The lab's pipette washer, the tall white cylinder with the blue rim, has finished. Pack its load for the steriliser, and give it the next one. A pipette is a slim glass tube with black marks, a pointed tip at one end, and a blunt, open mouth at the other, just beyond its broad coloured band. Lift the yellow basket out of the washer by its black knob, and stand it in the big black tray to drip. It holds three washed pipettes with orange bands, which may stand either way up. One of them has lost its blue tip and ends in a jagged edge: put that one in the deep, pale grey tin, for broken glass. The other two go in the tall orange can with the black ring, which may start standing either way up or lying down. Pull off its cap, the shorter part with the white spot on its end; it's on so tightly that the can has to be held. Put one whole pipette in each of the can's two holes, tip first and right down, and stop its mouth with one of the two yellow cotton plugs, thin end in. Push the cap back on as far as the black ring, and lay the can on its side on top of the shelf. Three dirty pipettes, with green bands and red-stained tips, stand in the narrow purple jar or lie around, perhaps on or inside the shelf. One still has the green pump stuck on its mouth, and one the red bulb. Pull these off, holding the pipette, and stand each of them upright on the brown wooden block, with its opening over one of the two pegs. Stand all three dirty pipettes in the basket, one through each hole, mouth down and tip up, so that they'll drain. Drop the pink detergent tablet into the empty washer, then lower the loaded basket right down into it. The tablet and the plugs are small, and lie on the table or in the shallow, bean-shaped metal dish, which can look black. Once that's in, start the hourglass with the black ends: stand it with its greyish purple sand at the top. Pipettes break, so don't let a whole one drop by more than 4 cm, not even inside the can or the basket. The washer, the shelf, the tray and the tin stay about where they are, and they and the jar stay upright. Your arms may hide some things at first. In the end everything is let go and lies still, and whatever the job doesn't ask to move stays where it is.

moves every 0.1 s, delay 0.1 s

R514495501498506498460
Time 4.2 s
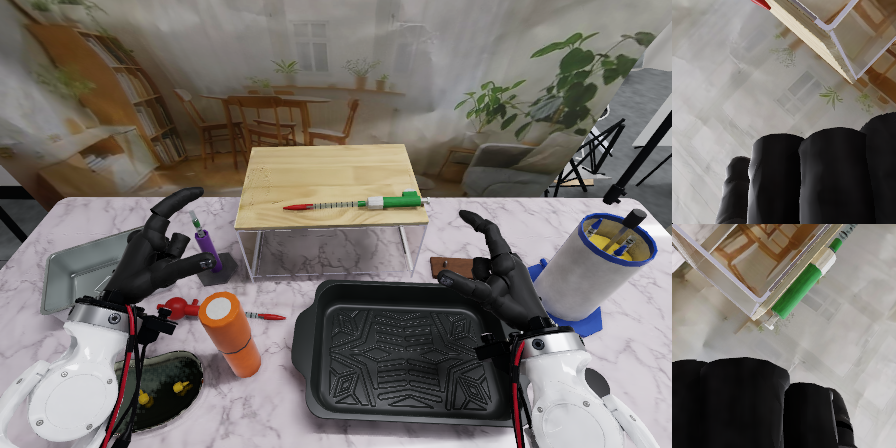C546 R543600326410501544456502410095e579593194 L453595331594499535465488593093e413594203

R528490503496512496460
R524489502497510496470
R524489501497510496489
R530489502496512495495
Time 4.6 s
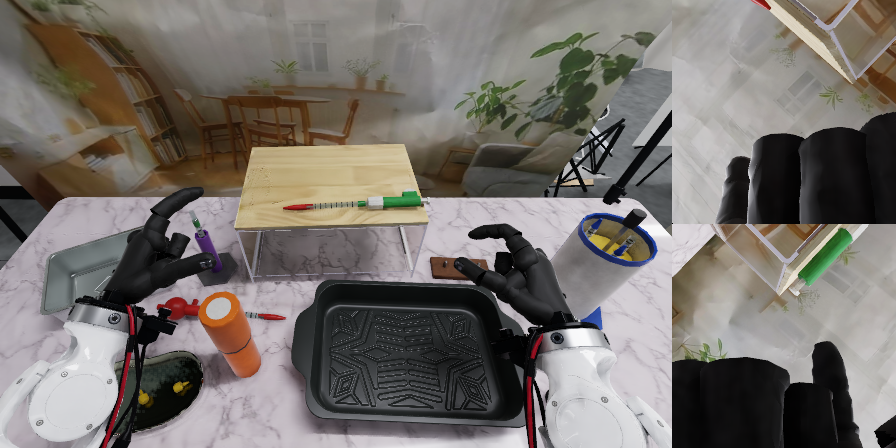C546 R552597327417507556444500417044e579592192 L453595331594499535465488593093e413594203

R524489501497510497500
R524489501497510497500
R529489502496512495500
R523490502497510496500
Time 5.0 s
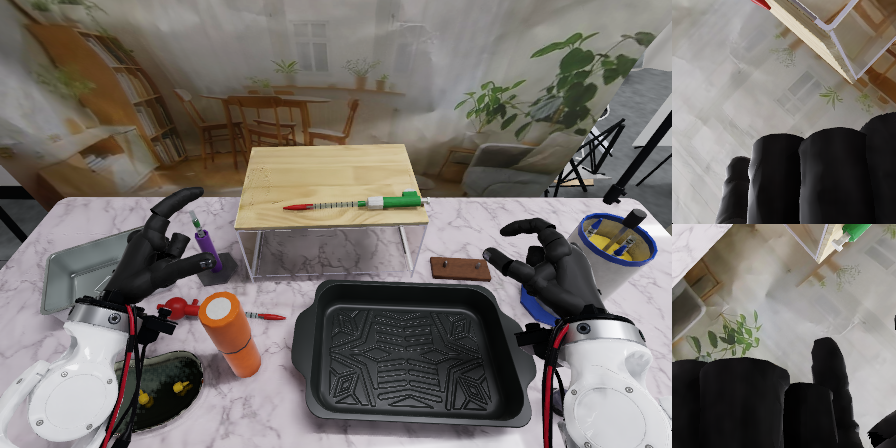C546 R563594328428515568432499427041e579592191 L453595331594499535465488593093e413594203

R523490502497510497500
R529489503496512496500
R524488503497510497500
R524490504496509497500
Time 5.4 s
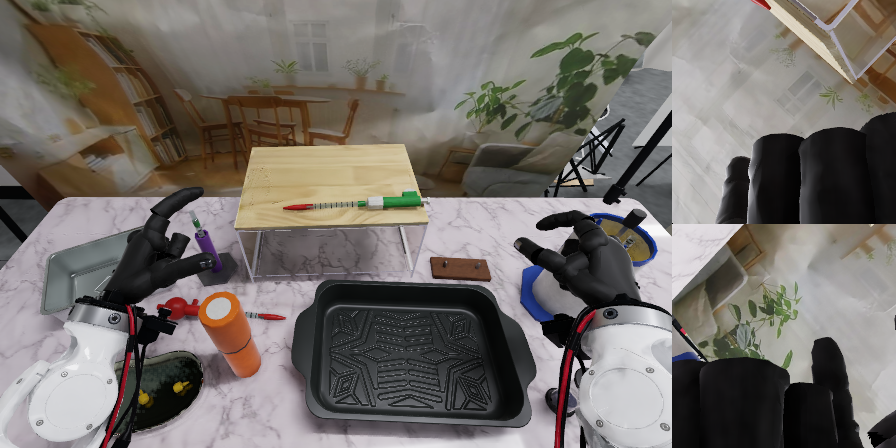C546 R574590329440523577421499439041e579592192 L453595331594499535465488593093e413594203

R531491504495512496500
R527490504497510497500
R525491504496509498500
R531492505494512497500
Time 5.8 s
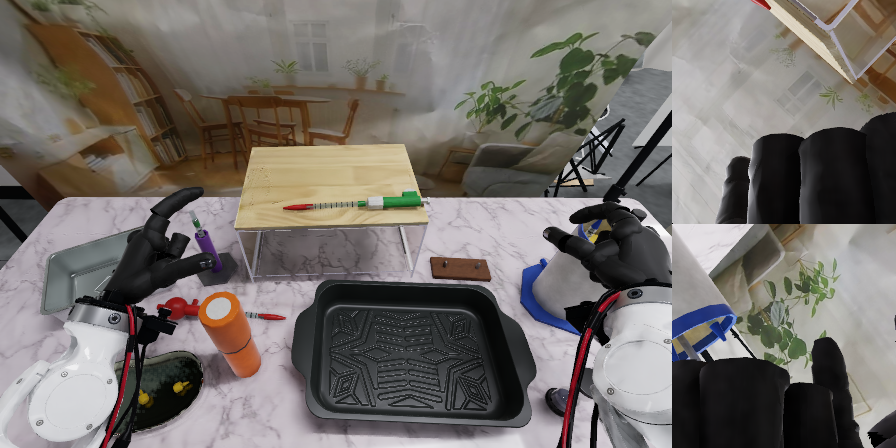C546 R584588330453530583413499451041e581592196 L453595331594499535465488593093e413594203

R526490504496510497500
R526492505496509497500
R532496505494511497500
R527495505495509498500e500501518
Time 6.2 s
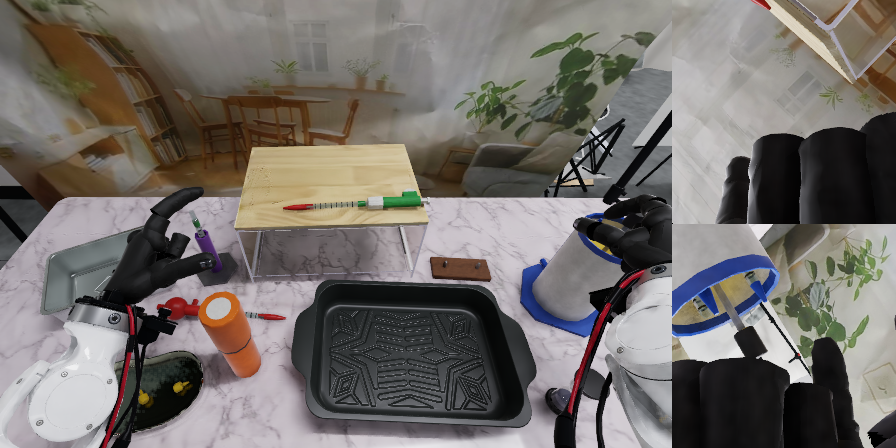C546 R596585332468539586406500465041e584591202 L453595331594499535465488593093e413594203

R527497506494509498500e500501519
R530500505493510499500
R529498506493508498500
R515499504496504499500
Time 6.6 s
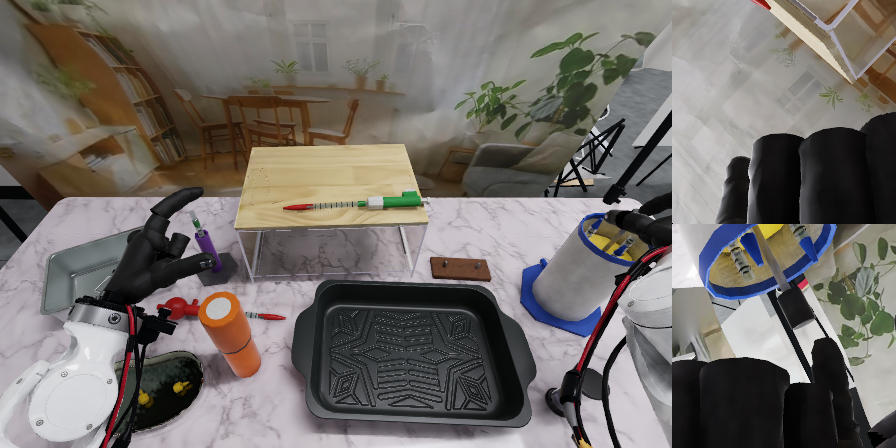C546 R608584333481547586402500478041e586591209 L453595331594499535465488593093e413594203

R512500503497504500500e492504511
R514502502496504500500e488506512
R514501503497504500500
R512500503497504500500
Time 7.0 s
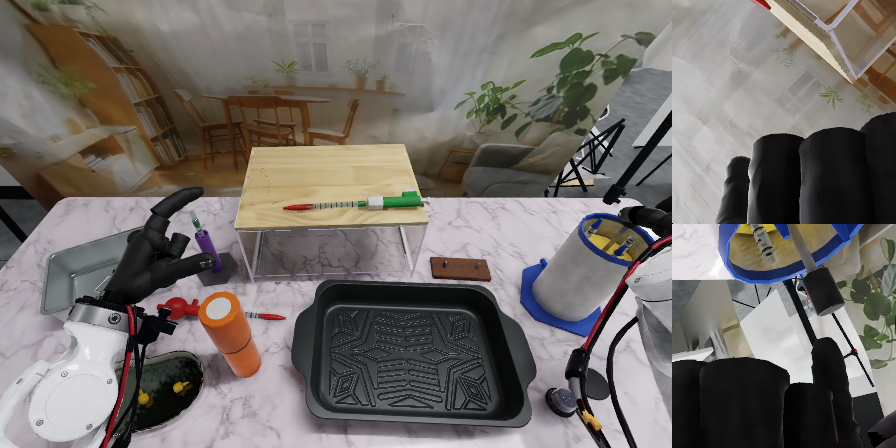C546 R614585335486552584401500484041e585591214 L453595331594499535465488593093e413594203

R509501502497503500500
R508500502
R508501501498502500500e490504508
R508501502498503500500e487505510
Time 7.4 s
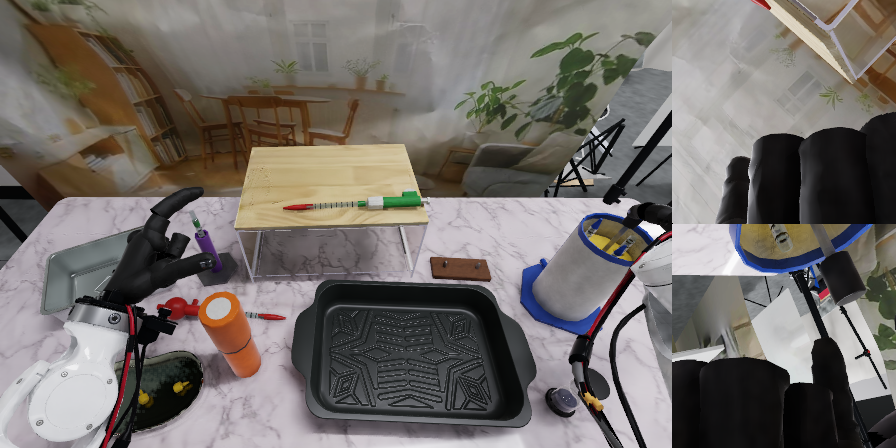C546 R618585335490555583401500487041e585591217 L453595331594499535465488593093e413594203

R506501503499502501500
R505500501
R503500500
Re492503504
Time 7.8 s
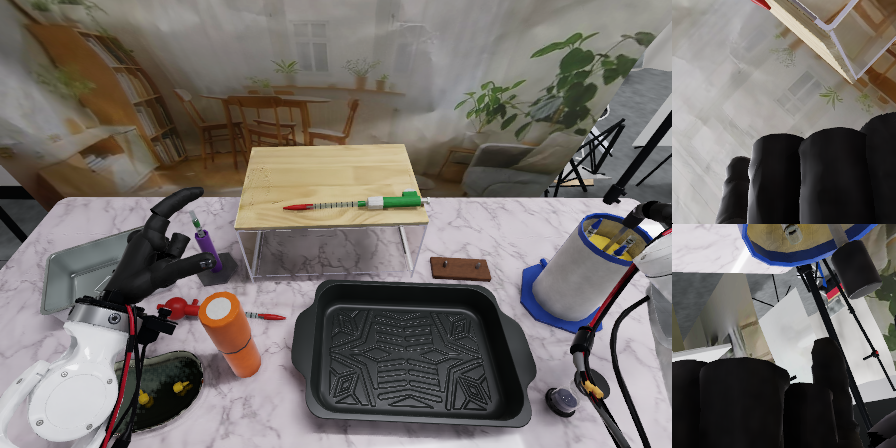C546 R620585336491557582401500489041e582592219 L453595331594499535465488593093e413594203

Re492503504
hold
hold
hold
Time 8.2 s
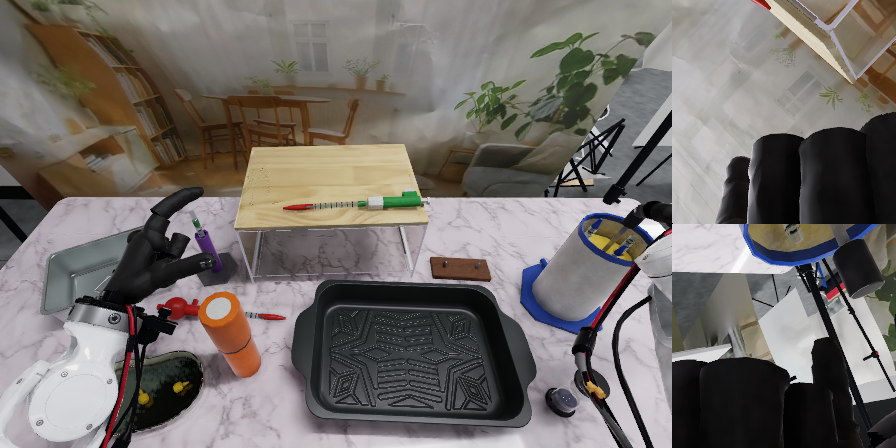C546 R620585336491557582401500489041e581593219 L453595331594499535465488593093e413594203

hold
hold
hold
hold
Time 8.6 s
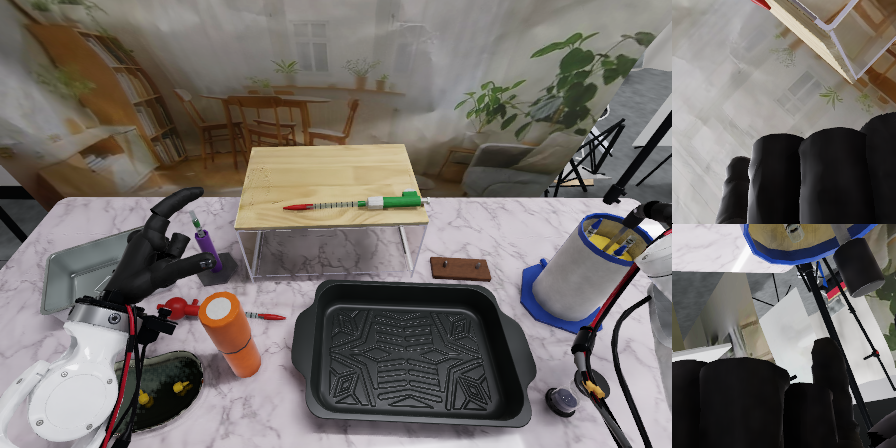C546 R620585336491557582401500489041e580593220 L453595331594499535465488593093e413594203

hold
R499507506
R498512511499501500500
R497514511
R499508507e475507510
R499507505500500500495e471508510
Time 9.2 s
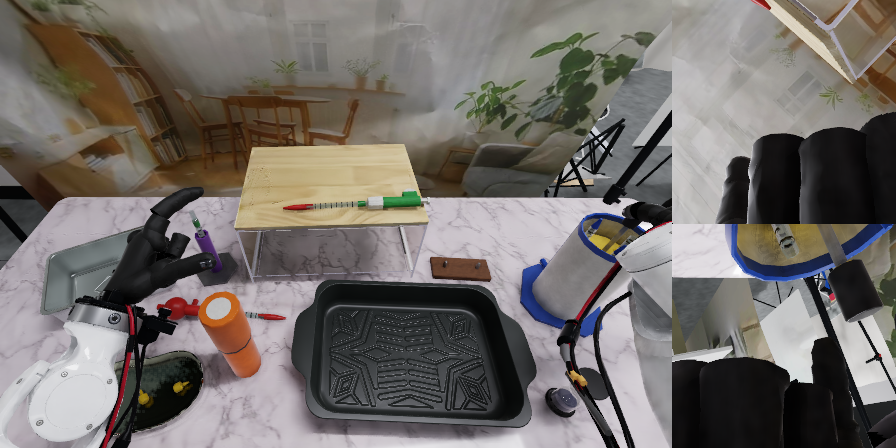C546 R620589339492558581400501490041e577593222 L453595331594499535465488593093e413594203

R499508505501500502495
R501506505
R501505505e483502508
R500505505e479502509
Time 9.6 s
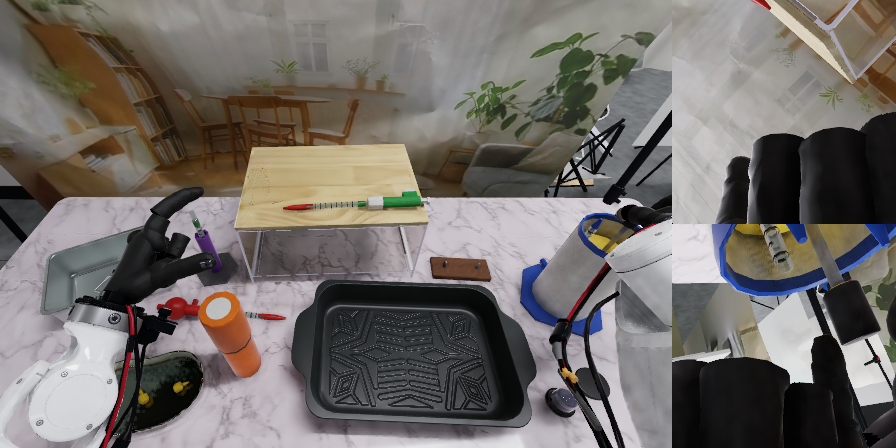C546 R619591341492557582401500490037e570595225 L453595331594499535465488593093e413594203

R499507505
R501505504
R500502502500500500465
R500500501500500500465e493500503
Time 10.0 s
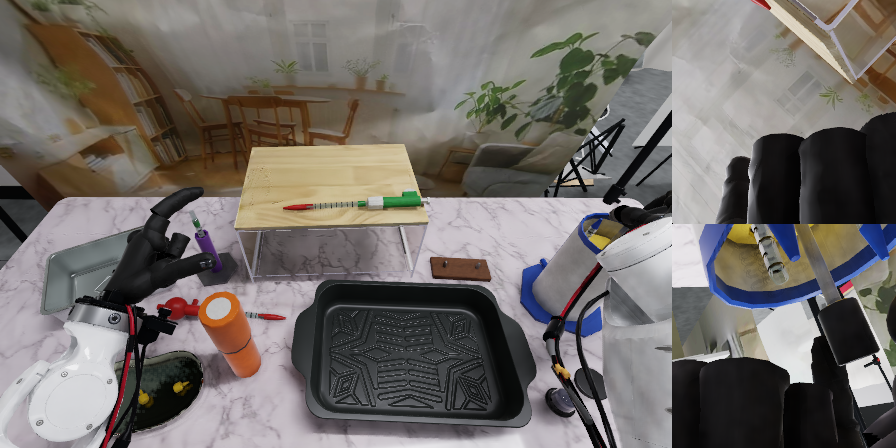C546 R619593343491557582401500490028e564596228 L453595331594499535465488593093e413594203

R500500500500500500485e493500503
R501500500500501500485
R501500500500501500485
hold
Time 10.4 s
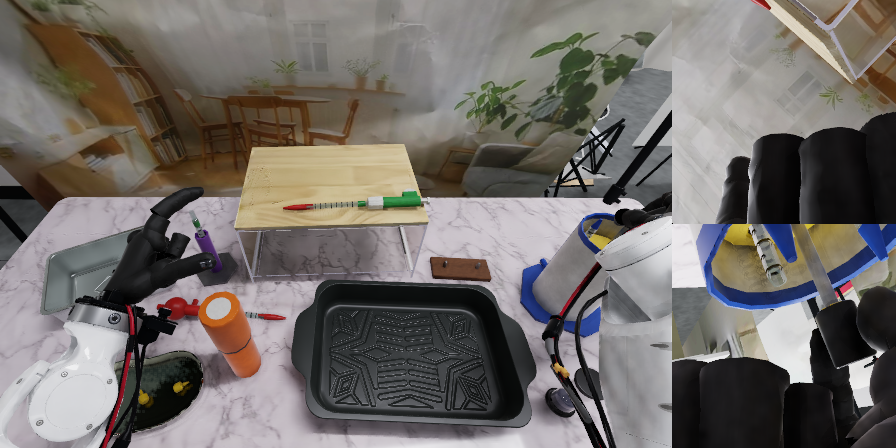C546 R619593343492557582400500490019e563596228 L453595331594499535465488593093e413594203

hold
hold
hold
R500481500
R500462500
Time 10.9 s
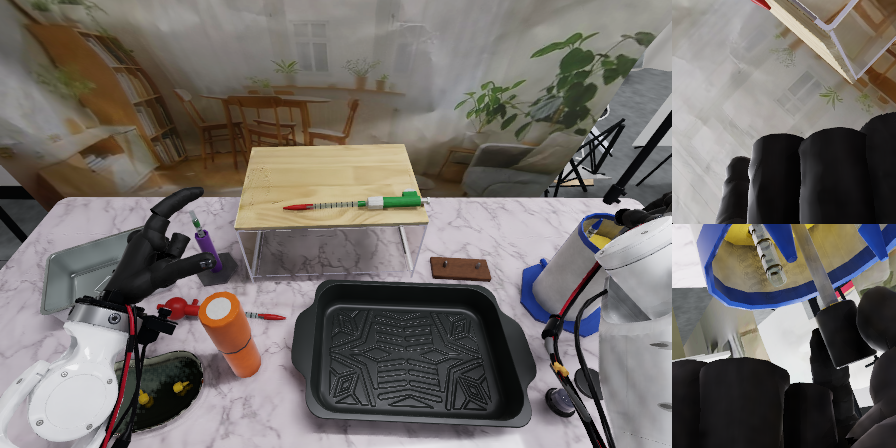C546 R619593343492558581400499490019e563596229 L453595331594499535465488593093e413594203

R501446501
R500445501e503492521
R499446501e498491524
R499447501
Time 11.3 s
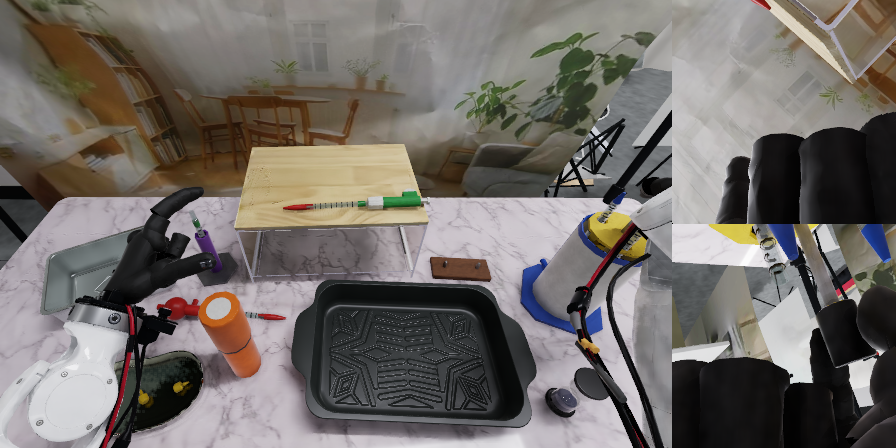C546 R619576343492559581400499491019e568593235 L453595331594499535465488593093e413594203

R500447501
R500446501
R500447501e500482529
R499447501e497480531
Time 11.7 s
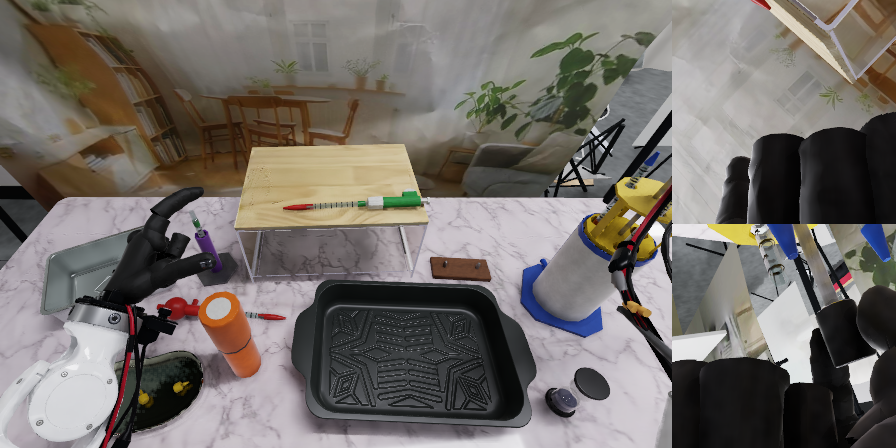C546 R619557343492558581400499491019e571587244 L453595331594499535465488593093e413594203

R499467501
R500485500
R500498500
hold
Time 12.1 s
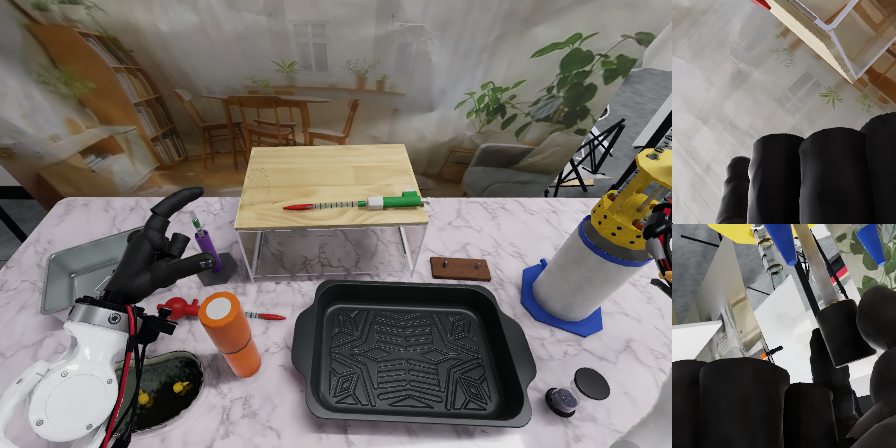C546 R619546343492557582400499491019e570583251 L453595331594499535465488593093e413594203

R500498499
R500498499
R500498499
hold
hold
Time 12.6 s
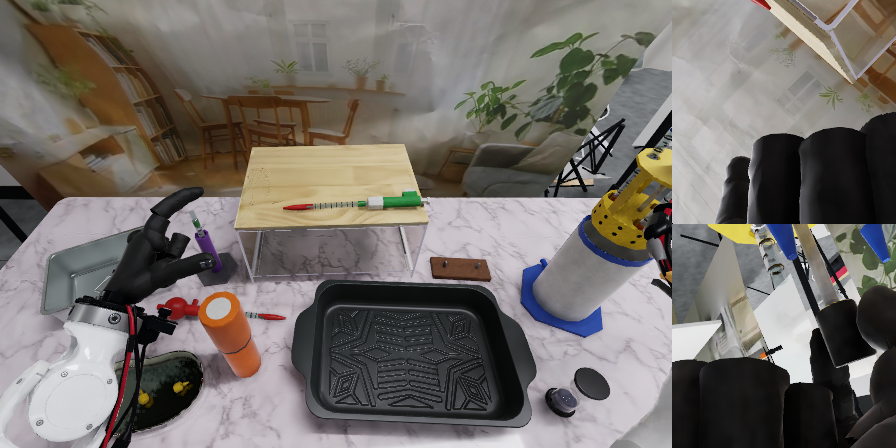C546 R619546343492557582400499491019e570583250 L453595331594499535465488593093e413594203

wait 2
R487499495500492500490
R474497490500484500490
R470497485500481499490
R471497484500482499490
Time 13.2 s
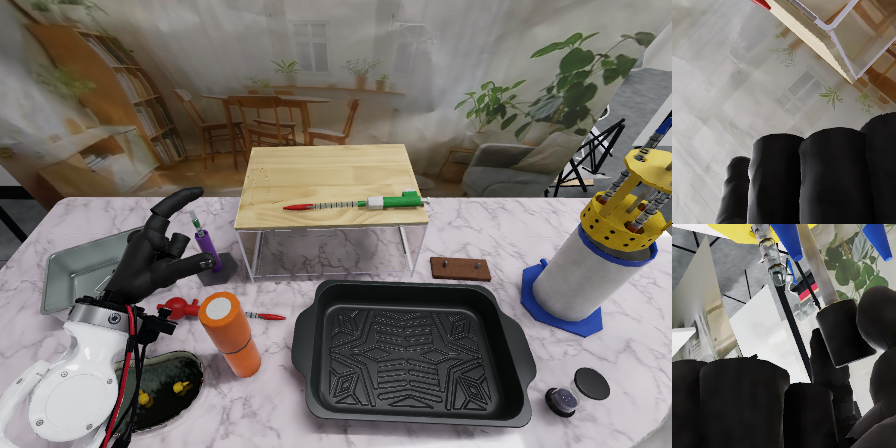C546 R612545341479557579403500475019e571585248 L453595331594499535465488593093e413594203

R471497484500482500490
R471497485500482500490
R472497485500482500490
R471498485500482500490
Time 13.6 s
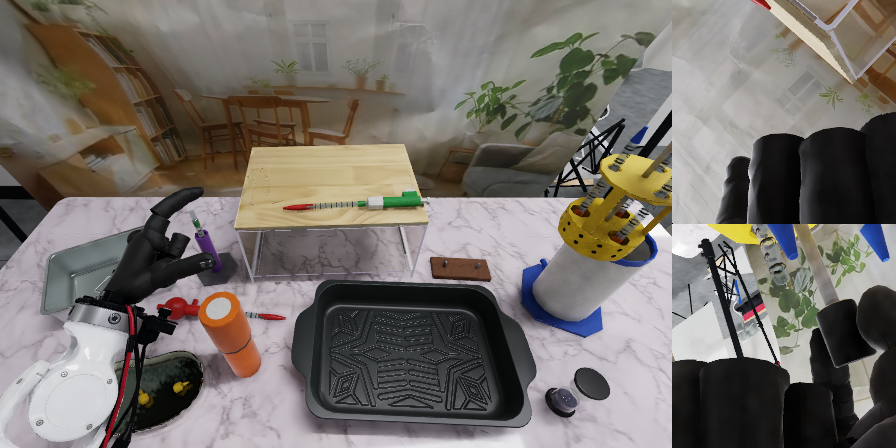C546 R598544335458558570414500449019e572587243 L453595331594499535465488593093e413594203

R472500486500482500490
R472503487500482500490
R472511488500482500490e504507484
R471516489500483501490e503508480
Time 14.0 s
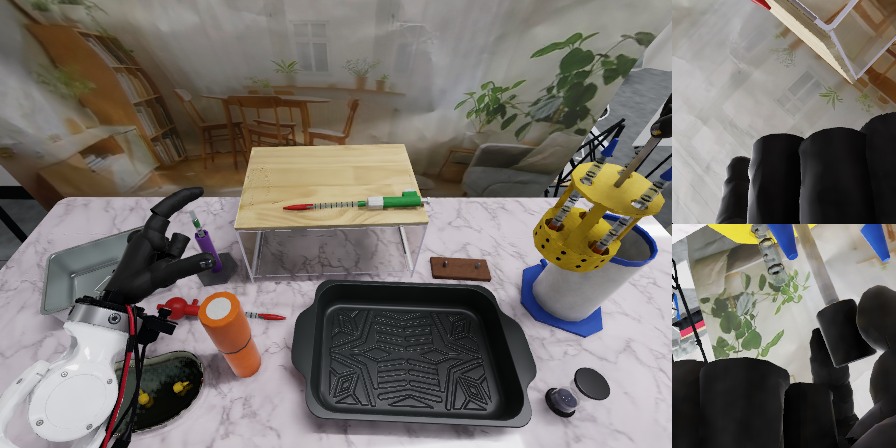C546 R585544330441558556431500427019e572589239 L453595331594499535465488593093e413594203

R485513493499490500490
R484513494499490500490
R476517493500485500490
R482516495500489501490
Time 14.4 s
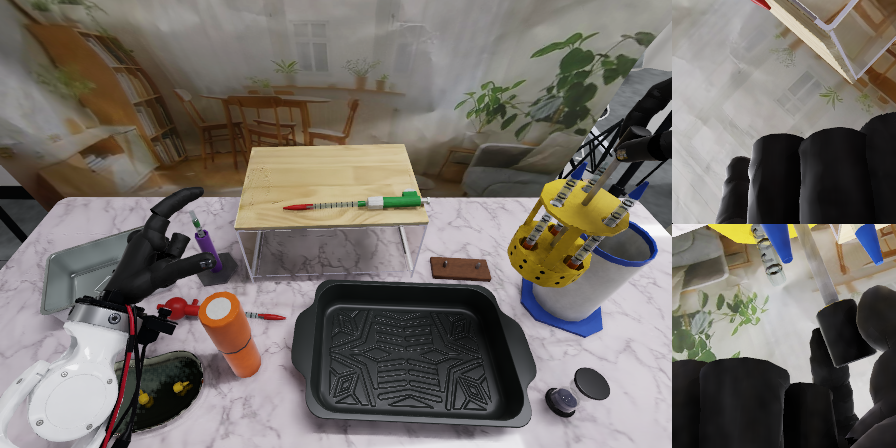C546 R576549327431558543447501415019e573592234 L453595331594499535465488593093e413594203

R483516495500490501490e501505485
R476518493500485501490e503505484
R482517495499489501490
R482516495499489501490
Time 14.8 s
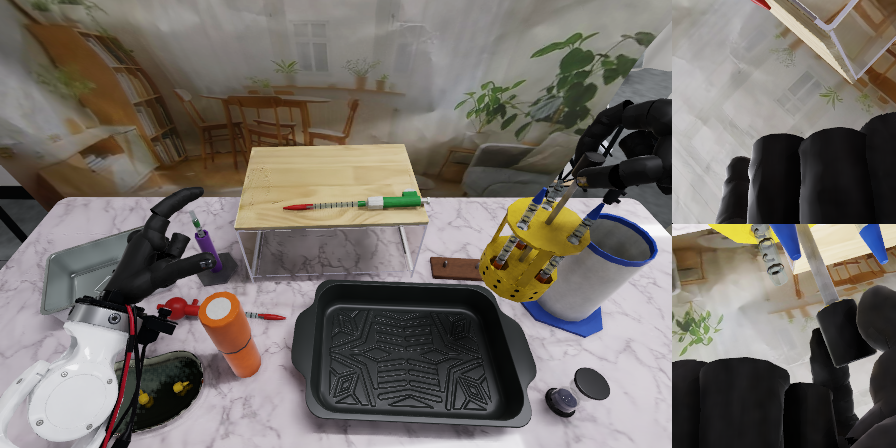C546 R568555324424558530463501407019e572594229 L453595331594499535465488593093e413594203

R474518493500485501490
R481516495499489501490
R480515495499489501490
R474517494500484501490
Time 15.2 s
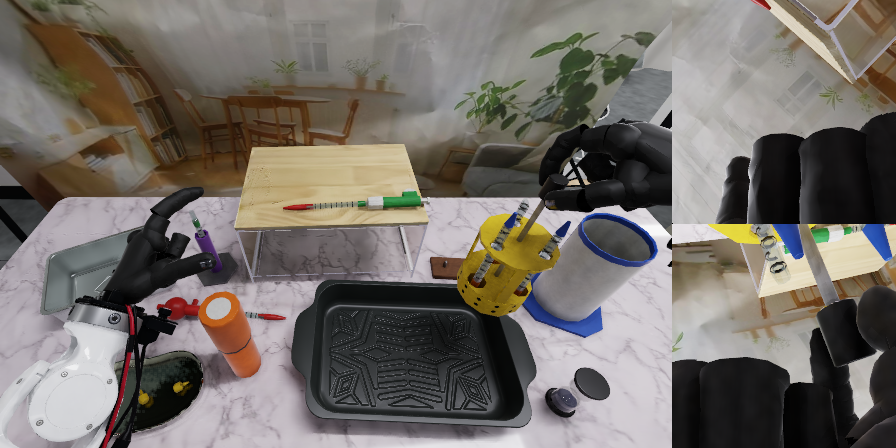C546 R559561322420558517480501402019e571595226 L453595331594499535465488593093e413594203

R480515496499488501490e504500494
R481515496499489501490e505500495
R474516493499485500490
R480514495499489500490
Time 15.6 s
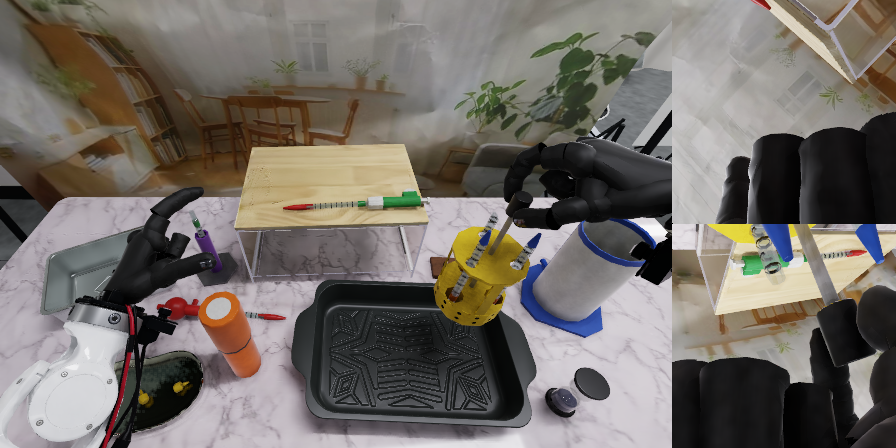C546 R550566320418558501499501400019e572595224 L453595331594499535465488593093e413594203

R480514496499489500490
R474516494500484501490
R480513495499488501490
R480513496499489501490
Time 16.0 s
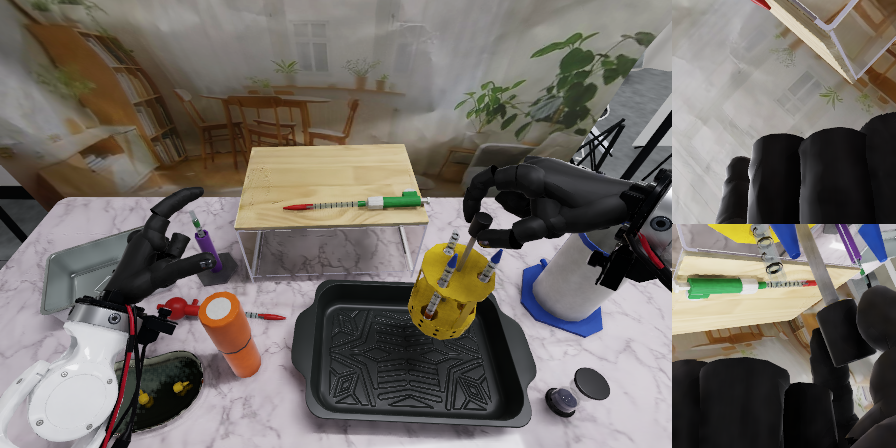C546 R541572317420558486518501402019e572595225 L453595331594499535465488593093e413594203

R473515494500485500490
R479512495499488500490e506497504
R480512495499488501490e507497505
R475516495500485501490
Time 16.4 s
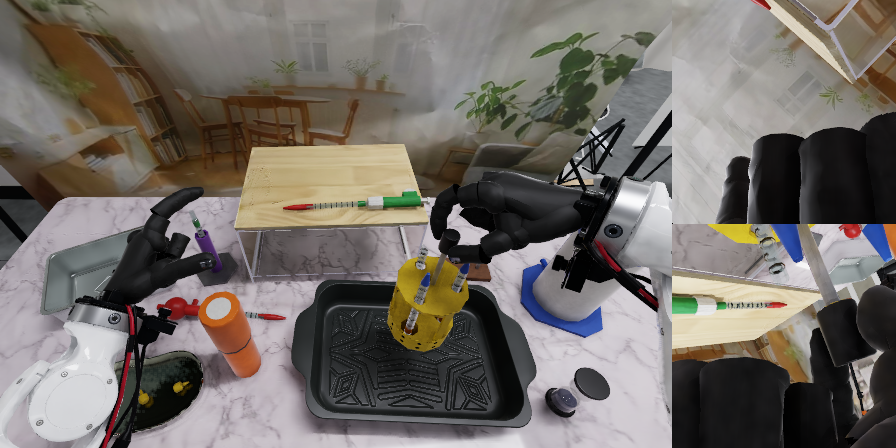C546 R533577315424558472534500406019e573594226 L453595331594499535465488593093e413594203

R479513496499489501490
R485518497499492500490
R486524497500492501490
R487523497499494501490
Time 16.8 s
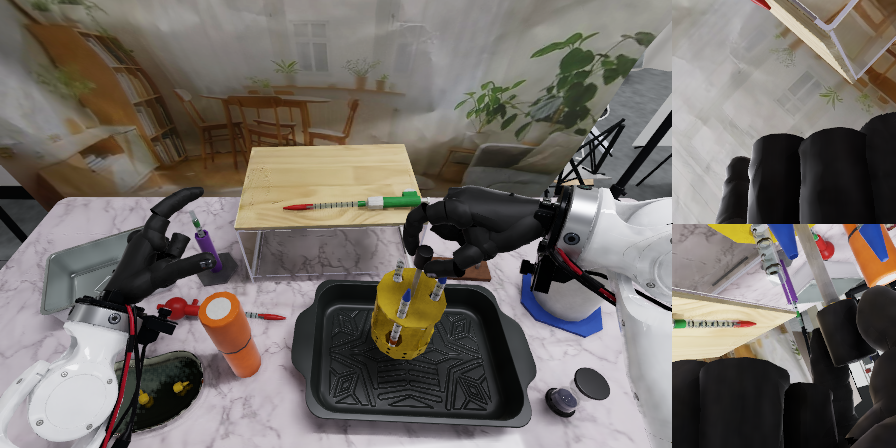C546 R526584314429559461548500412019e573593228 L453595331594499535465488593093e413594203

R493519499498497501490
R497518499e503501495
R498518499e504501494
R499516499
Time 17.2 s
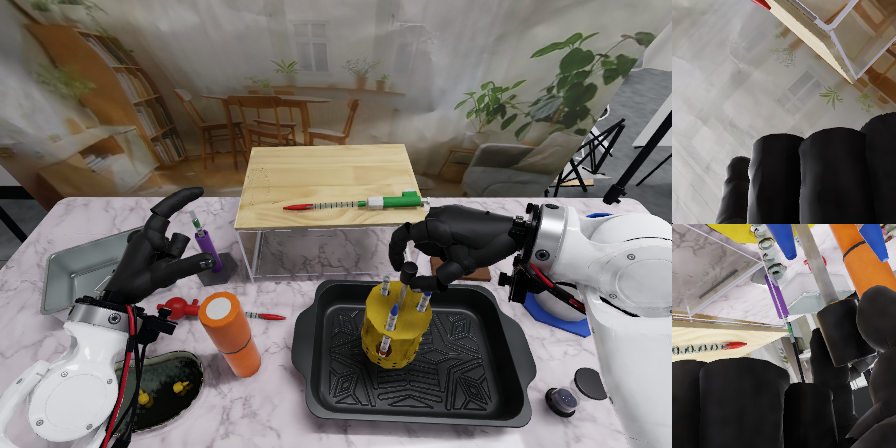C546 R523591313431558458552500415019e572594228 L453595331594499535465488593093e413594203

R499512499
R499509499
R498508499
R498508500
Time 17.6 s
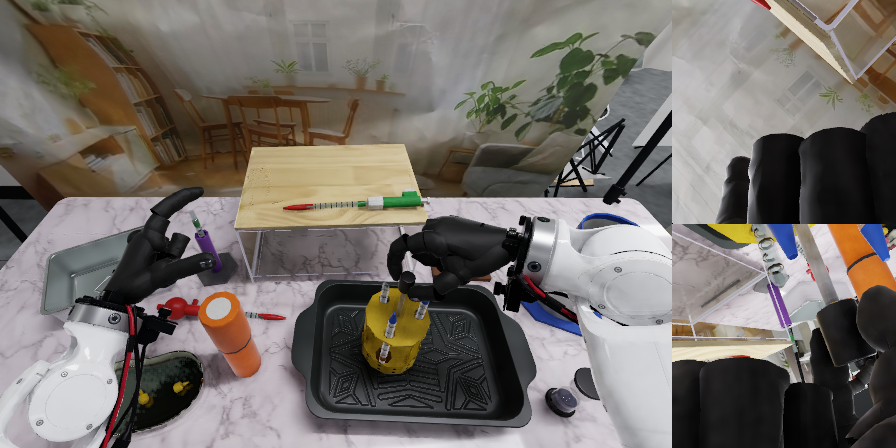C546 R523596313431559457552499415019e573594226 L453595331594499535465488593093e413594203

R498508500e506499498
R499507500e508498497
R500506499
R499503499
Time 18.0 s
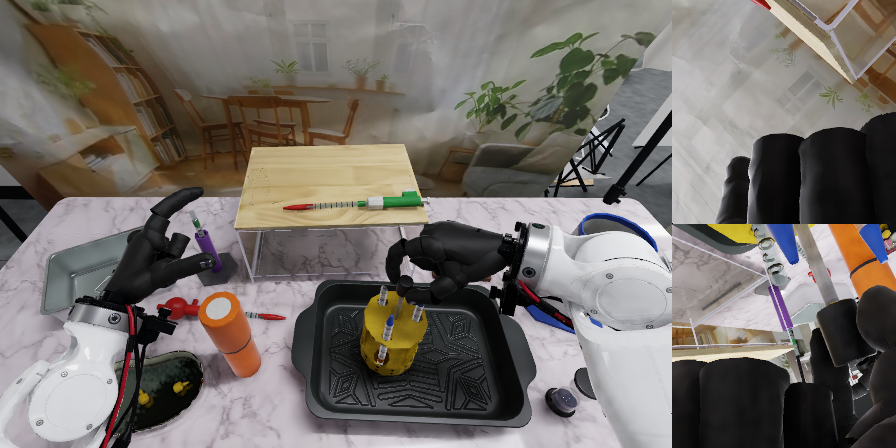C546 R523598313431558457552500415019e574594225 L453595331594499535465488593093e413594203

hold
hold
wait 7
R499503500
R499506500500499499490
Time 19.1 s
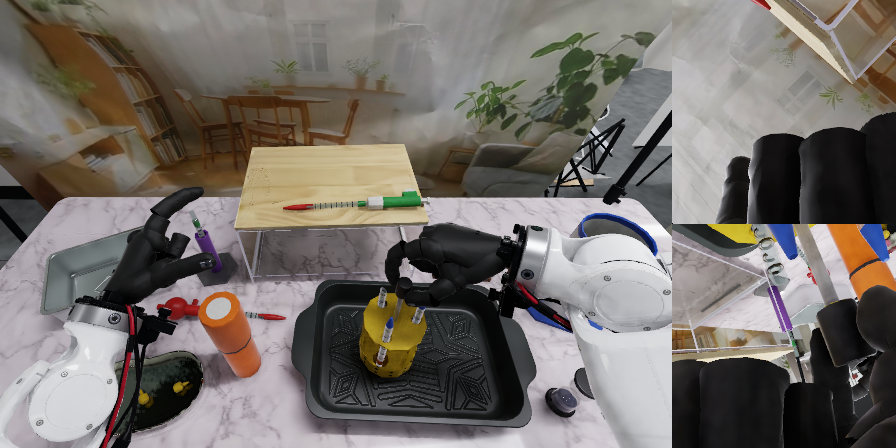C546 R523599313430558457552500415019e574594225 L453595331594499535465488593093e413594203

R500505500
R500503500
R501503501
R501504501e509497498
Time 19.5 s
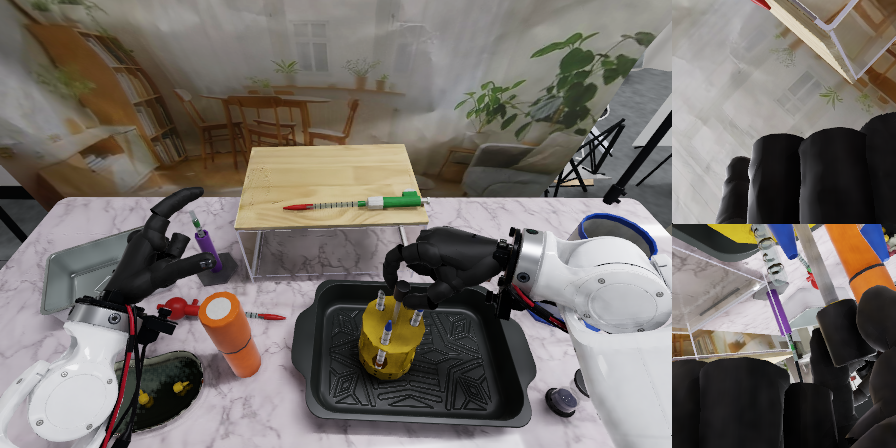C546 R522601313431558457553499415019e574594225 L453595331594499535465488593093e413594203

R500504500e511497498
R501506499
R501506499
R502507500
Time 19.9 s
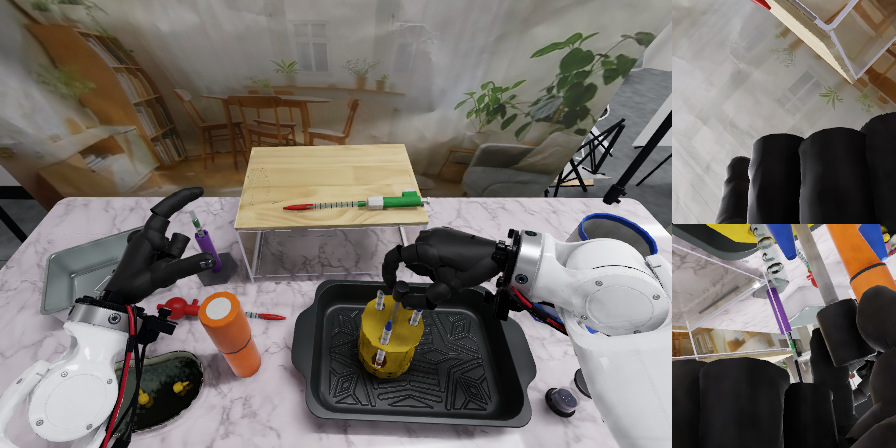C546 R522601313431558457553500415019e576593225 L453595331594499535465488593093e413594203

R502509500
R500500500500500500490
hold
hold
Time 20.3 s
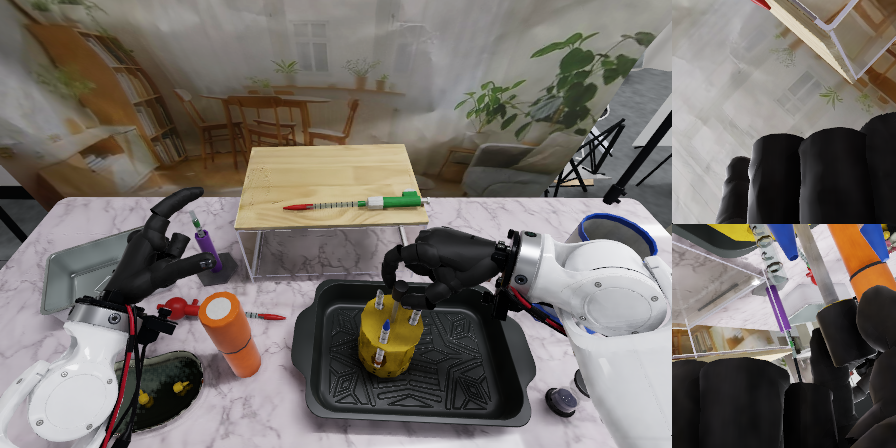C546 R522601313430557457553501415019e576593225 L453595331594499535465488593093e413594203

hold
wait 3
R500501500500500500521
R500501500500500500521
R500501500500500500515
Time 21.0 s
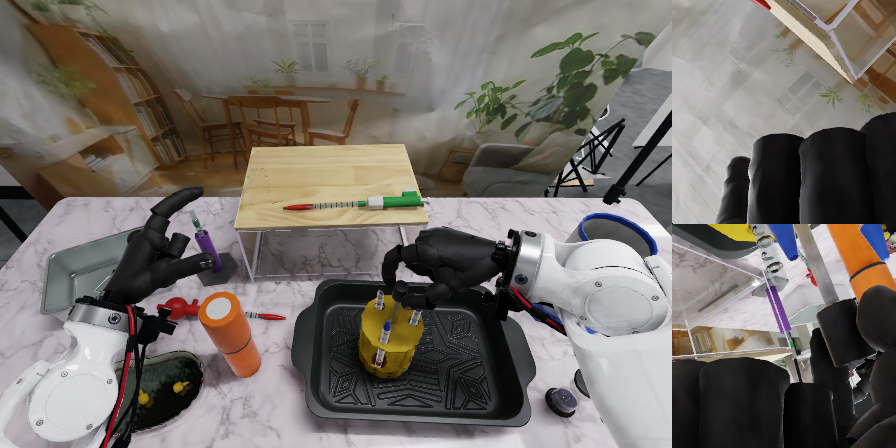C546 R522601313430557457553501415025e576593225 L453595331594499535465488593093e413594203

hold
hold
hold
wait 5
R506492504 L512498492498504505460
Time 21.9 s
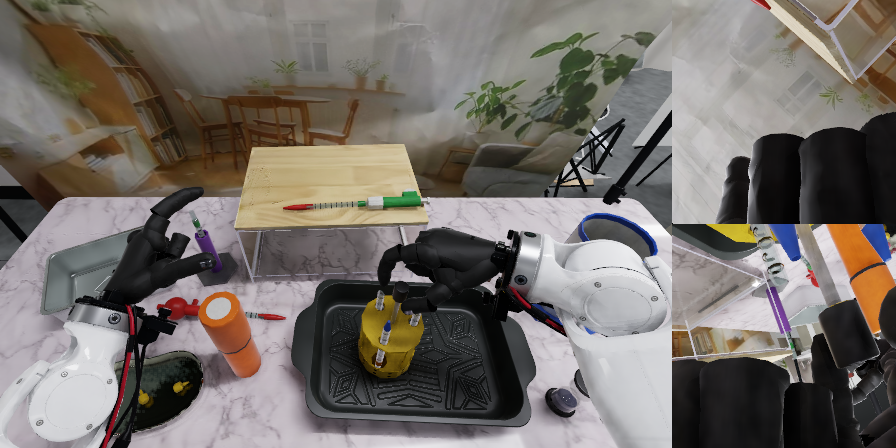C546 R522601313430557457553501415032e576593225 L453595331594499535465488593093e413593203

R512485508 L525495484497508510460
R513486509 L523494484498508509460
R513486509 L524494484498508509480
R515484509e517489510 L527495481497509511491
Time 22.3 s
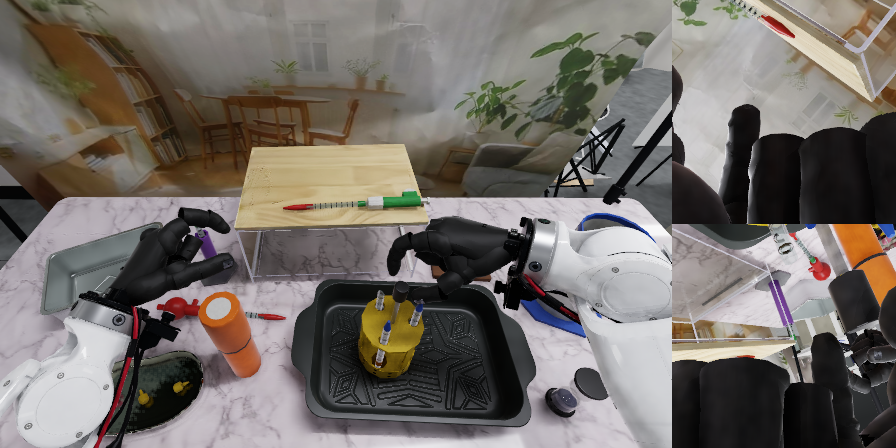C546 R526597315430557457553501415032e579592227 L460594326596511526475488596034e410592201

R513485509e517489509 L524493484498507508500
R516496507500506501500 L525495486497507508500
R520504505500512503500 L530498484496509510500
R520506503500512502500 L527496487498508509500
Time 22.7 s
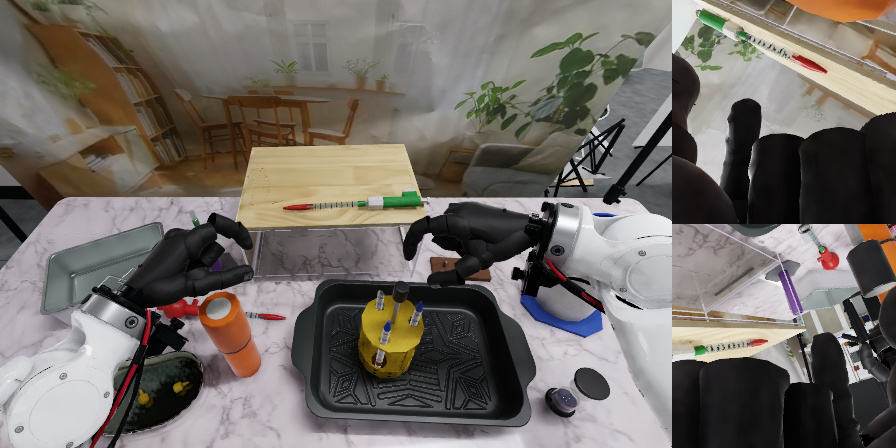C546 R532593319427556461548502412032e583589228 L470593320596525515487490599029e406590201

R518504502500511502500 L528499490498507508500
R520504503500512503500 L533503492498508508500
R520505503499512503500e503502481 L534503492498508508500
R520505503499512503500e503502482 L534506496498507507500
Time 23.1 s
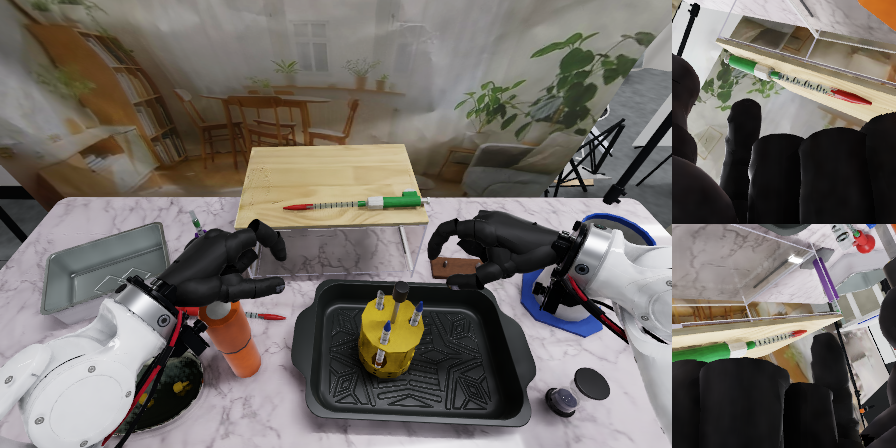C546 R540596320420554474533503406032e582592220 L482594316593537504499493600029e405590206

R521505503500512502500 L536509498498507506500
R520505503500512502500 L534512500497506506500
R520504503500512503500 L532515504498505505500
R520504503500512503500 L531517508499504503500
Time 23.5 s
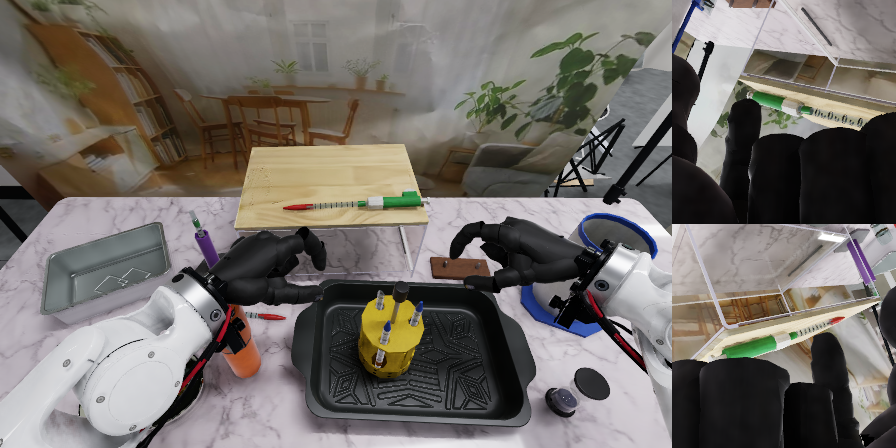C546 R548598321415551488516504401032e582593214 L495598316589546495508497600029e409592214

R519505503500511502500 L529518508498504502500
R512503502500507502500 L519512505498503502500
R505500500500503501500 L514510505
L514510506
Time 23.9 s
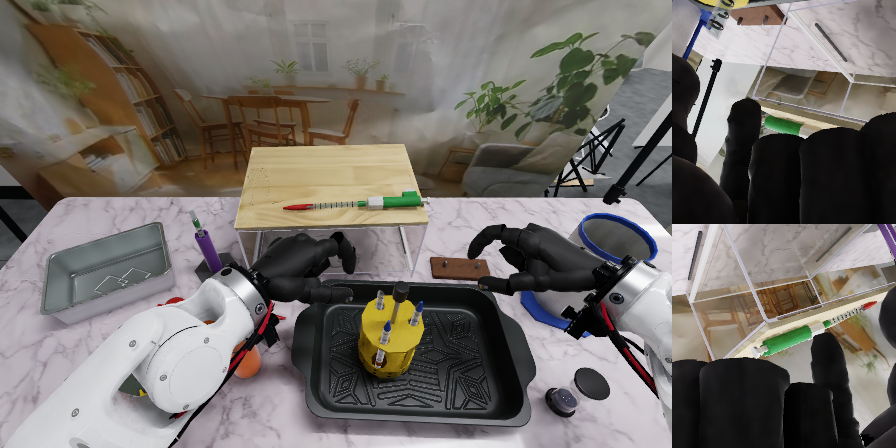C546 R554600322412548499504504400032e579594209 L504604318587548490512499599029e415594220

L514510505499501501500
L511508504
L509507504
L508506503500501500500
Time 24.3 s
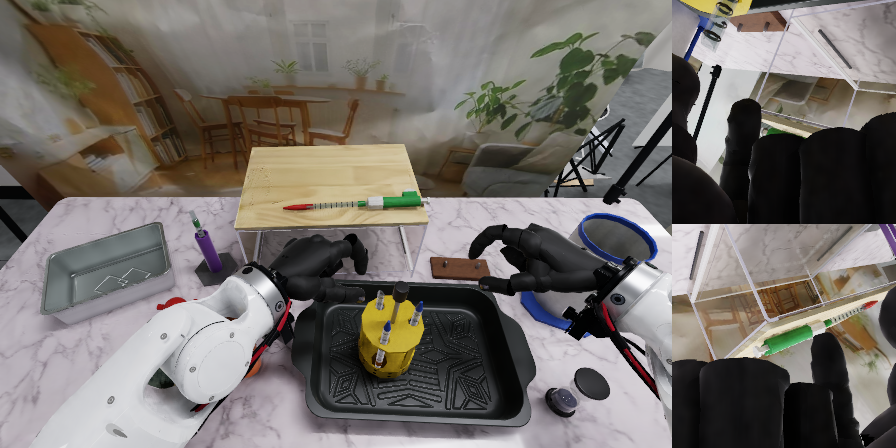C546 R554600322412548499503504400032e579594209 L509607320586549489513500599029e419595223

L507505502
L506504502
L506504502500501501500
L506504502
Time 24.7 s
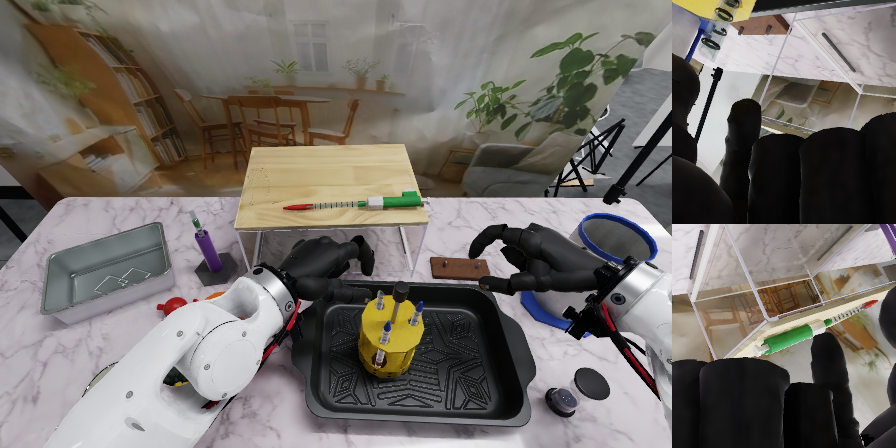C546 R554599322412548499503504400032e579594209 L512609321586549488514500599029e420595225

L504503502
L502502500
hold
hold
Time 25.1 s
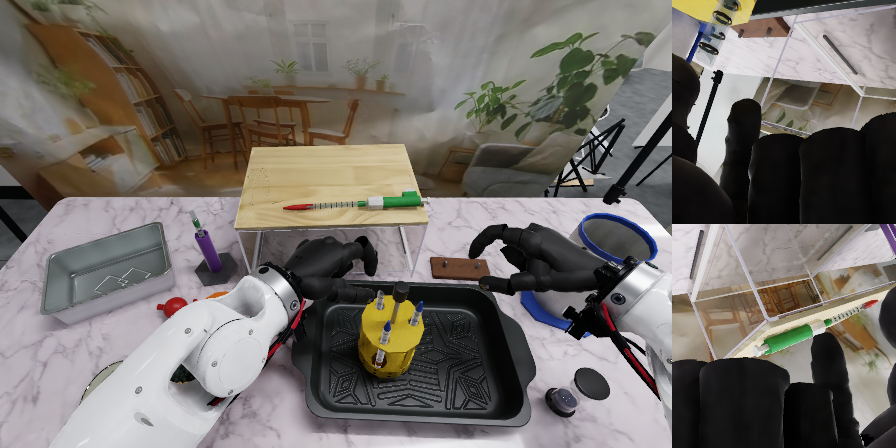C546 R554599322412548499503504400032e579594209 L513610322586550488514500599029e422595226

hold
L507506499500501500500
L512511498
L513512498
L507507499
L505505499500501500495
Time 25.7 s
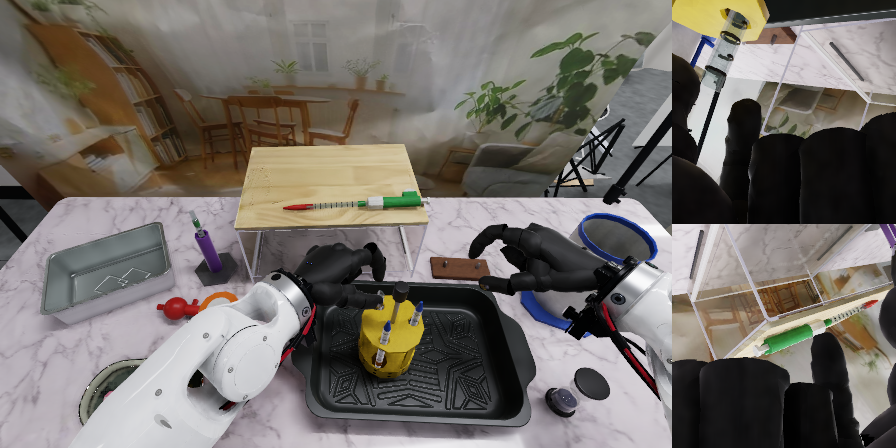C546 R554599322412548499503504400032e579594209 L516613321586550487515500599029e424595226

L506506499500501500495
L507506499
L506506499
L505505499
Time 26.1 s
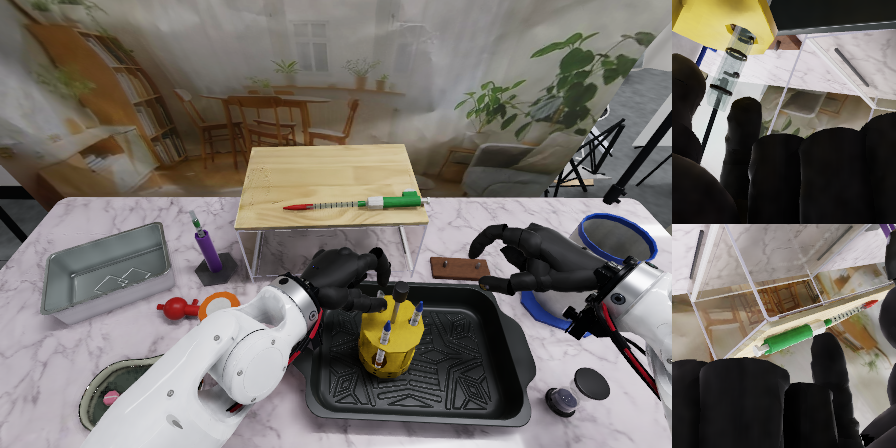C546 R554599322412548499503504400032e579594209 L519615321586550486516500599026e425596226

L505506499500501500500
L505505499
L503503500500501501476
L501500500500500500476
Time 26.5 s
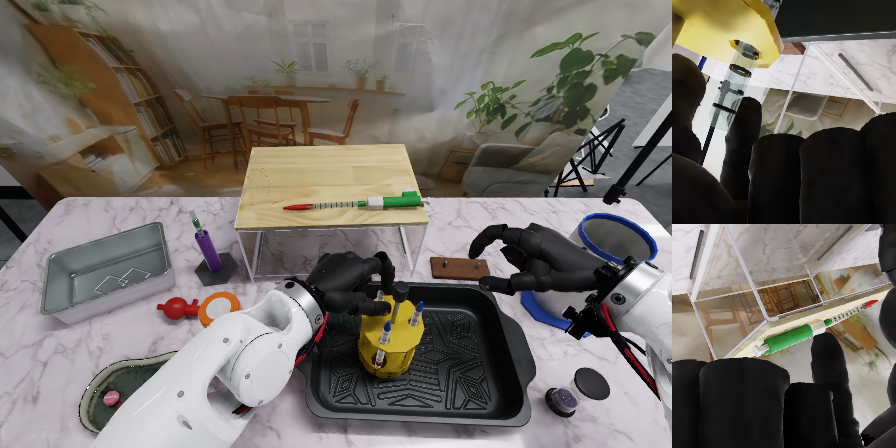C546 R554599322412548499503504400032e579594209 L520617320585550485517500599017e426596227

L500500501500500500495
L500500500500500500495
L500500500500500500495
hold
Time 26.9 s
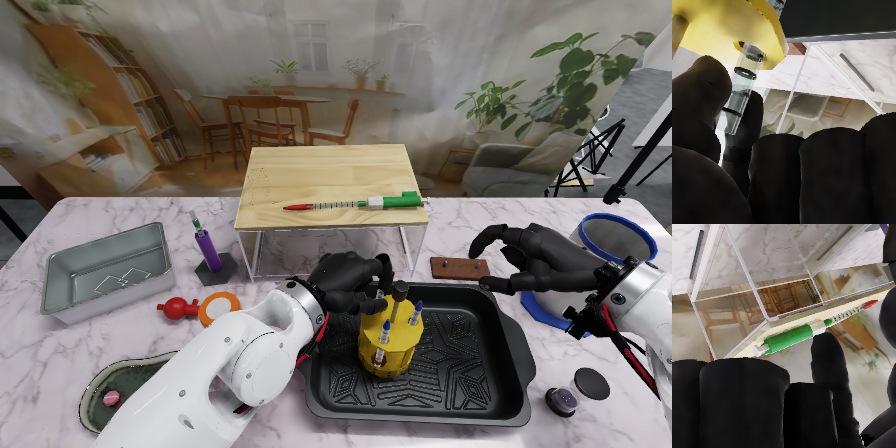C546 R554599322412548499503504400032e579594209 L521617320585550485517500598009e426596227

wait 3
L500484500
L500468500
L500457502
L499457502
L499457501
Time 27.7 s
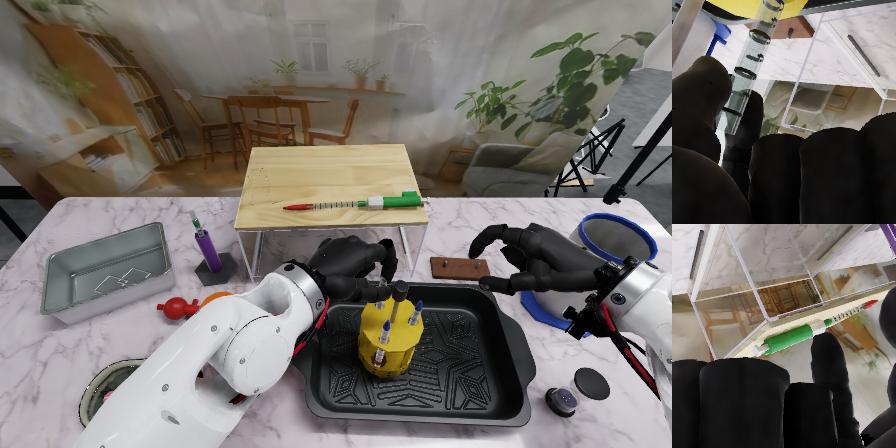C546 R554599322412548499503504400032e579594209 L521606320585550485517501598009e426595228

L499457501
L500457501
L500457501
L500472501
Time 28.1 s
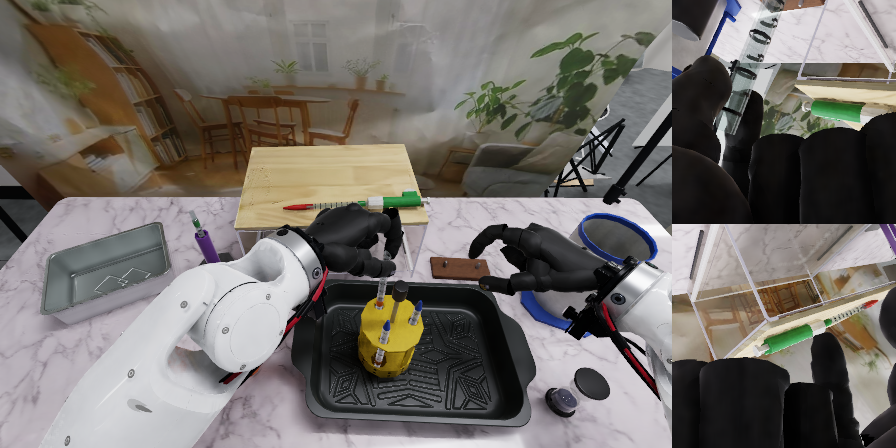C546 R554599322412548499503504400032e579594209 L521591320585551485517501599009e425594232

L500488501
hold
hold
L486503504500497504495
L472507509500495508495
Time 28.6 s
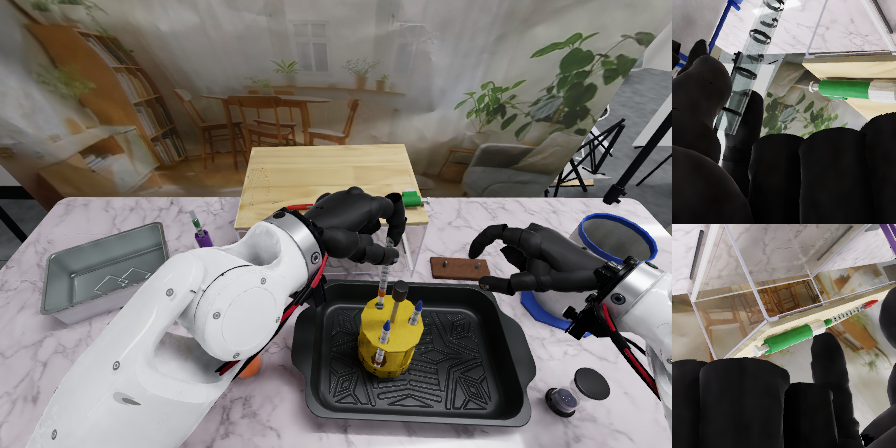C546 R554599322412548499503504400032e579594209 L520586320585551486517500599009e425593234

L465508512500494510495
L476504508500495507495
L476503507500495507495
L471506509500495509495
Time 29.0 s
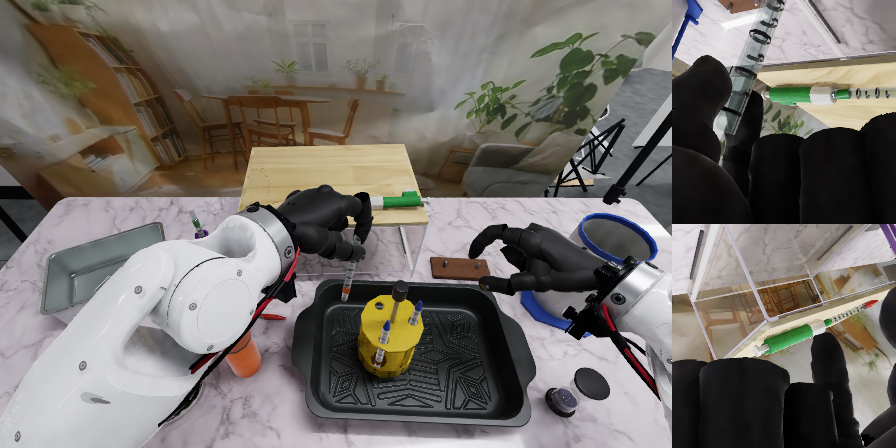C546 R554599322412548499503504400032e579594209 L509589324579560491509502600009e420592234

L465507512501494510495
L476504508501496506495
L476505507500496506495
L470507509500494509495
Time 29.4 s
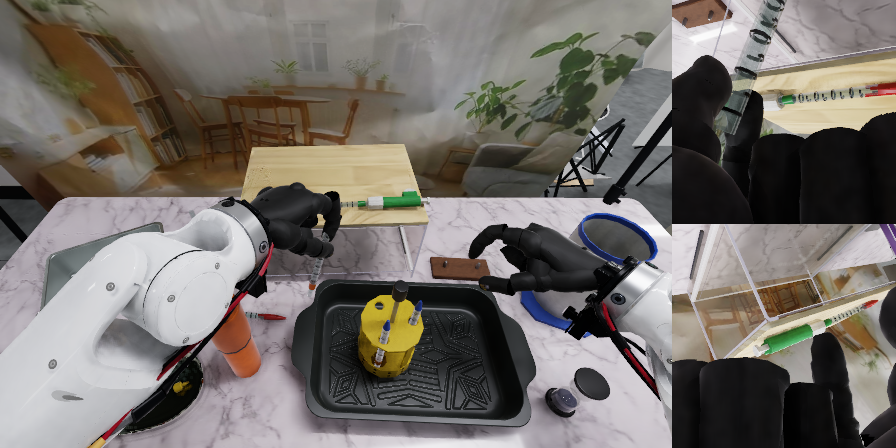C546 R554599322412548499503504400032e579594209 L498592327572569496502503600009e414589235

L464508512500493511495
L477504508500496507495
L476504508501496506495
L470507510501494508495
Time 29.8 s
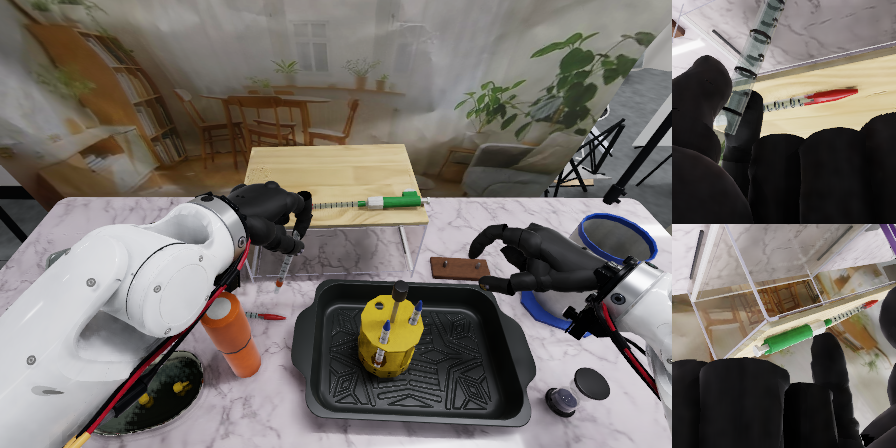C546 R554599322412548499503504400032e579594209 L487594331564577501495503600009e410587235

L464509511500493510495
L476506507500496507495
L475504508501495506495
L469506510502494508495
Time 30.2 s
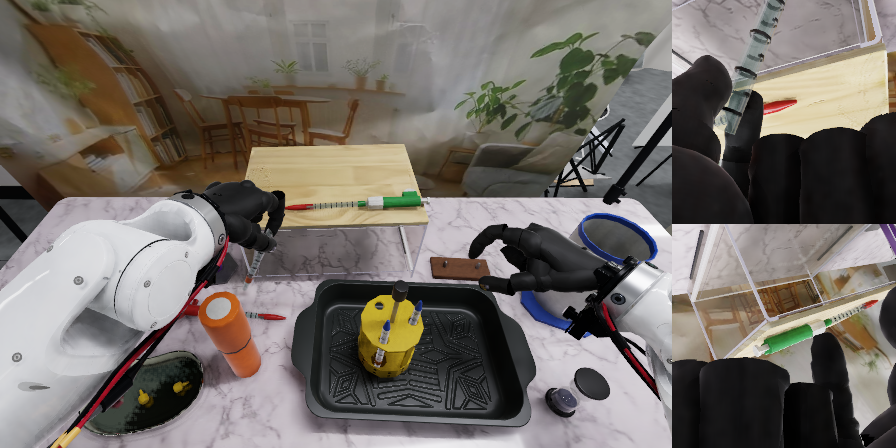C546 R554599322412548499503504400033e579594209 L475597334555583506487501599009e406585235

L463508512502493509495
L475506508501495506495
L475506508501495506495
L469507509501494508495
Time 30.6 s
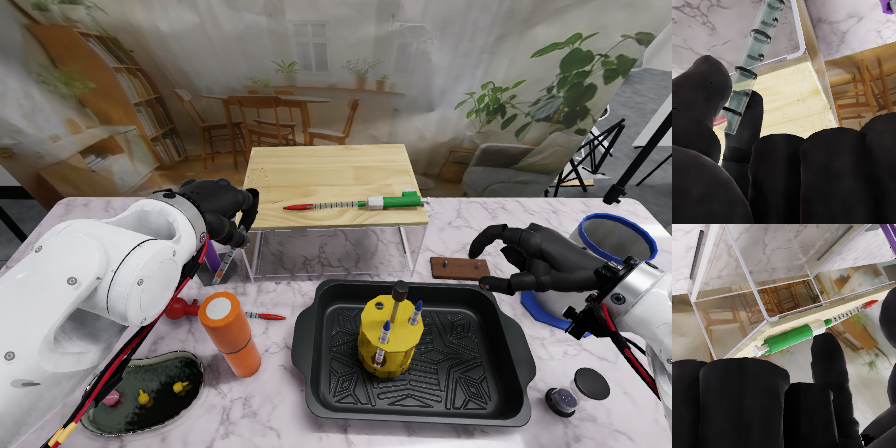C546 R554599322412548499503504400033e579594209 L464599338546588513479497598009e403583234

L463508511501493509495
L475505508501495506495
L475505508502495507495
L470506509502494508495
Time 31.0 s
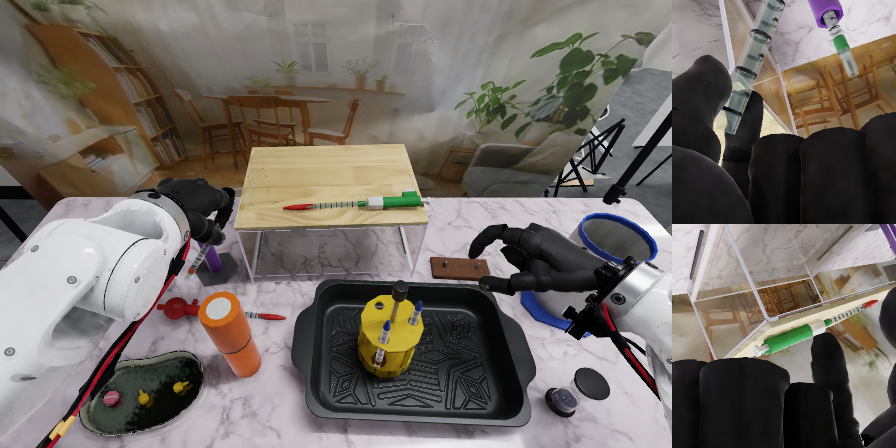C546 R554599322412548499503504400033e579594209 L453601342535592518472492596009e400581234

L465508510501493509495
L476506507501496506495
L476508507501496507495
L470511509500494509495
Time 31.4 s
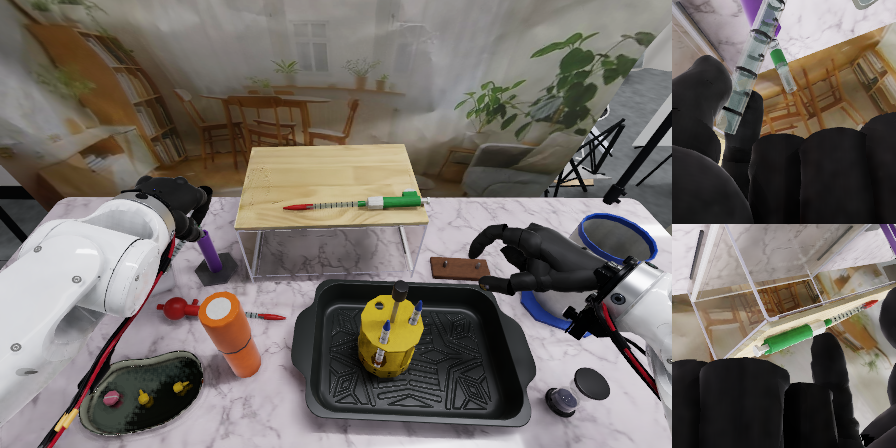C546 R554599322412548499503504400033e579594209 L441604345524594522466487593009e398580234

L465514511500493510495
L477509508500496506495
L477511507499496507495
L472513508499495509495
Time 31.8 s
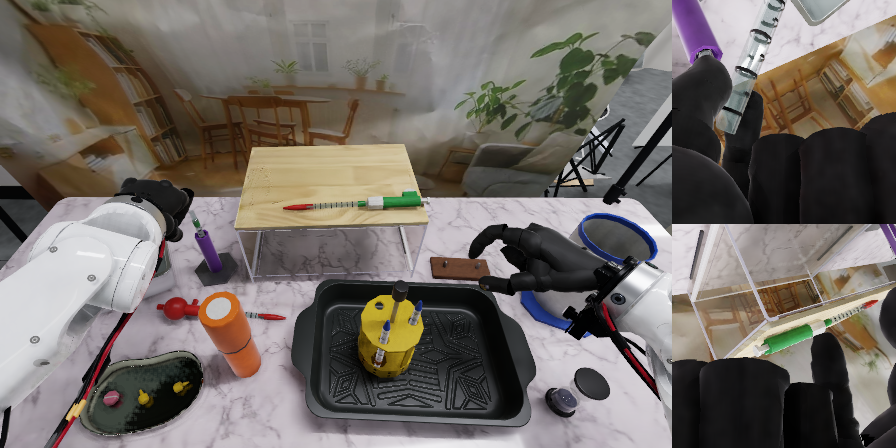C546 R554599322412548499503504400033e579594209 L430608349512596524461483590009e398579235

L467517509499494510495
L478512507499495507495
L478512507499495507495
L474514509499495508495
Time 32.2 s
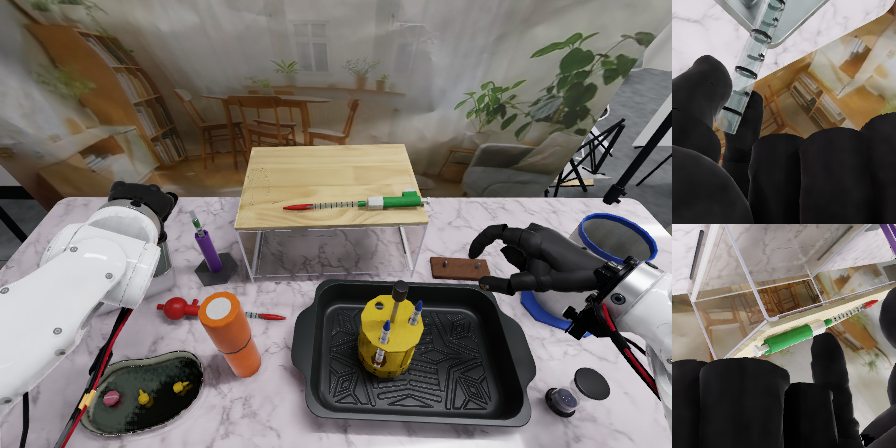C546 R554599322412548499503504400033e579594209 L420613352499597523456479587009e398578237

L468517509499494510495
L478512507499496507495
L479513507499496507495
L473515509499495509495
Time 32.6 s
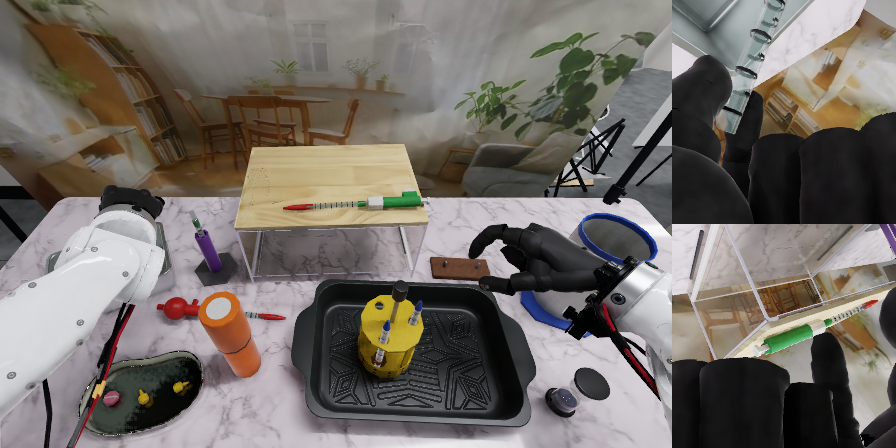C546 R554599322412548499503504400033e579594209 L409618355486597522453474584009e400578239

L469519509498494509495
L479513506499496506495
L485518505499497505495
L485526505499497505495
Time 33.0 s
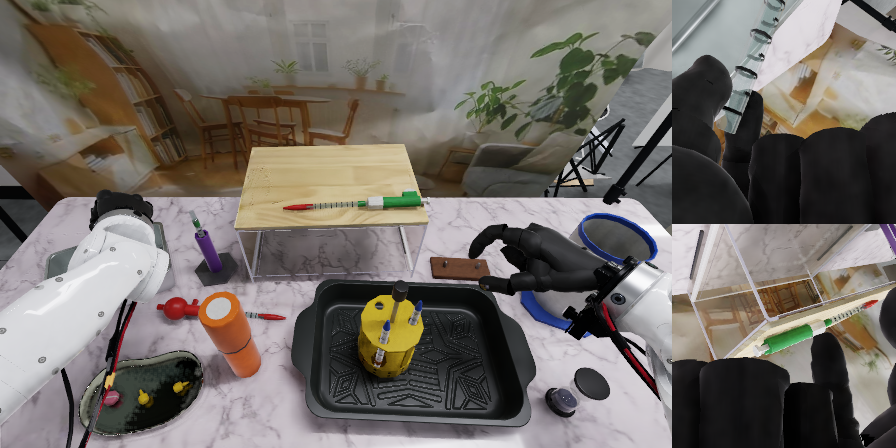C546 R554599322412548499503504400033e579594209 L400624358475595519450470582009e403579243

L484530504499496505495
L489527502499498503495
L496523500
L498519499
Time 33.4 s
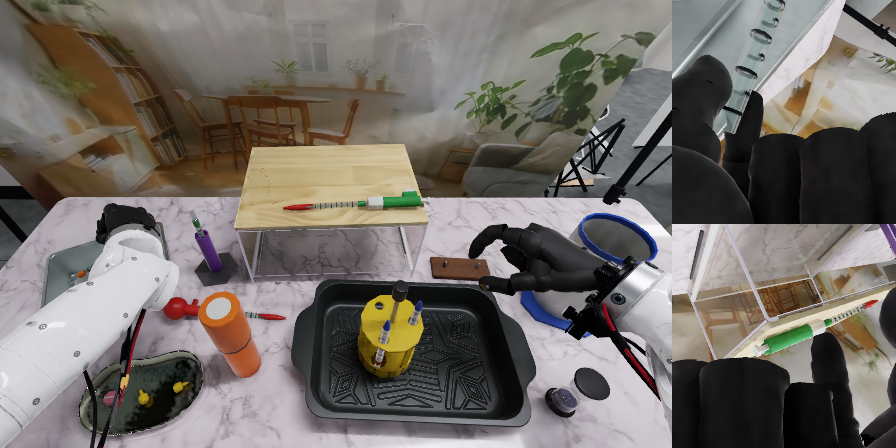C546 R554599322412548499503504400033e579594209 L395634360470594518449468580009e409580246

L499516499
L499513500
L499510500
L500508500
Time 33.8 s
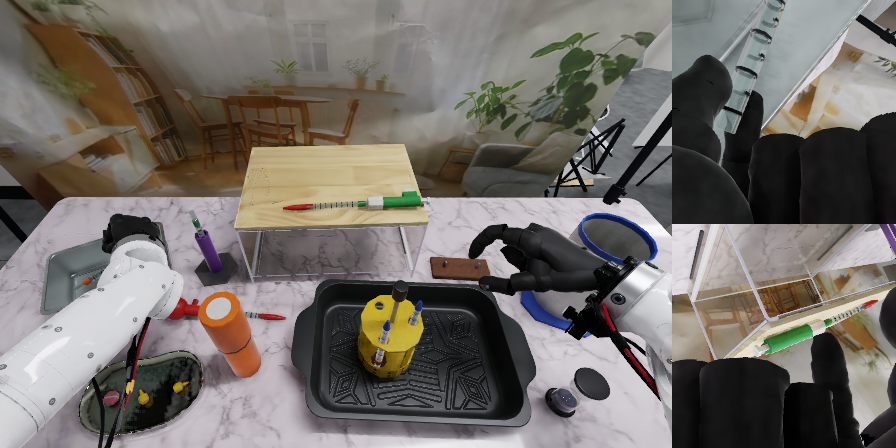C546 R554599322412548499503504400033e579594209 L395640360470594517449469580009e412581247

L500508500
L500508500
L499508500
L499505500
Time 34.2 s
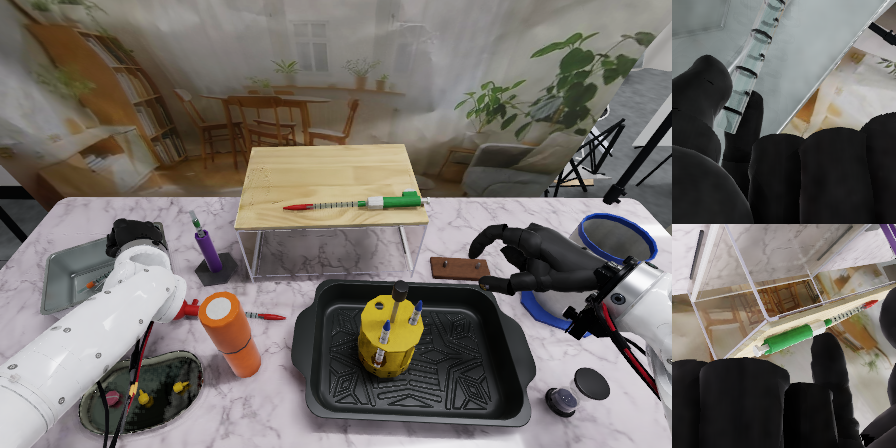C546 R554599322412548499503504400033e579594209 L395643359470594517449469580008e413582247

hold
hold
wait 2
L500500500500499501515
L500500500500500501515
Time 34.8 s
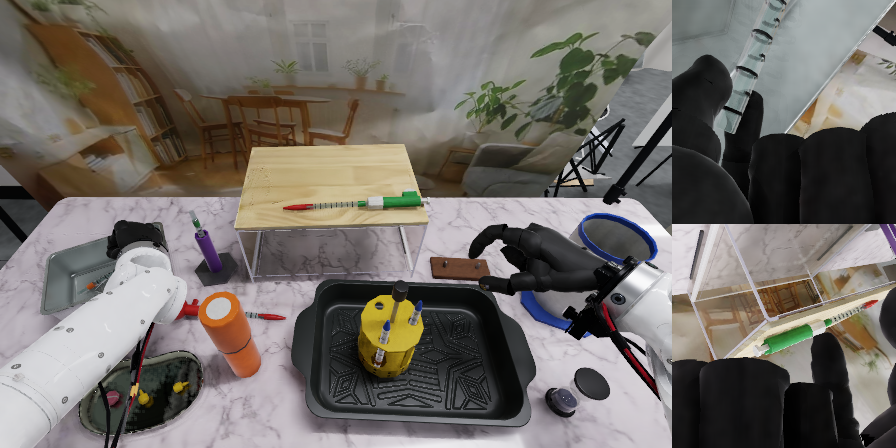C546 R554599322412548499503504400033e579594209 L395644360469594517449469580009e414582248

L500500500500500500510
hold
hold
hold
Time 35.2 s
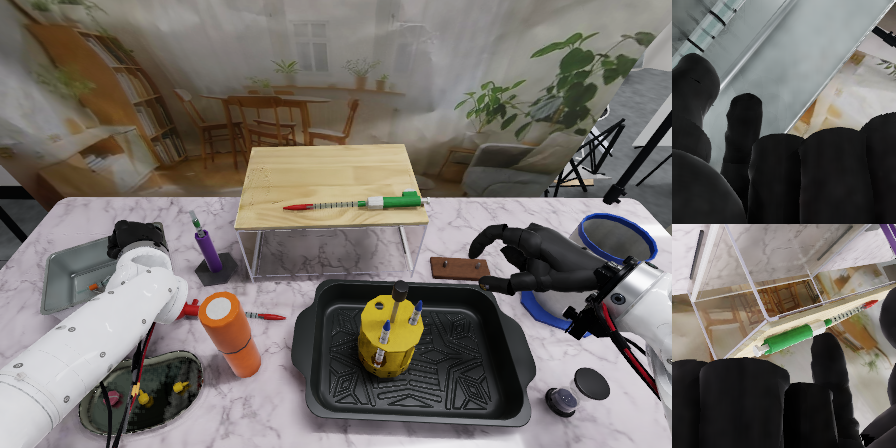C546 R554599322412548499503504400033e579594209 L395644360469594517449469580017e414582248

hold
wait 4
R485497500501496498540 L502489500
R470494500501492496540 L503478499
R462491501502490496529 L505473500
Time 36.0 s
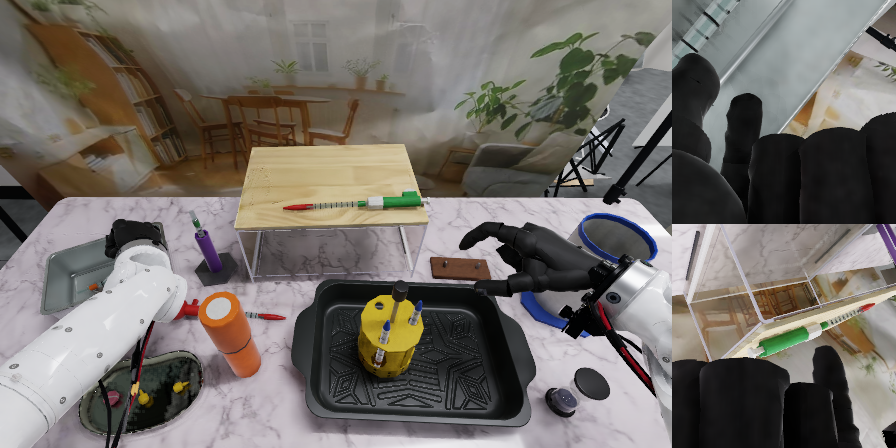C546 R551599322413550497507504400061e579594210 L395641359469594517448469580017e413582247

R462492501502490496512 L506474499
R462492500502490495505 L506474499
R462491500502490495500 L506474499
R462492500502490496500 L510484491503502495540
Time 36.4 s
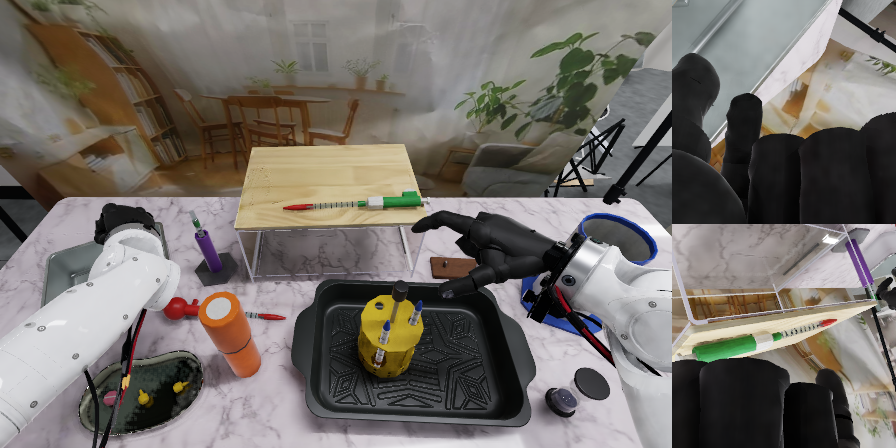C546 R536596322418556486520506402080e578594216 L396631358469594517448469580017e407580244

R462494499502490496500 L513494484505504490540
R463495498502489496500 L512500479504504489540
R462495497501488496500e499496520 L512499479504503489524
R462497497500488496500 L513498479505503488512
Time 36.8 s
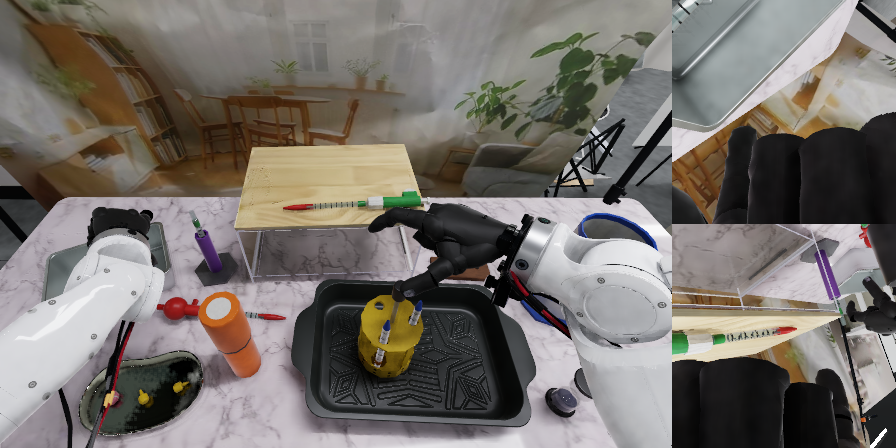C546 R521594322424561476535506406080e576594223 L400628352482596523448471580071e401581236

R463498496500489496500 L513499479505503488500
R463498496501489497500 L512499479505503489500
R462499496501488497500 L512499478505504488500
R462500497500488496500 L512499478505504488500
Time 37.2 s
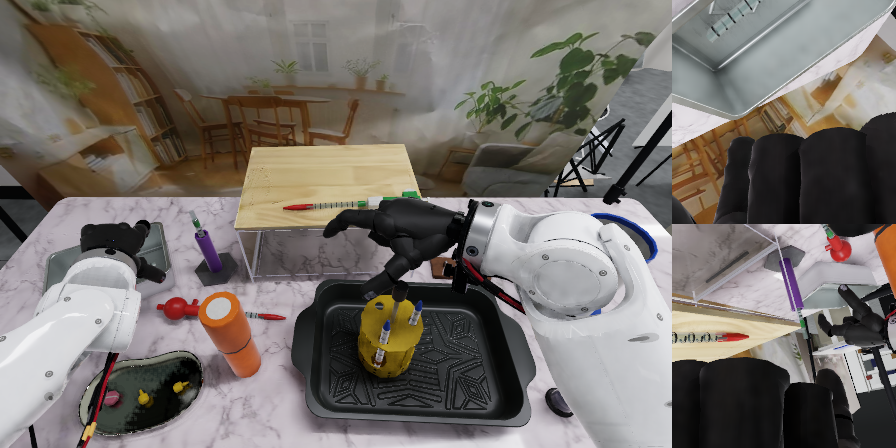C546 R507593320432564465549505413080e573592231 L406627344500595530446474580077e396581225

R463502497500489497500 L511499478505503489500
R463504497501490497500 L512499478505503489500
R464505497500491497500 L511499479504503489500
R463505497500491498500 L513500478504503488500
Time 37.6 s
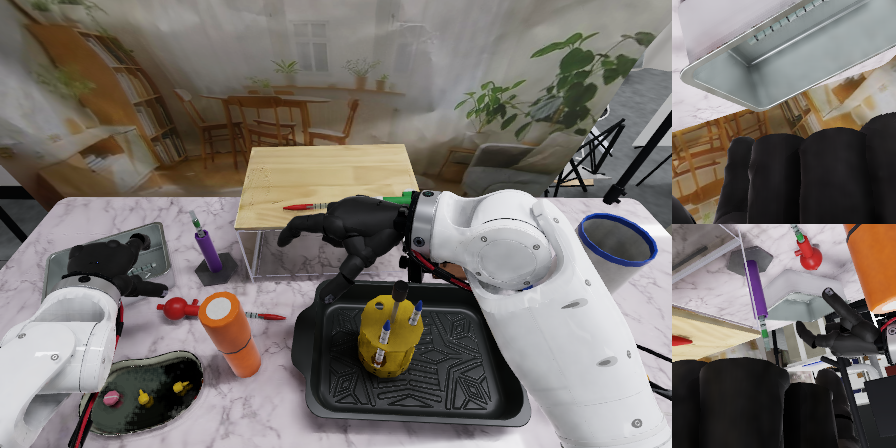C546 R492594319441567456561503421080e567591239 L411627335517591537446478581077e393581214

R463507497501492498500 L515500477504503488500
R463508497501492498500 L516501475503503488500
R463508497501492498500e485492517 L519501475503503488500
R464508498501492498500e486491517 L522502474503503488500
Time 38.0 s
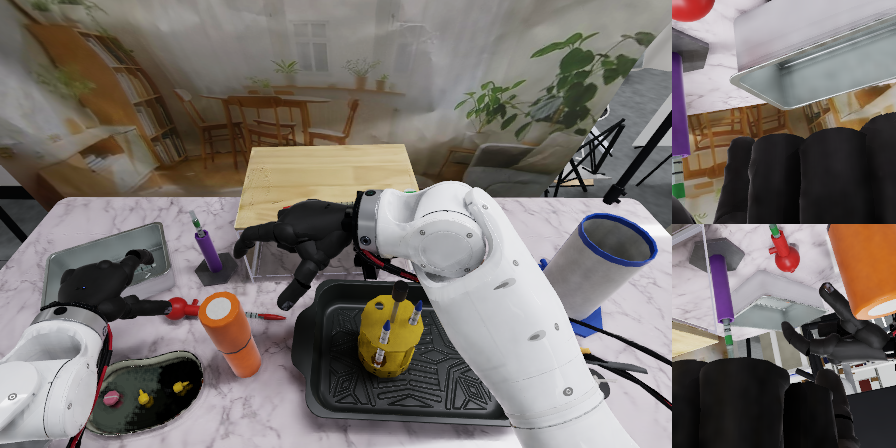C546 R477597318448569451570501428080e559589245 L417626326534585540446482583077e393580203

R465508497501492498500 L523502473502504487500
R478504498500496499500 L524502472502504487500
R493502499 L524502472502503488500
R500501501 L524503472501503488500
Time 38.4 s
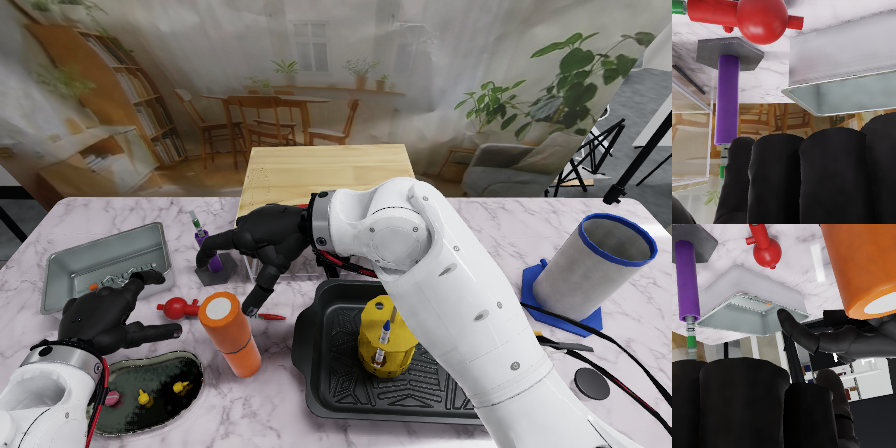C546 R467599317453571447575501434080e554586250 L426627316551576541448489585077e395580192

L526504475502503487500
Re506497503 L527505478503503487500
Re507497504 L526506481502502488500
L516504488501501493500
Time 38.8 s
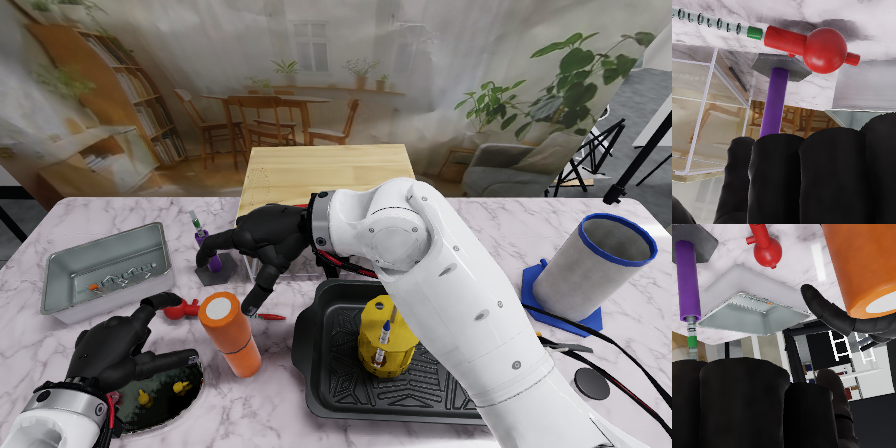C546 R467600317453571447575501434080e555586250 L436628307565564541451495587077e398580184

L515505493501501494500
L516505496502501493500
L516507495501500493500
L512505497501500495500
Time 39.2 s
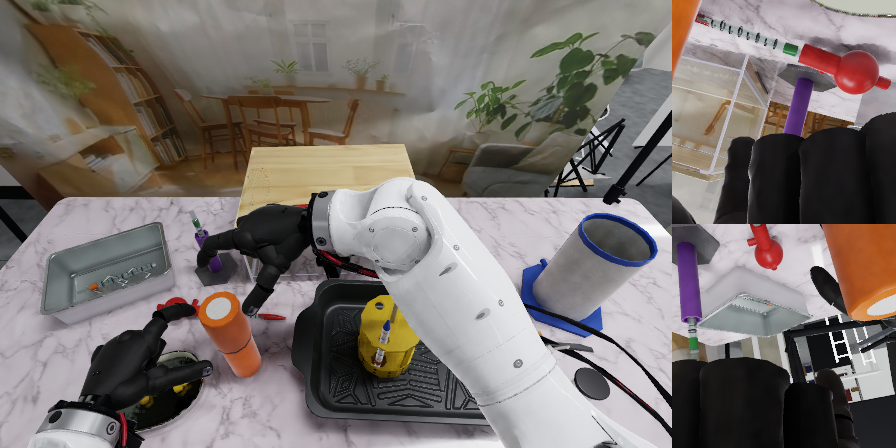C546 R467600317453571447575500434080e556586251 L442630304571557541451497587077e402581181

L511504498501500496500
L509504498500500497500
L509503498500500497500
L508502498501500497500
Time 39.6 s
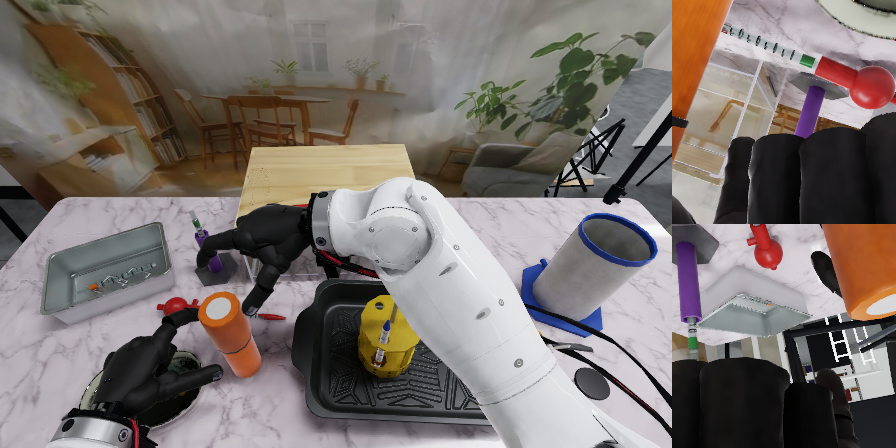C546 R467600317453571447575500434080e556586251 L446631303574553542451499587077e404582180

Re506497503 L508503498501500496500
Re506497503 L507503498500500497500
L504502499
hold
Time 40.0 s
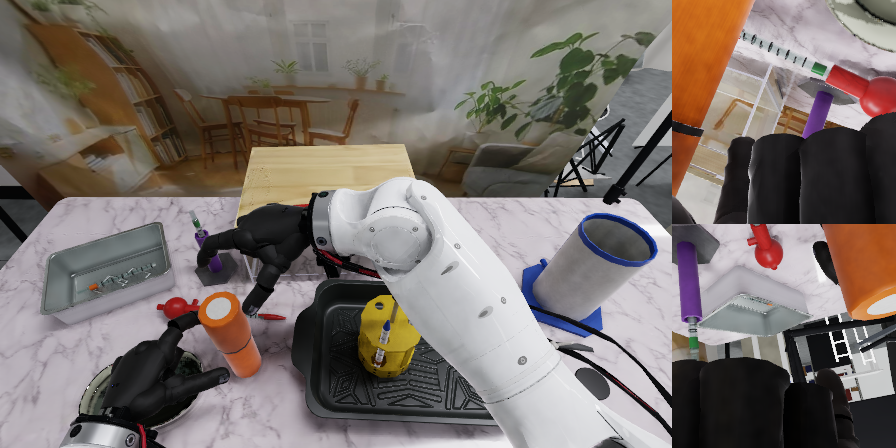C546 R467600317453571447575500434080e557585251 L449632302575550542451500587077e406583180

hold
hold
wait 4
L506507504
L512513508
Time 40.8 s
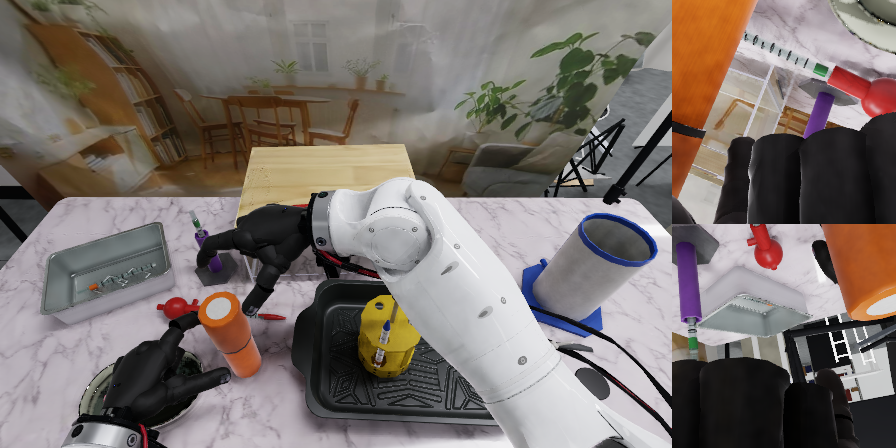C546 R467600317453571447575500434080e558585251 L449632302576550542451500587077e407584181

L514514508501500500496
L512511507
L510510506
L506505504
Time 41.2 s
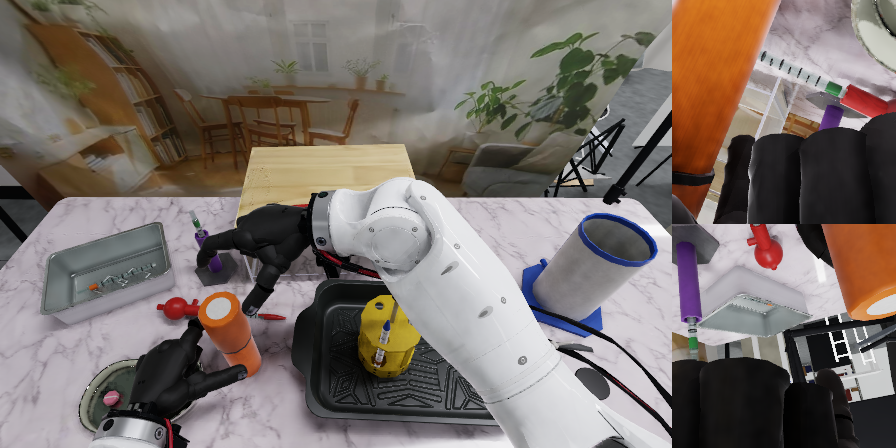C546 R467600317453571447575500434080e558585252 L454637305576550543451499587076e410587184

L504504503
L504505503
L505506503
L506505503
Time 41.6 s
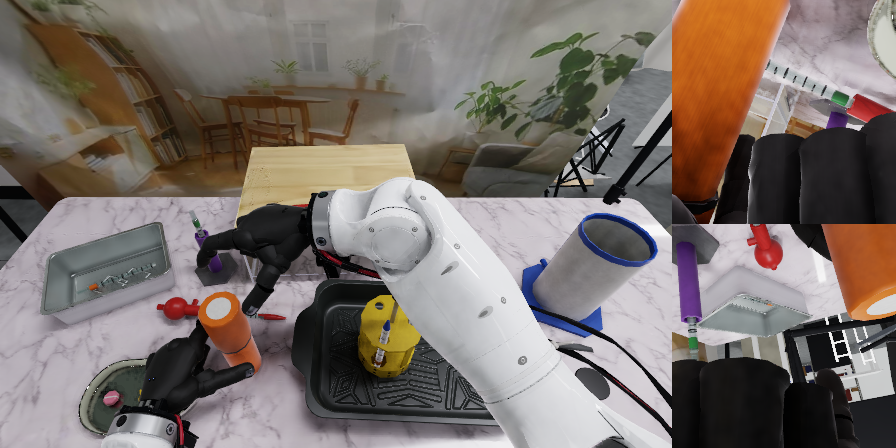C546 R467600317453571447575500434080e558585252 L456639307575550543451499587076e412589186

L506504503
L505505503
L503503501
L501501500500501500460
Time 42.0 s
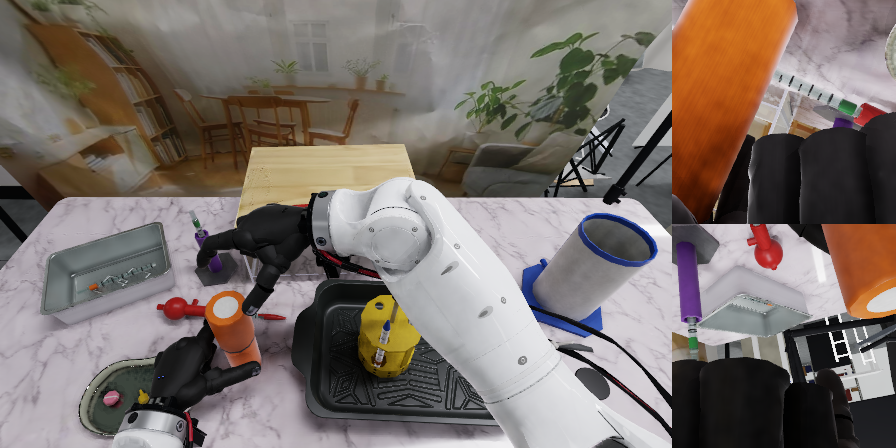C546 R467600317453571447575500434080e558585252 L458641308576550543451499587076e414590187

L500500500500501500460
L499501500499500500460
L499502499499500500460
L499502499499500500460
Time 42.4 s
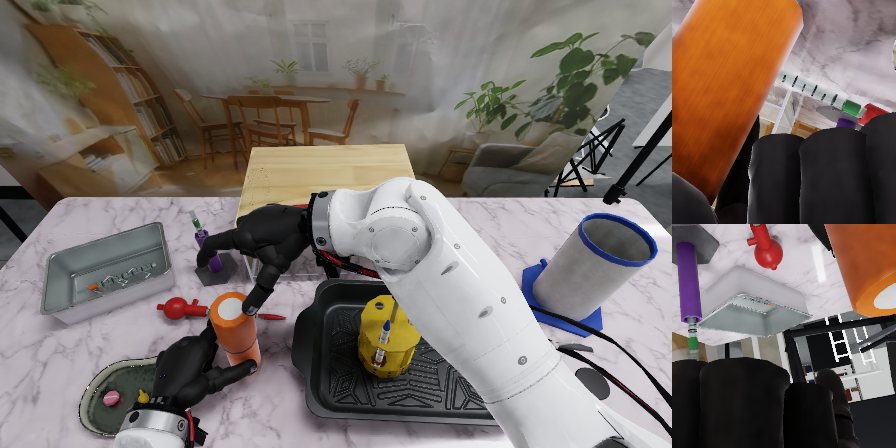C546 R467600317453571447575500434080e558585252 L458640308576549543451499587051e414590187

L499502499500500500460
hold
hold
hold
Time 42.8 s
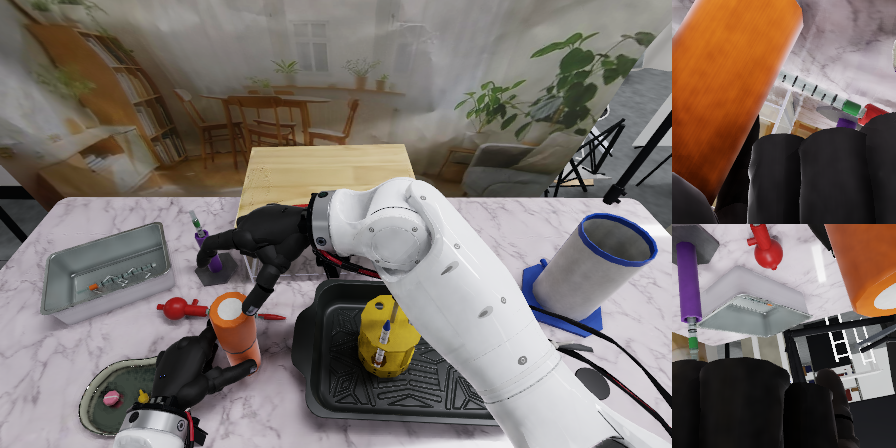C546 R467600317453571447575500434080e558585251 L458640308576549543452499588051e414590187

hold
R499508496501501500500
R497517491503503500500
R498515491
R498513491501502501495
R498512493502503501495
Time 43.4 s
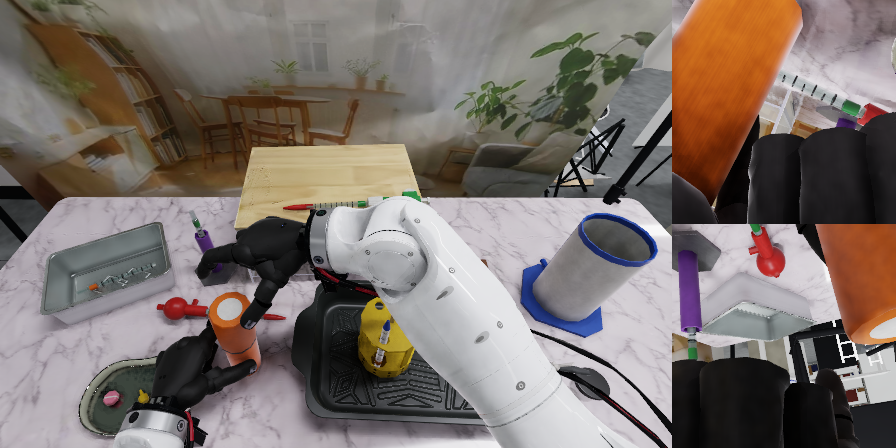C546 R466604315451572451573503431080e558588247 L458640308576549543452499587051e414590187

R498515491
R498508494
R499507496501501500500
R499508496
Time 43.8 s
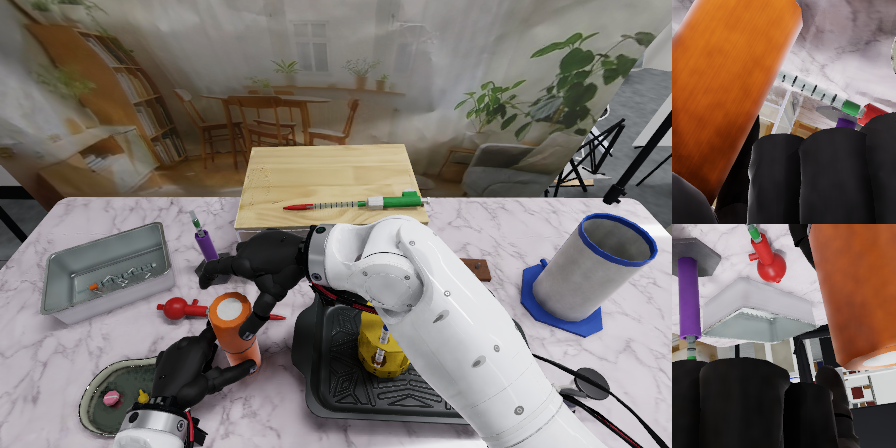C546 R465608313449573453571504430078e559590244 L458641308576549543452499587051e414590187

R499509494500501500500
R499508495501502500500
R499508495
R498508494
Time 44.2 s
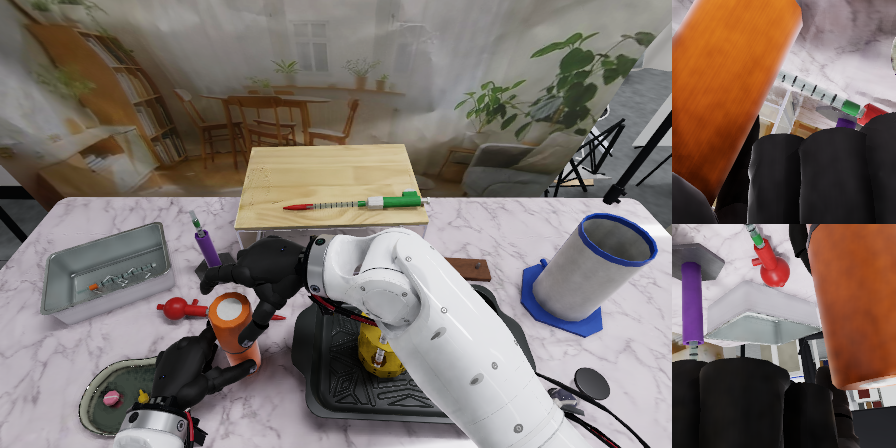C546 R465611312448573456569506428078e559591241 L458641308576549543452499587051e414590187

R499505496500501501500
R500503498500501500460
R500502499500500500460
R501502500500500499460
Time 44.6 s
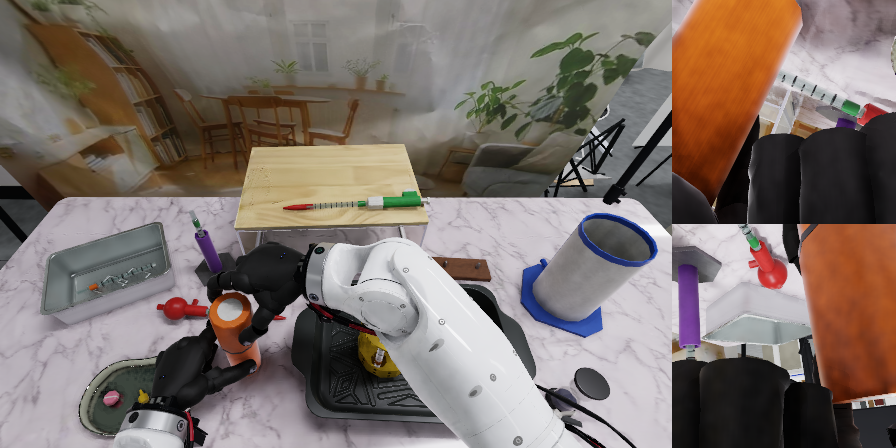C546 R464612311447573456569507428056e559592240 L458641308576549543452499587051e414590187

R501502500500500499460
R501502500500500499460
R501502500
R501502500
R501502500
R501502500
R501502500
R501502500
R501502500
R501502500
R501502500
R501498500
R501493500
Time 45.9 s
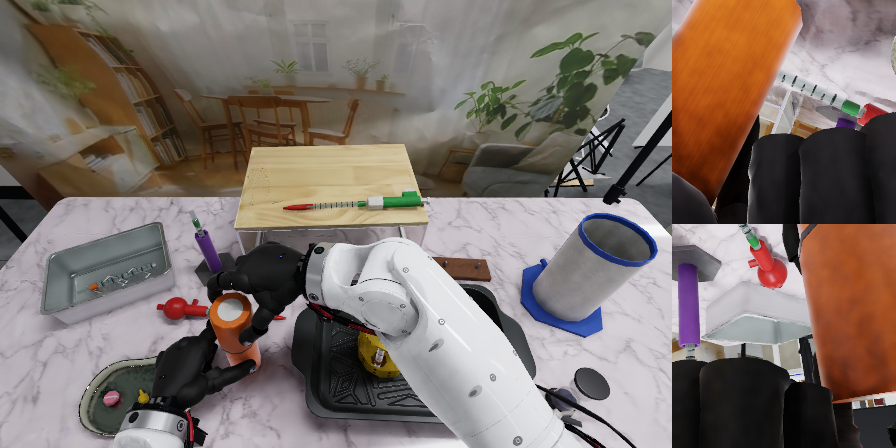C546 R464612311447573456569506428055e559592240 L458641308576549543452499587051e414590187

R501489500
R500486500
R499482501
R499480501
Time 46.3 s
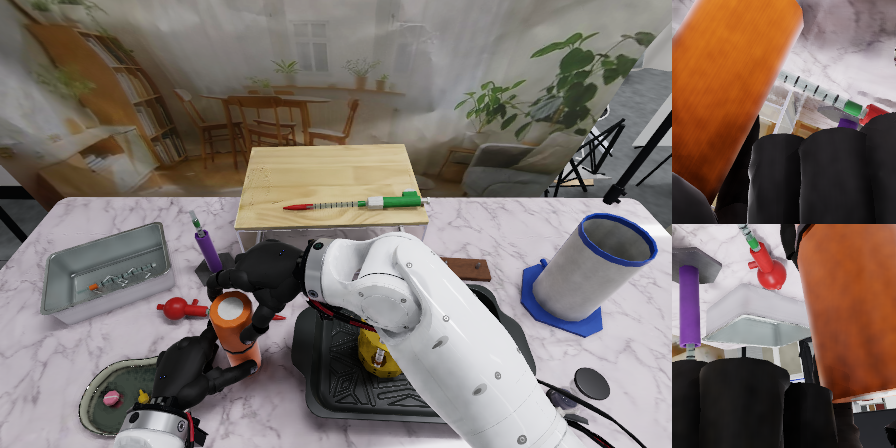C546 R465609310449574456569504428054e560592240 L459640308576549542452499588051e414590187

R499477501
R499476501
R499483501
R499491501
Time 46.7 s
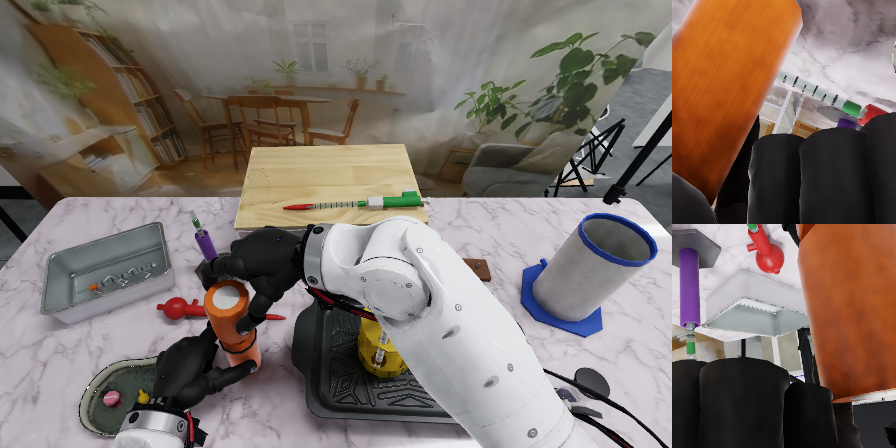C546 R465602311448574456569505428054e560591241 L458641308576549542452499588051e414590187

R498496500
R498496500
R498496500
R499497500
R499497500
R499498500
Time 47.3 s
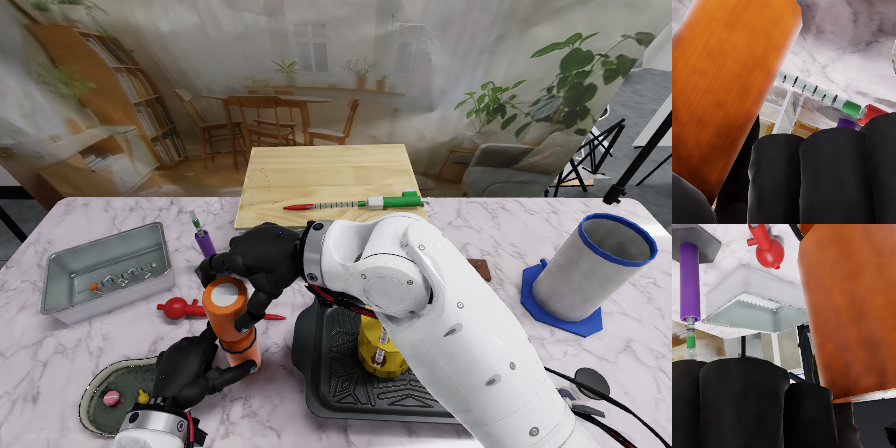C546 R465601311448574456569505428054e560591242 L458641308576549542452499588051e414590187

hold
hold
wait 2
L499501500499500501527
L499501500499500501527
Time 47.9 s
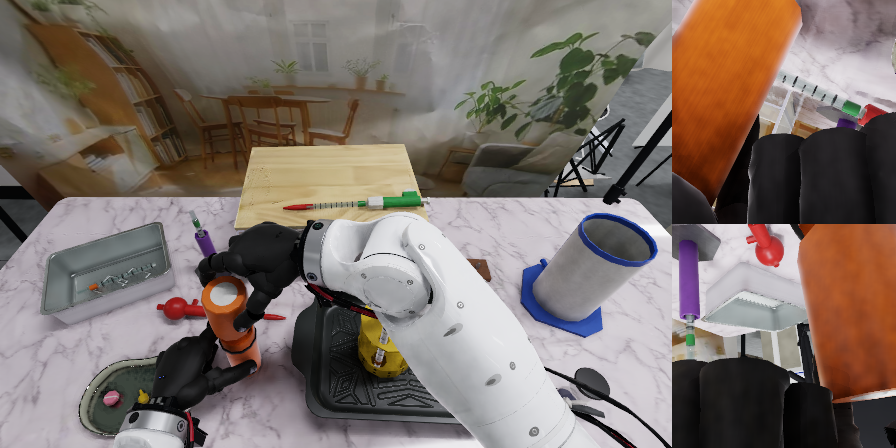C546 R465601311448573456569506428054e559591242 L458641308576549542452499588051e414590187

L500501500500500500522
L502496501
L501497501
L501498501
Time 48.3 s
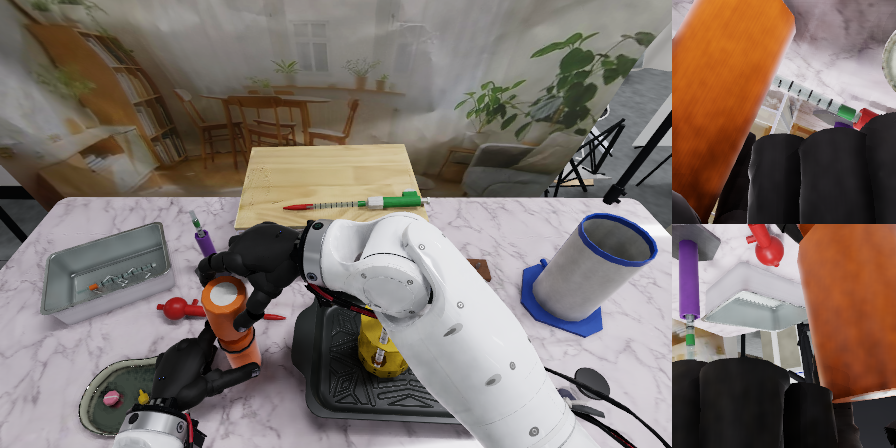C546 R465601311448573456569506428054e559591242 L458641307576550542452500588072e414590187

L501498501
L501498501
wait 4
R503496514500505500490 L493494496
R507491528499510499490 L486487492
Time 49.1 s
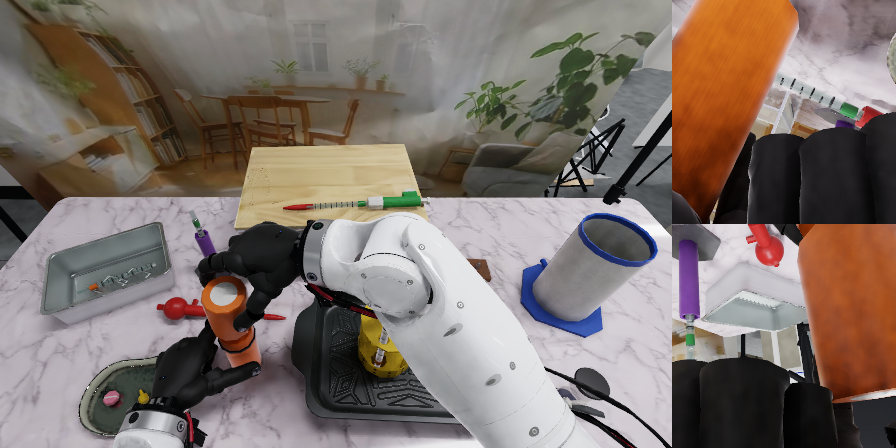C546 R465601311447573457568506427054e559591242 L458640307576549542452500588072e413590187

R509490534499512499490 L482486490
R509491534499511499490 L482486490
R508492535499511499490 L482486489
R509491535499511498490 L482486489
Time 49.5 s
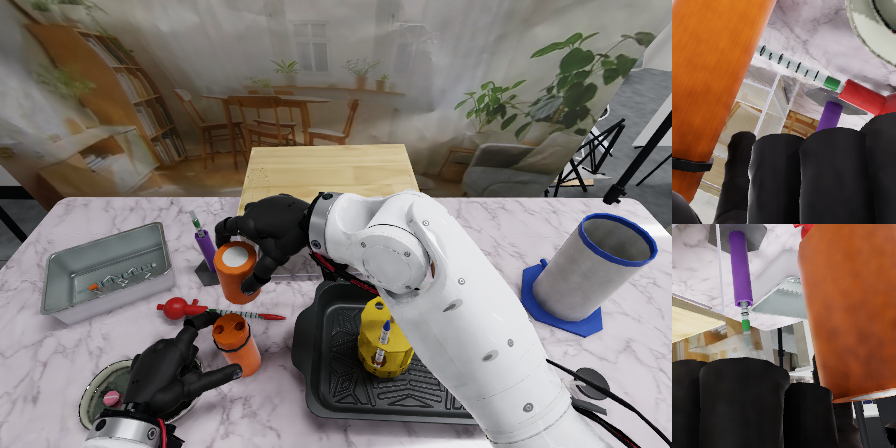C546 R468596324441573465556505417054e557589246 L452634304576549543452500587072e409586183

R508492534499511498490 L489492493
R508492535499511498490 L495498497
R507493534499510499490
R508493535500510499490
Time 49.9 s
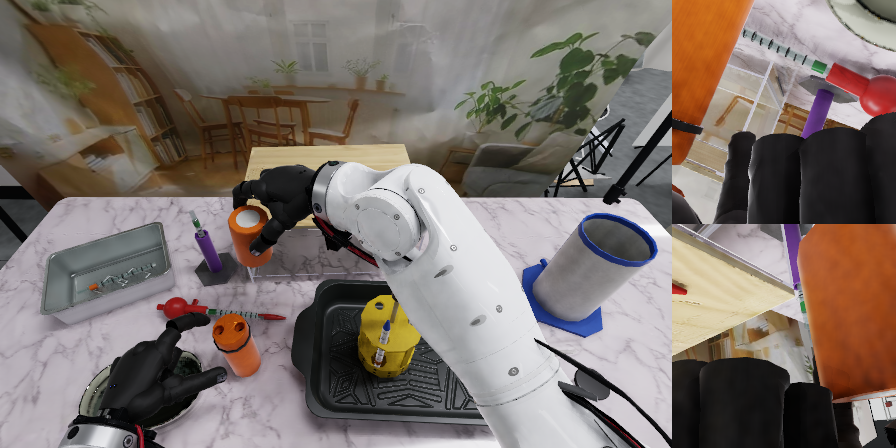C546 R470593338438574473542503409054e554585251 L448631302576549543451499587072e406583180

R508493536500510499490
R507493535499509499490
R506493535499509498490
R507494536499509498490
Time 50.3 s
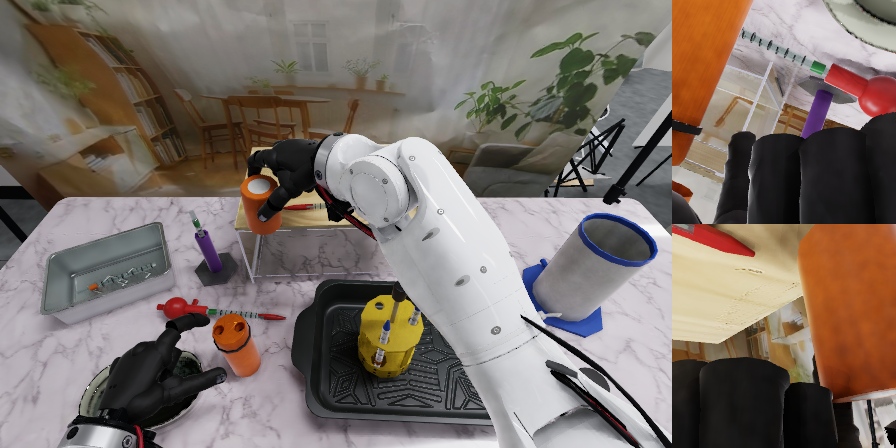C546 R473590352436574481530502405054e551580257 L448632302576549542452499587072e406583180

R506493535500509499490
R507494535500509499490
R506495536499509498490
R507495536499508498490
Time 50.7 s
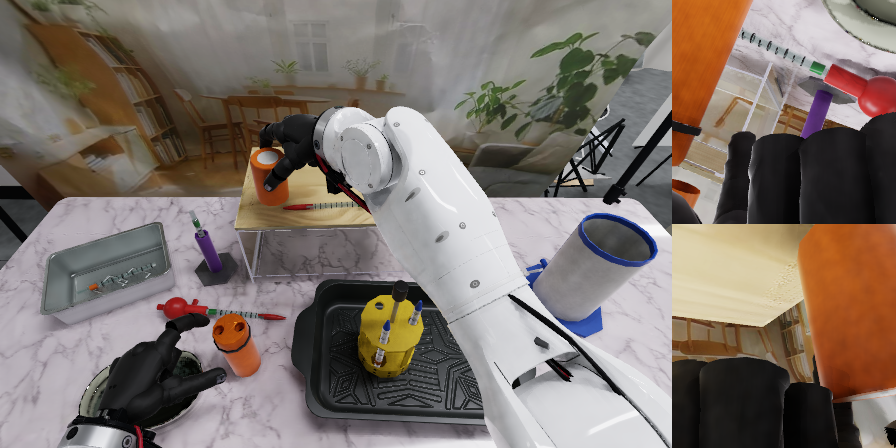C546 R475587366435575489517501402054e547573264 L448632302576549542452500588072e406583180

R507498534500508499490
R507502530500508499490
R505504524499506498490
R504503515499503499490
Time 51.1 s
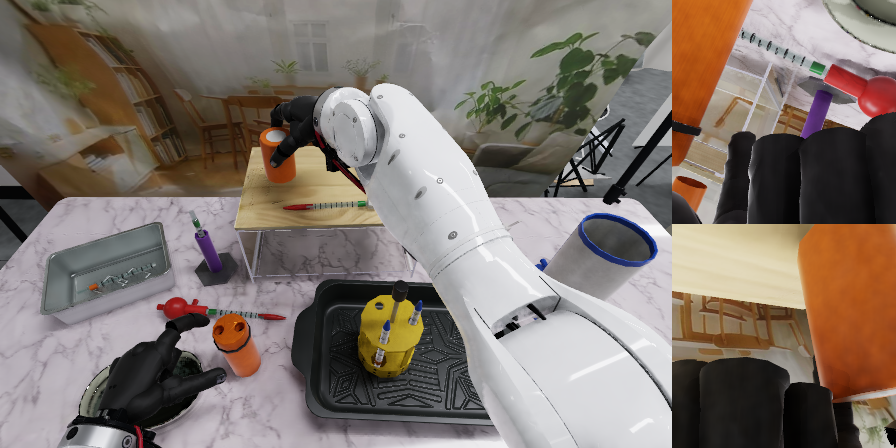C546 R477586379435576496507501400054e542563270 L448632302576549542452500588072e406583180

R503508509499502499490
R503513506
R501513504500501499490
R502511504
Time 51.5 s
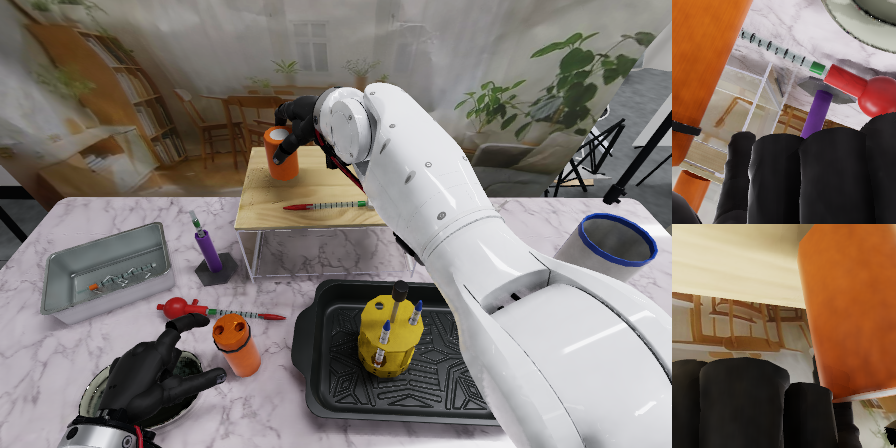C546 R478588383435576498504501400054e540558272 L448632302576549542452500588072e406583180

R501510503
R502509503499501499490
R501509502
R501508502
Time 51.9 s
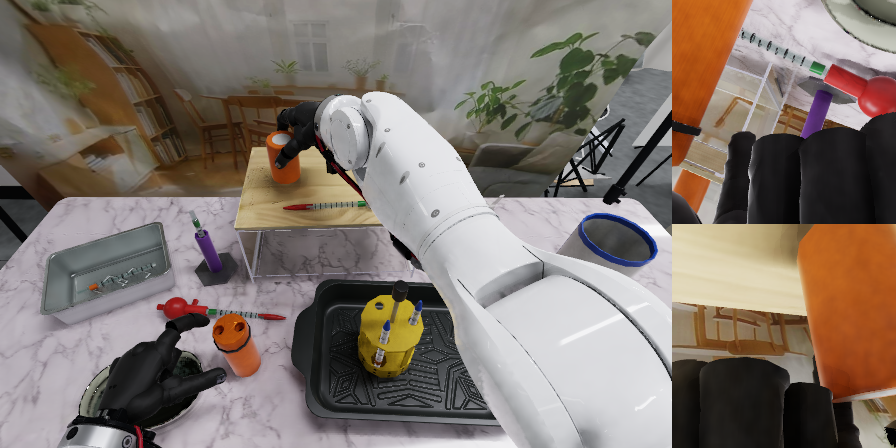C546 R478591384435576499503501400054e539557273 L448632302576549542452500588072e406583180

R502507502
R501504501
R501502500
hold
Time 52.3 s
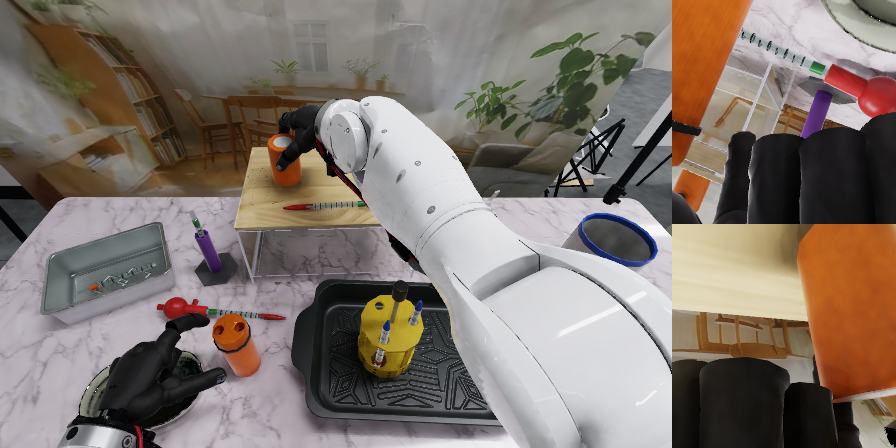C546 R478593385435576499502500400054e538555273 L448632302576549542452500588072e406583180

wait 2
R500503499499500499490
R500504499497501499490
R499504499
R499503500
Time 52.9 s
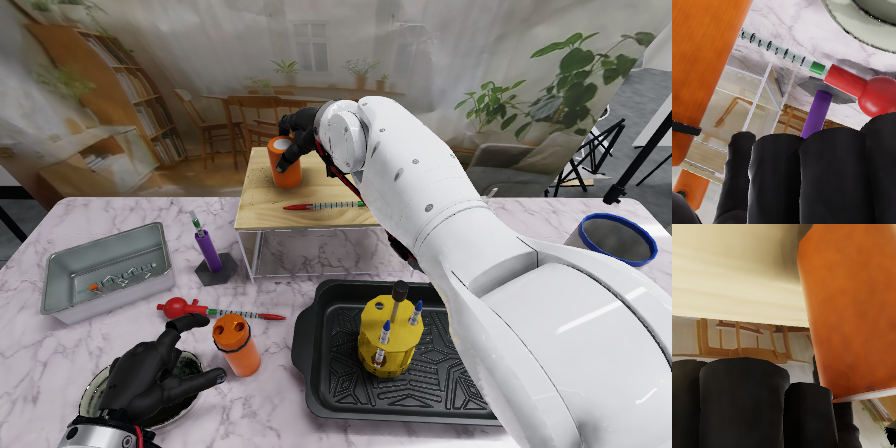C546 R478594385436577497502498400054e537554274 L448632302576549542452500588072e406583180

R500504500
R500504500
R500504500
R500504500
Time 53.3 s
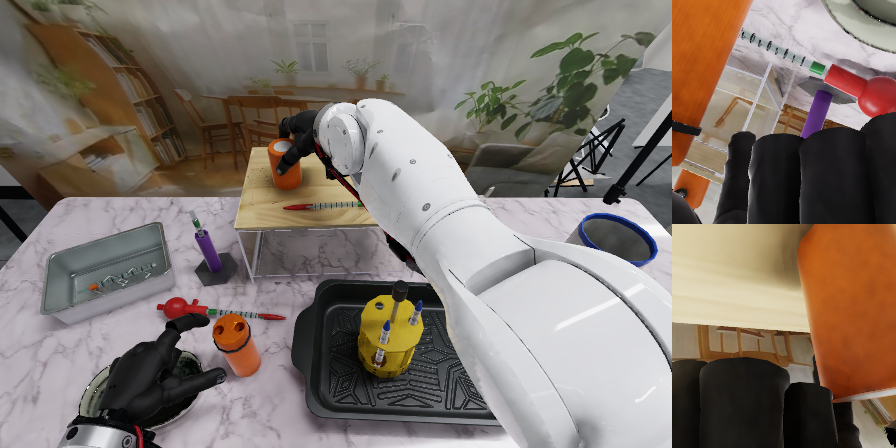C546 R478595385436577497502498400054e536553274 L448632302576549542452500588072e406583180

R500505500
R500506499
R501506498
R501506498
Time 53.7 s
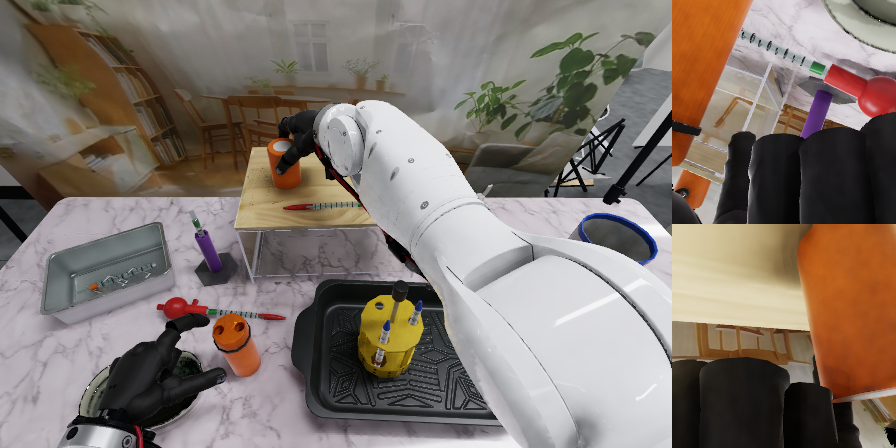C546 R478595385436577498502499400054e536553274 L448632302576549542452500588072e406583180

R501506498
R502506499
R502506499
R500500500500500500490
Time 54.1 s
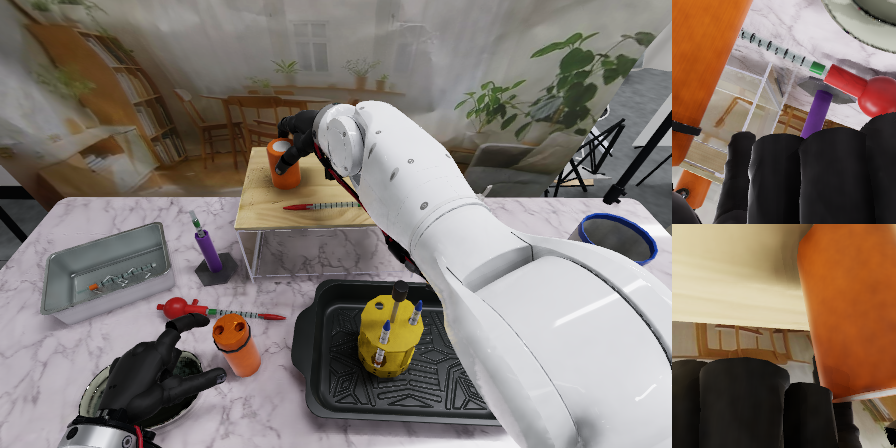C546 R478595385436577498502499400054e536553274 L448632302576549542452500588072e406583180

hold
hold
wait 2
R501501500500500500526
R501501500500500500526
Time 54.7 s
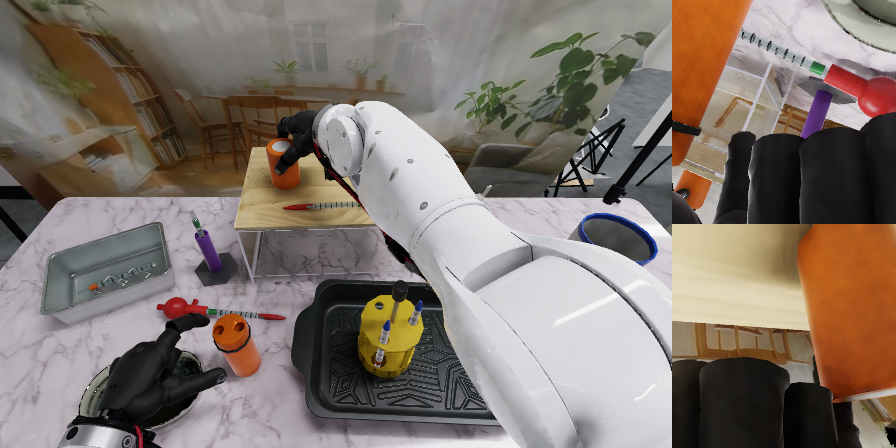C546 R478595385436577498502499400054e536553274 L448632302576549542452500588072e406583180

R501501500500500500520
hold
hold
hold
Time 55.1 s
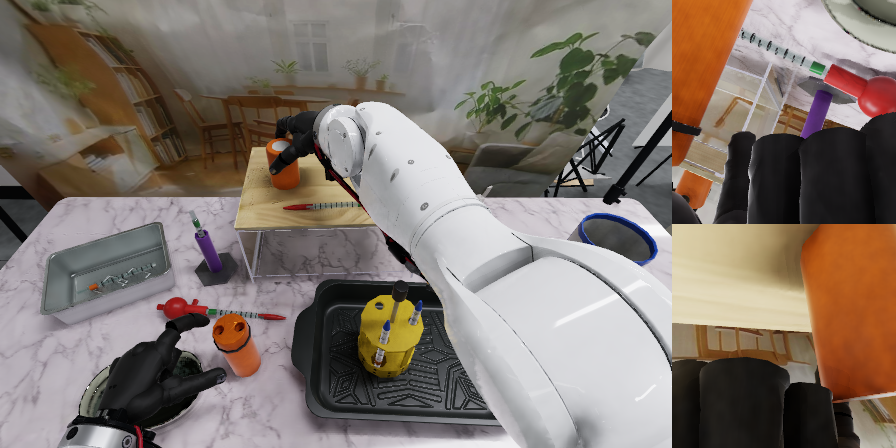C546 R478596385436577498502499400074e537553274 L448632302576549542452500588072e406583180

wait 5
R509486501
R518473501
R522464503
R520464502
R516479487502500495460
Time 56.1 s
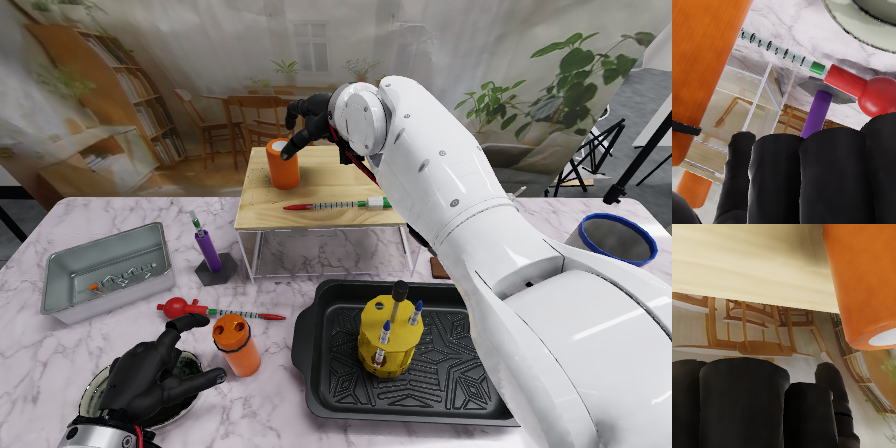C546 R485586385436577497502498400074e543558273 L448632302576549542452500588072e406583180

R512495472503500490460
R505504466503499489477
R505502466504499489500
R507501465504499488500
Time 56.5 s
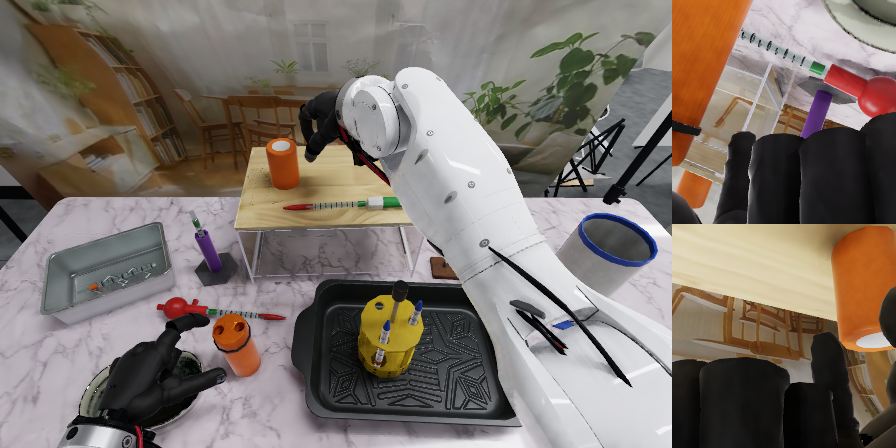C546 R490584375447585500502501400031e550567268 L448632302576549542452500588072e406583180

R506502467503499488500
R505502467503499488500
R506502465504499488500
R506503466503498489500
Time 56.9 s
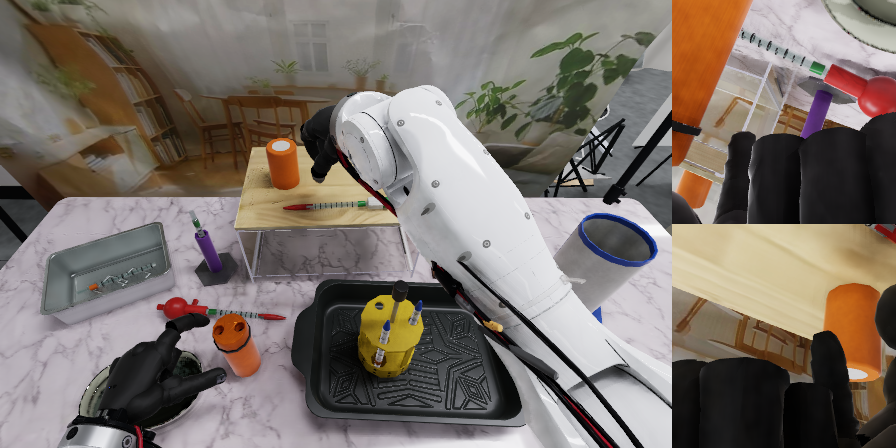C546 R494585362463593504503505400030e557575262 L448632302576549542452500588072e406583180

R506504466503498489500
R507504466504498488500
R505505468503498489500
R504509468503497489500
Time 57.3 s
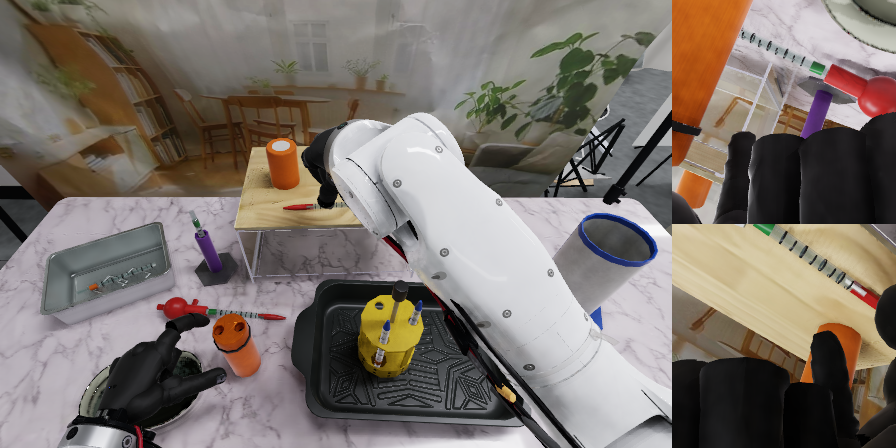C546 R497587349480598508507509401030e563579257 L448632302576549542452500588072e406583180

R504513467503495489500
R503514470502495490500
R503515471502494490500
R503518470502493489500
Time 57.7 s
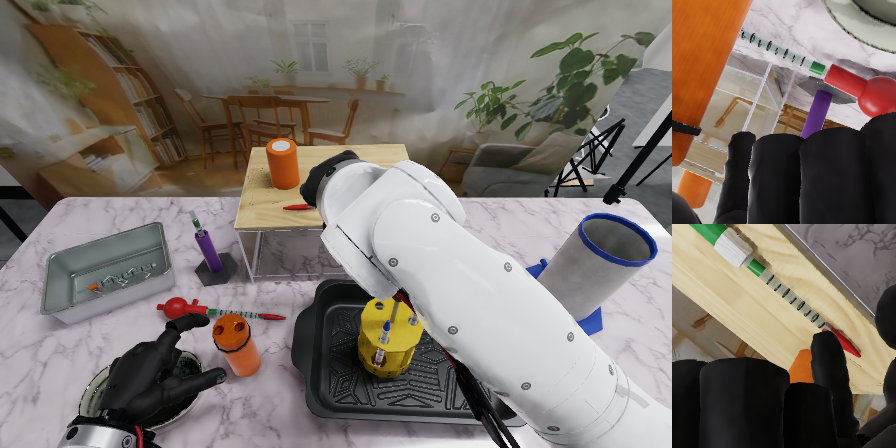C546 R499591337494599511514512402030e569582252 L448632302576549542452500588072e406583180

R503519472502493490500
R503518471502493490500
R503519470502493489500
R502518472502493490500
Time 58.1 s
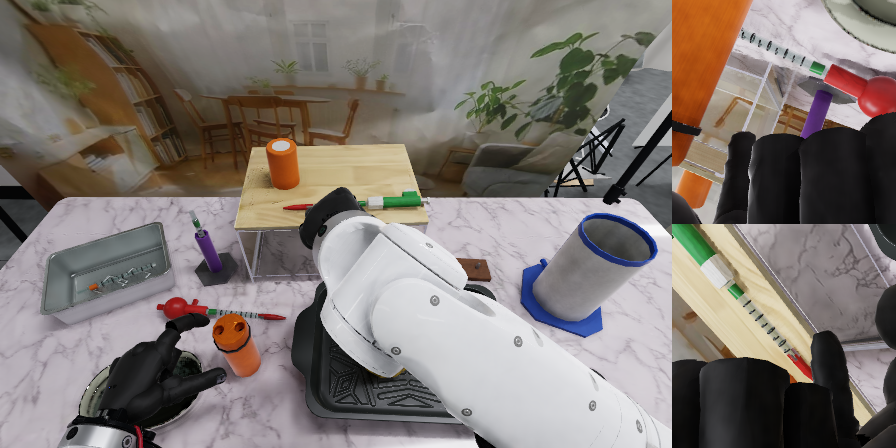C546 R501598326508599515525512404030e575584247 L448632302576549542452500588072e406583180

R505517472502493489500
R509517470502492487500
R506513476501494490500
R508510480500495491500
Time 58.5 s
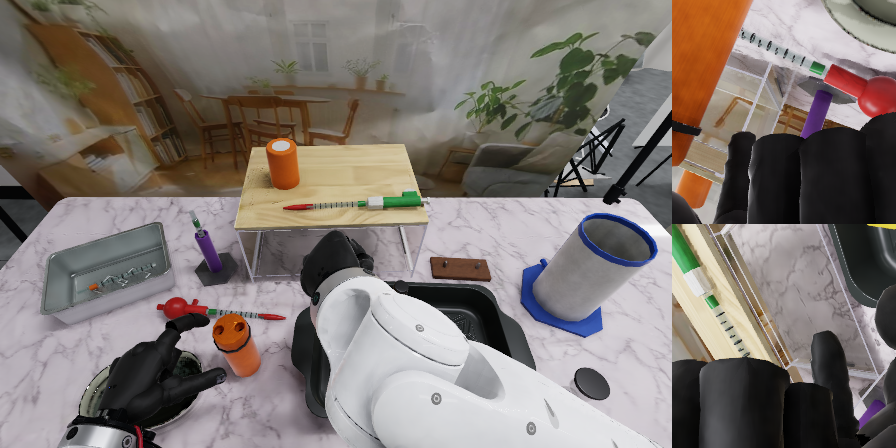C546 R504605315522596519537510407030e581584242 L448632302576549542452500588072e406583180

R511508482501495490500
R511508482501495490500
R506505488500496494500
R505503491500497495500
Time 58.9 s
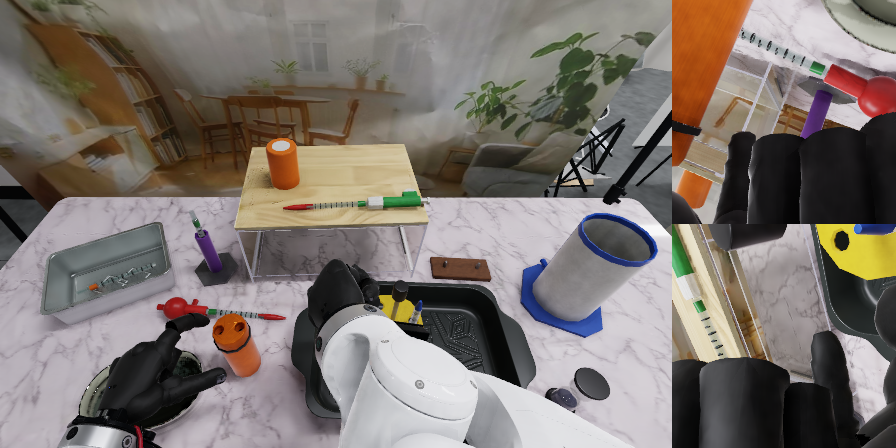C546 R508608308533592522544506410030e585583240 L448632302576549542452500588072e406583180

R506503492501498495500
R506504491500498495500
R505504492500498496500
R504502494500498496500
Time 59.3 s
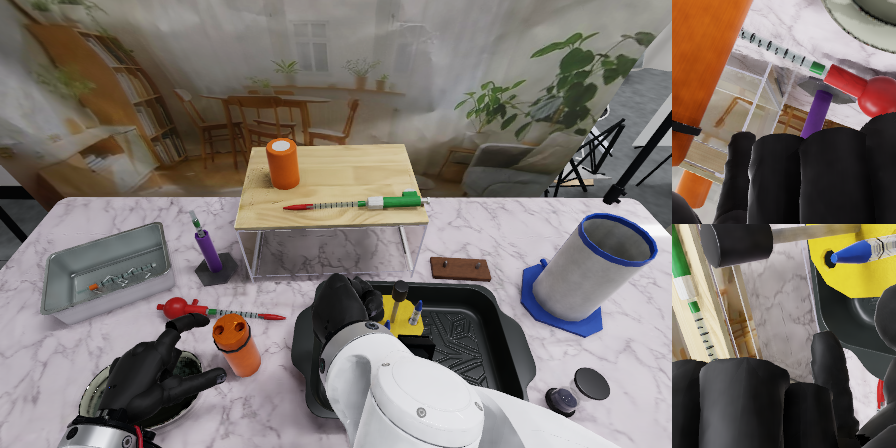C546 R510610305539589524547503412030e587582239 L448632302576549542452500588072e406583180

R504502494500498496500
R504502494501498497500
R504502494501498497500
R502502496
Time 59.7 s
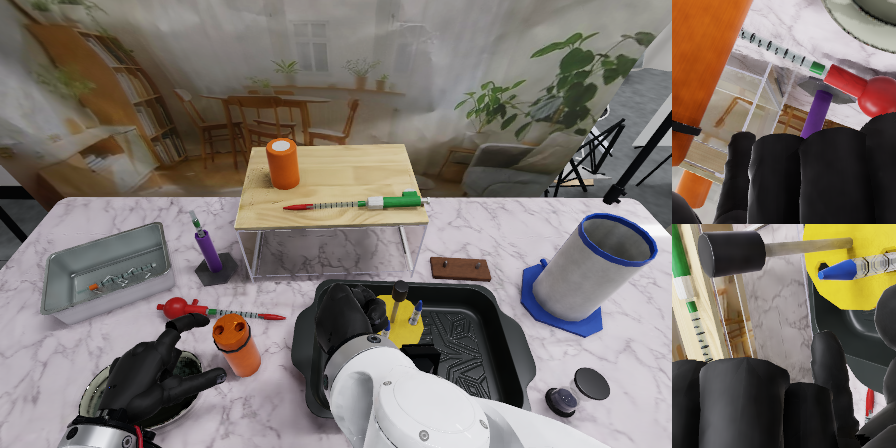C546 R512610303542587526550501413030e589582238 L448632302576549542452500588072e406583180

hold
hold
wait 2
R505506503
R509510505499500500500
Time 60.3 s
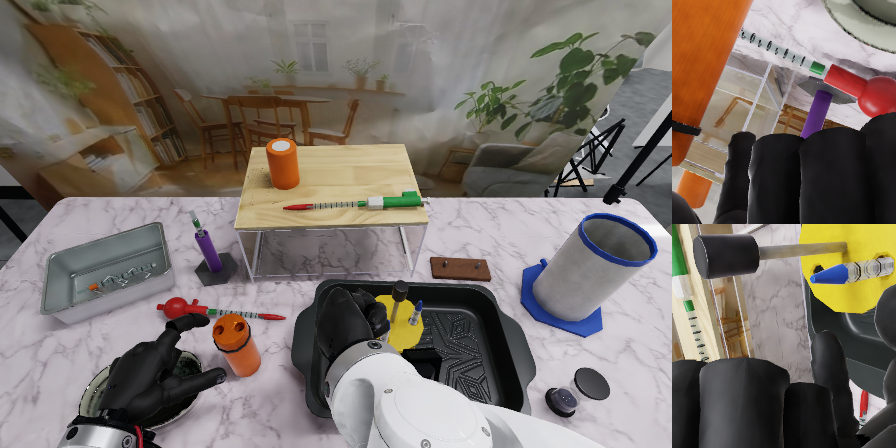C546 R512611302543586526551501414030e590581237 L448632302576549542452500588072e406583180

R511512505
R506506504
R505506503500501500496
R505506503
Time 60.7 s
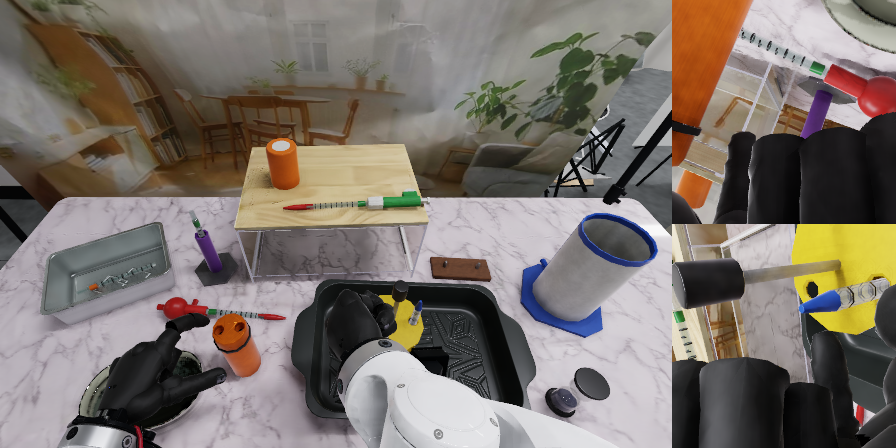C546 R515614304543587525551500414029e592580236 L448632302576549542452500588072e406583180

R506507503
R505506503
R505506503499501500500
R506506503
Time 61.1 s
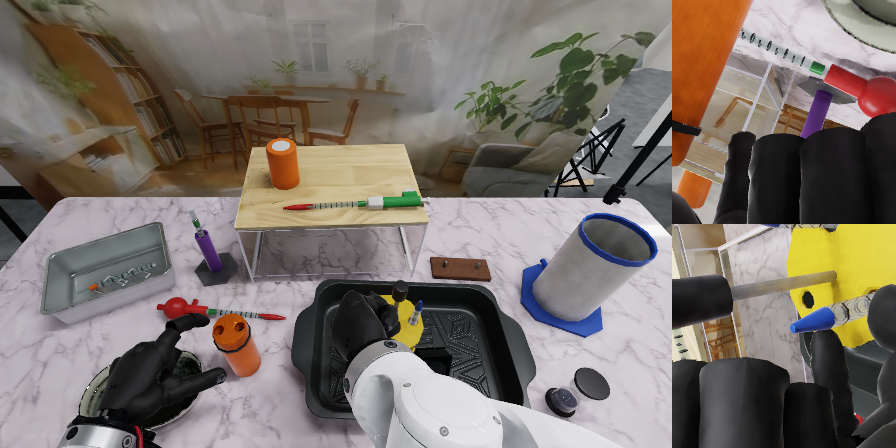C546 R517617304543587525551500414025e593580235 L448632302576549542452500588072e406583180

R504504503
R502502502500500500476
R500501501500500500476
R501500501500500500494
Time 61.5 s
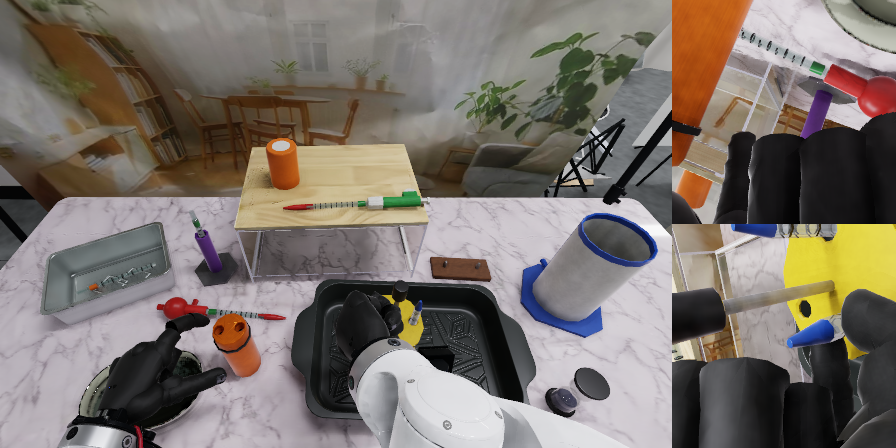C546 R518618305543587525550499414010e594579235 L448632302576549542452500588072e406583180

R501500501500500500494
R500500500500500500494
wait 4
R500484500
R500468500
R499457503
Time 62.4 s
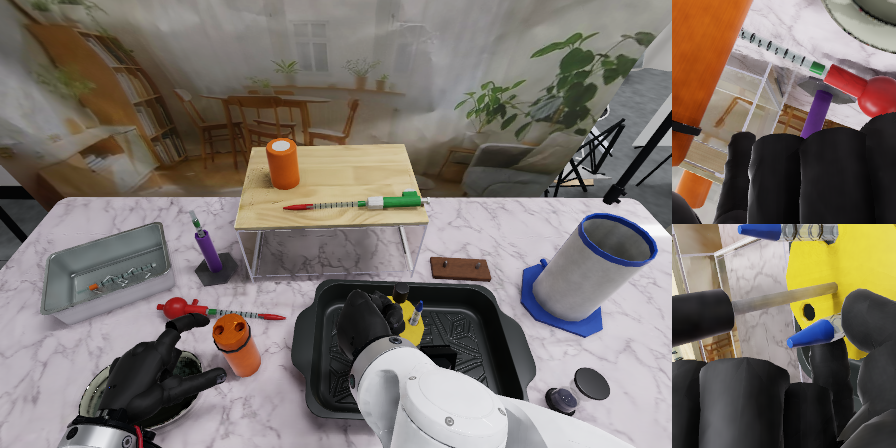C546 R518615305544587523550498414010e594579236 L448632302576549542452500588072e406583180

R499456503
R498456502
R498456502
R498456502
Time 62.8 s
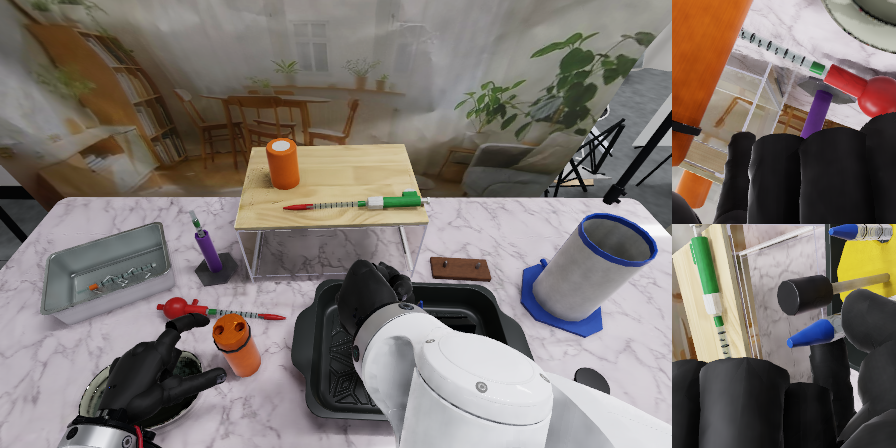C546 R518599305544587523550498414010e593577240 L448632302576549542452500588072e406583180

R499456502
R499472502
R499488502
hold
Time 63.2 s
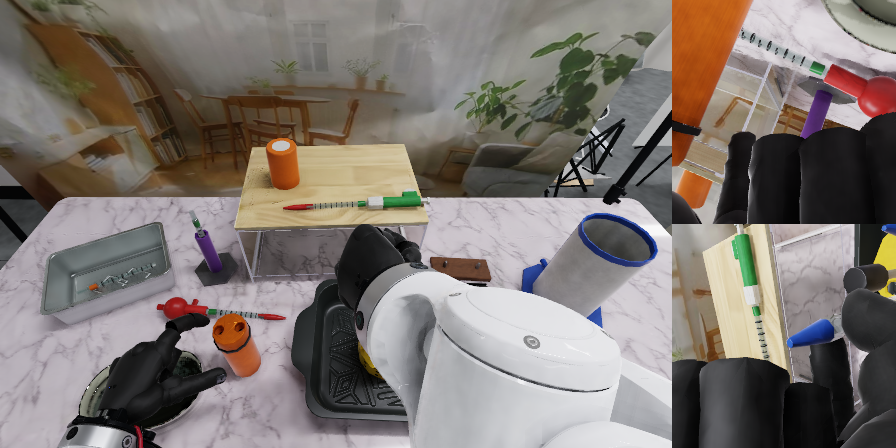C546 R518586305544587524550499414010e591576245 L448632302576549542452500588072e406583180

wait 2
R500500500499501508494
R502501500497502516494
R505502500496503519494
R505502500497503519494
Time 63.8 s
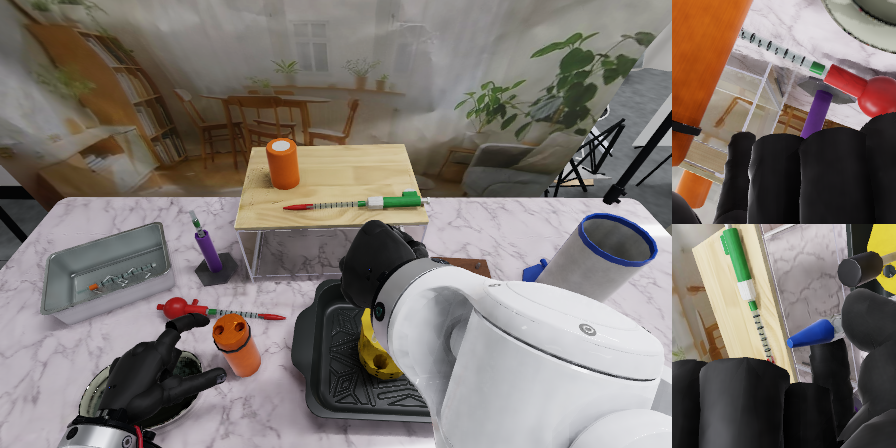C546 R518586305531593521549504413010e594575241 L448632302576549542452500588072e406583180

R505502499497503519494
R505503499497503519494
R505503500497503519494
R505504499496503518494
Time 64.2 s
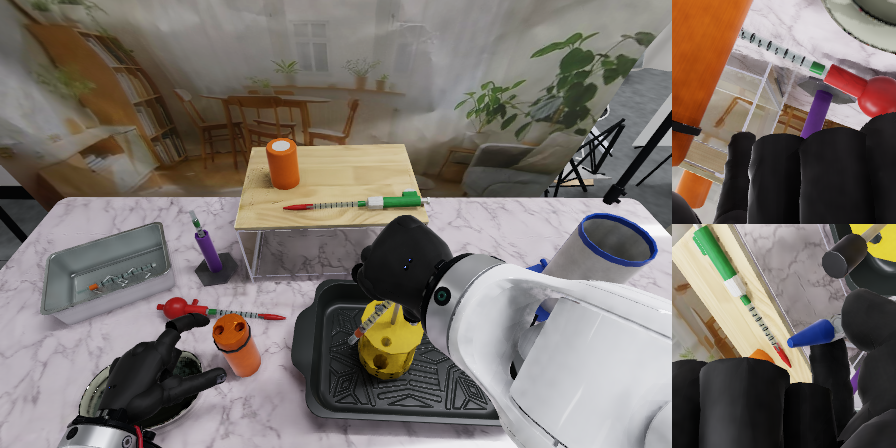C546 R519587305504599517544513411010e602574230 L448632302576549542452500588072e406583180

R506503500496503518494
R506503500496503518494
R507504501497504518494
R506505500497504518494
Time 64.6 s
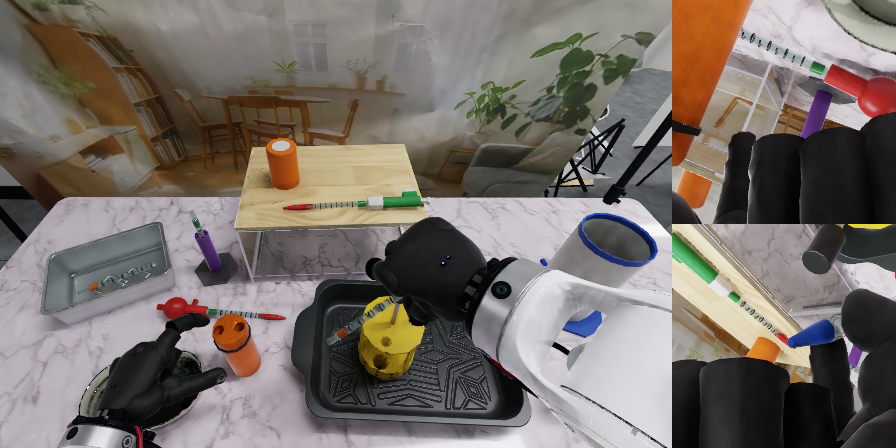C546 R519587304477597512537520409010e608571219 L448632302576549542452500588072e406583179

R506506500496503518494 L504491489501499494460
R507505500496503517494 L507481478502497487460
R507504501497503510494 L506484480501497489480
R505505501497503511494 L508483483501499489500
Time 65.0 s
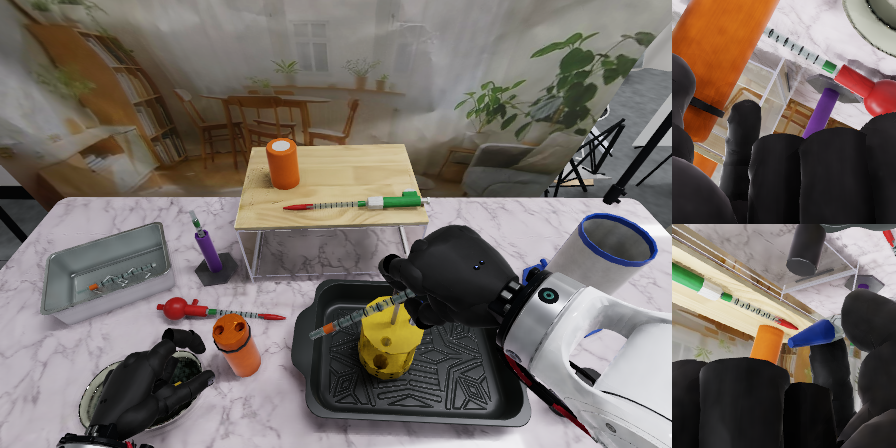C546 R520588304455589509529524407010e610570210 L450628297580541545450504586031e407580175

R503503500497503517494 L511477482502499485500
R505506500496503519494 L516476486502501483500
R506506500496503518494 L519477492501504483500
R506506500496503518494 L521477500501506484500
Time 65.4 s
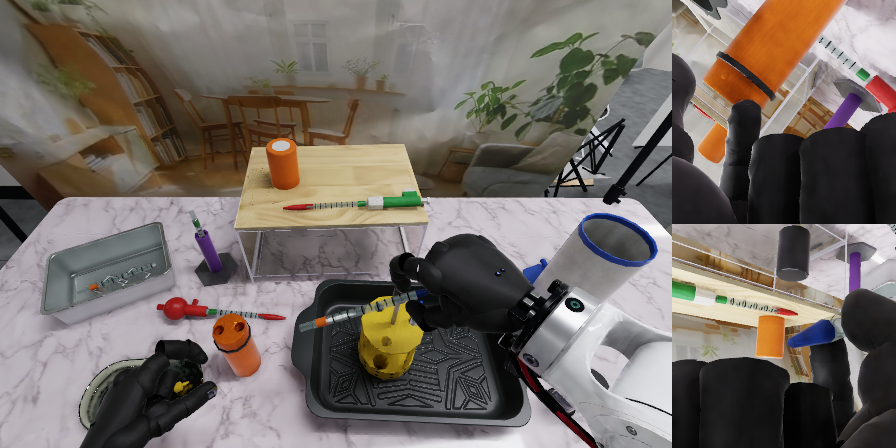C546 R521589304435576507520526405010e609571203 L455619291587522544453513587031e408577169

R505505499496503518494 L523478503501506484500
R505506500496503518494 L524477505502507483500
R505506500497503519494 L525477505502507483500
R505506500496503519494 L524478506502507484500
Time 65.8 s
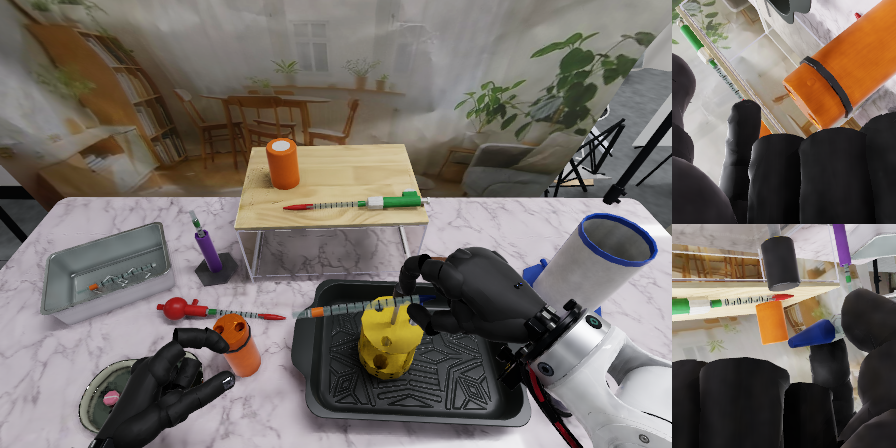C546 R522589303417556506510525404010e605574197 L464610292593499536465522591031e409579171

R505506499496503518494 L525479505501507484500
R504505500496503518494 L525477506501506485500
R504506500496503518494 L525475508501505485500
R503506500497502511494 L517482506501503490500
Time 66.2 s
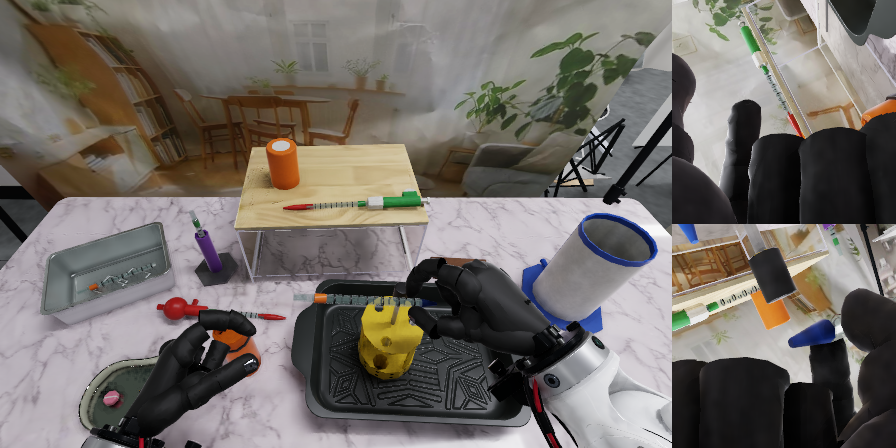C546 R523590303406532507500522402010e600578193 L474601294594478527479527594031e412583174

R502506499498502509494 L515481506501500492500
R502503499498501512494 L518476508501499491500
R502505498497501512494e494504497 L520472509501499491500
R502504500498501506494 L511483505501500495500
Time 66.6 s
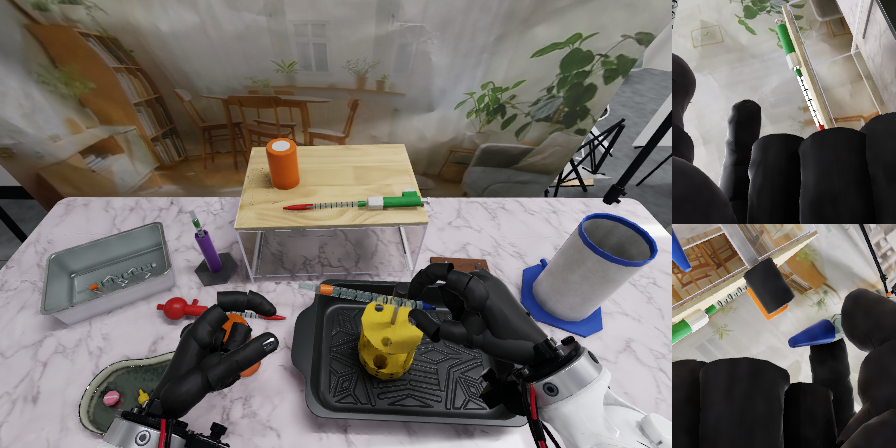C546 R524591303402516508495519402010e597581191 L481593297590466527483528594031e416587177

R500503499499501505494 L509486504501500496500
R500502499499501506494 L509486505500499495500
R501503499498501506494 L510484505501499495500
R501503500498501505495 L508487504501499496500
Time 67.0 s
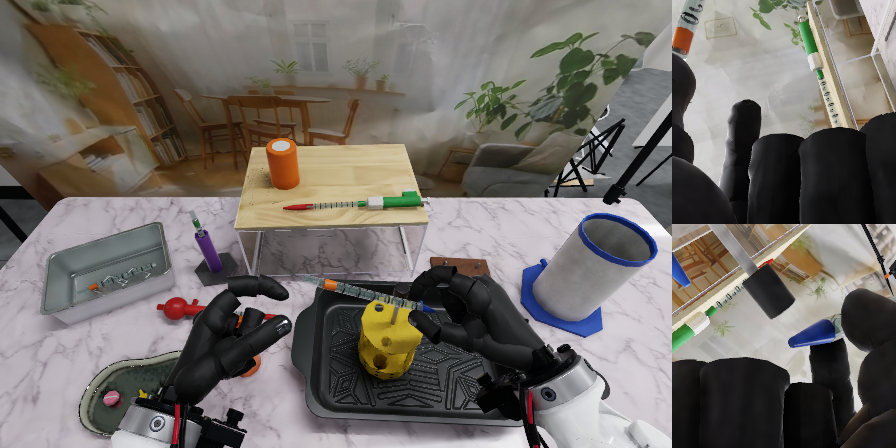C546 R524591303401508509493517402010e595582190 L485587299588460527484529594031e420589178

R501502500499501504495 L506490503500499497500
R500502499500501503495 L505492503
R501501499500500503495 L505492503501500498500
R500502499499500503495 L505492502501499497500
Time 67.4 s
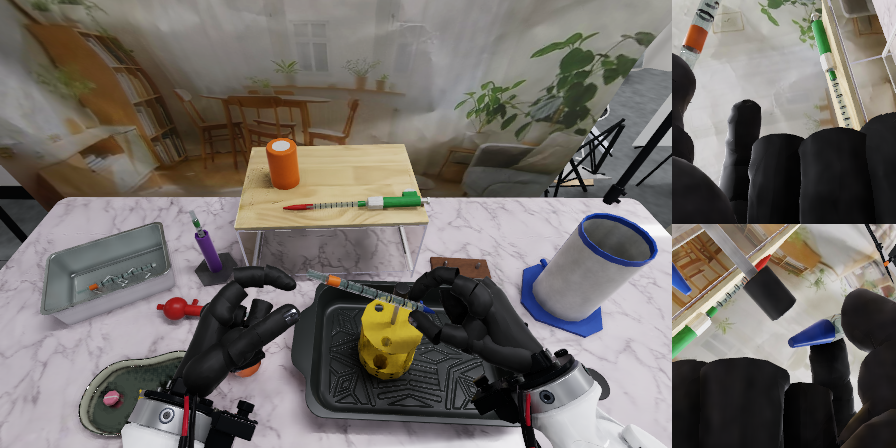C546 R525592303401503510491516402010e594583190 L487584300586457528484530594031e422590179

R501502500 L505493502
R500502500499501502495 L504494502
L502495502
L501497501
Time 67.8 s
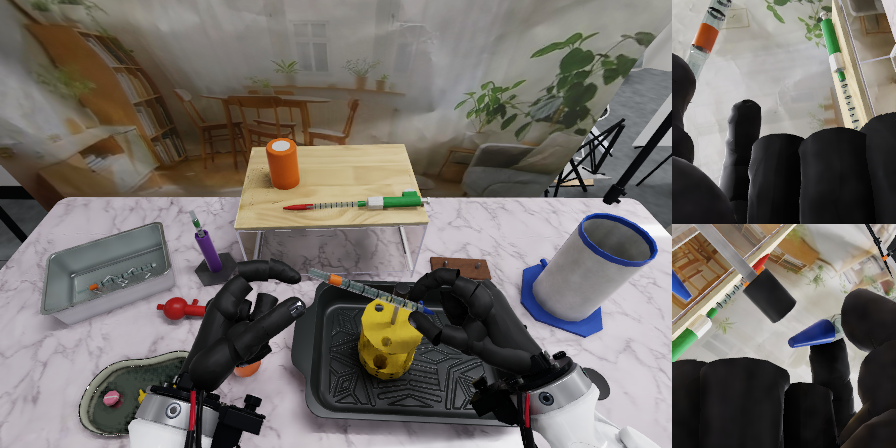C546 R525592303401500510490514402010e593583190 L488582301585455528484530594031e424591180

hold
hold
L510496502500500499500
L517494504
L518494505
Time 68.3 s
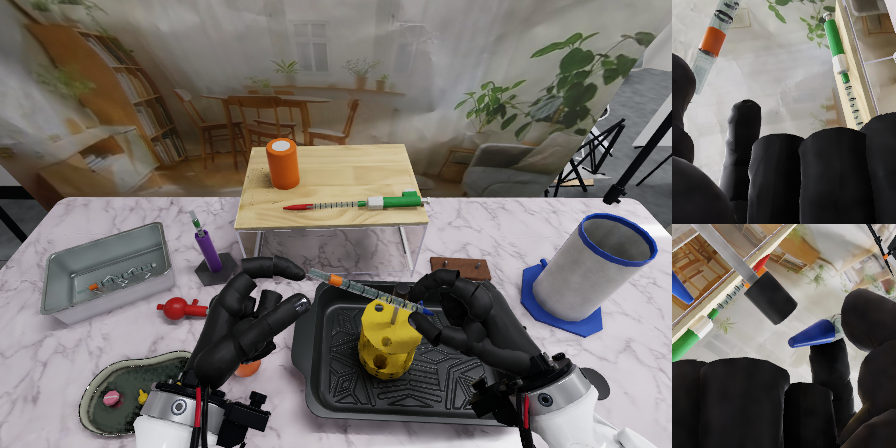C546 R525592303401500510490514402010e593583189 L491581301585455528484529594031e426592181

L510498503
L508498503500501500494
L509499503499501500494
L509498503
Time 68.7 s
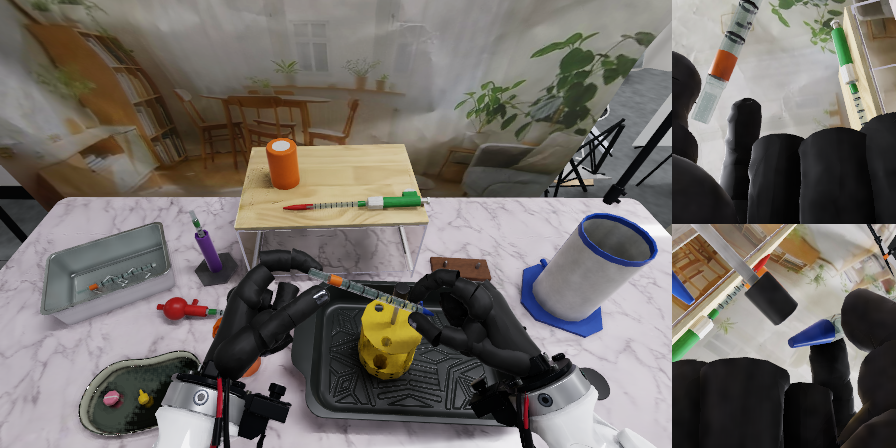C546 R525592303401500510490514402009e593583189 L495579303585455528485530594027e429594183

L508498502
L508499502
L508499502
L507499502
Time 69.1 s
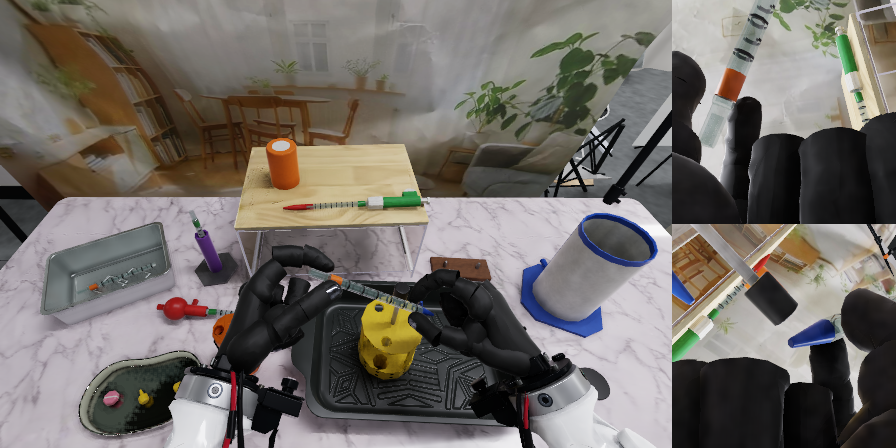C546 R525592303401500510490514402009e593583189 L498578304585455528485530594025e431595185

L505499502
L502500501500500500477
L500501500500500500477
L500501500500500500495
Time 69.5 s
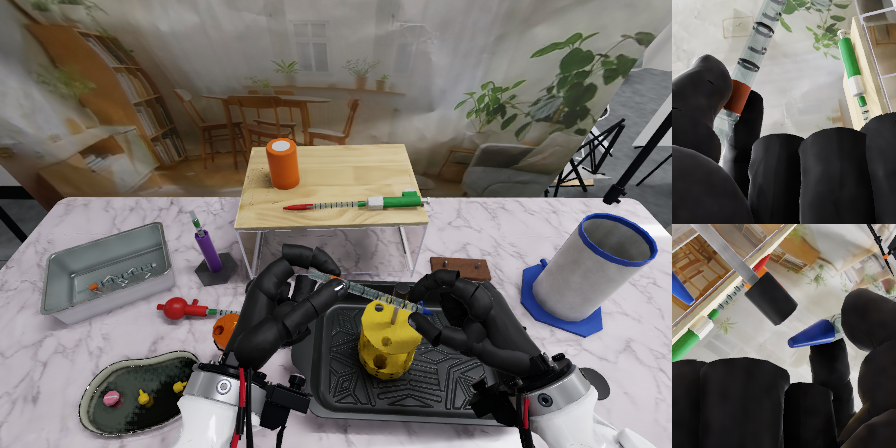C546 R525592303401500510490514402010e593583189 L500578304585454528485530594009e432595186

L500501500500500500495
L500501500500500500495
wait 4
R500499500500500500522
R500500500500500500522
R500500500500500500514
hold
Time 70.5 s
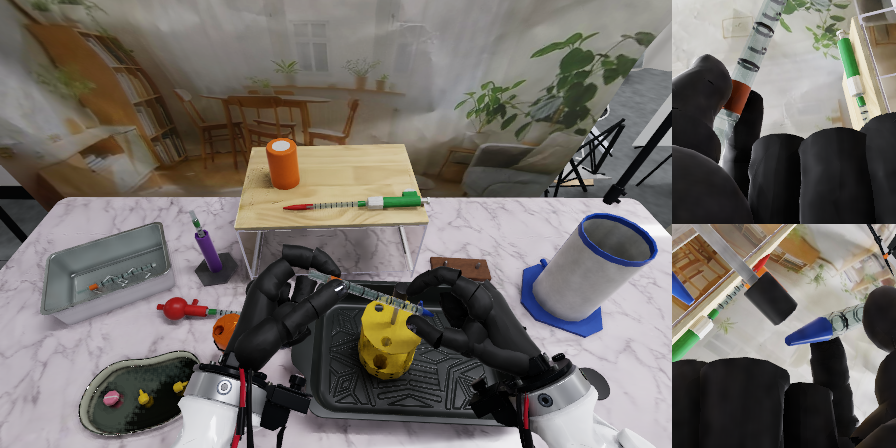C546 R525592303401499510490514402024e593583189 L500578304585454528485530594009e431595186

hold
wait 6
R511500499 L490499502501501508495
R523500498 L481497503502502516495
R530501498 L474493505503502519495
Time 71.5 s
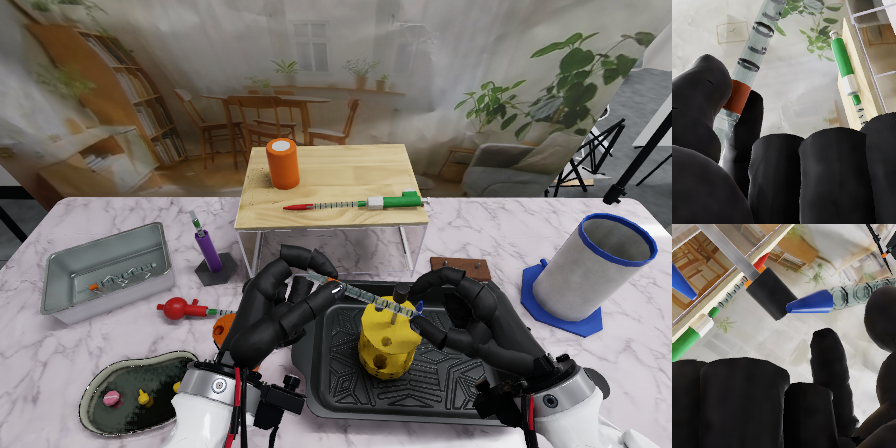C546 R527592303401499510490514402024e594582189 L498579304588461526485529595009e428595187

R529501498 L475492504503502519495
R517501499 L475493504503502520495
R506501500 L475493504503502519495
L475493505504502519495
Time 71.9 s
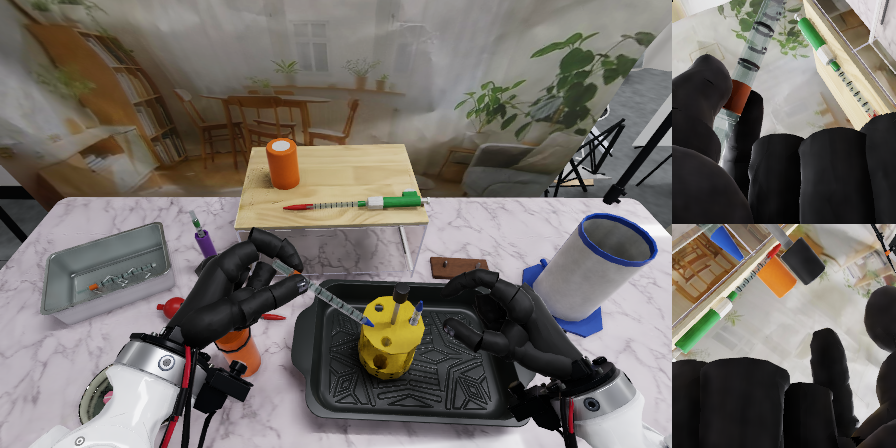C546 R536592302401499511489514402024e598579188 L488577305597486522481521596009e415592190

L476494505504502519495
L476493505503502520495
L475493505503502520495
L475492505504502519495
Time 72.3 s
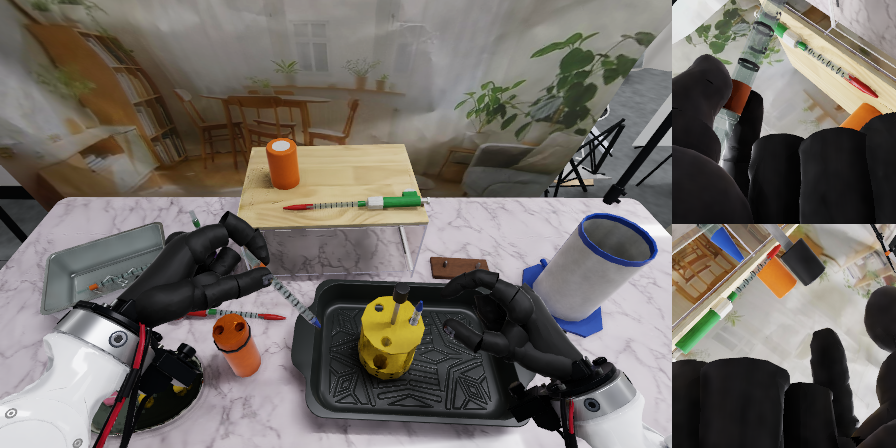C546 R536592302401500510490514402024e598579188 L479576307597513518480512597009e402586196

L475494505503502519495
L477496504503502519495
L479497504503501517495
L486498503502501511495
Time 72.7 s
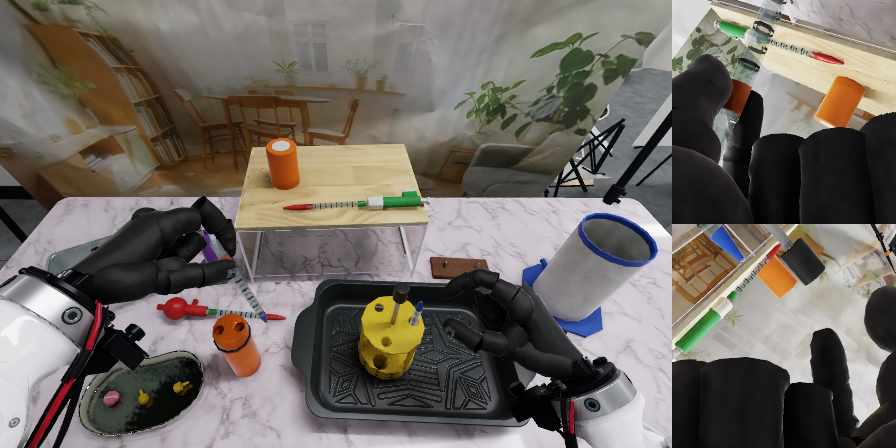C546 R536592302401500510490514402024e598579188 L470575308591538516481504598009e392579200

L492503502502501506495
L495507501501500503495
L495510501500500503495
L496509501
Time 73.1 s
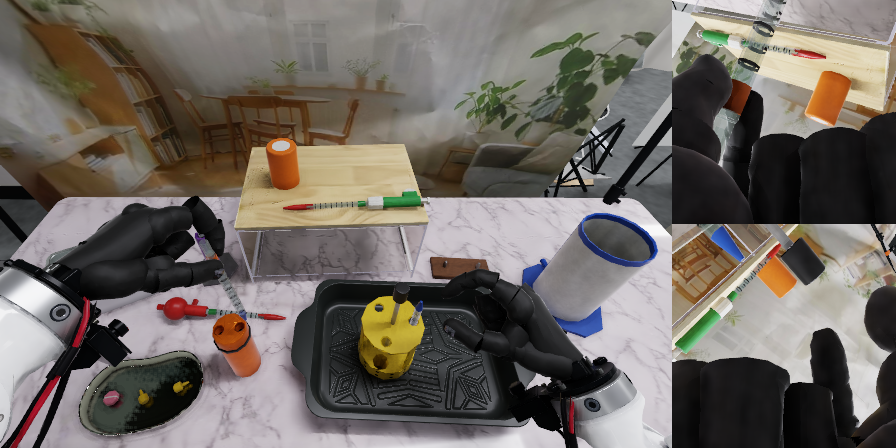C546 R536592302401500510490514402024e598579188 L467576309588545516482500598009e388576201

L497508502500500502495
L497509501500500502495
L497508501500500503495
L497507501
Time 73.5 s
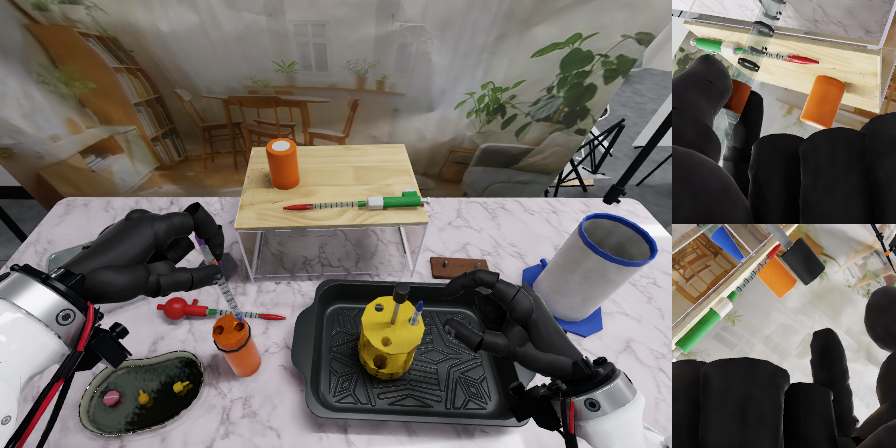C546 R536592302401500511490514402024e598579188 L466579309586548516483499598009e388575201

L498504501
L499502500
hold
hold
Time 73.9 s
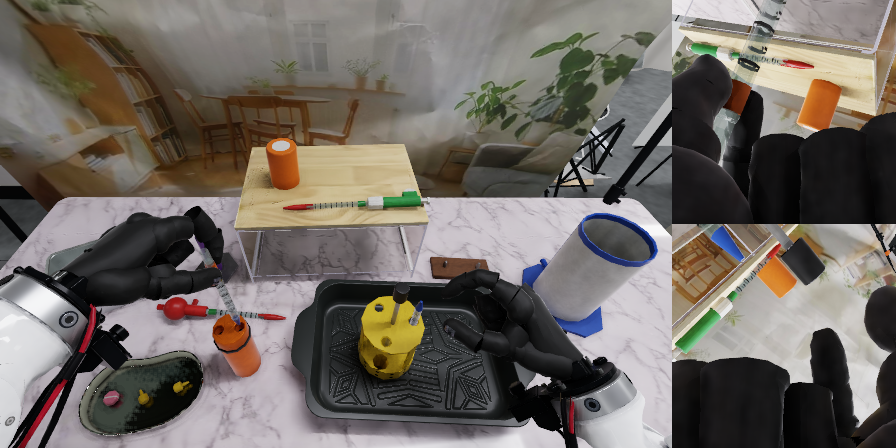C546 R536592302401500510490514402024e598579188 L465580309586549516482499598009e387575200

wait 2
L500502500
L500504500
L500505500
L500505500
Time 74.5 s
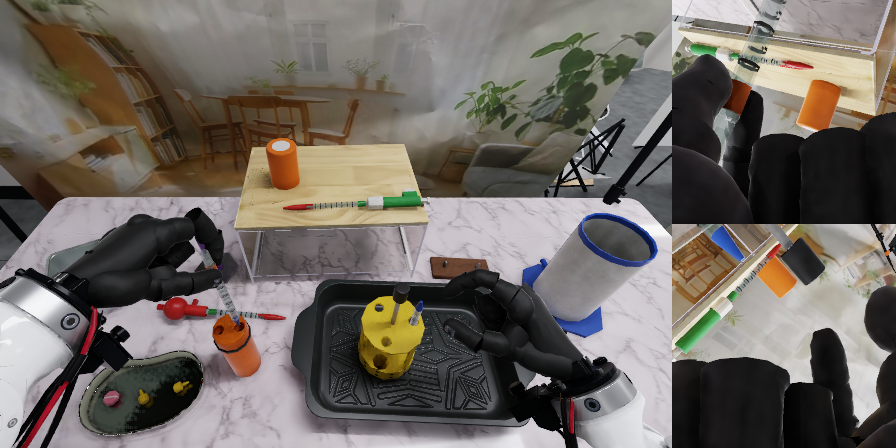C546 R536592302401500510490514402024e598579188 L465581309586549516482499598009e387575200

L500505500
L500505500
L500506500
L501506500
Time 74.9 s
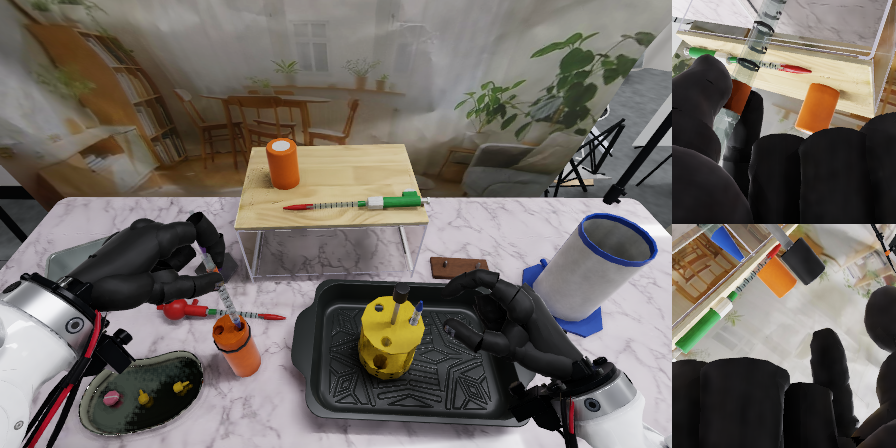C546 R536592302401500511490514402024e598579188 L465582309586549516482499598009e388575200

L501508500
L500508500
L500506500
L500503500
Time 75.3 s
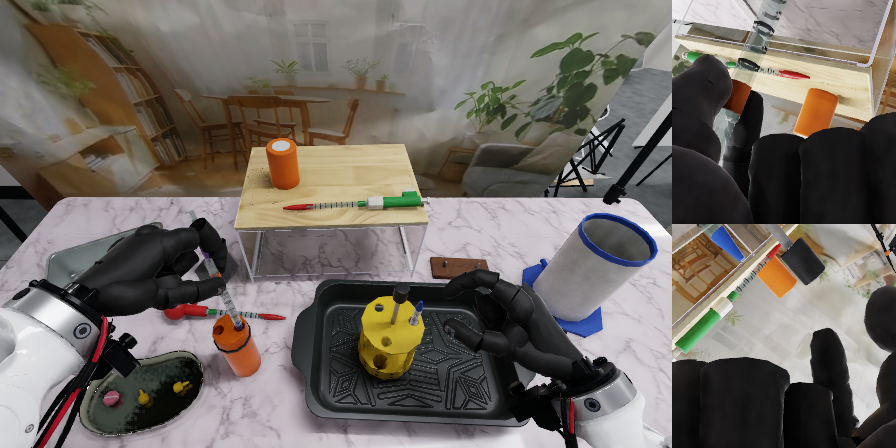C546 R536592302401500511490514402024e598579188 L465585309586549516482499598009e388575199

hold
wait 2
L500510500
L500518500
L500524499
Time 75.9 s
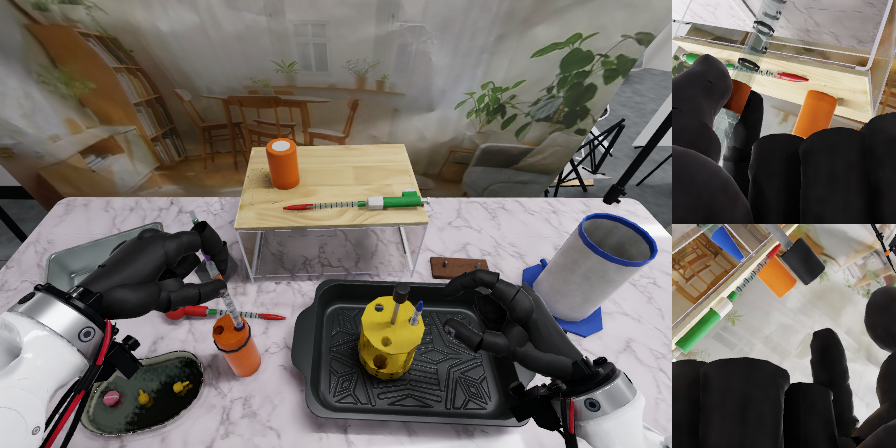C546 R536592302401500511490514402024e598579188 L465587309586549516482498598009e389576199

L500525499
L500527499
L500528500
L500528500
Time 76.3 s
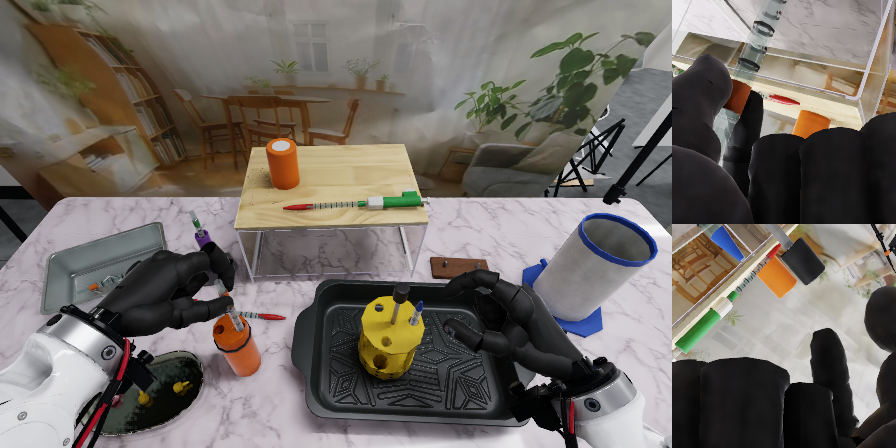C546 R536592302401500511490514402024e598579188 L465597309586549516482498598009e391577197

L500528499
L500526499
L500523500
L500518500
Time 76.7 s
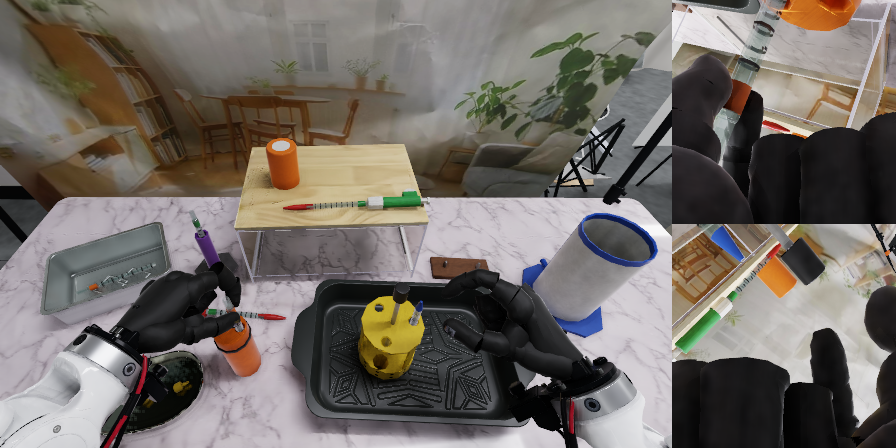C546 R536592302401500511490514402024e598579188 L465607309586549516482499598009e393579196

L500510500
L500508500
L500508501
L500508501
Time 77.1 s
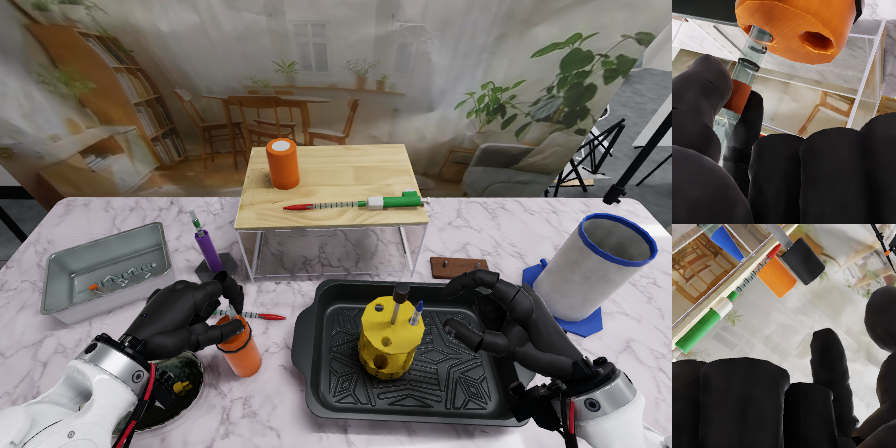C546 R536592302401500511490514402024e598579188 L465612309586549516482499598009e394580196

L500507500
L500507500
L500508500
L500507500
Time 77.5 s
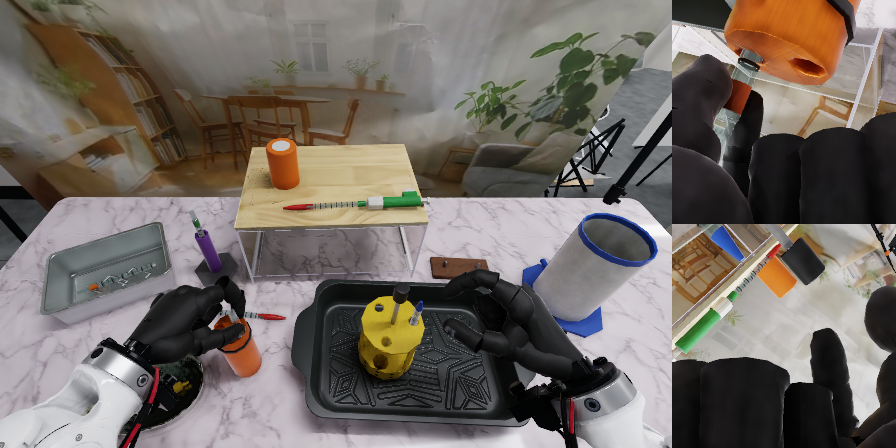C546 R536592302401500511490514402024e598579188 L465615309586549516482499598009e395581196

L500503501
hold
hold
hold
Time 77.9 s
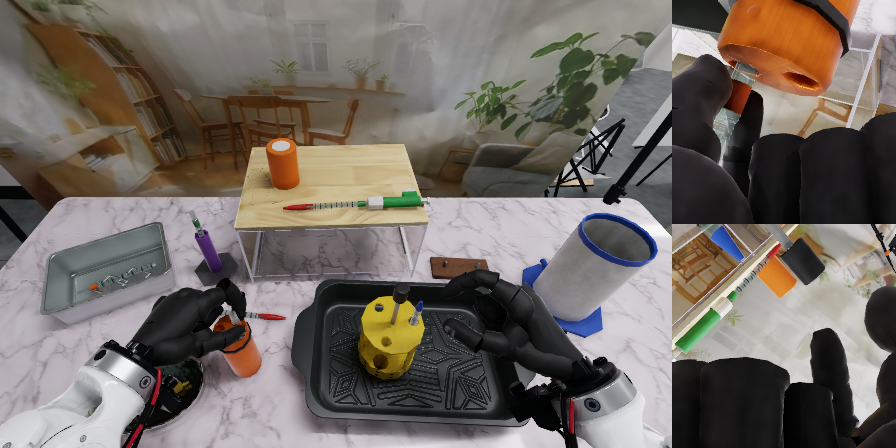C546 R536592302401500511490514402024e598579188 L465616309586549516482499598009e395581196

hold
L501500500500500500515
L500500500500500500515
L500500500500500500511
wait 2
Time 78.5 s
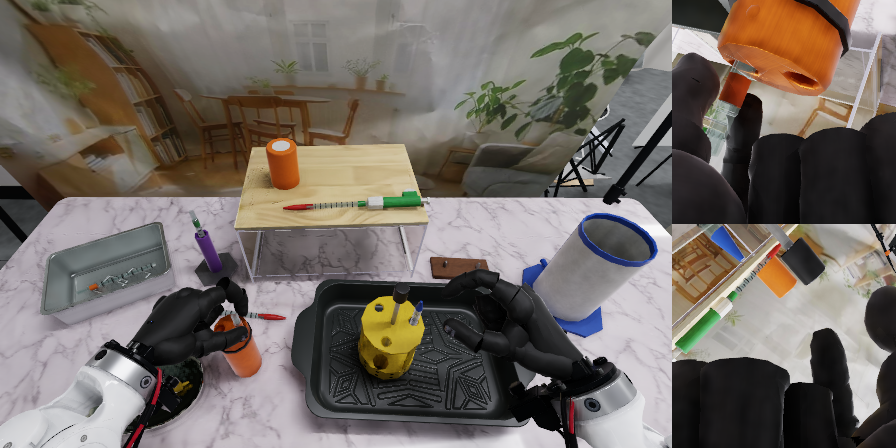C546 R536592302401500511490514402024e598578188 L465616309586549516482499598017e395581196

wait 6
R501508505497501493500 L490492498
R502515511494502486500 L481484496
R501517513494503483500 L476479496
R501514513495502484500 L478481496
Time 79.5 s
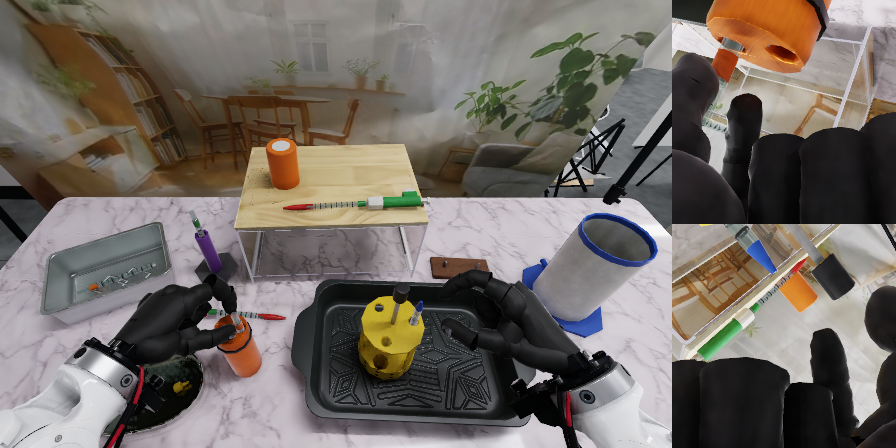C546 R537597305402513513489509401024e600577189 L460612308586549516482499598018e392578195

R500508508497501490500 L485487497
R500508508497501490500 L494495498
R499511508495502489500
R499509508496502490500
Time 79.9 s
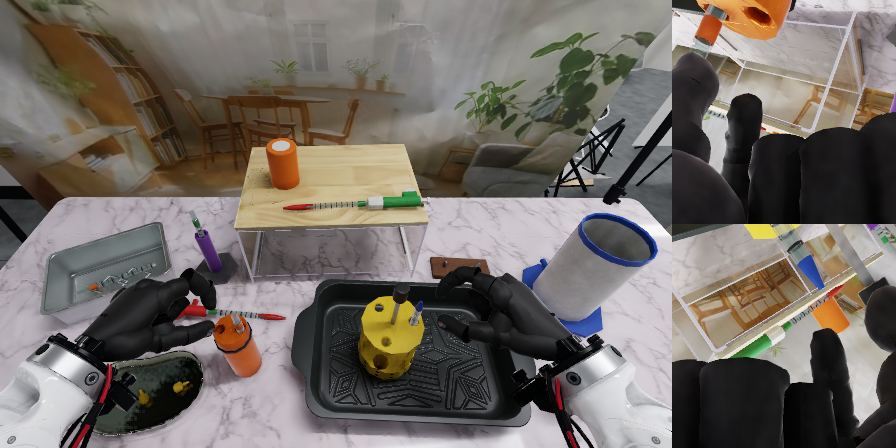C546 R537602308406531514487505401024e602576192 L455608307586549516482499598018e389574193

R498504505498500494500
R499504504498500495500
R500505505498501494500
R499505504498501494500
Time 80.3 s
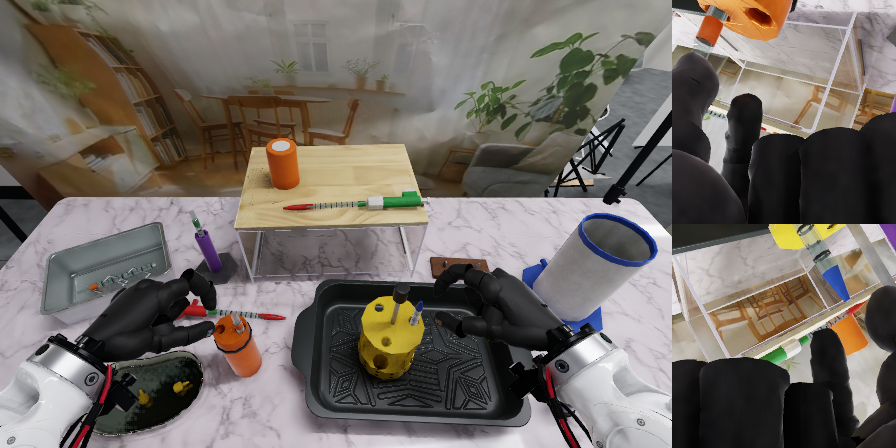C546 R537605311410540514486503401024e603576194 L455608307586549516482499598018e389574193

R499505504498501494500
R499505505498501494500
R499505505498500495500
R499503503499500497500
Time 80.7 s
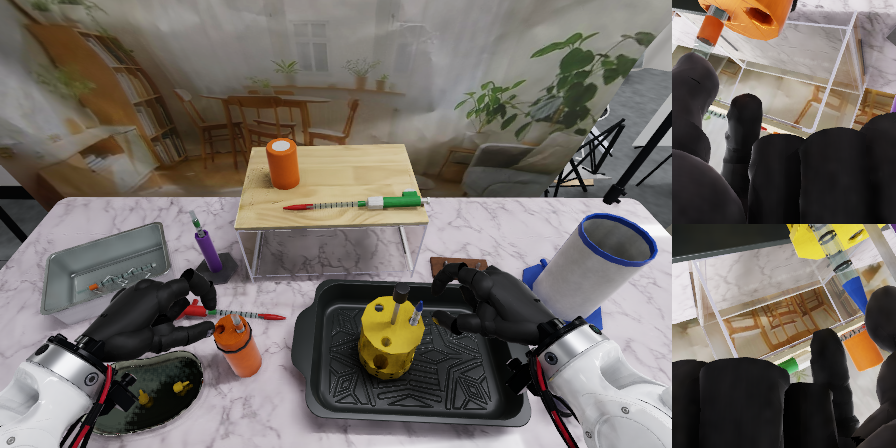C546 R537607312413548514484501401024e603576196 L456608307586549516482499598018e389574193

hold
hold
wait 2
R495507501
R490512502
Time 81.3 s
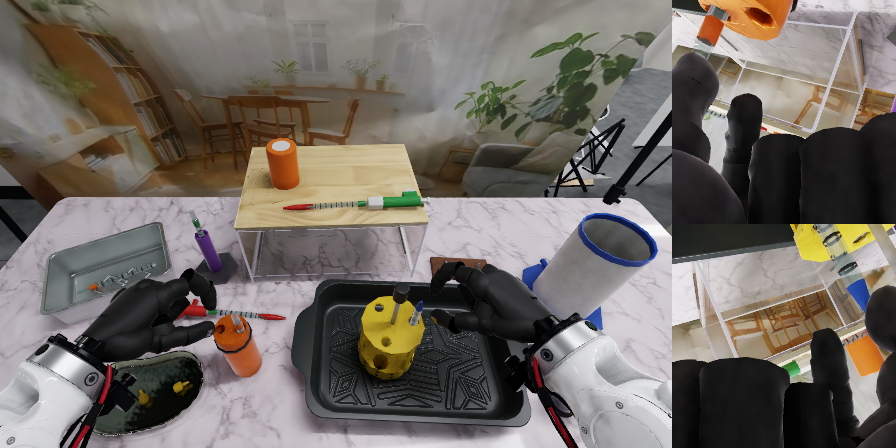C546 R537608313414550514484501401024e603577197 L456608307586549516482499598018e389574193

R489513502499500500500
R494507502
R495506501
R495507501
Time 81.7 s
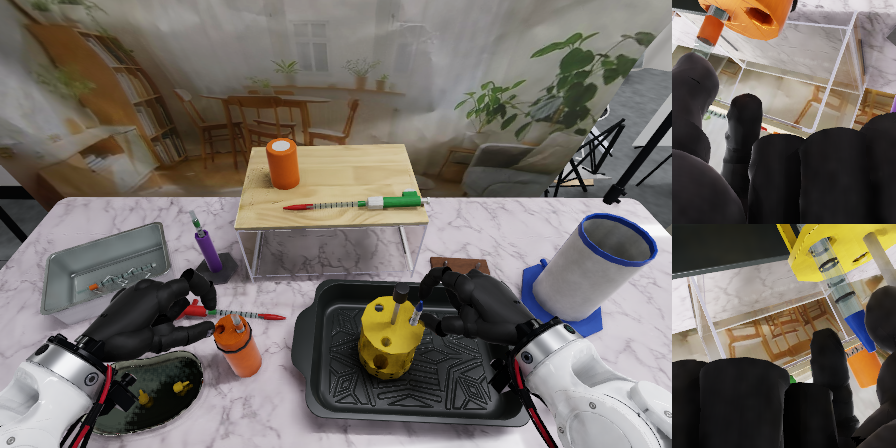C546 R534612314415550513485500401024e601579199 L456608307586549516482499598018e389574193

R494507501499500499500
R495505502
R495505501
R495506501
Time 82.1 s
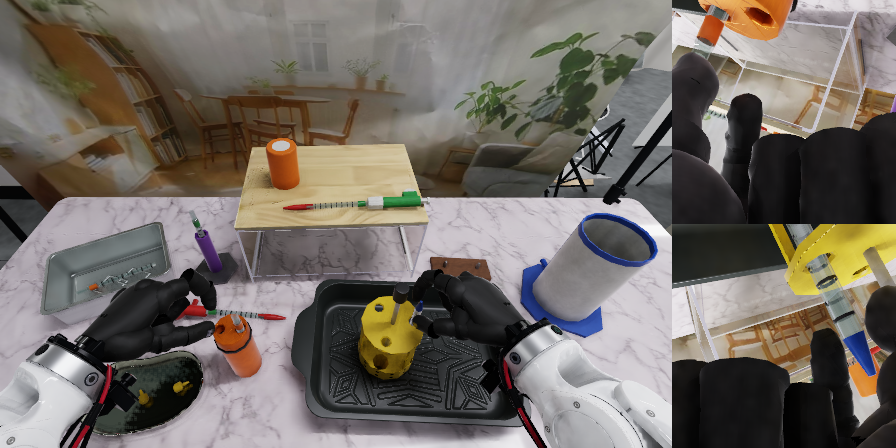C546 R532614314415552513485499401024e600581200 L456608307586549516482499598018e389574193

R496505501
R498502501500501500474
R499501501500501500474
R499500501500500500494
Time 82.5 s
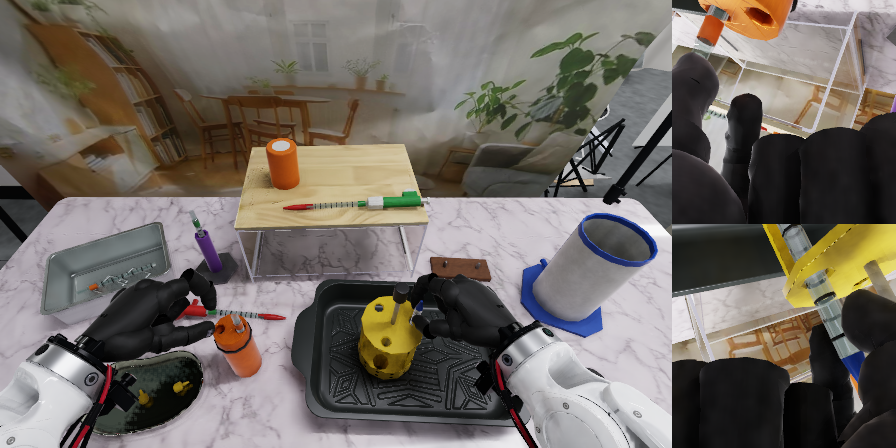C546 R531616314415552513484499401010e599582200 L456608307586549516482499598018e389574193

R499500500500500500494
R500500500500500500494
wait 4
R500484500
R500468500
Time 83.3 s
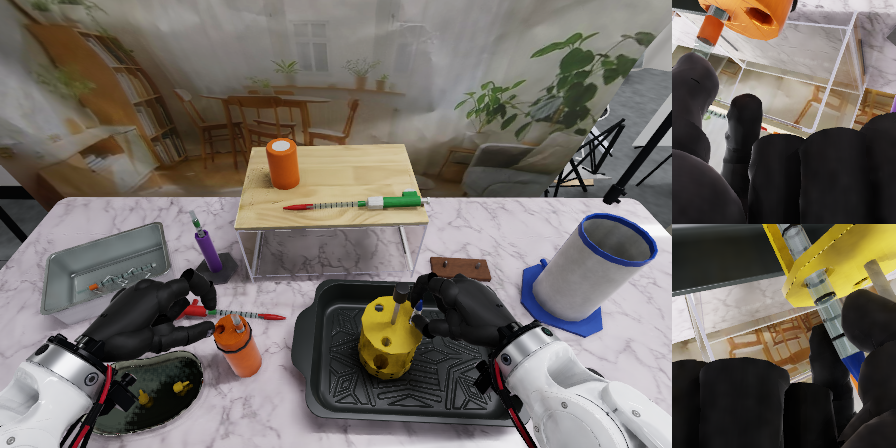C546 R530615314415552513484499401010e599581200 L456608307586549516482499598018e389574193

R501457501
R500458500
R500458500
R500458500
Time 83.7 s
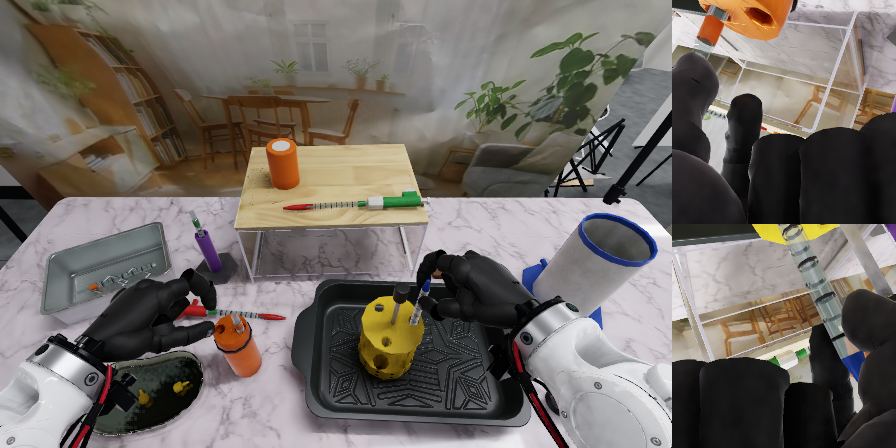C546 R530601314415552513484498401010e602578201 L456608307586549516482499598018e389574193

R500457501
R500457501
R501473501
R501489501
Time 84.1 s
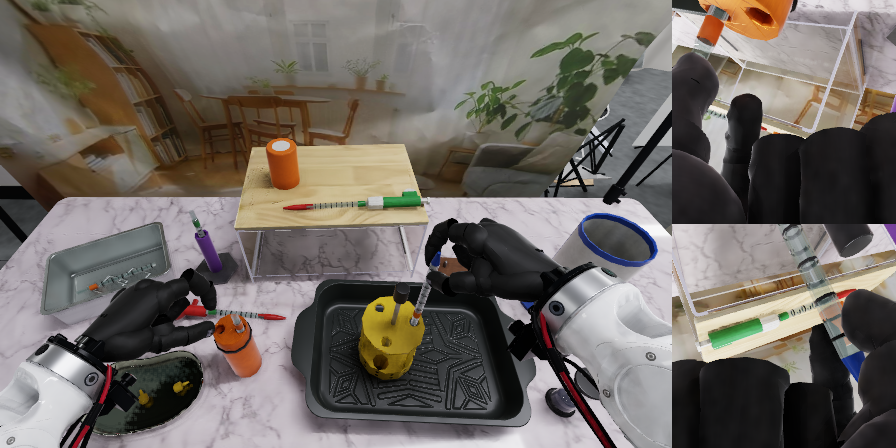C546 R530585314415552513484499401010e605576203 L456608307586549516482499598018e389574192

hold
hold
R501492495498501508494 L507492499499499492511
R502484489496501516494 L513483498499499484511
R504481487495501518494 L515480498499499481506
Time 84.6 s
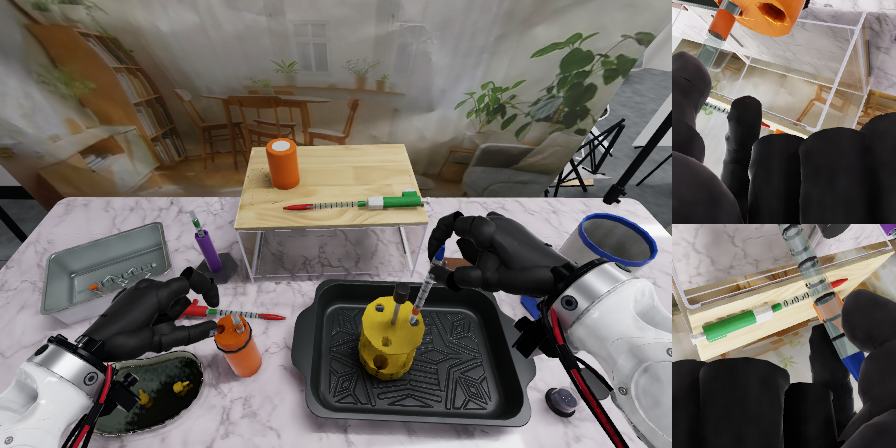C546 R530582313412545512484495401010e604576201 L457606307589542516482501598025e390575192

R505482488495502518494 L513481498498498481500
R505482489496502518494 L514480498498498481500
R504483489496502518494 L515480498499498480500
R503485493498501518494 L515481498499498480500
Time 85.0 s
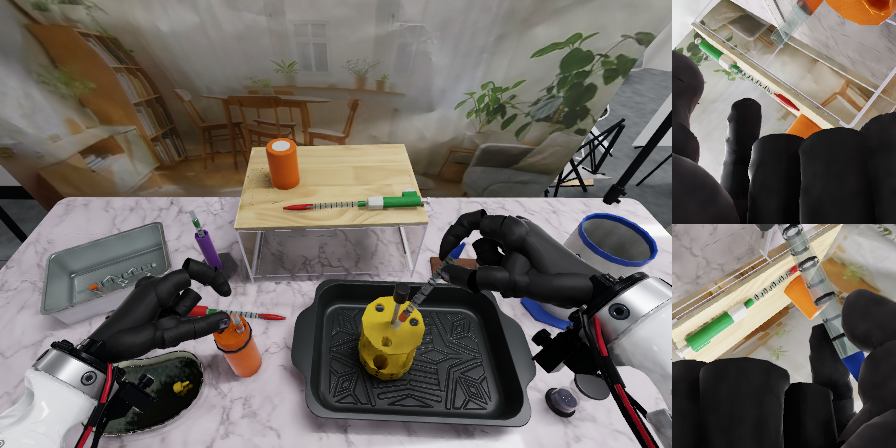C546 R532574308403521511485484402010e600579193 L463598306597516517481509598027e395579189

R501487496500501518494 L515483497498499481500
R501490501502502518494 L515484497498499481500
R500490503504501519494 L516485497498498480500
R500492504504501519494 L516486497498498480500
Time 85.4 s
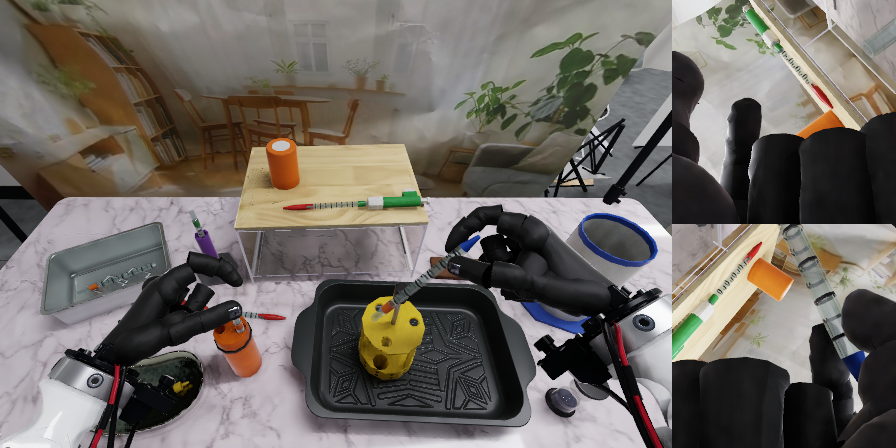C546 R532568306401495512489482402010e593583188 L469590305598489519483517597027e402584186

R500492505504502519494 L516487496498499480500
R499491504504501519494 L516488497498499481500
R498490504504501519494 L516489497498499481500
R499490505504501519494 L516488497498499480500
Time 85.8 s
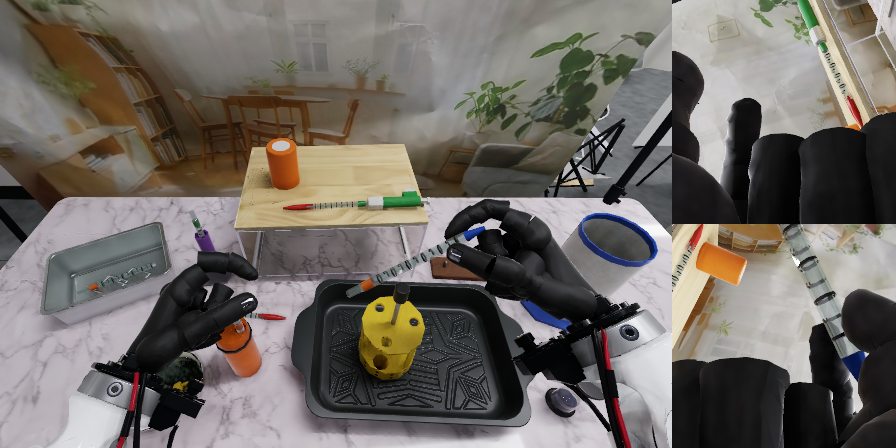C546 R531564308406467512492486401010e584588187 L475584304590463522487523596027e411588184

R498490504504501519494 L516489497497499480500
R498491504504502519494 L516491497497499481500
R498491504504501519494 L516492496498499481500
R498495502502501519494 L517492496498499480500
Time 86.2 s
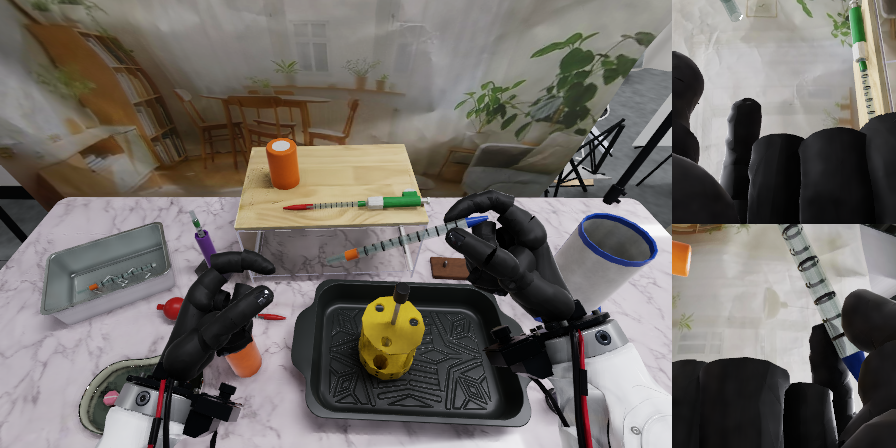C546 R531560309419443511494490401010e575593188 L481579303576440524492529595027e421591182

R498498499500501518494 L517493496497499480500
R497506494496501517494 L516493497497499481500
R497511491494501514494 L515494497498499484500
R497511492494500510494 L512496497498499488500
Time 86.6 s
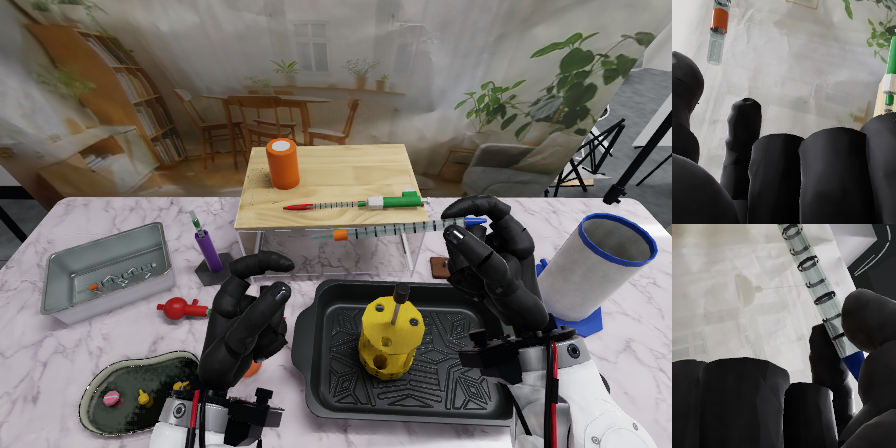C546 R530560308435425513495487401010e567595187 L487575301557422528499533594027e430593181

R498507493496500508494 L506499499499500494500
R499506494496500507494 L503501500
R499506494496500506494
R499506495496501505494
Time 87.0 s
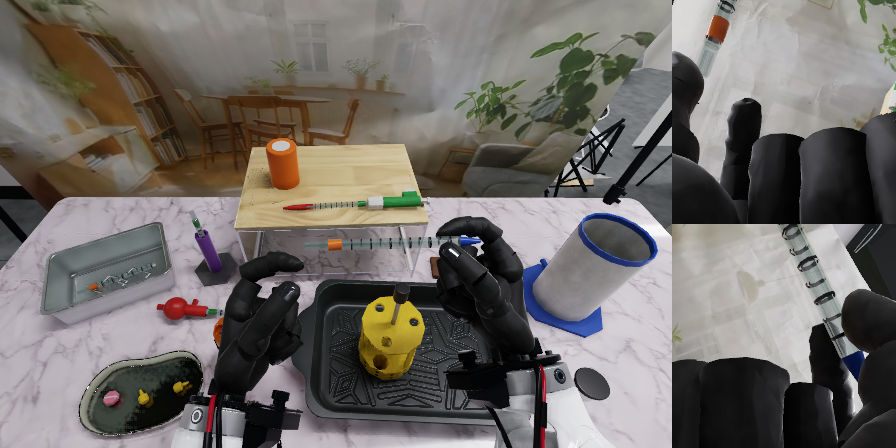C546 R529563305444419517497481402010e563594182 L489574301550418529501534594027e434593181

R499506495496501506494
R498506495497500506494
R499504496498500503494
R500502498
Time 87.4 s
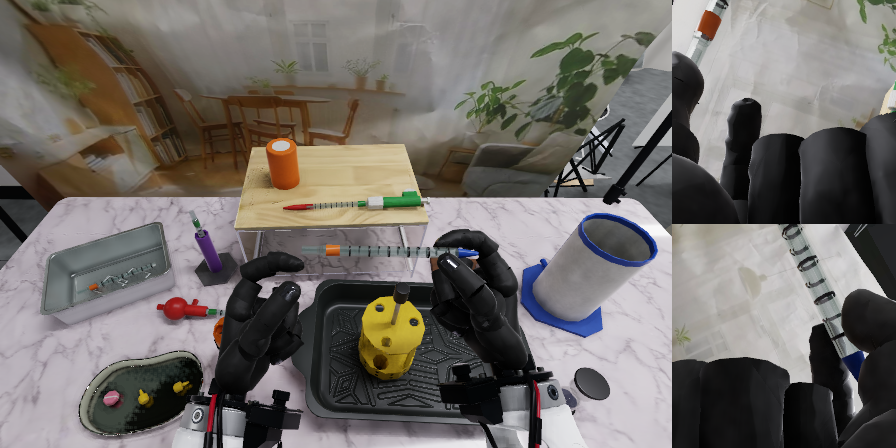C546 R529565303450416521498476403010e561593179 L489575301550418529501534594027e434593181

R500500500
hold
hold
L506494502
L512487504
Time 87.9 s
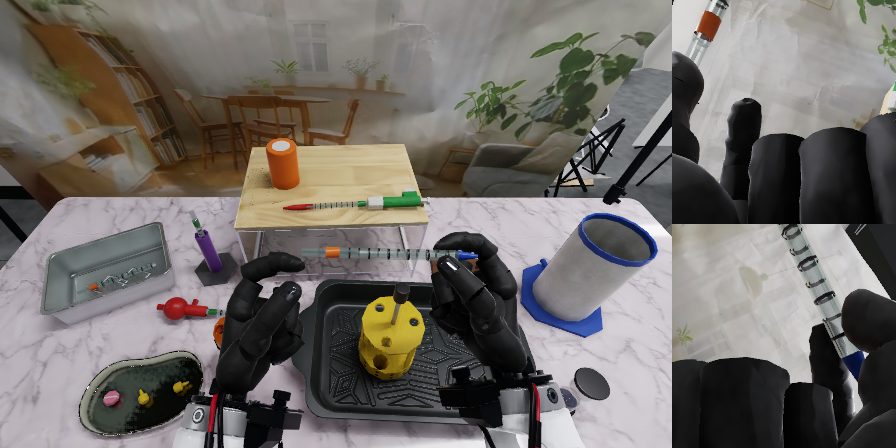C546 R529565303450416522498476403010e561592178 L489574301550419529501534594027e435593181

L514482505500500501496
L514482505
L514482505
L514483505
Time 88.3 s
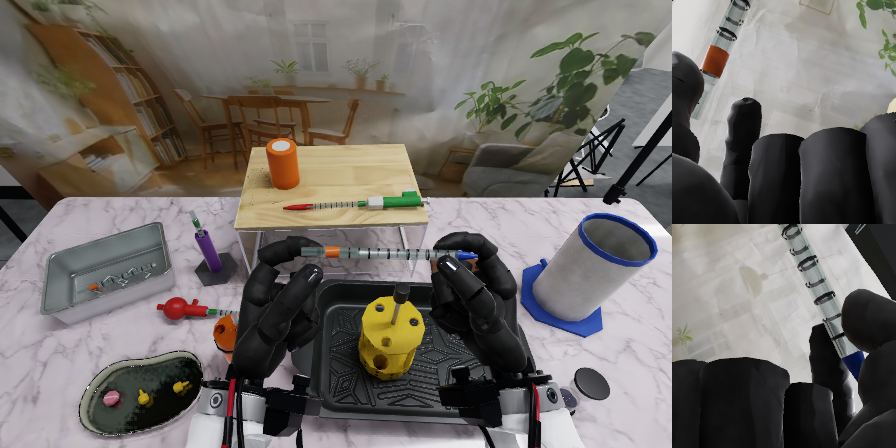C546 R529565303450416522498476403010e561592178 L495569303552420529501534594026e438595183

L508489503500500500476
L502495501500500500476
L499499500500500500494
L499499500500500500494
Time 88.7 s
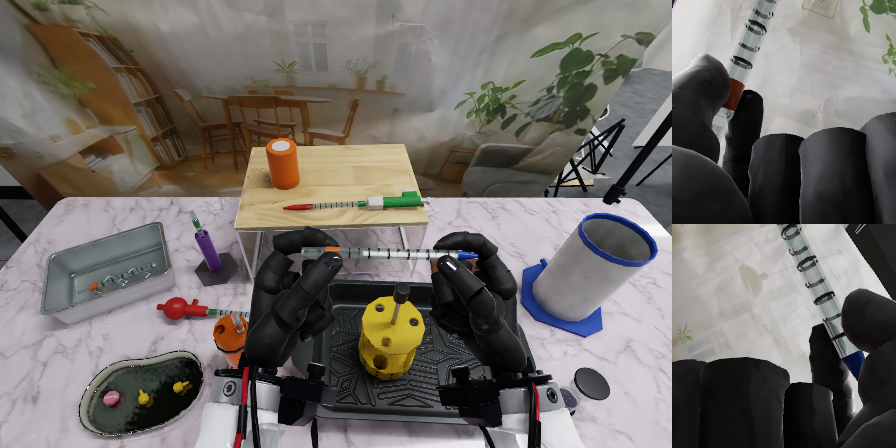C546 R529565303450416522498476403010e561592178 L498565304552419529501534594010e441595185

L499499500500500500494
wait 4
R500500500500500500522
R500500500500500500522
R500500500500500500514
hold
hold
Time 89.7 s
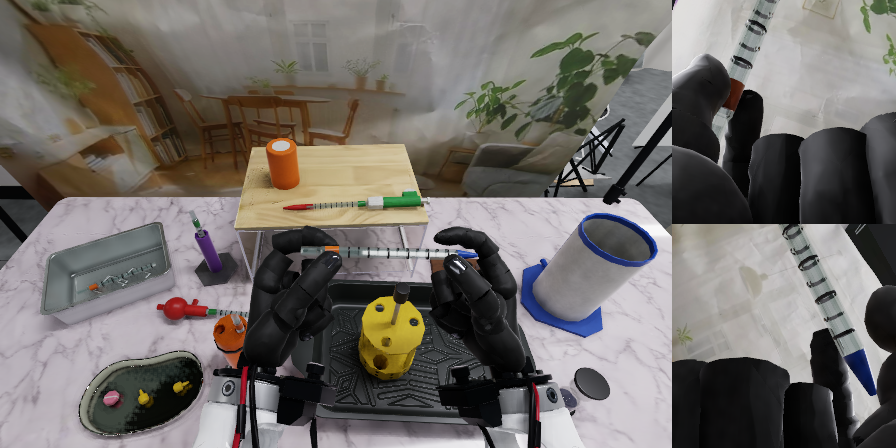C546 R529565303450416522498476403024e561592178 L498565304552419529501534594010e440595185

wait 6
R506509497 L487493503503501507494
R511518495 L475485505506503515494
R509517497 L478485504506501511494
R509518497 L479485503506501511494
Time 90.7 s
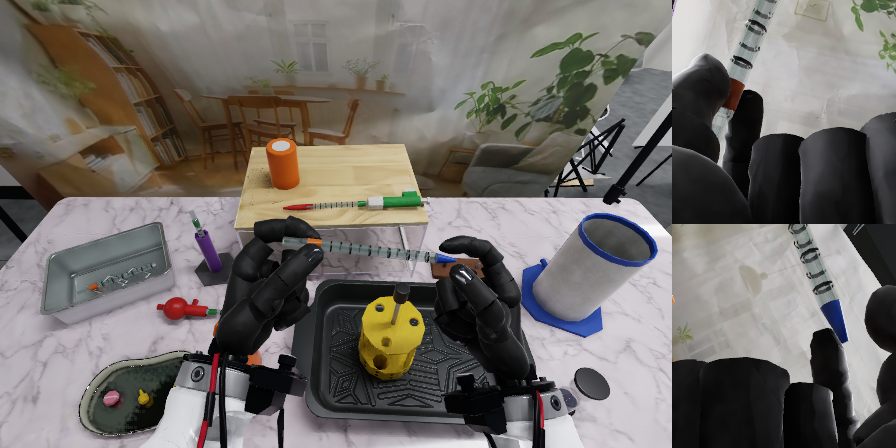C546 R531568302450416522498476403024e562592177 L492562305561425524500530595010e433595187

R512521494 L476486503506503516494
R510518496 L471487505506501519494
R504508499 L474493504505500520494
L479499502503500520494
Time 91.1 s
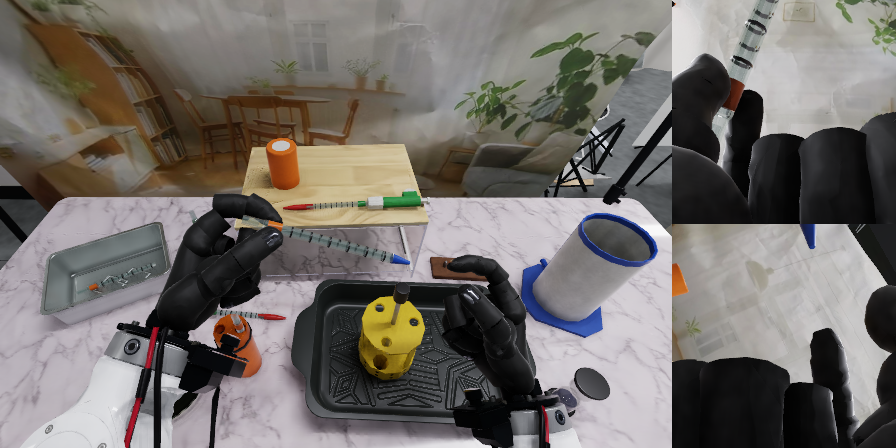C546 R534574301450416522498476403024e564591177 L483559306577439518496523597010e421594190

L480502501503500520494
L481503501503500520494
L481505502502499520494
L482504501502499520494
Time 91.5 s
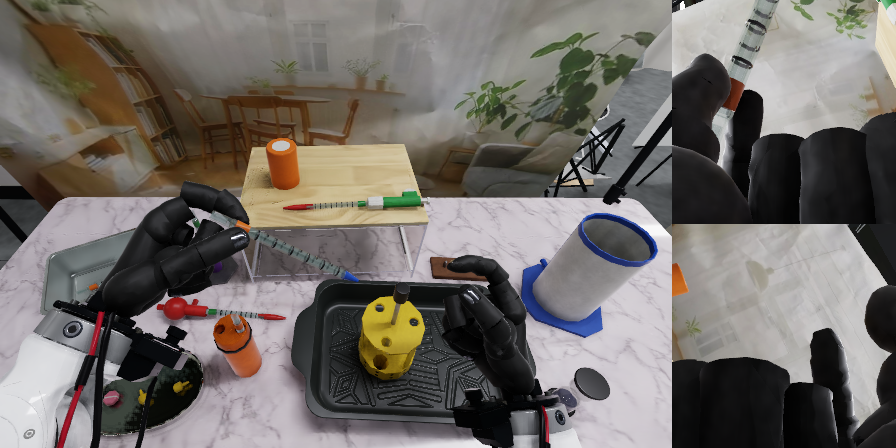C546 R534574301450416522498476403024e564591177 L475560307592463516490518598010e408589192

L483504500502500520494
L484504500502500520494
L485503500501500520494
L486503500501500520494
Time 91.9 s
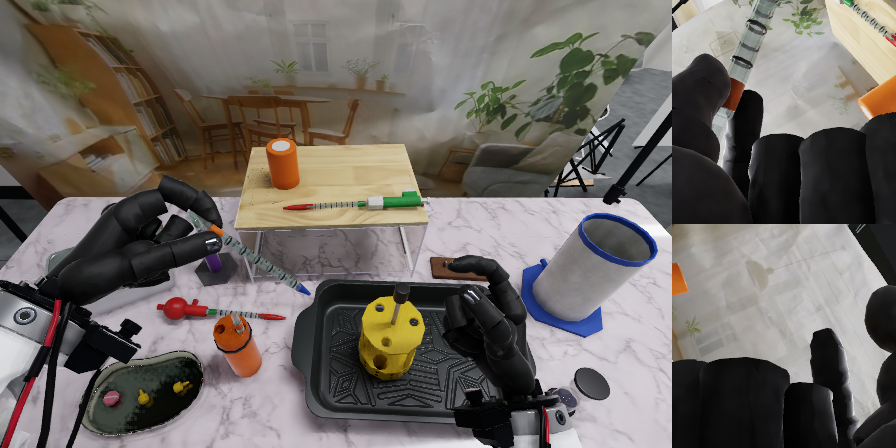C546 R535575301450416522498476403025e564591177 L468562308598490516486512598010e397582193

L486502500502500521494
L487502499502501521494
L487502499501501520494
L486503500501500520494
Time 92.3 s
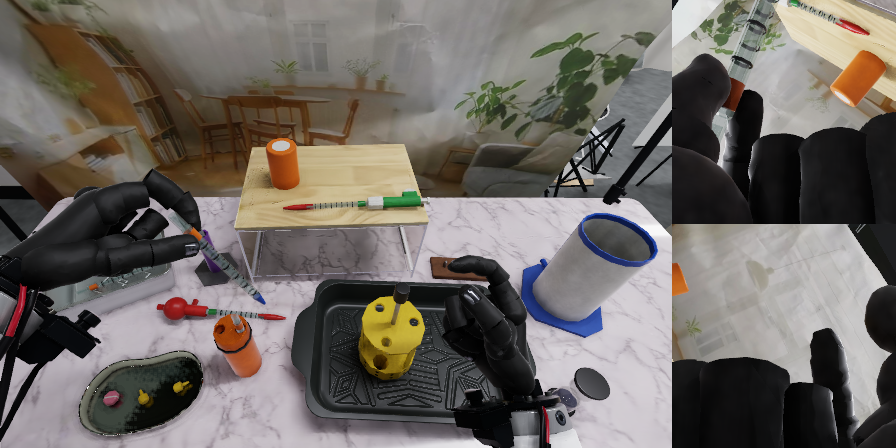C546 R535575301450416522498476403025e564591177 L463564308597519515484505599010e388574196

L486503500502500520494
L489510499501500517494
L491518499501500514494
L495523499500500508494
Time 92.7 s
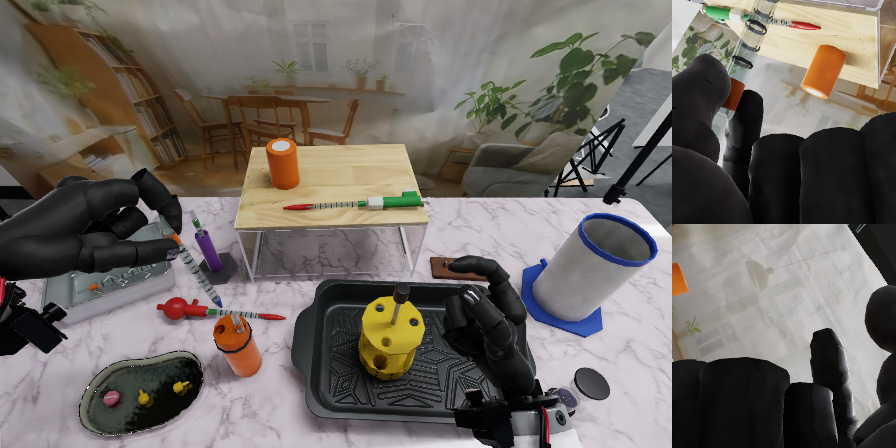C546 R535575301450416522498476403025e564591177 L457566308589543516483499599010e382566198

L498522499499500503494
L500520499
L500516500
L500513500
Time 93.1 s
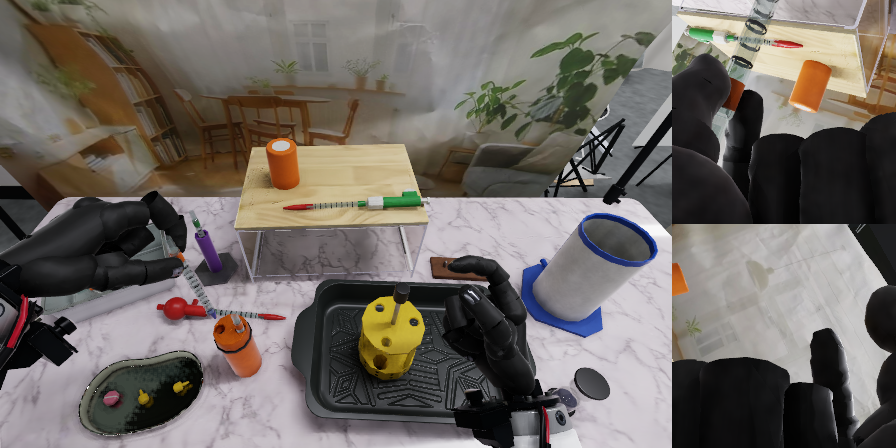C546 R535575301450416522498476403025e564591177 L457574308586548516483498599010e381565197

L499511499
L499509499500500501494
L500509500
L500509500
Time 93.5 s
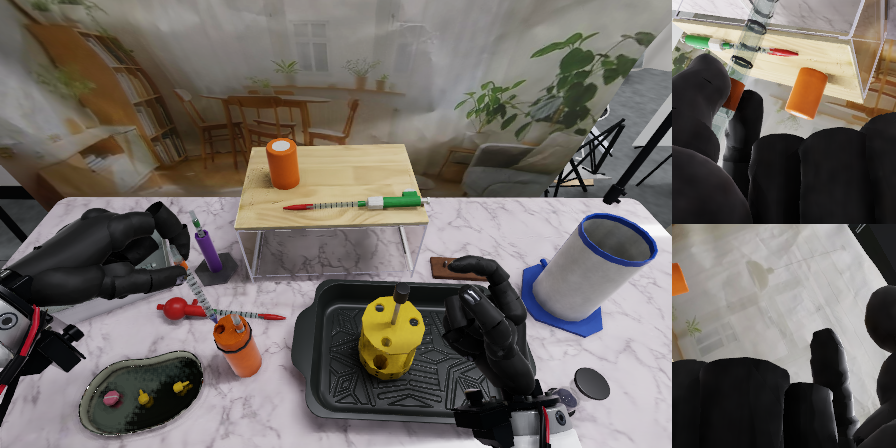C546 R535575301450416522498476403025e564591177 L456577308586549516483497599010e381565196

L500508500
L500506500
L500503499
hold
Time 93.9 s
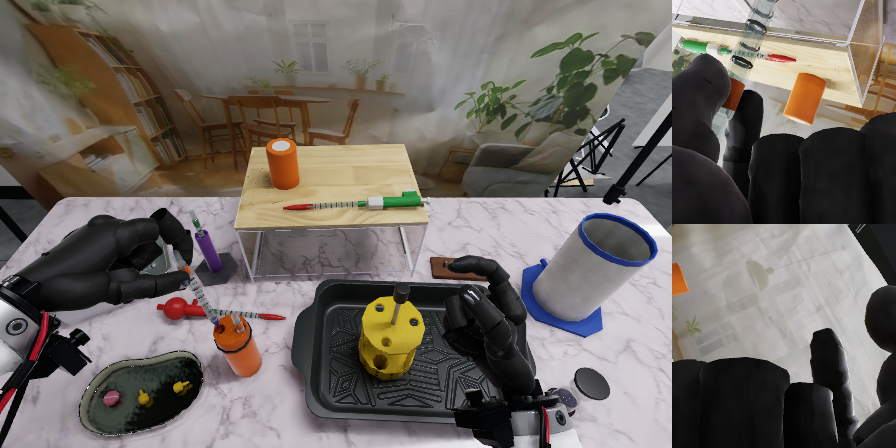C546 R535575301450416522498476403025e564591177 L456579308586549516483497599010e382565196

hold
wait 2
L501503500
L501505500
L500506500
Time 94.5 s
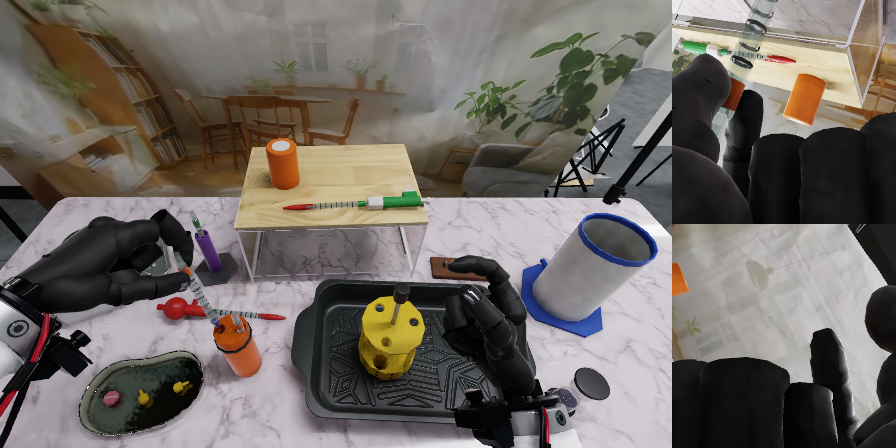C546 R535575301450416522498476403025e564591177 L457580308586549516483497599010e382566195

L500506500
L500506500
L500506500
L500506500
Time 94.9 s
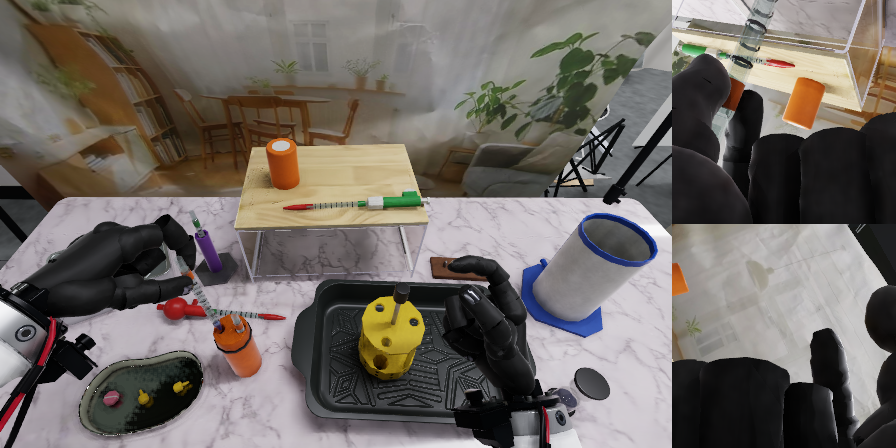C546 R535575301450416522498476403025e564591177 L457582308586549516483497599010e382566195

L500507500
L500508500
L499508500
L499506500
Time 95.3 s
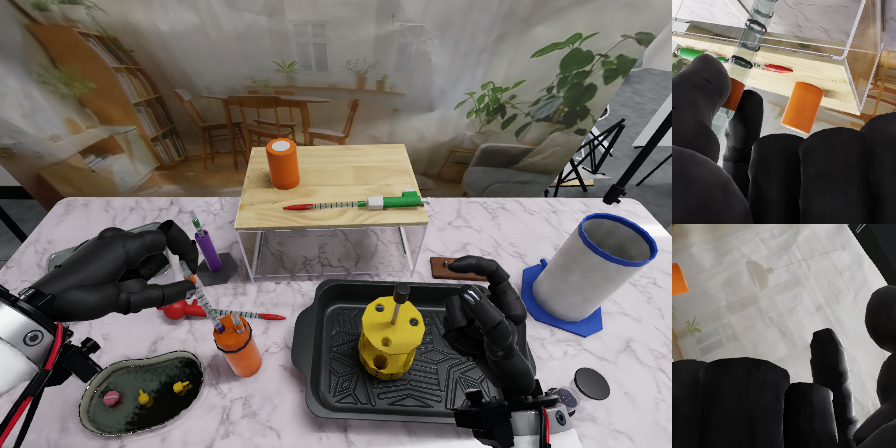C546 R535575301450416522498476403025e564591177 L457584308586549516483497599010e382567195

L500504500
L500502500
hold
hold
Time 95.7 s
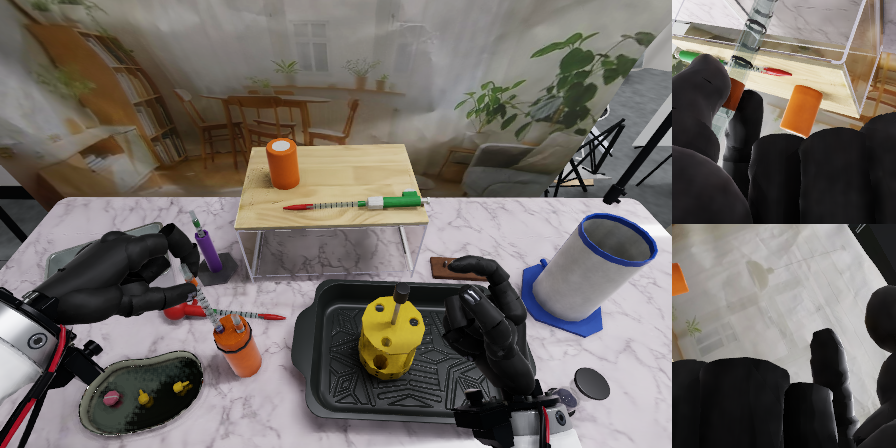C546 R535575301450416522498476403025e564591177 L457585308586549516483498599010e383567195

hold
L500509500
L500518500
L500524499
L500525499
L500526500
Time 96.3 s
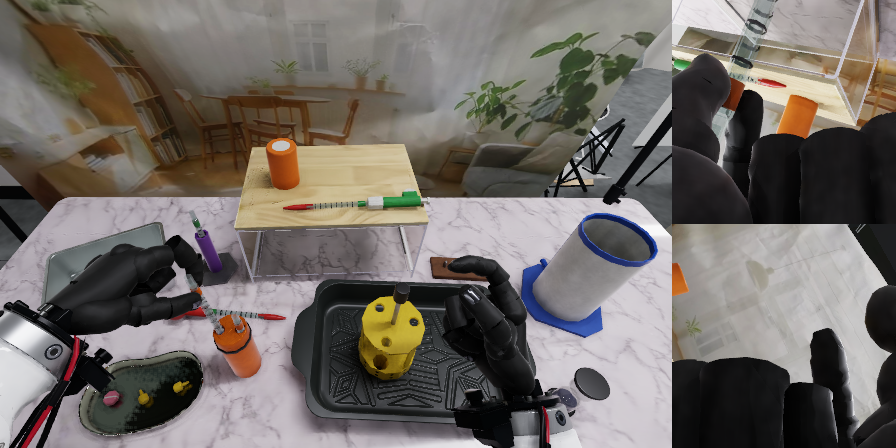C546 R535575301450416522498476403025e564591177 L456592308586549516483497599010e384568194

L500527500
L500528500
L500528499
L500517499
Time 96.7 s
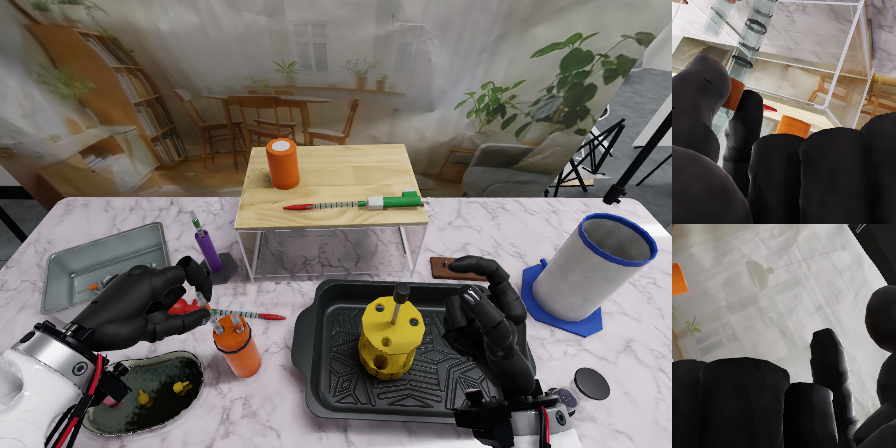C546 R535575301450416522498476403025e564591177 L456602308586549516483497599010e386571194

L501515500
L501515500
L500517499
L500510500
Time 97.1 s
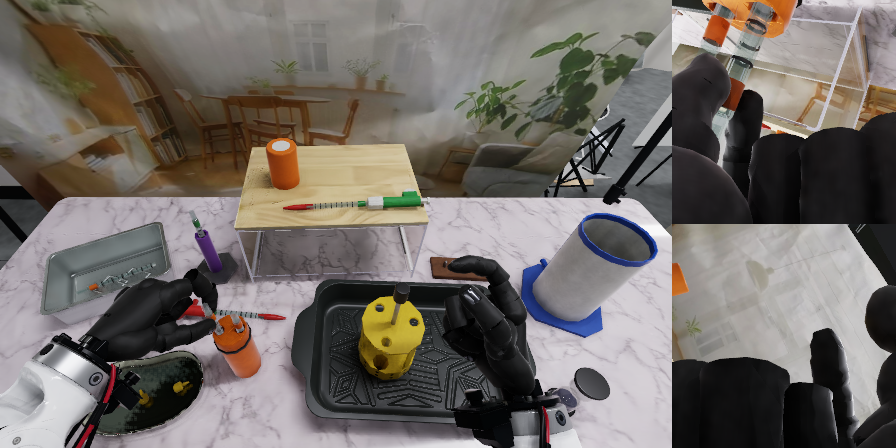C546 R535575301450416522498476403025e564591177 L456609308586549516483497599010e388573194

L500508500
L501508500
L500510500
L500508500
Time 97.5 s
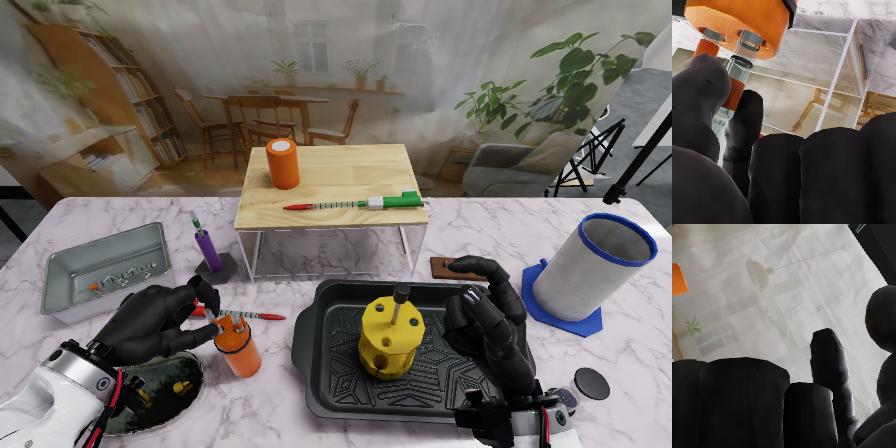C546 R535575301450416522498476403025e564591177 L456612308586549516483498599010e389575194

L500508500
L501508500
L501507500
L500503500
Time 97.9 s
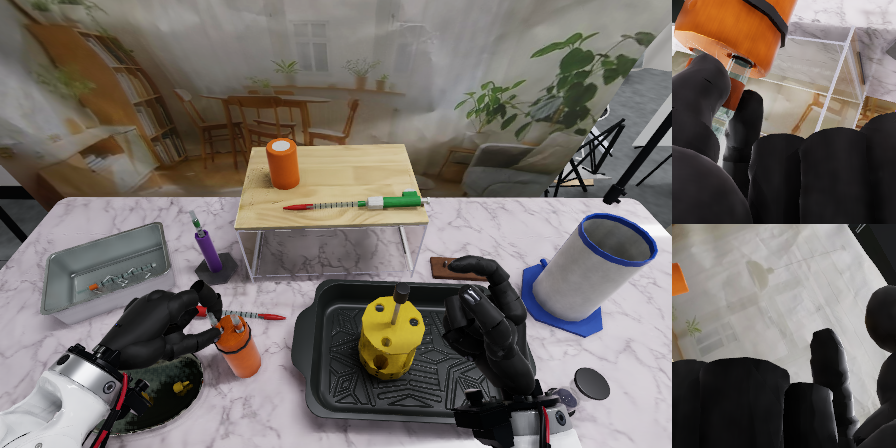C546 R535575301450416522498476403025e564591177 L456615308586549516483498599010e390576194

hold
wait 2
L500500499499500500514
L500500499499500500514
L500500500500500501510
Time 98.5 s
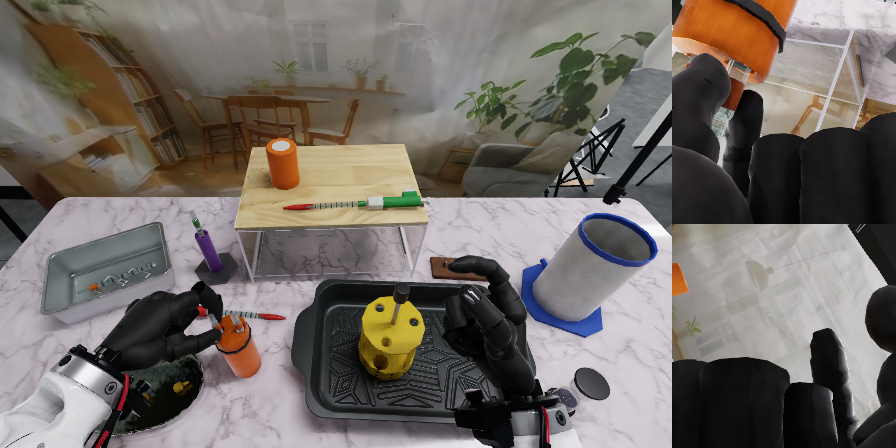C546 R535575301450416522498476403025e564591177 L457616308586549516483498599013e390576194

hold
hold
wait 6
L491492498
L481484496
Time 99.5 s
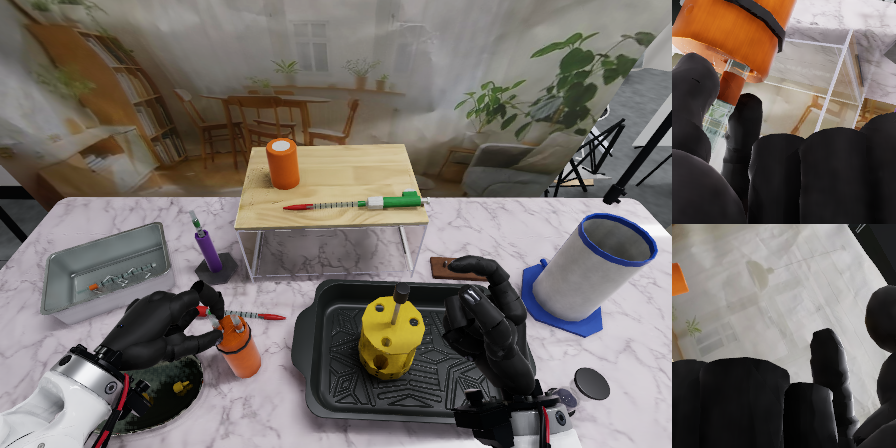C546 R535575301450416522498476403025e564591177 L456615308586549516483498599017e389575194

L475480496
L475480496
L478501494496497505500
L482523493493494510500
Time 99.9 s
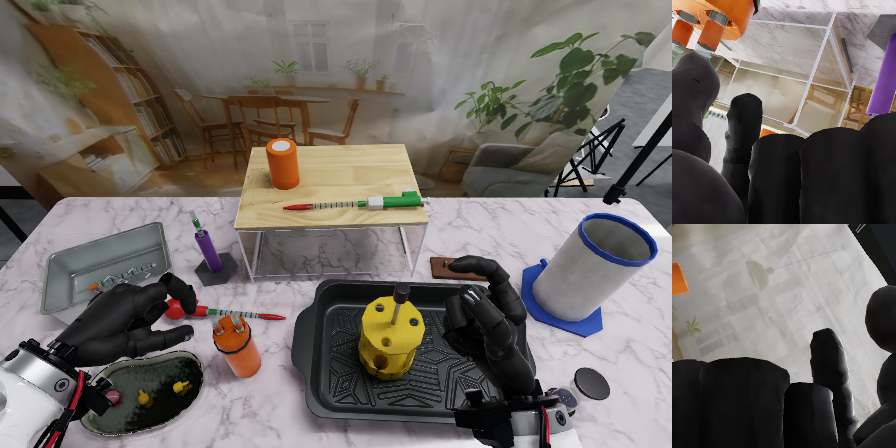C546 R535575301450416522498476403025e564591177 L447609306585551516482499598017e384568192

L491520494495495507500
L492519494494495507500
L488527493492494510500
L492520494494496506500
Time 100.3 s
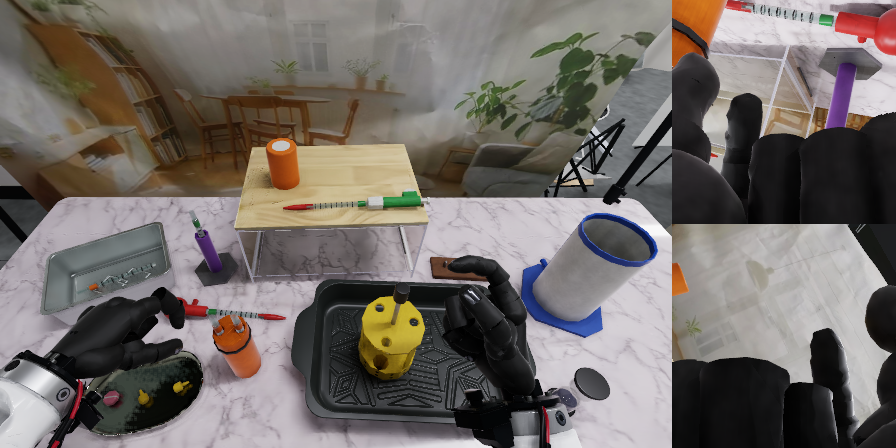C546 R535575301450416522498476403025e564591177 L441618304576563518474505596017e384566191

L492520494495495506500
L487527494493493510500
L493520494494496507500
L493517496495496506500
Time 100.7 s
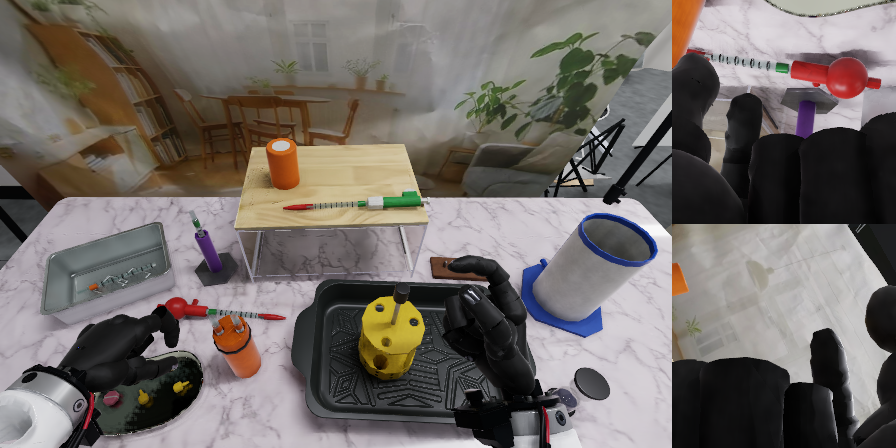C546 R535575301450416522498476403025e564591177 L437627301567572517466509594017e384567191

L490520496495495507500
L491521495494495507500
L495513497496497504500
L497510498498498503500
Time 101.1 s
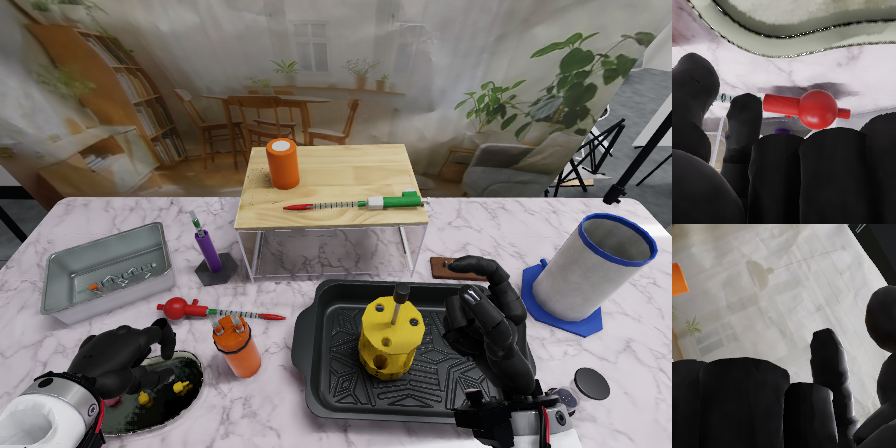C546 R535575301450416522498476403025e564591177 L434634300559580515459512591017e384568192

L495511497498497504500
L495512497497497503500
L496510498497498502500
L496508498498498502500
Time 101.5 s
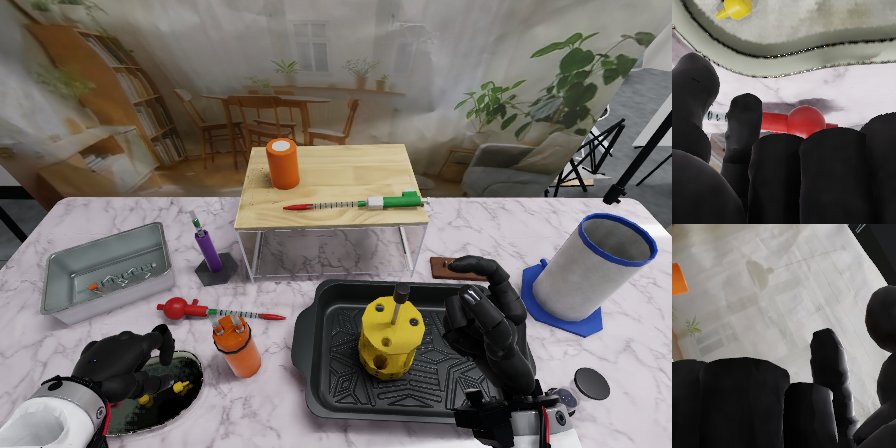C546 R535575301450416522498476403025e564591177 L432638299554583515456513589017e385570193

L497507498498498503500
L497508498498498503500
L497508499498498502500
L498506499
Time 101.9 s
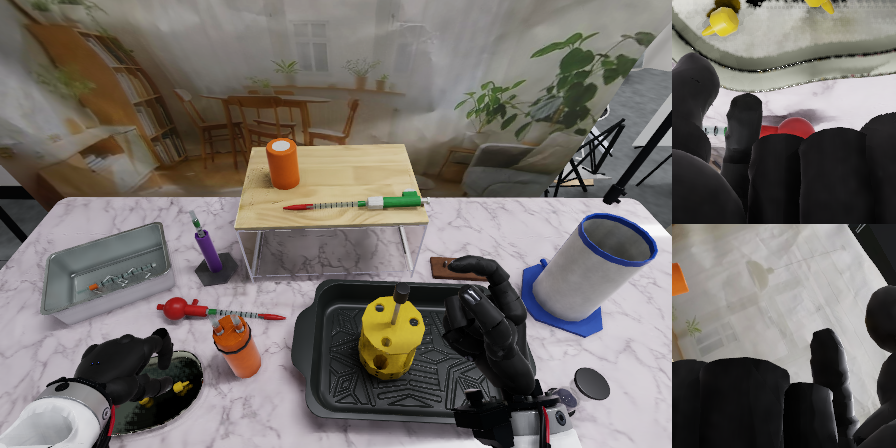C546 R535575301450416522498476403025e564591177 L431640298551585514453514587017e385571194

L499503500
hold
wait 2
L501504499
L502506499
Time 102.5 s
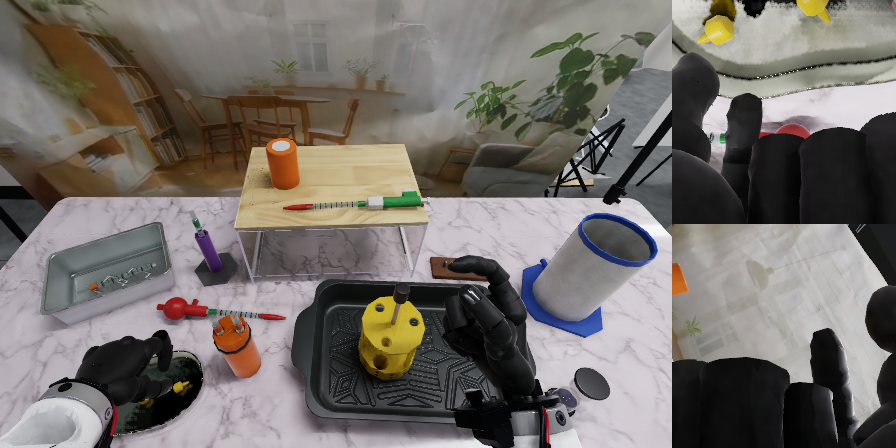C546 R535575301450416522498476403025e564591177 L431642298550586514452514587017e386571194

L502506499
L502505500
L503506500
L503506499
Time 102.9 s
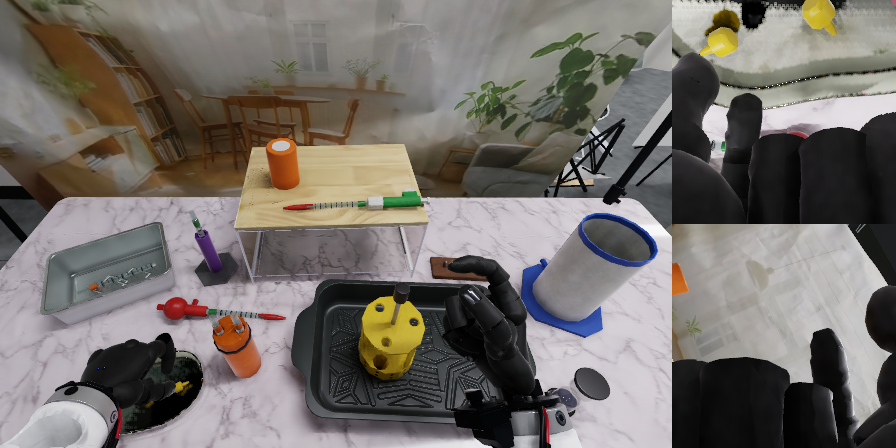C546 R535575301450416522498476403025e564591177 L431644298550586513452514587017e387572194

L502506499
L502506499
L502506500
L502506500
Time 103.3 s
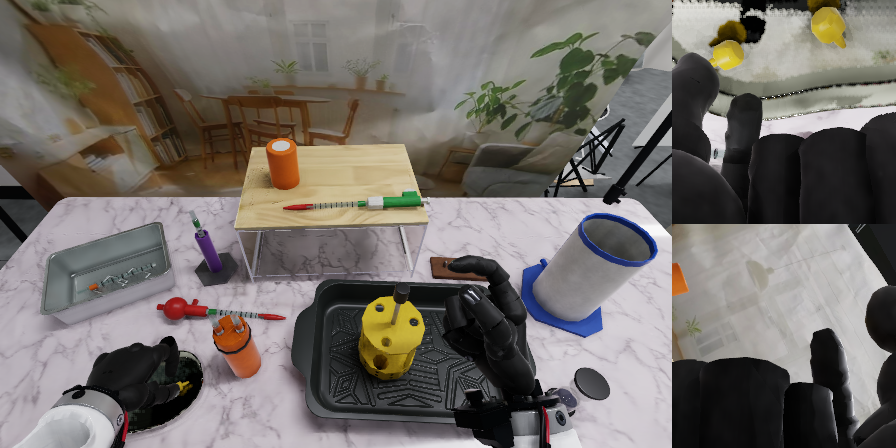C546 R535575301450416522498476403025e564591177 L432646297550586513452514587017e388574194

L502507500
L502506500
L501506500
L500506500
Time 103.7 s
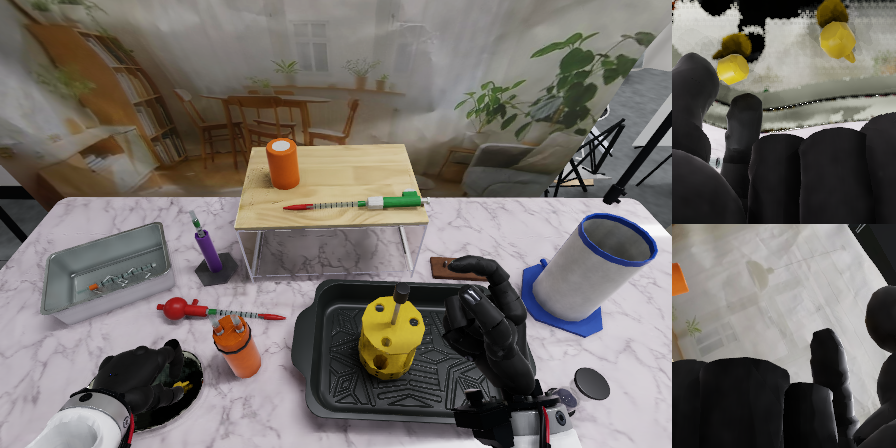C546 R535575301450416522498476403025e564591177 L433649297550586513452514587017e389575195

L500506499
L500506500
L500506500
L500505500
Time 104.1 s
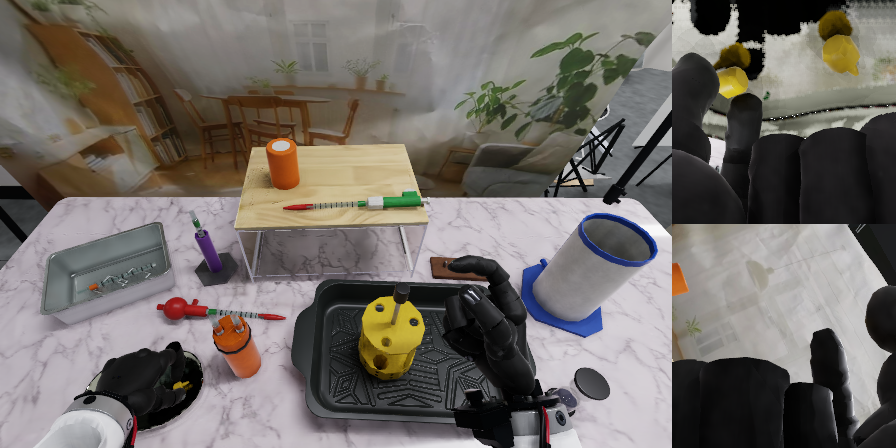C546 R535575301450416522498476403025e564591177 L433651297550586513452514587017e390576195

L500505500
L500504501
L500505500
L500505500
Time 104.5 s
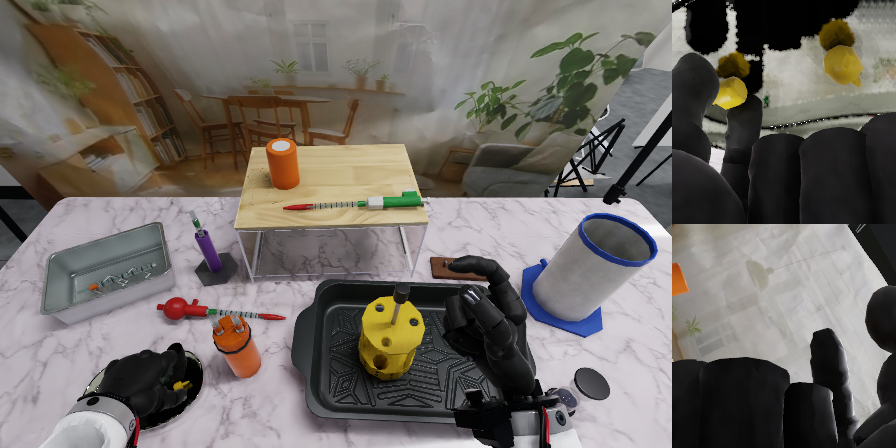C546 R535575301450416522498476403025e564591177 L433652298550586514452514587017e391577195

L500506498
L500500500500500500500
L500500500
hold
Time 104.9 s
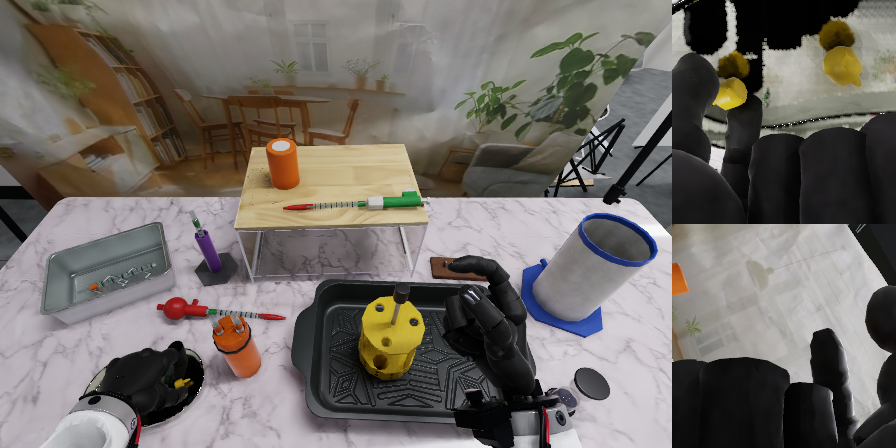C546 R535575301450416522498476403025e564591177 L433652299550585515452513587017e391578195

hold
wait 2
L500501499500500500495
L500501499500500500495
L500500500500500500492
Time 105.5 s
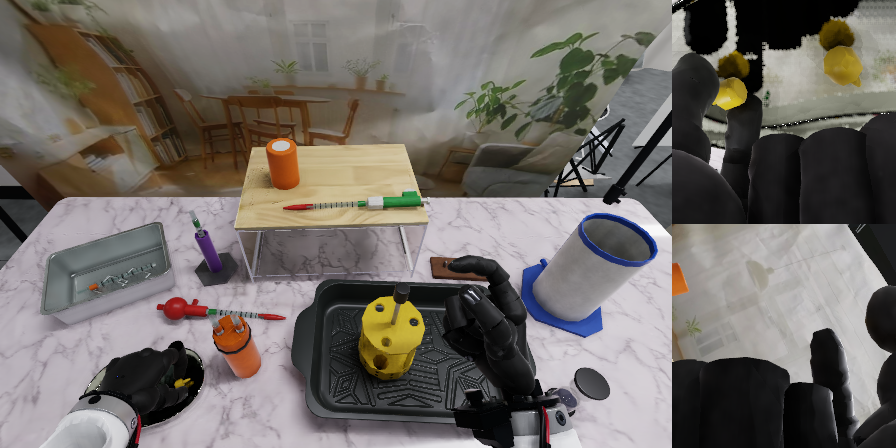C546 R535575301450416522498476403025e564591177 L433652298550585515452513587017e391578195

L500500500500500500493
L500500500500500500495
L500500500500500500495
L500500500500500500495
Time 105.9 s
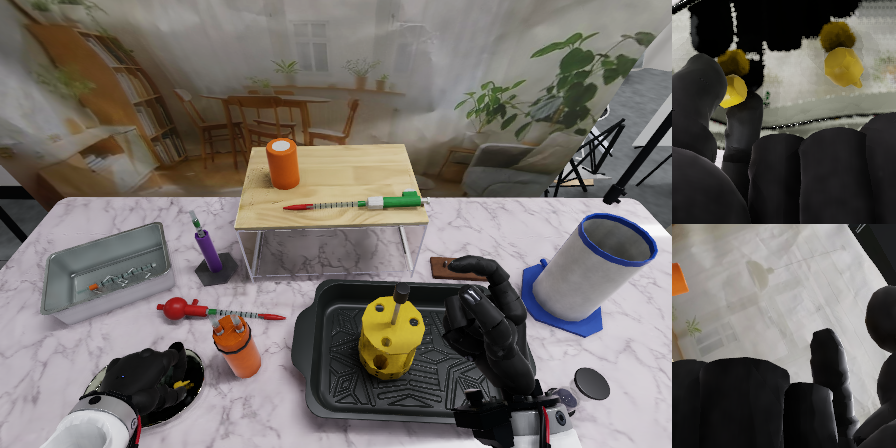C546 R535575301450416522498476403025e564591177 L433653298550585514452513587012e391578195

L500500500500500500505
hold
hold
hold
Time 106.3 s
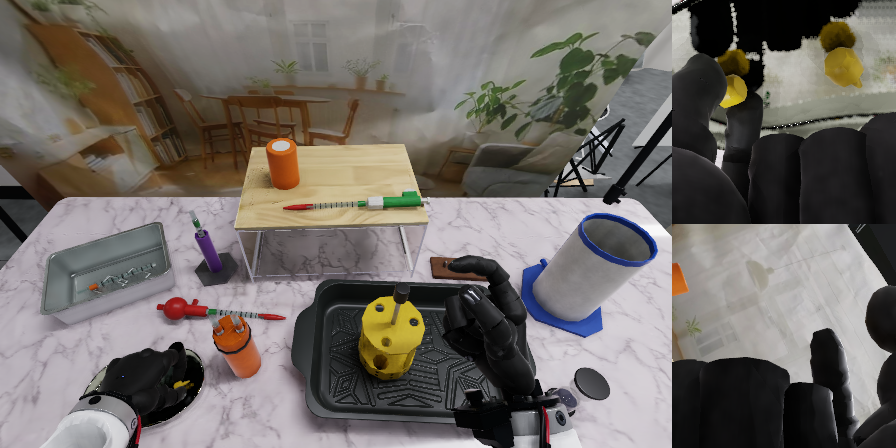C546 R535575301450416522498476403025e564591177 L433653298550585514452513587012e391577195

R492508497495494500500 L500489500500500500490
R485516495490487500500 L500477500
R481519493488485500500 L500469502
R481518493488485500500 L500469502
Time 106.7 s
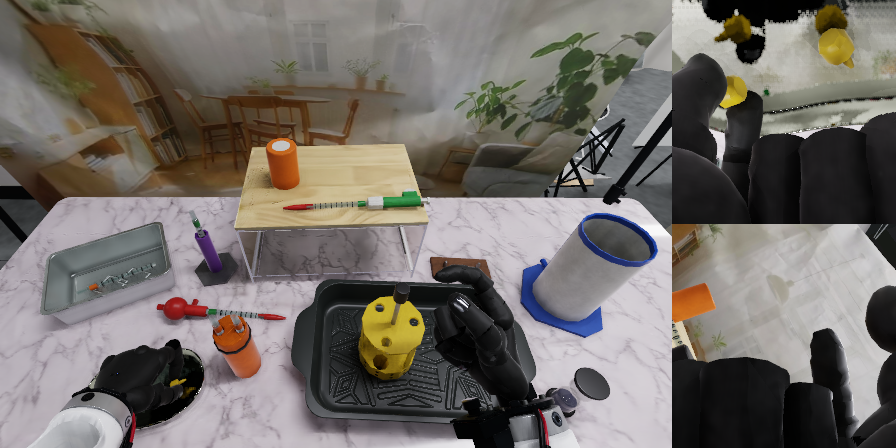C546 R531579300448418524509467406025e568590176 L433648298550586514452514587012e389575195

R480518492488485500500 L506468501502505507492
R480518492488485500500 L511466500503509514492
R480519492488485500500 L516464500502511515492
R481518493488485500500 L517464500502511515492
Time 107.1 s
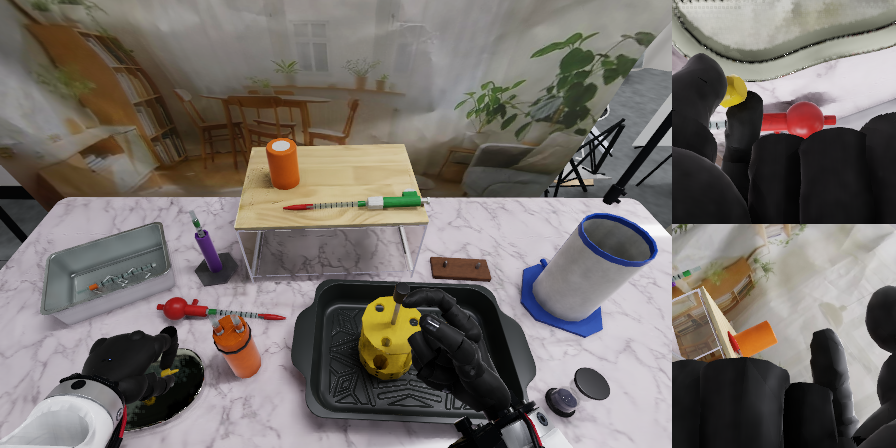C546 R523587297443422526528451418025e575588177 L435635298539591512458506590012e384569198

R481518494488485500500 L517464501503511516492
R481518494488485500500 L517465500502511516492
R481519494488485500500 L516464500502511515492e499499515
R481519494488485500500 L516464500503512515492e501503513
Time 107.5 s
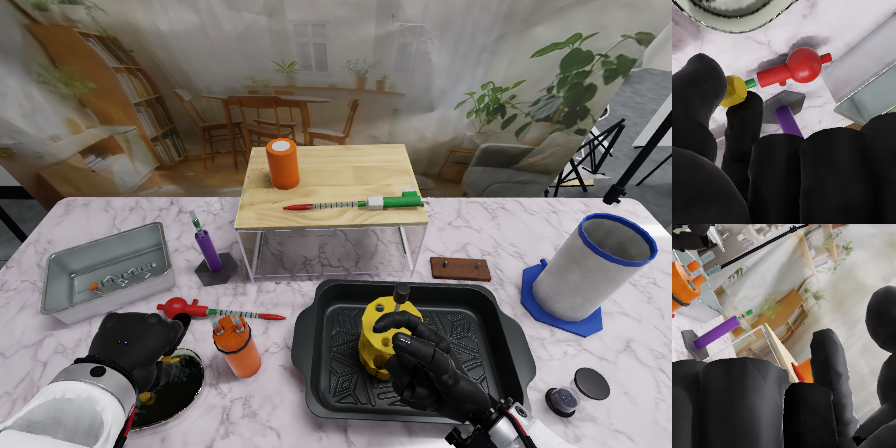C546 R515594294437427527544438436025e581588181 L440622298517598510472495596012e380566207

R481519495488485500500 L517466499502511515492
R481518495488485500500 L517467500502511515492
R488511497493491500500 L518472502503510516492
R496503500 L517477503502509516492
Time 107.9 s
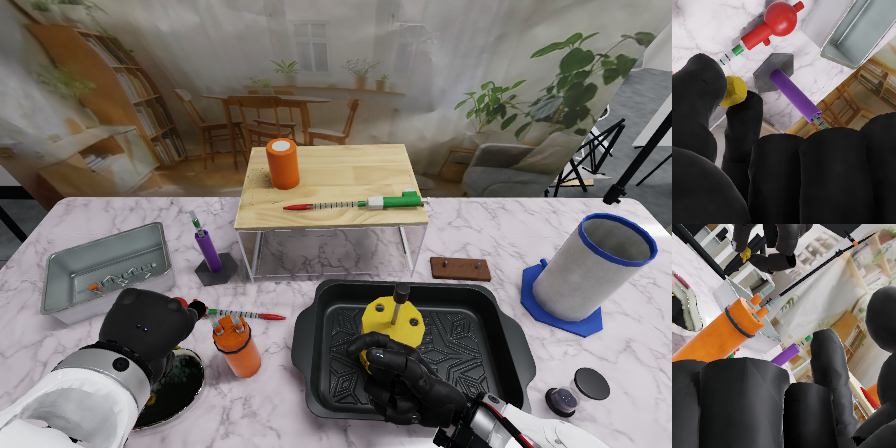C546 R508602292432431526555429457025e584588187 L445609297494599512489488599012e382568213

L519484503501509516492
L518486506502509517492
L519490505502508517492
L518491505502508517492
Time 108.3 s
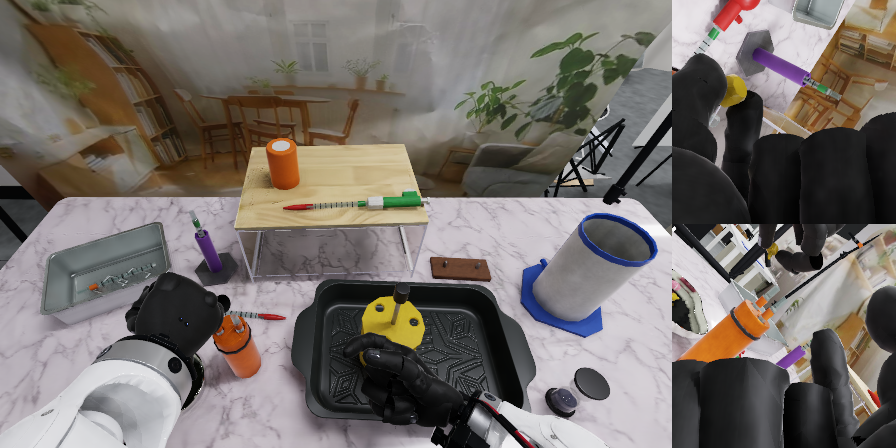C546 R508602292432432525556429458025e584589188 L451603299471594516504485599012e389576221

L518492505501509517492
L517491506501508517492
L518494508501508517492e525517511
L519498509501509517492e525516508
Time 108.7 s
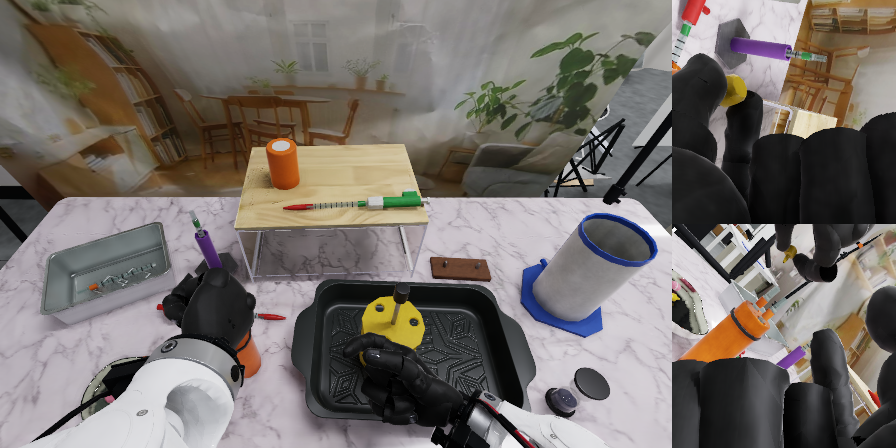C546 R508602292432432525556429458025e584589189 L457599301450584522520486597012e397581229

L519504509500509517492
L520506512500510517492
L519507512500509515492
L515506511501507513492e516508504
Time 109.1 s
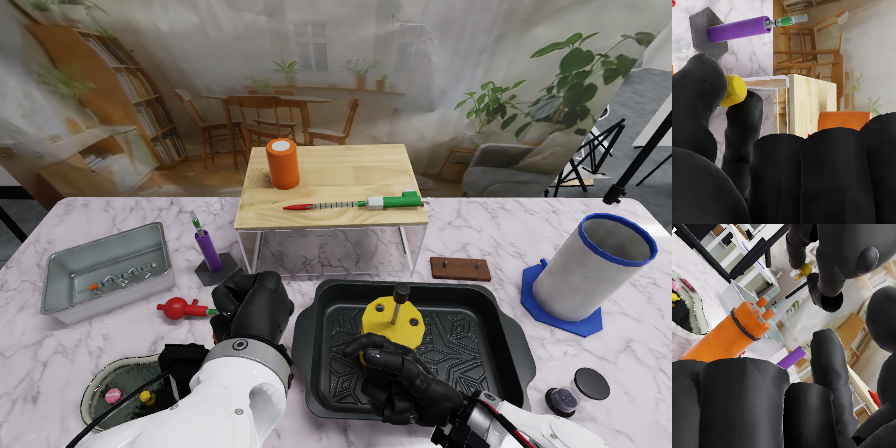C546 R508602292432432525556429458025e584589189 L465601305435570530535493593012e406586233

L512504509501506511492e515508500
L507505504499503505492
L505503503500502504492
L506503504500503505492
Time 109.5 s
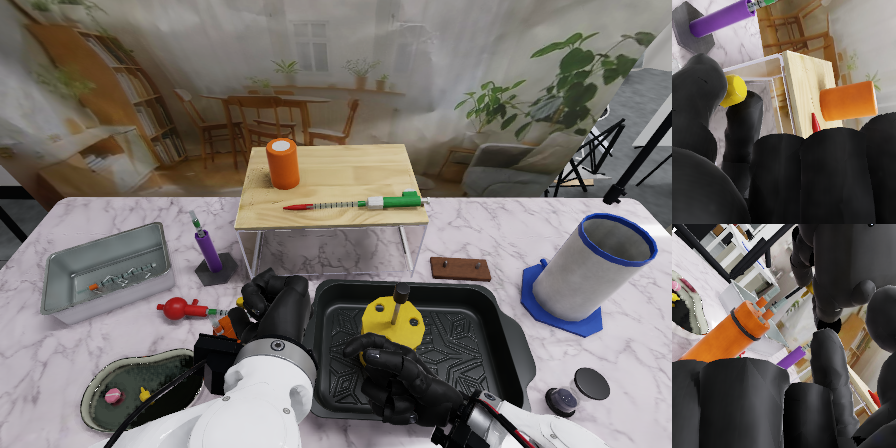C546 R508602292432432525556429458025e584589189 L469602308429561535542497591012e410588234

L507504504500503505492
L506504504500503504492e507505497
L506504504500503504492e507506495
L505505503500502504492
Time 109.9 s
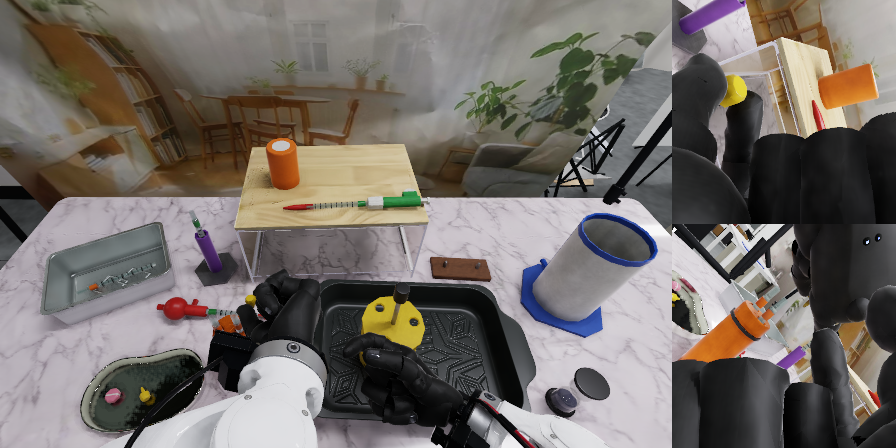C546 R508602292432432525556429458025e584589189 L471604310426556539546500589012e412588235

L503503503500501503492
L502501501
hold
hold
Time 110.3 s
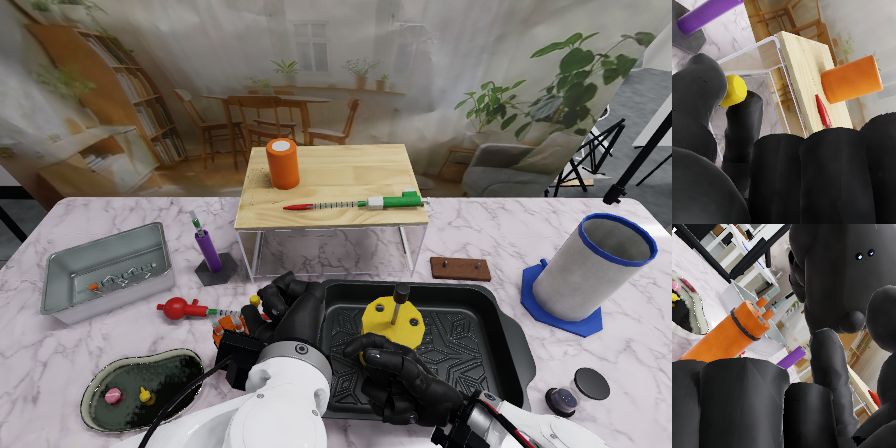C546 R508602292432432525556429458025e584589189 L472605310425553539547502588012e413589234

hold
L495500499
L489500497502500500492
L491500497
L492501497
L491500497501500499492
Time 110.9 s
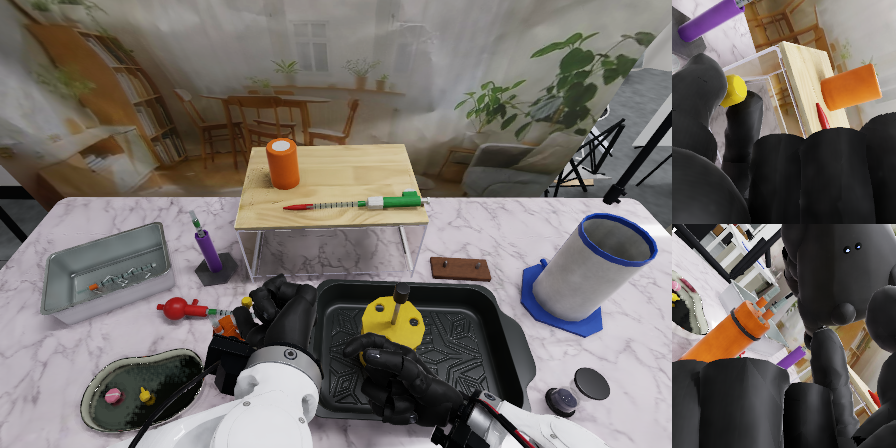C546 R508602292432432525556429458025e584589189 L469605310425552540547500588012e410588233

L490500497
L495500498
L495500499
L493499499501500499492e494500491
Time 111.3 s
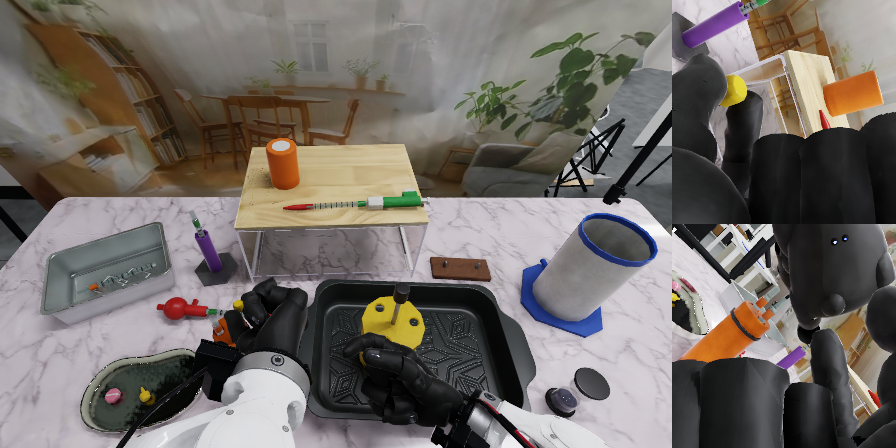C546 R508602292432432525556429458025e584589189 L466606309425552541547500588012e407587232

L492499499e493499491
L492501497501500499492
L495500498
L497499499
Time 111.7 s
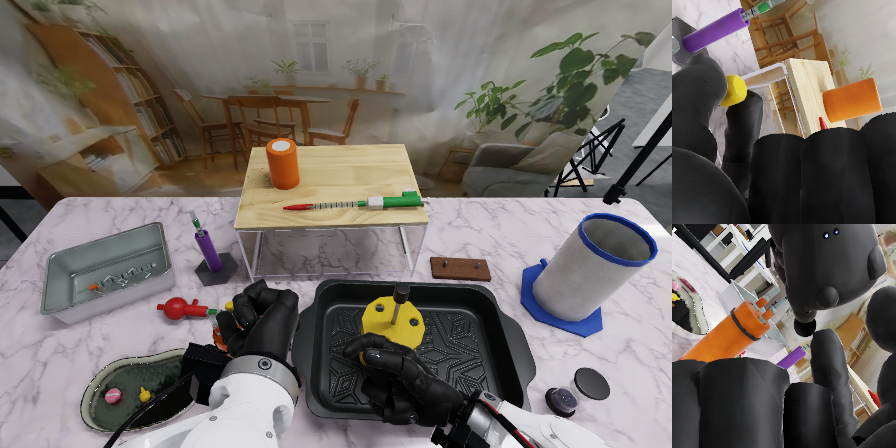C546 R508602292432432525556429458025e584589189 L464606308426553541547498588012e405586230

hold
hold
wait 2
L500501500499500501492
L500503500497500502492
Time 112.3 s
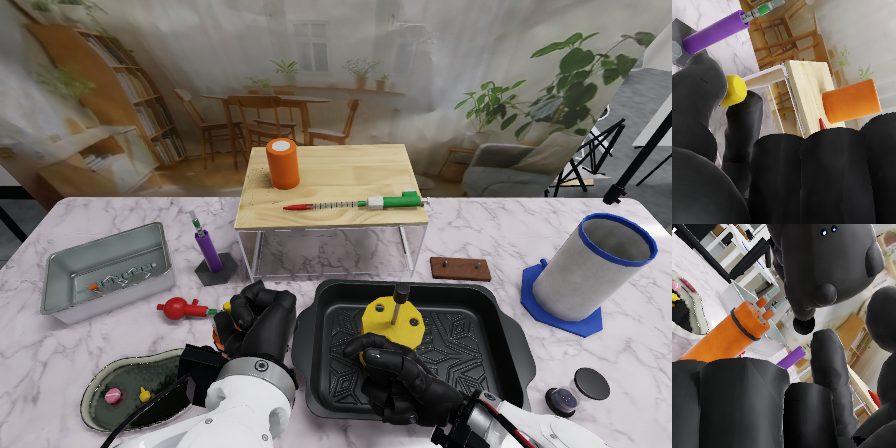C546 R508602292432432525556429458025e584589189 L463606308426553542548498588012e404586229

L500504501
L499504502
L499505501
L500507500
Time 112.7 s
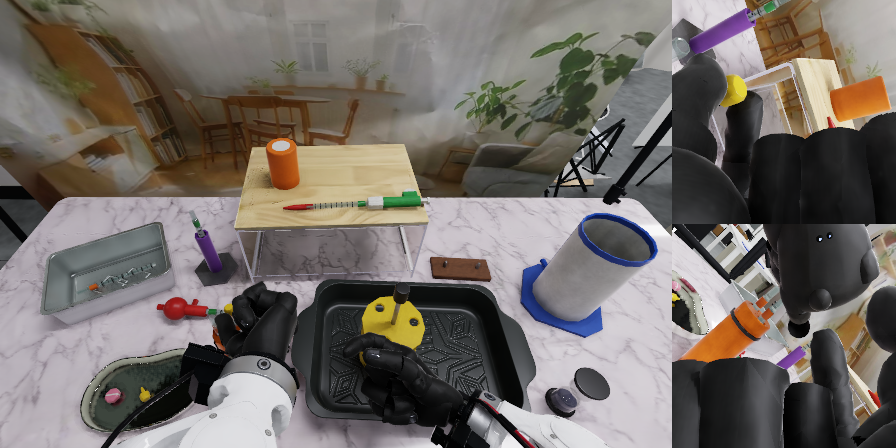C546 R508602292432432525556429458025e584589189 L463607308425553540548500588012e404586229

L500508500
L500509500
L500507500
L500505499
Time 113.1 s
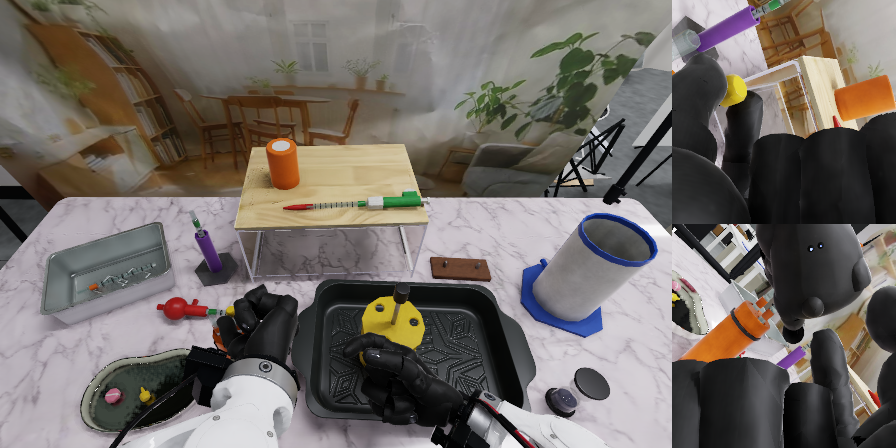C546 R508602292432432525556429458025e584589189 L463609308425552540547500588012e404586229

L500503499
L500503499
L500500500500500500492
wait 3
L500500500500500500514
L500500500500500500509
L500500500500500500506
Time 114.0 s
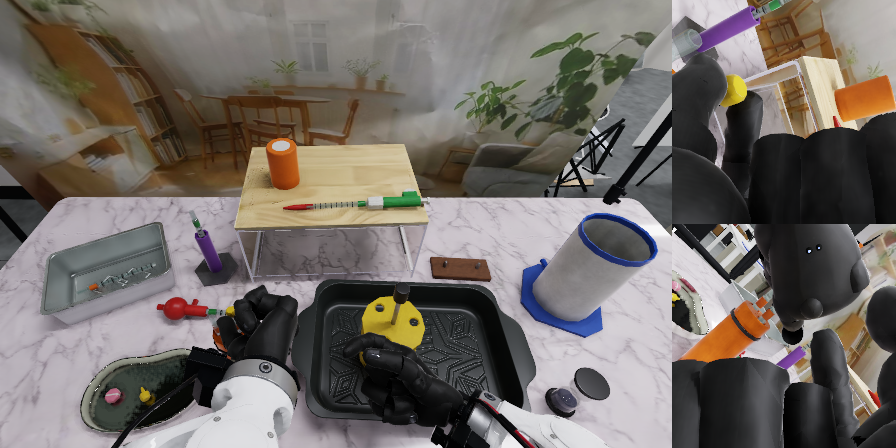C546 R508602292432432525556429458025e584589189 L463610308425552540547500588014e405586229

hold
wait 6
L505492497
L511485494
L516480493
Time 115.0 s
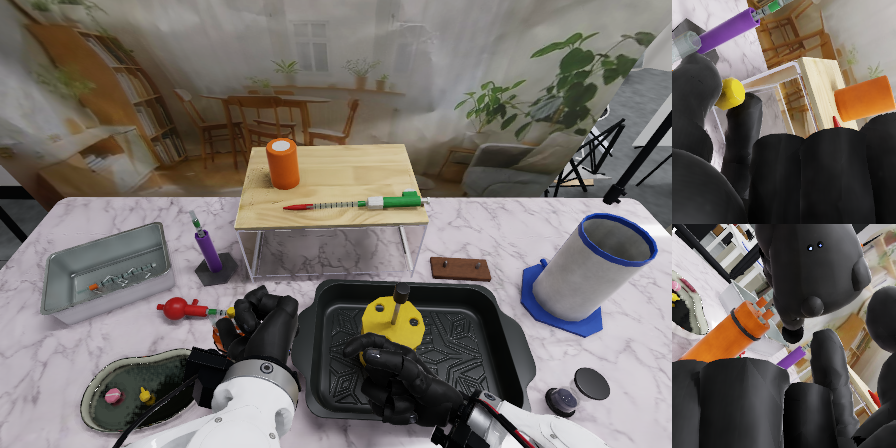C546 R508602292432432525556429458025e584589189 L464608308425552540547500588016e405587229

L516479493
L497481494496502494507
L478482495492503489507
L472483498494501491500e472487483
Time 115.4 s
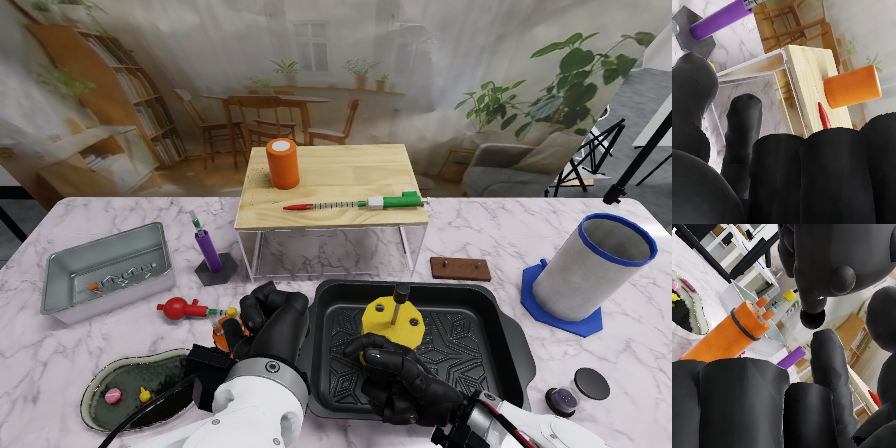C546 R508602292432432525556429458025e584589189 L466602304429558539549503587019e406587229

L472486496493502490500e470483481
L468491492488504487500
L475489497494501493500
L478498496495501494500
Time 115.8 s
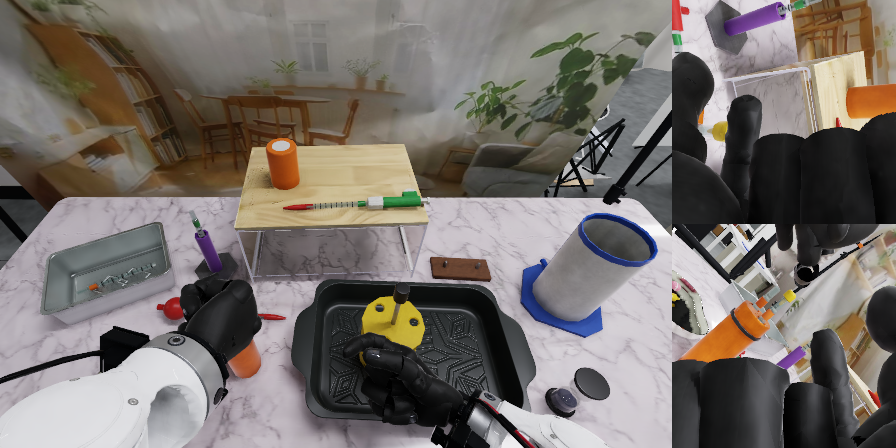C546 R508602292432432525556429458025e584589189 L455598302440573532554507584021e391577221

L478513489488505490500
L470517488486505490500
L471518489487505491500
L480512494492503496500
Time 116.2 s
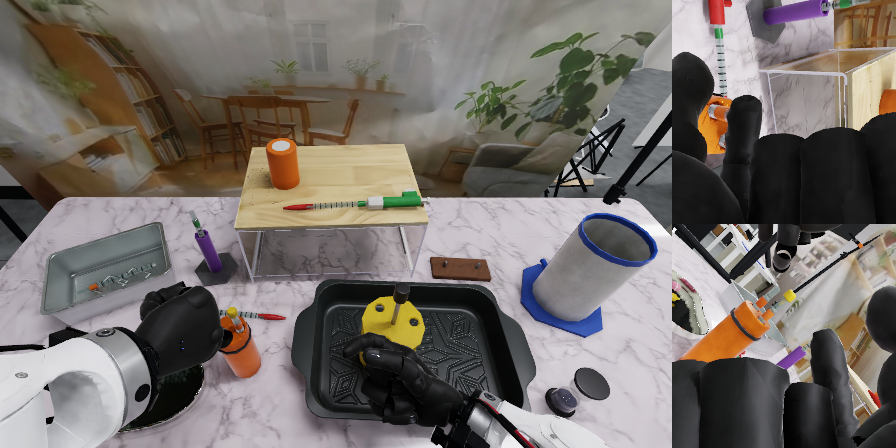C546 R508602292432432525556429458025e584589189 L447604297454586522561513578021e379562215

L480515495492502496500
L481522491489504491500
L479519495492502494500
L481521497493501495500
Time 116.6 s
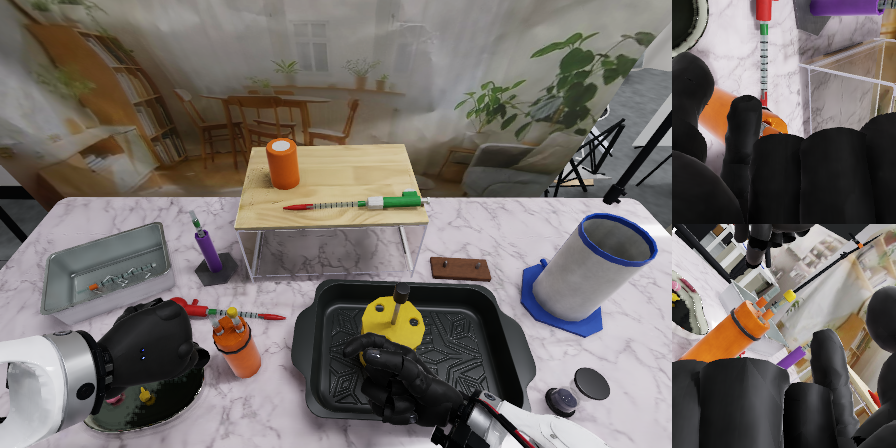C546 R508602292432432525556429458025e584589189 L440611294464592512567516573021e372546212

L483528496491501492500
L479531497491501492500
L479532498492501492500
L480534498491500492500
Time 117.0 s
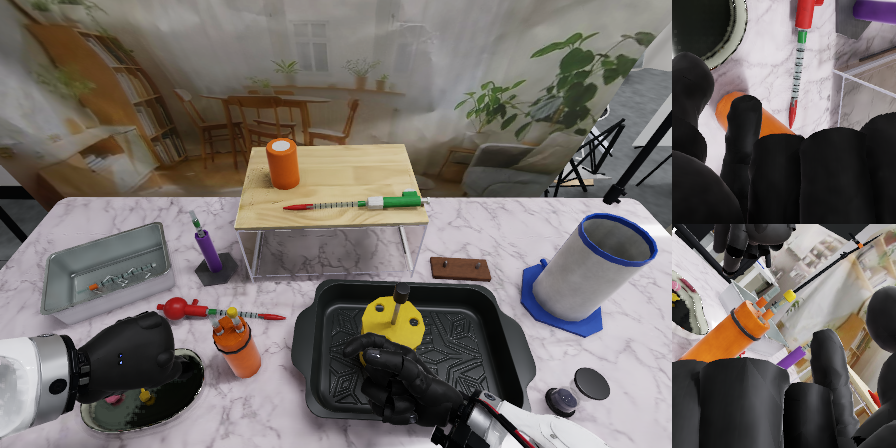C546 R508602292432432525556429458025e584589189 L434621293475597503571516569021e371541211

L481533498491500492500
L487522500495500494500
L488518501496499495500
L491518500496500495500
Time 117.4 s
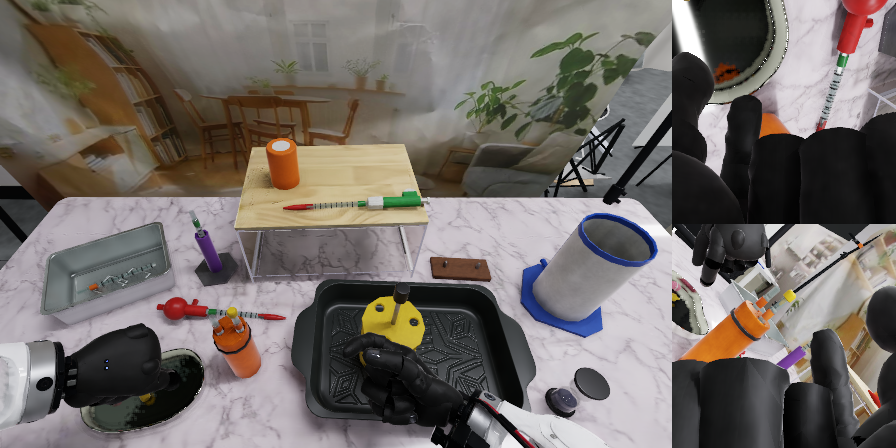C546 R508602292432432525556429458025e584589189 L428632292485599493573516566021e372546210

L490517500496500496500
L493513500496500496500
L494510501497500497500
L495509501
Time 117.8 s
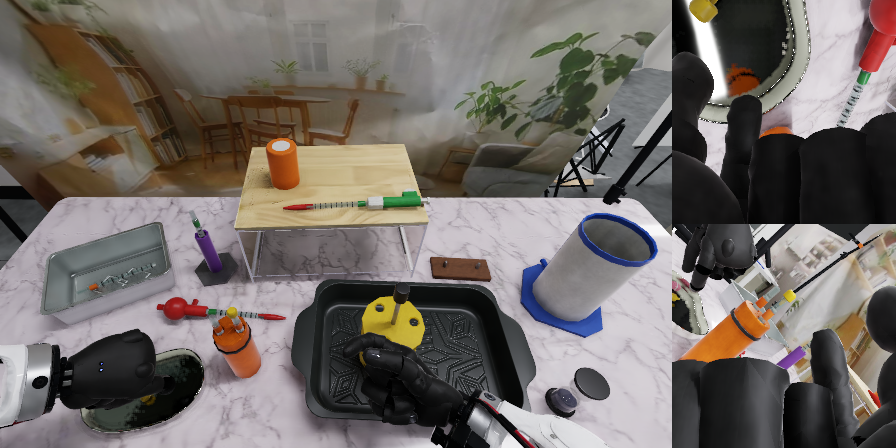C546 R508602292432432525556429458025e584589189 L425638292491599487574515565021e373550210

L496508500499500498500
L497507500498500497500
L496507500498500498500
L497507500498500498500
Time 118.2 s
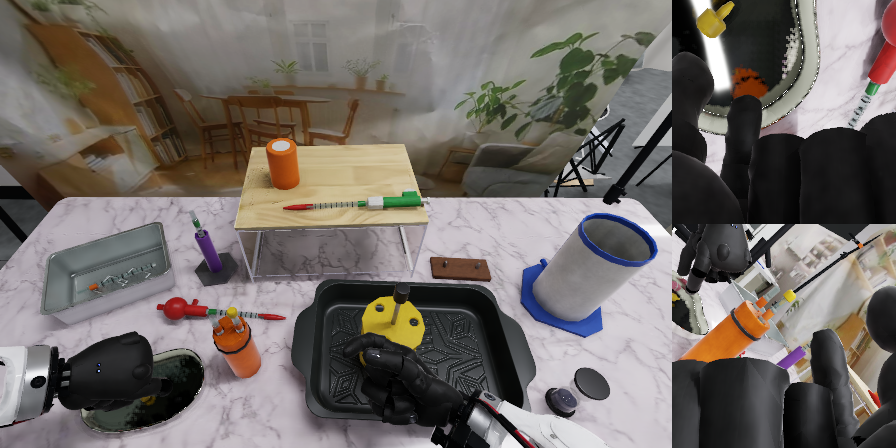C546 R508602292432432525556429458025e584589189 L423641292494599485575514565021e374553211

L498505500
L499502501
hold
hold
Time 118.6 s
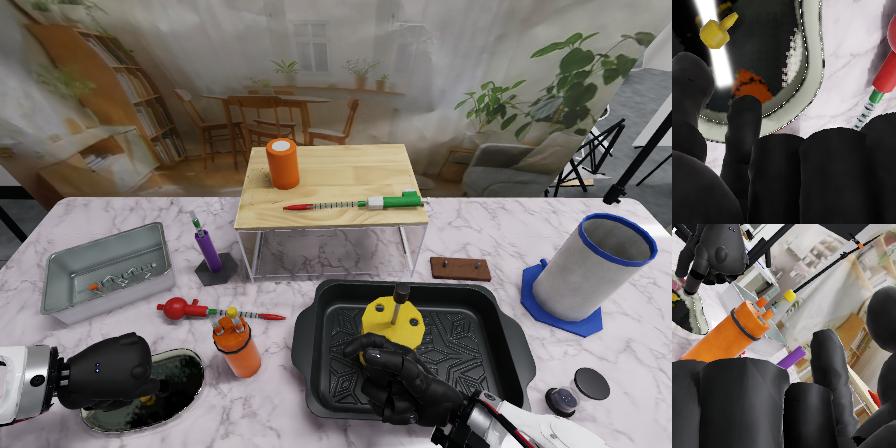C546 R508602292432432525556429458025e584589189 L422642292496599484575514564021e374554211

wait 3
L499503500
L497505500
L497505500
L497505501500501500500
L497506501
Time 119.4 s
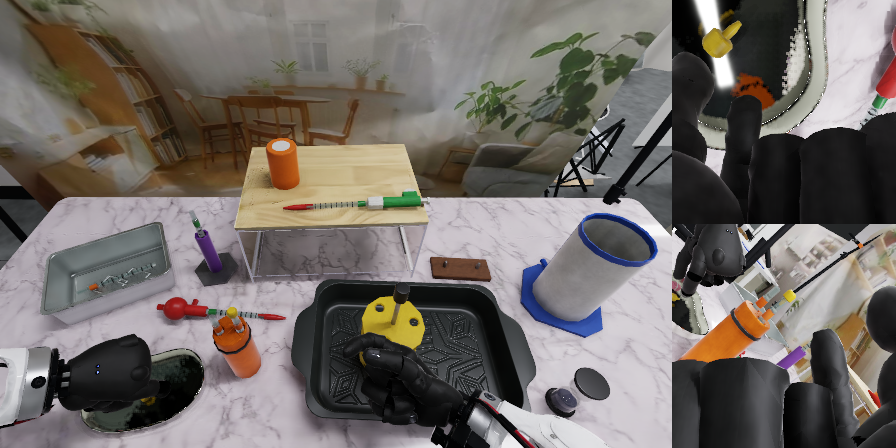C546 R508602292432432525556429458025e584589189 L422644292496599484576514564021e375555211

L497505501
L497505501500501500500
L497506501
L497506501
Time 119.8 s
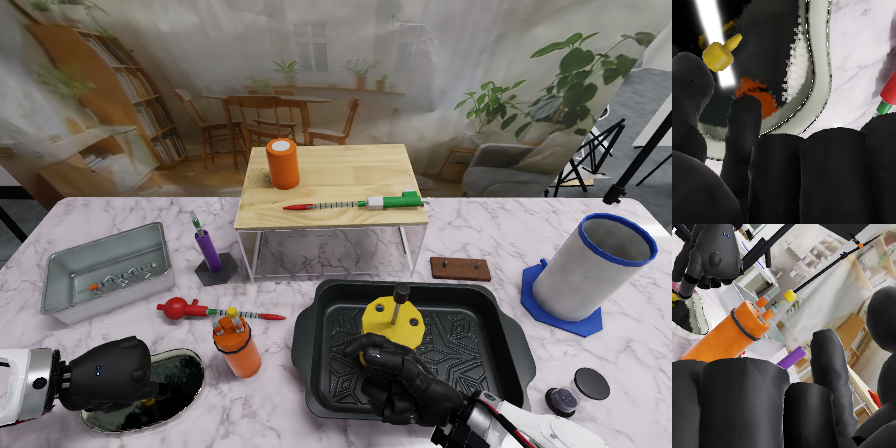C546 R508602292432432525556429458025e584589189 L420646292495599484577514563021e376557212

L498506500
L498506500500501500500
L498505501
L499506501
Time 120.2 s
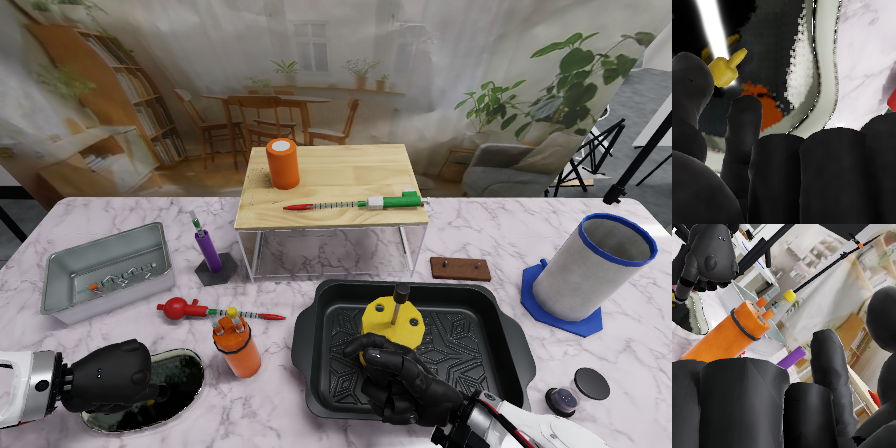C546 R508602292432432525556429458025e584589189 L420649292495599484577514562021e376559212

L499507500
L500506500
L500505501
L500505501
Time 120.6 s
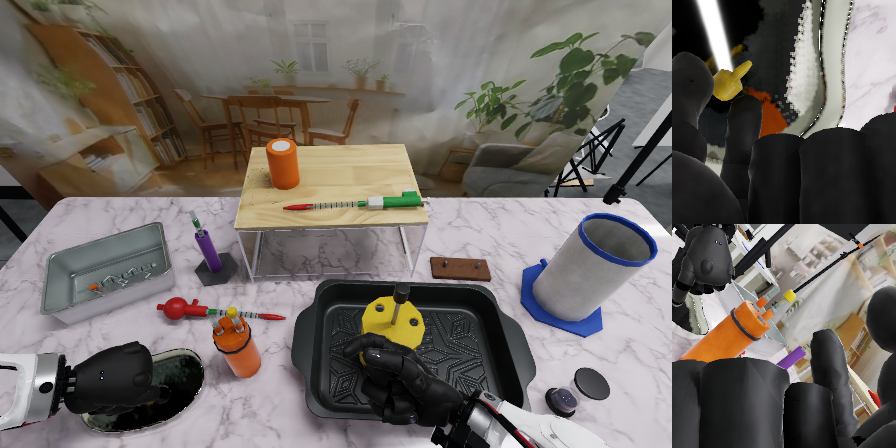C546 R508602292432432525556429458025e584589189 L419651292495599484577514562021e377560213

L500505500
L500505500
L500505500
L500500500
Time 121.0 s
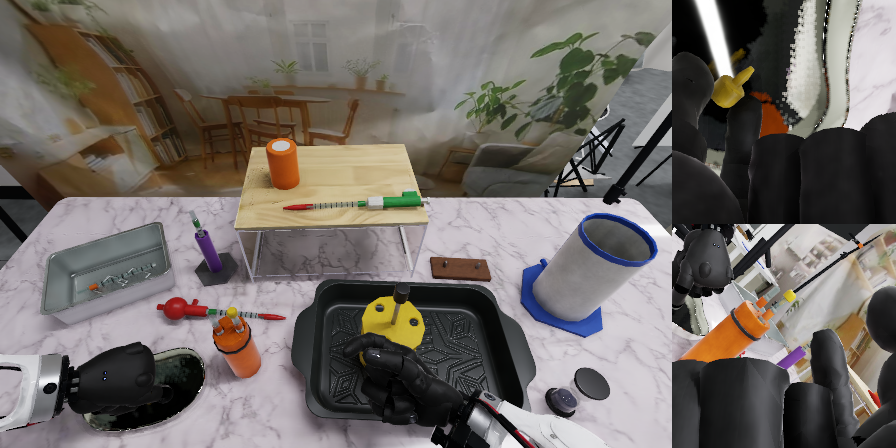C546 R508602292432432525556429458025e584589189 L420652293496599484577513562021e378561213

L500500500500500500500
L500499500
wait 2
L499501499
L499503499
L499505498
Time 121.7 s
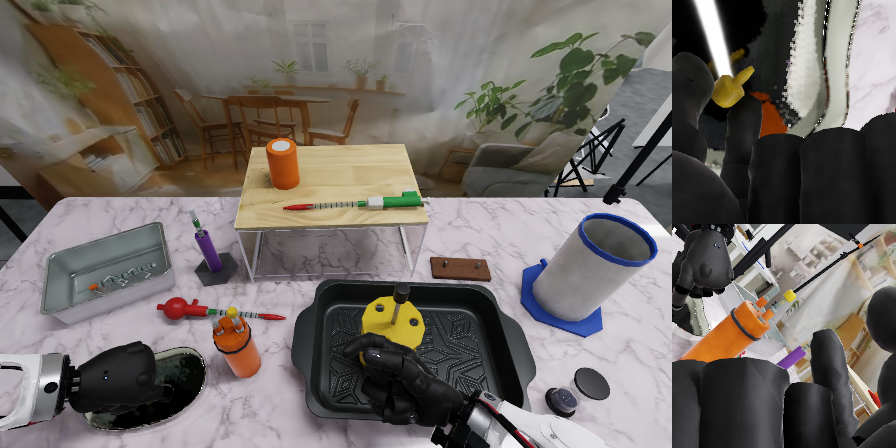C546 R508602292432432525556429458025e584589189 L420652293496599485577513562021e378562213

L498506498
L500500500
L500500500500500500500
L500499500
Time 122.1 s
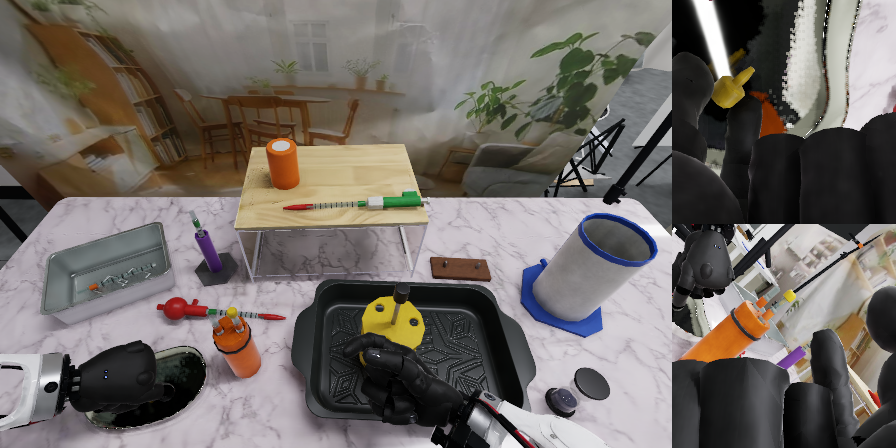C546 R508602292432432525556429458025e584589189 L420652294497599485577512562021e378562213

hold
hold
hold
L499500499500500500495
L500500499500500500495
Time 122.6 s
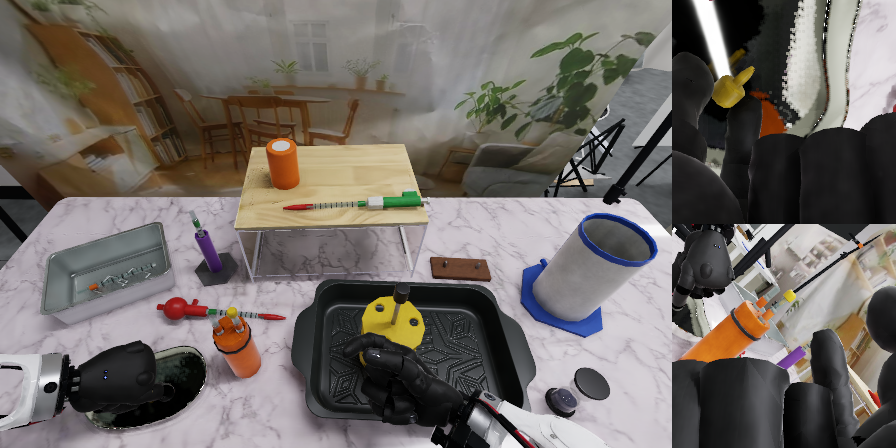C546 R508602292432432525556429458025e584589189 L420652293497599485578512562021e378562213

L500500500500500500490
L500500501500500500491
L500500501500500500494
L500500500500500500495
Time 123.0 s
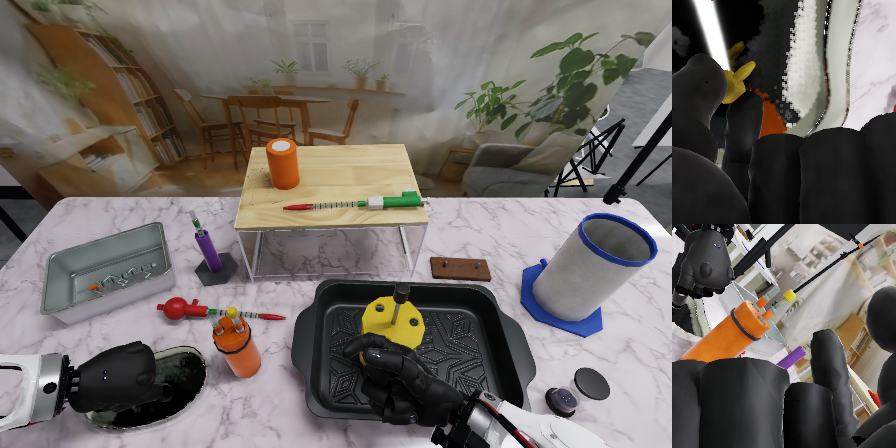C546 R508602292432432525556429458025e584589189 L420652293497599485578512562012e378562213

L500500500500500500495
L500500500500500500495
L500500500500500500505
hold
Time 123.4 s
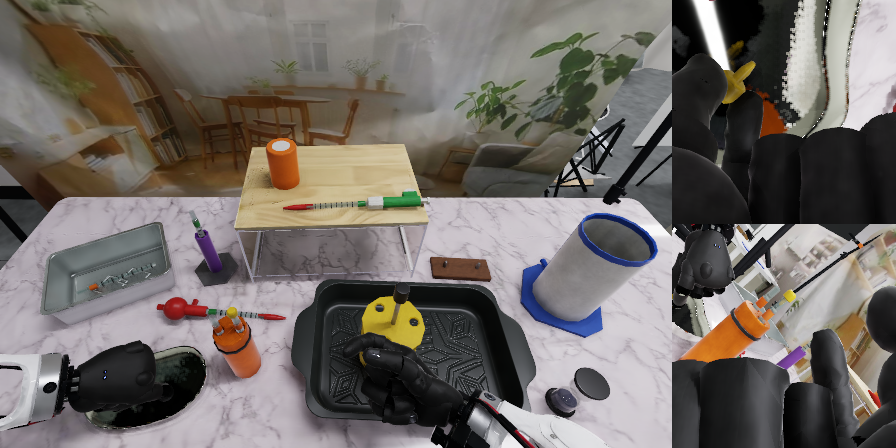C546 R508602292432432525556429458025e584589189 L420652293497599485578512562012e378562213

hold
hold
L500489500500500500490
L500478500
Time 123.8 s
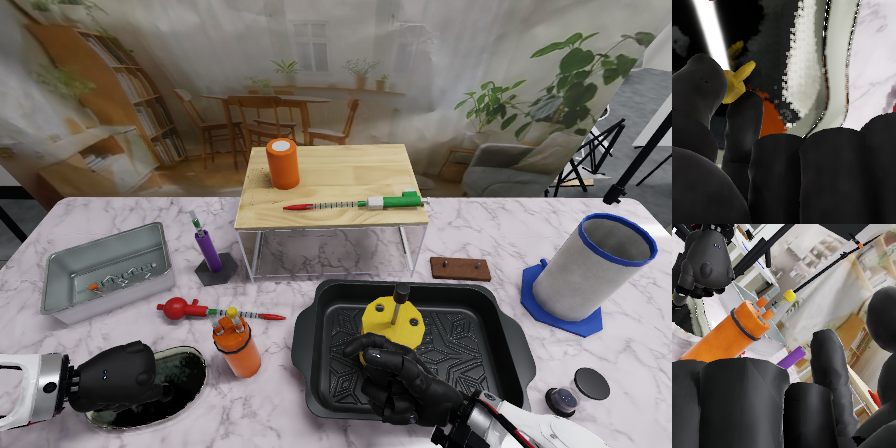C546 R508602292432432525556429458025e584589189 L420652293497599485578512562012e378561213

L500471501
L500471500
L506474502497498494492
L511476504494495487492
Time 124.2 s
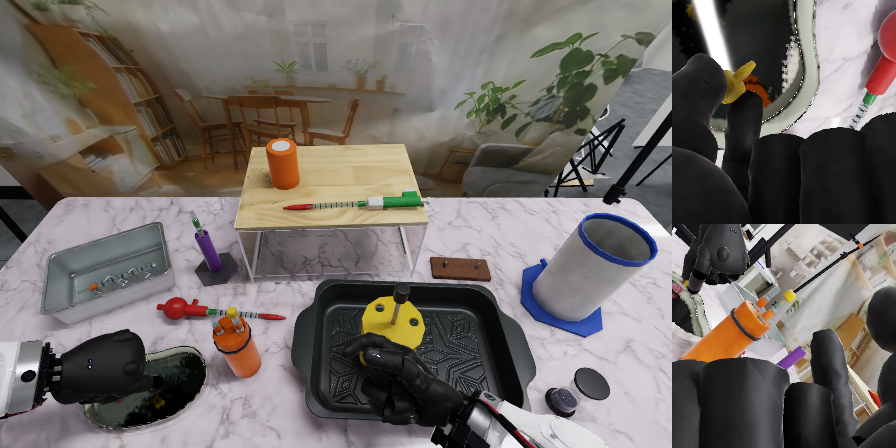C546 R508602292432432525556429458025e584589189 L420641293499599484577511563012e375555212

L513477507493493484492
L511477508493492484492
L511478508493492484492
L511478508493493485492
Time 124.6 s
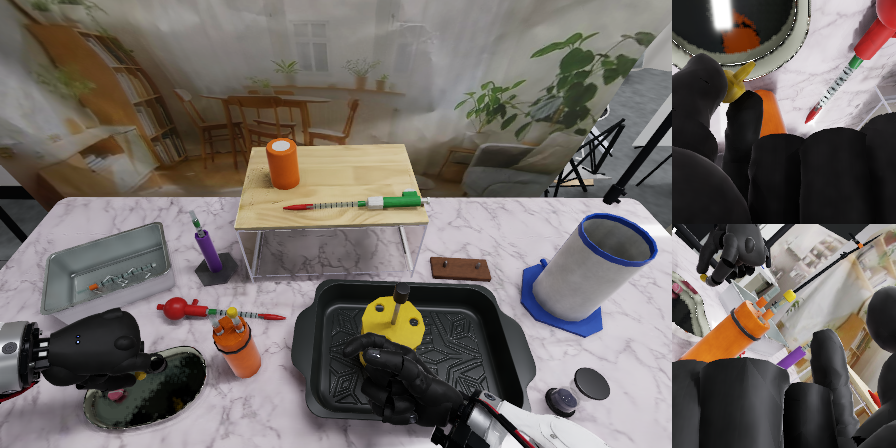C546 R508602292432432525556429458025e584589189 L426632295523594474572501569012e375555213

L511478508493493485492
L512478508493493484492
L512480507492493484492e500498506
L512481507492493485492e499496506
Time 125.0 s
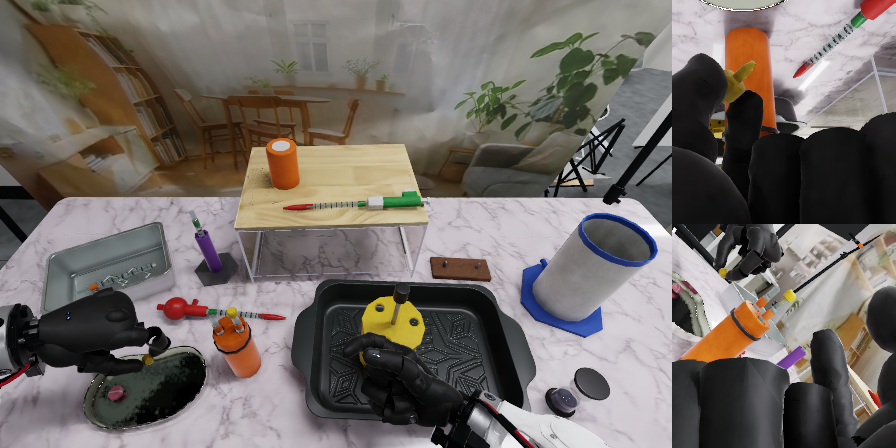C546 R508602292432432525556429458025e584589189 L432622298548582468564493577012e376558213

L510484506492493486492
L511485505492493485492
L512485505492493484492
L513484505492493484492
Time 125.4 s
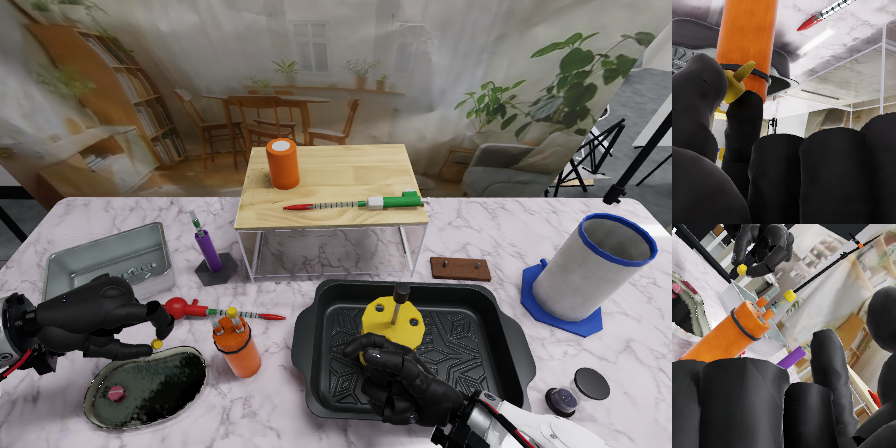C546 R508602292432432525556429458025e584589189 L437615301568565466553489584012e376558215

L513484505492493485492e500499503
L513485504492493485492e499498503
L514486504492494485492
L514487504492494484492
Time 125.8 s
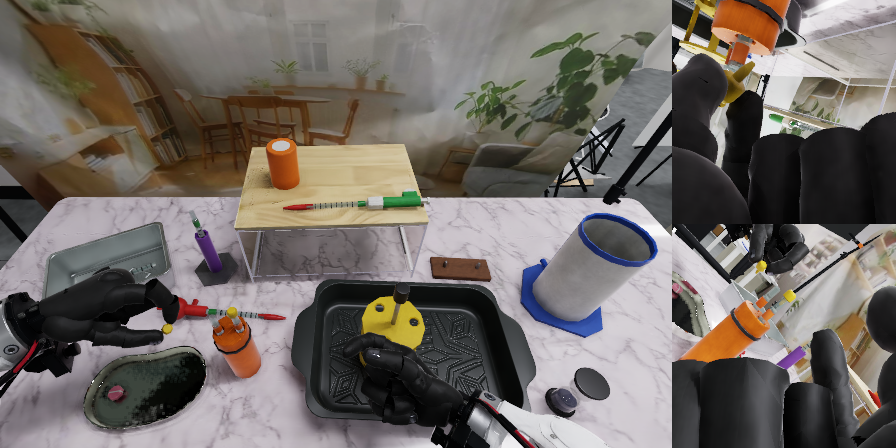C546 R508602292432432525556429458025e584589189 L442608303584543468541488591012e377559215

L515487504493494484492
L515488503492493485492
L515488503492493484492
L515488503492494484492
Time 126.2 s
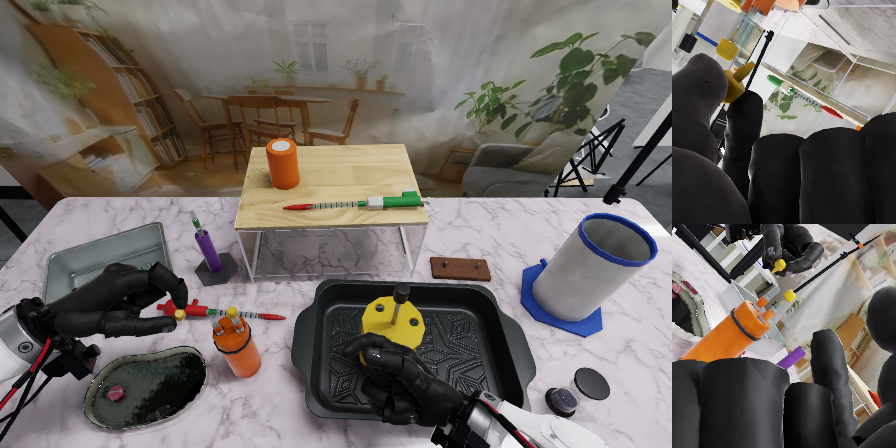C546 R508602292432432525556429458025e584589189 L447602306595519474528490595012e378561215

L515490504492494484492
L515491503492494485492
L511500501495496490492
L506506500498498495492
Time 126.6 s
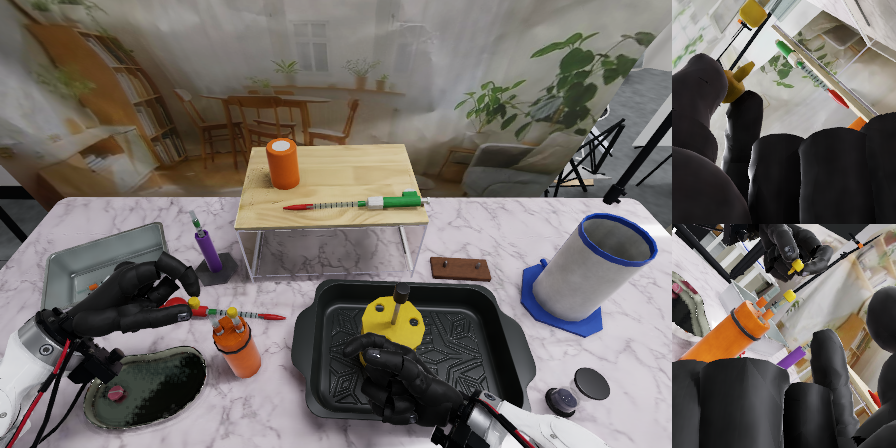C546 R508602292432432525556429458025e584589189 L452598307598495482518495598012e380565214

L503508500498499497492
L502508500498499497492
L502508501499499497492
L502508501499499497492
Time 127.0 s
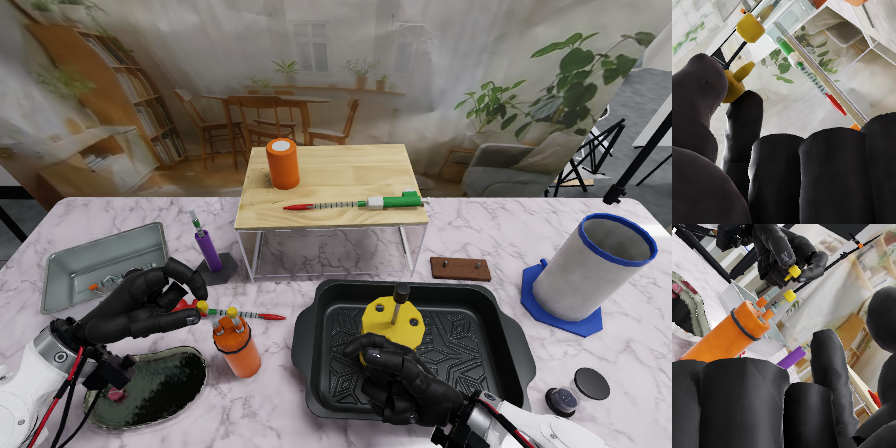C546 R508602292432432525556429458025e584589189 L454600308598490484516497599012e382568214

L501505501
hold
hold
hold
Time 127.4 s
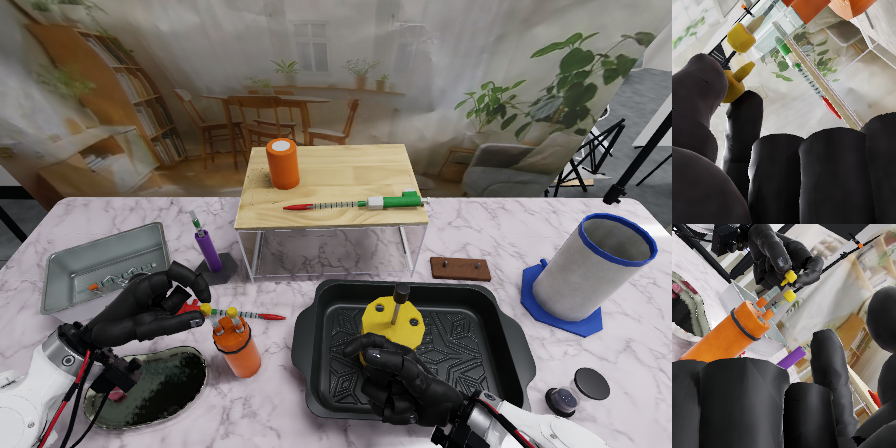C546 R508602292432432525556429458025e584589189 L454602308598488484515497599012e383570214

hold
L501500500498500502492
L502501500496500504492
L502501499497500503492
L502502498
L501504498
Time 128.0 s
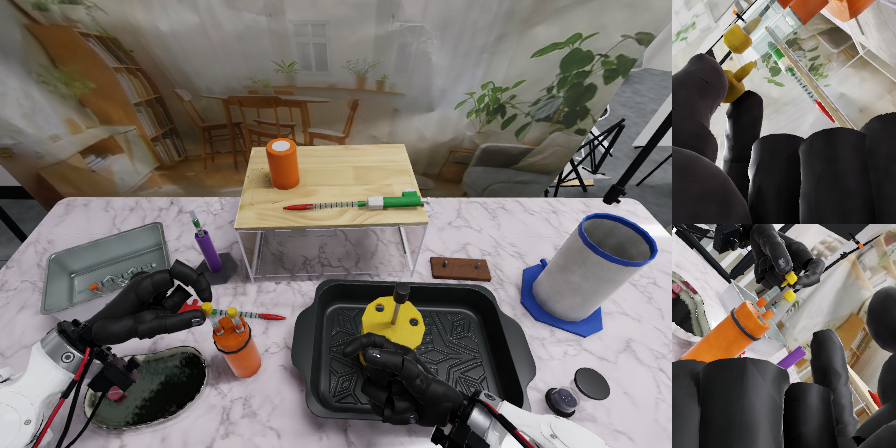C546 R508602292432432525556429458025e584589189 L455602308598491485515501599012e382568214

L501505499
L500507500
L500507500
L500508500
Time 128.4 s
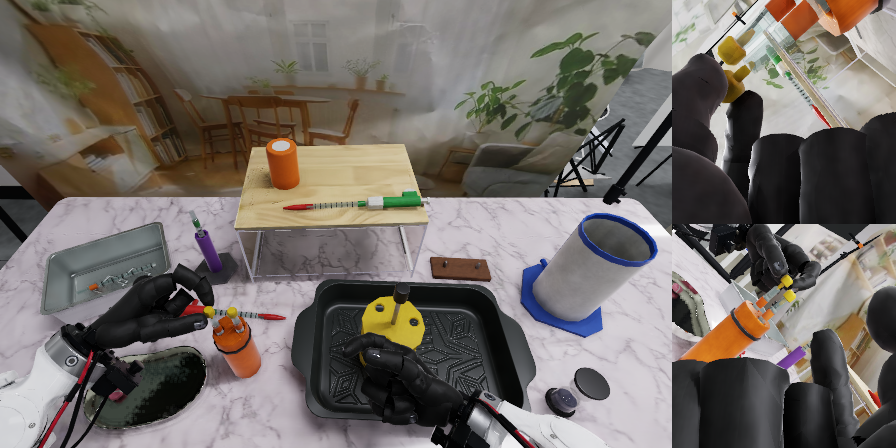C546 R508602292432432525556429458025e584589189 L455604308598491485515502599012e383569214

L500508500
L500506500
L500503500
L500503499
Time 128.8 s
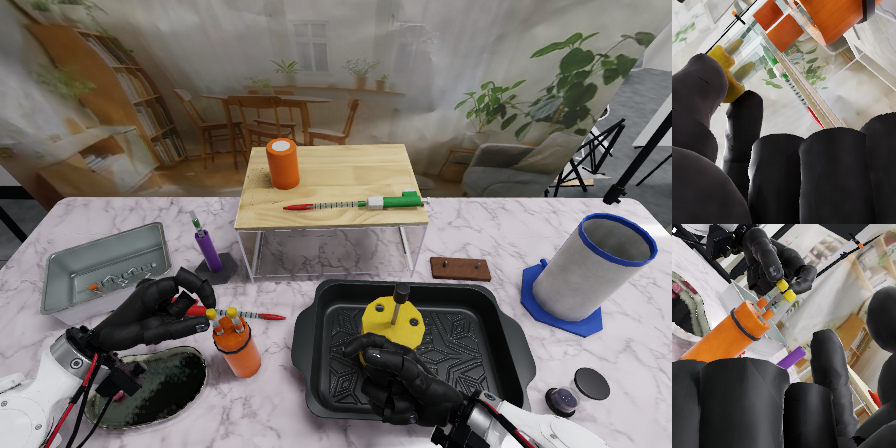C546 R508602292432432525556429458025e584589189 L455606308598490485515501599012e384571214

L500503499
L500503499
L500500500
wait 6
L500500500500500499514
L500500500500500499509
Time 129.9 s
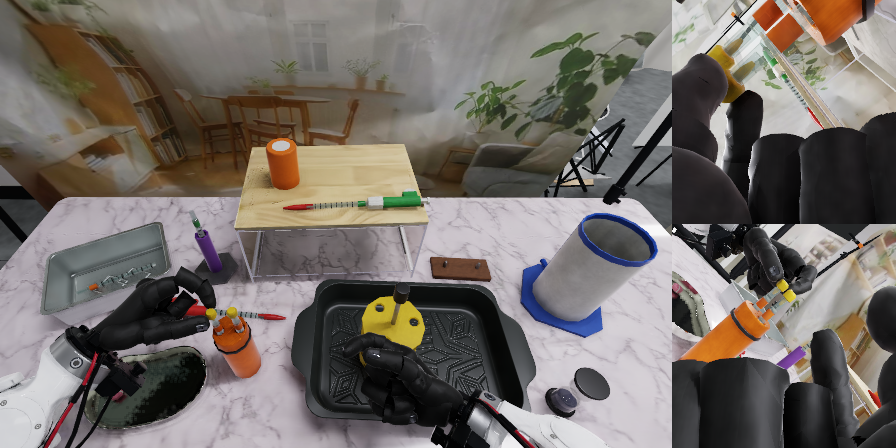C546 R508602292432432525556429458025e584589189 L455606308598490485515501599012e384570214

L500500500500500500506
hold
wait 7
L486495502
L472489504
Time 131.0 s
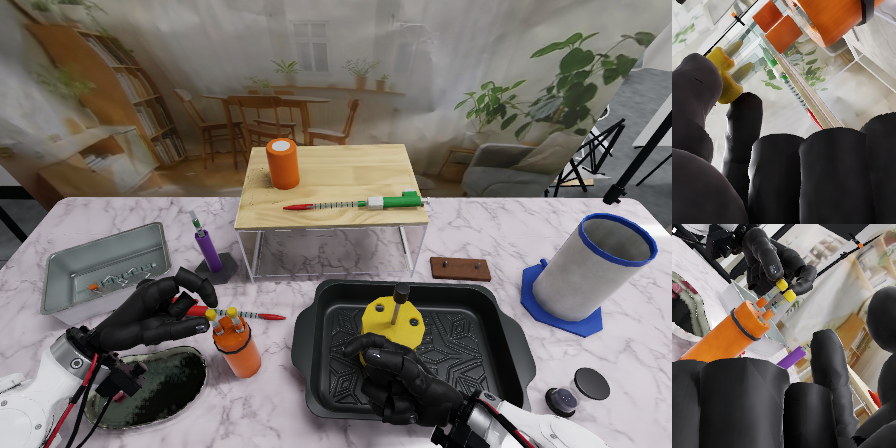C546 R508602292432432525556429458025e584589189 L454606308598490485515502599016e383570214

L476492505
L494495517500497503540
L505496529500495505540
L507492533501495505540
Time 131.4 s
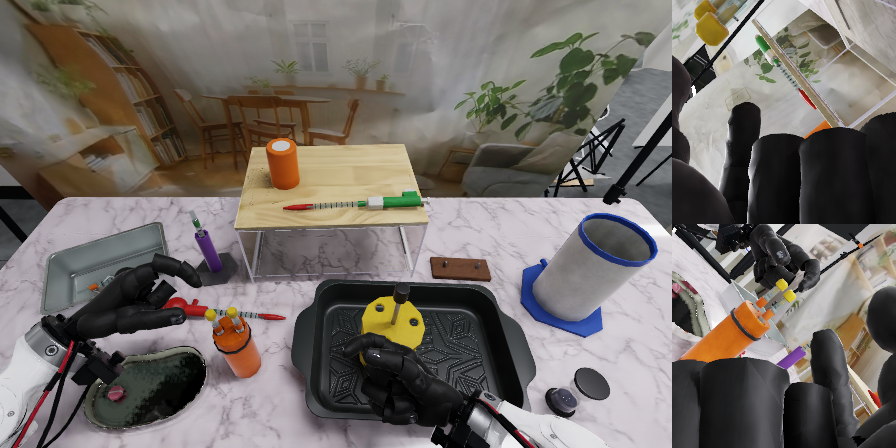C546 R508602292432432525556429458025e584589189 L448603313599493488512502599043e382567216

L507491533501495506530
L508492535500494506518
L508491533500494505506
L508491533500495505500
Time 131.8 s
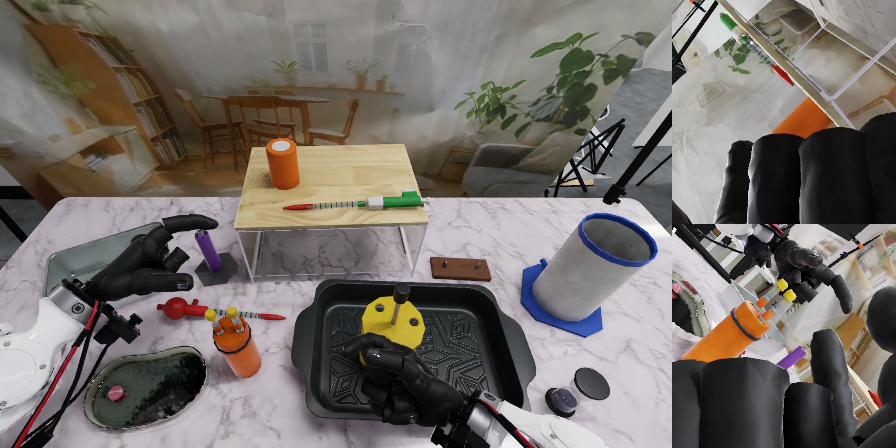C546 R508602292432432525556429458025e584589189 L451601326600501496503503600081e384570221

L508492534500495506500
L507493533500495506500
L508493533500495505500
L508494535500494506500
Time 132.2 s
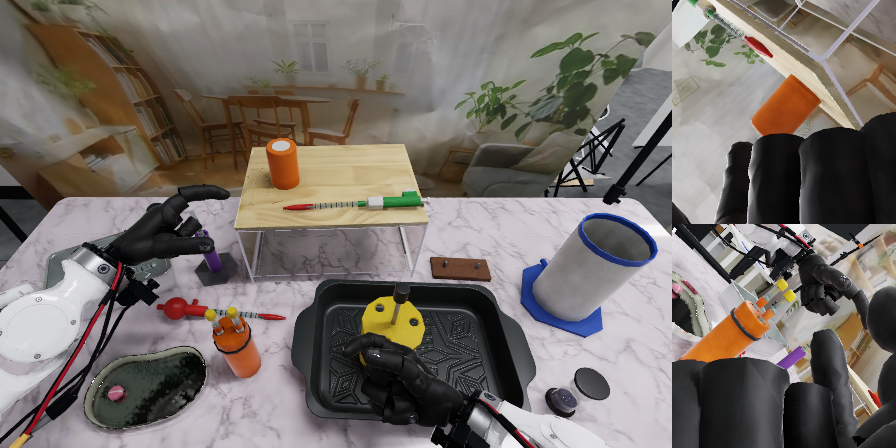C546 R508602292432432525556429458026e584589189 L453598340599510504496503600081e388572228

L508494533500494506500
L507493533500494505500
L507493535500495505500
L507494533500495506500
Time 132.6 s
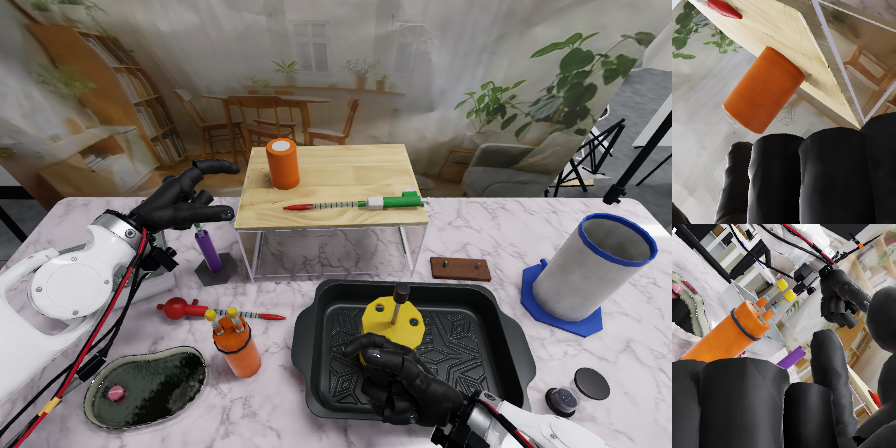C546 R508602292432432525556429458026e584589189 L456595353598518512487502599081e393574236

L507494534500494506500e519504523
L508494534499494506500e521503523
L507493532499495504500
L503494520500497502500
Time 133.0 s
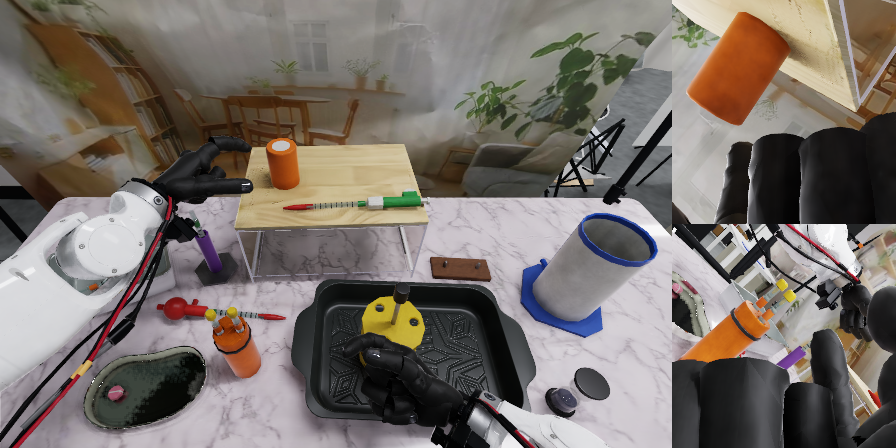C546 R508602292432432525556429458026e584589189 L459593366594526520479502598081e400575245

L503498516500497503500
L503500516499497503500
L505497516500498502500
L503498513500498503500
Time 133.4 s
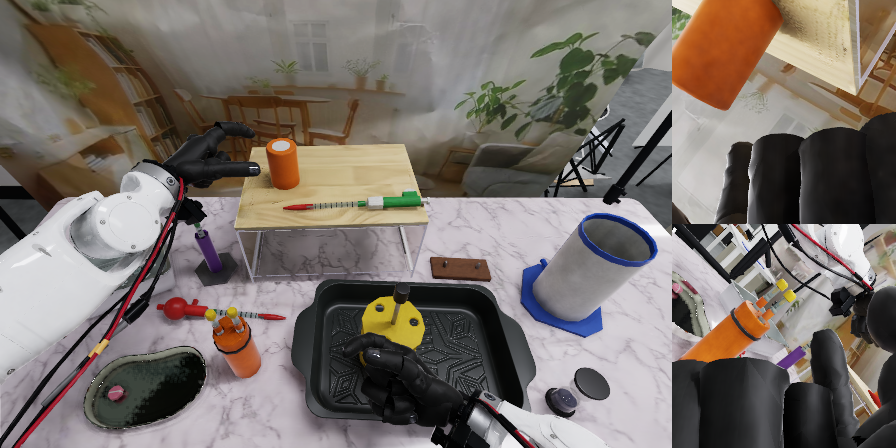C546 R508602292432432525556429458026e584589189 L460591373593529524475500597081e404574250

L503500510499498502500
L503500508499499501500
L502501507500499502500
L502500508
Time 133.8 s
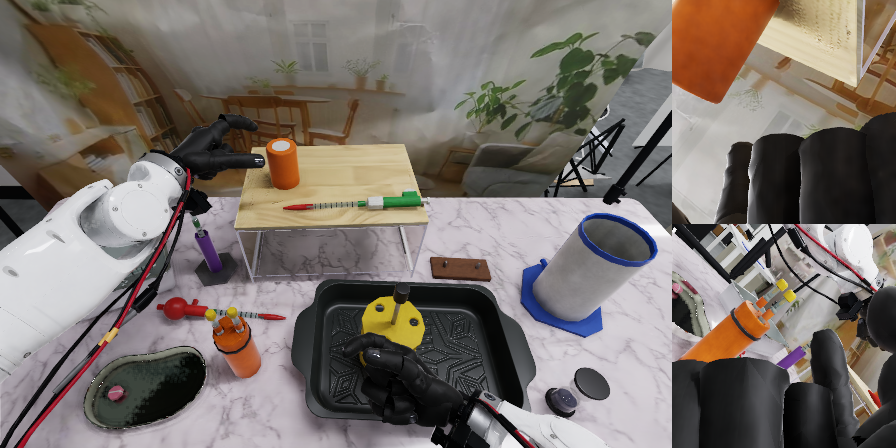C546 R508602292432432525556429458026e584589189 L461590377591532526473500596081e407573253

L502500508499499501500
L502500506499499501500
L501501503
L501501501
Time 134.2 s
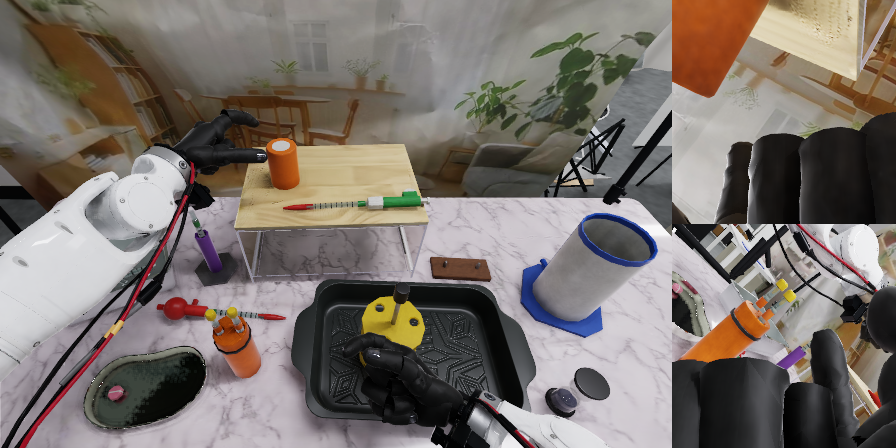C546 R508602292432432525556429458026e584589189 L462590380590533527472500596081e408572255

hold
L501502500
L501502500
L501502500
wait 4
L508505502
L516510505
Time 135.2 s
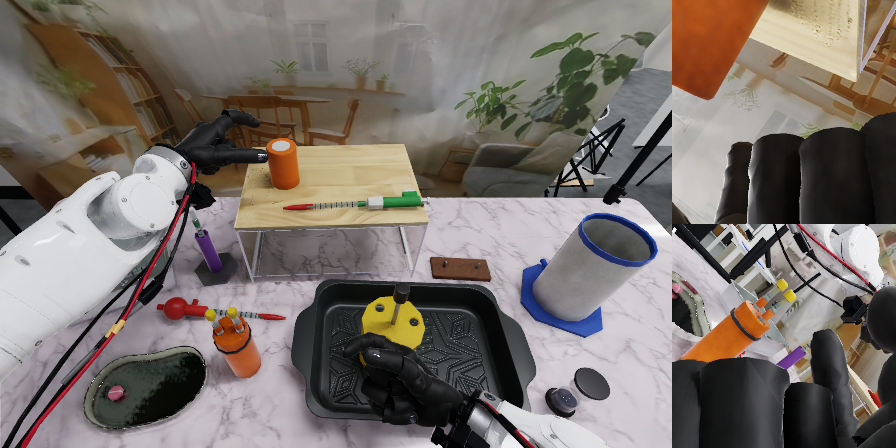C546 R508602292432432525556429458026e584589189 L462591380590534527471500596081e409572256

L519512505500500500496
L515510505
L511508504
L506504502
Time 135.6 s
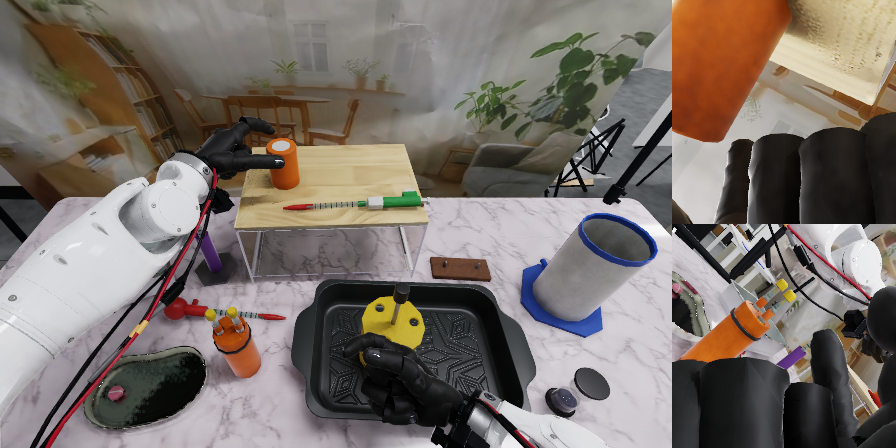C546 R508602292432432525556429458026e584589189 L469595382590534527471500596080e414573258

L505503502
L505503503
L507504502
L506504502
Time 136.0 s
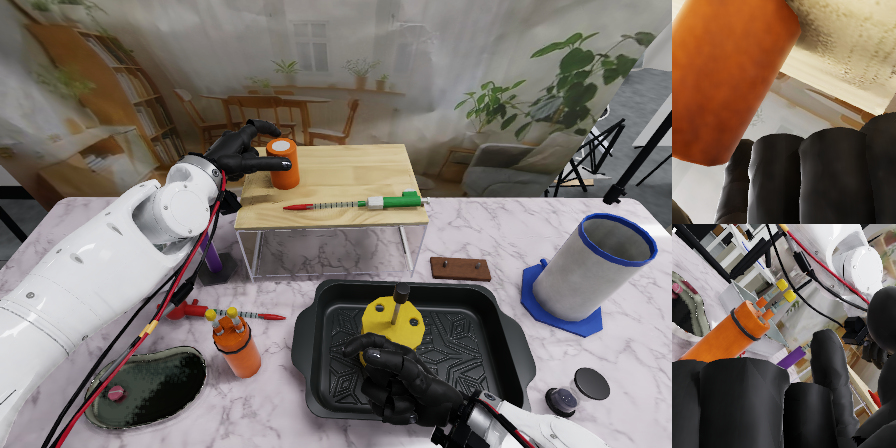C546 R508602292432432525556429458026e584589189 L471597383590534527471500596080e417573259

L506504502
L506503502
L503502501
L501500501500500500460
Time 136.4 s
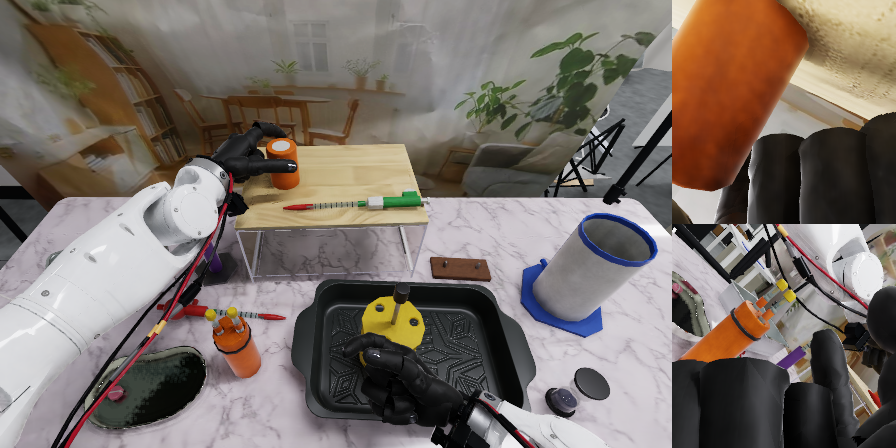C546 R508602292432432525556429458026e584589189 L473598383590534527471500596080e419573260

L500499501500500500460
L501499500500500500460
L500501500500500500460
L500501499500500500460
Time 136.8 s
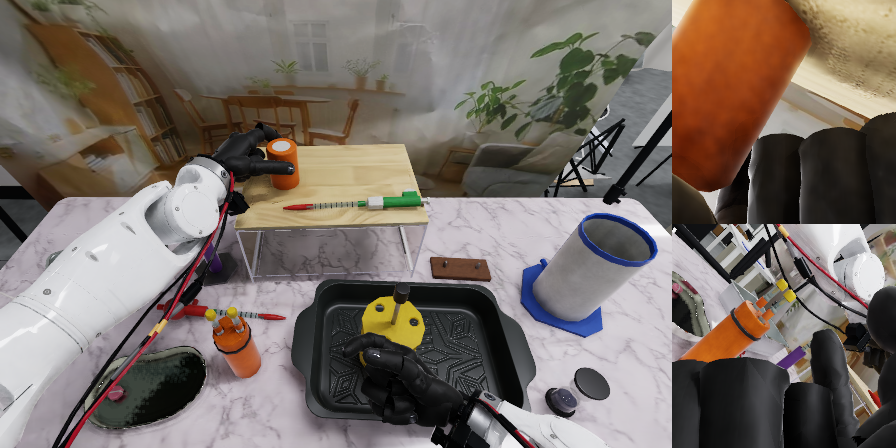C546 R508602292432432525556429458026e584589189 L474598384590534527471500596055e419573261

L500501499500500500460
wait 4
L499490500
L499478500
L500469501
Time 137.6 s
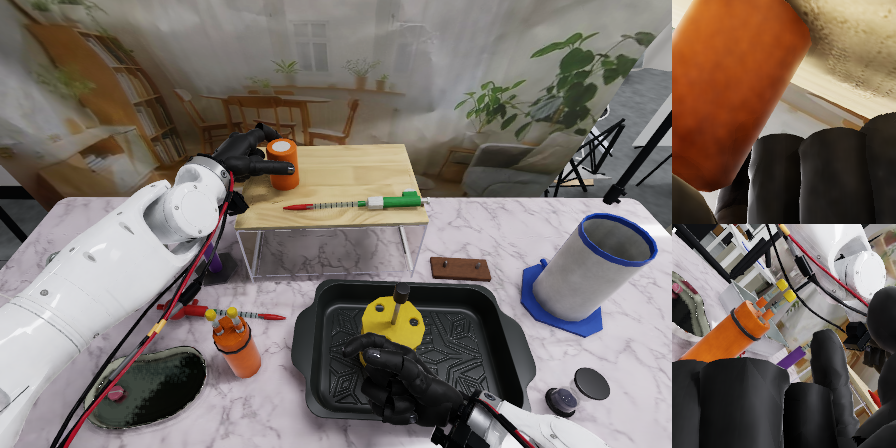C546 R508602292432432525556429458026e584589189 L473597383590535527471501596054e418573260

L501464502
L498476487502499499490
L495487472502498499490
L495498463500498499490
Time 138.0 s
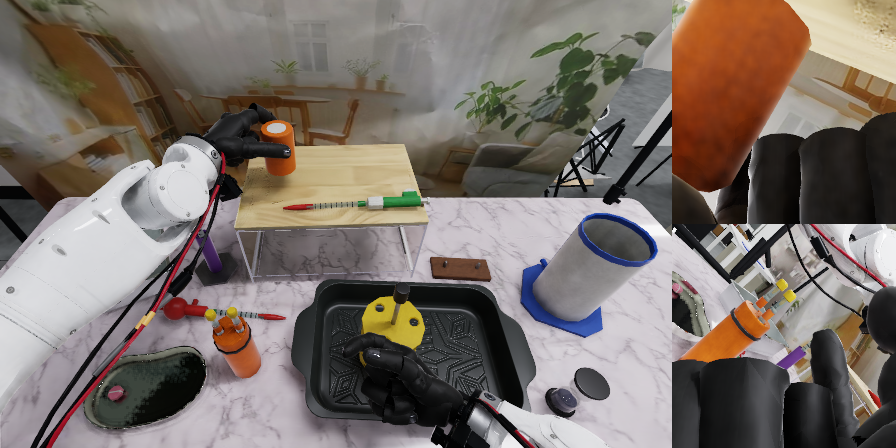C546 R508602292432432525556429458026e584589189 L472587380590534528470500595054e413572258

L498497474
L498495474501499499490
L495495469501498500490
L494496464501498500490
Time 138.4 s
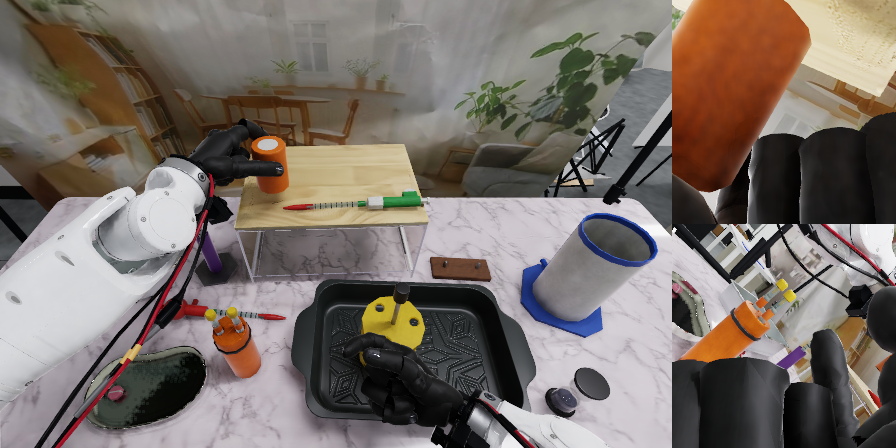C546 R508602292432432525556429458026e584589189 L470588368589534531467500594054e405576248

L497496475
L497496475501499499490
L494495469501498499490
L493496463500498499490
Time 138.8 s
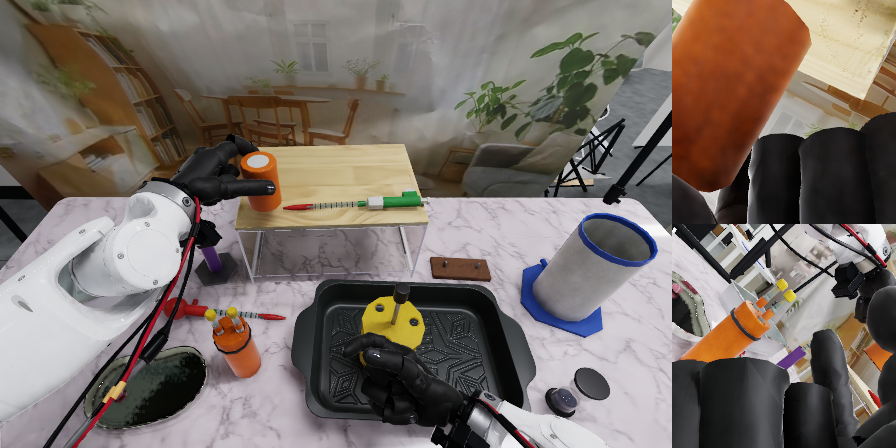C546 R508602292432432525556429458026e584589189 L468588356588534533465500594054e399577239

L497496474e492504478
L497496475501498500490e493503478
L495496470501497499490
L494497464
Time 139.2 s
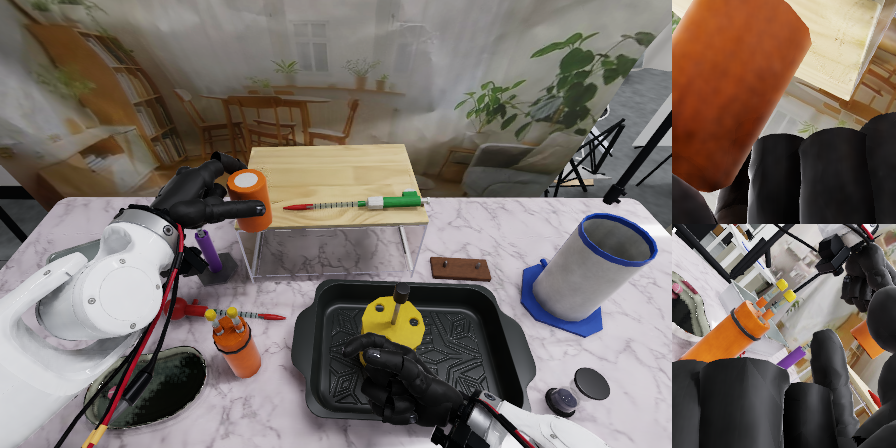C546 R508602292432432525556429458026e584589189 L466587344587534536462500592054e394578229

L496497475501499499490
L495497475501498500490
L494496469500497500490
L494497464
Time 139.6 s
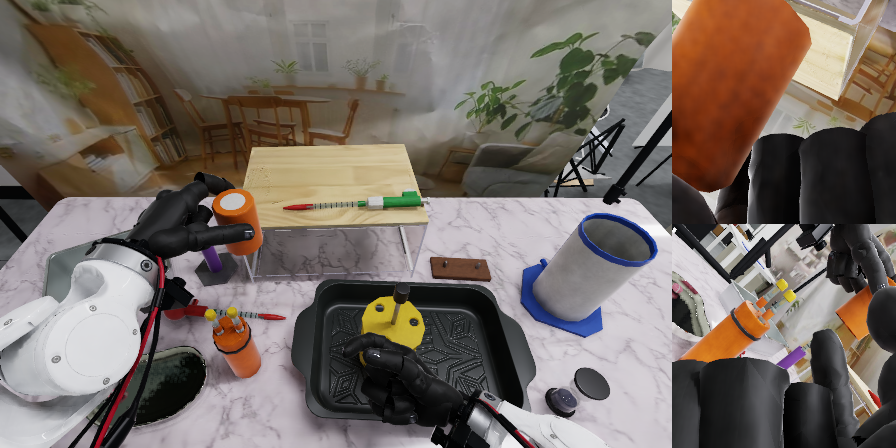C546 R508602292432432525556429458026e584589189 L463587333586534538459500591054e389576220

L497497475
L496498475501498499490
L494498471501497499490
L495500470
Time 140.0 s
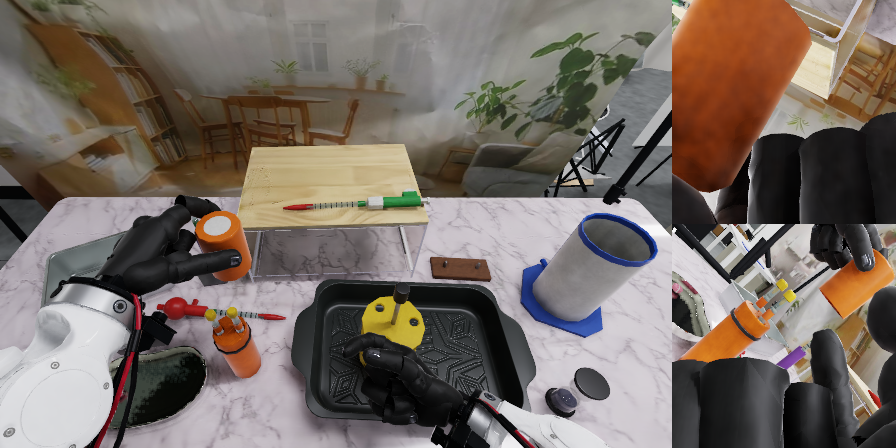C546 R508602292432432525556429458026e584589189 L461587321585534541457500590054e384571211

L496499476500499500490
L497503483
L498506487
L498507491500499500490
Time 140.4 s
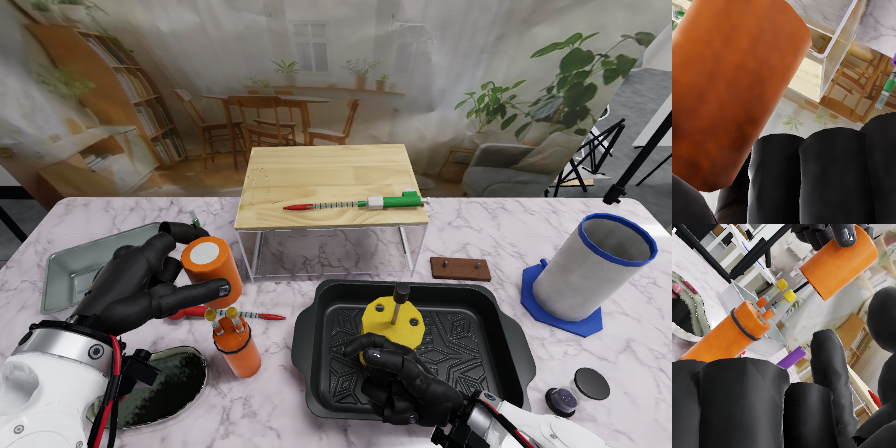C546 R508602292432432525556429458026e584589189 L459589312584534542455500590054e381567204

L499504493e502502491
L499503494
L499503495
L499502496
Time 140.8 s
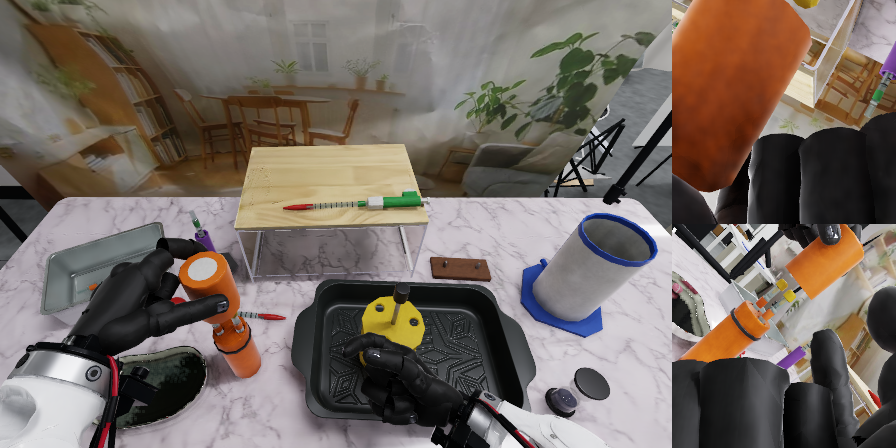C546 R508602292432432525556429458026e584589189 L459591309584534542455501589054e382567201

L498502496501499500490
L498502497
hold
hold
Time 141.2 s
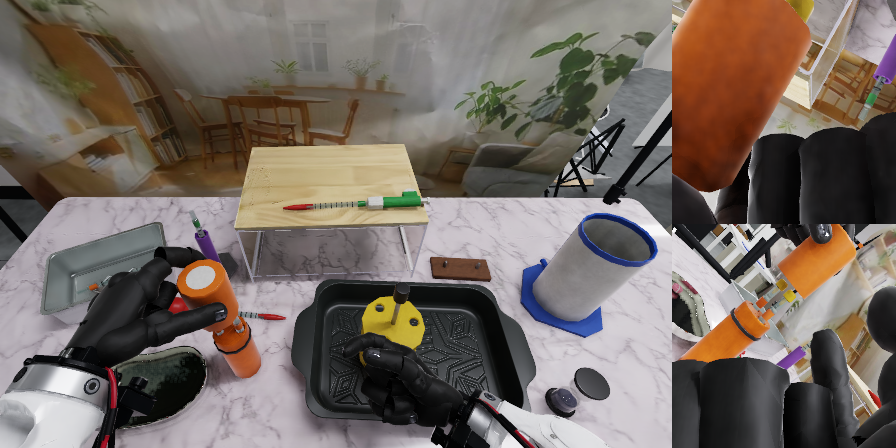C546 R508602292432432525556429458026e584589189 L458593307583534543454500589054e382567199

L500498501
L500498501
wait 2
L500500502501499499490
L501502503501498499490
L501504502
L501504501499499499490
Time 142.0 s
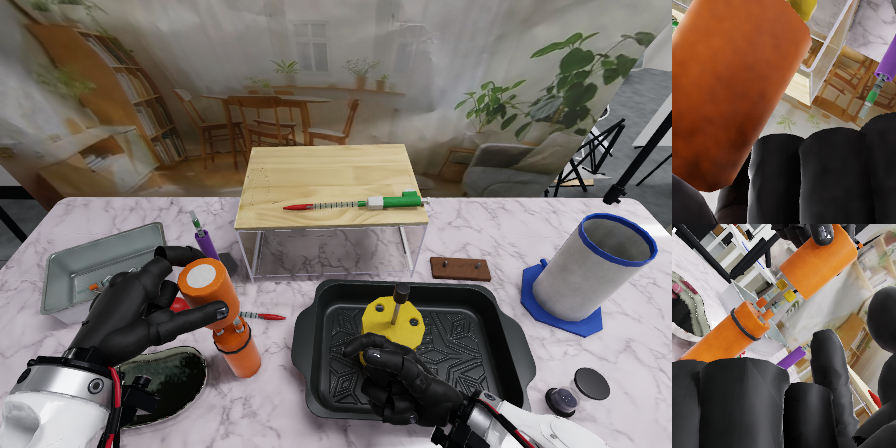C546 R508602292432432525556429458026e584589189 L458593308583533545453499588054e383568199

L500504500
L500505500
L500507500
L500507500
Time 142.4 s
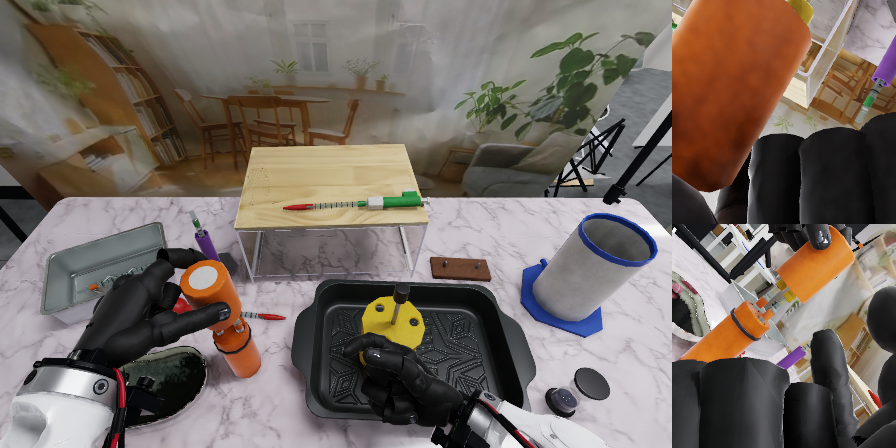C546 R508602292432432525556429458026e584589189 L459595308583533545452500588054e383569199

L500508500
L500508500
L500507500
L500503500
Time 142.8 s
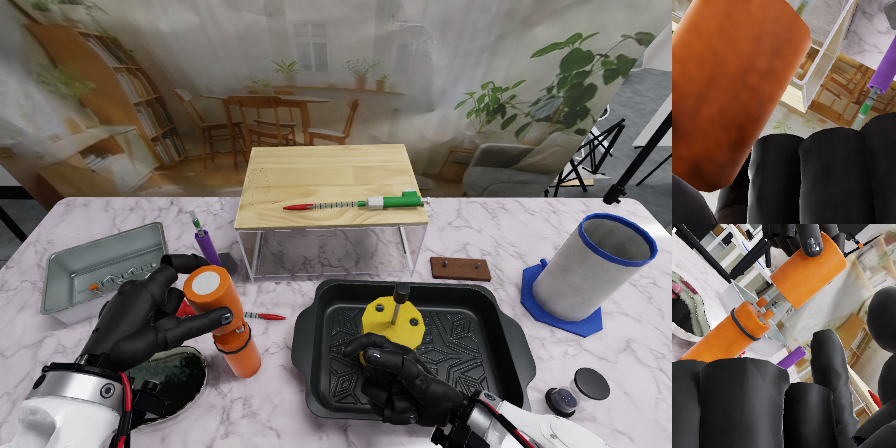C546 R508602292432432525556429458026e584589189 L459597308583533545452501588054e384570199

hold
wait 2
L500508500
L500514500
L499516500
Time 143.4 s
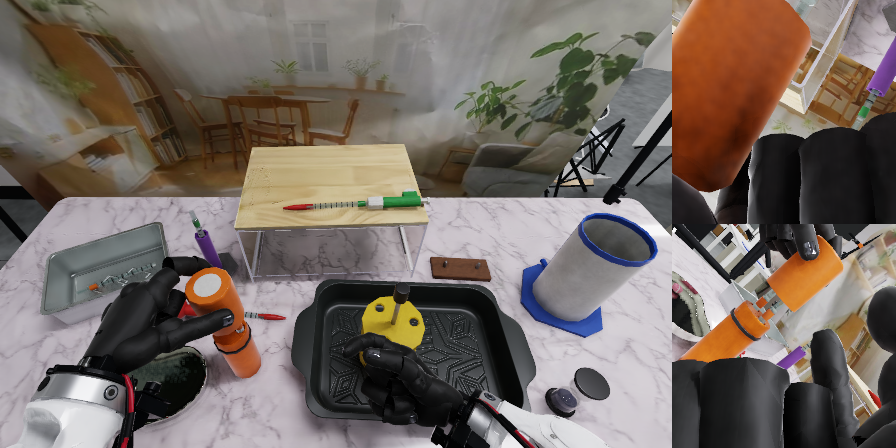C546 R508602292432432525556429458026e584589189 L459599308583532545452500588054e385571198

L499513500
L500510500
L500509500
L500508500
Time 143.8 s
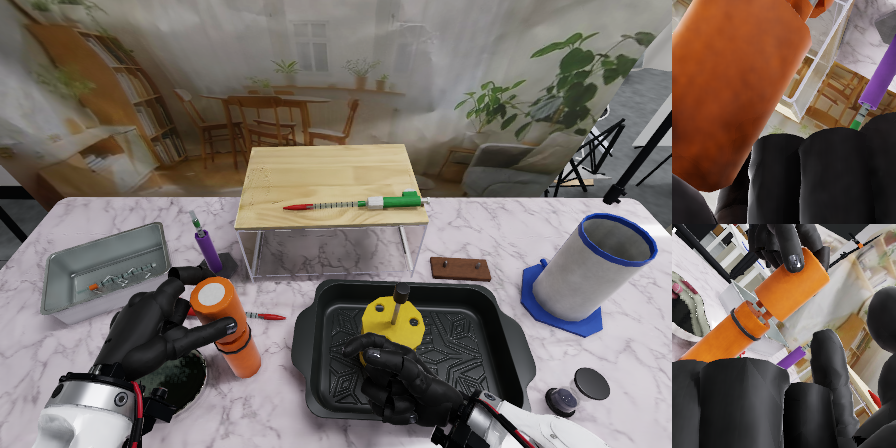C546 R508602292432432525556429458026e584589189 L459604308583533545452500588054e386572198

L500508500
L500508500
L500506500
L500503500
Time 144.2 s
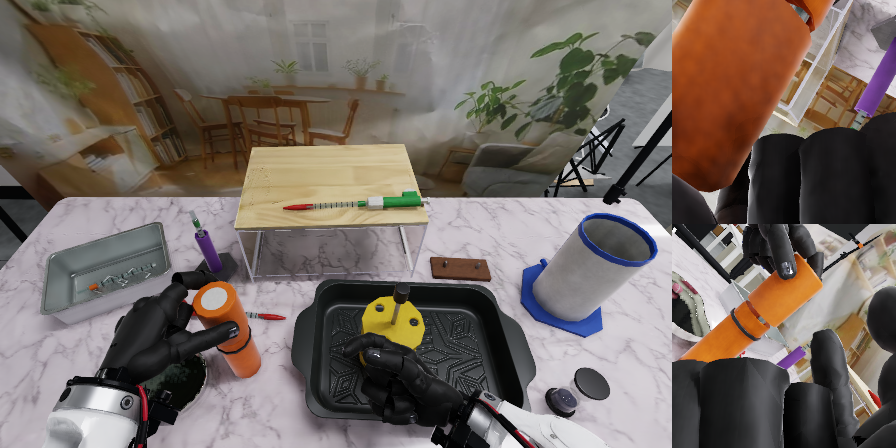C546 R508602292432432525556429458026e584589189 L459607308583533545452501588054e387573198

hold
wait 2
L500501500500499500490
L499502500500498500490
L499504500
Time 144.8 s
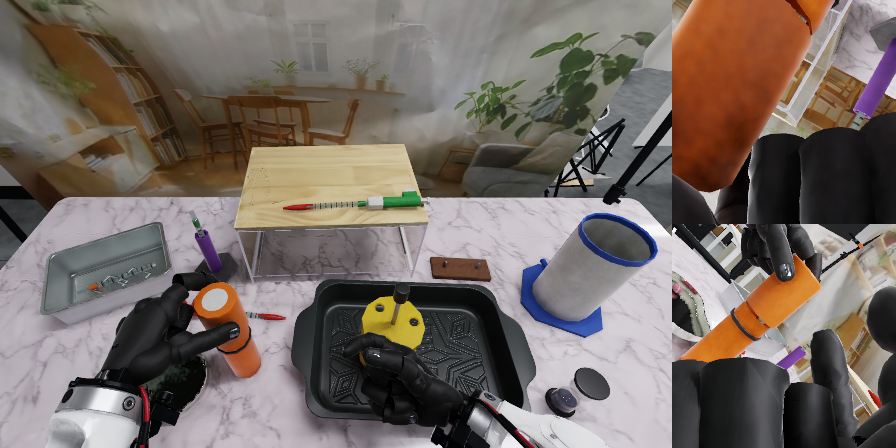C546 R508602292432432525556429458026e584589189 L459607308583532546451500587054e387574198

L499505500
L500506499
L500505500
L500505500
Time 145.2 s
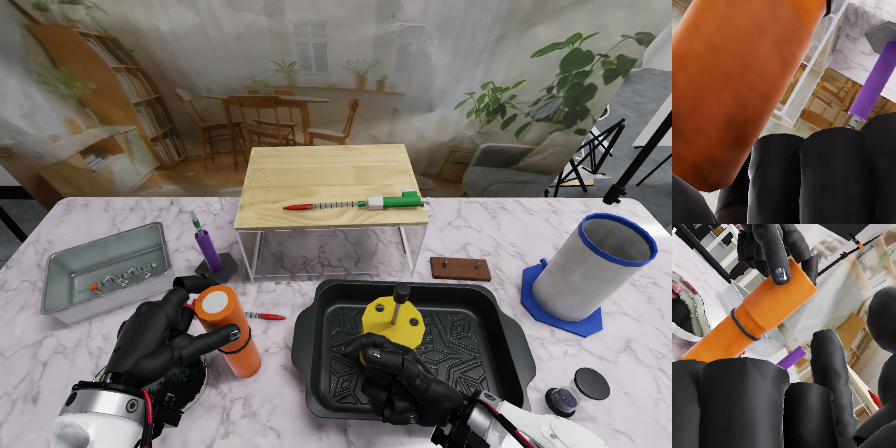C546 R508602292432432525556429458026e584589189 L458609308582533546451501587054e388575198

L500505500
L500504500
hold
hold
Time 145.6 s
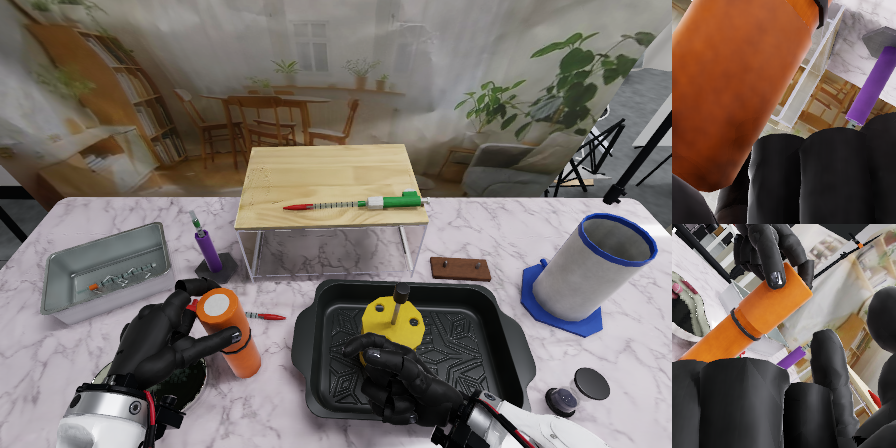C546 R508602292432432525556429458026e584589189 L458611308582533546451501587054e389575198

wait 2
L500503500
L500507500
L500509500
L500511499
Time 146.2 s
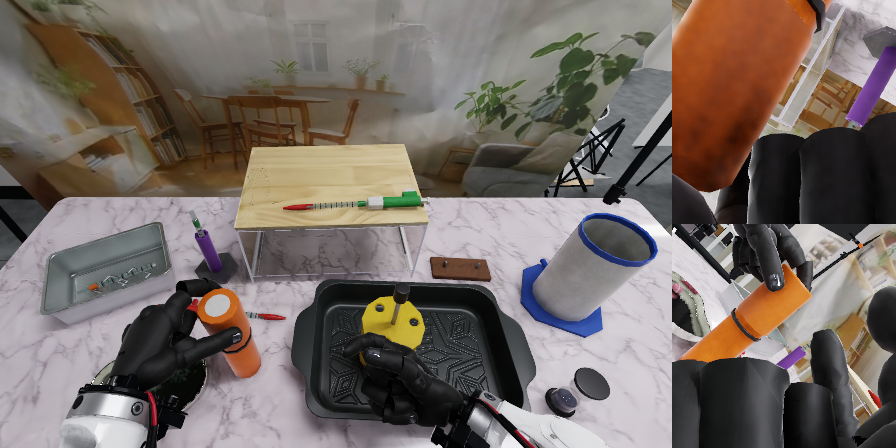C546 R508602292432432525556429458026e584589189 L458612308582532547451500587054e389576198

L500512498
L500511498
L499509499
L499511499
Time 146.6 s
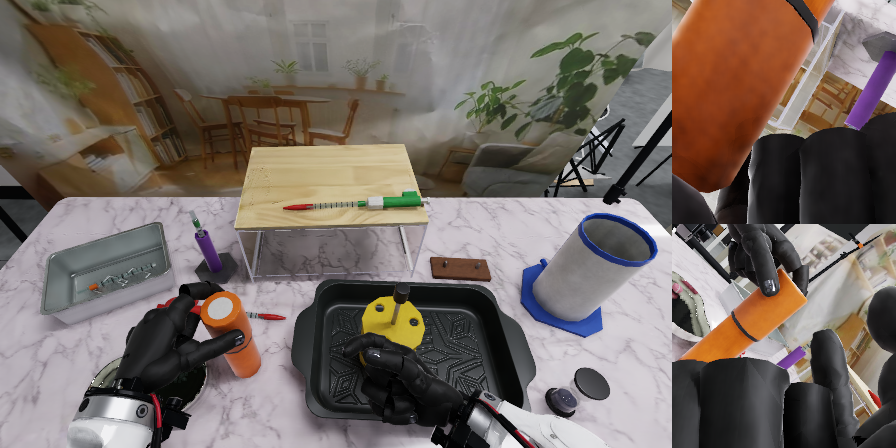C546 R508602292432432525556429458026e584589189 L459614308583531547451499587054e390577198

L498513499
L497515498
L497515497497499501490
L497514496497499501490
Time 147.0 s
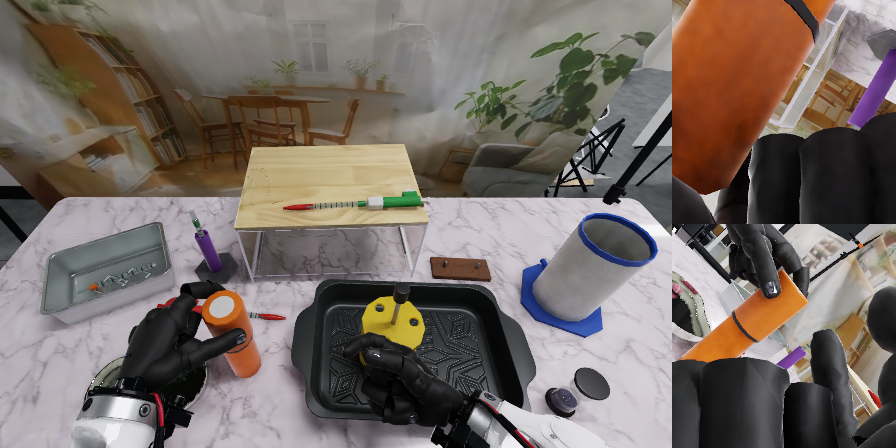C546 R508602292432432525556429458026e584589189 L459614309583530548451498587055e391578198

L497514496496499502490
L497514496496499502490
L498514496496500501490
L498514496496500501490
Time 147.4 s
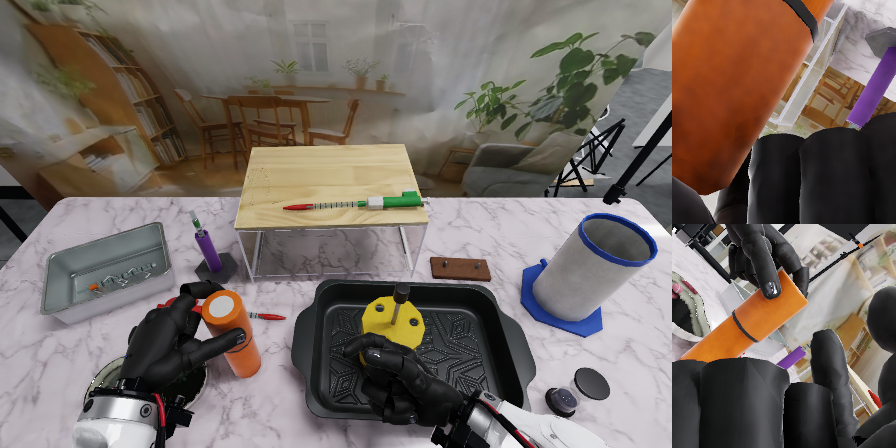C546 R508602292432432525556429458026e584589189 L459614309582530548450497587055e391578198

L498514496496500501490
L498514496496500501490
L499506498498500501490
L500499500500499500490
L500500500500499500527
L500500500500500500527
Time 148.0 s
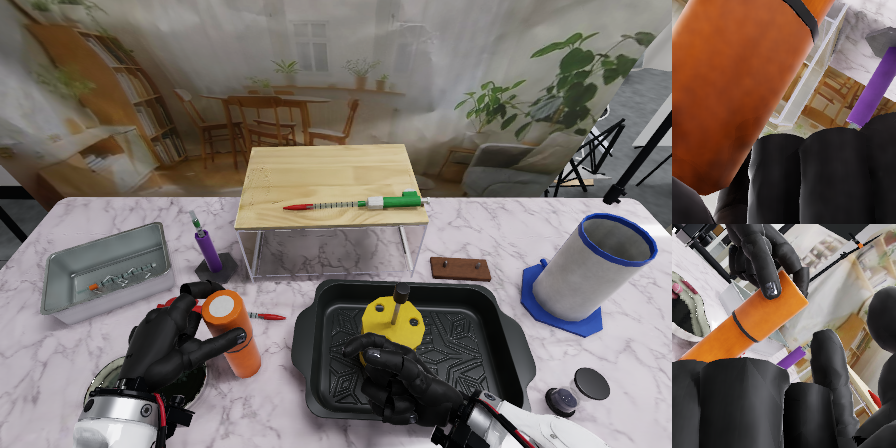C546 R508602292432432525556429458026e584589189 L459614309582530549450497586055e391578198

L500500499500500500521
hold
hold
hold
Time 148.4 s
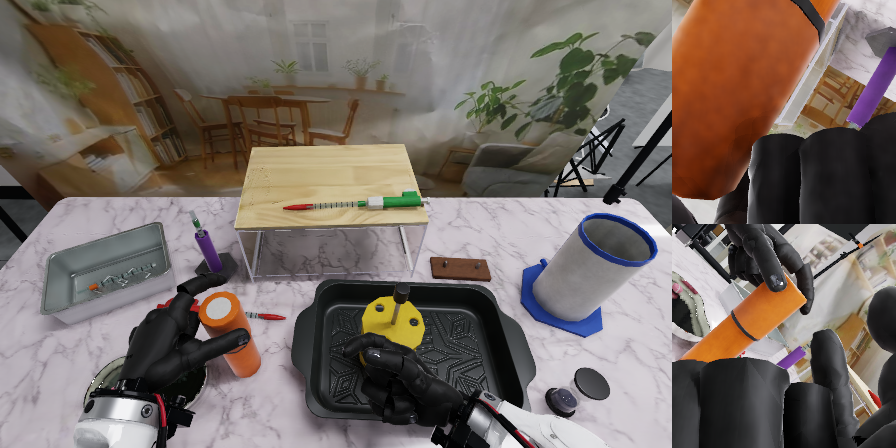C546 R508602292432432525556429458026e584589189 L459614309582529549450497586075e391578198

hold
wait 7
L489496494
L477492487
L472490483
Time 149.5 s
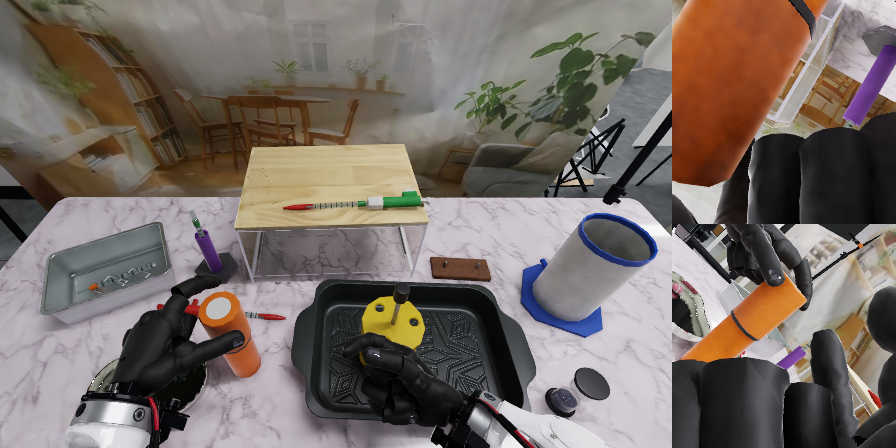C546 R508602292432432525556429458026e584589189 L456613307582529549450497586076e389576196

L473490483
L484509490500501499500
L494526496500502498500
L498533499499502498500
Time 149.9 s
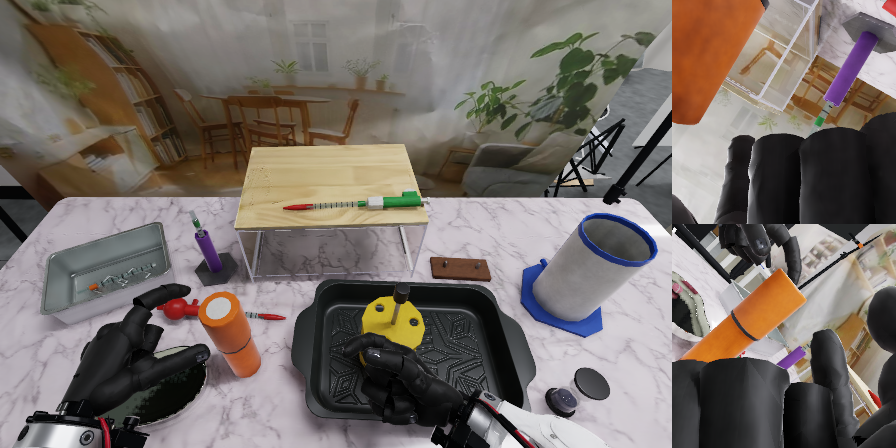C546 R508602292432432525556429458026e584589189 L448613302583528548451497587076e384568193

L499520501
L499515501
L500515500500501499500
L500517500
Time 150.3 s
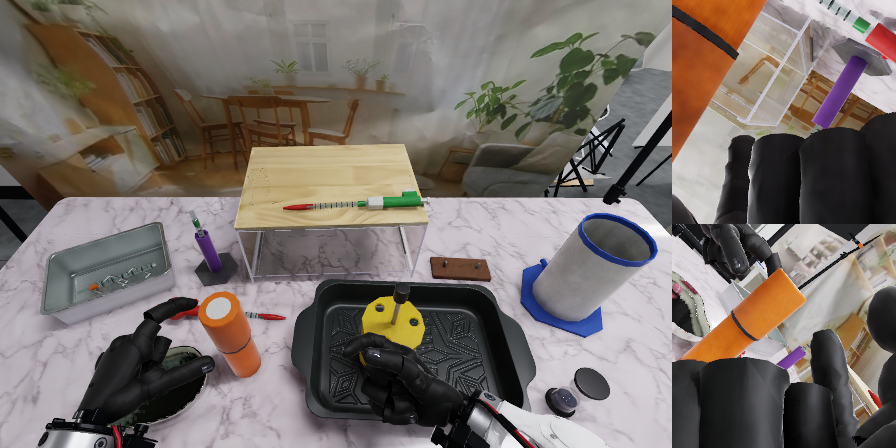C546 R508602292432432525556429458026e584589189 L448621302584527546452498588076e386572194

L499514501500501499500
L500510500
L499509500
L500508500
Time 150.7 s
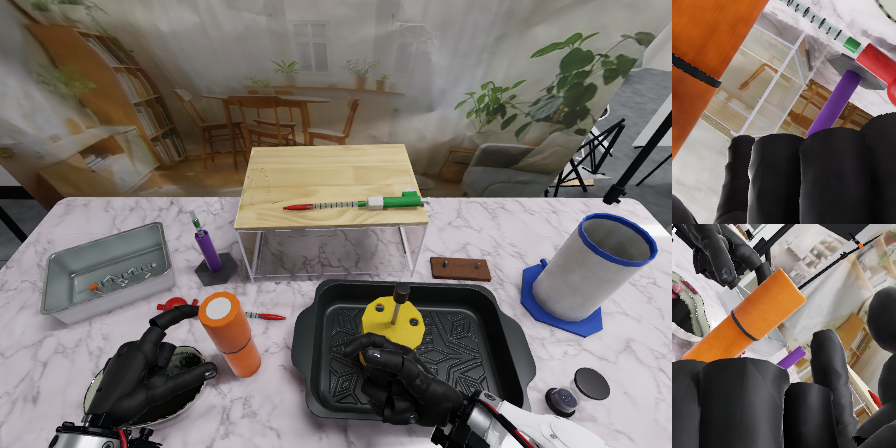C546 R508602292432432525556429458026e584589189 L448626302585526545454499589076e388574194

L500508501500500499500
L501508500
L500507500
L500504500
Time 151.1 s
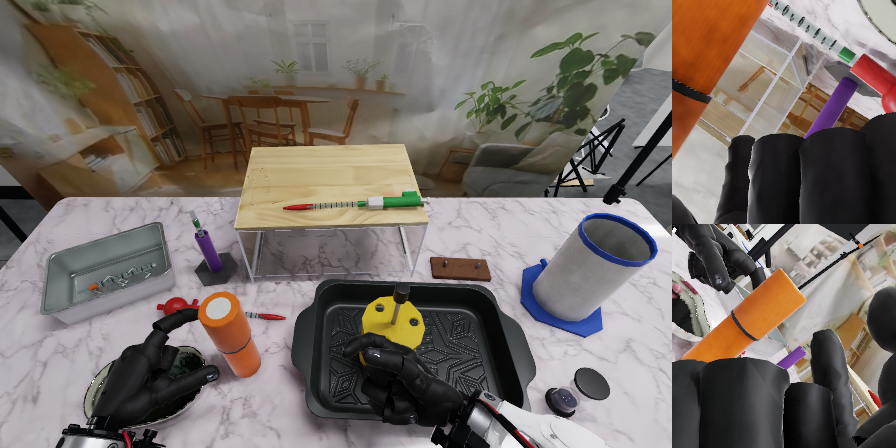C546 R508602292432432525556429458026e584589189 L448629302586526545454499589076e389575194

hold
hold
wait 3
L508504504
L515508507500501500500
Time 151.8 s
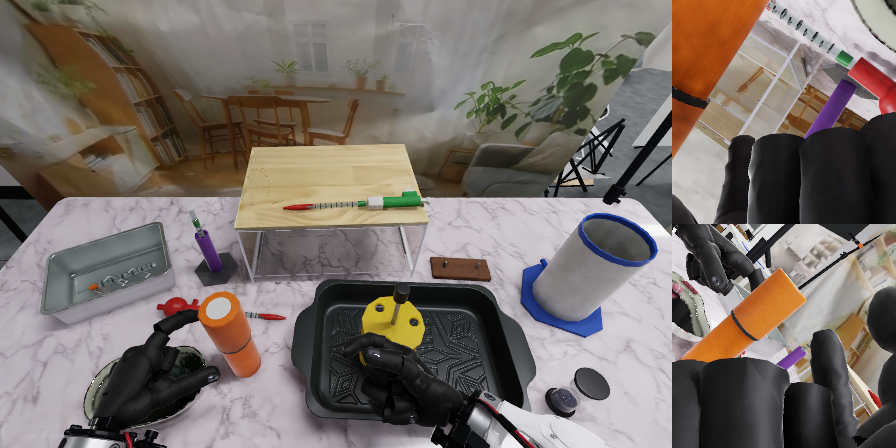C546 R508602292432432525556429458026e584589189 L448629303586526545454499589076e390576195

L517509508
L513508507
L511507506
L506504503
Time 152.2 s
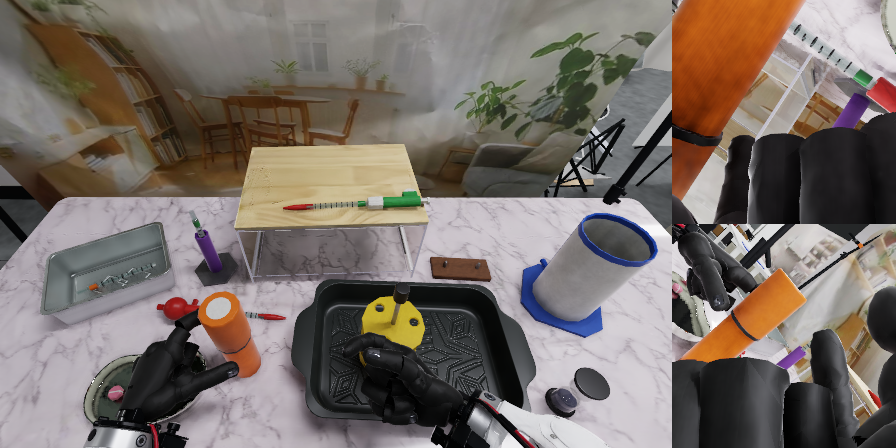C546 R508602292432432525556429458026e584589189 L454632305586525544454499589076e394581197

L505503503
L505504503
L506504503
L506504503
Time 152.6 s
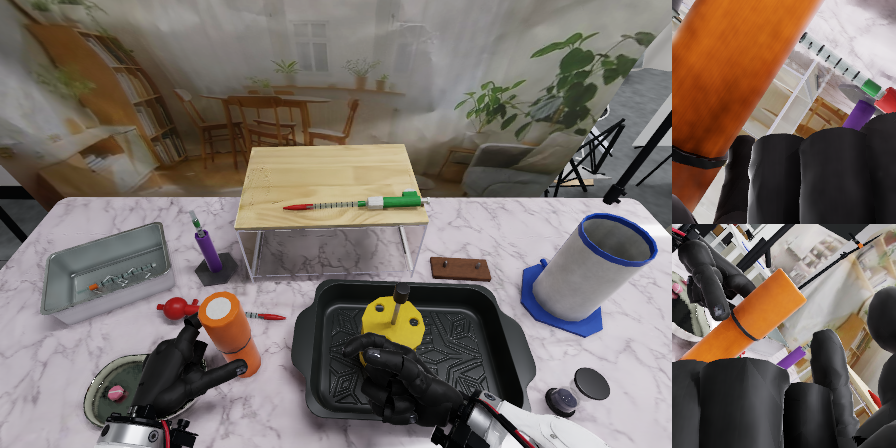C546 R508602292432432525556429458026e584589189 L456634307586525544454499589076e396583198

L506504503
L506504503
L503503501499500500460
L501502500499500500460
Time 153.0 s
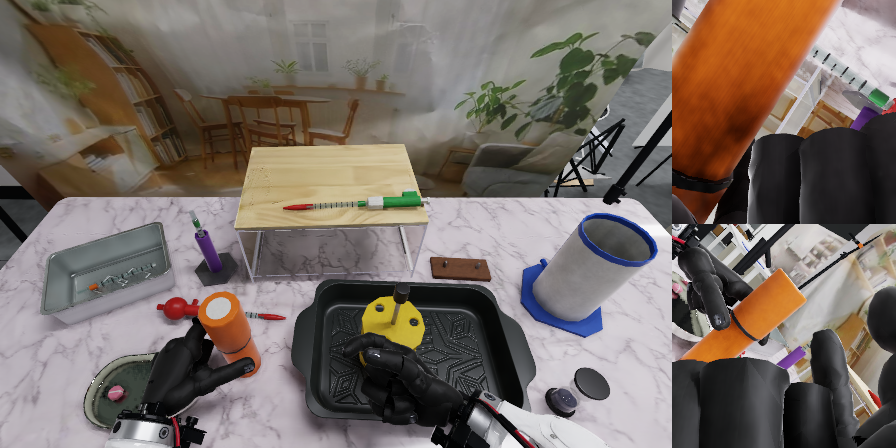C546 R508602292432432525556429458026e584589189 L459635308586525544454499589065e398584199

L500501500499500500460
L500503499499500500460
L500503498499500500460
L500503498499500500460
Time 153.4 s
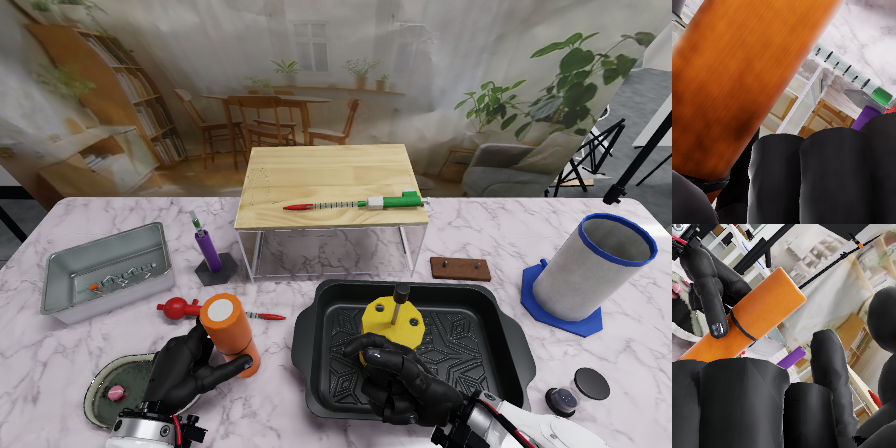C546 R508602292432432525556429458026e584589189 L459634308586525545454499589050e398584199

L500503498
L500503498
L500503499
L500503499
L500503498
L500503498
L500503498
L500503498
L500492498
L500481498
L500470500
L500466502
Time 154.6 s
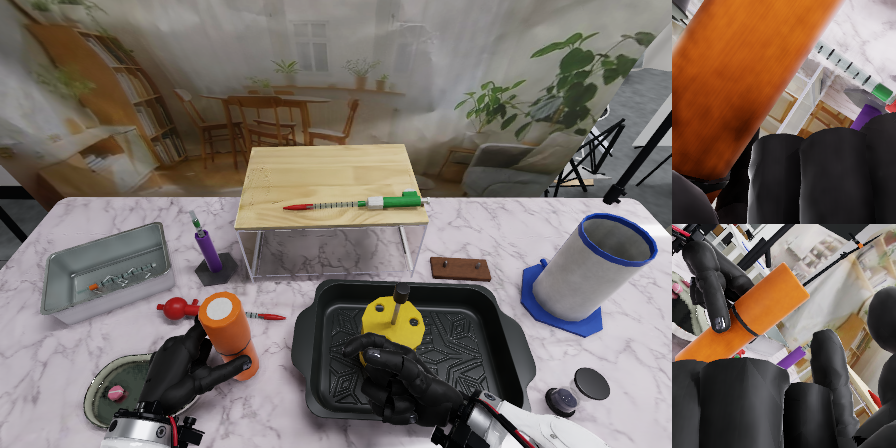C546 R508602292432432525556429458026e584589189 L459631307586527544454501589050e396582198

L502467511499503506490
L504467519496506514490
L504462526497508516490
L505460526498508516490
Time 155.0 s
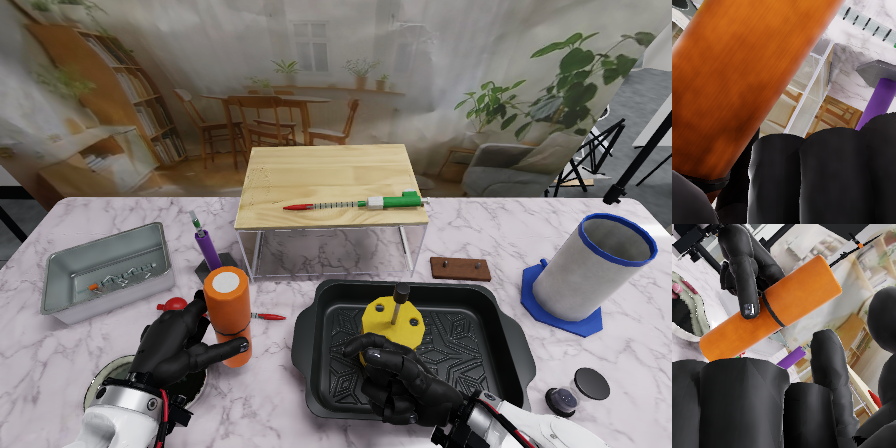C546 R508602292432432525556429458026e584589189 L459621311584540537459501591049e390577202

L506462526497507517490
L508463526497508516490
L511463529497508516490
L512465532496506517490
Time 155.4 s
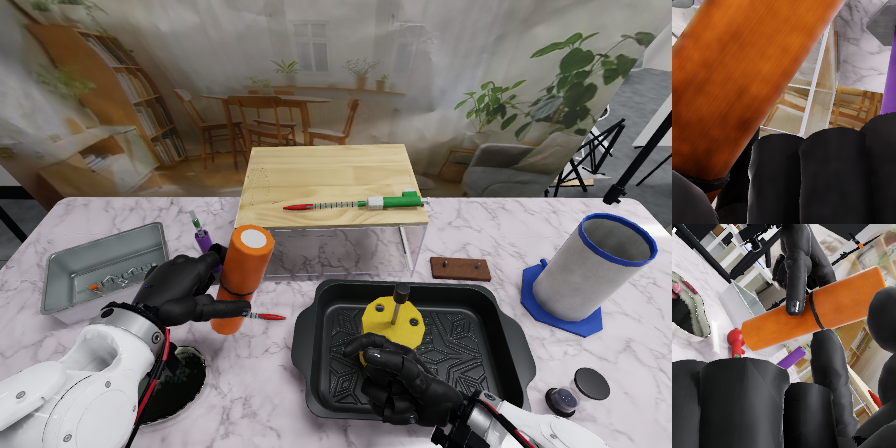C546 R508602292432432525556429458026e584589189 L461610321574562524469500595049e385572216

L515465535496506516490
L517465537496506516490
L516467539496506517490
L517467539496506516490
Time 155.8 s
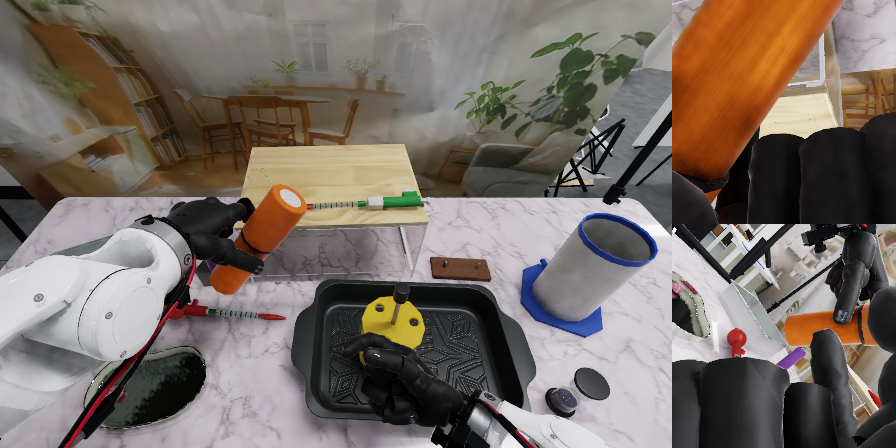C546 R508602292432432525556429458026e584589189 L467599333558581511478502597049e389568237

L515471538497505516490
L513475537498505516490
L508484526499504511490
L506489527501504511490
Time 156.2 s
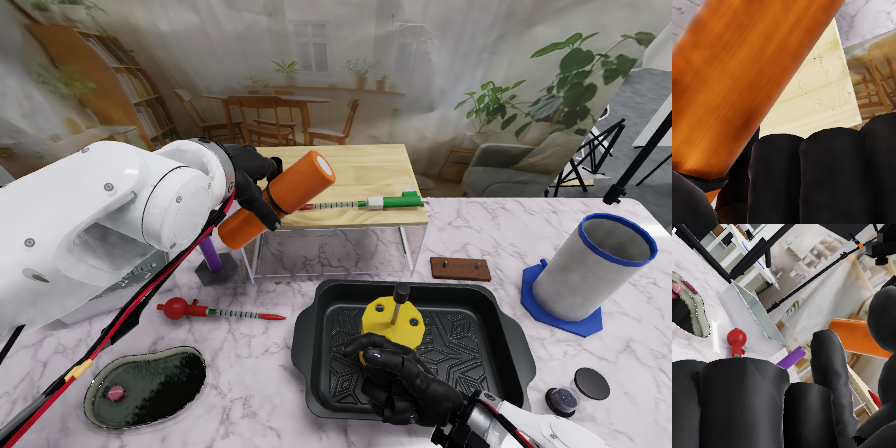C546 R508602292432432525556429458026e584589189 L473591346539592502485504599049e399561257

L505494533500505515490
L505493525501504510490
L503493526502504510490
L503496532501506514490
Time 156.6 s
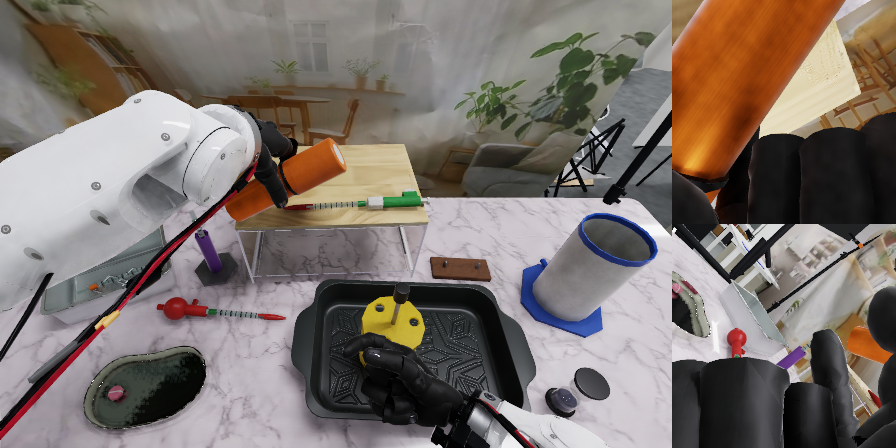C546 R508602292432432525556429458026e584589189 L474589357523597500491502600049e407556266

L505494524501504510490
L503494526501503511490
L504497532501505515490
L505495525501504510490
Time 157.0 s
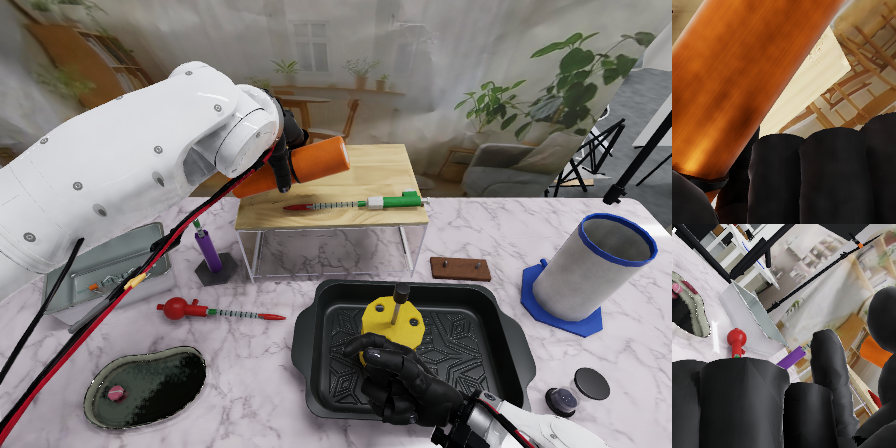C546 R508602292432432525556429458026e584589189 L476589367505600499498501600049e417551273

L502495526501504510490
L503496533501506515490
L505495525502504511490
L501501522501502509490
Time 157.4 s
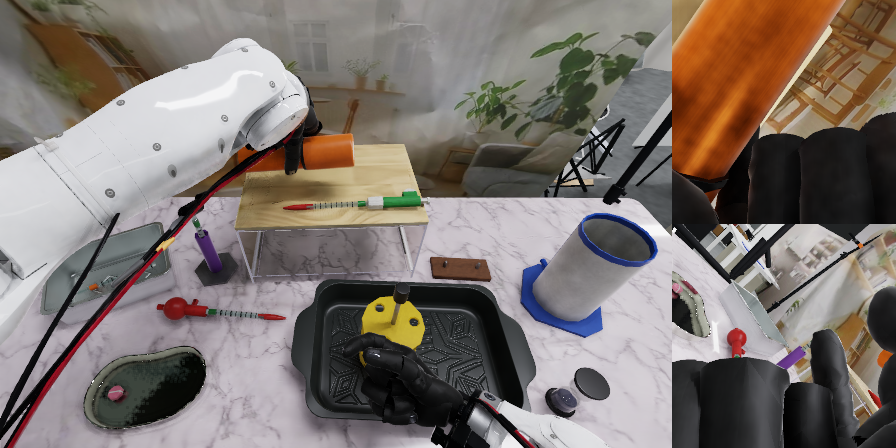C546 R508602292432432525556429458026e584589189 L479588378488599501506500600049e430545278

L500508523501503510490
L503506517501503507490
L499509509500501504490
L497512505
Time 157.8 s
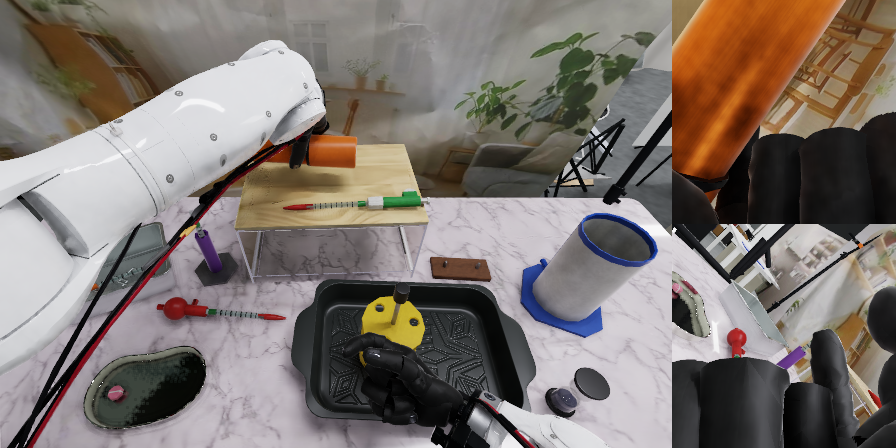C546 R508602292432432525556429458026e584589189 L479591385477597502510500600049e441542280

L501513503
L501511502500501501490
L501508502
L501507502
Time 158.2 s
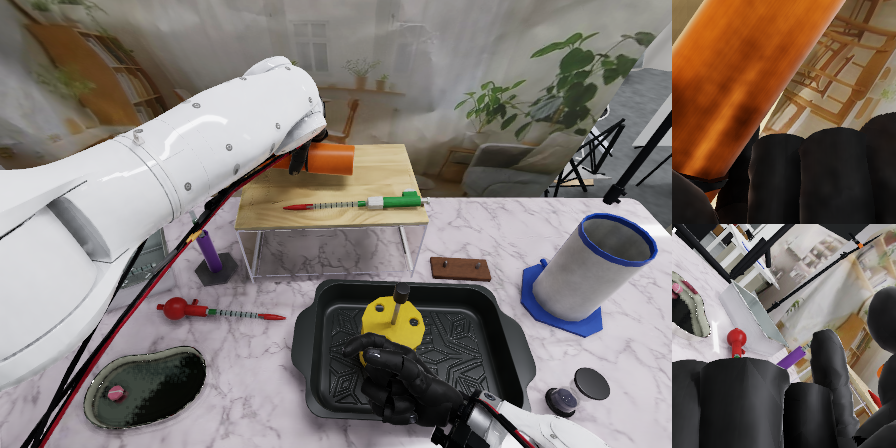C546 R508602292432432525556429458026e584589189 L479595386475597502510501599049e445543279

L500507502
L500507502
L501506502501500501490
L501504501
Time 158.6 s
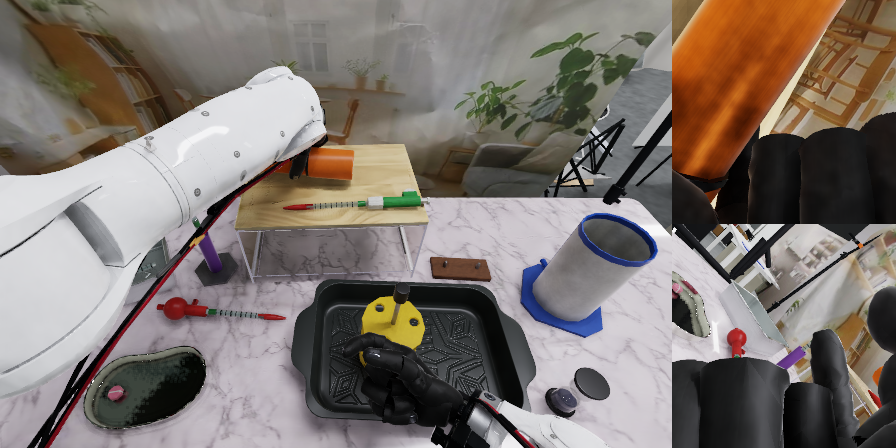C546 R508602292432432525556429458026e584589189 L479599387475597502511501599049e447544279

hold
hold
L501498501
L501498501
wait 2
L501502501
L501505500
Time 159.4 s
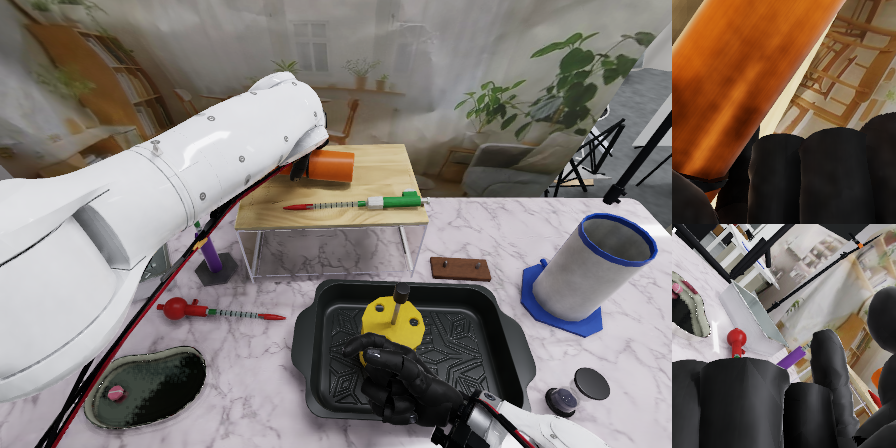C546 R508602292432432525556429458026e584589189 L479599387474597503511500599049e448544279

L500506499
L499506499
L499505500
L500505500
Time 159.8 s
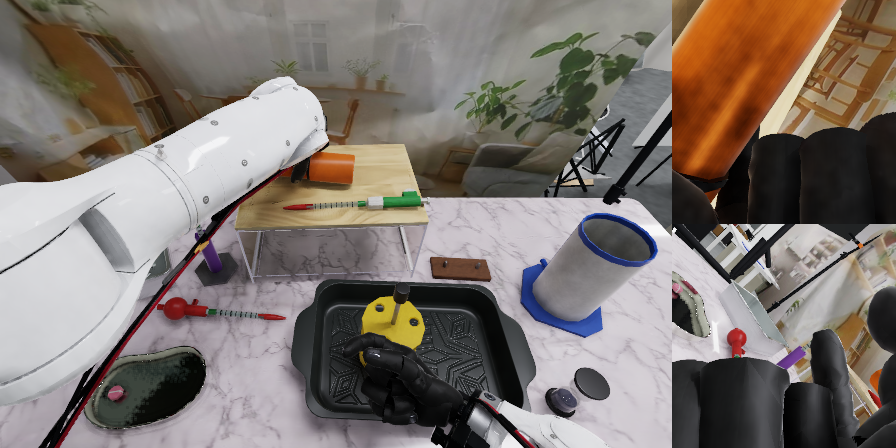C546 R508602292432432525556429458026e584589189 L479601387475597503511500599049e449545279

L500505499
L500505499
L500505499
L500506499
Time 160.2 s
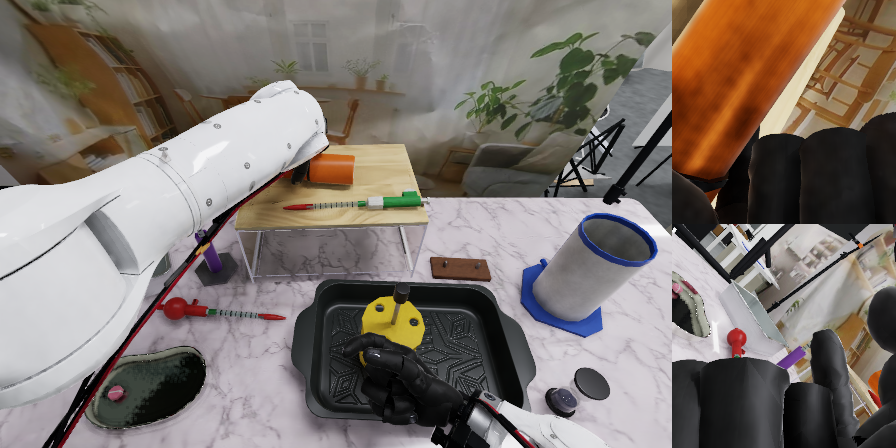C546 R508602292432432525556429458026e584589189 L479602387475597503511499599049e450545278

L500505499
L500500500500500500490
hold
hold
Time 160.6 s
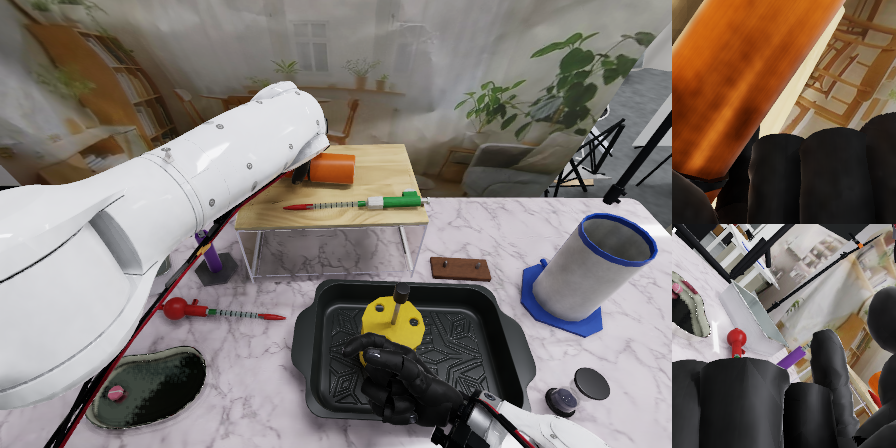C546 R508602292432432525556429458026e584589189 L480602388475597504511499599049e450545278

hold
hold
L500501500500500500528
L500501500500500500528
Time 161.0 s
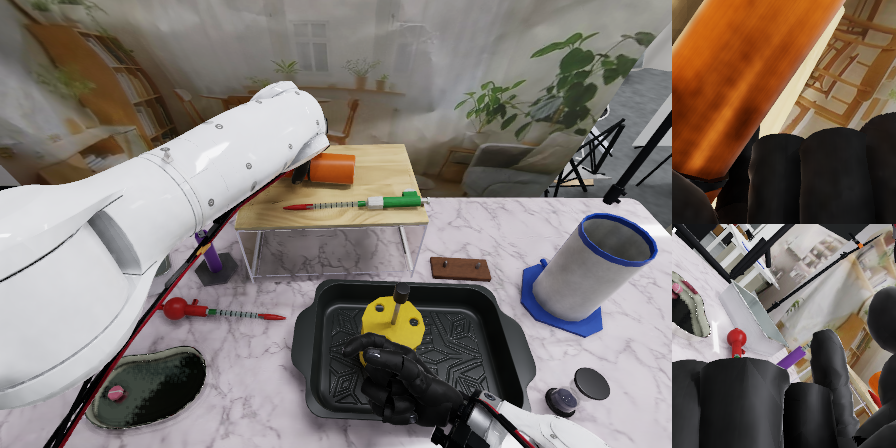C546 R508602292432432525556429458026e584589189 L480602388475597504511499599050e450545278

L500501500500500500523
L500501500500500500505
hold
hold
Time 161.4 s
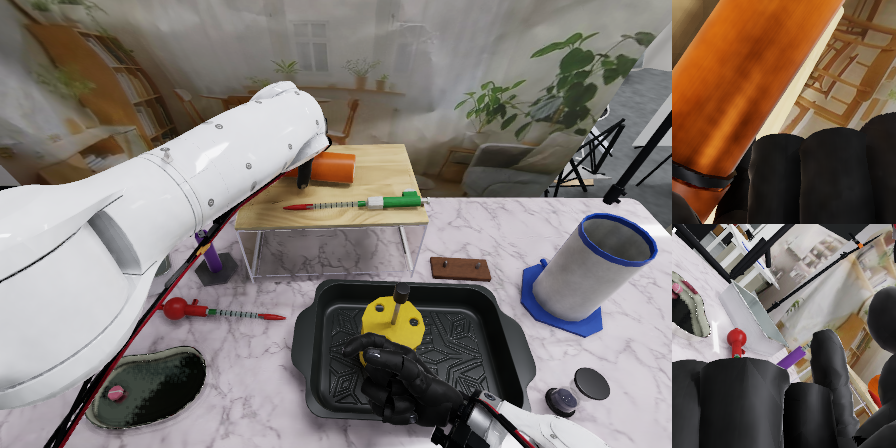C546 R508602292432432525556429458026e584589189 L480602388475597504511499599072e450545278

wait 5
L503486499
L506472499
L508462501
L508462500
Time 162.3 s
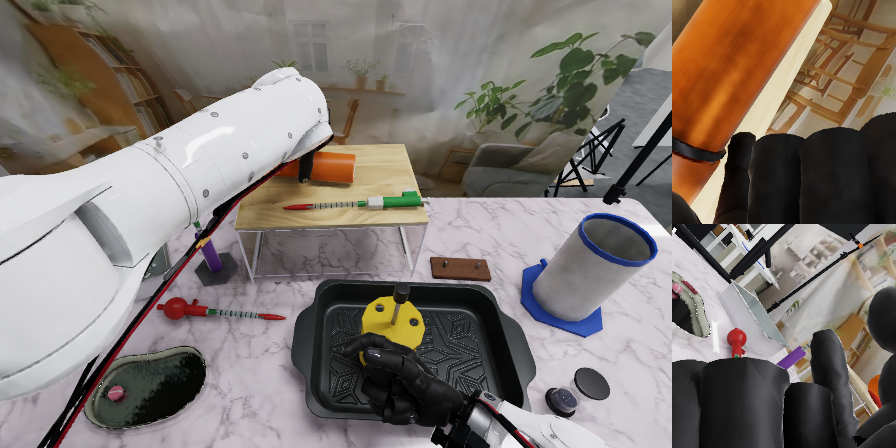C546 R508602292432432525556429458026e584589189 L481596387474597504511499599072e447544279

L491478493500499495460
L475493487500499491460
L464503484499498490479
L483502488499500493500
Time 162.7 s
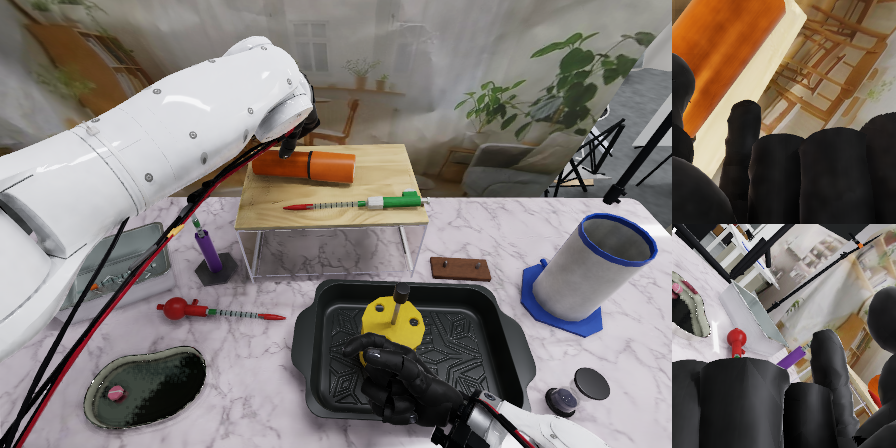C546 R508602292432432525556429458026e584589189 L475589384482598503508498600032e435543279

L484502488500500493500
L477503485500500491500
L465506483499498490500
L481503489500499493500
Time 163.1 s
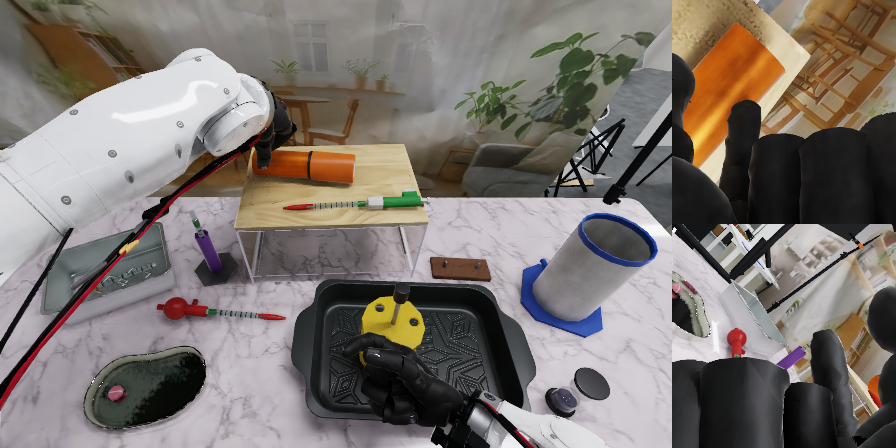C546 R508602292432432525556429458026e584589189 L465591379493600502507499600032e419547275

L483504488500500493500
L478506485499500491500
L465509483499498490500
L481505489500499494500
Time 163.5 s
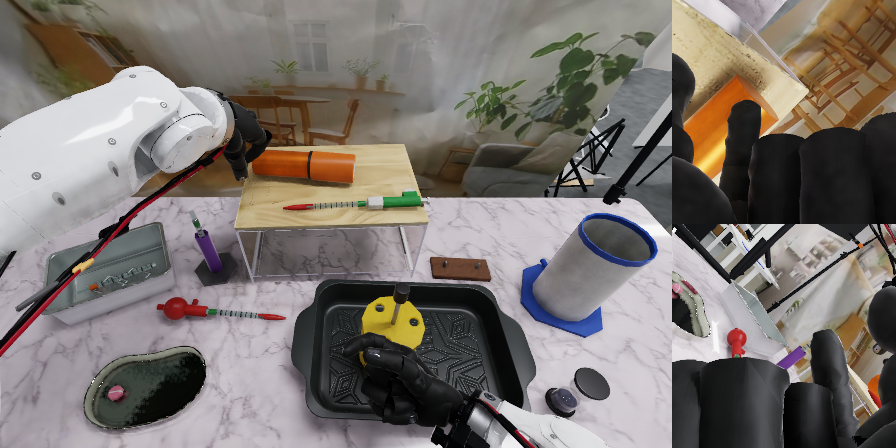C546 R508602292432432525556429458026e584589189 L456593373505600501506499600032e408551268

L482506488500499494500
L478508485499500491500
L467512484499498492500
L480507489500499495500
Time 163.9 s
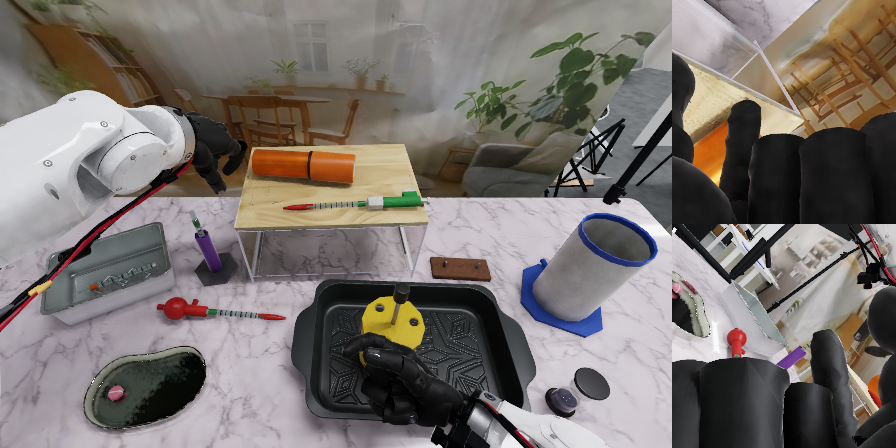C546 R508602292432432525556429458026e584589189 L447597368516599500504499600032e398553261

L487506491499499495500
L487505492499499495500
L484506492500499496500
L488504493500500496500
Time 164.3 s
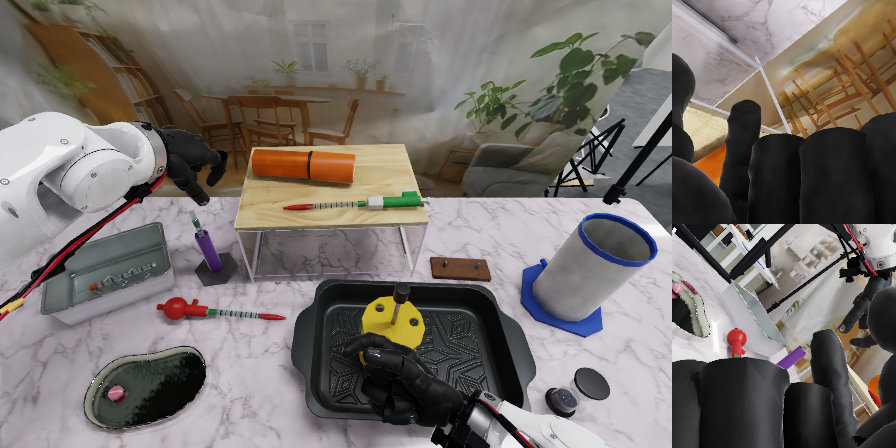C546 R508602292432432525556429458026e584589189 L440600365523597500503500600032e393554255

L491504494500500497500
L492502496500500498500
L494502496500500498500
L494501496500500498500
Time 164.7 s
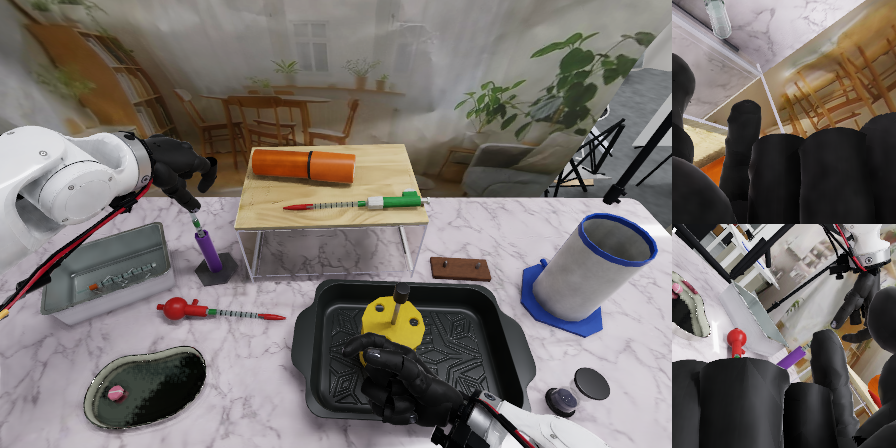C546 R508602292432432525556429458026e584589189 L437602363526596499502500600031e390555252

L494502496500500498500
L494501496500500498500
L496500498
L498499499
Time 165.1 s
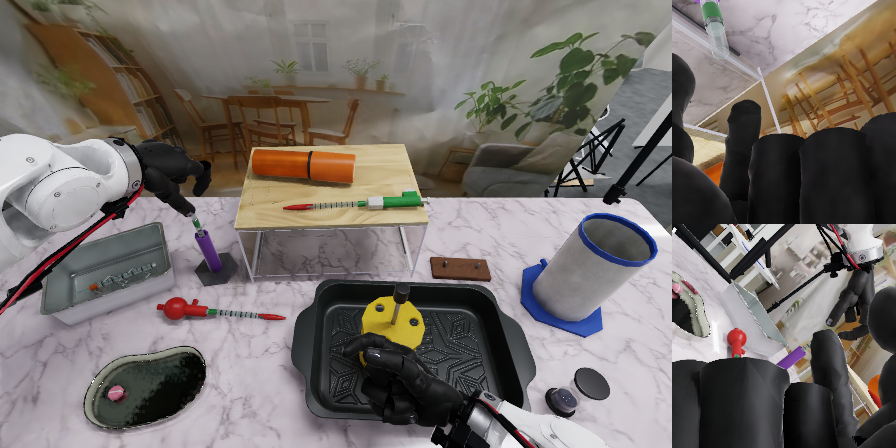C546 R508602292432432525556429458026e584589189 L434603361529596499502500600031e389555250

hold
hold
hold
hold
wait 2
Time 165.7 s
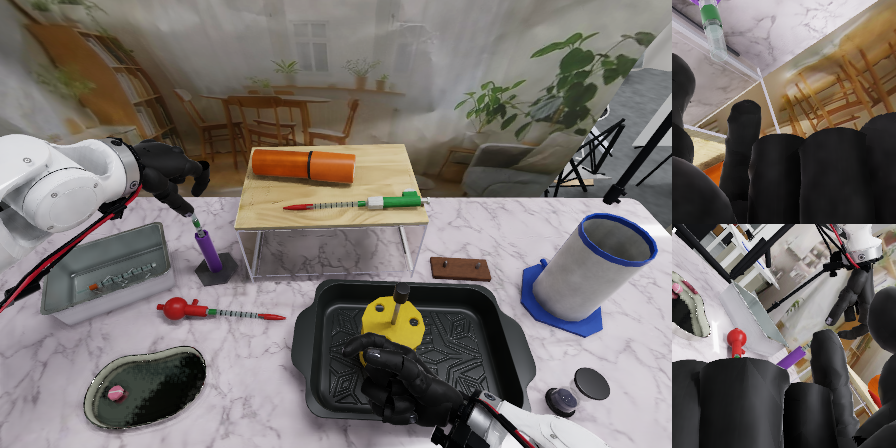C546 R508602292432432525556429458026e584589189 L434603361529596499502500600031e389555250

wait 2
L500509500
L500517500
L499520499499499501500
L500513499
L500510500499500501495
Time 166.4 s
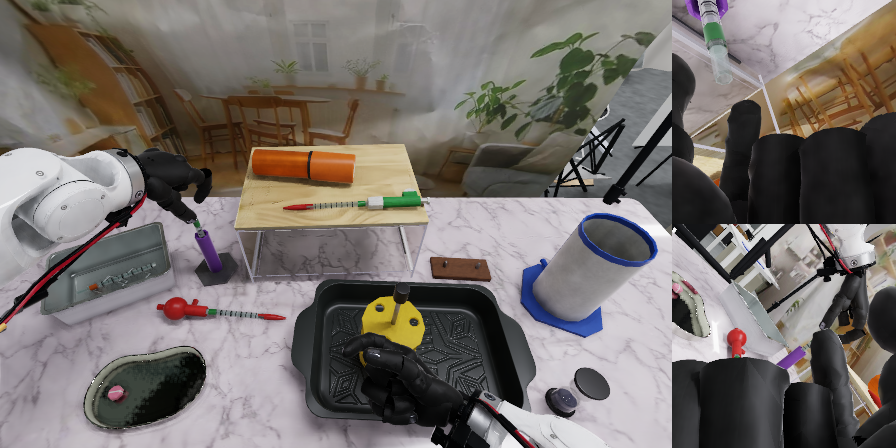C546 R508602292432432525556429458026e584589189 L434607361529596500502500600031e389556250

L500510500500500501495
L500511500
L500511500
L500510500
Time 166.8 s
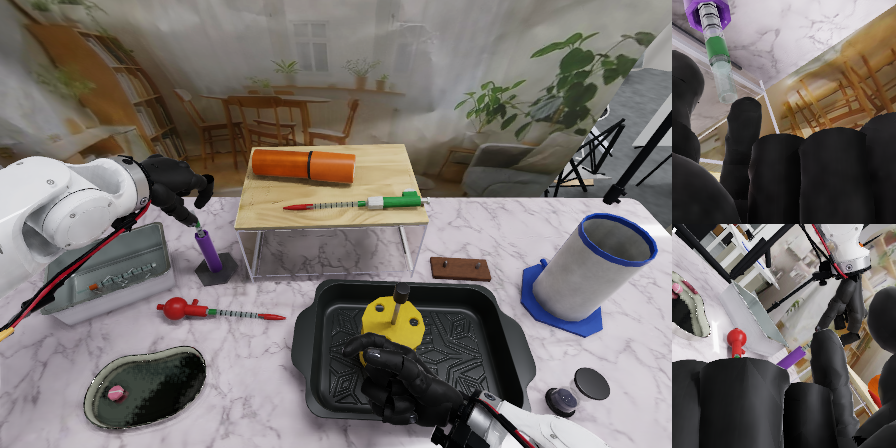C546 R508602292432432525556429458026e584589189 L434610361528596500502500600026e390557250

L500510499
L500509499499500501500
L500506500499500501476
L500503500500500501476
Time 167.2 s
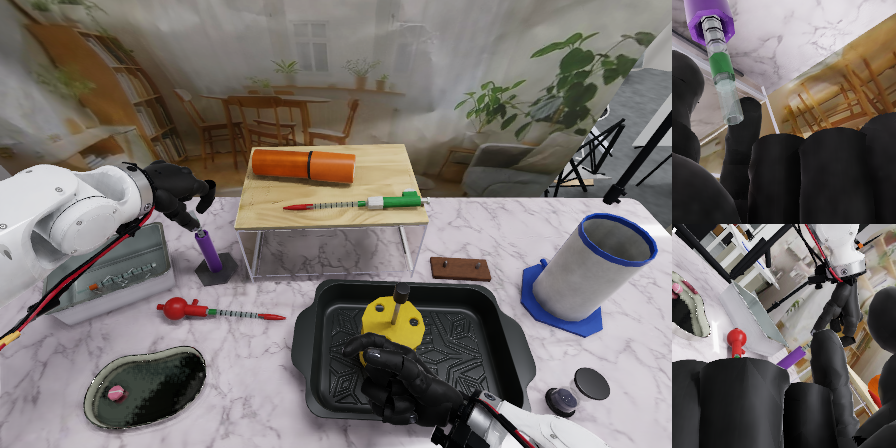C546 R508602292432432525556429458026e584589189 L434613361528596499502500600017e391558250

hold
hold
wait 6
L500488500
L500474500
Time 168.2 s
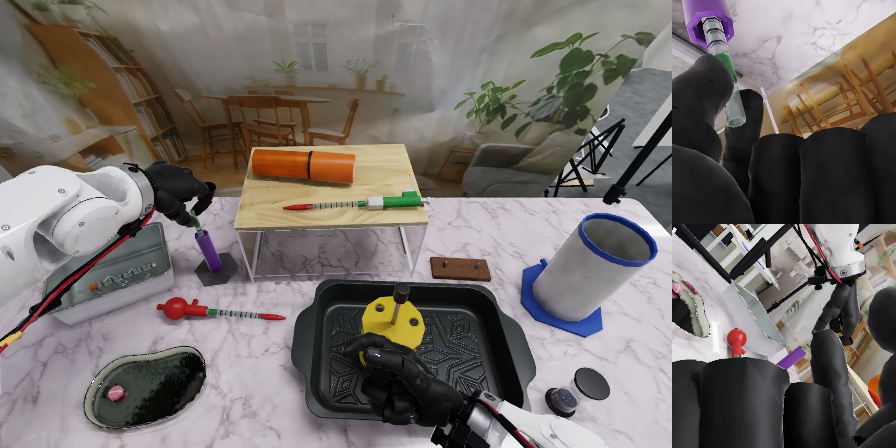C546 R508602292432432525556429458026e584589189 L434613361527596499502500600008e391558250

L500463502
L500460503
L500461502
L500461502
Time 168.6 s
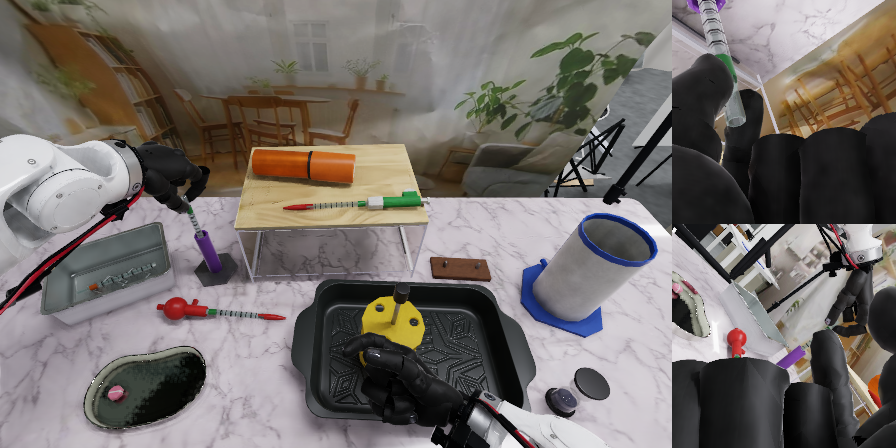C546 R508602292432432525556429458026e584589189 L434602360527596498502501600008e389555250

L500461502
L501460503
L500460503
L500460502
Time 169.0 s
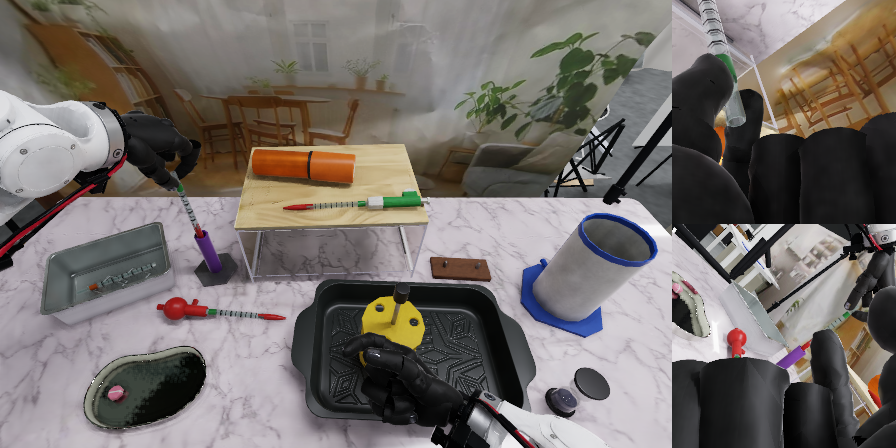C546 R508602292432432525556429458026e584589189 L434588360527596498502501600008e387551251

L500474502
L500487502
L500497501
L500497501
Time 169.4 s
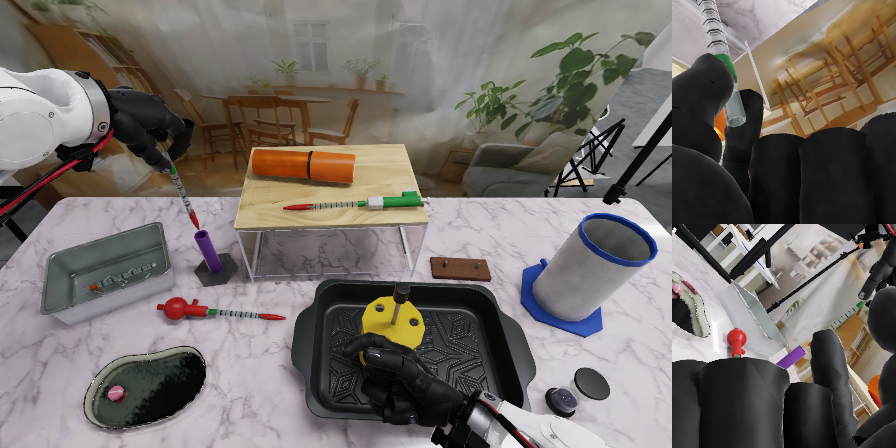C546 R508602292432432525556429458026e584589189 L434581361527596499502500600008e387549252

L500497501
L500497501
L500497501
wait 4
R511496502503506497500 L509501488498499493496
R523492505506511493500 L518502475496499486496
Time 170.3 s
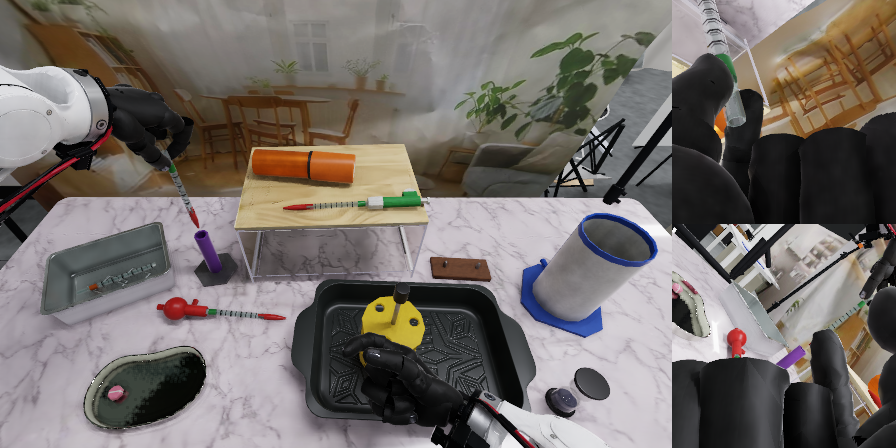C546 R508602292431432526555428457026e584588188 L435580360529596499502501600008e387549251

R520493504505509494500 L513503478497499489496
R520492504505509494500 L513502479497499489496
R524491506506512493500 L518501474496499485496
R519492504505509495500 L514503479497499489496
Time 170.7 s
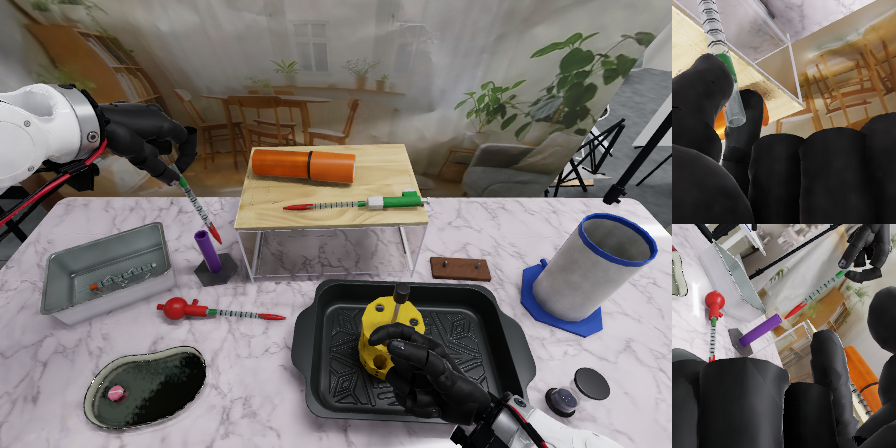C546 R517599294429436531541428444026e585586182 L441580351547588495500506600008e383550245

R519492504505509494500 L514503478497499489496
R524491506506512492500 L518502473496499485496
R520492504504509495500 L513503479497499490496
R519492504504509495500 L514504479497499490496
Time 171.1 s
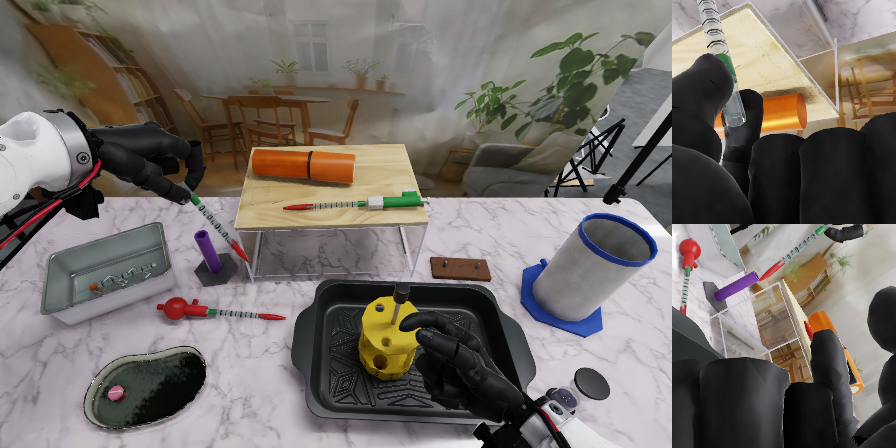C546 R525596296428440536526429434026e585583177 L448581342562578491500511599008e380551238

R525491506506512493500 L519502473496499485496
R519492504505510495500 L513504478496499489496
R520492504505510494500 L514504479497498489496
R525490506506512492500 L520502475497498485496
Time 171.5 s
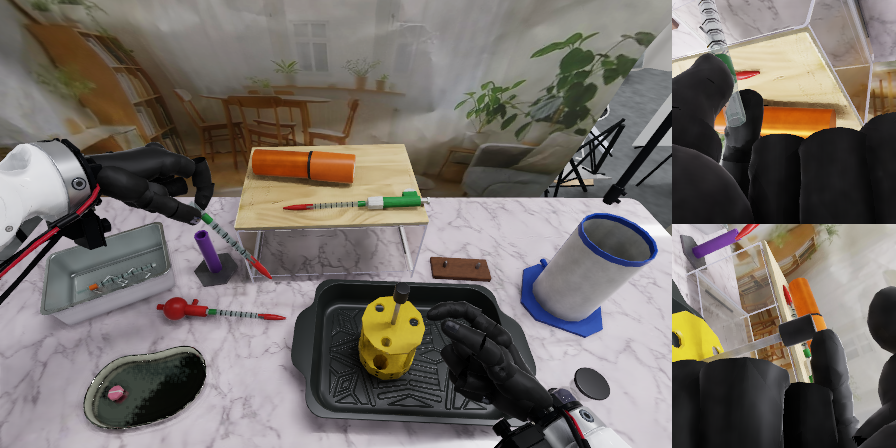C546 R534593298429444542510433427026e584581173 L454581334575565489501516599008e378552233

R519492504505509495500 L516505479497499489496
R507497501502503499500 L516505480498498489496
L522503477498497484496
L517506481497499489496
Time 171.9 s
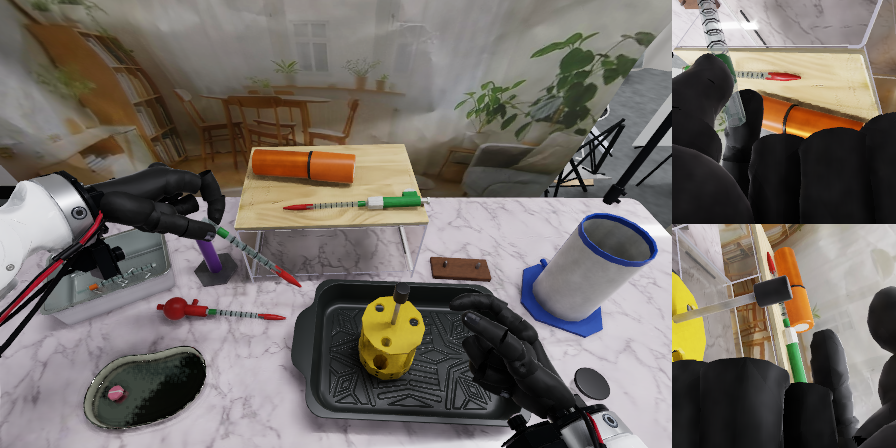C546 R539591300430445546499436423026e583581171 L461582326587548491501518598008e376552227

L517506481497498490496
L522502479498497485496
L518505481498499489496
L518505482498498488496
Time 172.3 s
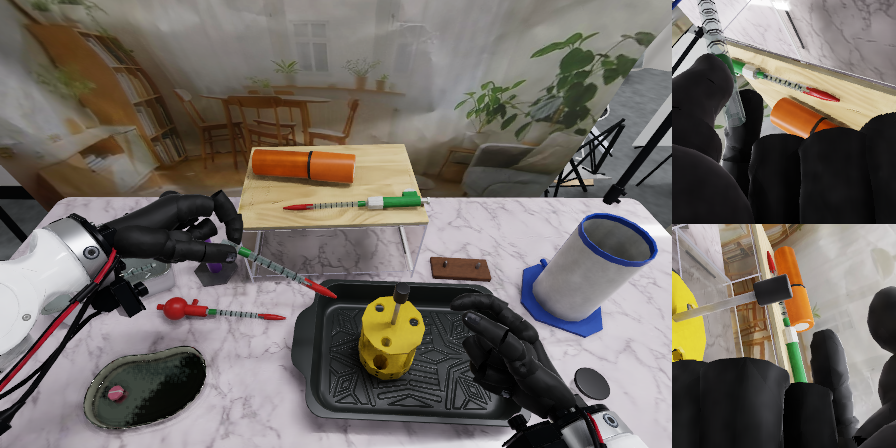C546 R539591300430445546499436423026e583581171 L469583318595532492501521598008e376554223

L524502479498497484496
L520504481498499489496
L521505484499499488496
L527503484500497483496
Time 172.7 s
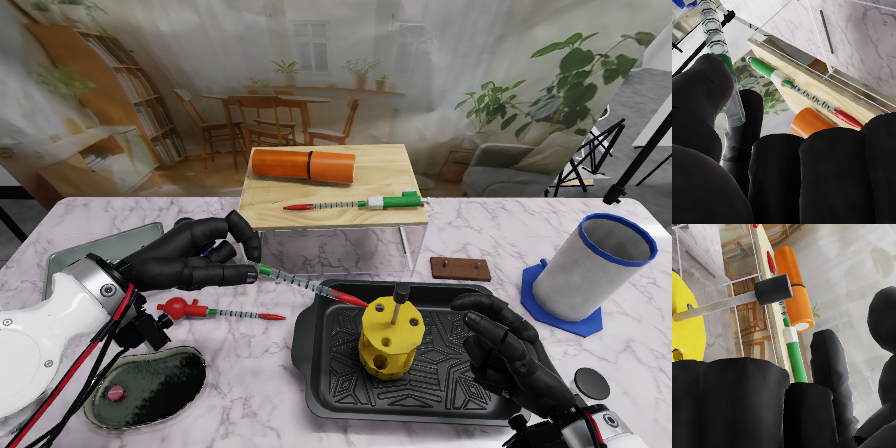C546 R539591300430445546499436423026e583581171 L476583312599514495502522598008e377559220

L521506486499498489496
L519505489499498491496
L520503491501497488496
L523505489500498488496e519528491
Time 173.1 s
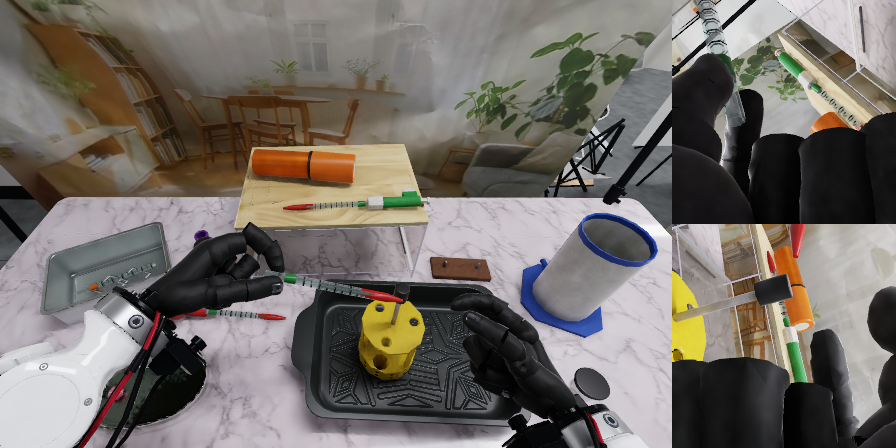C546 R539591300430445546499436423026e583581171 L484584308600496499501521598008e382567218

L512506494500499494496
L509503496500499494496
L509502496501498494496
L511503494500499494496
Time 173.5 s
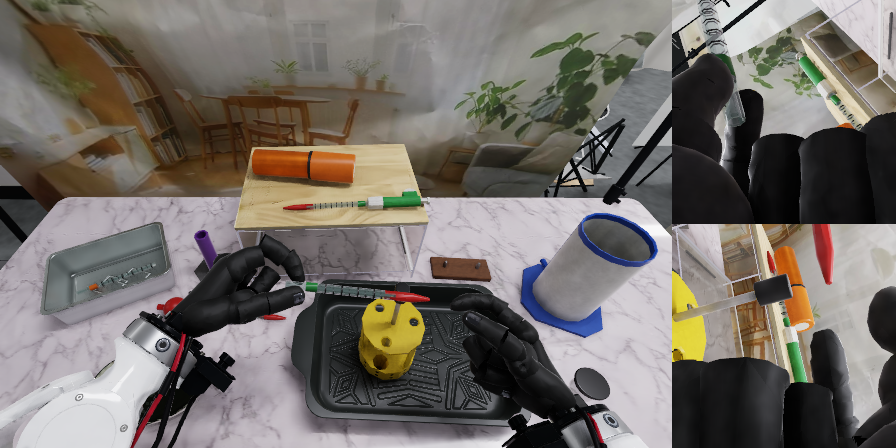C546 R539591300430445546499436423026e583581171 L490585306599485501502520598008e387574216

L509503495500499495496
L508503496500499496496
L508503496500499496496
L507503497500499496496
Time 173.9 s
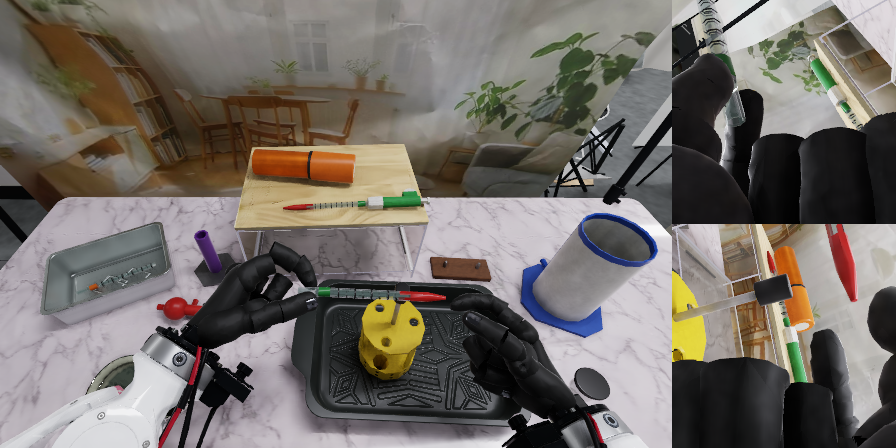C546 R539591300430445546499436423026e583581171 L493585304598478503502519598008e390578214

L507503496500500496496
L505502497
L502502498
hold
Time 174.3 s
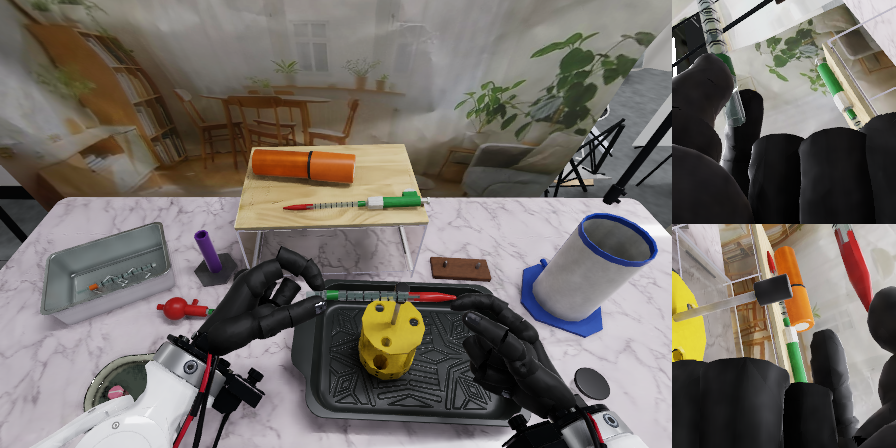C546 R539591300430445546499436423026e583581171 L495586304596474503502518598008e392580214

hold
R492496503
R485493505
R482490506
R485492506
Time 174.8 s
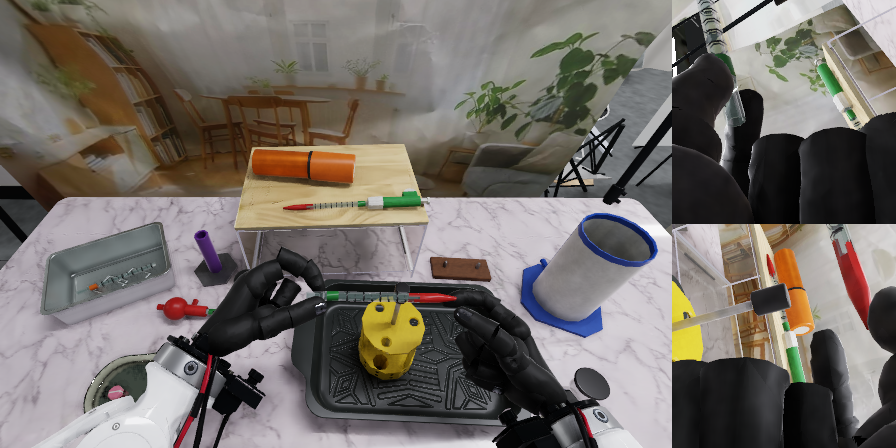C546 R536590301430446547499436423026e582582172 L496586303597474503502519598008e392580214

R488493505500501500500
R492495503
R493496502
R493497503
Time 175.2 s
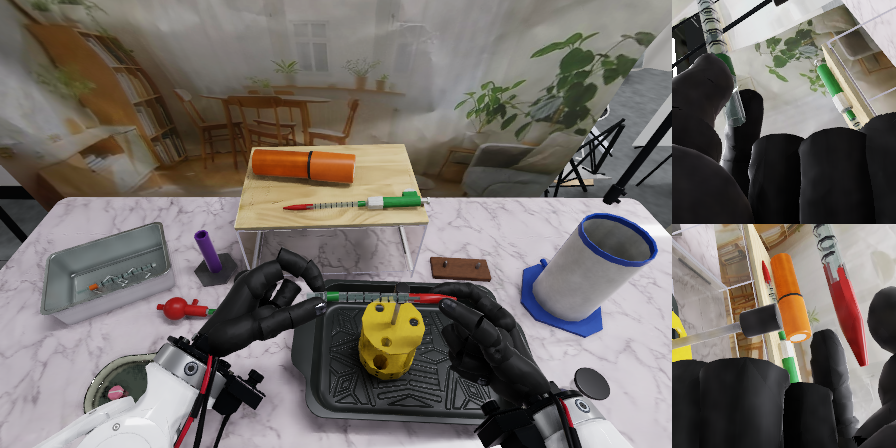C546 R532588302431446547498436423026e580584174 L496586303597474503502519598008e392580214

R492496503
R493495503
R493495503
R494496503
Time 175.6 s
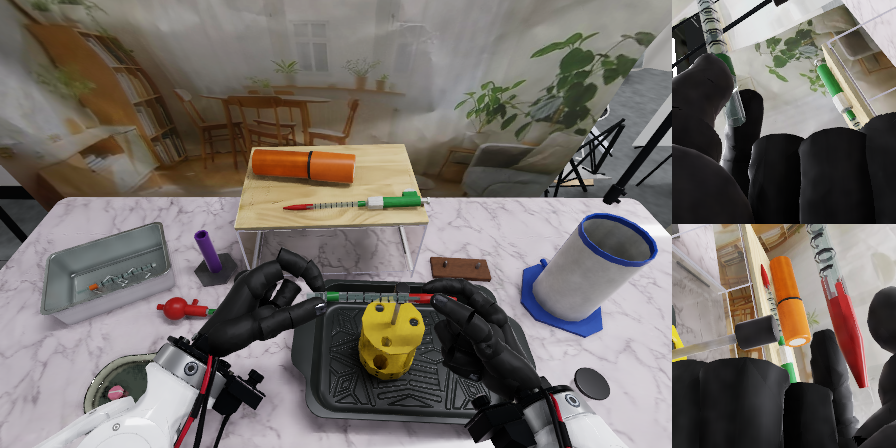C546 R530587303431446547498436423026e580585175 L496586303597474503502519598008e392580214

R496497502500500499473
R498498501500500499473
R499499500500500500494
R499499500500500500494
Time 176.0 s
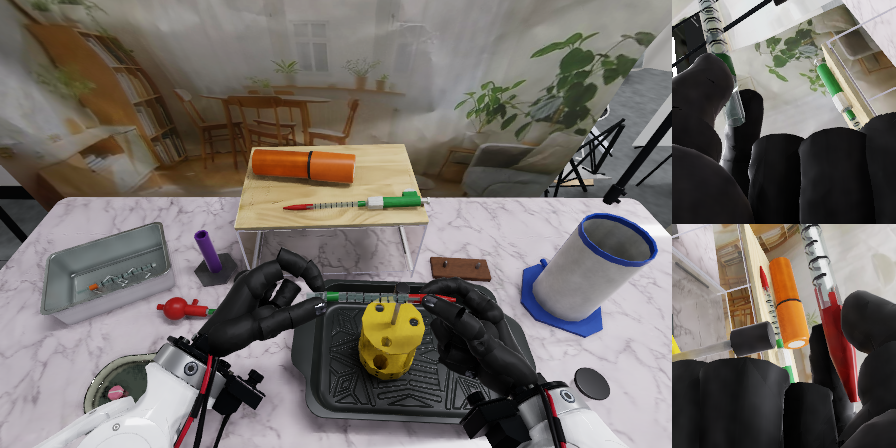C546 R529586304430446547498436424010e579586176 L495586303597474503502519598008e392580214

R499499500500500500494
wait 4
L500500500500500500522
L500500500500500500522
L500500500500500500514
hold
hold
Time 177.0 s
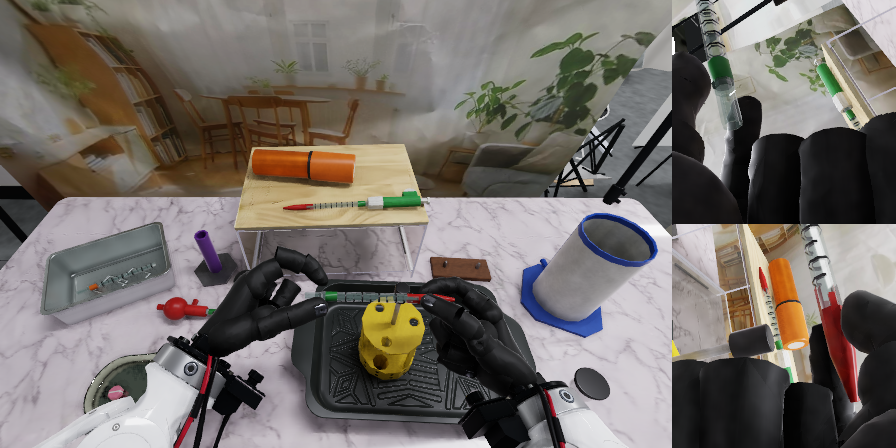C546 R528586304430446547498436424010e580586176 L495586303597474503502519598023e392580214

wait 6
R501499500503498493495 L489502500
R501497499505495486495 L478505500
R502495499506495483495 L472508500
R501493498507495483495 L472509500
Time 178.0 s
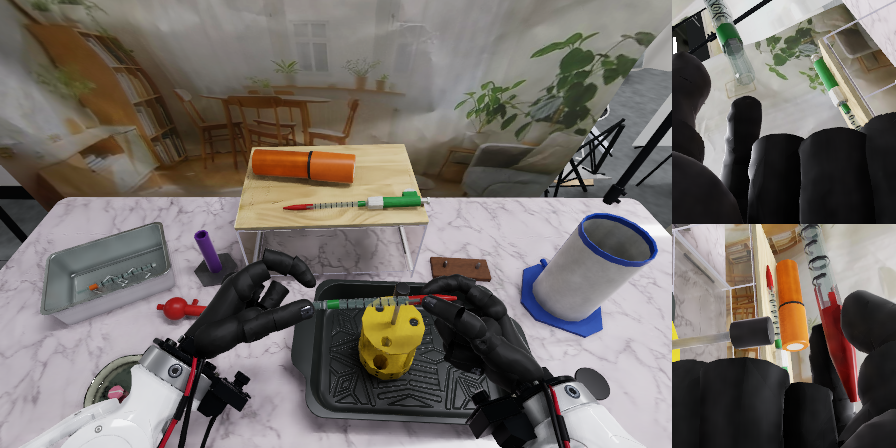C546 R529586304422454542493439421009e583584177 L490587303596473502503518598023e390578213

R500494498507494483495 L483506501
R500494498506494484495 L494503501
R501494499506495484495
R501493498507495483495
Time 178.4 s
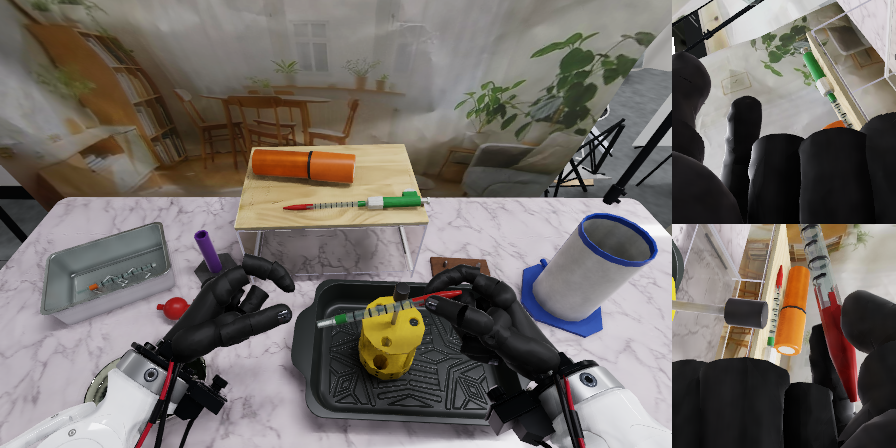C546 R529584303410471532486449415009e592580181 L485589303597474503502519598023e386574211

R501493498507495483495
R501494498506494483495
R502495500505494483495
R504495501505494483495
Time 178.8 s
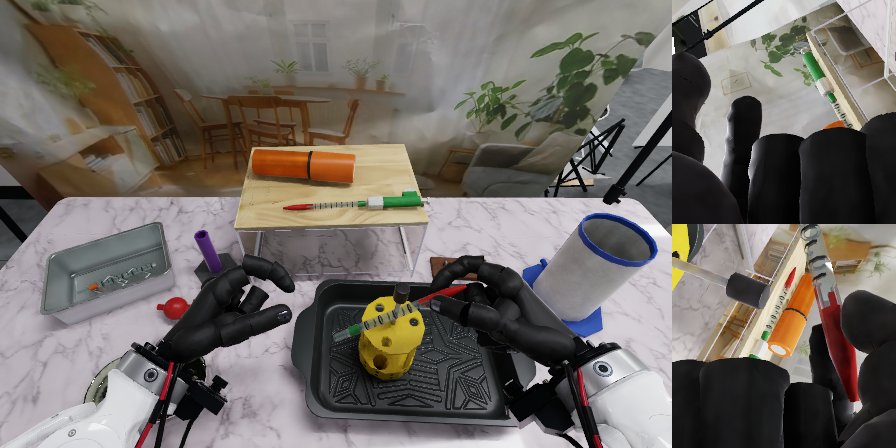C546 R530582302403492524481461410009e600575184 L485589303597474503502519598023e386574211

R506495502505494483495
R508495503505494483495
R509495504505495483495
R509496504504495483495
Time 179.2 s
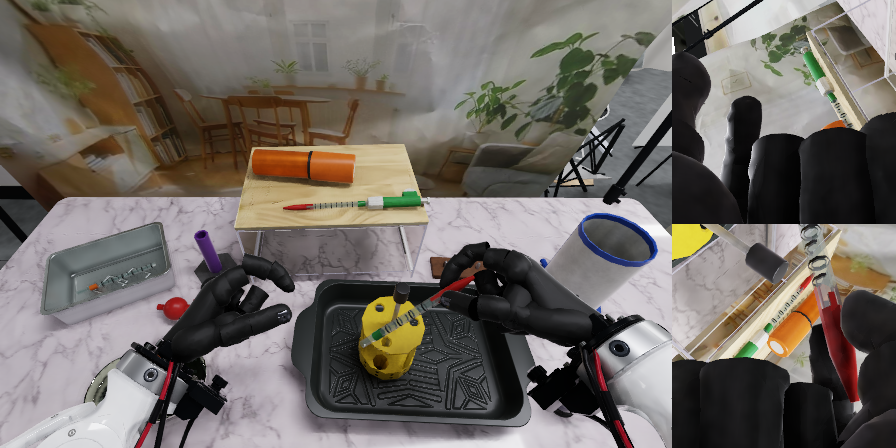C546 R532581303402515516480472406009e607569190 L485589303597474503502519598023e386574211

R508496504504494483495
R508496504505494482495
R504496506505494482495
R500496508505494483495
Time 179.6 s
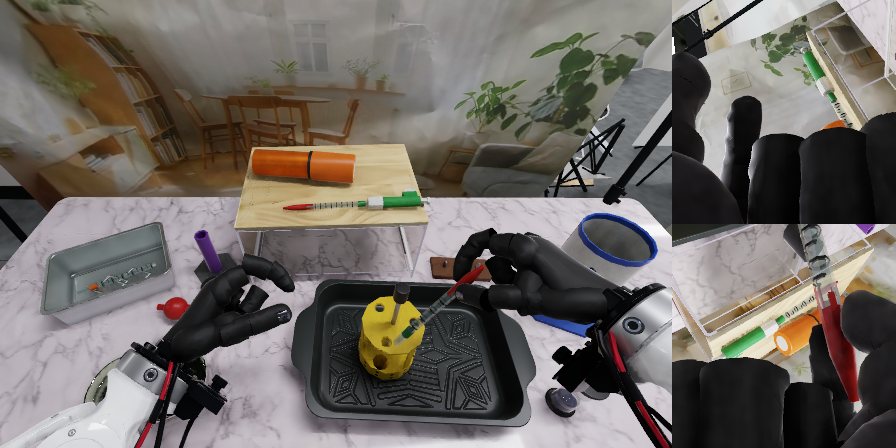C546 R536580305408538510482482403009e614561196 L485589303597474503502519598023e386574211

R493495510505494483495
R489496512505495483495
R486496513505494483495
R486498512504495485495
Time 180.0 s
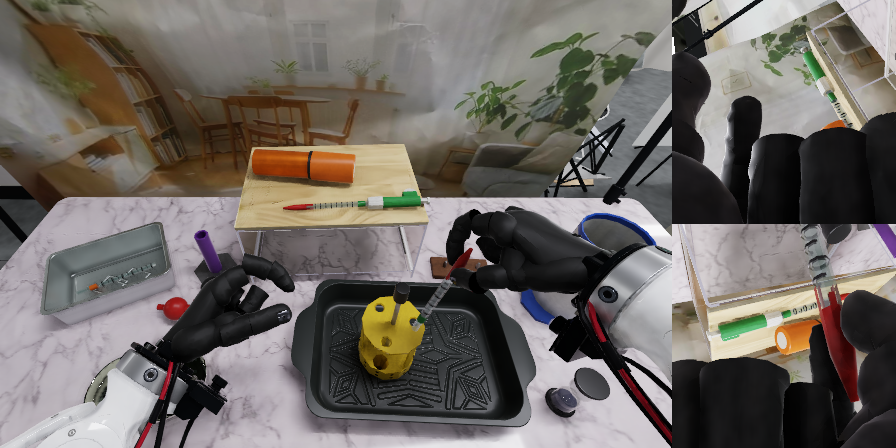C546 R534579310420560507486493401009e618556207 L485589303597474503502519598023e386574211

R491499508503497491495
R493504504502498496495
R496509503
R497510501500499498495
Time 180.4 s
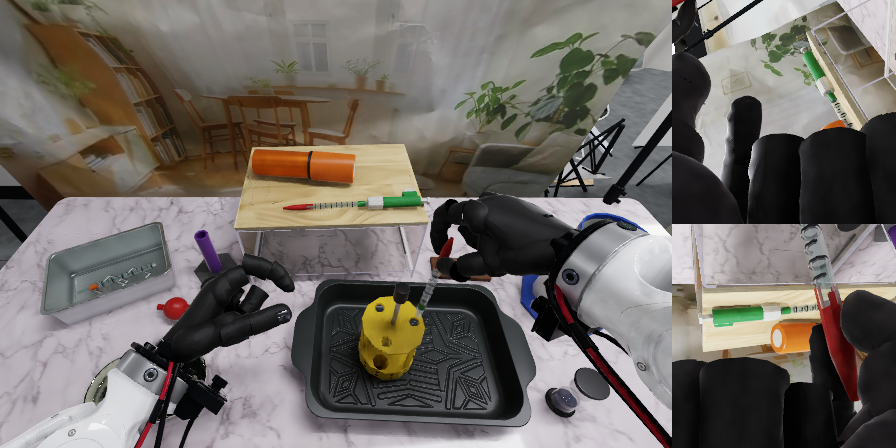C546 R531579313428569507489499401009e617557215 L485589303597474503502519598023e386574211

R498508501
R497507501500498498495
R497508501500498498495
R497507501501499498495
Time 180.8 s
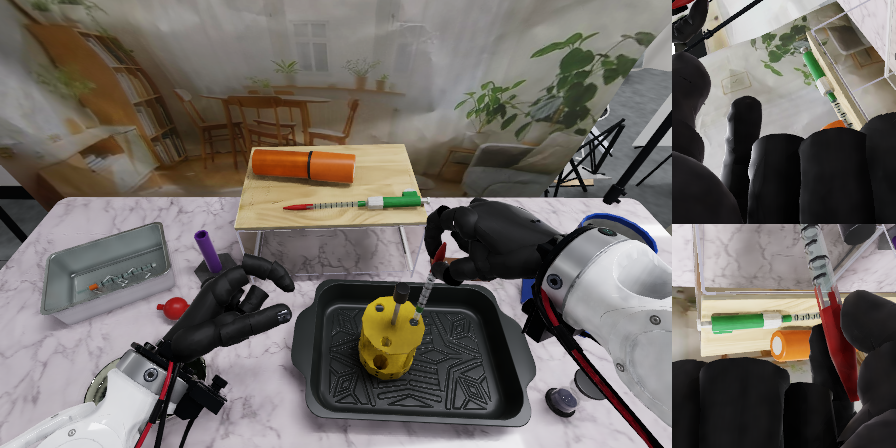C546 R530583314430571506490499400009e616559216 L485589303597474503502519598023e386574211

R498505500
R499502500
hold
hold
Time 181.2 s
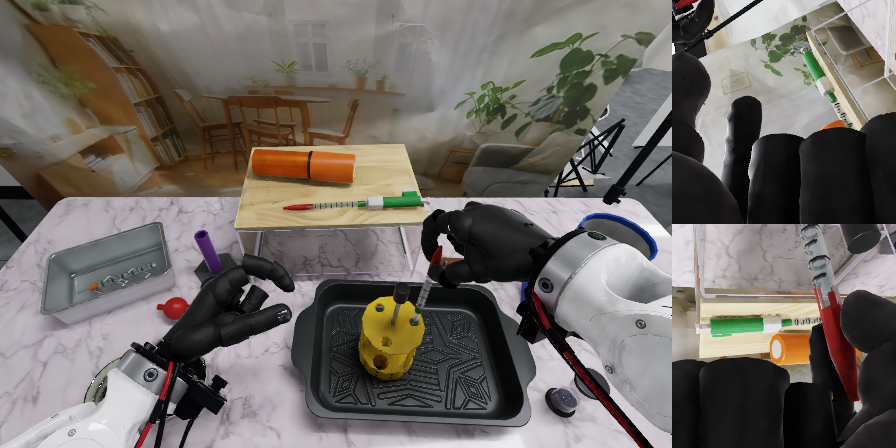C546 R530584314431572507491500400009e616560216 L485589303597474503502519598023e386574211

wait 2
R500503499
R500505499
R500507498501500500495
R500507498
R500507498
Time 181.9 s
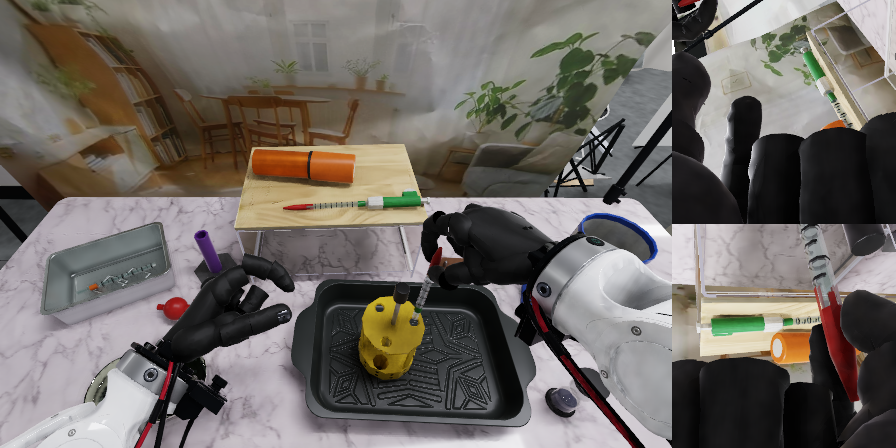C546 R530585314430571508491502400009e616560216 L485589303597474503502519598023e386574211

R500506499
R500505499
R500506499
R500508499
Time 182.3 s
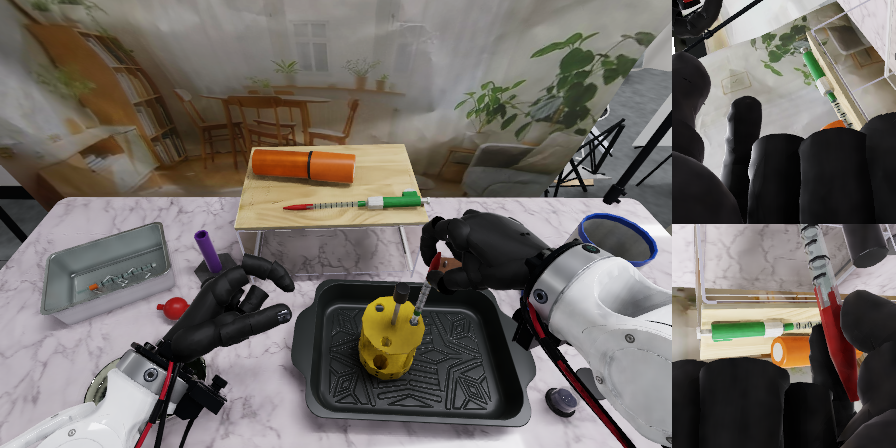C546 R530587314430571508491502400009e615560215 L485589303597474503502519598023e386574211

R500509499
R500506499
R499503499
hold
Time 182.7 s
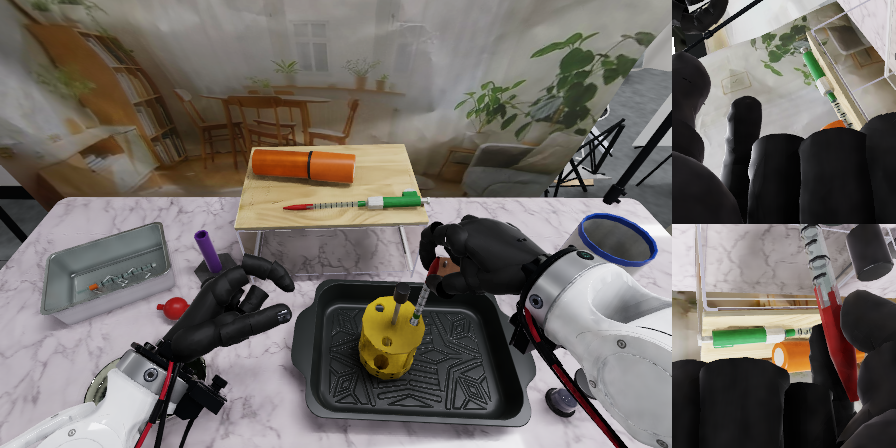C546 R530589314430571508491502400009e615561215 L485589303597474503502519598023e386574211

hold
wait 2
R500510499
R500519499
R500526499
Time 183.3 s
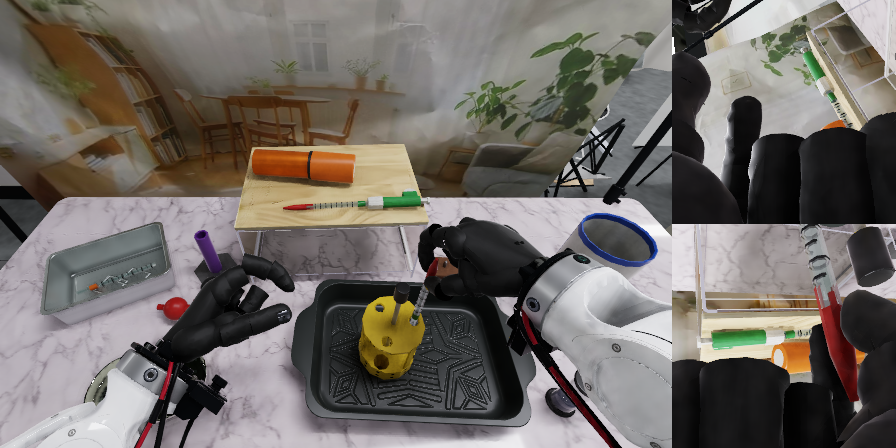C546 R530591314430571508491502400009e615562214 L485589303597474503502519598023e386574211

R500527499
R500528499
R500529499
R501519499
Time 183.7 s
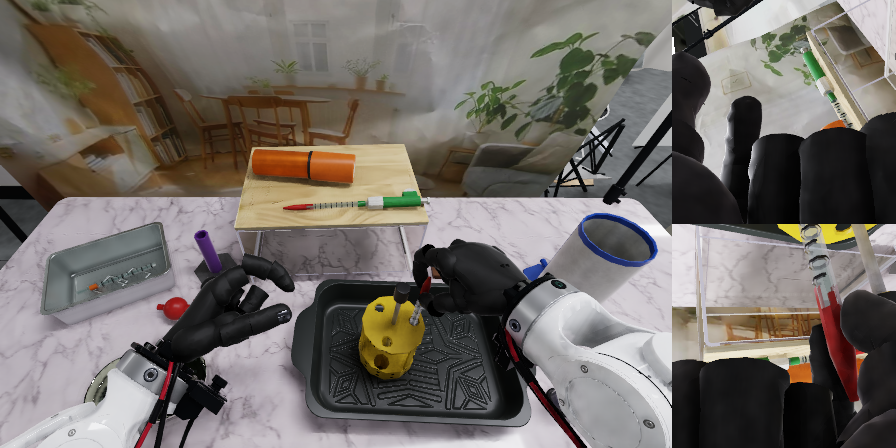C546 R530602314430571508491502400009e613565213 L485589303597474503502519598023e386574211

R501516499
R500516500
R499519498
R500511498
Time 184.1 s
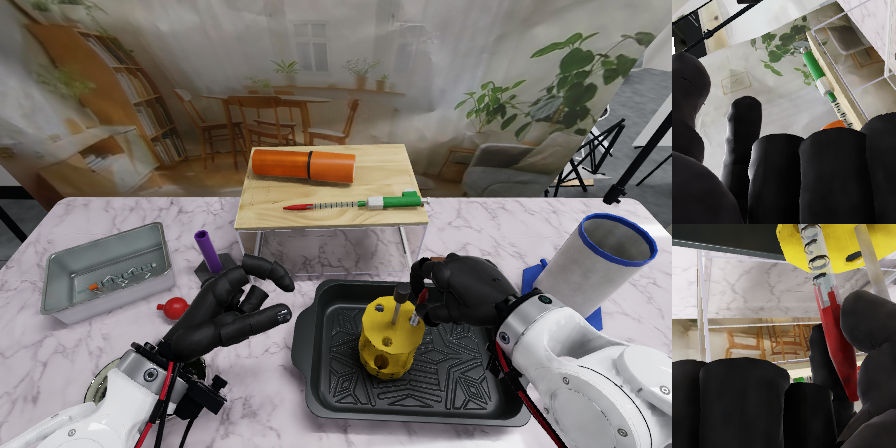C546 R530608314430571508491502400009e611568212 L485589303597474503502519598023e386574211

R500509499
R500509500
R500510499
R500508499
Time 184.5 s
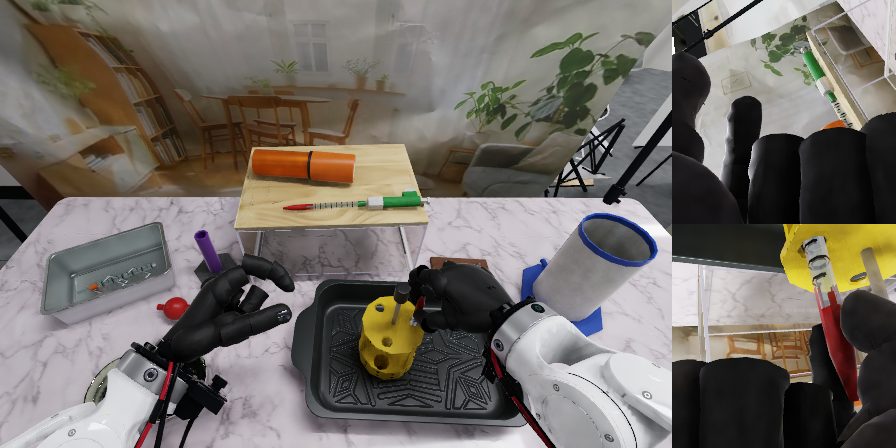C546 R530612314430571508491502400009e610569212 L485589303597474503502519598023e386574211

R500508499
R500508500
R500508500
R499504499
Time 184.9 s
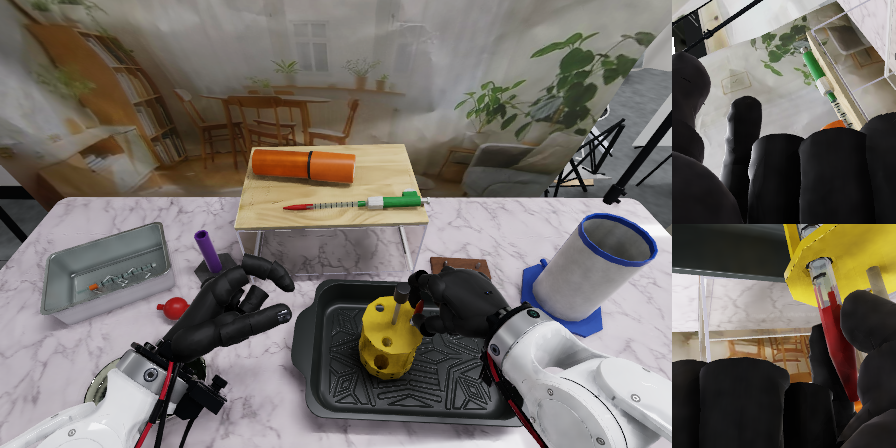C546 R530615314430571508491502400009e610570212 L485589303597474503502519598023e386574211

R499501499
hold
hold
R500500500500500501516
R500500500500500501516
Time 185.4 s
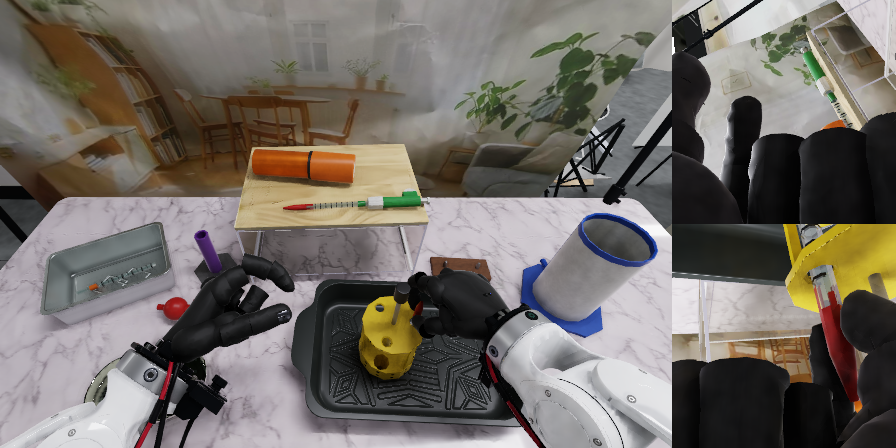C546 R530616314430571508491502400009e609570212 L485589303597474503502519598023e386574211

R500500500500500500511
hold
hold
hold
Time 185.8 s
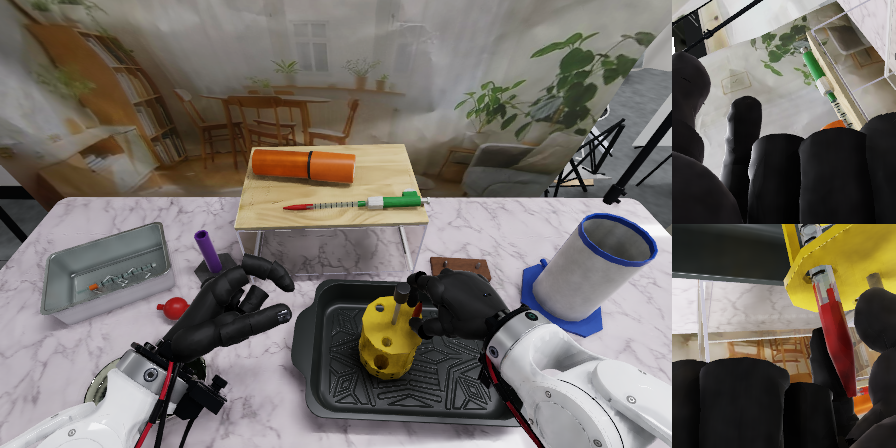C546 R530616314430571508491502400018e610570212 L485589303597474503502519598023e386574212

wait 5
R508492499 L494508505500501508500
R516484498 L489516509501502516500
R520480499 L486518512502503520500
R519480498 L487518512502503519500
R512487499 L486518513502503519500
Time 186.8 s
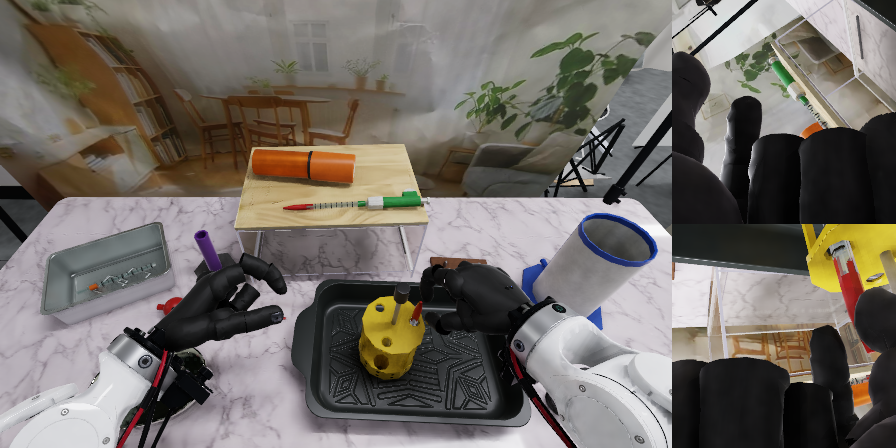C546 R536610313430571507491501400018e613565210 L481595306600495499501518598023e383570214

R504496499 L486520512501503519500
L486520512501503519500
L487519512501503519500
L487518512501503519500
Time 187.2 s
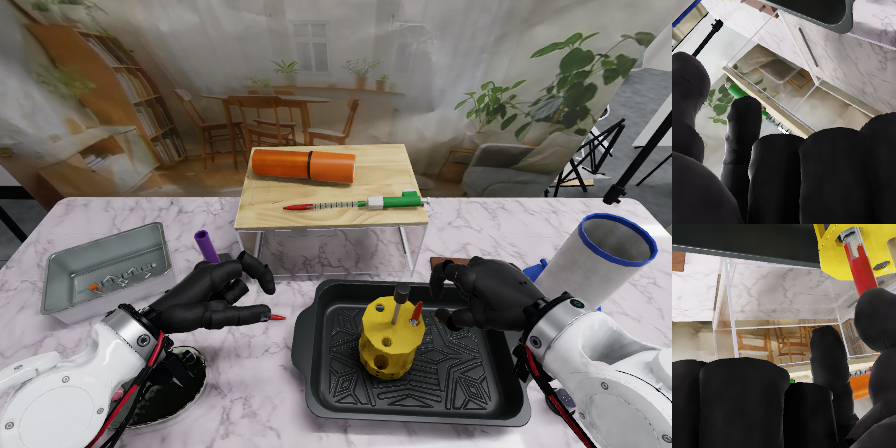C546 R538608313430571508490502400018e615562210 L475604311597522495501516599023e381566218

L487519511502503519500
L486519511502503519500
L487520511501503519500
L487519512501503519500
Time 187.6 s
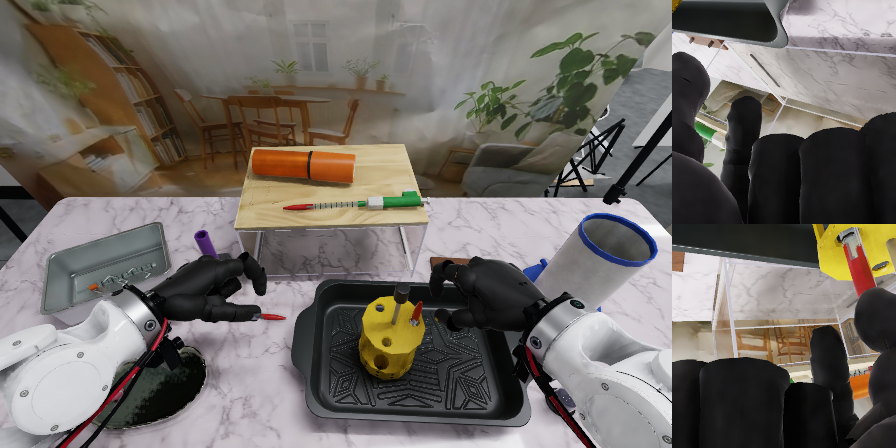C546 R538608313430571508491502400018e615561210 L470612315587548492501514599023e381565222

L488518512501503518500
L488518512501503518500
L488519512501503518500
L488519512501503518500
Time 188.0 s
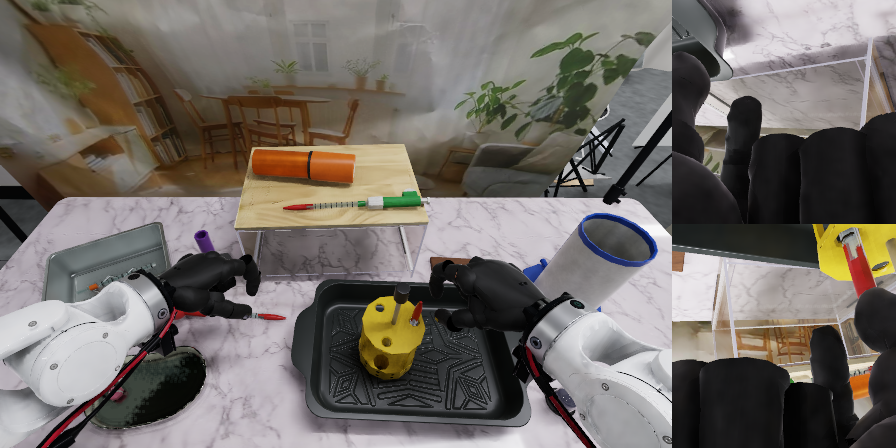C546 R538608313430571508491502400018e615561210 L464620320570570489502513599023e382564227

L488519511501503519500
L488519511501503519500
L489519511501503518500
L489520512501503518500
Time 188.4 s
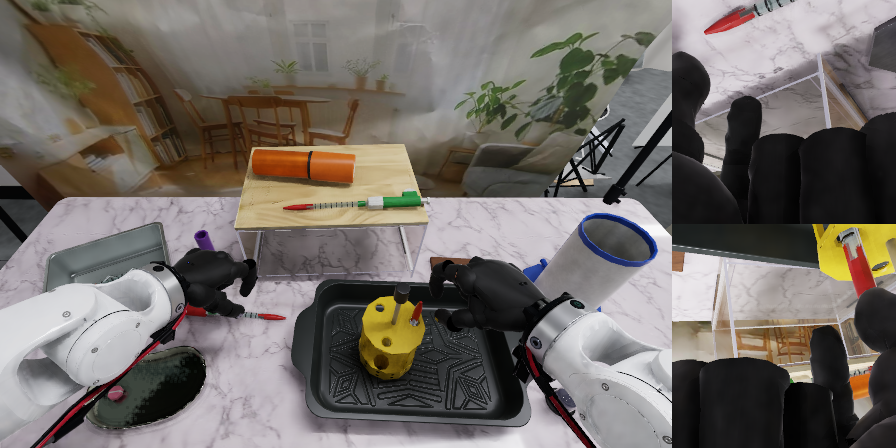C546 R538608313430571508491502400018e615561209 L459628324548587488503512599023e385565233

L488520511501503518500
L493512506501501511500
L494510506500501510500e508506506
L493512507500502512500
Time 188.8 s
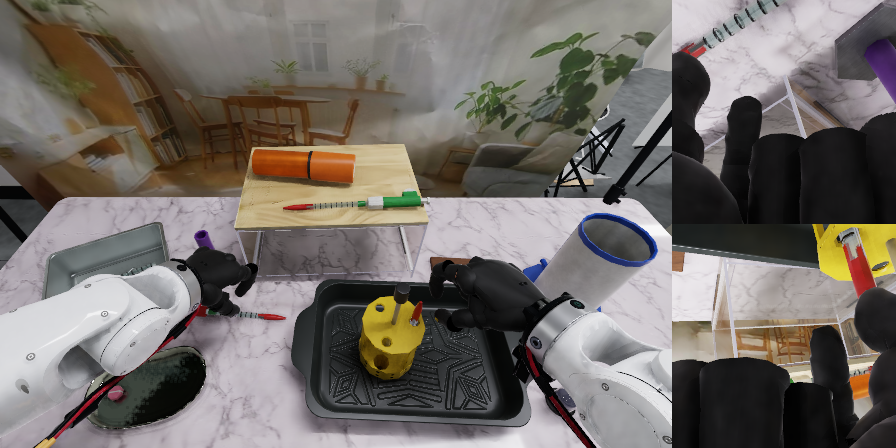C546 R538608313430571508491502400018e615561209 L455634328528595488503511599023e388566238

L494511507501502510500
L496507504501501506500
L497507502500501505500
L497506503500501506500
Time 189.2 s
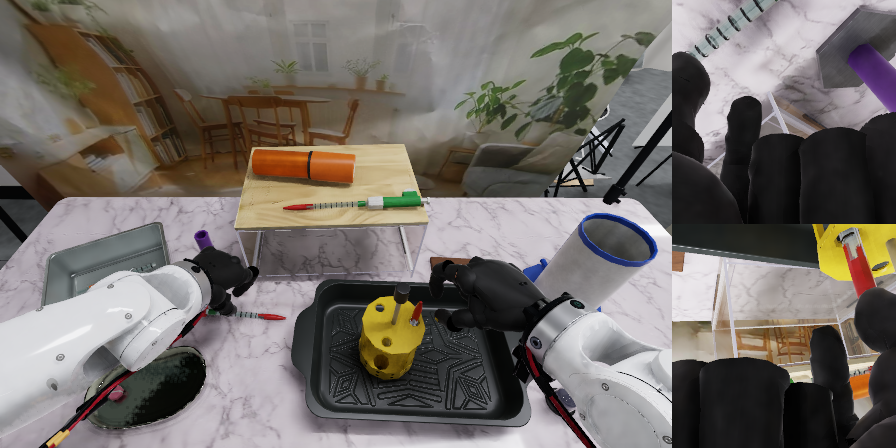C546 R538608313430571508491502400018e615561209 L453638330516598489504511599023e391568240

L497506503500501506500
L497506503500501506500
L497506503500501506500
L497506503500501505500
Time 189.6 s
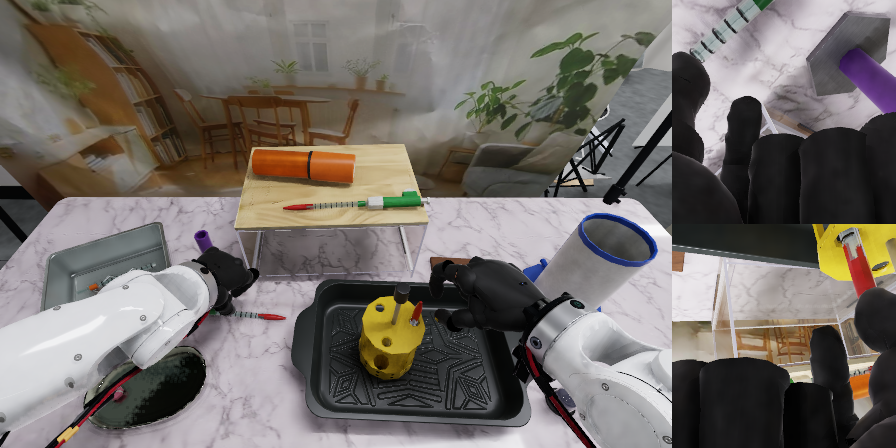C546 R538608313430571508491502400018e615561209 L451640331508599489505511599023e392569242

L498505503500501504500
L498503501
hold
hold
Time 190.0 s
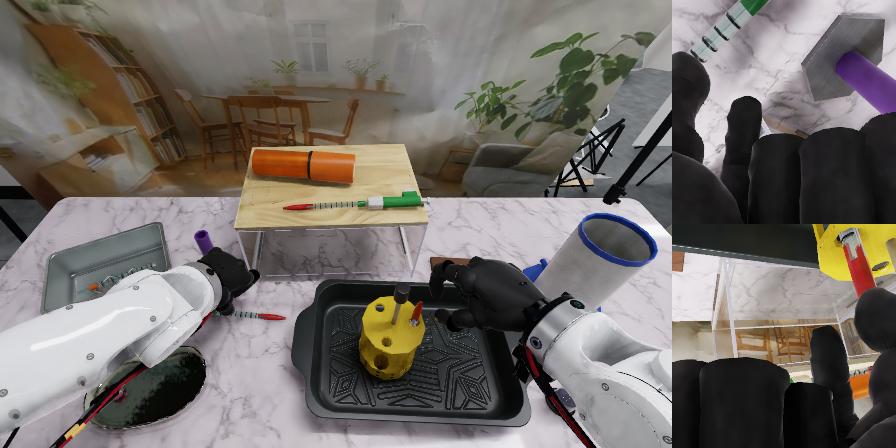C546 R538608313430571508491502400018e615561209 L450642332503599489505511599023e393569244

hold
L496508499500500501496
L492515498
L494513497
L496511498
L497511499
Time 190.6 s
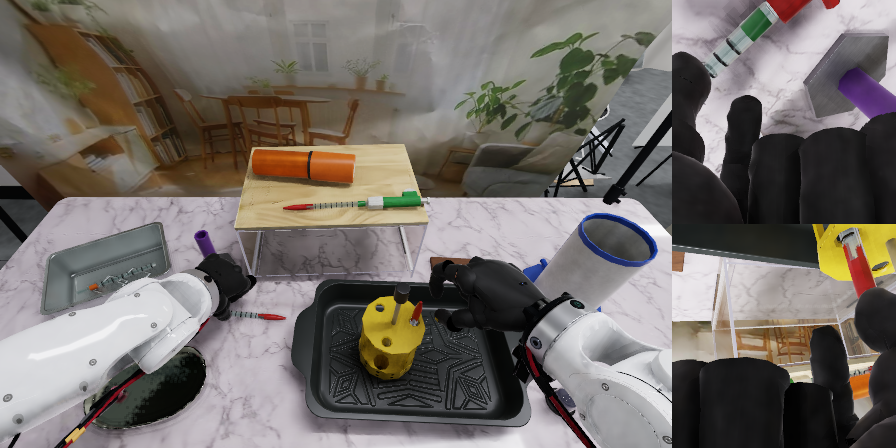C546 R538608313430571508491502400018e615561209 L448646332503599489505511599022e394570243

L496513498
L497509498
L499507499
L500507499
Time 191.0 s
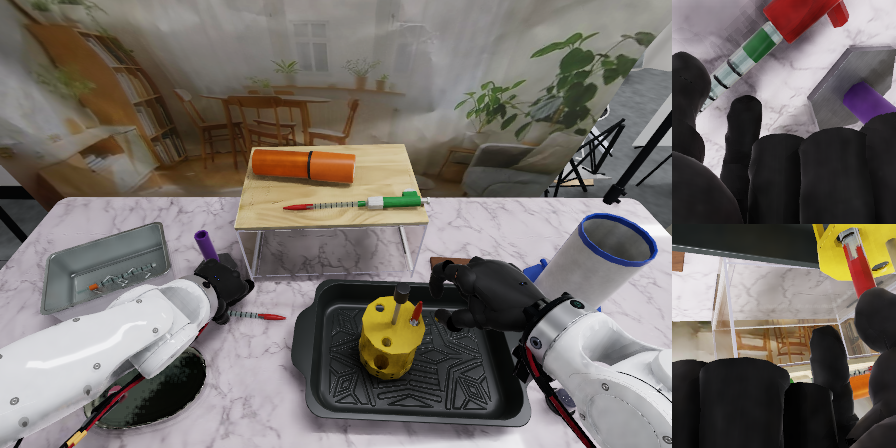C546 R538608313430571508491502400018e615561209 L446649331502599489505511599022e394571243

L500508499
L499508499
L499508499500499500500
L499506499
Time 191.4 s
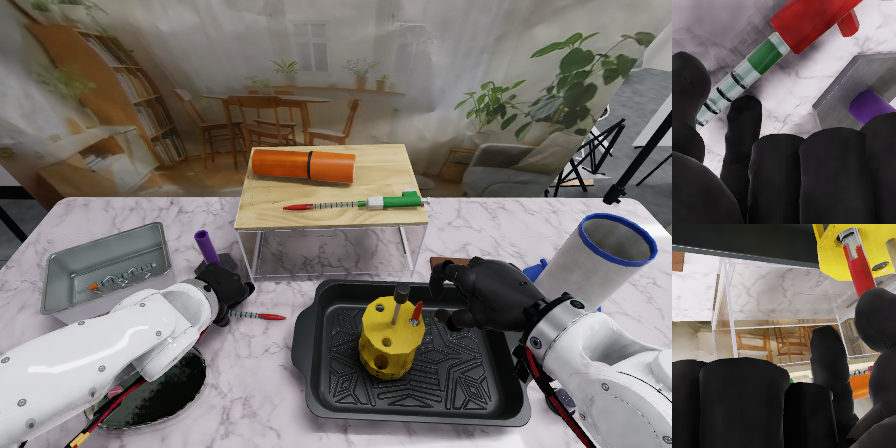C546 R538608313430571508491502400018e615561209 L446652331503599489505511599022e395571242

L500503499500500499480
L501501500500500499480
L500500499500500500495
L500500500500500500495
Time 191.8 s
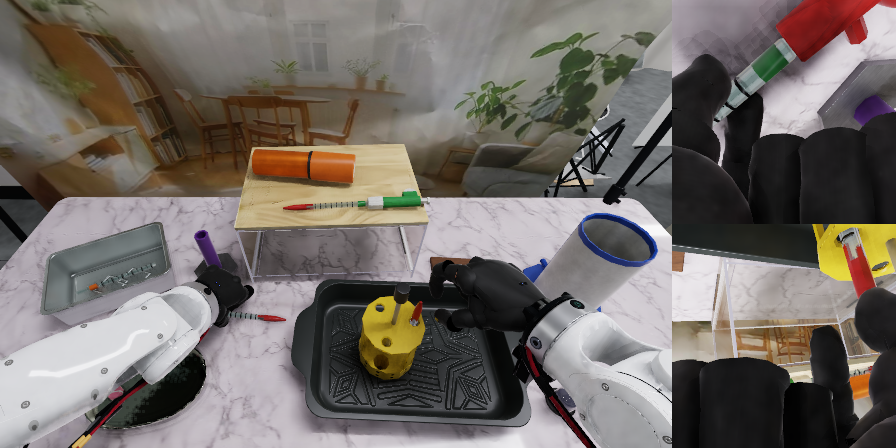C546 R538608313430571508491502400018e615561209 L446653331503599489504511599009e395572242

L500500500500500500495
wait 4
R503487507500499508540 L500488500
R506475513500498516540 L500477500
R512470519501499517525 L501470502
R512471518501498517508 L502469502
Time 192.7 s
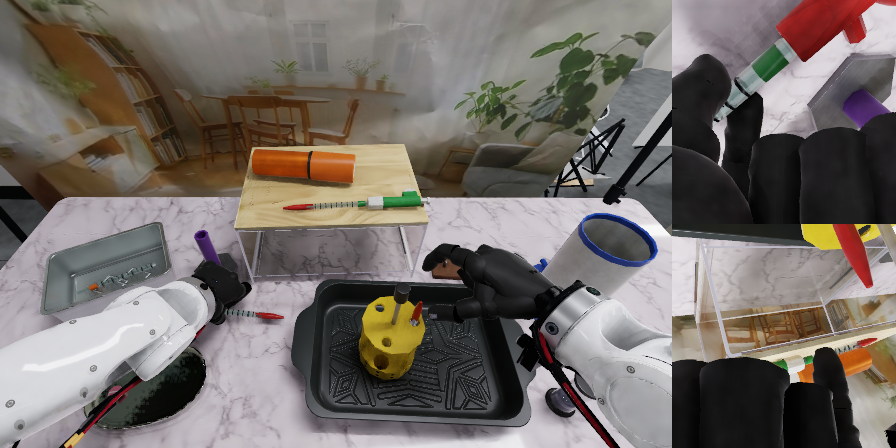C546 R538601315420560505494500400057e615561209 L446648331503599488504512599009e393570242

R511470518501498517500 L507474501502498492495
R511470519502499517500 L513478501503496484495
R510470518501499517500 L514483499503495481495
R510470518501499518500 L513483499503494481495
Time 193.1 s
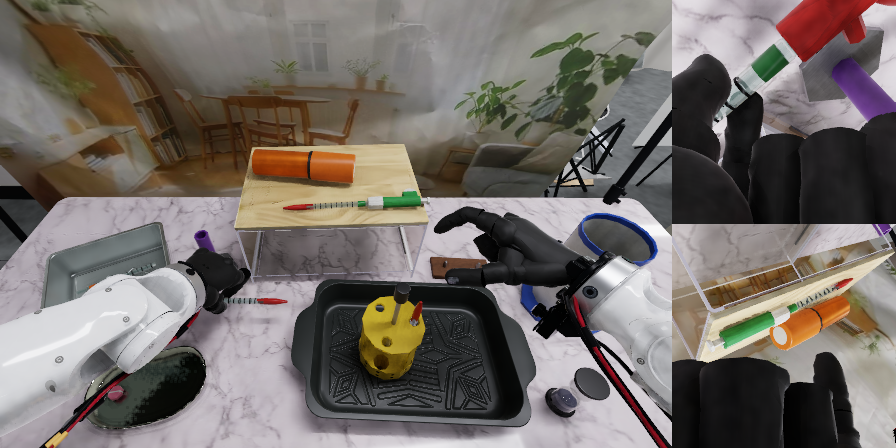C546 R541589321407537502497500400062e615562210 L449639331518598491502509600009e390568239

R507481512501499510500 L513483499502494482495
R504495506 L513483499502495482495
R501499502 L514482499503496481495
L513483498503497481495
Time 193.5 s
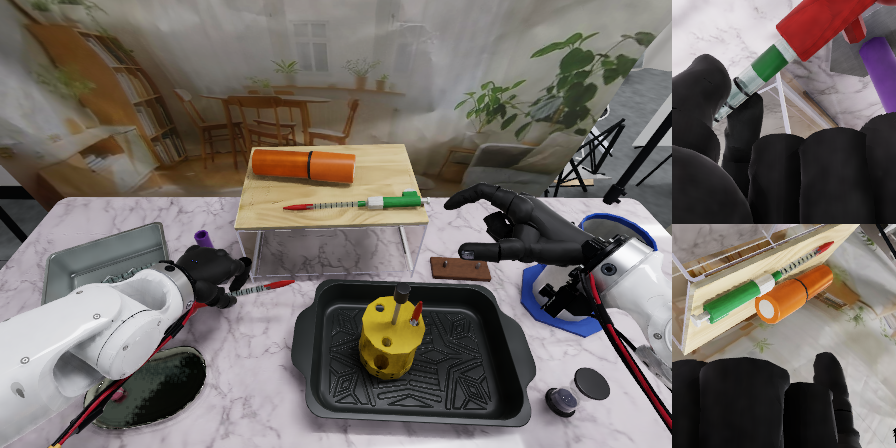C546 R543583325403526501499500400062e613565212 L455632330545589496496506600009e388569234

L514483498502498481495
L514483498502498481495
L514482499502497481495
L514483498502497481495
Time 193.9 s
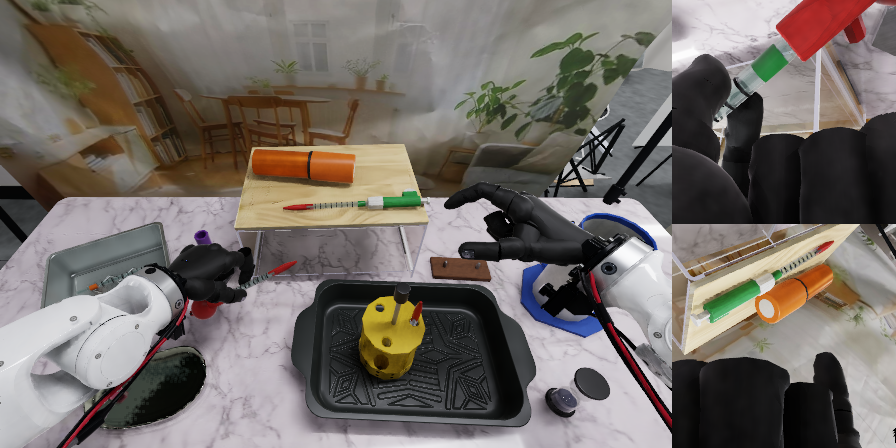C546 R543583325403526501499500400062e613565212 L461625330568574501494505600009e387570229

L516482498502498480495
L516483498502498480495e508514488
L515483499502497481494e509515489
L514484499502497481495
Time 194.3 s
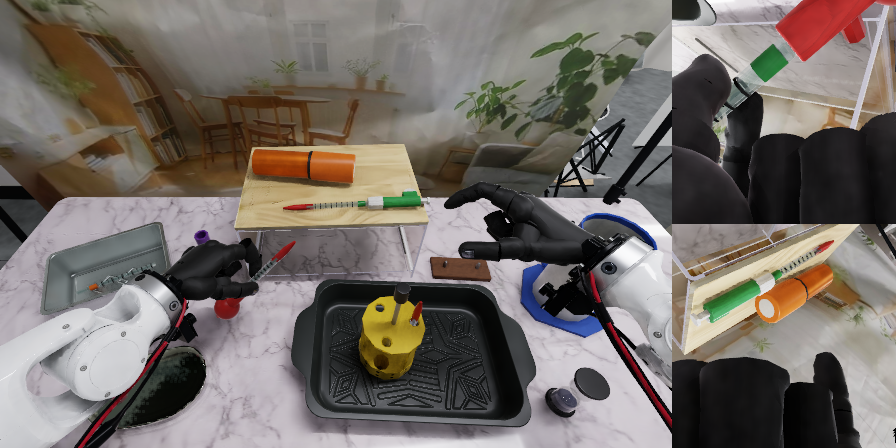C546 R543583325403526501499500400062e613565212 L468617329586551505492504600009e389574225

L514483499502498481495
L514484499501498480495
L514484499502497480495
L515484499502497481495
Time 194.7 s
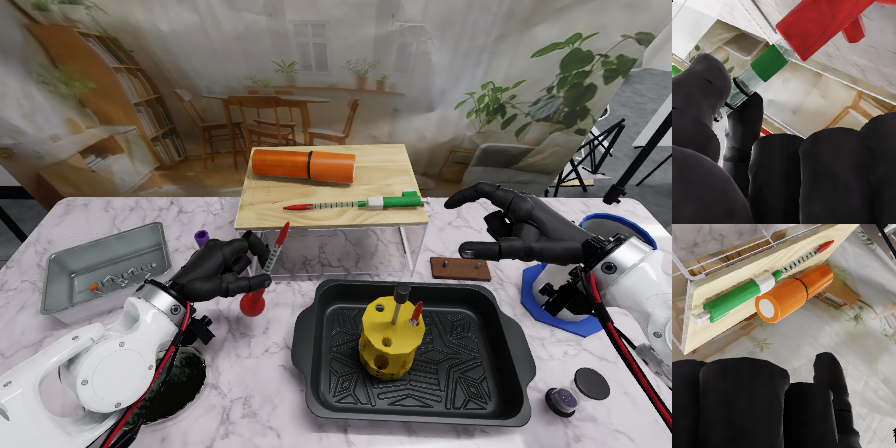C546 R543583325403526501499500400062e613565212 L474610329596525509490504599009e393579222

L515485498501497481495
L515484499502497480495
L515484499502498480495
L515484499502498481495
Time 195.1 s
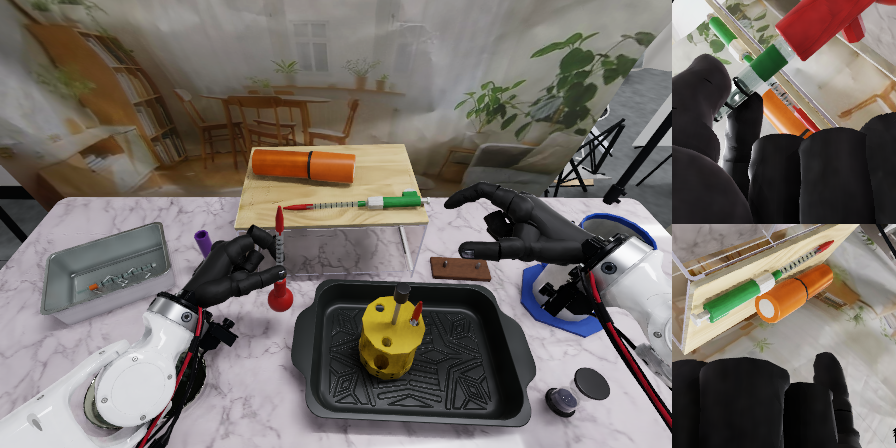C546 R543583325403526501499500400062e613565212 L480603328599497513487505599009e399585220

L514484499502497481495
L515484498501497480495
L515484499501498480495
L516483499502498480495
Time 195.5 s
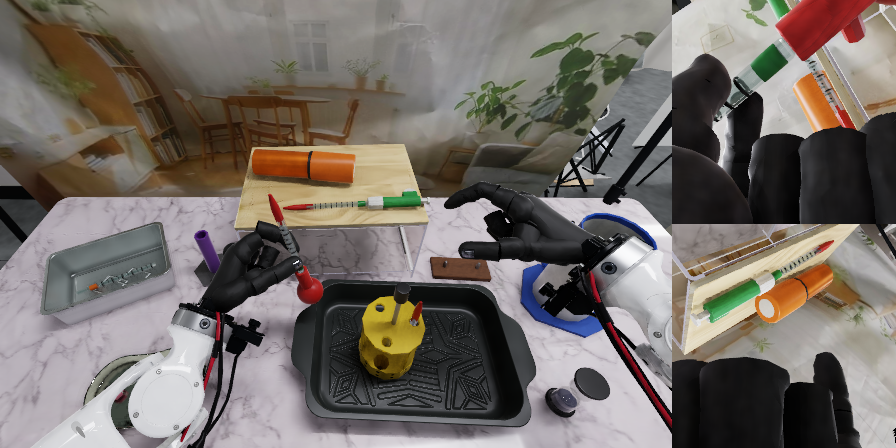C546 R543583325403526501499500400062e613565212 L486596327594469516485506599009e408591219

L516484499502497481495e531514497
L517485498501498481495
L515484499501498480495
L515484500502497480495
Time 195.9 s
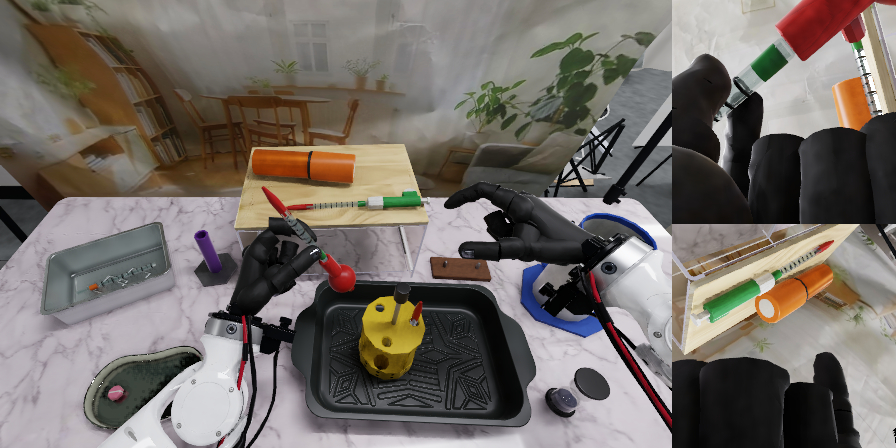C546 R543583325403526501499500400062e613565212 L492589327581444518484508598009e420596218

L518483499501498480495
L519483499499499481495
L518484498498500482495
L517486498498500485495
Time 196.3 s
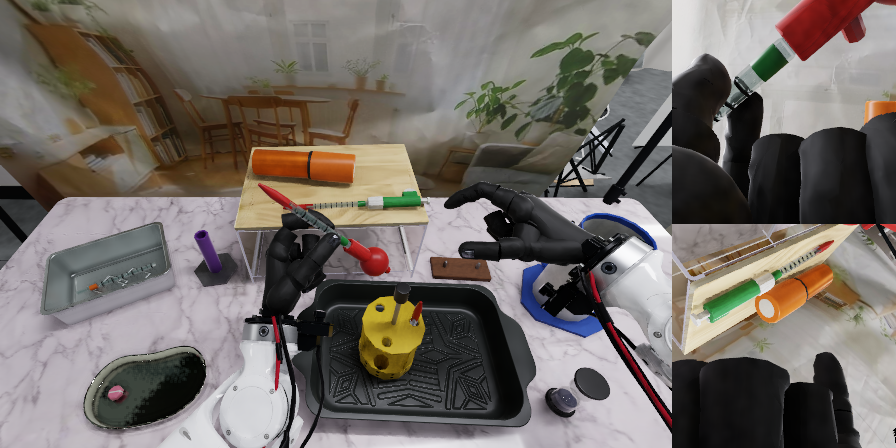C546 R543583325403526501499500400062e613565212 L499582326561423520484512598009e432598219

L514488499498500488495
L508493500499500493495
L506494499499501495495
L506494500499501494495
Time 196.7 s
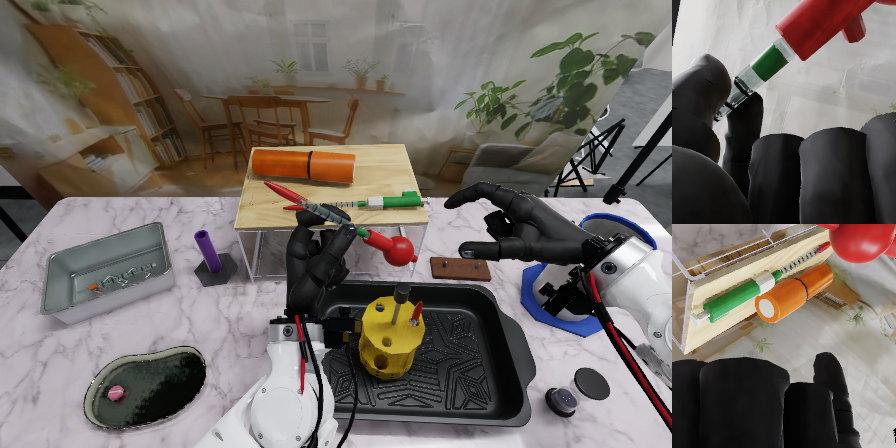C546 R543583325403526501499500400062e613565212 L503579326550416522486517598009e440599219

L509492499499500493495
L509494499499500494495
L507495499499500494495
L506495499499501495495
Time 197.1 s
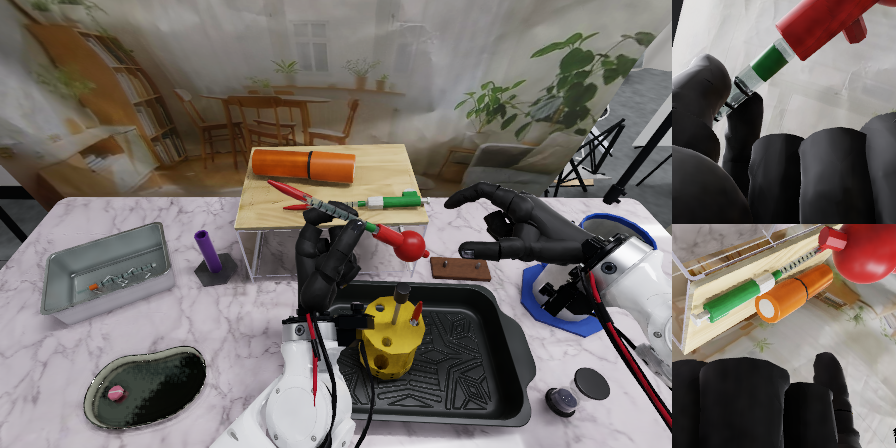C546 R543583325403526501499500400062e613565212 L505576326542412523488520597009e443599219

L506495499500501496495
L504496499
L503498499
L501499500
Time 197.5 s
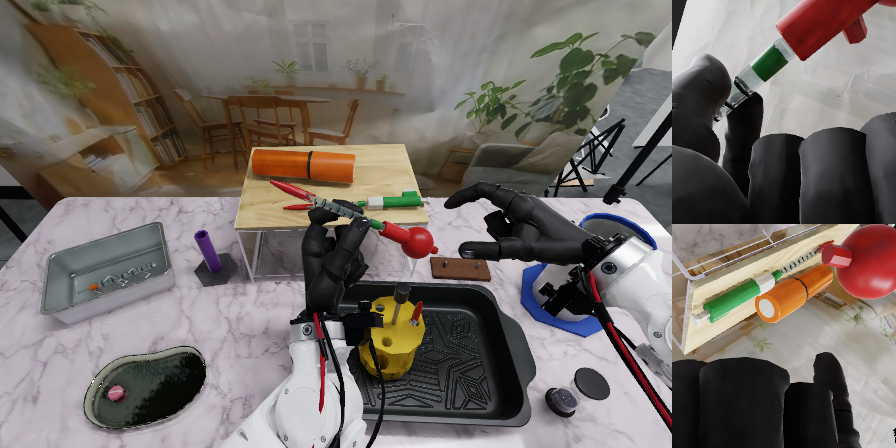C546 R543583325403526501499500400062e613565212 L507575326538411524489521597009e445599219

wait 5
R491505500
R482510500
R479511500500500501495
R482508501501500501495
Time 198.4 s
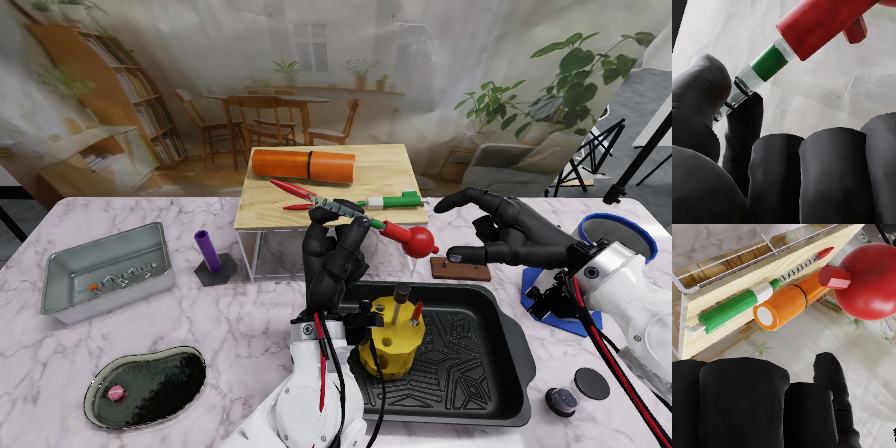C546 R539586325403526501499500400062e611568213 L507575326538411523489521597009e445599219

R486506501
R493504501
R495503501
R495503501
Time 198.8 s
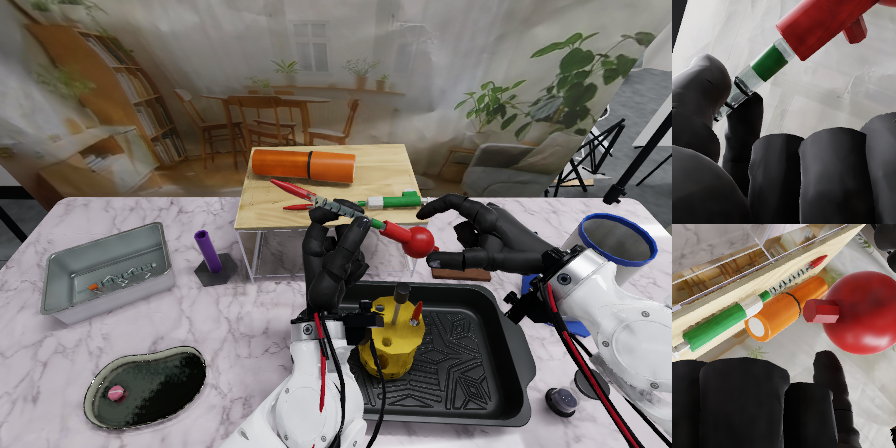C546 R534588325403525501499501400060e609571214 L507575326538411523489521597009e445599219

R493504501
R493503501
R494503501
R494503501
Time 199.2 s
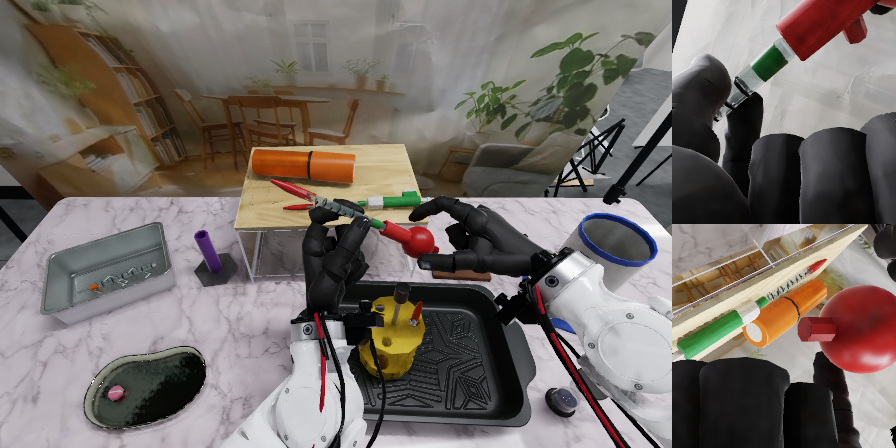C546 R531589325403525501499501400060e607573215 L507575326538411523489521597009e445599219

R496503501
R499501501500500500460
R501500501500500500460
R500500500500500500461
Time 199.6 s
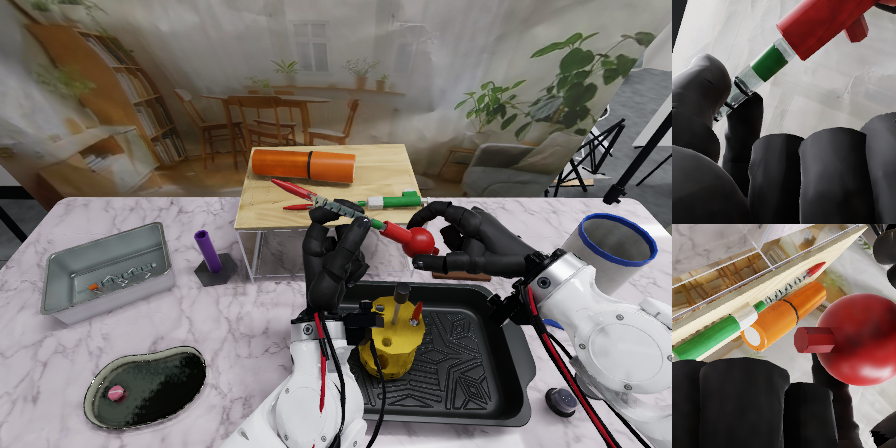C546 R530590325403525501499501400042e606574215 L507575326538411523489521597009e445599219

R500500500500500500461
R500500500500500500461
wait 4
L500500500500500500522
L500500500500500500522
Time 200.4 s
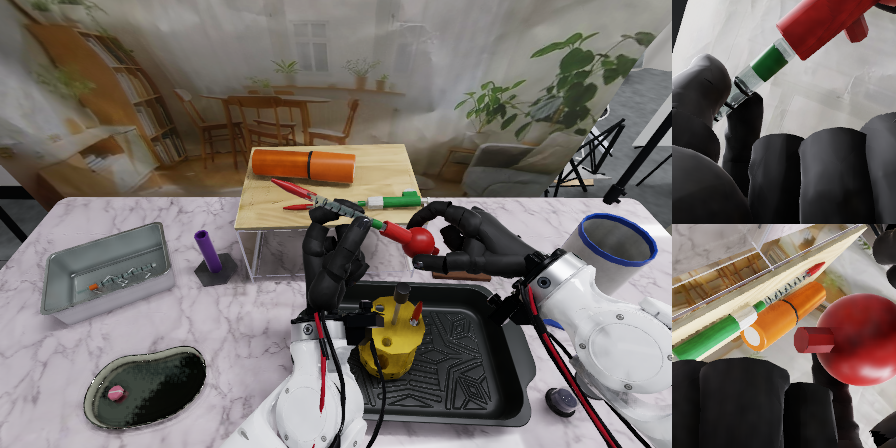C546 R530590325403525501499501400042e606574215 L507575326538411523489521597010e445599219

L500500500500500500515
hold
hold
hold
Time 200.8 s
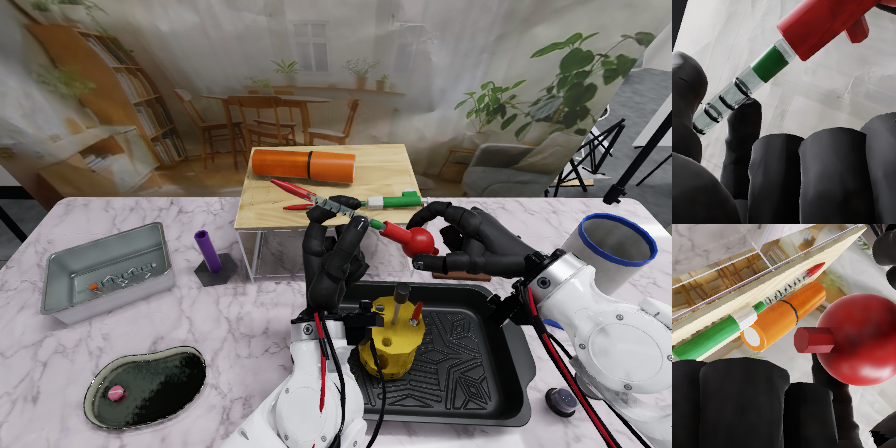C546 R530590325403525501499501400042e606574215 L507575326538411523489521597025e444599219

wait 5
L491495499499501506500
L481490499498502513500
L474486499499502516500
L475484498499503515500
L484489498500502509500
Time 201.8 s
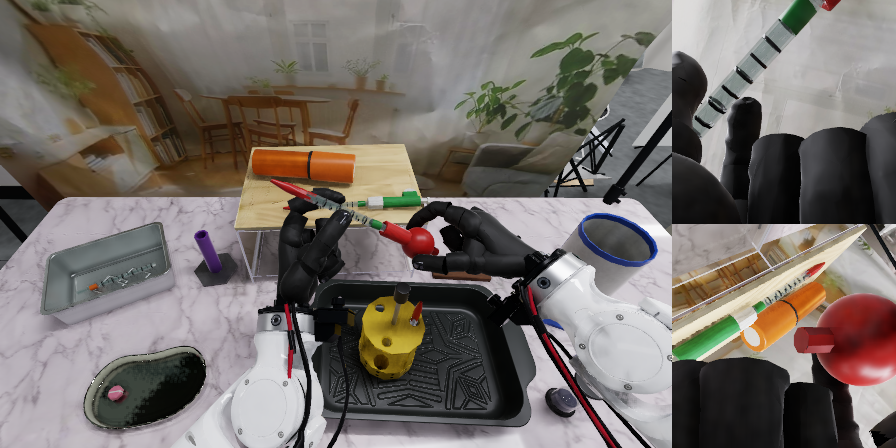C546 R530590325403525501499501400042e606574215 L500572326555420524489522597025e433599217

L485488499500502509500
L483488499498503513500
L476482500499502516500
L478481499499503516500
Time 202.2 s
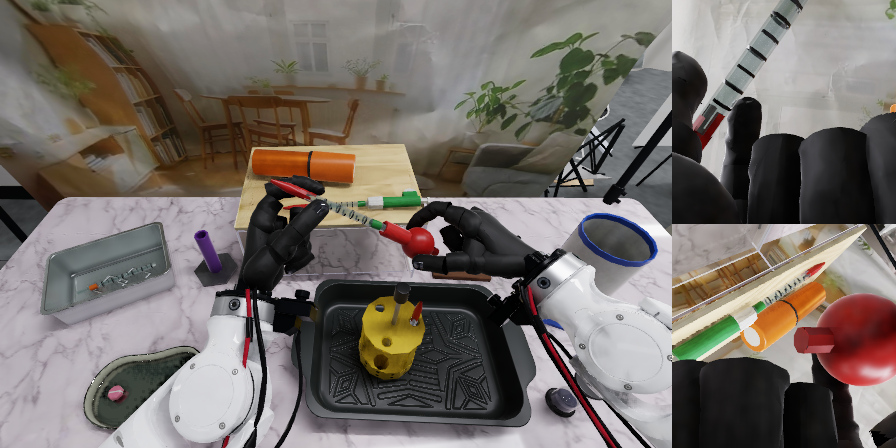C546 R530590325403525501499501400042e606574215 L494568326568431524489522597025e421596216

L486487499500502509500
L495493499
hold
hold
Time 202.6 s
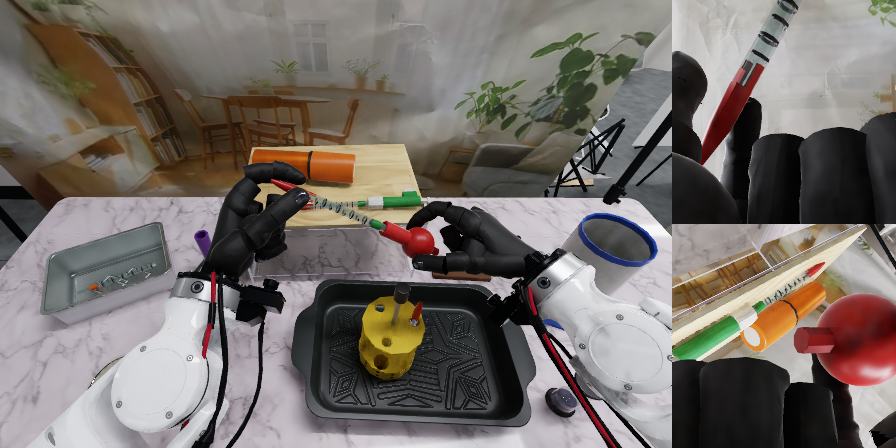C546 R530590325403525501499501400042e606574215 L489564325576439522488521597025e413594216

hold
L500500501
hold
L499500501500500499474
L499501501500500499474
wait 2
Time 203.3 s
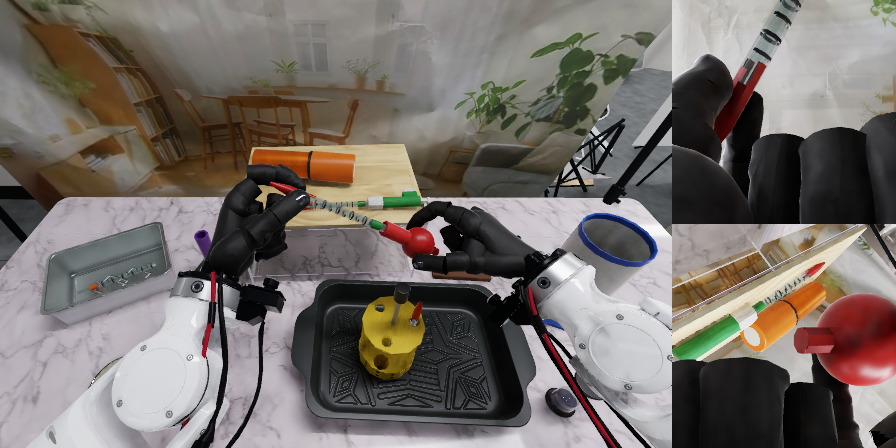C546 R530590325403525501499501400042e606574215 L489564326575438522489521597008e413594216

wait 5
R503502500 L498499500
R505503500 L495497500
R507504500 L493496500
R508506501 L492495500
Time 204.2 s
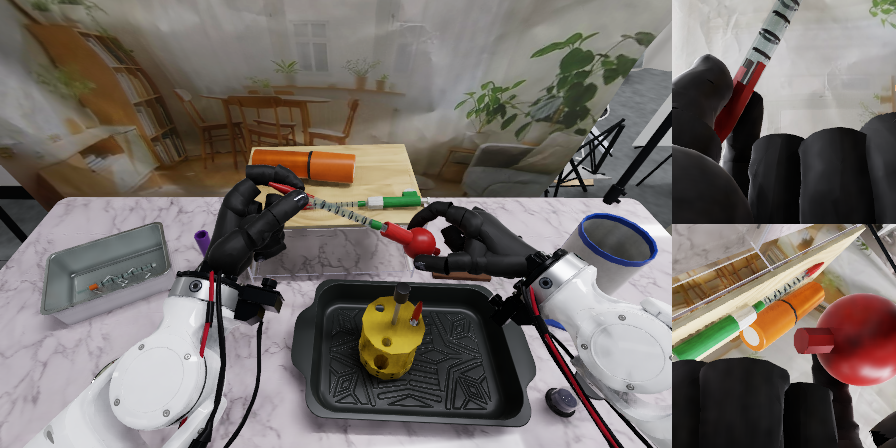C546 R531590325403525500500501400042e607574215 L488564326575438522489521597008e413593216

R508507501 L493495500
R507506500 L493495500
R507505499 L494495499
R507505499 L494495499
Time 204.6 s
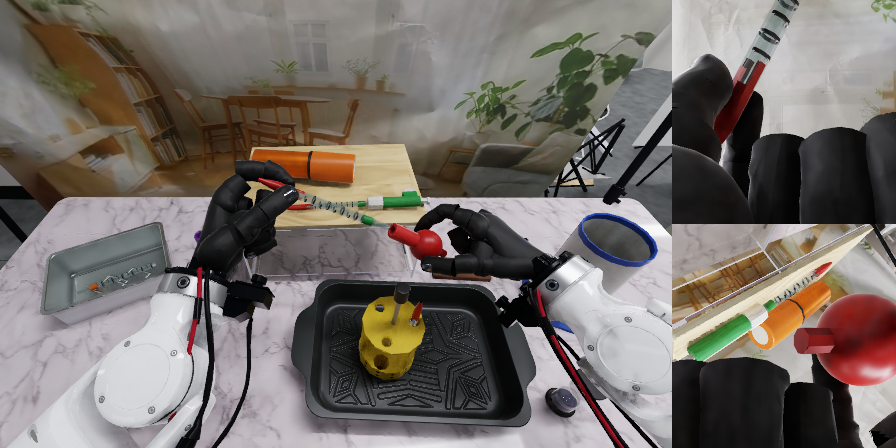C546 R533592326403525501499501400042e607573215 L485562326575438522489521597008e411593216

R504504499 L497496499
R501503499 L499498499
hold
hold
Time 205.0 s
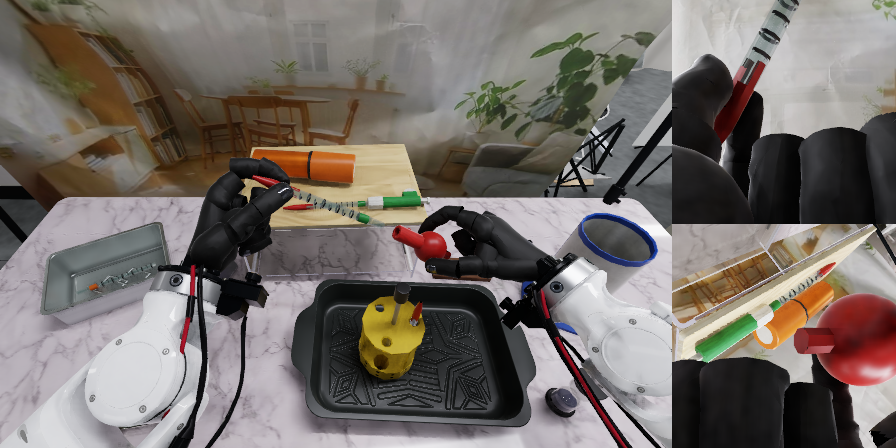C546 R535593326403525501499501400042e608573215 L484561326575438522489521597008e410592215

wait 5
R506504505503499492490
R512507509506497485490
R515506512507496482490
R515507513506497482490
R515507513506497482490
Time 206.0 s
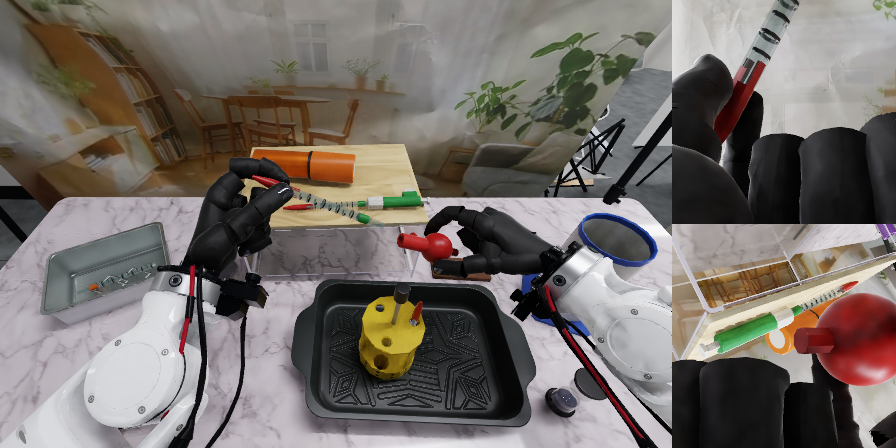C546 R539596329410544500504508400042e609570217 L484561326575438522489521597008e410592215

R515506512506496482490
R515506512506496482490
R515507512507497482490
R514507512507497482490
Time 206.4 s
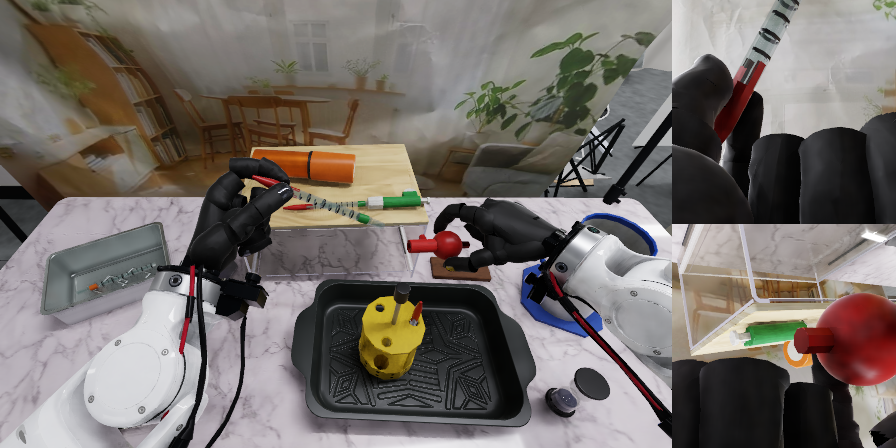C546 R545600333425566501512515402042e610568222 L484561326575438522489521597008e410592215

R514507512506497482490
R515506513506497482490
R515506512506496482490
R514506512506496482490
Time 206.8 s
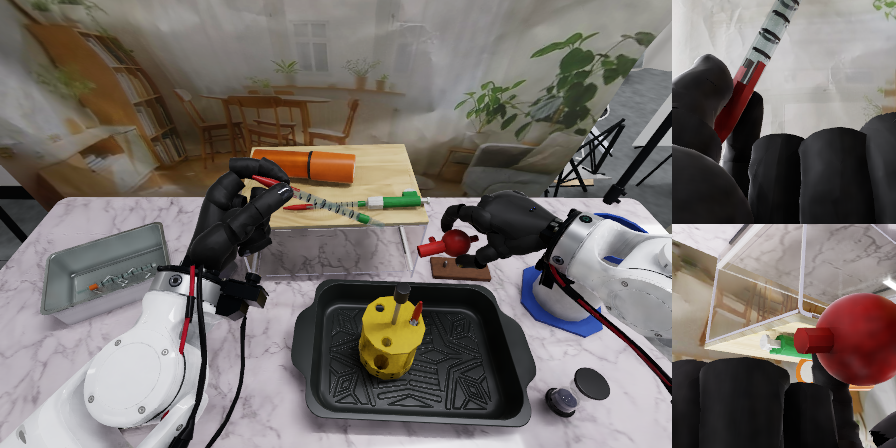C546 R551603338445583504522519404042e610566225 L484561326575438522489521597008e410592215

R514507512507497482490
R514507512507497482490
R514507512506497483490
R513506512506497483490
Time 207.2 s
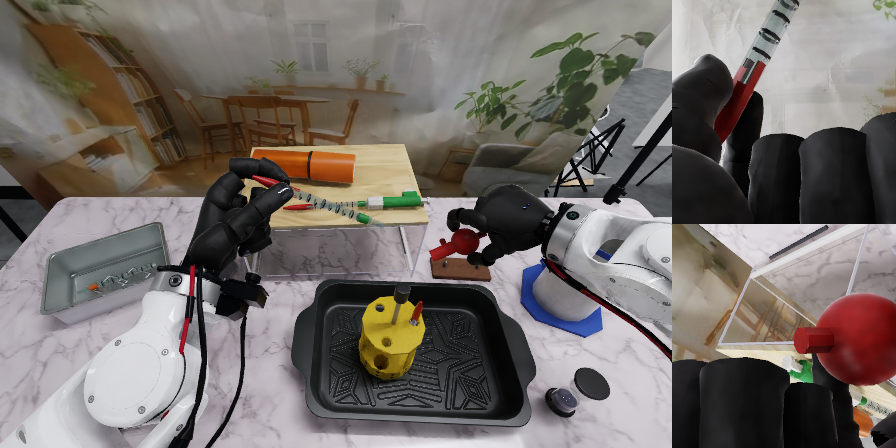C546 R557607342469594511532521408042e610564229 L484561326575438522489521597008e410592215

R513506512507496483490
R512506512507496483490
R513507512506497482490
R512507512506497482490
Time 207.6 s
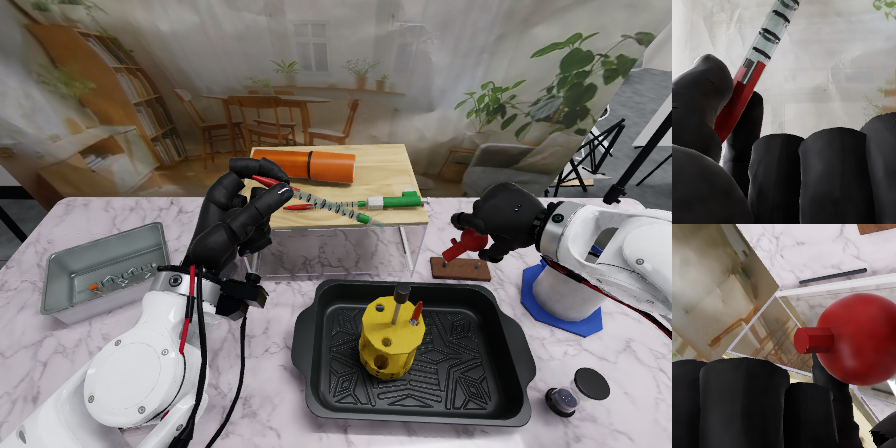C546 R563610347494598519542520412042e610563231 L484561326575438522489521597008e410592215

R513507512506497483490
R513507512507497483490
R513507512507496483490
R512507512506496483490
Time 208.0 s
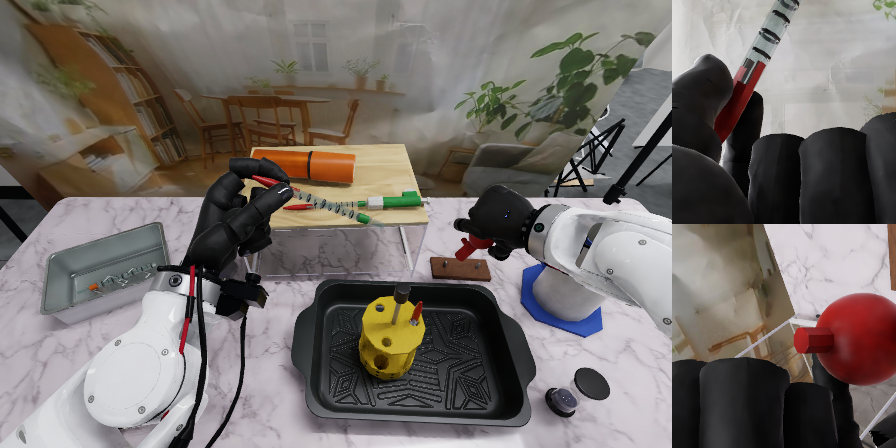C546 R569614351518594528551515415042e609563234 L484561326575438522489521597008e410592215

R513507512507497483490
R513507512507497482490
R513508512506497482490
R512509512506497483490
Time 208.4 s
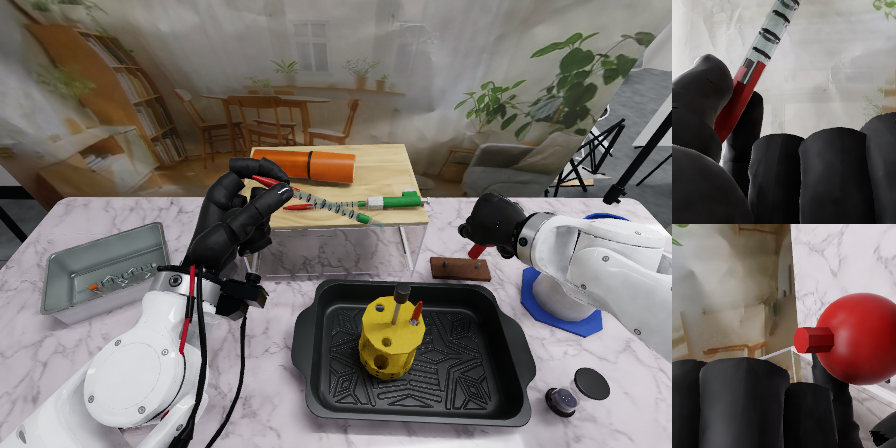C546 R575618356540583538559508420042e607563237 L484561326575438522489521597008e410592215

R512511511506497485490
R507508506504498491490
R503508503502499496490
R501509504
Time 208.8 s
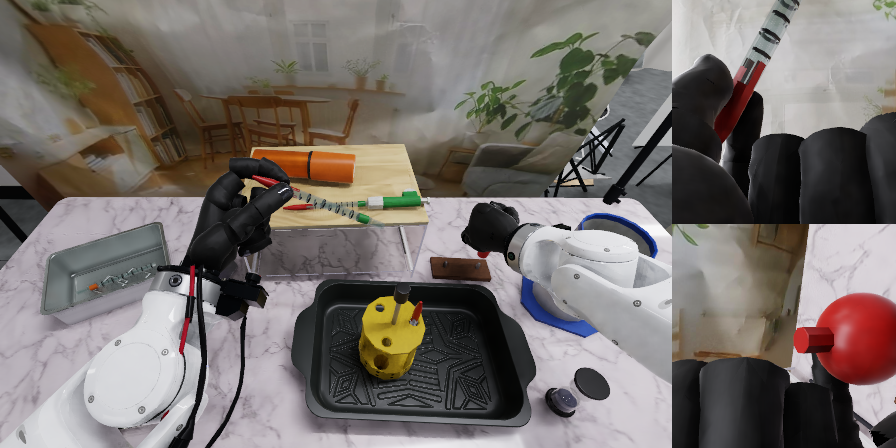C546 R579622359553573544563502422042e605564239 L484561326575438522489521597008e410592215

R501511503501500498490
R501508502
R501507502
R501507502501500499490
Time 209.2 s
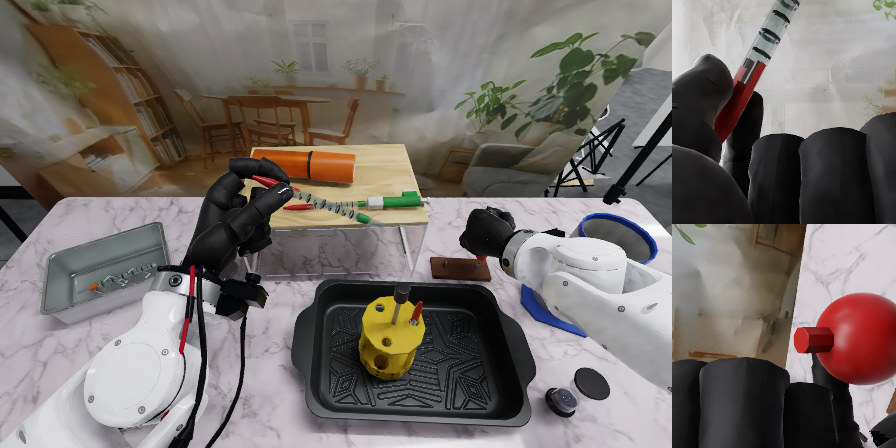C546 R579625360554571545563501422042e604566240 L484561326575438522489521597008e410592215

R501507501
R500507501501500498490
R500505501
R500503500
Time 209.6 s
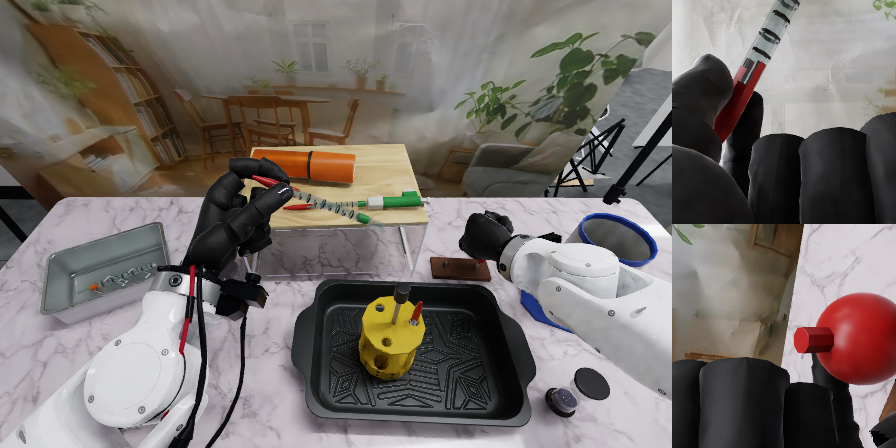C546 R580628360556569546563501423042e603567240 L484561326575438522489521597008e410592215

hold
hold
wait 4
R500502500499500500490
R500504500
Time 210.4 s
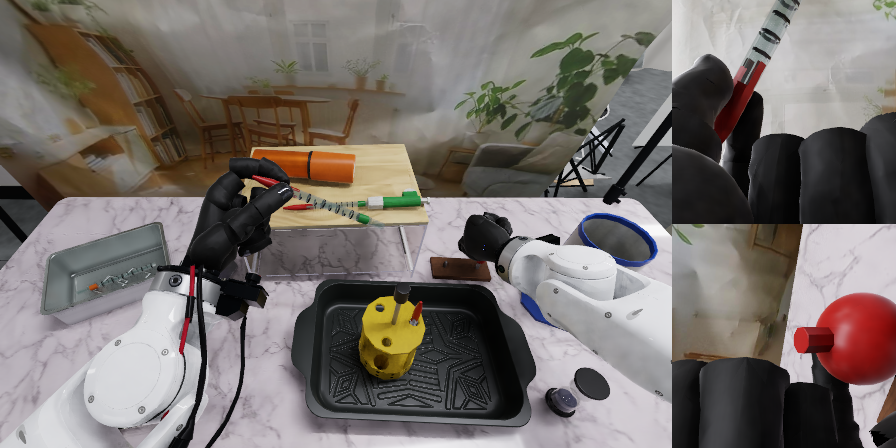C546 R580629360556569546563501422042e603567240 L484561326575438522489521597008e410592215

R500504500
R499503500
R499503500
R498504500
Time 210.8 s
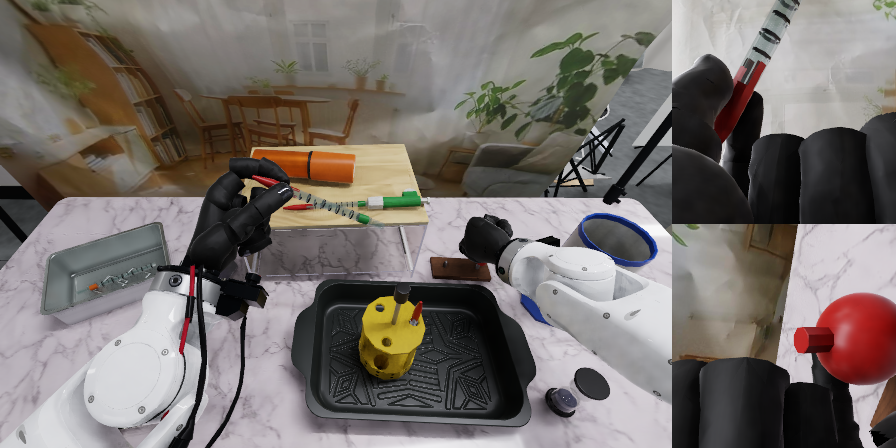C546 R581630360556569545563500422042e602567241 L484561326575438522489521597008e410592215

R498505500
R498505500
R498507500
R498507500
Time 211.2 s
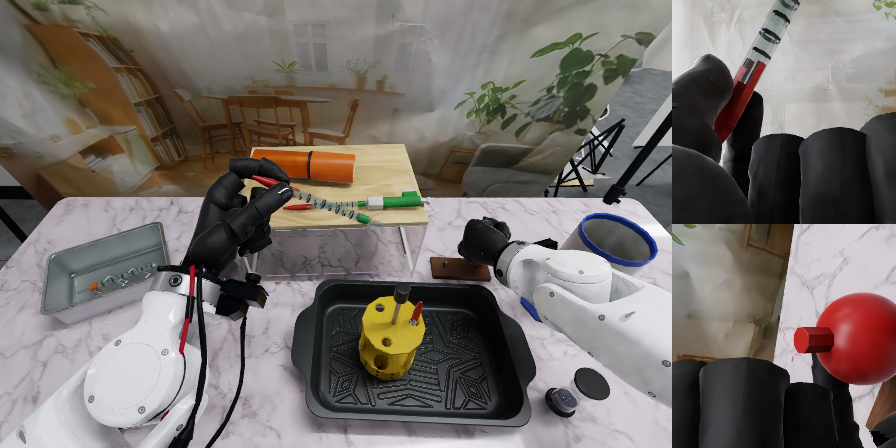C546 R580632360556569545563500422042e601568241 L484561326575438522489521597008e410592215

R499508500
R499508500
R499506499
R499503499
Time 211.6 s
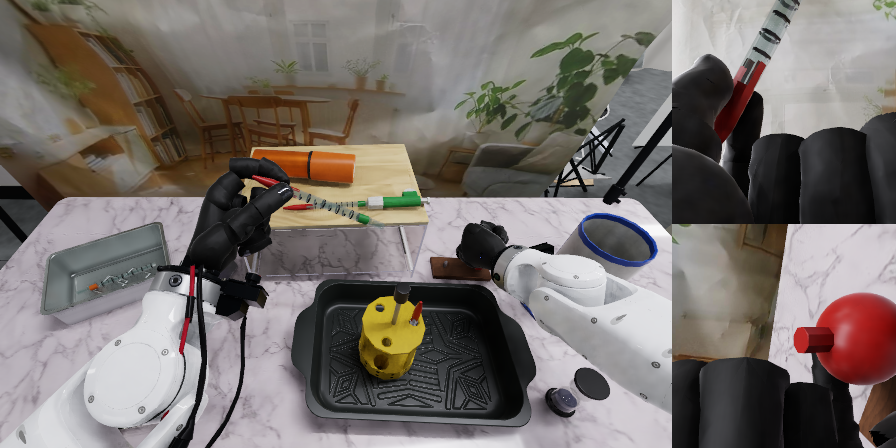C546 R580635360556569545563500422042e600569241 L484561326575438522489521597008e410592215

hold
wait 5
R499501500499500500520
R499501500499500500520
R499500500499500500518
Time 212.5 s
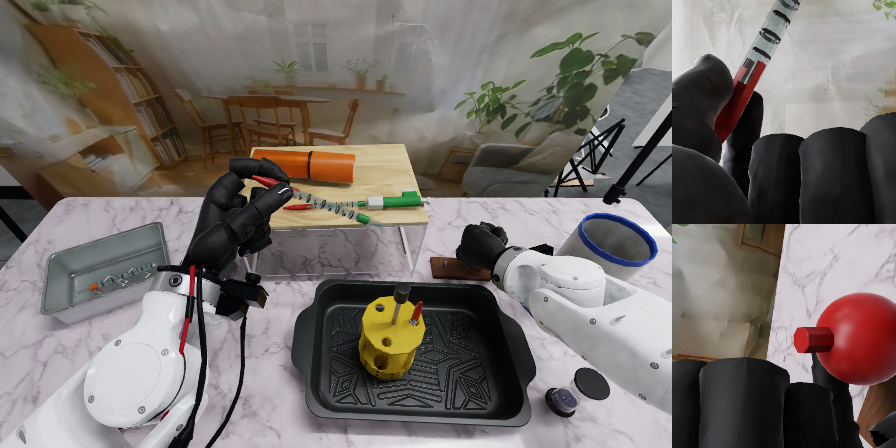C546 R580635360556569545563500422048e600569241 L484561326575438522489521597008e410592215

R500499501500500500505
hold
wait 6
R493488494 L507502499503504506496
R486476489 L515505499506508512496
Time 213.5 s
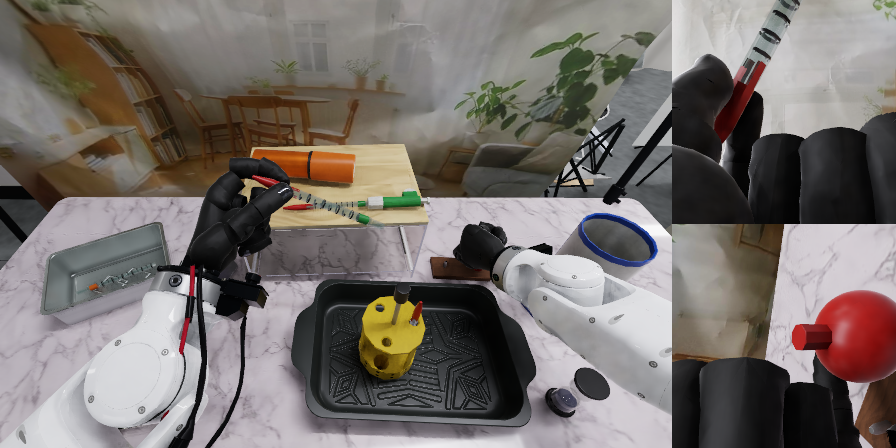C546 R580635360556570545563499422056e600569241 L485561325577439521489520597008e410592216

R489481492 L510505501504505509496
R488481491 L511505500504505509496
R487476486 L516507499506508513496
R488480491 L511505500505506509496
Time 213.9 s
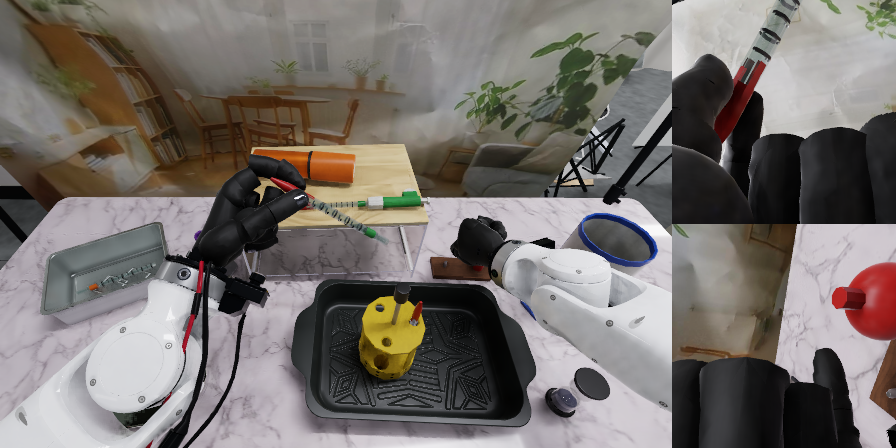C546 R575626356556570545563499422056e604567239 L490563325586450509496511599008e407590220

R494493497 L511505500505506509496
R501501498 L516508499506508513496
R502501498 L518509499507509515496
R502501498 L518510497507509515496
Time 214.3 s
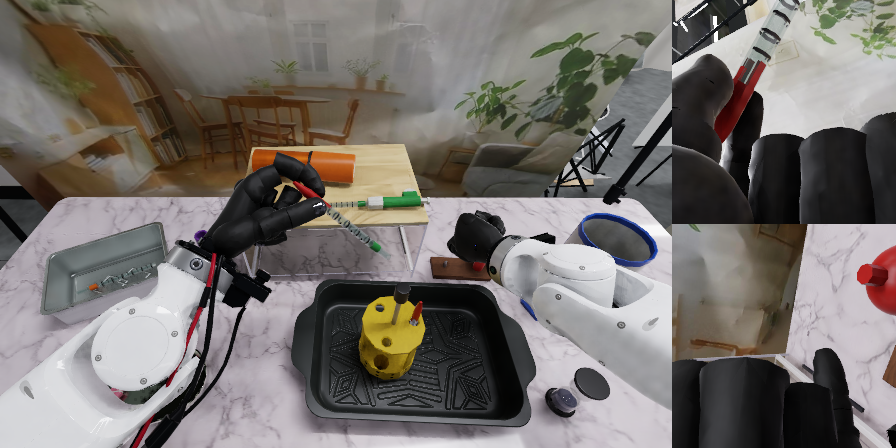C546 R573623355556570546563500423056e605566237 L496566324594465496506503600008e404587226

R502501499 L517512496507509515496
L517513495507509515496
L517513496507509515496
L518512496507510515496
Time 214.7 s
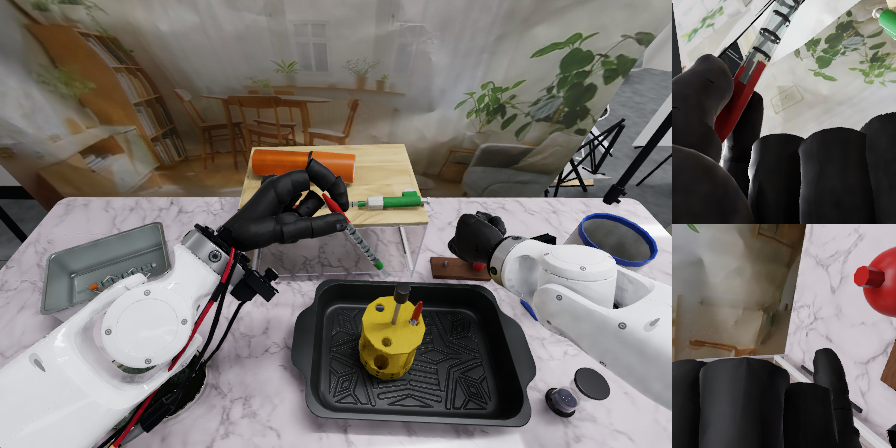C546 R573623354556570545563500423056e605566237 L503570322597487480519495598008e403584232

L518509497506510515496
L518508497505511515496
L519506497505511515496
L520505497505511514496
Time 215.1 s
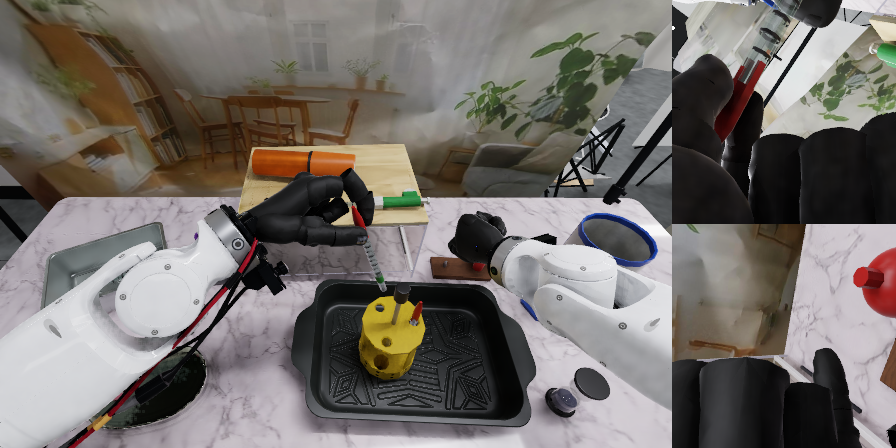C546 R573623354556570545563500422056e605566237 L511575320593511465535493593008e403580241

L520506497504511514496
L518508498504510513496
L511504500503507508496
L506506501501504504496
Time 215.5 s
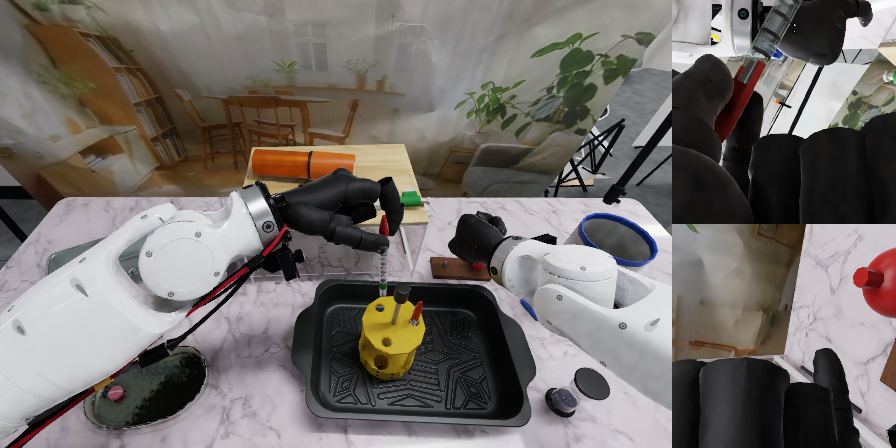C546 R573623354556570545563500422056e605566237 L518578318584530454550496587008e406576249

L504510501
L504511499500501502496
L503509499501501502496
L503508500501502502496
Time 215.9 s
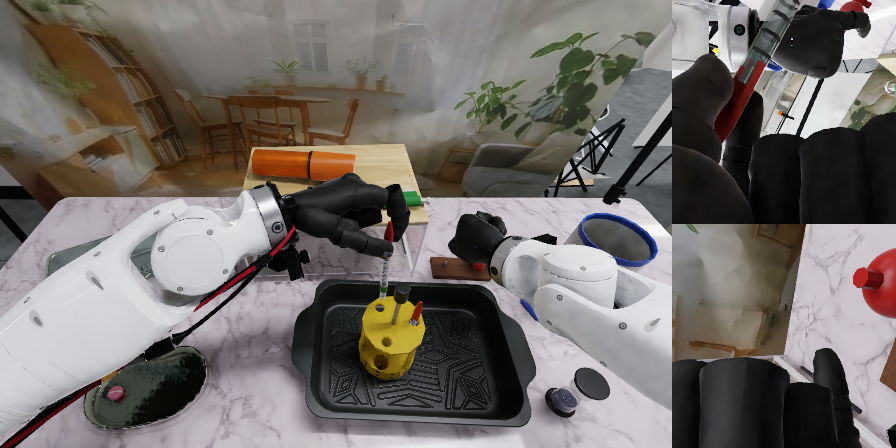C546 R573623354556570545563500422056e605566237 L519581318581533452552497585008e408576251

L503507500
L503507500500501501496
L502507500
L502504500
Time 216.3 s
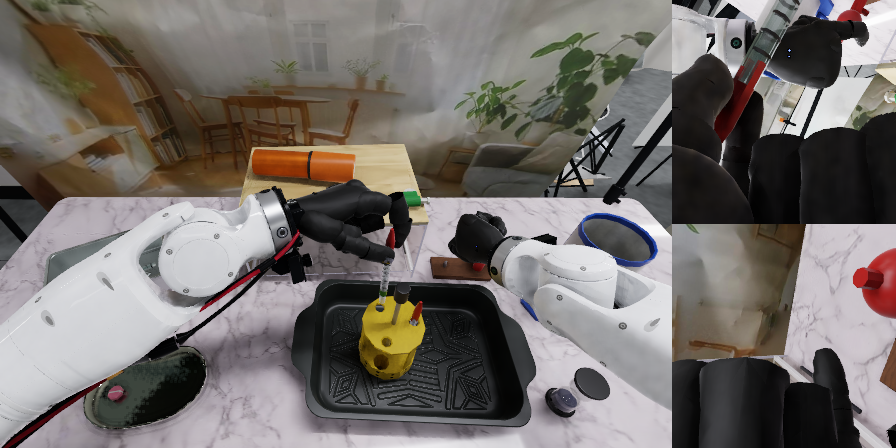C546 R573623354556570545563500422056e605566237 L520584318579535450554497584008e409576252

hold
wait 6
L499503499500501502496
L499505498
L499504498
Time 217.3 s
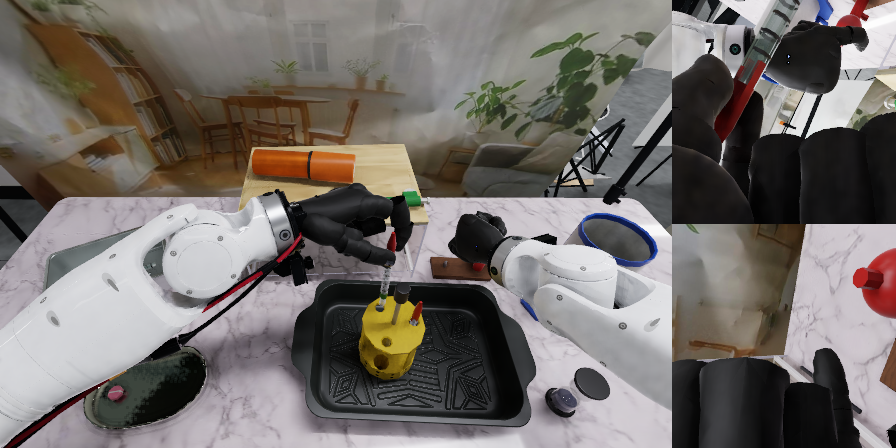C546 R573623354556570545563500422056e605566237 L520585318579536450555498584008e409576252

L499504499500500501496
L499504499
L499504500
L499505500
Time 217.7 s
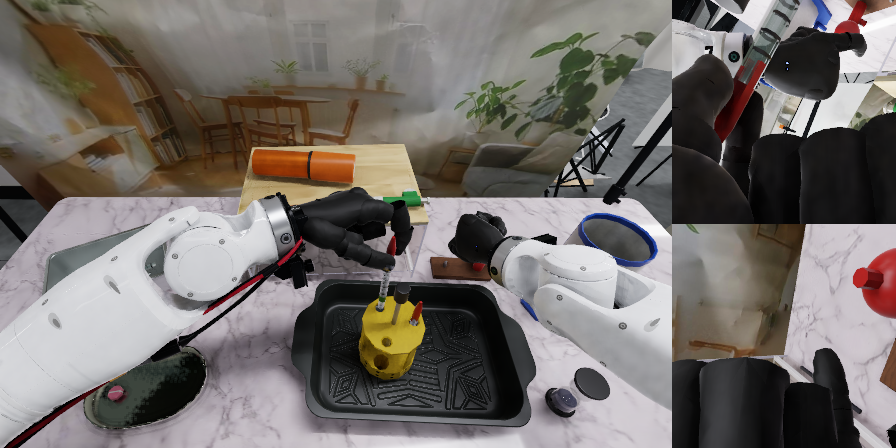C546 R573623354556570545563500422056e605566237 L520586317578537450555498584008e409576252

L499506500
L499507500
L500507500
L500504500
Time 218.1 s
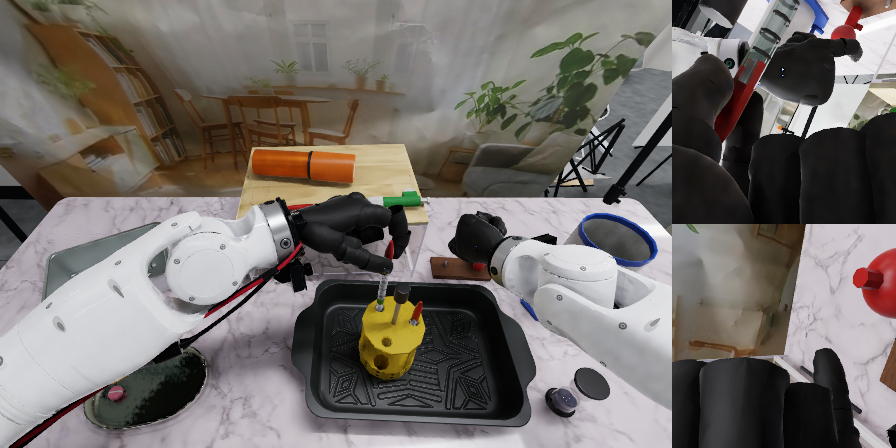C546 R573623354556570545563500422056e605566237 L520589317578537450555498584008e409577251

hold
hold
hold
L500509500
L500518500
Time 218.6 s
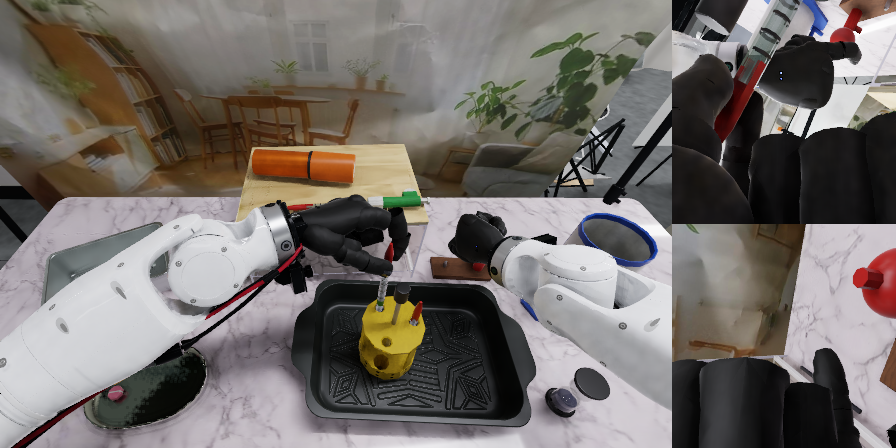C546 R573623354556570545563500422057e605566237 L520590317578537450555498584008e410577251

L500526499
L500527499
L500528499
L500528499
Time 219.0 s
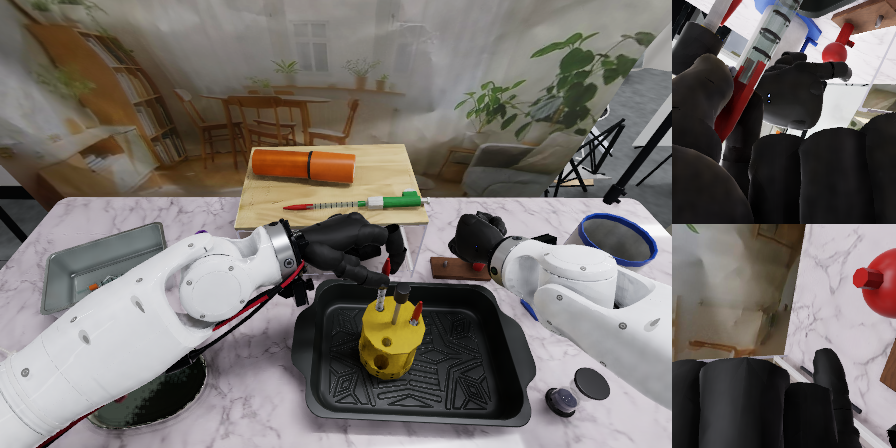C546 R573623354556570545563500422057e605566237 L520599317578537450555498584008e411579250

L500526500
L500522500
L500518500
L500511499
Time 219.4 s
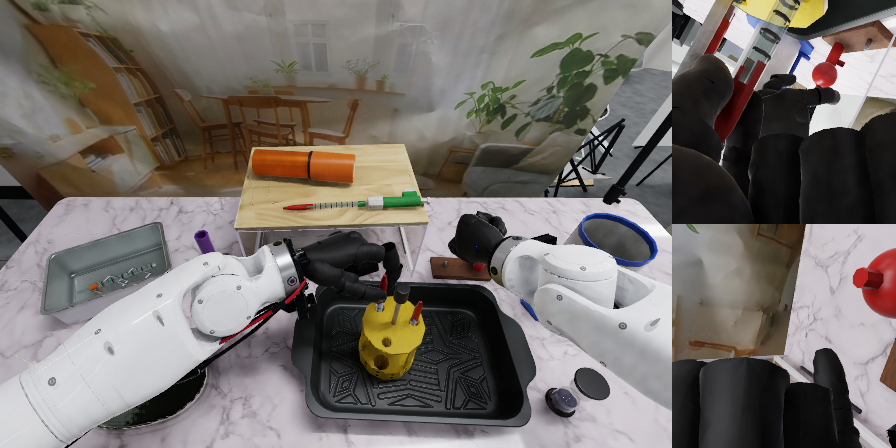C546 R573623354556570545563500422057e605566237 L520608317578537450555498584008e414581249

L500509499
L500508500
L500509500
L500508500
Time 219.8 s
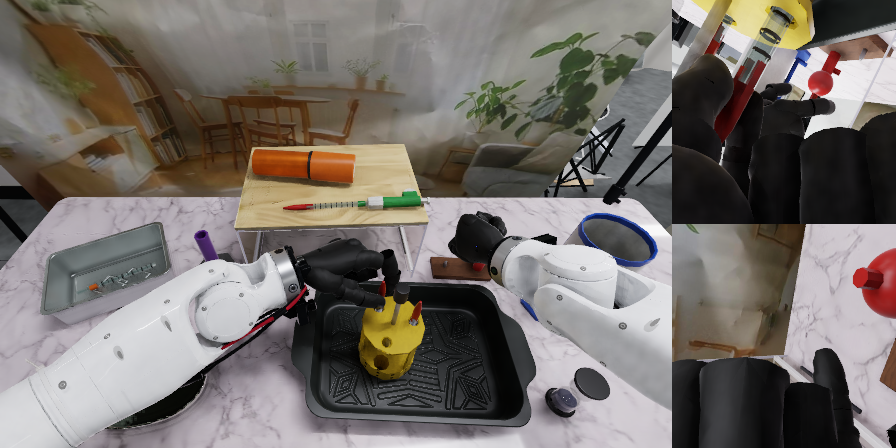C546 R573623354556570545563500422057e605566237 L520612317578537450555498584008e415582249

L500508499
L500508499
L500507499
L500505500
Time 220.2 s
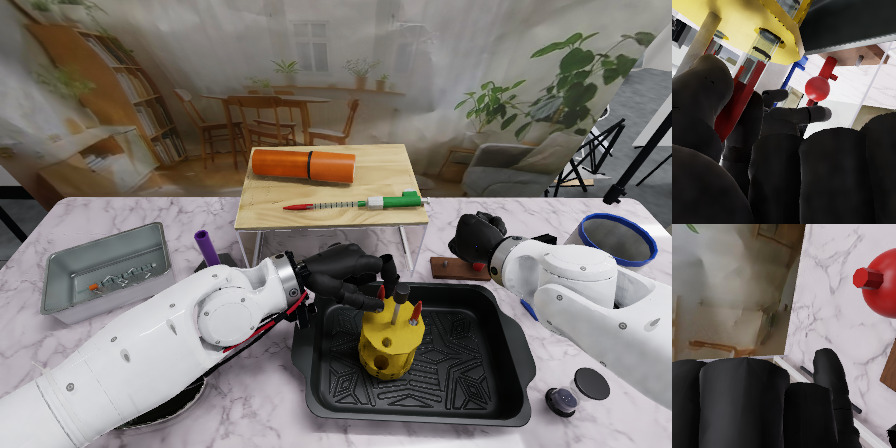C546 R573623354556570545563500422057e605566237 L520615317578537450555498584008e416582249

L500502500
hold
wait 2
L501500500500500500518
L501500500500500500518
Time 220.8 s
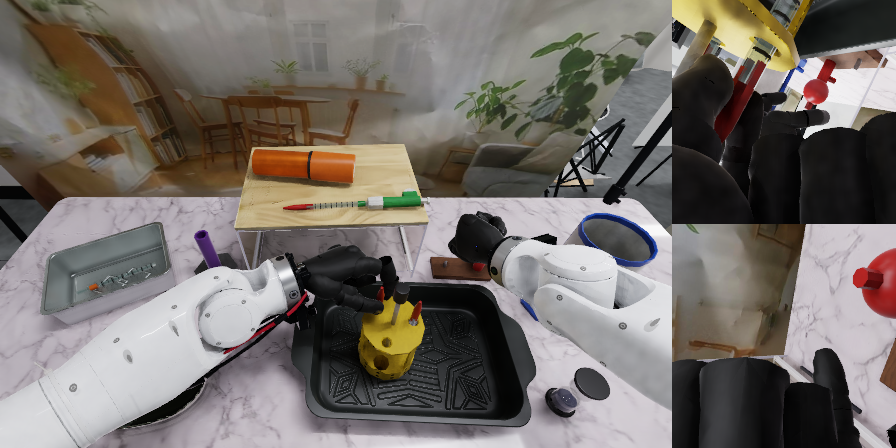C546 R573623354556570545563500422057e605566237 L520616317578537450555498584008e416582249

L500500500500500500512
hold
hold
hold
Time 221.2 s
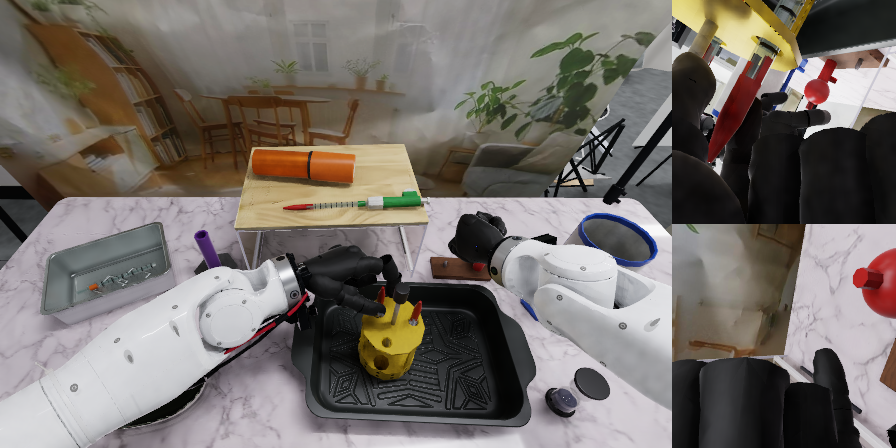C546 R573623354556570545563500422057e605566237 L520616317578537450555498584020e416582249

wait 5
R494490502497503508481 L491496505
R488479505494505515481 L483492511
R484468509495506517492 L477489516
R484467509495506517500 L477488516
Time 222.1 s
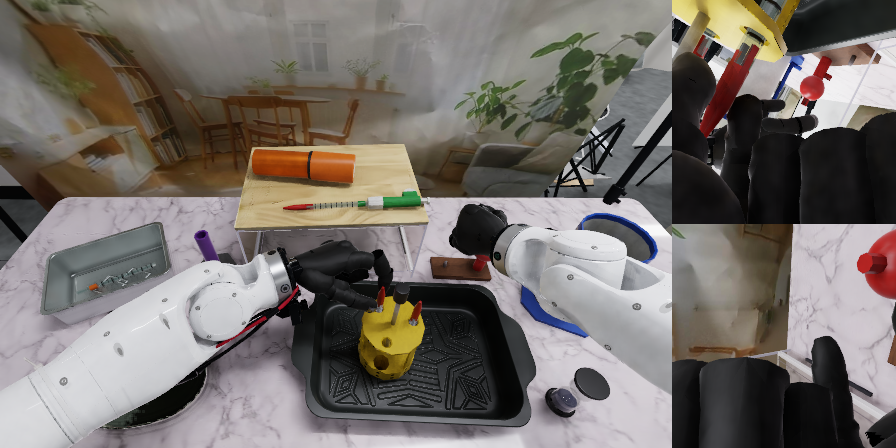C546 R571619355548580537559503419039e605565238 L516614320578536449555499584020e414581249

R484469508494506517500 L486493510
R485469509495507517500 L496497504
R484471509495507518500
R484474508494507518500
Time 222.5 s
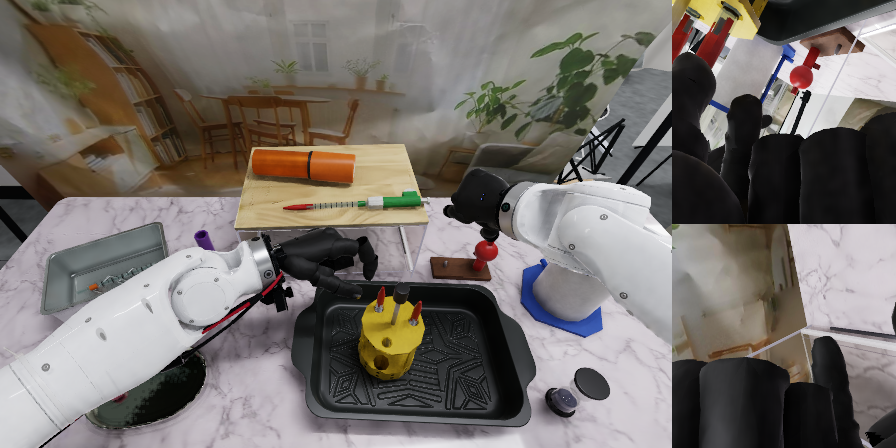C546 R564608357529592525549508413039e603566241 L511612323578537450555498584020e412579250

R484479509494507517500
R483482509494506517500
R482484507494506517500
R483484507494507517500
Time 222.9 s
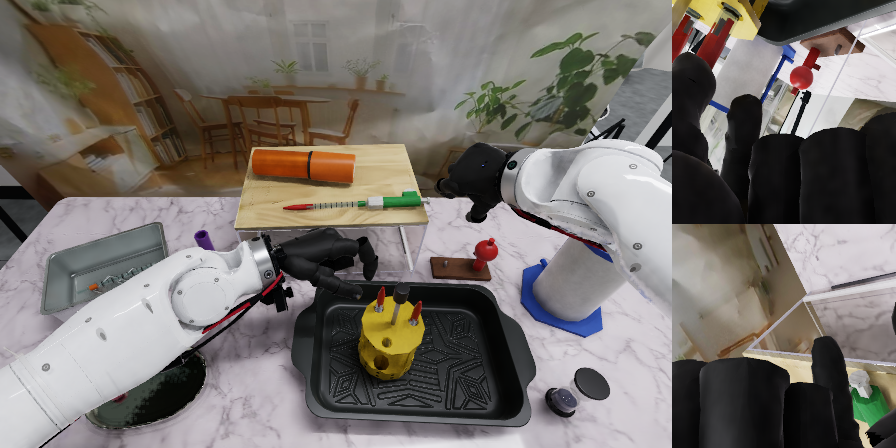C546 R557601359506599514538510408039e599567246 L511612323578537450555498584020e412579250

R482485507494507518500
R482486508494507518500
R482489508494507517500
R481492507493507517500
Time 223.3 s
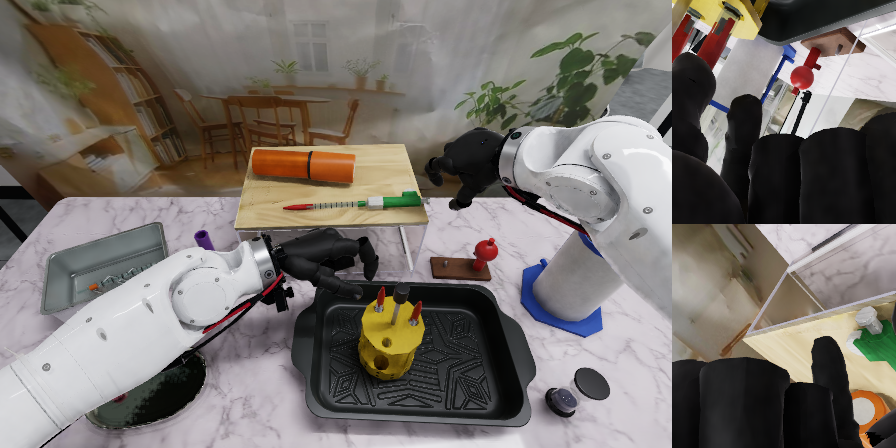C546 R550596362482598504527509404039e593569250 L511612323578537450555498584020e412579250

R479496507493507517500
R479498507493508517500
R480499505494507516500
R483500504495505514500
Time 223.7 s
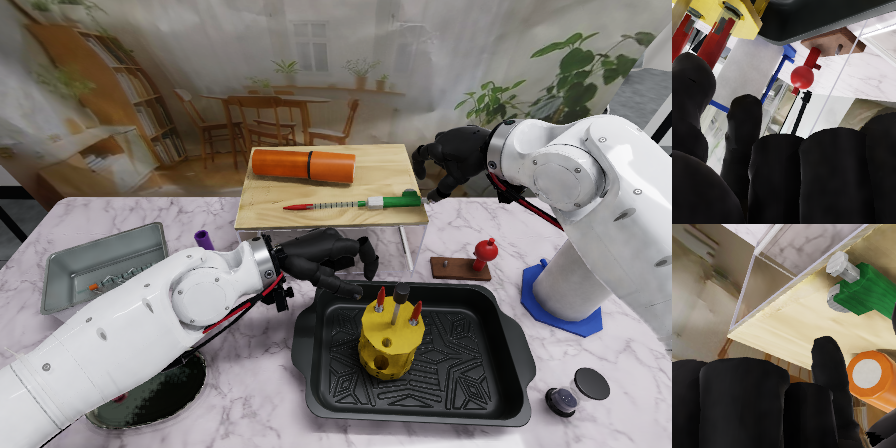C546 R541594364459591498515505401039e587571253 L511612323578537450555498584020e412579250

R486502503495504511500
R493501502497503506500
R494500502498502505500
R493500502498502506500
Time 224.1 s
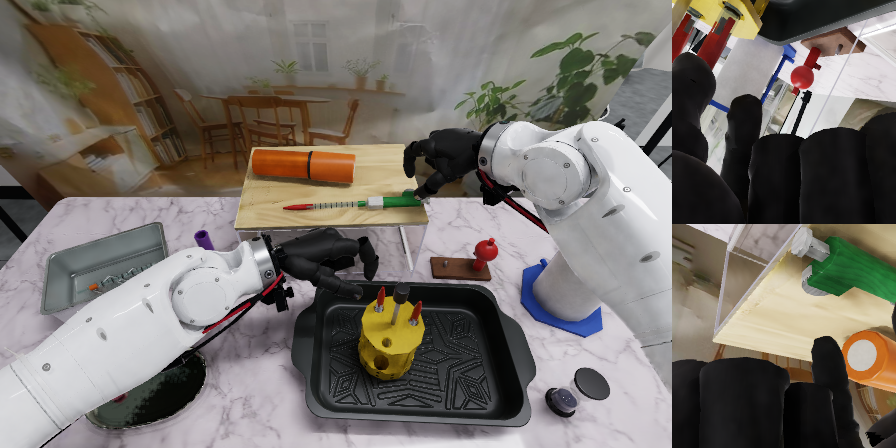C546 R537594365447585496510501400039e584573254 L511612323578537450555498584020e412579250

R491501502497503506500
R492501502497503506500
R492501501498502506500
R493501501498502506500
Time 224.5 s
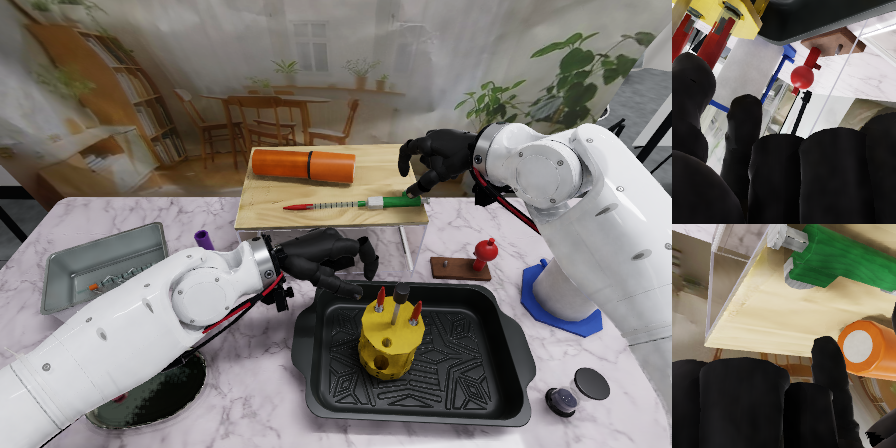C546 R534595366440580495506498400039e582574254 L511612323578537450555498584020e412579250

R495501501499501503500
R497500501
hold
hold
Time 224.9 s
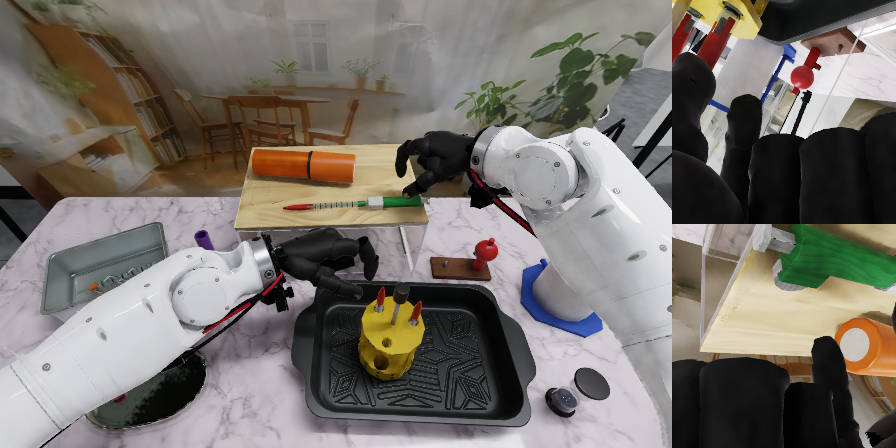C546 R533595366437578494505497400039e580575254 L511612323578537450555498584020e412579250

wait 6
R494507499500501501500
R489514498
R490514496
R494513497
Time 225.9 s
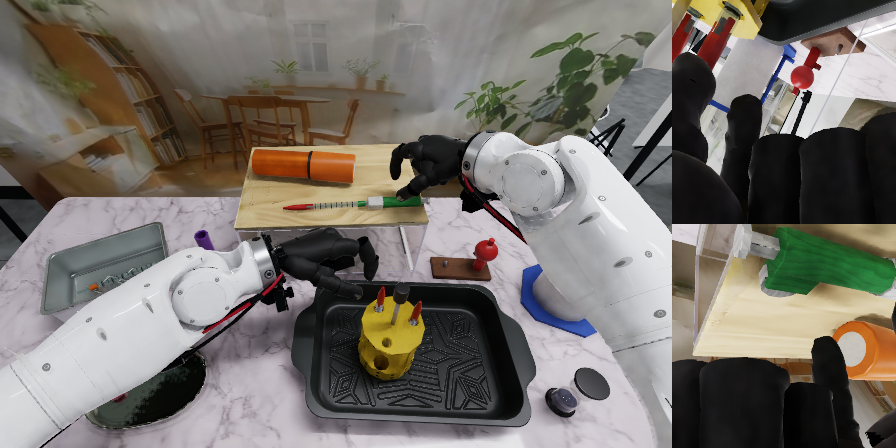C546 R530597366436577495504498400039e579576254 L511612323578537450555498584020e412579250

R497513499
R496515498
R497509498
R498508498
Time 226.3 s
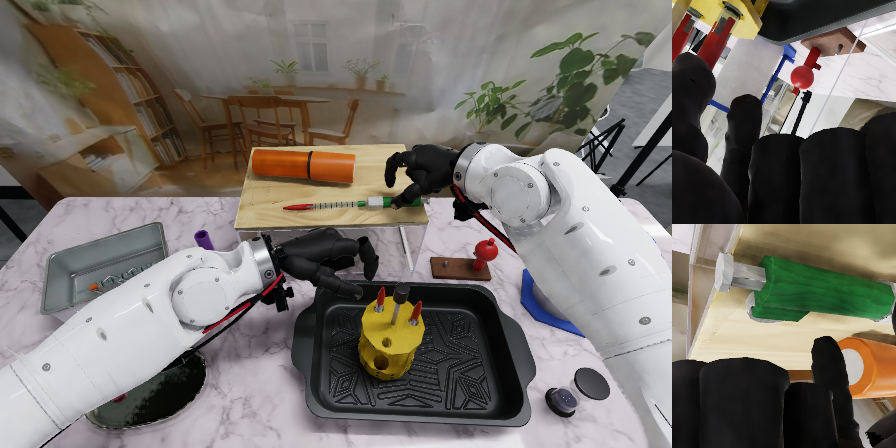C546 R528601366436577495504498400039e578577253 L511612323578537450555498584020e412579250

R499508499
R500510499
R500510498
R499510498
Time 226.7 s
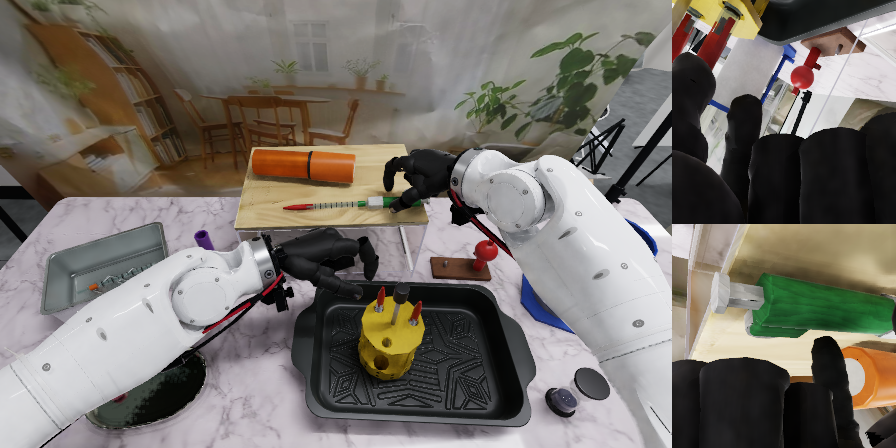C546 R528604366436577496504498400039e578578253 L511612323578537450555498584020e412579250

R499508498
R499504499499500500461
R500503499499500500461
R500502499500500499486
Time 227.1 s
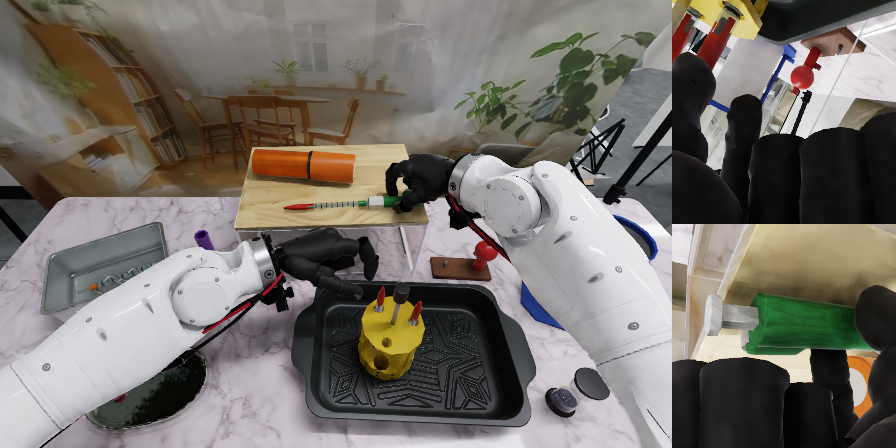C546 R528606366436577495504497400018e577578253 L511612323578537450555498584020e412579250

R500502499500500499486
R500502499499500500486
R501502499
R501502499
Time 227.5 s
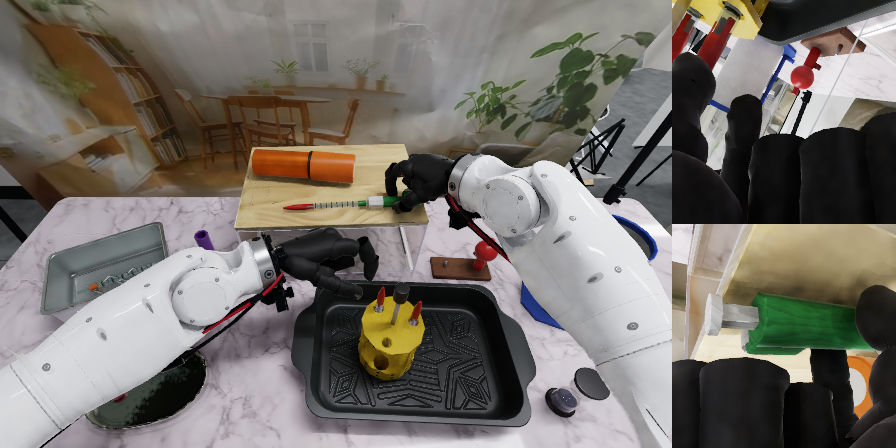C546 R528606366436577495504497400018e577578253 L511612323578537450555498584020e412579250

hold
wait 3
R500490499 L497494500497496494509
R500479499 L494488500494492488509
R500469501 L491488499494490486505
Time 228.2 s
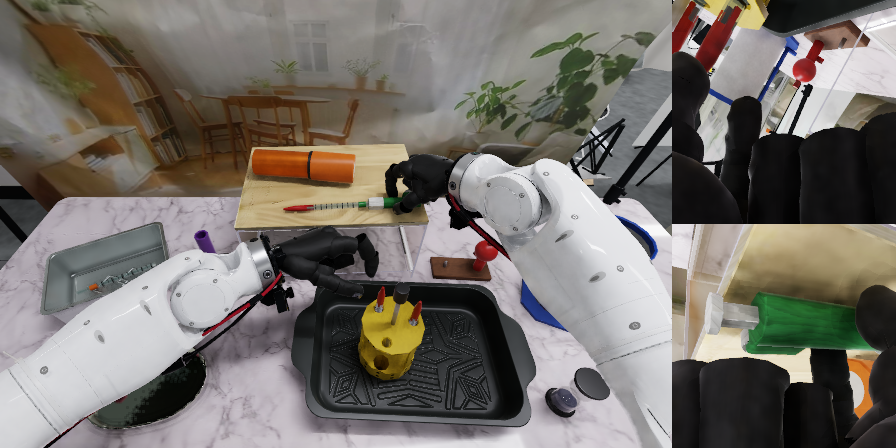C546 R528605365437577493504495400018e578578253 L511610323582530451552498586025e412580249

R500463504 L492488499494490486500
R505474489504502506490 L493489499494491486500
R511485475506504512490 L493490499495492487500
R512497474504503511490 L494493499496494491500
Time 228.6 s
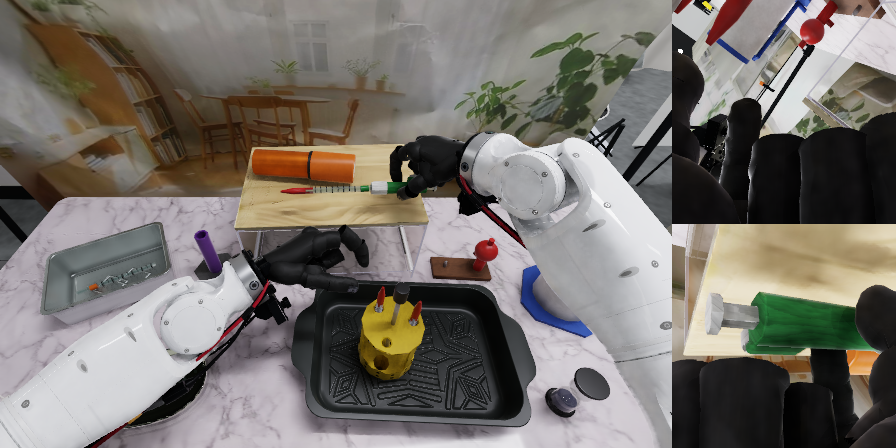C546 R529595362433574497503498400018e581578250 L508604323592509461539496592027e410584242

R510496474505503511490 L495492499496494491500
R511492470508504513490 L494489500495493489500
R510497474506504510490 L495493499496494491500
R510497474507504510490 L495493499496494491500
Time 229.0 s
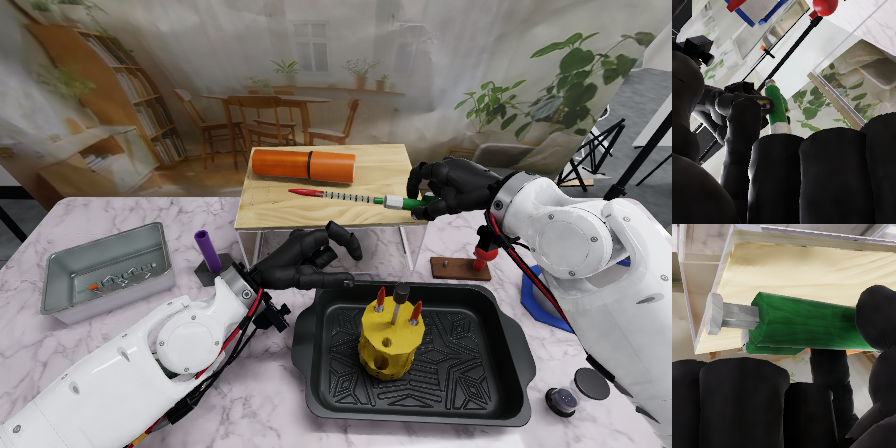C546 R533595350422563504498505400018e586585234 L506601323595493470530497595027e410586237

R511493470509504513490 L495490499495493489500
R511496474506503510490 L497492498496494491500
R510496474506503510490 L496491498496494490500
R511493470509504513490 L495488500495492488500
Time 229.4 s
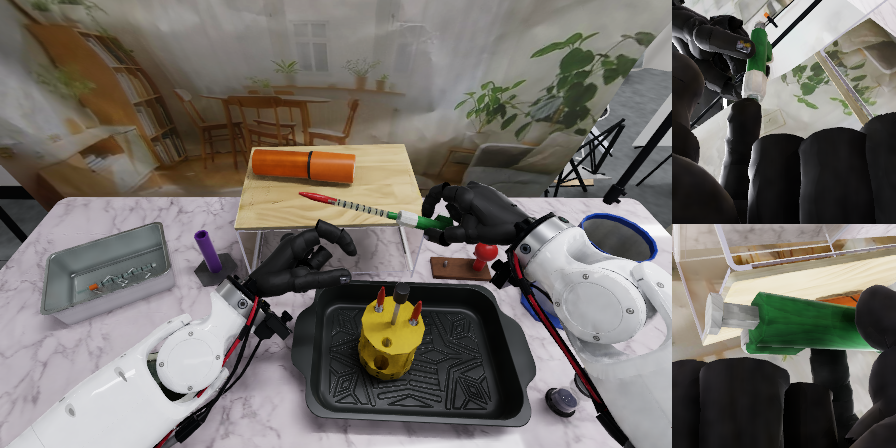C546 R537594340414550513492513401018e588589219 L504597322595478479521499598027e411589232

R510497475507503510490 L496492499496494491500
R510497475508503509490 L496491498496494490500
R511493470512504512490 L494488500495492487500
R508498478507503509490 L497492499496495491500
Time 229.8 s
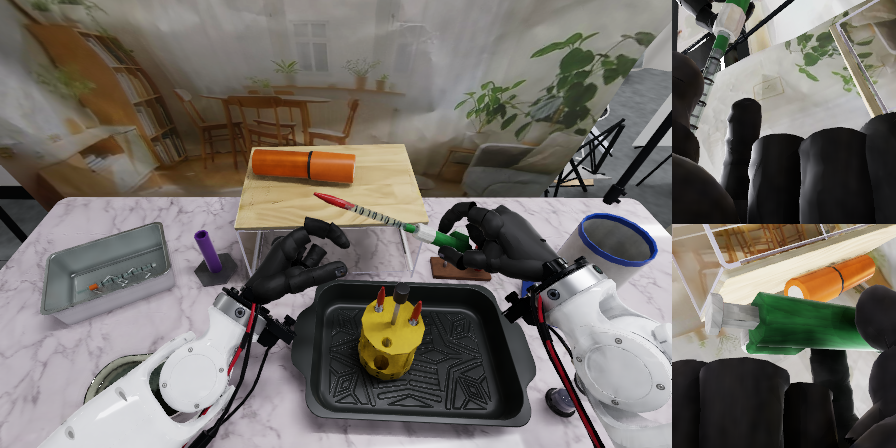C546 R541593329409535522486524404018e587590206 L502593323592463490512503599027e412591228

R504499492502501503490 L496492499496494491500
R502493500 L493488500495492488500
R501494501 L495487498494491485500
R501495501 L494486498494490485500e516509481
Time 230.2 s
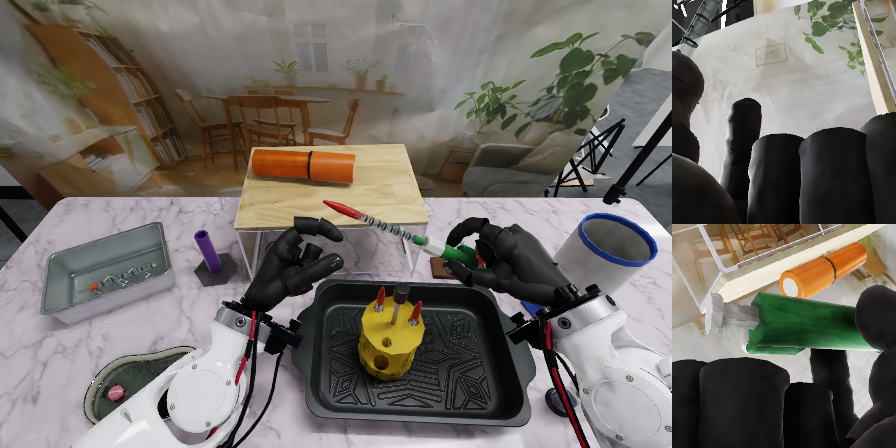C546 R542594325408530524483526405018e586590200 L500589323585448502502509600027e415593222

R501495501 L494486498494491485500
R500496501 L493486499493491485500
R500497500 L493487499494491486500
R500498500 L495489498495493488500
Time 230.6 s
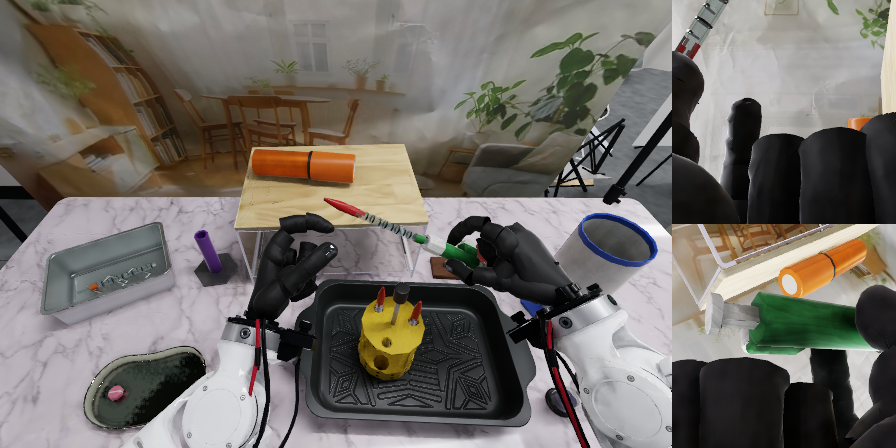C546 R542593325408529525483526405018e586590200 L497583322571432519492518598027e421596216

L496492499496494491500
L498495500498497495500
L498495500498497495500
L496494500497496494500
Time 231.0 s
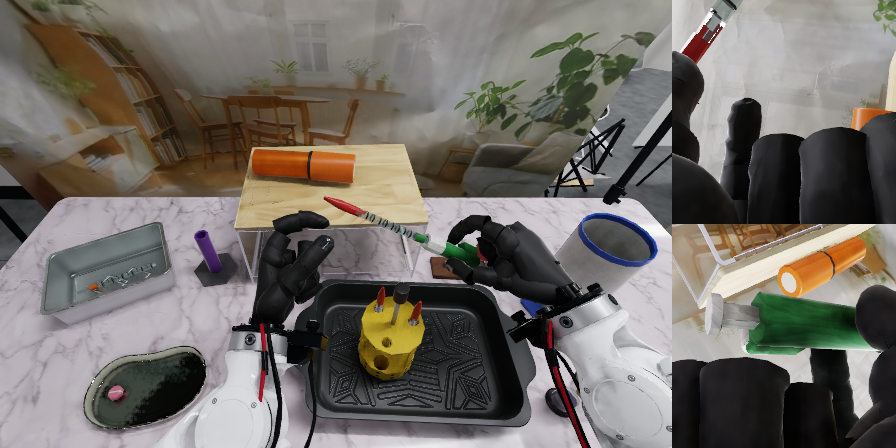C546 R542593325408529525483527405018e586590200 L496580322562426527488524596027e426598213

L497493499497496493500
L497493499497495493500
L498495499498496495500
L499498499
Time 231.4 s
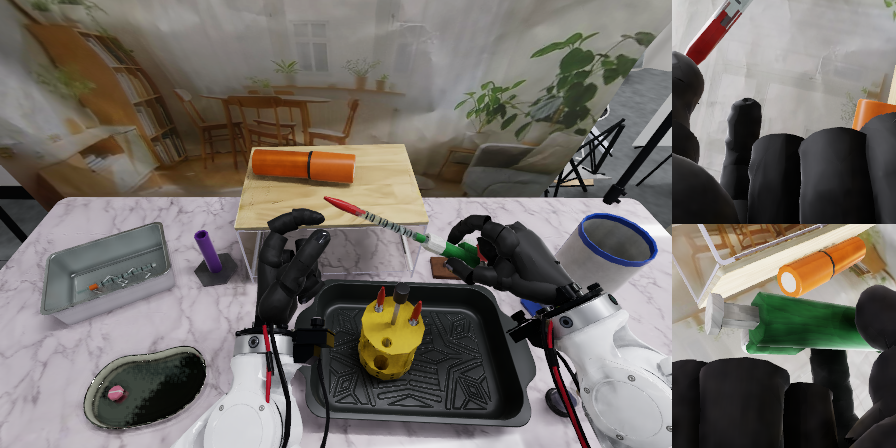C546 R542592325408529525483527405018e586590200 L495578322553422533485529594027e429599211

hold
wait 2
L508492504
L517484508
L523479509501500500496
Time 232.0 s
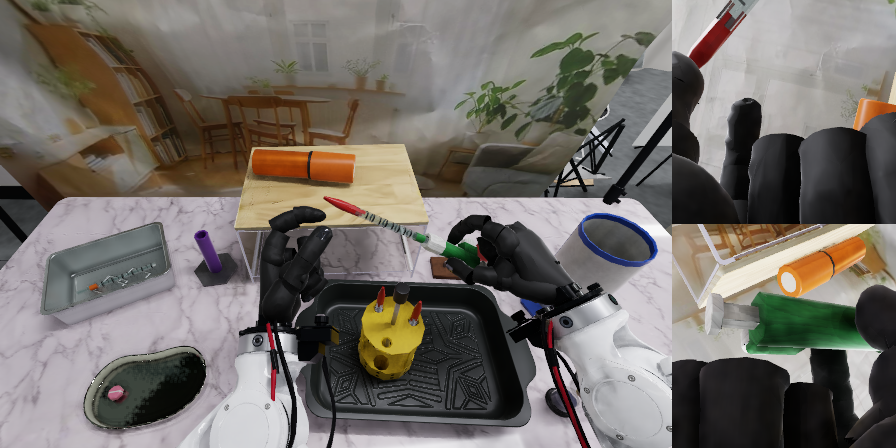C546 R542592325408529525483527405018e586590200 L497576323552422534484530594027e431599211

L523480509
L515489506501500500474
L506497502501500500476
L501502500
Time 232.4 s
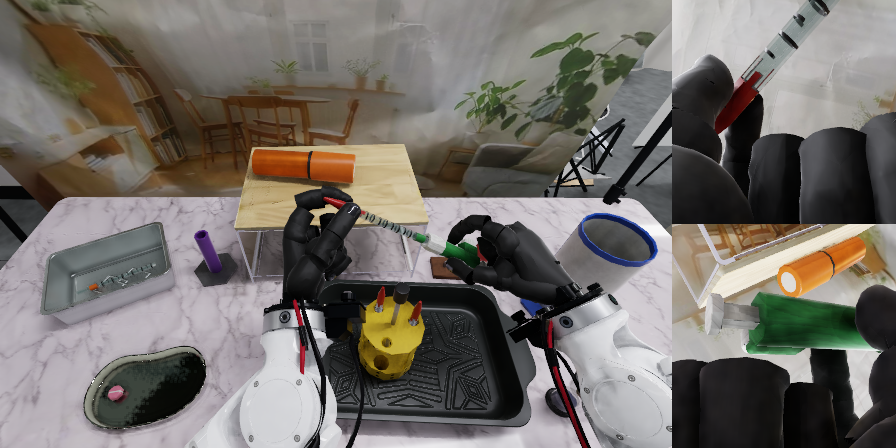C546 R542592325408529525483527405018e586590200 L503569326551421533483529594008e437599216

L501502500
L501502500
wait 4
R502501500 L498500500
R505502500 L496498500
R507503501 L494496500
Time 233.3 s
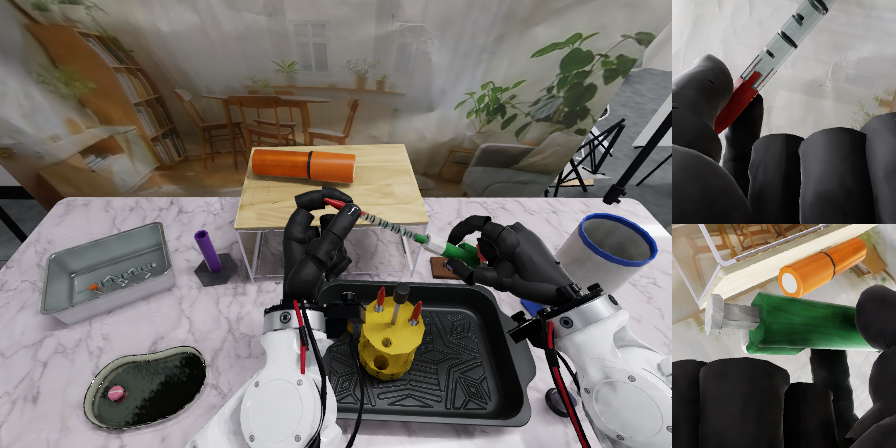C546 R542593325408529525483527405018e586590200 L503570326552421533483529594008e437599216

R509504501 L491494500
R510505502 L489493501
R509506502 L490492501
R508506501 L491493500
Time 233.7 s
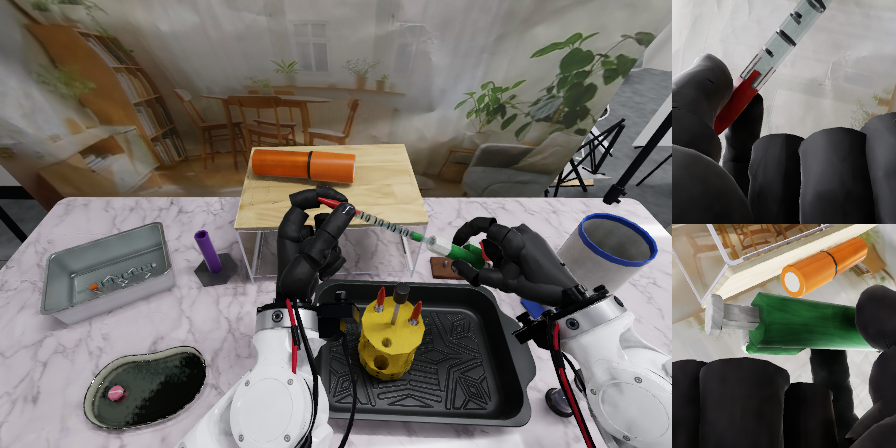C546 R545594325407529525483527405018e587590200 L501569326552422534483529594008e435599215

R507505500 L492494499
R505503500 L494495500
R503502500 L497496500
L498497500
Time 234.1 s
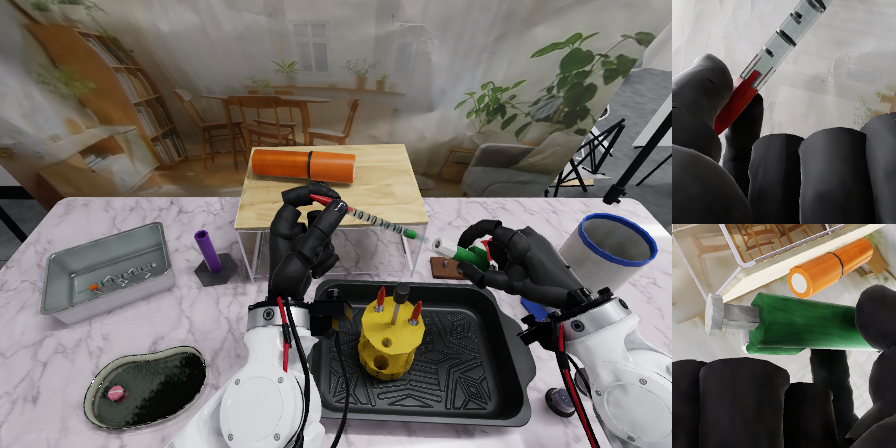C546 R547595325408529525483527405018e587590200 L499568326552422534483529594008e434599215

L498497500
L498497500
L498497500
L498497500
L499498500
hold
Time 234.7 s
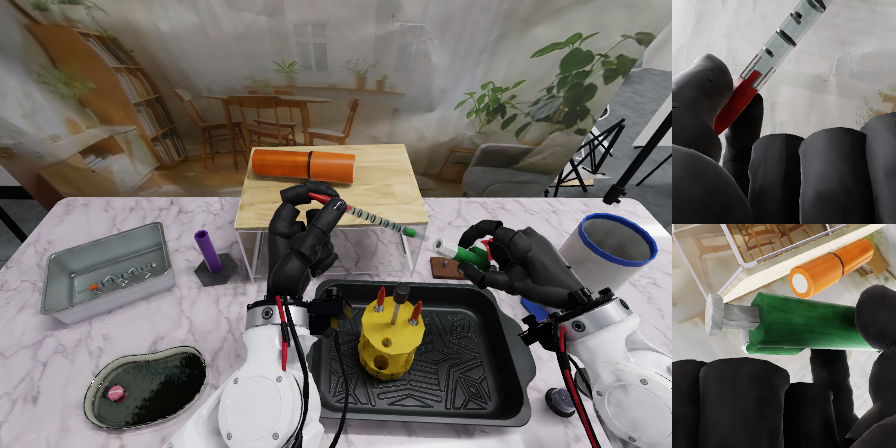C546 R547595325408529525483527405018e588589200 L499567326552421533483529594008e434599215

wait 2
R501504504503499493490
R502508507506497485490
R503507510507496482490
R503507510507496483490
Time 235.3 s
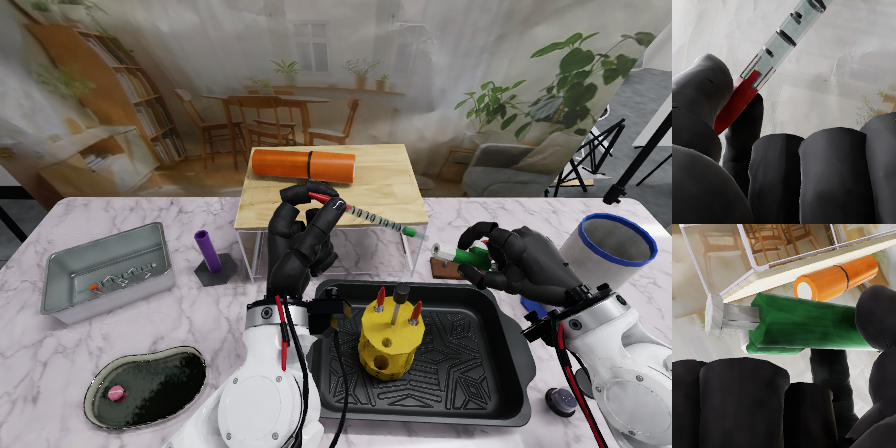C546 R548598327412541524490534406018e589589202 L499567326552421533483529594008e434599215

R502507510507496483490
R502508510507496483490
R502507510507495483490
R502507509507496482490
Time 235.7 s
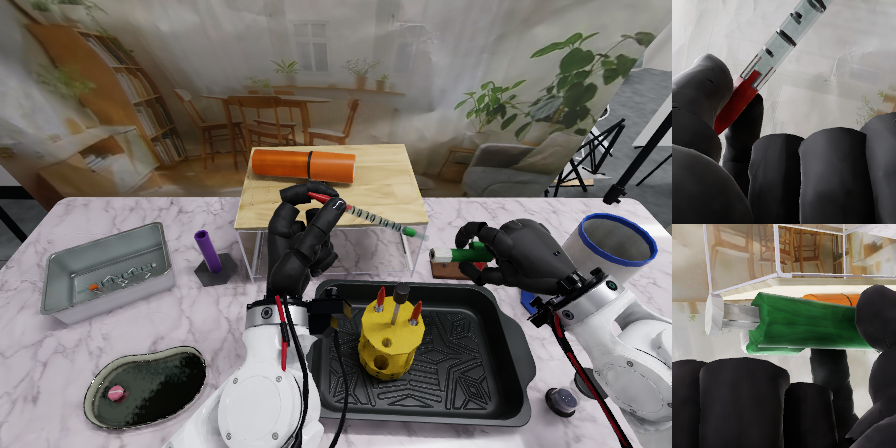C546 R549602330423560524505543410018e593586208 L499567326552421533483529594008e434599215

R502507509507496482490
R501507510507496483490
R502507510507496483490
R502507510507496483490
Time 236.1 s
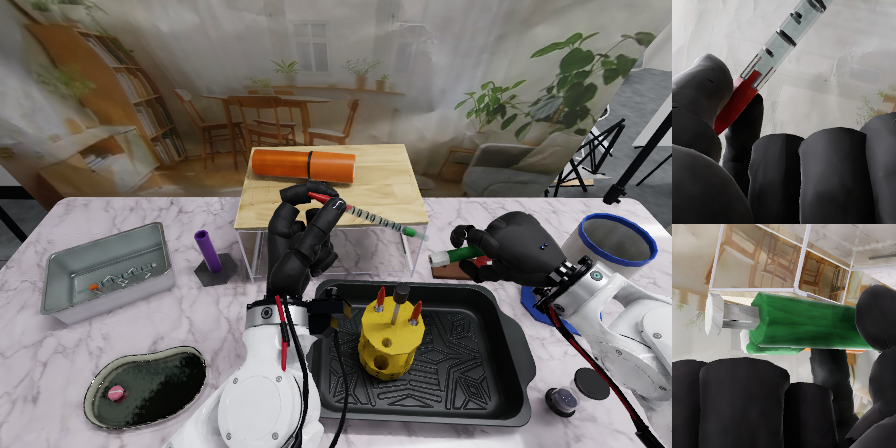C546 R550605333440575527522548415018e596584213 L499567326552421533483529594008e434599215

R502507510507496482490
R502507510507496482490
R501507510508495483490
R501507510508495483490
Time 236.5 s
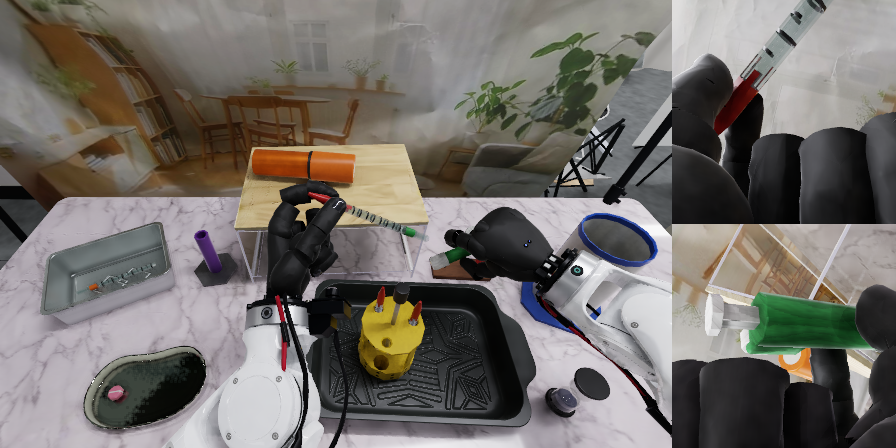C546 R552609337459586532540548422018e599581217 L499567326552421533483529594008e434599215

R502507509507496483490
R502507509507496483490
R501507510507496482490
R501507510507496482490
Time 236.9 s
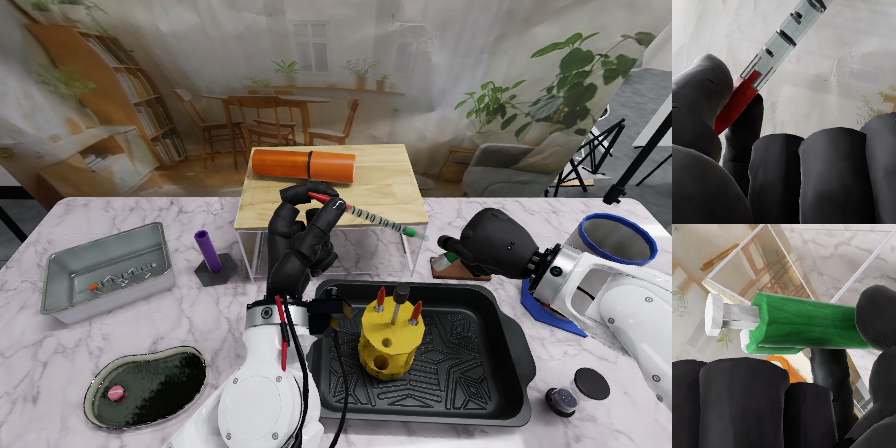C546 R553613340480590538556543429018e601579221 L499567326552421533483529594008e434599215

R501507510507496483490
R502508509507496483490
R501507509508495483490
R501507509508495482490
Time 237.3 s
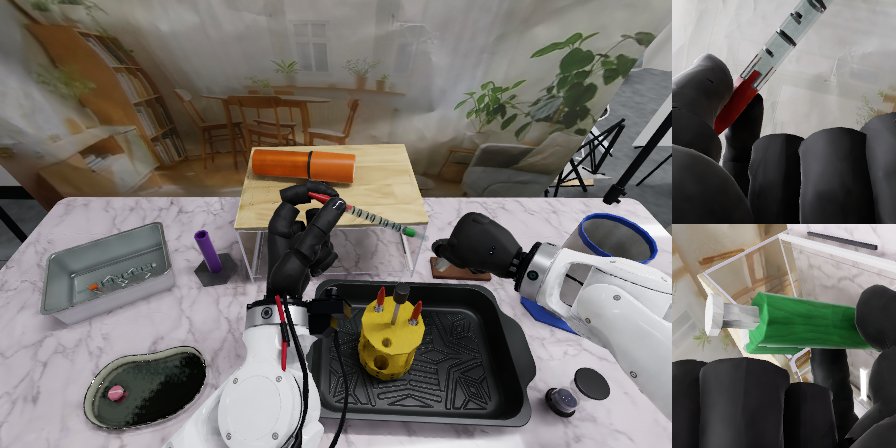C546 R555617344501588547570533437018e602577225 L499567326552421533483529594008e434599215

R501507509507496482490
R501508510507496483490
R501508510507496483490
R501508509507496483490
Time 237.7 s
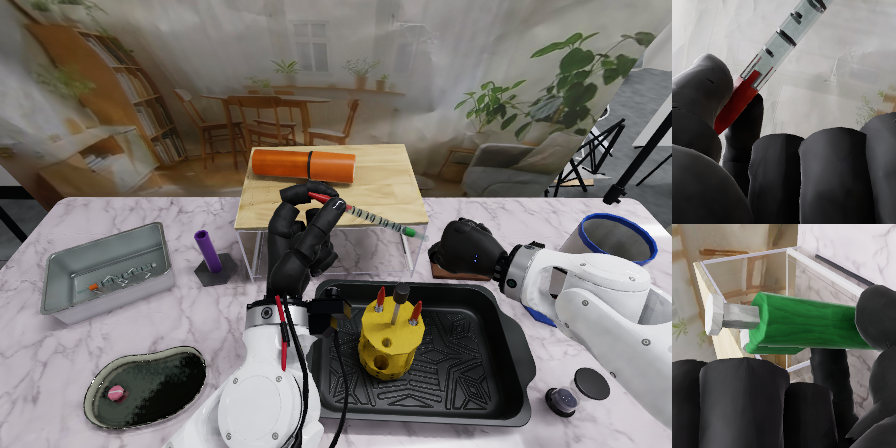C546 R556620348520580556581519444018e602575229 L499567326552421533483529594008e434599215

R500509509507496483490
R500512509506496484490
R498514506504497490490
R498513503502498496490
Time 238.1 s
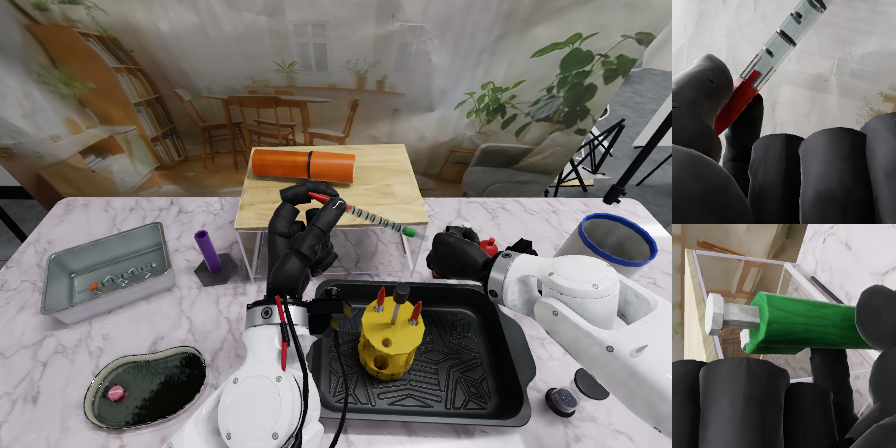C546 R557625351535569564586504449018e601575232 L499567326552421533483529594008e434599215

R498511502501499498490
R498508502
R497506502502499499490
R498506502
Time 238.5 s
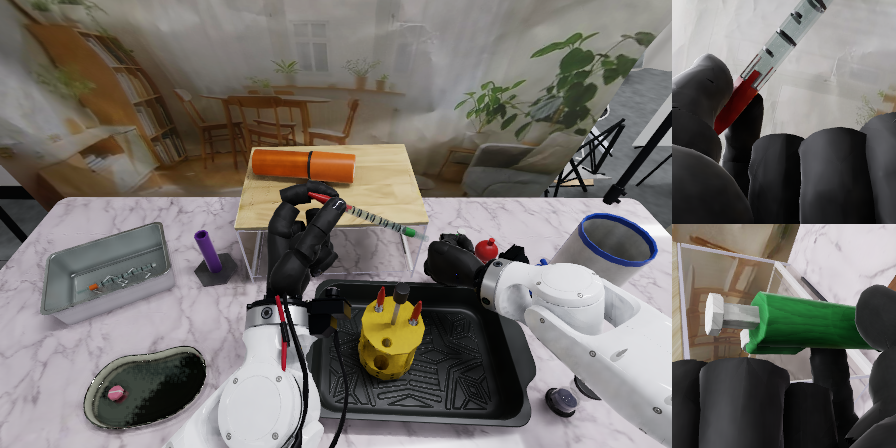C546 R557630351536567565587502450018e599576233 L499567326552421533483529594008e434599215

R498507501501499498490
R498506501
R498503502
R498501502
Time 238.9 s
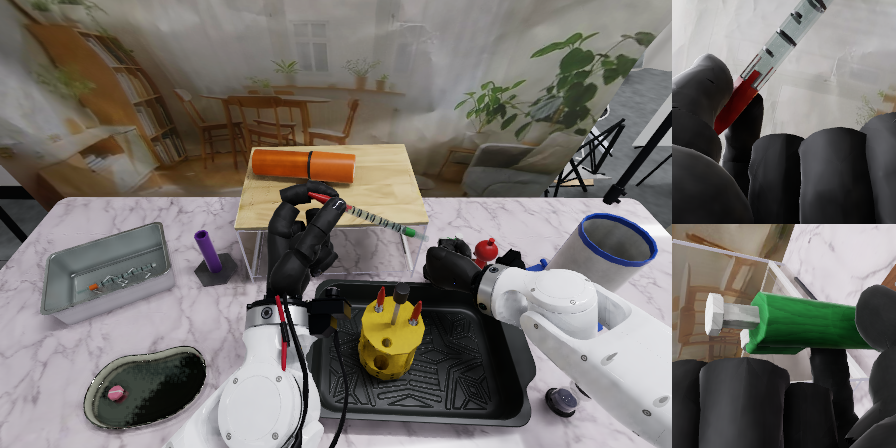C546 R558633351537565566587500451018e599576233 L499567326552421533483529594008e434599215

R497499501
R497498501
R497498501
R497498501
R497498501
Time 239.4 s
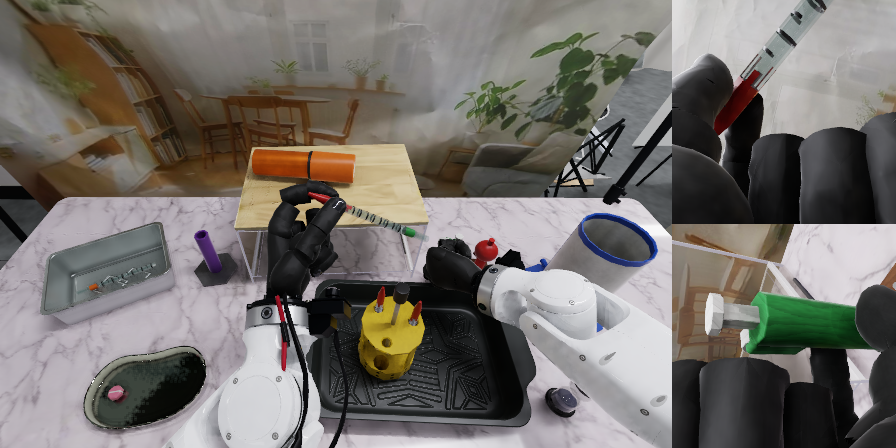C546 R558633352538565566587500450018e598576233 L499567326552421533483529594008e434599215

R498499501
hold
hold
hold
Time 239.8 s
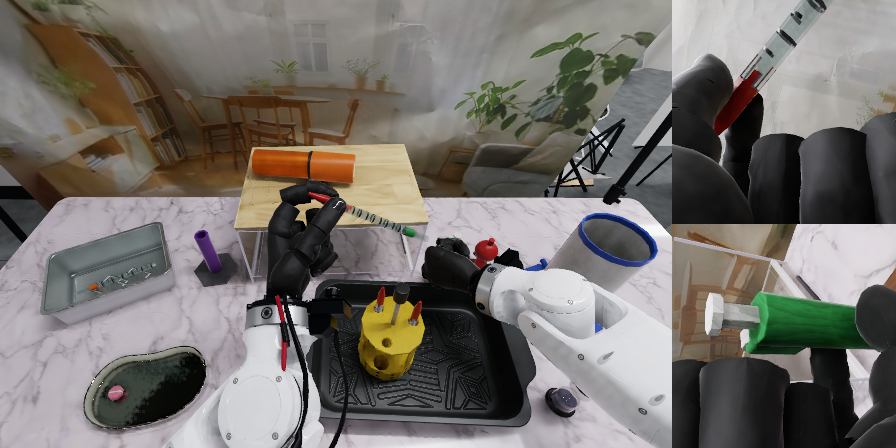C546 R557633352537565566587500451018e598576234 L499567326552421533483529594008e434599215

hold
R502501502
R503501505
R503501505
R503501505
R504501506
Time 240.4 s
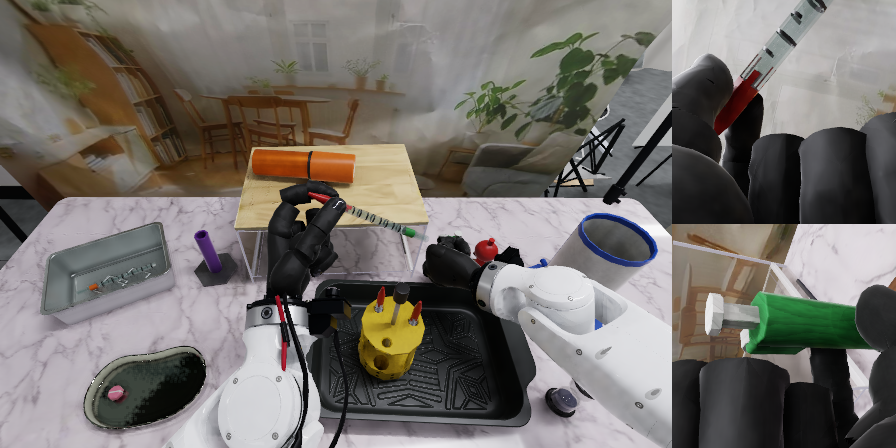C546 R558633353537565566587500451018e597576235 L499567326552421533483529594008e434599215

R503501505
R503501505
R503502506
R504501506
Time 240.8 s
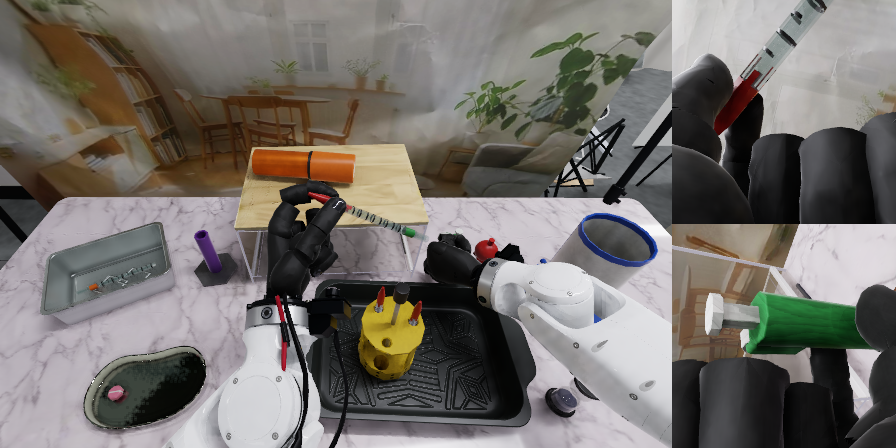C546 R559633355537565566587500451018e597576236 L499567326552421533483529594008e434599215

R504501505
R504501506
R503501505
R503501505
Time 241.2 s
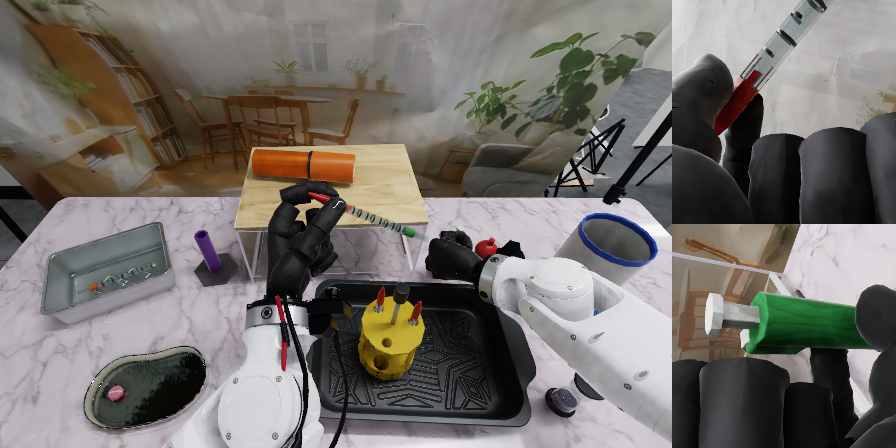C546 R560634358537565566587500451018e595576238 L499567326552421533483529594008e434599215

R503502506
R503501505
R503501503
R502502503
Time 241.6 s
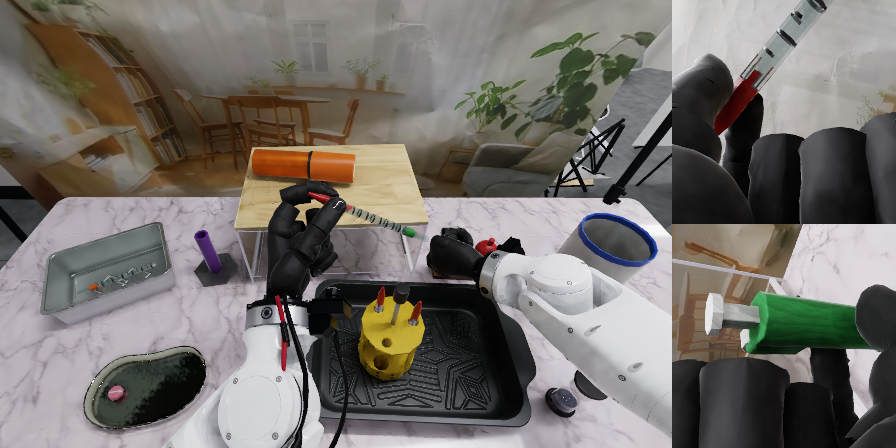C546 R561634360537565566587500451018e594576240 L499567326552421533483529594008e434599215

R501504502
R501504501
R501505500
R500505500
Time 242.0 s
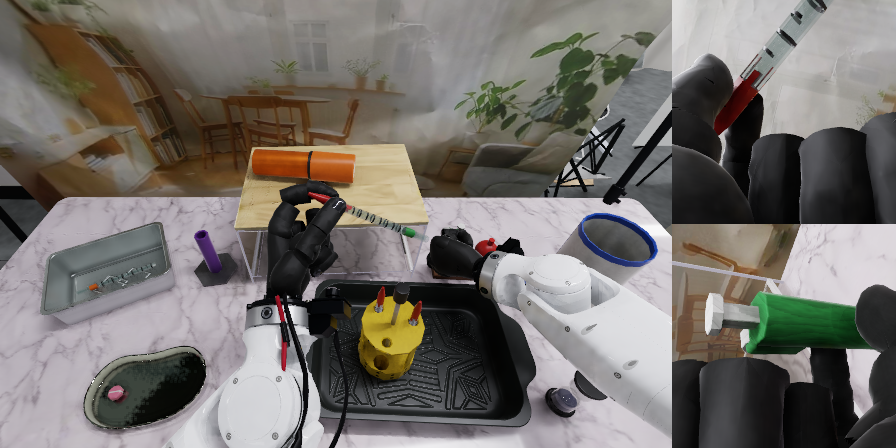C546 R562635360537565566587500451018e594576241 L499567326552421533483529594008e434599215

R500506500
R500507500
R501508500
R500508500
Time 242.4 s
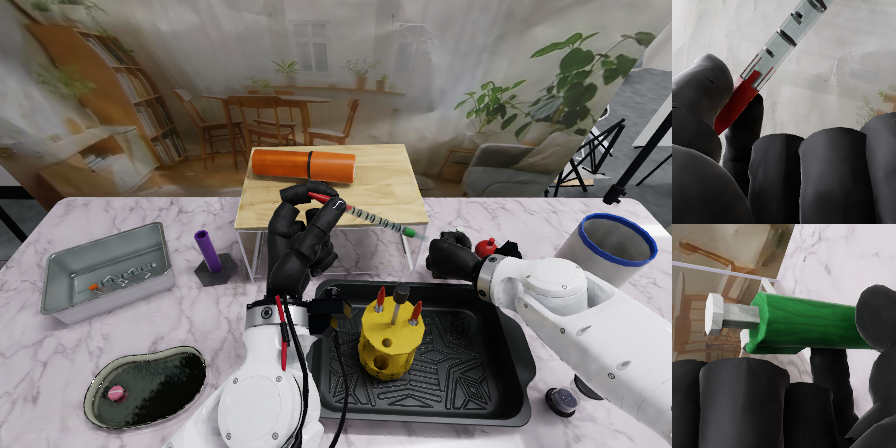C546 R561638360537565566587501451018e593577241 L499567326552421533483529594008e434599215

R500506500
R501504499
hold
hold
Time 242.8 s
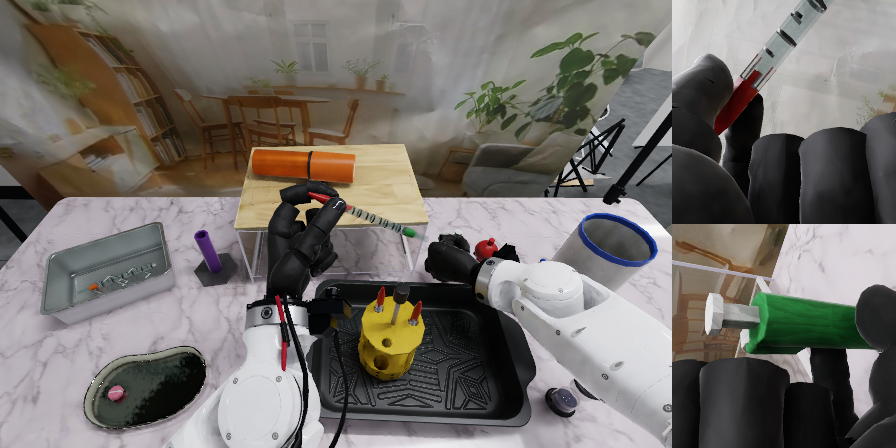C546 R561640360537565566587501451018e592577241 L499567326552421533483529594008e434599215

hold
R501501500500500500521
R501501500500500500521
R501501500500501500515
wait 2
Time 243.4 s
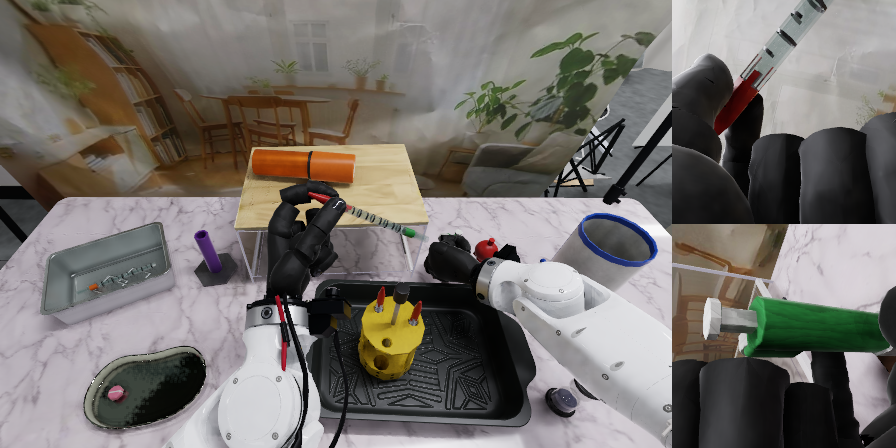C546 R562640360537565566587501451032e592577241 L499567326552421533483529594008e433599215

hold
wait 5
R497498494 L501498487501501508496
R494496489 L503495474501503515496
R493494486 L503494468502504517496
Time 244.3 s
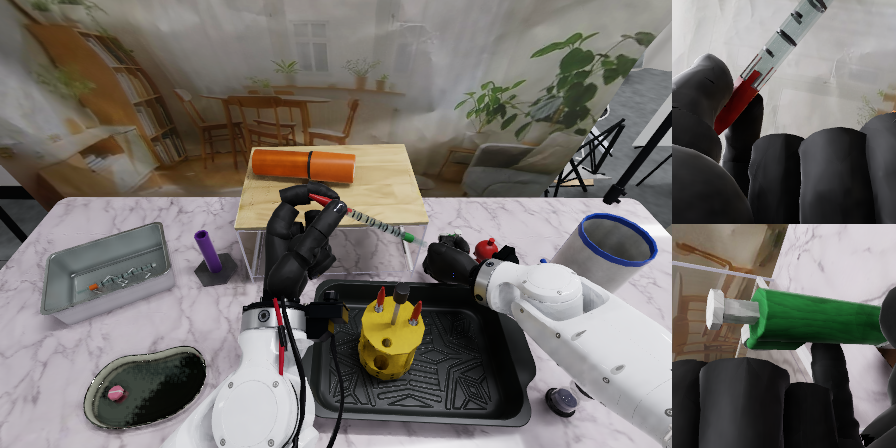C546 R561639359537565566587501450033e592578240 L499566323558425532482527595008e430599213

R493493487 L504492467502505517496
R492489487 L505495469502504517496
R492486486 L506497470502504517496
R492481486 L510505477501503518496
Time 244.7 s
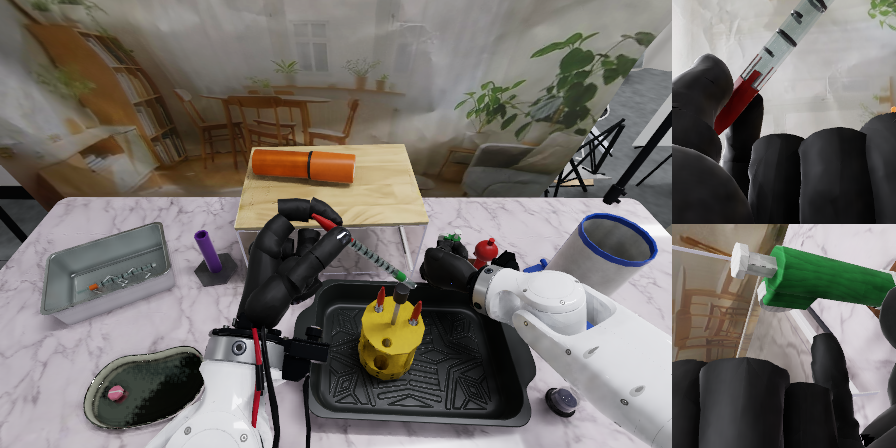C546 R558636354538565566587501450033e596577235 L501564310576441527481519596008e419596208

R492478486 L513510482502503518496
R495485492 L517516487502502518496
R498494497 L518519491501501518496
L520517494501500517496
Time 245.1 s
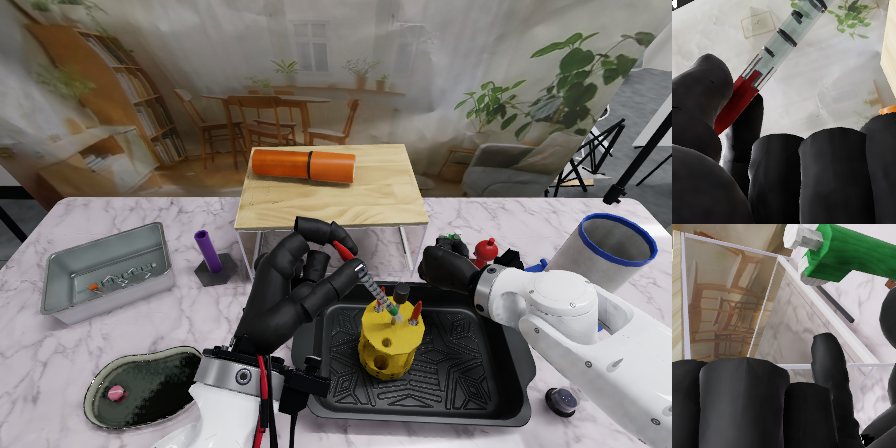C546 R555630350537565566587501450033e600576232 L506569304590463524479512597008e413594209

R502500500 L520514497501500518496
L522510500501499518496
L522506502501498517496
L522507503501498516496
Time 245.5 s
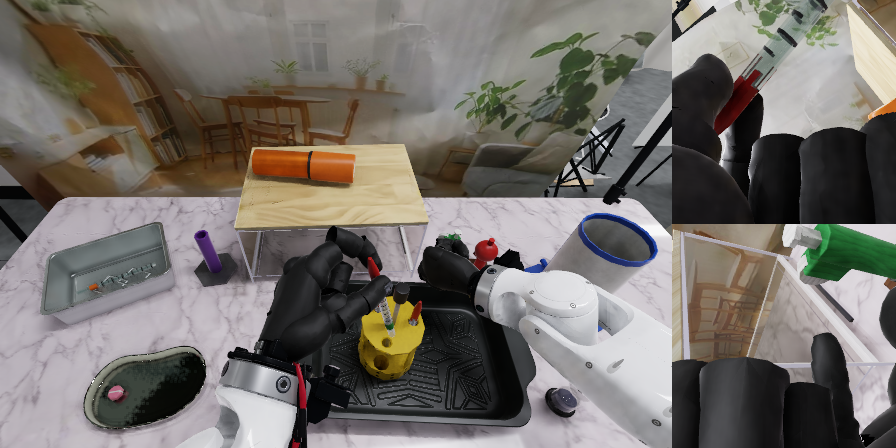C546 R555630349537565566587501450033e600576232 L514575303596487525475505597008e414594214

L520508503501499515496
L514506502500499510496
L508507501500500505496e508502502
L505510500500500503496e506502497
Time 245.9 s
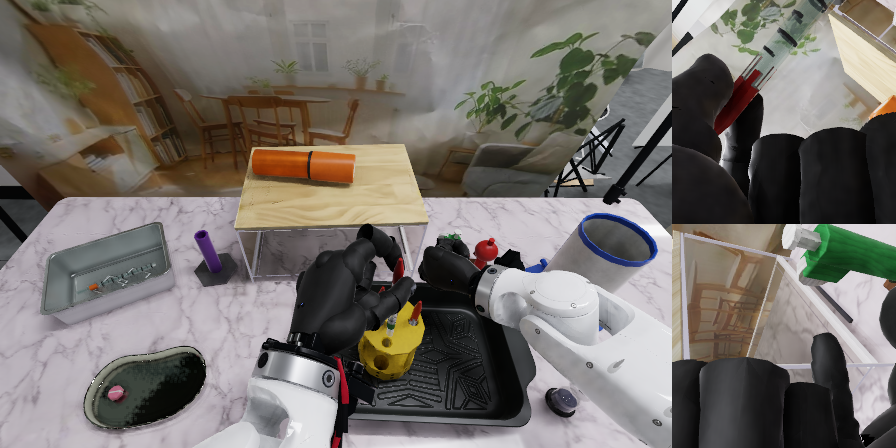C546 R555630349537565566587501450033e600576232 L520577304596503527473499596008e418595220

L502512501500499503496
L502510501
L503509501500500502496
L503508501500500503496
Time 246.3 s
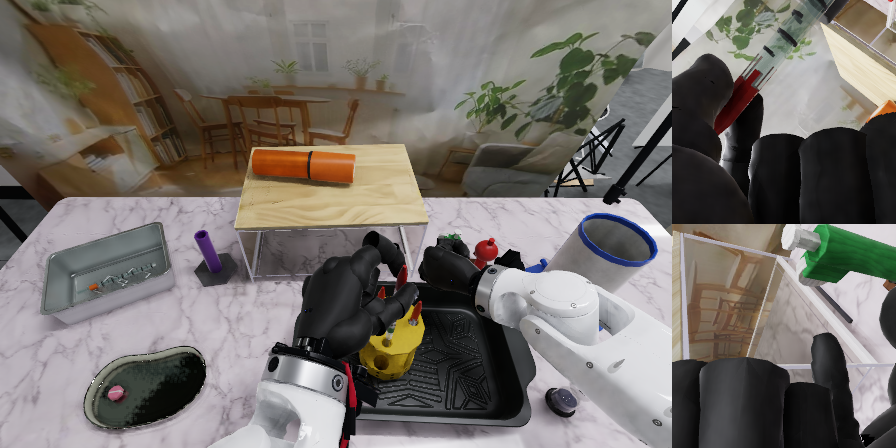C546 R555630349537565566587501450033e600576232 L521581305596506528472498596008e420596220

L502508500
L502507500
L501504500
L501502500
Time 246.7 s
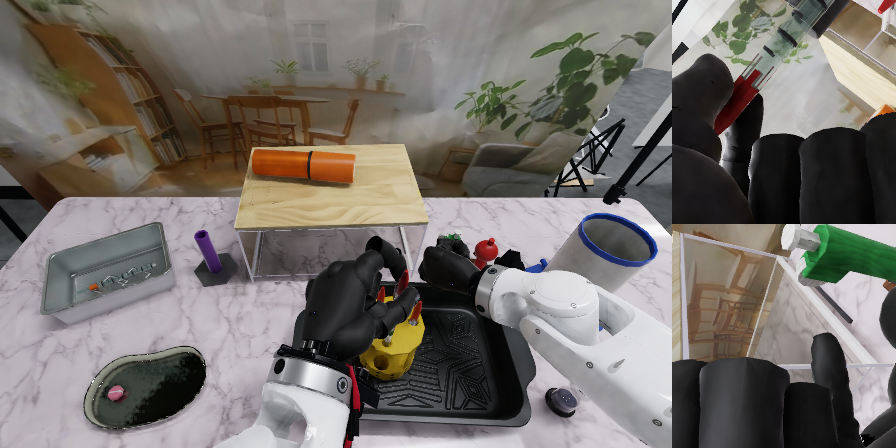C546 R555630349537565566587501450033e600576232 L522583305596509528473498596008e420596220

hold
hold
L500504501
L500507501
L500506501
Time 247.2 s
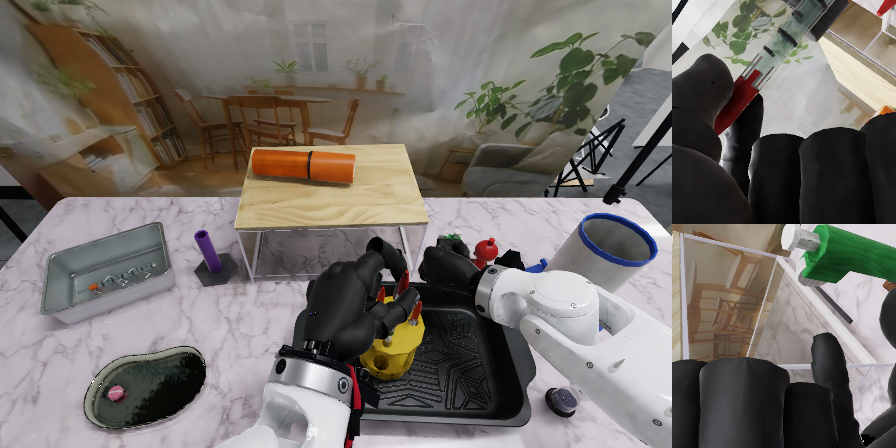C546 R555630349537565566587501450033e600576232 L522584305596509527473497596008e420596220

L500505501
L501505501
L500506501
L500506501
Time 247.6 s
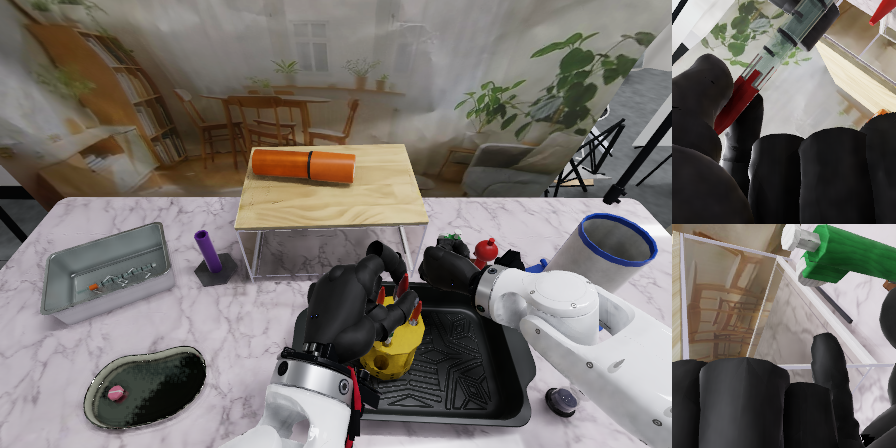C546 R555630349537565566587501450033e600576232 L522586305596509527473497596008e420596219

L500506501
L500506500
L499507500
L499508500
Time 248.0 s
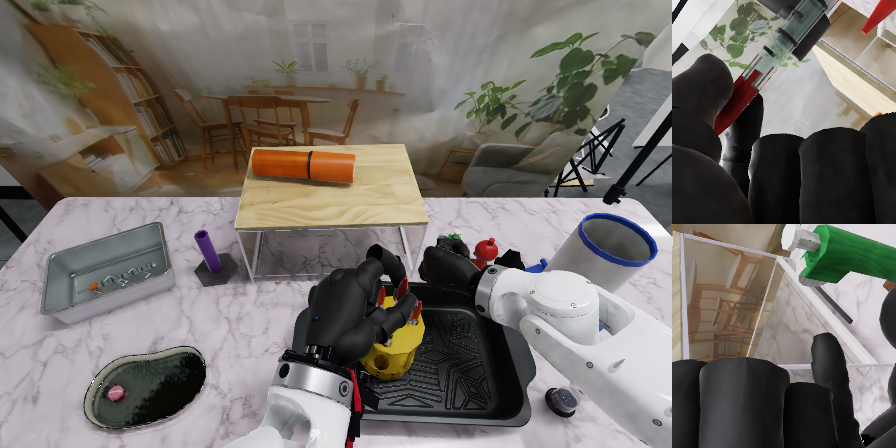C546 R555630349537565566587501450033e600576232 L523588305596509527473497596008e421596219

L499507500
L500504501
L500501501
hold
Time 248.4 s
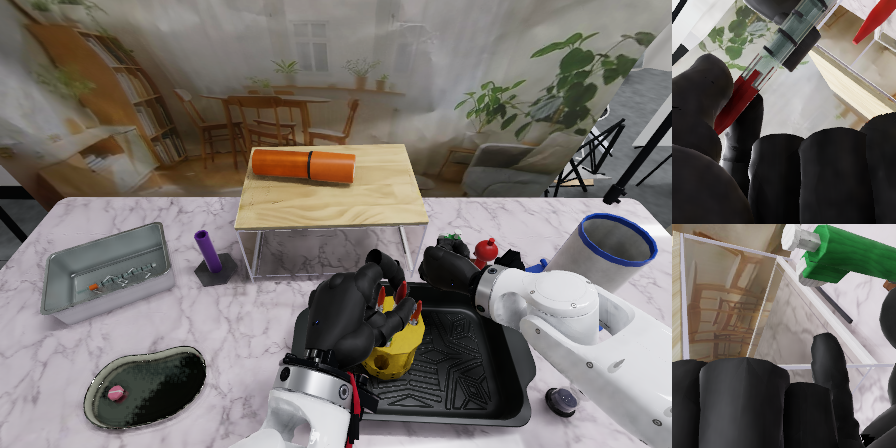C546 R555630349537565566587501450033e600576232 L522590305596509527473498596008e421596218

hold
L499510500
L499519500
L499527500
L500527500
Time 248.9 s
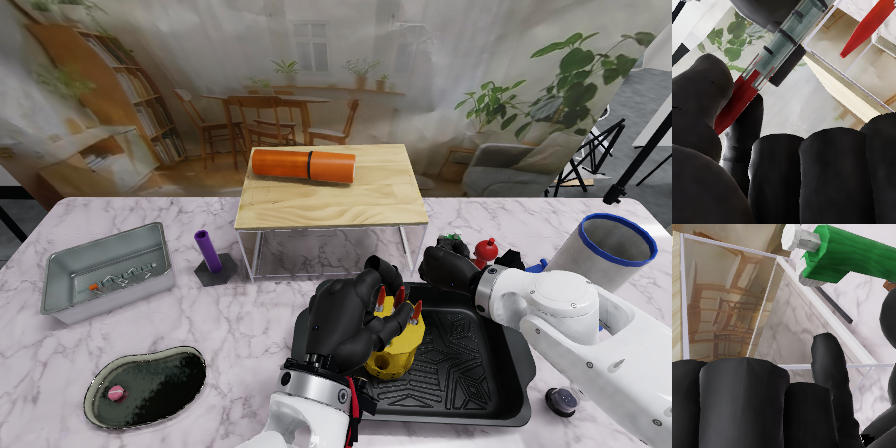C546 R555630349537565566587501450033e600576232 L522594306596508527473497596008e421596218

L500529500
L500530500
L500522499
L499522498
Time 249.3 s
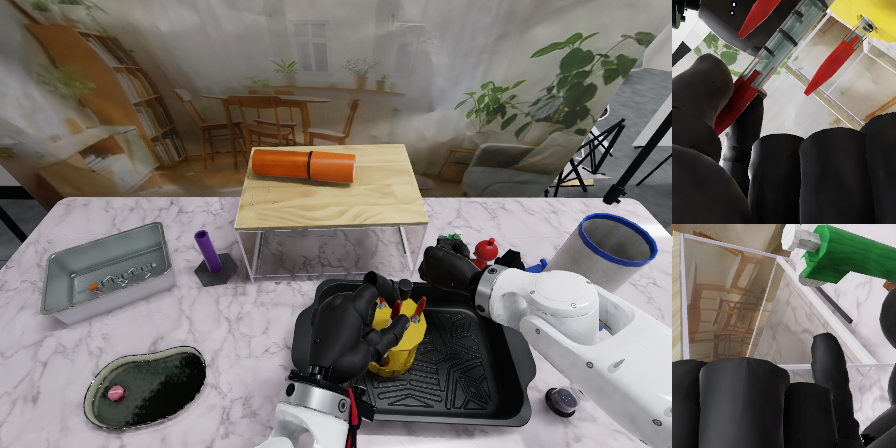C546 R555630349537565566587501450033e600576232 L522603306596508528472497596008e422597216

L500517499
L500520499
L500512499
L501509499
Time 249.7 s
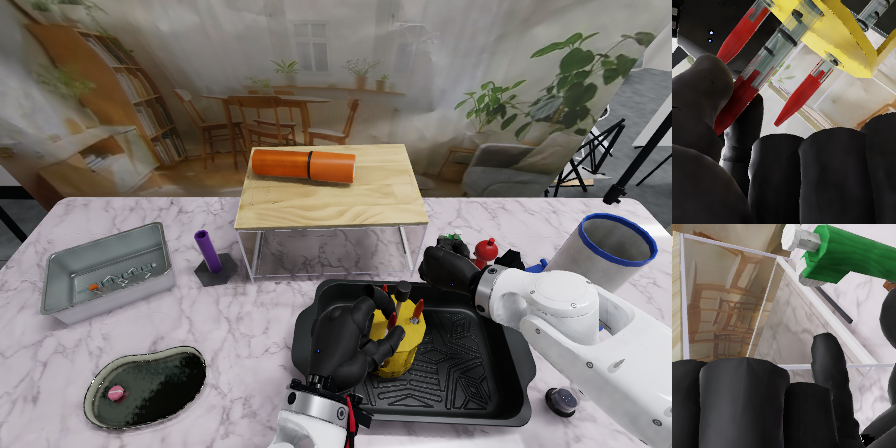C546 R555630349537565566587501450033e600576232 L522610306596509528472497596008e423597216

L501509499
L500510499
L500510499
L500509499
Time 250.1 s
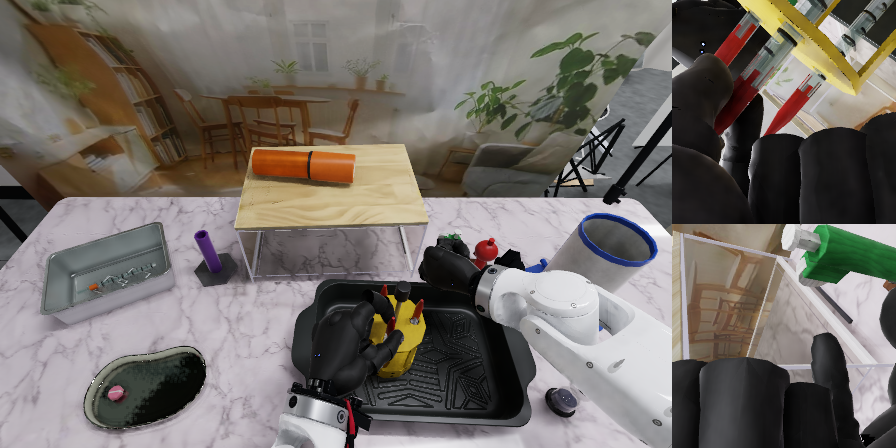C546 R555630349537565566587501450033e600576232 L522613306596509528472497596008e424597215

L501509499
L501508499
L501505499
L500502500
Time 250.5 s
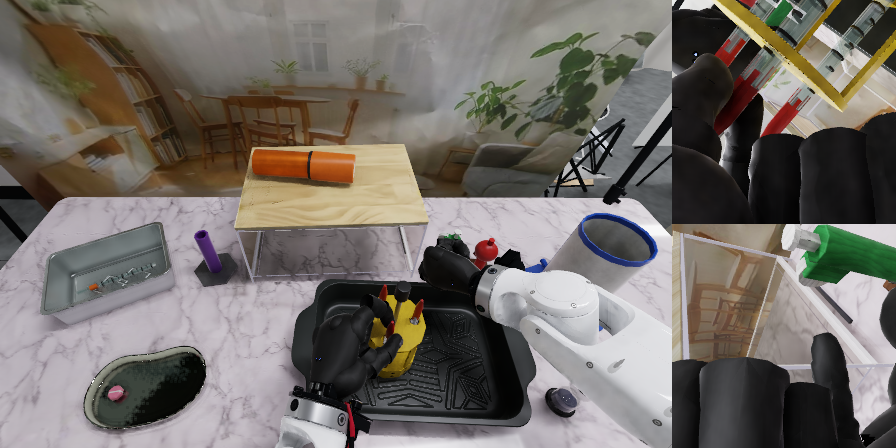C546 R555630349537565566587501450033e600576232 L522615306596509528472497596008e425597215

hold
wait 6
L500501499499500500518
L500501499499500500518
L500501499500500500512
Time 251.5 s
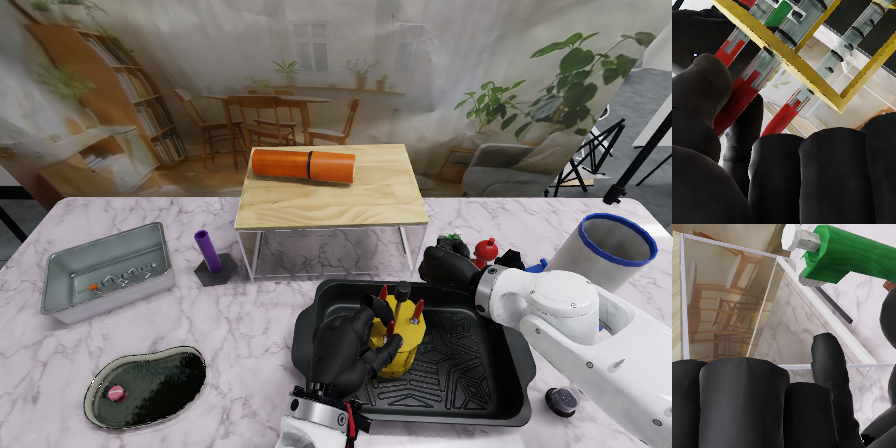C546 R555630349537565566587501450033e600576232 L522616306596509528472498596013e425597215

hold
hold
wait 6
L489499497
L479498494
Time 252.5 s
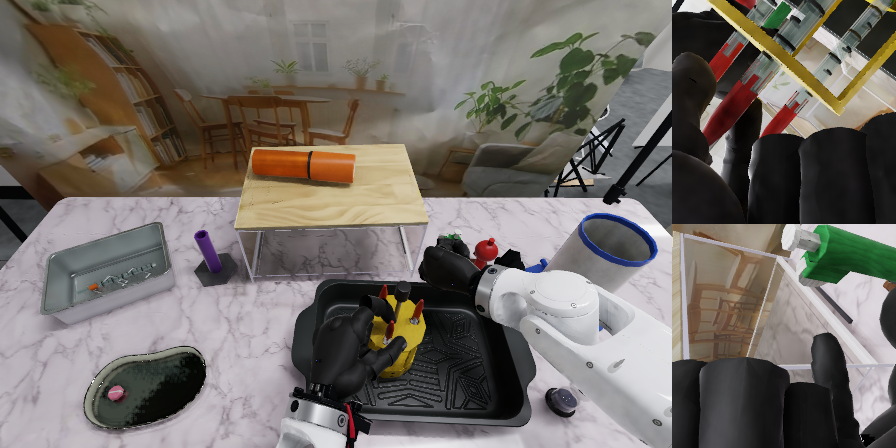C546 R555630349537565566587501450033e600576232 L522616305596508527473498596019e424597215

L472498493
L473496493
L468500496500501503512
L464503500499502506512
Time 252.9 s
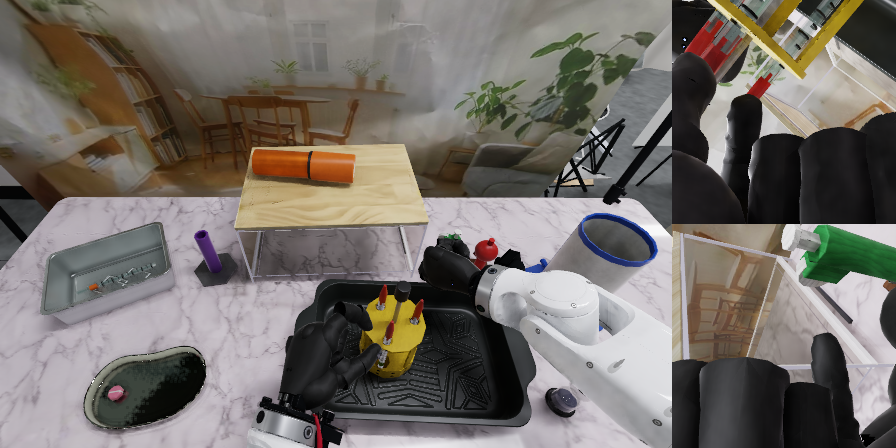C546 R555630349537565566587501450033e600576232 L512615302596509527473497596022e415594212

L464504502499503507507
L465502501500504507500
L464503501500504508500
L464504502500503508500
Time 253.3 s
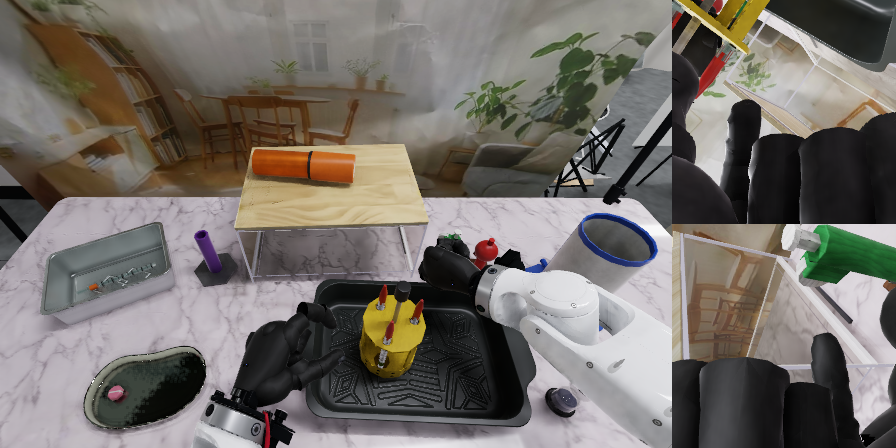C546 R555630349537565566587501450033e600576232 L497617302596519522478496598030e402588211

L465503501500503508500
L464504501500504508500
L465504501500504507500
L464504502500503508500e480479496
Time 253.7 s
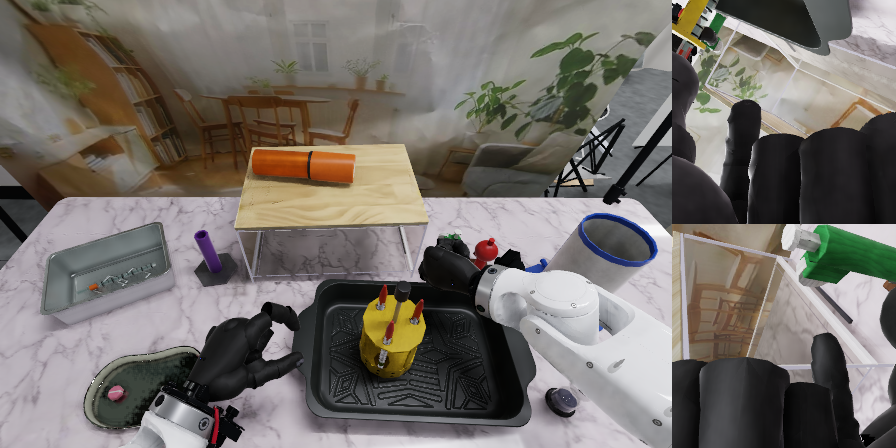C546 R555630349537565566587501450033e600576232 L483619302594530517484494599030e391579211

L464504501500503508500e481478495
L464504502500503508500
L464504502499503508500
L463505502500504508500
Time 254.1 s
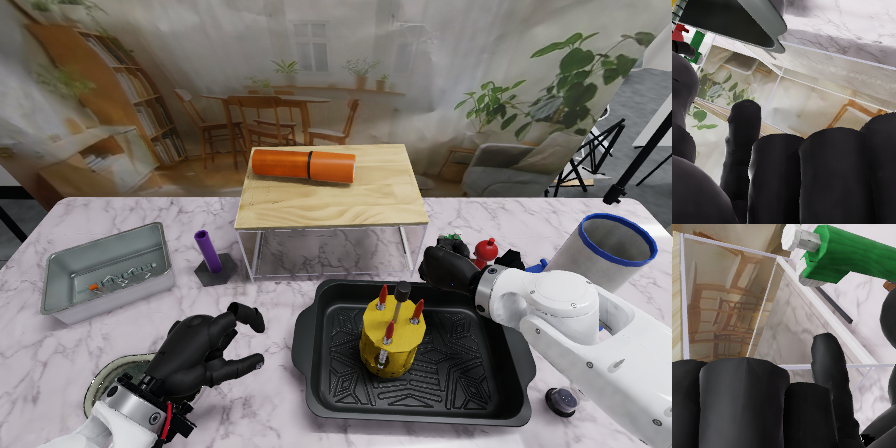C546 R555630349537565566587501450033e600576232 L469621302591540512490493599030e383570210

L464505501500504508500
L463506502500503509500
L462505502500503509500
L463505502499503508500
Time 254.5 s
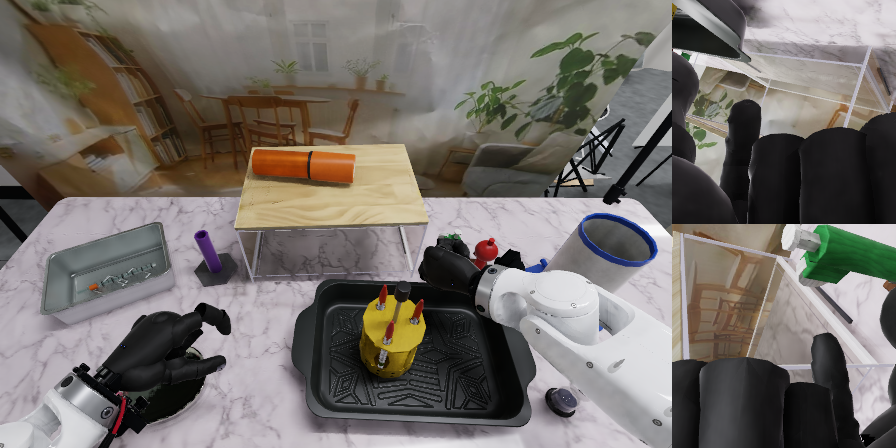C546 R555630349537565566587501450033e600576232 L455623302586550507497492600030e377559211

L464501497498500511500
L463497493498496514500
L475495491499497511500
L476497491499499511500
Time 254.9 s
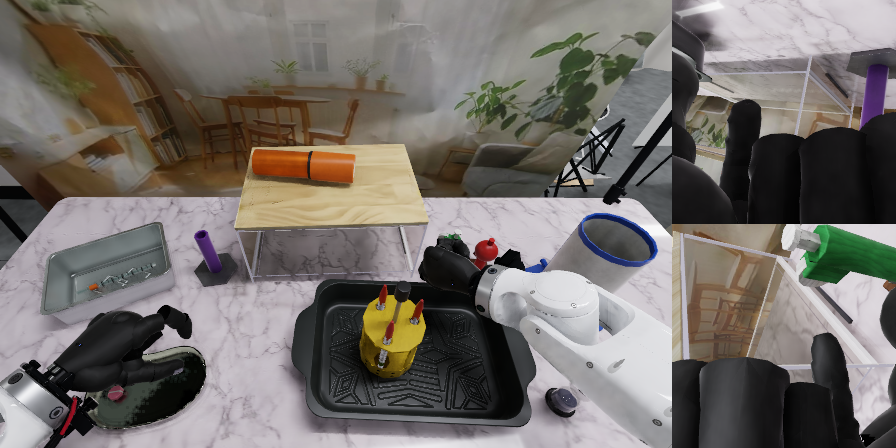C546 R555630349537565566587501450033e600576232 L440623301577563507497494600030e372547211

L470500491498500513500
L472500493498500511500
L474506494498502510500
L470512494498504510500
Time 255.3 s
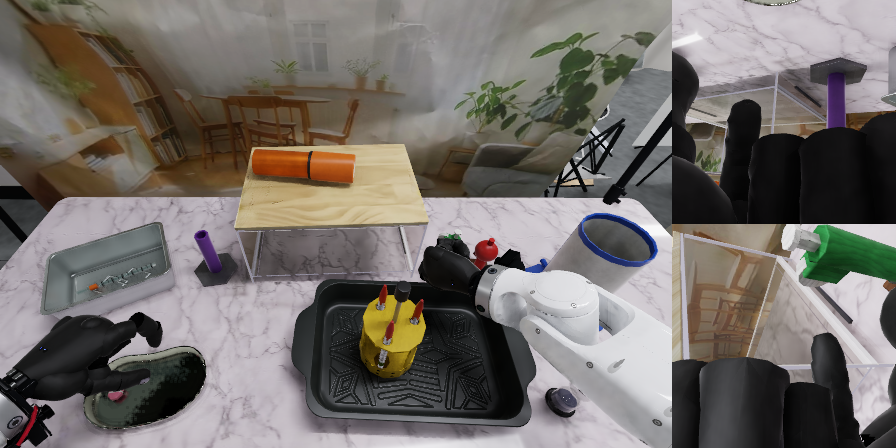C546 R555630349537565566587501450033e600576232 L430623298566575505498495600030e370536212

L466514494498504510500
L467518496499506509500
L470521497499508508500
L472521499499507507500
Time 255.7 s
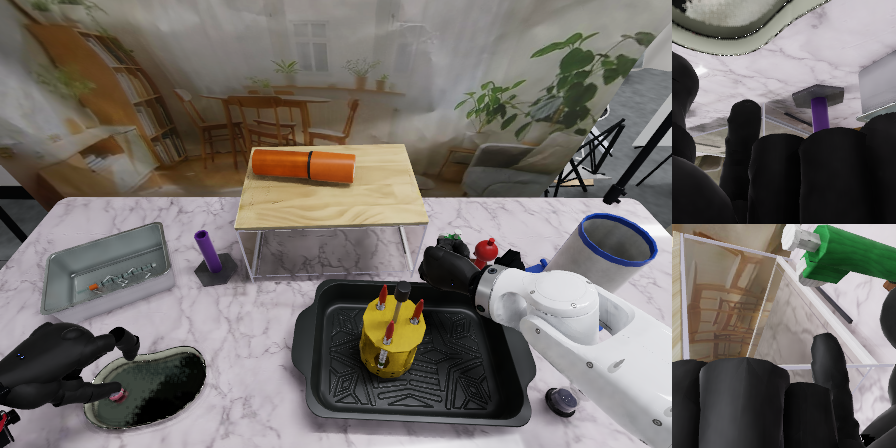C546 R555630349537565566587501450033e600576232 L418629295556583498508498600030e370533212

L481513502500504505500
L485511503500504503500
L487511502500505502500
L486511503500504502500
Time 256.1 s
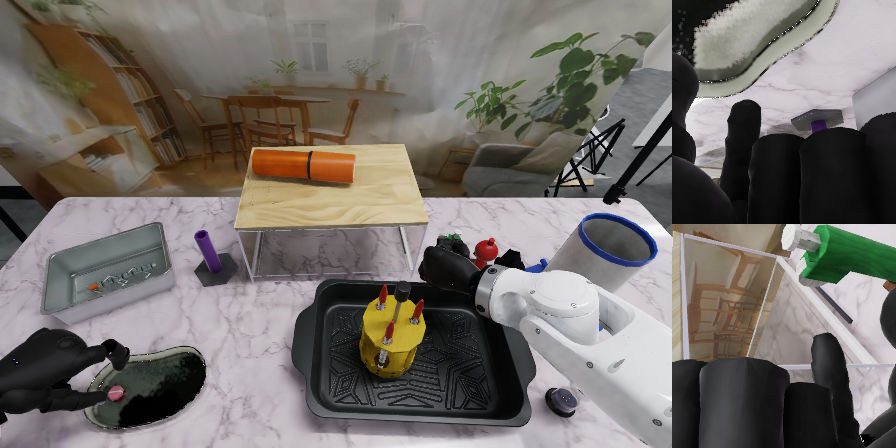C546 R555630349537565566587501450033e600576232 L411636294550586492517499599030e370537211

L488508503500503502500
L491506504501503502500
L493505503
L493505503501502501500
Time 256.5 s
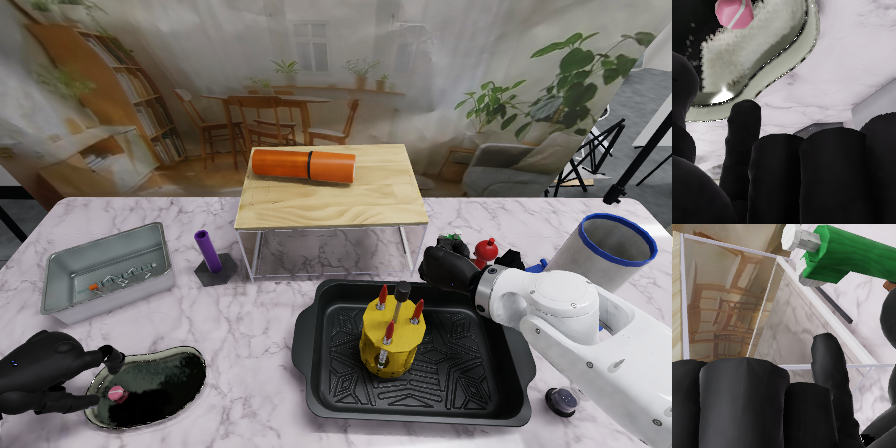C546 R555630349537565566587501450033e600576232 L407639294548587489522500598030e371541211

L493505502
L494504503500502501500
L495504502
L496502503
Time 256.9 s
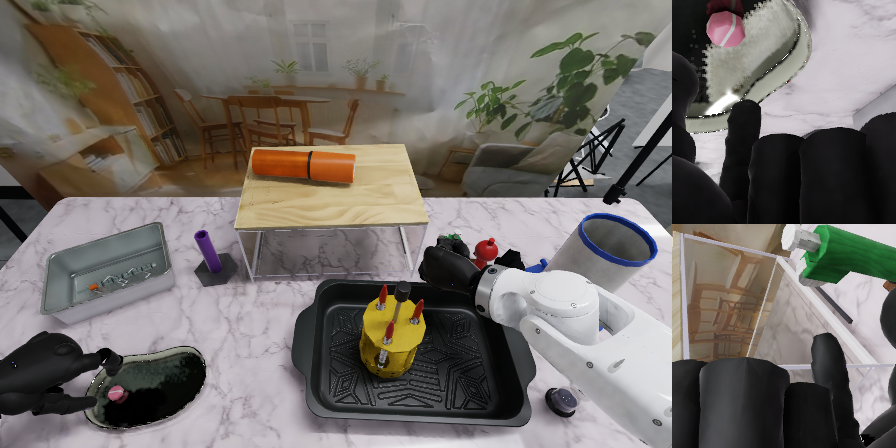C546 R555630349537565566587501450033e600576232 L405641294546588487526501597030e371544211

L498500502
L499499502
L499499502
hold
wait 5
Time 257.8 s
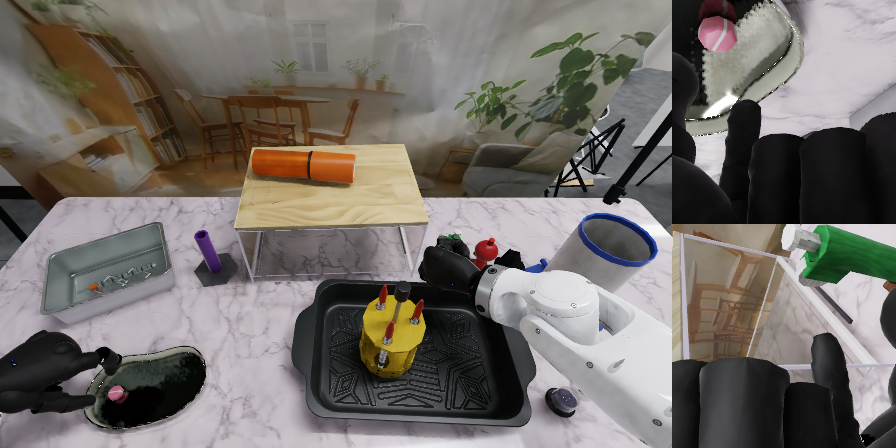C546 R555630349537565566587501450033e600576232 L405642295546588488525500597030e371545212

L501503500
L502506500
L502506499
L501507499
L500508499
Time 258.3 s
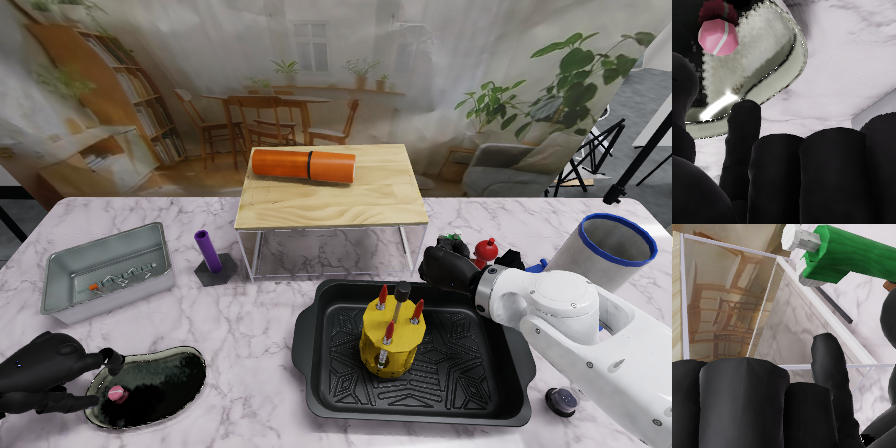C546 R555630349537565566587501450033e600576232 L405643295546588488525500597030e372547212

L501507499
L501507499
L501508499
L501507498
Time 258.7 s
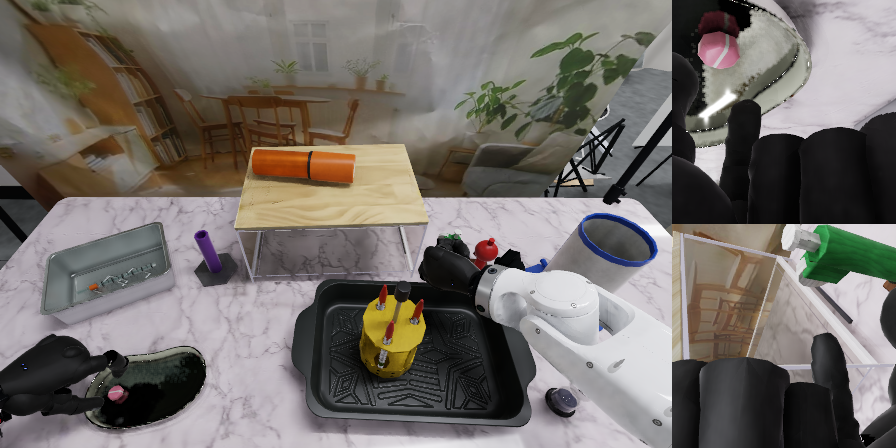C546 R555630349537565566587501450033e600576232 L406646295546588488525500597030e373549212

L501507498
L501508499
L501507499
L500507499
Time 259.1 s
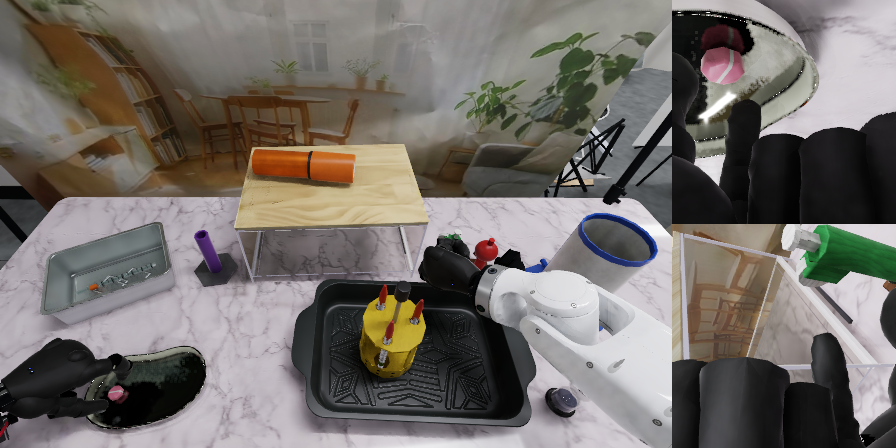C546 R555630349537565566587501450033e600576232 L406649295546588488525500597030e373552212

L500508499
L500506499
L500505499
L500505499
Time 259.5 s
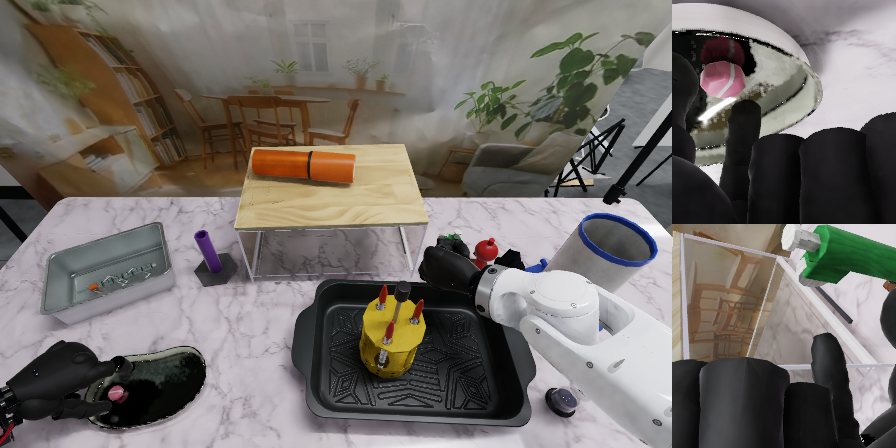C546 R555630349537565566587501450033e600576232 L406651295546588488525500597030e374554212

L500504498
L500502499
hold
hold
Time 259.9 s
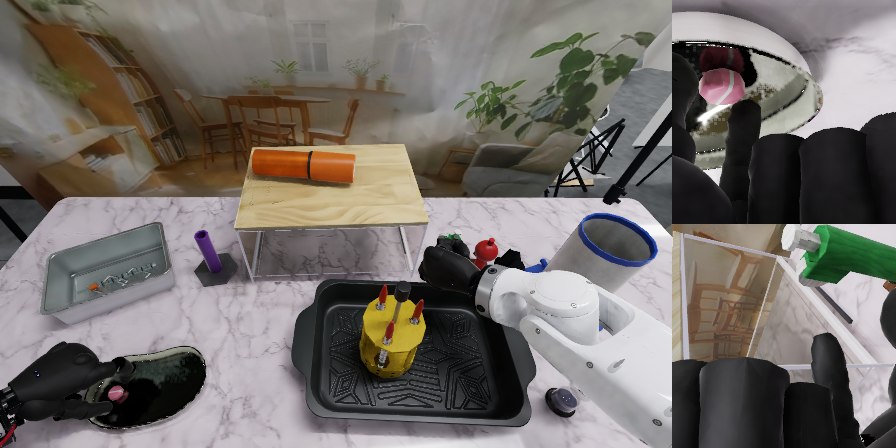C546 R555630349537565566587501450033e600576232 L406652295546588488525500597030e375554212

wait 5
L500500499500501500495
L500500500500501500495
L500500501500500500489
L500500500500500500489
L500500500500500500489
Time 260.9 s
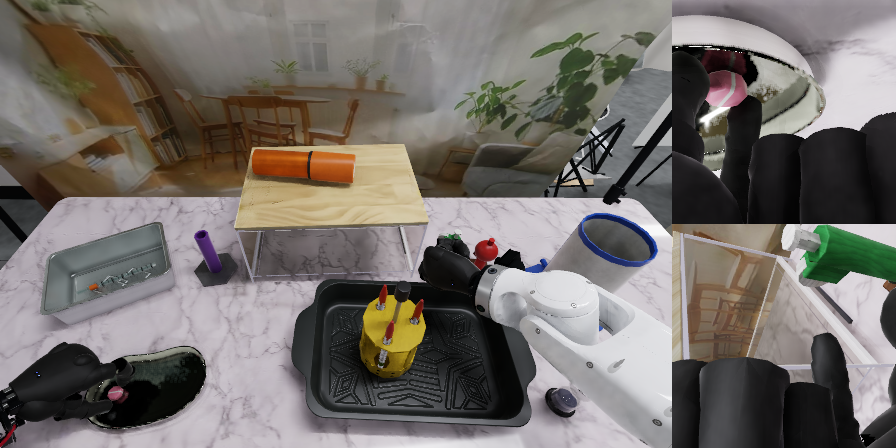C546 R555630349537565566587501450033e600576232 L406652294546588487526500597021e375555212

L500500500500500500492
L500500500500500500495
L500500500500500500495
L500500500500500500505
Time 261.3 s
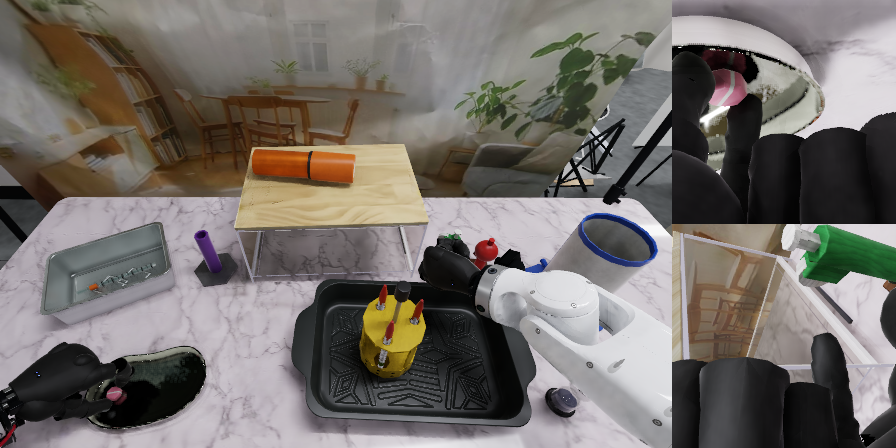C546 R555630349537565566587501450033e600575231 L406652294546588487526500597019e374554212

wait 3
R495489492498500507500 L500488500500500500490
R490479485497501515500 L500477500
R488473482497502518500 L499471500
R487473481497502518500 L501472500
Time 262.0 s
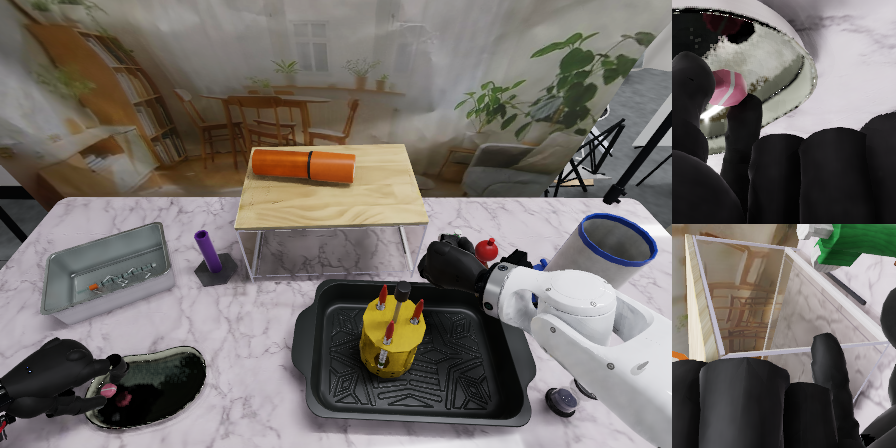C546 R553624346529572564585511449033e602575228 L406646294546588488525500597019e373550212

R487473481498502518500 L513476503495499495490
R488473482498502518500 L525479506489498490490
R488474481497502518500 L531478509488498488490
R488473482497502518500 L530477512488497487490
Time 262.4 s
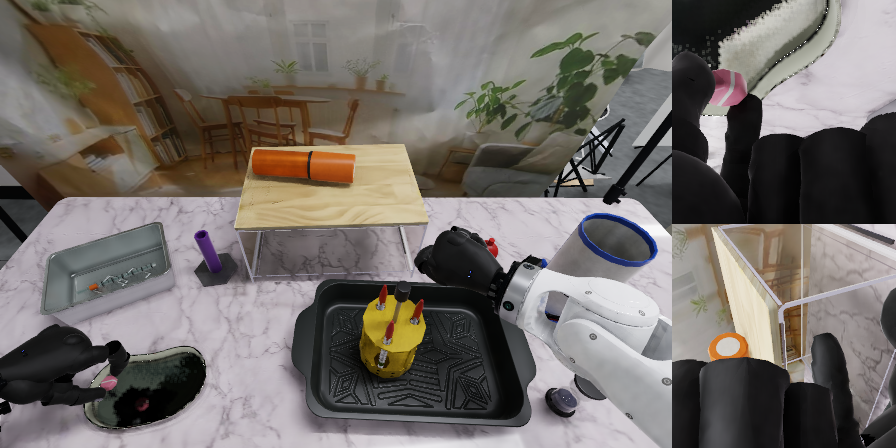C546 R547614338510580560578531446033e605574221 L412638295554581479523509597019e371544212

R487474483498502518500 L531478511488497487490
R487475484498502518500 L530478511488497488490
R485478486498502518500 L530478511488497488490
R484479489498503518500 L530478511489497487490
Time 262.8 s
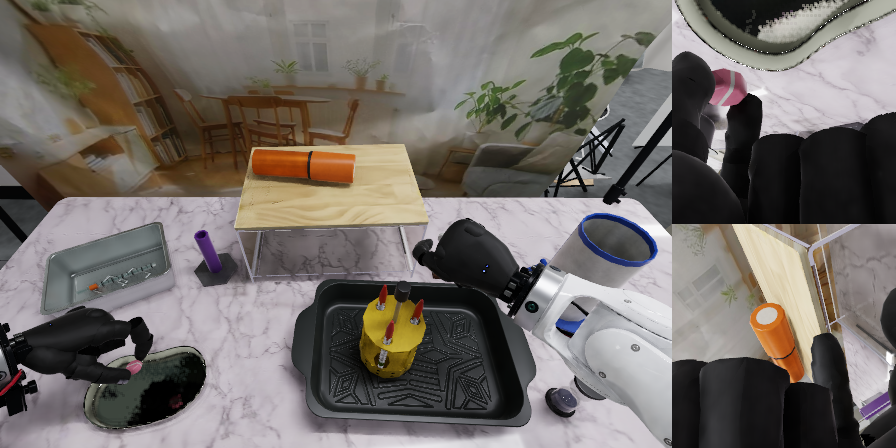C546 R542603332490582557566548442033e607574215 L424630299569565469521524595019e372547214

R482480490498503519500 L530478510489497487490
R482480491498502519500 L529478510488497488490
R482481491499502519500 L529478510488497488490
R481480491499502519500 L530478510488497487490
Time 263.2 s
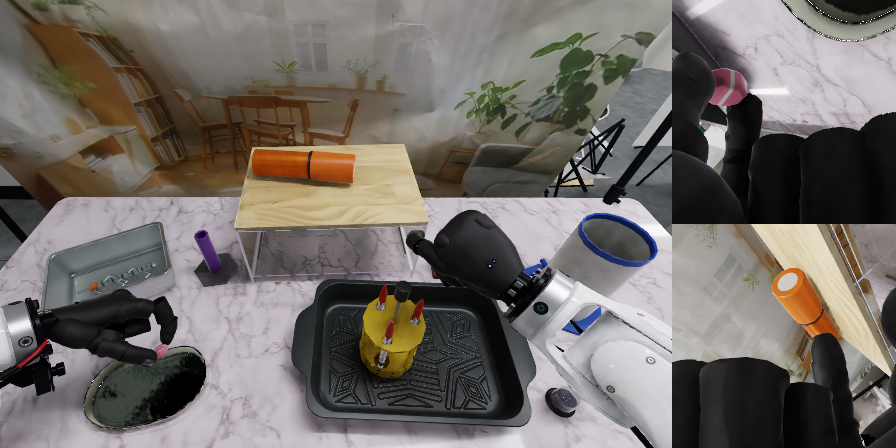C546 R535595328470578555548562438033e604577210 L436621302581544462521538590019e374552217

R481481490498502519500 L530479510488497487490
R481480490499502519500 L529479510488497488490
R481482490498502518500 L528480510488497488490
R480485489498501519500 L528480510488497488490
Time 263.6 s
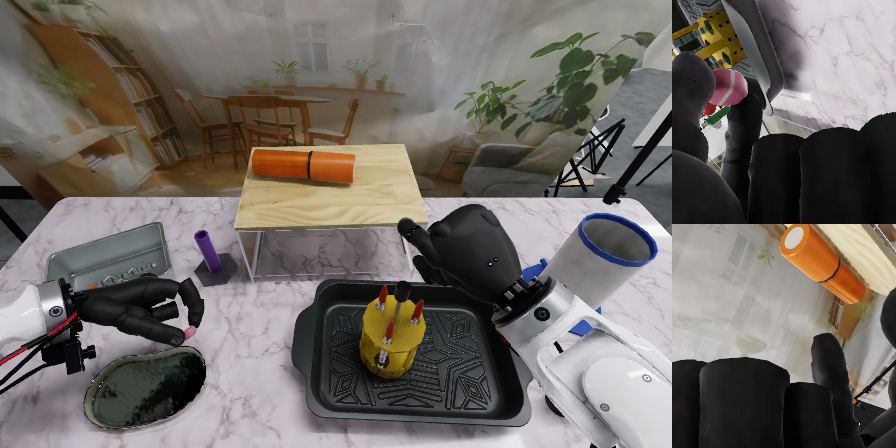C546 R527587324452569555528571436033e599582206 L448613305589521460525550583019e377557221

R478489488497500519500 L528480510487497488490
R476493487496500519500 L528480509487497487490
R475495486496499519500 L529480509488497487490e513518508
R474496486496499519500 L529481509488497488490
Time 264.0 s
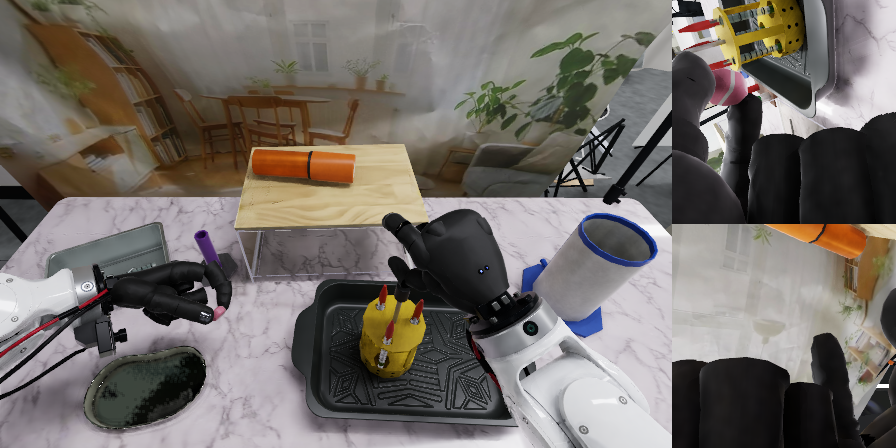C546 R519583320435556552508573432033e591587203 L460605309593497463532560574019e381563225

R475497486496499519500 L529479510487496487490
R475497486496499519500 L529479509487496487490
R475498486496499518500 L529479508488497488490
R475498486496499518500 L529479508488497488490
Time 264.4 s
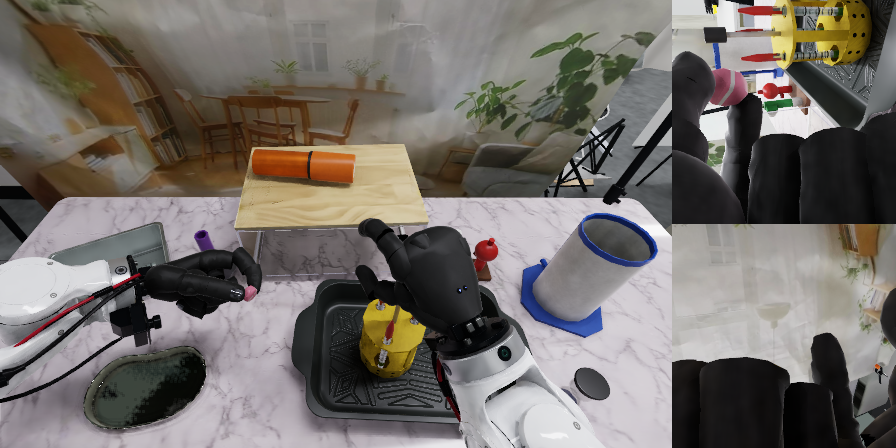C546 R509581315422539549490570429033e582592199 L471598312592473471539567563019e386570228

R477498488496499517500 L527480508489497488490
R480499490496499515500 L523483506491498490490
R484499491497499512500 L518487506493498492490
R491500495498500507500 L510491504496499496490
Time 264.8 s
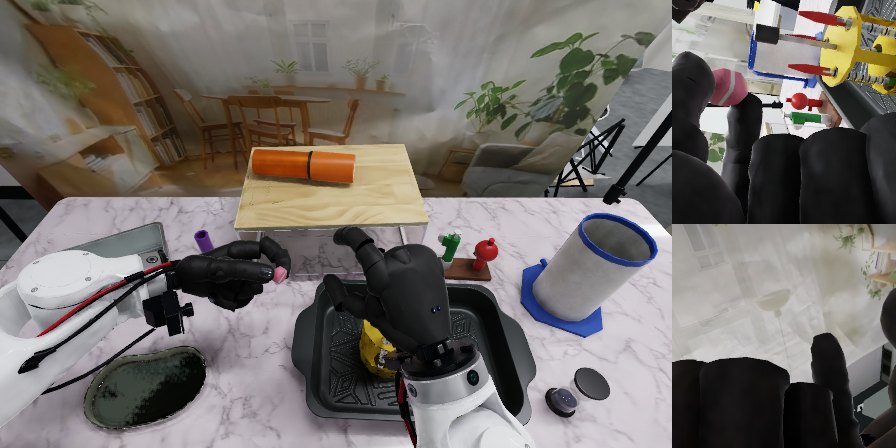C546 R500579310414522546476563426033e573595195 L481591315587456480547570554019e391574230

R497501498 L508493503497499497490
L509492503496499496490
L510492502496499495490
L507493502497499496490
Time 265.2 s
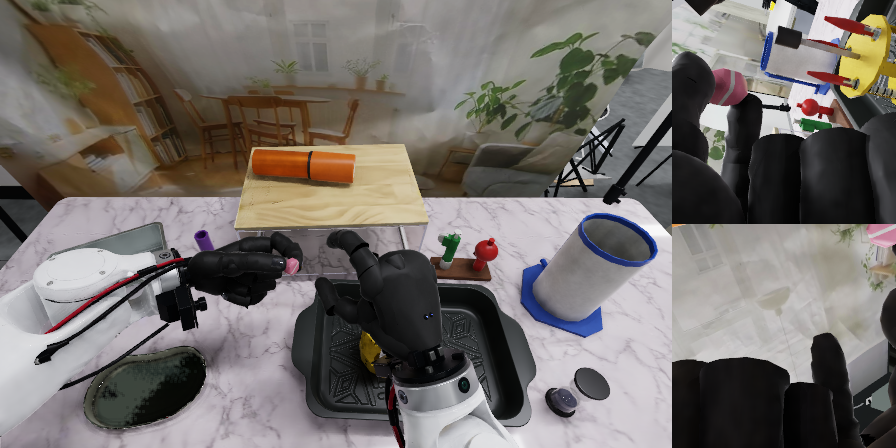C546 R499579309413519546474561425033e571596194 L485588316585450485551570550019e393576231

L506495502498499497490
L506495502498499498490
L507495502497499498490
L506494502497499497490
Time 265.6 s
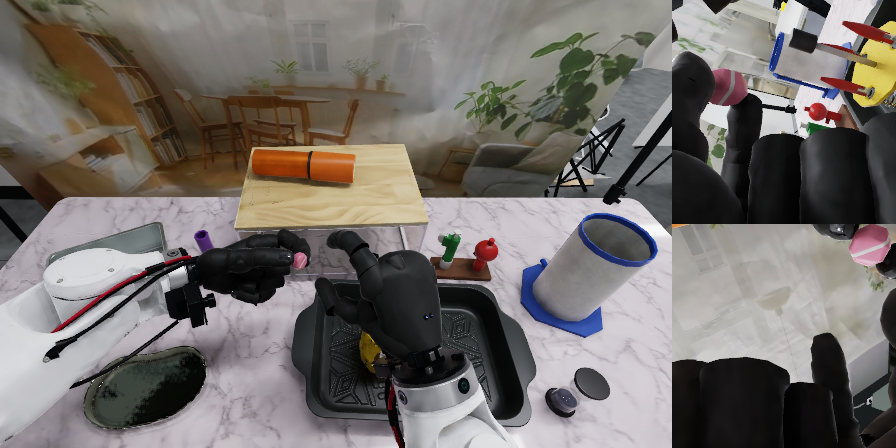C546 R499579309413519546474561425033e571596194 L488587317583446488552570548019e395578232

L504496501
L501498500
hold
hold
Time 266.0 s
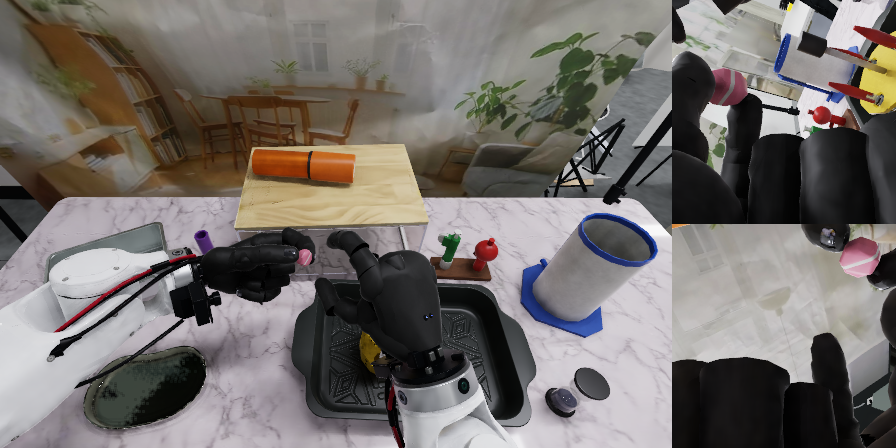C546 R499579309413519546474561425033e571596195 L489585317582444490554570547019e395578232

hold
R493504506500500498495
R487508511499500497495
R488506510
R490504508
R491504508500500498500
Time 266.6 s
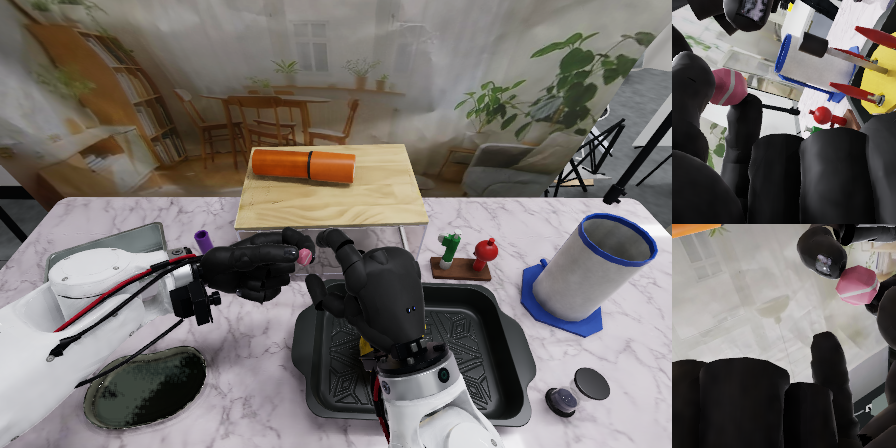C546 R495582312414522546475560424031e568597197 L489585317582444490554570547019e395578232

R491504507
R493503506
R494502505
R494501504
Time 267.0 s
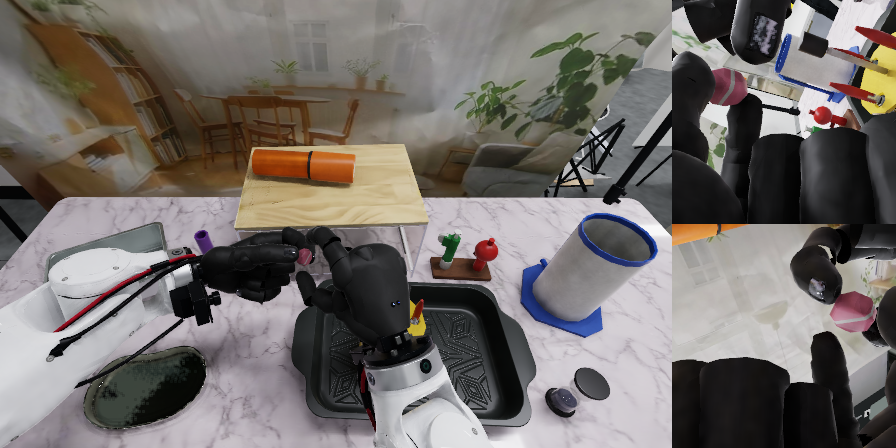C546 R492584315414523546476560424031e566598200 L489585317582444490554570547019e395578232

R493501504500500499500
R493501504
R495500504
R498500502
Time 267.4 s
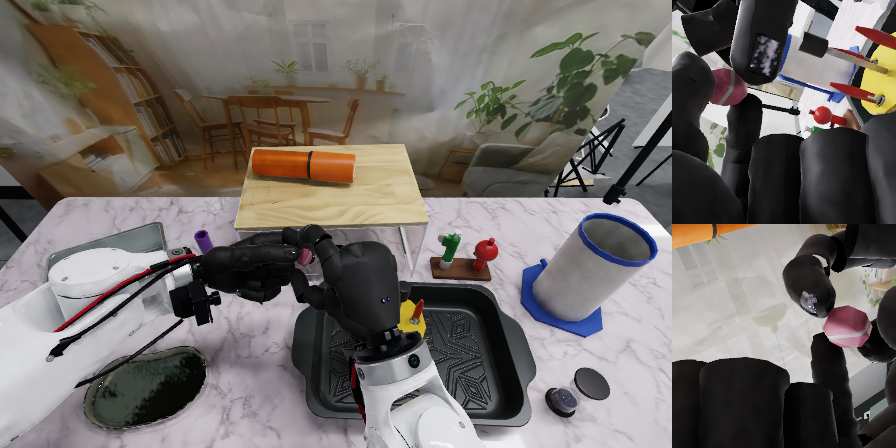C546 R489584316414523546476560424031e564598202 L489585317582444490554570547019e395578232

hold
hold
hold
R500500501500500500471
R500500501500500500471
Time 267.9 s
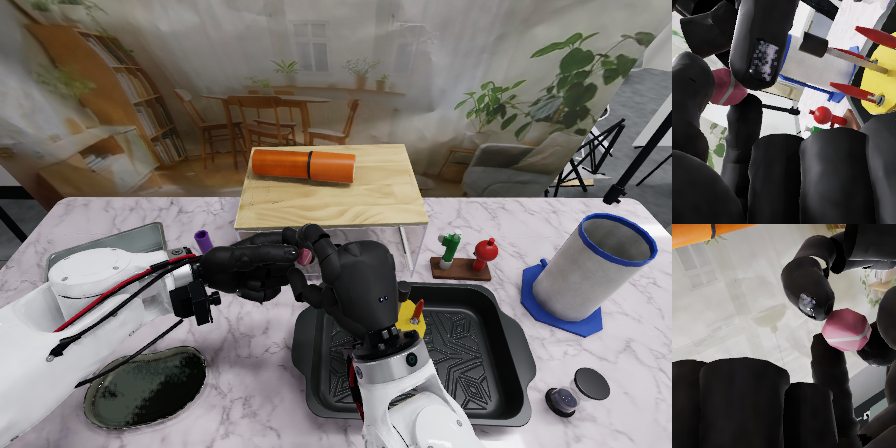C546 R489584316414523546476560424025e564598202 L489585317582444490554570547019e395578232

R501500501500500500484
R501500501500500500484
R501500501500500500484
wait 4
L500500500500501500522
L500500500500501500522
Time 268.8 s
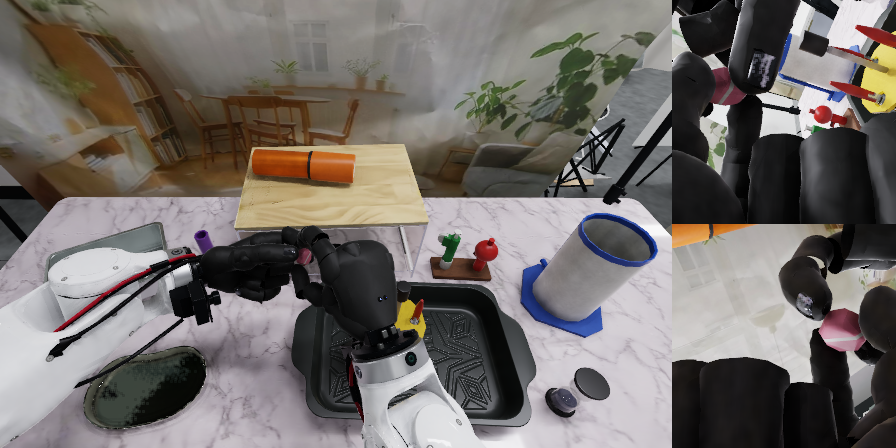C546 R489584316414523545476560424020e564598202 L489585317582444490554570547020e395578232

L501501500500500500515
R498500498
R498500498
R498500499
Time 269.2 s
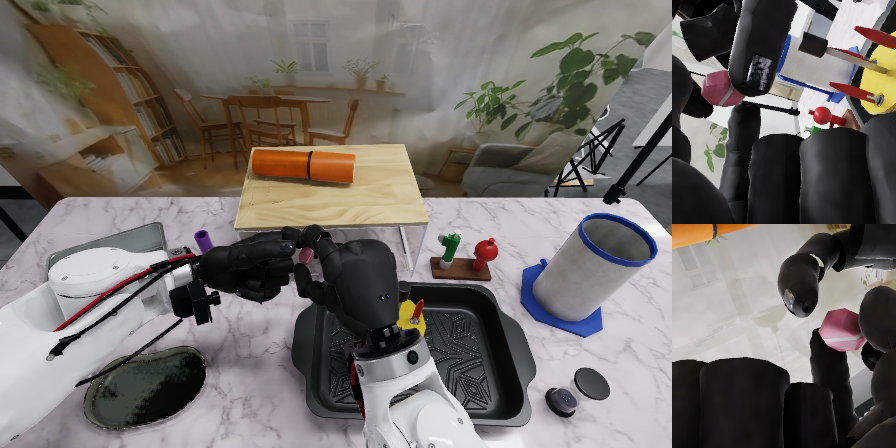C546 R489584317414524546476560424020e564598202 L489585317582444490554570547034e395578232

hold
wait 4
R510497495 L490506502
R519494490 L481512503
R530497496497501498490 L479515503
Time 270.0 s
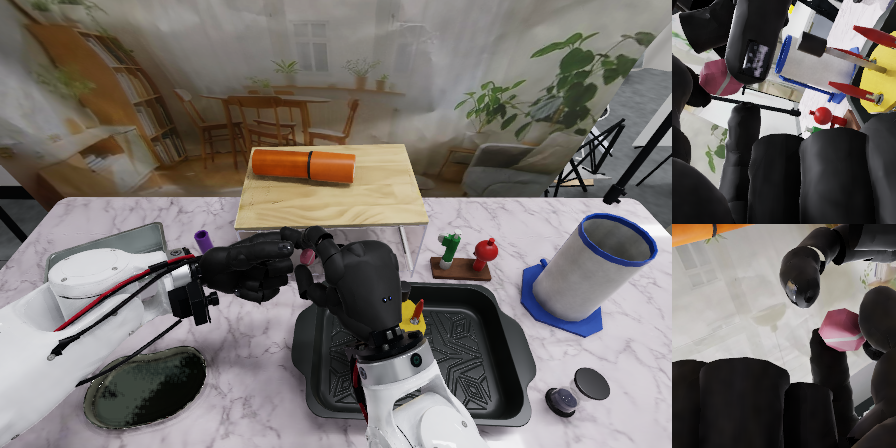C546 R491584315414523546476560424020e566598201 L487586317582443489555569547034e395578232

R534501503493502496490 L482513503
R537501508493503495490 L483511503
R524499505496502497490 L488507502
R525500505496502497490 L495503501
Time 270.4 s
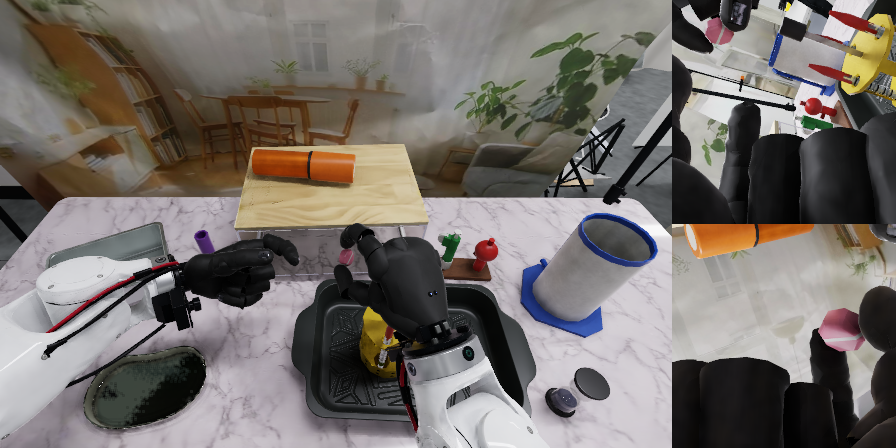C546 R504584316417531545477555420020e574595198 L481591318582444489554570547034e394577231

R531502506493502496490
R538501508493502495490
R523499505496501497490
R523500505496502496490
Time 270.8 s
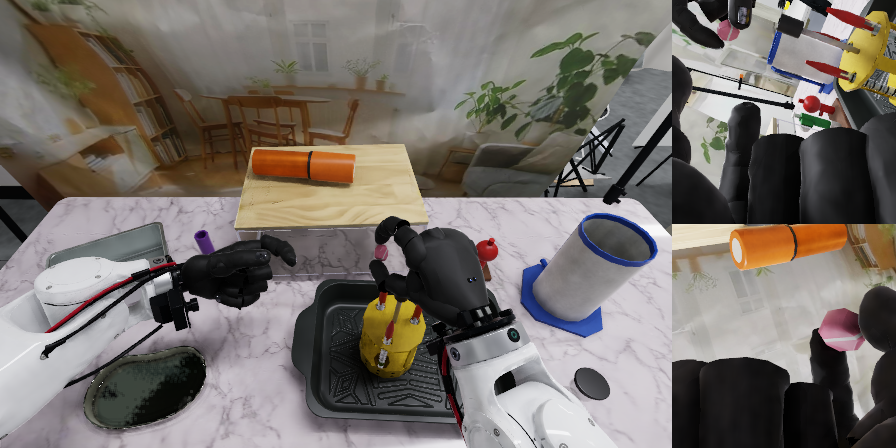C546 R515585319420539544478549416020e580593197 L480592319582444489554570547034e394577231

R530502506494502496490
R538501509493503495490
R524500505496501497490
R523499505496501497490
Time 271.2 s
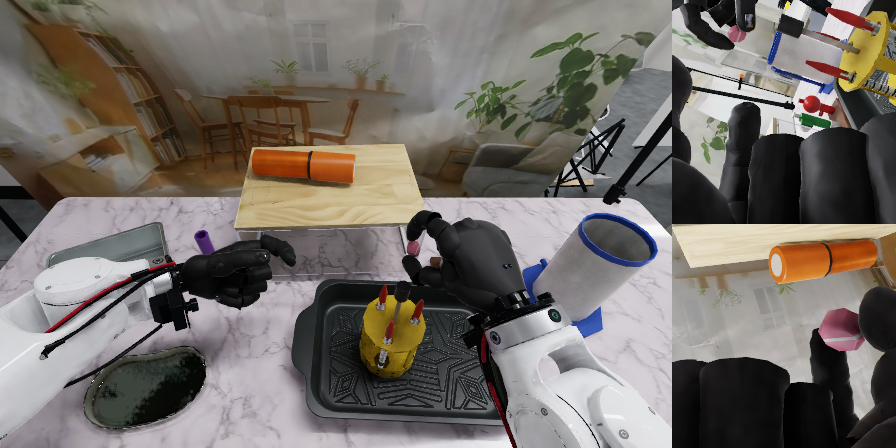C546 R526586322423547543478543412020e586590197 L480592318582444489554570547034e394577231

R530502506494502496490
R538501508493503494490
R524500505496501496490
R523499505496501497490
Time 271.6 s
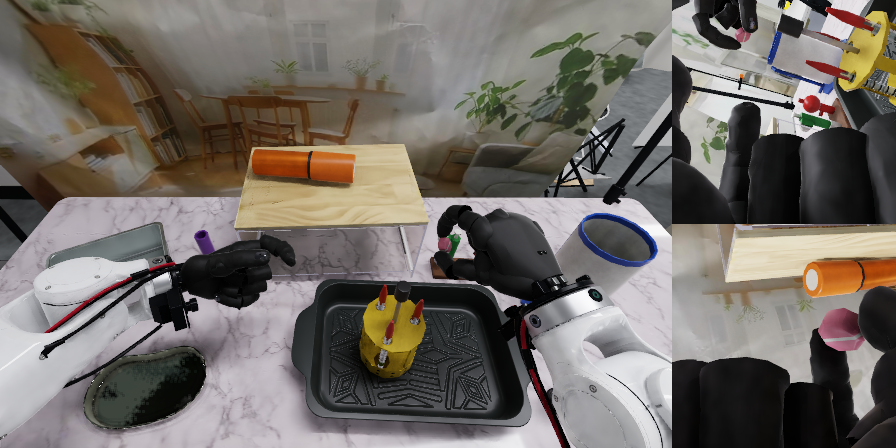C546 R538587324427555540478537410020e591587198 L480592318582444489554570547034e394577231

R529502507494501496490
R538501510493502494490
R525500506496502496490
R524499506496502497490
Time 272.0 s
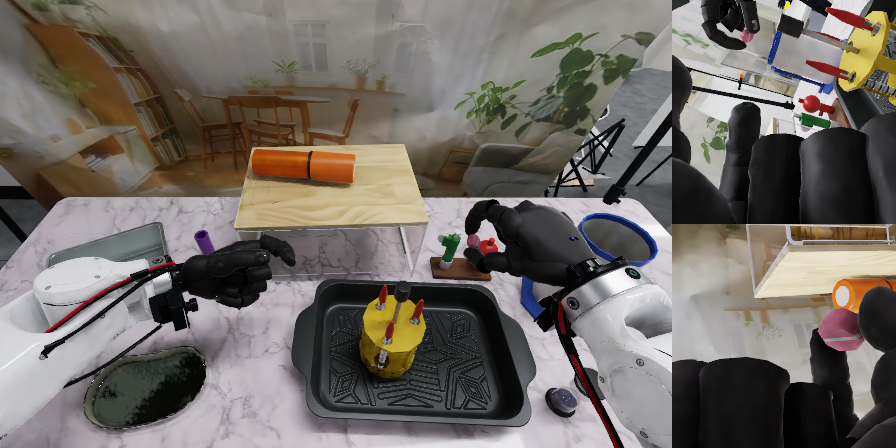C546 R549588326431562537478530407020e597583199 L480592318582444489554570547034e394577231

R530502507494502496490
R538500510493503495490
R524499506496501497490
R524499506496501497490
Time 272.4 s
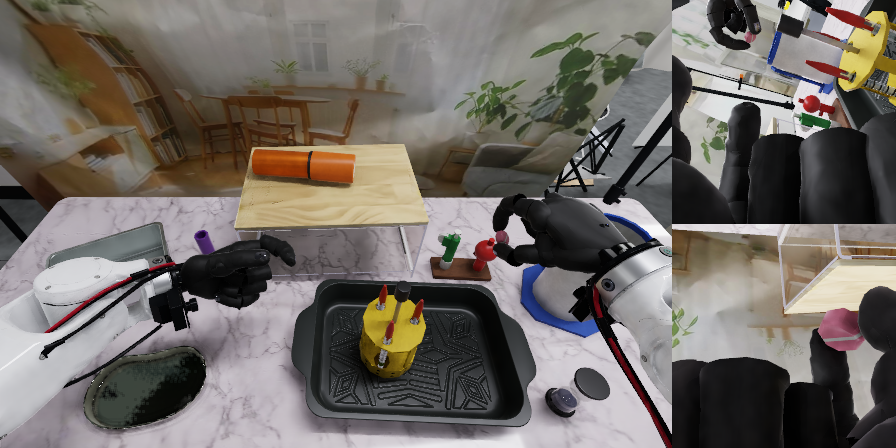C546 R560589329435568533477523406020e601580202 L480592318582444489554570547034e394577231

R531502507494502496490
R539500510493503494490
R524500507496501496490
R524499507496501497490
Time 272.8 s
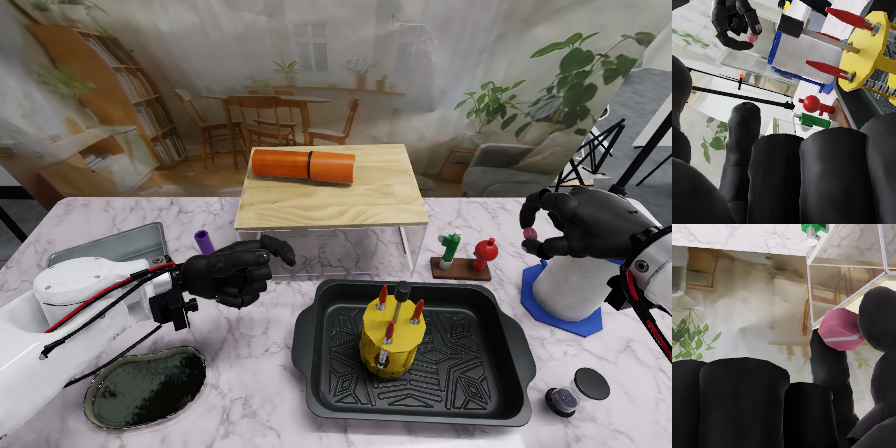C546 R571590332440575528475517404020e605576205 L480592318582444489554570547034e394577231

R530502507493502496490
R538500509493503495490
R524499506496501497490
R524500506496501497490
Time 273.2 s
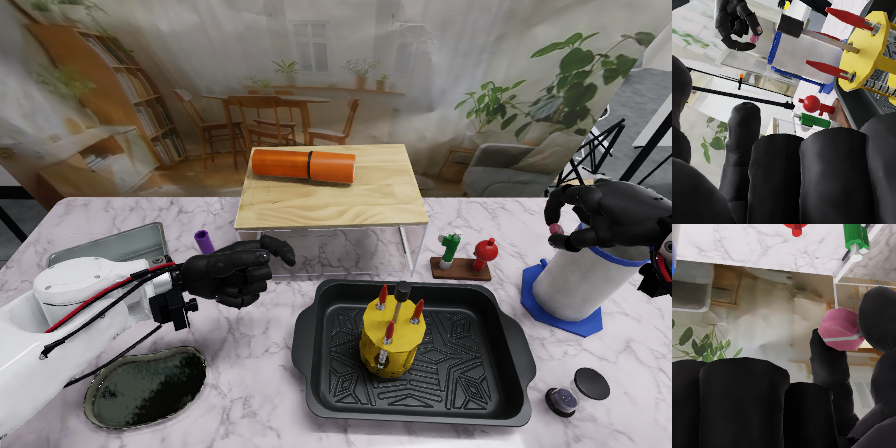C546 R582591334444580523474510404020e609571209 L480592318582444489554570547034e394577231

R530502507494502496490
R537501509492503495490
R523500506495501497490
R523500507496501497490
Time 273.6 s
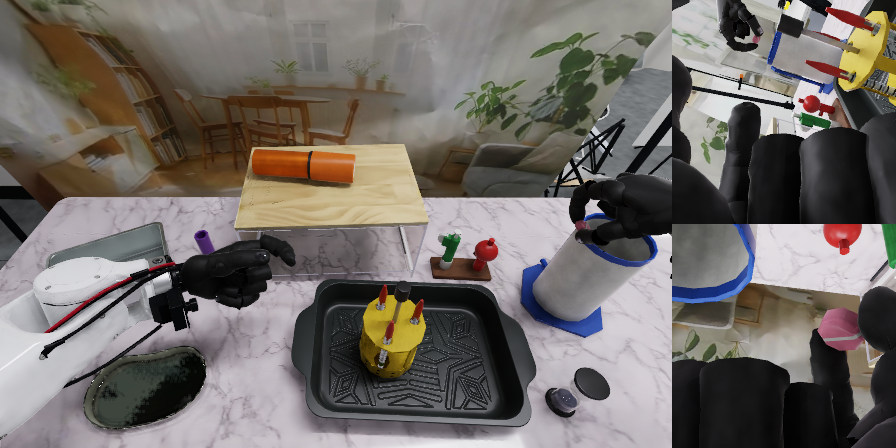C546 R594592337449584518472503404019e611567213 L480592318582444489554570547034e394577231

R529503507494502496490
R537501509493503495490
R523500506495501497490
R523504506495501497490
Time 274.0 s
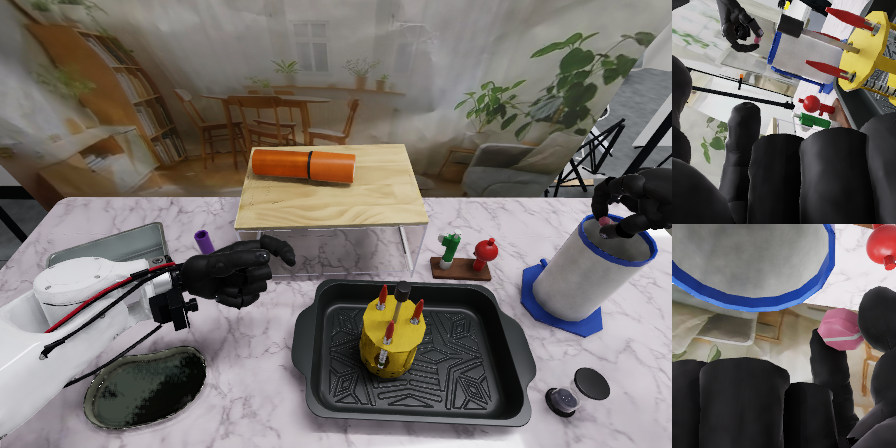C546 R605593339454588512469497405019e613564219 L480592318582444489554570547034e394577231

R526509506494501496490
R528509507495502496490
R516504504497501498490
R508508502
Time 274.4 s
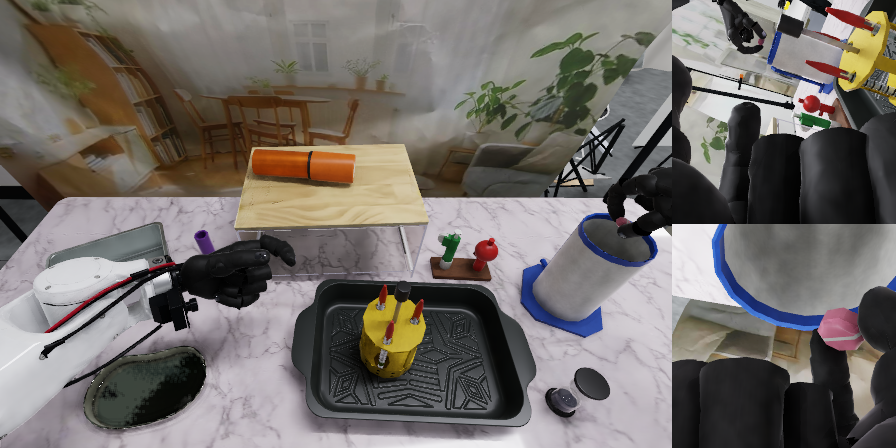C546 R614595341459591506467492406019e613562224 L480592318582444489554570547034e394577231

R504513502499500500490
R503515501
R502511501499500500490
R502508501
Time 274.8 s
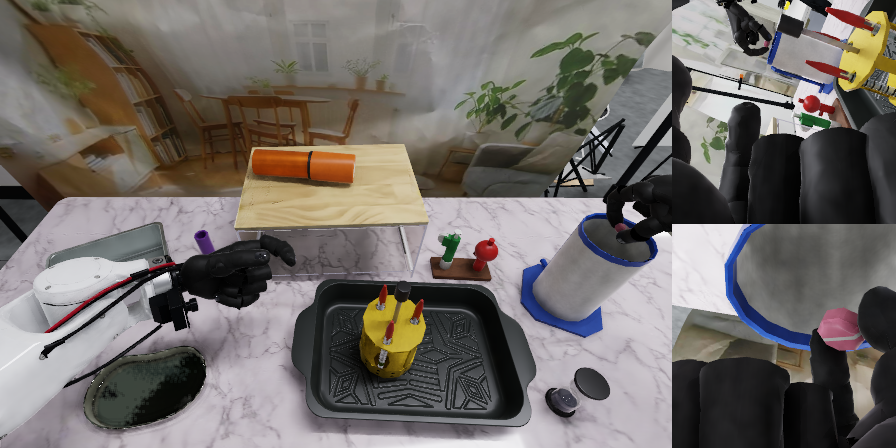C546 R617600342459591505467490406019e612562225 L480592318582444489554570547034e394577231

R502507501
R502507501
R502507501499500499490
R501507501
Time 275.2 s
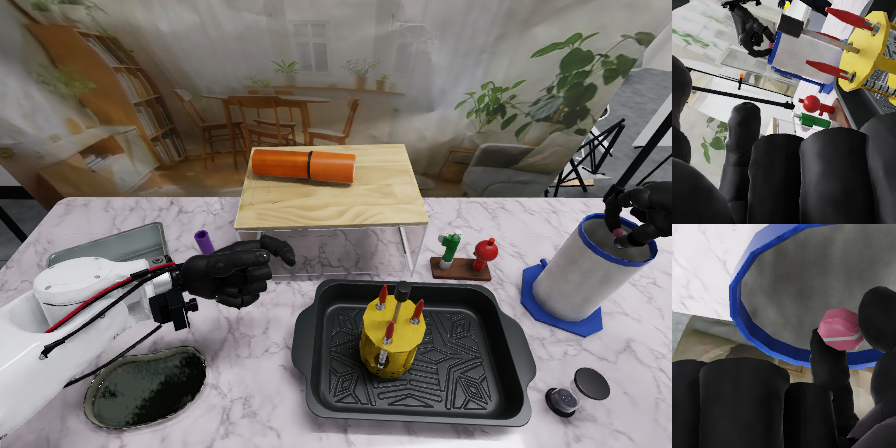C546 R618603342459591504467490406019e612563226 L480592318582444489554570547034e394577231

R500504500
hold
hold
hold
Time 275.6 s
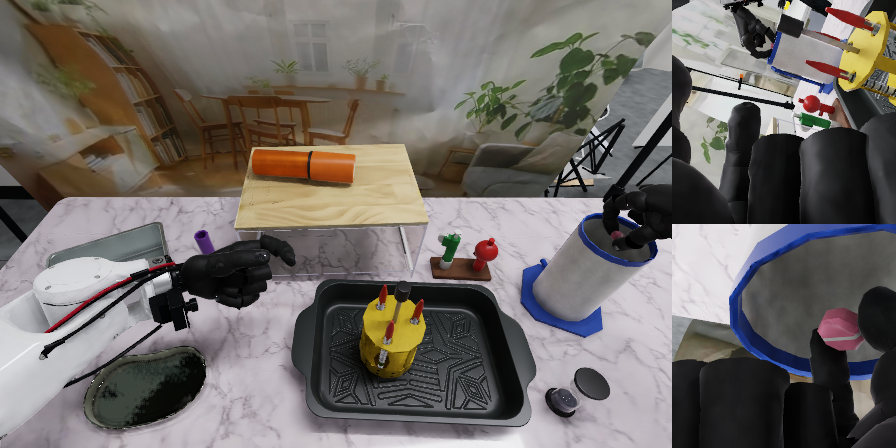C546 R618605342460592504466489406019e611563226 L480592318582444489554570547034e394577231

hold
R500500500500500500518
R500499500500500500518
R500499500500500500514
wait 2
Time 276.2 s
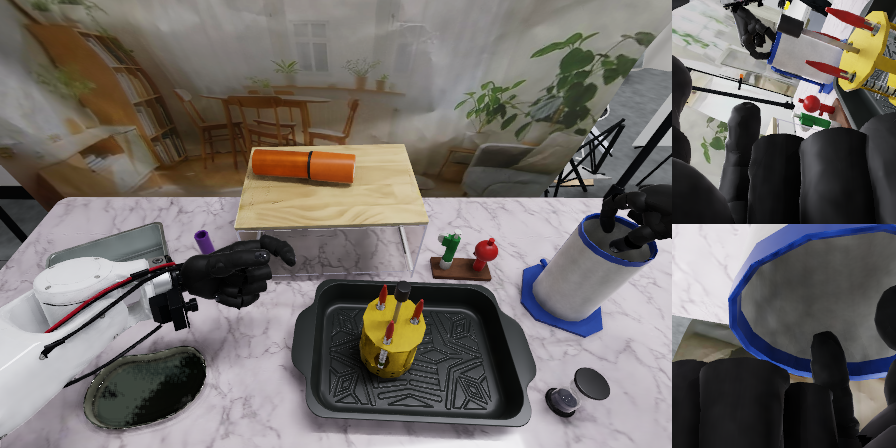C546 R618605342460592504466489406030e611563226 L480592318582444489554570547034e394577231

hold
hold
hold
hold
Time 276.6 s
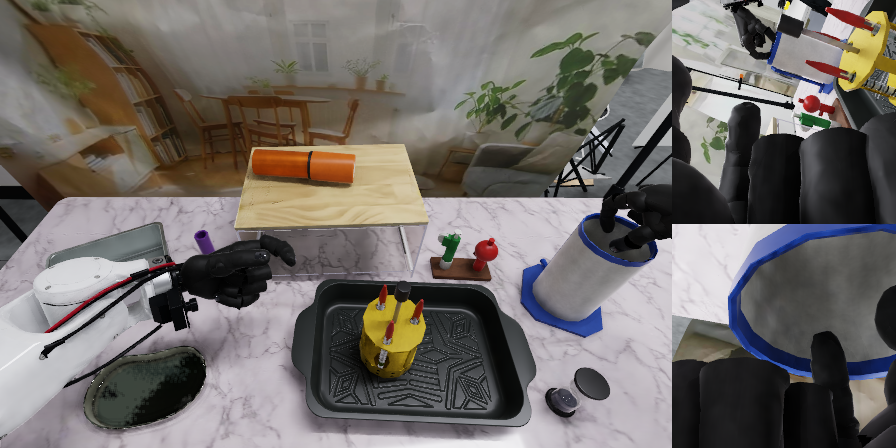C546 R618605342460592504467489406030e612563226 L480592318582444489554570547034e394577231

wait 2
R501488500
R503476500
R505467502
R504467501
R488481496503500504508
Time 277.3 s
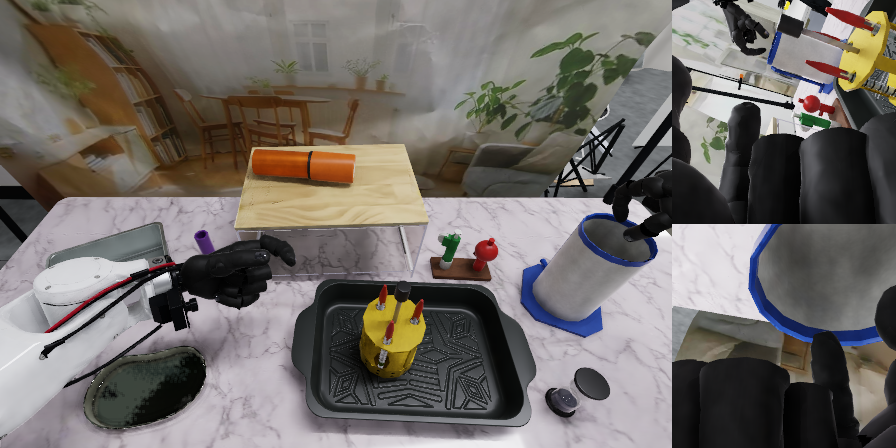C546 R619596342460591503466488407030e613561226 L480592318582444489554570547034e394577231

R473493491504500507508
R465504486503499508505
R478502491502499504500
R479502492503500505500
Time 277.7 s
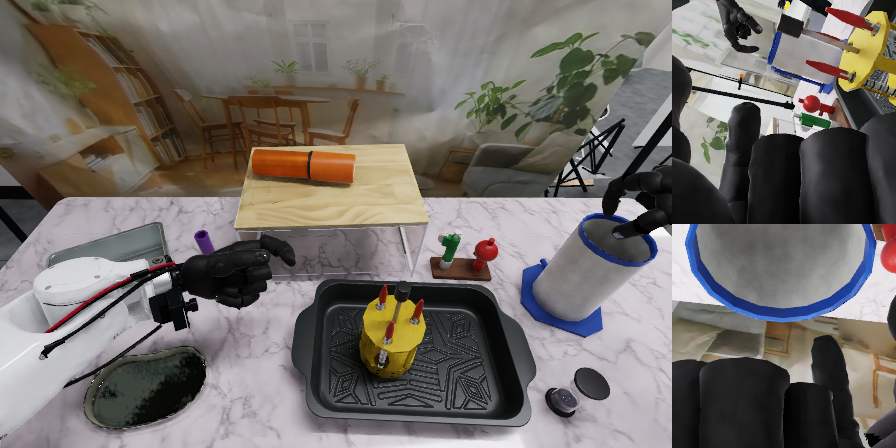C546 R609592339452587507468490406037e614562220 L480592318582444489554570547034e394577231

R472501490504501507500
R464503486504500508500
R477502491502499505500
R478502491502499506500
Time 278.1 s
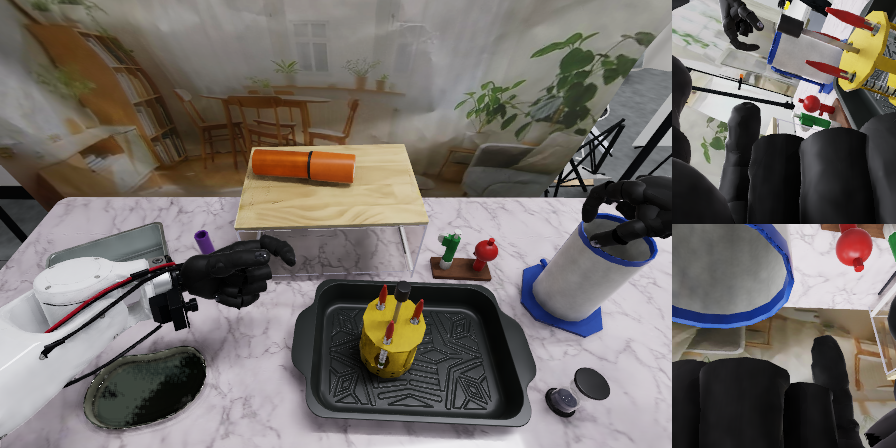C546 R599593335444582511468492406037e613565214 L480592318582444489554570547034e394577231

R472501490503500508500
R464503487504500509500
R477501492503500505500
R477501491502500505500
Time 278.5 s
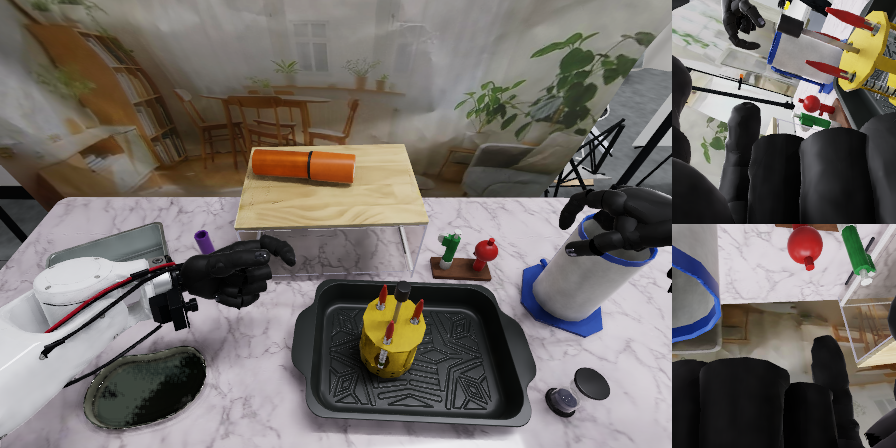C546 R588593331437576514470493405037e611569209 L480592318582444489554570547034e394577231

R472500490504500507500
R464502486504499509500
R478502491502500506500
R478501492502500506500
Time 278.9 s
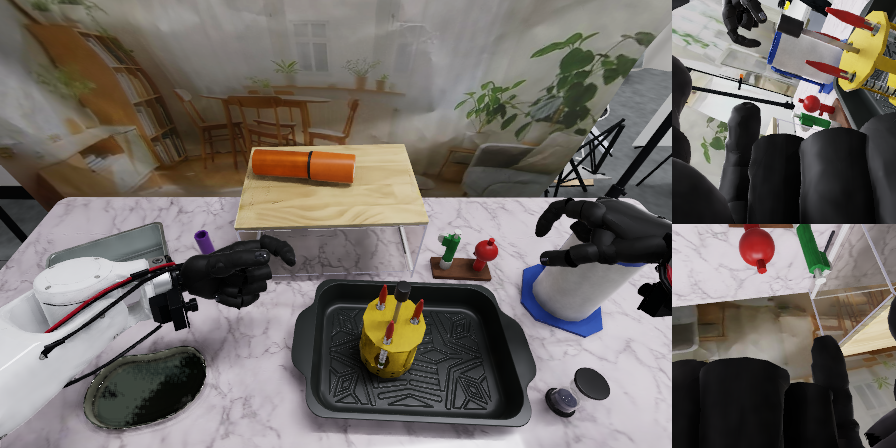C546 R577593327430569517471494405037e607573204 L480592318582444489554570547034e394577231

R472501490504501507500
R464503486504500509500
R477503491502500505500
R478502492502500505500
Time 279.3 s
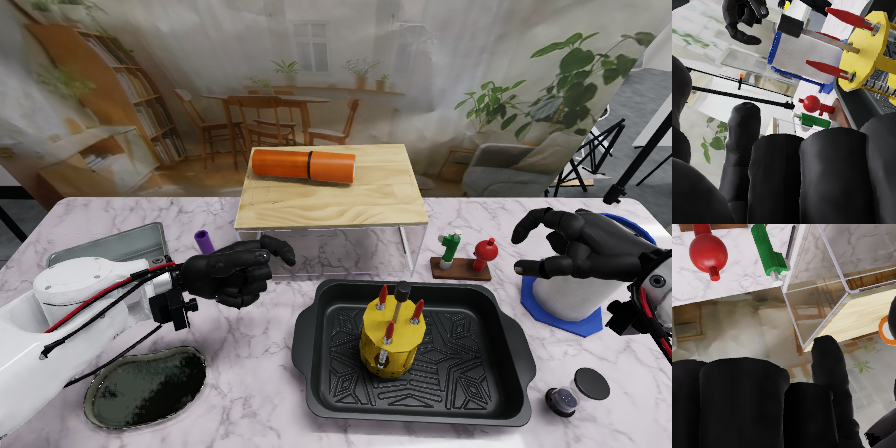C546 R566593323424561520471496404037e603577199 L480592318582444489554570547034e394577231

R471501490503500507500
R463503486503499509500
R477502491502500506500
R477502491502500506500
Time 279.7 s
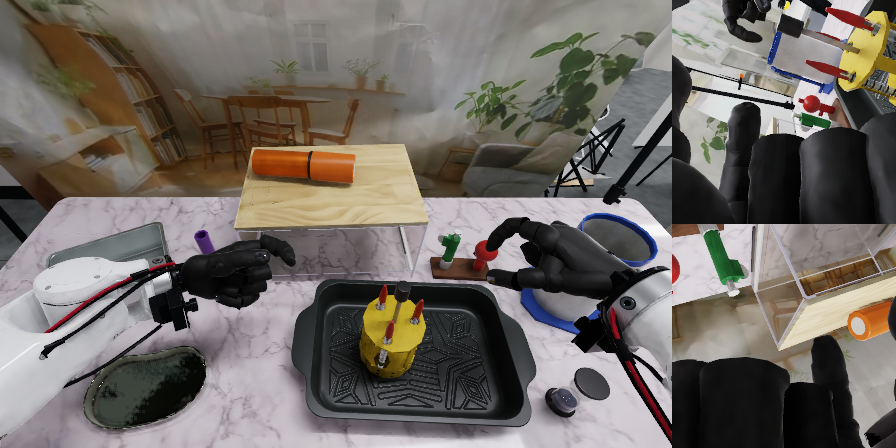C546 R555593320418553522472497404037e598581195 L480592318582444489554570547034e394577231

R471502489503500507500
R466503487503499508500
R477502491502500506500
R481502493502500505500
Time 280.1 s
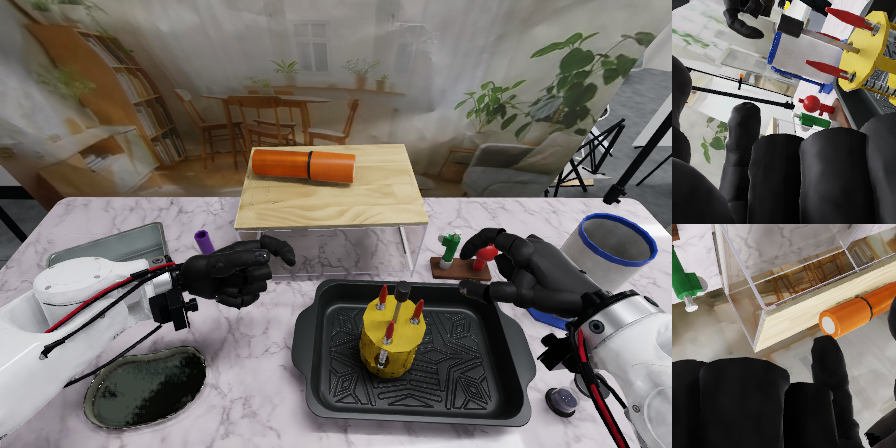C546 R545593316414544524472499404037e593584191 L480592318582444489554570547034e394577231

R482502493502500504500
R482502493501500504500
R486501494501500504500
R489501496501500503500
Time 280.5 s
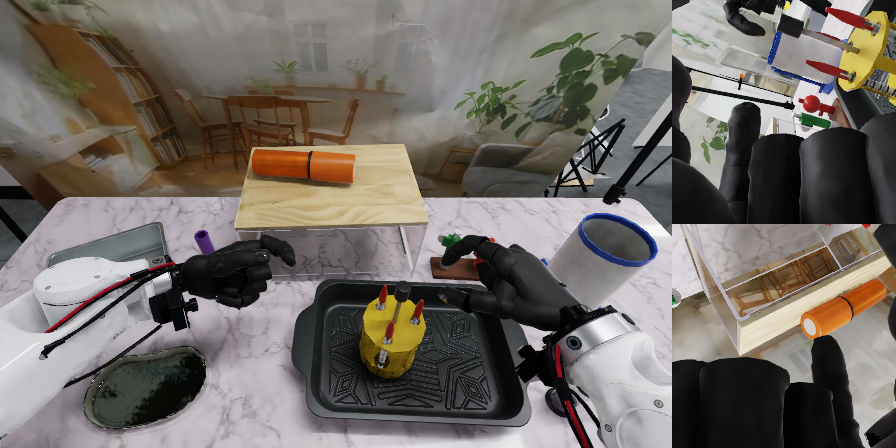C546 R538594314411539525472500404037e590586189 L480592318582444489554570547034e394577231

R491501496
R491501497501500502500
R492501497
R492502497501500502500
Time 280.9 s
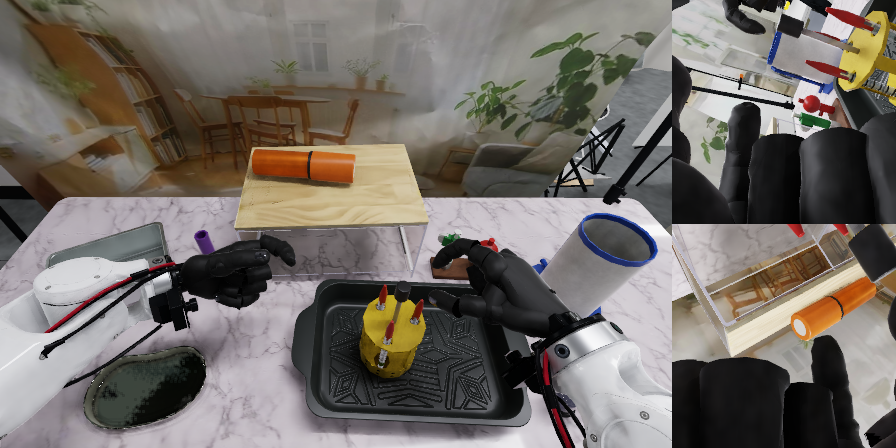C546 R535594312410536526472500404037e588586188 L480592318582444489554570547034e394577231

R493501497
R495501498
R498501499
hold
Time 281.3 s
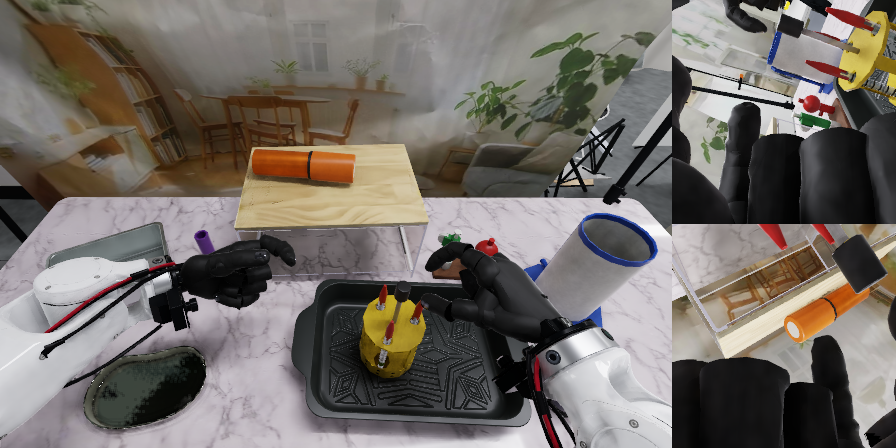C546 R533594311410535526473501404037e587587187 L480592318582444489554570547034e394577231

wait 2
R492506502
R486510504500500501500
R484511504
R491506503
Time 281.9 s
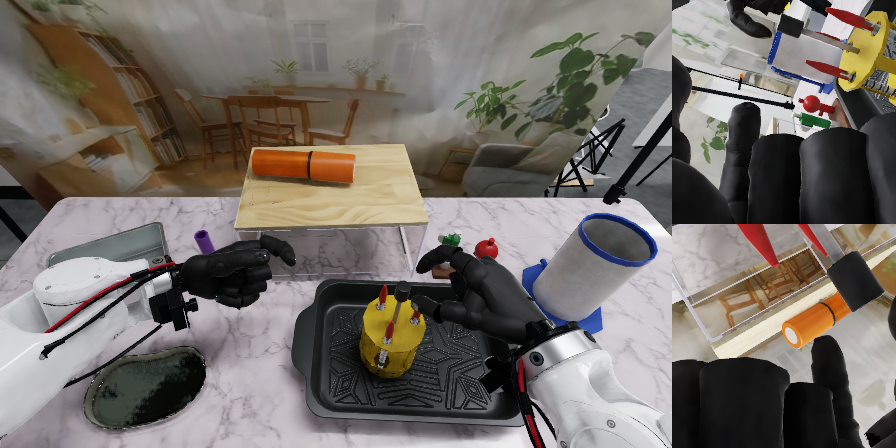C546 R529596312410534526473501404037e585588188 L480592318582444489554570547034e394577231

R493505503500500500496
R493505504
R493505503
R494504502
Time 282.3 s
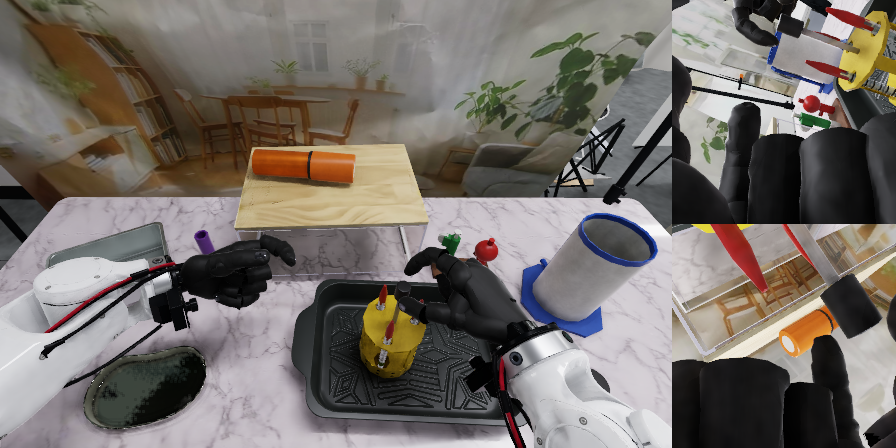C546 R526599313410534526473501404036e583590189 L480592318582444489554570547034e394577231

R494504502
R494504503
R494504503
R496503502
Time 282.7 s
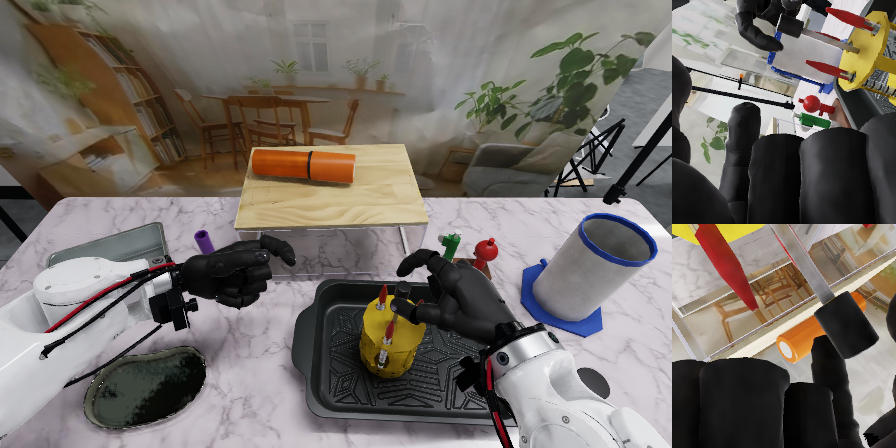C546 R524600314410534526473501404036e582590190 L480592318582444489554570547035e394577231

R498501501500501501465
R500500501500501501465
R501500501500500500486
R500500501500500500486
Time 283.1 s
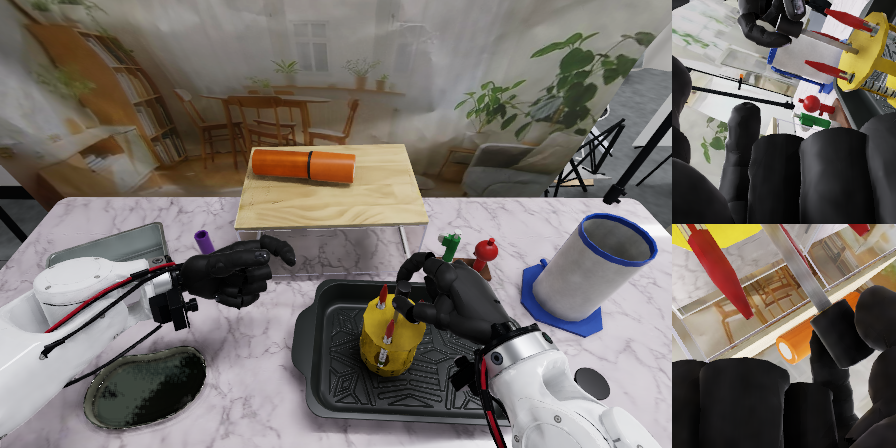C546 R523600314409533526472500404018e581591191 L480592318582444489554570547035e394577231

R500501500500500500486
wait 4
R500489500
R500478500
R500467501
R500465501
R519463507501501500490
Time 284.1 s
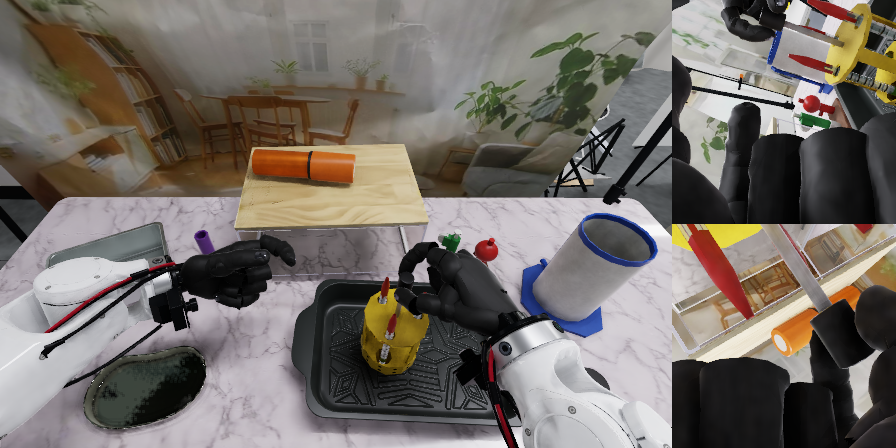C546 R523594314410534526472499404018e583590192 L480592318582444489554570547035e394577231

R537462513501503500490
R548459518503505498490
R547460516502504499490
R547460516502504499490
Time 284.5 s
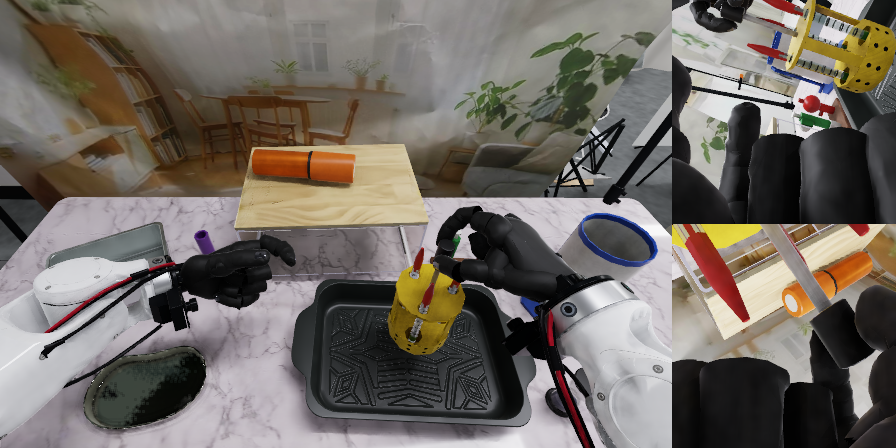C546 R536581318410534528469498405018e588588195 L480592318582444489554570547035e394577231

R548460517502504498490
R548462517502504499490
R549462517502504499490
R549464517502503499490
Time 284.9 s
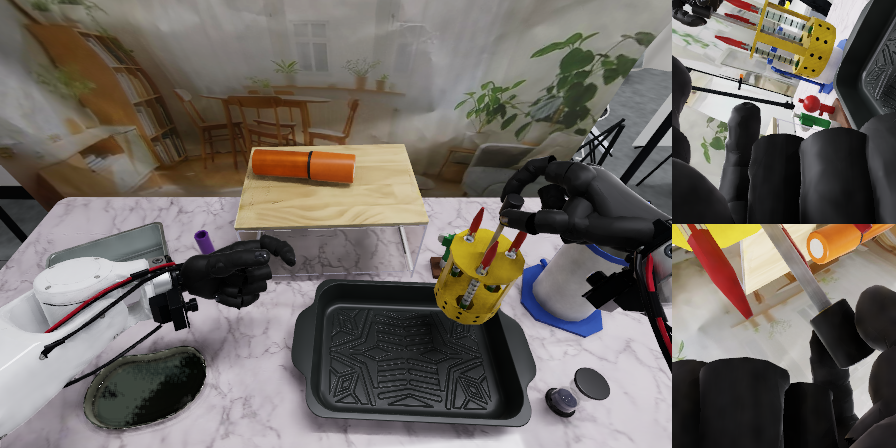C546 R555567324412535533465499406018e594585202 L480592318582444489554570547035e394577231

R549464518
R543470516
R536474513
R532477511
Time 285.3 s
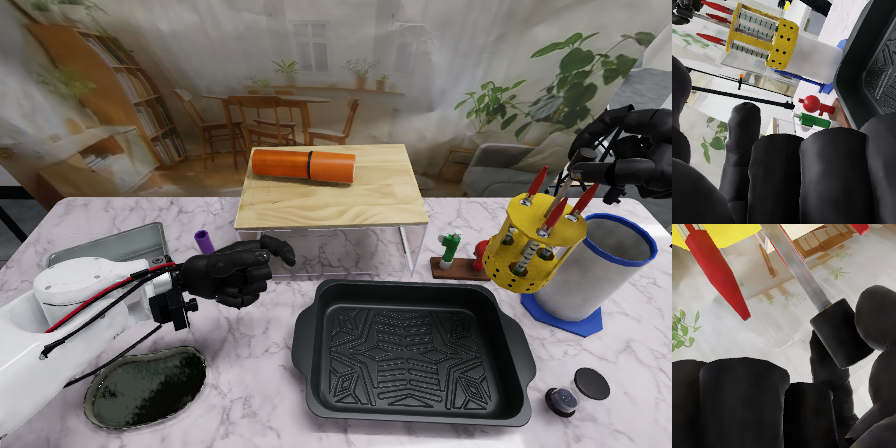C546 R572556331413535534463500407018e601580209 L480592318582444489554570547035e394577231

R521484508
R523486507
R527485508500501500490
R535481510501503500490
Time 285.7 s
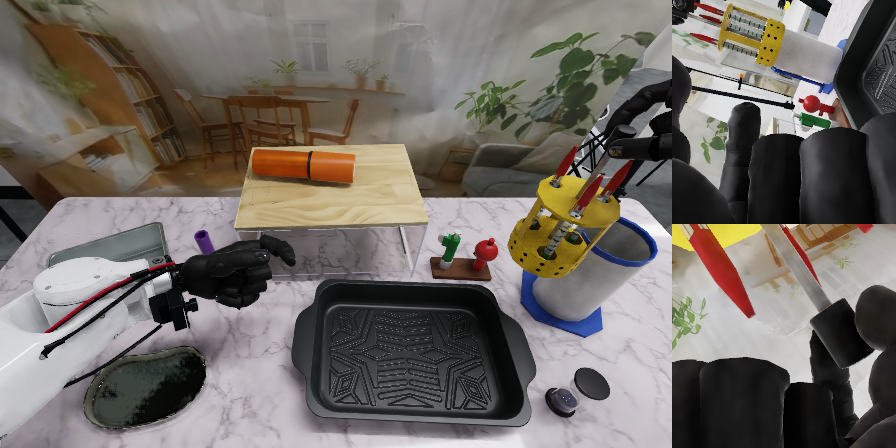C546 R582550334413535535463500407018e604576213 L480592318582444489554570547035e394577231

R521486506
R522491505501503500490
R529491506500503500490
R537489508501505500490
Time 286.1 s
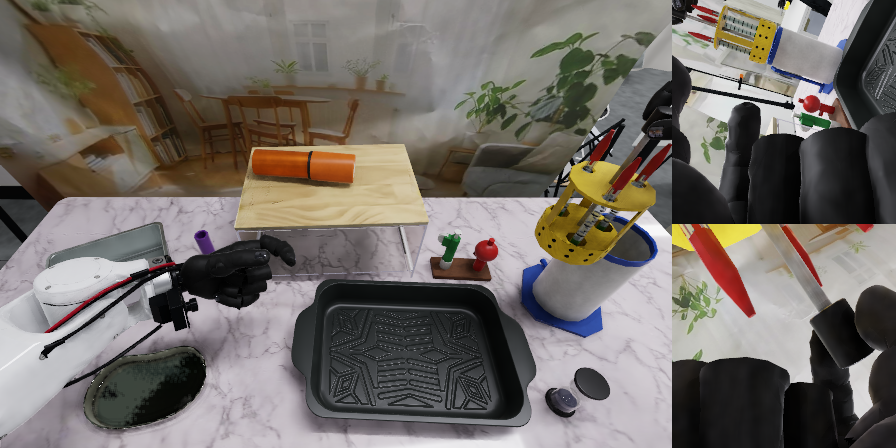C546 R593547337414535538460500409018e607573216 L480592318582444489554570547035e394577231

R524491505501503500490
R523493504501503500490
R527493505501504500490
R529493506501505500490
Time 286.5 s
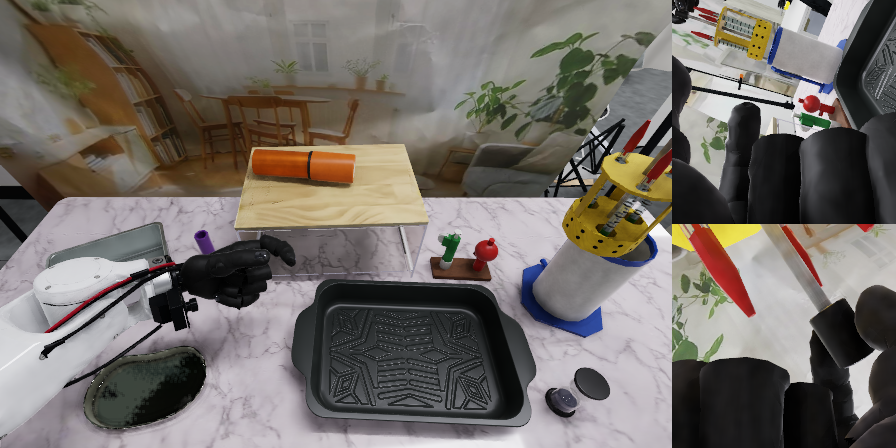C546 R604545339416535542455500411018e609570218 L480592318582444489554570547035e394577231

R524493505501504500490
R513495502
R509499502
R509501502501501500490
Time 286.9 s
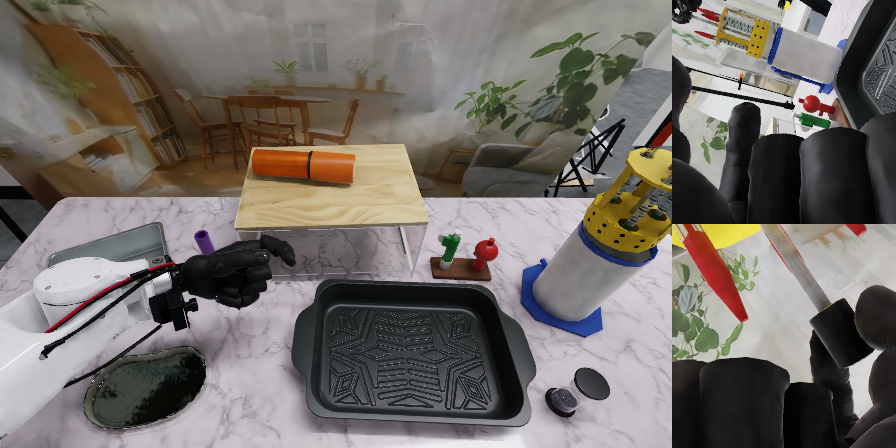C546 R612544341418535546451500413018e610568219 L480592318582444489554570547035e394577231

R511502502
R508501501501502500490
R507501501
R506501501
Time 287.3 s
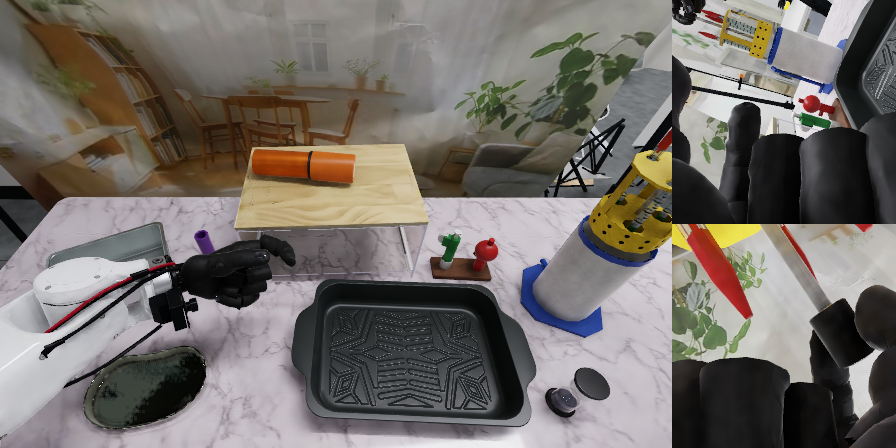C546 R616546341419534548449500414018e610568219 L480592318582444489554570547035e394577231

R507502501
R506501502501501500490
R504499501
R501497501
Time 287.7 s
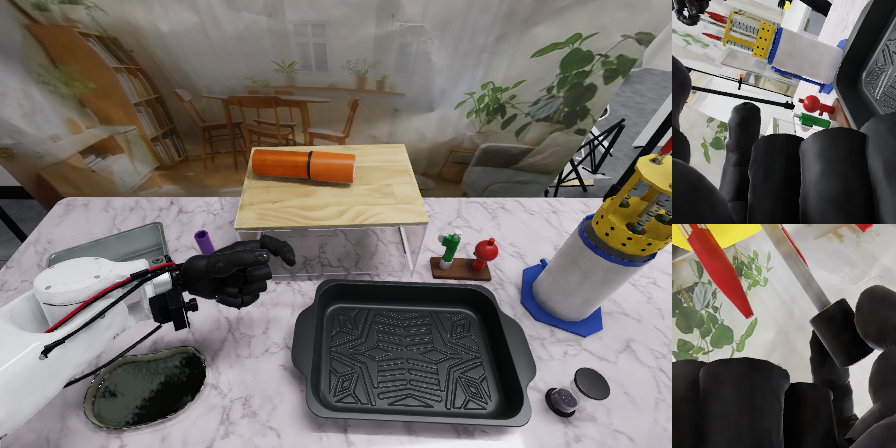C546 R618548342419534548448500414018e610568219 L480592318582444489554570547035e394577231

R500497500
R500496500
R500496500
R500496500
R500497500
R500498500
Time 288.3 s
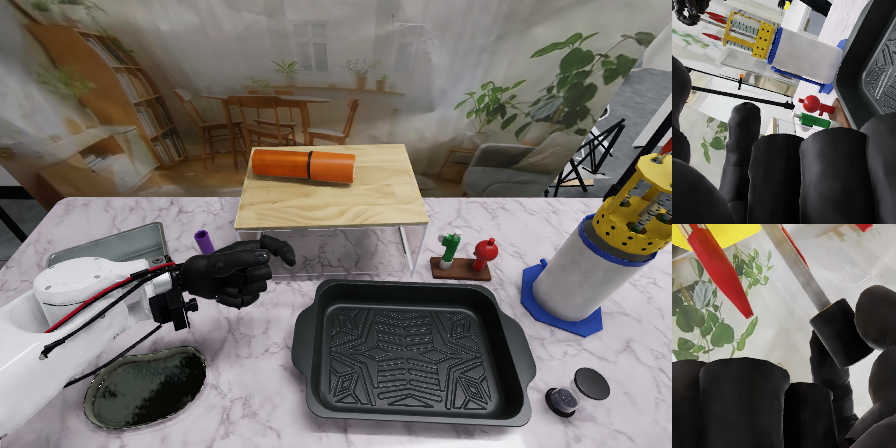C546 R618547342420534549448500414018e610568219 L480592318582444489554570547035e394577231

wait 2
R499502500499500501490
R499505501
R499505501
R499506501
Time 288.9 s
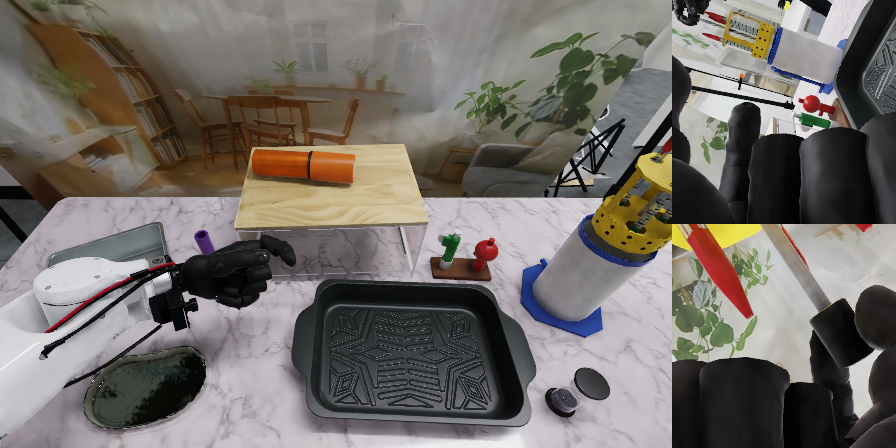C546 R618548342419534549448500414018e610568219 L480592318582444489554570547035e394577231

R500507501
R500508500
R500508500
R500508500
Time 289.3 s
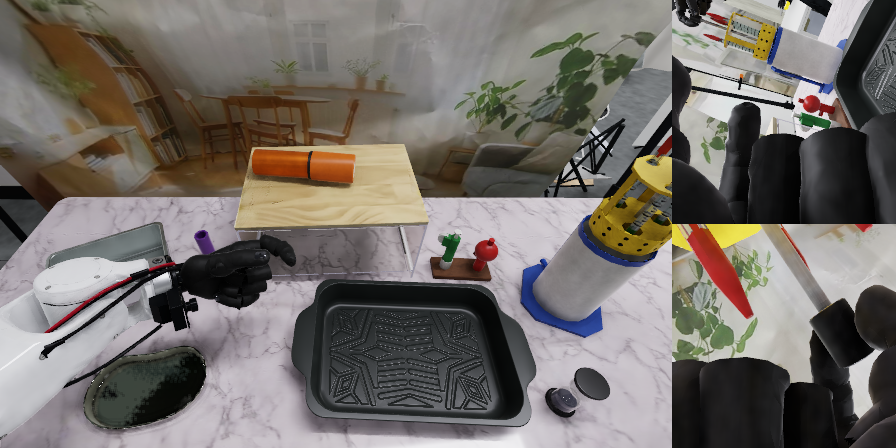C546 R618549342419533549448500414018e610568219 L480592318582444489554570547035e394577231

R500508500
R500510500
R501511500
R501509500
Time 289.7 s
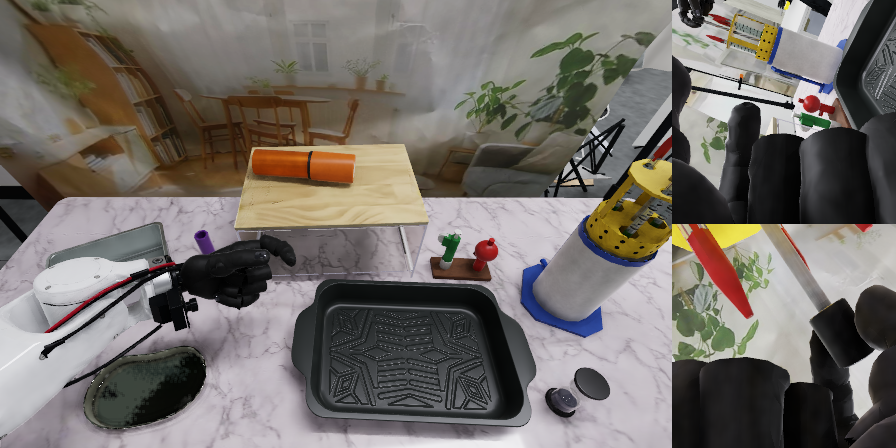C546 R618551342419533549448500414018e610569219 L480592318582444489554570547035e394577231

R500506500
R500503500
R500503500
R500503500
R500504500
R500503500
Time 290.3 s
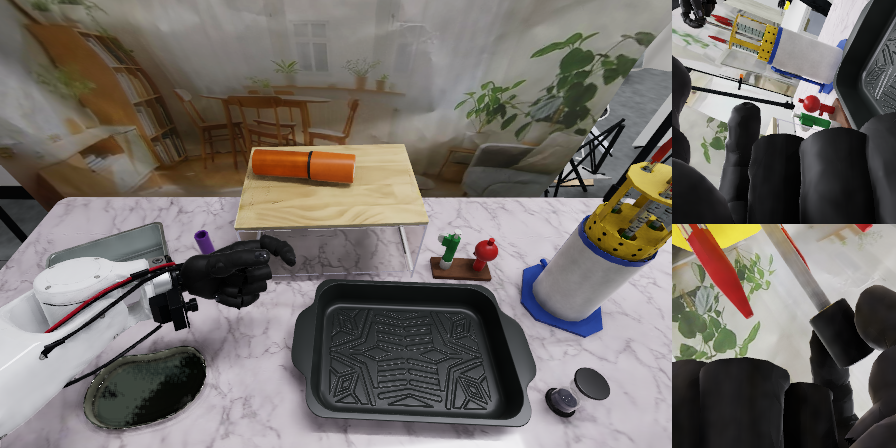C546 R618552342419533549448500414018e609569219 L480592318582444489554570547035e394577231

R500502500
hold
hold
R500516500
R500531500
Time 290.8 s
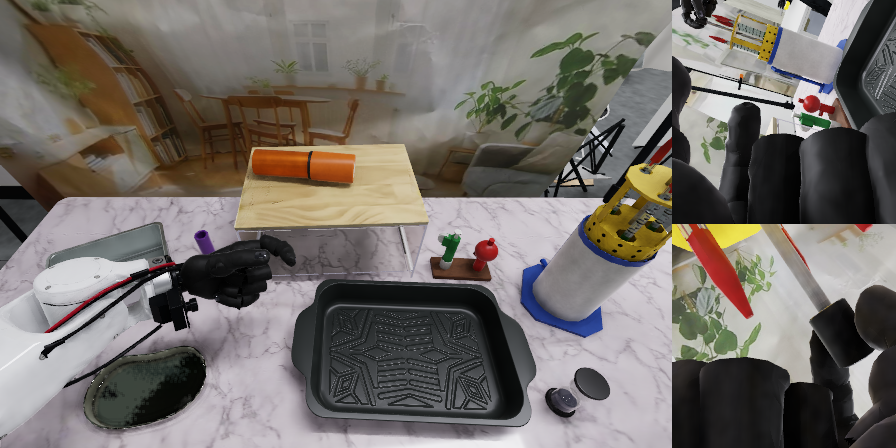C546 R618553342419534549448500414018e609570218 L480592318582444489554570547035e394577231

R500535500499500501490
R500533500
R500534500
R500534500
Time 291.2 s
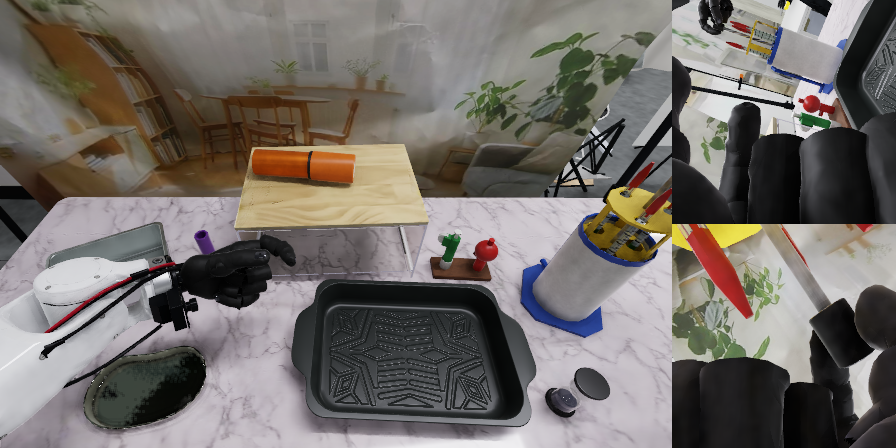C546 R618566342419533549448499414018e607573217 L480592318582444489554570547035e394577231

R499533500
R500532500
R500532499
R500519499
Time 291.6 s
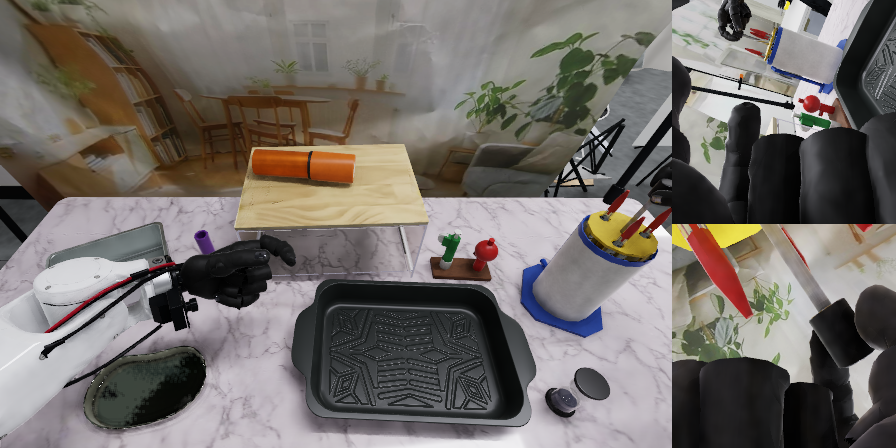C546 R618579342419533548448499414018e604576216 L480592318582444489554570547035e394577231

R500515500
R500515500
R500516500
R500511501
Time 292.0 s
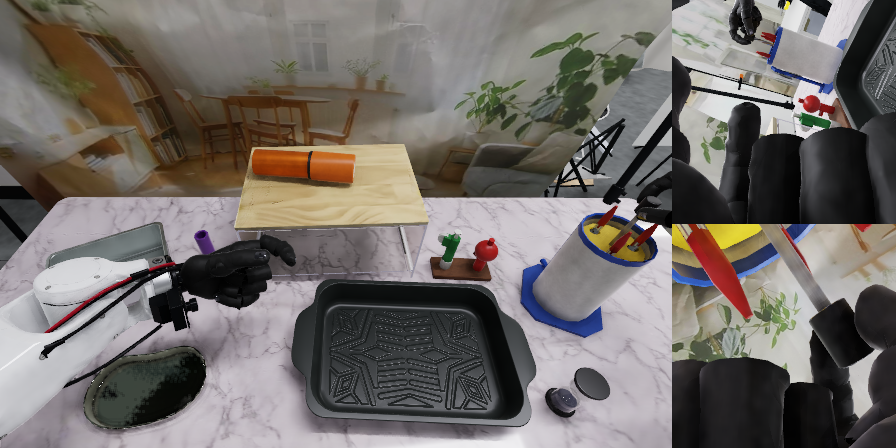C546 R618586342419534548448499414018e603578216 L480592318582444489554570547035e394577231

R499509501
R499507501
R500506500
R500506500
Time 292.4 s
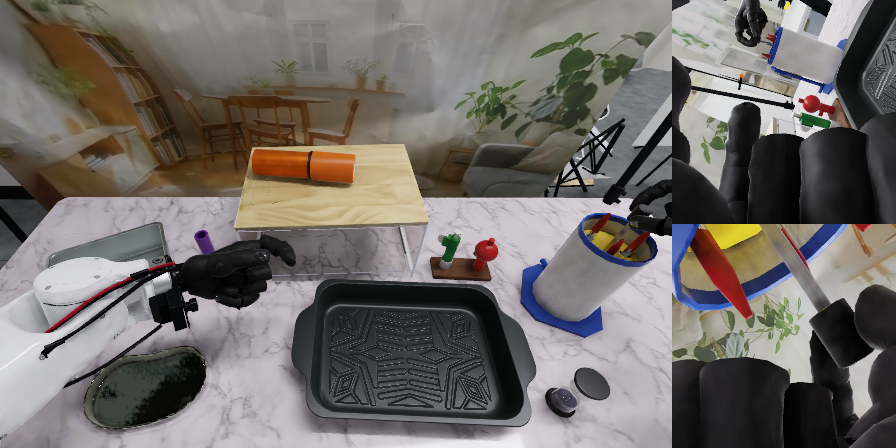C546 R618590342419534548448499414018e602578216 L480592318582444489554570547035e394577231

R500506501
R500504501
hold
hold
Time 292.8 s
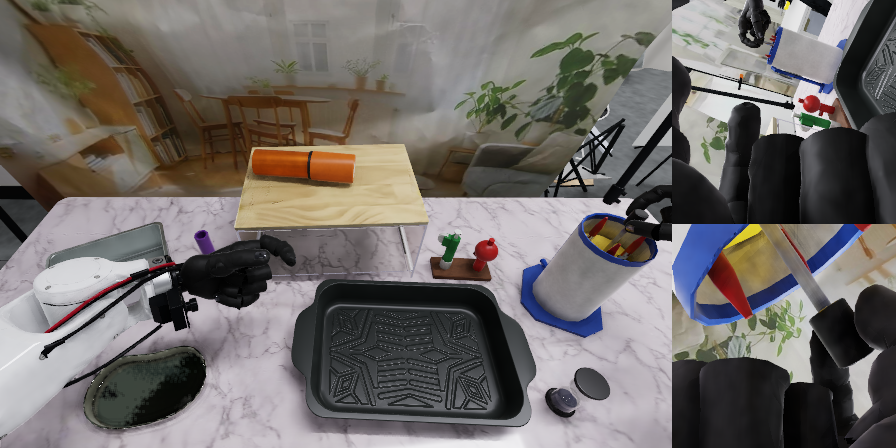C546 R618593342419534548448498414018e602579216 L480592318582444489554570547035e394577231

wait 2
R499500500500500500522
R499500500500500500522
R499500500500500500514
hold
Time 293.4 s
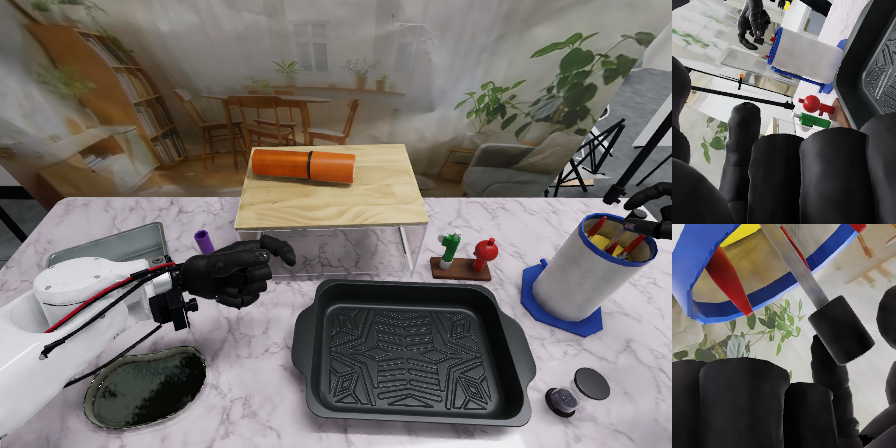C546 R618592342419533548448499414032e602579216 L480592318582444489554570547035e394577231

hold
hold
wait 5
R508493495
R517486491
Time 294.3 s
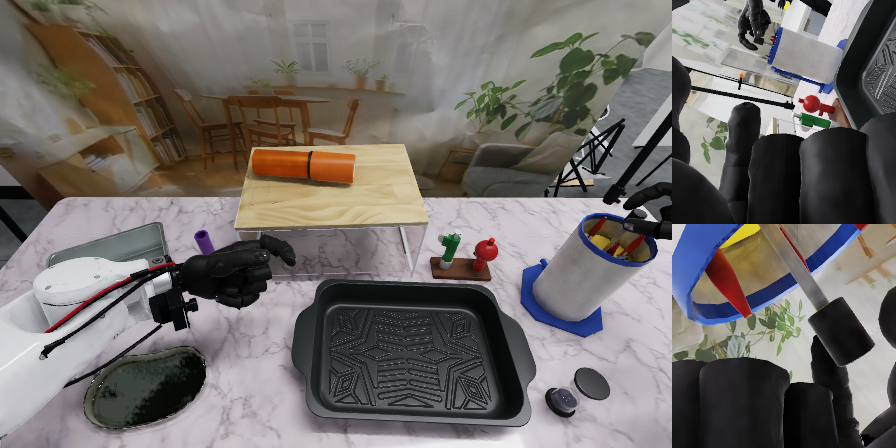C546 R618592342419533548448498414032e602578216 L480592318582444489554570547035e394577231

R523480488
R522481488
R512495478497497495528
R504507469494494489528
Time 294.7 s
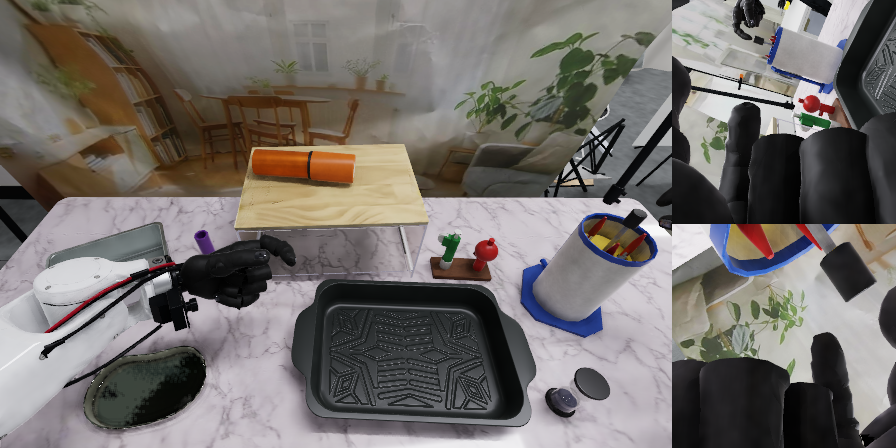C546 R625586337419535547449498414039e605575213 L480592318582444489554570547035e394577231

R499509474494495490515
R497509475494495490500
R494513471493493487500
R496509478495495490500
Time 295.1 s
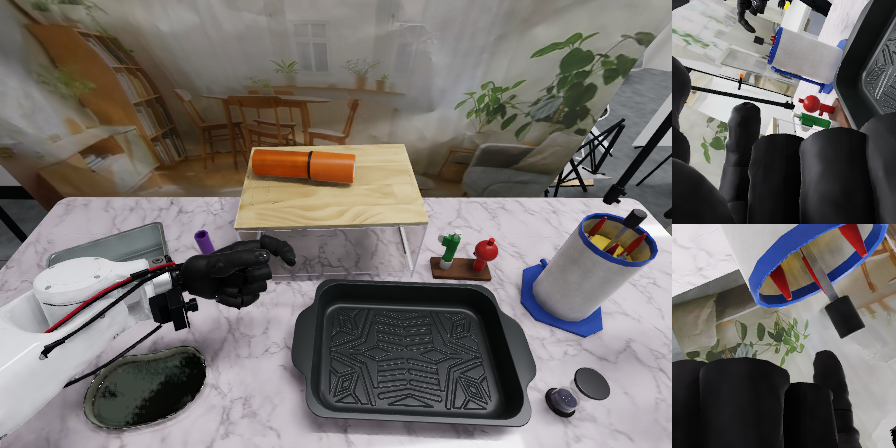C546 R625591326422550538455498411059e608572205 L480592318582444489554570547035e394577231

R491511480495495489500
R487515476494494485500
R490510483497496490500
R489510485498496489500
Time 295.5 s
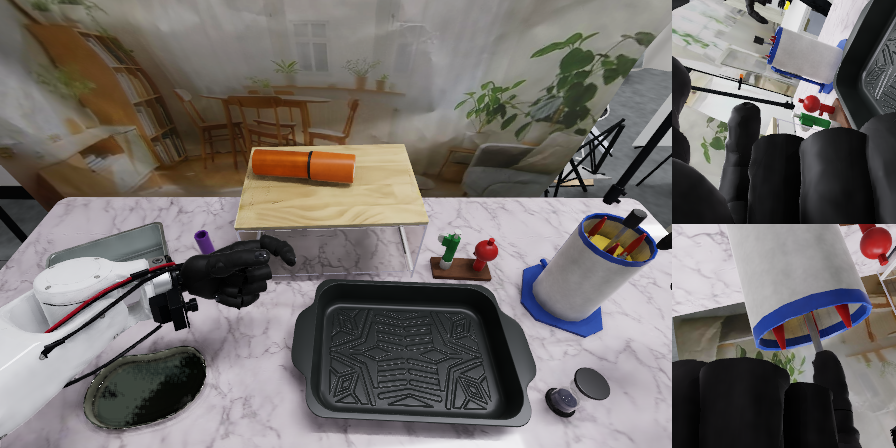C546 R621596317430566528461498408059e609570196 L480592318582444489554570547035e394577231

R485516480496495485500
R487510485497496490500
R486511485497496490500
R484516482496496485500
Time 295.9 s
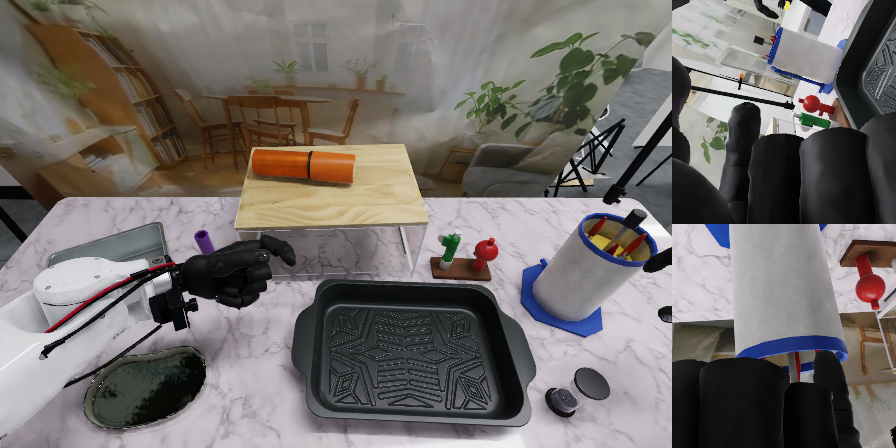C546 R617601311441578521466499406059e608569190 L480592318582444489554570547035e394577231

R486512486497497490500
R484511488497496490500
R482516485496496485500
R482512489498497490500
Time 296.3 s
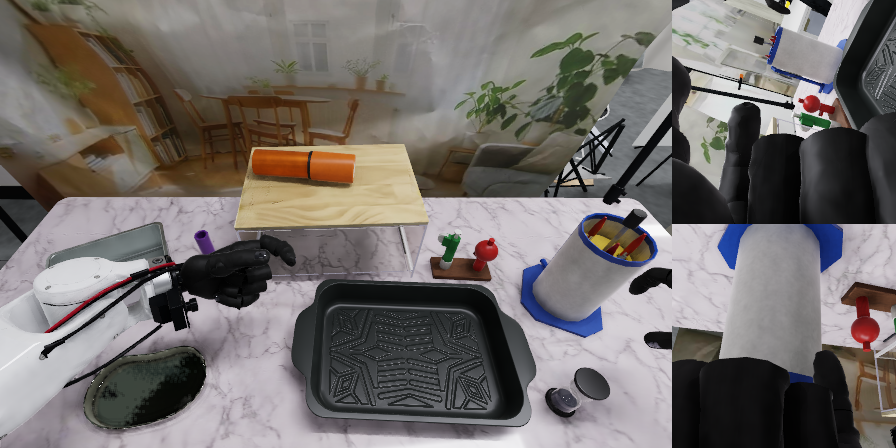C546 R612607305456589514470500404059e606568185 L480592318582444489554570547035e394577231

R481513489498497490500
R480518485496497485500
R480514488497497490500
R482512489497497491500
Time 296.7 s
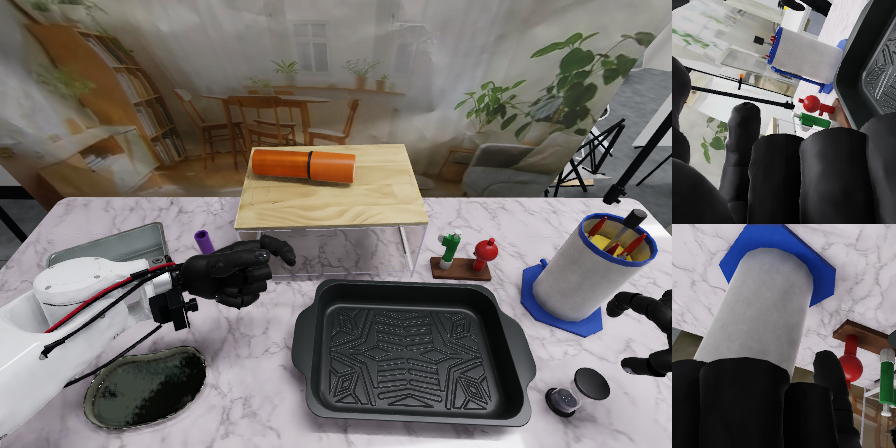C546 R605613300472596509474501403059e605567180 L480592318582444489554570547035e394577231

R485514489497497489500
R481515488497496490500
R488509493498498494500
R490507494498498496500
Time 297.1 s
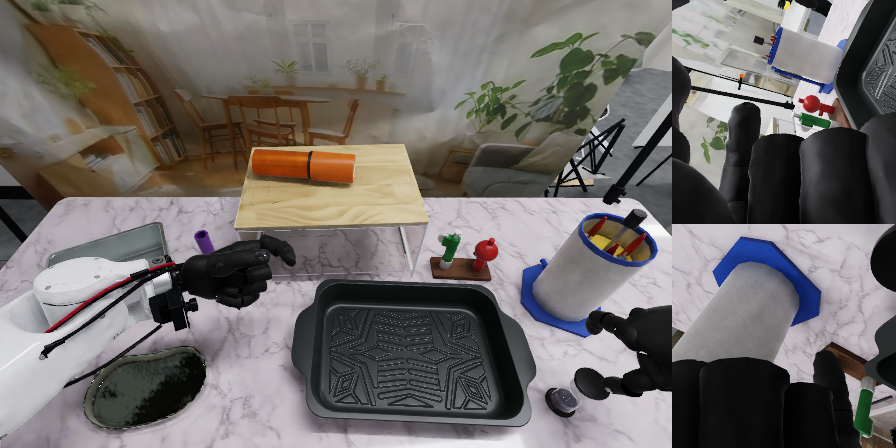C546 R599618296486599505477501403059e604566178 L480592318582444489554570547035e394577231

R491507494498499494500
R491508494498499494500
R491506495499498496500
R493505496499498497500
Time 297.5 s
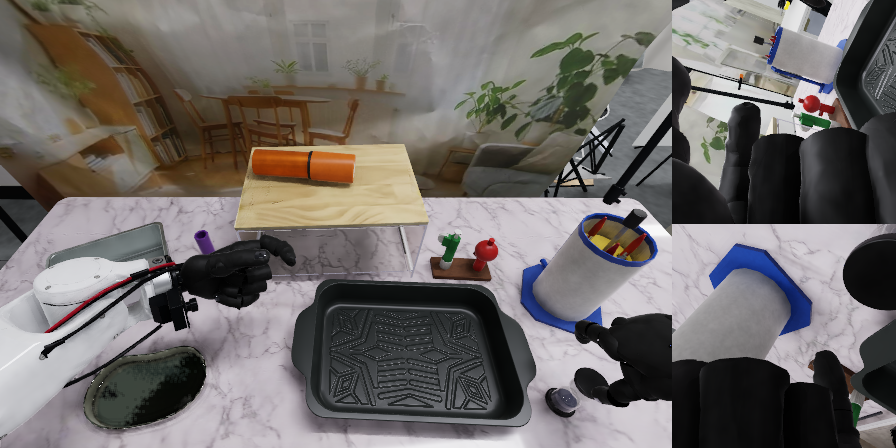C546 R596621294493600503479501402059e604566177 L480592318582444489554570547035e394577231

R494505496499499497500
R494505496498499496500
R494505496498499496500
R495503498
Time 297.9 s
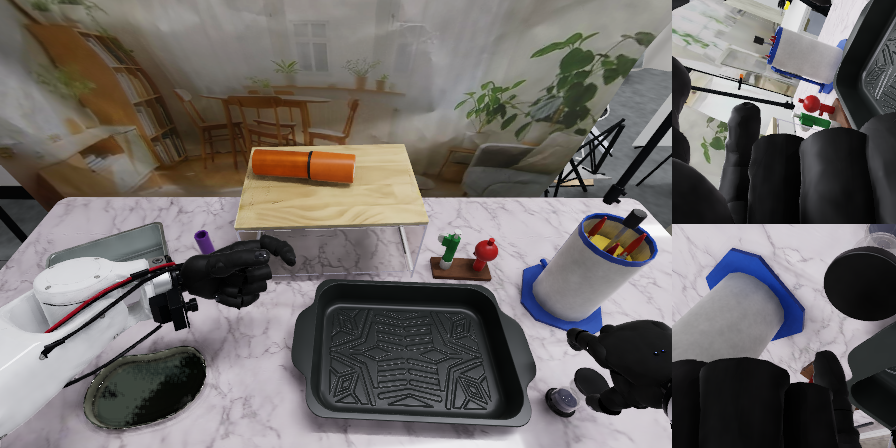C546 R594623292499600501480500402060e604565177 L480592318582444489554570547035e394577231

R497501499
hold
hold
hold
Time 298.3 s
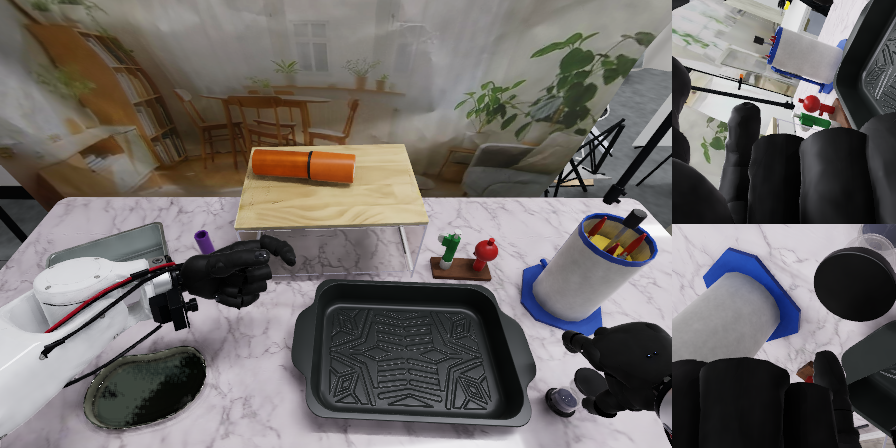C546 R593623292500600500480500402060e605565177 L480592318582444489554570547035e394577231

hold
R503509500
R505517500
R504513499
R503511500500500500496
R503512501
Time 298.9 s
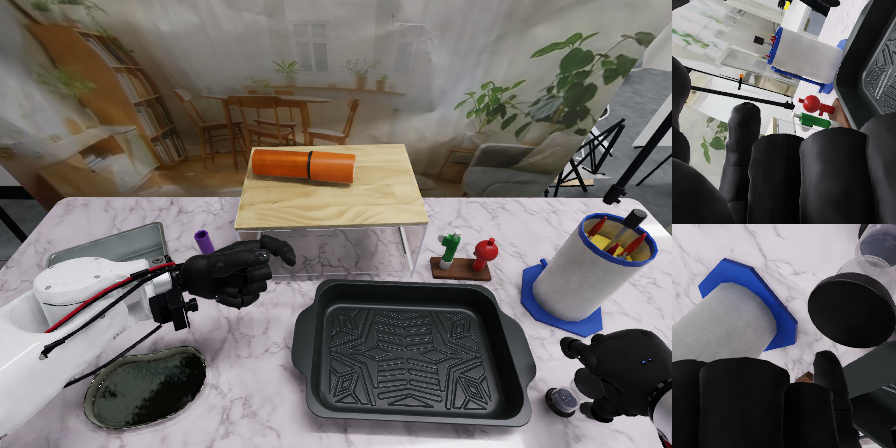C546 R595628292500600500481500402060e604566177 L480592318582444489554570547035e394577231

R503514500
R502508500
R501506500
R502506501
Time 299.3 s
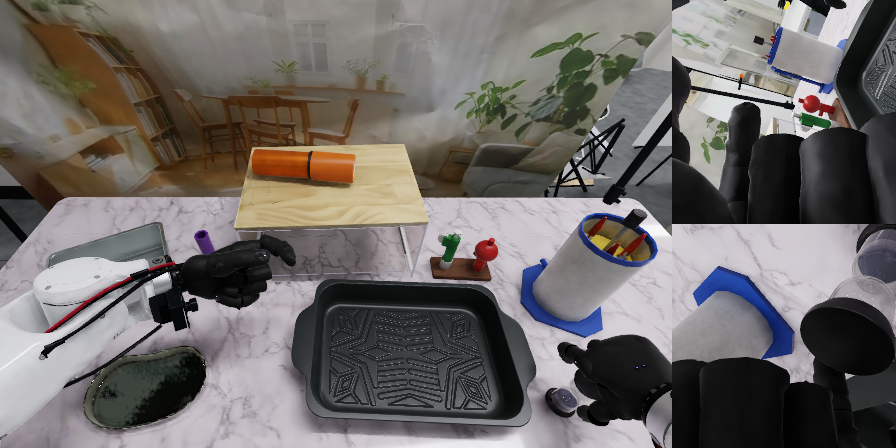C546 R596632291500600500481500402058e604566178 L480592318582444489554570547035e394577231

R502508501
R502508501
R501507500
R501506500
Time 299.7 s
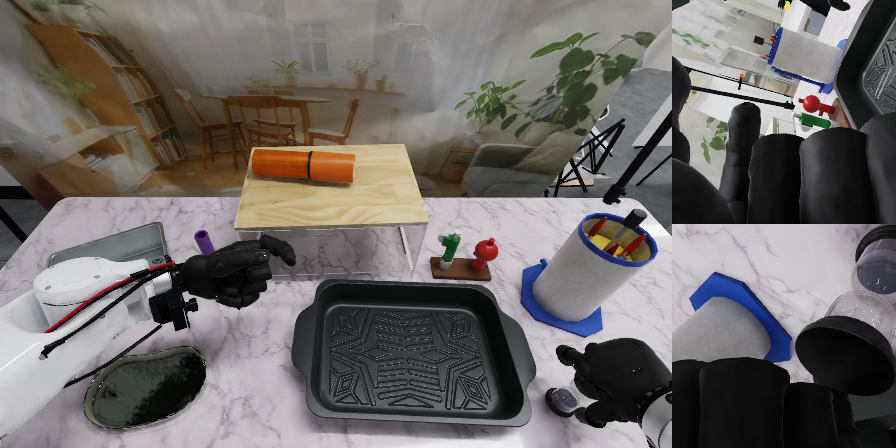C546 R596635291500600500481500402058e604567178 L480592318582444489554570547035e394577231

R501503501500500500460
R501501501500500500460
R500500501501500500469
R500500501501500500472
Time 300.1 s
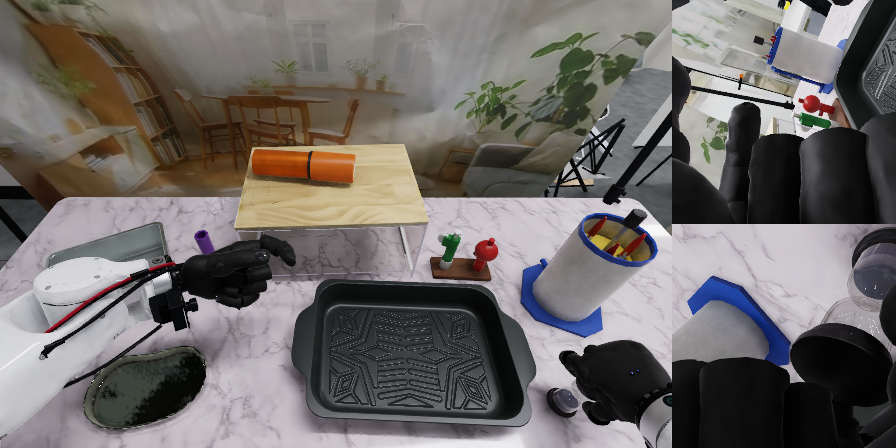C546 R597636291500600500481500402032e604567178 L480592318582444489554570547035e394577231

R500500500500500501472
R500501500500500501472
hold
hold
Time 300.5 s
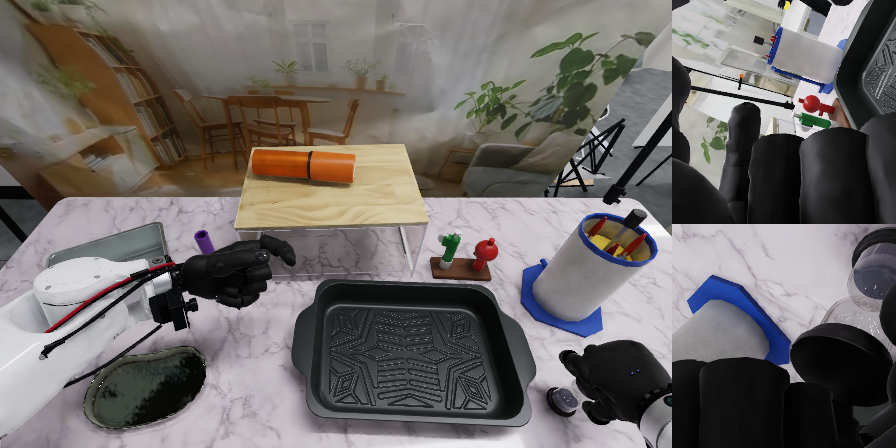C546 R597636291500600500481500402032e604567178 L480592318582444489554570547035e394577231

hold
hold
R500489500 L507502493499493497528
R500477500 L515504486497487494528
R500470501 L520507478496486492515
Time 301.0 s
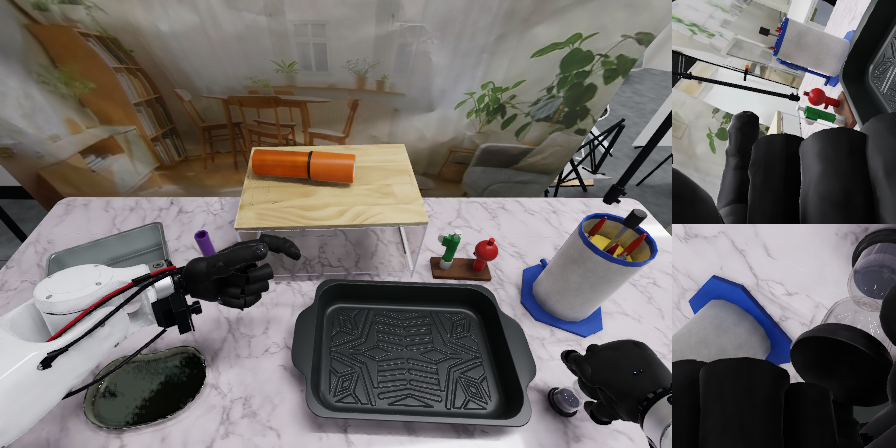C546 R597634291499600500480500402032e604567178 L481592318581442496552569551054e394579227

R500470501 L521506479496485491500
R491469499501501505490 L520505480496486491500
R482468498502503511490 L519504481496487492500
R485476498502503510490 L513503487497490494500
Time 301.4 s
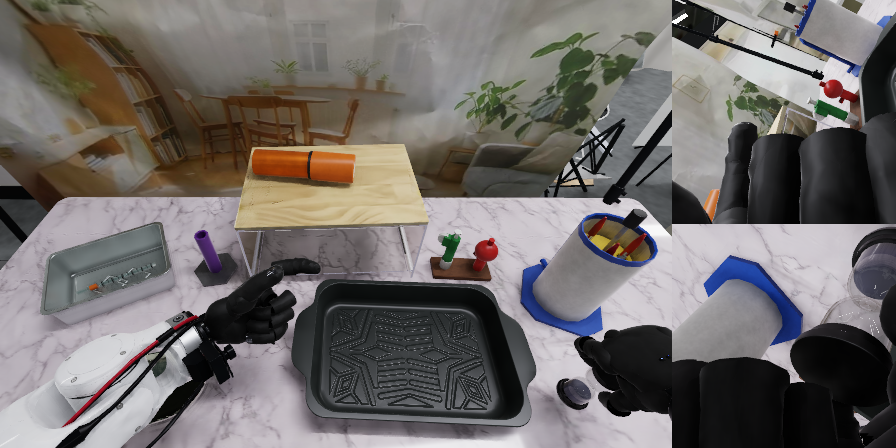C546 R594622291494600501479500402032e604564175 L489595311573433516548566558062e397584215

R482481500503504511490 L514503485497490494500
R474482501505505514490 L517505483496486493500
R468481503507505516490 L522506479495485491500
R468482504508504516490 L522506479495485491500
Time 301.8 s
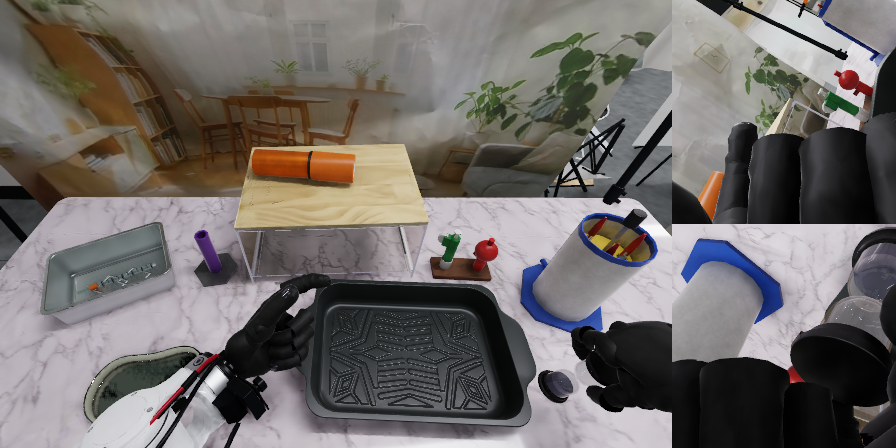C546 R586615291476597507473500404032e599567172 L494596305562428531542565564062e403589205

R467484504509504517490 L513504487497492494500
R466485504508505517490 L506502494499498497500
R466485504508505517490 L500500500
R466484504508504516490
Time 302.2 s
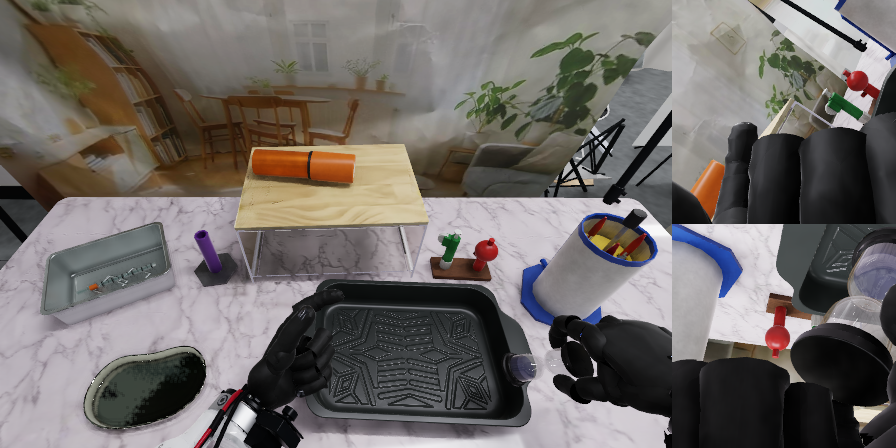C546 R573609292455587520465503406032e591572168 L499597301554426540540564566062e410592199

R466485504508504516490
R466484504508504517490
R466485504508505517490
R466485504508505517490
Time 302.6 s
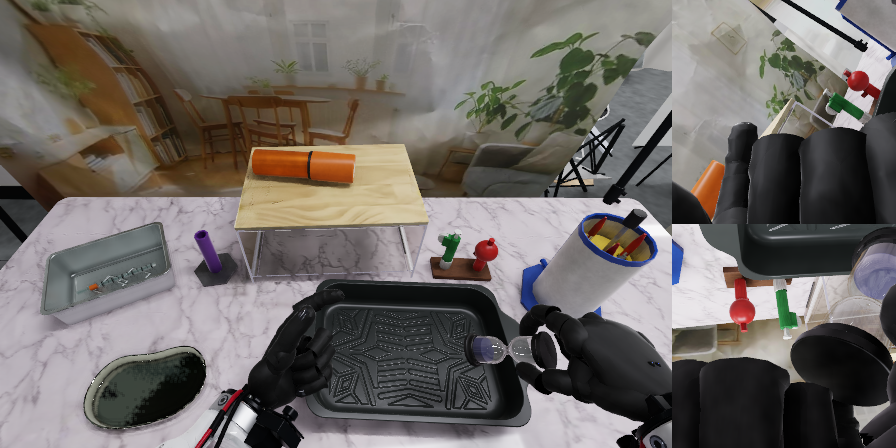C546 R560603294438571533458505409032e582576164 L499597301554425540540564566062e410592199

R465485503508504517490
R465484503508504517490
R465485503507504517490
R465485504507504517490
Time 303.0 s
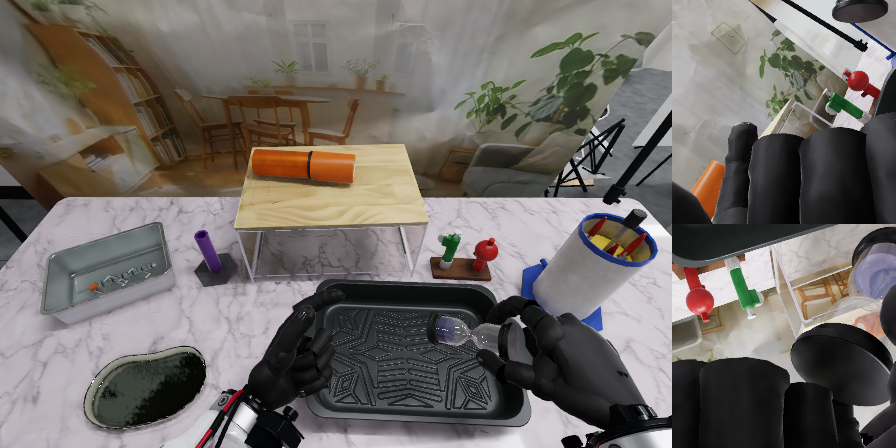C546 R547598295426551544451504413032e571579162 L499597301554425540540564566062e410592199

R465486505508503517490
R465487505509501518490
R466489505508499516490
R471492505506499513490
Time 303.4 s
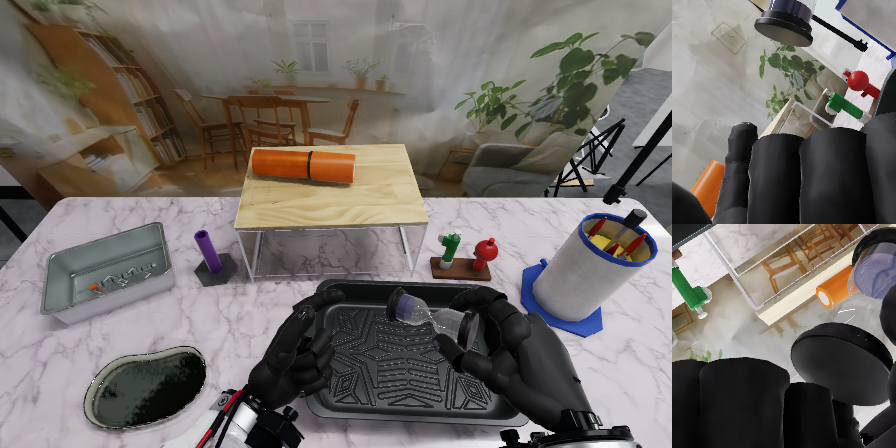C546 R533592297419527552447502415032e561582162 L499597301554425540540564566062e410592199

R477492504505499511490
R487495503503499506490
R489496503503499505490
R488495503504500505490
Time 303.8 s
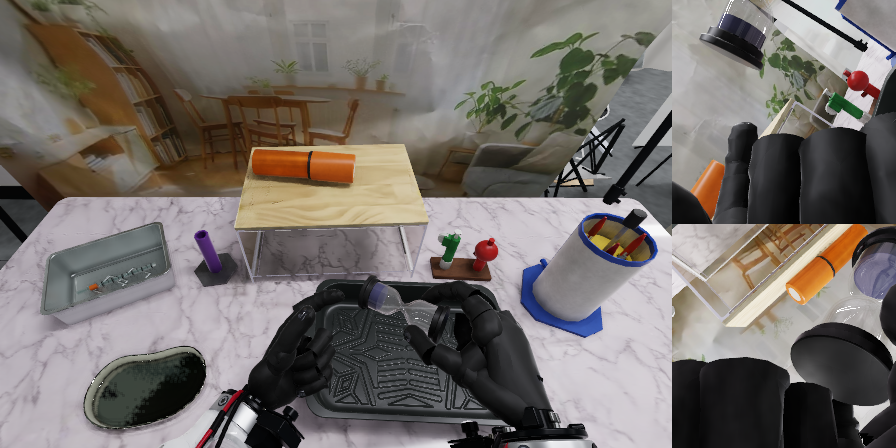C546 R526590298416513552448500415032e556584164 L499597301554425540540564566062e410592199

R488496502503499505490
R490496501502499504490
R492496502502500504490
R492496502503500504490
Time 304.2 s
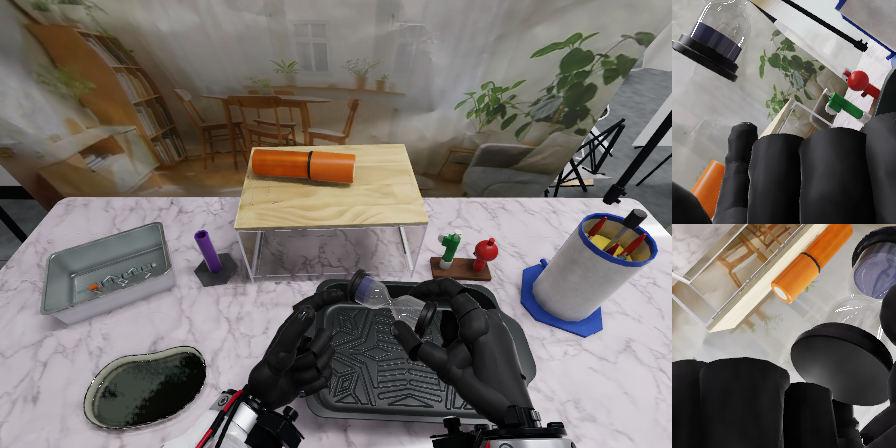C546 R522589299415506552448500415032e554585165 L499597301554425540540564566062e410592199

R492496502503499504490
R492496501502499504490
R495497501
R498498501
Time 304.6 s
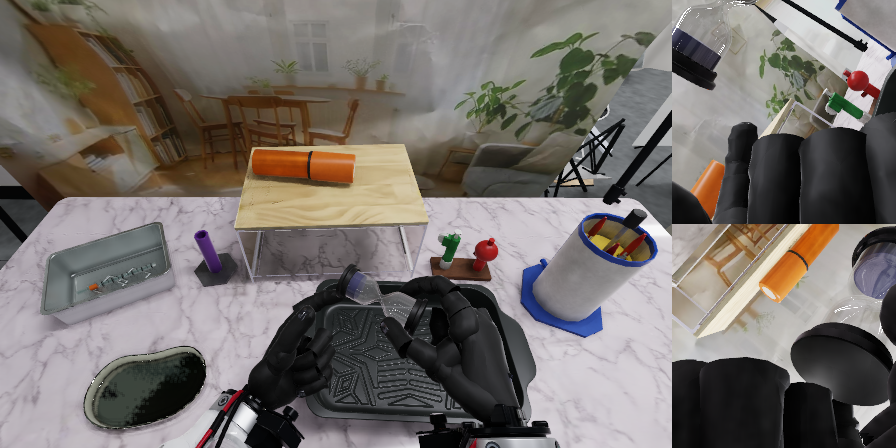C546 R519588300414501552448500414032e553586166 L499597301554425540540564566062e410592199

R500498501
R500498500
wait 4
L506493503
L513487506499501500500
L517480507500502499495
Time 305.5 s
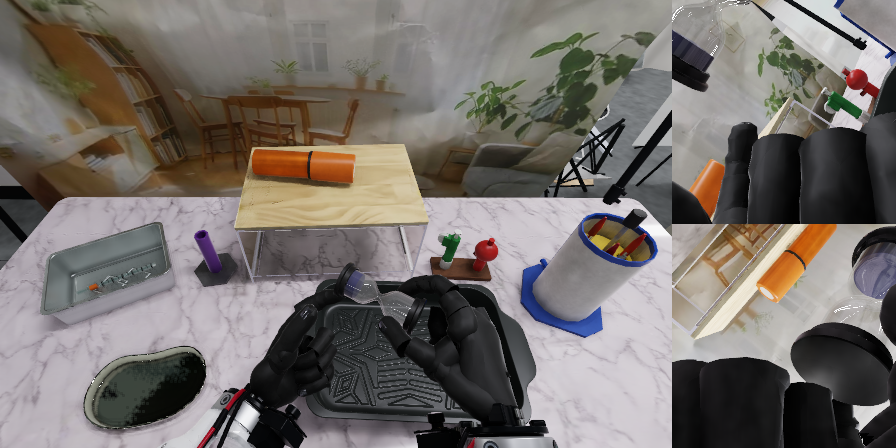C546 R519588300414500552448500414032e552586166 L500597302554426540539565565062e411592200

L517480508501502499495
L517481508
L517481507500502499500
L510487504500502499460
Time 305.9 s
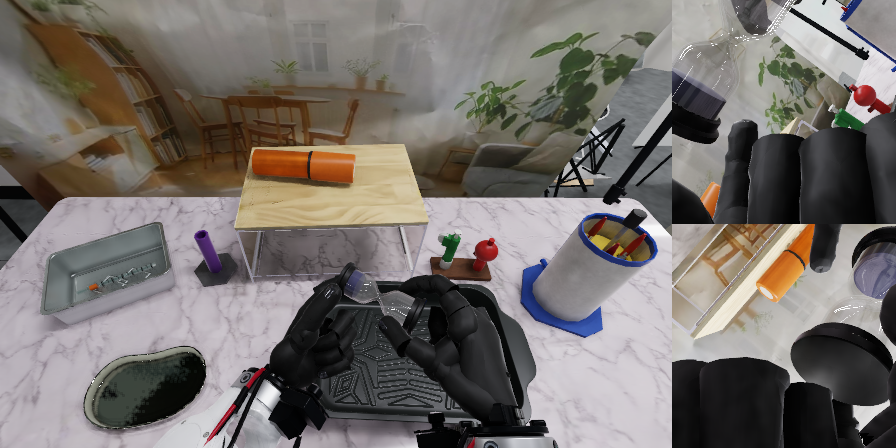C546 R519588300414500552448500414032e552586166 L507590305554426539541565564060e414594203

L503493502501501500460
L500499500500500500468
L501499499500500500471
L501499499500500500471
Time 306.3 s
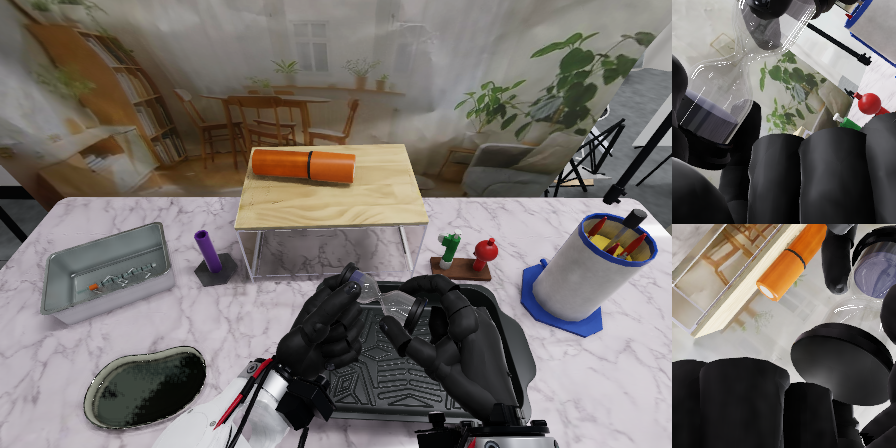C546 R519588300414500552448500414032e552586166 L509588306554426539542564564033e416595205

L501499499500500500471
hold
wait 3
R499500500500500500521
R499500500500500500521
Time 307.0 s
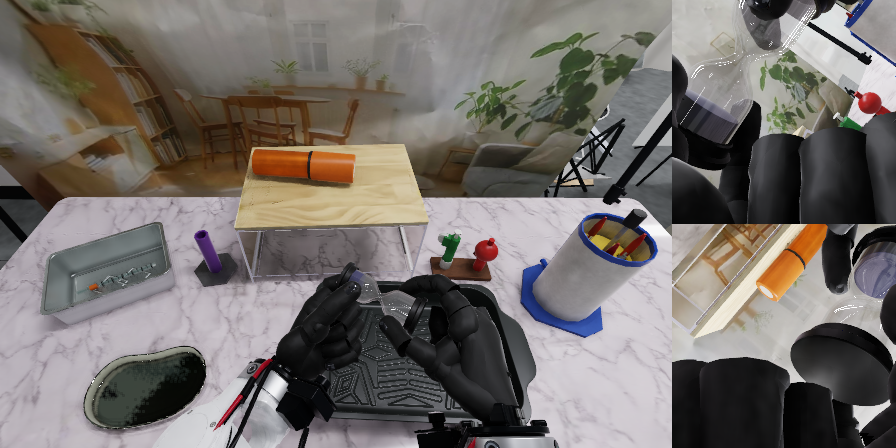C546 R519587300414500552448500414032e552586166 L508588306554426539542564564033e416595205

R499500500500500500517
L498500501
L498500502
L498500501
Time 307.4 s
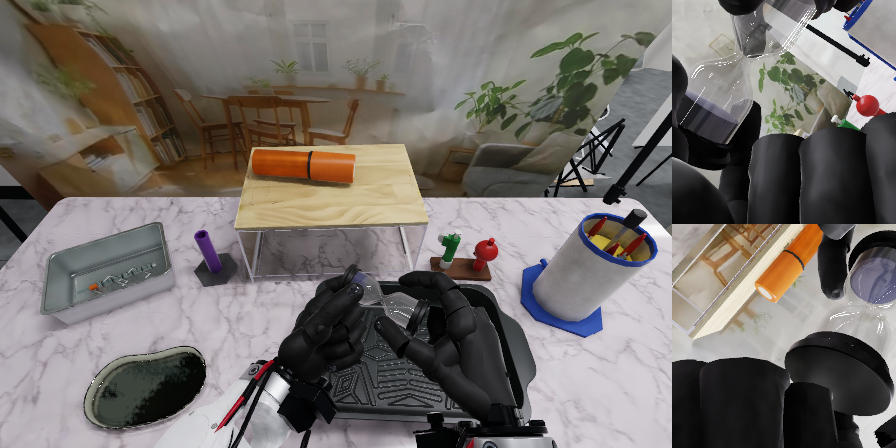C546 R519587300414500551449500414046e553586166 L509588305554426539542564564033e415595205

L498500501
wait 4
R510501495 L492507500504500507490
R520501489 L484513501508499515490
R525500485 L480516502509498518490
R525500484 L480516502509498517490
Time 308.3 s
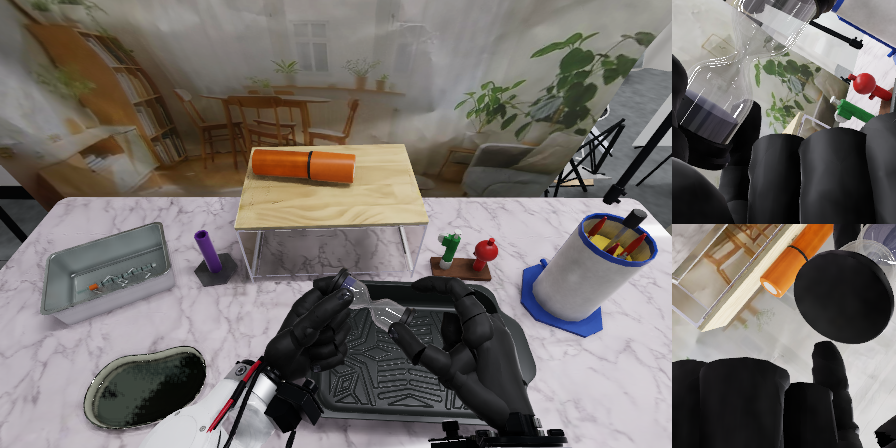C546 R523588297414499552448500414046e555584164 L505591305564431534533564569033e411593205

R515500490 L480515501509498517490
R505500496 L479516501508498518490
L479516501508498518490
L480516501509498517490
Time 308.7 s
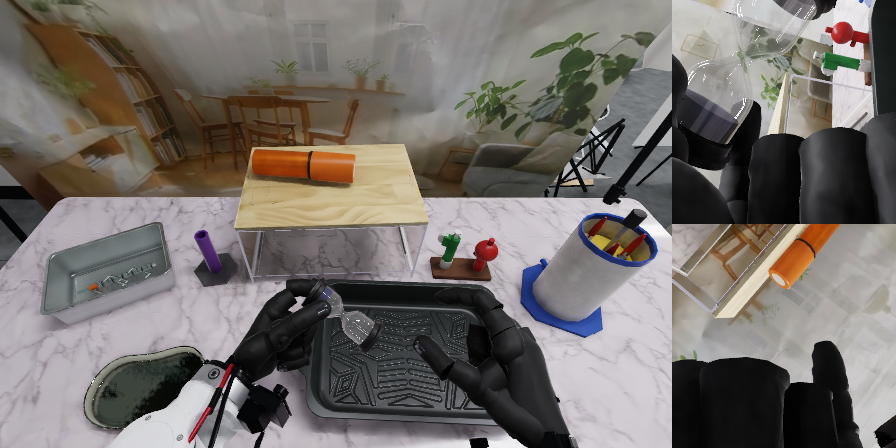C546 R529588294415500552448500415046e557581160 L496598306579445528515561578033e403589206

L480516500509498517490
L480518500508498518490
L480518500508498518490
L480518500508498517490
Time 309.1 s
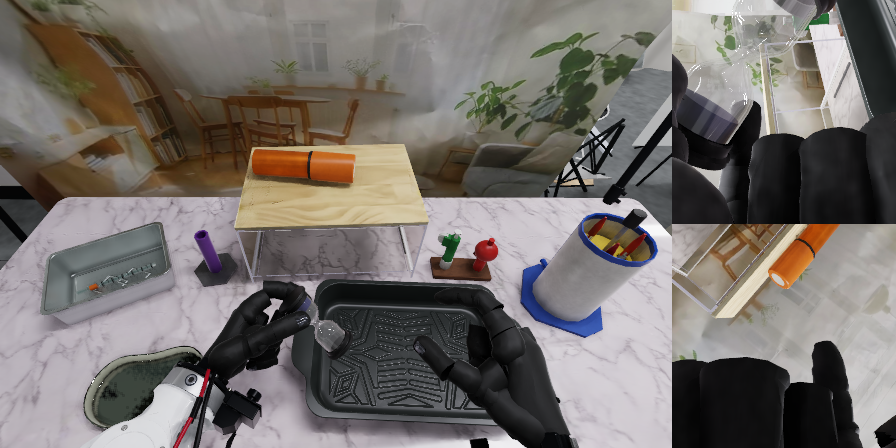C546 R529588294414500552448500414046e557581160 L488603306590463524498551586033e397584206

L480519500508498517490
L480518500509498517490
L480518500509498518490
L480519500508498518490
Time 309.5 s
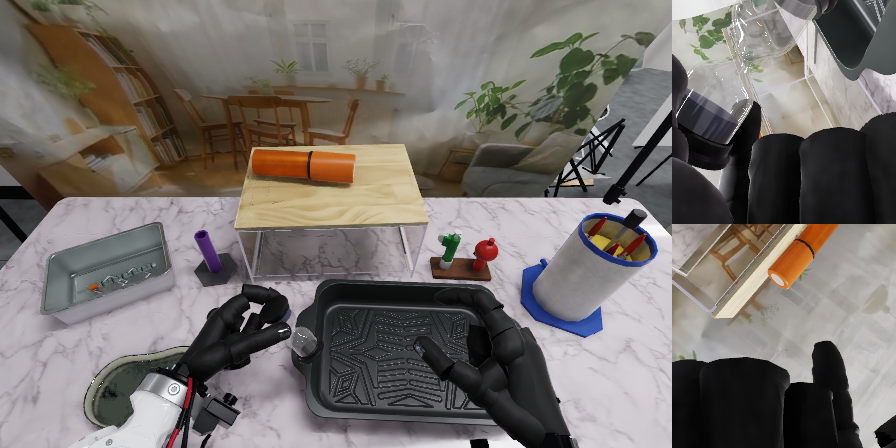C546 R528587294414500552448500414046e558581160 L480610307596483523485537592033e393581206

L480519500508498517490
L480518500508498517490
L480518500508497518490
L480518500508497518490e497497496
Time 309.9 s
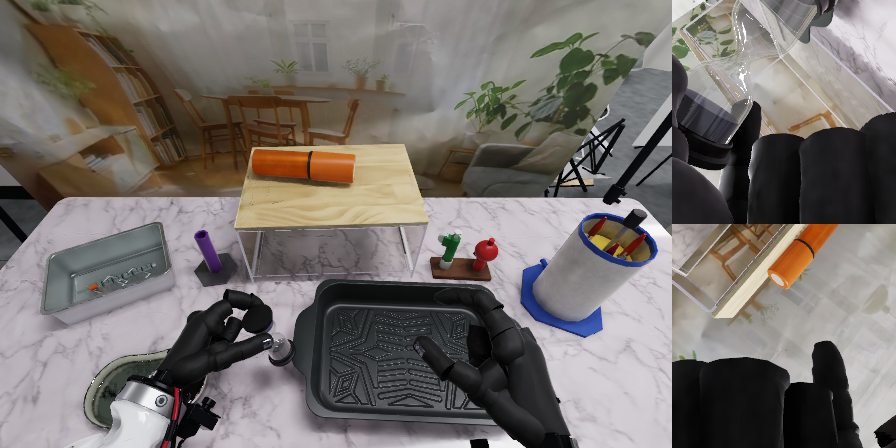C546 R528587294414500552448500414046e558581160 L472616307597505525475519595033e390578206

L481521499508498516490
L481522500507498514490
L489516500503499509490
L495515500501499504490
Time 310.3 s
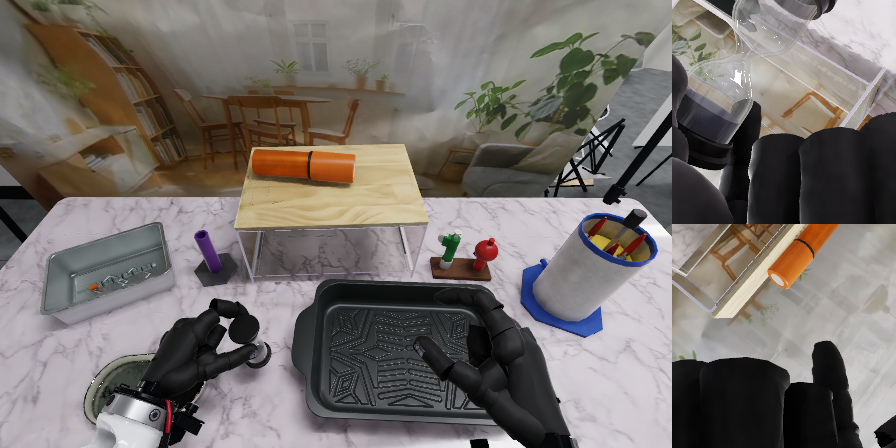C546 R528587294414500552448500414046e558581160 L465624307593522529470503595033e389577205

L497514500501500502490
L498516500501500502490
L498512501
L499510500
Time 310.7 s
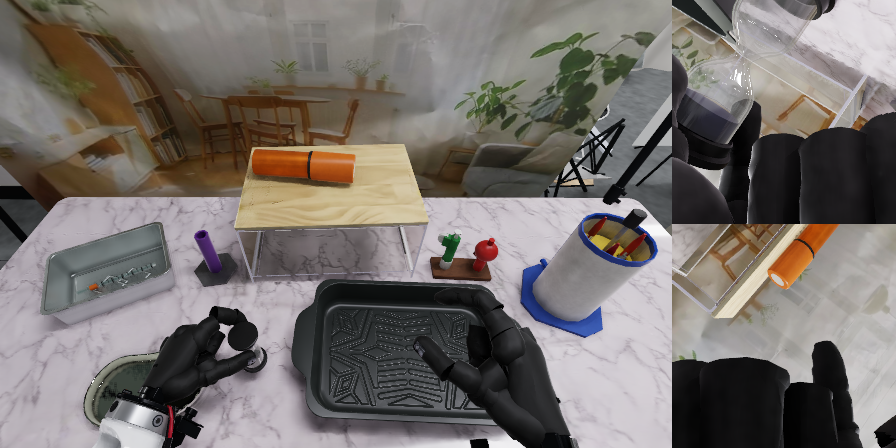C546 R528587294414500552448500414046e558581160 L464629307592525529470501595033e391579205

L499508500501499501490
L500508500
L500508500
L499508500500500501490
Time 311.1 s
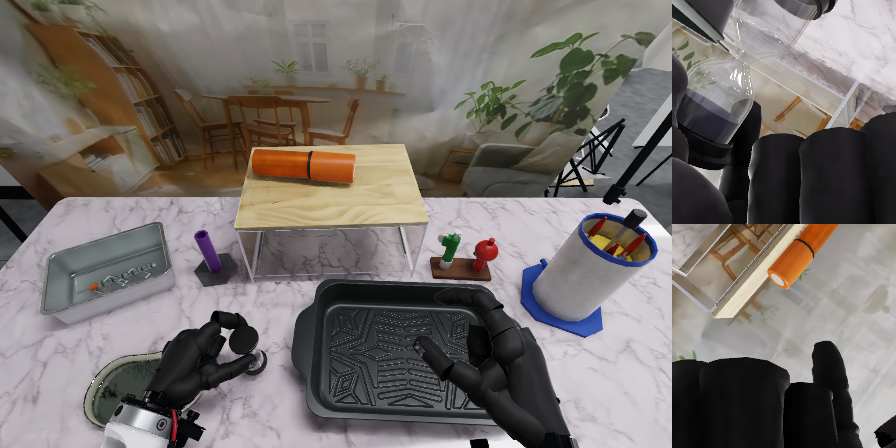C546 R528587294414500552448500414046e558581160 L464632307592526530469500595033e392580206

L500505500
hold
hold
hold
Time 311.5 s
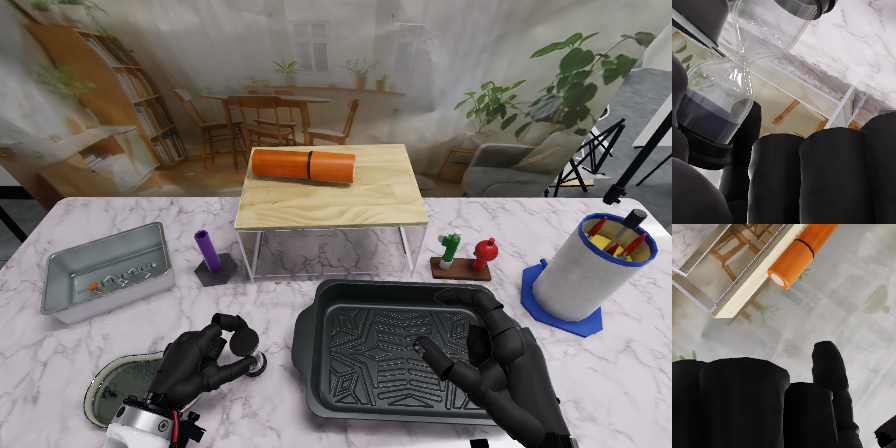C546 R528587294414500552448500414046e558581160 L463634307592526530469500595033e393581206

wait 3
L500503501
L500506501499500499490
L500505501
L500504500
L500503500
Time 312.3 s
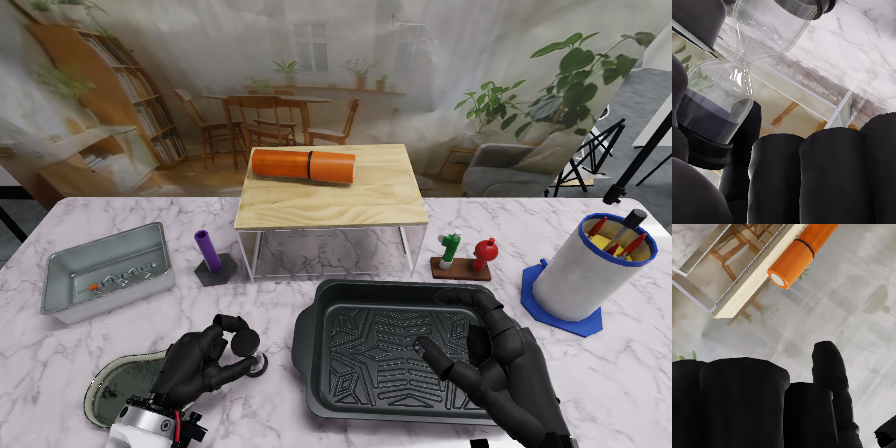C546 R528587294414500552448500414046e558581160 L463636307592526530469501595033e394581206

L500504500
L500504500
L500504500
L500506499
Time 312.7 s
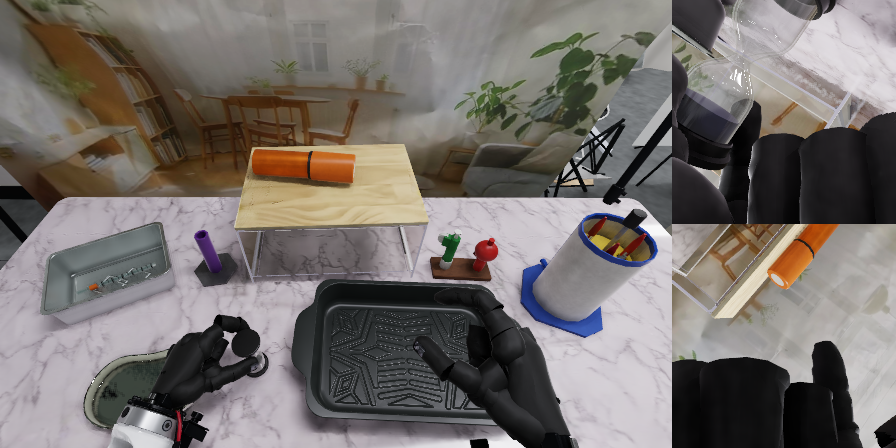C546 R528587294414500552448500414046e558581160 L464636307592525530469500595033e394582207

L500500500
L500500500500500500490
hold
hold
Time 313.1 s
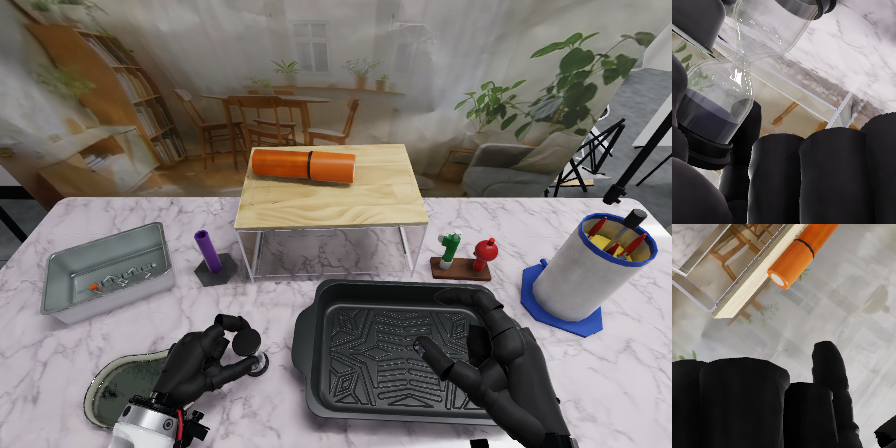C546 R528587294414500552448500414046e558581160 L464636308592525530469500595033e394582207

hold
hold
L500501500500500500529
L500501500500500500529
L500500500500500500523
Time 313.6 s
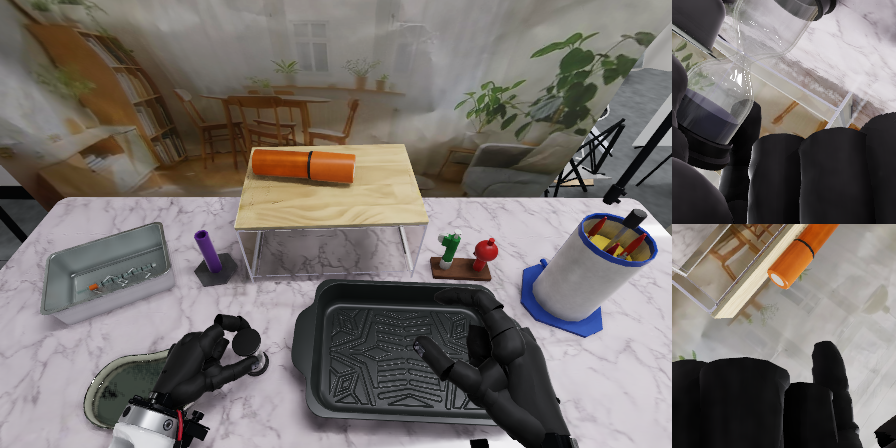C546 R528587294414500552448500414046e558581160 L464637308592525530469500595043e394582207

L500499500500500500505
hold
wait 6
L491496497
L484492494
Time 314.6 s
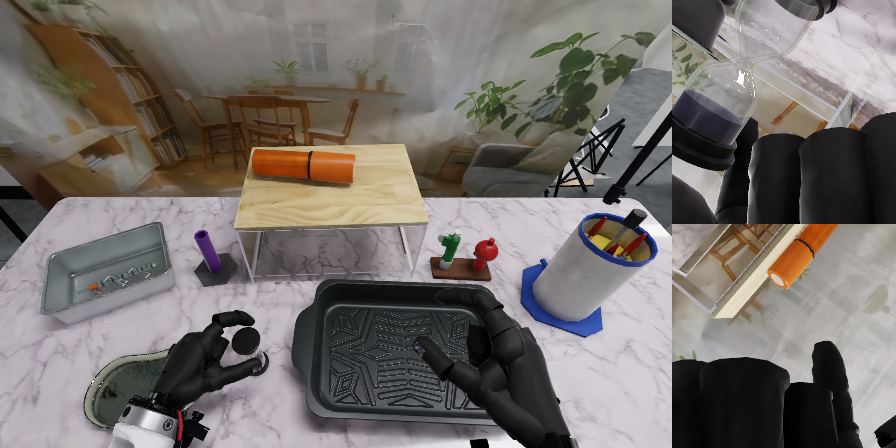C546 R528587294414500552448500414046e558581160 L463636307592525530469500595056e394582206

L482491494
L491494497
L492495498
L492495498
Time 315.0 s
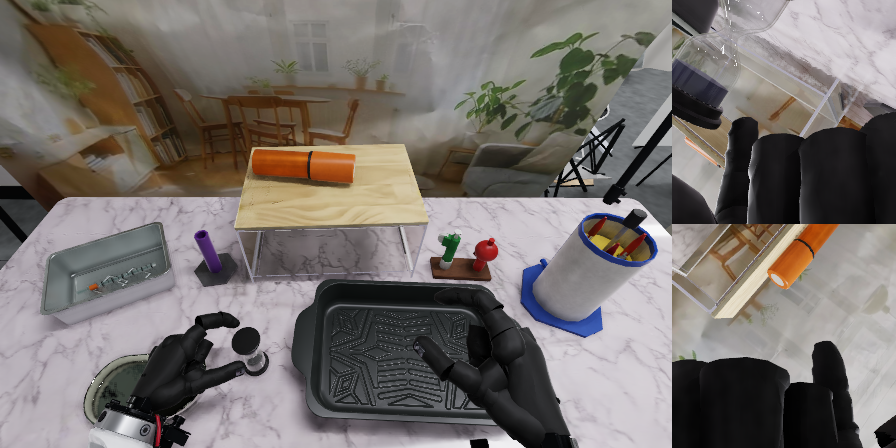C546 R528587294414500552448500414046e558581160 L458634306592525530469500595056e390578205

L491495498
L493495498
L493496498
L493496498
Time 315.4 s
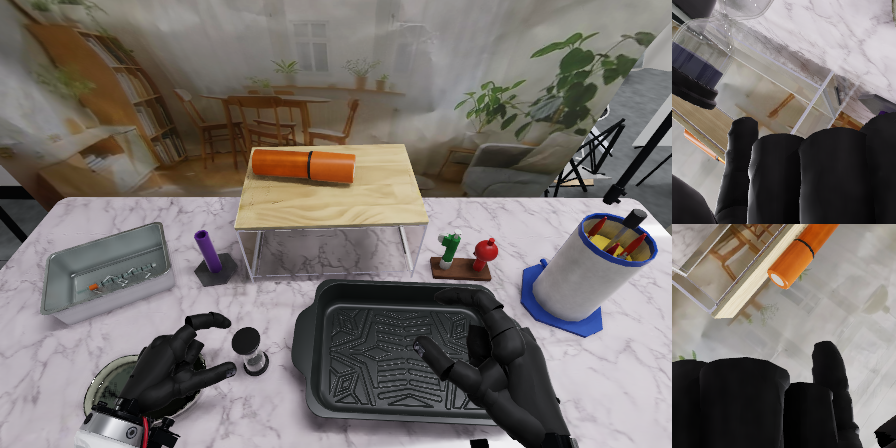C546 R528587294414500552448500414046e558581160 L455632305592525530469500595056e388576204

L494496498
L495496499
L497498499
L499499500
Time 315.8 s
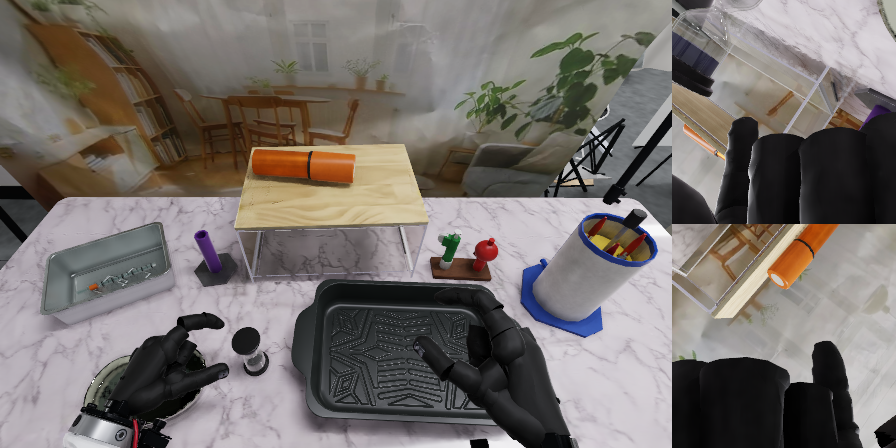C546 R528587294414500552448500414046e558581160 L452631304592525530469500595056e386574204

hold
hold
L497478506
L494458512
L493446515
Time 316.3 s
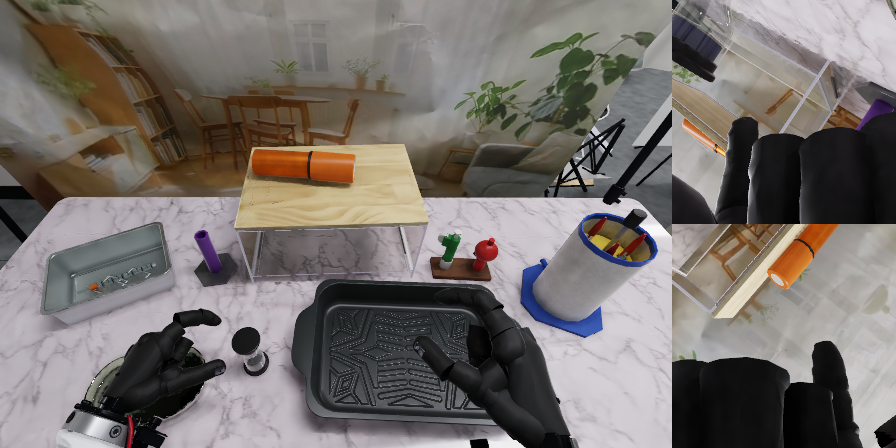C546 R528587294414500552448500414046e558581160 L451626305592525530469501595056e384571204

L494446514
L494447514
L495447514
L495447514
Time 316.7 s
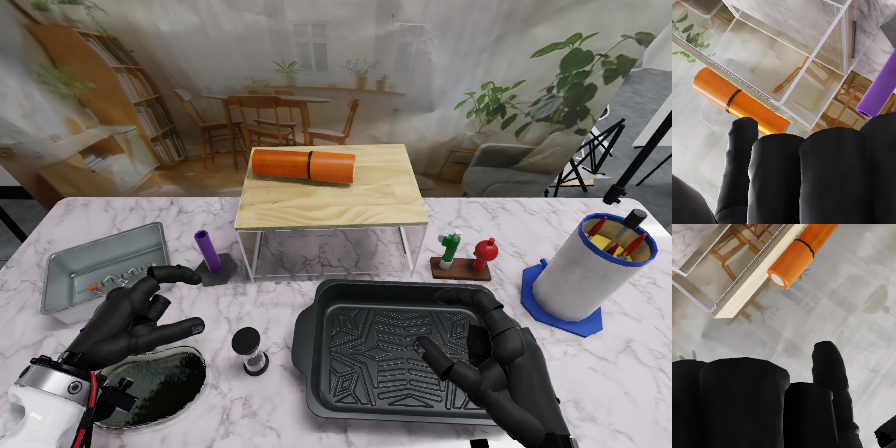C546 R528587294414500552448500414046e558581160 L448606311592525530468501595056e376558206

L494446514
L497467508
L501488502
hold
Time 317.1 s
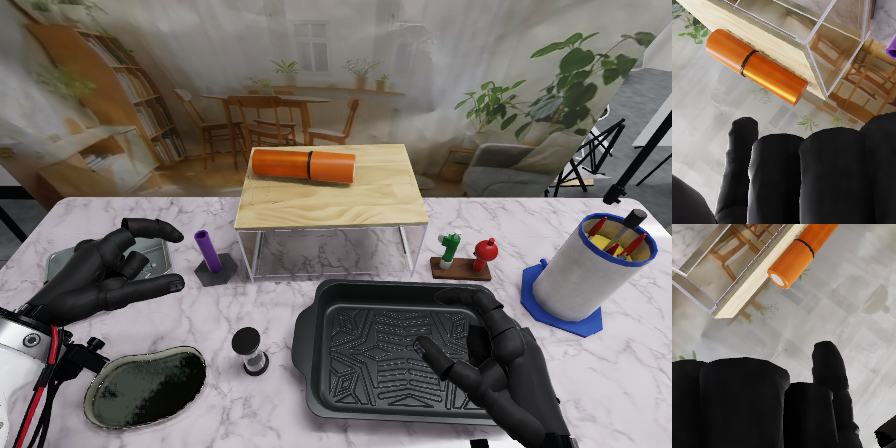C546 R528587294414500552448500414046e558581160 L446590315592525530469500595056e372548209

hold
hold
hold
hold
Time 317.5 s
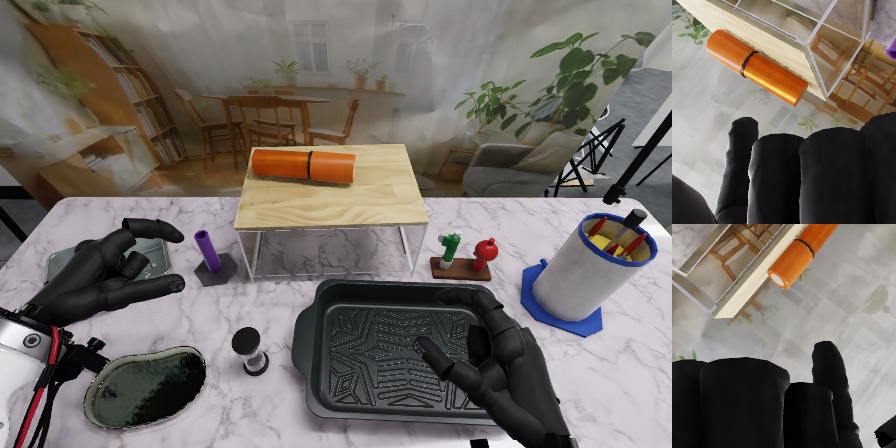C546 R528587294414500552448500414046e558581160 L446590315592525530469500595056e372548209

hold
hold
hold
hold
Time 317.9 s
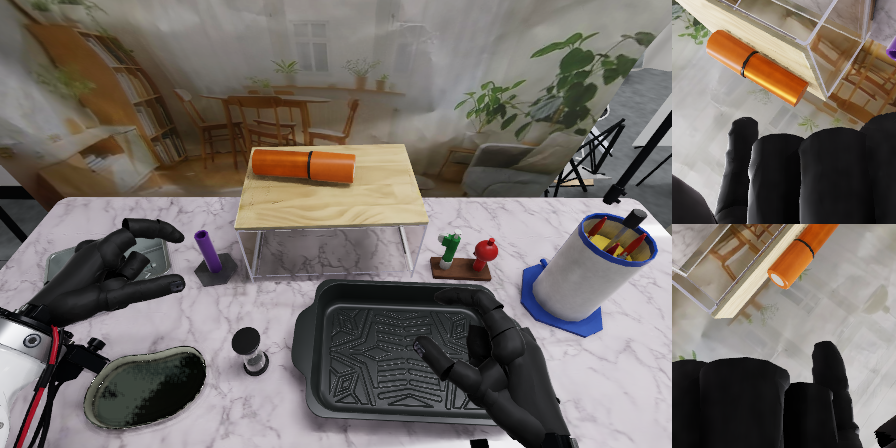C546 R528587294414500552448500414046e558581160 L446590315592525530469500595056e372548209

hold
hold
hold
hold
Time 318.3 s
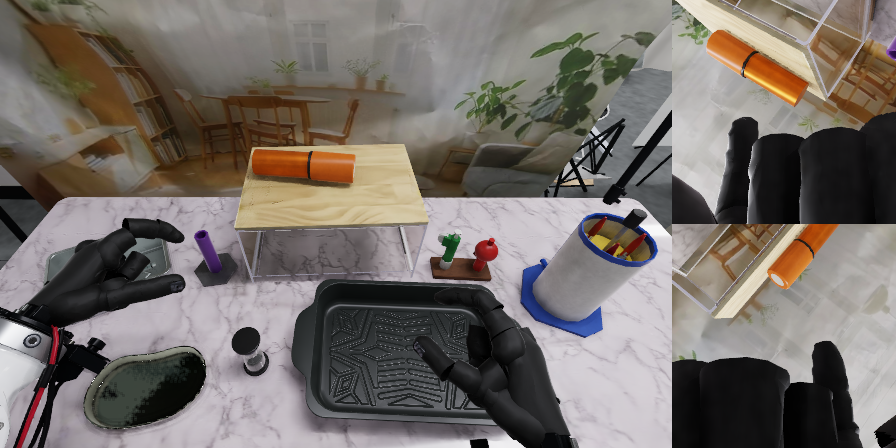C546 R528587294414500552448500414046e558581160 L446590315592525530469500595056e372548209

done
